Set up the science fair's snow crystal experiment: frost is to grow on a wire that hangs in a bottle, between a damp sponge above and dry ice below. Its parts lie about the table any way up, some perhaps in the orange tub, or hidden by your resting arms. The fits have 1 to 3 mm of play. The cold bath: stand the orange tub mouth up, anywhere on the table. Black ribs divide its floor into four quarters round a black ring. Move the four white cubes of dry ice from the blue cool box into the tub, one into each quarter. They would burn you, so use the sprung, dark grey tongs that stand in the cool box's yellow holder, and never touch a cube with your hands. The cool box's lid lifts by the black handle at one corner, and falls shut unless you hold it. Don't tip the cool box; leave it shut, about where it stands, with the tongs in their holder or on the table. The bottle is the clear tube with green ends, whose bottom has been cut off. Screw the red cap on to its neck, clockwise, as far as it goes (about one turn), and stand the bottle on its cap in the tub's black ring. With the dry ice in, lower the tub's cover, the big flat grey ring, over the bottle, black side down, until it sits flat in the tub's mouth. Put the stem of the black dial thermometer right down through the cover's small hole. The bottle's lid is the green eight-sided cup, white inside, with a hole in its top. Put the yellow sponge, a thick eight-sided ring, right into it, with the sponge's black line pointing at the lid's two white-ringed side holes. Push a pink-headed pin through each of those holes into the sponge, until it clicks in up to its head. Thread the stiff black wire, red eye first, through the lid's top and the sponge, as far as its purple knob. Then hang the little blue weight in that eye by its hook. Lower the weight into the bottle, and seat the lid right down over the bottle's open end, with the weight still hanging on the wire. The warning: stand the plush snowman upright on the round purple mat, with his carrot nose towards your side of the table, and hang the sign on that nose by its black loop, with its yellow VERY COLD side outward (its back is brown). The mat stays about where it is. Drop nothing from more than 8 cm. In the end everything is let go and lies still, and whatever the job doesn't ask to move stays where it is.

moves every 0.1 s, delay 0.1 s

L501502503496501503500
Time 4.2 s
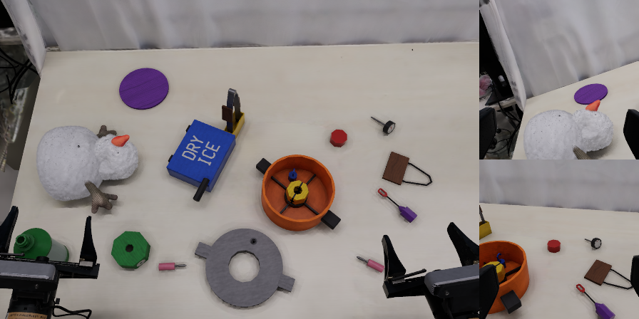C564 R570664295487525596599494515100 L425654302501508600593536496100

L502504506493502506500
L503507511488503510500
L503506514485504513500
L502505516484504514500
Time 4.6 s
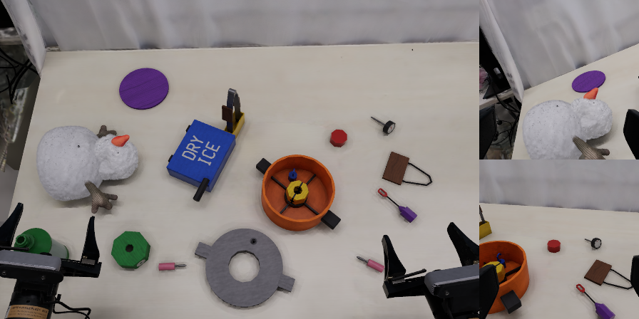C564 R570664295487525596599494515100 L426657304501518598590542491100

L502504518484505515500
L502506519484506515500
L503508519483506515500
L502510519483506515500
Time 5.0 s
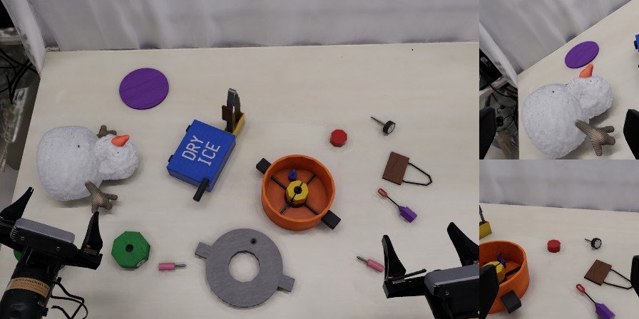C564 R570664295487525596599494515100 L426660309501537593581554478100

L502510520483506515500
L501511521483505516500
L501511522483505516500
L501512523484504516500
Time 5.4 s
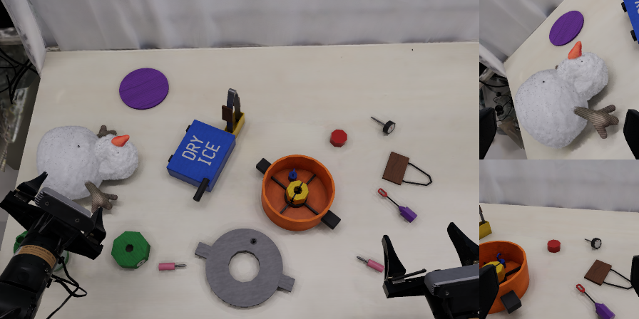C564 R570664295487525596599494515100 L427664315498555583568561461100

L502512524485504516500
L503514524485503516500
L503515525485502517500
L504517525485502517500
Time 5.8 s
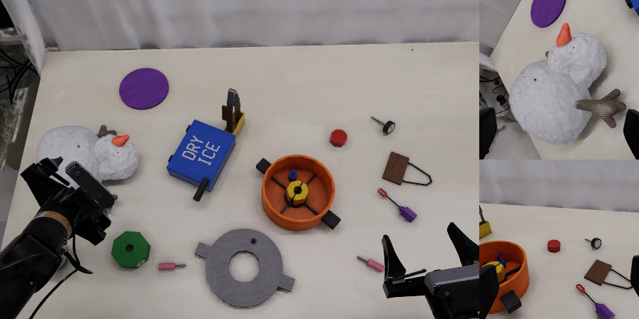C564 R570664295487525596599494515100 L428670322490569572554565446100

L505518525486501518500
L506520525487501518500
L506520525487501519500
L506522525488501519500
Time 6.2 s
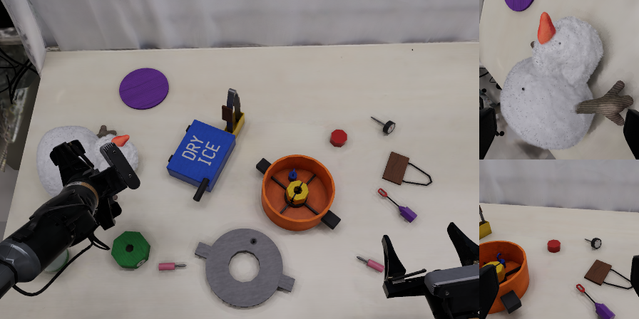C564 R570664295487525596599494515100 L430678330477577560538563433100

L507522525488501520500
L507522524489501520500
L507520521491501518500
L505516517493500515500
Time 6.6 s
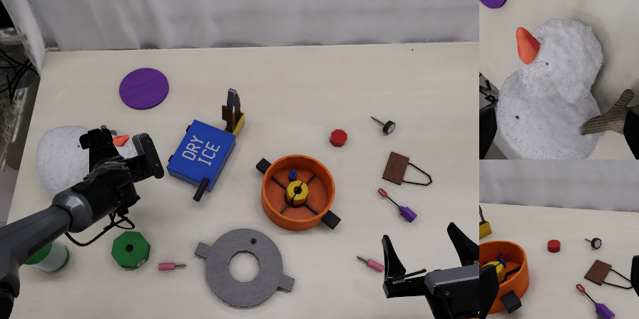C564 R570664295487525596599494515100 L433686338462578550523560423100

L504512514494500512500
L503509512495500510500
L503507510496501509500
L503506508497501508500
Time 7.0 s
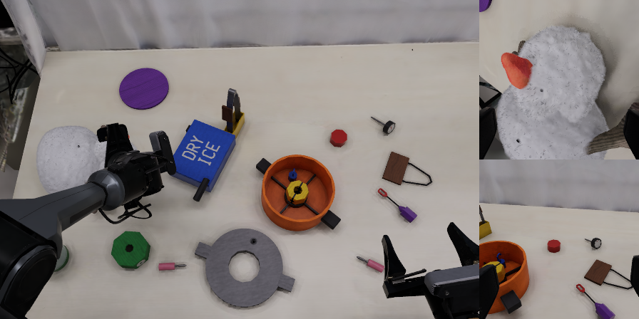C564 R570664295487525596599494515100 L434692342452576544515557419100

L503505507498501507500
L502502506499500506500
L502502506499500505500
L502503506498500506500
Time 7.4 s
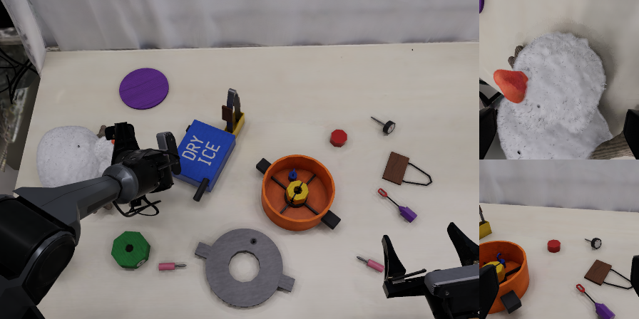C564 R570664295487525596599494515100 L435694343448574543511555417100

L502504507498501506500
L502502505499501505500
L501499503500500503500
L501497502
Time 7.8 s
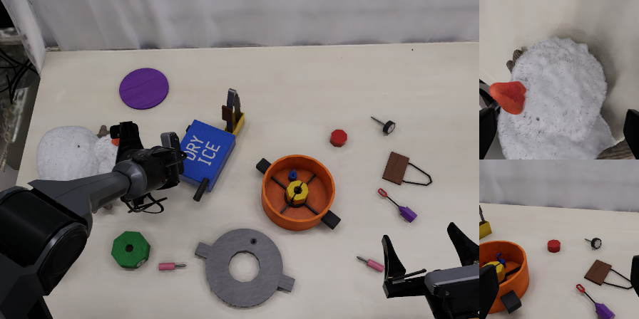C564 R570664295487525596599494515100 L436696345445573541508554416100

L501497502
L501497502
L501497502
L500498501
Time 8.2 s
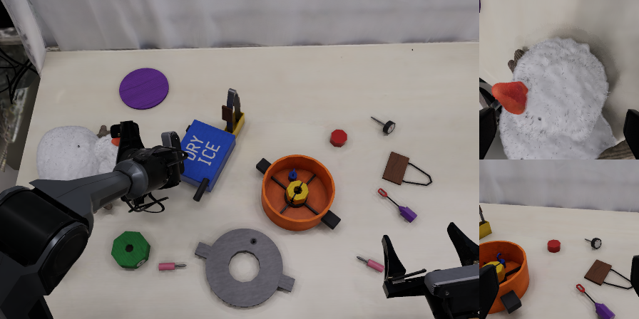C564 R570664295487525596599494515100 L436696345445572541508554416100

hold
hold
hold
hold
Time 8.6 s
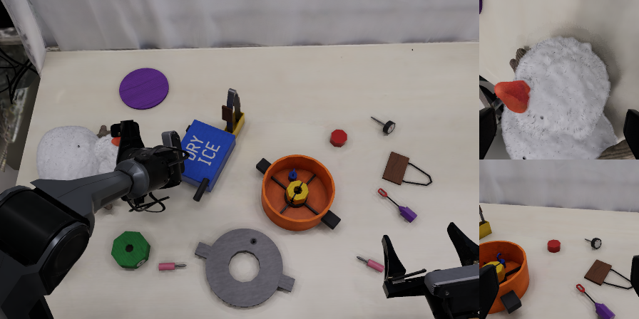C564 R570664295487525596599494515100 L436695345444572541508554416100

L497507506501499500500
L494513511503498500500
L490517513503498499500
L488516512502499498500
L489514511
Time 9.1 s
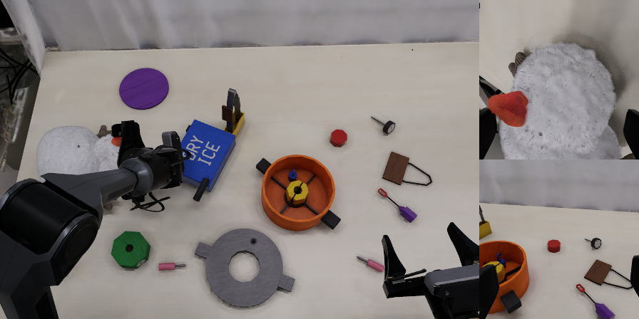C564 R570664295487525596599494515100 L434699348443570542507555417100

L491512509
L494510506
L495508505
L496508505
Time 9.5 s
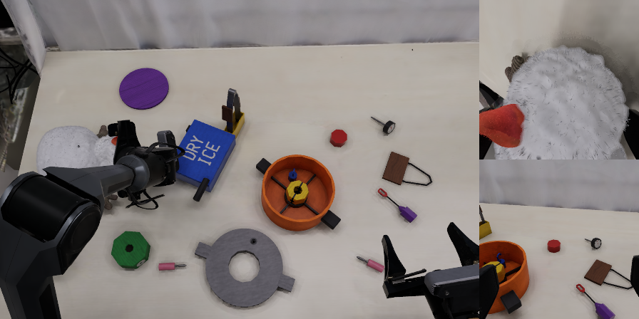C564 R570664295487525596599494515100 L431702350443570542507556417100

L495508505
L494508505
L495507505
L497505504
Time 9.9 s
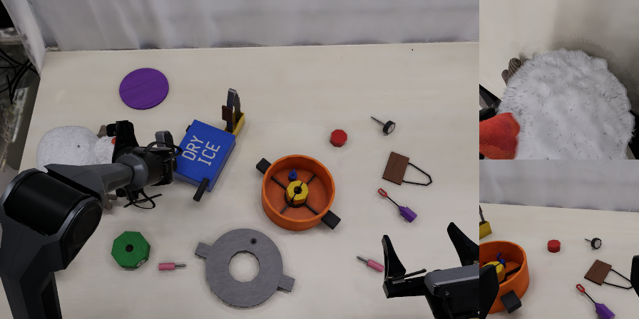C564 R570664295487525596599494515100 L430704351443570542507555417100

L499503503
L500502502
L500502502
L500502502
L500502502
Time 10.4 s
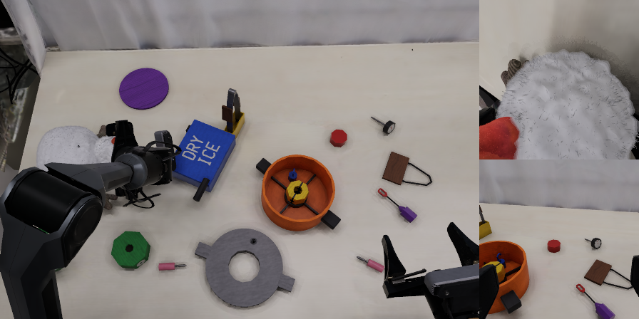C564 R570664295487525596599494515100 L430705351443570542507556417100

L499502501501499498467
L499501500500499499467
L499500500500500500482
L500500500500500500487
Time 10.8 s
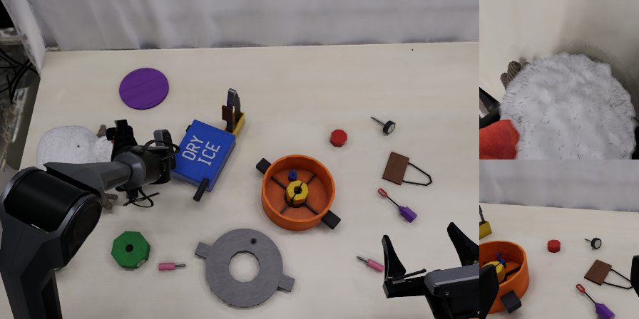C564 R570664295487525596599494515100 L429705352444571543509556418081

L500500500500500500487
L500500500500500500487
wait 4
L500486499
L499471498
L499454498
L498441499
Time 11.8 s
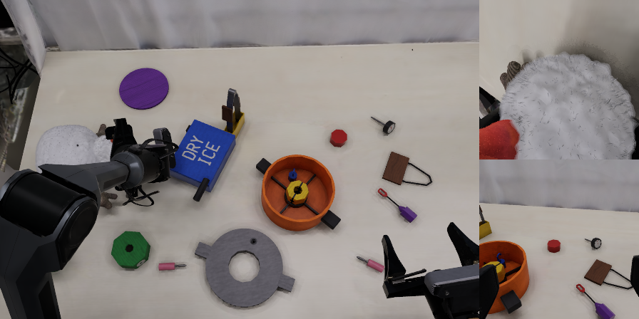C564 R570664295487525596599494515100 L430702352445572542509556417081

L497445505505495499490
L498453510509491496490
L499466516513488493490
L500473520516487491490
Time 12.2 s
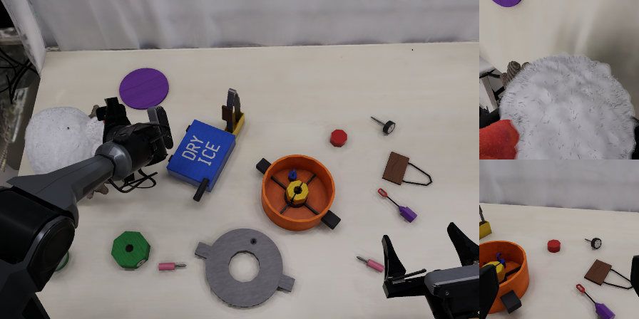C564 R570664295487525596599494515100 L431687355447572545515560422081

L500477521517486490490
L501479522518485489490
L501481523518486489490
L502483524518487490490
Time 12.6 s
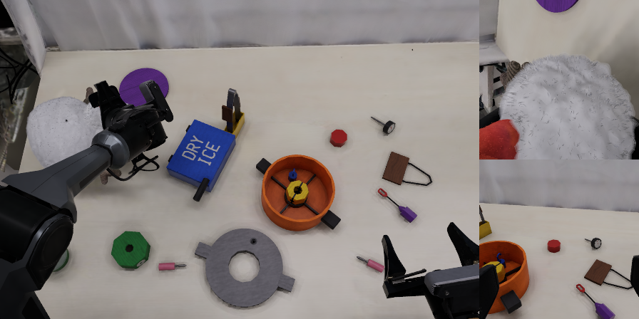C564 R570664295487525596599494515100 L432681362448570549535570438081

L503483525518487490490
L504482526518488490490
L504482526519488489490
L503481526519488489490
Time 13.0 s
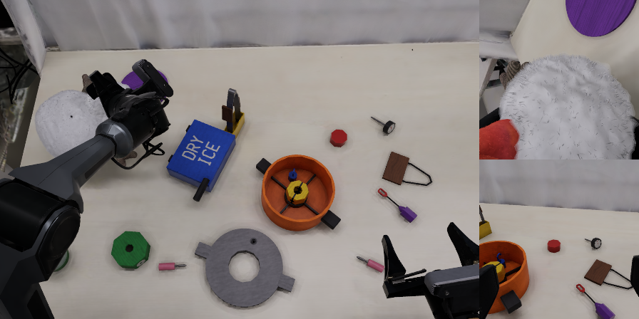C564 R570664295487525596599494515100 L434678370449567554553574458081

L502481526519488489490
L502481526519488490490
L502481526519488490490
L502481525519488490490
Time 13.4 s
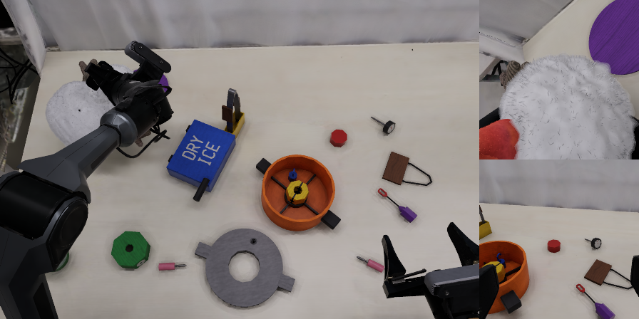C564 R570664295487525596599494515100 L435675378449563559567572481081

L502481525519487489490
L501481524519487489490
L501481523519487489490
L499480522519487490490
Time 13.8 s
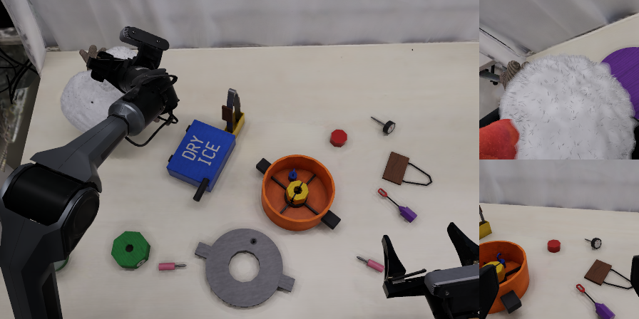C564 R570664295487525596599494515100 L437672386450559563578562504081

L499480521519487490490
L498480521519487490490
L499480520519487490490
L500481520519487490490
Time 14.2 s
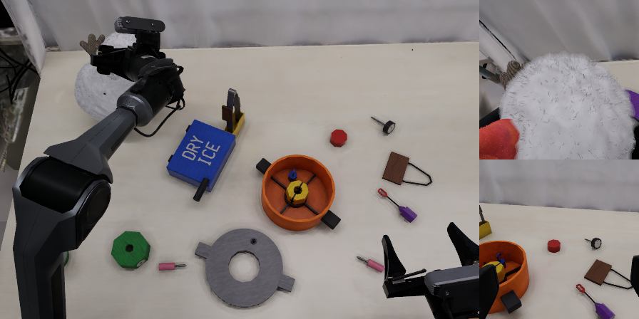C564 R570664295487525596599494515100 L439670394449553567584548526081

L500481519520487490490
L500481518520487490490
L500482517520487490490
L500483517520487490490
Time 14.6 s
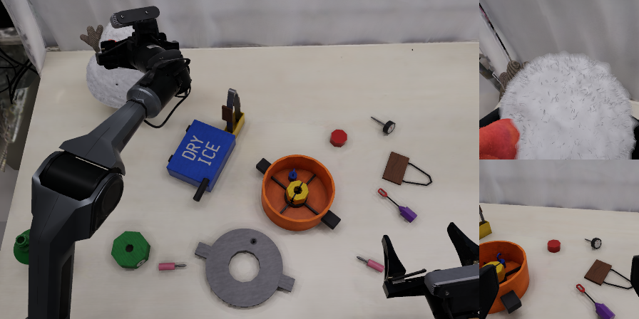C564 R570664295487525596599494515100 L439668401445547569584529546081

L499488514519488490490
L499493512518489491490
L499493507513492495490
L500494503508496498490
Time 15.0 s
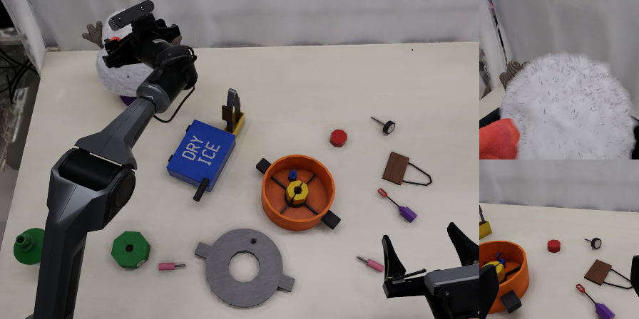C564 R570664295487525596599494515100 L439669406442542570579509560081

L500494500504498501490
L501494500503499501490
L501497500
L501498499
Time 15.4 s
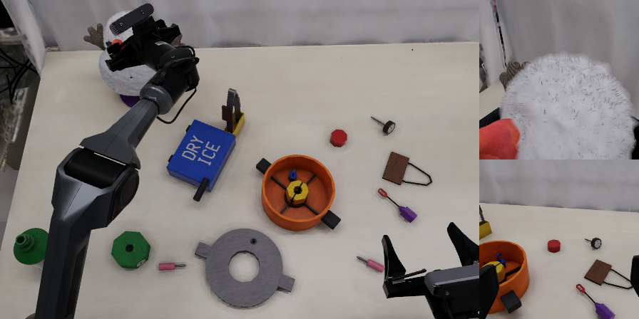C564 R570664295487525596599494515100 L439671407441541570578506562081

L501498499
L502497500
L502495500
L502492500
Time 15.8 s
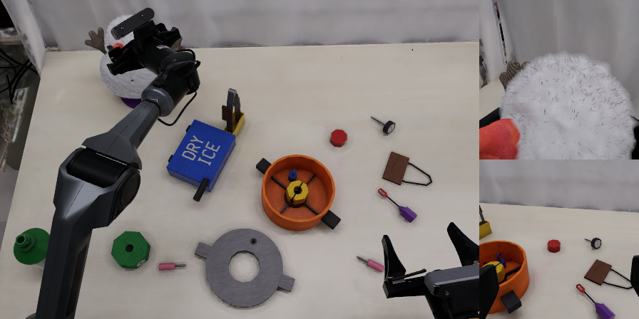C564 R570664295487525596599494515100 L439673406440541569577506563081

L502490500
L503490500
L502490500
L503490500
L503490500
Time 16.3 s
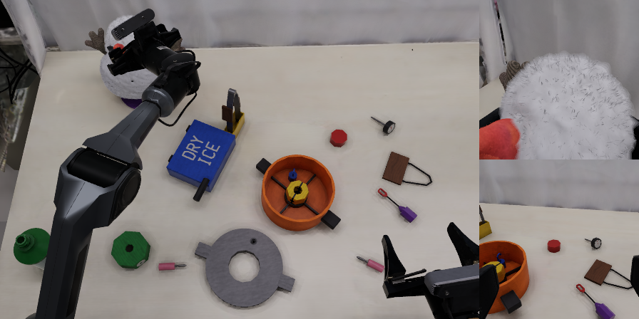C564 R570664295487525596599494515100 L439674407440540569577506563081

L502492499
L502493499
L501494499
L500496499
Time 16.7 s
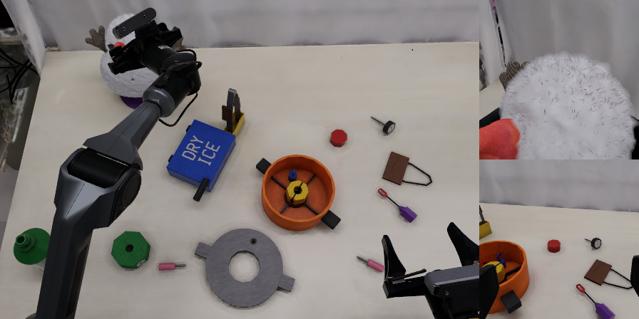C564 R570664295487525596599494515100 L439672407441539570578506562081

L499498499
hold
hold
hold
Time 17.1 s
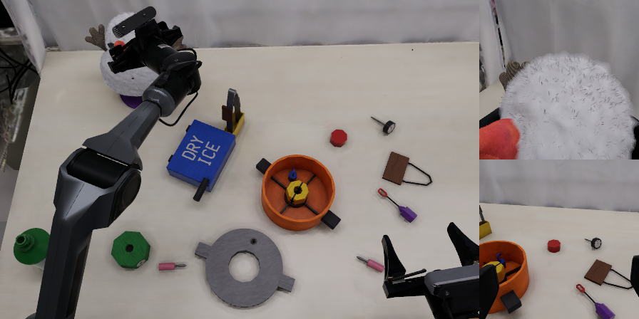C564 R570664295487525596599494515100 L440671407441539571578506562081

hold
L500502499501500500490
L500503499503501501490
L500504499504501501490
L501504500504501501490
L503504500504502500490
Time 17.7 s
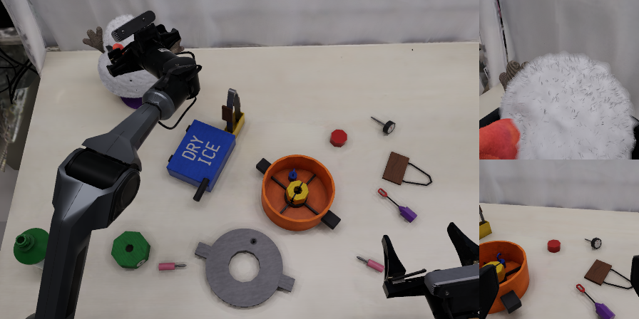C564 R570664295487525596599494515100 L438672406439536571577506563081

L504504500505502500490
L503505501505502500490
L504505501505502500490
L504507502503502500490
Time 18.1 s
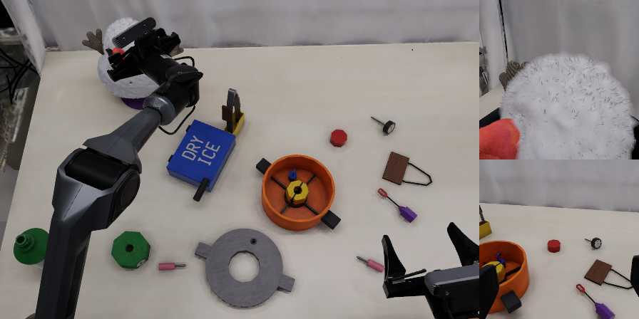C564 R570664295487525596599494515100 L438673405439532573577504563081

L504509502
L503511502
L503511502
L503514502
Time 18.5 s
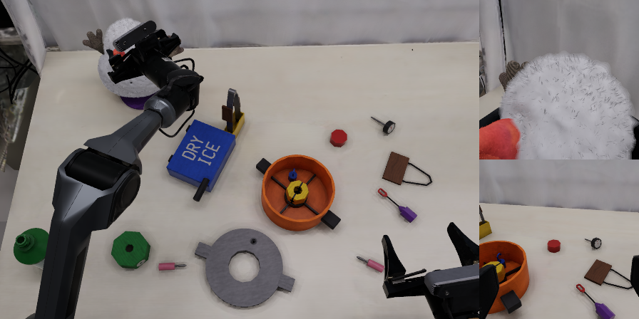C564 R570664295487525596599494515100 L438674405439530574578502563081

L503516502
L503516502
L503514501
L503511501
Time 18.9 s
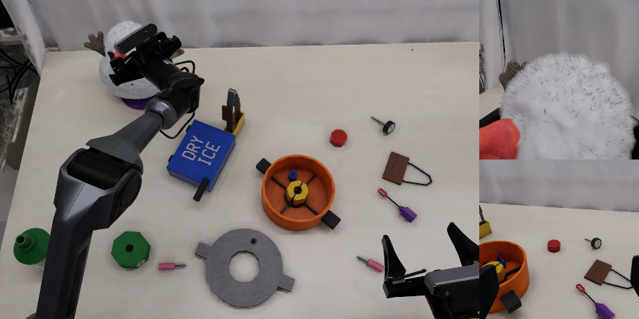C564 R570664295487525596599494515100 L438676405440529574578502563081

L503510501
L503510501
L503510501
L502509501
L502508501
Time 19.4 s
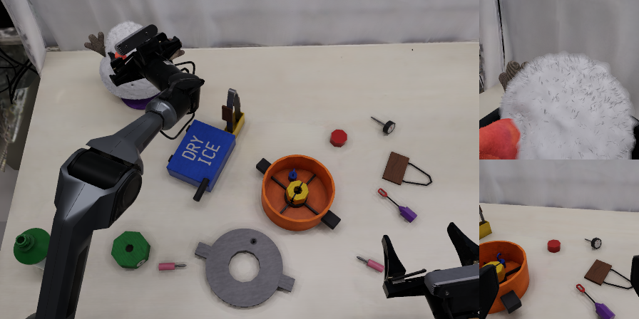C564 R570664295487525596599494515100 L438676405440529574578502563081

L502507501
L502506501
L501506500
L501505500
L500500500500500500490
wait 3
R502501502497503504500 L500501500500500500520
R504501504495505507500 L500500500500500500520
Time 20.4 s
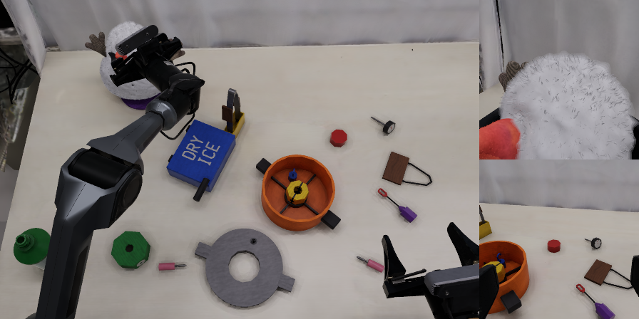C564 R570664295487526596599494515100 L439677405440529575578502562084

R506503507491508512500 L505489493500500500513
R508500510490511515500 L508476486
R509498511490512516500 L512464479
R508498512491512516500 L514456476501498500500
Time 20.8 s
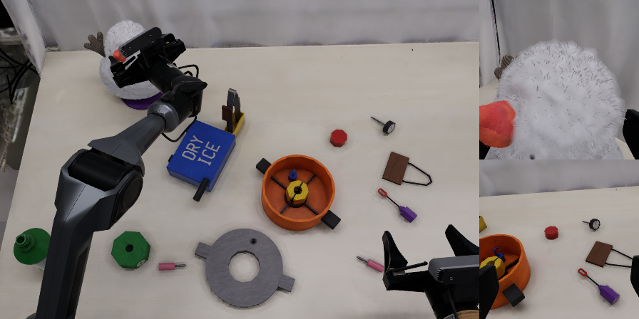C564 R572667296491536593600507507100 L442676404442531576580502560099

R506497510493509512500 L509461479500497501500
R506498510493509511500 L503466472498499498500
R506499510493509511500 L498471465495502495500
R506499510493509511500 L496473463494503493500
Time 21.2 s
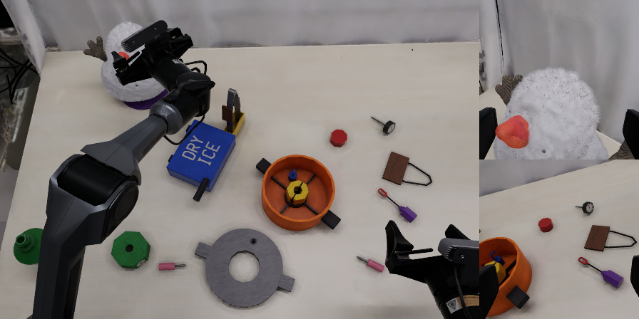C564 R574669299495545589598521495100 L446665396443532576580501559099

R506499510493509511500 L494475462494504491500
R506499511493510512500 L493479460494505490500
R506500511493510512500 L492482459494506490500
R505501511493510512500 L492484458494507490500
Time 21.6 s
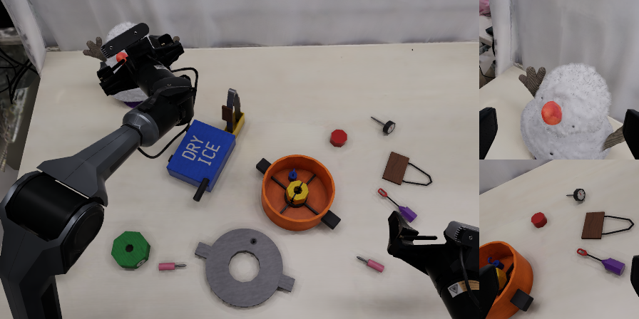C564 R575670301497553584593531483100 L445658384451543576583497555099

R505501512492510512500 L491484458494507490500
R505501512492509511500 L490485458494507490500
R505502512492509512500 L489487458494507490500
R504504511492509512500 L488488457495506490500
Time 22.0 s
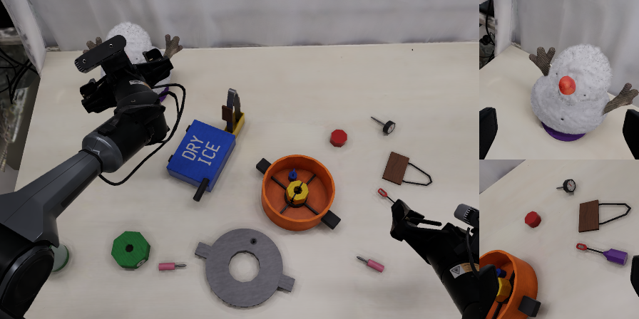C564 R577671305499561580586541470100 L443654370464554576587490548099

R504505510492509511500 L488489457495506490500
R503505511491508510500 L489490457496507490500
R504505511491509511500 L490492457497507491500
R504505511491509511500 L491493457497507491500
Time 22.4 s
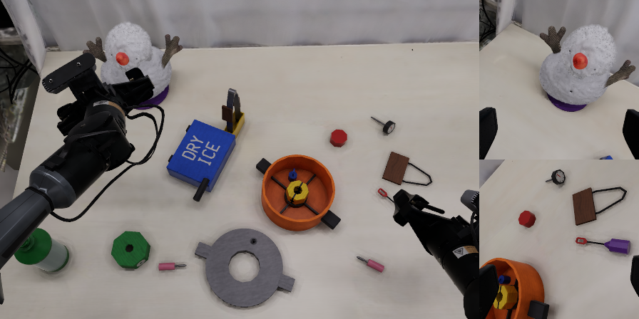C564 R578673308498568574577548458100 L440651356476561575589483542099

R504506511491509511500 L492493457498507491500
R503506512491509512500 L493494456498507491500
R503506512491509512500 L494494456498507491500
R503506512491509512500 L495496456499506492500
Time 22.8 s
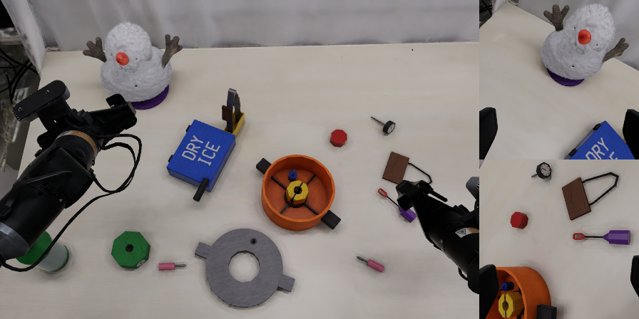C564 R579676311496574567566552446100 L437649341488566574590475536099

R503507512492509512500 L495497456499506492500
R503507512492509512500 L496498456499506492500
R503509512491509513500 L497498455500506492500
R504508513491509514500 L498499455500506492500
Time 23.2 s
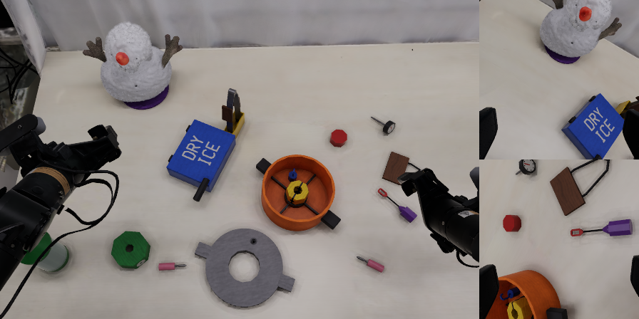C564 R580679315492580559553554435100 L436648327500567574589466531099

R503507512491508512500 L498501460499505494500
R503508513490509514500 L499502466499505495500
R504510515489511515500 L500502470499504496500
R505513517488512518500 L500501480499503497500
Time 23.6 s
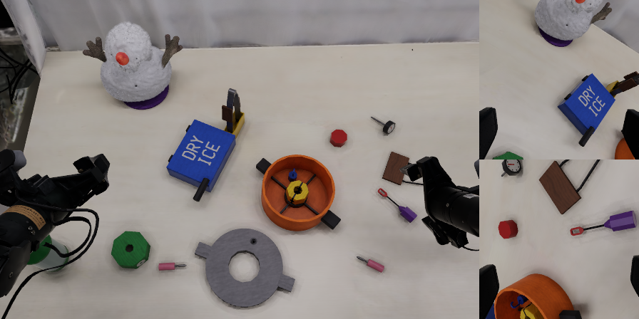C564 R581682319486584552539553424100 L435648315509567574587459526099

R505514518488513518500 L500501489
R505514518488513519500 L500499494
R505514518488513519500 L500500496
R505514518488512520500 L499500497
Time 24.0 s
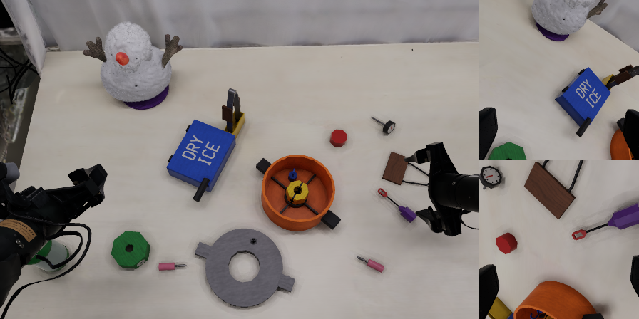C564 R583687325477587543517547414100 L435647312512566574587457524099

R504514517488512520500 L499500497
R505514517489512520500 L499500498
R505514517489512520500
R505514517489512520500
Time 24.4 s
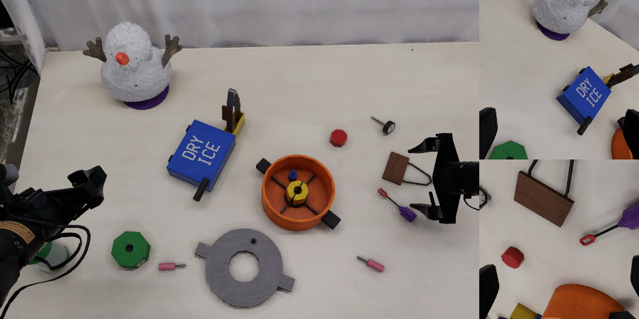C564 R586693331464586536496537407100 L435647311512566574587457524099

R505514518489512520500
R505514518489513520500
R505514517489513520500
R503508511492509515500
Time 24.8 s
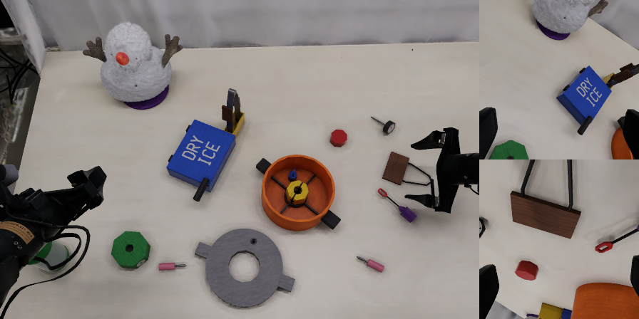C564 R588699337452581532477524406100 L435647311512566574587457524099

R502507510493507514500
R502506510494507513500
R503506510494507513500
R502503507495506510500
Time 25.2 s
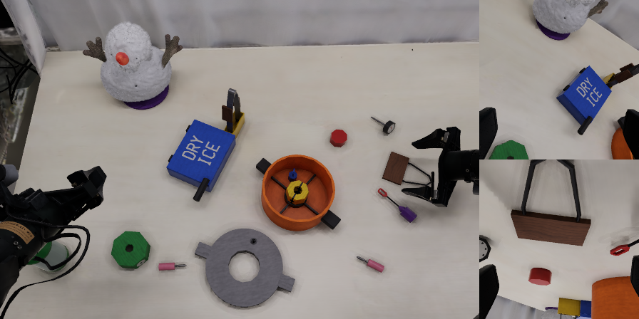C564 R589703341444577531466512407100 L435647311512566574587457524099

R501502505496504509500
R501502505496504508500
R502502506496504509500
R502501505496504508500
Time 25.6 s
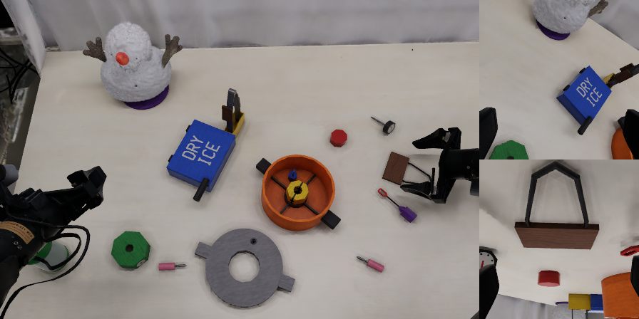C564 R590705343439574530461505408100 L435647311512566574587457524099

R501501504497504508500
R501501504497504508500
R500499503498503506500
R500497502498502504500
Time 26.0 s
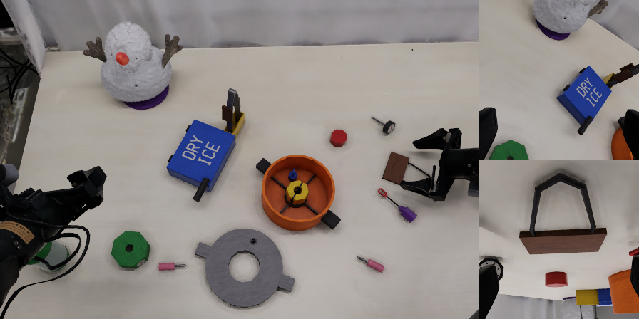C564 R591707344436571530457500410100 L435647311512566574587457524099

R500496501499501503500
R499496500
R499497499
R499497499
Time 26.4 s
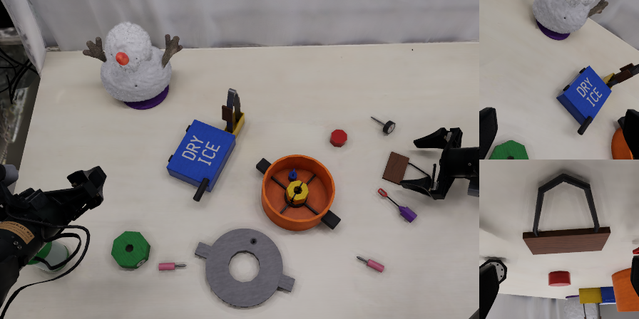C564 R591707345436570531456499410100 L435647311512566574587457524099

R499498499
hold
hold
hold
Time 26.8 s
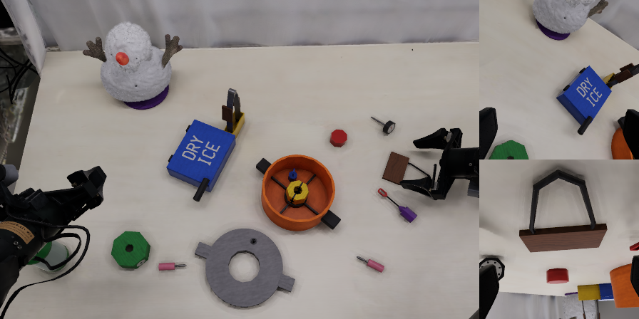C564 R591706344435569530456498410100 L435647311512566574587457524099

hold
R495506502
R490511504
R488514505501499499500
R488514504
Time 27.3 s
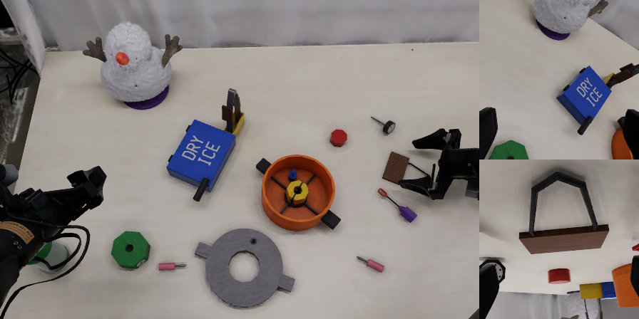C564 R590707345434568531454496411100 L435647311512566574587457524099

R489513503501499497500
R490512502
R491511501
R492511501
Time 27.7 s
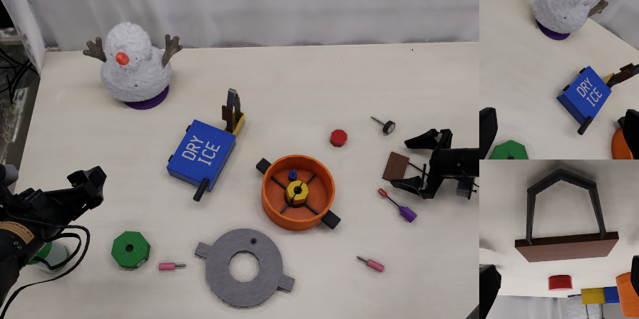C564 R587710346435569532454498411100 L435647311512566574587457524099

R492511501
R492511500
R494508500
R495506499
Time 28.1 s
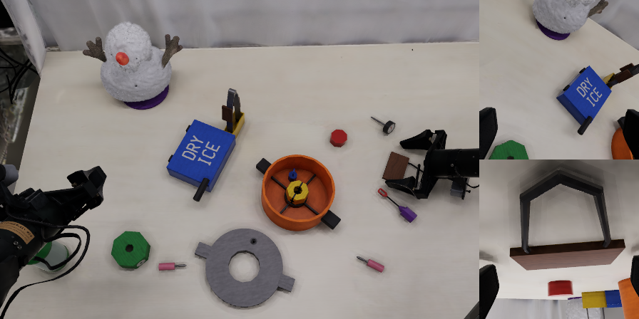C564 R586713347435569532454498411100 L435647311512566574587457524099

R497504498
R497504498
R497504498
R498504498
R498503499500499499460
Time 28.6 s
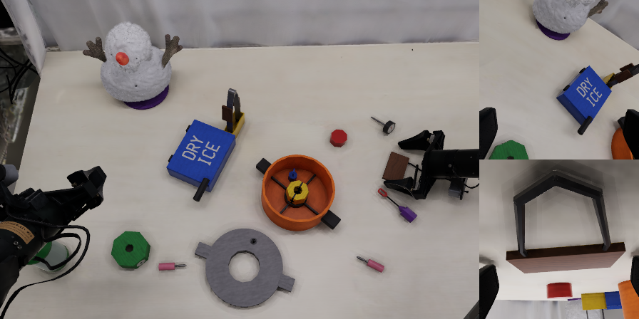C564 R585713347435569531455498411100 L435647311512566574587457524099

R499502499500499499460
R499501499500499500470
R500501499500500500486
R500501499500500500486
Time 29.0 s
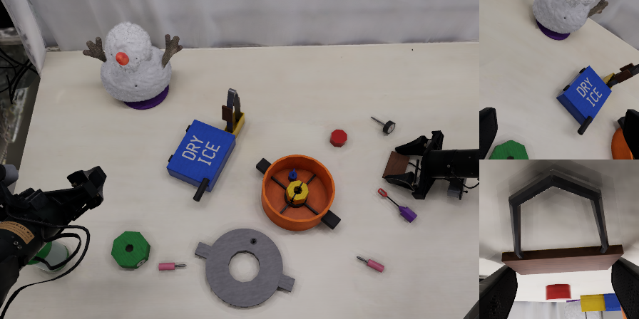C564 R585714347435569531455498411071 L435647311512566574587457524099

R500501499500500500486
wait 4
R499486499501499499490 L513500498501502496500
R499471498501498499490 L526501496502504492500
R499473500 L523501497502503492500
R495473499505494499490 L527499498504504491500
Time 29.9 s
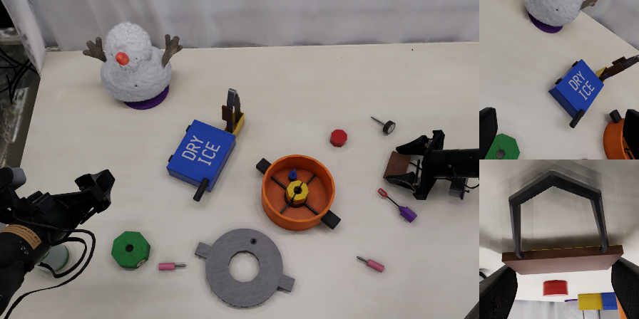C564 R585711346436570531456500410071 L439648309518566573585453522099

R490475496509490498490 L534498497505507488500
R488476495510488497490 L537497497505507487500
R486477495512486496490 L540497496504508485460
R485477495513485496490 L542497495504509484460
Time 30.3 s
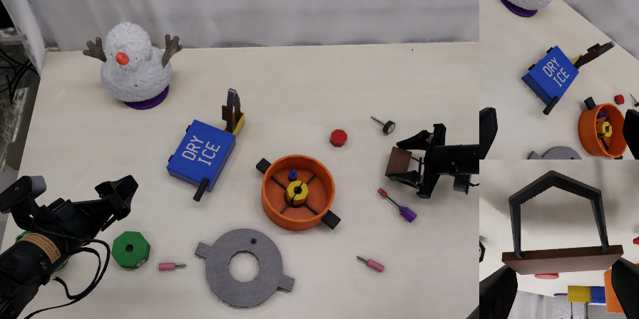C564 R583705346436570531463508407071 L450649308530561573580442516092

R486480495512487497490 L538497496504508486475
R486479494512486497490 L539497496504508486495
R485478493513486496490 L542497495504509484500
R486480495512488497490 L537498496503509486500
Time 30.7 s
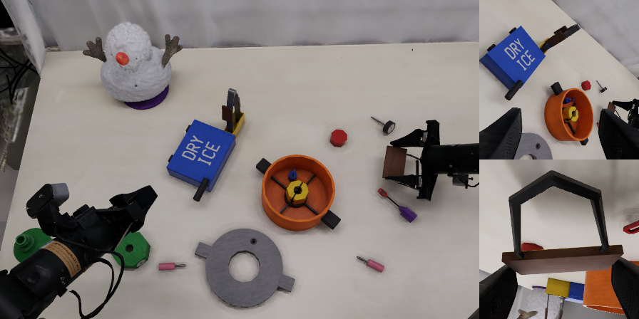C564 R579701343435570530478521405071 L462648305546553571570429507060

R485479494512487497490 L539497494503510486500
R485478494514486496490 L543496493503511485500
R487480496512488497490 L536497494502509487500
R486480496513487496490 L538496492502511485500
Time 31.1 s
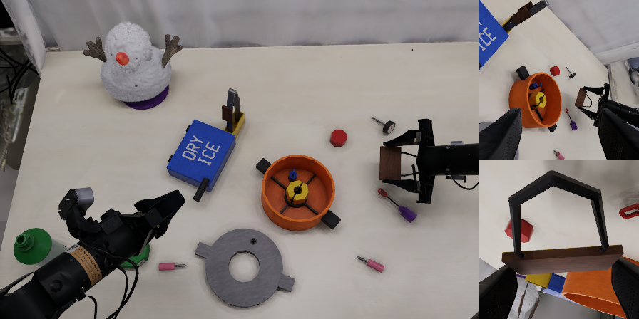C564 R575697341435570530494534406071 L473648304561542567558418499060

R484479495515485496490 L542496491503513484500
R487482496512489497490 L534497492502510487500
R486480495513488497490 L533494493502510486500
R484478494514486496490 L535493493502511484500
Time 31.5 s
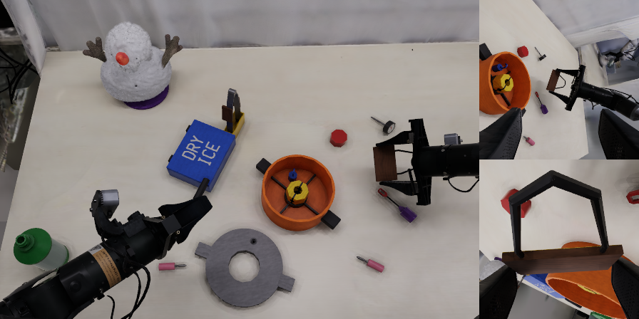C564 R571693339435570529509545411071 L484647301574531560544411492060

R481476493517483495490 L539492492502514482500
R480475492518482494490 L540490491502517481500
R480476490518482494490 L537488490502518481500
R480476490518482494490 L534487491501518482500
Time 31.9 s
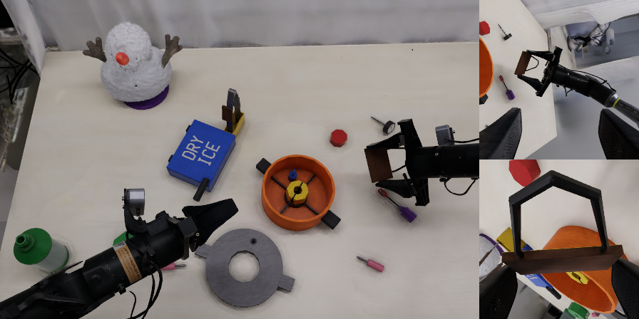C564 R565688336434570529527557423071 L496646300586516549525404488060

R480477490519482494490 L525490492500514486500
R480477490519482494490 L519491493500511489500
R480477490519481494490 L512492496501507493500
R481478490519482494490 L507494498501504496500
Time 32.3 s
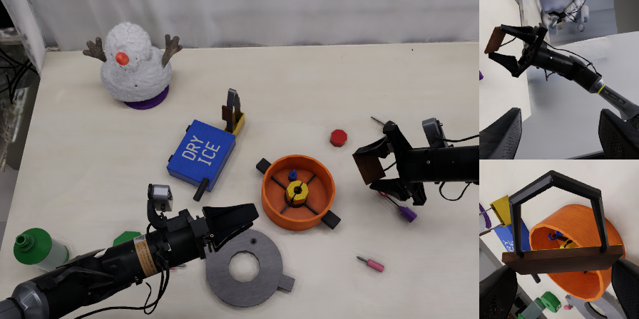C564 R559682332433569528546567442071 L503644297593505536510401487060

R481478490519482494490 L504495499501503497500
R481478490519482494490 L503497499
R481478490519482494490 L503497499
R481478490519482494490 L503497499
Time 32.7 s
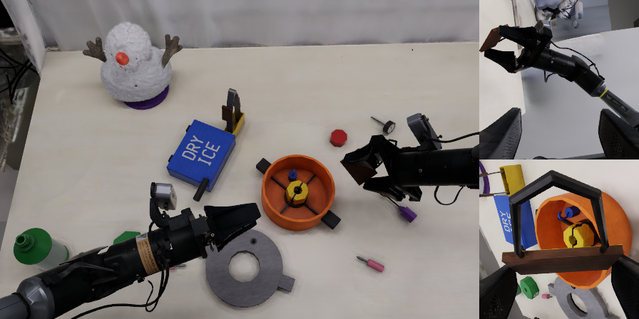C564 R552677328433569527561572467071 L504644297594502534508401486060

R481478490519482494490 L502497499
R482479490519482494490 L502498500
R482479489519482494490
R483480488519482494490
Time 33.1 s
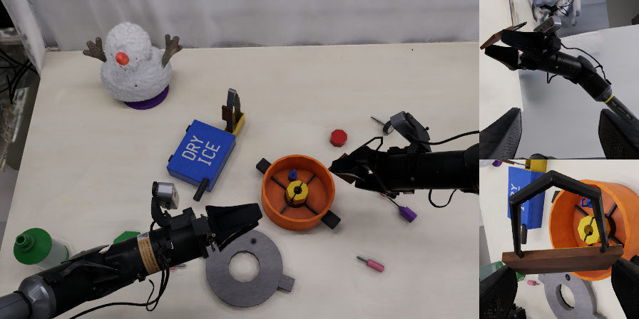C564 R546671324432568526569572494071 L505643297594501533507401486060

R483480488520483494490
R483480488520483493490
R483480489520483493490
R483480489520482494490
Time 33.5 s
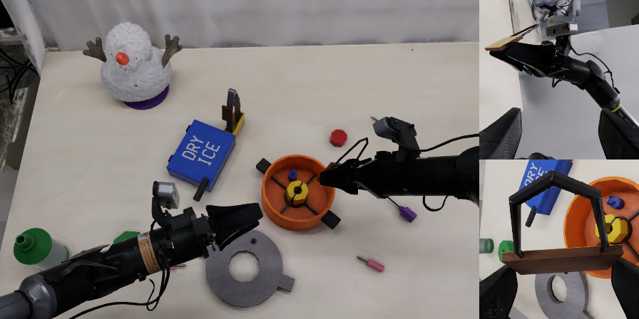C564 R540666320431568526572565522071 L505643297594501533506401486060

R483480489520482494490
R483480489520483494490
R483480489520483494490
R483480489520483494490
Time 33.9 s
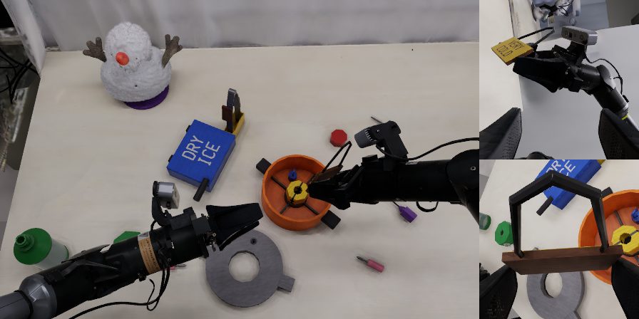C564 R534661315430567525569554548071 L505643297594501533506401486060

R483480488520483495490
R484480489520483495490
R484479489520483495490
R484479489520483495490
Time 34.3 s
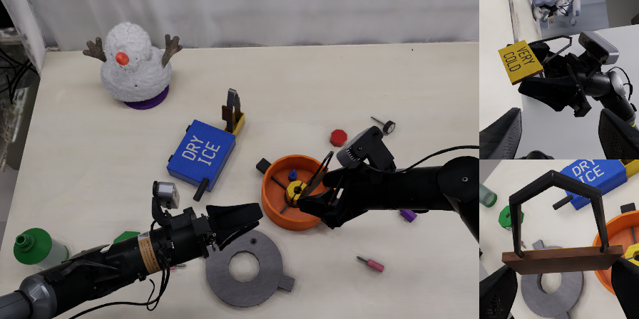C564 R528658310429567524560539570071 L505643297594501533506401486060

R484478490521483495490
R484477491522483495490
R484476491522483496490
R485477492521484496490
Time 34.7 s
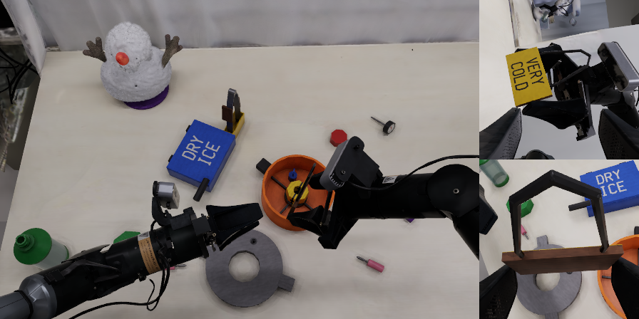C564 R522654306429567522546520587071 L505643297594501533506401486060

R489480496516489498490
R491481497514491499490
R491482497513491499490
R491482497513491499490
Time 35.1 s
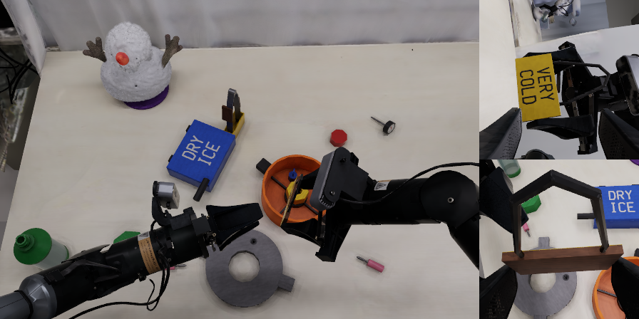C564 R519651303428567521533506594071 L505643297594501533506401486060

R493483499511493499490
R494484499510495500490
R494484499510495500490
R495484500509496500490
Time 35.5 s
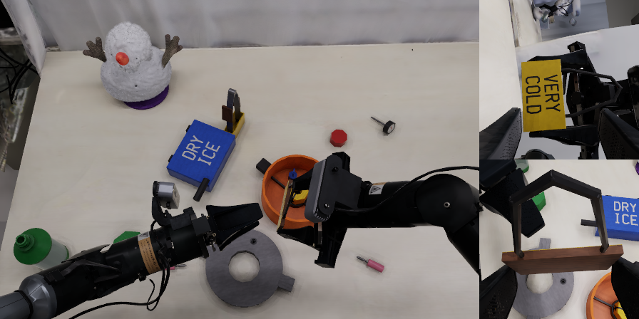C564 R517649301428567520525497597071 L505643297594501533506401486060

R495485500509496500490
R495485501509496500490
R496485502507497501490
R498486503505499502490
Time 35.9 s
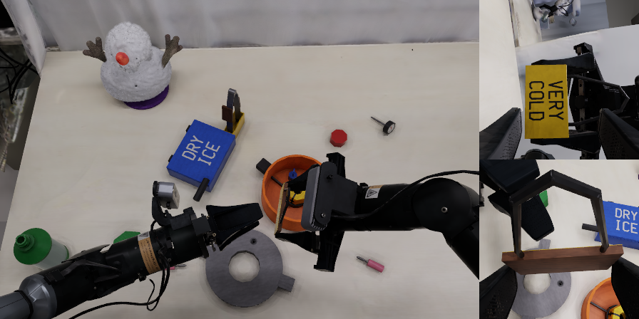C564 R515649300428567520519491598071 L505643297594501533506401486060

R498487503504500502490
R498488503504500502490
R498488503503500502490
R499488503503500502490
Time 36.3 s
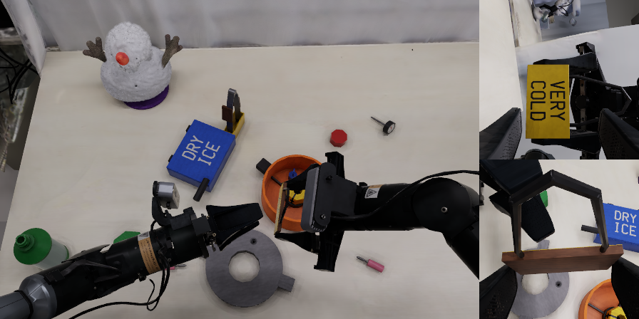C564 R515648300428566520518490598071 L505643297594501533506401486060

R499489502503501502490
R499493501
R499497501
hold
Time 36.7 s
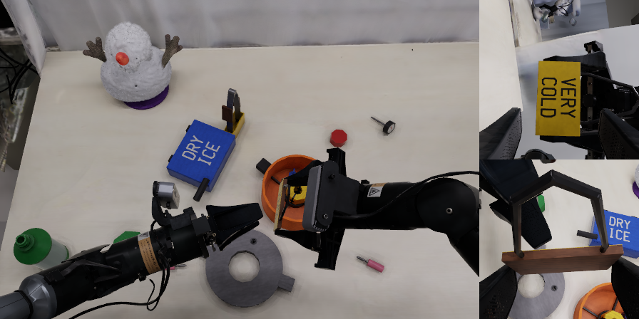C564 R515645300427565523518487597071 L505643297594501533506401486060

hold
hold
hold
L507500502
L514500505
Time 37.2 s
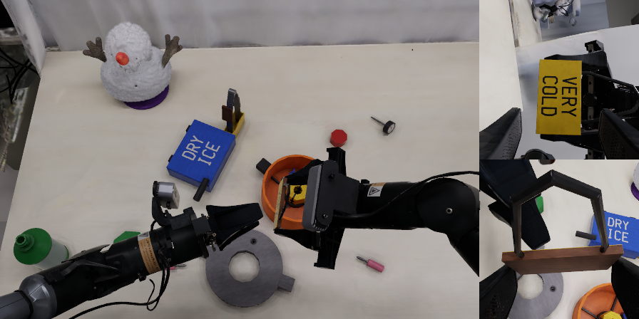C564 R515645301427565523519486597071 L505643297594501533506401486060

L516499506501499501500
L513499505
L511501505
L509503505
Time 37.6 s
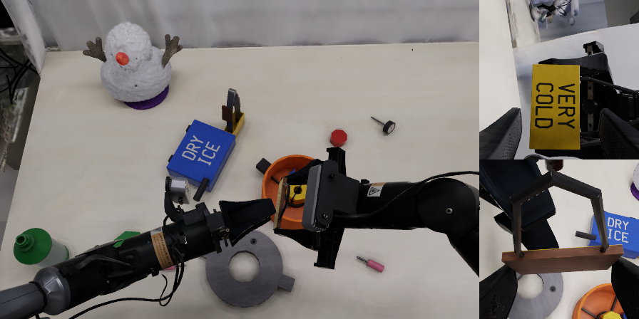C564 R515645301427565523519486597071 L510642299594500533506401484060

L509503505
L508503504
L508503504
L508503504
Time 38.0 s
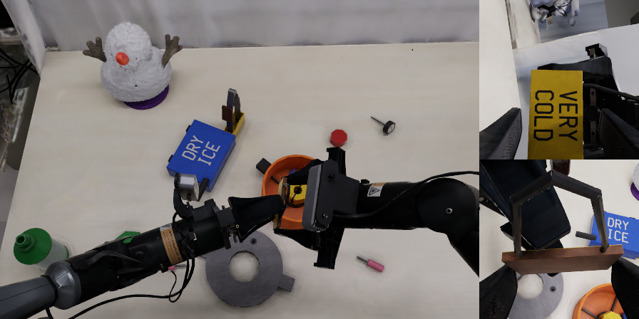C564 R515645301427565523519486597071 L513642300594501533506401484060

L506503503
L503503502
L501503500
L500503500
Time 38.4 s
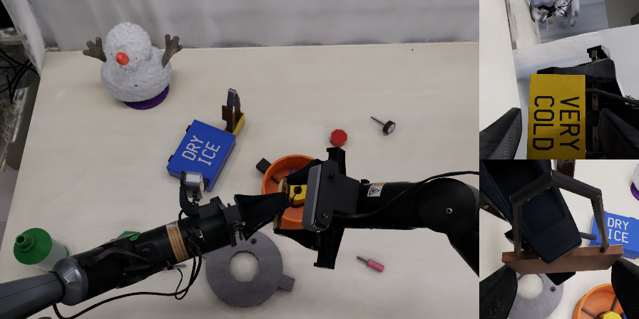C564 R515645301427565523519486597071 L515642301594501533506401484060

L500503500
L500502500
L500502500500500501466
L500501500500500501466
L500500500500500500480
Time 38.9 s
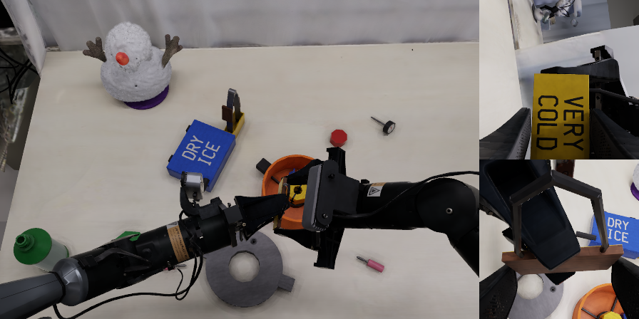C564 R515645301427565523519486597071 L515643301594502534507401485044

L500500500500500500485
L500500500500500500485
L500500500500500500485
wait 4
R500500499500500500516
R500500499500500500516
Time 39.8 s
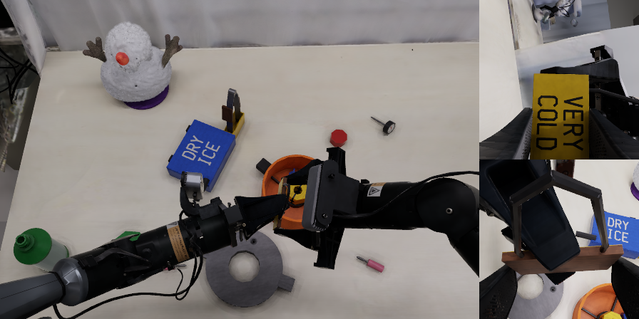C564 R515645301427565523519486597073 L515643301594502534508401485041

R500500500500500500512
hold
hold
hold
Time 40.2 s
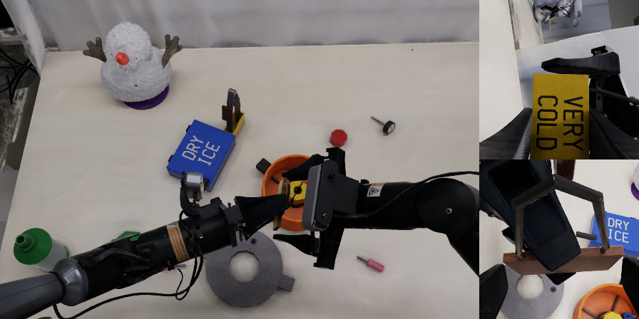C564 R515645301427565523519487597086 L515643301594502534508401485041

hold
R510492497
R519485495
R531484493501505497500
R538488494502510494500
R539497498504515492500 L491504509499495501490
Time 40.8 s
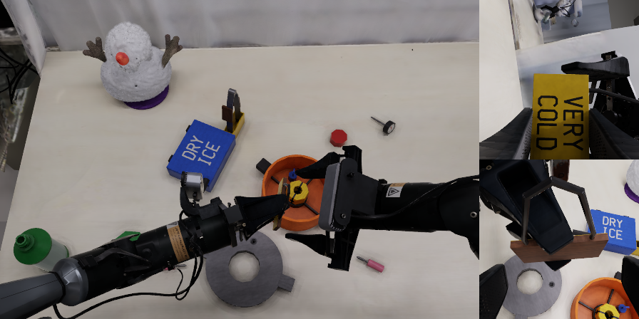C564 R520641299428564526522485596086 L515643301594502534508401485041

R538504502505517491500 L483508518498490502490
R535510504505517491500 L474513526497485503490
R533512507505517492500 L468516531496482504490
R528511507505515493500 L469515529496483504490
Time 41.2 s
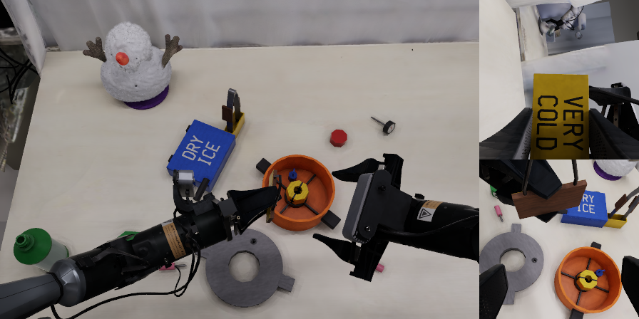C564 R531640299439568542537478590086 L511645306590504542511401487041

R527510507505514494500 L468515529496483504490
R528510507506514494500 L467516530496483504490
R527510506505513494500 L468516528496484503490
R527510506505513494500 L468516528495483503490
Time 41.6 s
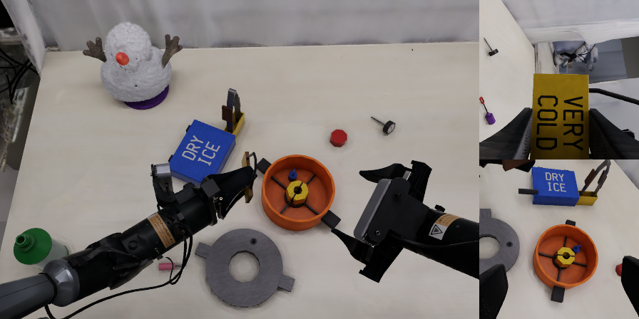C564 R540643301451568554549470582086 L502649316581509558516402494041

R528510507505514494500 L466517528495483504490
R526509507505513495500 L468518527495484504490
R522507506505510496500 L467520528495483504490
R519506505504508496500 L466520528494483505490
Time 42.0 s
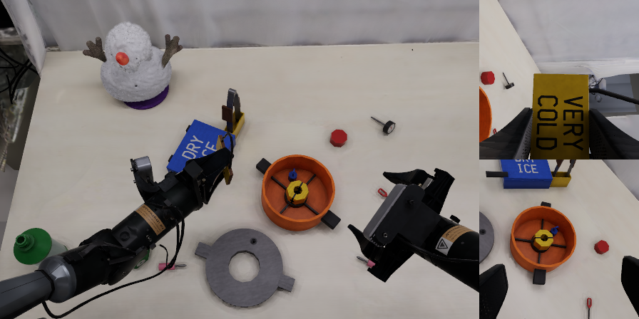C564 R548646302464568564559464572086 L492653325569513571519402500041

R515505504504506496500 L467519527495484504490
R510504503502504497500 L466518527495484504490
R506502503502502498500 L466516529495483504490
R503501502 L467514528496484504490
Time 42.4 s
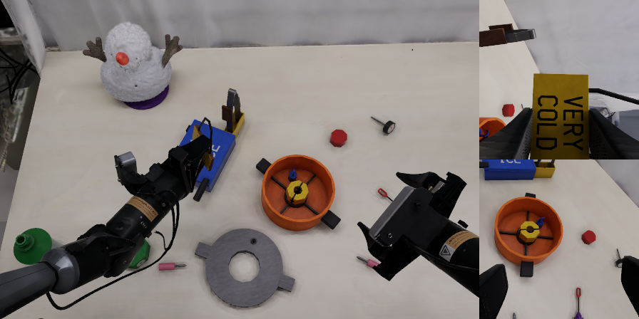C564 R552647303469567567562460568086 L482658334555520581522403509041

R502501502 L466514528495483504490
R502501501 L465515528495483503490
R502501501 L466514527495484503490
L465515527495484503490
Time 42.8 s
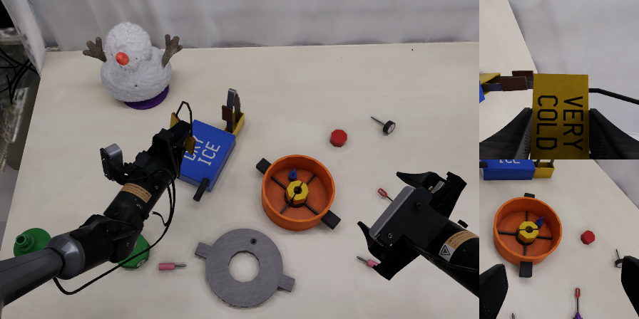C564 R552647303470567568562460568086 L472662343538525589523404517041

L464515527495484503490
L465515526495484503490
L464515526495484503490
L463515526495484504490
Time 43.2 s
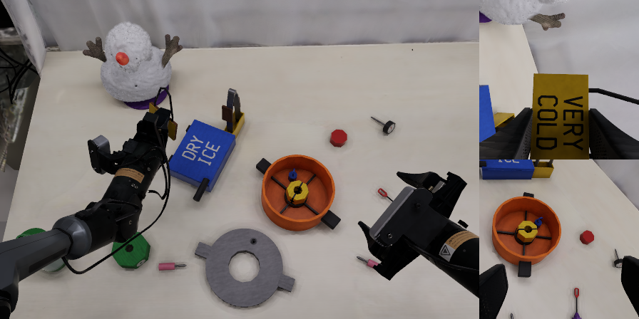C564 R552648303470567568562459567086 L462666352521530593522406526041

L463515526495484503490
L463515525495484503490
L462515525495484503490
L462515525495484503490
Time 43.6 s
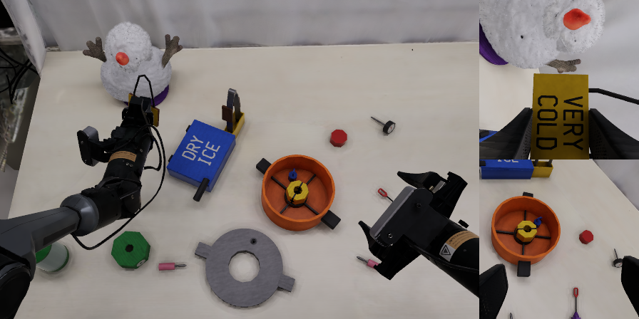C564 R553648303470567568562459567086 L451671361503535594520408534041

L473511516496489502490
L476510514497491502490
L477510513497491502490
L477510514497491502490
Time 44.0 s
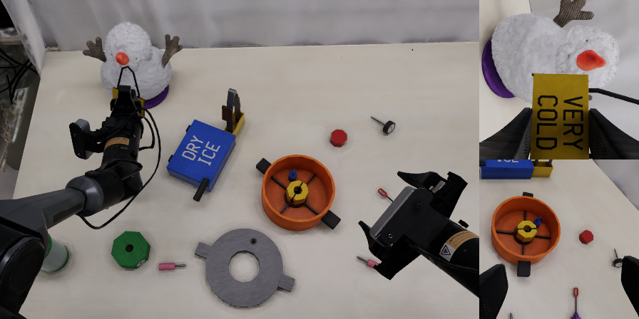C564 R553647303470567568562459567086 L443674367490538592517410539041

L479508512497492501490
L481507510498493501490
L486505507498495501490
L489505505498496501490
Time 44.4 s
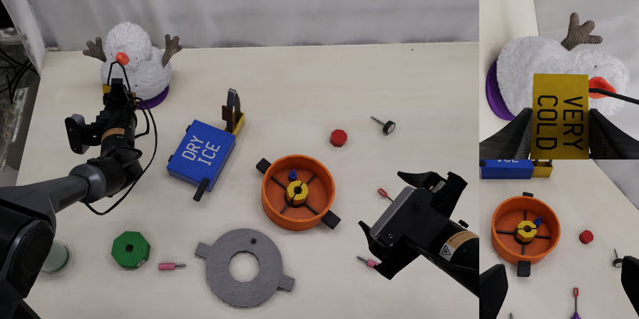C564 R553647303470567568562459567086 L437676372481540590515411543041

L489504505499497501490
L489504505499497501490
L489504505499497501490
L489504505499496501490
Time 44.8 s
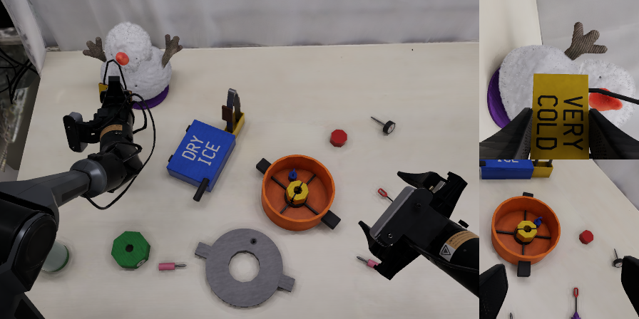C564 R553647303470567568562459567086 L435677373478540589514411544041

L490504505499497500490
L492503503
L494501501
L496501500
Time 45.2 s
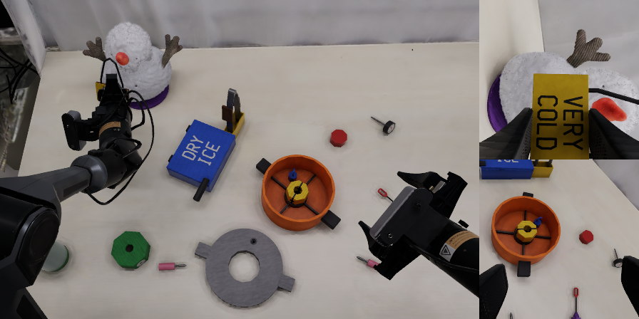C564 R553647303470567568562459567086 L433678375476541588513412545041

L496501500
L497501500
hold
hold
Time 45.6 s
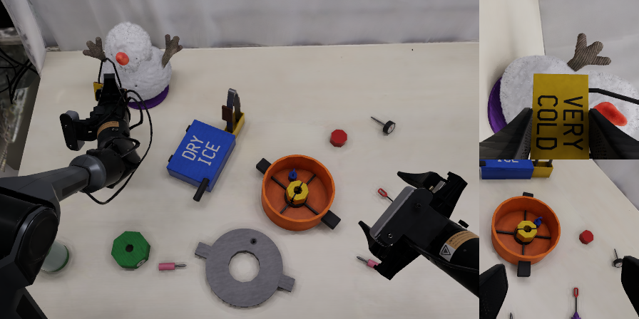C564 R553648303470567568562459567086 L432678375475541588513412545041

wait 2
L504501509499500501490
L508502517
L510502524
L511503525498500501490
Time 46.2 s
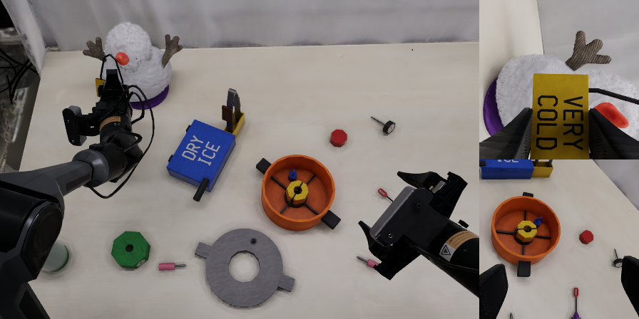C564 R553648303470567568562459567086 L433679378475541587514412546041

L508506521
L505508517
L502512511
L499513508
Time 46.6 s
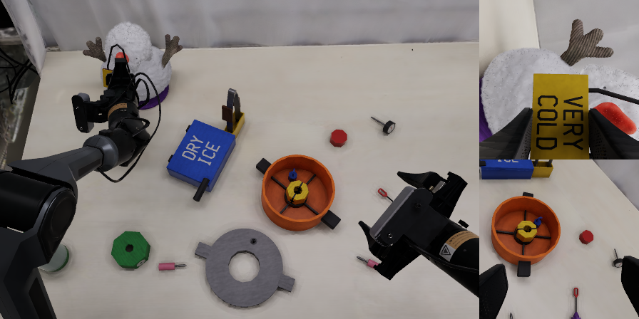C564 R553648303470567568562459567086 L435681385474542587515413547041

L499510505
L498507504
L499506503
L500505503
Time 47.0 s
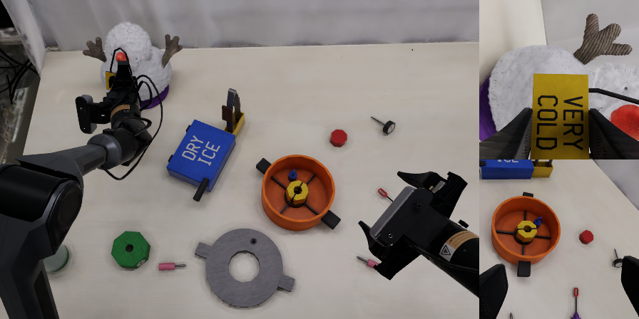C564 R553648303470567568562459567086 L435685386474544586515414548041

L500505502
L499504502
L499504501
L498502501
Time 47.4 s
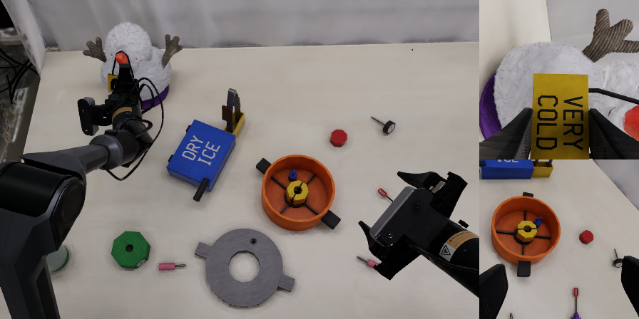C564 R553648303470567568562459567086 L435688387475544586514414548041

hold
hold
hold
hold
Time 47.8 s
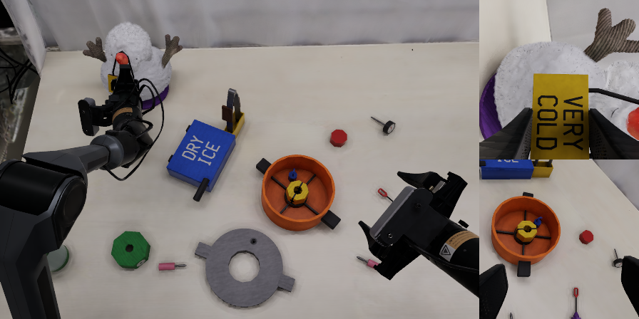C564 R553648303470567568562459567086 L435688387475544586514413548041

hold
hold
hold
hold
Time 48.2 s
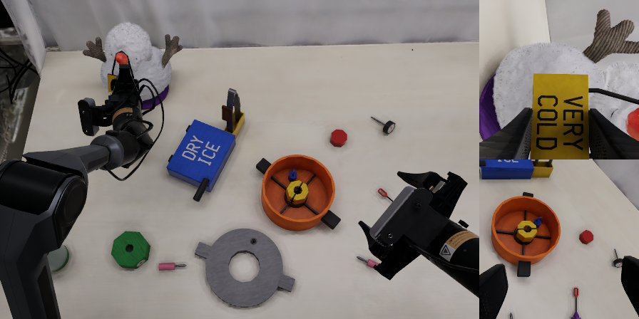C564 R553648303470567568562459567086 L434688387475543587514413547041

hold
hold
L500501499500500500517
L500501499500500500517
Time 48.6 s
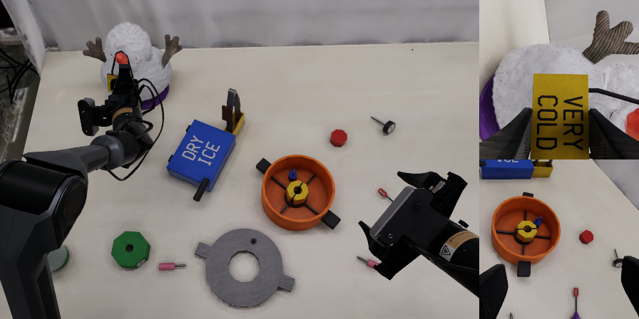C564 R553648303470567568562459567086 L434688387475543587514413547043

L501501500500500500512
L501500500
hold
hold
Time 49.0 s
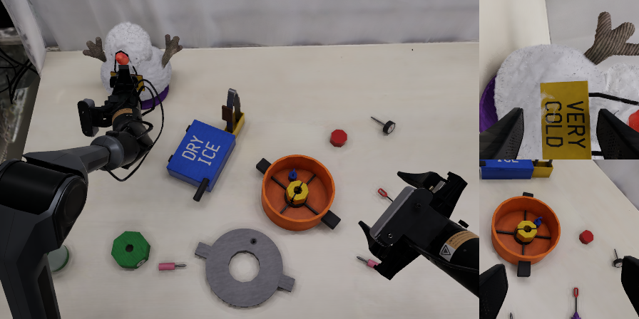C564 R553648303470567568562459567086 L434688387474543587514413547057

L506495488
L510489476498500500500
L509490464496502498500
L507491459494504495500
L504496464494505495500
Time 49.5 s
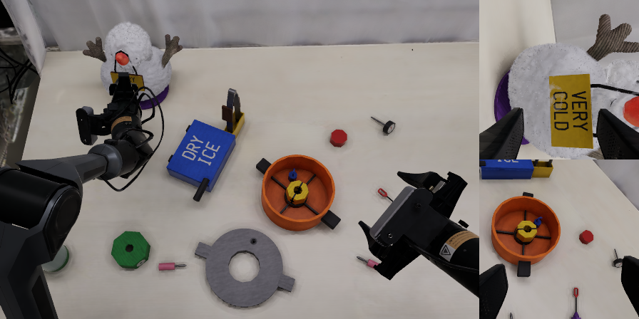C564 R553648303470567568562459567086 L435686379475545586514414550057

L503504464491507492539
L500510462488508491539
L499511465488507491523
L498513463487507491500
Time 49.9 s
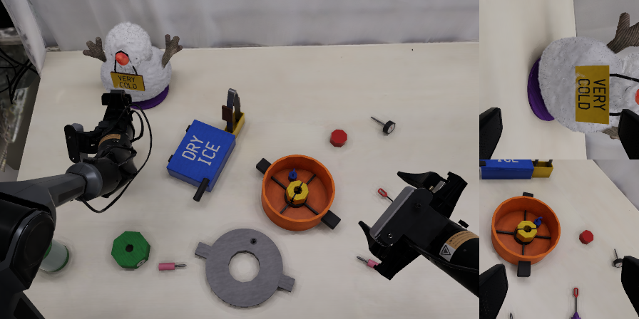C564 R553648303470567568562459567086 L435687367484555582512419557093

L499513461486507490500
L499511465487506491500
L500512463485506492500
L501512460484506492500
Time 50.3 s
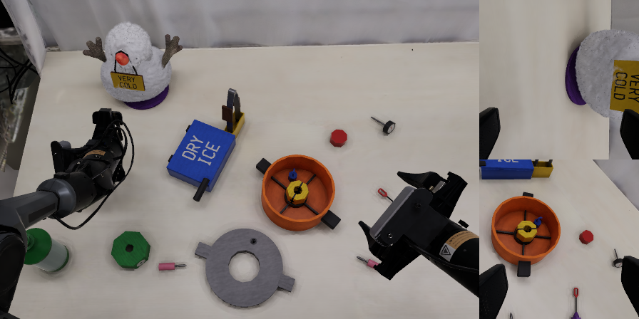C564 R553648303470567568562459567086 L433691355494567574509427567095

L501510464486505493500
L503510462484505493500
L504509459483504493500
L505507463484504495500
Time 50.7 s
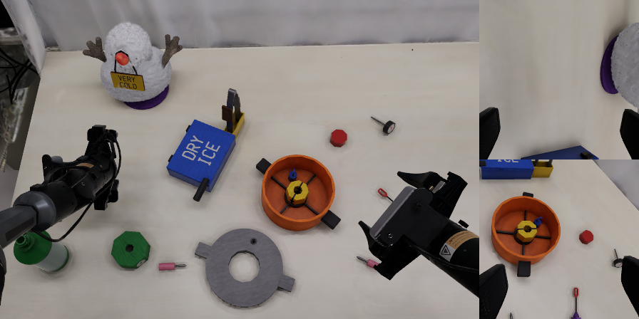C564 R553648303470567568562459567086 L432694343503578562508438578095

L507507461483503496500
L508507457480502497500
L505506462483501499500
L507506459481500500500
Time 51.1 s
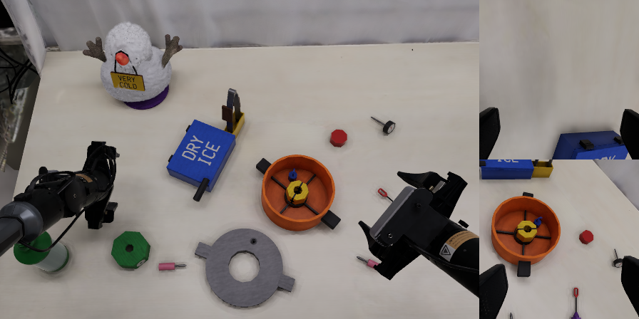C564 R553648303470567568562459567086 L433695332508588548509452587095

L511505456480500500500
L509504464483500500500
L510505463483500501500
L512506463482500502500
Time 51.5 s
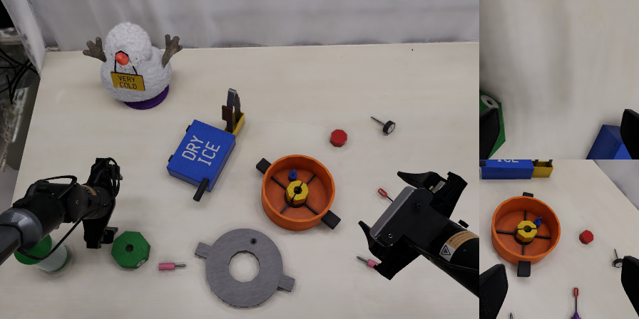C564 R553648303470567568562459567086 L435697320507595530510469595095

L511505466484499502500
L509507469485499503500
L508508474487499503500
L507508477489499502500
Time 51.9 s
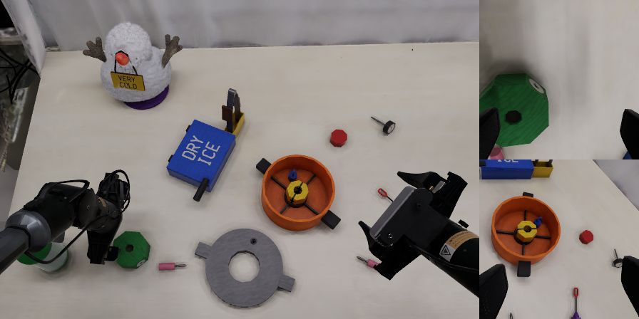C564 R553648303470567568562459567086 L438699310504599516510484598095

L506509478489499502500
L504508480490499502500
L503506483492499502500
L502506485493499502500
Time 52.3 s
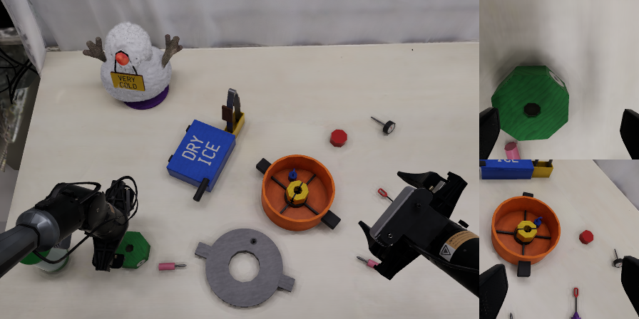C564 R553648303470567568562459567086 L440701306503600509510491599095

L501507485493500502500
L501508484492500502500
L502508484492500502500
L502508484492499502500
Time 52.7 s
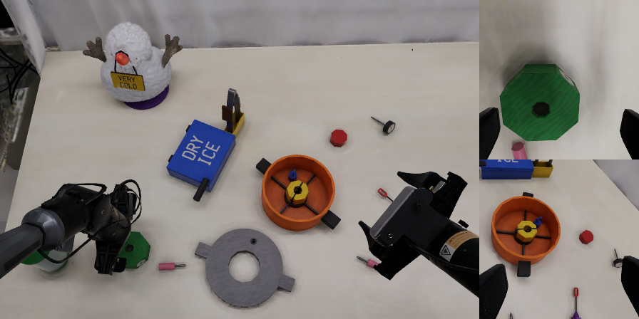C564 R553648303470567568562459567086 L441702304502600505510494599095

L501506487494499502500
L500504489495500501500
L499502490496500501500
L499502491496500501500
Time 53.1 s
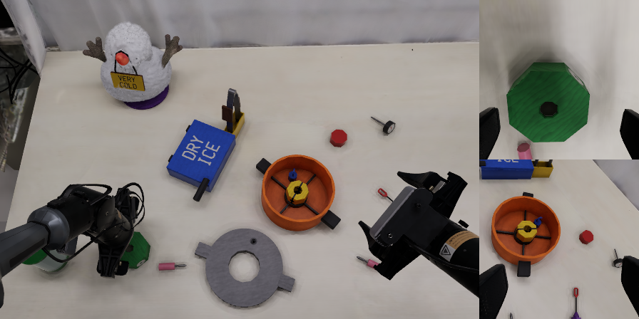C564 R553648303470567568562459567086 L442704303501600503509497600095

L499502491496500501500
L499501492496500501500
L499501492497500501500
L500501494
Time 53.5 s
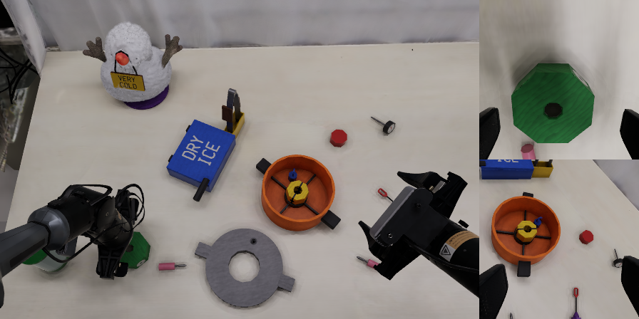C564 R553648303470567568562459567086 L441704302500600501509499600095

L500501497
hold
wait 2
L501508500
L501515500
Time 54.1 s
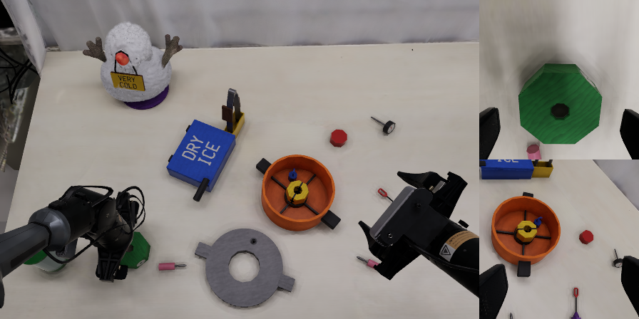C564 R553648303470567568562459567086 L441704300500600499509501600095

L502518501500499499500
L503515504
L503512505
L502510505
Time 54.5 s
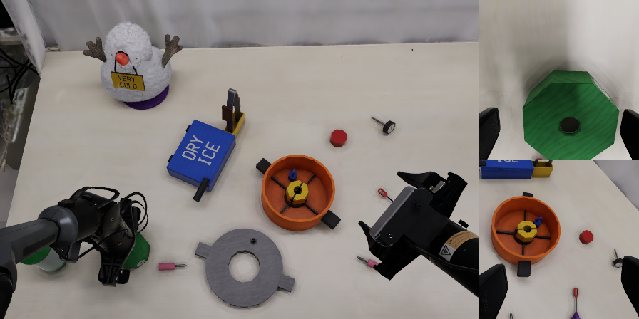C564 R553648303470567568562459567086 L441709299499600497509503600095

L503509505
L503509504
L502509504
L502509504
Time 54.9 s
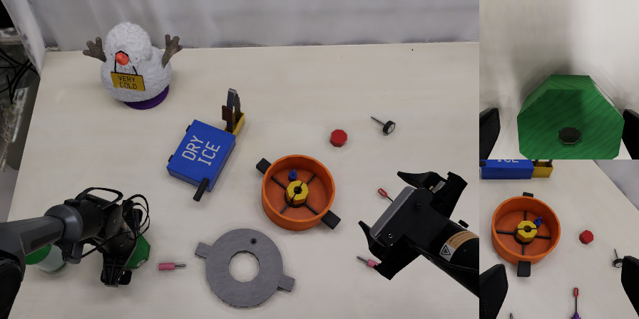C564 R553648303470567568562459567086 L441713299499600497509503600095

L502506504
L502503504
L502501504
L502500504
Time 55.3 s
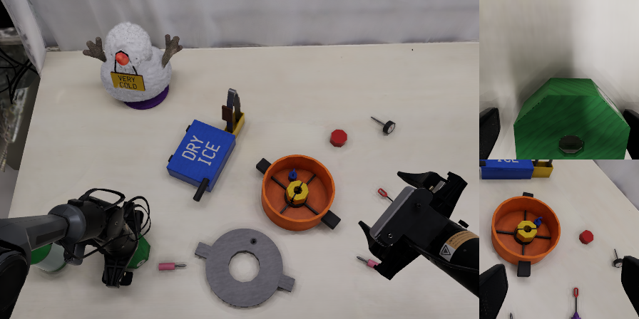C564 R553648303470567568562459567086 L441714299499600497509503600095

L502500504
L502500503
L501500502501500500460
L501500501500500500460
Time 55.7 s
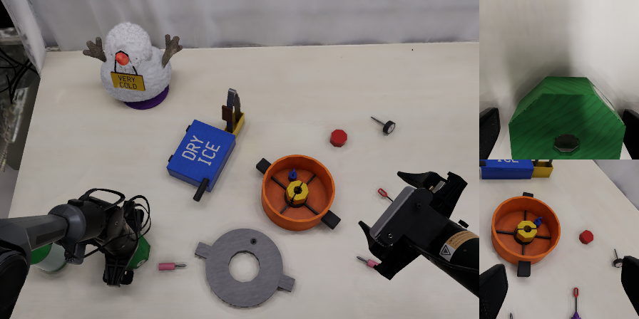C564 R553648303470567568562459567086 L441714300500600498509502600088

L501500500500500500474
L500500500500500500485
L500500500500500500484
L500500500500500500485
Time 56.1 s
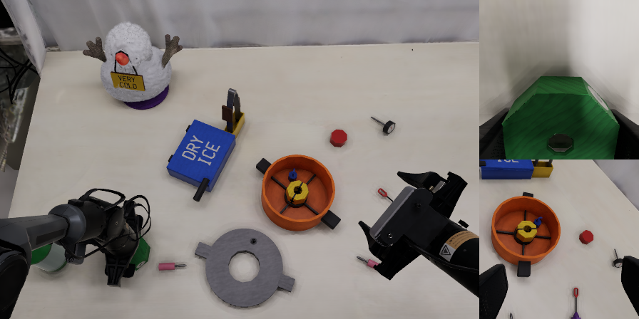C564 R553648303470567568562459567086 L442714300500600499509501600070

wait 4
R497500499496502503500 L500486501
R493500499492504506500 L500472501501501500490
R488497499487506510500 L505462503506507498490
R484496499483507512500 L510459504509513495490
R481496499481508514500 L512462506512518494490
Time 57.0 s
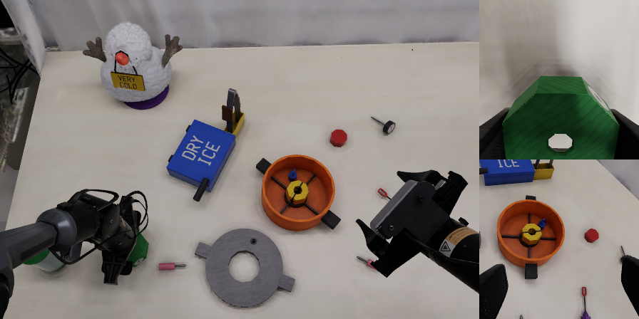C564 R551646303469569565568468566086 L442707301501600503512497599070

R480496499481508515500 L513464507514519494490
R480496498480509515500 L513466507515519494490
R479496498480508514500 L513467506514519494490
R480496498480509514500 L514467506514520495490
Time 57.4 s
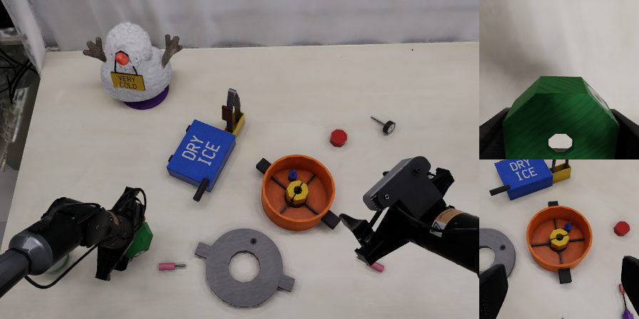C564 R545645303462575555577493564086 L447696304511598517530480593070

R480496499480509514500 L515467506515520495490
R480495499480509514500 L516466506516520495490
R480495499480509514500 L517465507516520495490
R480495498480509514500 L517465507517519495490
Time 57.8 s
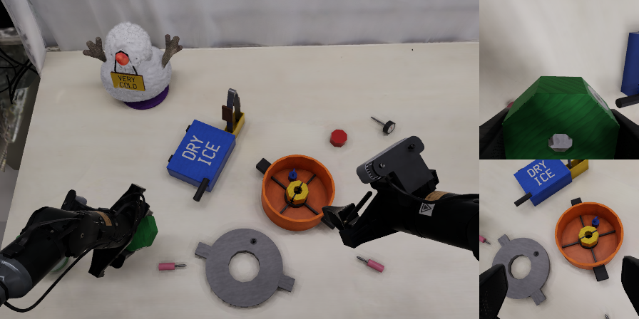C564 R538643303454578543582518555086 L451686305522594528547465581070

R480495498480509514500 L517464508518519495490
R480494498480509514500 L518462508518518495490
R480493498480509514500 L519461509519518496490
R480493498480509514500 L520460509519518496490
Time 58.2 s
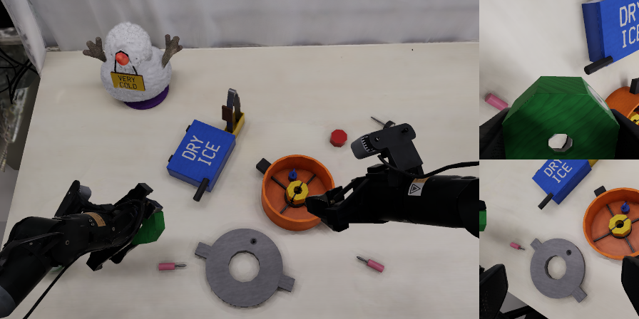C564 R532641304446577533582541540086 L457677306534587537559450563070

R479493499480509514500 L520459508520519496490
R479492499480508514500 L521458508520519496490
R479492499480508514500 L522458507520518496490
R480492499480508514500 L522458506520518496490
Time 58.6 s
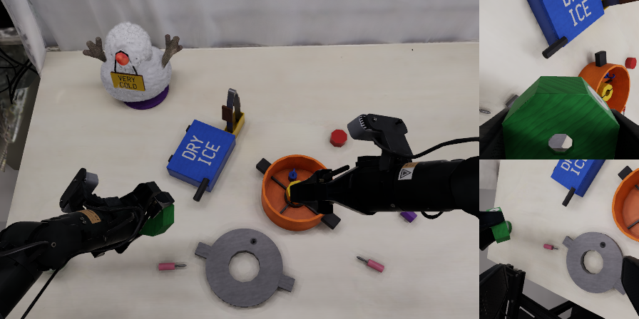C564 R526639304437574524578560520086 L464667307546578543567438540070

R480492499480508514500 L523458504521519496490
R480491499480507514500 L524457504521519496490
R480490499479507514500 L524456503521518496490
R480490499479507513500 L524456502521518496490
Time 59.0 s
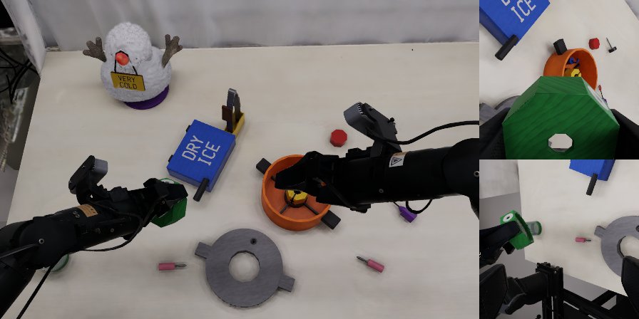C564 R520637305428567517568574499086 L471657309559566546569429514070

R481490499479507513500 L524457501520519496490
R480490499480507514500 L524457500520519496490
R479489498480507514500 L524458499520518496490
R479490498480507514500 L524460500520518496490
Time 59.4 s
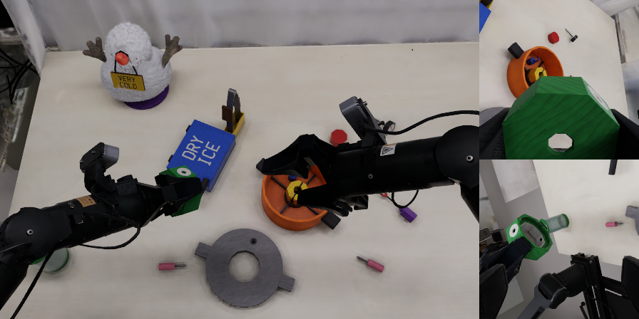C564 R514633306419558512554581477086 L479645309571554545565426485070

R480491499479507514500 L524461500520518496490
R480492500479507513500 L522464499518516496490
R479492500479507513500 L519467499516514496490
R479493499479507513500 L515474498513511497490
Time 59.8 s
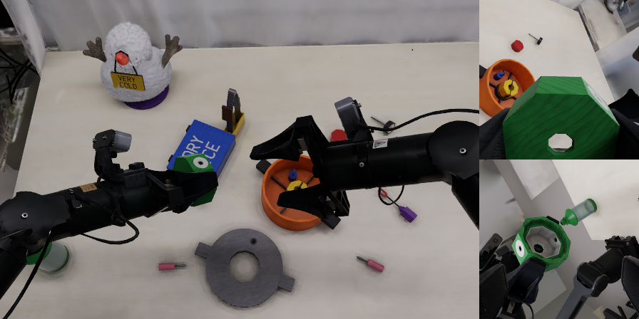C564 R508630306412547510538581456086 L486635309581543541558428461070

R479494499479507513500 L512478498511509498490
R479495499480506513500 L508484497507507498490
R481496498482505511500 L505488498505504499490
R484497498484504509500 L503491498503503499490
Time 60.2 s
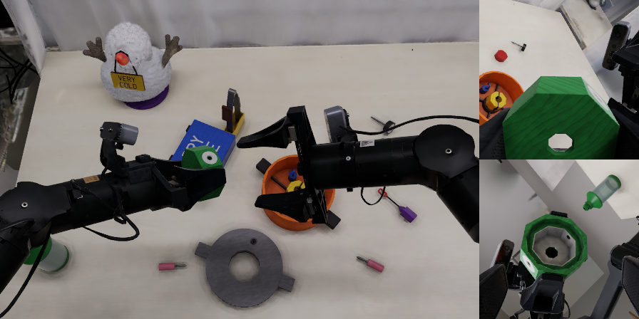C564 R502627307407536510522575437086 L489631309584538538553431451070

R489499498489502506500 L502492499502502499490
R490500498491501504500 L501492499502502499490
R490501498492501504500 L501491499503501499490
R488501497491502505500 L501493499
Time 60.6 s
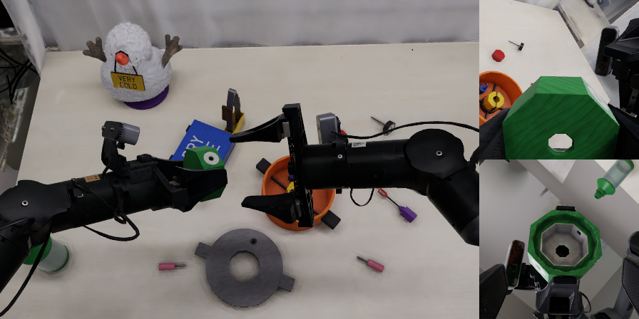C564 R499626307405530511514569429086 L489631309585538537552431449070

R490502497492501504500 L500495500
R491502497492501504500 L500497500
R491502498492501503500 L500497500
R493502497494500502500 L499498500
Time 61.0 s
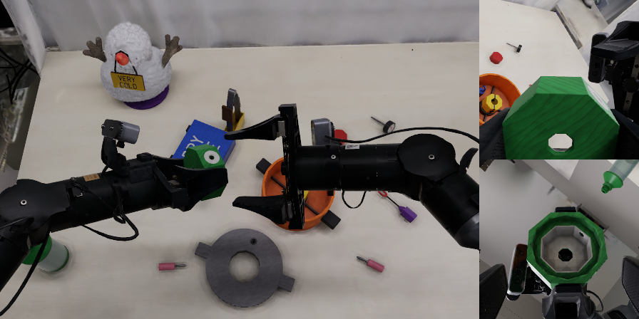C564 R497626307404526512508565424086 L489630309585537537552432448070

R495502497496499501500
R496503497497498501500
R496503497497498501500
R497503497498498500500
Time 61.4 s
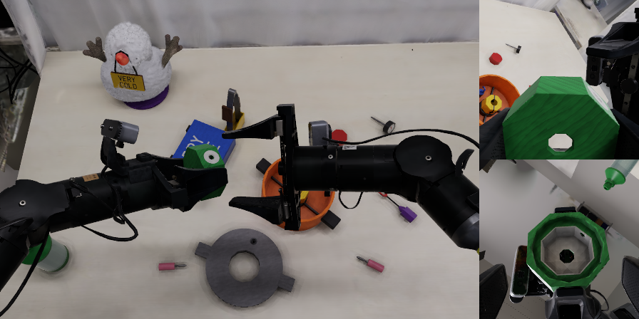C564 R496626308404525513506563423086 L489629309586536537551432448070

R497502496
R497502496
R498501496
R499501497
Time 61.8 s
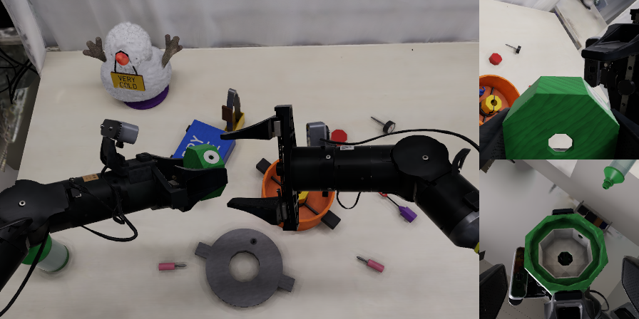C564 R495626307404525512507562422086 L489629309586536537551432448070

R500500498
hold
hold
hold
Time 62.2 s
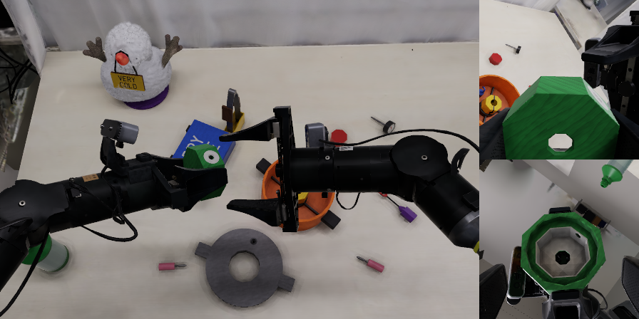C564 R495626307404525511507562422086 L489629309586536537551432448070

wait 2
R492501501
R486502502500500501500
R483502503
R486499506502502502500
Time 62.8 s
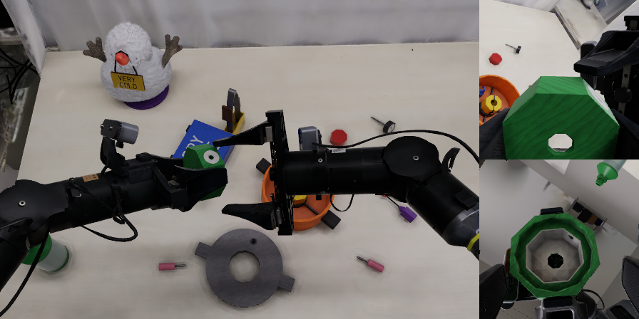C564 R492628306404526508509560421086 L489629309586536537551432448070

R488497507503502502500
R490497506503502501500
R490497506503502501500
R491497506503502501500
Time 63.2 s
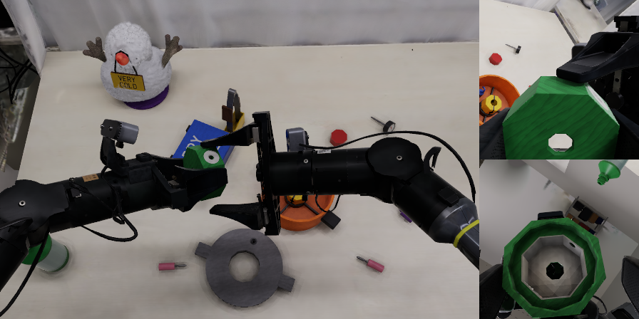C564 R489629306404525508509560421086 L489629309586536537551432448070

R491498506502502501500
R491497506502502502500
R494497506502502501500
R497496506503502501500
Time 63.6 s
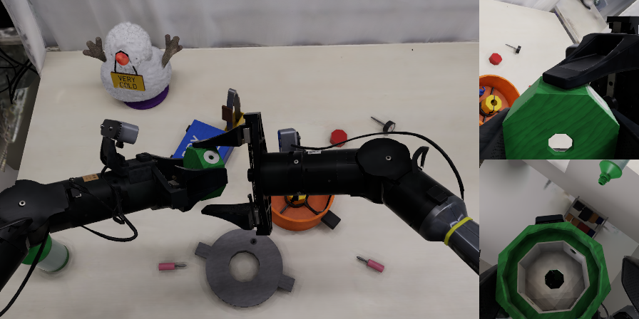C564 R486630306404525508509560421086 L489629309586536537551432448070

R499495505503502501500
R499495505503502501500
R499496505502502501500
R499496504502502501500
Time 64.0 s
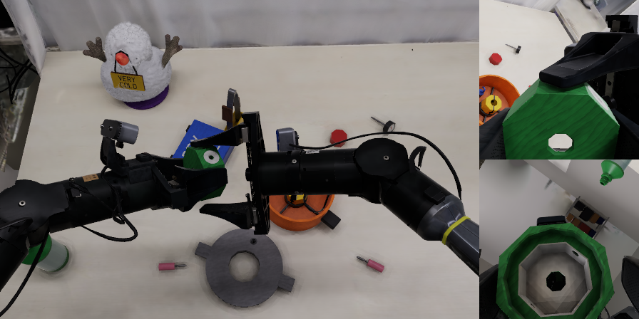C564 R485630307403525509508561421086 L489629309586536537551432448070

R500496504502502501468
R500497502501501500468
R500498501501500500481
R500499500500500500485
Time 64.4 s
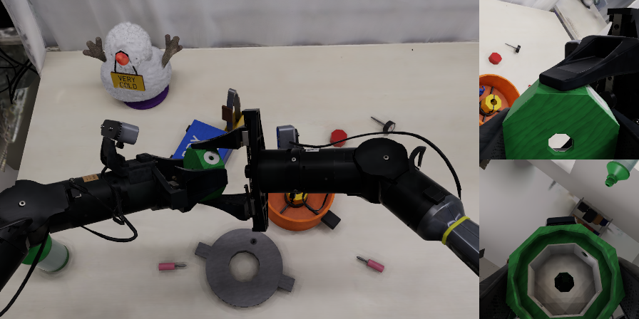C564 R485629308404524511506562422070 L489629309586536537551432448070

R500499500500500500485
R500499500500500500485
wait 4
L501500500499500500516
L501500500499500500516
L500500500499500500511
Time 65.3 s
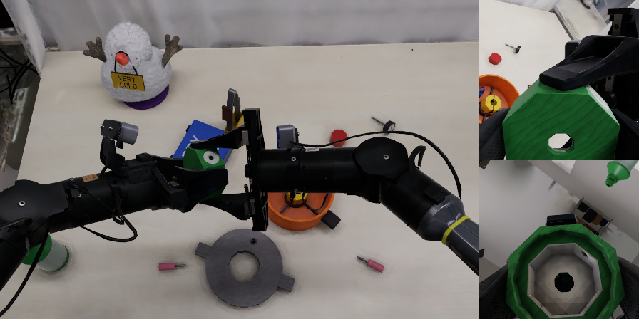C564 R485629308403524511506562422070 L489629309586536537551432448079

hold
hold
hold
L487497495
L474494490501499502500
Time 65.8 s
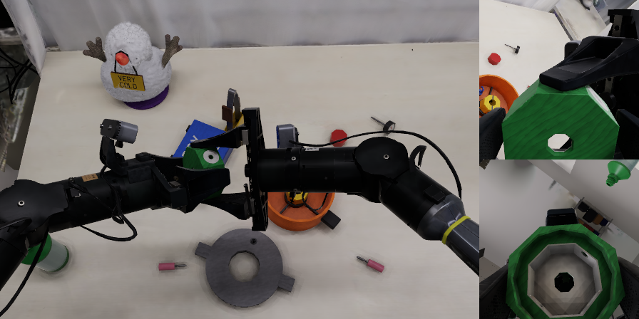C564 R485628308403524511506562422070 L489629309586536537551431448085

L466494485504500506500
L464497482506501510500
L470505485508502516500
L477511489510502520500
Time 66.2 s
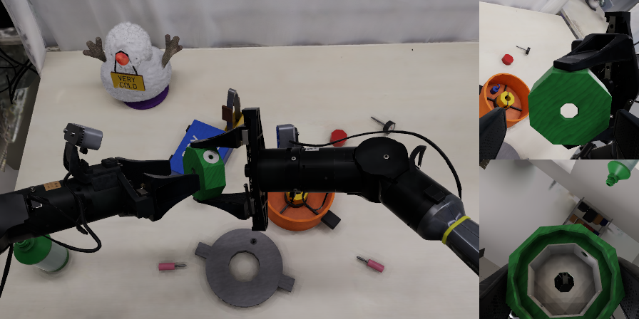C564 R485628308403524511506562422070 L478626306583539540556437446085

R510508502503500496490 L482515493511502522500
R519516505505500492490 L482517497512502522500
R528524507508500487490 L484516499512502521500
R533528508509499485490 L485515500511501519500
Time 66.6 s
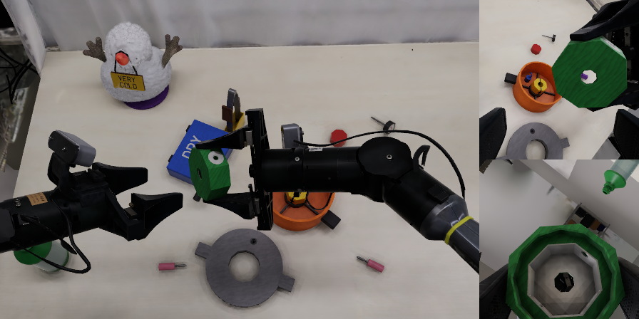C564 R488631309405528512509564423070 L472631303574552543566457439085

R530526506508498486490 L487512502510500516500
R531527506508498486490 L487511503510500515500
R533527507509498485490 L486512503510500515500
R531525506509498486490 L487512503509500514500
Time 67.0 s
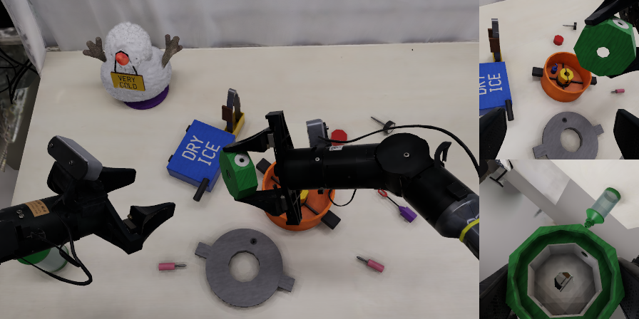C564 R498640312411542515519567428070 L468634303564560548571477433085

R532525507509498485490 L486513503508501515500
R534526508510499485490 L485514503509501515500
R532525508509499485490 L486513503508501514500
R533526508509499485490 L485513503509501514500
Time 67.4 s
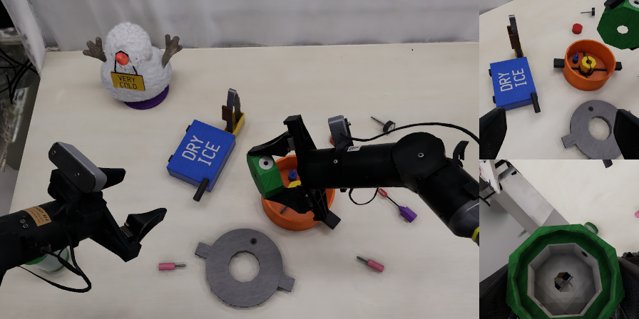C564 R508648315418554519531569435070 L463638304555565552572495431085

R535526510509499484490 L485513504510501515500
R533524509509499485490 L486512504509501514500
R535524511509500484490 L485512505509501515500
R537525512510500483490 L483512505510501515500
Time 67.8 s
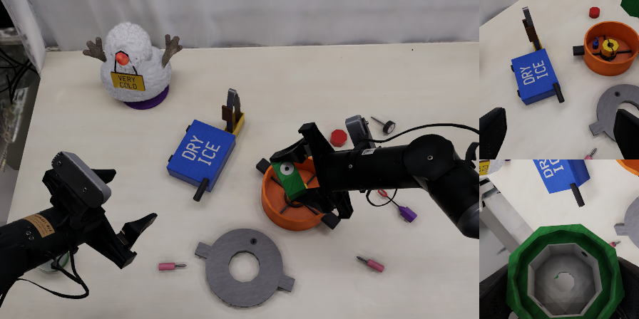C564 R518656317428565522543568440070 L459641304546568558569513429085

R534522512509500485490 L484511505509501514500
R535523512509499484490 L485510505509501514500
R537524512509499484490 L485510505509502514500
R535523511509499485490 L487509504508502512500
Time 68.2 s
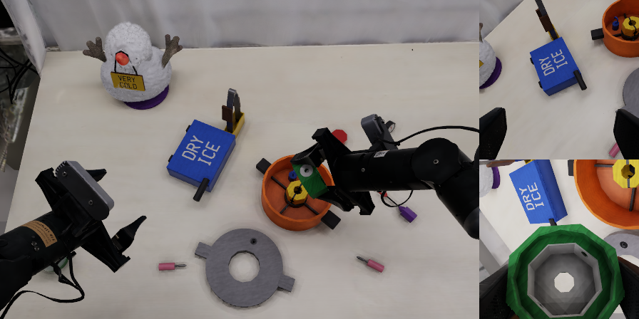C564 R529663320439574528554565446070 L454645305536569563564530430085

R536523512509499484490 L489507504507501510500
R537524513509499483490 L492505503506502508500
R535522512508500484490 L494504503505501506500
R537523513508500483490 L497503503504501503500
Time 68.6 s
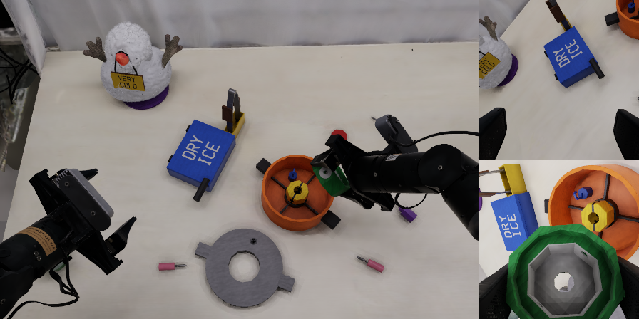C564 R539669323451580534564559451070 L450647306530568567560542431085

R539525513508499482490 L499502502503500501500
R536523512507499484490
R537524513507499483490
R539524513508499483490
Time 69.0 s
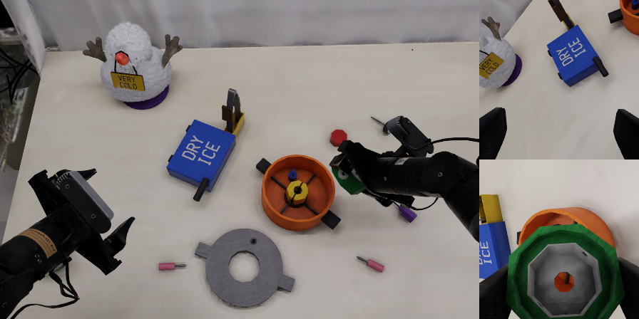C564 R550676327465585540573551456070 L450647306529567568559544432085

R536522512508499484490
R538522512508498483490
R539523513508498482490
R537521512507498484490
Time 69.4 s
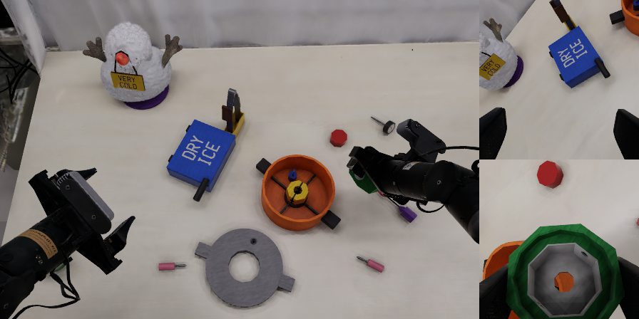C564 R561683330479586547581542460070 L450647306529566569559545433085

R538521512507498483490
R539521512508498483490
R539521512508498483490
R539521512508498484490
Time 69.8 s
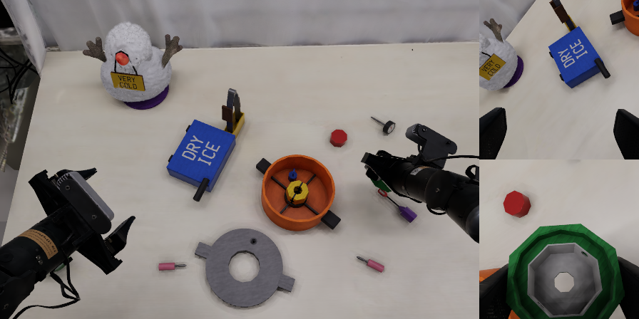C564 R572690333493585552588530463070 L450647306529566569559545433085

R540521512508497484490
R540521511508497484490
R540521511508496484490
R540521512508496485490
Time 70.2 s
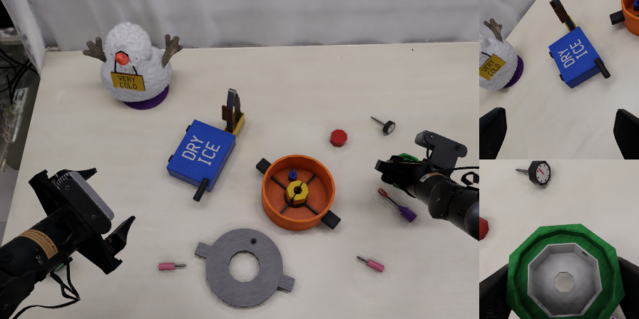C564 R585697336506581558593517467070 L450647306529566569559545433085

R538520511508497486490
R527514508507497489490
R521514506505497491490
R517514504504497492490
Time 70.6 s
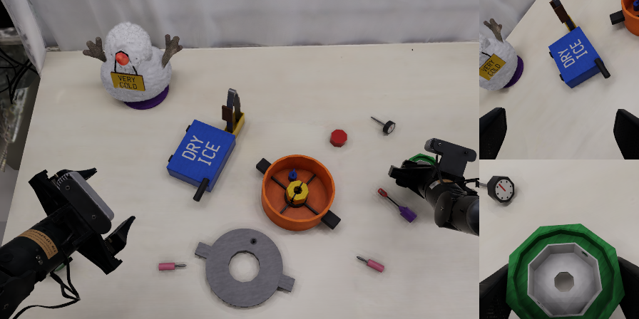C564 R595703339515575564595508469070 L450647306529566569559545433085

R515515503503498493490
R513514502503498494490
R509509502502498496490
R506508500502498497490
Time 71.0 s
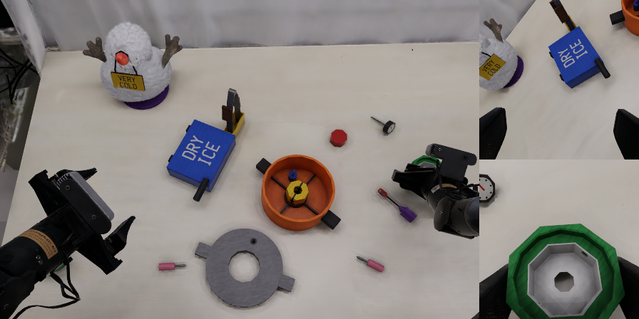C564 R600708340518573566595503470070 L450647306529566569559545433085

R503508500
R502509499
R501510499
R501510499
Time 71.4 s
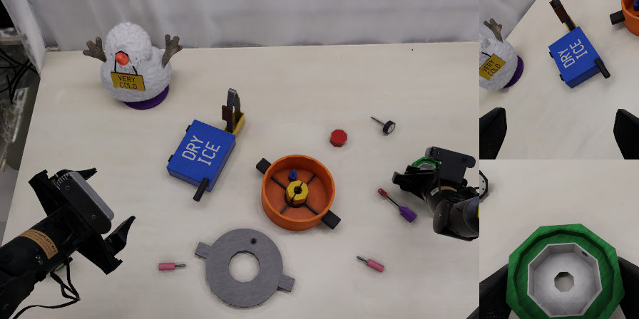C564 R600711340519572567596502471070 L450647306529566569559545433085

R501509499
R501505499
R501503499
R501502499
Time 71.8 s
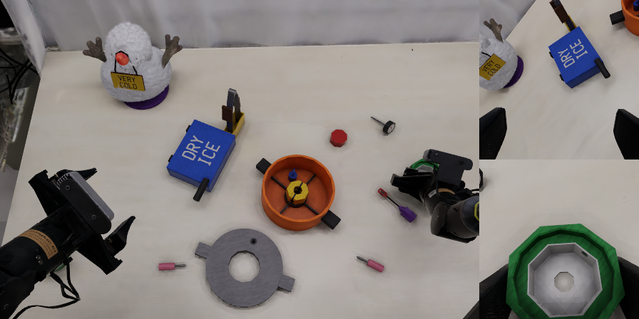C564 R600713340519572567596502471070 L450647306529566569559545433085

R501502498
R501502498
R501502498
R501502498
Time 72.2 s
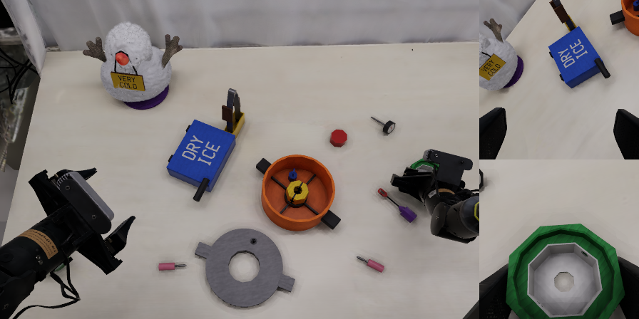C564 R601713341519571568596502471070 L450647306529566569559545433085

R500501498
R500501498
hold
hold
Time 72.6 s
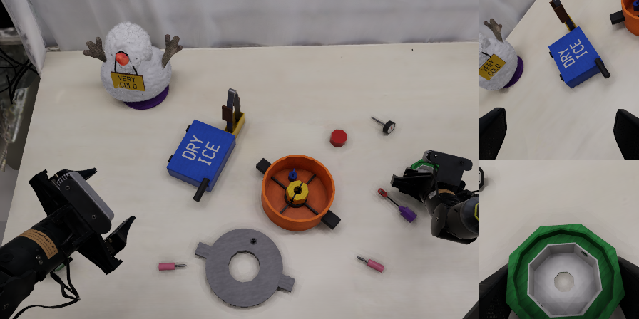C564 R601713340519571568596501472070 L450647306529566569559545433085

R500501499499501500517
R500501499499501500517
R500501499499501500512
hold
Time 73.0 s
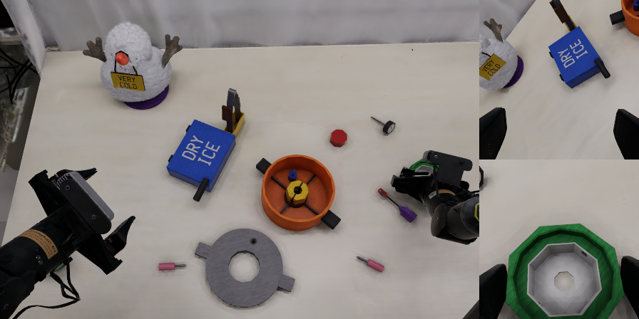C564 R601713340519571568596501472085 L450647306529566569559545433085

hold
hold
R496490491
R493480481500499500500
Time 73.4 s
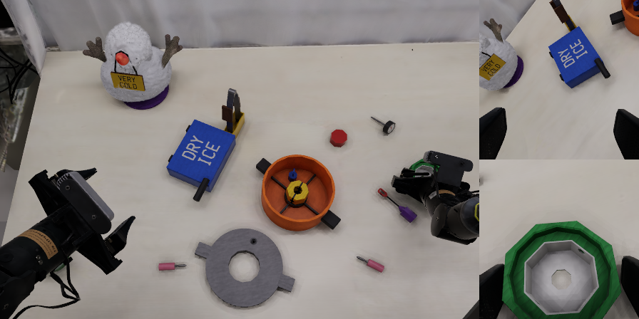C564 R601713339519572567596501471085 L450647306529566569559545433085

R484470475497498504500
R477466474495498507500
R467470481490499511500
R461477487486499513500
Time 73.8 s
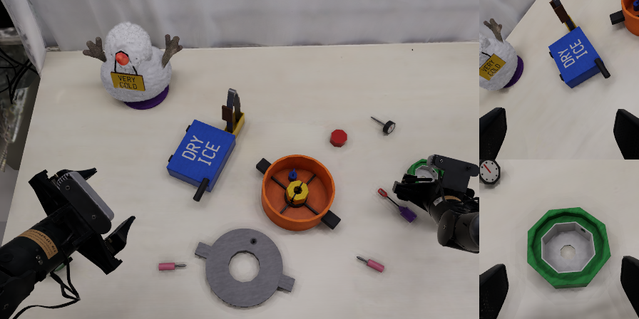C564 R596704332516575564596504472085 L450647306529566569559545433085

R469485494488499510500
R469486498488501509485
R465485500488502508485
R465485501489502508491
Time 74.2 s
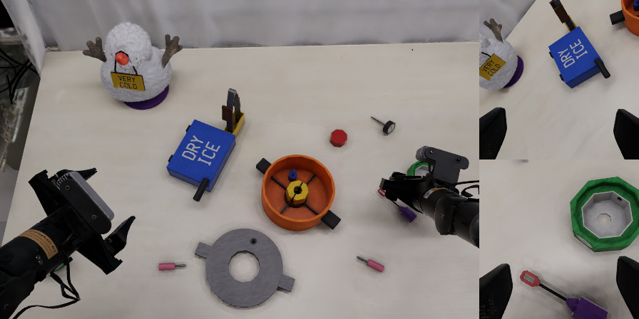C564 R585700329505586552595512471075 L450647306529566569559545433085

R465485501488503506500
R462486501488503505500
R458486501487506506500
R471490501491505503500
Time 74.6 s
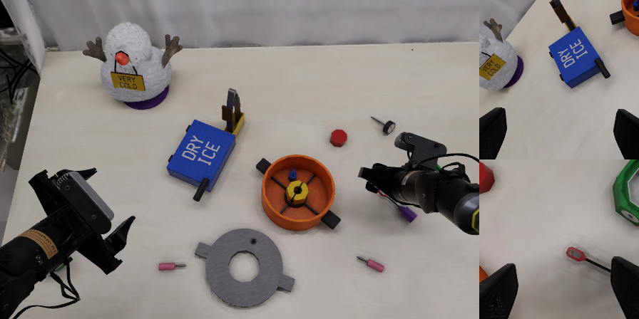C564 R572696329500592539593514467070 L450647306529566569559545433085

R472493500491505502500
R467494500490505501500
R460493501488506501500
R470494501491504501500
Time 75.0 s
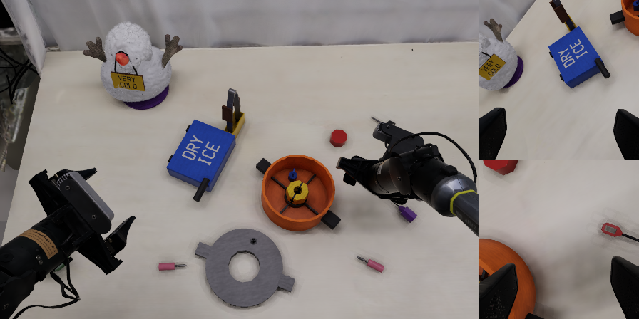C564 R561694329498596528591513461070 L450647306529566569559545433085

R470495500492505500500
R466496500491506500500
R459495500489507500500
R469496500492506500500
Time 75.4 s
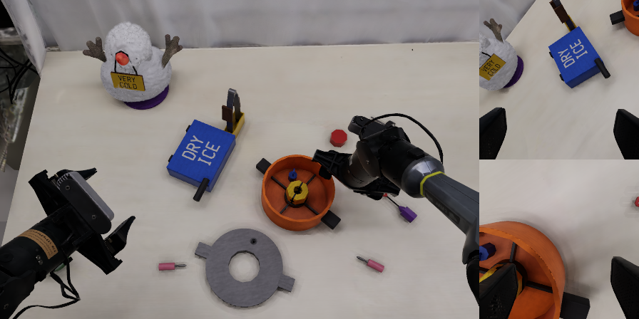C564 R550693330499598518589509456070 L450647306529566569559545433085

R471498499492506500500
R472501498492506500500
R472501498492506499500
R475501498493505499500
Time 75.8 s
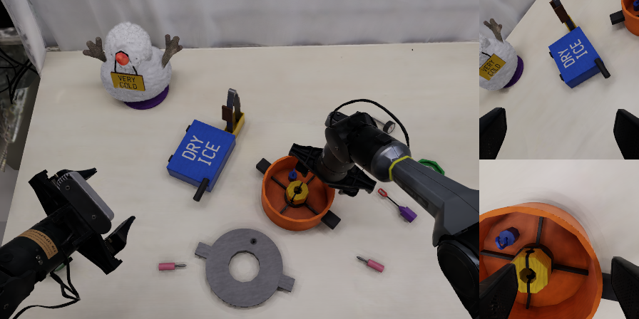C564 R540693330500600509587504451070 L450647306529566569559545433085

R480500498494504499500
R487499500496503500500
R490499500497503500500
R491500500498503500500
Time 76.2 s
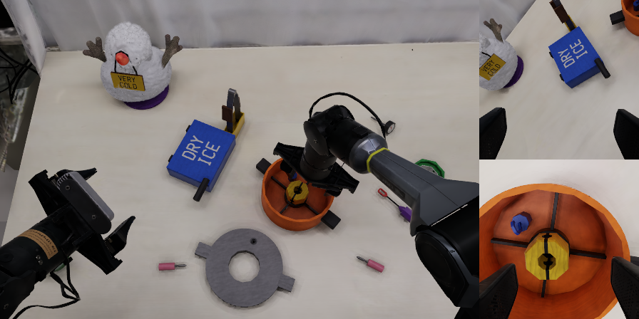C564 R533694330500600502585501448070 L450647306529566569559545433085

R490501499498503500500
R490501499498503500500
R490501500498503500500
R490501500498503500500
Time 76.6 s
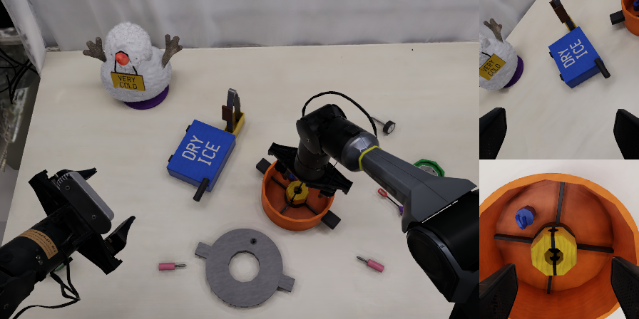C564 R531695329501600500584499446070 L450647306529566569559545433085

R493500500
R495499500
R498498501
R498497501
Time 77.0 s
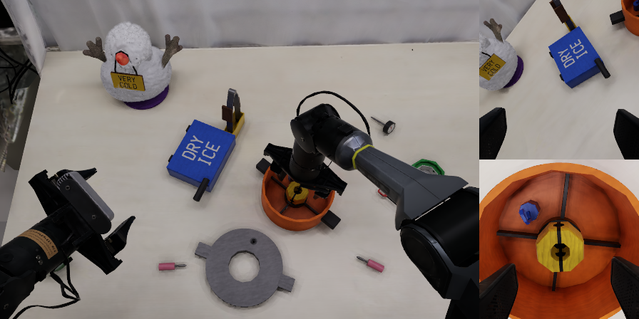C564 R529696329500600498584499445070 L450647306529566569559545433085

R498498501
R498498501
R499498501
hold
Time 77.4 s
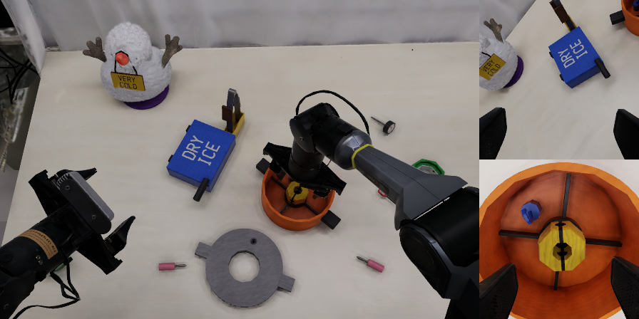C564 R529695329500600498583499445070 L450647306529566569559545433085

hold
hold
hold
R501508501
R501515501
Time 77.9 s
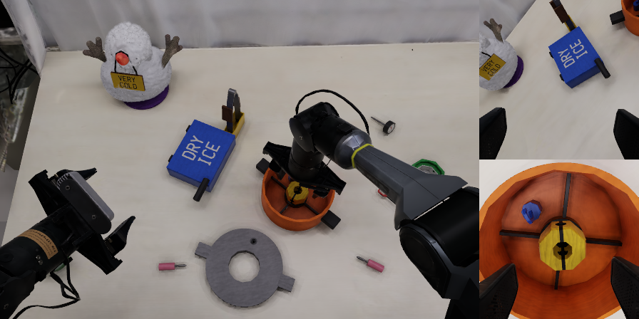C564 R528695329500600498583499444070 L450647306529566569559545433085

R501519502
R502518502
R502516502
R501513502
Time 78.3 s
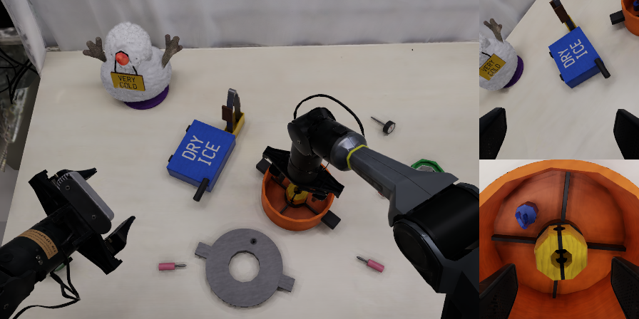C564 R529700329501600497583497444070 L450647306529566569559545433085

R501512502
R501512501
R501512501
R501511501
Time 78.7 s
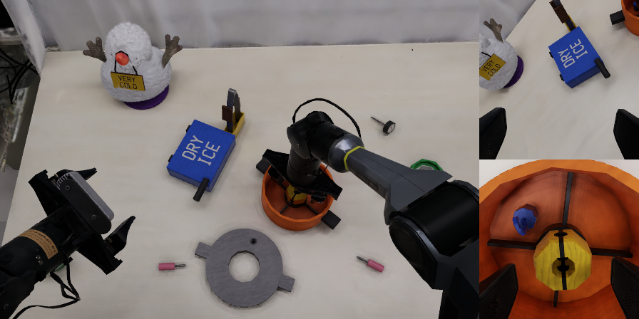C564 R528703329501600497583498444070 L450647306529566569559545433085

R502508501
R502505501
R502504501
R502503501
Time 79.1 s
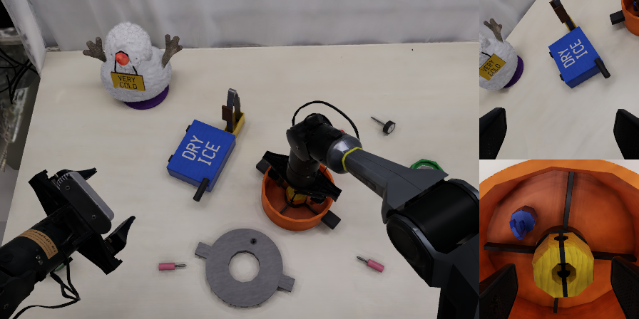C564 R528705329501600497583498444070 L450647306529566569559545433085

R502503501
R502503501
R502502501501500500460
R502501501500500500460
R501501501500500500472
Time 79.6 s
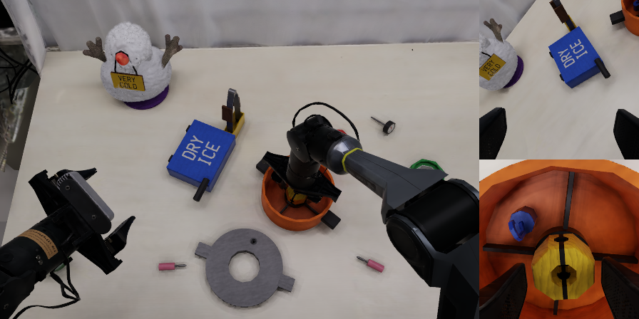C564 R528706329501600498583498444050 L450647306529566569559545433085

R501500501500500500485
R501500501500500500485
R501500500500500500485
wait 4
R501486499
R501471498
R505456500
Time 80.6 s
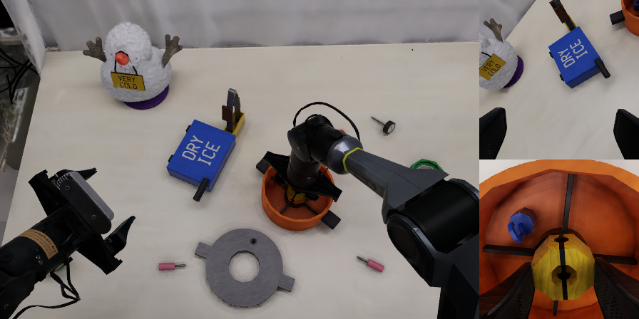C564 R529705329501600498583498444044 L450647306529566569559545433085

R509445501501501500490
R522456504502504500490
R533471505503506499490
R541482507503507499490
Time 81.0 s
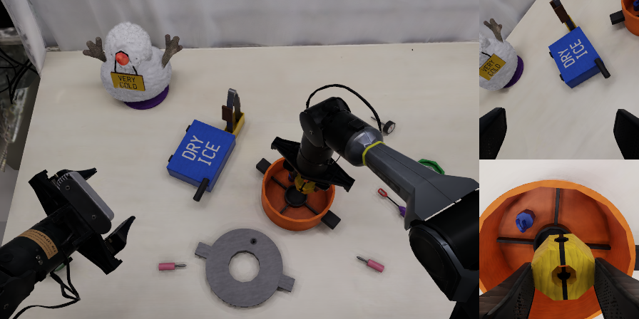C564 R533692331500600499581500441044 L450647306529566569559545433085

R530490503502505499490
R530492503503504499490
R533493505504505499490
R540493507504506499490
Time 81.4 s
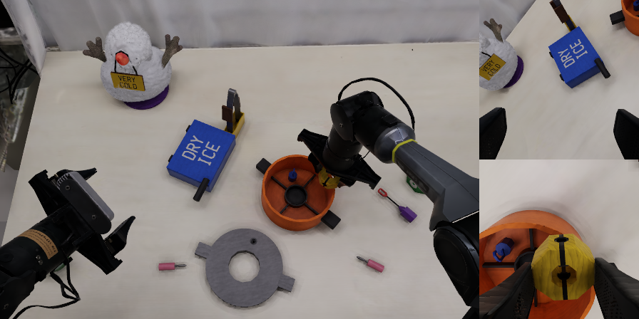C564 R545689331501600500576499435044 L450647306529566569559545433085

R530493507504504499490
R529494507504504499490
R532495508505505499490
R539496509505507499490
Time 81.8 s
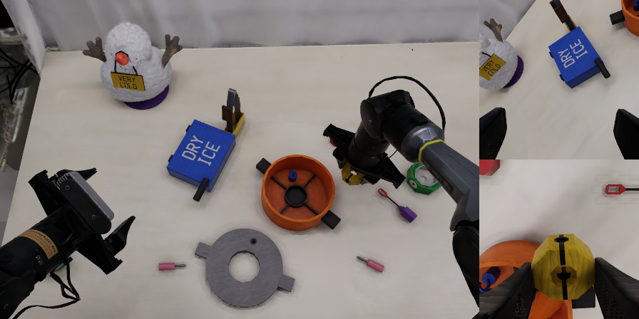C564 R557689333502600503571500430044 L450647306529566569559545433085

R530495507504505499490
R530496507505504499490
R533496508505505498490
R540497510505506498490
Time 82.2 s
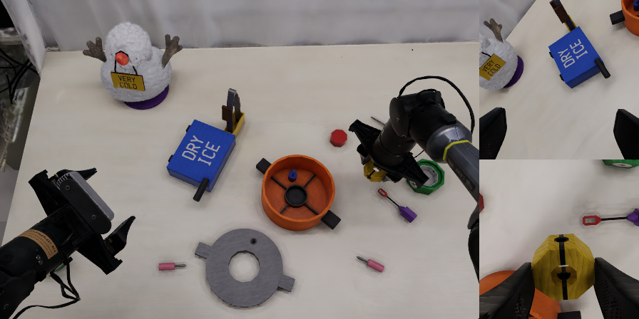C564 R568689334503600505566502425044 L450647306529566569559545433085

R530496508504504498490
R530498508505504498490
R533500508505505498490
R540501509505507498490
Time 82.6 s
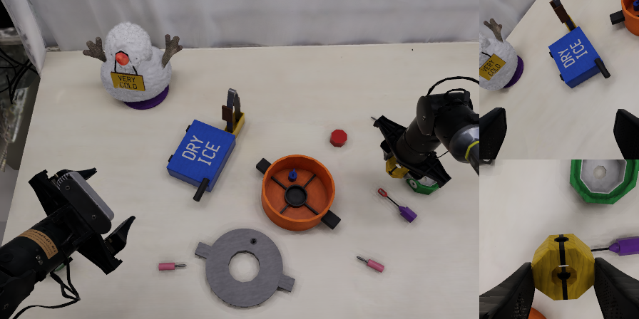C564 R579690336505599509560504420044 L450647306529566569559545433085

R529500507504504498490
R527503506504504498490
R526505506503504498490
R527506506503504499490
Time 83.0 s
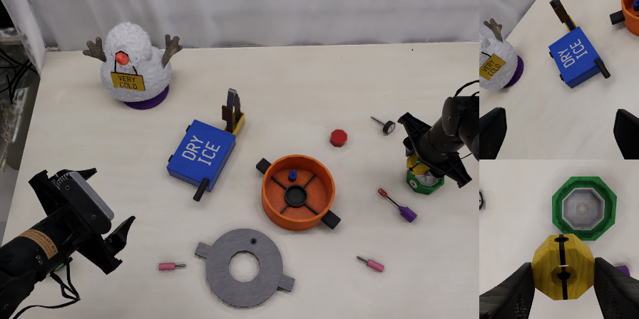C564 R590690338508599513554507416044 L450647306529566569559545433085

R524506506503503499490
R519504506503502499490
R511502504
R505505503
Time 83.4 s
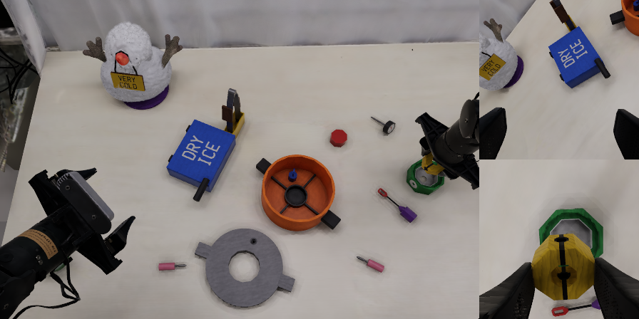C564 R598693339509599515550508414044 L450647306529566569559545433085

R502507503
R501509503501500499490
R501508502
R501508502
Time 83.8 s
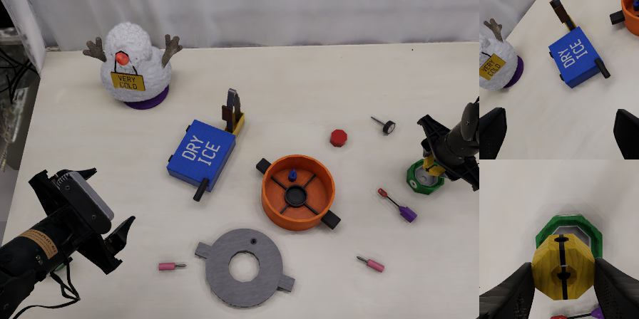C564 R600695339509598515550508414044 L450647306529566569559545433085

R502507503
R501506503
R501503502
R500501502
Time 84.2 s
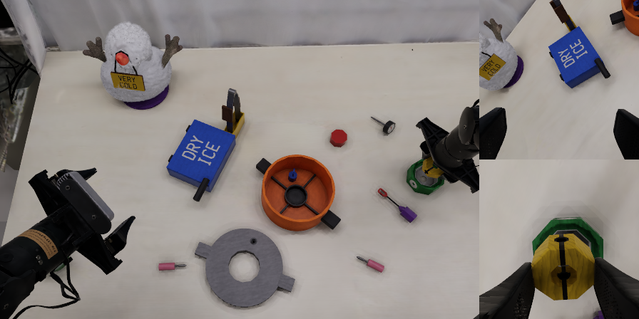C564 R600698339510598515550508414044 L450647306529566569559545433085

R500499502
R500499502
R499499502
R499499502
R499499502
R499499502
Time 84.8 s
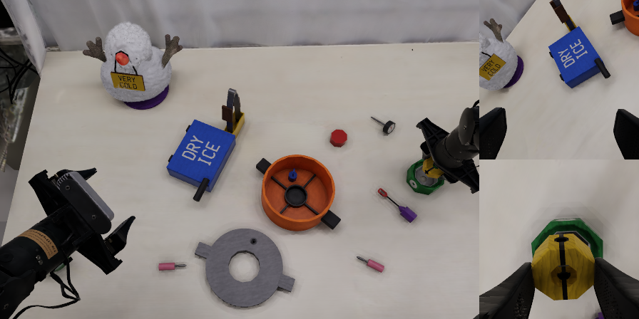C564 R601698339510598515550508414044 L450647306529566569559545433085

hold
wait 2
R499505501
R498510501
R498512500
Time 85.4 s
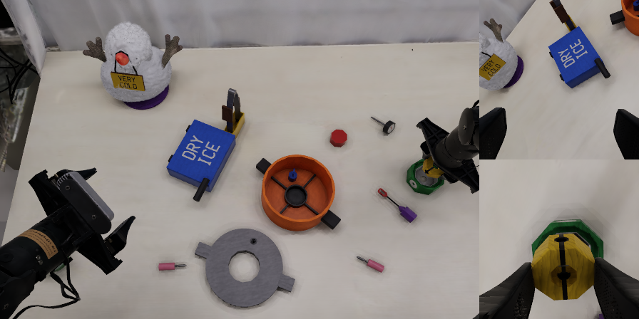C564 R601698340510598516549509413044 L450647306529566569559545433085

R498511498
R498510498
R498510498499500499490
R498510498
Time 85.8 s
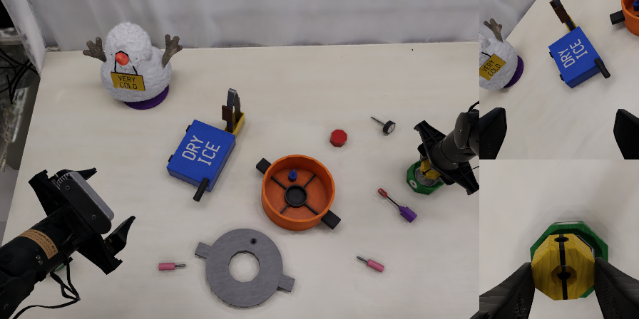C564 R601702340510598516549509413044 L450647306529566569559545433085

R498511498
R498508498
R499505498
R499502497
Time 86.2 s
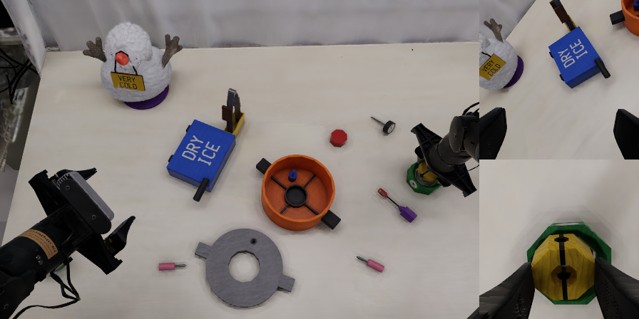C564 R600704340511598516549508413044 L450647306529566569559545433085

R499502497
R499502497
R499501498
R499501498
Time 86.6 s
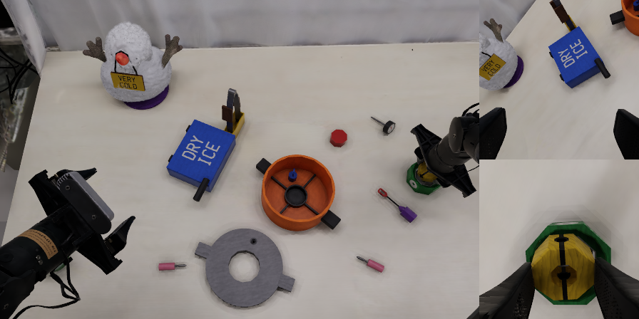C564 R600705340511598516549508413044 L450647306529566569559545433085

hold
hold
hold
hold
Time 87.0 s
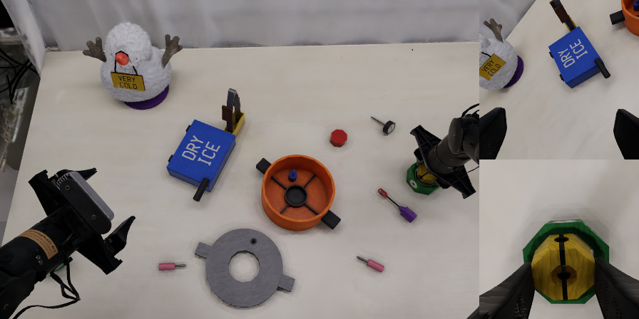C564 R600705339511598515549508413044 L450647306529566569559545433085

hold
R498499499
R497498497
R496499495
R496498494501500500490
R497497497
R499497499
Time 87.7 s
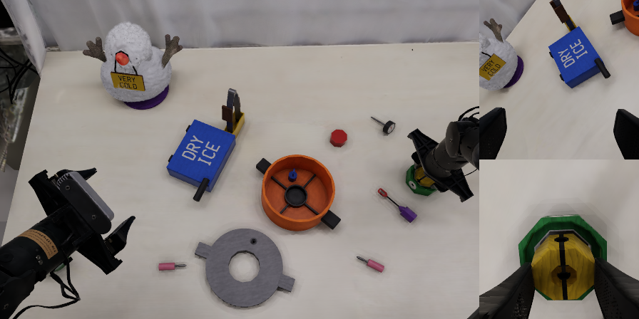C564 R599705337511598514550507413044 L450647306529566569559545433085

R501498500499500501490
R502499500497501502490
R502499500495501503490
R501501500494501504490
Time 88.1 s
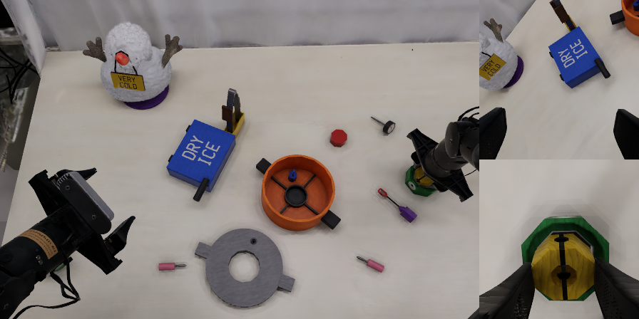C564 R598705338511598514550507414044 L450647306529566569559545433085

R502502499494501505490
R502502499494501505490
R502503499493501505490
R502504499493501505490
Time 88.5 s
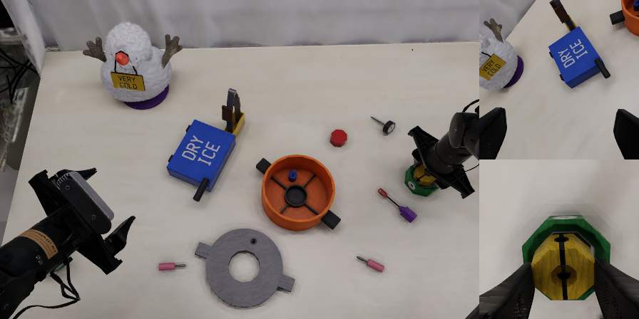C564 R599705338507599509550505413044 L450647306529566569559545433085

R502504499493501505490
R502505499494501505490
R500500500500500500490
R500500500500500500490
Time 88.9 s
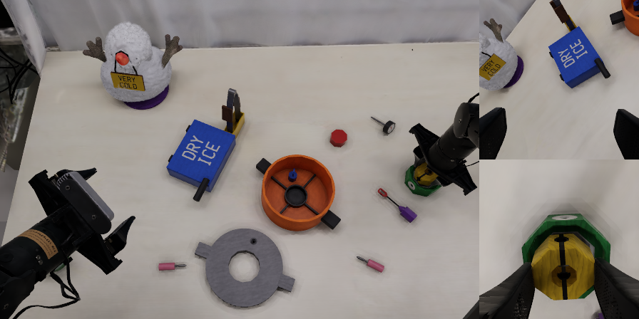C564 R599705338503600504550502413044 L450647306529566569559545433085

hold
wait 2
R501494500
R500488499
R500488501503500498490
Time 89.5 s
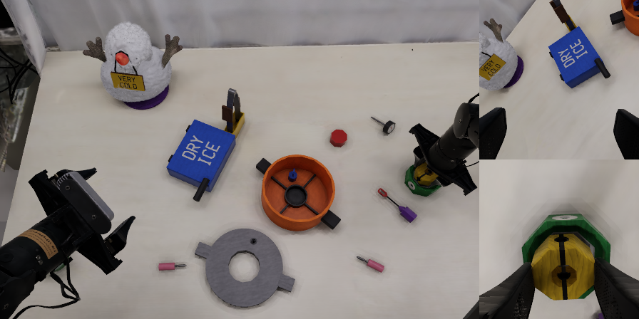C564 R599705338503600504550502413044 L450647306529566569559545433085

R501488503506500497490
R502489503507500496490
R502491503508500495490
R502492503508501495490
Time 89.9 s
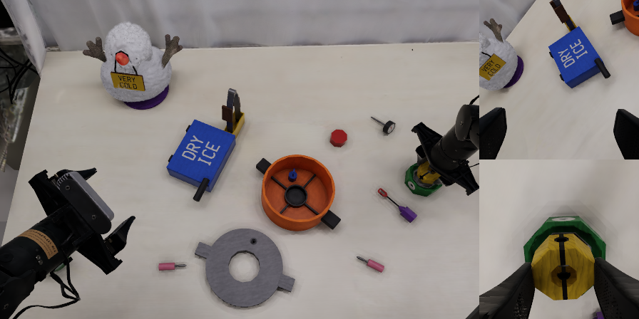C564 R599703338506599508550504413044 L450647306529566569559545433085

R502492503508501495490
R502493503506501497490
R501494503504500498490
R500495503
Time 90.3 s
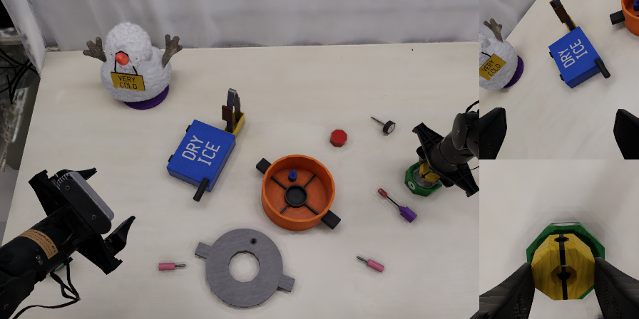C564 R600702339511598514549507413044 L450647306529566569559545433085

R500496502
R500496501
R500496501
R500496501
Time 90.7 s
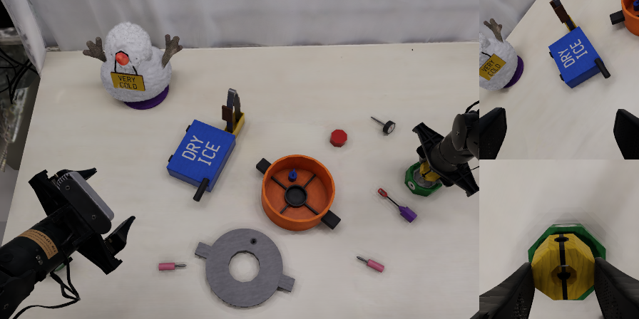C564 R600701339512598515550508414044 L450647306529566569559545433085

R500498501
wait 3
R499503500
R498506499
R498509498
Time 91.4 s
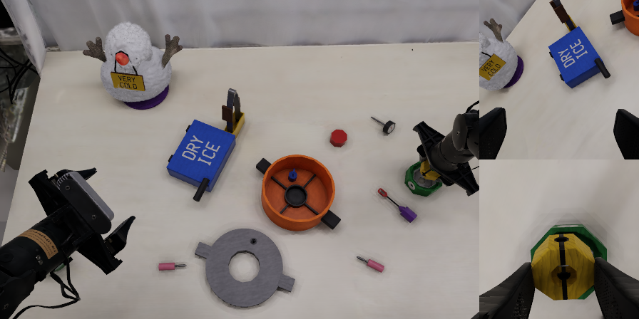C564 R600701339512598516550508414044 L450647306529566569559545433085

R498510498499501500490
R498511498
R498512497
R499511497
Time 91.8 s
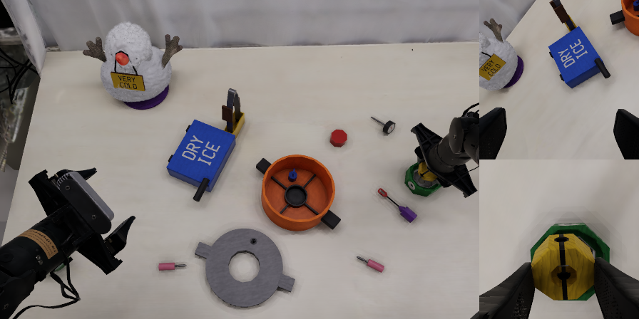C564 R599702339512598517549509413044 L450647306529566569559545433085

R499508497
R500506498
R500505498
R500505498
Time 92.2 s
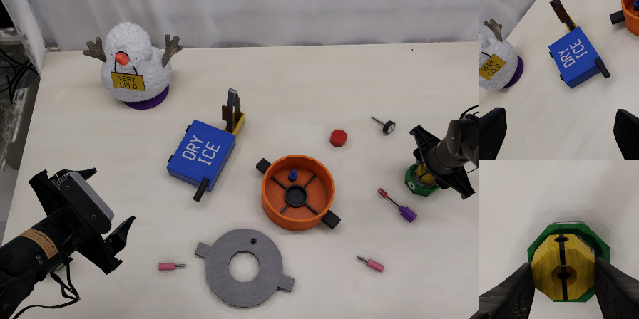C564 R599703339512598517549509413044 L450647306529566569559545433085

R500505498
R500504499
R500503499
hold
hold
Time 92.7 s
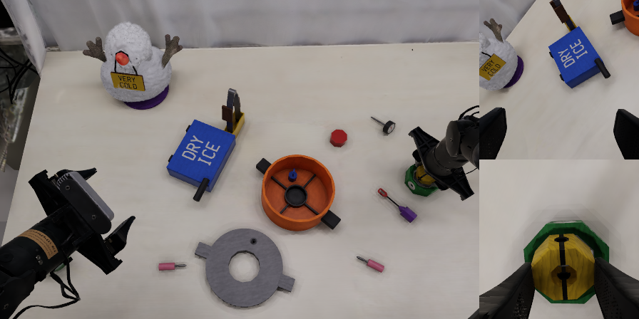C564 R599704338512598516549508413044 L450647306529566569559545433085

hold
R498500498
R497499496
R495499495501501499490
R495498495
R497497498
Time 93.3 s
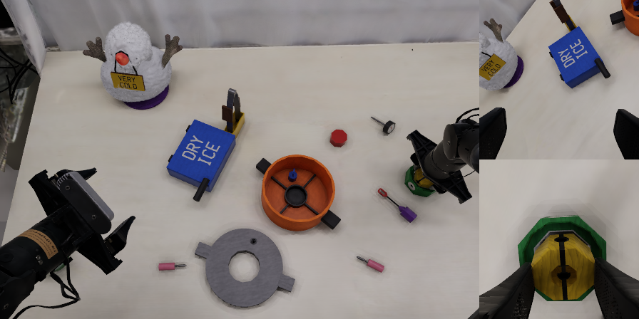C564 R598706337512598515549507413044 L450647306529566569559545433085

R499496500
R500497500499500501490
R501497500497501503490
R501498500495501504490
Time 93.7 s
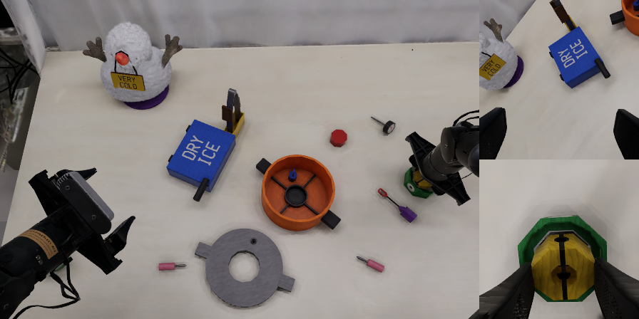C564 R598706336513598515549507413044 L450647306529566569559545433085

R501499500494501505490
R502500500494501505490
R502501500494501505490
R502501500494500505490
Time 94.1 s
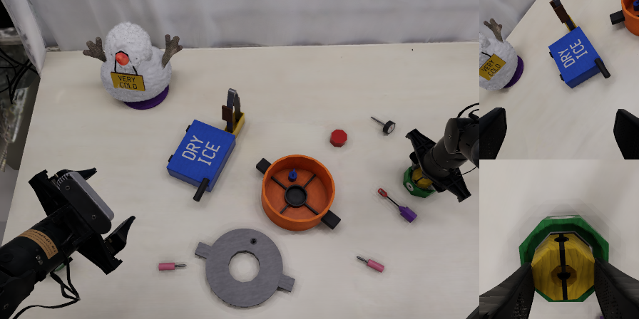C564 R598706337508599510548505412044 L450647306529566569559545433085

R501500500494500505490
R501500500494500504490
R501500500495501504490
R501501500495501504490
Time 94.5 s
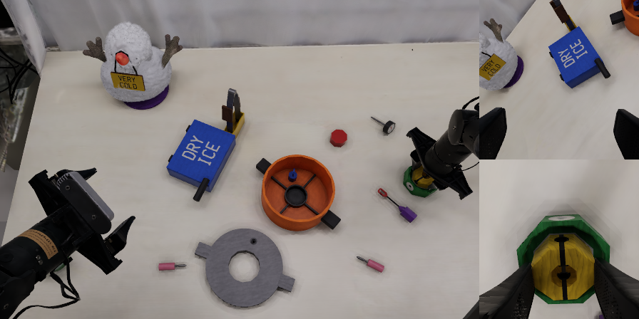C564 R598707337504600505548502413044 L450647306529566569559545433085

R502501500496501504490
R501501500496501504490
R501501500496501504490
R501501500496500504490
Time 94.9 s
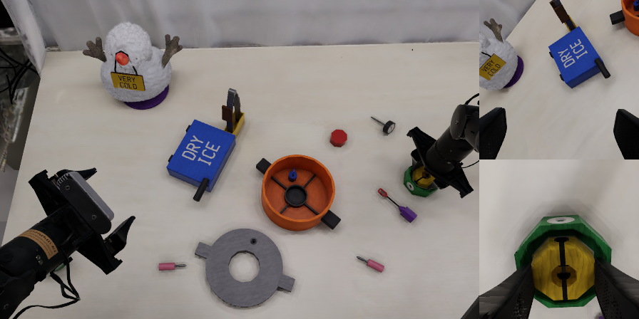C564 R598708338501600501548500412044 L450647306529566569559545433085

R501501500496500504490
R501500500497500503490
hold
R500498499
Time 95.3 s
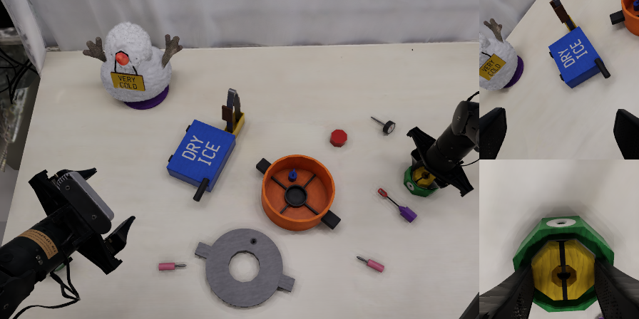C564 R598709338499600497549498413044 L450647306529566569559545433085

R500497499
R501497499
R501498500
R500498500
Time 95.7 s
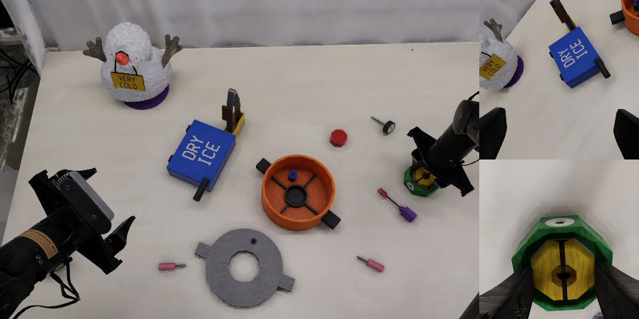C564 R598709338498600497548498412044 L450647306529566569559545433085

hold
hold
hold
hold
R500500500501500500514
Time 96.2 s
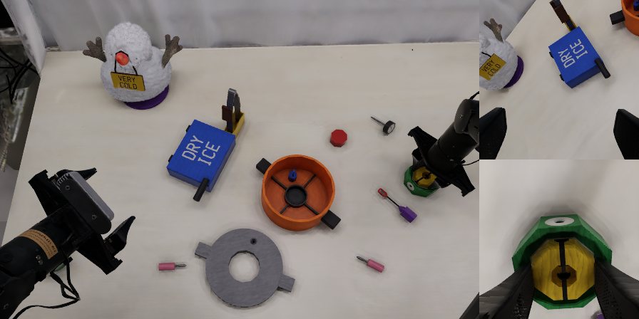C564 R598709337498600496548498412044 L450647306529566569559545433085

R500500500501500500507
hold
hold
hold
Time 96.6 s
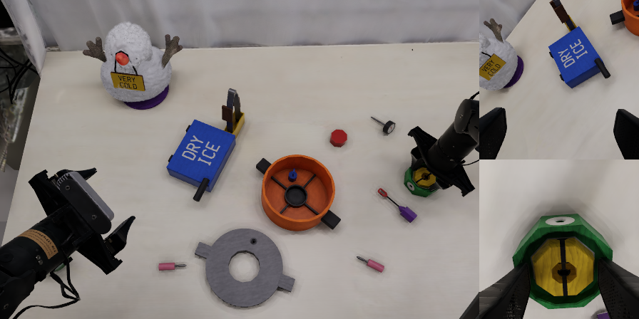C564 R598709337497600496548498412051 L450647306529566569559545433085

hold
R501486499
R501473500500500499500
R488464500501496498500
R474460499502492497500
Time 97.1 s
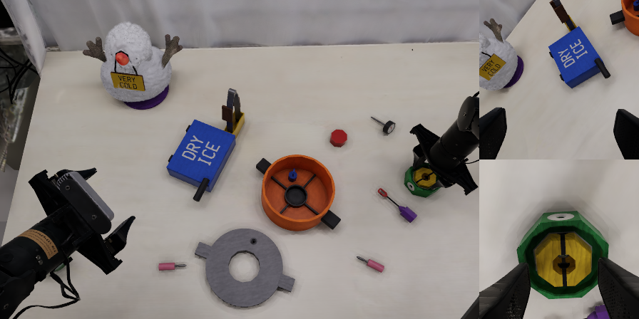C564 R598704337498600497548499412051 L450647306529566569559545433085

R462470500503489496479
R457481500504487495479
R457490498504487495490
R457494497504487495500
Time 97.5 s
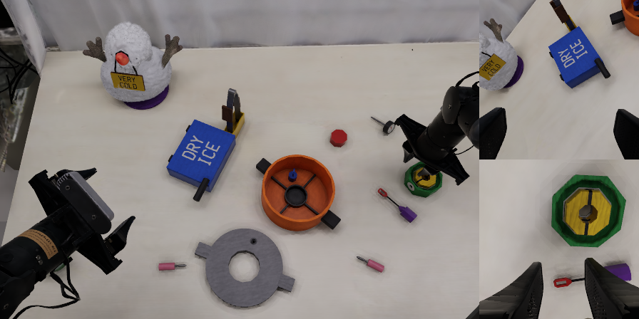C564 R587695338501600501559500419031 L450647306529566569559545433085

R457495499506487495500
R457495500507487495500
R457495501507487495500
R457496501507487495500
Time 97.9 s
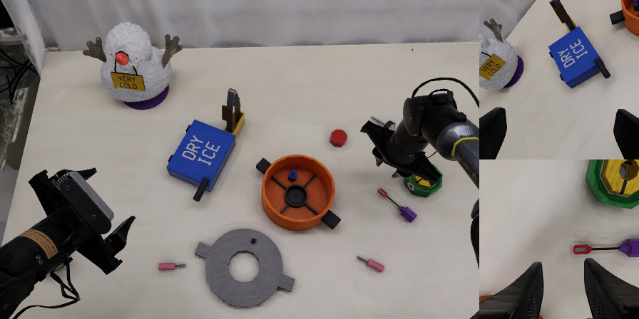C564 R572693337505600507570501429030 L450647306529566569559545433085

R456496500507486495500
R456497499507486495500
R456498499507486495500
R457498499507487496500
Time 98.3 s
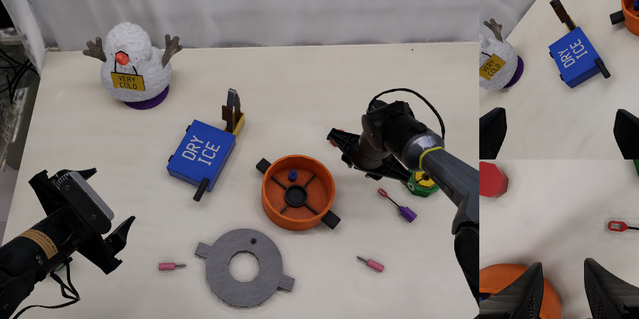C564 R558692336509599514581501441030 L450647306529566569559545433085

R456499500507486496500
R456501500507486496500
R457503500507486496500
R461507501506488497500
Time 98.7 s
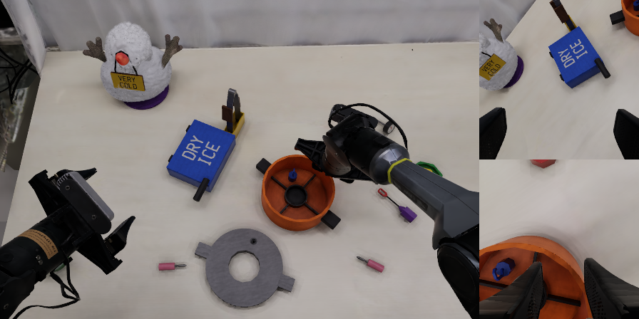C564 R544692335510597522589501455030 L450647306529566569559545433085

R466508502506489498500
R472507503505491498500
R476506503505492498500
R480505503504494498500
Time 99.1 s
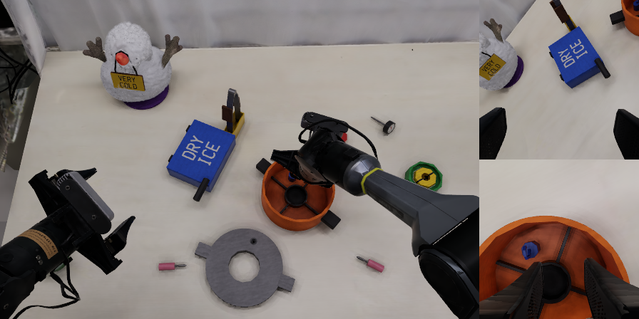C564 R535694335510596528594500466030 L450647306529566569559545433085

R485504504503496499500
R487503504503496500500
R487503503503496500500
R486503503503496500500
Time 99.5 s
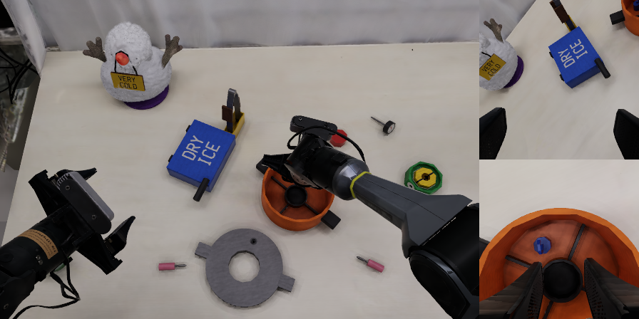C564 R531695335509595530595500470030 L450647306529566569559545433085

R487505502502496499500
R487505502502496499500
R489504502502497499500
R491502503502498500500
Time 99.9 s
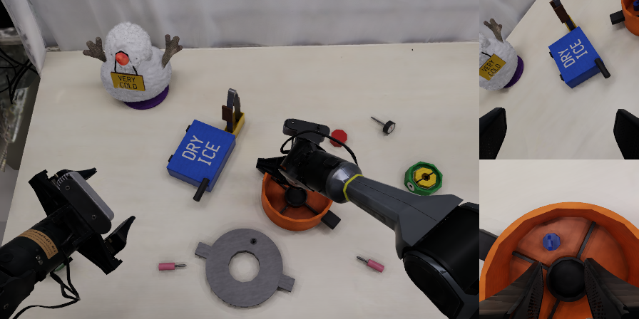C564 R528697335509595531596499474030 L450647306529566569559545433085

R493500504
R494500504
R494500504
R495500503
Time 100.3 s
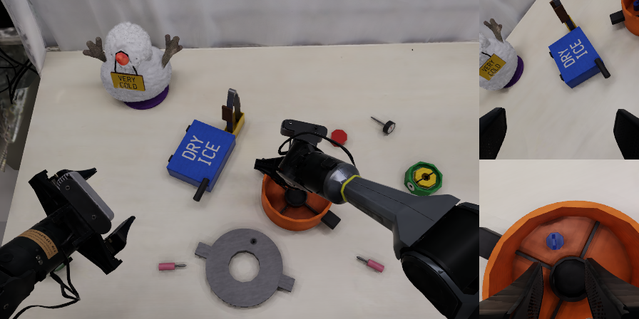C564 R528697335509594532597500474030 L450647306529566569559545433085

R496500502
R497500501
hold
hold
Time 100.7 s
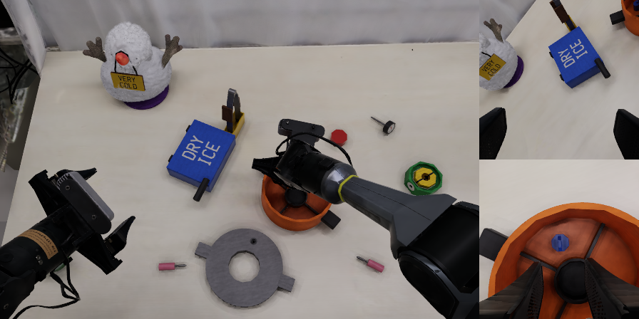C564 R527697336509594533597500475030 L450647306529566569559545433085

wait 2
R502511504
R504520508
R504518507
R505519507
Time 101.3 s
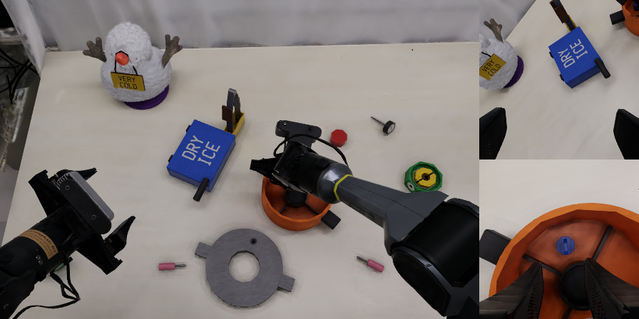C564 R526700337508594533597500476030 L450647306529566569559545433085

R506518507
R506519507
R505515506
R505512505
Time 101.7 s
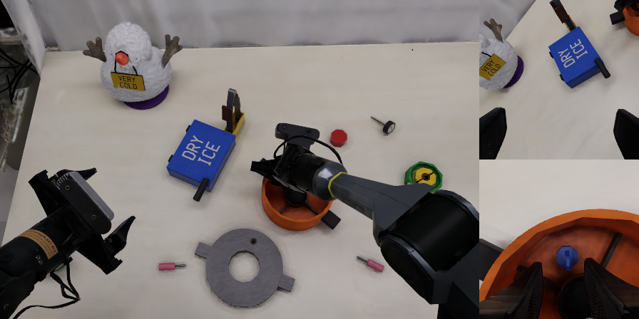C564 R526706339508594533597500476030 L450647306529566569559545433085

R504509505
R504508505
R504508505
R504508505
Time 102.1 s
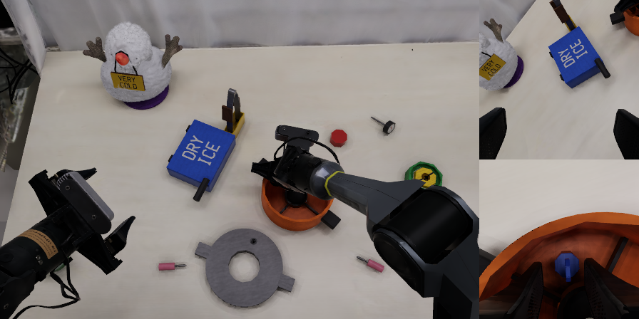C564 R526710340508594533597500477030 L450647306529566569559545433085

R504508505
R504506504
R504503504
R504500503
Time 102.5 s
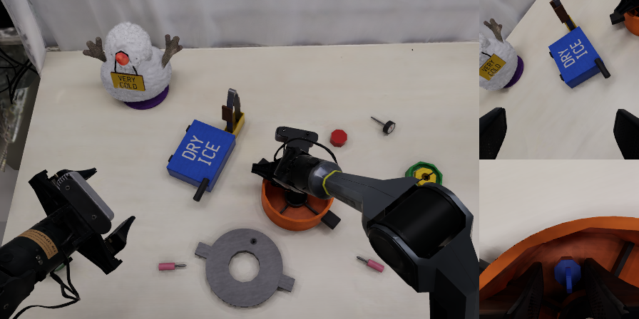C564 R527712340508594533597500477030 L450647306529566569559545433085

R504499502
R504500502
R504500502
R503499501
R502500501500501500476
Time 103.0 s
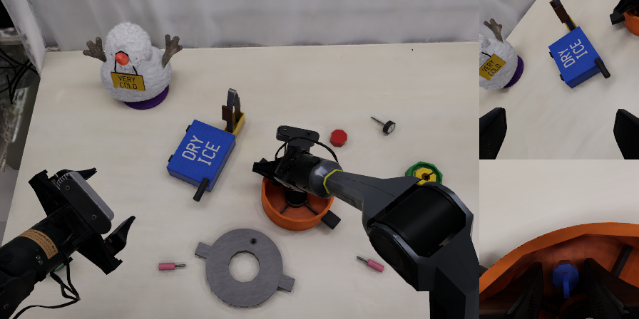C564 R527712341508594533597500476030 L450647306529566569559545433085

R501500500500500500476
R500500500500500500488
R500500500500500500489
R500500500500500500489
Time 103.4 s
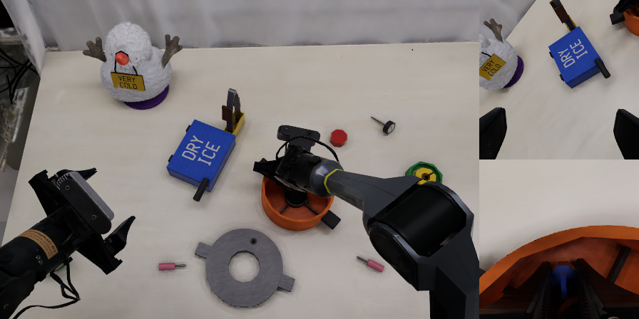C564 R527712341508594533597500475017 L450647306529566569559545433085

R500500500500500500489
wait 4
R500486497
R499472495
R500455492
R500445490
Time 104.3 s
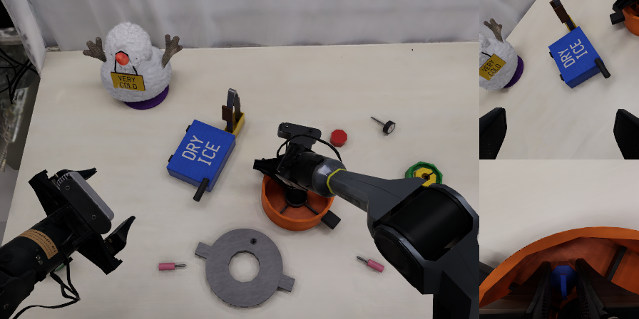C564 R527708341508594534597501475018 L450647306529566569559545433085

R505453504499497499490
R509464518499494499490
R512475525499492499490
R515486531499491499490
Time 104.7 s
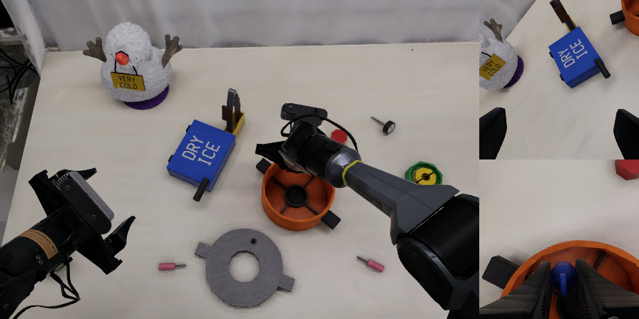C564 R529694344507594534598501478018 L450647306529566569559545433085

R514496535499490499490
R512503537499489499490
R508504526499492499490
R509506526499492499490
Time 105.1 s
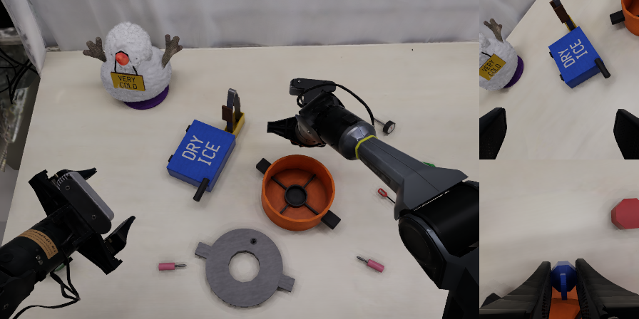C564 R534692356504594535599500488018 L450647306529566569559545433085

R510507530499491499490
R513509536499489499490
R510507524499492500490
R509507524499492500490
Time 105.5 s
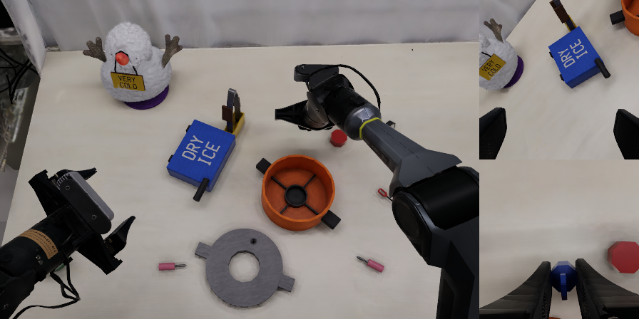C564 R538695367502594535600499497018 L450647306529566569559545433085

R509508528499491500490
R511510535500489500490
R509508524500492500490
R510510524500492500490
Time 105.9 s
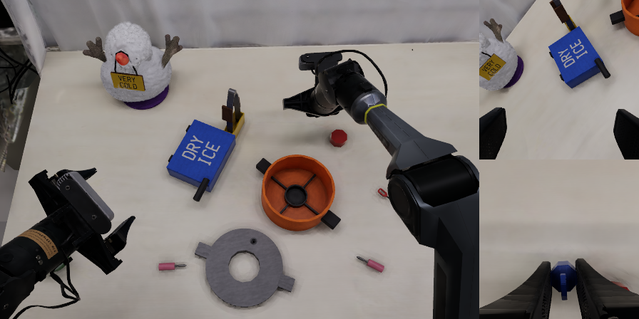C564 R542698377498594535600499506018 L450647306529566569559545433085

R510511527500491500490
R511512531500490500490
R509510523500492501490
R506512517500494501490
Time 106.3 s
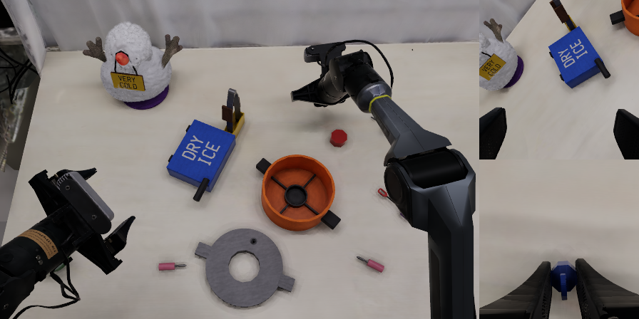C564 R547703386496593536599499515018 L450647306529566569559545433085

R503513513500495501490
R501513512501495501490
R501512510501496501490
R500506507501497501490
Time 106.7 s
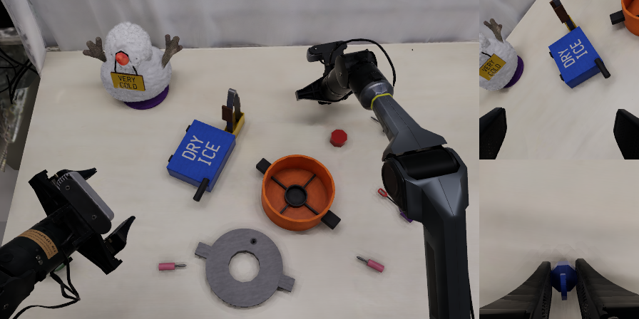C564 R549708391494593535598499520018 L450647306529566569559545433085

R498504505
R497503504
R496504503
R496505502
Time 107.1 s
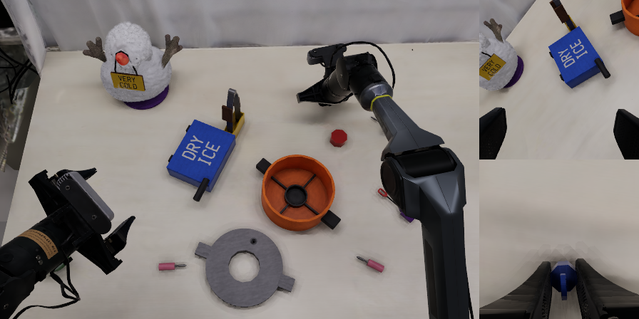C564 R550711391493593535598499521018 L450647306529566569559545433085

R497506501
R497508500
R497506500
R497504500
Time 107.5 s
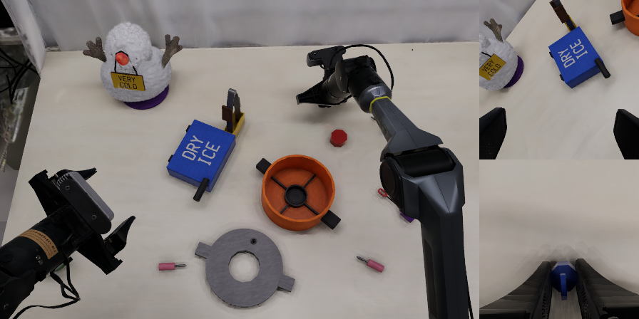C564 R550713392493593536598499521018 L450647306529566569559545433085

R497501500
R497500500
R497500500
R497500500
R498500500
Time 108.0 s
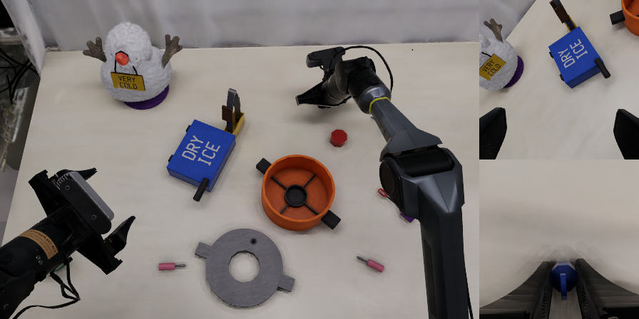C564 R549714392493593536598499521018 L450647306529566569559545433085

hold
hold
hold
hold
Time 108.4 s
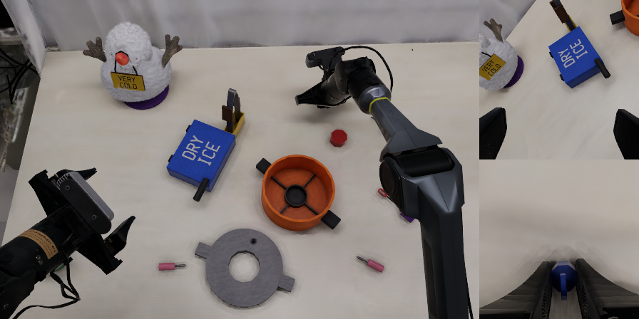C564 R549714392492593536598500522018 L450647306529566569559545433085

R500500499499500500517 L504510506497498501500
R500500499499500500517 L507519512494495502500
R501491495499500500512 L512529519491491504500
R502482491 L515533522490488505500
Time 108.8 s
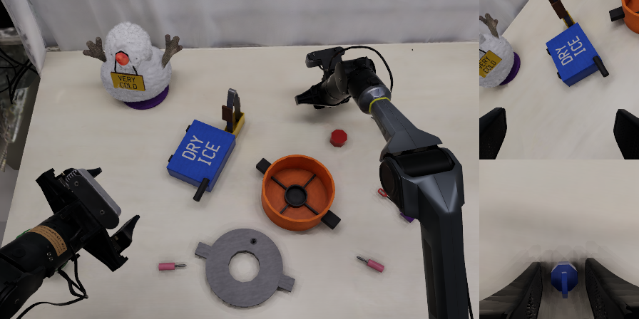C564 R549714392492593536598500522033 L452650308527569567560543432085

R503478489 L515530521492488504500
R493472488501495501537 L517529520493488504460
R483470485503491502537 L520528520494488504460
R476471484503488502522 L522528519495488504468
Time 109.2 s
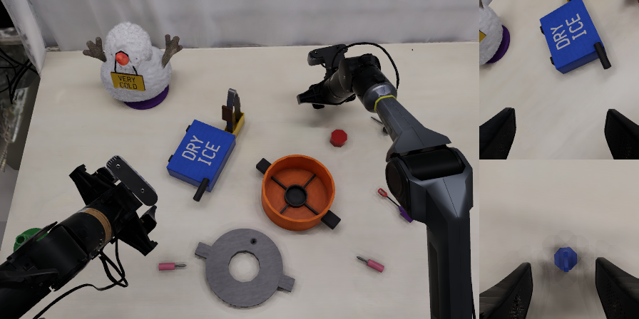C564 R549708389491593536597500524056 L456662314513578561566540436060

R472473485504486503500 L522530517496487505488
R467476486505484503500 L522531515496487505500
R467478486505484503500 L520531514497486506500
R468480486505484503500 L519532513497486506500
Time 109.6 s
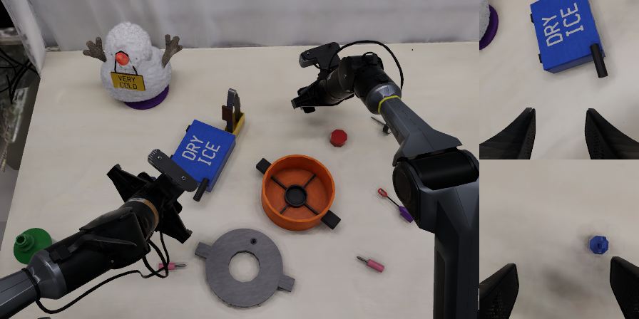C564 R541700384482591536593503538069 L465673319501582557571540442039

R467480486505484503500 L519533513498486507500
R468481486505485503500 L517533512498486507500
R467482485505484504500 L517533511499487507500
R466481485505483504500 L517534510500487508500
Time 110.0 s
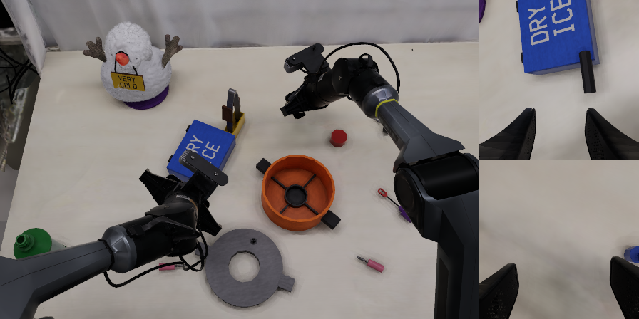C564 R532695379473589536585504553069 L473685322488584554576543451039

R469483487505485504500 L515530509500488507500
R466482485505483504500 L511525508500490506500
R462482481504481504500 L508521507501491505500
R470485485503485503500 L504513505501493504500
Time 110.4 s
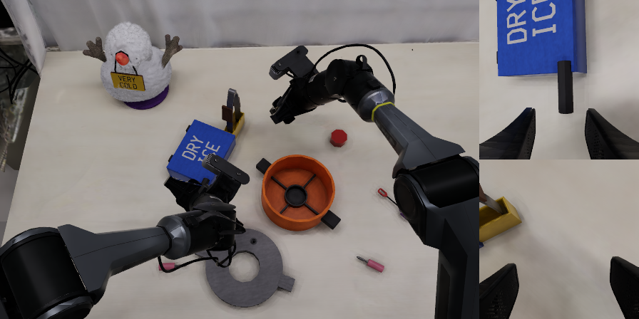C564 R522691375463586535574505567069 L479696325477583551578547459039

R467486485503484504500 L500506503501496504500
R467486486504484504500 L497500502501498503500
R470486488504485504500 L496499501501498503500
R471488491504486504500 L496499501
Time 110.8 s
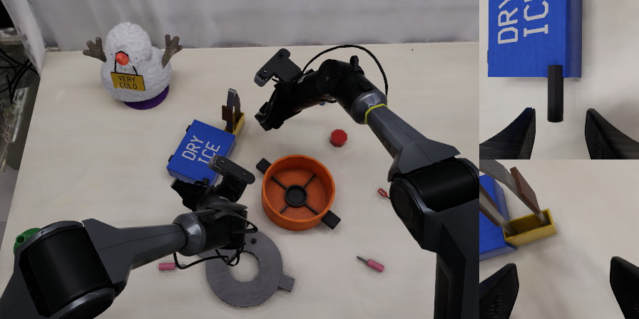C564 R513688371454583531561505579069 L480699325474583550579548462039

R474490493504488503500 L497499501
R476492495503489503500 L497499501
R479496495502491502500 L498499501
R482498495501492502500
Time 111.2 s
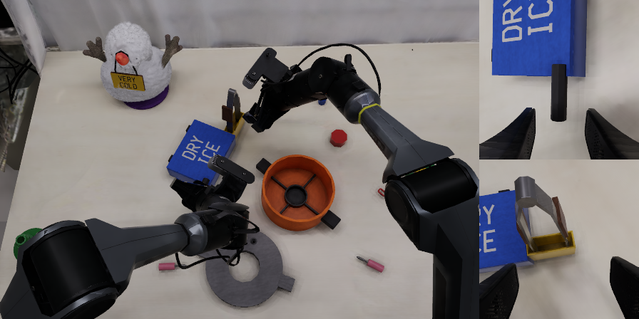C564 R506685371448580529552502586069 L479698325472582550579550463039

R484499496501493502500
R485499497501494502500
R485500497500494501500
R485499498500494501500
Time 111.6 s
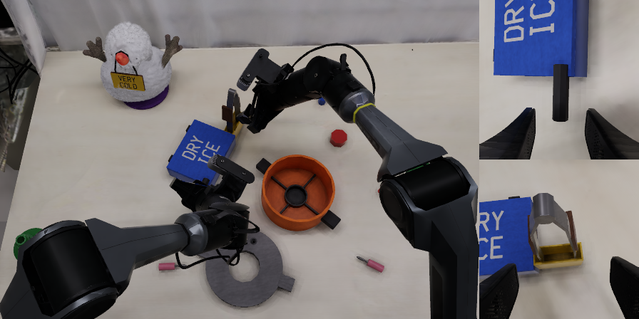C564 R503685371445579528547501588069 L479698325471582550578550463039

R487500497500495501500
R491499496500496501500
R493499496
R494499496
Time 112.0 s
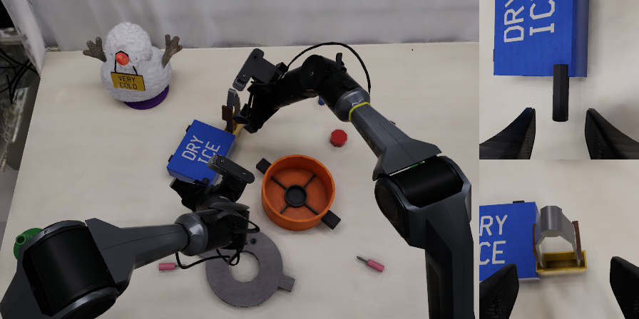C564 R501685371443578527544501590069 L479698325471582550578550463039

R494499496
R494499497
R495499497
R497500498
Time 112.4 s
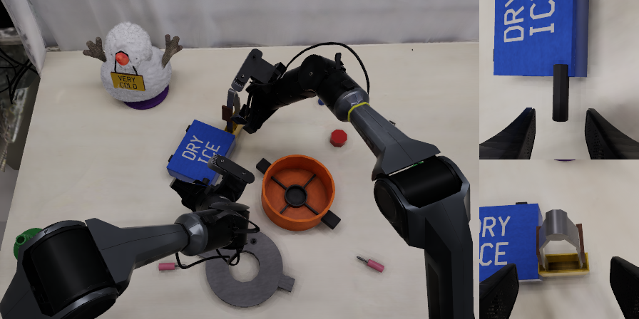C564 R500685371443578526543501590069 L479698325471582550578550463039

hold
hold
hold
R493507505501501500500 L497509506
R487515509502502500500 L493517512
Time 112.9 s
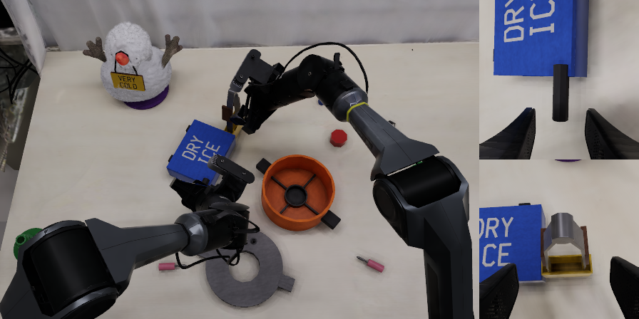C564 R499685370442578525542502591069 L479698325471581550578550463039

R483520511502503500500 L492522515
R482520513502504500500 L492524515
R489512511502504500500 L494518509
R497504508502503500500 L497511504
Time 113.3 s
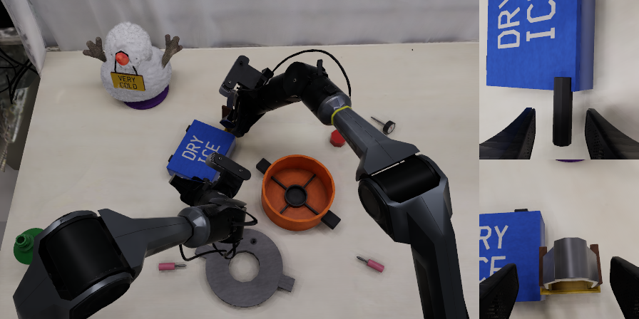C564 R493692372442578526542502591069 L477704330471581551578551464039

R501499506 L498505501
R502498506 L499503500
R503498506 L498503499
R503498506 L499503499
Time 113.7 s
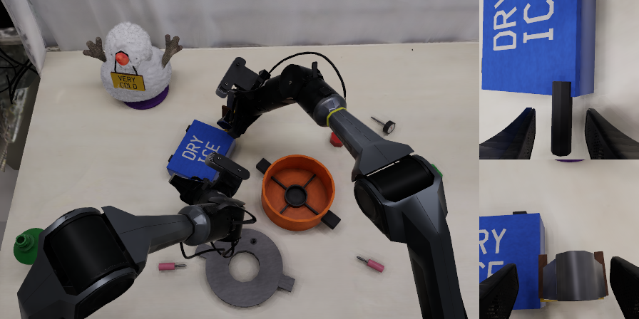C564 R492692372443578526543501590069 L477705331471581551578551463039

R502499505501501499467 L499503499500500499473
R501499503501501499467 L499501500500500500473
R501500501500500500481 L499501500500500500486
hold
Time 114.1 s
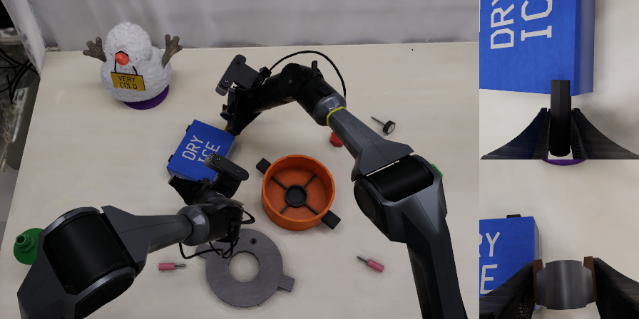C564 R493692374443577528544500590039 L477706330472581551578550463015

hold
R499501498
R499501498 L500500500500500500506
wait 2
R500491498 L500495500498500496500
R500482497 L499491499496500493500
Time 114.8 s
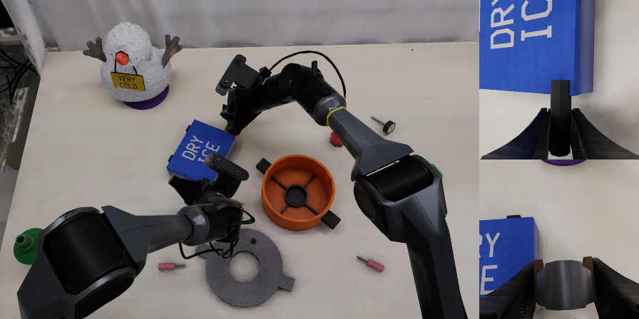C564 R492692374443577528544500590038 L477706330472581551578550463015

R500473497 L499487500495500489500
R501464499 L498484500495500488500
R501461501 L497483500495500488500
R501463501 L497482501495500488500
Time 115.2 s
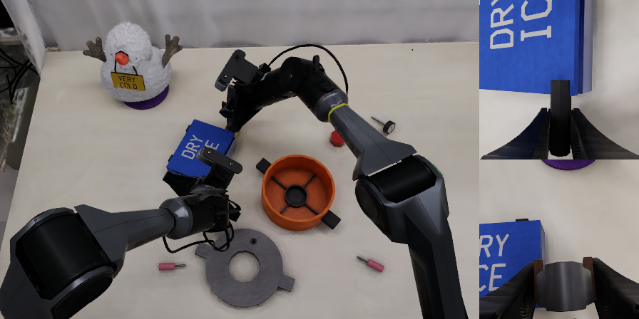C564 R492686373443578526543502590038 L476703330482587546583539460015

R501475501 L495481501495500488500
R502485500 L494481501495500488500
R502490501 L493480502495500488500
R502492501 L493481502495500488500
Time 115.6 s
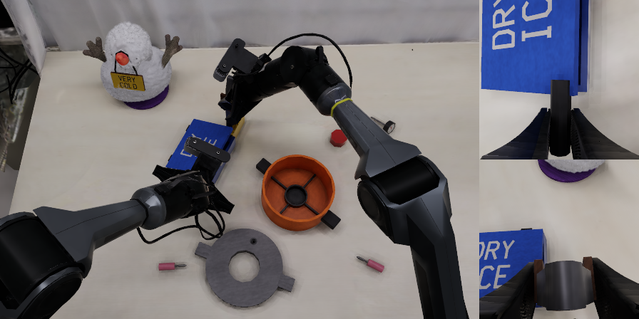C564 R492681373443578526543501590038 L475699331494591540588524458015

R502492501 L492482503495500488500
R501492501 L492482503495500487500
R501492501 L492483504495500487500
R501494501 L492483505495500487500
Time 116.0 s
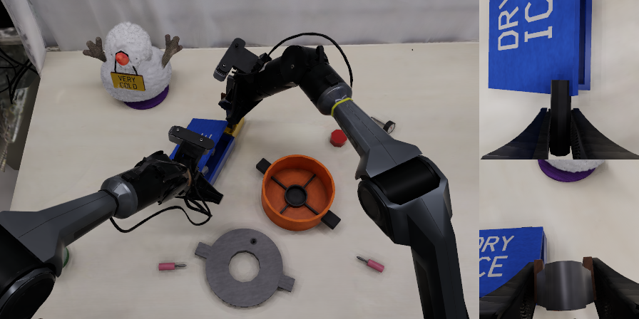C564 R492680373443578527544501590038 L473694332506594534589510456015

R500497501 L491484505495499487500
L491484505495499487500
L490485505495499486500
L490485505494499486500
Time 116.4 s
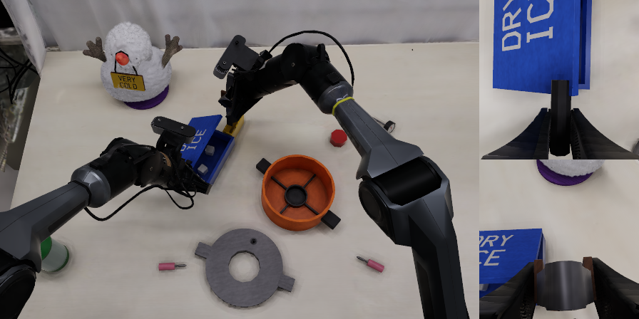C564 R492678374443577528544500590038 L470690333519594528590495456015

L489487505494500486500
L489488505494500487500
L489490505494500487500
L489490505494500487500
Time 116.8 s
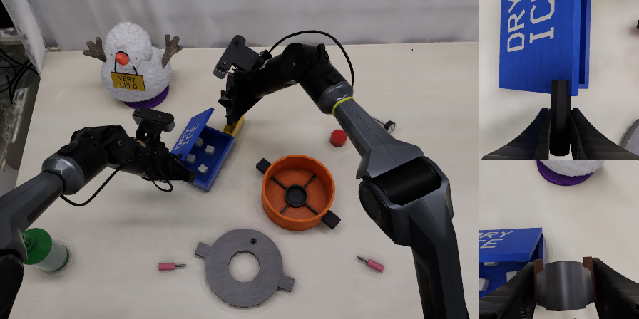C564 R492678374443577528544500590038 L466687335532592522588480457014

L489492505494500486500
L489493505494500487500
L493494504496500490500
L494495504497500492514
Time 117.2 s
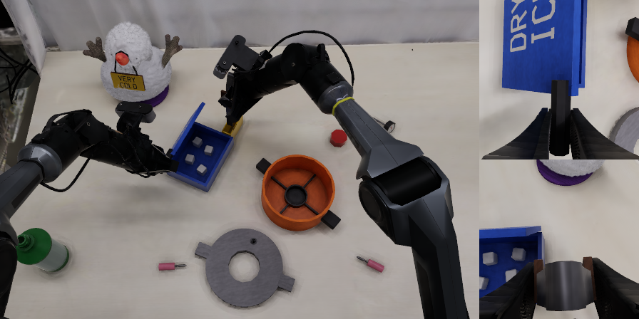C564 R492678374443577528544500590038 L462685337544588516585465460014

L494496505497500493500
L494495505497501492496
L499494503498502492491
L500494504498502492500
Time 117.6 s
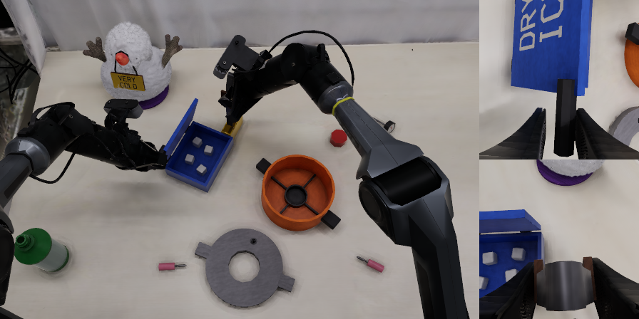C564 R492678374443577528544500590038 L458685338549586514583458463020

L499495504498502492500
L501495504499502493500
L503495503500502495500
L505494502500502497500
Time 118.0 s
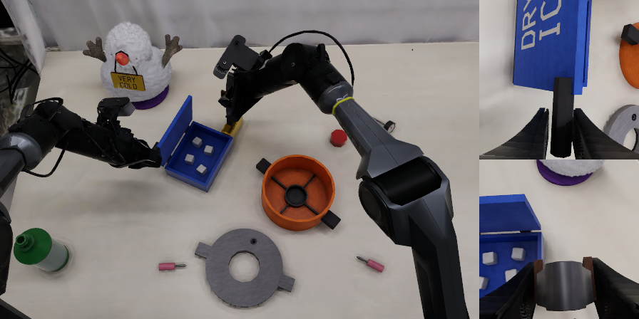C564 R492678374443577528544500590038 L456685339554583511581453464018

L506494502501501497500
L505494502
L505494502
L505495501
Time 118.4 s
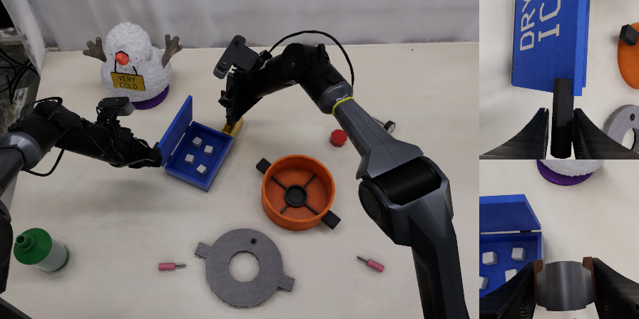C564 R492678374443577528544500590038 L457685339555583511580452464018

L503496501
L502498501
L501498501
hold
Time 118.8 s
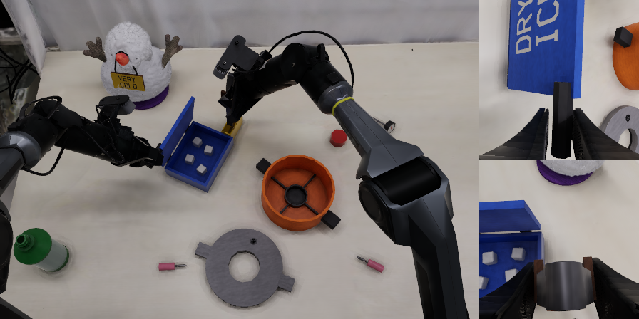C564 R492679374443577528544500590038 L458684339556582511579451464018

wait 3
R493500491500498499500
R486500483499496499500
R478500475499494498500
R471497468499492499500
R473495469499492499500
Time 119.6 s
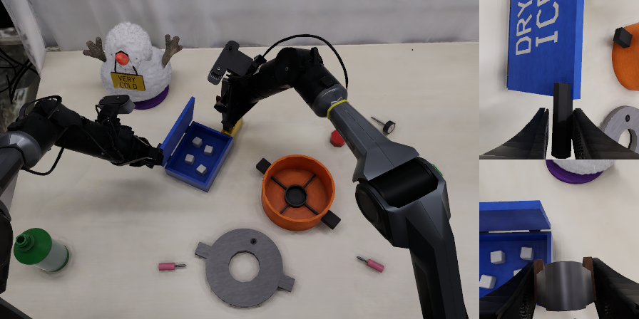C564 R489680370443578525540500591038 L458684340557582511579451463018

R477498473499493499500
R482501478500495500500
R486503481500496500500
R488503486500497500500
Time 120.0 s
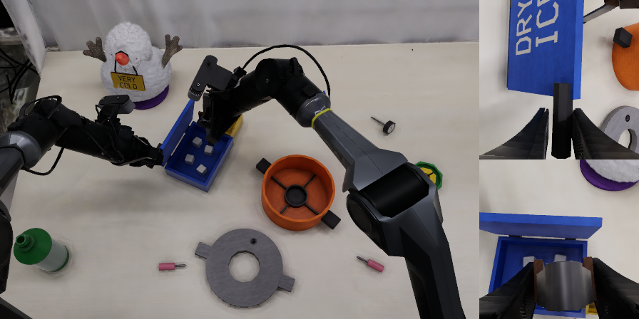C564 R481680361442579519533502594038 L458684340557582511579451463018

R491499492
R493500496
R496503499
R497505500
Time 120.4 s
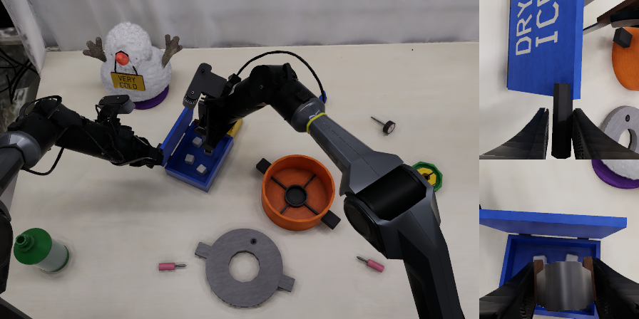C564 R479682359443580517532502595038 L458684340557582511579451463018

R497506499
R497508499
R497508499
R497505499
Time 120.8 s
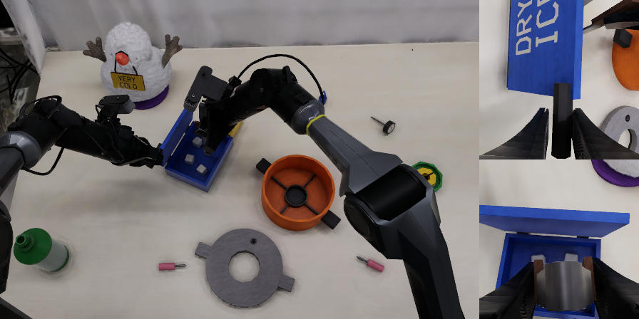C564 R479683359442580518532502595038 L458684340557582511579451463018

R497504499
R497503499
R497503499
R497502499
R497502499
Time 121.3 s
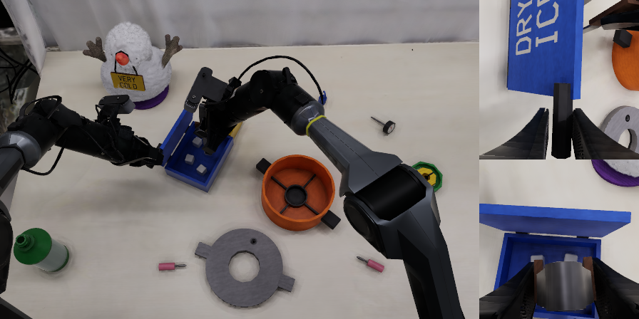C564 R479684359442579518532502595038 L458684340557582511579451463018

R498502499
R499502499
hold
hold
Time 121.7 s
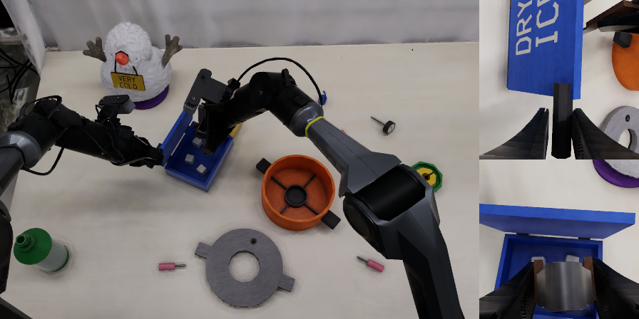C564 R478685359442579518532501595038 L458684340557582511579451463018

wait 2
R500501499500497501500
R499503499500493502500
R499512499500494501500
R500520499499497501500
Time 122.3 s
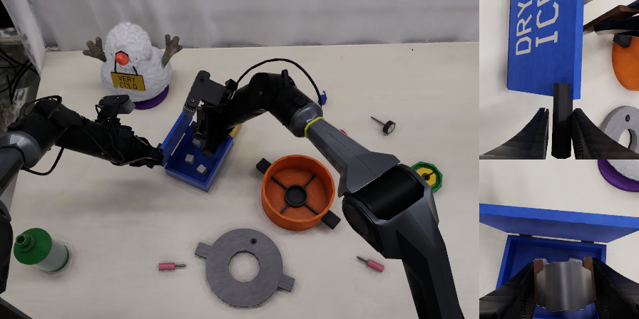C564 R477686358440578516528501596038 L458684340557582511579451463018

R503515501
R504508503
R504502504
R504500504
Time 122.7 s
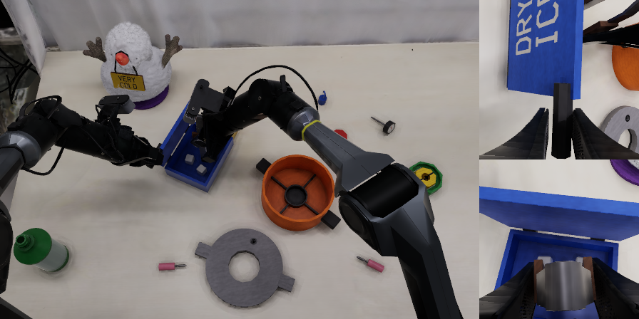C564 R476690357439578514525502597038 L458684340557582511579451463018

R504500504
R504500504
R504500503500500500485
R502500502500500500485
R501500501500500500491
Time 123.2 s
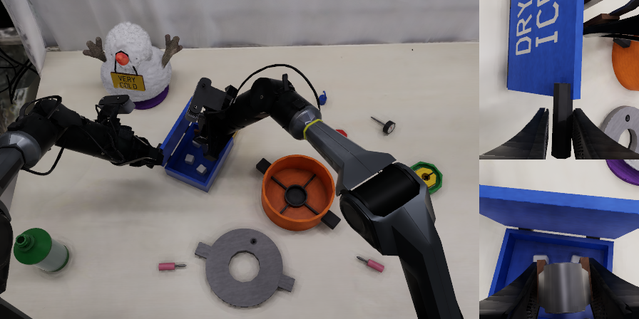C564 R477690358439578515526502597032 L458684340557582511579451463018

R500500500500500500492
R500500500500500500492
R500487499
R501474499500499499490
R506459495
R511448492
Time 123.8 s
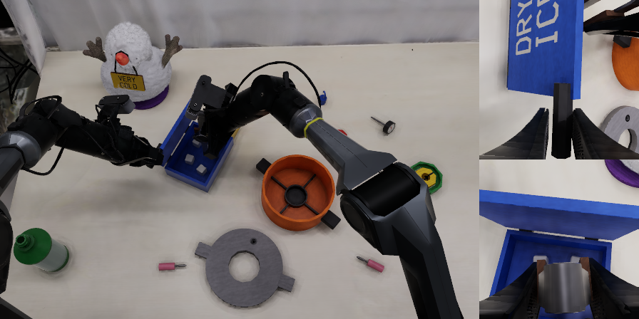C564 R478687358439578514526503597031 L458684340557582511579451463018

R521454486501499499490
R529465481
R533477477500498499490
R534487475
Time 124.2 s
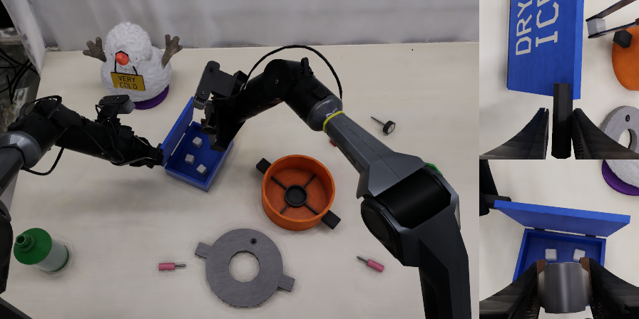C564 R484674354440578514525502597031 L458684340557582511579451463018

R534488474
R533488474500498501490
R533488475
R534489476502498501490
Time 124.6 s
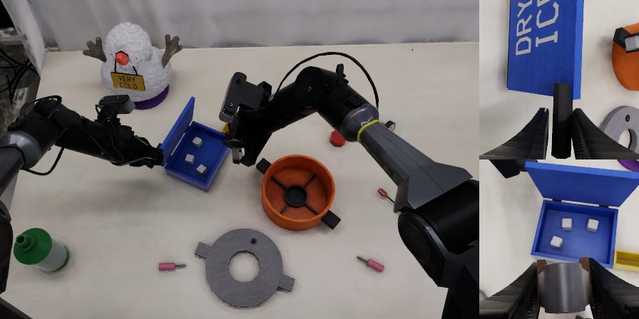C564 R495671344440579511523504597031 L458684340557582511579451463018

R533490476502498501490
R533494475502498501490
R533497473
R532500473502498501490
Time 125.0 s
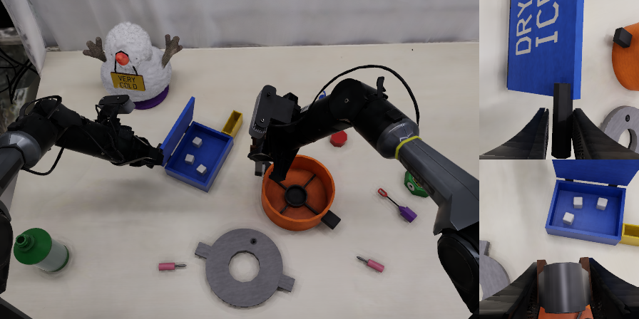C564 R507669336439579510521503598031 L458684340557582511579451463018

R522511483
R511519492
R504522497
R502520499
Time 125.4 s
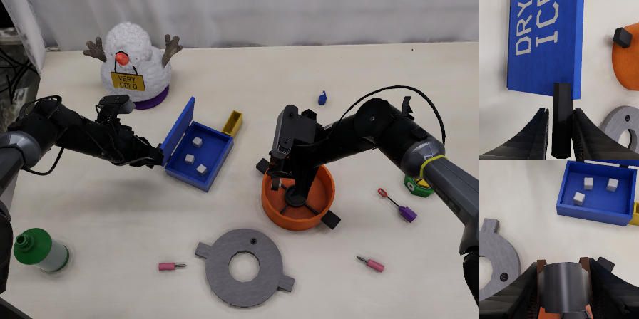C564 R514673330438578510519502598031 L458684340557582511579451463018

R502519499
R501513499
R501511499
R500510499
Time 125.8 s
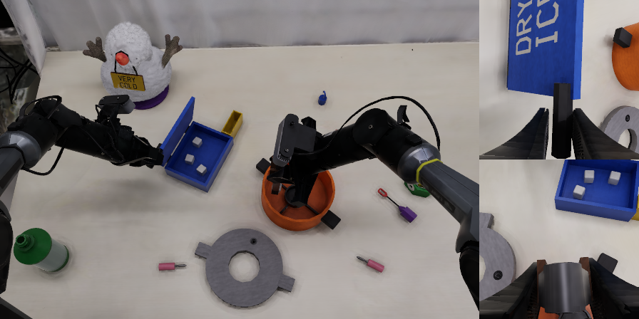C564 R514678330438577511519501598031 L458684340557582511579451463018

R501511499
R501511499
R501511499
R500512499
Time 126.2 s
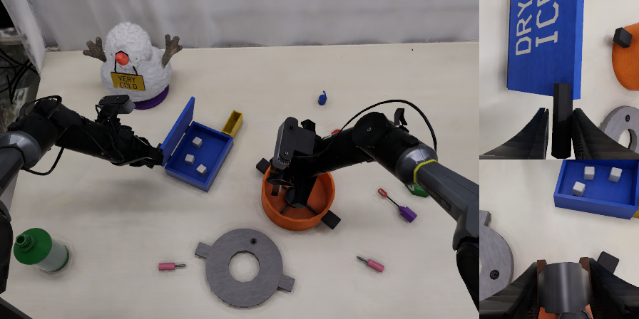C564 R514680330438577512519501598031 L458684340557582511579451463018

R500509499
R500506498
R500503498
R500502498
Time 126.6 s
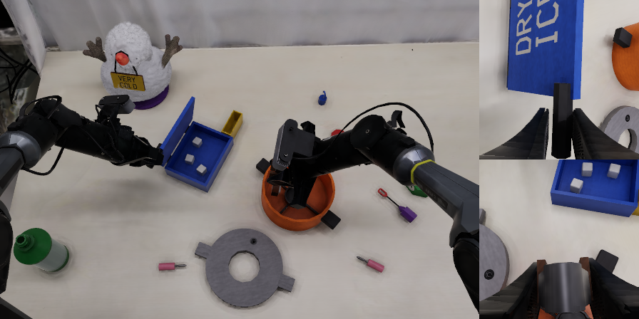C564 R514682330438577512520500598031 L458684340557582511579451463018

R500502498
R500502498
R500502498
R500502498
R500501498
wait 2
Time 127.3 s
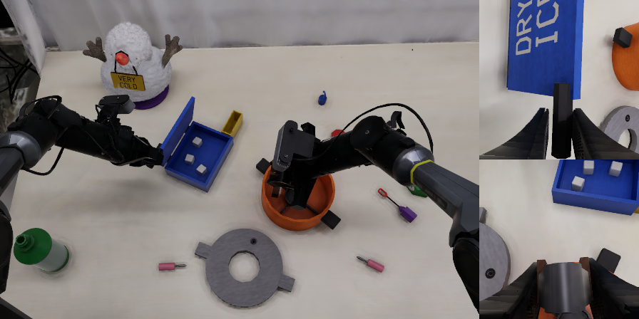C564 R514683330438578512520501598031 L458684340557582511579451463018

hold
R498509499
R497518498501500499490
R497523499
R498523500
R498514500
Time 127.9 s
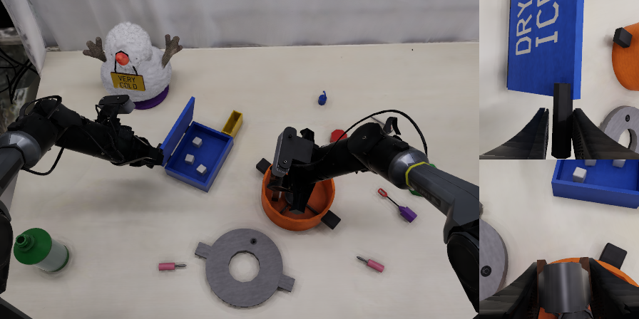C564 R514688330439578512521501598031 L458684340557582511579451463018

R498507500
R498502500
hold
R498500500501500500514
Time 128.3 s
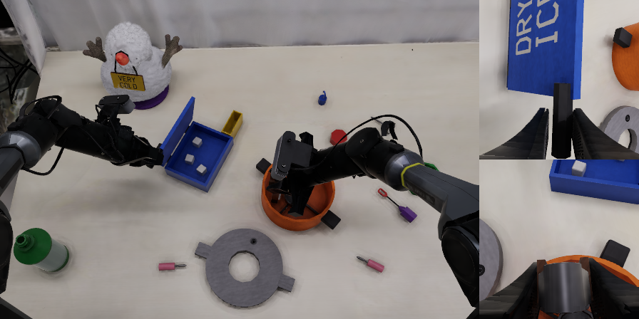C564 R514691330439578513521501598031 L458684340557582511579451463018

R498500499501500500508
hold
hold
hold
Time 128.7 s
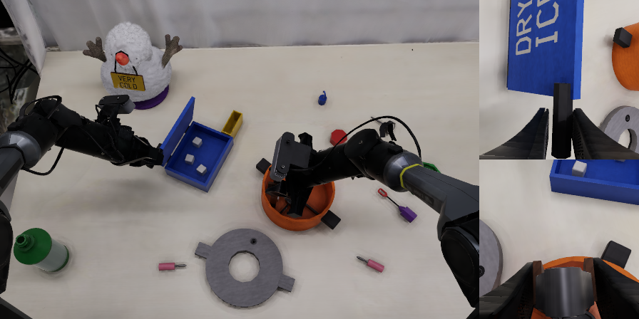C564 R514691329439578513521500598040 L458684340557582511579451463018

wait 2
R500484500
R500469499
R500451499
R500440498
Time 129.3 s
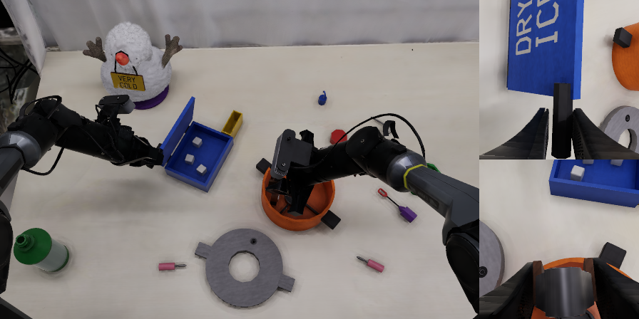C564 R514687330439578514522499598040 L458684340557582511579451463018

R488450504500502499500
R477463509499506498500
R472476512499509498500
R468487514499511499500
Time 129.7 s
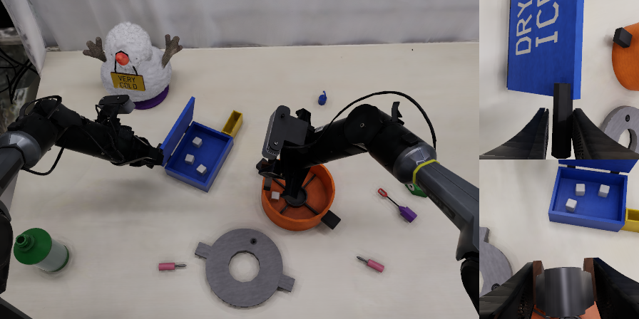C564 R509671332440578516524498597040 L458684340557582511579451463018

R465497517499513499500
R462501521500514499500
R471500519501512500500
R471501519501512500500
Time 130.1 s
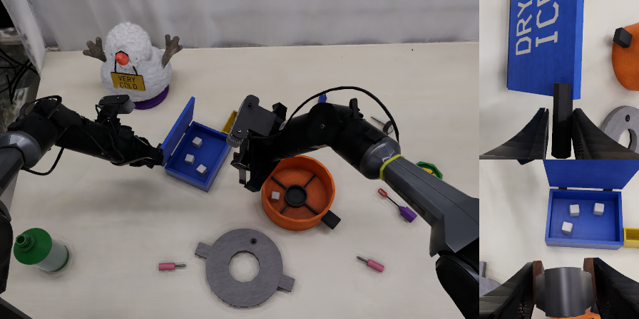C564 R497670335443579522535500594040 L458684340557582511579451463018

R467503520501512501500
R462504522501514501500
R470503518502511501500
R471505517502511502500
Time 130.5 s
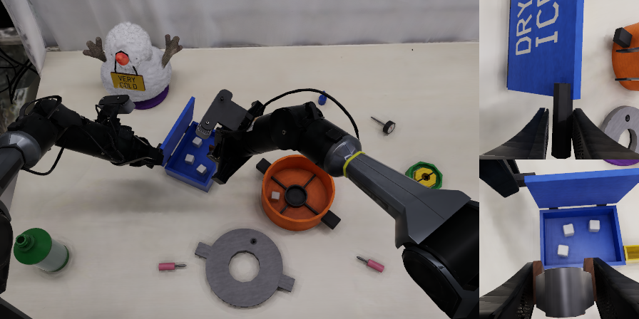C564 R486673340447580528546500589040 L458684340557582511579451463018

R473507517503510502500
R474508517502510503500
R477507516502508502500
R482503513502506502500
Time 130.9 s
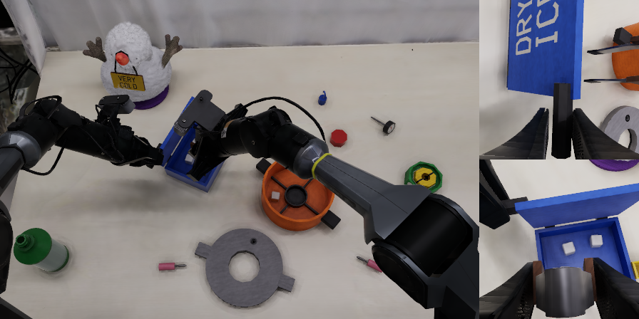C564 R478677344449580533555500584040 L458684340557582511579451463018

R489503510503504502500
R494504508503503502500
R496505507503502502500
R498507506
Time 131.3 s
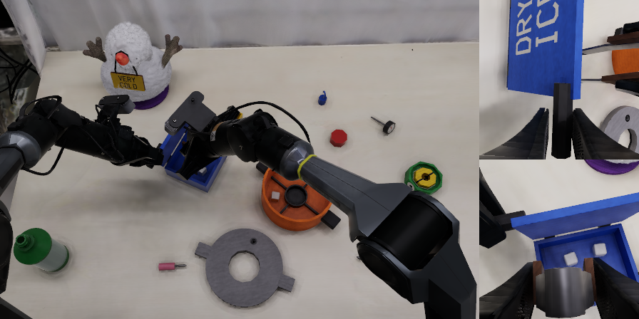C564 R475680346450579536558500581040 L458684340557582511579451463018

R499508504
R499508504
R499507503
R498504503
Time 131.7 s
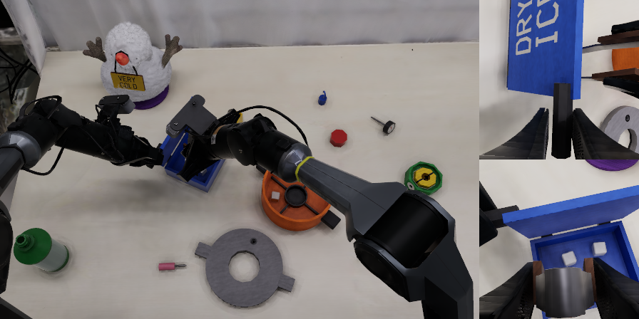C564 R475683346450579536559500581040 L458684340557582511579451463018

R498502503
R498499503
R498499503
R499499503
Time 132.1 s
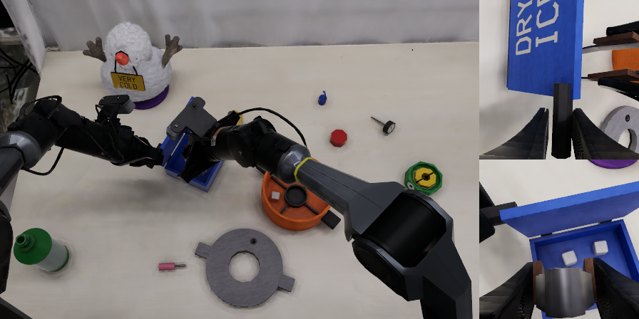C564 R475684346450579536559500581040 L458684340557582511579451463018

R499498503
R499499503
R499499502
hold
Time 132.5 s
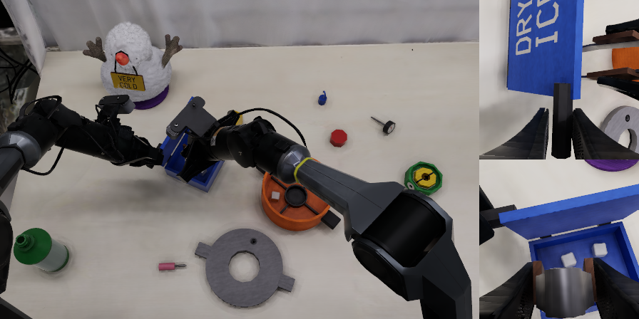C564 R474684346450578537559500581040 L458684340557582511579451463018

hold
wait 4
R499505502500501499500
R499511503
R499515502
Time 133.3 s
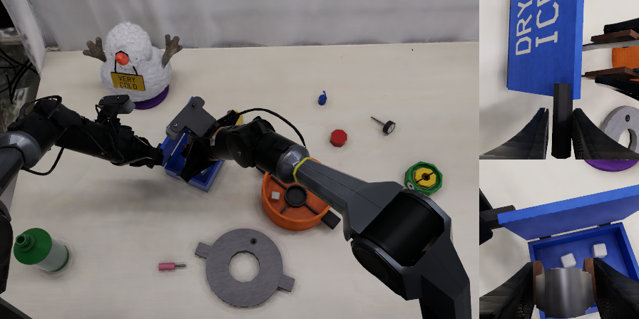C564 R474685347450578537559499581040 L458684340557582511579451463018

R500518500499501500500
R500513499
R501508498
R501505497
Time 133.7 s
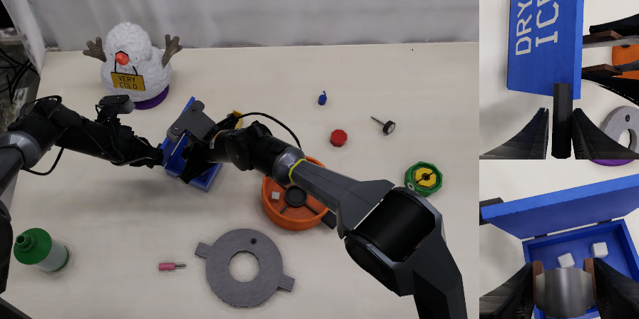C564 R474689348450578538560499580040 L458684340557582511579451463018

R501503497
R501503498
R501504497
R501503498499500499483
R501502498499500499483
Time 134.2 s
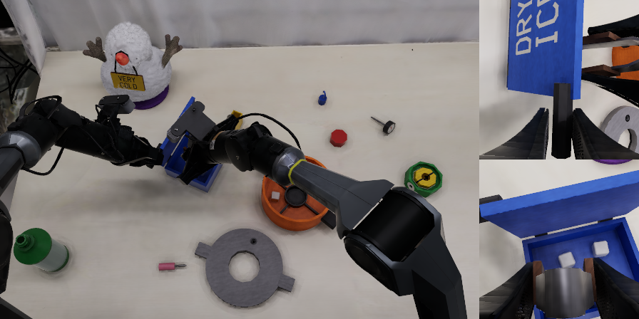C564 R474689347451578538560499580036 L458684340557582511579451463018

R501501499499500499491
R501501499499500500492
R501501499500500500492
R501501500500500499492
R501487500
R502472499
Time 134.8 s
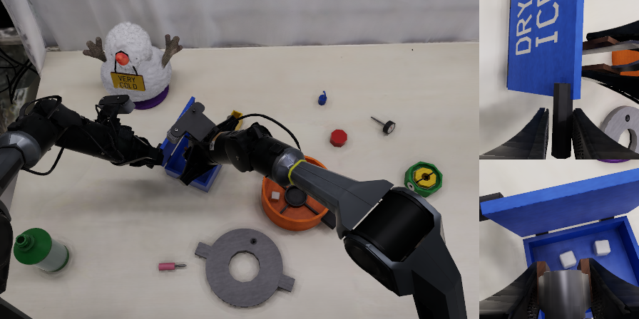C564 R474689347451579537560500580031 L458684340557582511579451463018

R511459500
R520448502501501500490
R530454503
R540466505501503501490
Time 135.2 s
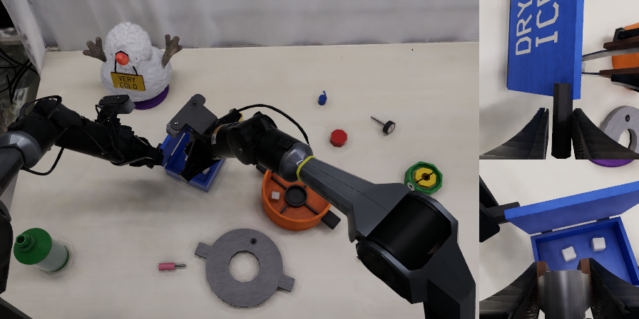C564 R477679345452580536559500580031 L458684340557582511579450463018

R545478504501504501490
R547487501500503500490
R546488500500503500490
R545487500
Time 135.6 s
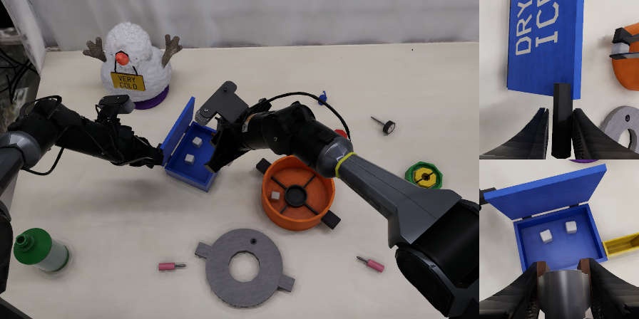C564 R491673346453580538562500578031 L458684340557582511579450463018

R532489501
R532491499501502501490
R536493498
R543492497500503500490
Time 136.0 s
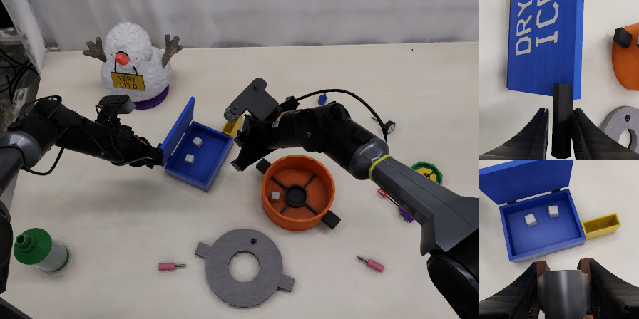C564 R502670345454580539564500577031 L458684340557582511579450463018

R531492500
R532494499
R536497497501502501490
R544498496
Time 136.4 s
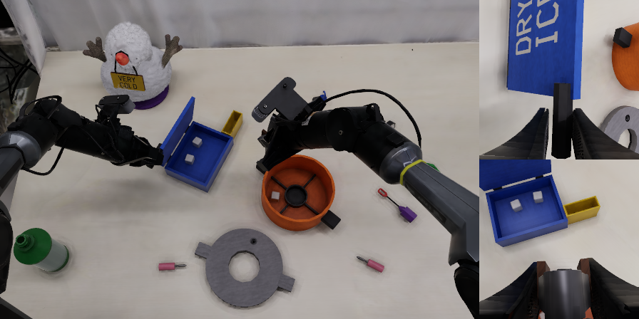C564 R514669344455580540566500575031 L458684340557582511579450463018

R531498498
R518508500
R510517500501501501490
R508522501
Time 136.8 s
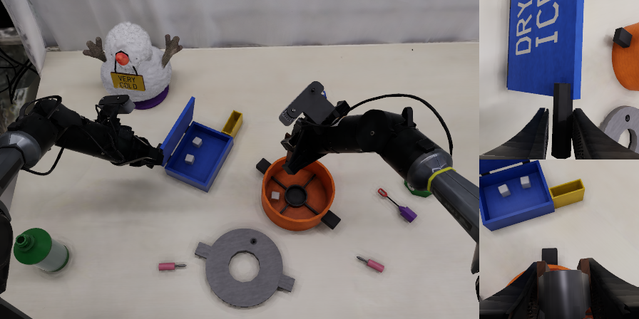C564 R523671342455580540566500575031 L458684340557582511579450463018

R508520504
R507517506
R505514505
R504512505
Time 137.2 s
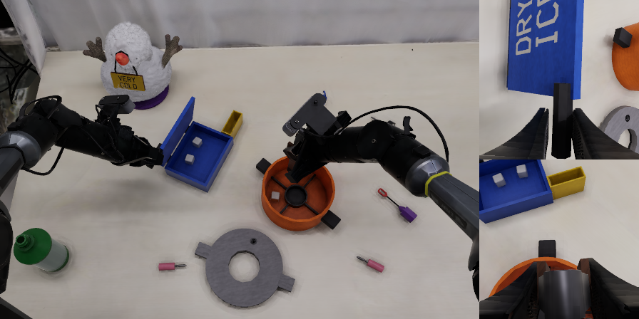C564 R524677342454579540566500575031 L458684340557582511579450463018

R504510504
R504510504
R503510504
R503510504
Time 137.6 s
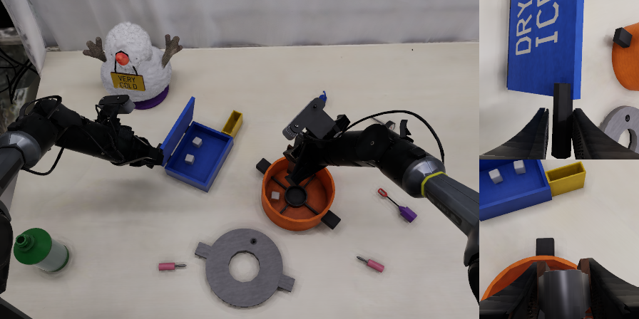C564 R524681342454579541566500575031 L458684340557582511579450463018

R503508503
R503505503
R503503503
R503502503
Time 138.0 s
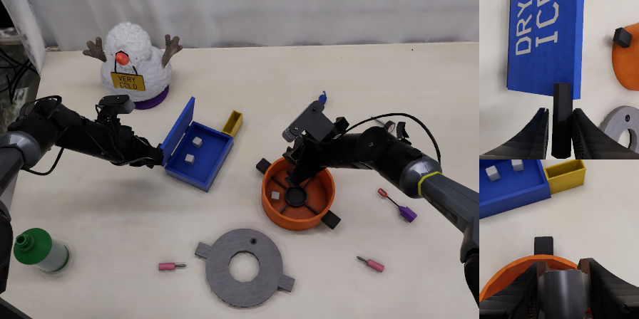C564 R524683342454579541567500575031 L458684340557582511579450463018

R504502503
R504502502
R503501502
R502501501
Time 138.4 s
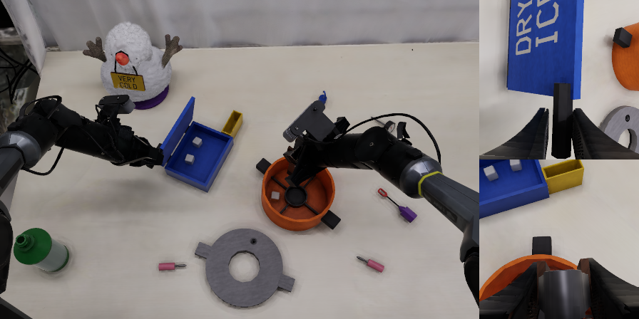C564 R525683343454579541567500574031 L458684340557582511579450463018

hold
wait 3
R500509500
R500517500499500499490
R501522500
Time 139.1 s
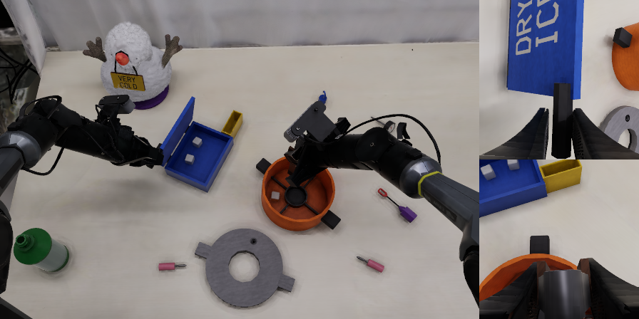C564 R525684343455579542567500574031 L458684340557582511579450463018

R501522500499499498490
R500513500
R499505500
hold
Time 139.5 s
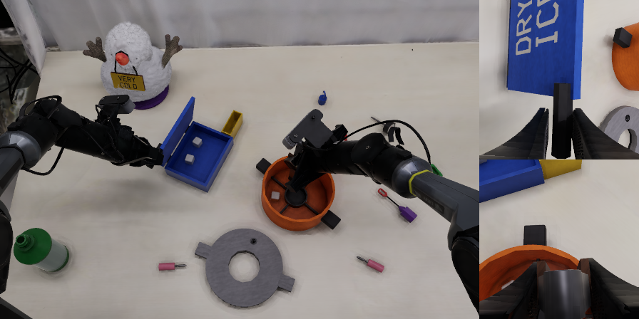C564 R526691343456580540567499574031 L458684340557582511579450463018

hold
R498500499500500500514
R498500499500500500508
hold
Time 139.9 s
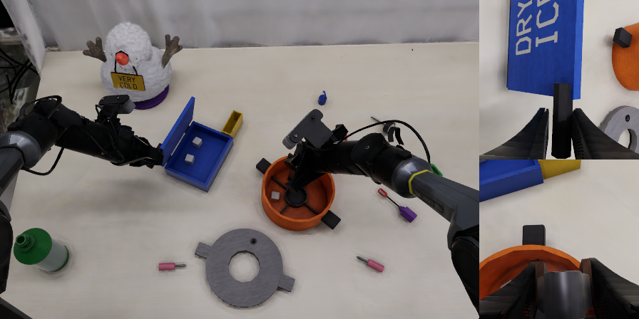C564 R526691343456580541567499574038 L458684340557582511579450463018

hold
hold
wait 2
R499484499
R497469498500498500500
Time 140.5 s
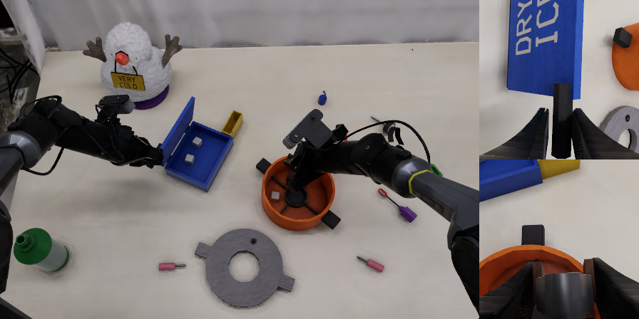C564 R526691343456580541568499574040 L458684340557582511579450463018

R497451498
R497440499
R486449501501496501500
R474462502501493502500
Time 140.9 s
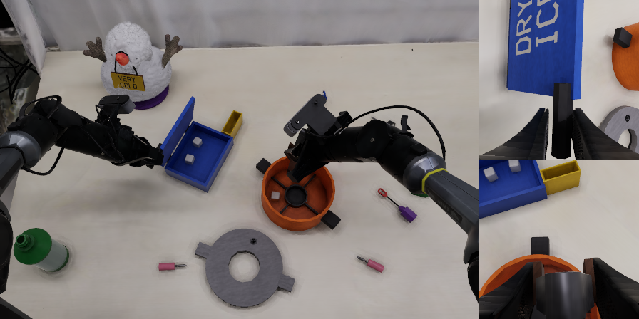C564 R525677343456580540567499575040 L458684340557582511579450463018

R469474503501492502500
R463485503501491503500
R460495504500490503500
R456499504501489503500
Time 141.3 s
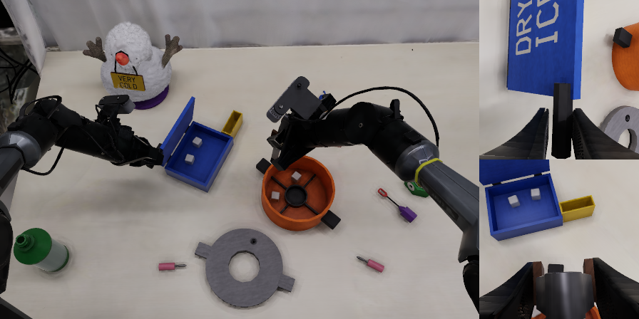C564 R515669345450578538560499580040 L458684340557582511579450463018

R465499503501491503500
R464498503502491503500
R461499504502490504500
R456499505502489504500
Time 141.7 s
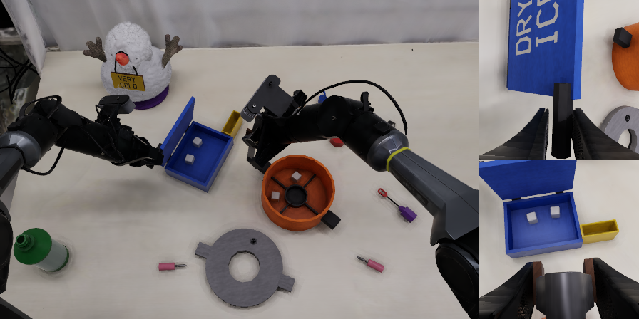C564 R503671347445576534553500585040 L458684340557582511579450463018

R465499503502491503500
R465500502502490504500
R462501503502489504500
R456502504503488505500
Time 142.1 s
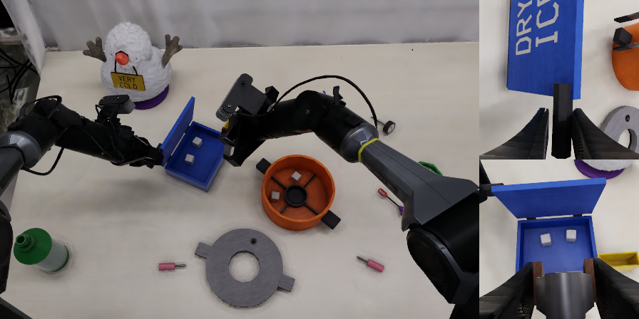C564 R491672349439573530544500590040 L458684340557582511579450463018

R465501501502491504500
R467503500502491504500
R469504501502492504500
R469505502502492504500
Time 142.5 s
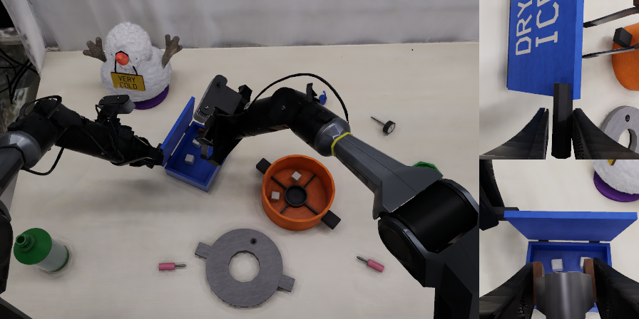C564 R480675351434570525536500593040 L458684340557582511579450463018

R473505500502492503500
R478502500502494503500
R487503499501496502500
R492504499501497501500
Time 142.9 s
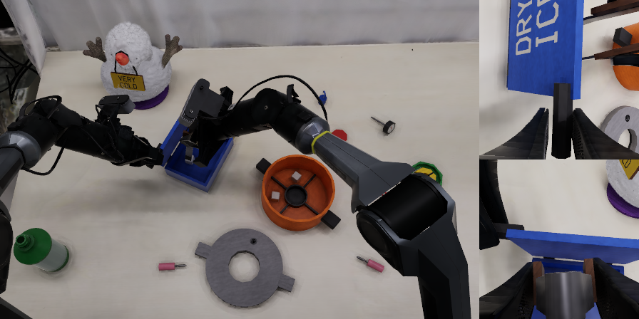C564 R473679352430568522530500595040 L458684340557582511579450463018

R496504500
R496504501
R497503501
R497504502
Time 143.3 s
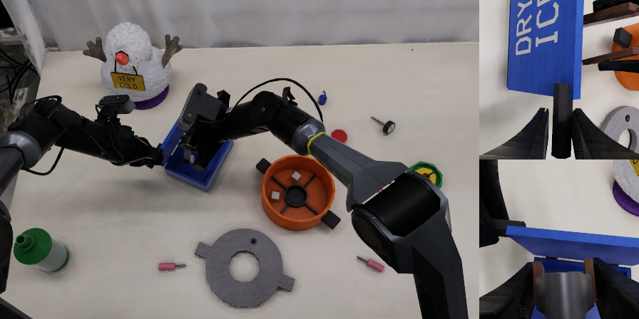C564 R472682351430568521528500596040 L458684340557582511579450463018

R498505502
R498504501
R499502500
hold
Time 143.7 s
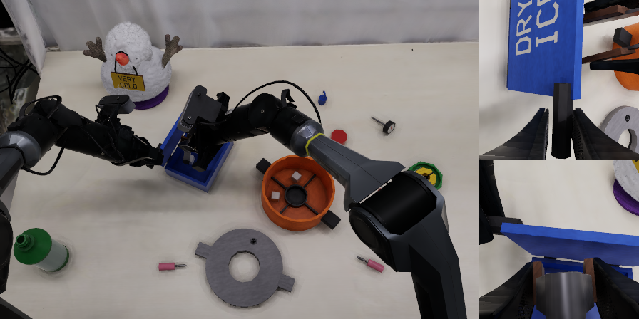C564 R471683352430568521528500596040 L458684340557582511579450463018

R499498500
R499497500
R499497500
R499498500
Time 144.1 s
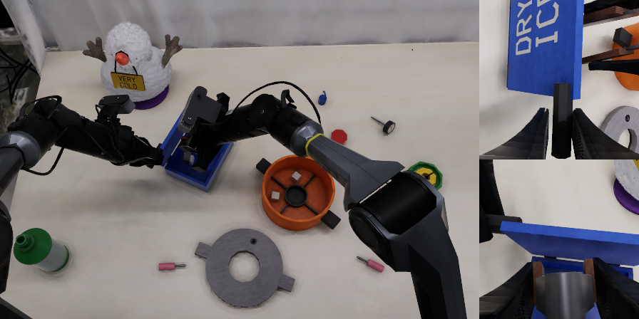C564 R471684351430568521528500596040 L458684340557582511579450463018

R499498500
R499498500
hold
hold
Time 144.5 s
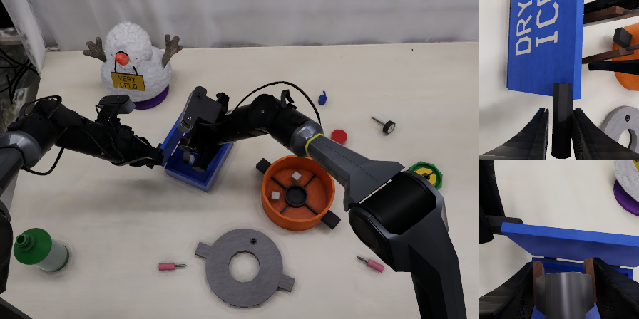C564 R471684351429568521528499596040 L458684340557582511579450463018

R500506501
R500513502501499500500
R500518502
R501521501
R502516501
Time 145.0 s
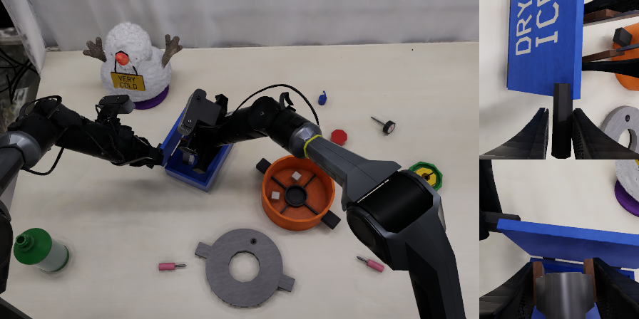C564 R470686352429567521527498596040 L458684340557582511579450463018

R502509501
R501504501
R501503501
R501503501
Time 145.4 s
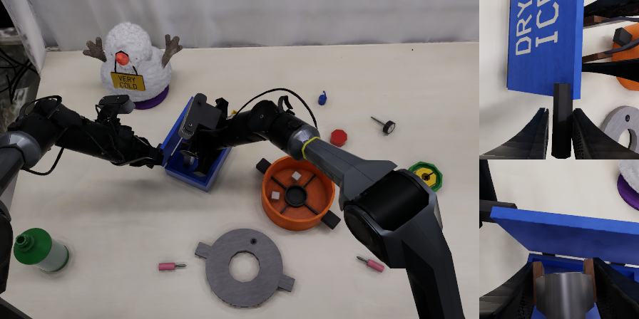C564 R471689352429567521527498596040 L458684340557582511579450463018

R501503501
R501502500499500500483
R500501500500500500483
R500500500500499500491
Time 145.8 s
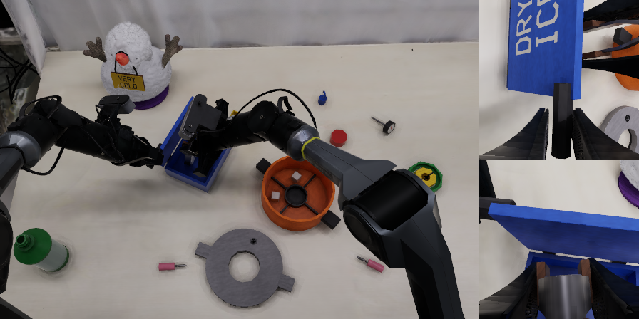C564 R471689352429567521527499596032 L458684340557582511579450463018

R500500500500499500492
R500500499500500500492
R500500500500500500492
R500485499
R500469498500499500490
R512458496499500499490
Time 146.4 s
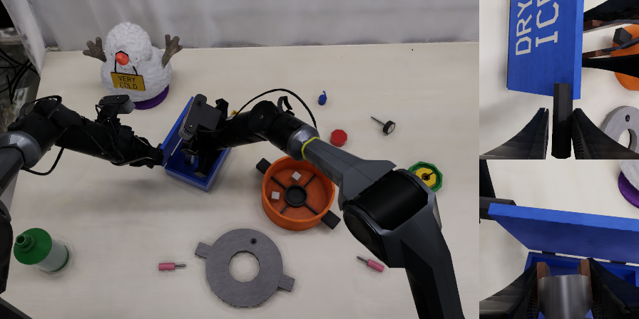C564 R471689352429568521527498596031 L458684340557582511579450463018

R523449492499501498490
R536459491499502497490
R544474491498503496490
R547487489498503495490
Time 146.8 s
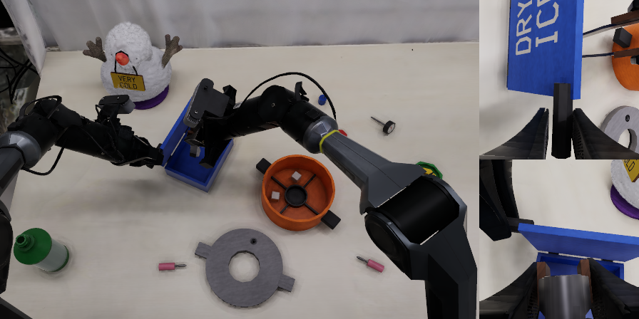C564 R477675349430569520527499596031 L458684340557582511579450463018

R536493492498503496490
R535494491499503496490
R538493490499503496490
R544493488499503496490
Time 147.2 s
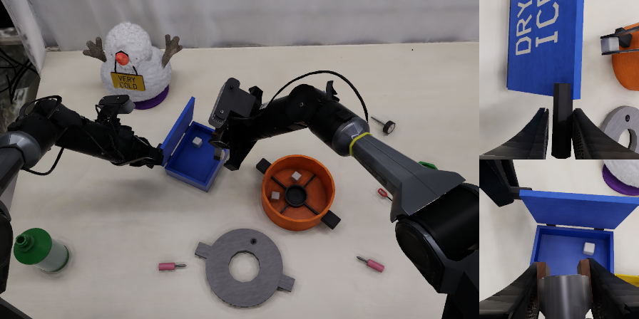C564 R489672346434572521530500595031 L458684340557582511579450463018

R535493491499502497490
R535494491500502497490
R538495489499502497490
R544495486499502496490
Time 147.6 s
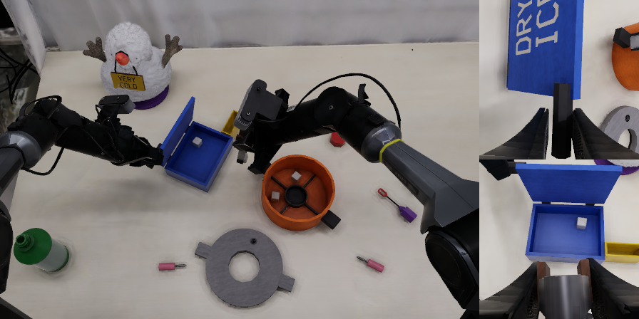C564 R500671343437574523534500594031 L458684340557582511579450463018

R535495489499502496490
R535496489500502496490
R538497487499502496490
R544498485499503496490
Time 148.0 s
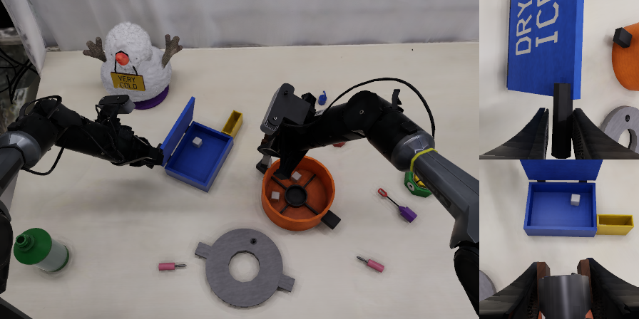C564 R512669340440576524537500593031 L458684340557582511579450463018

R535498488499502497490
R534500488500502497490
R537501486499502497490
R543502484499503496490
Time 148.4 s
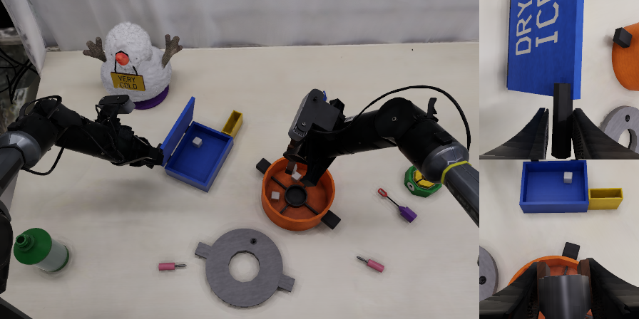C564 R524668336443578526541500591031 L458684340557582511579450463018

R534501487499502497490
R524512491
R516521493500500499490
R513525495
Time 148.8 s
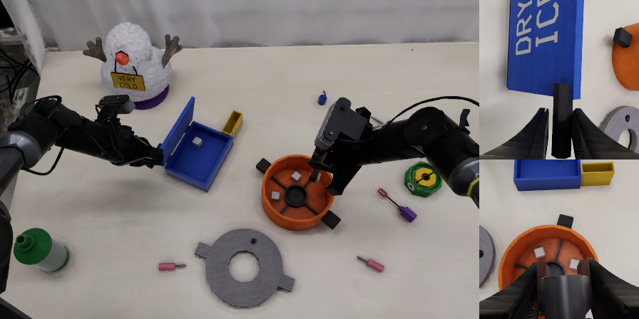C564 R534670332446580526542500591031 L458684340557582511579450463018

R510523498500502500490
R508517501
R505515501
R504514501
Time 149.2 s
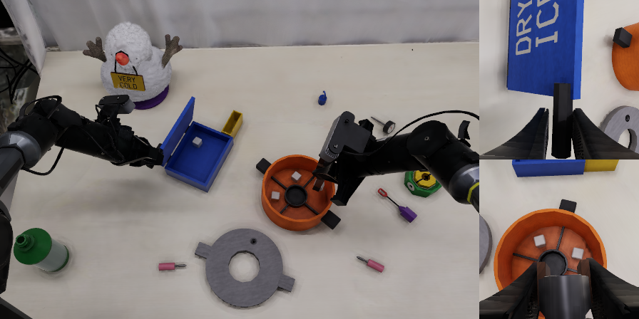C564 R536677331445580526542500591031 L458684340557582511579450463018

R503514501
R503513501
R503512500
R503512500
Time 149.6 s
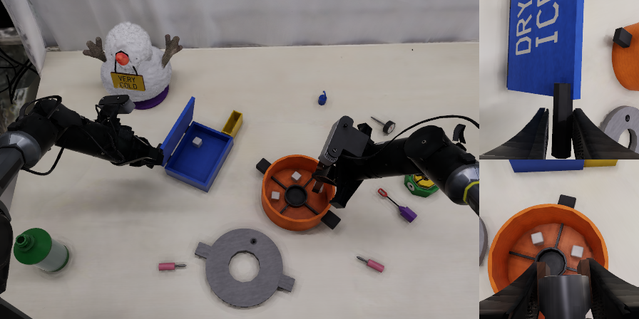C564 R536680331445580526542499591031 L458684340557582511579450463018

R503512500
R503509500
R503505500
R502504500
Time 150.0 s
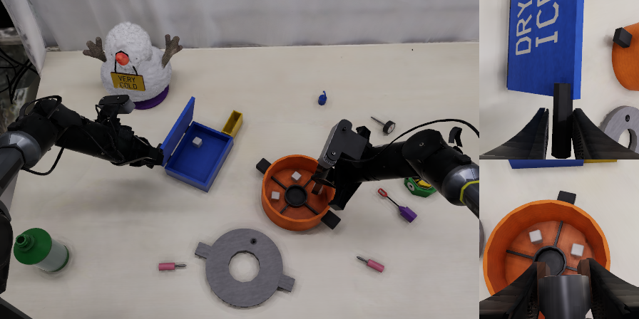C564 R536682331446580527543499590031 L458684340557582511579450463018

R503503500
R502503499
R502503499
R502503500
R502502500
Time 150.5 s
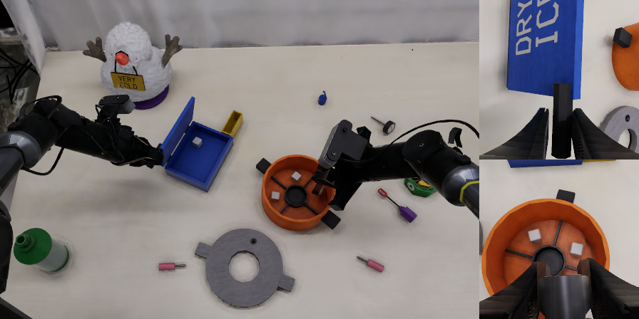C564 R537683331446580527543499590031 L458684340557582511579450463018

hold
hold
hold
hold
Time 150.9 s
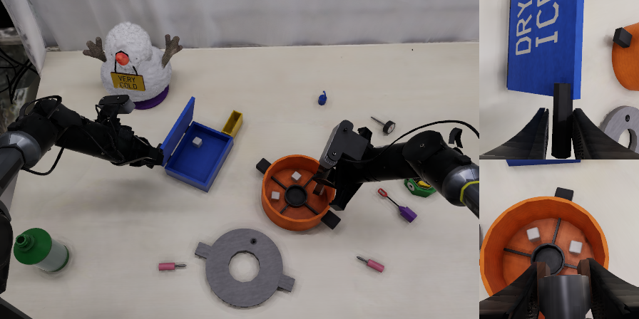C564 R537683331446580527544499590031 L458684340557582511579450463018

hold
R499508499
R498516498500500499490
R498521499500500498490
R498521500
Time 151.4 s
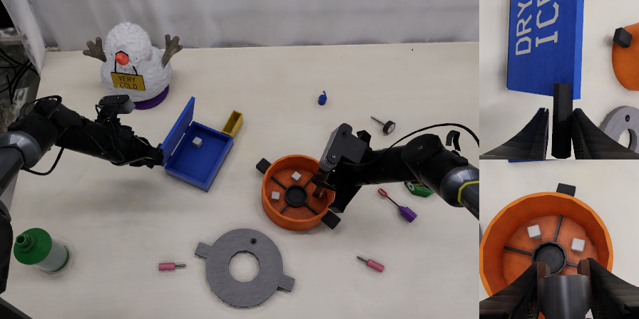C564 R537686331446580527544500590031 L458684340557582511579450463018

R498513500
R497506499
R496501499
R497500498
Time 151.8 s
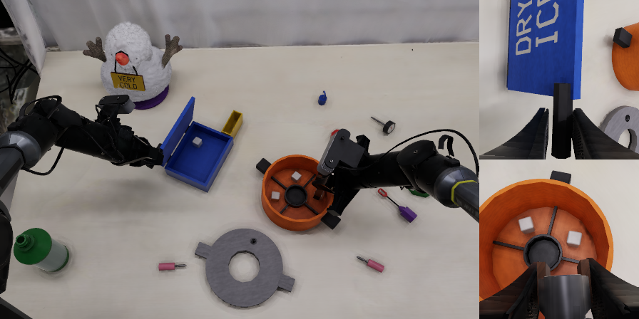C564 R538691331448581528545499589031 L458684340557582511579450463018

R497500498500498499514
R497500498500498499508
R497500498
hold
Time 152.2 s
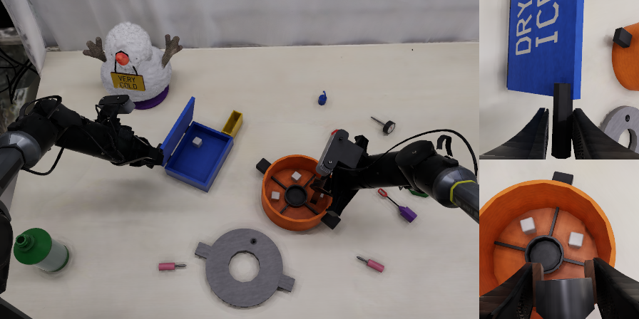C564 R537691331448581527544498590041 L458684340557582511579450463018

hold
hold
hold
R500486501
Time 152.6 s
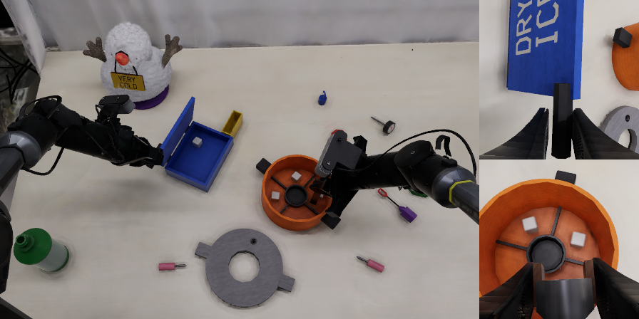C564 R537691331448581527543498590040 L458684340557582511579450463018

R500472500
R499456500
R499446498
R488449503
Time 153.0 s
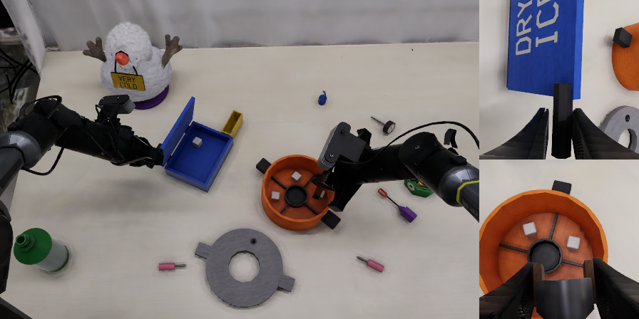C564 R537683331449582527544497590040 L458684340557582511579450463018

R478454507500500502500
R468470513500501503500
R463482516501501503500
R461491518501502503500
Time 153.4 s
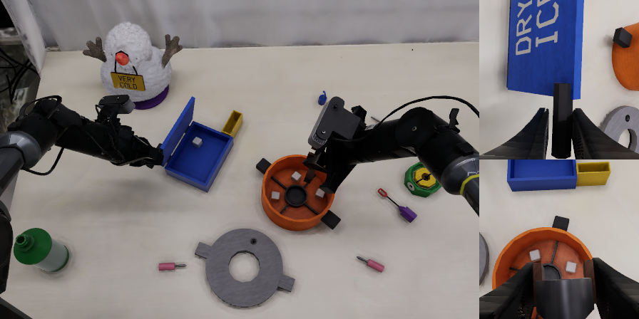C564 R530670335448580528544497590040 L458684340557582511579450463018

R461497519501502503500
R461498522502503503500
R461498523502503503500
R461498523503503504500
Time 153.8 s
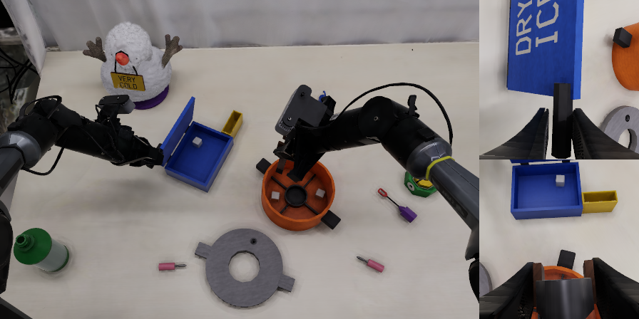C564 R517670341446579528545499589040 L458684340557582511579450463018

R461499523503503504500
R461499523503502504500
R460499523503503504500
R460499522503503504500
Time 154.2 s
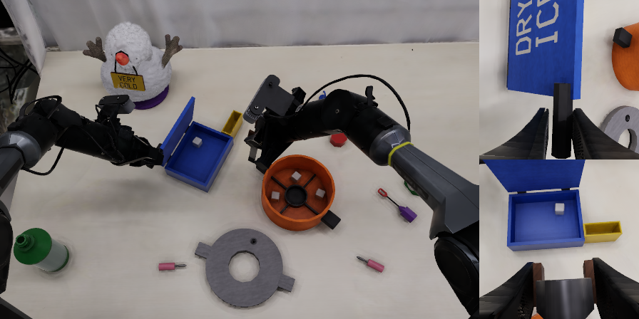C564 R504671347444577530546499589040 L458684340557582511579450463018

R460499522504503504500
R460500522504503505500
R460501522504503505500
R461502521504502505500
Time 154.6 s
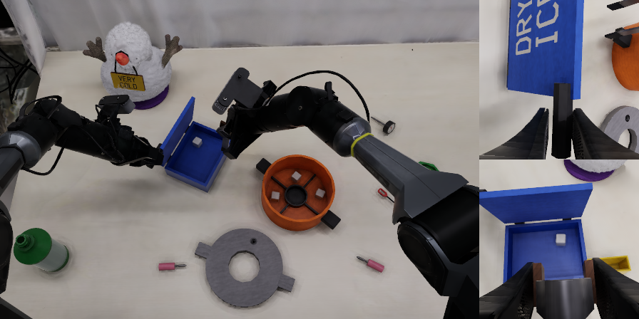C564 R491673354442574533548499588040 L458684340557582511579450463018

R464504519504502505500
R470505517503502504500
R475504515503502504500
R480502513503502504500
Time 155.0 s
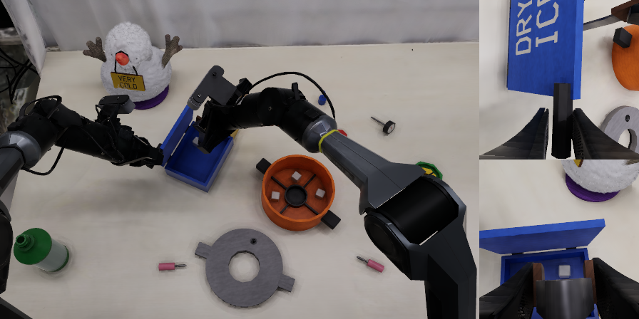C564 R479677359439571535549499587040 L458684340557582511579450463018

R485500511503502503500
R491501508502502502500
R495501506502501502500
R498502505
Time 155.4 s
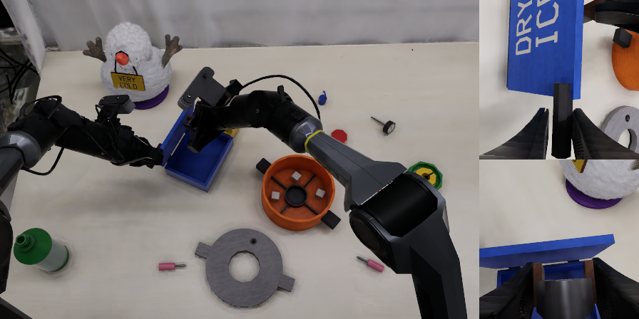C564 R475680361439570537550499586040 L458684340557582511579450463018

R498502504
R499503503
R499505503
R499505502
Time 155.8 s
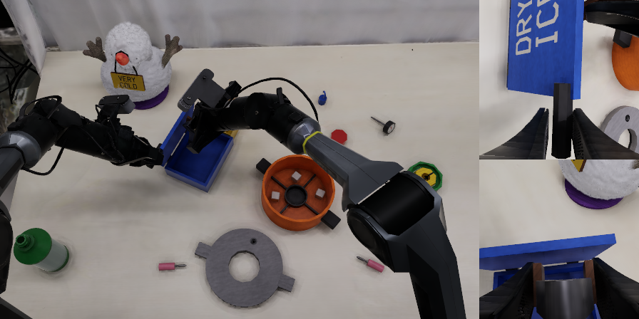C564 R475682362438569537551498586040 L458684340557582511579450463018

R500502502
hold
R500498502
R500498502
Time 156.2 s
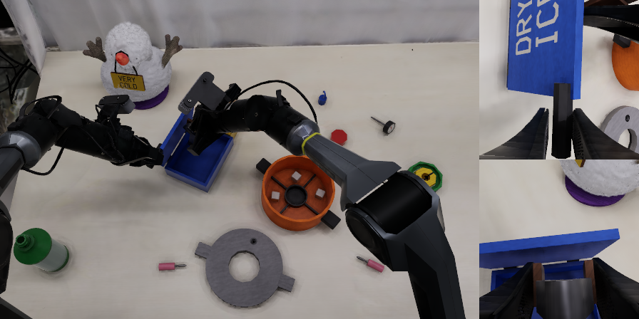C564 R475684362438569537550498586040 L458684340557582511579450463018

R500497502
R500498502
R500498501
hold
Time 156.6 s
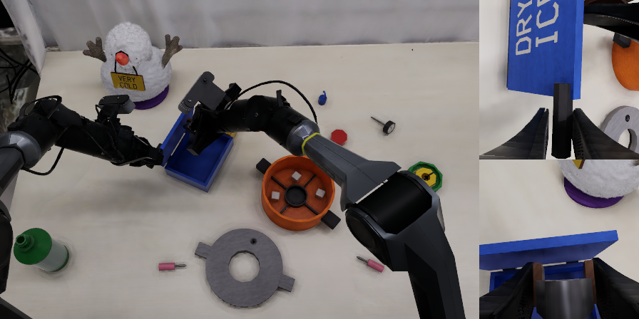C564 R475684362438569538551498586040 L458684340557582511579450463018

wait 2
R500506501498501500500
R500515502495502500500
R501521503496502500500
R500523502497502500500
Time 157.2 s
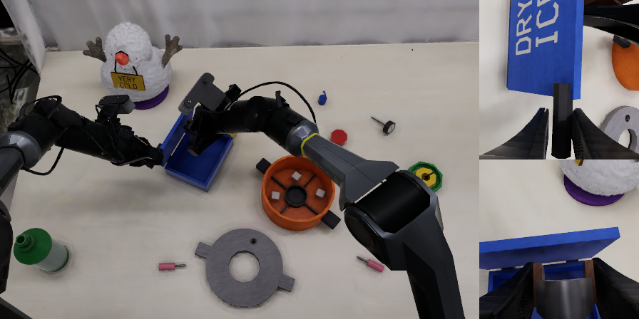C564 R474686362439570537551499586040 L458684340557582511579450463018

R499515501
R500508501
R500504501
R501504500
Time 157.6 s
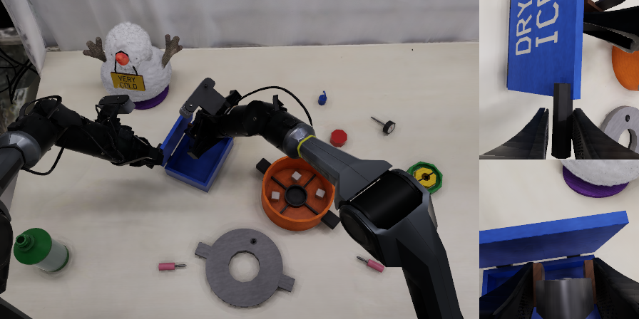C564 R474690362439570537553501585040 L458684340557582511579450463018

R501504500
R501504500
R500503500499500500483
R500503500499500500483
R500503499499500500490
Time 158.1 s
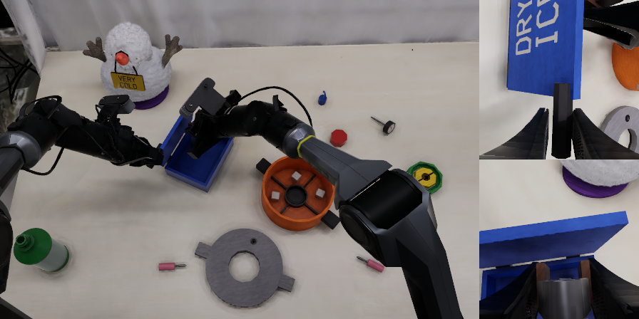C564 R474690362439570537553501585032 L458684340557582511579450463018

R500503499500500500492
R500503499500500500492
R501503499500500499492
R501488499
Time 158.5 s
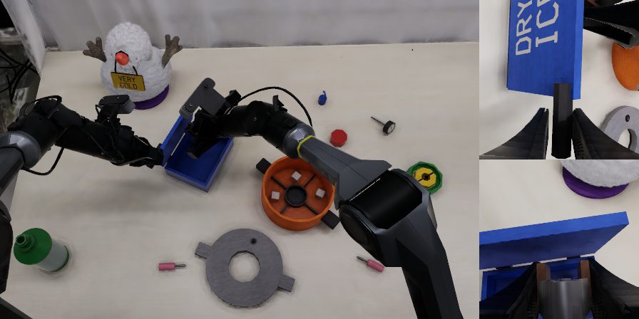C564 R474690362438569537553501585031 L458684340557582511579450463018

R501473498
R510460491499500498490
R518449486499500498490
R526452481500502498490
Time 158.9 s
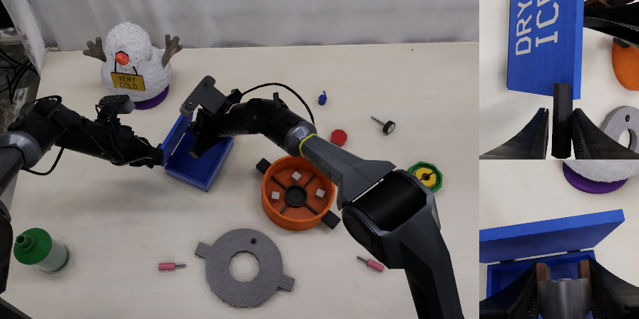C564 R476686361441572536553501585031 L458684340557582511579450463018

R533464478499503498490
R538477476499504497490
R528485484499503498490
R528485484500503498490
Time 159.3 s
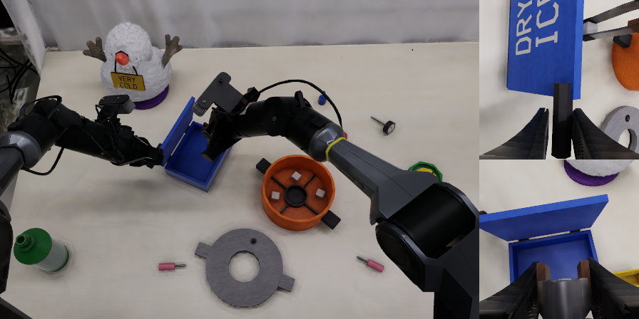C564 R485676353444575535555501584031 L458684340557582511579450463018

R531484482500504498490
R536484478500505498490
R527485485501504499490
R527486486501504499490
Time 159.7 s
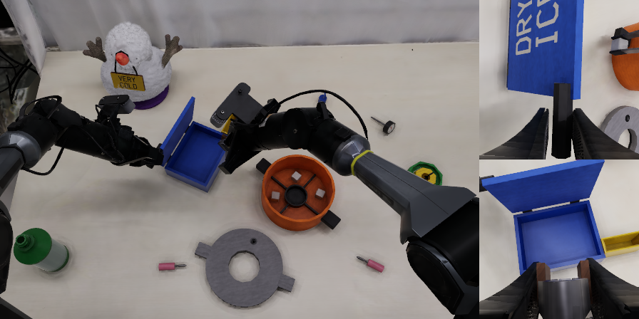C564 R494675345447578535557502582031 L458684340557582511579450463018

R530486483501504499490
R536486479501505499490
R528486486501504499490
R527488486501504499490
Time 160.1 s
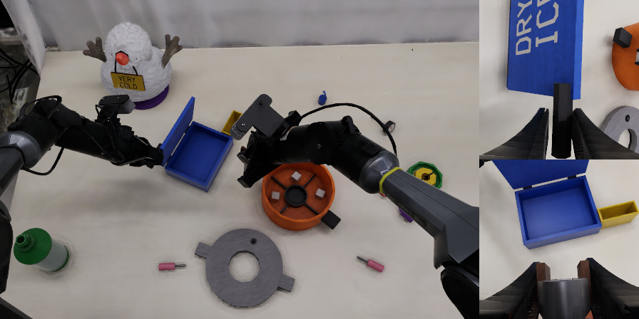C564 R503673337450580535560503580031 L458684340557582511579450463018

R530489482501504499490
R535491476500504498490
R528492482500503499490
R528493482500503499490
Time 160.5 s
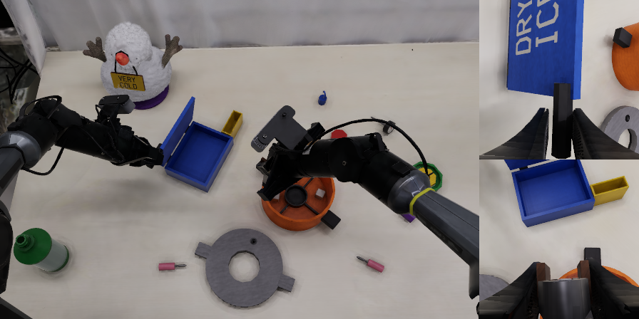C564 R512671331453581536563502578031 L458684340557582511579450463018

R531496479500503498490
R536497474500503498490
R527496480
R518507488500501499490
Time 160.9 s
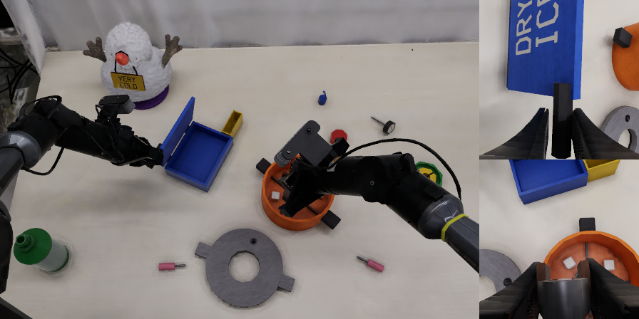C564 R522671323456582536566502575031 L458684340557582511579450463018

R511516493
R509520496501501500490
R507517499502502501490
R505512502503502501490
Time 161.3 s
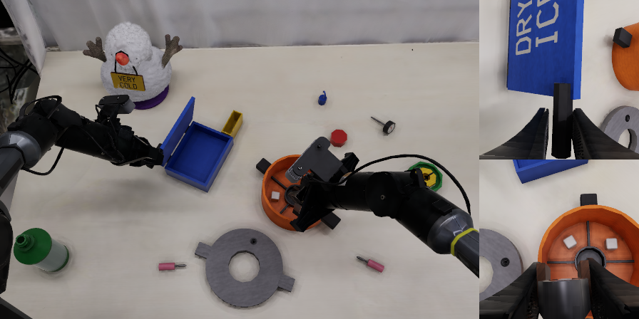C564 R526677319457583535566502575031 L458684340557582511579450463018

R503509503502502501490
R502508504
R501507504
R501507504
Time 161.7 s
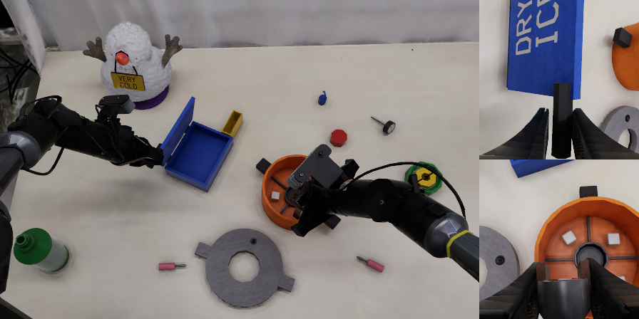C564 R526681319457583536567502574031 L458684340557582511579450463018

R502506504
R502506504
R502506504
R501503503
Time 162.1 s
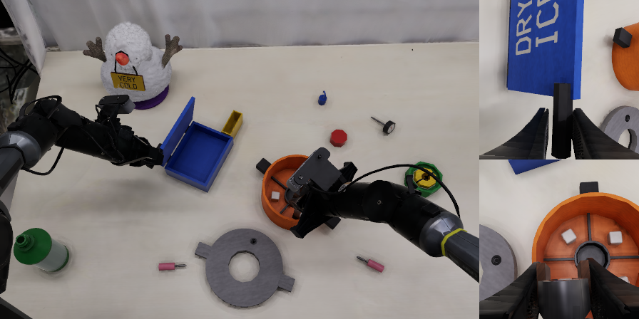C564 R526684319457583536567503574031 L458684340557582511579450463018

R501500503
R501498503
R501498503
R501498502
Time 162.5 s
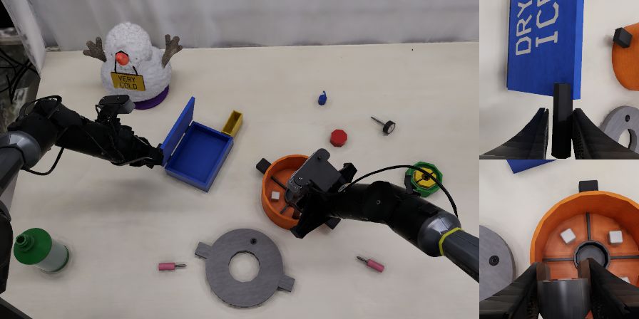C564 R526685319457583536567502574031 L458684340557582511579450463018

R501498502
R501498502
R501499501
hold
hold
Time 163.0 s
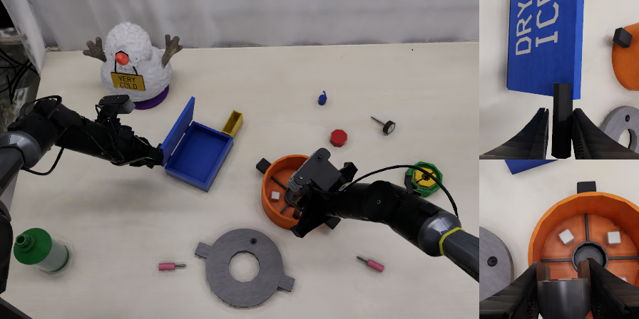C564 R526685320457582537567502574031 L458684340557582511579450463018

hold
hold
R499507500 L502502496501502505493
R498515499 L503504493503503509493
R498520500 L507506492505502513500
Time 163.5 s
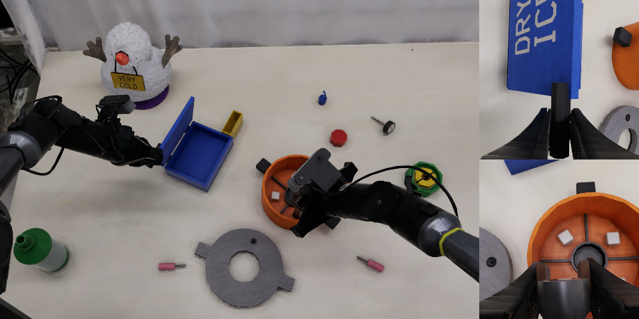C564 R527686320457582538567502574031 L458683339555582511579452463015

R498522499 L511507490506501516500
R498514499 L513509490507500517500
R498507499 L514510490507500517507
R497503498 L514512490507500516500
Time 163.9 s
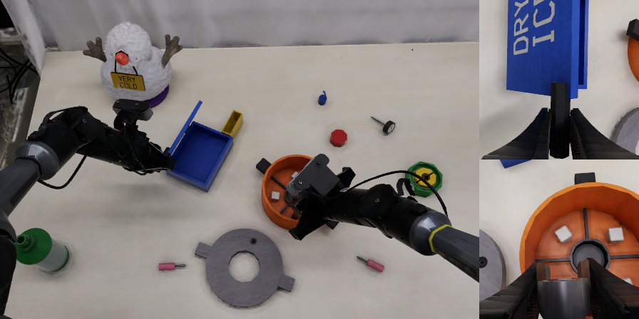C564 R527691320457582538568502573031 L462685337542589518585469458014

R497503497 L514513490507500516500
R498503497500499500514 L513515490506500517500
R498503497500499500508 L512516490506500517500
R498488498 L511517491506500517500
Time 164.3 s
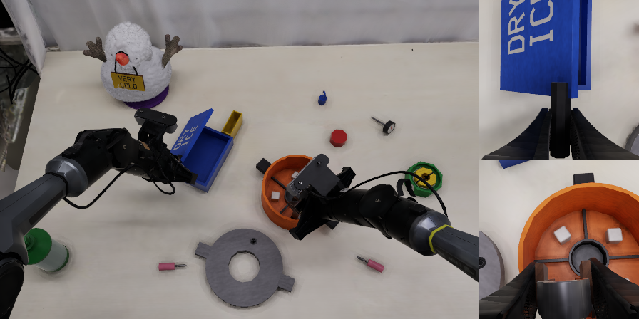C564 R527691320457582539568501573038 L467688335525593526589488456014

R498473499 L511519491506500516500
R498460499 L510519492506500515500
R498452499 L509520492505500514500
R499458498 L508518493504500511500
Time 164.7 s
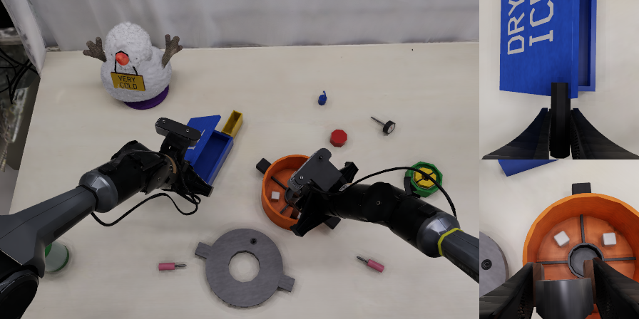C564 R527684320458582539568501573040 L470691333509594534589508456014

R493463508499498499500 L507519494504500511500
R487467517499496499500 L507520495504500512500
R486473518500497499500 L506518495504499511500
R483484523499496499493 L504517496504499510500
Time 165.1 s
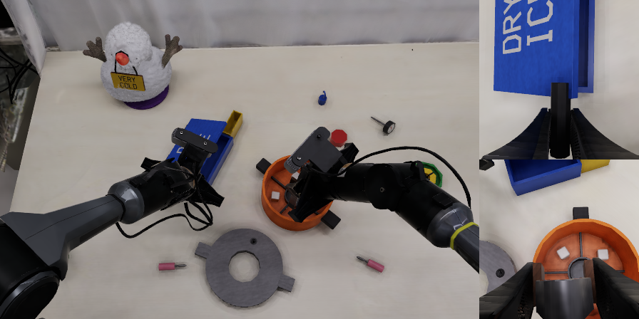C564 R524672324457582538566500575040 L473695332497592540588521457015

R480492528499495499493 L502517496504499510500
R476495533499494499500 L502518496504499511500
R483496522499495499500 L501514497502499508500
R483497523499495499500 L501513498502499508500
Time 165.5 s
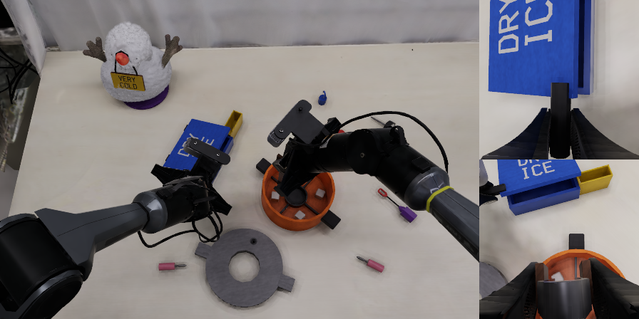C564 R518670333456583535563501578035 L474699331488588545585533458015

R481497527500495499500 L500514498503500508500
R477497534500494499500 L500516498504499510500
R484498524500496500500 L500513498502499507500
R484498524500495500500 L499512499502499507500
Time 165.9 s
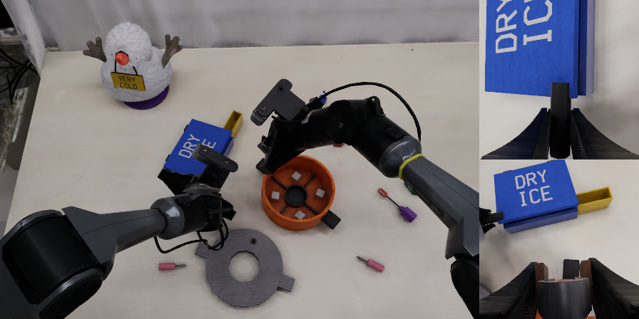C564 R511670343455583532559502580035 L475702331481585548582541460015

R482499527500494499500 L499511499502500506500
R478498534500494500500 L499512499502499507500
R485498524500496500500 L499510499502499505500
R486499524501495500500 L498508499501500504500
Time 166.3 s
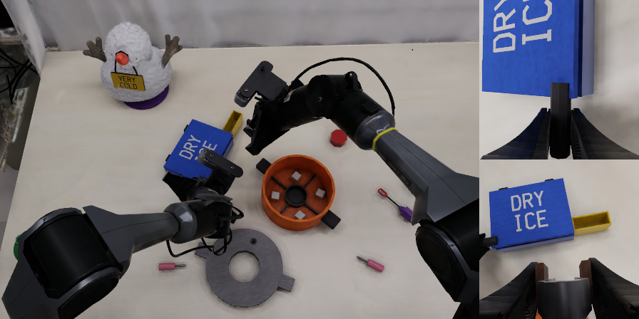C564 R505671352453583529555502584035 L475704331475583551579547461015

R484500528501494500500 L498506499
R480500535501494500500 L498505499
R487499524500496499500 L498504499
R488502523501496500500 L498504499
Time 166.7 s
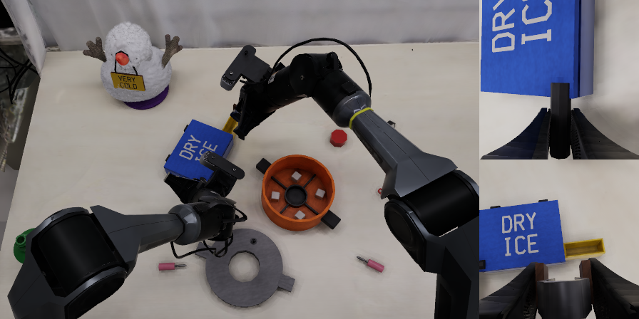C564 R498673362451583526550502587035 L475705331474582551578549461015

R486505526501495500500 L498504499
R482507531502495501500 L498503499
R487515524501496501500 L498502499499500500521
R492521515 L498501499499500500521
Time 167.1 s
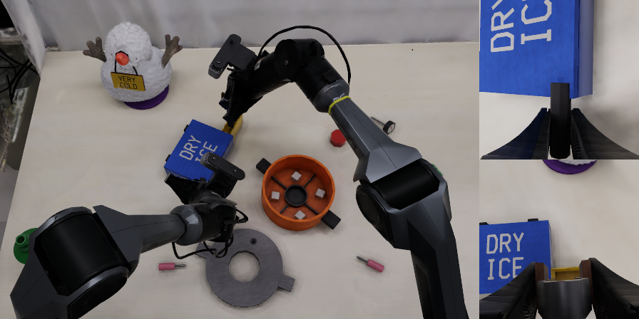C564 R492677371449582525545501589035 L475706331474582551578549461020

R498514507 L504489492499500500511
R500503504 L509477485
R500493504 L501465483500500497500
R500490504502500502500 L494458483501499494500
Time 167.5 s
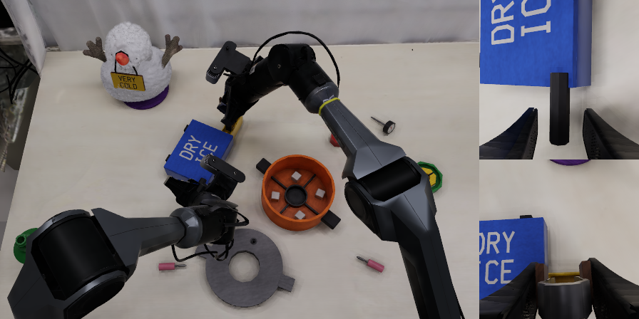C564 R491684372450584522544502590035 L475704328473582550578549461035

R500491504502500502500 L487458486502499492500
R500491504502500502500 L480461488502499492525
R500492504 L476463490502498491525
R500494503 L473463491502498490512
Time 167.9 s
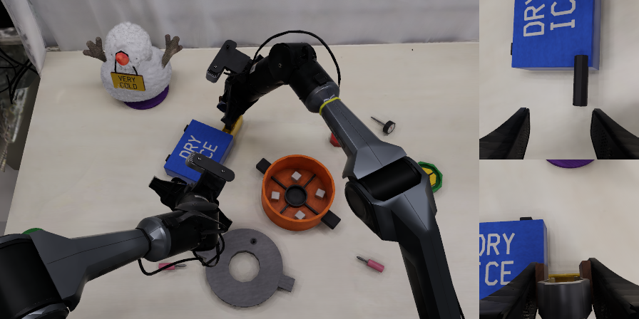C564 R491683373449583523543502590035 L471691324480583552582543463053

R500496502 L481474494502499492500
L482475495503500491500
L480472494503499489500
L476467493504499487500
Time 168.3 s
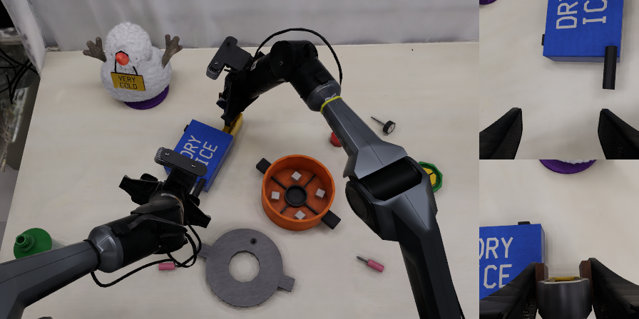C564 R491681374448582524544501590035 L463682322485584553587537466059

L484475495503500490500
L484476495504500490500
L481473494506500489500
L476467493507500487500
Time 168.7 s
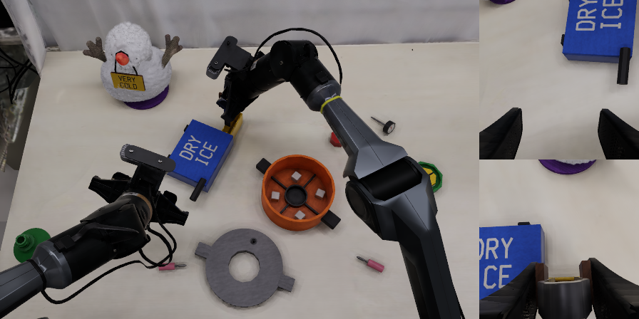C564 R491681374448582524544501590035 L455674320493583555591528470059

L484475495505500490500
L485475494506500490500
L482472492508499489500
L477466490510499488500
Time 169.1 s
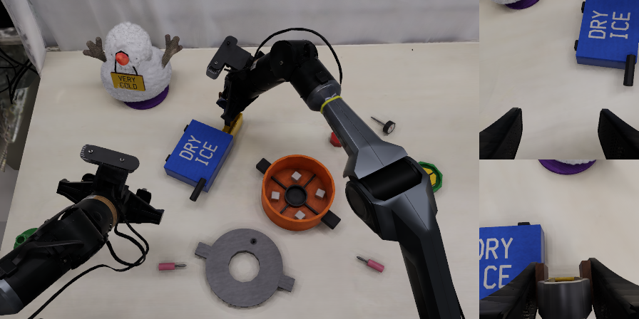C564 R491681374448582524544501590035 L448666317500581559595519474059

L485474493508500491500
L489475494508500492500
L490476494509499492500
L489475494509498492500
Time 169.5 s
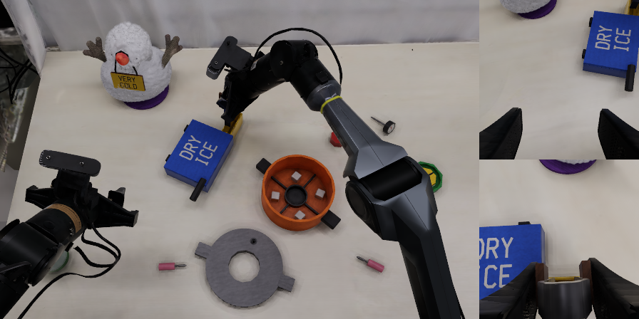C564 R491681374448582524544501590035 L441659315506577564597511478059

L491477495509499493500
L493480496508500494500
L497484498506501496500
L498486499506501496500
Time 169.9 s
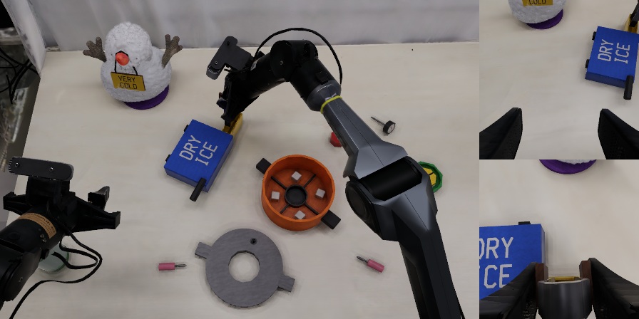C564 R491681374448582524544501590035 L437654312509572568598506481059

L499486499506500497500
L498484499507499497500
L498484499506499497500
L497485498506499497500
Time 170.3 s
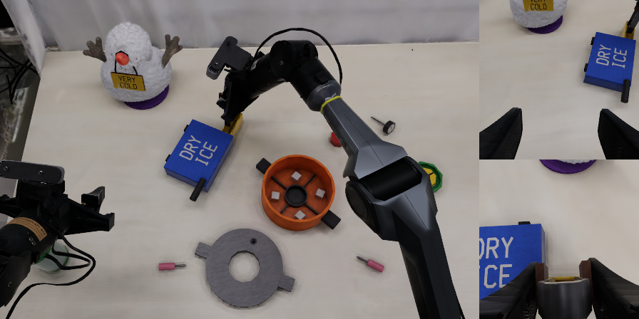C564 R491681374448582524544501590035 L436651312510570571598503482059

L497485498506499497500
L499487499505500498500
L500490500504501499500
L501491501503501499500
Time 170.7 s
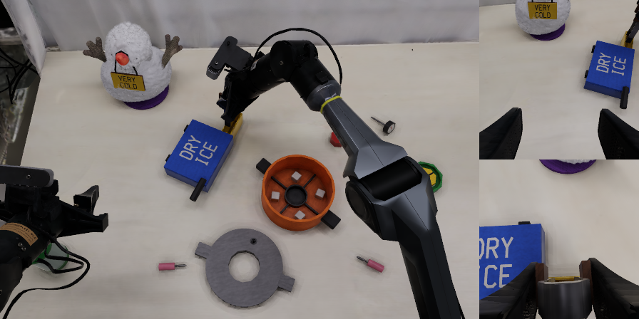C564 R491681374448582524544501590035 L435649311511567573599501484059

L501492501503501499500
L502492501503501499500
L501492501503501499500
L501492501503501500500
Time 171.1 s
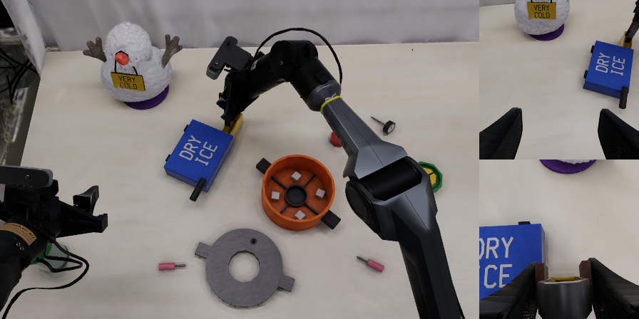C564 R491681374448582524544501590035 L435649311511567573599501484060

L501493501
L501495501
L500497501
hold
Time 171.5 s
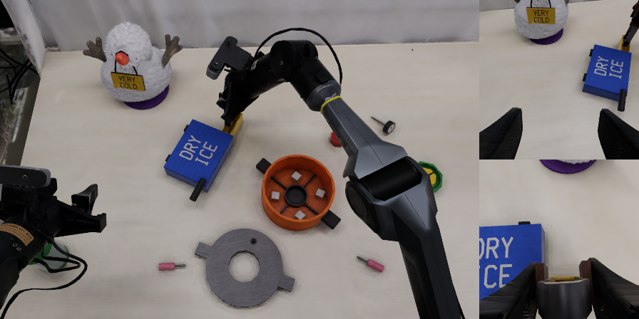C564 R491681374448582524544501590035 L435647311512566574599501483060

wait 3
R499501498
R499501496499500498500
R499503495499499497500
R499504494499499496500
R499504495499500497500
R499503497
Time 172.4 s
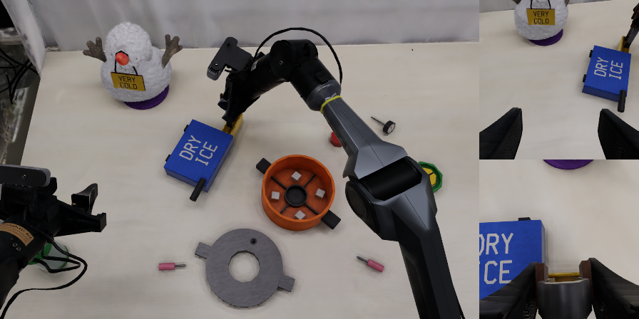C564 R492682373450583523543501590035 L435647311512565575599501483060

R497502497
R497502497
R497504497
R496507498
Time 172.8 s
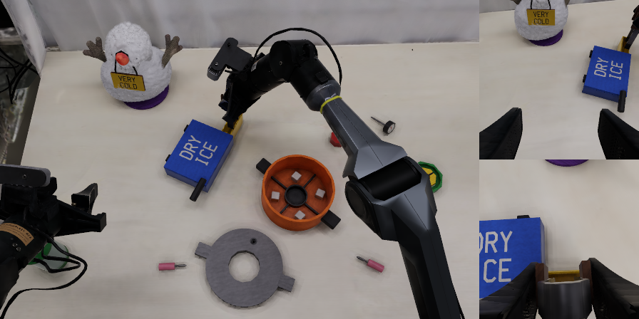C564 R492682373450584523544502590035 L435647311512565575599501483060

R497507498
R498510499
R498511500
R498511499
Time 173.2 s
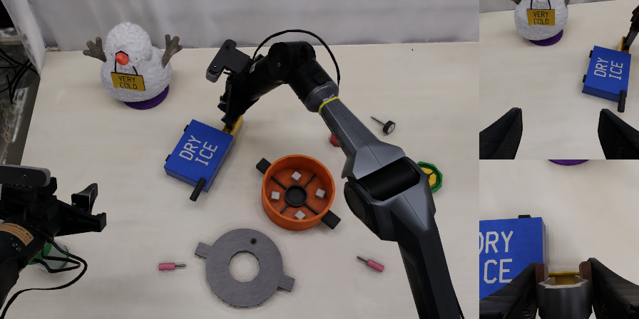C564 R492683373451584522544502590035 L435647311512565575599501483060

R498511500
R498511500
R498511500
R497512500
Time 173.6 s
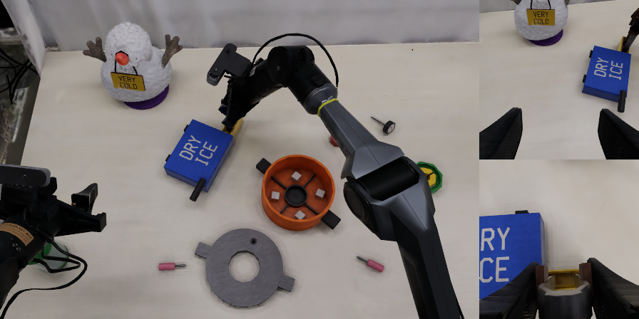C564 R492686373451585522544502590035 L435647311512565575599501483060

R497510500
R497510500
R498510500
R498511500
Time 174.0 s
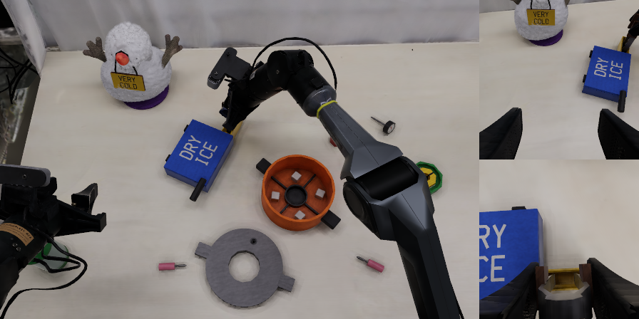C564 R492689373452585522544502590034 L435647311512565575599501483060

R498512501
R499512501
R499509501
R498506500
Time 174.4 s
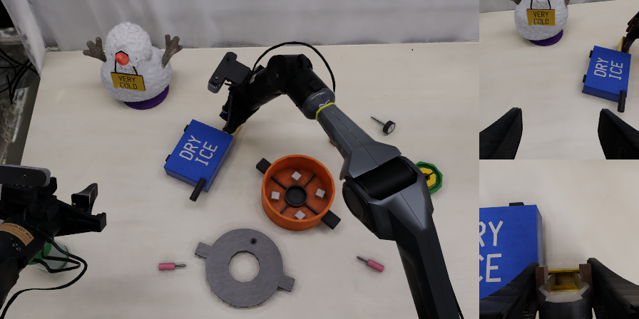C564 R492692373451585522544502590034 L435647311512565575599501483060

R498505500
R499505499
R499505499
R499505499
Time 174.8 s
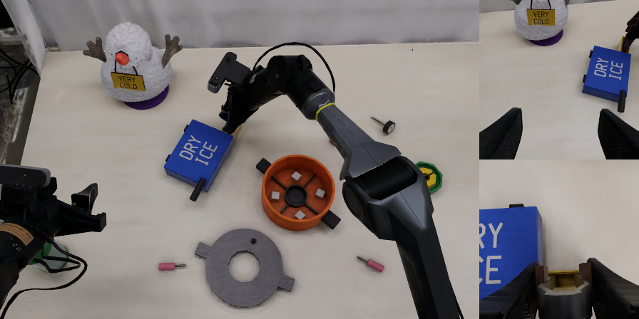C564 R492692373451584522544502590034 L435647311512565575599501483060

R500505499
R501504499
R501504498
R501504498
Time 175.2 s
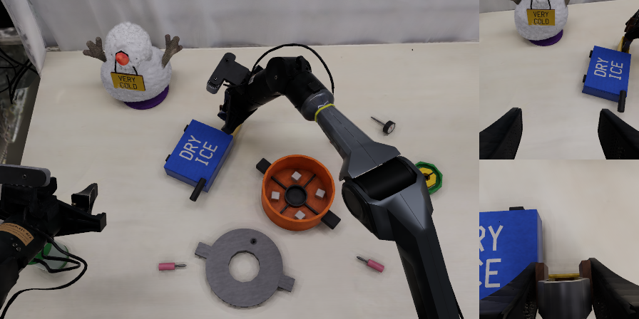C564 R491692373450584523544501590034 L435647311512565575599501483060

R501503499
R501503499
R501503499
R501503499
R501503499
R501503499
R501502499
R501502499
R501502499
R500502499
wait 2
R500501500500501500532 L488501499500495500500
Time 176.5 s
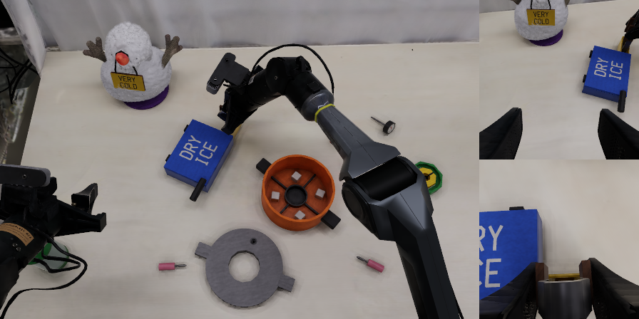C564 R491692373450584523543501590034 L435647311512565575599501483060

R500501500500500500532 L477501497500490501500
R506489497500500500518 L465502495499484502500
R510469496 L458503493498481502500
R510461498504500503500 L464505493498483501500
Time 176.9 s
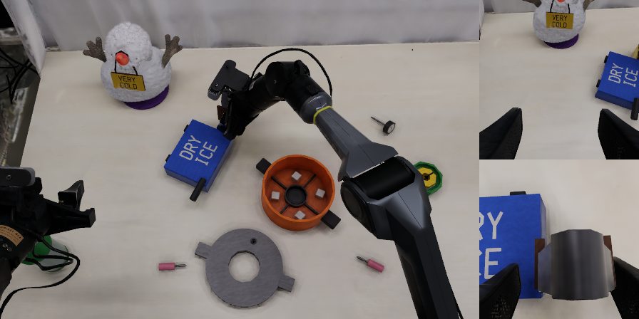C564 R492696370452586519543504590065 L428646311503564577600502494060

R499451506508501507500 L468506492497485501500
R486447511511501510500 L471506491497486501500
R476444512513501513500 L468507490497485500500
R477449513513501512500 L474506491497488500500
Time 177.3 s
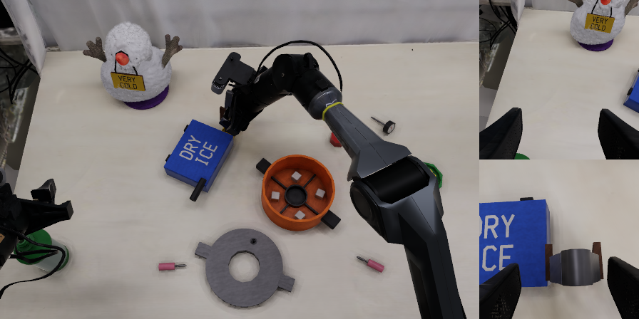C564 R493688370450584521543503590065 L417645310488564576599503512060

R470450507513502512519 L474506491497488501500
R462451500513502511519 L474506491497487500500
R457452495513502511510 L470506490497485500500
R466459496510502509500 L477506492497489499500
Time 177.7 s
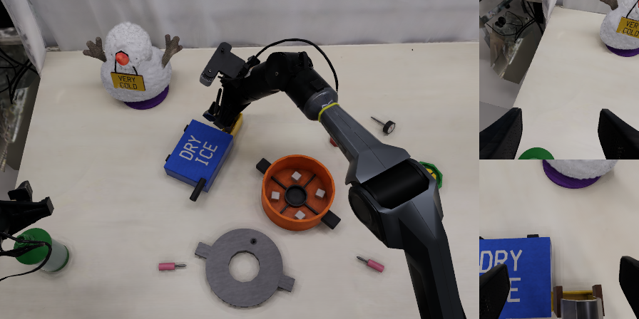C564 R485679371444577529543497590083 L408645308477564574596504527060

R469465491509503508500 L481506494497491499500
R468469485508503508500 L483505495498493500500
R465468483509503508500 L484504496498493499500
R471469487508502507500 L488504497499494499500
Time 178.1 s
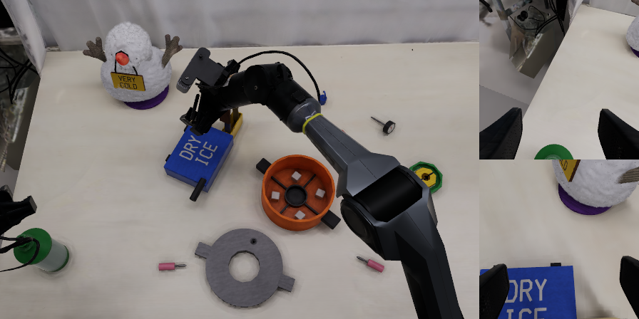C564 R475676366441573534545495589084 L401646306468565570593505537060

R471472482507502508500 L494503500499497499500
R472475478507502508500 L497503501
R470476475507502508500 L498503500
R475475482507502508500 L498503500
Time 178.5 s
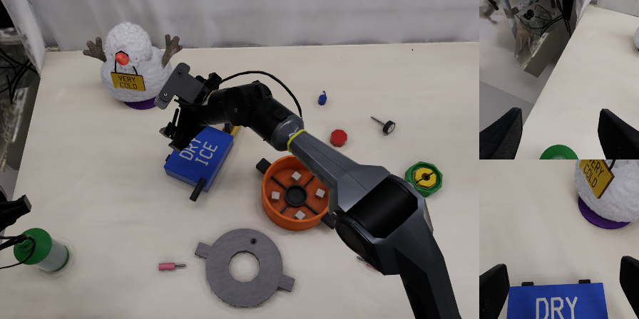C564 R465675359439570536545494589084 L399646305467565569592505540060

R474476479506501508500 L498503500
R474477476506501509500 L500503501
R472478473506501509500 L500502501
R477477480506501508500
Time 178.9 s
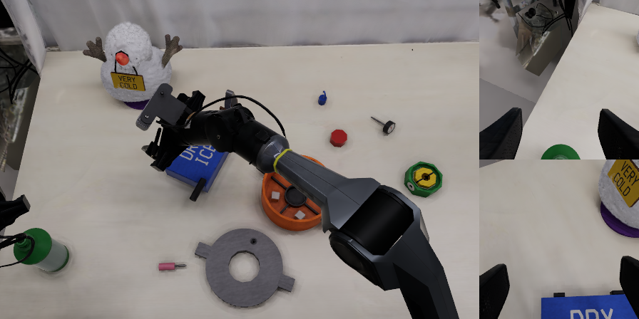C564 R458676350436568537545493589084 L399647305466565568591505541060

R476478477506501509500
R476479475506501510500
R474480471506501511500
R478479478506501510500
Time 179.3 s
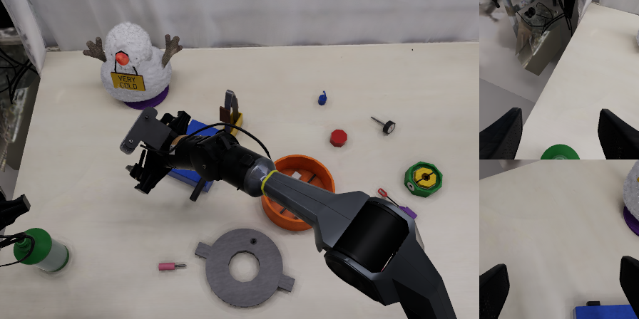C564 R451677340434565538545493589084 L399647306466565568591505541060

R478480477506500510500
R477482475506500511500
R475484471506500512500
R479482478505500511500
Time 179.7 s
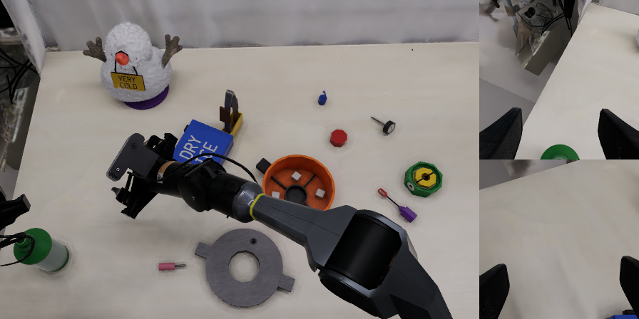C564 R444680331431561539543492590084 L399647306466565568591505541060

R478484476504499512500
R477488474504499512500
R476493471504499514500
R480492477503499512500
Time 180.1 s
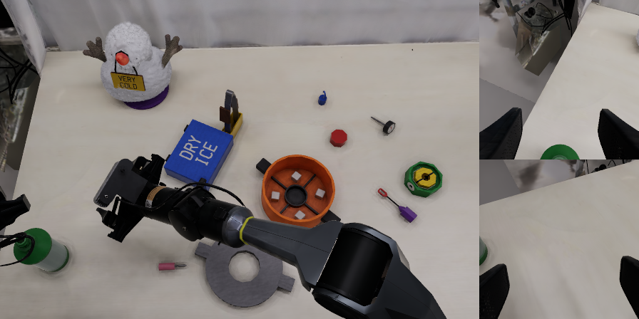C564 R438681321426555539543493590084 L399647306466565568591505541060

R479494475504497513500
R477496474504496514500
R474498471504496516500
R478495477504496514500
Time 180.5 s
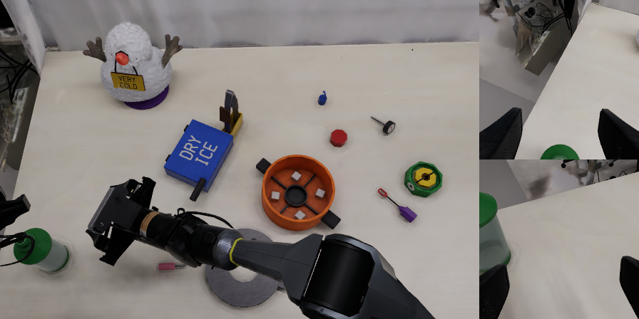C564 R432687313421548538540494591084 L399647306466565568591505541060

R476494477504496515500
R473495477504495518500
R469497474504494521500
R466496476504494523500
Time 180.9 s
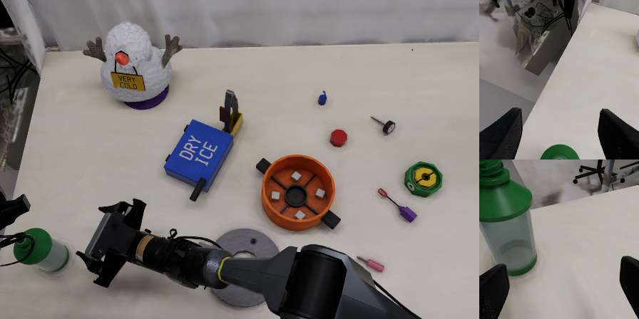C564 R426694305414538535536496593084 L399647306466565568591505541060

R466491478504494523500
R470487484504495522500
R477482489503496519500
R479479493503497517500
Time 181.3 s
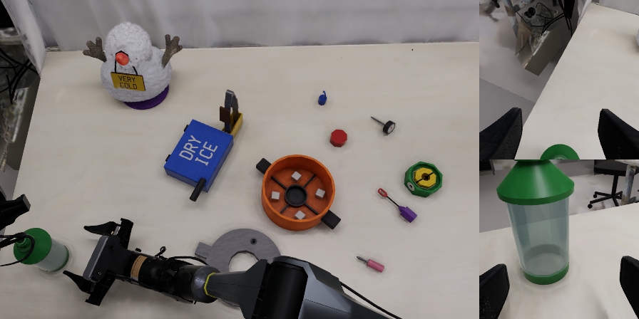C564 R417701298408523530531499595084 L399647306466565568591505541060

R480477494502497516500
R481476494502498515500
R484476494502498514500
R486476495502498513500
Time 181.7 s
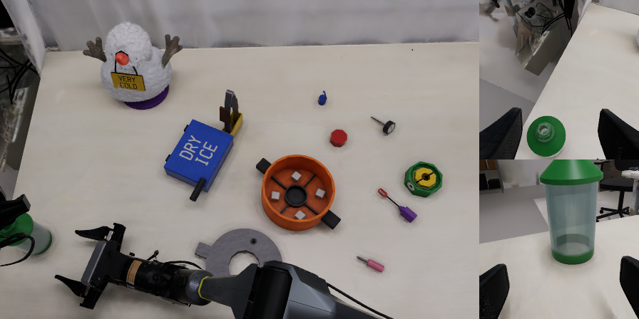C564 R413703297405514528528500596084 L399647306466565568591505541060

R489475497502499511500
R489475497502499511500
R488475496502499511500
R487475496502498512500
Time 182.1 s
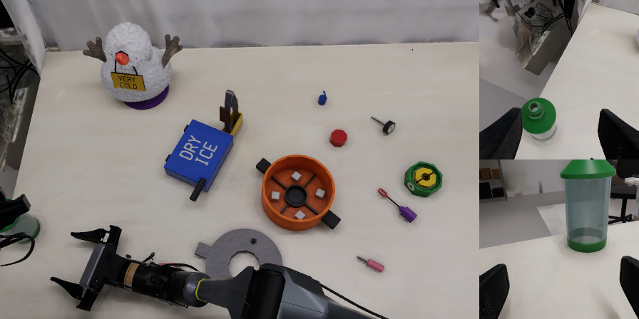C564 R410704296404510527527501596084 L399647306466565568591505541060

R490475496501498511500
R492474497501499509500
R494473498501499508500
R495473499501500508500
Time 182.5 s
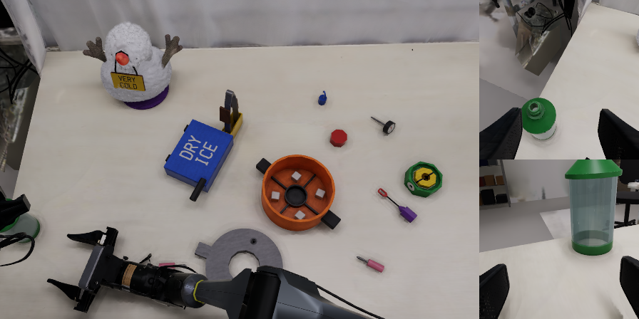C564 R408704296404506526526502596084 L399647306466565568591505541060

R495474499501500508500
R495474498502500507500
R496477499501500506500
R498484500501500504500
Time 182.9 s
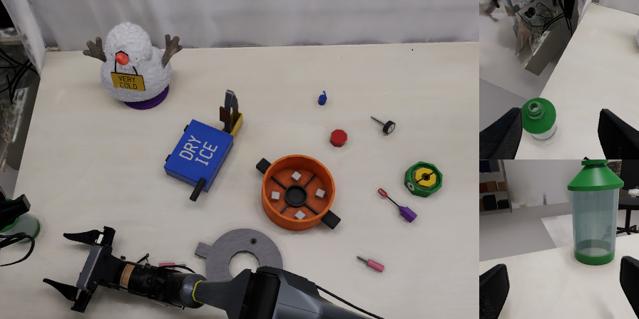C564 R408702295403503526526502597084 L399647306466565568591505541060

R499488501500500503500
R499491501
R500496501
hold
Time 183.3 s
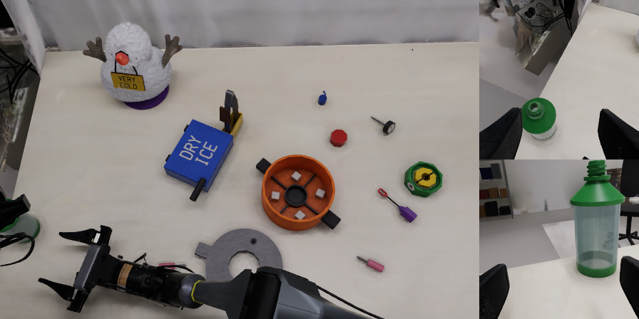C564 R407698295403500526526502597084 L399647306466565568591505541060

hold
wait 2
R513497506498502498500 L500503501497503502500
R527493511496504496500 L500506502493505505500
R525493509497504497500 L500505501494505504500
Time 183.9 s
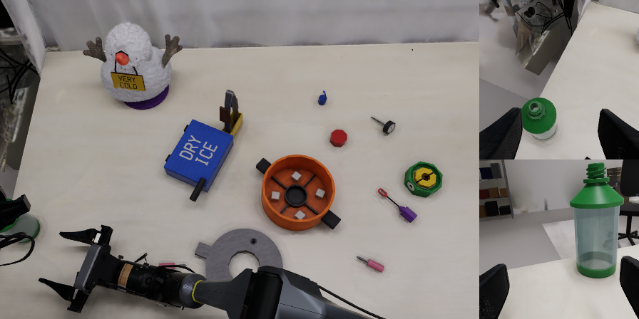C564 R409697295403501526526503597084 L399647306467566567592507539060

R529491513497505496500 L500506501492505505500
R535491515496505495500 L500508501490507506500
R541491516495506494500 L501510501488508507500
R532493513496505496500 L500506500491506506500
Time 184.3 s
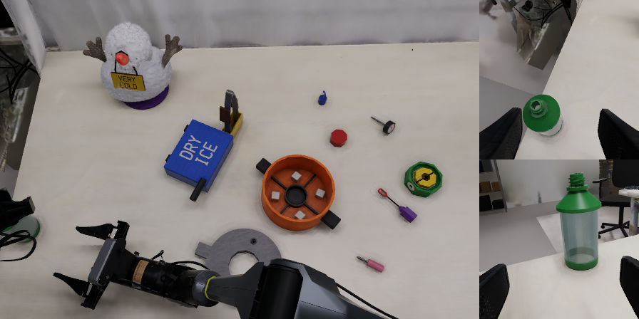C564 R418693297405507529530505595084 L399650307467570564593514533060

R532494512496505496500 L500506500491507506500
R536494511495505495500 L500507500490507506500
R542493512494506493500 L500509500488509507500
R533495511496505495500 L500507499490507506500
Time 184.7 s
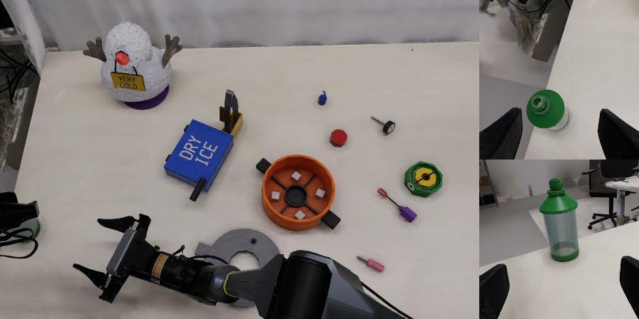C564 R429688299407512534535508593084 L399653307467574559594522524060

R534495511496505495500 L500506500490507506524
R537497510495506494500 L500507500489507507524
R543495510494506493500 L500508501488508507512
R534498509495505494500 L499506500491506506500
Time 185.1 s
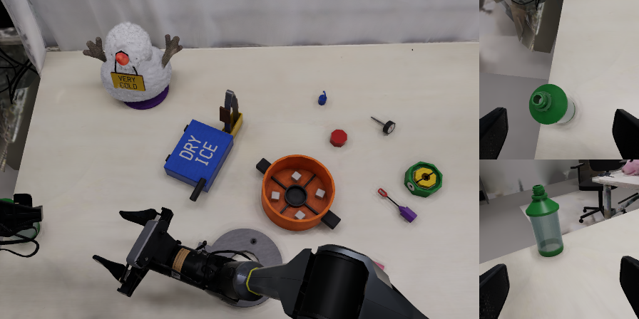C564 R440683301409517538540510591084 L399656308467578554594530514083

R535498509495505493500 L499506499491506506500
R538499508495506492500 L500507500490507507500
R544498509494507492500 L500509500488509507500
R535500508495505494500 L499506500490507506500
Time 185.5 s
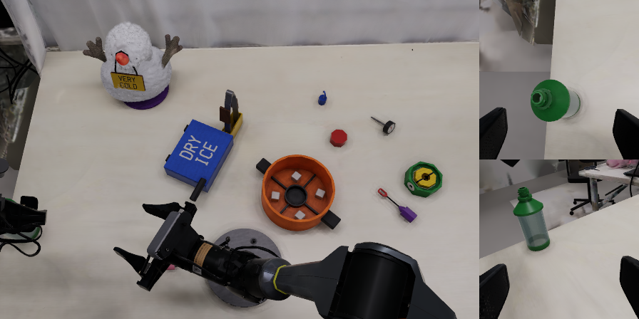C564 R451678303412522542545512588084 L399659309466581549593537504083

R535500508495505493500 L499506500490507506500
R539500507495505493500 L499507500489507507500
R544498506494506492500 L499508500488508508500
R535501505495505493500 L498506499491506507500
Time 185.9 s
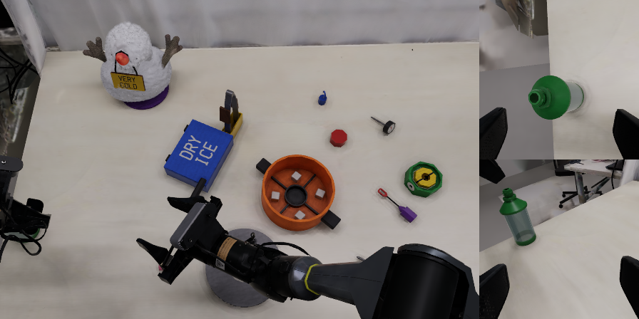C564 R463674305415528546551514585084 L399662309465583543590542492083

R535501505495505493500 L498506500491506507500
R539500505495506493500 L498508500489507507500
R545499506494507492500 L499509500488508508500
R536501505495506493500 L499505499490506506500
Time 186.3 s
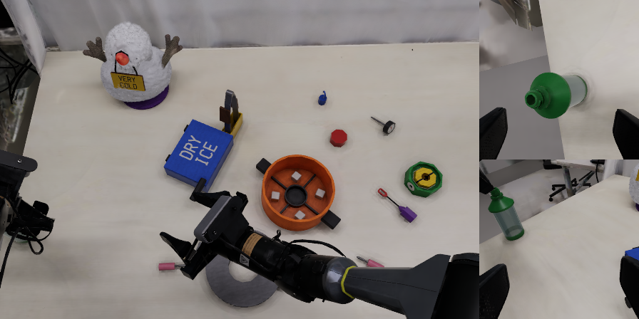C564 R474670306419533549556515582084 L399666310463585537586546480083

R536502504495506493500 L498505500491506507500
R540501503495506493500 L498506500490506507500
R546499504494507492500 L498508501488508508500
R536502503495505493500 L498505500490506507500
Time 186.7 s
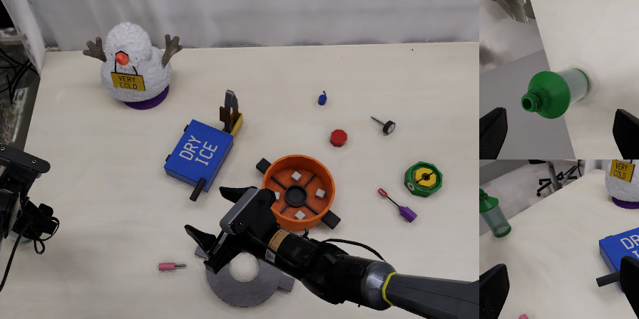C564 R486666307424538553562517577084 L399669311460586531582549469083

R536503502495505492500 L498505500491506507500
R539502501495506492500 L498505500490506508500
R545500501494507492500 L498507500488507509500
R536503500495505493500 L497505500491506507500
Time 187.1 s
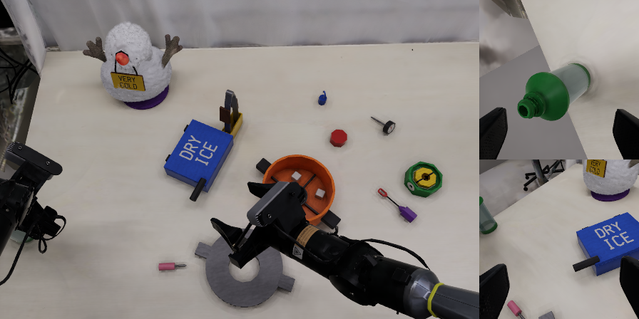C564 R497662308429543556567517572084 L399672312457587526576550458083

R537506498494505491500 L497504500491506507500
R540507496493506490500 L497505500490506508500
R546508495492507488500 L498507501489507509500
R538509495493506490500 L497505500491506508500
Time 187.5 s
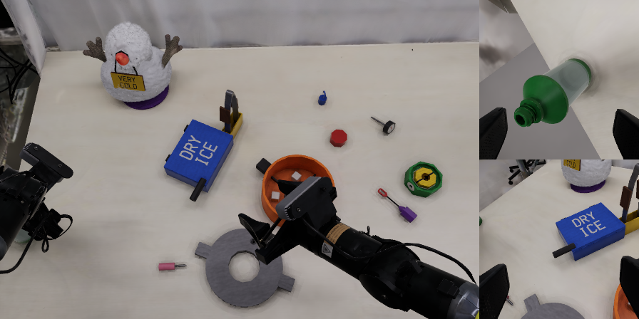C564 R509659308436549559573516566084 L399676312453586521569550448083

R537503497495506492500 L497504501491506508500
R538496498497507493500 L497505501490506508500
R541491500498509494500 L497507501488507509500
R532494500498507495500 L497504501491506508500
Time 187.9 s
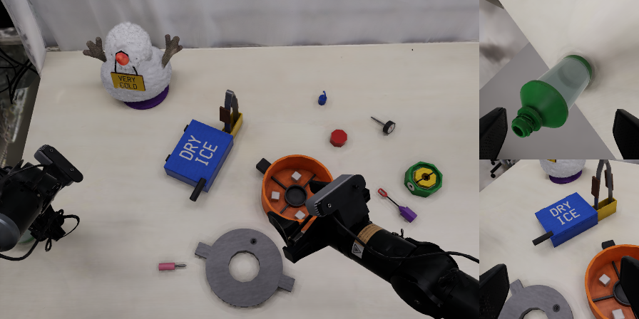C564 R521656307443554562579515560084 L399679313449585516562549438083

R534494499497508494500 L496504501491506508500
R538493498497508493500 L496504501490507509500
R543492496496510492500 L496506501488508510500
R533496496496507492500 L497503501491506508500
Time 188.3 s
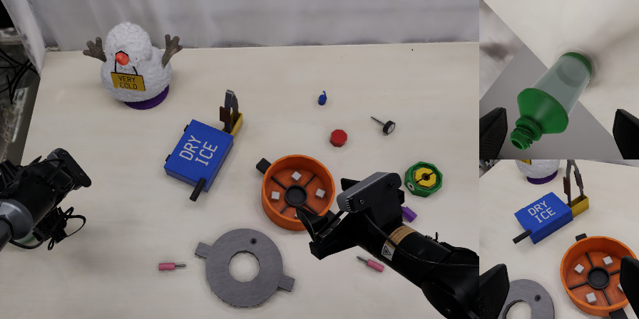C564 R533652307451557566585513552084 L399683314445583511554546429083

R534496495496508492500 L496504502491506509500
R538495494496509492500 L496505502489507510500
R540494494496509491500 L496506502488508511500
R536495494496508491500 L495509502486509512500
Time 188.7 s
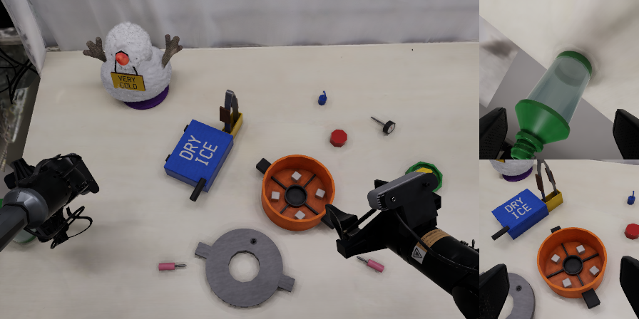C564 R544648305461561569590509542084 L399687315440579507544541420083

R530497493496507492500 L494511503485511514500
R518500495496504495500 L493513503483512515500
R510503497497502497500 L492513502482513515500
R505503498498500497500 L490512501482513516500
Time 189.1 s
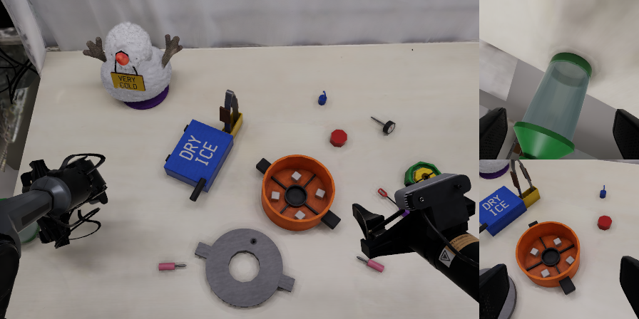C564 R552645303469563571593505536084 L398693315431573502530531410083

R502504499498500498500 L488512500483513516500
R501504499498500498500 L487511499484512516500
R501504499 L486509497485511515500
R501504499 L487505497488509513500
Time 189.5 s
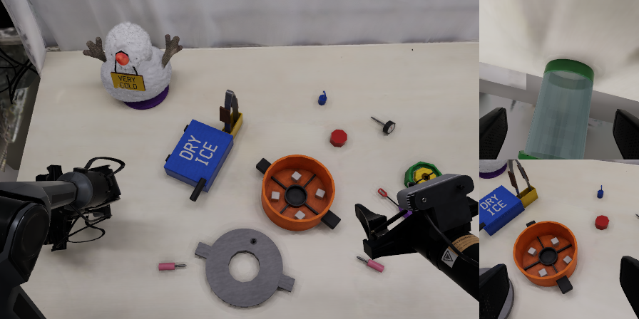C564 R553645303470564571593505535084 L396700316423563500514516402083

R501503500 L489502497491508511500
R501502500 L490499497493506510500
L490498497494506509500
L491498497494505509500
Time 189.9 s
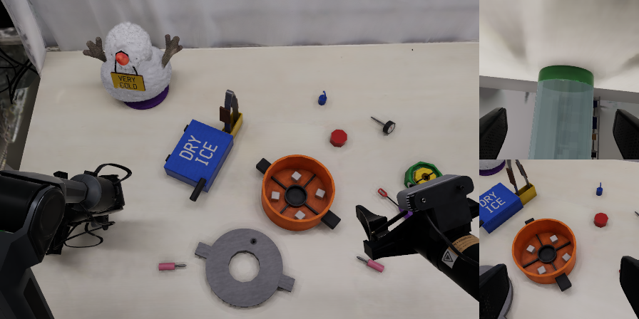C564 R553646303471565570594504535084 L393703315418557500505507400083

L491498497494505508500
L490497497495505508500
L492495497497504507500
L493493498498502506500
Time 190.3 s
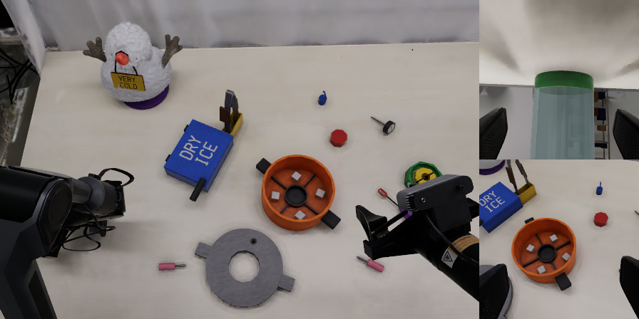C564 R553646303471565570594504535084 L392705314416554501499501400083

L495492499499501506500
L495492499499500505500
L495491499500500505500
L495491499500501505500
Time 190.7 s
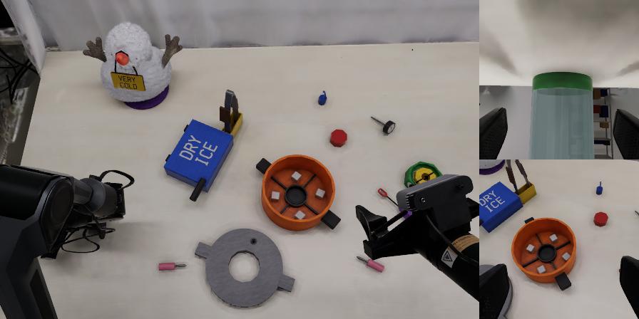C564 R553646303471565570594504535084 L391706314415553501498500400083

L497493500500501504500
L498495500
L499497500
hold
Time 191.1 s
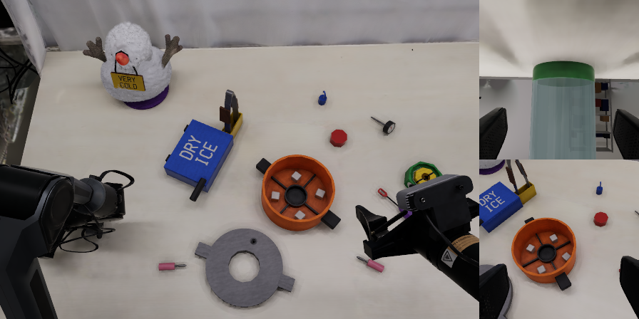C564 R553646303471565570594504535084 L390704314414550502498500400083

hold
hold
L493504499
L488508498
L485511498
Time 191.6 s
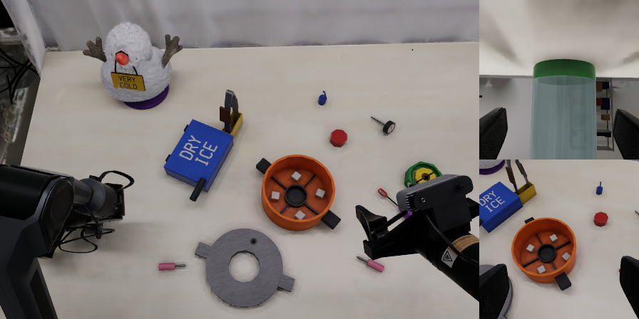C564 R553646303471565570594504535084 L389704314413549503497500400083

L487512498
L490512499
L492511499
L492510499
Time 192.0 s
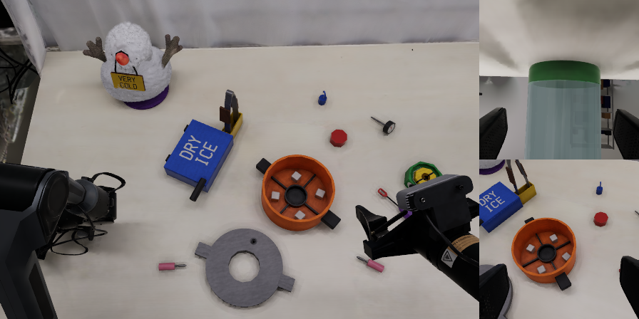C564 R553646303471565570594504535084 L385705314413548503497501400083

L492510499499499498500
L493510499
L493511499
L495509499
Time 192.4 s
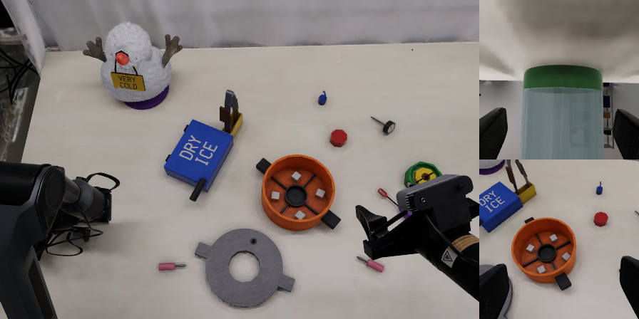C564 R553646303471565570594504535084 L382707314412548502497500400083

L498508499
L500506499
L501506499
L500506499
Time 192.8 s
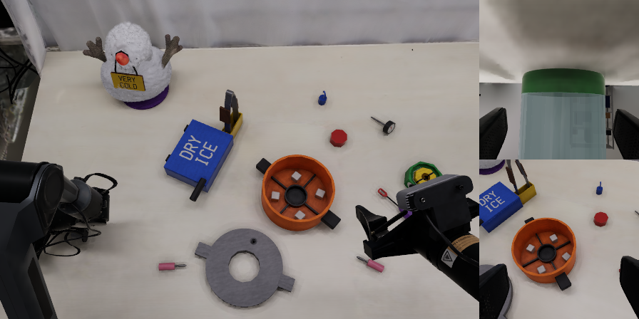C564 R553646303471565570594504535084 L381708314412548502497500400083

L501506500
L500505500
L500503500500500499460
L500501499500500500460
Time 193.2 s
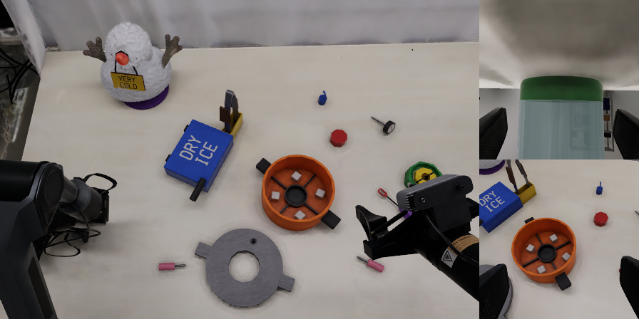C564 R553646303471565570594504535084 L381709314413550502498500400076

L500500500500500500473
L500500500500500500483
L500500500500500500482
L500500500500500500482
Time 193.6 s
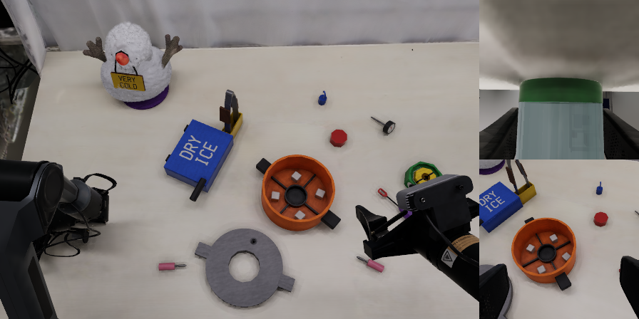C564 R553646303471565570594504535084 L381709314413550502498500400060

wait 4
L501486499500499499490
L502472499500499498490
L510472503501496491490
L516478505502492485490
L522487508503490479490
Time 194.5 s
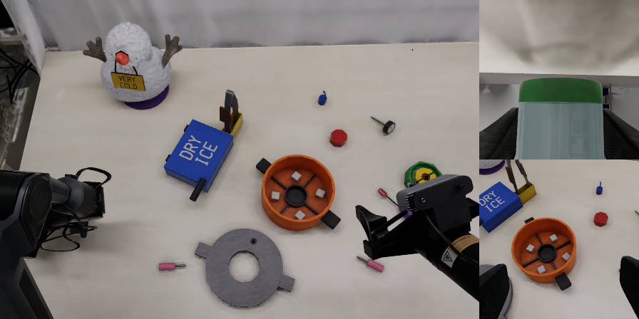C564 R553646303471565570594504535084 L383703314417555501499501400060

L525492511504490477490
L527493512504491476490
L528494512504491476490
L529495513504491476490
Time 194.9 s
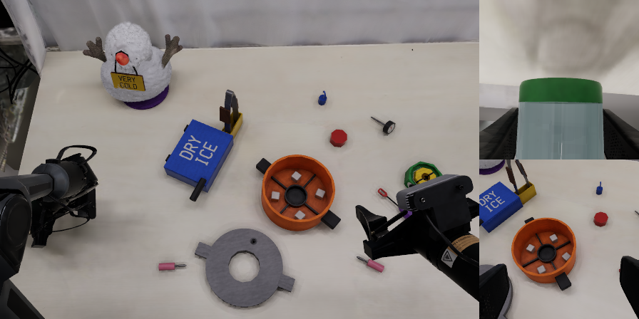C564 R553646303471565570594504535084 L391702317433574493512502401060

L529496514505491476490
L529496515505491476490
L529495516506492476490
L529494516506492476490
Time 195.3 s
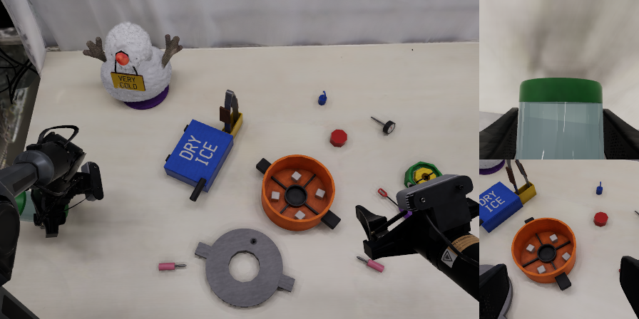C564 R553646303471565570594504535084 L400702319456589488524499403060

L530494517507492476490
L530494518507492476490
L530494519507492476490
L529493519507492476490
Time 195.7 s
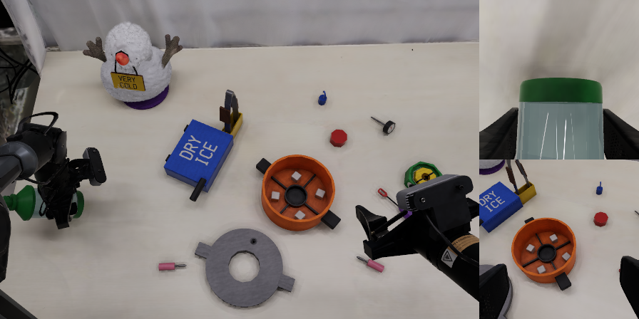C564 R553646303471565570594504535084 L408702323481597488533495406060

L529493519507492476490
L529495517506492475490
L530496517506492475490
L530496516505492475490
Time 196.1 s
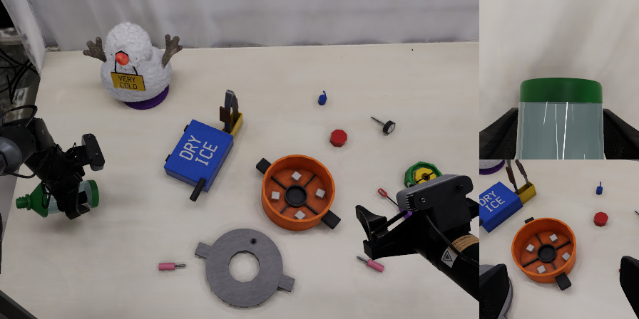C564 R553646303471565570594504535084 L417702327508599492541490410060

L530496516505492475490
L529496516505492475490
L529497516506492475490
L524501515505493479490
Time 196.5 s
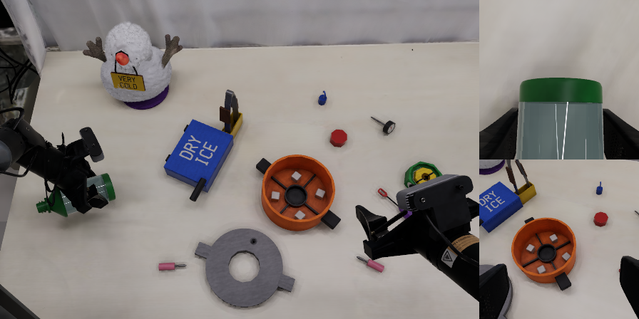C564 R553646303471565570594504535084 L425703330534594497547481414060

L520504512504494483490
L515505508503496487490
L510505506503498492490
L505505506503499496490
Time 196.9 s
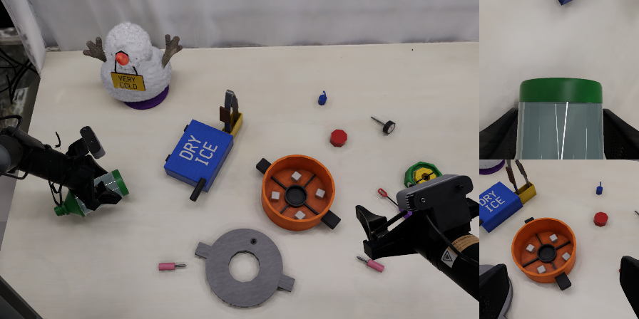C564 R553646303471565570594504535084 L431706333550587501548474416060

L503505505502499498490
L502505505
L502505504
L502505504
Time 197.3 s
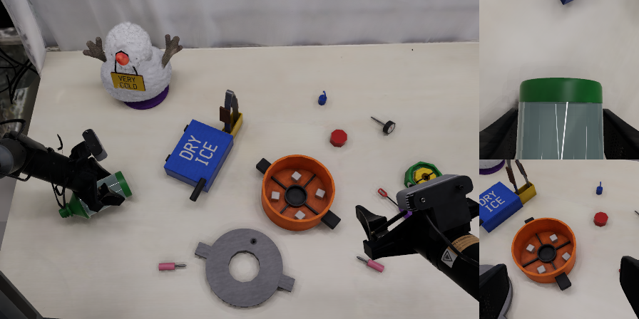C564 R553646303471565570594504535084 L431709333551586502548473417060

L502502504
L502500504
L501500504
L501500504
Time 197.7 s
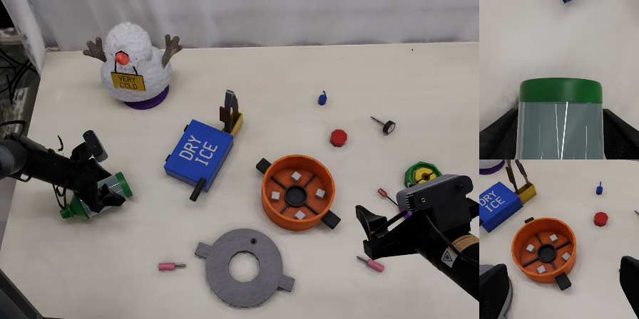C564 R553646303471565570594504535084 L432709333551586502548473417060

L501500503
L501500503
hold
hold
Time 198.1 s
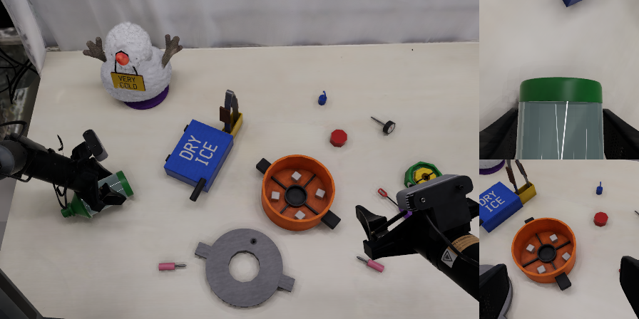C564 R553646303471565570594504535084 L432709334552585503549474417060

hold
hold
L499500501501501500514
L499500501501501500514
L500500500500500500511
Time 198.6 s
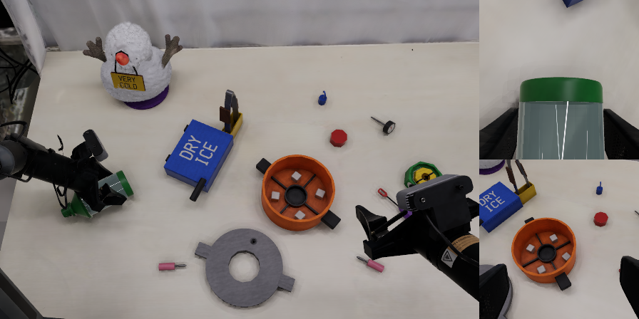C564 R553646303471565570594504535084 L432710334552585504548474416067

hold
L501498499
L500498499
L494487498
L487476497
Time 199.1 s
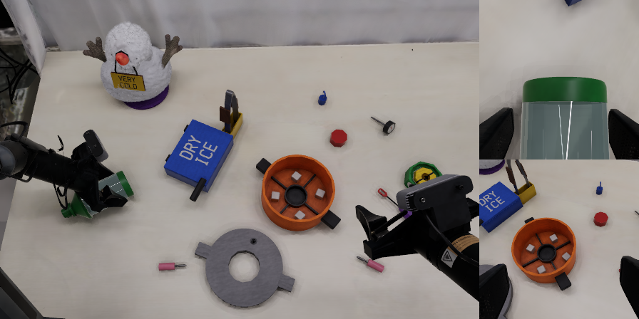C564 R553646303471565570594504535084 L432710334552585504548474416073

L480463496499500502500
L475457495498501504500
L484467495496502510511
L493479496493503516511
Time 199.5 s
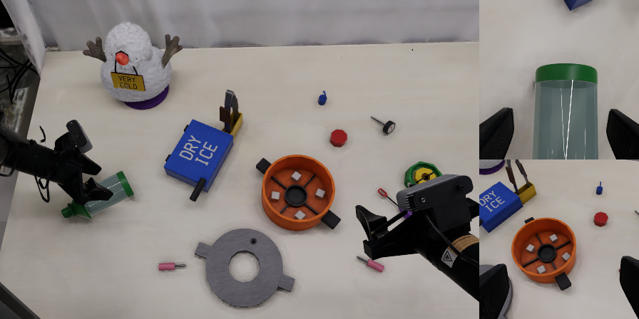C564 R553646303471565570594504535084 L426700334550587504550476417076

L500490497492504520505
L504495498492505521500
L505497499492504521500
L505498499493503522500
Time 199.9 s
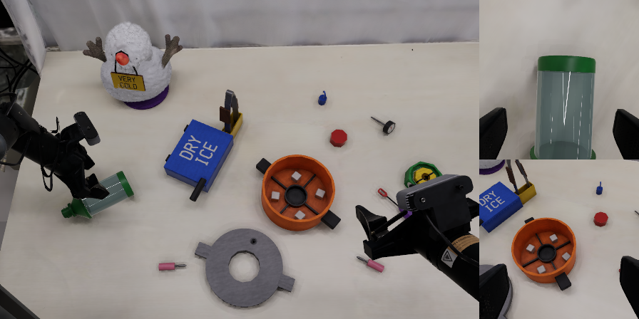C564 R553646303471565570594504535084 L425697334531595496551480416084

L505499499493503523500
L504500499494503523500
L503502499494503523500
L502505498494503523500
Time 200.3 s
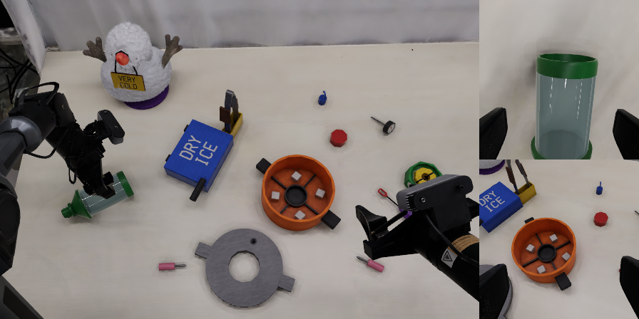C564 R553646303471565570594504535084 L428697335506599490552488415084

L500507496494503520500
L499507496496503517500
L497507496497502516500
L497505497498502511500
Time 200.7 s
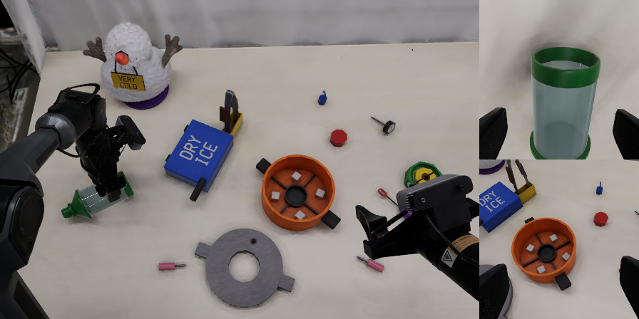C564 R553646303471565570594504535084 L429699334486598485551494414084

L496505496498501510500
L496506496498502510500
L497505495498501508500
L497503495498501505500
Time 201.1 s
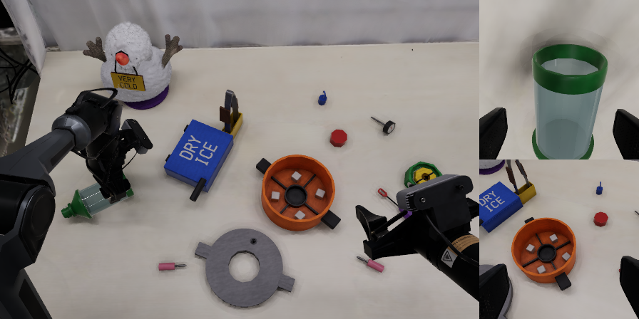C564 R553646303471565570594504535084 L428701334476596485551499414084

L497501496498501503500
L498501496498501502500
L498501496498501502500
L498501496498501502500
L498501497
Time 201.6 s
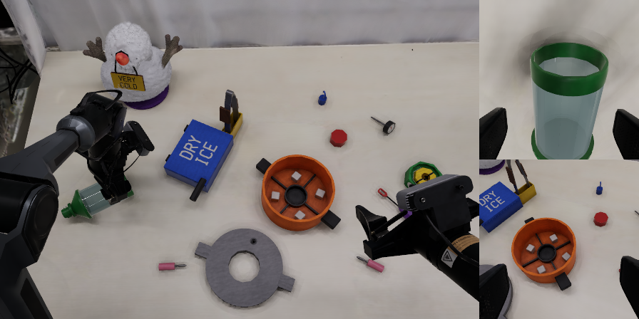C564 R553646303471565570594504535084 L428701333474595485551500414084

L499500498
hold
hold
hold
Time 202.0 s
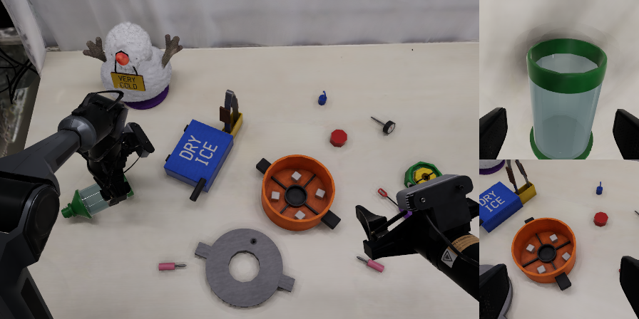C564 R553646303471565570594504535084 L428701333473595483550499413084

hold
L498509498
L497515496
L496519496
L497516500
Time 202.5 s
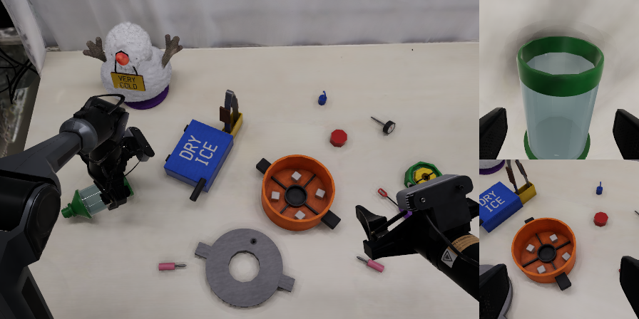C564 R553646303471565570594504535084 L427704331472594482550498413084

L497513502503500499500
L497511503503500499500
L496510503503500499500
L496510503
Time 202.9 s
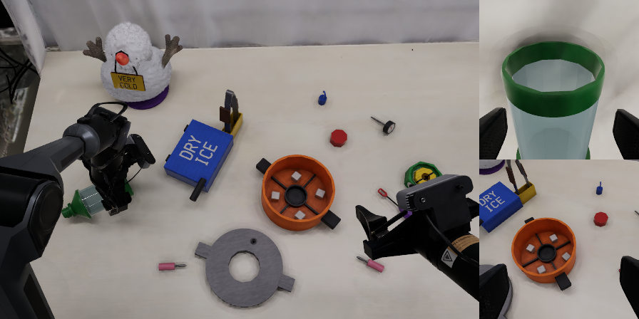C564 R553646303471565570594504535084 L427708330472594482549498413084

L496510503
L496510503
L496507504
L497504504
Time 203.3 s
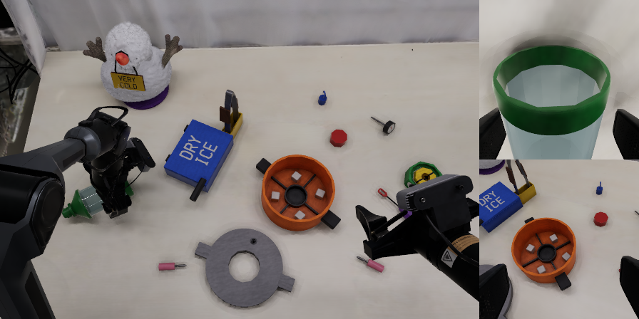C564 R553646303471565570594504535084 L426711329472594483549498413084

L497502504
L498502504
L498502504
L498501504
L498501503
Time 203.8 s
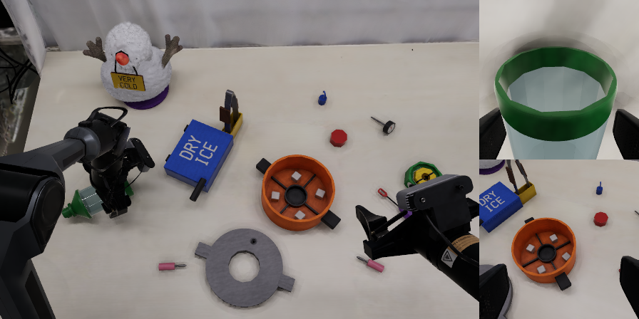C564 R553646303471565570594504535084 L426711330472595483549499413084

L499501501501500500460
L500500500500500500460
L500500500500500500473
L500499500500500500483
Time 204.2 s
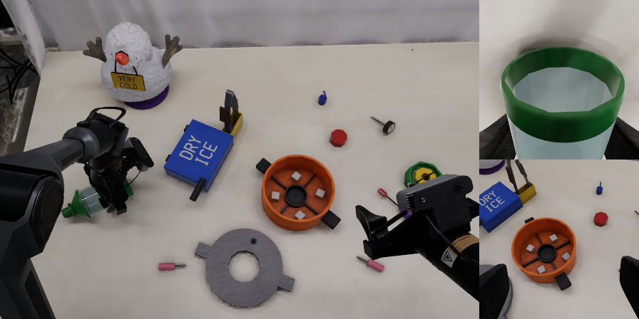C564 R553646303471565570594504535084 L426711330473595484549500413059

L500500500500500500483
L500500500500500500483
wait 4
R499507510497502500500 L501488500
R498515520493505499500 L501477500
R498521530491507499478 L502467507504502499490
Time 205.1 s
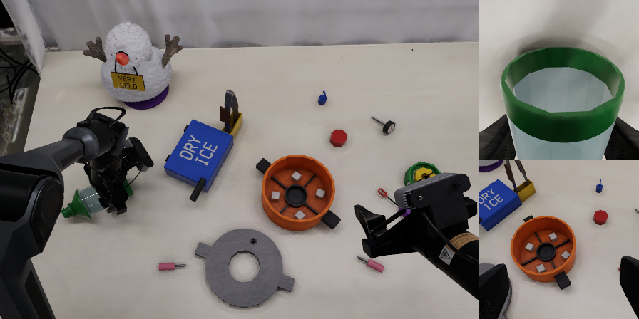C564 R553648304472567569594504535084 L425711330473595484549500413059

R498523534490508500478 L504461515507505498490
R500523535491509500488 L505461519510506498490
R500524535490509500500 L506464521511507498490
R501525535490509500500 L507467522511507498490
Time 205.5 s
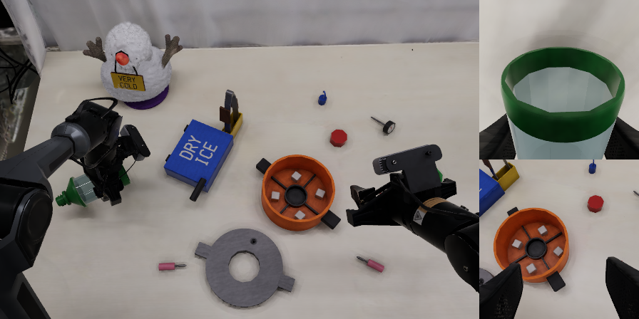C564 R552657314479577561596505527062 L426701334473596492546505411059

R501524535490509500500 L508468523512508498490
R502524534490509500500 L508468525513508498490
R502526534490509500500 L509468526514509498490
R503526533490508500500 L509469527514509498490
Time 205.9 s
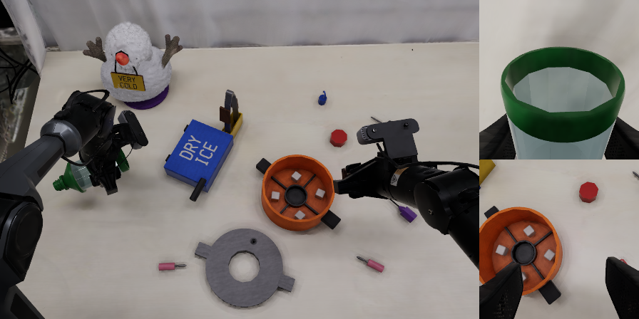C564 R553666325485585550598506518062 L427693339475597503541513410059

R503526533490508500500 L509473525513508498490
R503526533490509500500 L508476521511507499490
R503526531490509500500 L507478518510506499490
R504528529489509500500 L506482514508505499490
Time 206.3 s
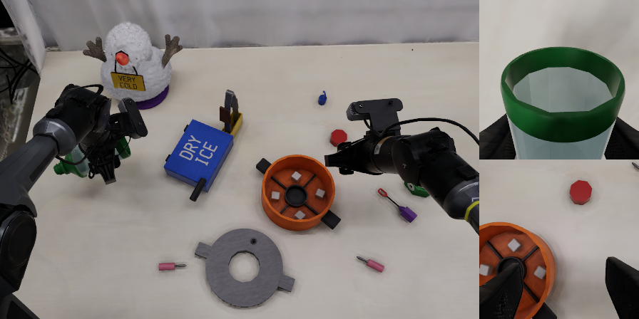C564 R553676336490590542599507511062 L428688345478597514536521409059

R504529529488509500500 L505485511506504500490
R504528528488509499500 L505488509505503500490
R504528527488509499500 L505489508504502500490
R505529527488509499500 L505489508504502500490
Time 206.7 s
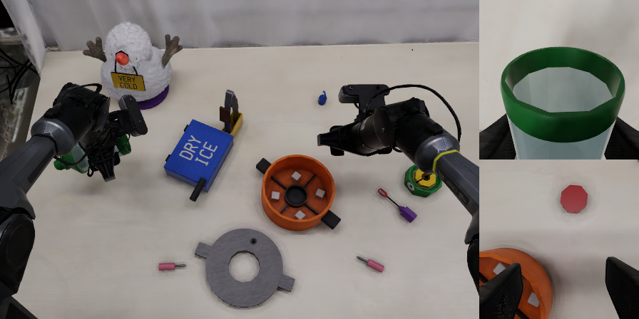C564 R553686347493595531600506502062 L429687346478596516534523409059

R506528526489508499500 L504489508504502500490
R506525523490508500500 L503491506503502500490
R506522519491507500500 L502494503
R505517515492507500500 L501497502
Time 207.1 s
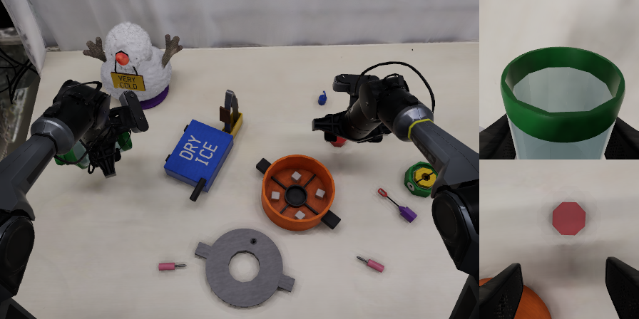C564 R554695357496598520600505495062 L430685348479596519533526409059

R504514511493506500500
R504510508494506500500
R503506504496504500500
R503505503497504500500
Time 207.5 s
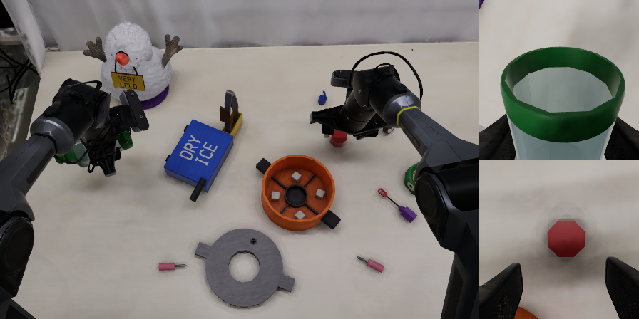C564 R555701361498599514600504491062 L430684348479596520533526409059

R503504503497504500500
R504504504497504500500
R504505503497504500500
R504505503496504500500
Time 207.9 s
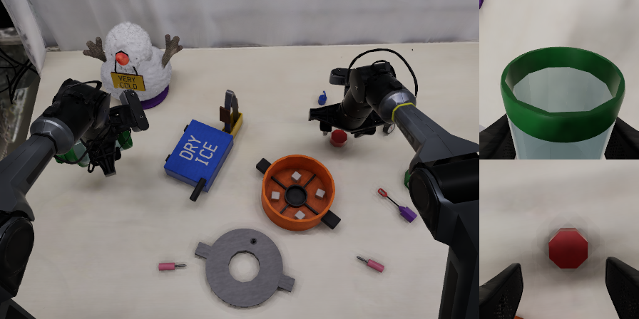C564 R555703364498599513599503489062 L430684348479596520533526409059

R504504502497504501500
R504501500497503501500
R504499499498503501500
R503498498
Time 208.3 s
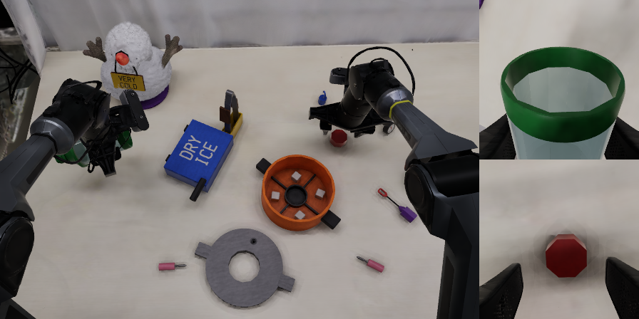C564 R555705365498599511599503488062 L430684348479596520533526409059

R503498497
R503498497
R502498497
R502498498
R501498499
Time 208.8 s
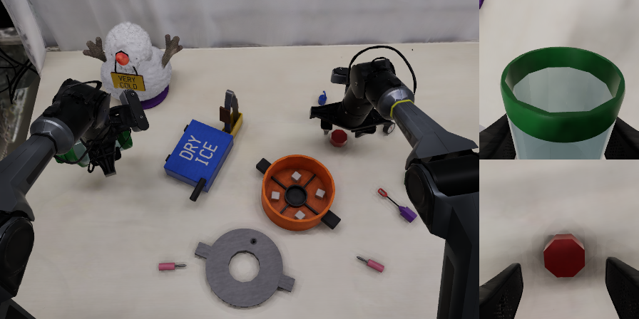C564 R556705365498600510599503486062 L430684348479596520533526409059

R501498500
hold
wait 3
R499503501497500499500
R498508501494500498500
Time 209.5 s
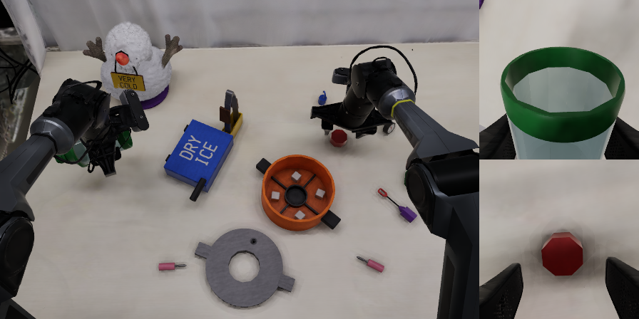C564 R556704364498600509599503485062 L430684348479596520533526409059

R498516501493500498500
R498522498492500498500
R498522498493499498500
R498517498495499498500
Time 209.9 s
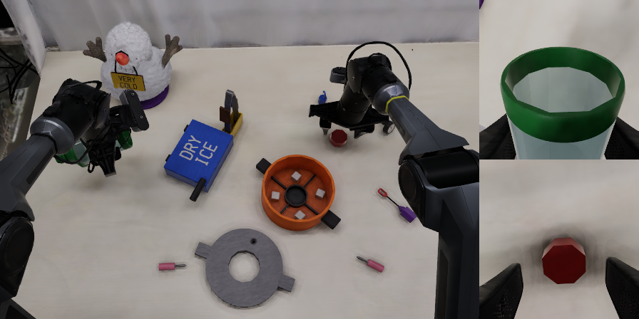C564 R556708365499600503599501484062 L430684348479596520533526409059

R498514498497499499500
R498513499
R498513499
R498514500
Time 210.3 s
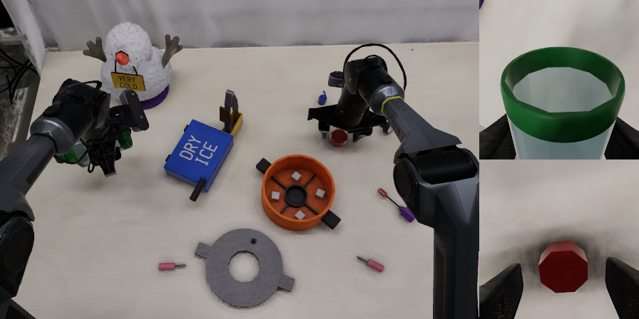C564 R556711365500600500599500484062 L430684348479596520533526409059

R498514500
R498512500
R498509500
R497507500
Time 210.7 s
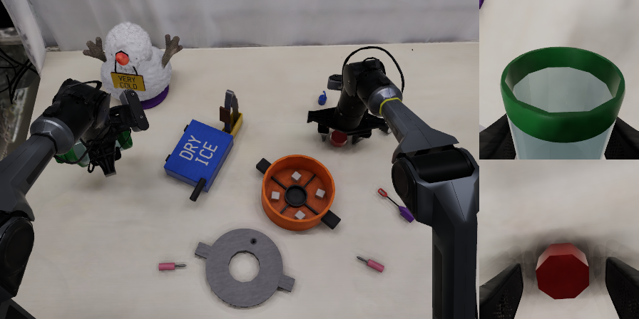C564 R556713365500600499599500484062 L430684348479596520533526409059

R498507500
R498507500
R498507500
R498506499
R499504499500499499460
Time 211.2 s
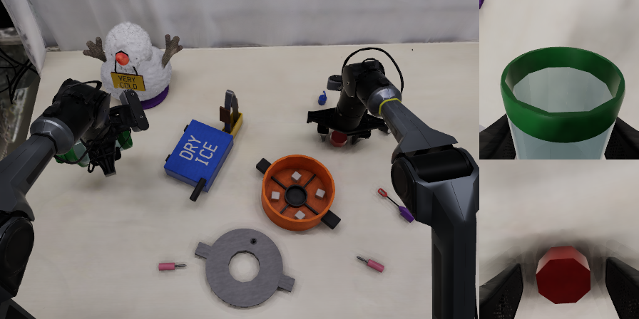C564 R556714365500600499599500484062 L430684348479596520533526409059

R500502499500500499460
R500501499500500500472
R500501500500500500485
R500501500500500500485
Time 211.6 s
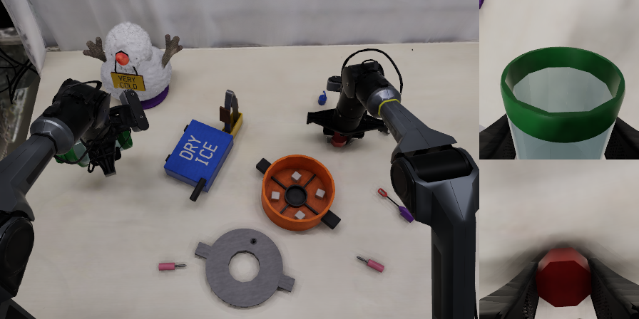C564 R556715365500600499599500484036 L430684348479596520533526409059

R500501500500500500485
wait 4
R500488492501499500490 L504499497500495497490
R500475485501498501490 L509497495499490495490
R496465481505494504490 L514496491499485492490
R491455483510489507490 L518495488498482490490
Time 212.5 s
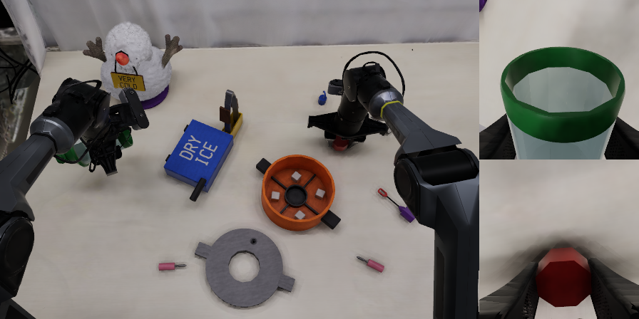C564 R556712361500600498599500485036 L431684349480596520537527411059

R490461489510489507490 L516497487497484491490
R486462489511487508490 L517495486497483491490
R485461487512486509490 L519493486497481490490
R487468489510488508490 L516494488498485492490
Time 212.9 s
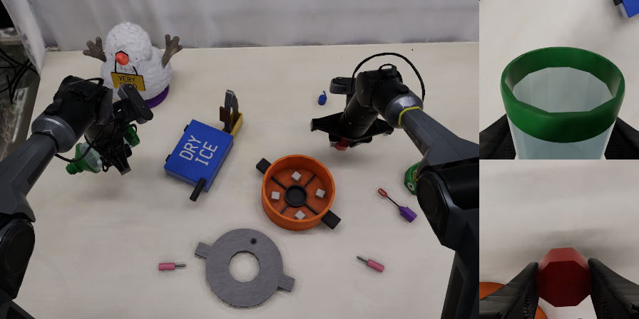C564 R554701356493599508600507497036 L435683346485598515554521419059

R486466489511488508490 L517494487498484491490
R484463487512486508490 L519493486497482490490
R487469489510488507490 L516494488497485492490
R485465489512488508490 L518494487497484491490
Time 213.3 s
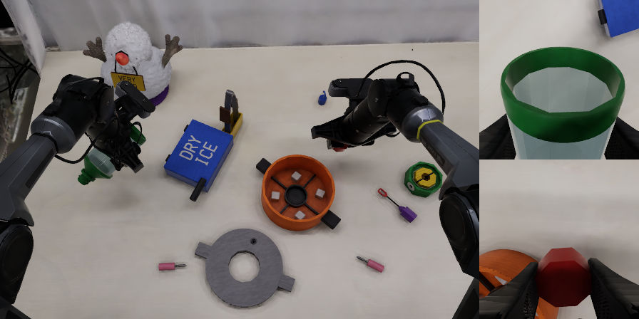C564 R550692351484597517598515512036 L440681343491599512569515429059

R484463486513486508490 L520493487497482490490
R487469488511489507490 L517494488497485491490
R487466488512488507490 L518493487496484491490
R486463485513487508490 L520492487496482490490
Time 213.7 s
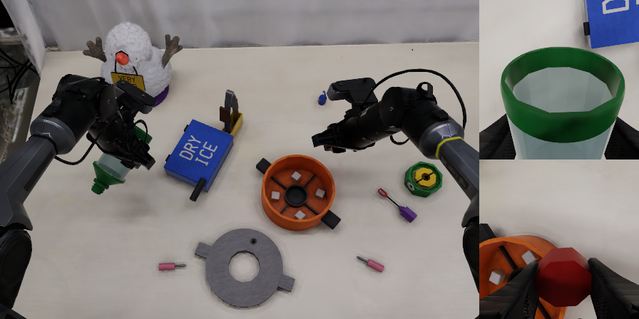C564 R546683346474593525594519526036 L444680340497600509581508442059

R488469488511489507490 L516493489497485492490
R487467487512489507490 L518492488497484491490
R485464485513487508490 L520492487496482490490
R488470488511489507490 L517493488496485491490
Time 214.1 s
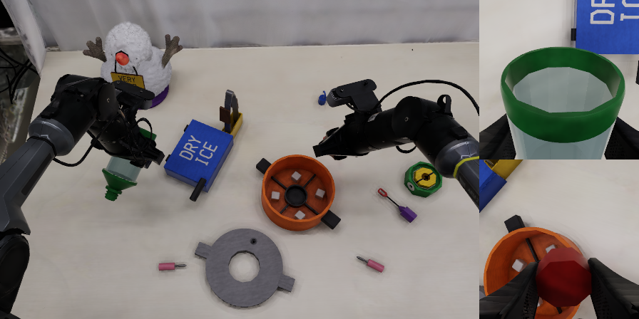C564 R542675341464588531589522541036 L448677338504600508590500457059

R486468486512488507490 L518493487495485491490
R486465482513487508490 L519493486495483490490
R489470485511489507490 L517494488496486492490
R487467484512488508490 L518493487495484491490
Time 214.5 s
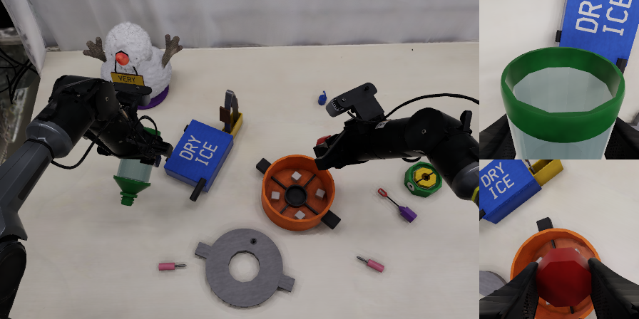C564 R537666336454581536581522555036 L453675336511599507596491473059

R485465480512487508490 L520492486494482490490
R488471483510489507490 L516494487495485491490
R487468481511488508490 L518493486494485491490
R485466479513486509490 L520492485494483490490
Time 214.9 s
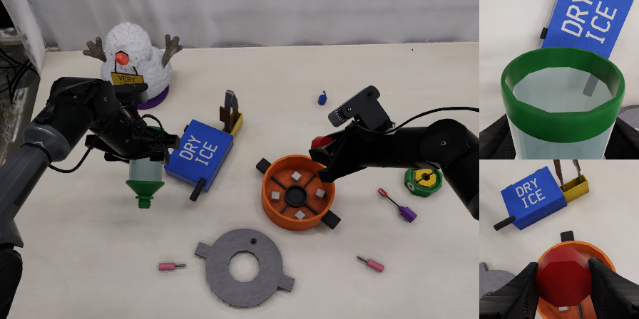C564 R533658331444573539572519567036 L458673334518598507598483490059

R488471483510489507490 L517494487495486492490
R486469481511488508490 L518492487494484490490
R485466478513486509490 L519490487493482489490
R488472482511488507490 L516492489494486491490
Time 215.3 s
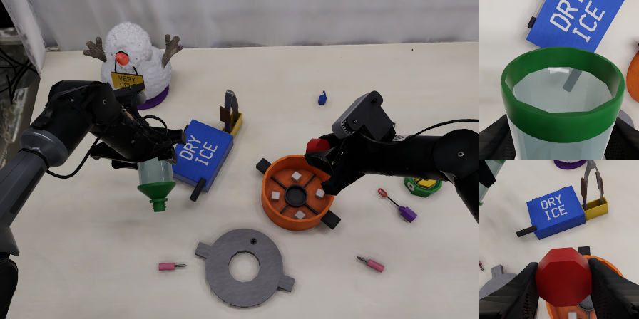C564 R529650326435564540562516577036 L462670332525597506597475507059

R485469479512487508490 L518491488494485491490
R482467477513486509490 L519489488493483490490
R485472481511488508490 L516491489494486491490
R484470479512487509490 L517489490494485490490
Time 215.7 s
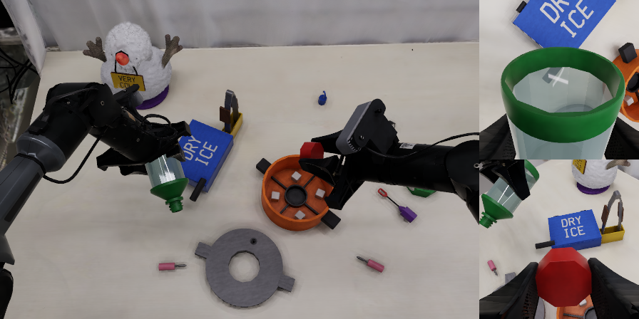C564 R525643321426555539551509585036 L466667330531595507591468525059

R482467476514485510490 L519486490493483489490
R479464473516483511490 L522482490492479487490
R476461472517482512490 L524480490492478486490
R474471481513486509490 L524478490491478486490
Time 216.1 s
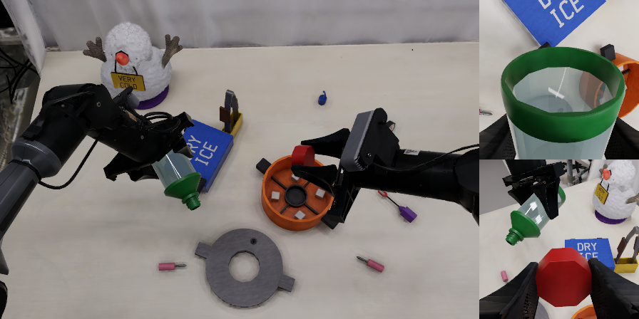C564 R520635315417543535539500592036 L471663327539592508582462543059

R471480490510490507490 L523478491491478486490
R480487496506495505490 L522477492491478486490
R489490501504498503490 L522476493491478486490
R496491502502499503490 L522474494492478486490
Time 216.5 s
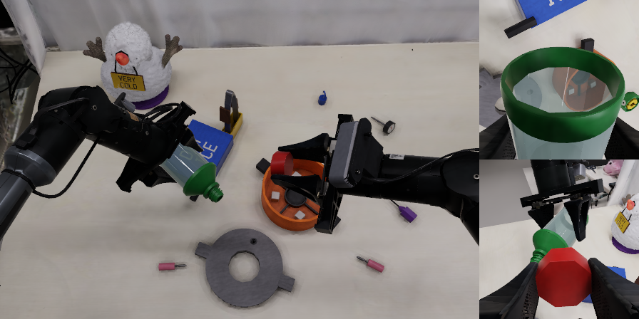C564 R513631311411536529529494596036 L477657325547588510564459565059

R498491501502499503490 L522474495492478485490
R498491500502499502490 L517480497495485489490
R497491499502499502490 L515481497495486489490
R498492499 L514482497495488490490
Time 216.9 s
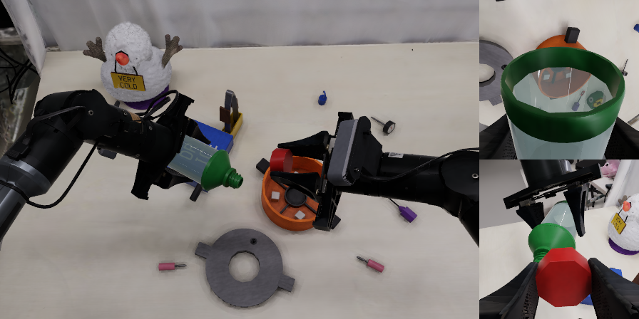C564 R513631312411535530530493595036 L481651323553583514544458580059

R499493500 L514482497495487490490
R499495499 L512485498496490492490
R499498499 L511486498497492492490
L510487498497493493490
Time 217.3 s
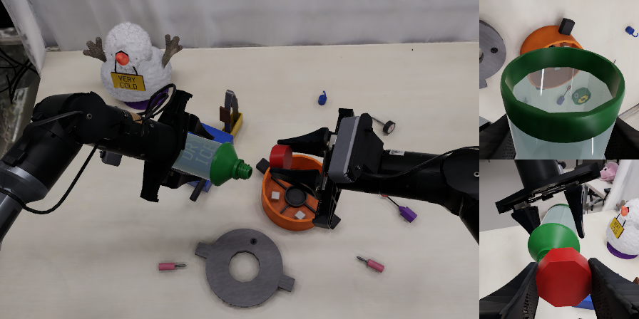C564 R512629313411534531530493595036 L484647323557581517532460586059

L510486498497492492490
L510487498498492493490
L510487499498493493490
L509488498498493493490
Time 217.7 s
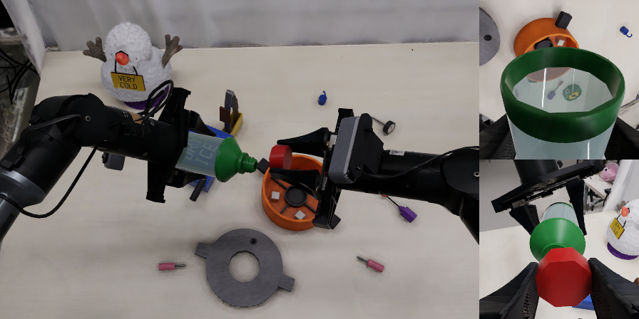C564 R512629312411534531530492595036 L486645322559579519523461589059

L507491499498495494490
L506492499499497495490
L506494499499499496490
L505495499500499497490
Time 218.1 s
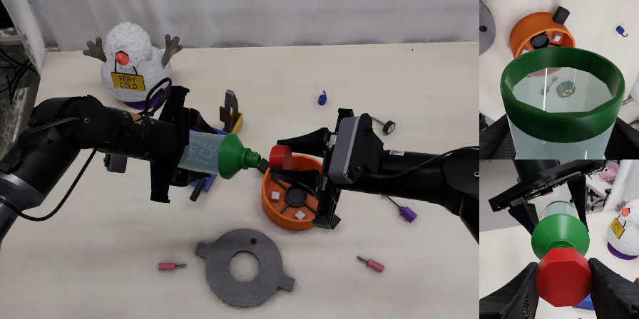C564 R512629312411533530530492595036 L487644322560577520519462591059

L505495499500499497490
L505495499500499497490
L504496499
L503497499
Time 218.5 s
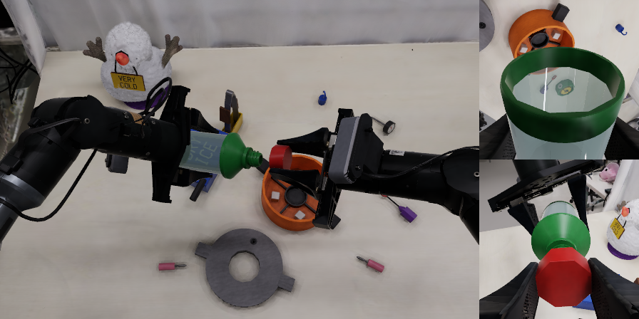C564 R512629312411533530530492595036 L487643322561577520518462591059

L501498500
hold
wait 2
R498502501500500501490
R496505501
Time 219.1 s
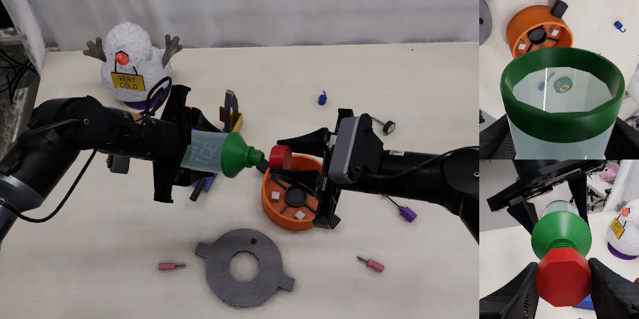C564 R512629312411533530530492595036 L488642322562576520517462591059

R495507502500500502490
R495510504
R497510505
R499508505
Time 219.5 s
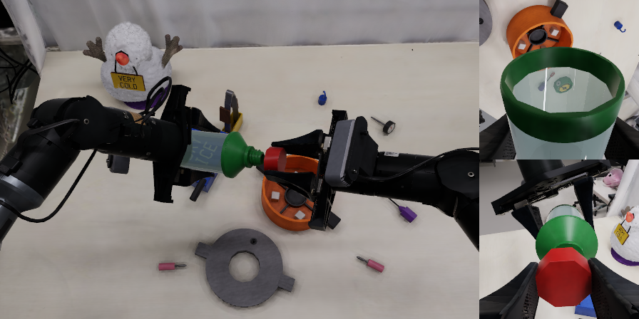C564 R510629312409531529528492596036 L488642322562576520517462591059

R501507505
R499506505
R497505506
R497504505
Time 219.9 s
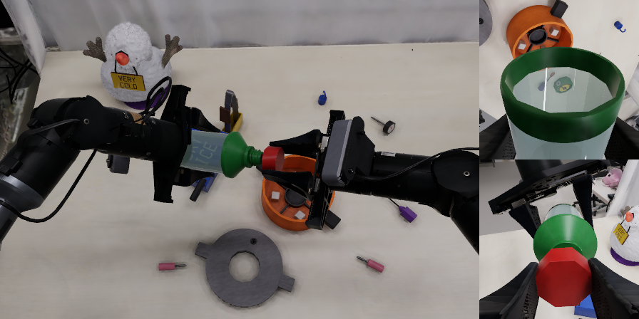C564 R509630313410531529528492596036 L488642322562576520517462591059

R499503504
R500501503
R500501503
R500501503
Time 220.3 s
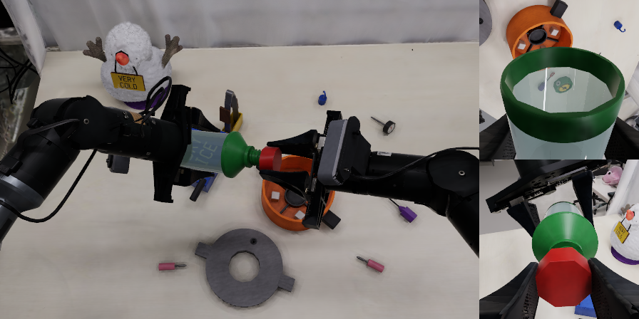C564 R509631313410532529528492596036 L488642322562576521517462591059

R501501503
R501501503
hold
hold
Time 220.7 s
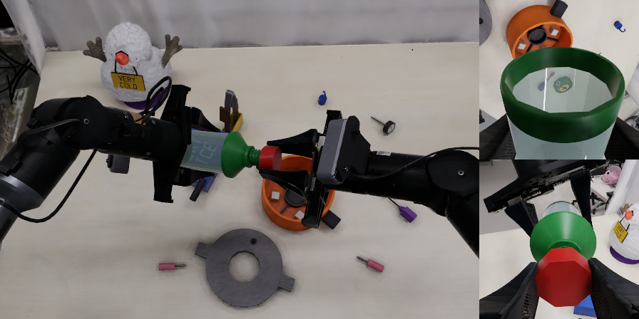C564 R509631313410532530529492595036 L488642322562576521517462591059

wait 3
R497500501
R494501501
R494501502
R493500502
R493500502
R493501502
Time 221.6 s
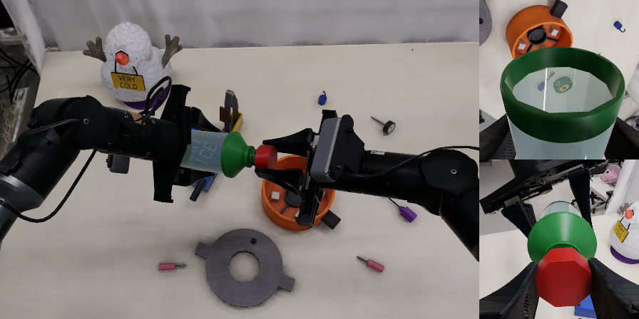C564 R507632314410532530530493595036 L488642322562576521517462591059

R493501502
R492501502
R492501501 L501500498
R500500500500500500490 L503500498
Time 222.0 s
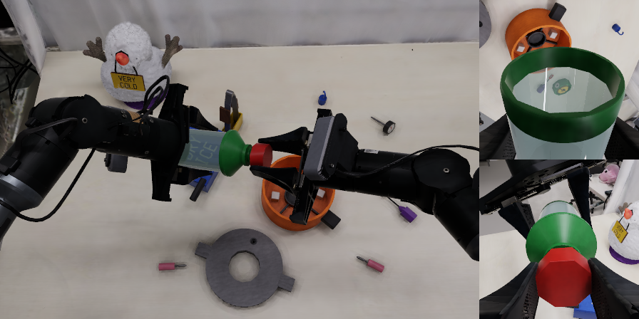C564 R505633315411532531531493595036 L487642323561576521516461591059

R500500500 L504499497
L504499497
L504499497
R499500499480506506490 L504499497
R499500499461513513490 L504500497
R500500499445518518490 L503500497
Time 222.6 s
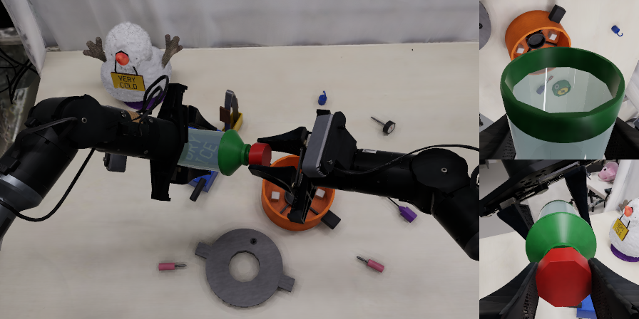C564 R505633315411532531534503594036 L487643323561576522516461591059

R501499499440520519490 L503500497
R501499499439520520490 L503500497
R502499499439520520490 L503500497
R502499499439520519490 L502500498
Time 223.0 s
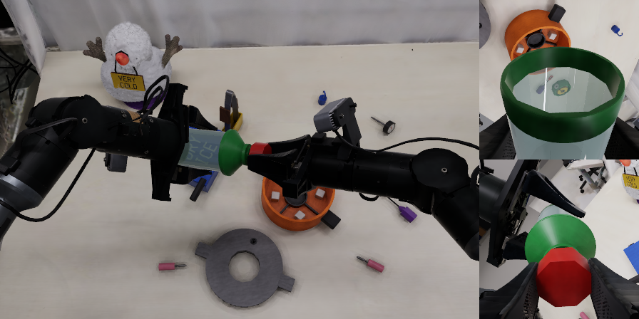C564 R505633316410532531545566561036 L487643323561576522516461591059

R502499498439520519490 L502500498
R502499497439520519490 L502500498
R502499497440520519490 L501500498
R502499498440520519490
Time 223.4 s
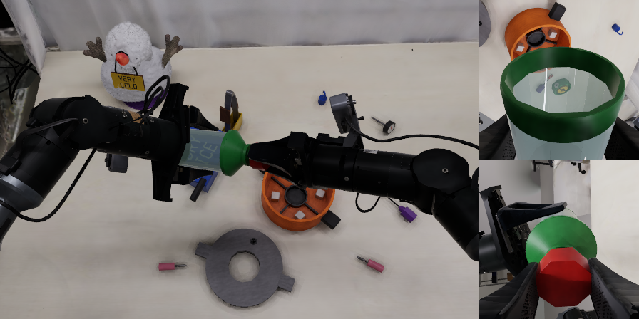C564 R505632315410532531531595493036 L487642323561576521516462591059

R502499498440520519490
R502500498440520519490
R502500498440520518490
R502500498441519518490
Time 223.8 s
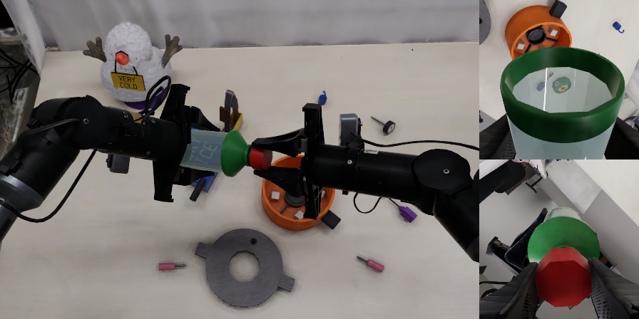C564 R506632315410531531500571430036 L488642322562576521516462591059

R502499498441519518490
R502500499441520518490
R502500499440520519490 L498501501
R502500499439520519490 L498501501
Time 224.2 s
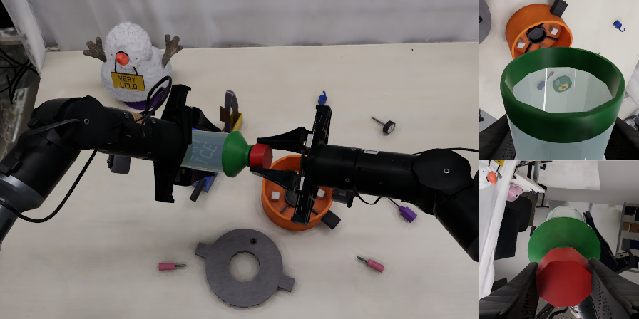C564 R506632315410532531470510405036 L488642322562575521516462591059

R500500500440520519490 L498501501
R500500500459513512490 L498501501
R499501501479507506490 L497501502
R498501501493502502490 L497501502
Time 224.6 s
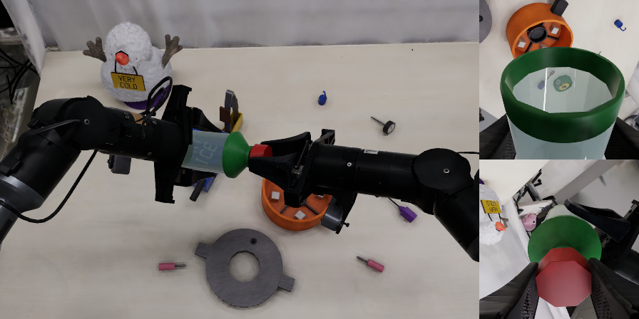C564 R506632315410532531457452424036 L489642322562575520516462591059

R498501501 L498501501
R500500500500500500490 L498501501
R500500500 L498501501
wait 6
R500500500500500500517
R500500500500500500517
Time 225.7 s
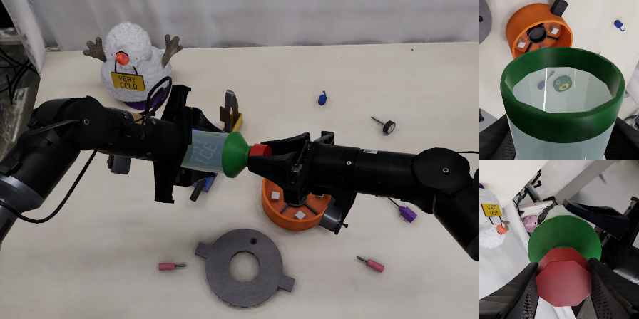C564 R505632315410532531457449425037 L488642322562575520516462591059

R500500500500500500512
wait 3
R500501499499498501500
R500502497499497503500
R500501496520490496500
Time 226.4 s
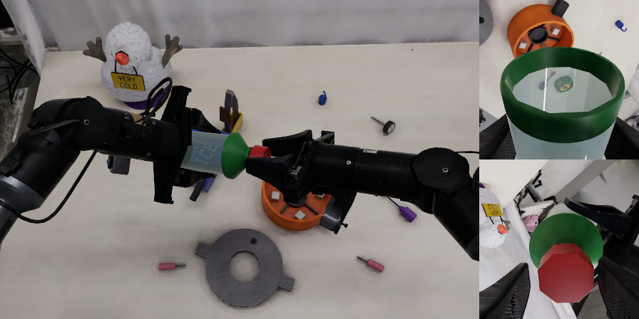C564 R505632315410531531457449426051 L488642321562576520517462591059

R501501497541485489500
R501502498556482484500
R502503499561481482500
R502503499562480481500
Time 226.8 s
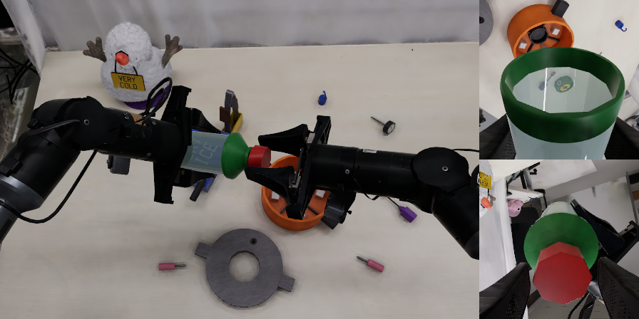C564 R505632314409529529467491406051 L488642321562576520517462591059

R502503499563480481500
R502503499564480481500
R501503499564480481500
R502503499564480481500
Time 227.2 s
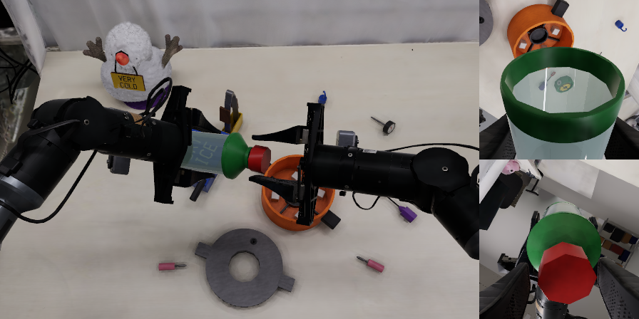C564 R505632314409529528494560420051 L488642321562576520517462591059

R502503499564480481500
R502503499564480481500
R501503499564480481500
R502502499565481481500
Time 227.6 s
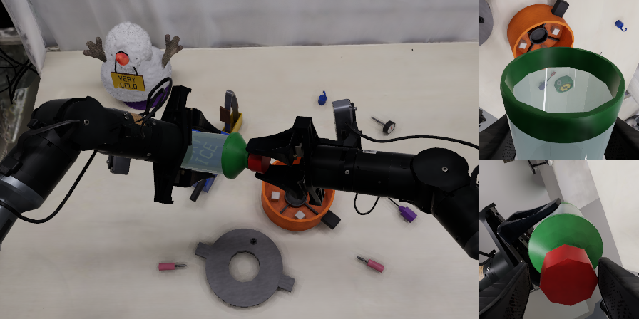C564 R505632314409530528525595480051 L488642321562576520517462591059

R502502499565481481500
R502502499565480481500
R502502500565480481500
R502502500565481481500
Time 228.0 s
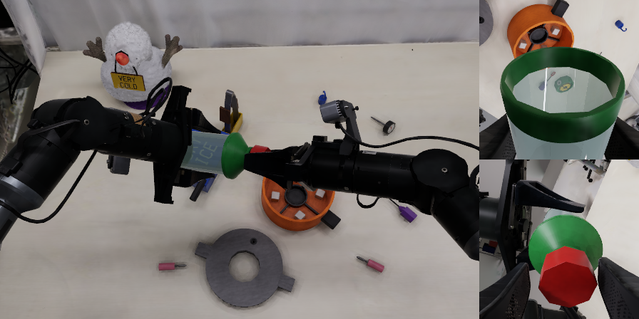C564 R505632314409530528541575552051 L488642321562576520517462591059

R502501500565480481500
R502502500564480481500
R502502499564480481500
R501502499544486487500
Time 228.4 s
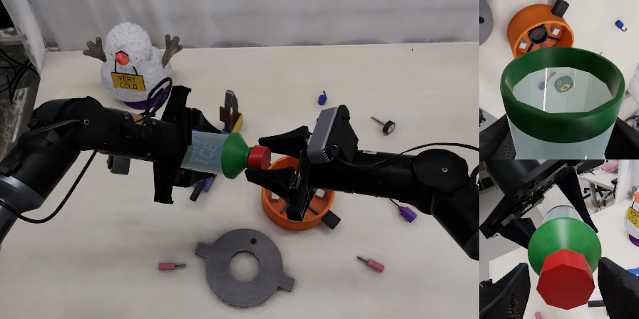C564 R505632314409530529533511594051 L488642321562576520517462591059

R501501499523492493500
R501501499507497498469
R501501499502499500469
R501501499501499500482
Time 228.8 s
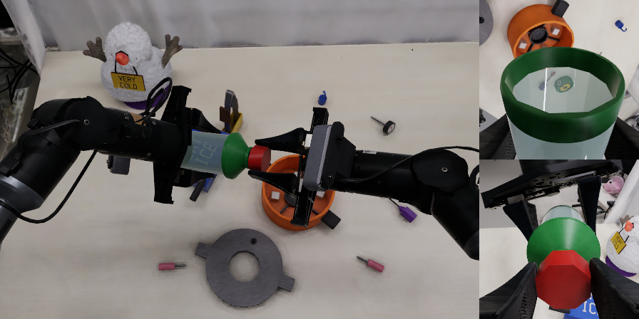C564 R505632314409530529524481595037 L488642321562576520517462591059

R501501499500499500485
R501501499500499500485
R501501499500500500485
hold
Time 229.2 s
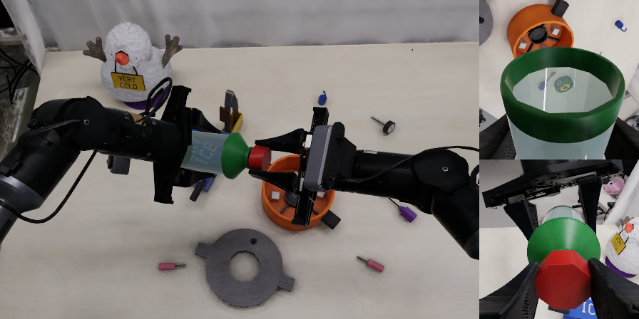C564 R505632314409530529524480595036 L488642321562576520517462591059

hold
hold
hold
R501501499479506506490
R499502500458512512490
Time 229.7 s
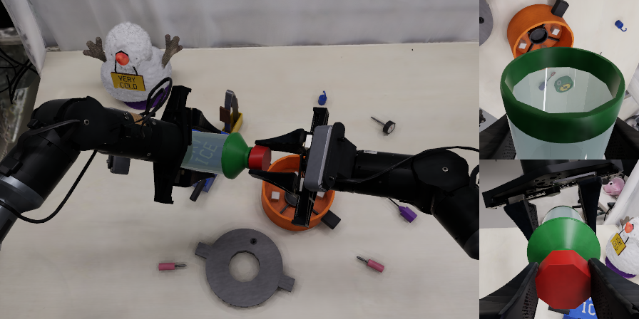C564 R505632314409529529524482595036 L488642321562576520517462591059

R498502500441517517490
R496502501435519518490
R495502501433520518490
R494503502433520518490
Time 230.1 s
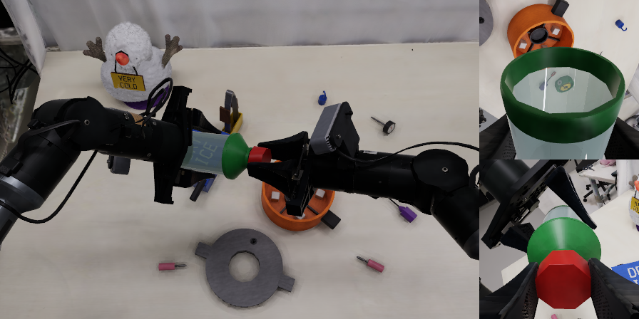C564 R505633314409529528539543581036 L488642321562576520517462591059

R494503502434520518490
R494502502435520518490
R494502502434520518490
R494502502433520519490
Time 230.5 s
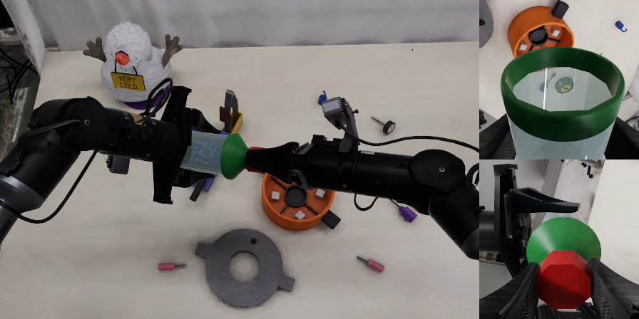C564 R504633315409529529536591521036 L488643321562576520518462591059

R495502502433520518490
R496502502433520518490
R494503501433519518490
R494504500433519518490
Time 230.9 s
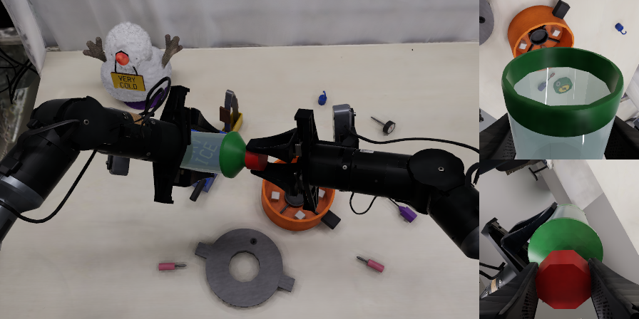C564 R504632315409529530510586449036 L488643321562576520515464592059

R500500500500500500490 L501499501503502501490
R500500500500500500490 L501496504505502500490
R499498501505498499490 L502495505506502500490
R498499498 L501497501503502500490
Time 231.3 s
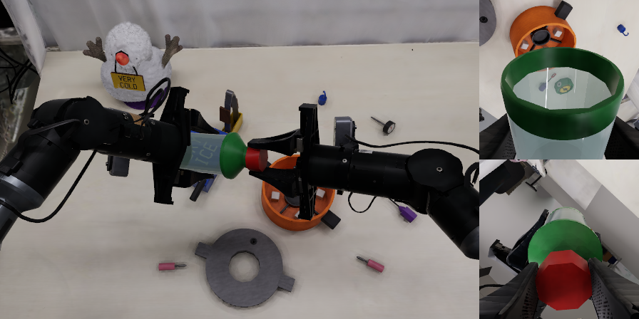C564 R504633316410530530502574433036 L488643322562576520515464592059

R497500496
R497501495 L500499498
R496501495 L500500498
R497501495499498500517
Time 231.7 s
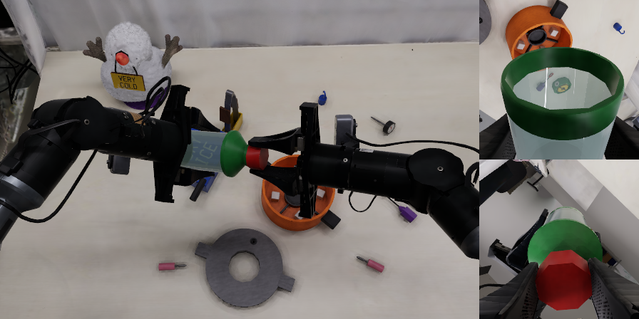C564 R504633316410530531502575434036 L488643322562576521515462591059

R497500496499498500517
R498500498499499500512
L500503498495497500490
R500500502 L500504498495497500490
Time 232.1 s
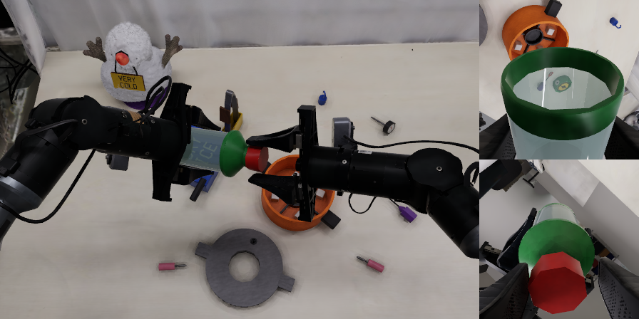C564 R504633314409530528503573432051 L488641322562575522519458589059

R501499503 L500504498495497500490
R501499503 L499504498496498500490
R514496498 L499504499
R527493494 L499504500
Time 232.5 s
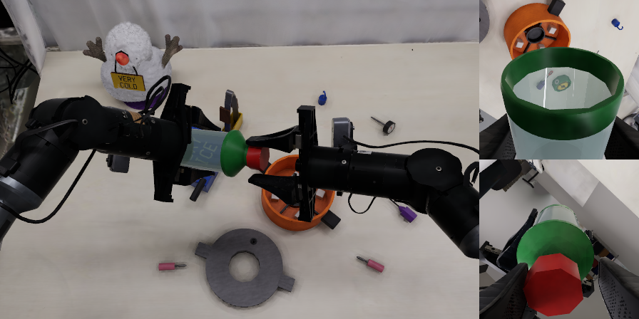C564 R504633314409530528503573432051 L488641322562575521517461590059

R537495490505500494500 L499503500
R541498488508500488500 L499503500
R539504490510500483508 L499502500
R537508492511500481508 L499502500
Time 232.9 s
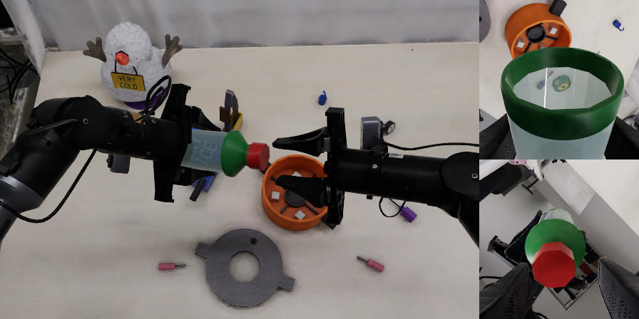C564 R515632312412535531509577437053 L488642322562575521516461591059

R534509494512500480505 L502505503504502502490
R532508495513501479500 L505508506508505504490
R532508497514501479500 L509510509514508505490
R532507499514502479500 L513511512518511506490
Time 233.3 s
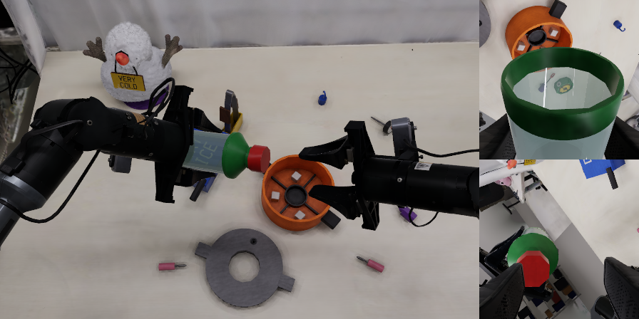C564 R525636310421551535528580446060 L489643322561576521520459589059

R532508500514502479500 L515510513521513507490
R532508499514501478500 L516509514522513508490
R533507501515501478500 L517509514522513508490
R533507501515502478500 L517509514522513508490
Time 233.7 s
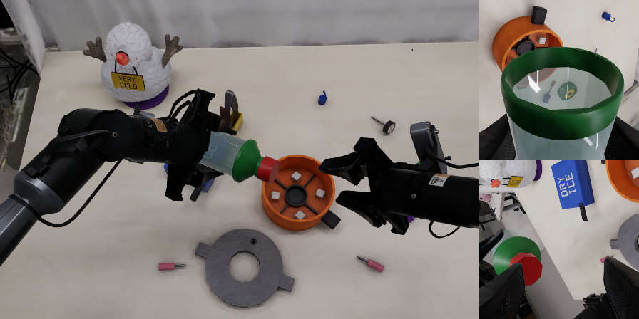C564 R534639308435563541547577456060 L494647325559576528535445576059

R533506502515502478500 L516508513522513507490
R534507501514502478500 L516508513523513507490
R534508501514501478500 L517507513523513508490
R533508501514501479500 L518506513523513508490
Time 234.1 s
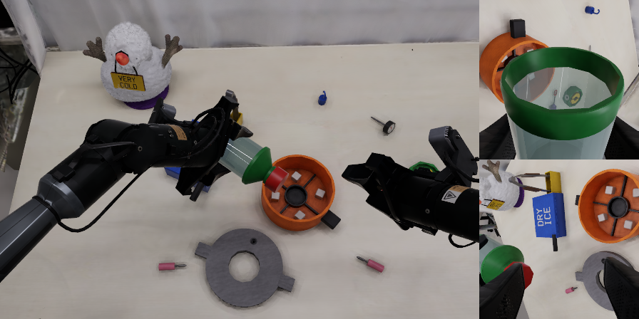C564 R545642307452571551565568467060 L499651328559573534550434556059

R533507501514501478500 L518506512524513508490
R533506501515500478500 L517506512524513508490
R534505501515500478500 L518505512524513508490
R534505501514501479500 L518504512524513508490
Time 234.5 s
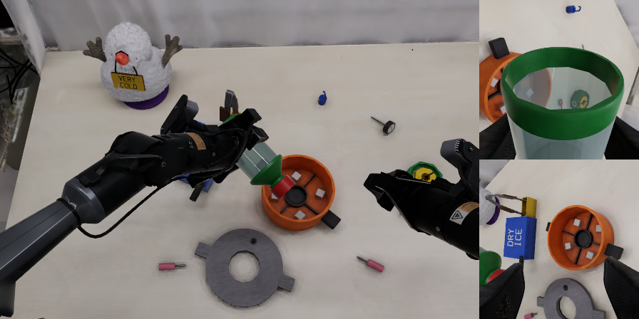C564 R555645306469573560580555475060 L504655331558570541562429532059

R531504502514500480500 L518504511524512508490
R529503502513500481500 L518504510524512508490
R523501502511500485500 L519503510524512508490
R517499502509500488500 L519502509524513508490
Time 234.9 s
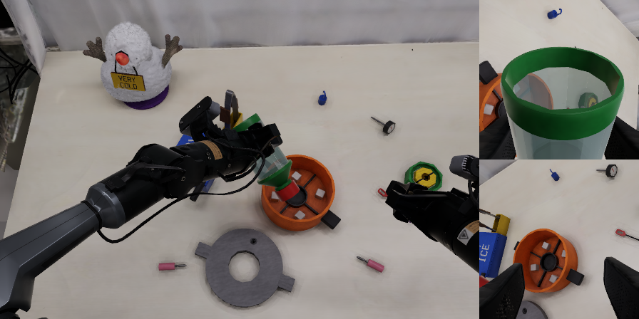C564 R564648306485571569590538481060 L510659333559565548571430507059

R510497502506501494500 L519503507524513508490
R505497502504501497500 L519505505523513509490
R502496502503501500500 L520503506524511508490
R501497501503500500500 L520500509525510506490
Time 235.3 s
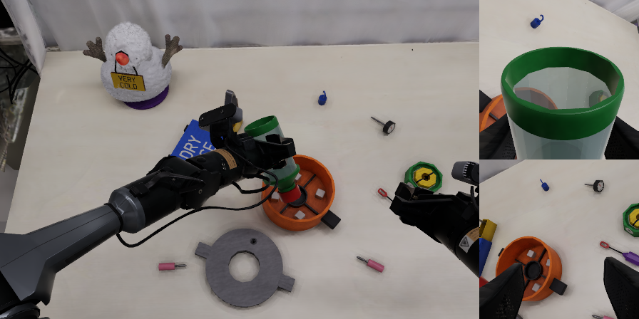C564 R567648306490570571593531482060 L516663334560560552577439482059

R501497501503500500500 L521499509526511507490
R501497501503500500500 L521499507526511508490
R501497502 L521500505526511508490
R501498501 L521501503526511508490
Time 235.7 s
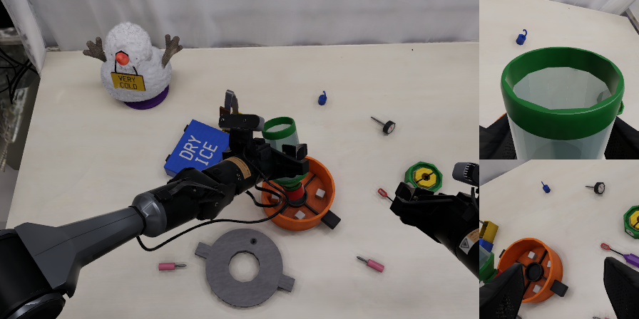C564 R567648306490568572593532483060 L522666336562553558578453459059

L520502503524510507490
L518501503523509507490
L515499502519508505490
L510498501514505502490
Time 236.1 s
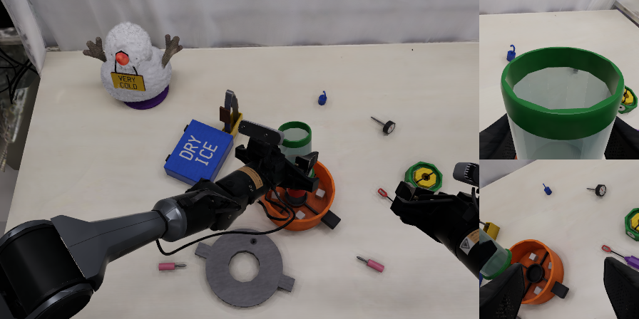C564 R567647306490568573593532484060 L527671337564546561576470442059

L507498500509503500490
L505499500507502499490
L505499500506502499490
L505499500506502499490
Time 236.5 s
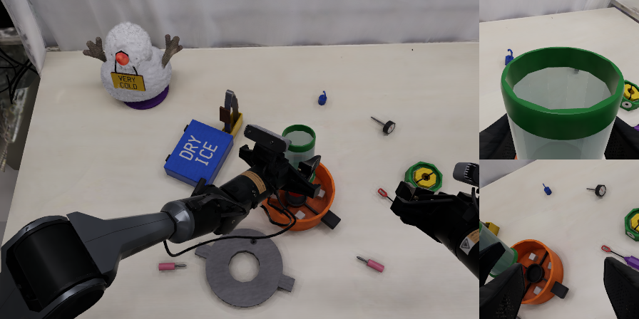C564 R567647306490568573593532484060 L529674337565544562575476438059

L505499499506502499490
L505496499506502498490
L504494499505502498490
L504491499505501498490
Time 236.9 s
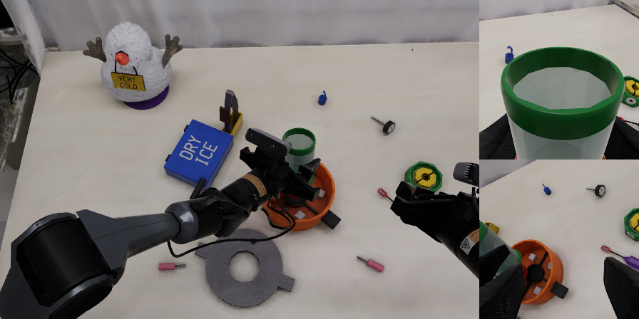C564 R567647306490568573593532483060 L529676337565544562575478437059

L503490499504501498490
L503490500504501497490
L503490500504501497490
L503491500503501498490
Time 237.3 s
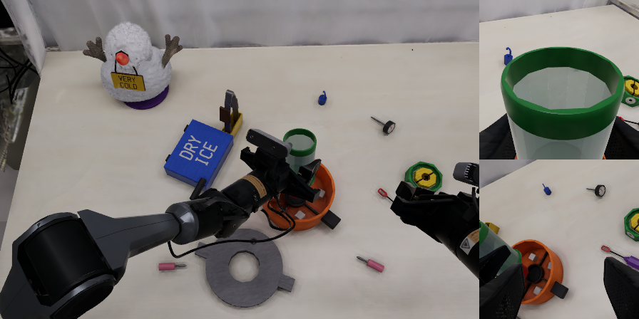C564 R567647306490568573593532483060 L529676337566542562574478436059

L502493500
L501496499
L501496500
L501496500
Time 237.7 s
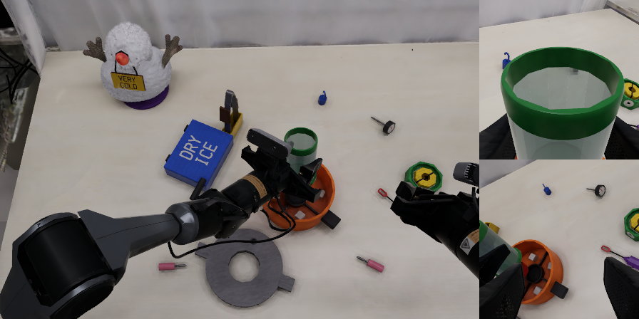C564 R567647306490568573593532483060 L530675337566541562573479436059

L500497500
L500497500
hold
hold
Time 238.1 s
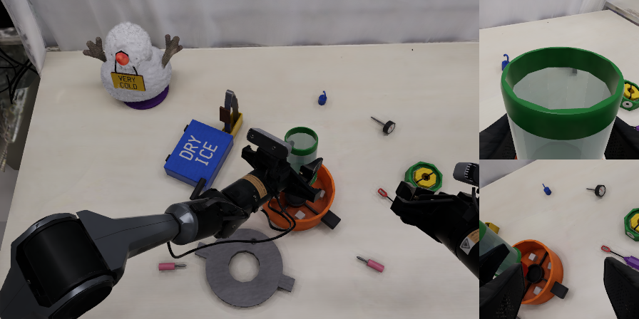C564 R567647306490568573593532483060 L530674337567540562573479435059

hold
hold
L500509500
L501518501501500499490
L500517501
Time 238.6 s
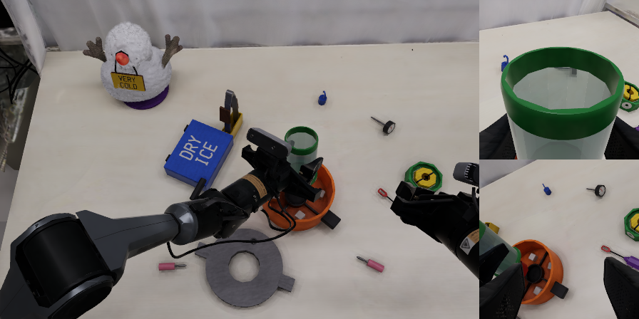C564 R567647306490568573593532483060 L530674337567539563573478435059

L500523500
L499523500
L500522501
L499520500499499500490
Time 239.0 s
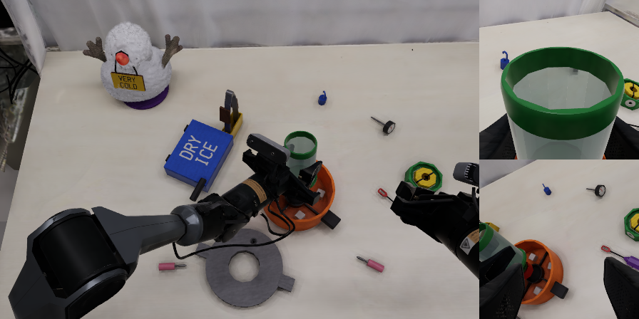C564 R567647306490568573593532483060 L530679337568538563573478435059

L499518500
L499516500
L499515500
L499515500
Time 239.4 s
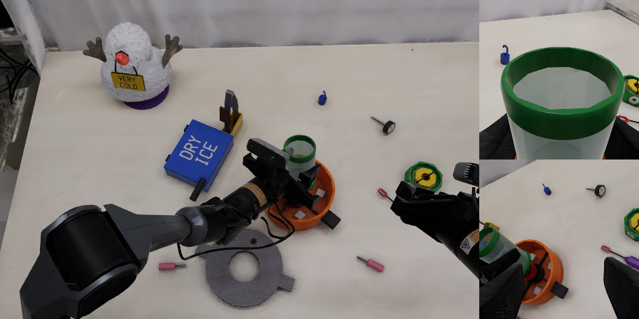C564 R567647306490568573593532483060 L530683337568538563573478435059

L499516500
L499514499
L499511499
L498508499
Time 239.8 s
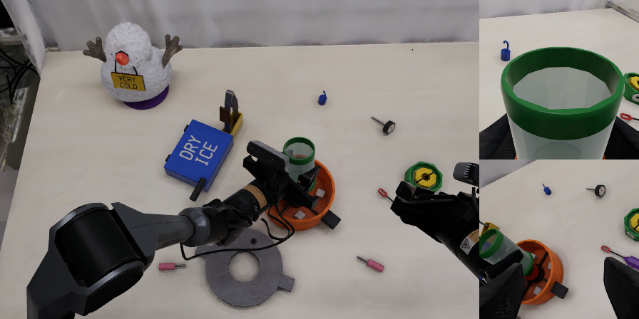C564 R567647306490568573593532483060 L530685338567538564573478436059

L499508499
L499507499
L498507499
L498507499
L499505499
L500502500
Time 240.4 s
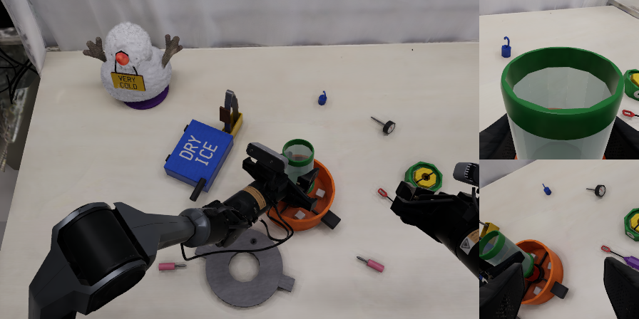C564 R567647306490568573593532483060 L530687337567539563573478436059

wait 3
L499499503
L498499506
L498499506
L498499508
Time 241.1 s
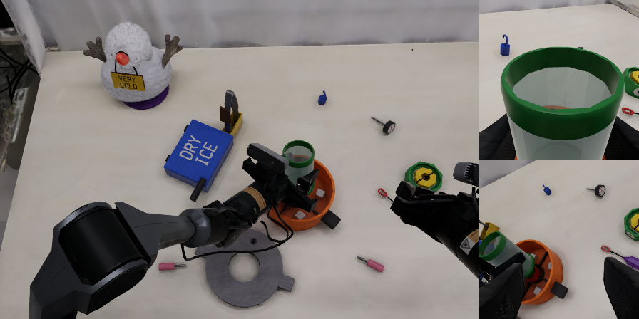C564 R567647306490568573593532483060 L530687337568539563573478435059

L497499511501499499490
L497499510
L497498508
L499498504503499500490
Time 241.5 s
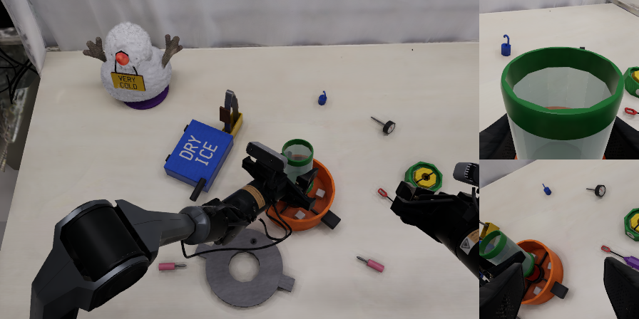C564 R567647306490568573593532483060 L530688338568539563573478435059

L499498502504499501490
L500498500506498501490
L499500499506498502490
L499500498506498502490
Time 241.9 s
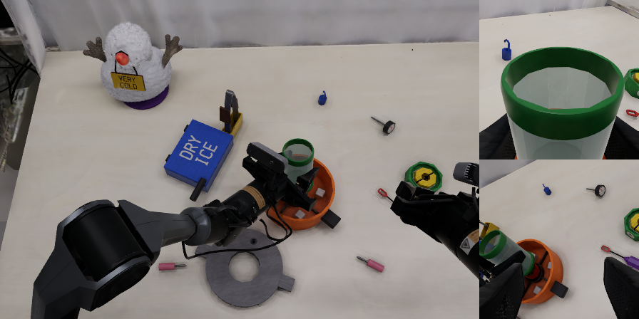C564 R567647306490568573593532483060 L530688338568536564573481434059

L499501498506499502490
L499501498506499502490
L499501497506499502490
L499501497506498503490
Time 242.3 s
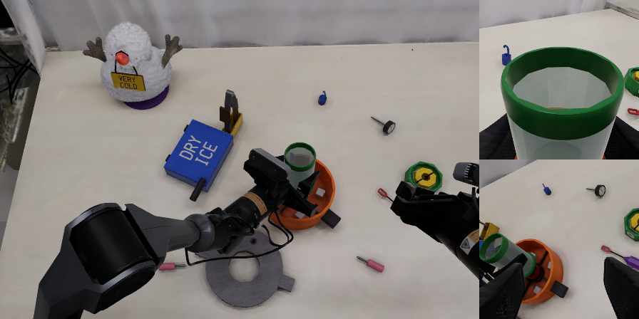C564 R567647306490568573593532483060 L531688337567533566573487433059

L499502497506498503490
L499503498506498502490
L499503498505499502490
L499503499505499502490
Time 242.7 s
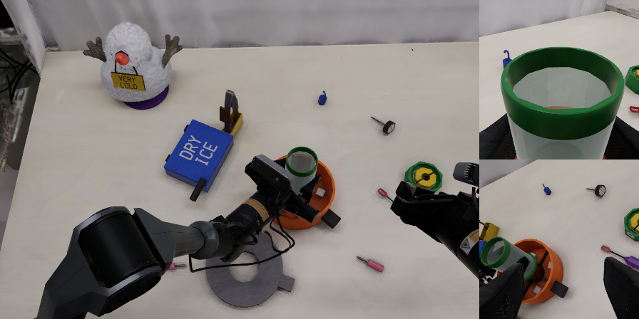C564 R567647306490568573593532483060 L531688335566530569573493432059

L499503499504499502490
L498504499504499502490
L498504499504498501490
L498504499504498501490
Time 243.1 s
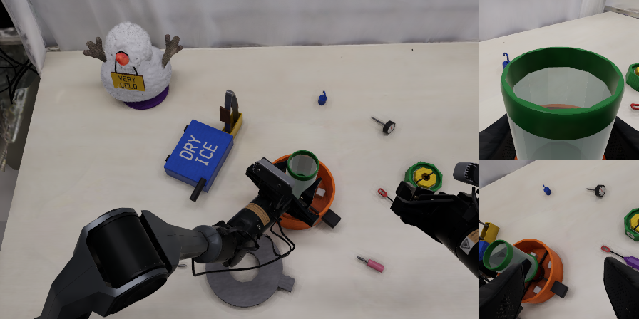C564 R567647306490568573593532483060 L532689334566528570573497432059

L499504498504498502490
L498503499503499502490
L498502500
L498502501
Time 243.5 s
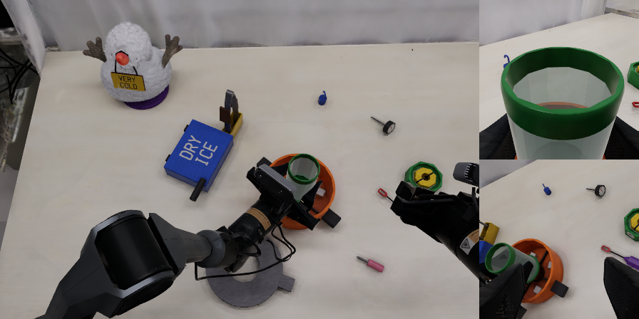C564 R567647306490568573593532483060 L532690333565526571574500432059

L497502501
L497502501
L498502501
L498502501
L498501501
L498501501
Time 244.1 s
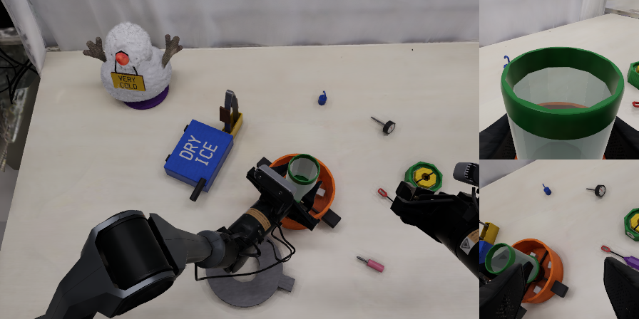C564 R567647306490568573593532483060 L532690333565526571574500432059

L498502501
L498501501
L499501501
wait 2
R494507498499495498500 L499501500499500500521
R488514496497491497500 L500501500499500500521
R480523493496485494500 L492498490499500500515
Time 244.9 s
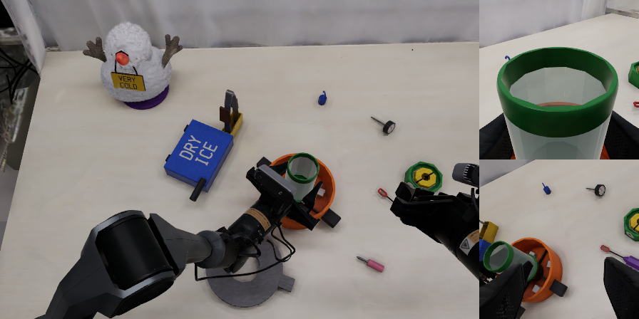C564 R567648306490568573594530485060 L532690333565525571574501432071

R474527491495480493500 L484495480
R473528491495480493492 L474490475
R474527491495480493492 L471486473498500500500
R478523493496484494495 L473486477
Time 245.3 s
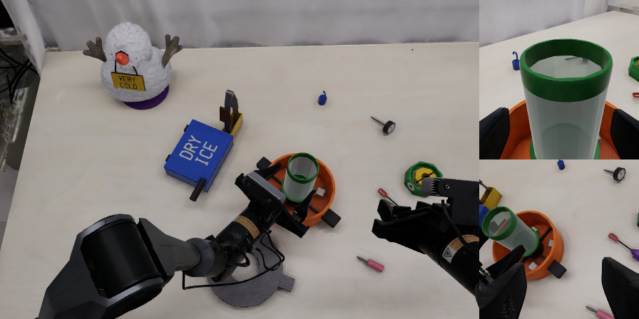C564 R561656303482572567597523502055 L525688329564527572574502433079

R480521493496485494500 L471485482496500501500
R480521493496485494500 L468484487494500502500
R481522493496485494500 L465483489493500504500
R481523492496484494500 L462486491492500505500
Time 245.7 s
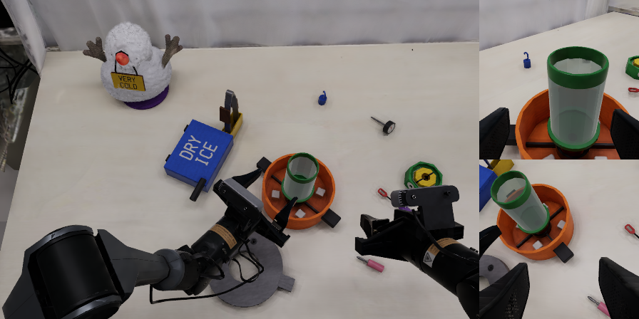C564 R555663301476576560597516518052 L514681324563529572575501434079

R480523491495484494500 L461488491492500506500
R480523491495484494500 L462489491492501506500
R480523491495485494500 L462489491492500507500
R480523490496485494500 L462489490492500507500
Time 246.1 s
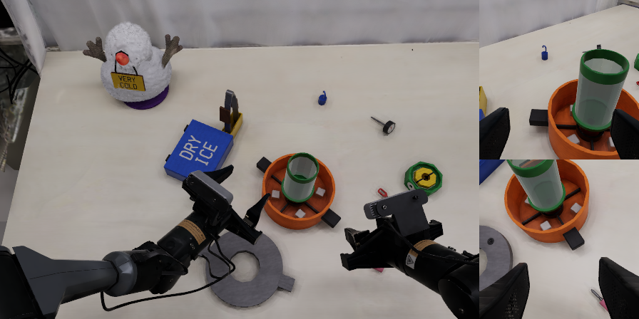C564 R549670298472581552593510534052 L501674322560536571576500435079

R481523490496485495500 L461489489492500507500
R481523490496484494500 L461490489492500507500
R481523490496484494500 L461490488492499508500
R481523489495485494500 L461490487492499508500
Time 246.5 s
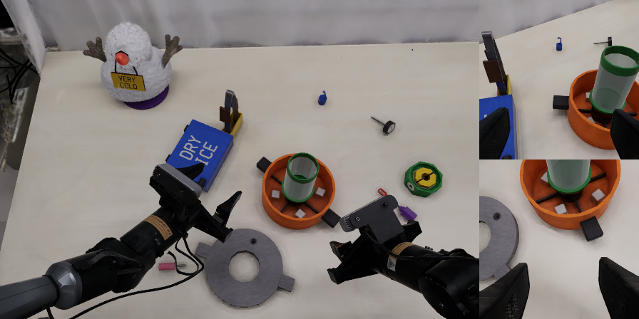C564 R544676296470584544587506549052 L488667321557543570578500437079

R482523489495485494500 L461489486492498508500
R482523489496485494500 L461488485492497508500
R482523488496485494500 L463487485492496508500
R482524488496485494500 L464484484493496508500
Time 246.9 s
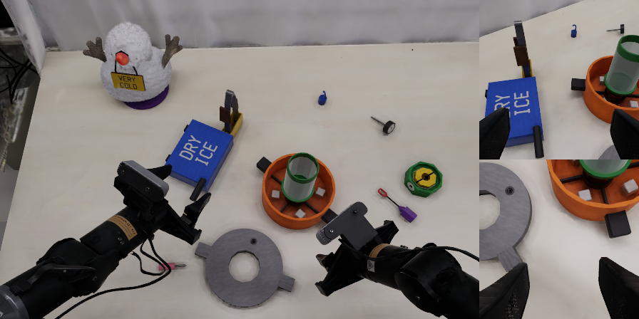C564 R538684293469589535578502563052 L475662317551551569580501440079

R481522489496484494500 L463483484494495509500
R481522489496485494500 L462483484494494509500
R481523488496484494500 L461483483494493509500
R480521489497485495500 L464484483494493508500
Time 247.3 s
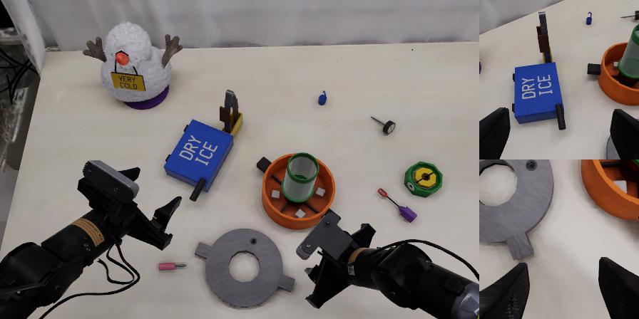C564 R533691289471592525565500576052 L464655313543558569582506444079

R481518491497486496500 L468486484494493508500
R485512494498490497500 L476491488495495507500
R486511494498491497500 L481493490496495505500
R487512493498492497500 L485495492497496504500
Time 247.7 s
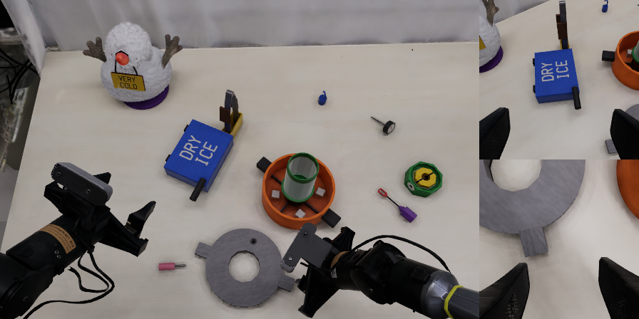C564 R529697287473594518554499584052 L455650309536563569585509448079

R487512493498492497500 L486495494497496503500
R489510494498493498500 L488496495497497503500
R490508495499494498500 L490496495498497503500
R492506496499495499500 L492497496498498502500
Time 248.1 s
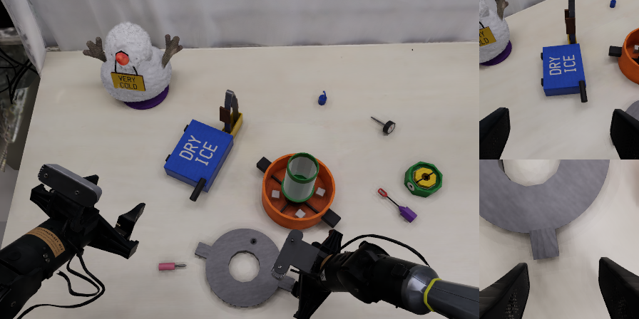C564 R526701285475596514546499589052 L452648307532564569586511450079

R492506496499496499500 L494499497498498501500
R492506497499496499500 L496500498
R491507496498495498500 L497500498
R492506496498496498500 L497500498
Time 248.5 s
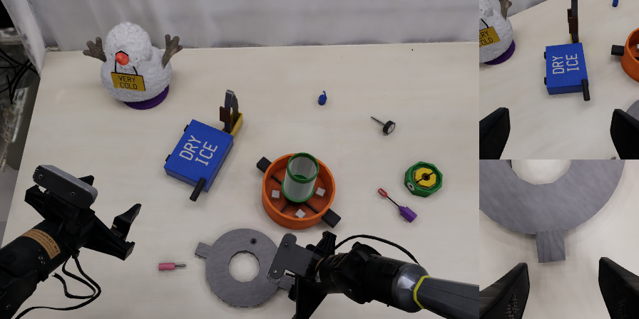C564 R525703284475596513542499591052 L451647307531565570586512451079

R494504497499497499500 L497500498
R496502497 L498500499
R497502498
R497501498
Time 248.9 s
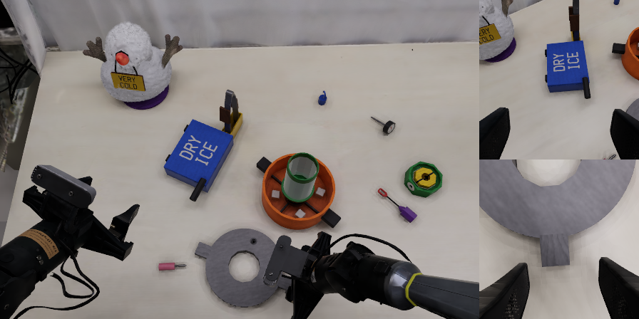C564 R524703284476596512539499592052 L450647307530565569587512451079

R497501498
R497501499
R498501499
hold
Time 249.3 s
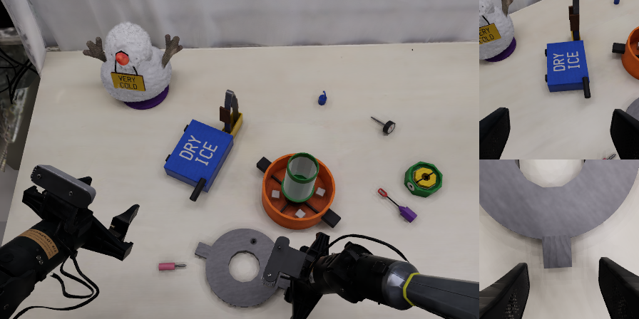C564 R523704283476596511539499592052 L450647307530566569587512451079

hold
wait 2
R498508499
R497515499499501500500
R497518498
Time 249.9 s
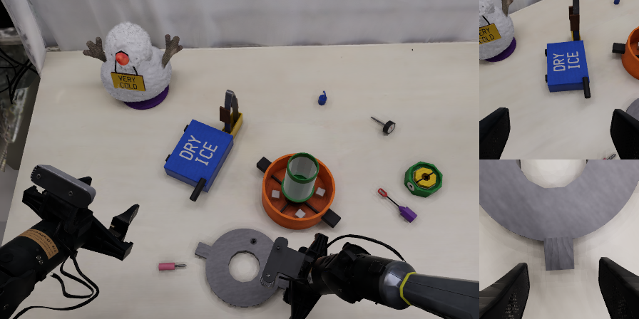C564 R522705283476597511539499592052 L450647307530566569587512451079

R499516498
R500513498
R501512498
R501511498
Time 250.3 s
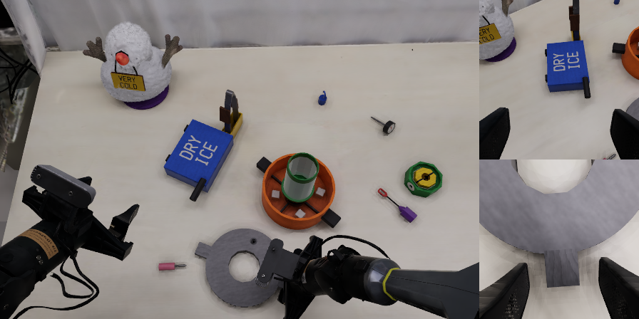C564 R521710284475596511540500592052 L450647307530566569587512451079

R502511498
R502511498
R503511498
R503508498
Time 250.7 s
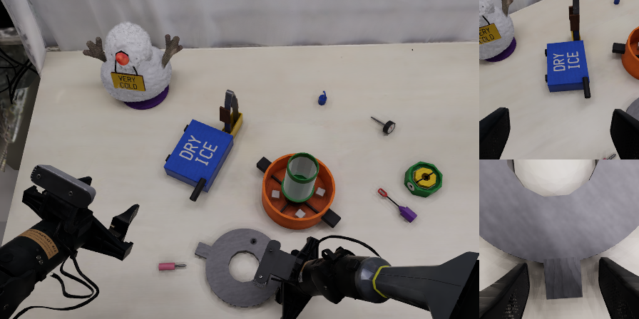C564 R520713284475596511540500592052 L450647307530566569587512451079

R504505498
R504503497
R505502497
R505502497
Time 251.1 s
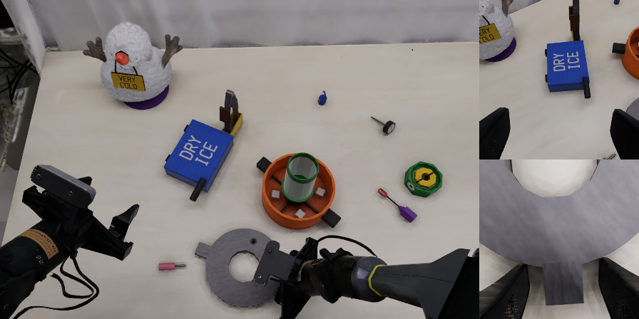C564 R519714284475596511540500592052 L450647307530566569587512451079

R505502497
R504501498499499499460
R502501499499500499460
R501500499499500499472
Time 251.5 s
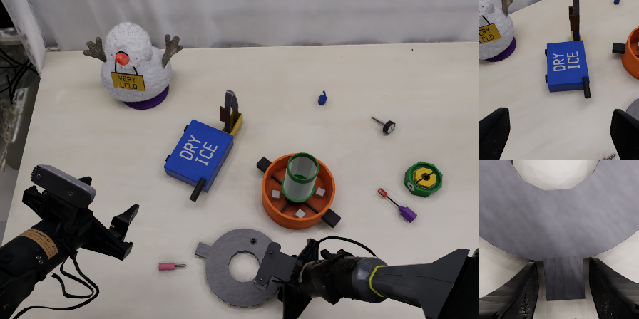C564 R520714283476596510539500592032 L450647307530566569587512451079

R501500499499500500485
R501500499499500500485
R501500499499500500485
hold
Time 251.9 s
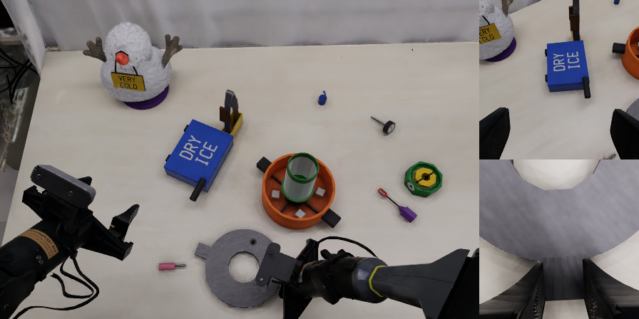C564 R520714283476596510539500592026 L450647307530566569587512451079

hold
hold
hold
R499485501
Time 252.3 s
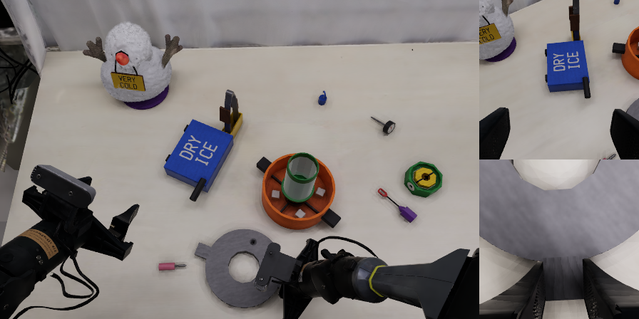C564 R520714283476596510539500592026 L450647307530566569587512451079

R498471501
R501451506501506502490
R502438512503511504490
R504431516503518506490
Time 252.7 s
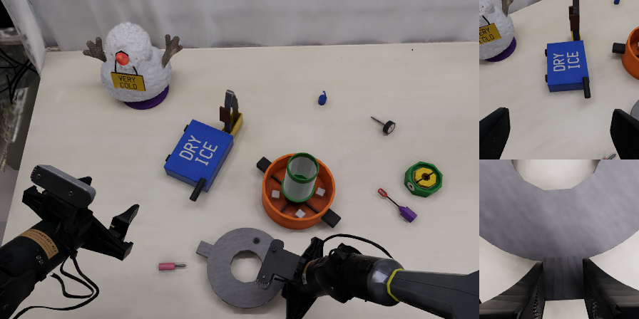C564 R521705282476597508542503591026 L450647307530566569587512451079

R506429517503521506490
R508434518503523505490
R510438519503524504490
R511449523502524502490
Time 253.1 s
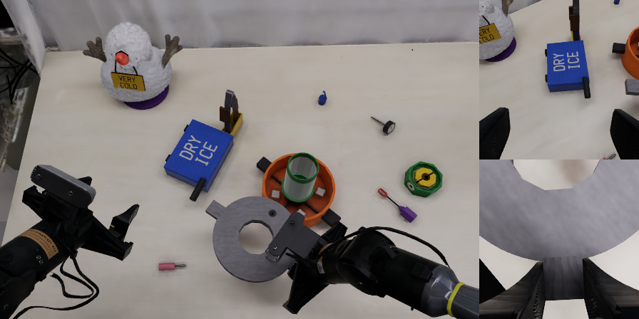C564 R524684287475595516562504579026 L450647307530566569587512451079

R511456526502524501490
R511466529501524500490
R511473531501524499490
R511481533500524499490
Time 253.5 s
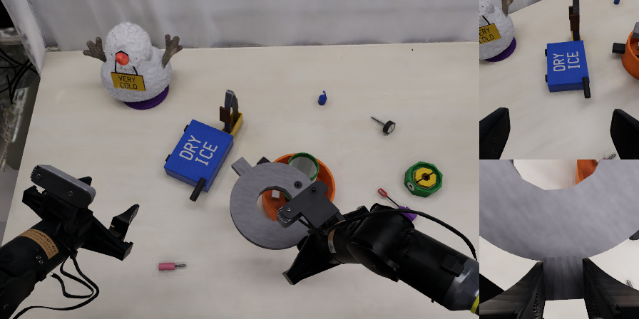C564 R528671294480596521581503559026 L450647307530566569587512451079

R511487534500524498490
R507491525500516498490
R506494523501514498490
R505496522501513499490
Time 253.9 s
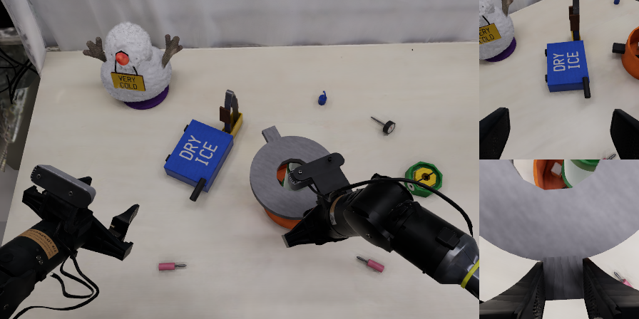C564 R532668302488597523592502538026 L450647307530566569587512451079

R505497523501514499490
R503496518502510499490
R501500513502505500490
R500503509502502500490
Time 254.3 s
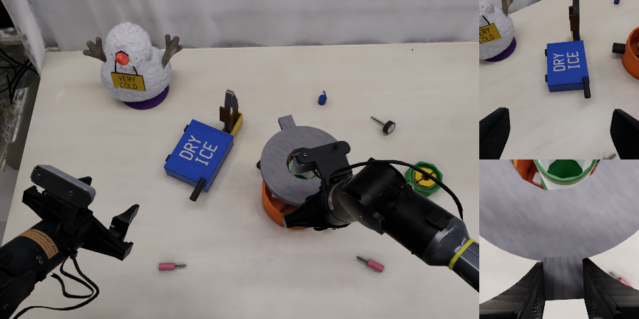C564 R534669306493597522597501526026 L450647307530566569587512451079

R499505509
R498506508503501501490
R497507508503501501490
R497507508503501501490
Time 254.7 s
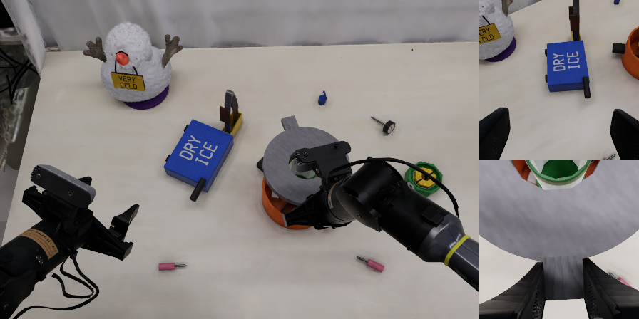C564 R534671307494598521597500525026 L450647307530566569587512451079

R497505508503501501490
R498502508504501501490
R498499508504500501490
R498498508504500501490
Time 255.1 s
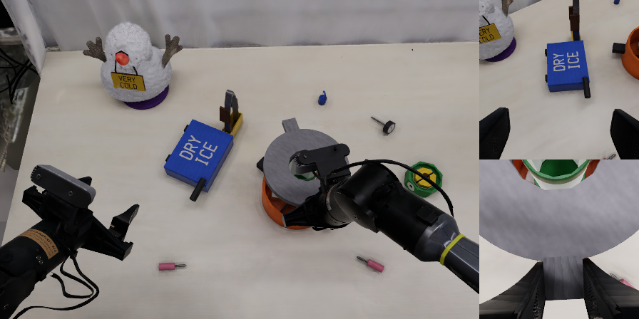C564 R534673307494598521597500523026 L450647307530566569587512451079

R497498507503500501490
R497498507503500501490
R498498506
R498498504
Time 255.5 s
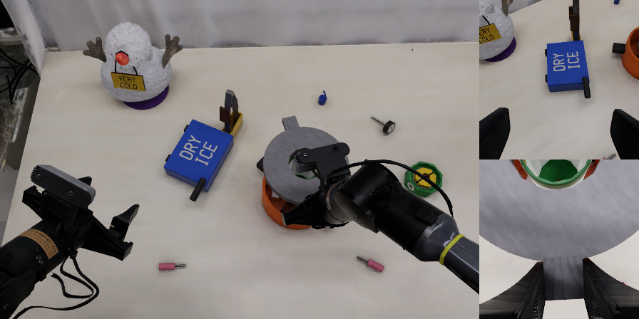C564 R534673308494597523597500523026 L450647307530566569587512451079

R498498502
R499499501
hold
hold
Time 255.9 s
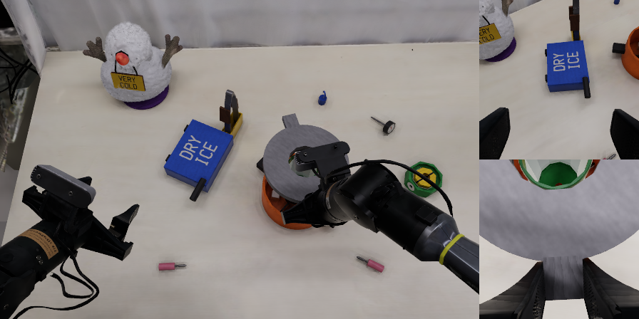C564 R534673309494597524597500523026 L450647307530566569587512451079

hold
R498502501
R498505501501500500490
R497507502
R498506500
R500505498
R501504497
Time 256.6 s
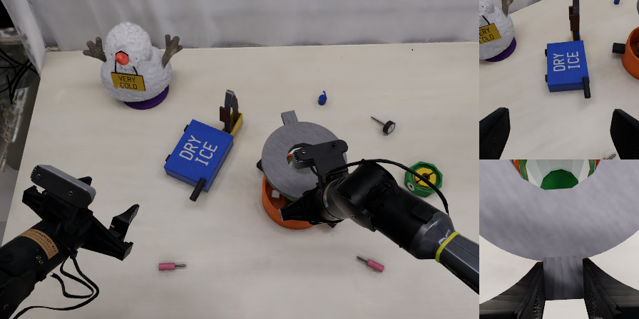C564 R533674310493596526598501522026 L450647307530566569587512451079

R501504497
R501507497
R501509496
R501509497
R501509498
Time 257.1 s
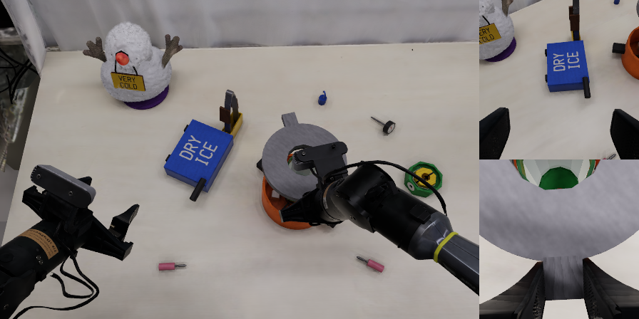C564 R533675310494596526598501522026 L450647307530566569587512451079

R501511497
R501512496
R500500500500500500490
R500500500500500500490
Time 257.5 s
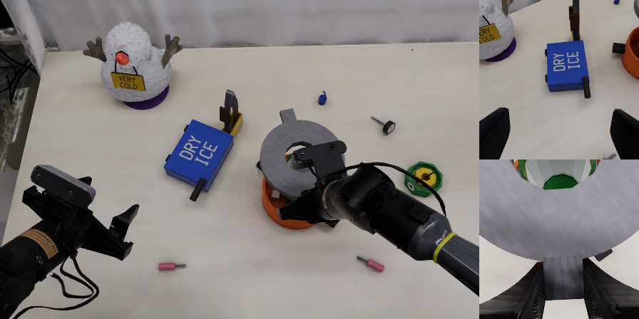C564 R533675312492596528597502522026 L450647307530566569587512451079

R501502499
R500501498
hold
R500501498
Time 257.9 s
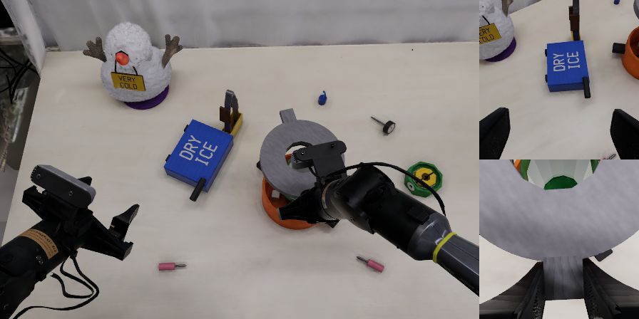C564 R533676312492596528597501522026 L450647307530566569587512451079

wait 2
R500495498
R500490498
R500490498
R500492498
R500494498
R500495498
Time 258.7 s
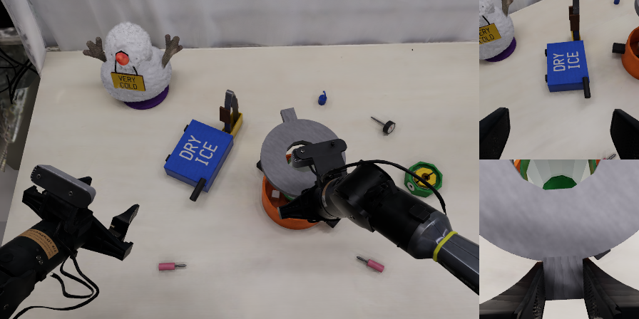C564 R533674312493596528598501522026 L450647307530566569587512451079

R499495499
R499495499
R499496499
R500497499
hold
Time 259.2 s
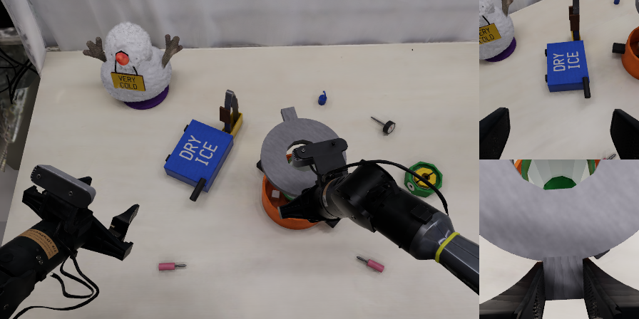C564 R533673312493596528598501522026 L450647307530566569587512451079

hold
hold
hold
R501502498499499500490
R502504496498499499490
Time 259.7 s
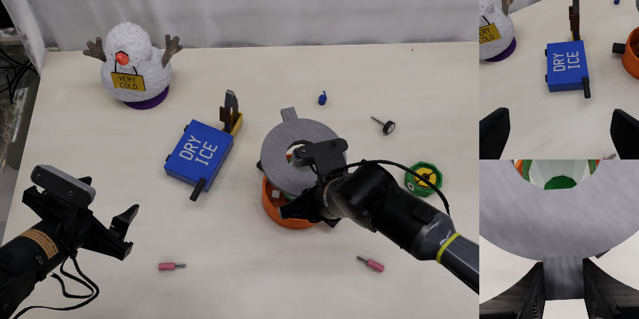C564 R533673311492596528598501522026 L450647307530566569587512451079

R503506494497499498490
R504508493497499498490
R504508494497499498490
R504507495
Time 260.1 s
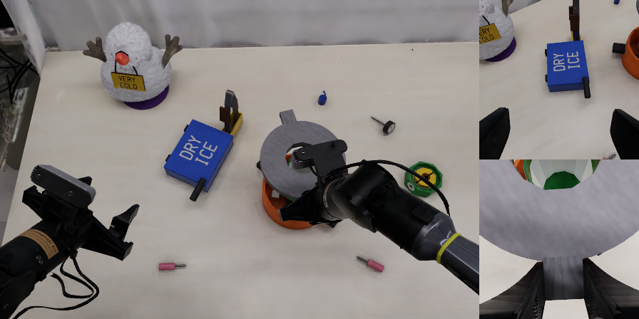C564 R533674310493596526597501523026 L450647307530566569587512451079

R503506496
R503506496
R503506497
R503508498
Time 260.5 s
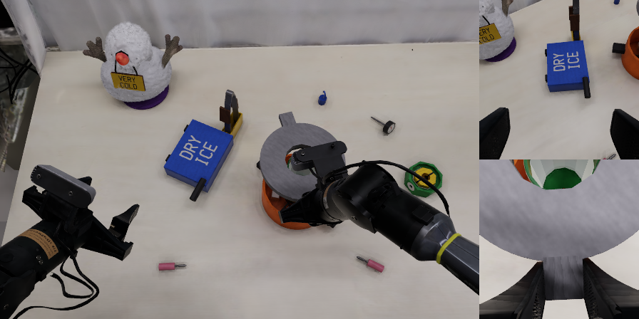C564 R533674310493596525597501524026 L450647307530566569587512451079

R502510499500500499490
R500509501
R499510502
R500511502
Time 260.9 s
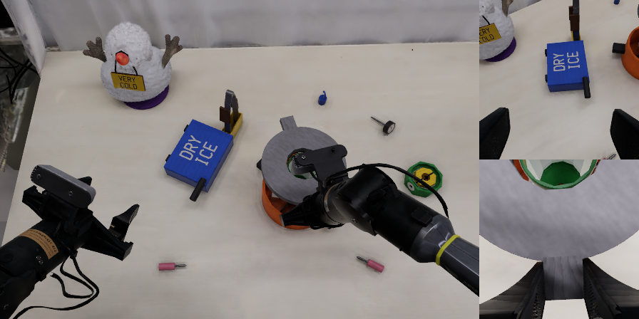C564 R534676309493597525597501524026 L450647307530566569587512451079

R499511502
R499511503
R500511503
R500511503
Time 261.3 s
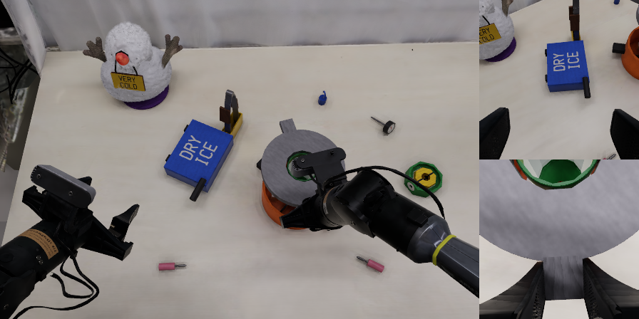C564 R534678309493597524597501524026 L450647307530566569587512451079

R500511502
R500511503
R500510503
R500511502
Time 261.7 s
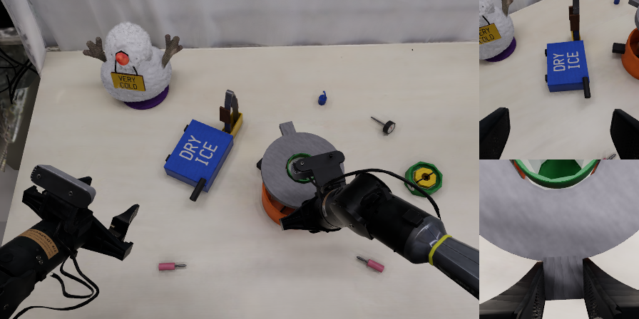C564 R534681309493597524597501524026 L450647307530566569587512451079

R500511502
R500511502
R500511502
R500511502
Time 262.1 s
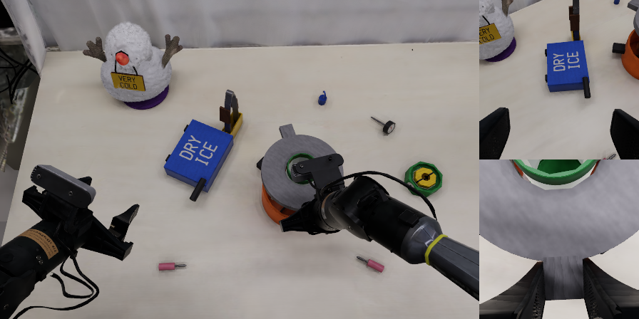C564 R534683309493597525597501524026 L450647307530566569587512451079

R500511502
R500511502
R500512502
R500511502
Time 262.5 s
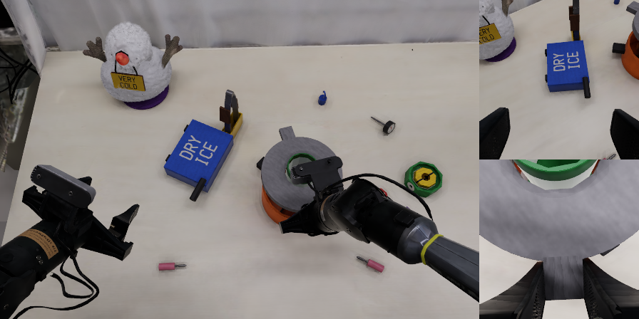C564 R534686309493597525597501524026 L450647307530566569587512451079

R500511502
R500511501
R500510501
R500511501
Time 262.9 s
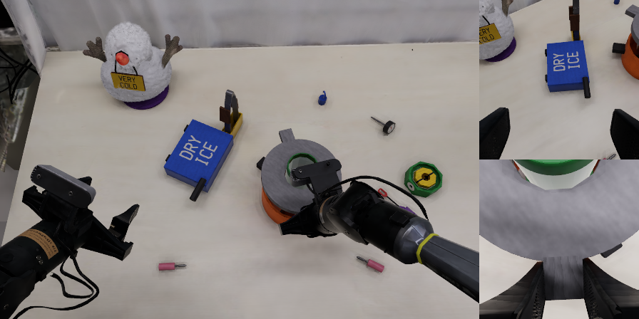C564 R534688309493597525597501524026 L450647307530566569587512451079

R500512501
R500511501
R499511501
R499511501
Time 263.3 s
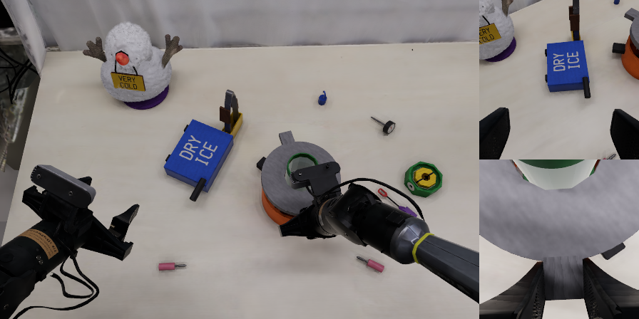C564 R534691309493597525597501524026 L450647307530566569587512451079

R500511501
R500511501
R500511501
R500511501
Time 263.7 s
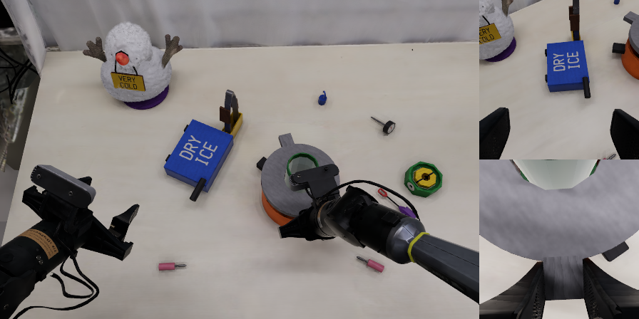C564 R534693309493597525597500524026 L450647307530566569587512451079

R500511501
R500511501
R500511501
R500511501
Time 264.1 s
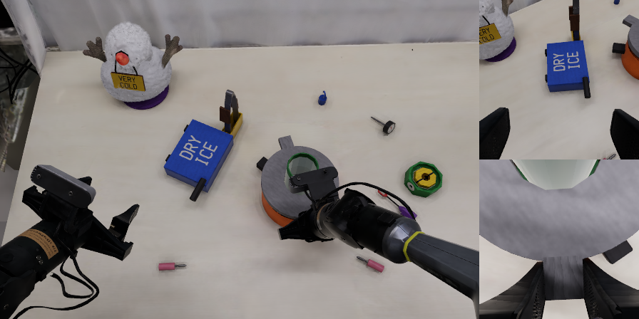C564 R534696309494597525597500524026 L450647307530566569587512451079

R500511501
R500510502
R500508501
R500506501
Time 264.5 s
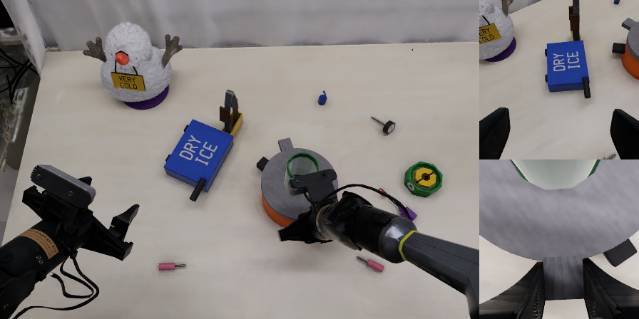C564 R534698309494597525597500524026 L450647307530566569587512451079

R500504501
R500503501
R500503501
R500503501
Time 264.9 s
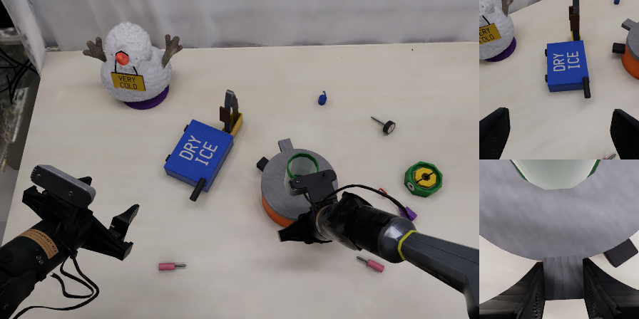C564 R534699309494597525597500524026 L450647307530566569587512451079

R500503501
R500502500
hold
R500500500
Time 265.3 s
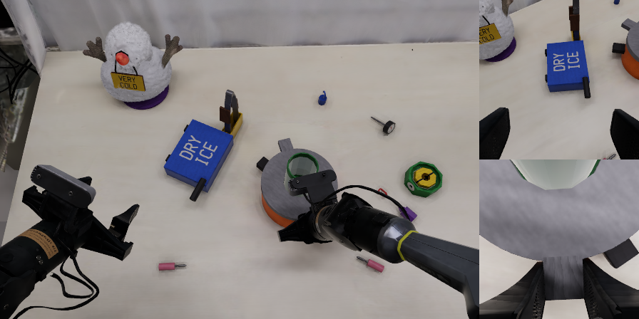C564 R534699309494597525597500524026 L450647307530566569587512451079

hold
hold
hold
R500500500500500500519
R500500500500500500519
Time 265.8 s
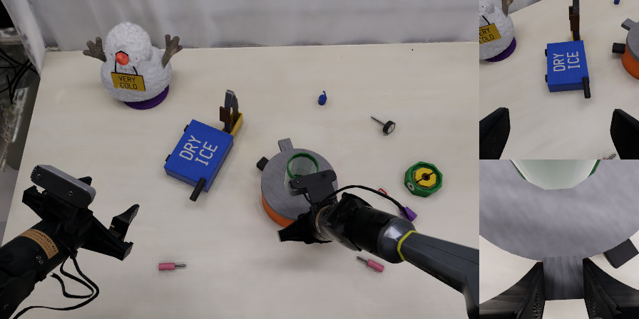C564 R534699309494597525597500524028 L450647307530566569587512451079

R500500500500500500513
hold
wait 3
R501484495
R501469491
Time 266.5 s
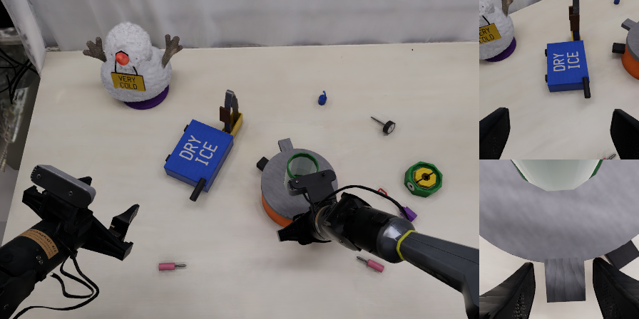C564 R534699309493596526597500524043 L450647307530566569587512451079

R511466502500498500513
R519471515501496501513
R523478523501495502506
R525485529502494502500
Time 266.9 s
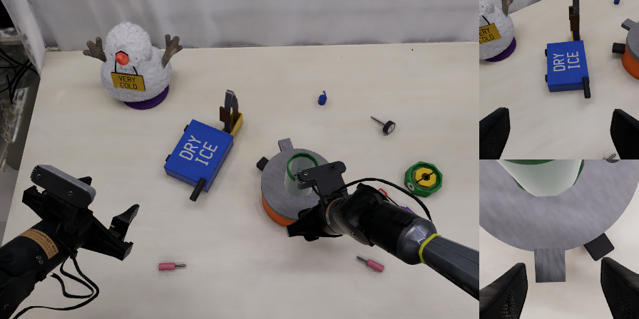C564 R538690310493596526596500526055 L450647307530566569587512451079

R525490533503493502500
R525493536504493502500
R517495528503494502500
R517497529503494502500
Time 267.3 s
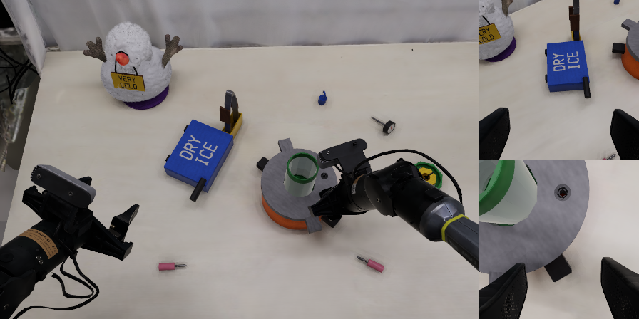C564 R547688319490596526594500533055 L450647307530566569587512451079

R520499532504494502500
R525500537504494502500
R518499530504495502500
R518500531504495502500
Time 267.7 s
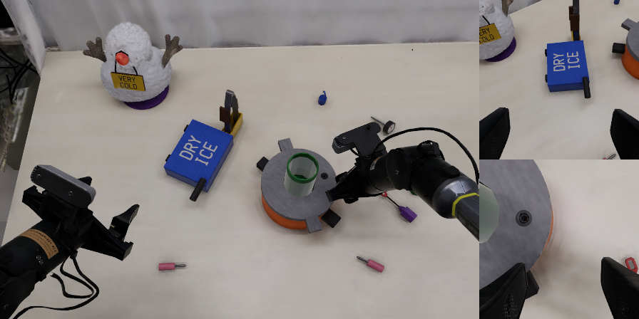C564 R554689328487595527592501539055 L450647307530566569587512451079

R521502533505495502500
R525504538505494502500
R519502530505495502500
R519503530504495502500
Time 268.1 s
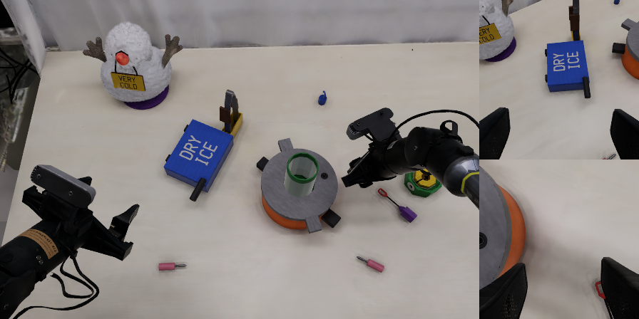C564 R562691337484594529589502545055 L450647307530566569587512451079

R522504532504494502500
R526506536504494502500
R519504524503495502500
R518505523503495502500
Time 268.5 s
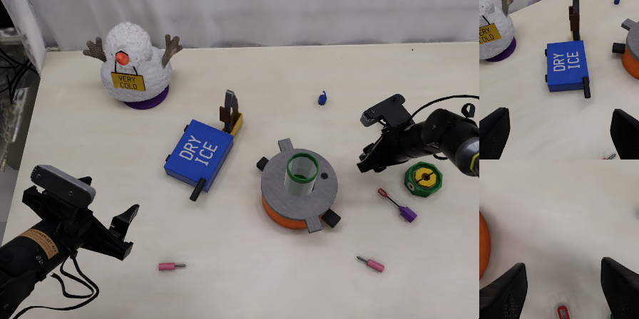C564 R569694347481593531586501550055 L450647307530566569587512451079

R520506526503494503500
R525508532504493503500
R519505525503495503500
R517504522503495503500
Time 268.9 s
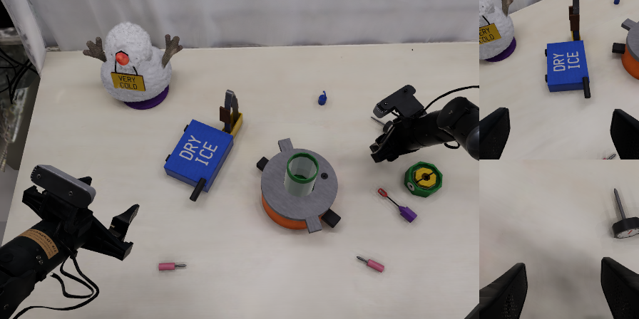C564 R577697355477592533583501556055 L450647307530566569587512451079

R516504521504495503500
R516504521504495503500
R515503519503496503500
R512502516503497503500
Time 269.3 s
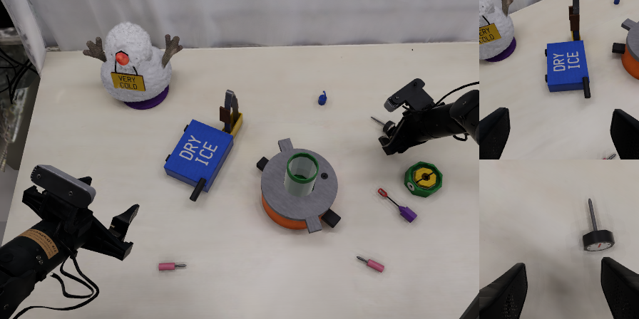C564 R583700361474590535580500560055 L450647307530566569587512451079

R508500511502498503500
R506499509502498503500
R505498508502498502500
R505498508502498502500
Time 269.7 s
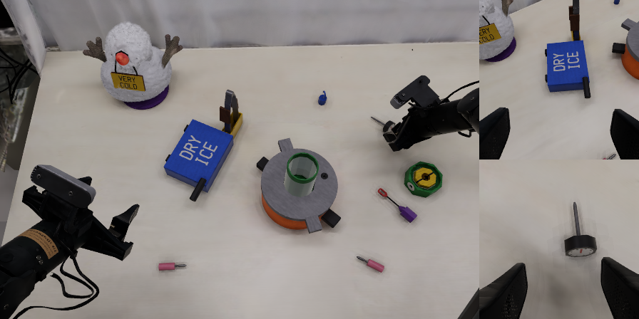C564 R586702364472589535578500562055 L450647307530566569587512451079

R505498508502499502500
R506498508502499503500
R506499508502499503500
R504498507
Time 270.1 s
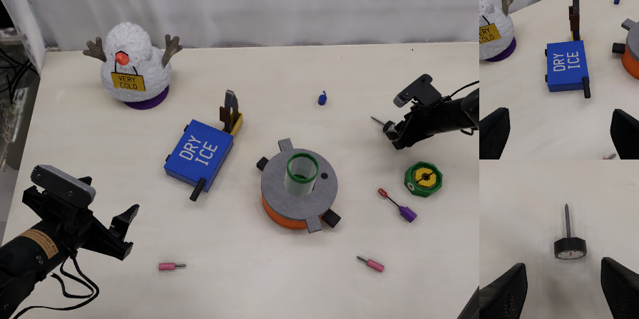C564 R587703366471589536577500563055 L450647307530566569587512451079

R502496505
R500495503
R500495502
R500495502
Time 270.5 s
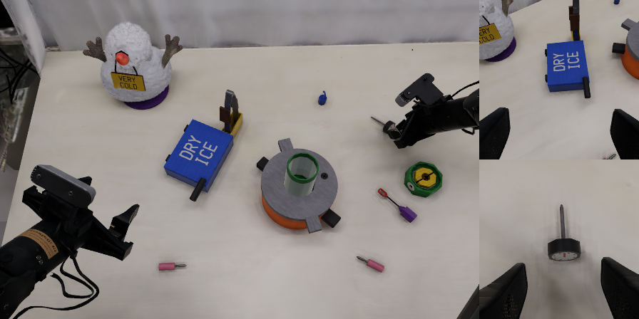C564 R588704367470588536577500564055 L450647307530566569587512451079

R500495502
R500496502
R500497502
hold
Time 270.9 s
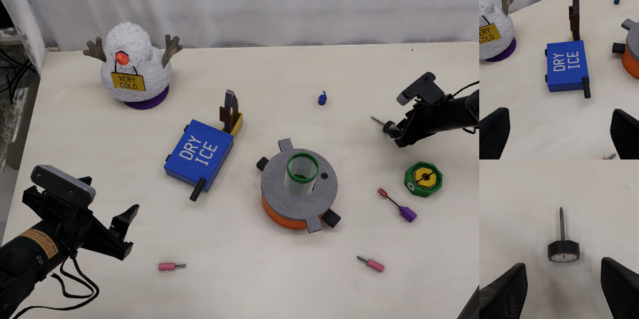C564 R588703367469588537577501564055 L450647307530566569587512451079

hold
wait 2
R498508503
R496514505500501499500
R495518507
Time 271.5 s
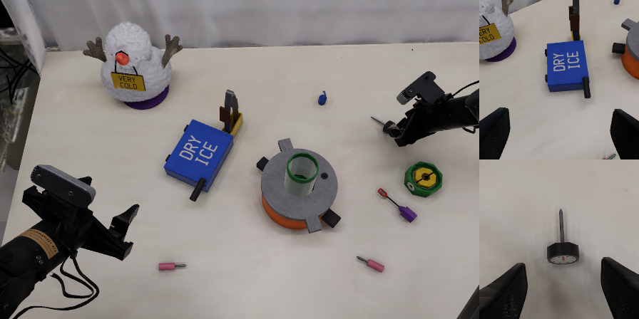C564 R588703368468588537577501564055 L450647307530566569587512451079

R495516507
R495513508
R495510508
R496509507
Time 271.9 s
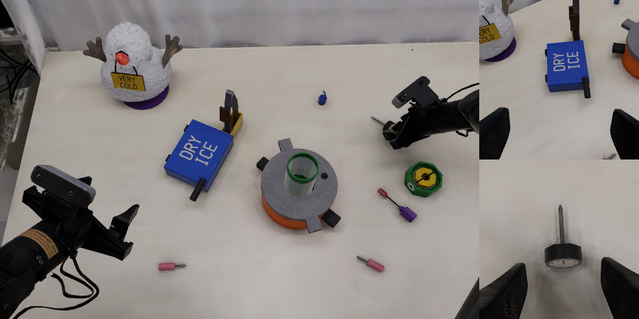C564 R587709369469588536578502563055 L450647307530566569587512451079

R496509507
R495508507
R495508507
R496506506
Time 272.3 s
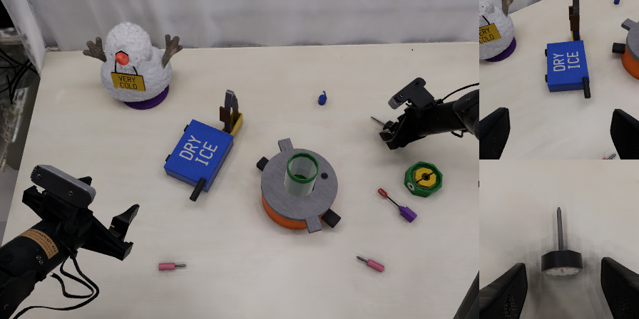C564 R586711370469588536578502563055 L450647307530566569587512451079

R497504504
R498502503
R498501503
R498501503
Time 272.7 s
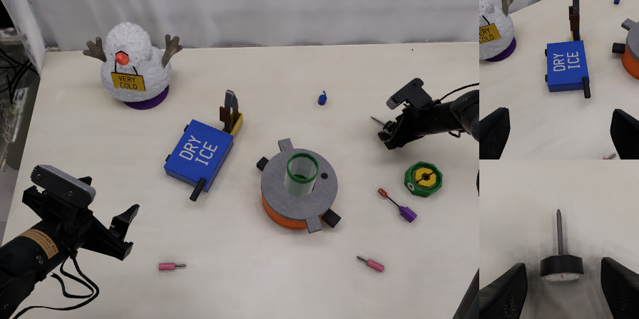C564 R586712370469588536578502563055 L450647307530566569587512451079

R498501503
R498501502
R499501501500500499460
R500501501500500499460
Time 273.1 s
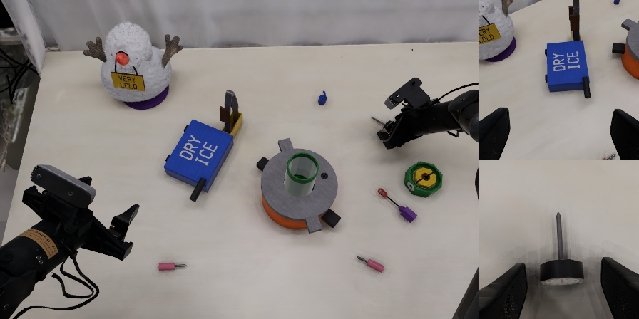C564 R586712371469588537578501563048 L450647307530566569587512451079

R500501500500500500473
R501501500500500500485
R501500499499500500485
R501501499499500500485
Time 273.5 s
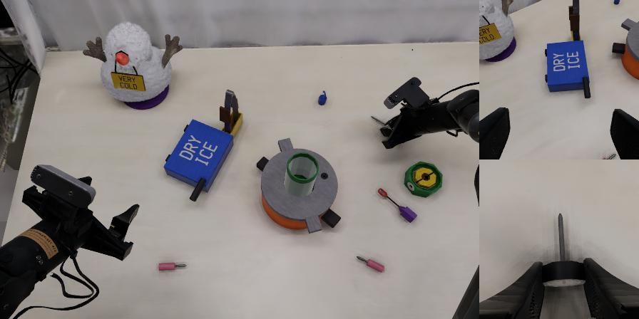C564 R585712371470588537578500563029 L450647307530566569587512451079

R500501499
hold
hold
hold
R499486498499501500490
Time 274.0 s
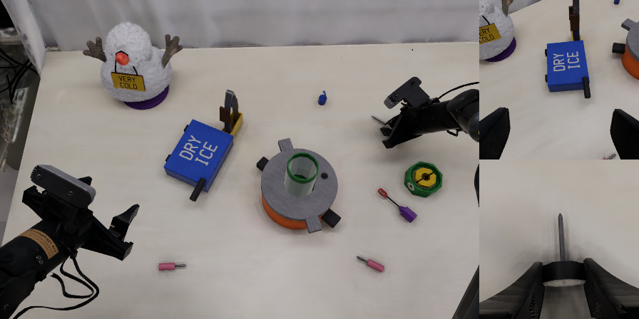C564 R586712372470588537578500563029 L450647307530566569587512451079

R498472497499502501490
R493469492495508504490
R488470489492513507490
R485476487489517510490
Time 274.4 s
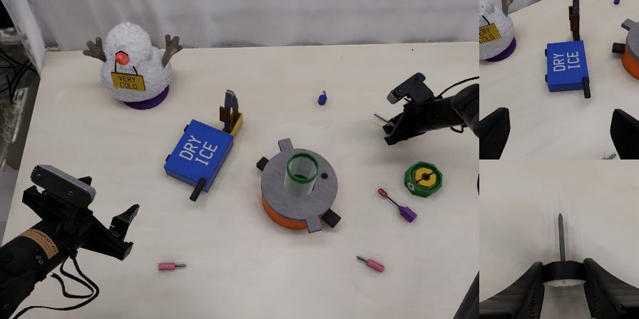C564 R585707370470589535581504558029 L450647307530566569587512451079

R483482484488519511490
R483485482487519511490
R483485482487519511490
R483486482487519510490
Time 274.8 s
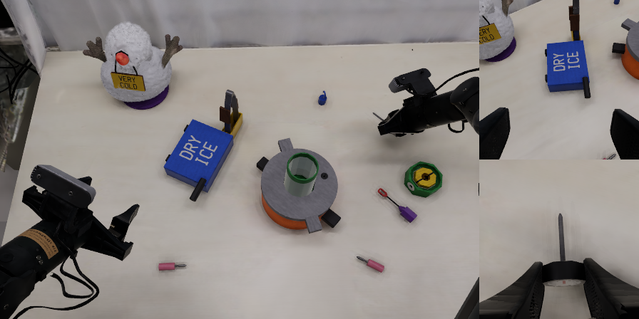C564 R581702366468590531590520538029 L450647307530566569587512451079

R483486482487519510490
R482486482487520510490
R482485482487520511490
R482485482487520511490
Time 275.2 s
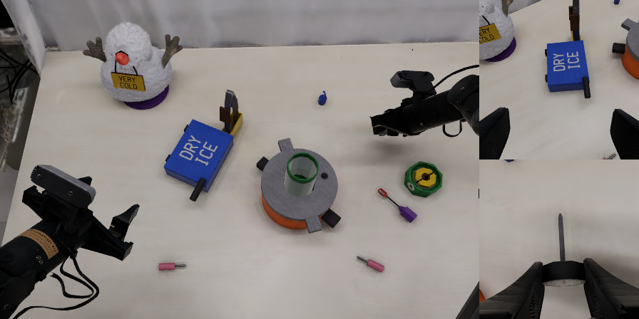C564 R576698362464590526593533513029 L450647307530566569587512451079

R482486482487519511490
R481486483487519511490
R480485483486520511490
R480485483486520511490
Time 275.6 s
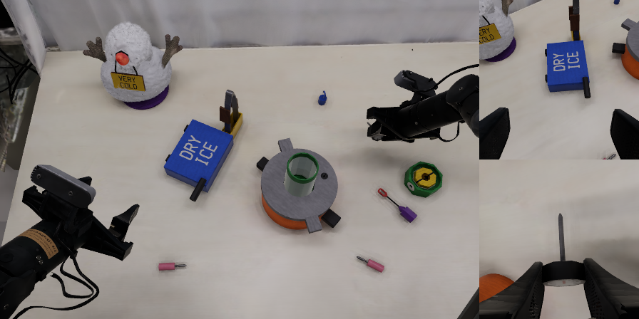C564 R571695357461589521589543487029 L450647307530566569587512451079

R480485483486520511490
R480485483487520511490
R481485483487520511490
R481485483486519511490
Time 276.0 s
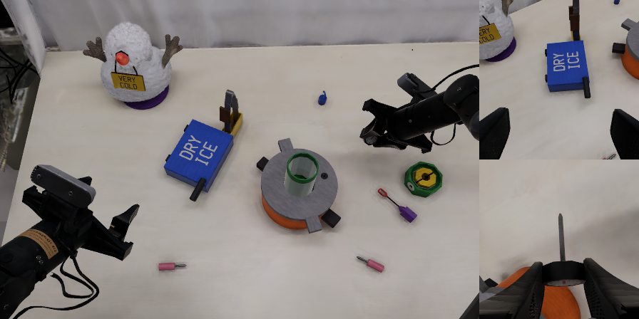C564 R566691353456588518579547460029 L450647307530566569587512451079

R480485483486519511490
R480485483486519510490
R480485483486520510490
R481485483486520511490
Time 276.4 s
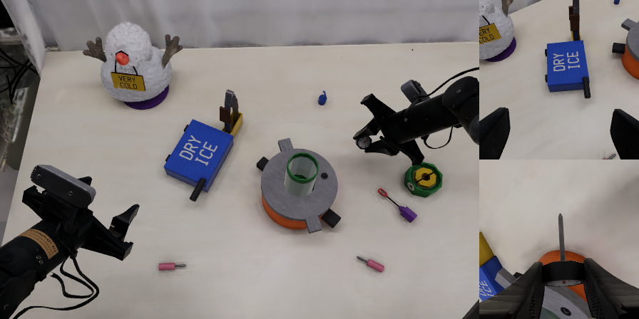C564 R561688349451586515562547437029 L450647307530566569587512451079

R481485484486520511490
R481486484486519511490
R481486484486519511490
R481486484486519511490
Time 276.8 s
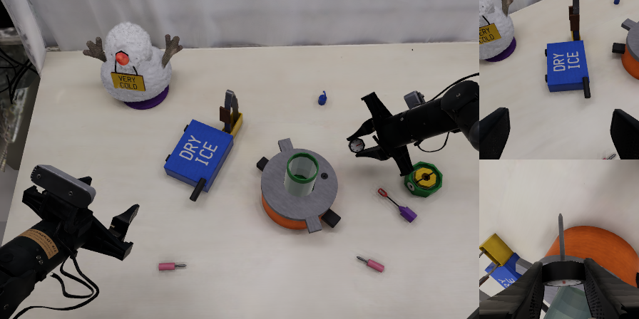C564 R556684345446583515541541419029 L450647307530566569587512451079

R481486484485519511490
R482487485485519511490
R482487486486520510490
R482488486486520510490
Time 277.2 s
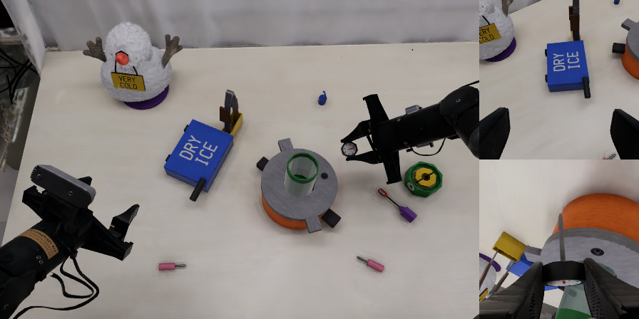C564 R551681341441580515518531407029 L450647307530566569587512451079

R482488487486520510490
R484489488486520511490
R485490489486520510490
R485493490486520510490
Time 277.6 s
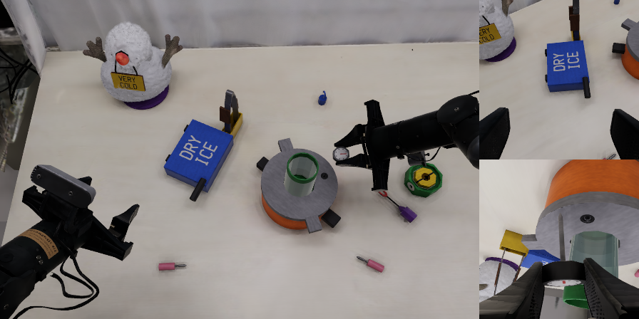C564 R546679337437576515495516401029 L450647307530566569587512451079

R485495491487519510490
R489496494491514507490
R493500497495508504490
R496502498498505503490
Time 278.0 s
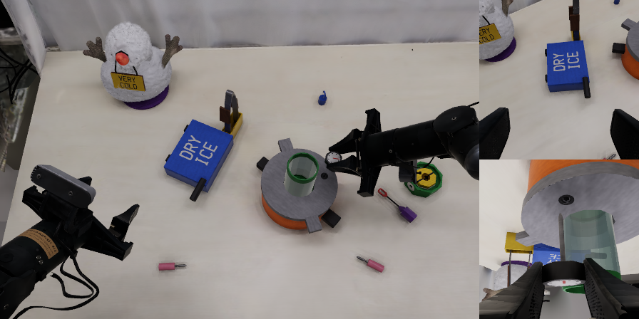C564 R542678335433573517477502403029 L450647307530566569587512451079

R497505498499503502490
R497507498499503502490
R497507499
R497508499
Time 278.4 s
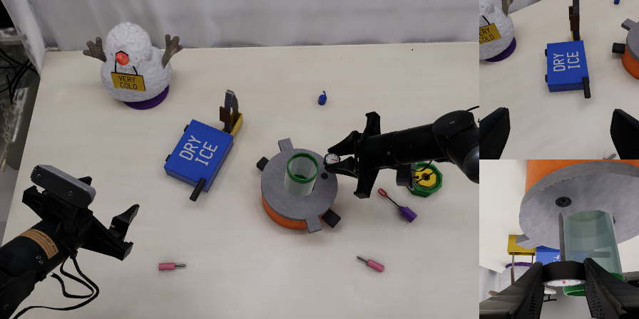C564 R542679334433572519473500404029 L450647307530566569587512451079

R497506498
R498504498
R498502498
R498501498
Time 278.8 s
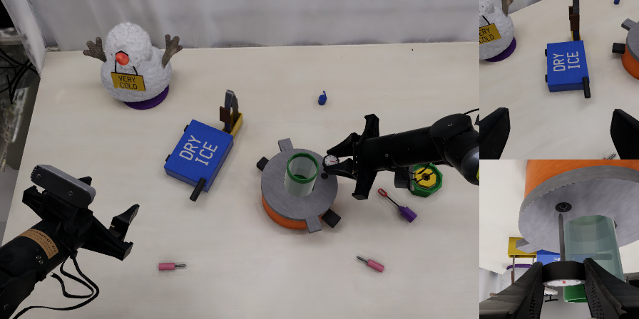C564 R542681334433572519472500404029 L450647307530566569587512451079

R498502498
R498502498
R498501499
hold
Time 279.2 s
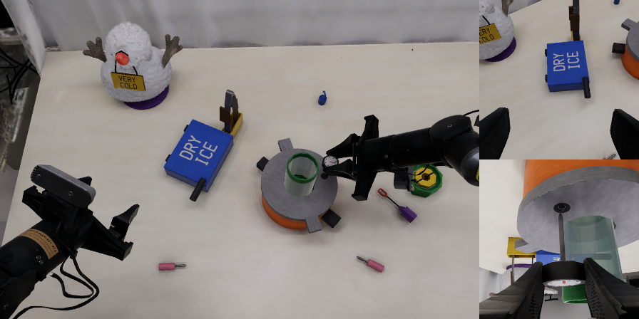C564 R541681334433572519472499404029 L450647307530566569587512451079

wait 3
R500499499
R499498498500499501490
R500501499
R500504499500500501490
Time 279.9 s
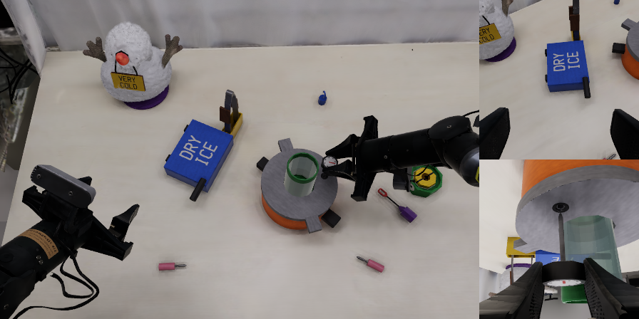C564 R541681334433571519472499404029 L450647307530566569587512451079

R500505499
R500506500
R500507501
R501505501
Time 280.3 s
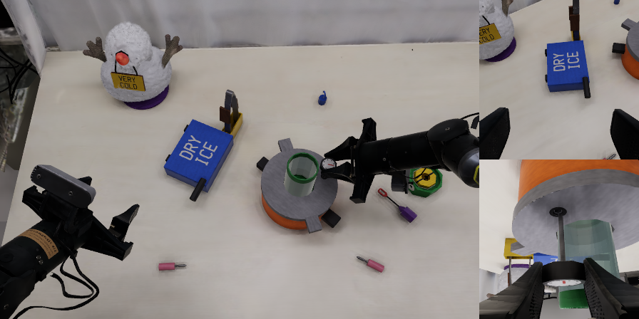C564 R541683334432571518473499404029 L450647307530566569587512451079

R501502500
hold
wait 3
R500503500
R500506500
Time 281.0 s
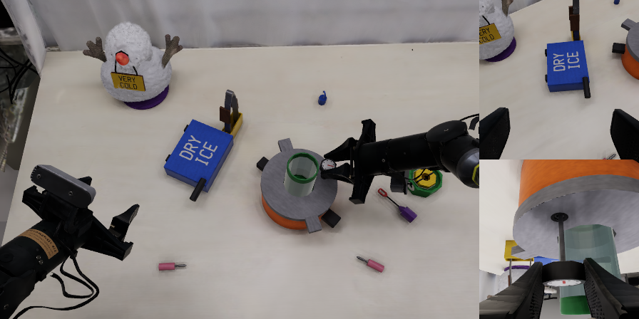C564 R541684334432571519473499404029 L450647307530566569587512451079

R500507500
R500508500
R500508500
R500507500
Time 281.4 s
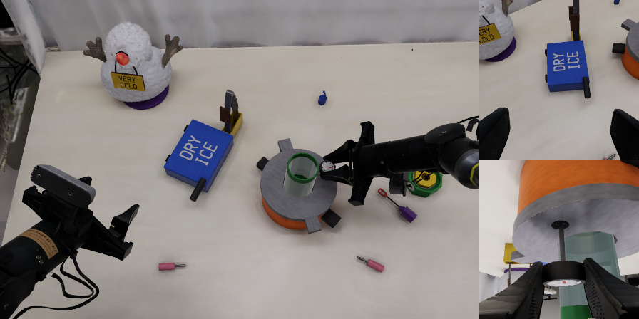C564 R541686334432571519473499404029 L450647307530566569587512451079

R500508501
R500508501
R500507501
R500508500
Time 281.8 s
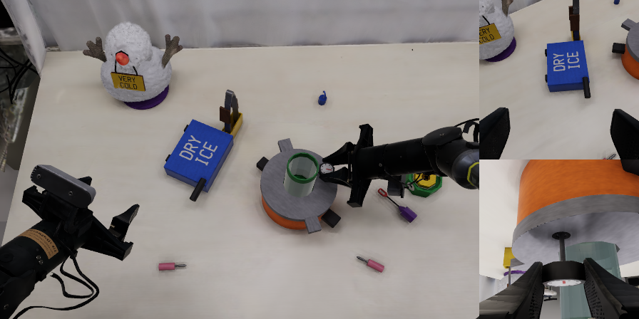C564 R541689334432571519473499404029 L450647307530566569587512451079

R500508500
R501508500
R501508501
R500508501
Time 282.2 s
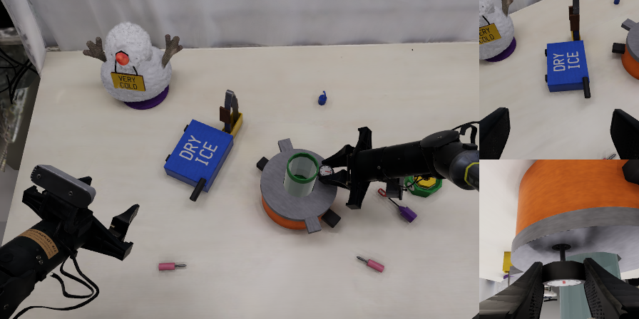C564 R541691334432571519473499404029 L450647307530566569587512451079

R500507500
R500505500
R500502500
hold
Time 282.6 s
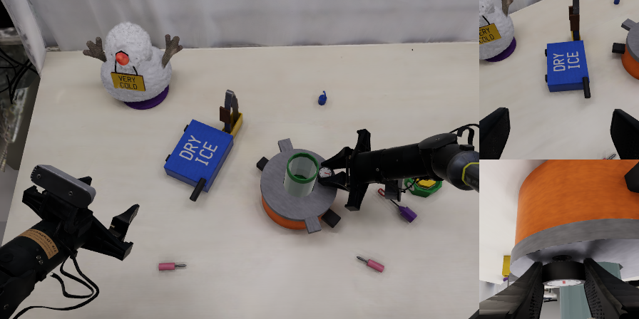C564 R541693334432571519473499404029 L450647307530566569587512451079

hold
hold
R500500500499500499517
R500501500499500500517
R501500501500500500513
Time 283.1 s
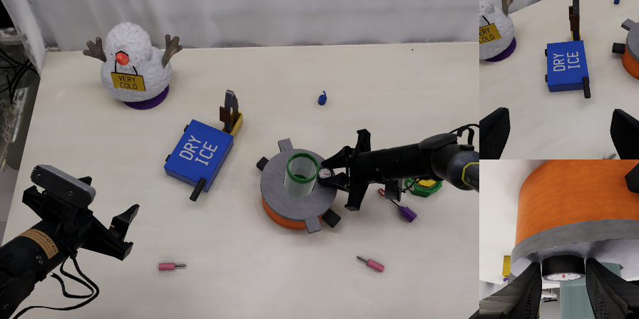C564 R541693334432571519473499404038 L450647307530566569587512451079

hold
hold
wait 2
R510489497
R519478494
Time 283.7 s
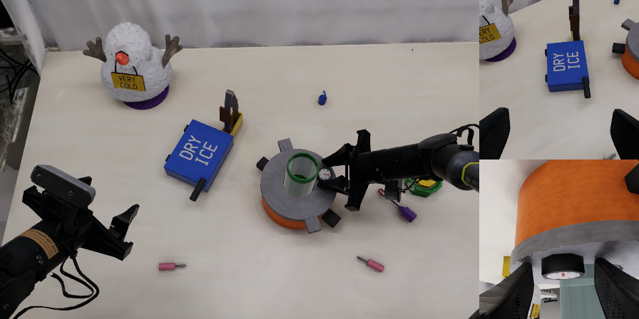C564 R541693333432571518473499404045 L450647307530566569587512451079

R528479495503493497500
R531485496505486494500
R530494497507481491540
R529499497508478489540
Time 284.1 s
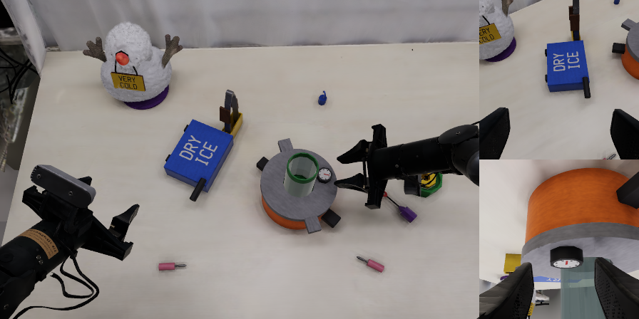C564 R549689333434573515481503402053 L450647307530566569587512451079

R528504497507478489536
R527506497506478489517
R527506498506478489506
R527506499506478489500
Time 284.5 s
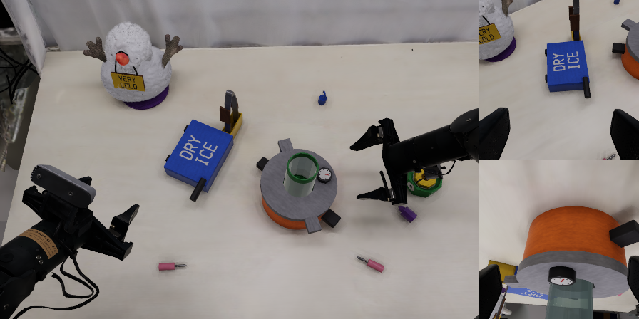C564 R558689332441581507505512401095 L450647307530566569587512451079

R527507499506478489500
R528507500506478488500
R528507500506478488500
R528506501506478489500
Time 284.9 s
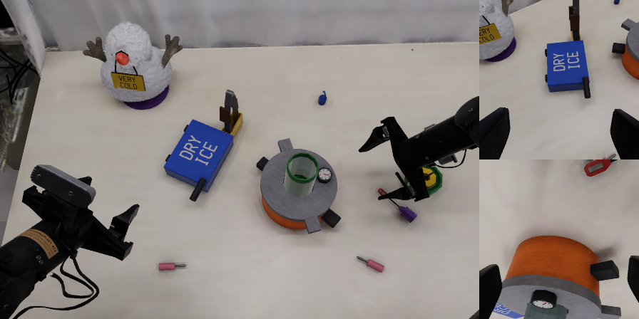C564 R566692333451587499530516406095 L450647307530566569587512451079

R528506501506478489500
R529506501506478489500
R529506502506478488500
R530506504506479488500
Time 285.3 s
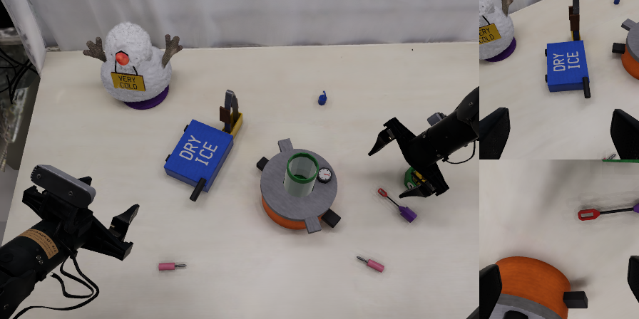C564 R574694334463593495554517418095 L450647307530566569587512451079

R530506505506479488500
R530506506507479488500
R531506508507478487500
R531506509507478487500
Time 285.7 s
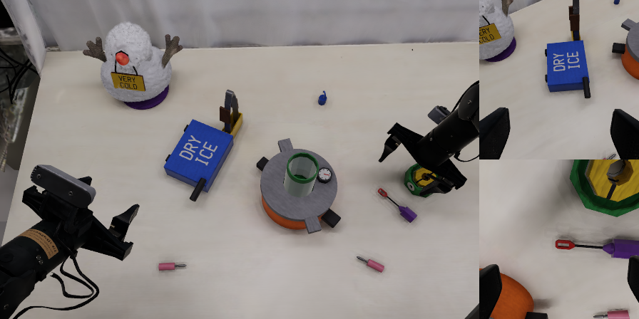C564 R583696334476597493574513434095 L450647307530566569587512451079

R530506508507479488500
R527505507506481489500
R523504506505485491500
R519504504504488493500
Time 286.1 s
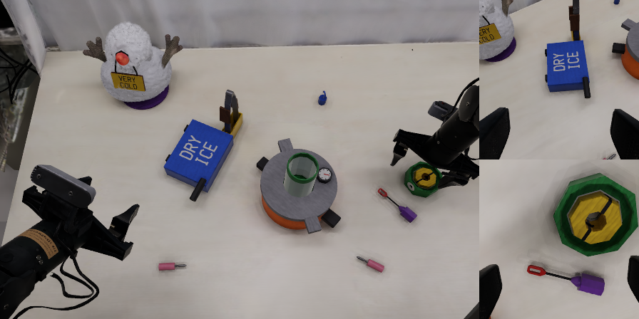C564 R591698336489599495588507453095 L450647307530566569587512451079

R516503504503490494500
R514503503502491495500
R513503502502492495500
R511502502502494497500
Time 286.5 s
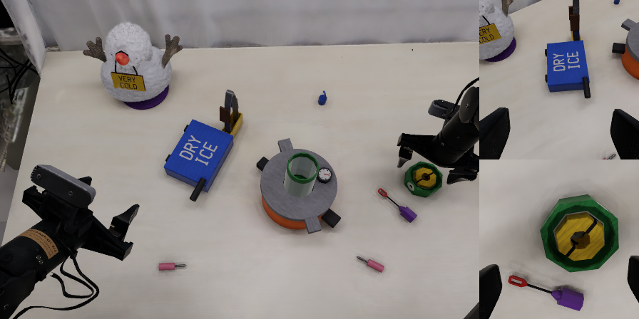C564 R595699337496600497593503463095 L450647307530566569587512451079

R511502502502494497500
R511503501502494496500
R509502501502495497500
R507502500501497498500
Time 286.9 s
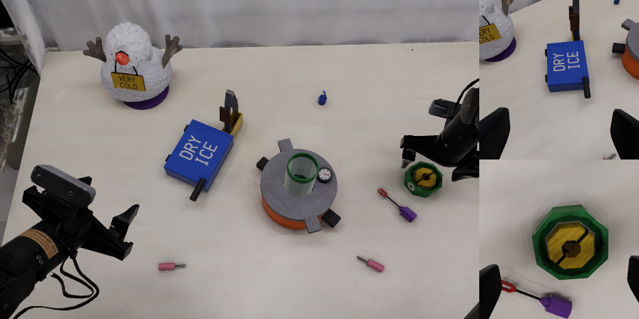C564 R597699338499600498595500469095 L450647307530566569587512451079

R505501500
R504501499
R504501499
R504501500
R503501500
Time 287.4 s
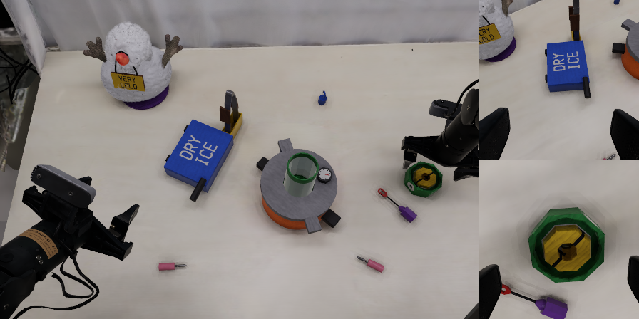C564 R598699338500600499595500470095 L450647307530566569587512451079

hold
hold
hold
hold
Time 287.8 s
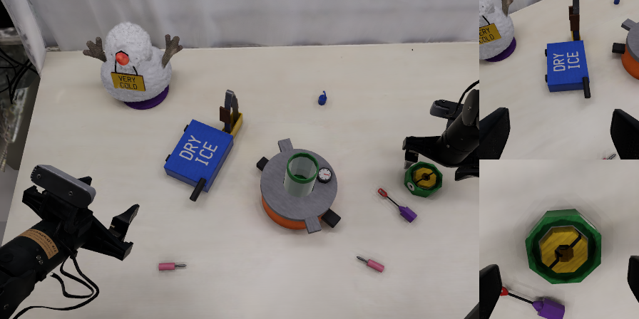C564 R599699338500600499596499471095 L450647307530566569587512451079

R500509500
R500515500
R500519500
R500516500
R500512501501501501500
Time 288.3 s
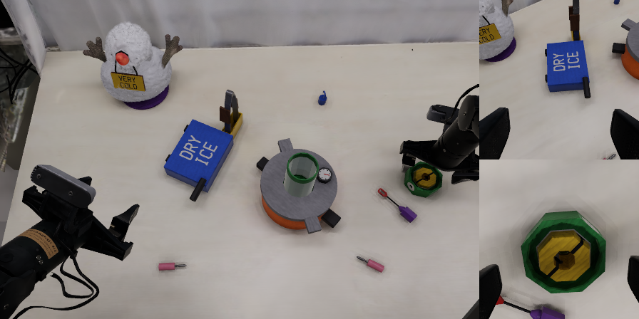C564 R599704337500600498596499471095 L450647307530566569587512451079

R500510501
R500509501
R499509501
R499509501
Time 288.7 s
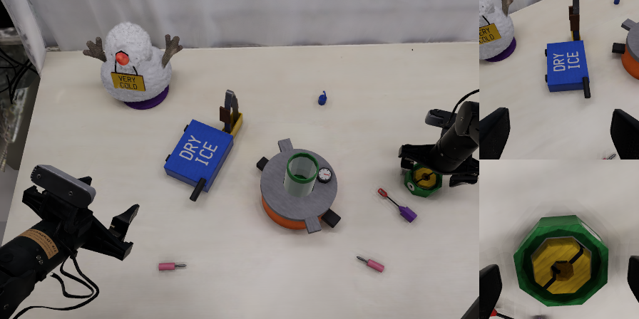C564 R599708337500600499596499471095 L450647307530566569587512451079

R499509501
R498506501
R498503501
R498500501
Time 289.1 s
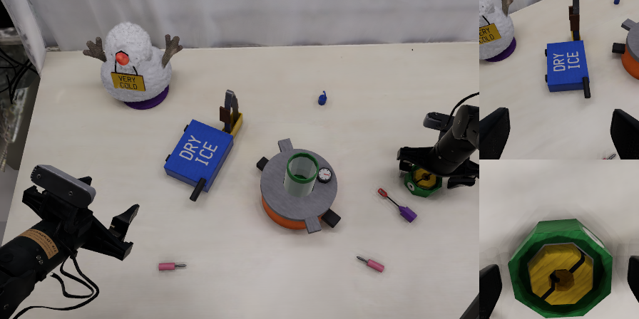C564 R599710337500600499596499471095 L450647307530566569587512451079

R498499501
R498500501
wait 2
R499499500501500500460
R499500500500500500460
R499500500500500500473
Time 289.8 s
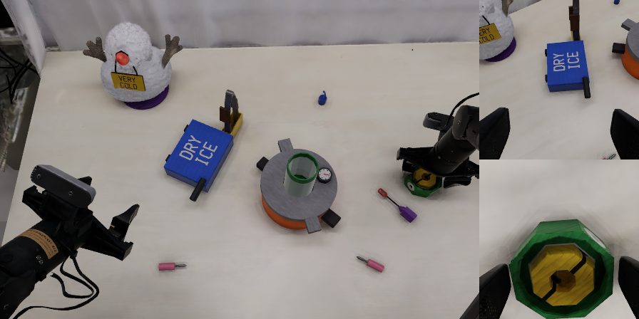C564 R599711338500600499595500470076 L450647307530566569587512451079

R500499500500500500485
R500499500500500500485
R500499500500500500485
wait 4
R499486500 L502508498498503503500
R498472500 L504515497496506506500
R487464505503500501490 L506523495494509508500
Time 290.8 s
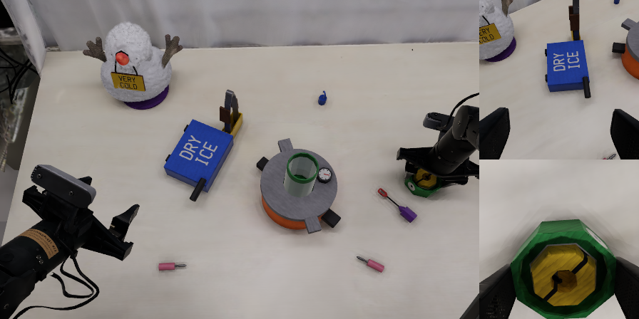C564 R599709337500600499595500470070 L450647307530566569586512451079

R476462509507500501490 L507528493492511509500
R471466512508501502490 L507529492492511509500
R466471514510501503490 L507529491492511510500
R464474513510501503490 L506529491491511510500
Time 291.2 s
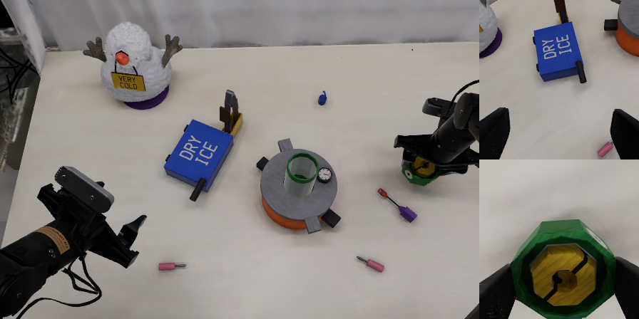C564 R593699341499600506596503471070 L452654306531573562578518440079

R462475515511501503490 L506529491491511510500
R474483511509501502490 L504521492494508507500
R474483512510502502490 L505522491493509507460
R470481513511502503490 L505524491493510507460
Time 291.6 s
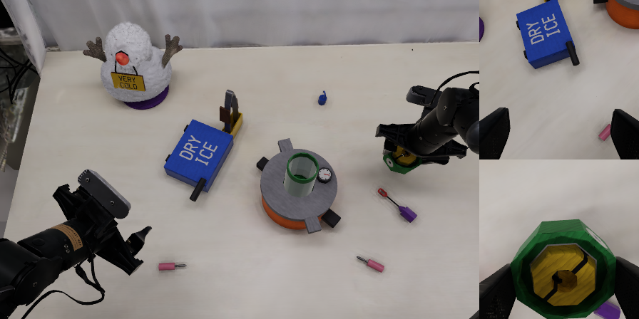C564 R582692344496599515595508471070 L454661304529579554570521432072

R465477516512502503490 L505528490491512509475
R473482513510501503490 L504521491493508506495
R473482512510501503490 L504521491493508507500
R470479513512501503490 L504524490492510508500
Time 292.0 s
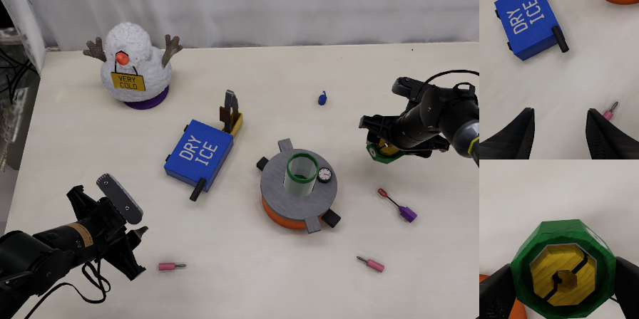C564 R573687348494597524595513471070 L455667303528584546561522424040

R468477515513502504490 L504527490492511509500
R467477514513501504490 L504532489491514511500
R470479513512501504490 L504536488489516512500
R481485509508500502490 L504538488489518513500
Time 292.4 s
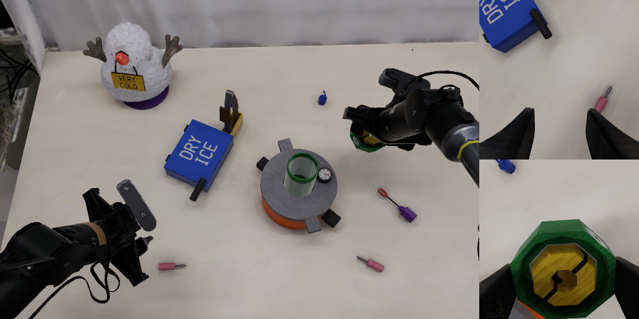C564 R563682352491593535594520472070 L456675301524590536550521416040

R491490507505500501490 L504538488489519513500
R497493504503500500490 L504538489489518512500
R500494504503500500490 L504537490490518511500
R500494505503500499490 L504535490490518511500
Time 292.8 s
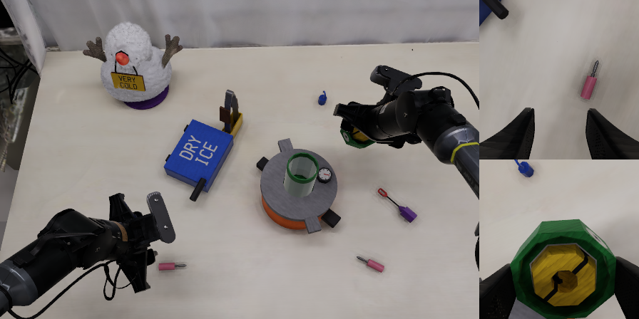C564 R560680352490592538593522472070 L457687298515597520529515406040

R500494505503500499490 L503532490491517510500
R500494504 L501525491493513508500
R500494504 L501520494495511506500
R500496503 L501517495496510506500
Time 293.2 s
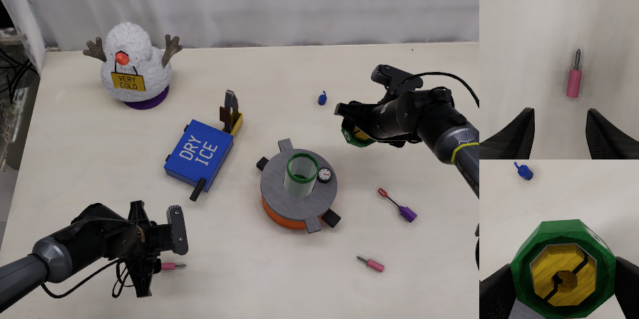C564 R560680353491591539594522472070 L458696295507599508513507401040

R500498502 L501515495496509505500
L501512496497508504500
L501510498498507504500
L501506499499505502500
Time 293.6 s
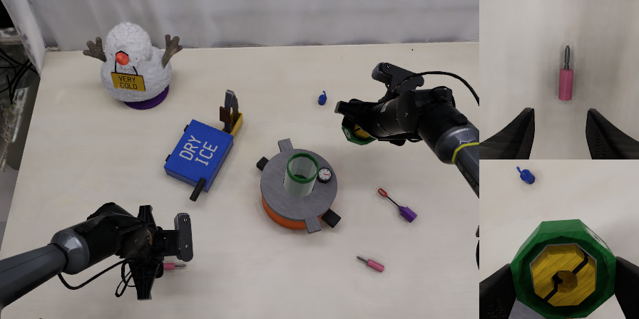C564 R560679353491591540594522472070 L458701294502600503505503400040

L501506499499505502500
L501507498498506503500
L501508497497506503500
L500506498498505502500
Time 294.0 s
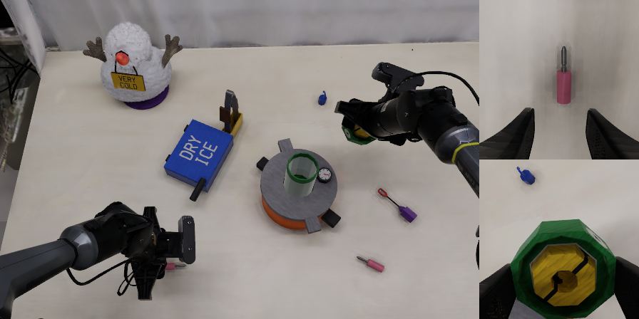C564 R560679354491591540594522472070 L458703293500600501501501400040

L500503498499503501500
L500501498
hold
hold
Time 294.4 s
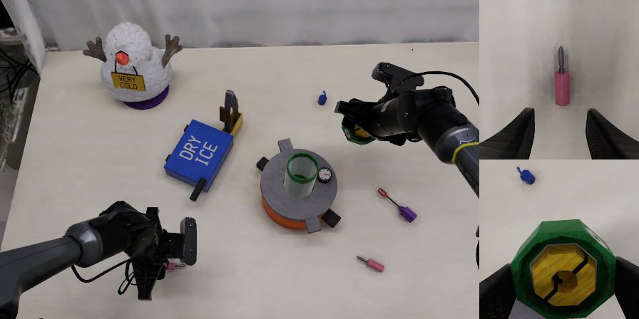C564 R560679354491591540594522472070 L458704293499600500498500400040

hold
hold
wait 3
L499509499
L499516499500498501500
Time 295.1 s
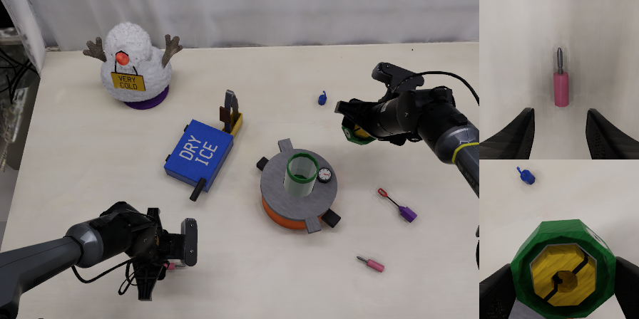C564 R560679354491591540594522472070 L459704293499600500498500400040

L499519499
L499516498
L500513499500497500500
L499511498
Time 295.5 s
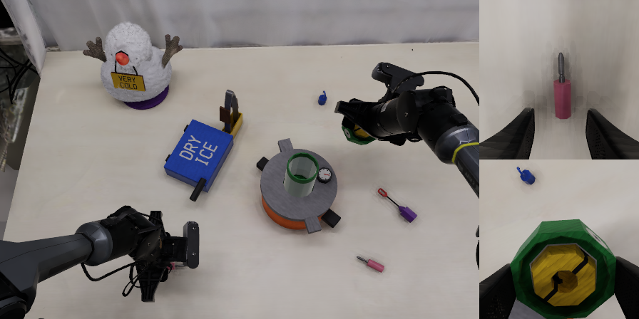C564 R560679354491591540594522472070 L459710293499600500498500400040

L499510498
L499510498
L499510497499497500500
L499510497499497500500
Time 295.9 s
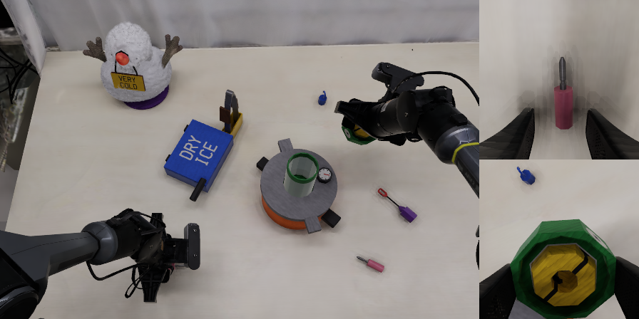C564 R560679354491591540594522472070 L459713293499600501498501400040

L499507497
L499504498
L499502498
L499502497
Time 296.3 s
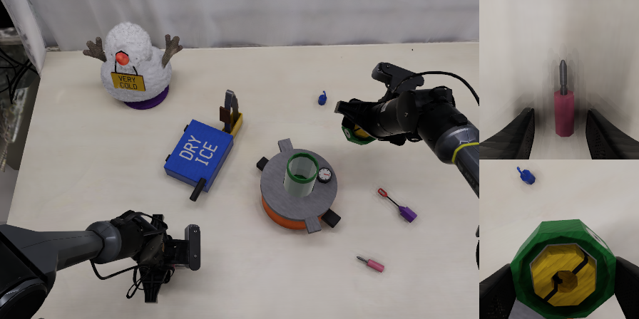C564 R560679354491591540594522472070 L459714293499600501499501400040

L499501497
L499501497
L499501497499498500460
L499501498499499500460
L499501498499499500476
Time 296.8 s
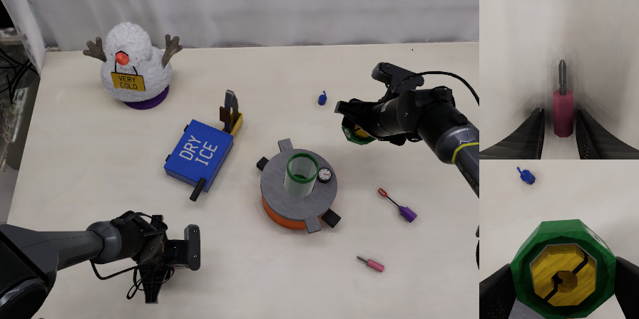C564 R560679354491591540594522472070 L459715293499600500500500400019

L499501499499499500487
L499501499499500500488
L499501499499500500488
hold
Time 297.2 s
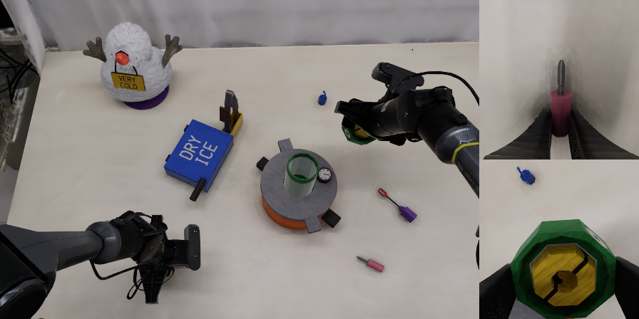C564 R560679354491591540594522472070 L459715293499600500500500400013

hold
hold
hold
hold
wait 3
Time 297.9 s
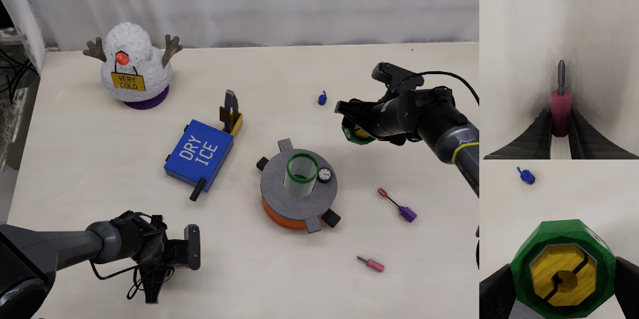C564 R560679354491591540594522472070 L459715293499600500500500400013

hold
R487492501500501505490 L499487500500500500490
R475484501500503509490 L499473501
R459473501499505514490 L484462499506504501490
R448467499498507518490 L469456499512508502490
R449468496496507518490 L464463499515509503490
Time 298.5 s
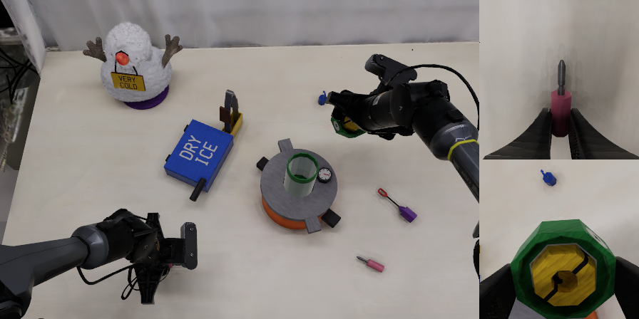C564 R552673355484589542590530470070 L457707292500600503499503400013

R454472494495506517490 L466473497514509505490
R459476492494505515490 L470479498513509505490
R473485493495503510490 L480486500509506504490
R472489489493503510490 L483487503509506504490
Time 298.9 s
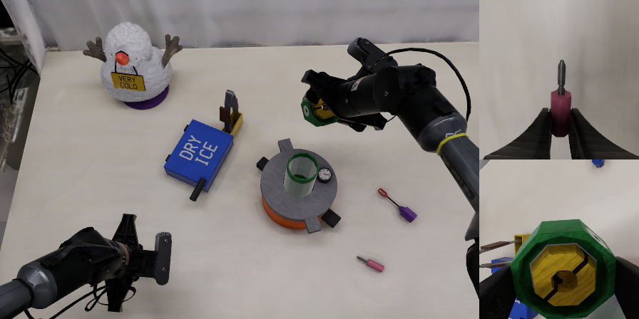C564 R537663356472586543582545464070 L447699291499599517489517402013

R468491486490503510490 L483486505511507504490
R462489484488504512490 L482485506513509505490
R458494480486503512490 L482484508514510506490
R458501477484503512490 L483484510514510507490
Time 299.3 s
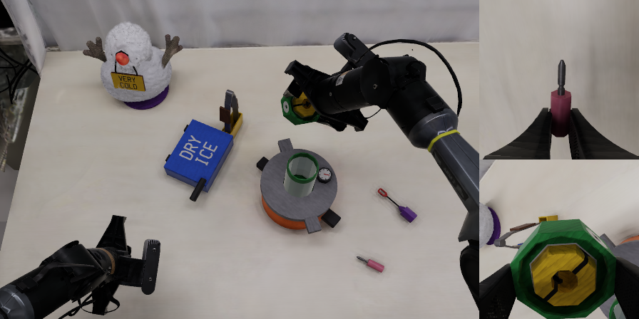C564 R526658353464585538575551458070 L443695292498596528481527406013

R462506477484503510490 L485484511513509507490
R463510476483503510490 L487483513513508507490
R462512475482503509490 L488482514513509507490
R463512475483502508490 L490483514513508506490
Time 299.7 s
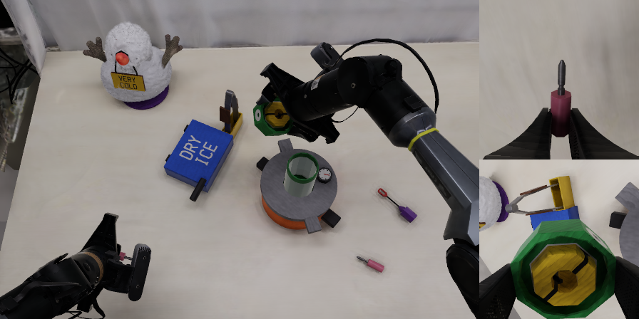C564 R514658347455585528567553448070 L438691295495591540470537412013

R463515475483503507490 L492481516513509507490
R464517474482503507490 L493480518513509508490
R464518474482503507490 L494479518513509508490
R464520474482503506490 L496477520513509508490
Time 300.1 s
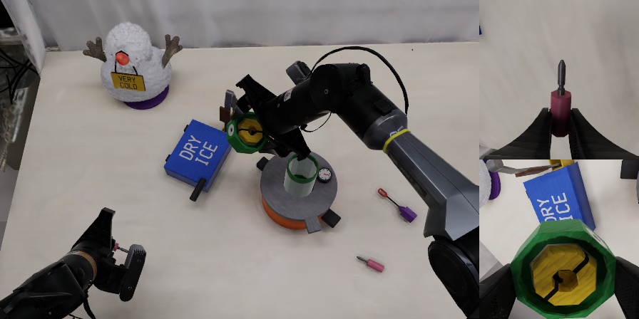C564 R502661340449584516561549437070 L436687300493586551459545420013

R464521474482504506490 L499476521513509507490
R463522474482504506490 L501475522513509507490
R465523474482504505490 L505473523514510507490
R466523474482505504490 L509472523514510507490
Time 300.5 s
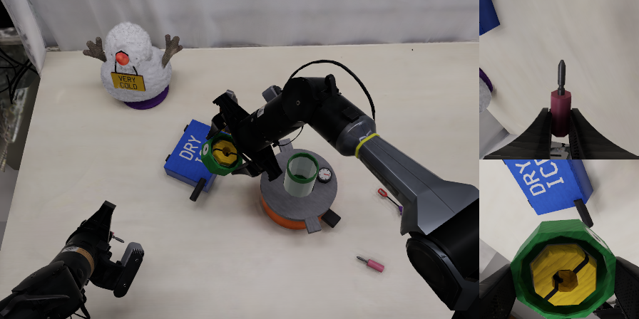C564 R490668333444583504555541427070 L435683305491579560447548430013

R467523474483505504490 L511472522513509506490
R476517481487504503490 L509477517511506504490
R477516479487504503490 L510485510508504502490
R476518475485503502490 L512493504505502501490
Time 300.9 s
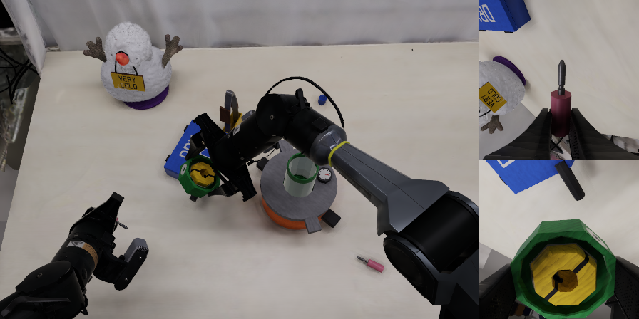C564 R480673325441581494551532420070 L439677310494571570438553441013

R473521470483504502490 L514497502504501501490
R480518476486503501490 L509497502504500501490
R481517473486502501490 L504495503504499501490
R482517469484502501490 L500494503503499501490
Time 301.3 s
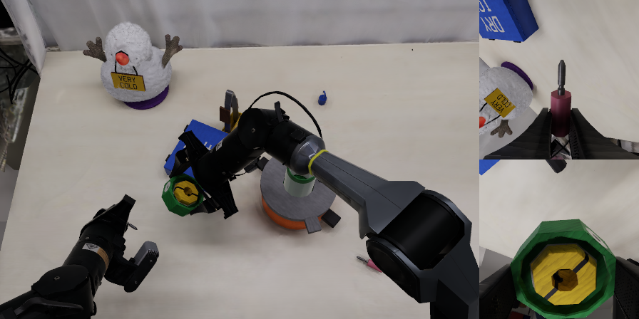C564 R472678318439578486548522415070 L443677309496570571437553443013

R482519466482502500490 L499494503
R486517471484502499490 L499494503
R489515473486501499490 L499494503
R491512476488500499490 L500494503
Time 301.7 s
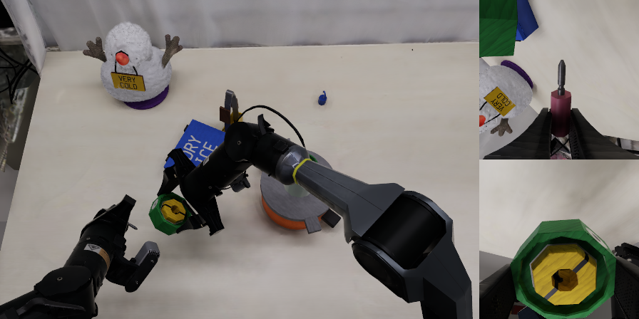C564 R467682310438575478546512412070 L443677309494570571437553443013

R493511477488500499490 L500495503
R494511478489500499490 L501496502
R496509480490500499490 L501497501
R499508484491500499490
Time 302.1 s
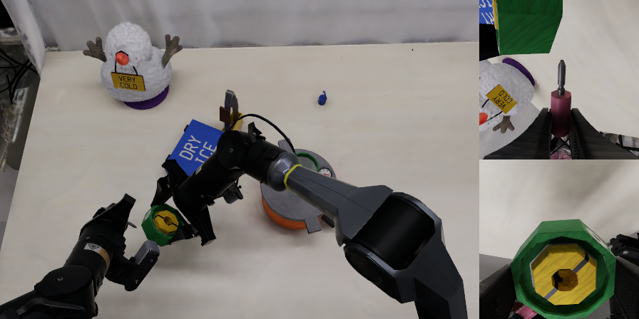C564 R463684306437573473545506411070 L442677310494569572436553444013

R500508485492500499490
R500508485492499498490
R499508484491499498490
R499508483491499498490
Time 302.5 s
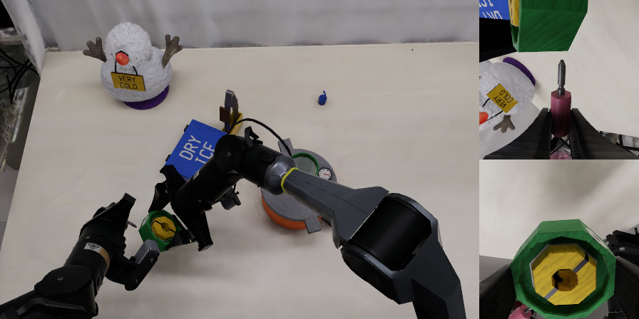C564 R462685304437572471545503411070 L442676310494569572437553444013

R499506485492499499490
R499504488493499499490
R501504490494499499490
R502504491494499499490
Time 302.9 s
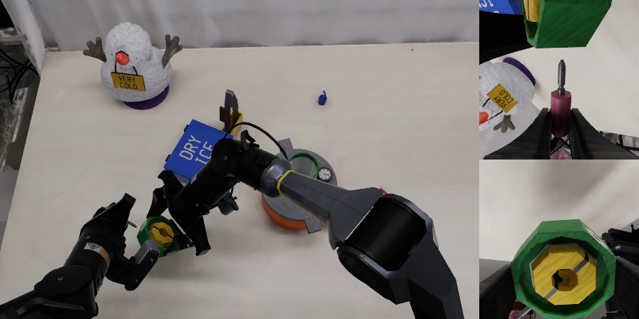C564 R462686301438571468545500411070 L442676310494569572437553444013

R502503492495499499490
R502503492495499499490
R501502494496500499490
R501502496
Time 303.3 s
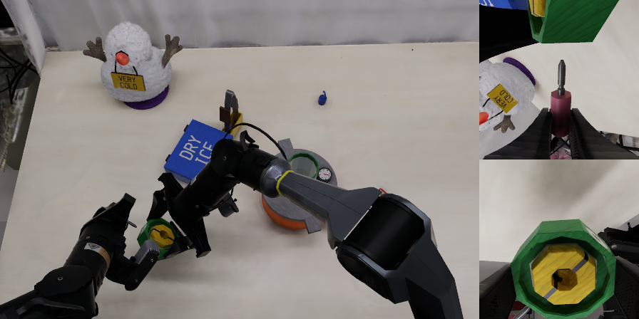C564 R462686300438571466546497411070 L442676310494569572437553444013

R501501498
R501502498
R501501499
hold
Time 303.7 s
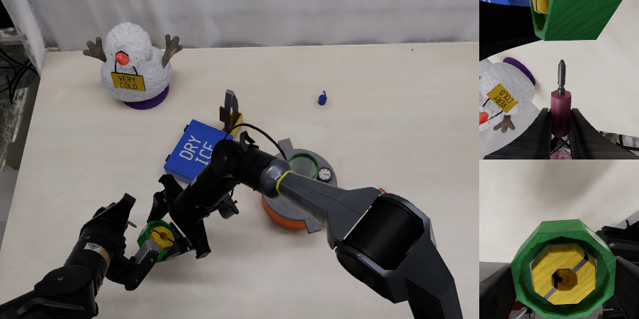C564 R462686300438570465545496411070 L442676310494569572437553444013

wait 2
L502502500
L503504499
L503503499
L501503500
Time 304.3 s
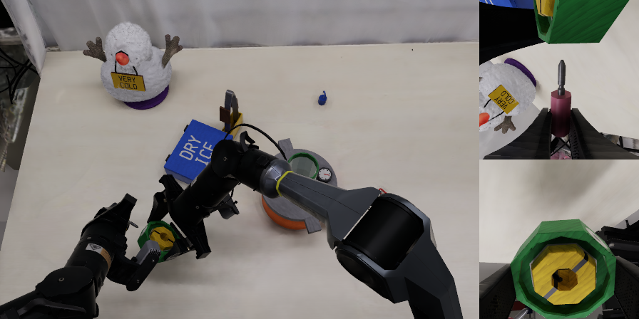C564 R462687300438570465545495411070 L443676310495569573437554444013

L501504499
L502505498
L502504498
L500503498
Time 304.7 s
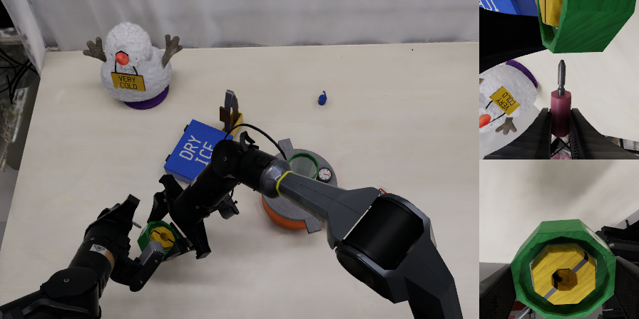C564 R462687300438570465545495411070 L445677310495568573437555444013

L498503499
L498503499
L498503499
L498503499
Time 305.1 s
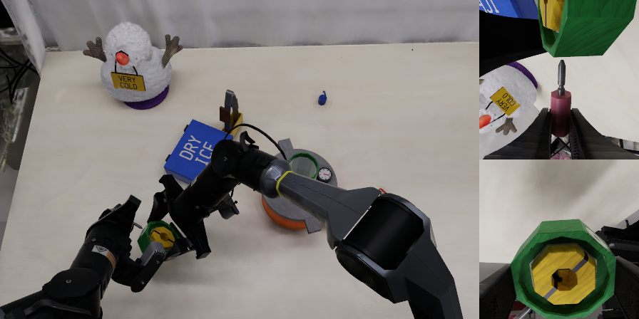C564 R462687300438570465545495411070 L445677309495568573437555444013

L498503499
L498502499
hold
hold
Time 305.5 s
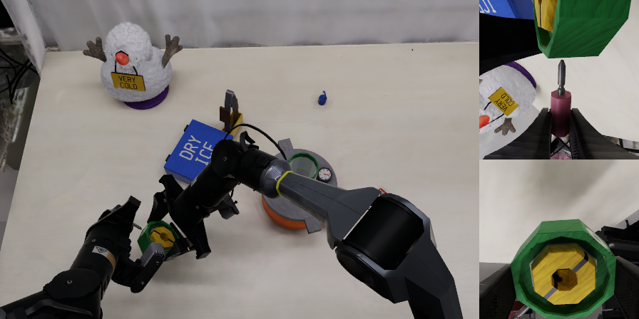C564 R462687300438570465545495411070 L445678309494569573437554444013

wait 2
L501501499
L503502499
L504503498
L504503498
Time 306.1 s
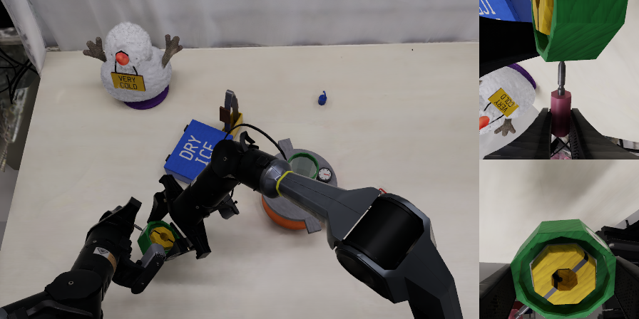C564 R462687300438570465545495411070 L445678309495569573437554444013

L503502498
hold
hold
hold
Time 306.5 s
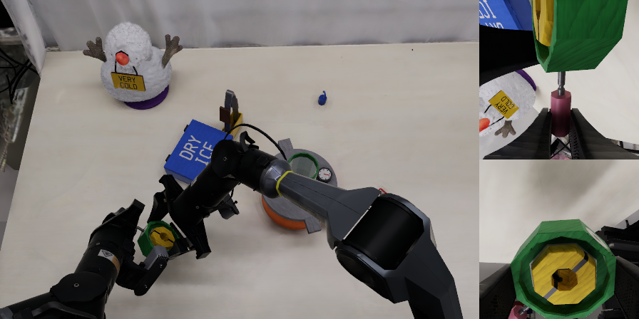C564 R462687300438570465545495411070 L446679308495569573437554444013

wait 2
L502501499
L505503498
L504503498
L505503498
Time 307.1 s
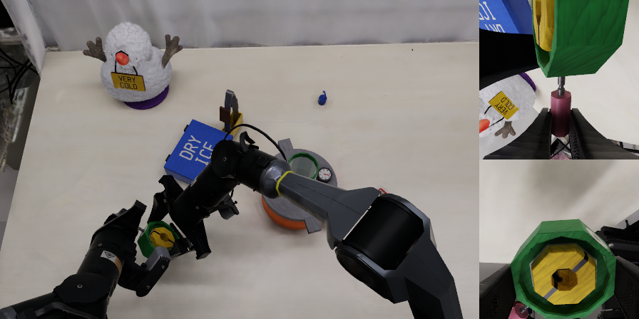C564 R462687299438570465545495411070 L447679308494569573437554444013

L506503497
L505503498
L507503497
R499499501 L509504497
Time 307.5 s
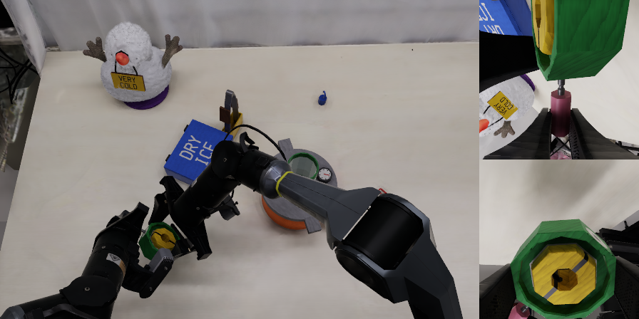C564 R462687299439571464546495411070 L447680307493568573437553444013

R498498501 L509504497
R498498502 L511504496
R498497502 L512505496
R498497502 L512504496499502498490
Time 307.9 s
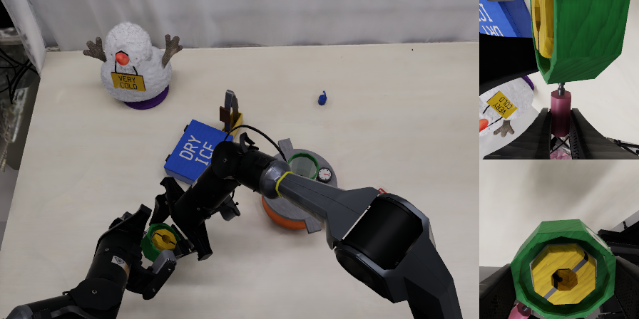C564 R463688299440571464546494411070 L448681307492568573437553444013

R498497502 L511504496
R498497502 L511504496
R498498501 L509503497
R498498501 L507502499
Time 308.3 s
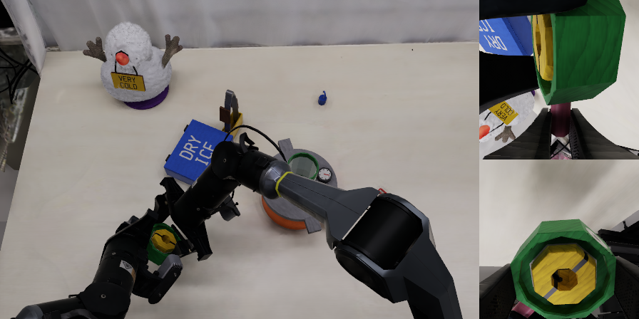C564 R462688299439571464546494411070 L451682305492568573436553444013

R499498501 L506501499
R499498501 L506501499
L506501499
R499498501 L506501499
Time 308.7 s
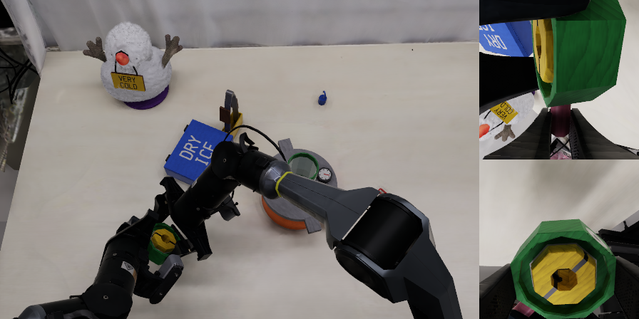C564 R462688299439571464546494411070 L451682305492568573437553444013

L506501499
L506501499
L505500499
L504500499
L504500499
L503501499
L503501499
L503501499
L503501499499501499517
L503500499500501499517
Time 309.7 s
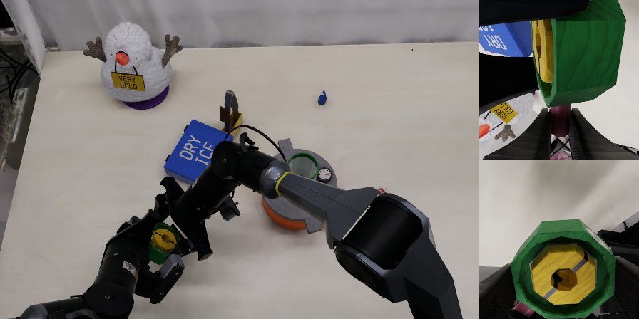C564 R462688299439571464546494411070 L451682305492568573436553444015

L502500499500501499513
R502503499 L496500500
R502502498 L496500501
R502502499 L496500501
R502502499 L495491490500498501500
R502502499 L495481479500498502500
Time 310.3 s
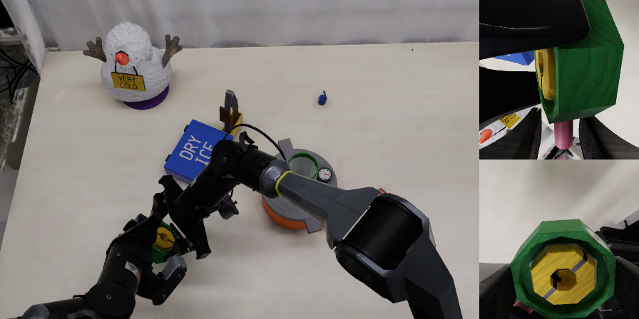C564 R462687299439570464546495411070 L453682305494568573436553445029

R501502499 L498477476499493497500
R501502499 L499476479497487491500
R507505504505501498490 L499480486495483486500
R513507508509501496490 L497483490495481484500
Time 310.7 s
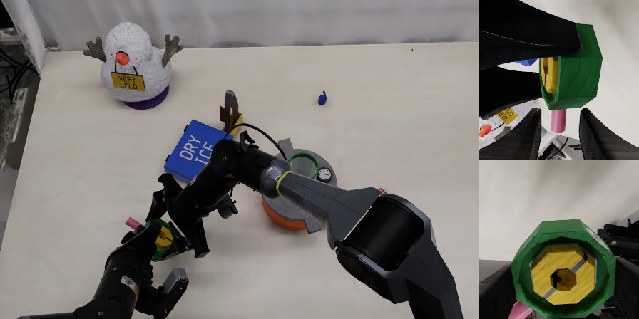C564 R461686300437570466545497411070 L455676297495571570443556440029

R519504513516502495490 L498486492495481484500
R522501516521502495490 L498487493494480484500
R521494516523503496490 L498487494494480484540
R519489515524503497490 L498487494494480483540
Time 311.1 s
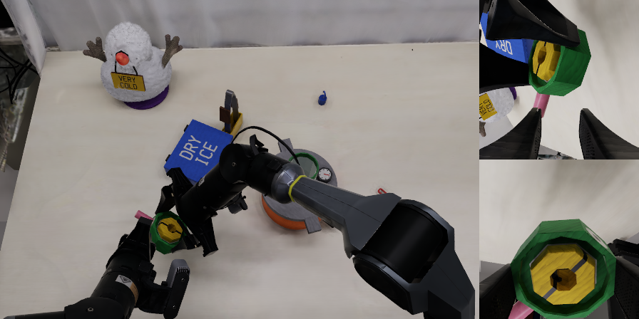C564 R466684304439576480541510410070 L458672294499577564465560428037

R517485512525503498490 L498487495494480483540
R516482511525502499490 L498487495494480483524
R515479509525502501490 L498487495493480484511
R515478508525502502490 L498487495493479484500
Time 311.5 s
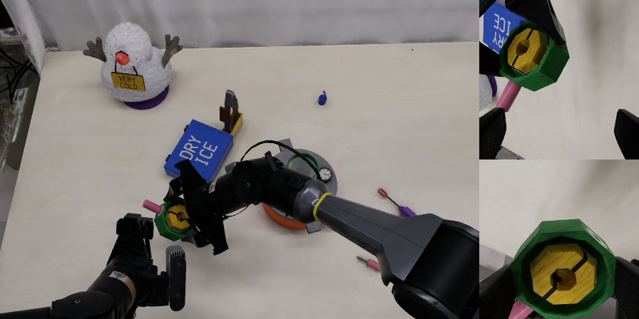C564 R471677307439579504539534414070 L460669292504581558492558419086

R514476507525502503490 L498487494493479484500
R513475507524502504490 L499487494493480484500
R513474506525501505490 L499486494492480484500
R513474504525500506490 L499486495492480484500
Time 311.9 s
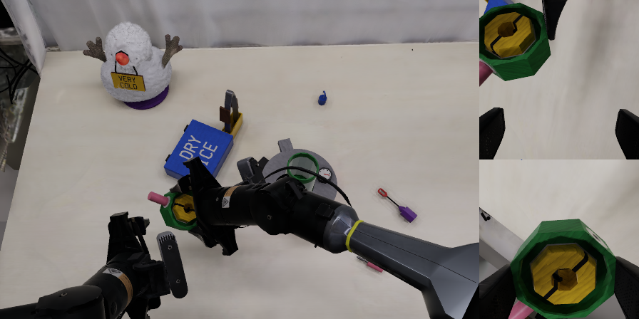C564 R475668309436572525534557425070 L462665290510585552518550415087

R513474502525499507490 L499485495492480483500
R514473500524498507490 L499485494492480483500
R514473498524497509490 L500485494492480484500
R514472497524496509490 L500485495492481484500
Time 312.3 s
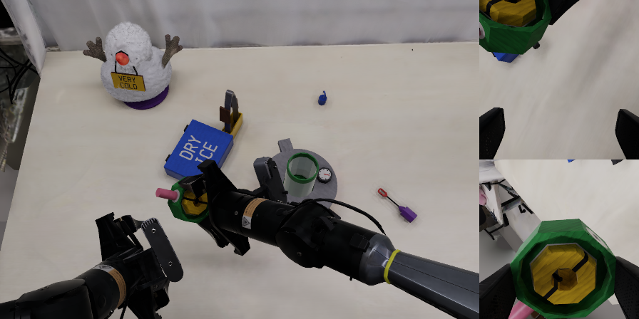C564 R480658309430558542528576442070 L465661288517587547543536417087

R515472495525496510490 L500484495491481484500
R516472494525495510490 L500484495491481484500
R517472491525494511490 L501483495491481484500
R517472488524493512490 L501483496491481484500
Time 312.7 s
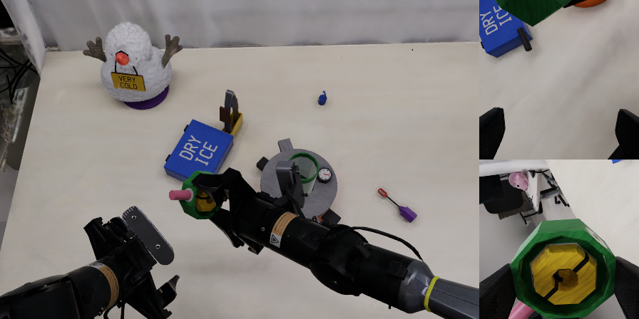C564 R486650307423538551520591463070 L467656286525587543563519425087

R517472484524491512490 L502483496491481483500
R519471483523492512490 L502482497491481483500
R520471479523492512490 L503481497490481483500
R521471476522491512490 L504480498490481483500
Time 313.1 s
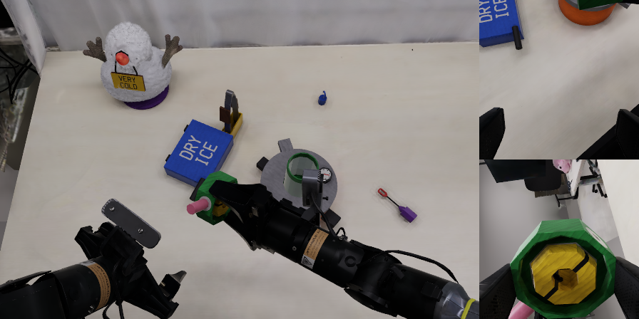C564 R493641302416515552510599487070 L469651284533586540579499438087

R520473476521492511490 L505480498491482483500
R518476475520492510490 L505480498491482482500
R514482479516493508490 L505479499491482482500
R510486483513495506490 L505479500490482482500
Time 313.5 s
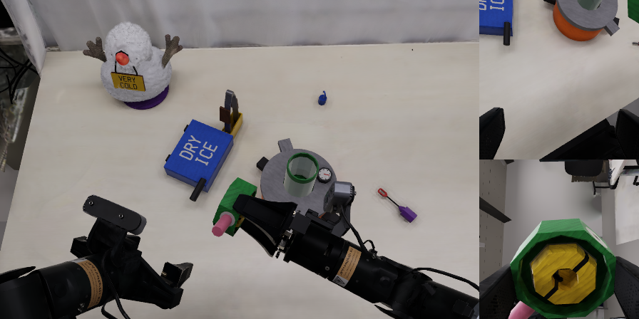C564 R499632295412494547497600507070 L471645283541583538587478456087

R505493489508496503490 L505479501490483482500
R501497493505498501490 L505479501490483482500
R500500496504498499490 L506478501490483483500
R499502497503498499490 L507478502489483483500
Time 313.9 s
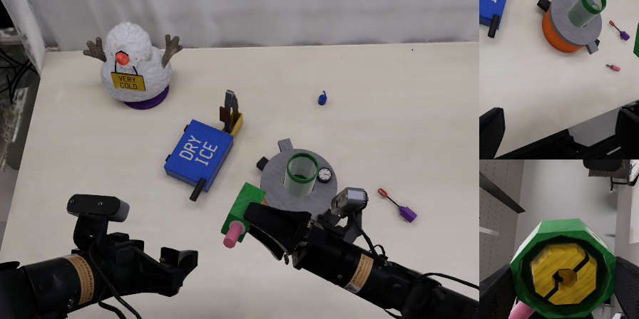C564 R501629292411487544492599514070 L474640283549579537587457476087

R499502497503498499490 L507479504489483483500
R498502497 L508480504489484482500
R498502498 L509481504488484482500
R499503499 L510481504488484482500
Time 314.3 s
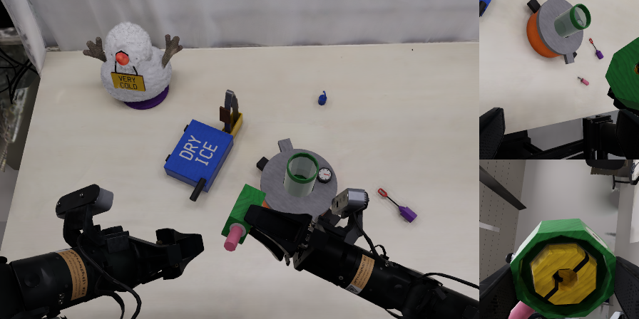C564 R501628292411486542492598517070 L477633284557573537580439497087

R499503500 L512481505487485483500
R499503501 L514482506487485483500
R499502501 L516484507487486483500
L517487508486486484500
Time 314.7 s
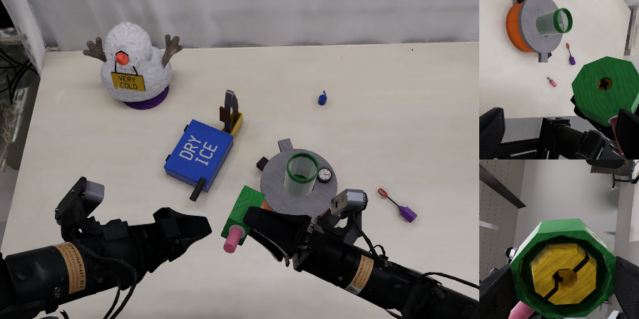C564 R501629291410486542492598517070 L482627285565567537565426519087

L511491507490490489500
L510492506492492490500
L510493506492493491500
L510493506492493491500
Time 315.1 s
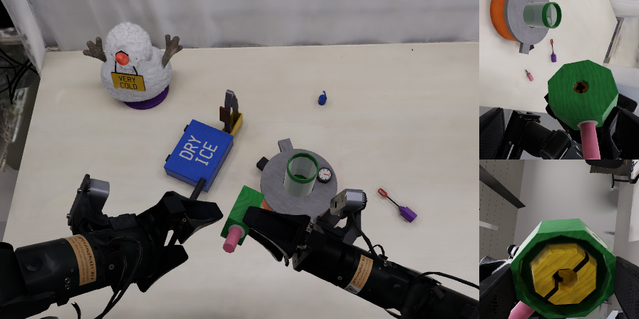C564 R501629291410486542493598517070 L487625286570562536551422535087

L508495506494494493500
L506495505495495494500
L506495505495495494500
L506496505495496495500
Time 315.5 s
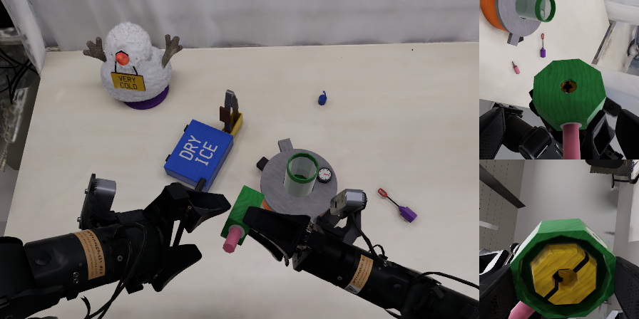C564 R501629291410486542493598517070 L490623287573559536543421543087

L506496505495496495500
L505496505496496495500
L503496504497497497500
L500498504498498499500
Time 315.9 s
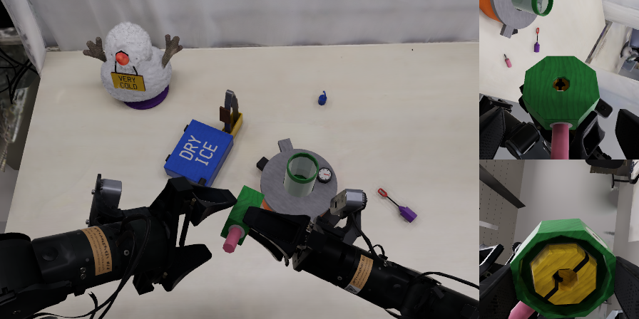C564 R501629291410486542493598517070 L492623287574557536537421549087

L499499503
L498499503
L498499502
L498499502
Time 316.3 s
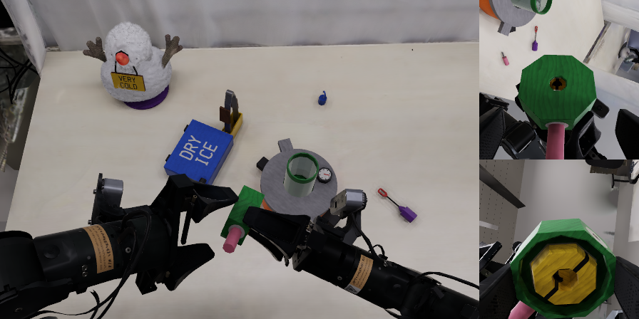C564 R501629291410486542493598517070 L493622288575556535535421550087

L498500502
L498502501
L498502500
L499502499
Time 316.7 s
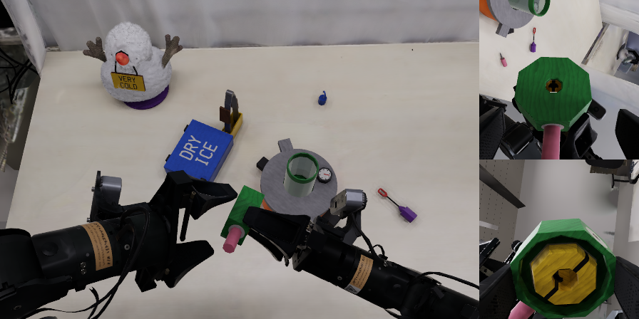C564 R501629291410486542493598517070 L492622288575556536535421550087

hold
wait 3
L505506503
L510511505501500501500
L512513506
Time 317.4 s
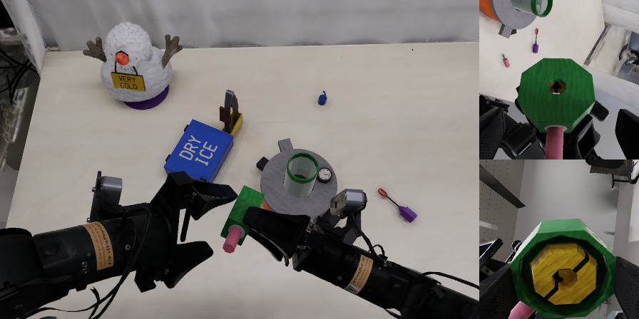C564 R501629291410486542493598517070 L493623288574557536536422551087

L511512506
L510509505
L509507504
L509505504
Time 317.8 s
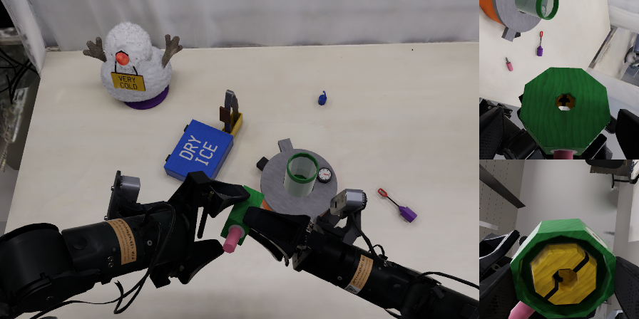C564 R501629291410486542493598517070 L496627290573559535537423552087

L509505504
L509505504
L508506504
L506504503
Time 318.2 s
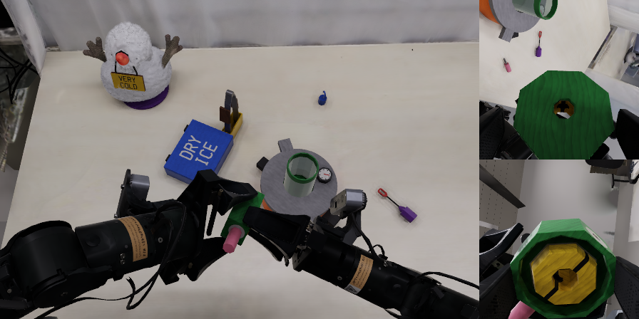C564 R501629291410486542493598517070 L499629291573559536537423551087

L504503502
L503501501
L502501500
L502501500
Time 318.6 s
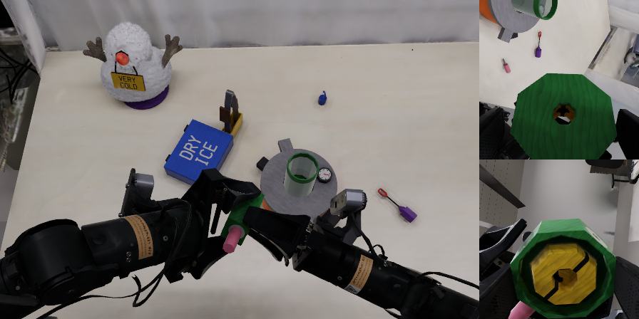C564 R501629291410486542493598517070 L499630292573559536537423552087

L502501500
hold
L501500500501499500466
L500500500500499500466
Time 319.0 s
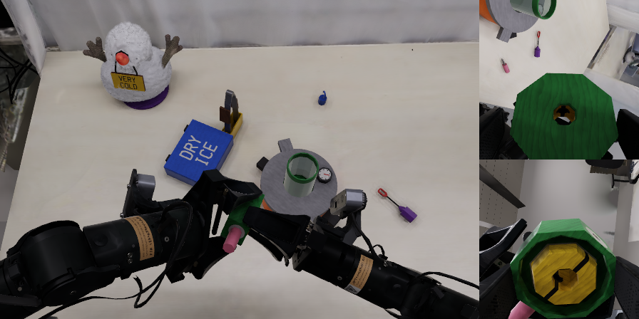C564 R501629291410486542493598517070 L500630292573558536537422551080

L500500500500499500481
L499501500499500500485
L499501500499500500485
L499501500499500500485
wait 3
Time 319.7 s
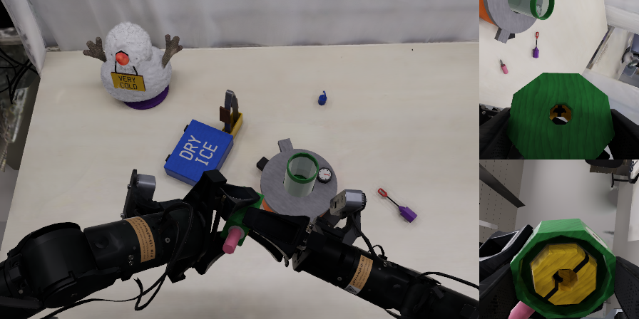C564 R501629291410486541493598517070 L500630292573558537537422550070

hold
R501499500500501500516
R501499500500501500516
R501499500500500500512
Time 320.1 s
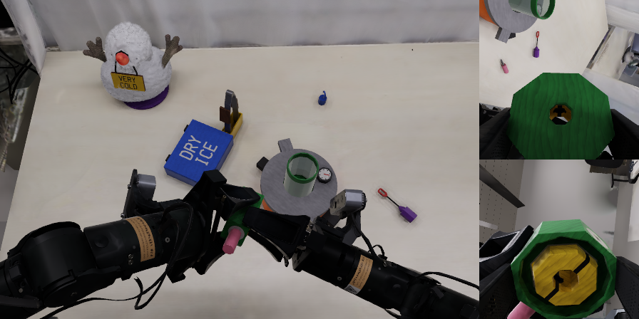C564 R501629292410486542493598517078 L500630292573558536537422551070

L500498500
L500497501
L501497501
L501497501
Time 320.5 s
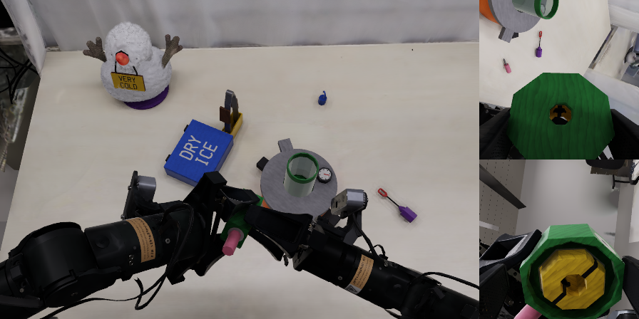C564 R501629292410486542492598517084 L500631292573559536537423551070

R512506494499500499500 L500498501
R525511489498500498500 L500498501
R534520488494503498500 L500498500
R536527489489506498500
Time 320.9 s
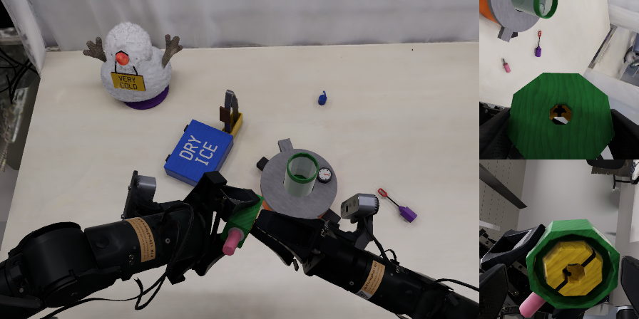C564 R506629289410485542492598517085 L500630292573558536537422551070

R533531492486507497500
R533535499482510497460 L498497501498500498490
R532538503479512496460 L496495501495500496490
R523531505483509497469 L496496500495500496490
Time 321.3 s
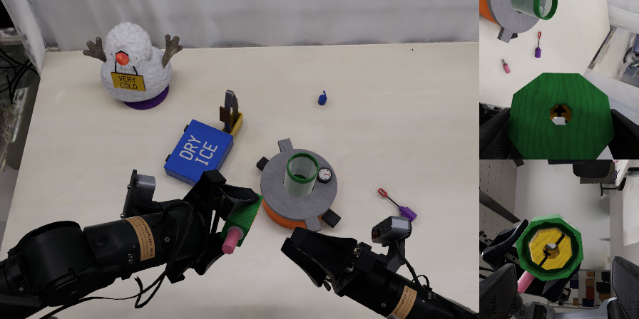C564 R517636286414492550494600505061 L500630292573558536536423552070

R520531507482509496488 L502493504491503495490
R520532508481510496500 L507491510487504495490
R521533510480511495500 L520498513487507497490
R520534511479512495500 L532509511487508499490
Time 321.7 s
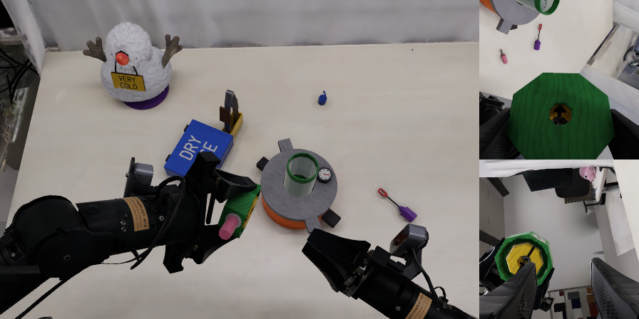C564 R524643287420503560495599488040 L500628296576559529533427560070

R516528508483510496500 L531514509490507500490
R517529508482510496500 L531518505491506501490
R518530509481511496500 L533520503493506501490
R514523507485509496500 L524514500495504501490
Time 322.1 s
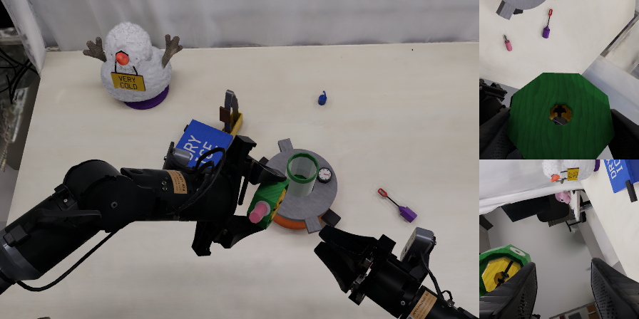C564 R530652290427518566496595469040 L510634299576562517539435566070

R512516508487509499500 L520511497496503500490
R512510511487511502500 L518507497497503499490
R516521509484511499500 L514502498
R518534505481511495500 L509500498
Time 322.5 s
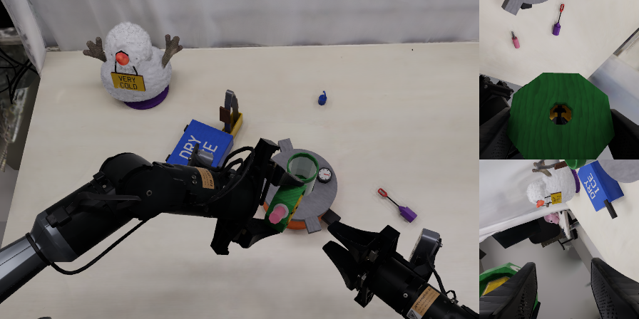C564 R534656293434528570493590457040 L516639299575565511542440568070

R515535502483507494500 L505497498
R515534502481508494500 L504496498
R516533503478510494500 L504496498
R518535503476512494500 L504496498
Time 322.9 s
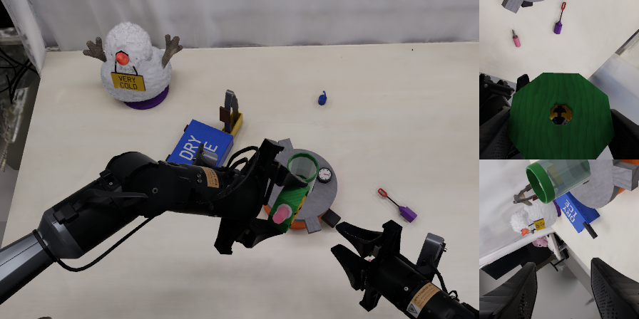C564 R539665294443543570491581443040 L517639299575565510543440568070

R519533503475512494500 L503497498
R519533501475512494500 L502498499
R519533500475512495500
R519533499475511495500
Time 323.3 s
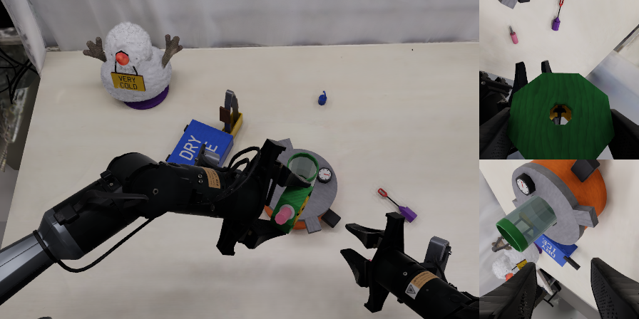C564 R545674295456563564485565425040 L518639299576564510542439567070

R519533498475511495500
R520533497475511496500
R521533496475512497500
R523534495475512497500
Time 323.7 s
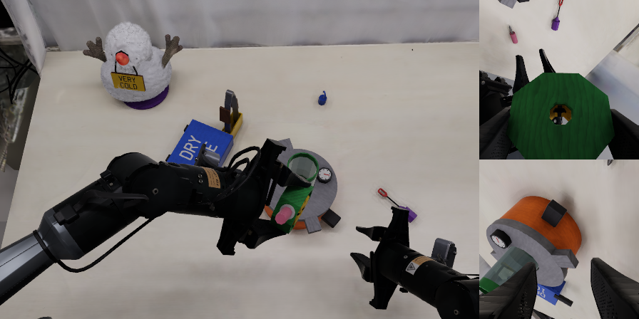C564 R552683296467580551476545414040 L518639299576564510542439567070

R523534493475512498500
R524533491475511499500
R523530490478510500500
R517524490482507501500
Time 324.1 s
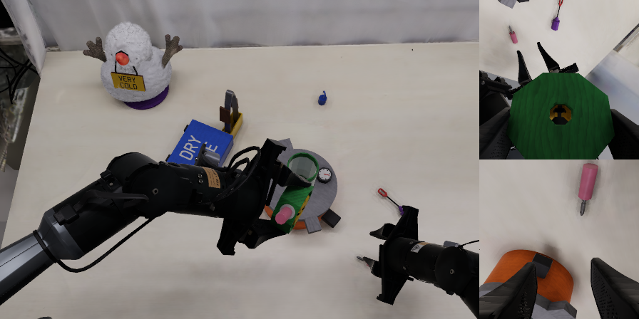C564 R560693295476591534464524410040 L518639299576564510542439567070

R514521489485505501500
R511517490487504501500
R509515489489504502500
R507513490490504502500
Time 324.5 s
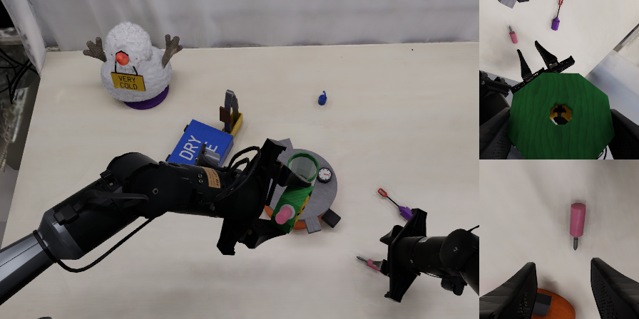C564 R566699294478595522457511410040 L518638299576564510542439567070

R505511490491503502500
R504510490492502502500
R503509490493501502500
R503509490493501502500
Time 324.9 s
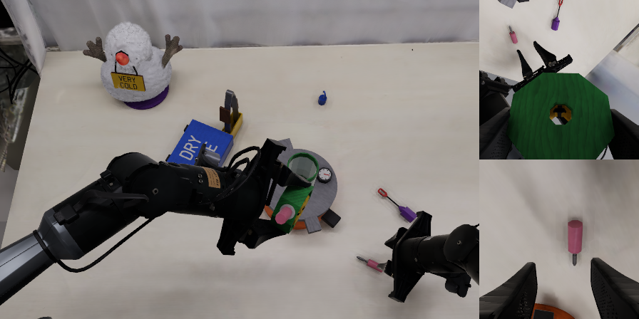C564 R569701293478596518454506411040 L518639299576564510542439567070

R503509490493502502500
R501507491494501502500
R499505492495501502500
R498504493496500502500
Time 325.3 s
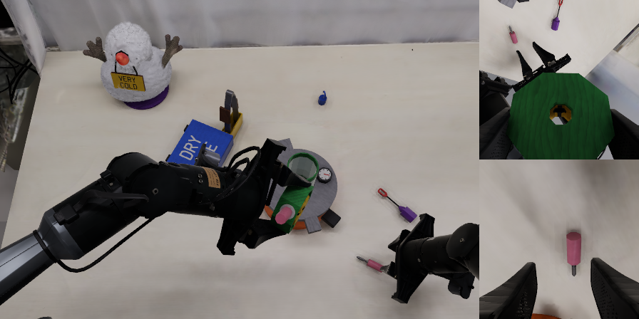C564 R570703292478596515453503412040 L518639299576564510542439567070

R497503493496500502500
R497503493496500502500
R497503493496500502500
R497503495497500501500
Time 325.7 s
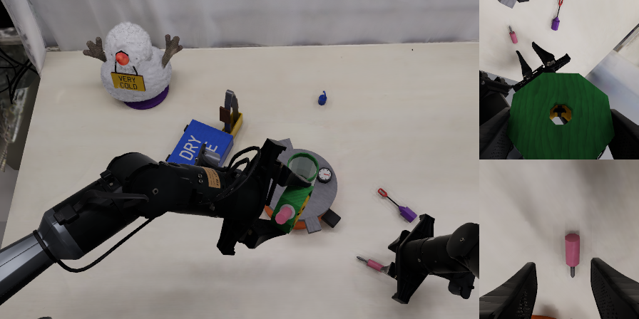C564 R570703291478597514453502412040 L518639299576564510542439567070

R498502497
R499501498
R499500498
hold
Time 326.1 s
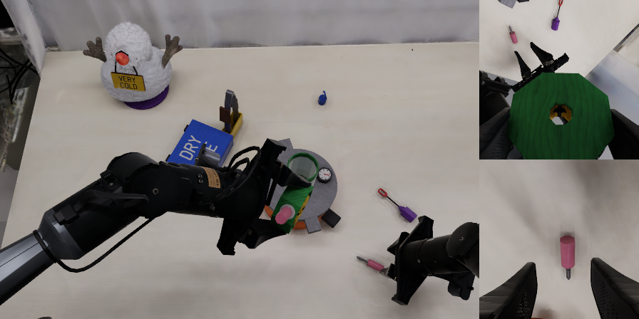C564 R570704291477597512453500412040 L518639299576564510542439567070

hold
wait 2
R497508499500501500500
R495515499
R495519500500502500500
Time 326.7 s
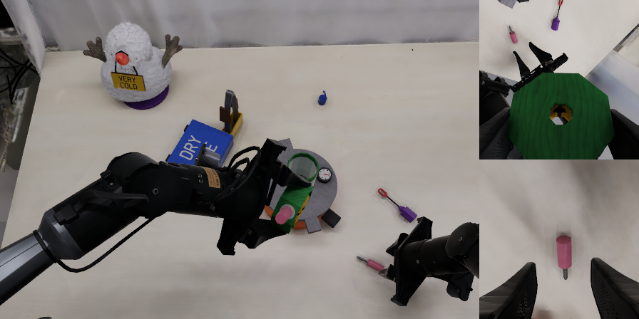C564 R569705290476597511453498412040 L518639299576564510542439567070

R497516503
R499513503
R499511503
R500511502
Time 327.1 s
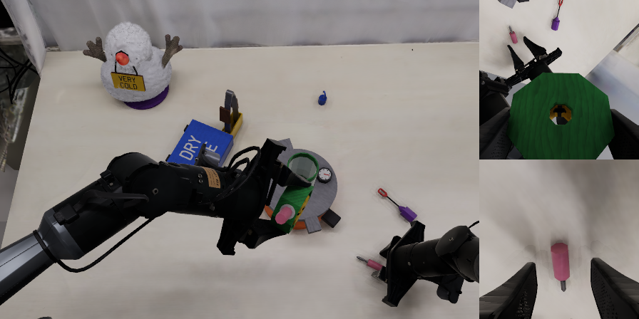C564 R568710290476596511451498413040 L518639299576564510542439567070

R500511502
R500510502
R500510502
R501507501
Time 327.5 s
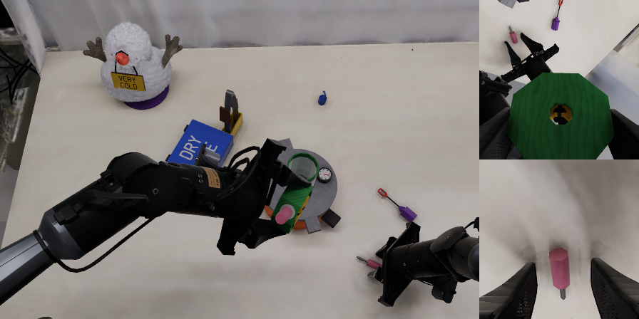C564 R566713291475596511451497413040 L518639299576564510542439567070

R502505500
R503503499
R502502499
R502502499
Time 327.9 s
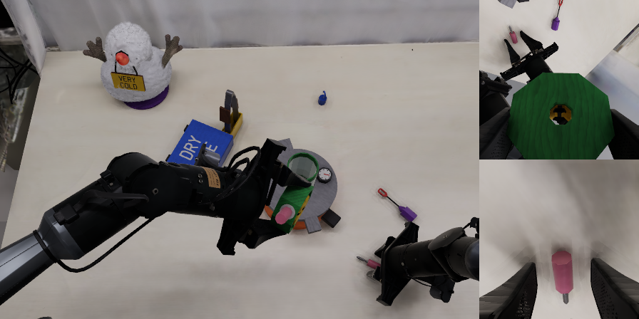C564 R566714291476596512451498413040 L518639299576564510542439567070

R502502499
R502502499
R502501500500500499460
R501500500500500499460
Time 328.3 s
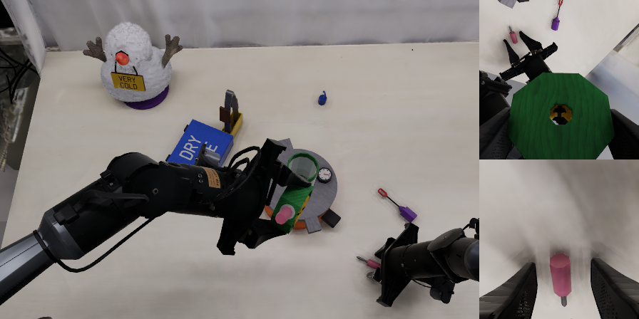C564 R567714291476597512451498413033 L518639299576564510542439567070

R500500500500500499475
R500500500500500500488
R500500500500500500488
R500500500500500500488
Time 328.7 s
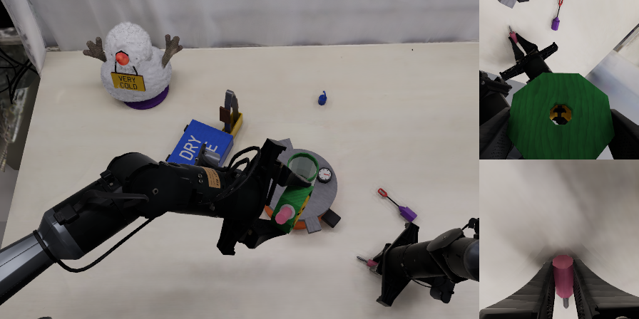C564 R567714291477597512451499413013 L518639299576564510542439567070

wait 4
R499486501 L492498499498498497490
R498471503501499501490 L485495498496496494490
R488463505503496505490 L478493497494494491490
R478461507505492508490 L473491498493493489490
R473464507506490510490 L473491498494493489490
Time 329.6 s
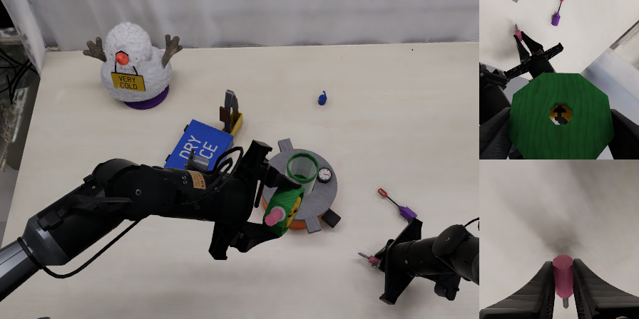C564 R565707292475596513453500412013 L514637298580560509536441572070

R469465509507489511490 L472491497493492488490
R467465510508489512490 L472491495493492488490
R469468509508490512490 L475493495493494489490
R468468509509489513490 L475493493493494489490
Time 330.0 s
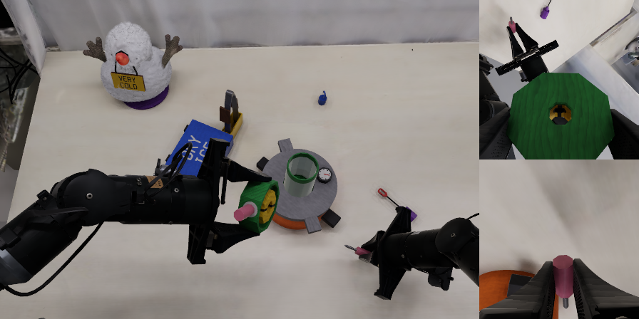C564 R557697294463592517462502407013 L505634298586550514520443579070

R466467509509488513490 L473494491492494488490
R469469509509489512490 L477495491493495489490
R468468509509489512490 L478495491493496488490
R466466509510488513490 L478495490493496488490
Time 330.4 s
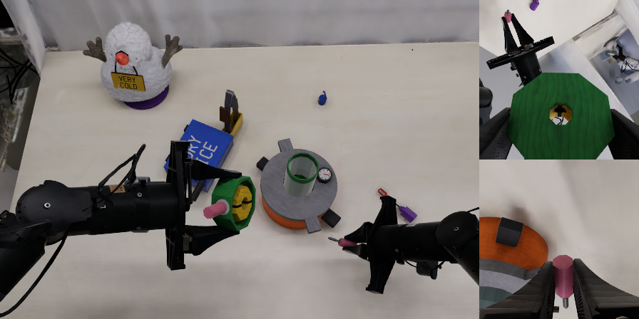C564 R547689297451585519472506404013 L497632298590540519506447585070

R470469508509489512490 L481496491494496489490
R469467508509488513490 L485496491495497491490
R467466508510488514490 L488497491496498492490
R470469507509489512490 L491498492496499493490
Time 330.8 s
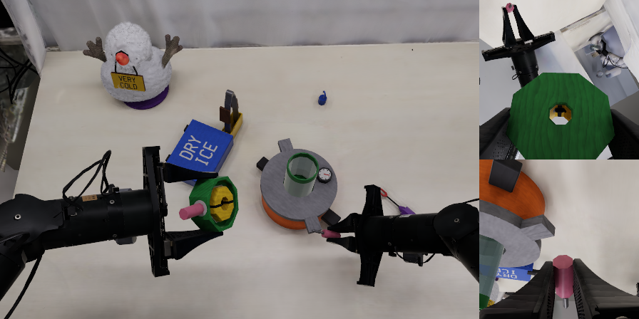C564 R538681299439576520482512402013 L491631297592532523494452588070

R469469507509489512490 L495499492498501495490
R467467507509488513490 L498499493499502497490
R470470505508489512490 L500499494
R469468505509489513490 L500499494
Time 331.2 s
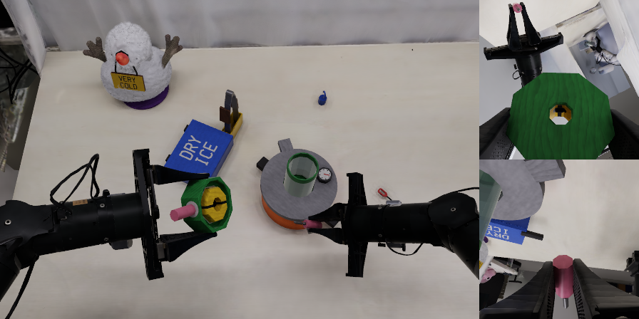C564 R529673302428566519492519402013 L489631297593528524491454589070

R467466505509488514490 L500500494
R471469505509489513490 L500500494
R469467504509489513490 L500500495
R467465503510488514490 L500500497
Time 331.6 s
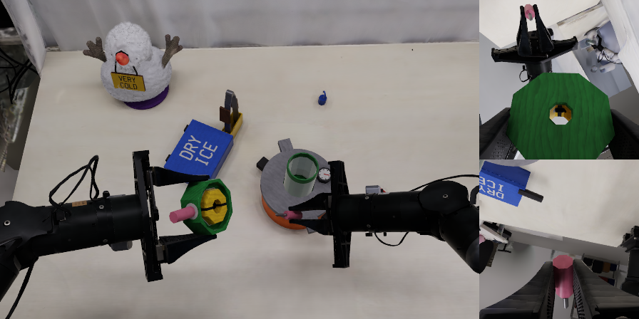C564 R520665304419556516499527404013 L489630296593528523492455589070

R470467503509489513490
R471468502508490513490
R473469501508491511490
R475471500507491510490
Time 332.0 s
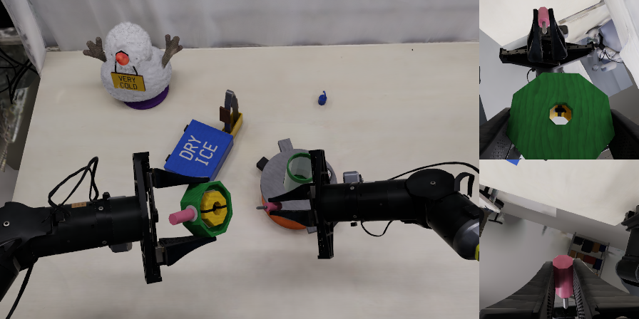C564 R511658305411545512506535407013 L489630295594527522492455589070

R479473500506492509490
R484478499505494508490
R487480497504496506490
R489482497503497505490
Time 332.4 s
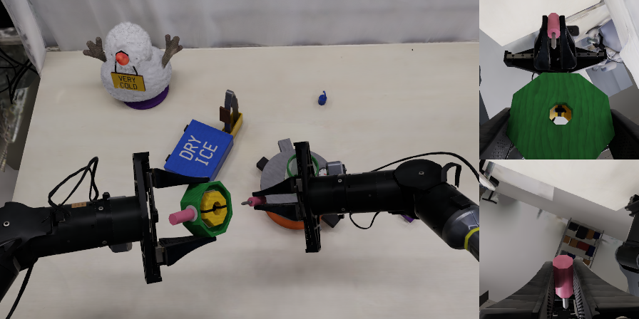C564 R505652306408538508509540409013 L489630295594527522492455589070

R491482497502498504490
R492483497502499503490
R492483497502499503490
R492482498502500503490
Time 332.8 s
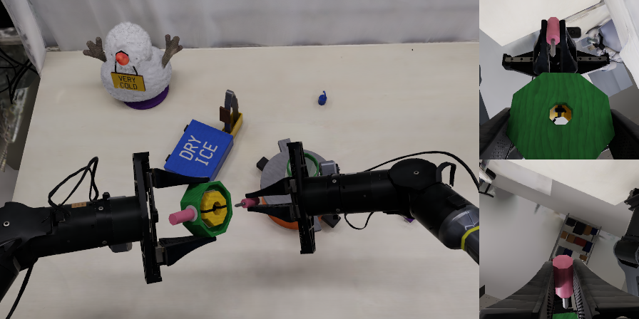C564 R503651304407537506510541409013 L489630295594527522492455589070

R494482500503500503490
R496484501503500503490
R497485501503500503490
R498487501502500502490
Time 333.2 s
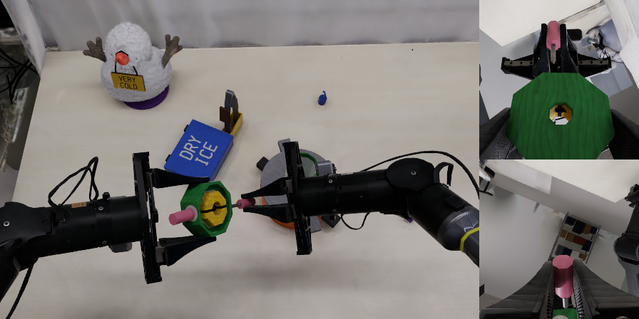C564 R501649304407537506511541409013 L489630295594527522492455589070

R498487501502500502490
R498487502502501503490
R499488501503500502490
R499491501
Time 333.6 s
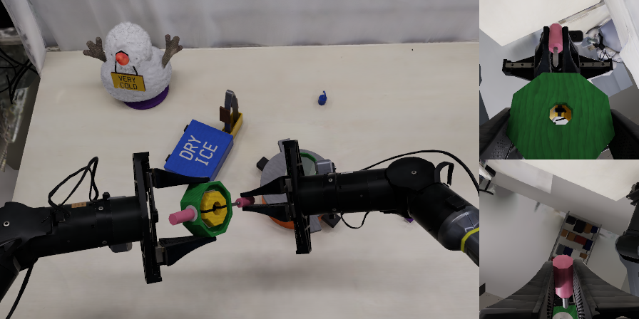C564 R501648304407536506510542410013 L489630295594527522492455589070

R499494501
R499497500
hold
hold
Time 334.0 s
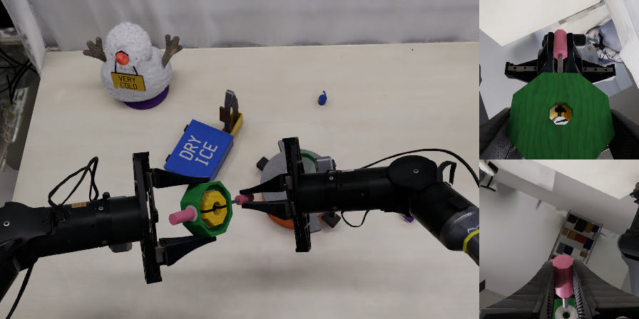C564 R501646304407535507510543410013 L489630295594527522492455589070

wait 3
R499501500
R499501500
hold
R498499499
R497498498
R498498499
hold
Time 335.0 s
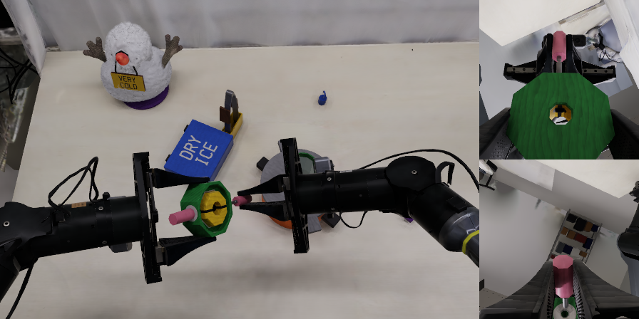C564 R500646304406535506510543411013 L489630295594527522492455589070

hold
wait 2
R499499499
R498498499
R498498498
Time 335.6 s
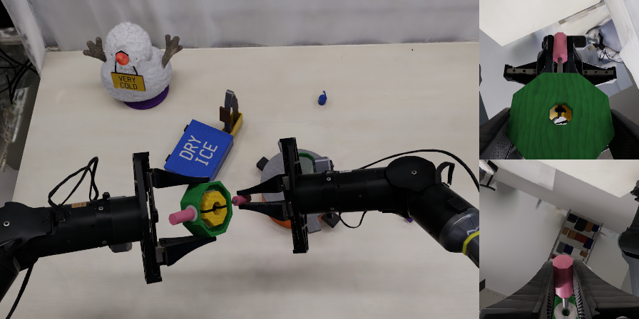C564 R500645304406535507510543410013 L489630295594527522492455589070

R498497498
R498497498
R498497498
R499499499
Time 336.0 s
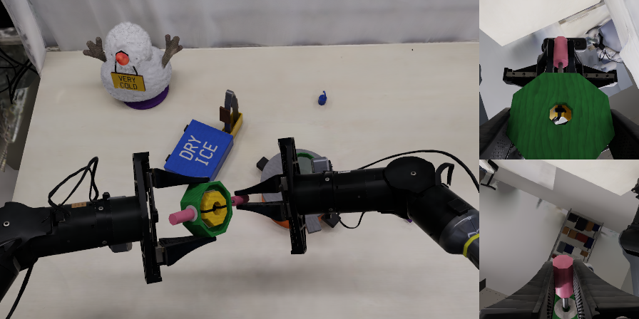C564 R499644303406534507509543410013 L489630295594527522492455589070

hold
hold
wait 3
R498499498
R497497497
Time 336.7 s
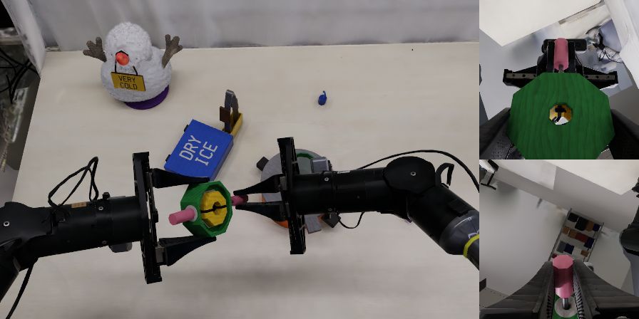C564 R498644303406534507509543410013 L489630295594527522492455589070

R497496497
R496495496
R495494495
R496494495
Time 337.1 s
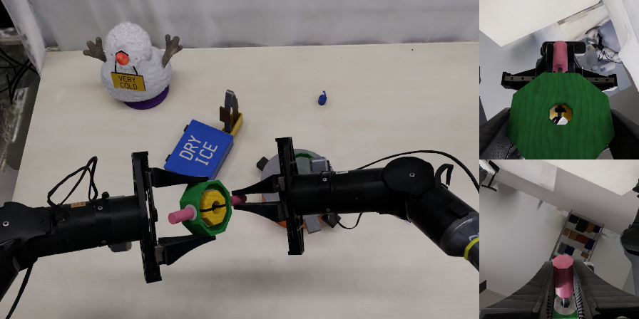C564 R498643303407535508509543410013 L488630295593527523491455589070

R494493494
R493491492
R493491492
R492490491499497502490
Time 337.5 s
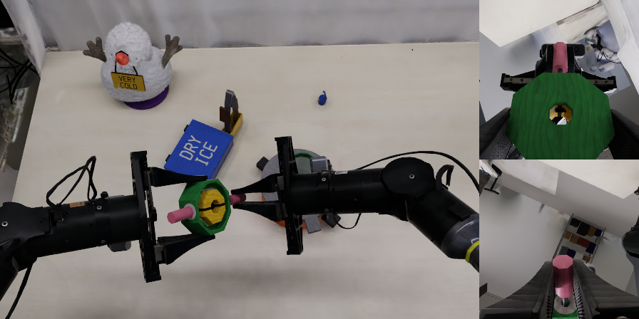C564 R498642303407537509508544411013 L488630296593527523491455589070

R491489490499497502490
R493491491499497502490
R494492492
R494492493
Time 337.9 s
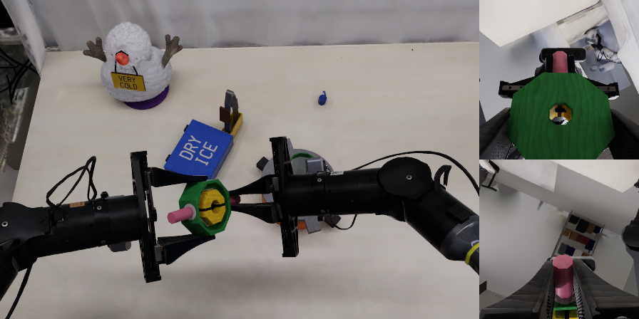C564 R496640301407535508509543410013 L488630296593527523491455589070

R495494494
R495494494
R495494494
R495494494
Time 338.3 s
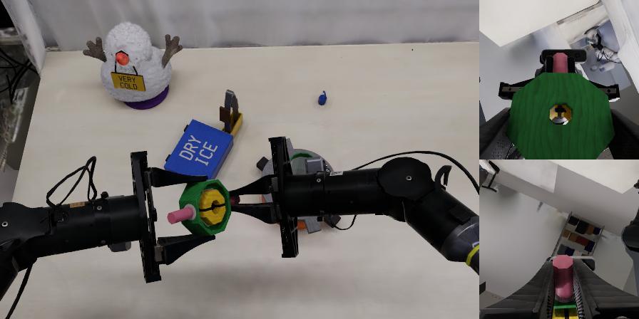C564 R495640301407536508509544411013 L488630296593527523491455589070

R495494494
R495494494
R495494494
R495494494
R495494494
R497497497500499501490
R500501501500500500490
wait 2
R499500500499500500517
R499500500499500500517
R499500500499500500513
hold
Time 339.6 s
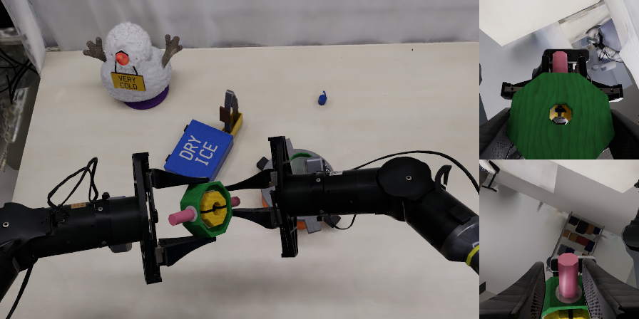C564 R495639301407536508509544410028 L489630295594527522492455589070

hold
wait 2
R514497499
R529494498
R538502499497503498500
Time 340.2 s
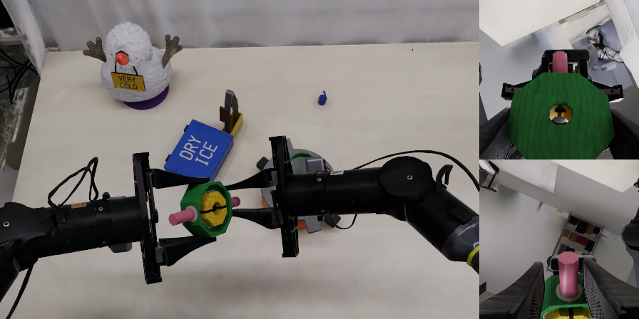C564 R497639301407536508509543410029 L489630295594527522492455589070

R541513500494506496500
R541522502492509495500
R530519501494507496500
R528520501494507496518
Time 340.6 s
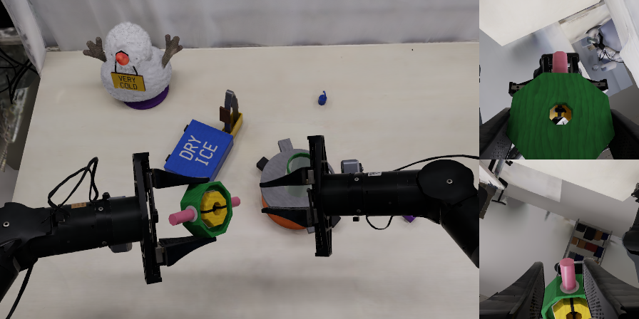C564 R509642303409540513503538408029 L489630295594527522492455589070

R530523503493508495518
R535527504492510494509
R527522502493508496500
R527522501493508496500
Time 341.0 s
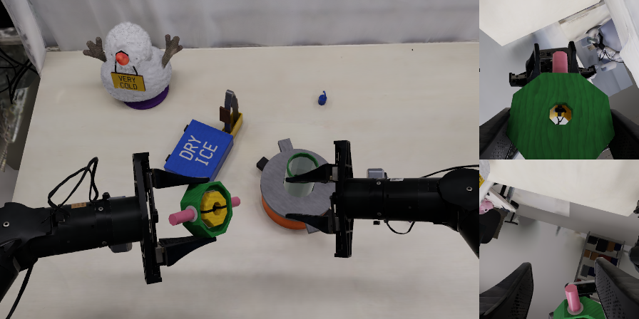C564 R519649305413545520495532405046 L489630295594527522492455589070

R529525502493509496500
R533529503492511495500
R526523501494508496500
R527523501494508495500
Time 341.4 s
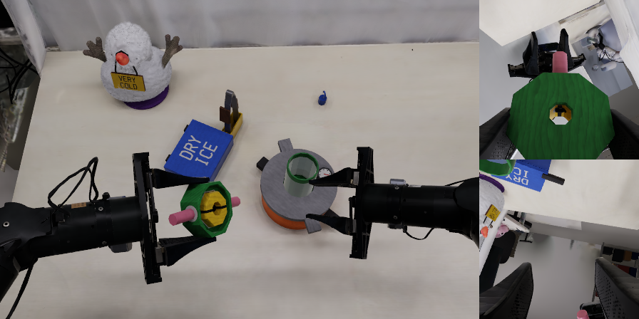C564 R528656307418551526485525404046 L489630295594527522492455589070

R530526503493510495500
R534530504492511494500
R527526503493509495500
R528527504493510495500
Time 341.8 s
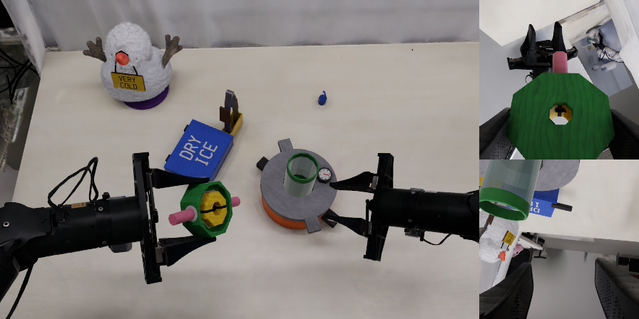C564 R538663308423557531477520405046 L489630295594527522492455589070

R532530504492511495500
R536533505491512494500
R528527502493509495500
R528527502494509495500
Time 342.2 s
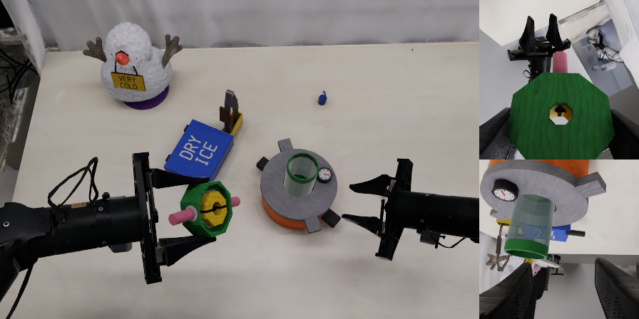C564 R547670310430563535466514407046 L489630295594527522492455589070

R531528502493510495500
R536532502492511494500
R528526500493509495500
R528525500493509495500
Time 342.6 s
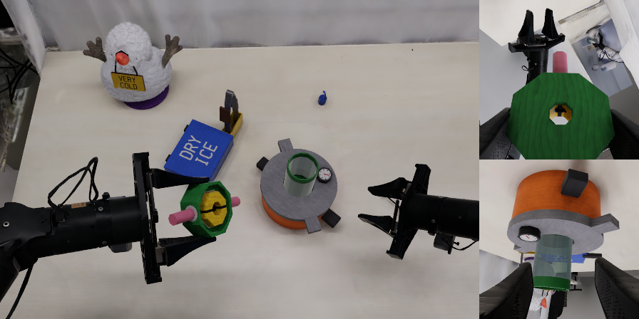C564 R557678312438568538456509411046 L489630295594527522492455589070

R531527501493509495500
R537530502492511495500
R529524501494509495500
R530524501494509495500
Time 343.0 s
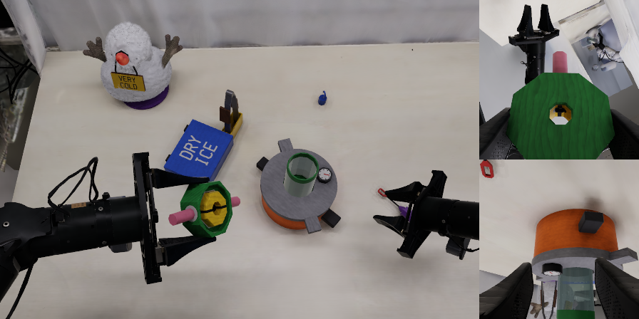C564 R566686313445574539446505416046 L489630295594527522492455589070

R532525501493510495500
R537528502492511494500
R530522502494509495500
R529520501495508495500
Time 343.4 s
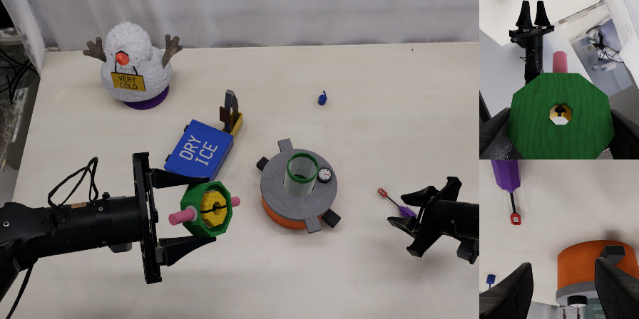C564 R576693314453579539438502421046 L489630295594527522492455589070

R527519500495508496500
R526519500495508496500
R523517500495507497500
R519514499496506498500
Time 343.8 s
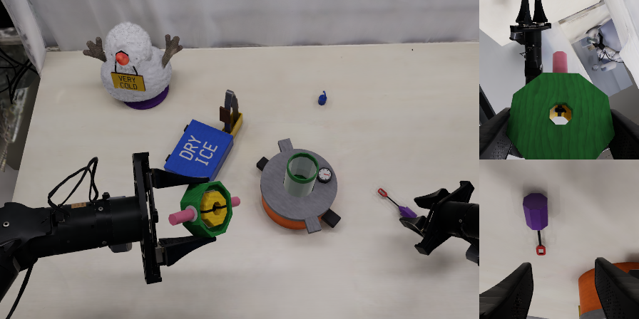C564 R584699314460583539432501427046 L489630295594527522492455589070

R514510499497504498500
R511508498497503498500
R510507498497503498500
R510508498497504499500
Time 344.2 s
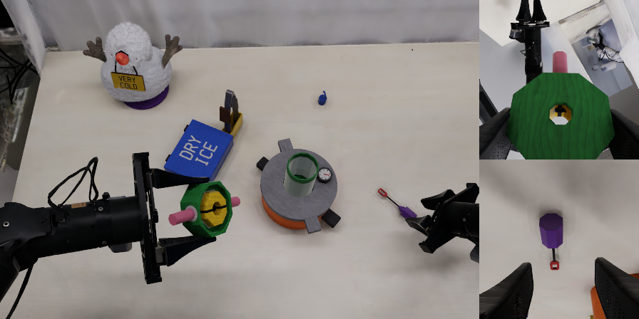C564 R588701315463585538429500430046 L489630295594527522492455589070

R511508498498504499500
R511508498498503499500
R510507498498503498500
R507505498
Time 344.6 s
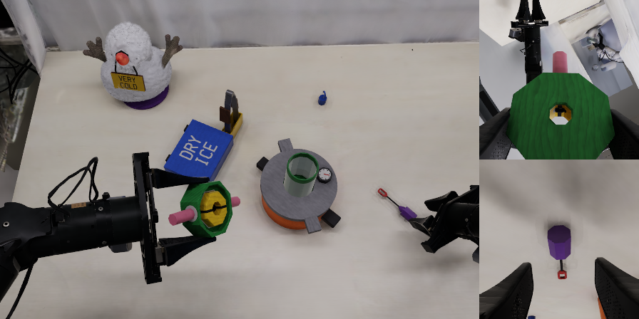C564 R590703315465586537427499432046 L489630295594527522492455589070

R505504498
R503503497
R503503497
R503502497
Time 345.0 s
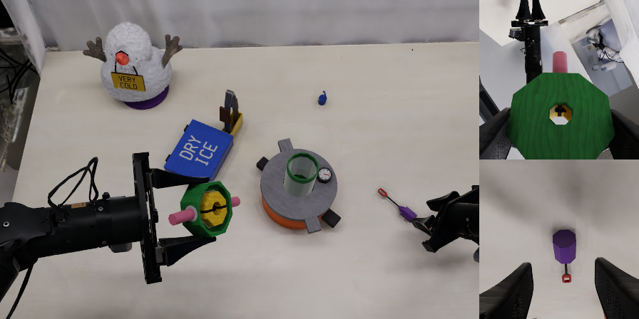C564 R591704315466586537426500433046 L489630295594527522492455589070

R503502497
R502502498
R501502498
hold
hold
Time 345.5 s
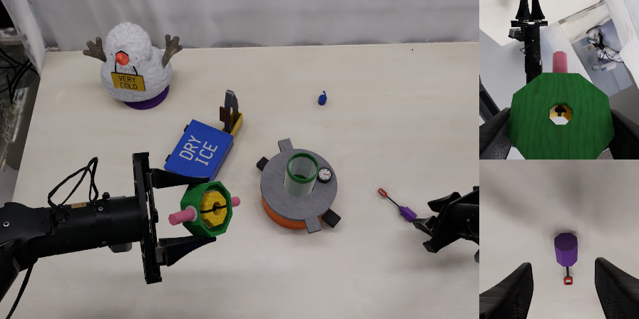C564 R592704315466587537425500433046 L489630295594527522492455589070

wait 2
R495508501499499501500
R491514502
R489516503
R489513504
R491511505
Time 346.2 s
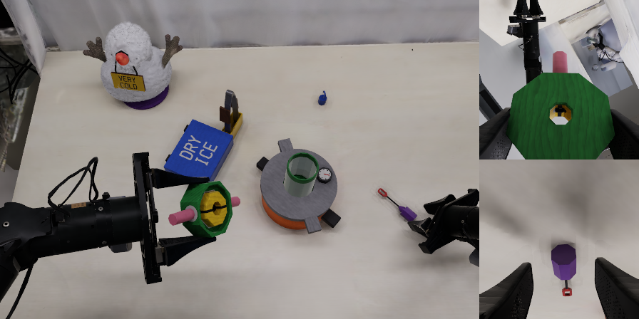C564 R591708315466587536425498434046 L489630295594527522492455589070

R493509505
R493508504
R493508504
R493507504
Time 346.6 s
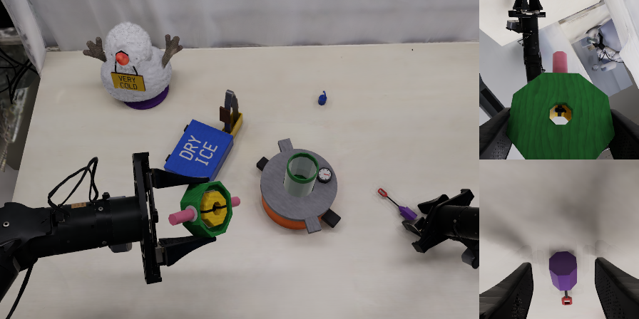C564 R589712316466587536425498434046 L489630295594527522492455589070

R493508504
R494505503
R495503501
R496501501
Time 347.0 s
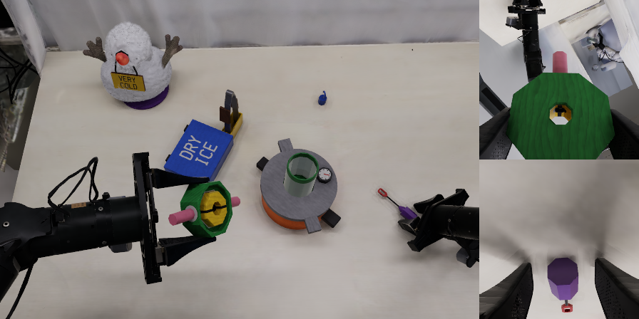C564 R588714317466587536425498434046 L489630295594527522492455589070

R497500500
R497500500
R497500500
R497500500
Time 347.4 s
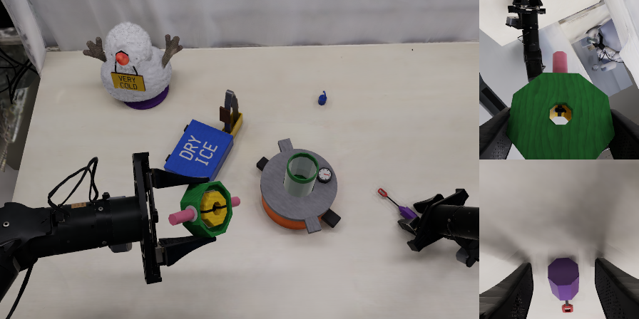C564 R588714317466587536425499434046 L489630295594527522492455589070

R497500500500499501461
R498500500500499501461
R499500499500499500475
R499500500500499500488
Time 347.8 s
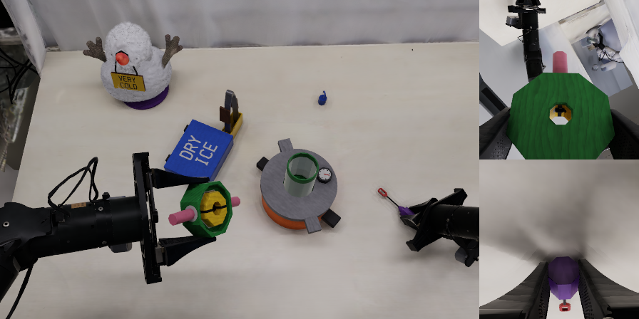C564 R588714317466587536426498433020 L489630295594527522492455589070

R499500500500499500488
R500500500500500500488
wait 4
L502501501504502501490
L505503503508505502490
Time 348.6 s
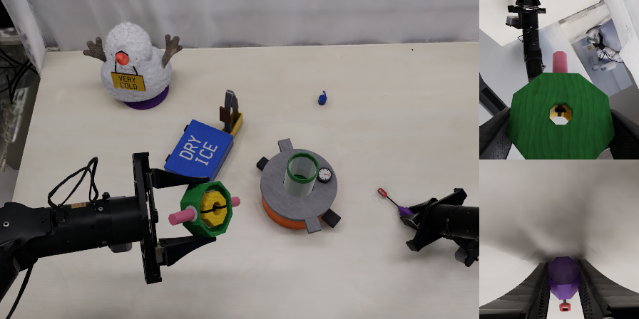C564 R588714317466587536426498433020 L489630295594527522492455589070

L508504505515508504490
L510504505519511504490
L511503505523512504490
L513502504524514503490
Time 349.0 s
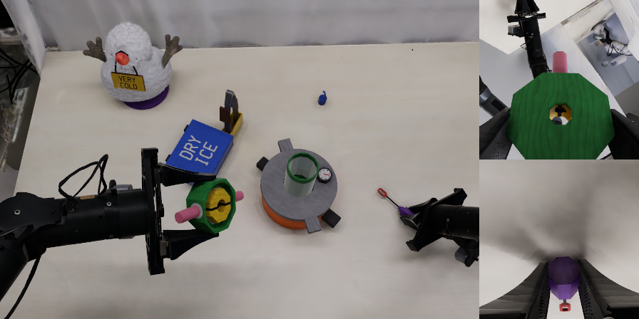C564 R588714317466587536426498433020 L490633298594529519501443582070

L514501503524514503490
L514501502524514503490
R499485501500499500490 L514502502524514503490
R498470502501498500490 L513502503524514503490
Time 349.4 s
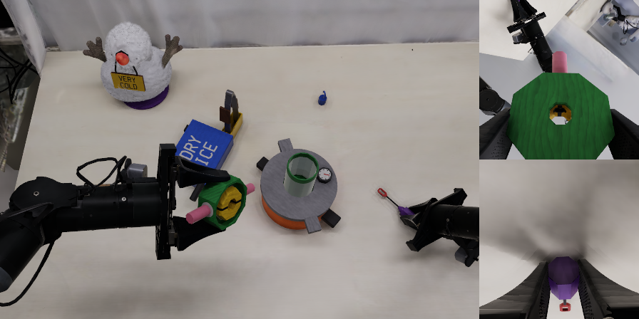C564 R588714317466587536426498433020 L494635300595529513514425565070

R493460506505492497490 L513502503524514503490
R489456510510485494490 L514503503524514503490
R486459512512481492490 L514503502525515503490
R485460512513480491490 L514504502525515503490
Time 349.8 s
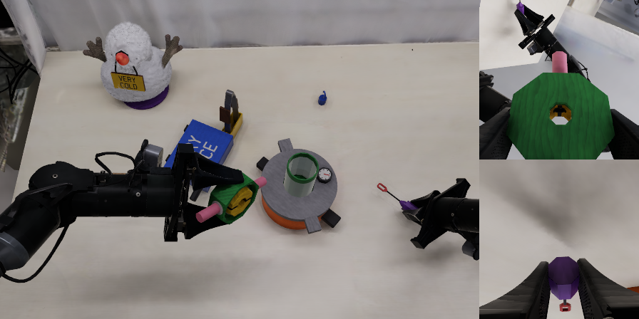C564 R585703318466587537433505426020 L498638302595530506525413542070

R485462512514480491490 L514504502524515502490
R485462512514480491490 L514505502524515502490
R485462512514479490490 L514506501524515503490
R484462512515480490490 L513506501525515503490
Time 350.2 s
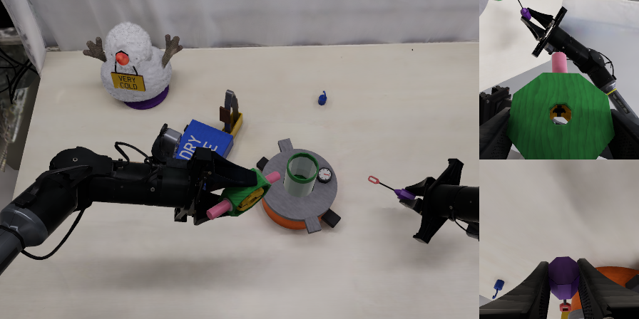C564 R580693321465585540452521415020 L502640304595531500531406515070

R484462511515479490490 L513507501525515503490
R484462511515479490490 L513507501525515503490
R483461511515479490490 L514508501525515503490
R483460510515480490490 L514507501525515502490
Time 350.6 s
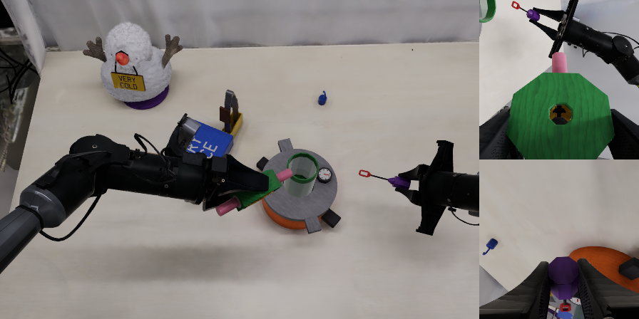C564 R575683325465582544475537411020 L506643307594535494534407487070

R482460509515480489490 L514508501524515502490
R482460508515480489490 L513508502524515503490
R482460507516480489490 L513508502524515503490
R482460507516480489490 L513508502525515503490
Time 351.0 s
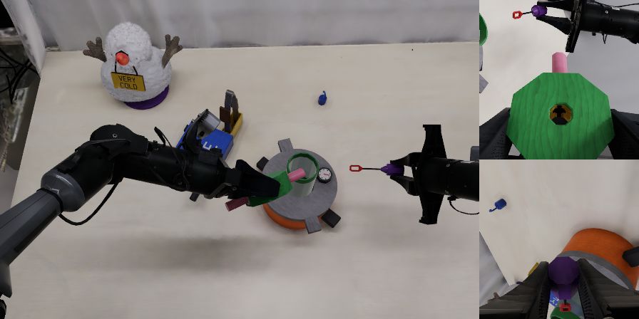C564 R569672327463580548500551414020 L510646309592539490532414460070

R482460506516480489490 L514508502525515502490
R482460505516480489490 L514508503525515502490
R482460504516481489490 L513508505525514502490
R481460504516481489490 L513508506525513502490
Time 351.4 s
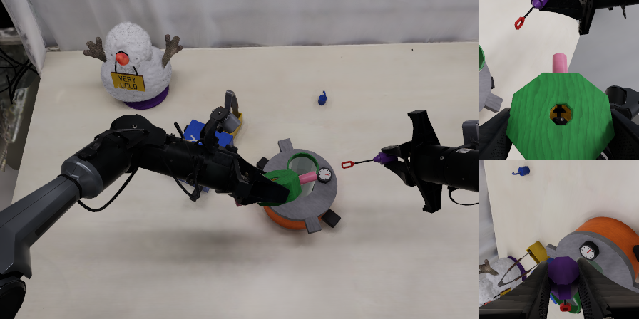C564 R563662329461577551524562425020 L514650310589543485525428436070

R481459503516481489490 L513509506525513502490
R481459503517481489490 L514509506525513503490
R481460501517481489490 L514509507525513503490
R482461501517481488490 L513509507525513502490
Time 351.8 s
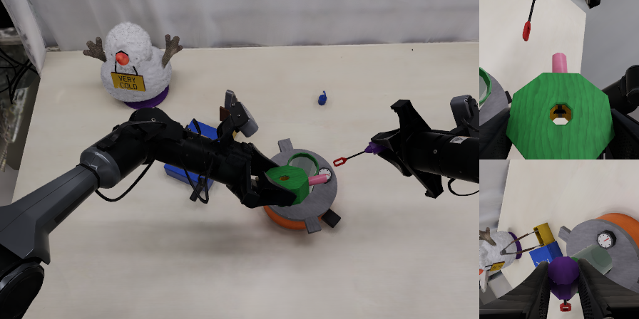C564 R556651330458574553546568442020 L518653312586548484514446417070

R482463500516481488490 L512507506523512502490
R482464499516481488490 L511506506520510502490
R481466498516481489490 L509504504516508501490
R481468497517481489490 L507502503513506501490
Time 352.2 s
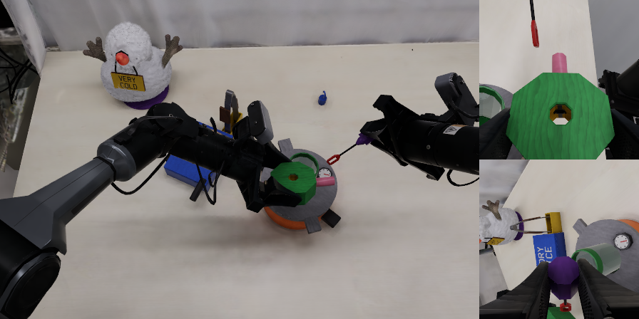C564 R550643330455571554564568464020 L521656314583553484504465406070

R482470497516480489490 L505501502509504501490
R482471497516480488490 L503499501506502501490
R482473497516480488490 L502498500504501500490
R481476497516481488490 L502498500503501500490
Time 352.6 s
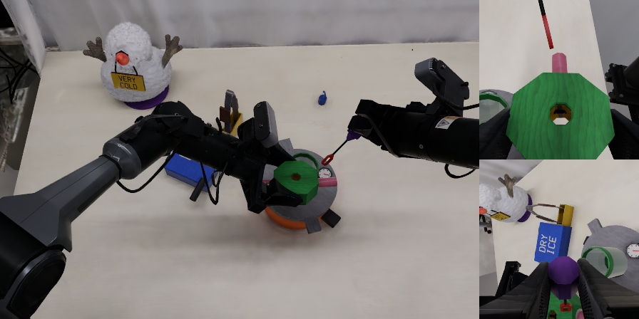C564 R544636329452569554578562490020 L522657315582554484500472404070

R481479496515481488490 L502498500
R481481496515481489490 L502498500
R481484496515481489490 L502498500
R481486496515481489490 L501498500
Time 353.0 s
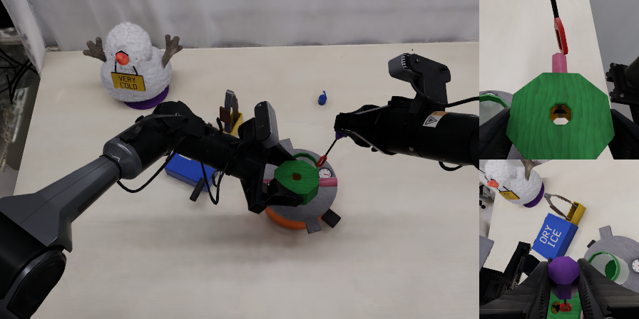C564 R537631328448568552584552516020 L522657315582555484500473404070

R480487496515481488490
R480487496515481488490
R479488497515481489490
R479489497515481489490
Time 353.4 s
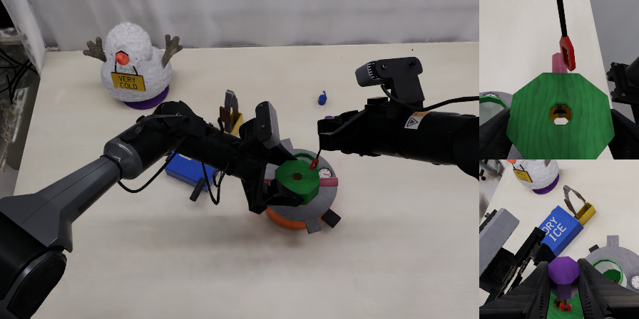C564 R530629326446568549584537541020 L523657315582555485499474403070

R479491497514482490490
R481493497513484491490
R485493498511487493490
R491496499509492496490
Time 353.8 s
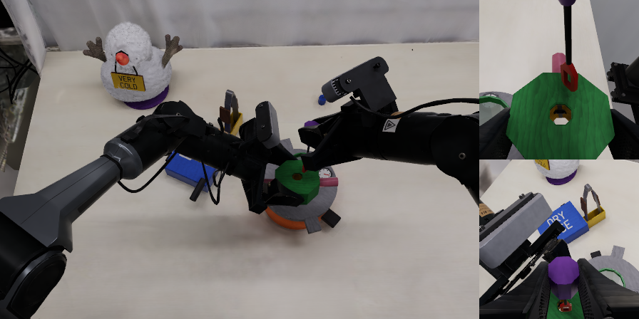C564 R524630324444570545576522561020 L523657315582555485499474403070

R495497501507496499490
R497499501505499500490
R498500501505499501490
R498499500504499501490
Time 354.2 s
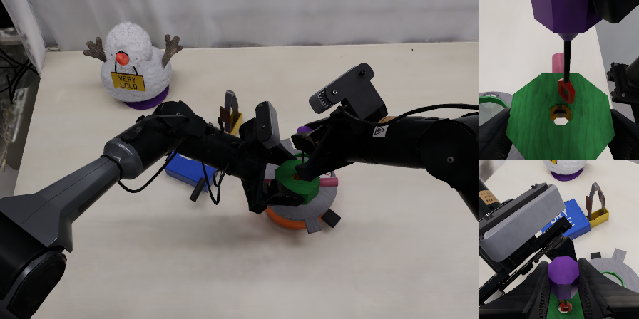C564 R522632323444570544573517566020 L523657315582555485499474403070

R499498500505499501490
R498494500505500502490
R499493500504500502490
R499492500503500502490
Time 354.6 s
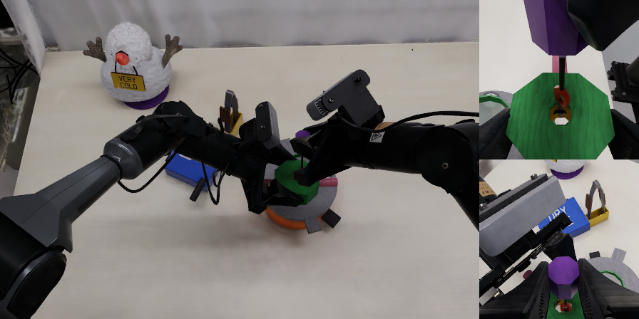C564 R522634322444570544573515567020 L522657315582555485499474403070

R499492500503500502490
R499492500503501502490
R499492500503501502490
R499493501
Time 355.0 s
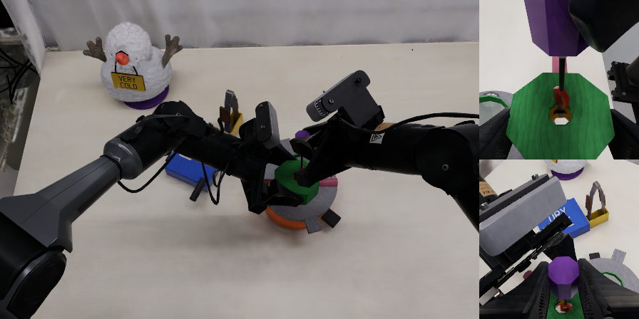C564 R521634322444570545572515567020 L522657315582555485499474403070

R500494501
R500496501
R500497501
hold
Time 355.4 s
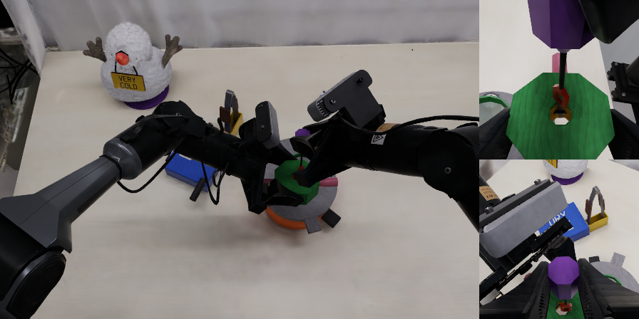C564 R521632322443568546572514568020 L523656315582555485499474403070

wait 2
R500498501500501503490
R499497501500502505490
R499498501500502504490
hold
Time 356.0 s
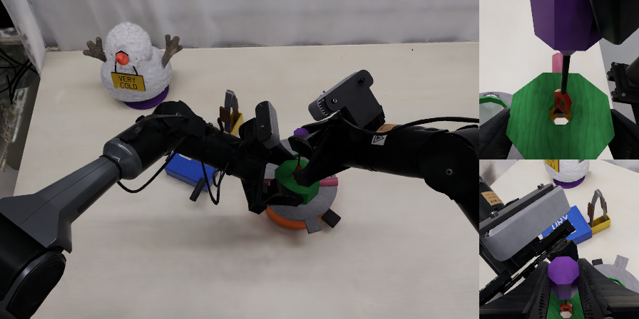C564 R521632322442566547573517567020 L523656315582555485499474403070

hold
hold
R501503499
R501506498499500501490
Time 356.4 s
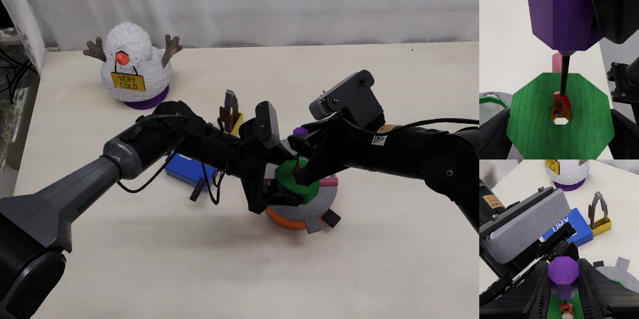C564 R520632322441566547573517566020 L523656315582555485499474403070

R500506498
R500507498
R501507499
R501507499
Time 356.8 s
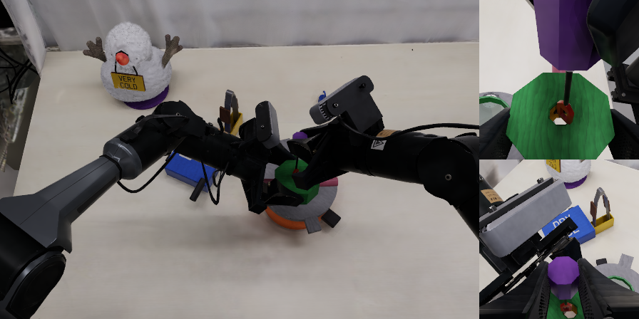C564 R520633322441565547573519566020 L523656315582555485499474403070

R501508498
R500510497
R500510497
R500510497
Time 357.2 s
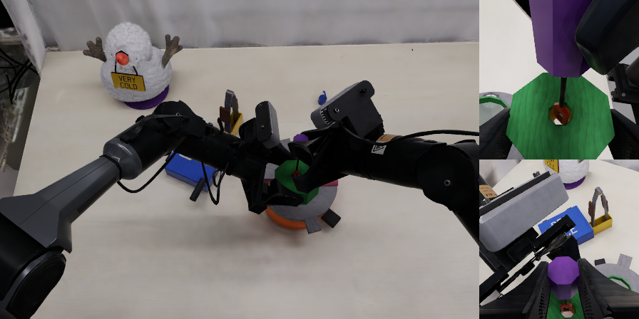C564 R521635321441565548573519566020 L523656315582555485499474403070

R499508497
R499506497
R499507498
R500507498
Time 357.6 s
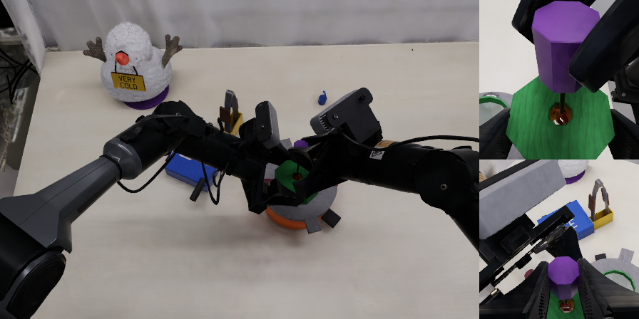C564 R521638321441566547574519565020 L523656315582555485499474403070

R499506498
R499507498
R499507497
R499506497
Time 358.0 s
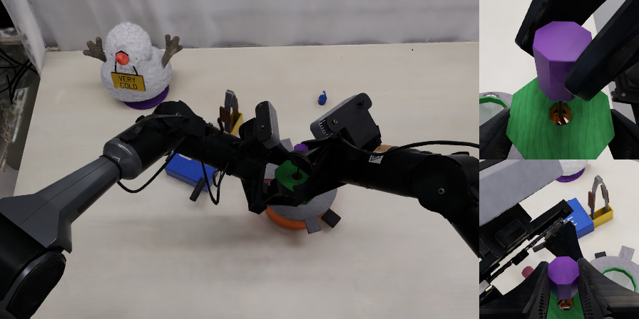C564 R521641320441565547574519565020 L523656315582555485499474403070

R499506497
R499507497
R499507498
R499507498
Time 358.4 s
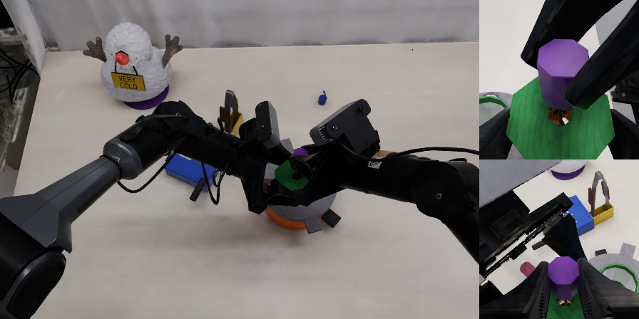C564 R522643320441565547574519565020 L523656315582555485499474403070

R499507497
R499506497
R498507497
R498507497
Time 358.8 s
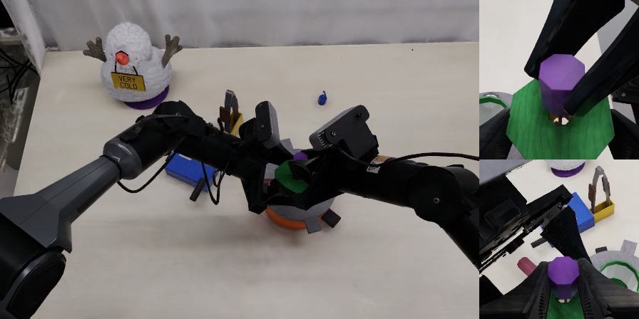C564 R522645319441565547574519565020 L523656315582555485499474403070

R499506498
R499507497
R499507497
R499506497
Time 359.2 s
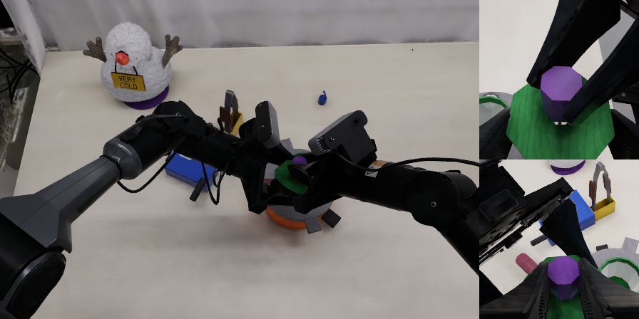C564 R521647318441565547574519565020 L523656315582555485499474403070

R499504498
R499502499
hold
hold
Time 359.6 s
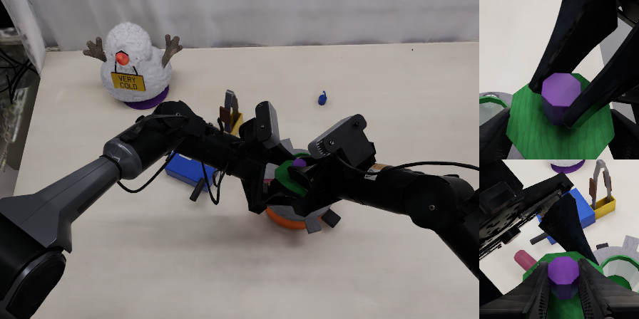C564 R521649318441565548574519565020 L523656315582555485499474403070

hold
R499500499501498499517
R499500499500499499517
R499500499500499499512
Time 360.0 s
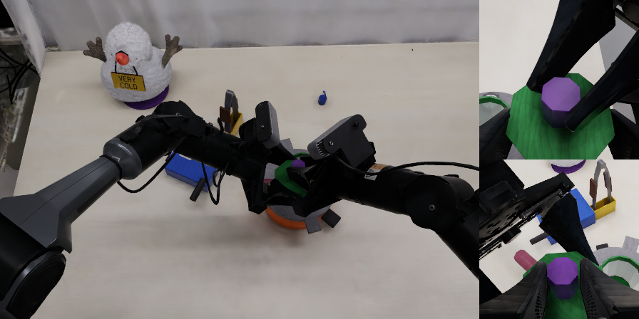C564 R521649318441565548573518566029 L523656315582555485499474403070

hold
hold
hold
hold
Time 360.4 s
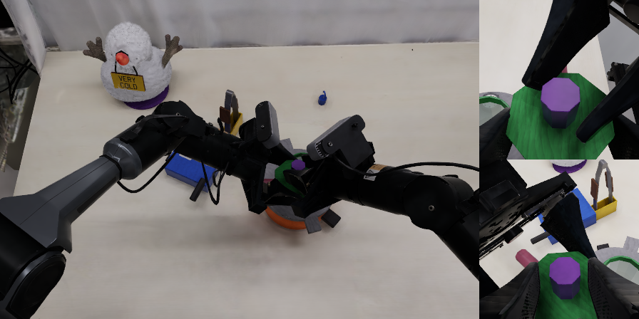C564 R521649318441565547573518566036 L523656315582555485499474403070

R509491494
R518482488499501501500
R526478499502506500500
R532479513505512499500
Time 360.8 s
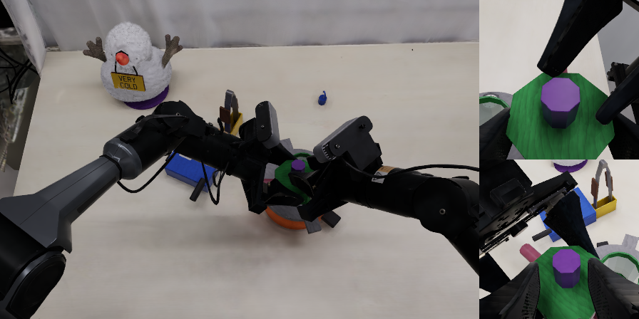C564 R524645316441565547573518566036 L523656315582555485499474403070

R531484521506513498500
R527492530506514498508
R522498538507514499508
R519501545508515499500
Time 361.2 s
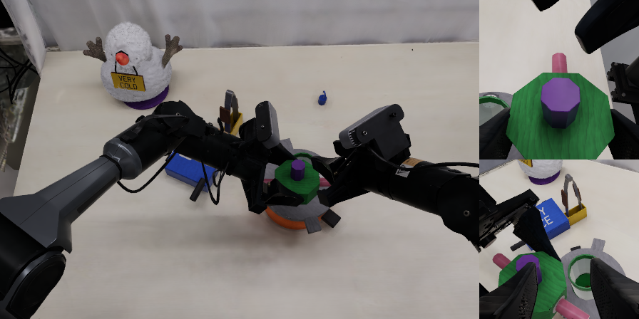C564 R533641321449564558581513558041 L523656315582555485499474403070

R516507547507515498500
R514511548507514498500
R513512548507513498500
R509508533505509499500
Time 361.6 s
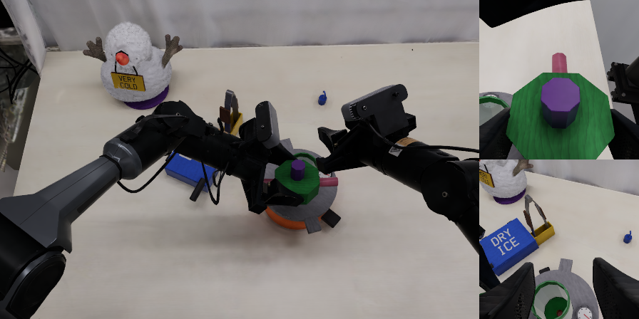C564 R537644335460560569589507546043 L523656315582555485499474403070

R508509533505508500500
R509511536505508500500
R510515543506510499500
R509511532505508500500
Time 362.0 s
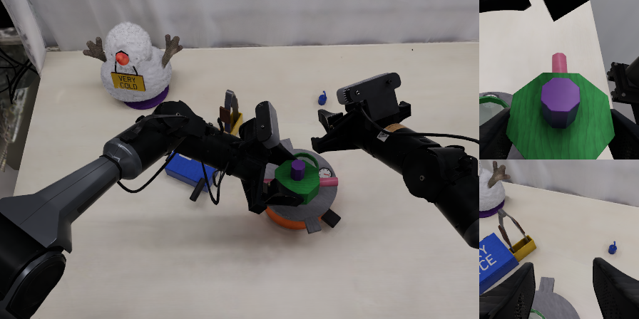C564 R539649345467558574592504538043 L523656315582555485499474403070

R508515529503507500500
R508521529501506499500
R509528533500506499500
R508522525500505499500
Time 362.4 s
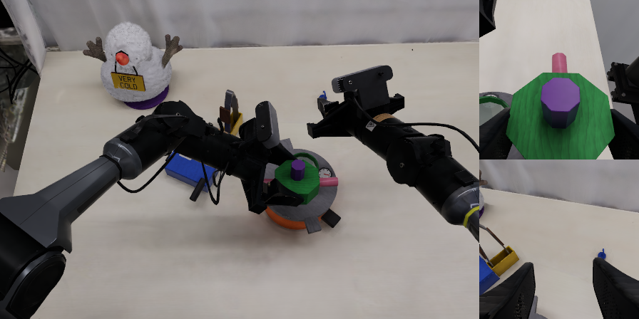C564 R541655355472557577595503532043 L523656315582555485499474403070

R509517528505506500500
R510513535509507501500
R512513543512508501500
R511509532509506501500
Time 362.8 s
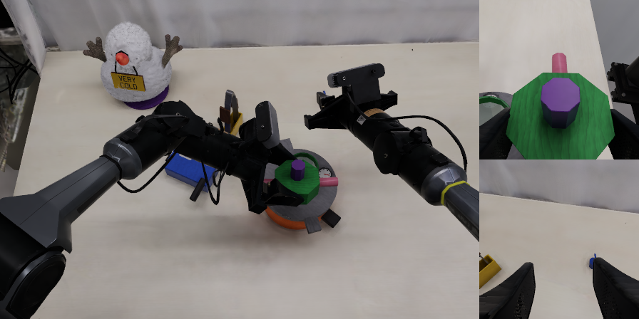C564 R543663363477555581596501527043 L523656315582555485499474403070

R510514527508505501500
R509522526507504501500
R509529530507504501500
R508521522505503501500
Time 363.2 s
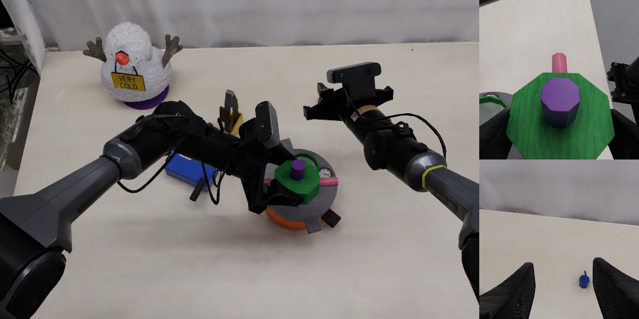C564 R545670372481549585597499522043 L523656315582555485499474403070

R508522519504502501500
R508525518505502501500
R509533520506502502500
R508525515504501501500
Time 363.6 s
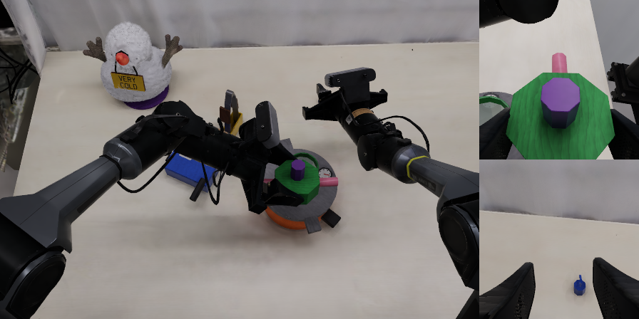C564 R546679378482546587598499521043 L523656315582555485499474403070

R507526512504501501500
R507528512505500501500
R508534512505500502500
R507526509504500502500
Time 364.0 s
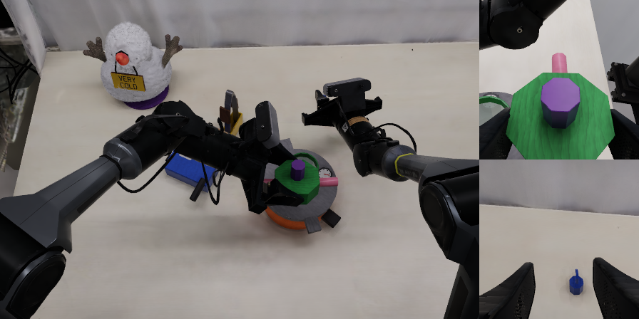C564 R547690381482543588598499521043 L523656315582555485499474403070

R507523506503500502500
R506519506504500501500
R506519505504500501500
R507518504503500501500
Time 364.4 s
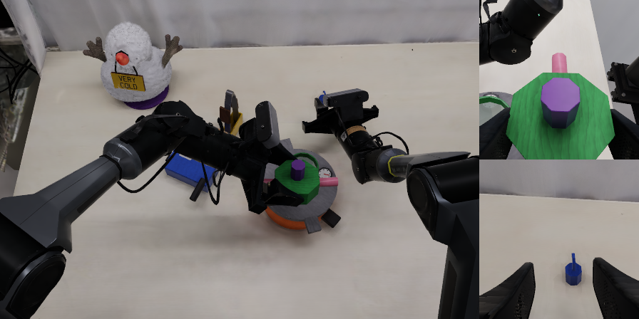C564 R548699382480541589598500522043 L523656315582555485499474403070

R507515504
R506509504
R505507503
R505506502502500501500
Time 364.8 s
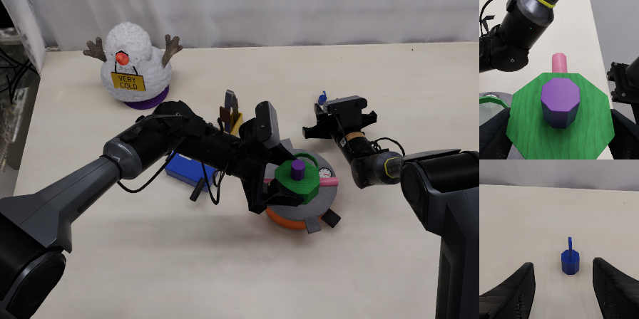C564 R549705383480540589598500522043 L523656315582555485499474403070

R505507502
R505507502
R505507502502500501500
R505505502
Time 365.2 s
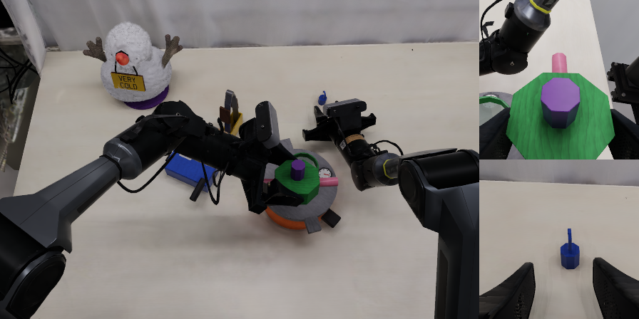C564 R549708383479540589597501523043 L523656315582555485499474403070

R505503502
R505500502
R505499502
R505498502
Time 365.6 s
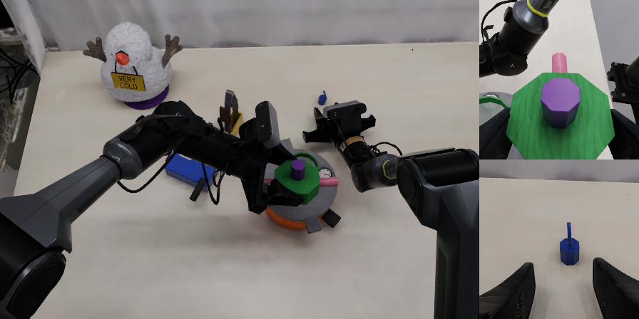C564 R549709383478539589597501523043 L523656315582555485499474403070

R505499502
R504499502
R502500501
hold
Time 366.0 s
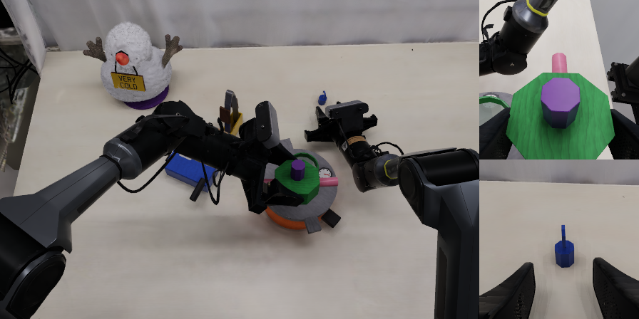C564 R551709383479538590597501523043 L523656315582555485499474403070

hold
hold
R498504507
R496506513500501500500
R495508515
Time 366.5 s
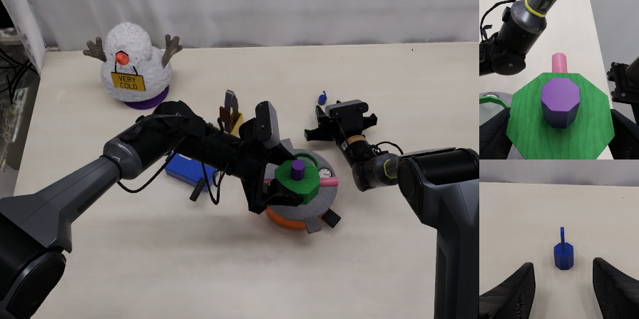C564 R550709385479537590597501523043 L523656315582555485499474403070

R495509512
R496509509497501499500
R496509507497502499500
R497508506
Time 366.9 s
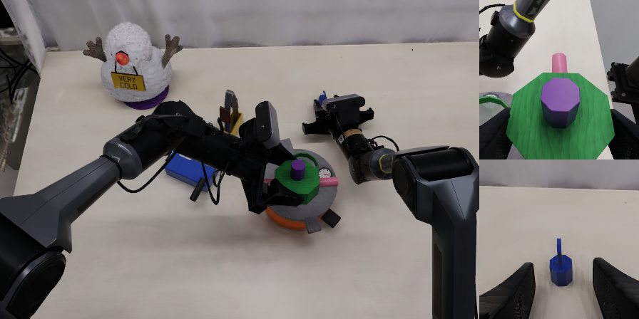C564 R550710390480536591598501522043 L523656315582555485499474403070

R496508506
R496508506
R495507506
R496506503
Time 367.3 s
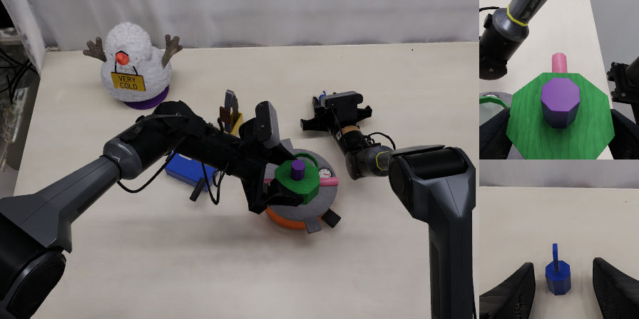C564 R550712392481537591598502520043 L523656315582555485499474403070

R496505500
R497504498
R497504498
R497504498
R497504498
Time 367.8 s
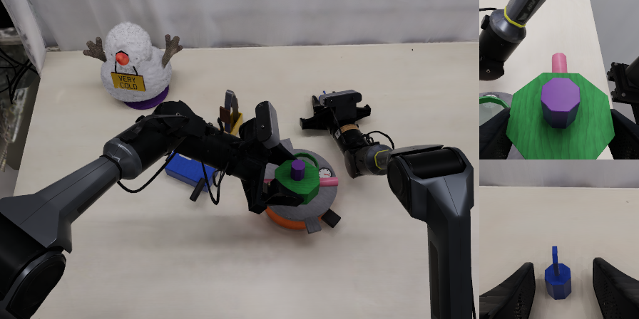C564 R550712393481537591598501520043 L523656315582555485499474403070

R497503499499500499463
R498502499500500500463
R499501500500500500477
R500500500500500500489
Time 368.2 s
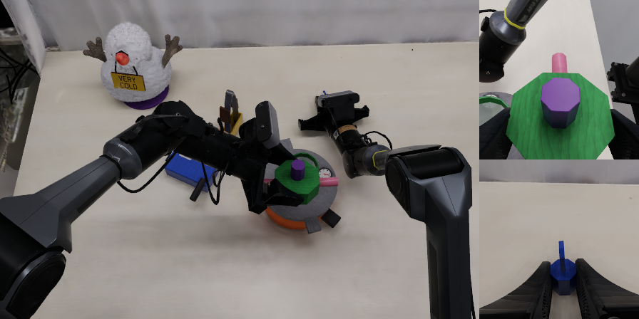C564 R549713393481538590598501520017 L523656315582555485499474403070

R500500500500500500489
R500500500500500500489
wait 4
L498495509502497501490
L496490519504495501490
L494487532506492502490
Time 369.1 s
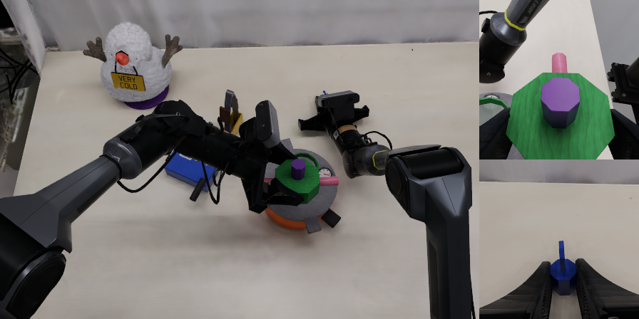C564 R549713393481538591598501520017 L523656316582555486500475403070

L492486541509490503490
L491490541508490504490
R500489499 L490493544508489504490
R501478499 L490494546508489504490
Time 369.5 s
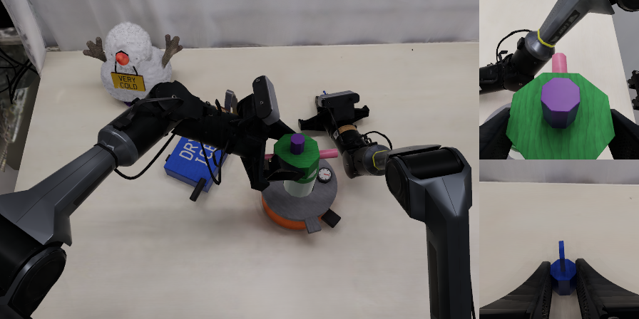C564 R549713393481538590598501520018 L522650325582557496507483402070

R501472499 L490494544508489504490
R499462495501497501490 L490494543508489504490
R498456490502494502490 L490494541508489503490
R497453486501492502490 L490494541508489503490
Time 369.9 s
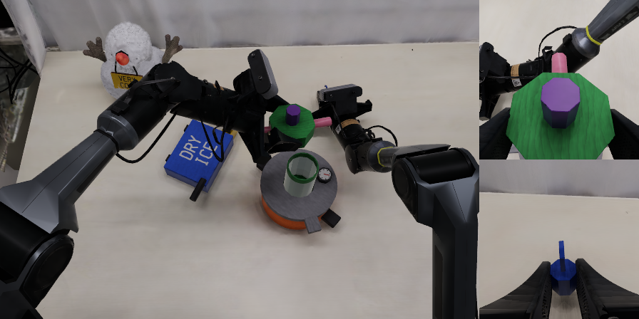C564 R548705392480539590598501522018 L521648338580559508516491402070

R499464489501494502490 L492496532507492503490
R500465488501494502490 L492497527506493502490
R500464485501493502490 L493498524505494502490
R499458482501491502490 L493497525505493502490
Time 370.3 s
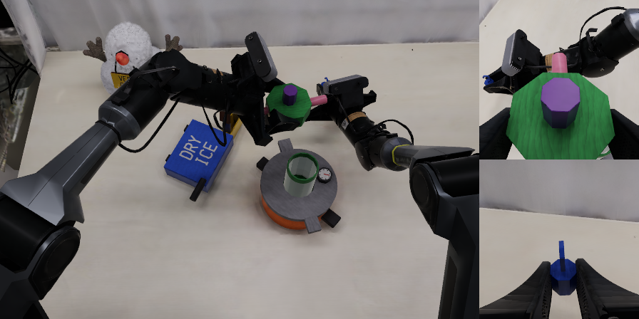C564 R546694388472537588596502529018 L520646346578560517523498403070

R499466487502493502490 L493498521504494501490
R498466485502492502490 L493498515503495501490
R497466481501491502490 L494499511502496501490
R496461477501490502490 L495499509502497501490
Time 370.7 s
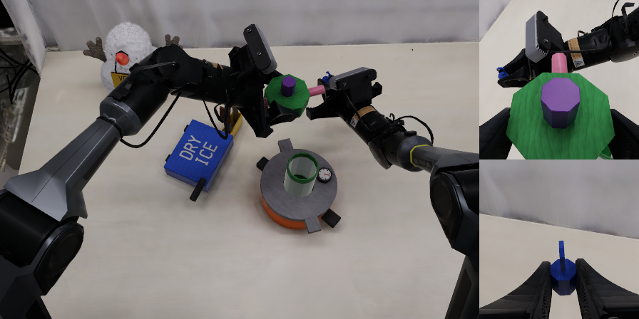C564 R545683384463535586592503538018 L519646349577560521526500403070

R497469482501492502490 L496500509502497501490
R493473478501490501490 L496500508502497500490
R490475473501487501490 L496500507
R487472469502485502490 L497500505
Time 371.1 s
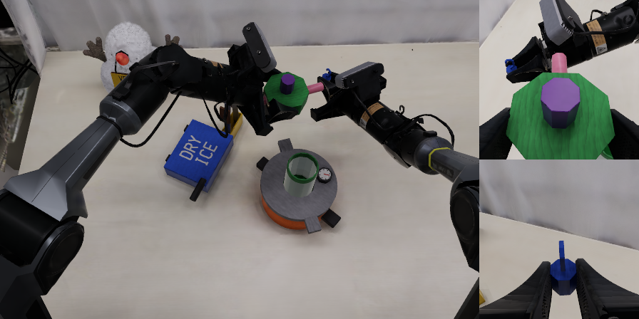C564 R542673378454534582588504548018 L519646351577560523527501404070

R482475464502482502490 L498501502
R479480460502480501490
R483487466501483501490
R482491465500482500490
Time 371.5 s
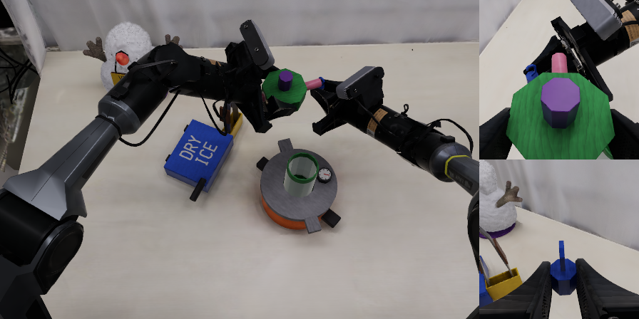C564 R536667368438533572576503565018 L518645352577560524529502404070

R481493463499481500490
R484494468499484500490
R483494470500485500490
R484495473500487499490
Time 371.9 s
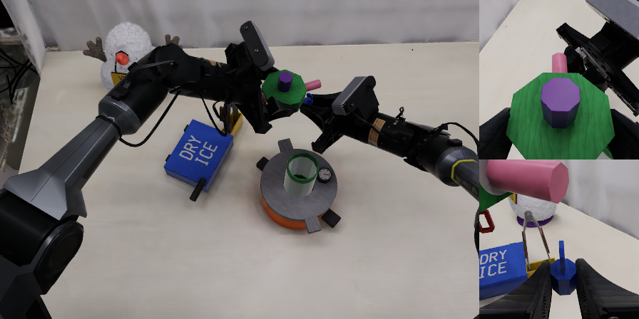C564 R530665358426534558563502578018 L518646352577560524529502404070

R484495475499488499490
R485495477499489500490
R488495482499491501490
R489495489500494501490
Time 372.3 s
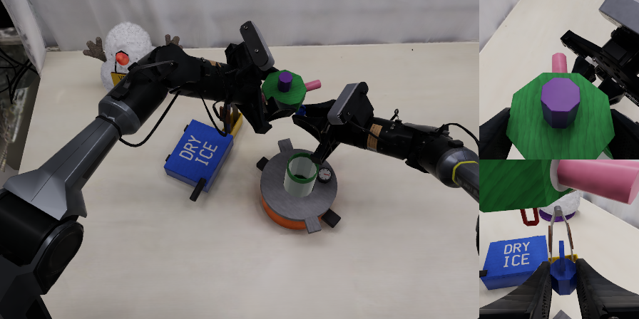C564 R526665352421536549553501585018 L518646352576560524529502404070

R489495495500496501490
R489494498
R489495500
R490497501499499500490
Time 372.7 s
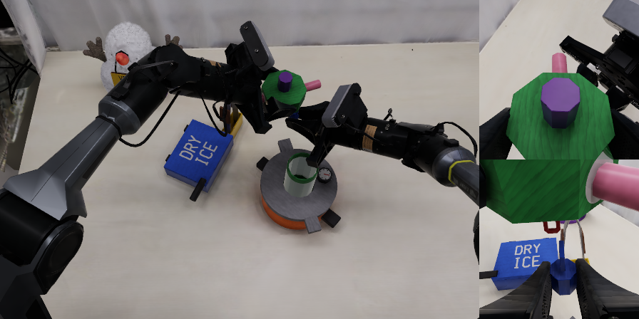C564 R522664350418535546549501587018 L518646352576560524529502404070

R491499502
R494500503
R497501501
hold
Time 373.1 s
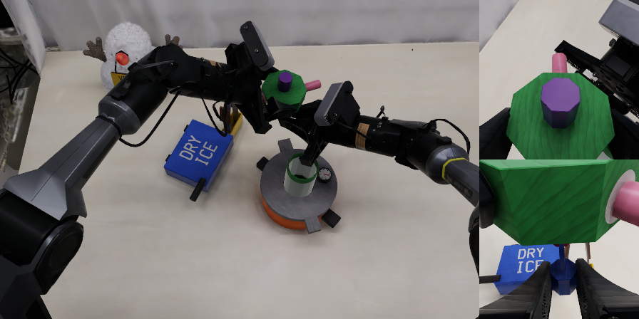C564 R519664351418536545548501588018 L518646352576560524529502404070

hold
hold
R500499501
R498499501500500500490
R496499502
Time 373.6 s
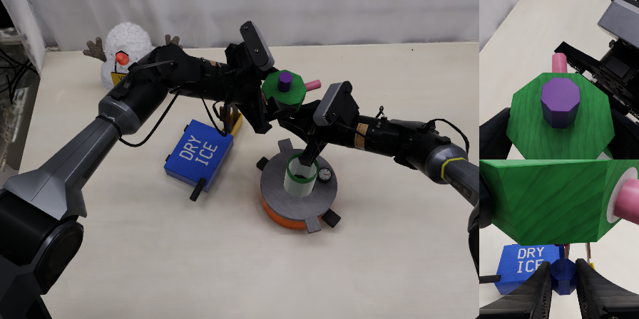C564 R519664351418536545549501587018 L518646352576560524529502404070

R494499503
R494499504
R493499505
R496499504
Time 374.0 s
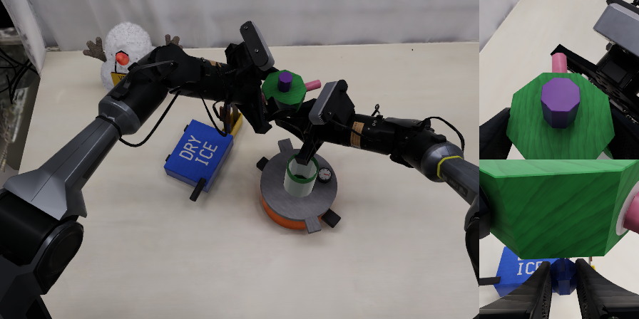C564 R517664352418536544548500588018 L518646352576560524529502404070

R498499502
hold
R500499501
R500501500
R500504499
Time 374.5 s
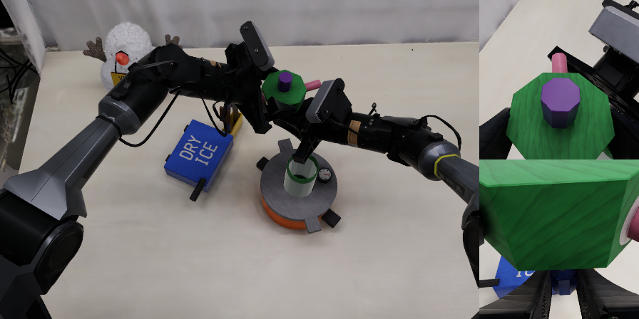C564 R516664352418536544548500588018 L518646352576560524529502404070

R500506499
R500509499
R500510498
R500510498
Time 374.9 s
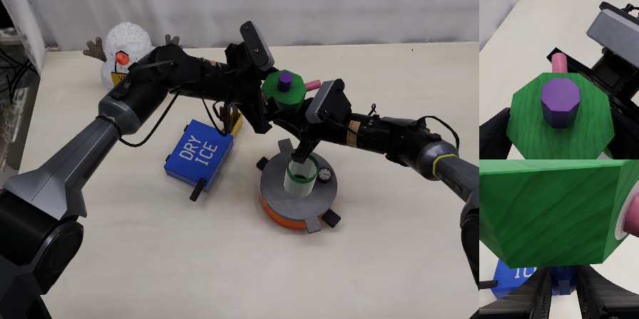C564 R516665353418536545549501587018 L518646352576560524529502404070

R500507497
R500505497
R499505496
R500505496
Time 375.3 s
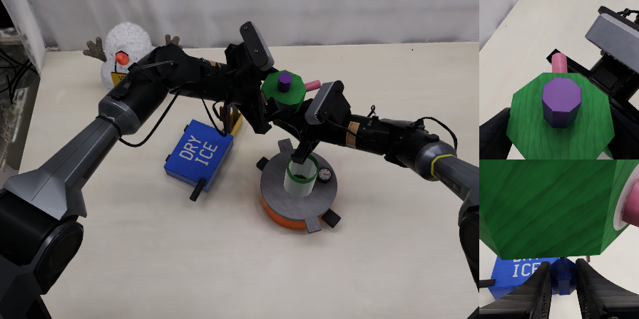C564 R516666353418535546549500587018 L518646352576560524529501404070

R500505496
R500505496
R500504497
R500500500
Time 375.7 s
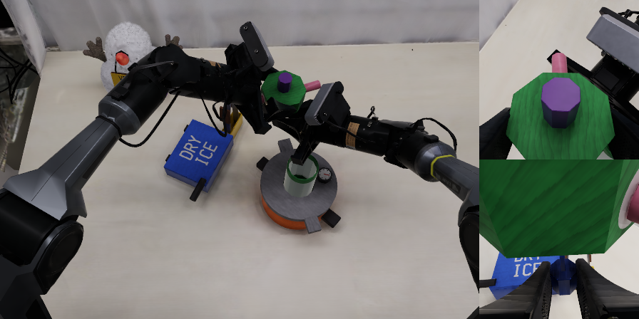C564 R516666353418535546549501587018 L518646352576560524529501404070

R500500500
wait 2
R500500500500500500517
R500500500500500500517
R500500500500500500512
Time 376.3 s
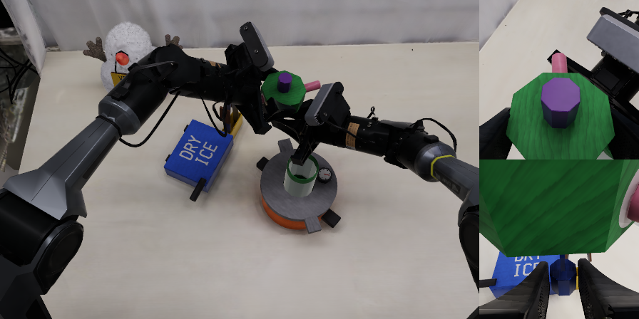C564 R516666352418535545549501587027 L518646352576560524529501404070

hold
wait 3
R512494495
R523490489
R528486480498506501500
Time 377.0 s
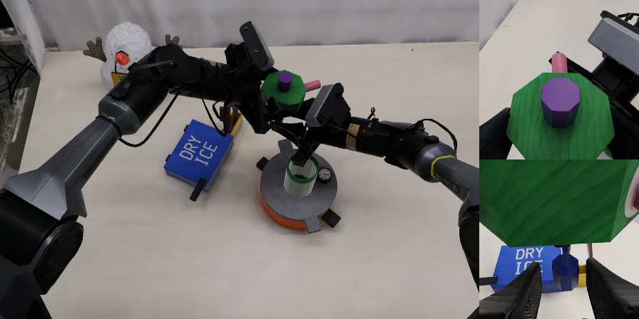C564 R518667351418536545549501587033 L518646352576560524529501404070

R528484475497512502500
R520486471495517503527
R515489473493521504527
R512491475492523504514
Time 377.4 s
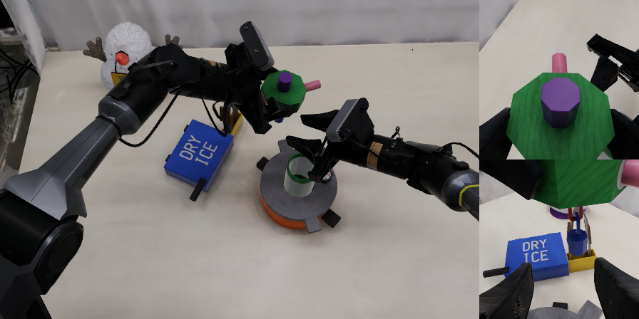C564 R525663342423537553558505581052 L518646352576560524529501404070

R510493475491523505500
R512493475491523505500
R514493474491523505500
R516493474490523505500
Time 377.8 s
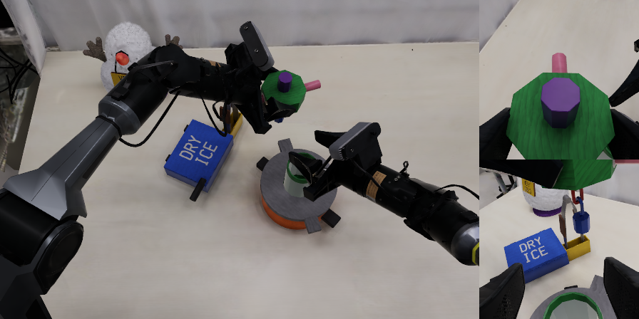C564 R527660332436540566576514564059 L518646352576560524529501404070

R517493473489522505500
R525497472487522503500
R532502471485521500500
R526505479488515498500
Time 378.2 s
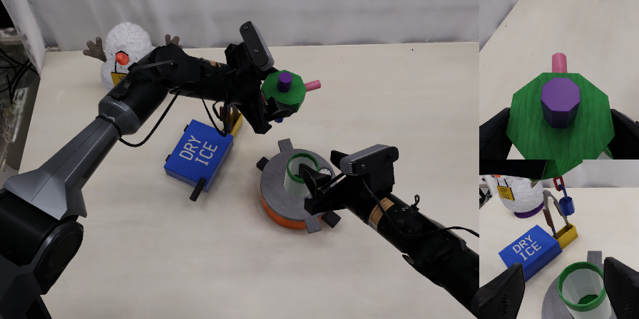C564 R533658323452545575588524542059 L518646352576560524529501404070

R520494480489513503500 L505500491500504500490
R516480478490513508500 L510501482500508500490
R520476475488515510500 L516501470499512499490
R525478476487515509500 L521502459499516499490
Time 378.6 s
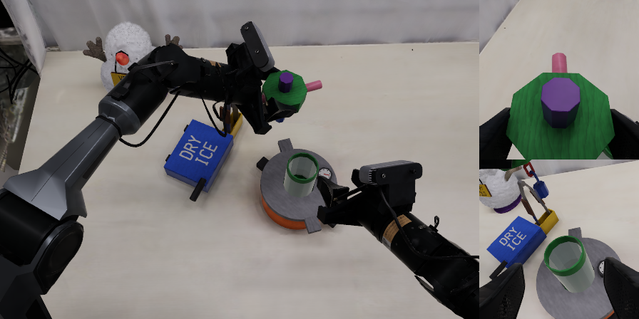C564 R540655316462553576592531524059 L519646351577559523526503404070

R523485480488511506500 L520502460498516500490
R520489482490508504500 L518504462498515500490
R517489484492506503500 L515505467498513500490
R516489487493506503500 L513506470499512500490
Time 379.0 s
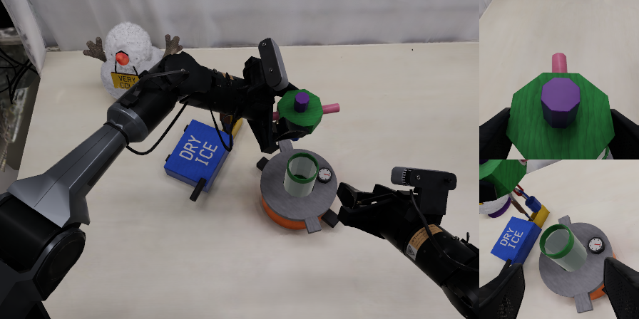C564 R546651309467560573591540507059 L525646341581558511512502401070

R514490489494505502500 L511506473499510500490
R511491492496503502500 L508505477498508500490
R508492493497502501500 L505507483498506500490
R506493495 L503510487498505500490
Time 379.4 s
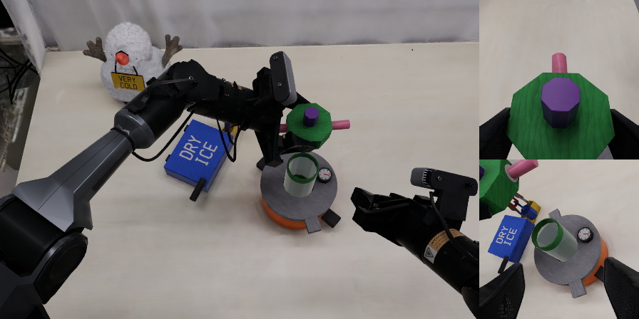C564 R550649305470565570590543499059 L528646335582557505504503400070

R505493495499502501500 L502512489498504501490
R506493496 L502513490498503501490
R506493496499502501500 L502513491497503501490
R506493497499502501500 L502513492497502501490
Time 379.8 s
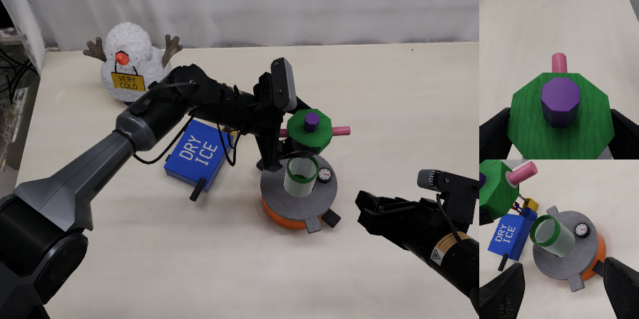C564 R552648304471566569590544497059 L528648333582557503502503400070

R504493498 L502511493
R502494498 L502510494
R501495499 L502508495
R501495500 L502507495
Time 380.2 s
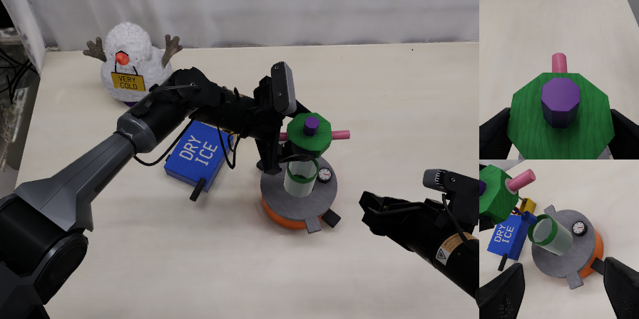C564 R552648303471567568589544495059 L528650333582557502501502400070

R501495500 L502507495
R501495500 L502507495
R501496500 L501506496
R500497500 L501505497
L500503499
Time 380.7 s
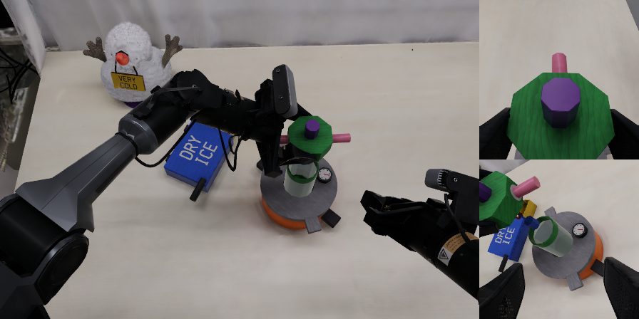C564 R553647303471566569590544495059 L528651332582558501500501400070

hold
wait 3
L500503500
L500506499
L500508500
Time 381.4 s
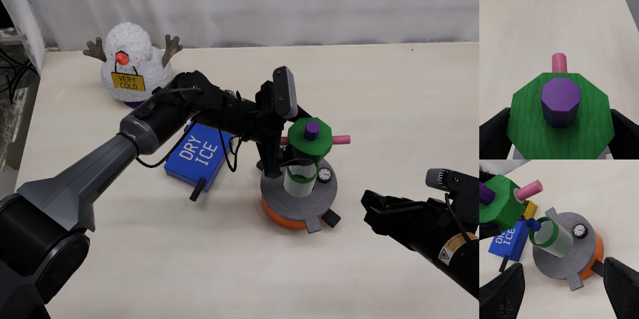C564 R553646303471566569590544495059 L528652331582558500500500400070

L501510501
L501510502
L501508502
L500507501
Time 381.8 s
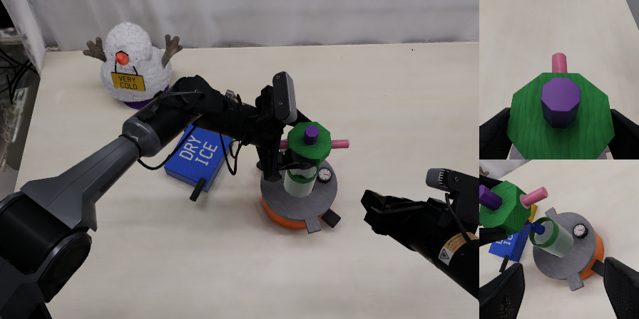C564 R553646303471566569589545495059 L529655331581558500500500400070

L500508501
L501509501
L501509501
L501509501
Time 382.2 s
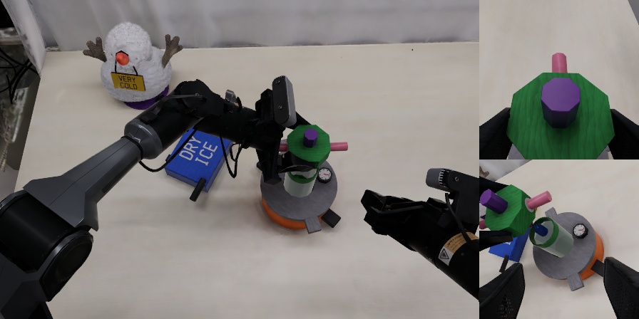C564 R553646303471566569589545495059 L529657331582558500500500400070

L501508500
L500508500
L500509500
L501509501
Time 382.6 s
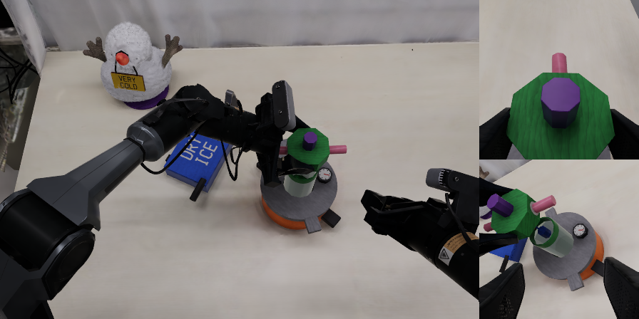C564 R553646303471566569589545495059 L529660331582558500500500400070

L501510501
L501510501
L500508500
L500508500
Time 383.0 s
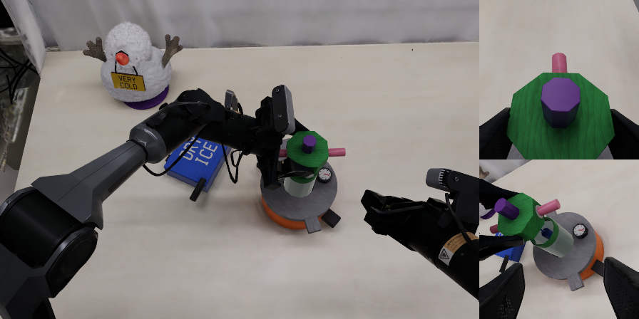C564 R553646303471566569589545495059 L529663331582558500500500400070

L500508500
L501509500
L501510500
L501510500
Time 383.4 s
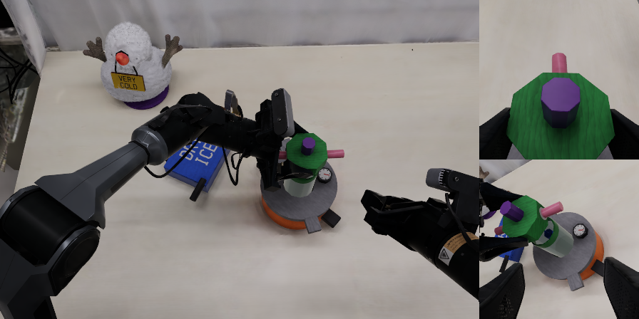C564 R553646303471566569589545495059 L529665332582558501500501400070

L500508499
L500508499
L500509499
L501509500
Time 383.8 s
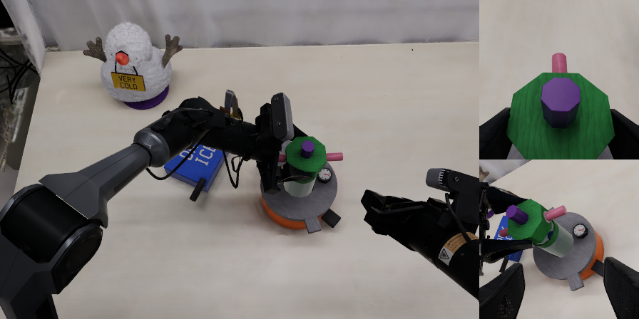C564 R553646303471566569589545495059 L529668331582558501500501400070

L501510500
L501509499
L500506499
L500503499
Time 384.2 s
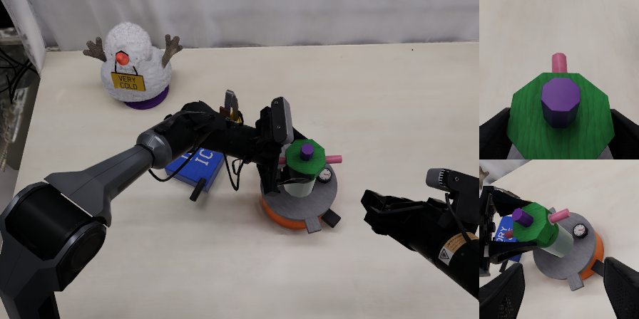C564 R553646303471566569589545495059 L529671331582558501501501400070

hold
hold
L500504499
L500507499
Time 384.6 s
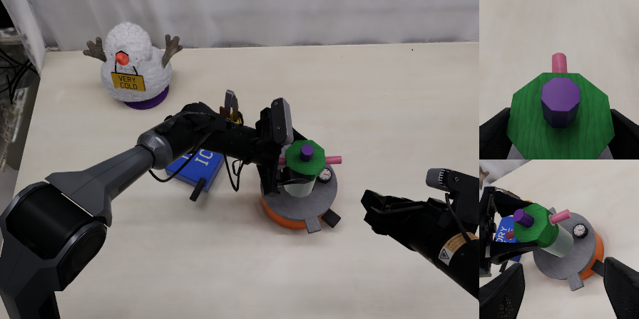C564 R553646303471566569589545495059 L529671331582558501501501400070

L500509499
L500509500
L500509500
L501508500
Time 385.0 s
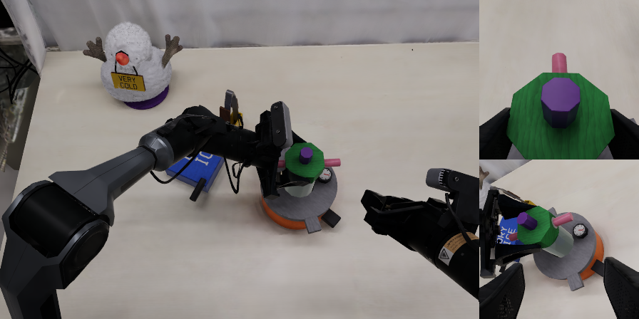C564 R553646303471566569589545495059 L529674331582558501500501400070

L500506500
L500504500
L499504500
L499504500
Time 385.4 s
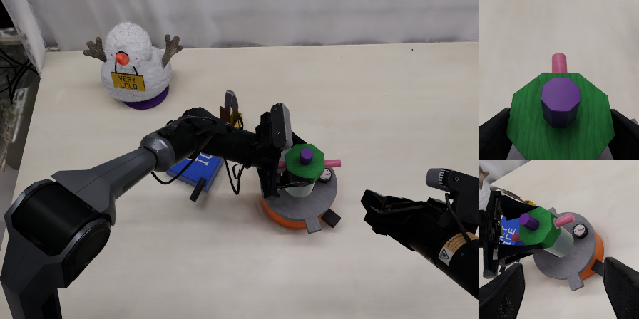C564 R553646303471566569589545495059 L529674331582557501500501400070

L499504500
L499504500
L499504500
L499504500
L499503500
L499503500
L500503500
L500503500
L500502500
L500502500
L500502500
L500502500
L500502499
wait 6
L500500500
hold
hold
hold
L500500500500500500519
L500500500500500500519
L500499500500500500513
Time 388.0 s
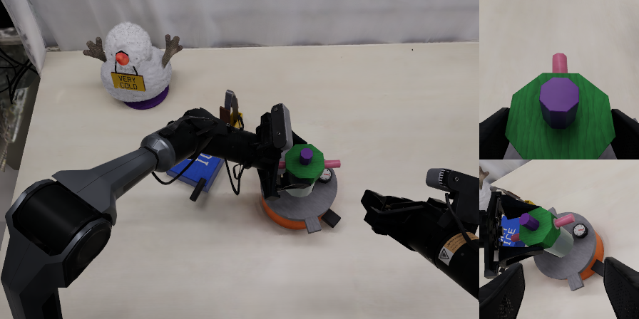C564 R553646303471566569589545495059 L529676331582558501501500400081

L500493500
L501491500
L501492500
L490483500
L478474499
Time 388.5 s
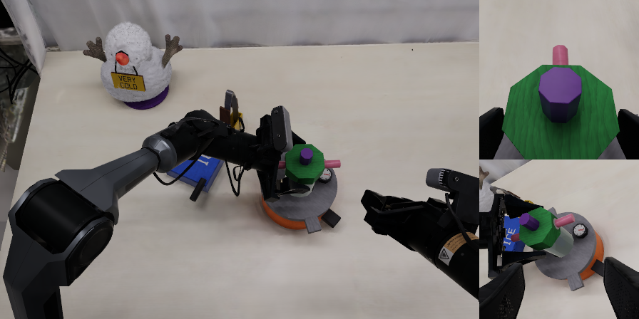C564 R553646303471566569589545495059 L529676331581559501501501400088

L468472495501498501500
L460475494501496503500
L462481493501495504500
L461484490501492505500
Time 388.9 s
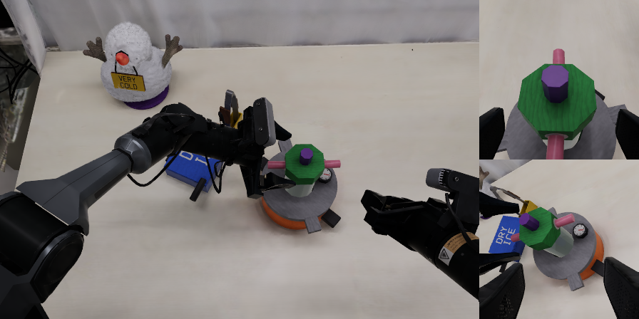C564 R553646303471566569589545495059 L520667330580559505503504400088

L460485488502490506500
L458486489503488507500
L457487491504486508500
L456488492505485508500
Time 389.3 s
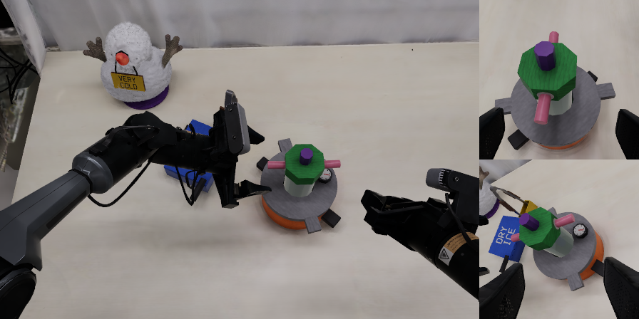C564 R553646303471566569589545495059 L508661325576564513510507401088

L456489492505485508500
L456490491505485507500
L456491491505485507500
L455491490505484506500
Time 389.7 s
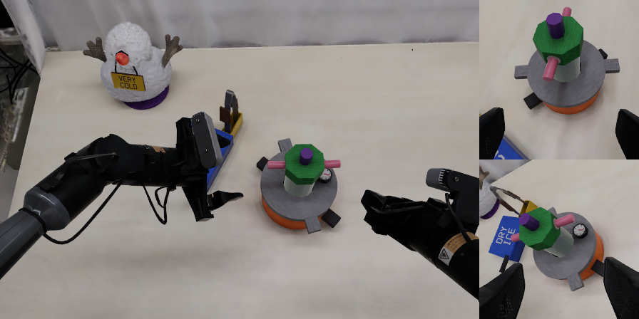C564 R553646303471566569589545495059 L494657321567569527523515404088

L455491490506484506500
L455491490506484506500
L455491491507485506500
L455491490507485505500
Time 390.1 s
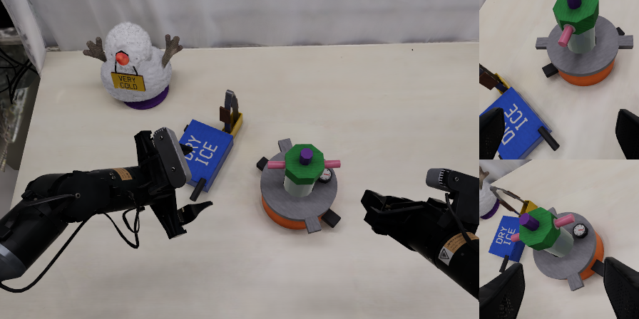C564 R553646303471566569589545495059 L480653316557571541536523410088

L455492490507484505500
L456492489507484505500
L469496493504489503500
L472497493503490503500
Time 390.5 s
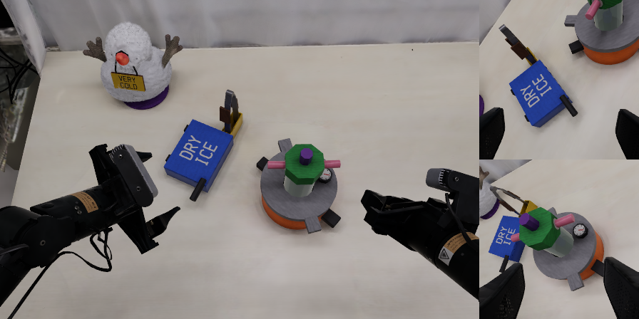C564 R553646303471566569589545495059 L467649312546569555547534418088

L474498492503491503500
L474498491503491503500
L476499493503492503500
L480499494502493502500
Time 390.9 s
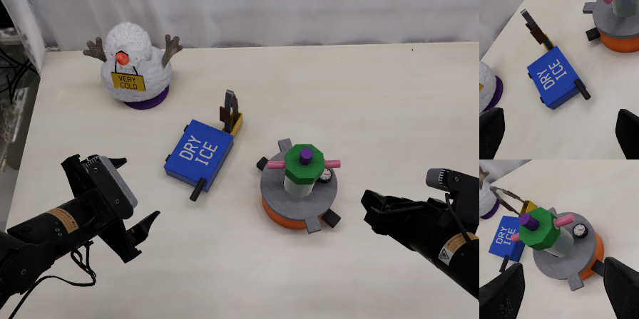C564 R553646303471566569589545495059 L459648310539568562552539424088

L486500497501494502500
L488500497501495502500
L489500498501495501500
L490500497501496501500
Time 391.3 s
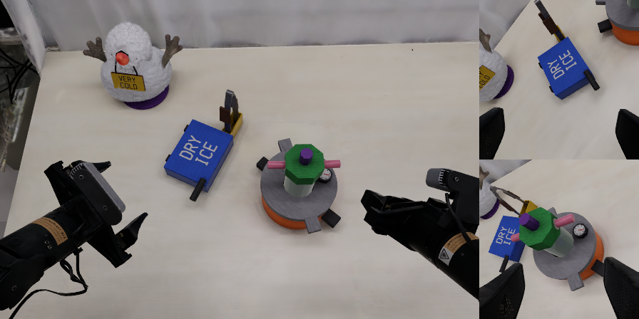C564 R553646303471566569589545495059 L454647308534567566556542429088

L491500497501497501500
L491500496501497501500
L491501497500497501500
L494501498
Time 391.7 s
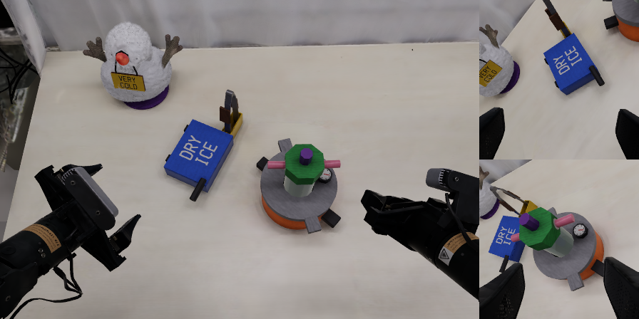C564 R553646303471566569589545495059 L452646307532566568558544431088

L496501500
L497501501
L497501501
L498501501
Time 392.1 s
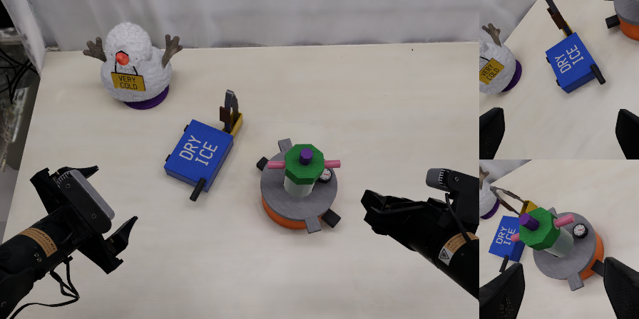C564 R553646303471566569589545495059 L451646306531565569558544432088

L498501501
L498501501
hold
hold
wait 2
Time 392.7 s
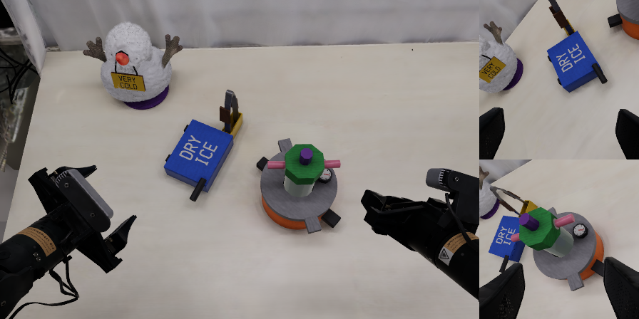C564 R553646303471566569589545495059 L450646307531565569559544432088

hold
hold
hold
hold
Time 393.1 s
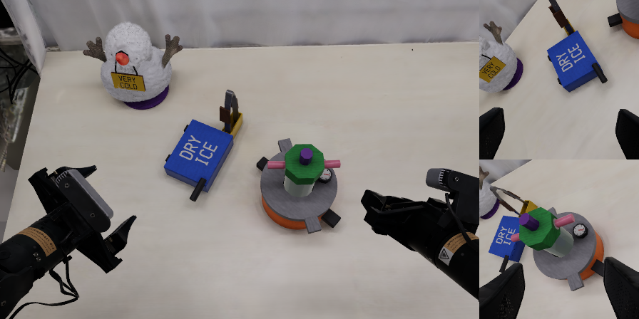C564 R553646303471566569589545495059 L450646307531566569559544432088

hold
hold
hold
hold
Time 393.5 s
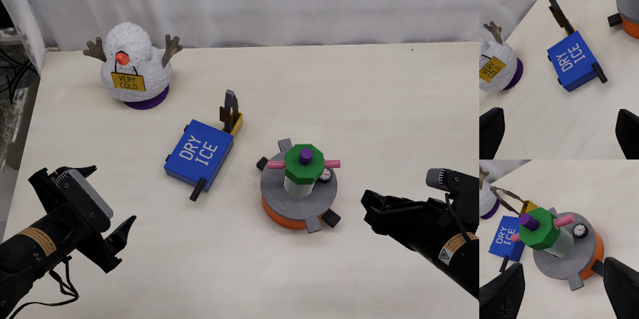C564 R553646303471566569589545495059 L450646307531566569559544432088

hold
hold
hold
hold
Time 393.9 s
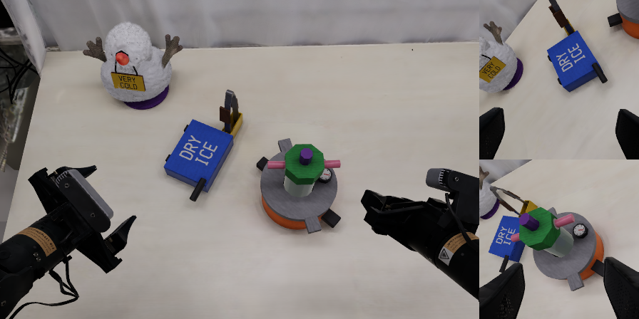C564 R553646303471566569589545495059 L450646307531566569559544432088

done
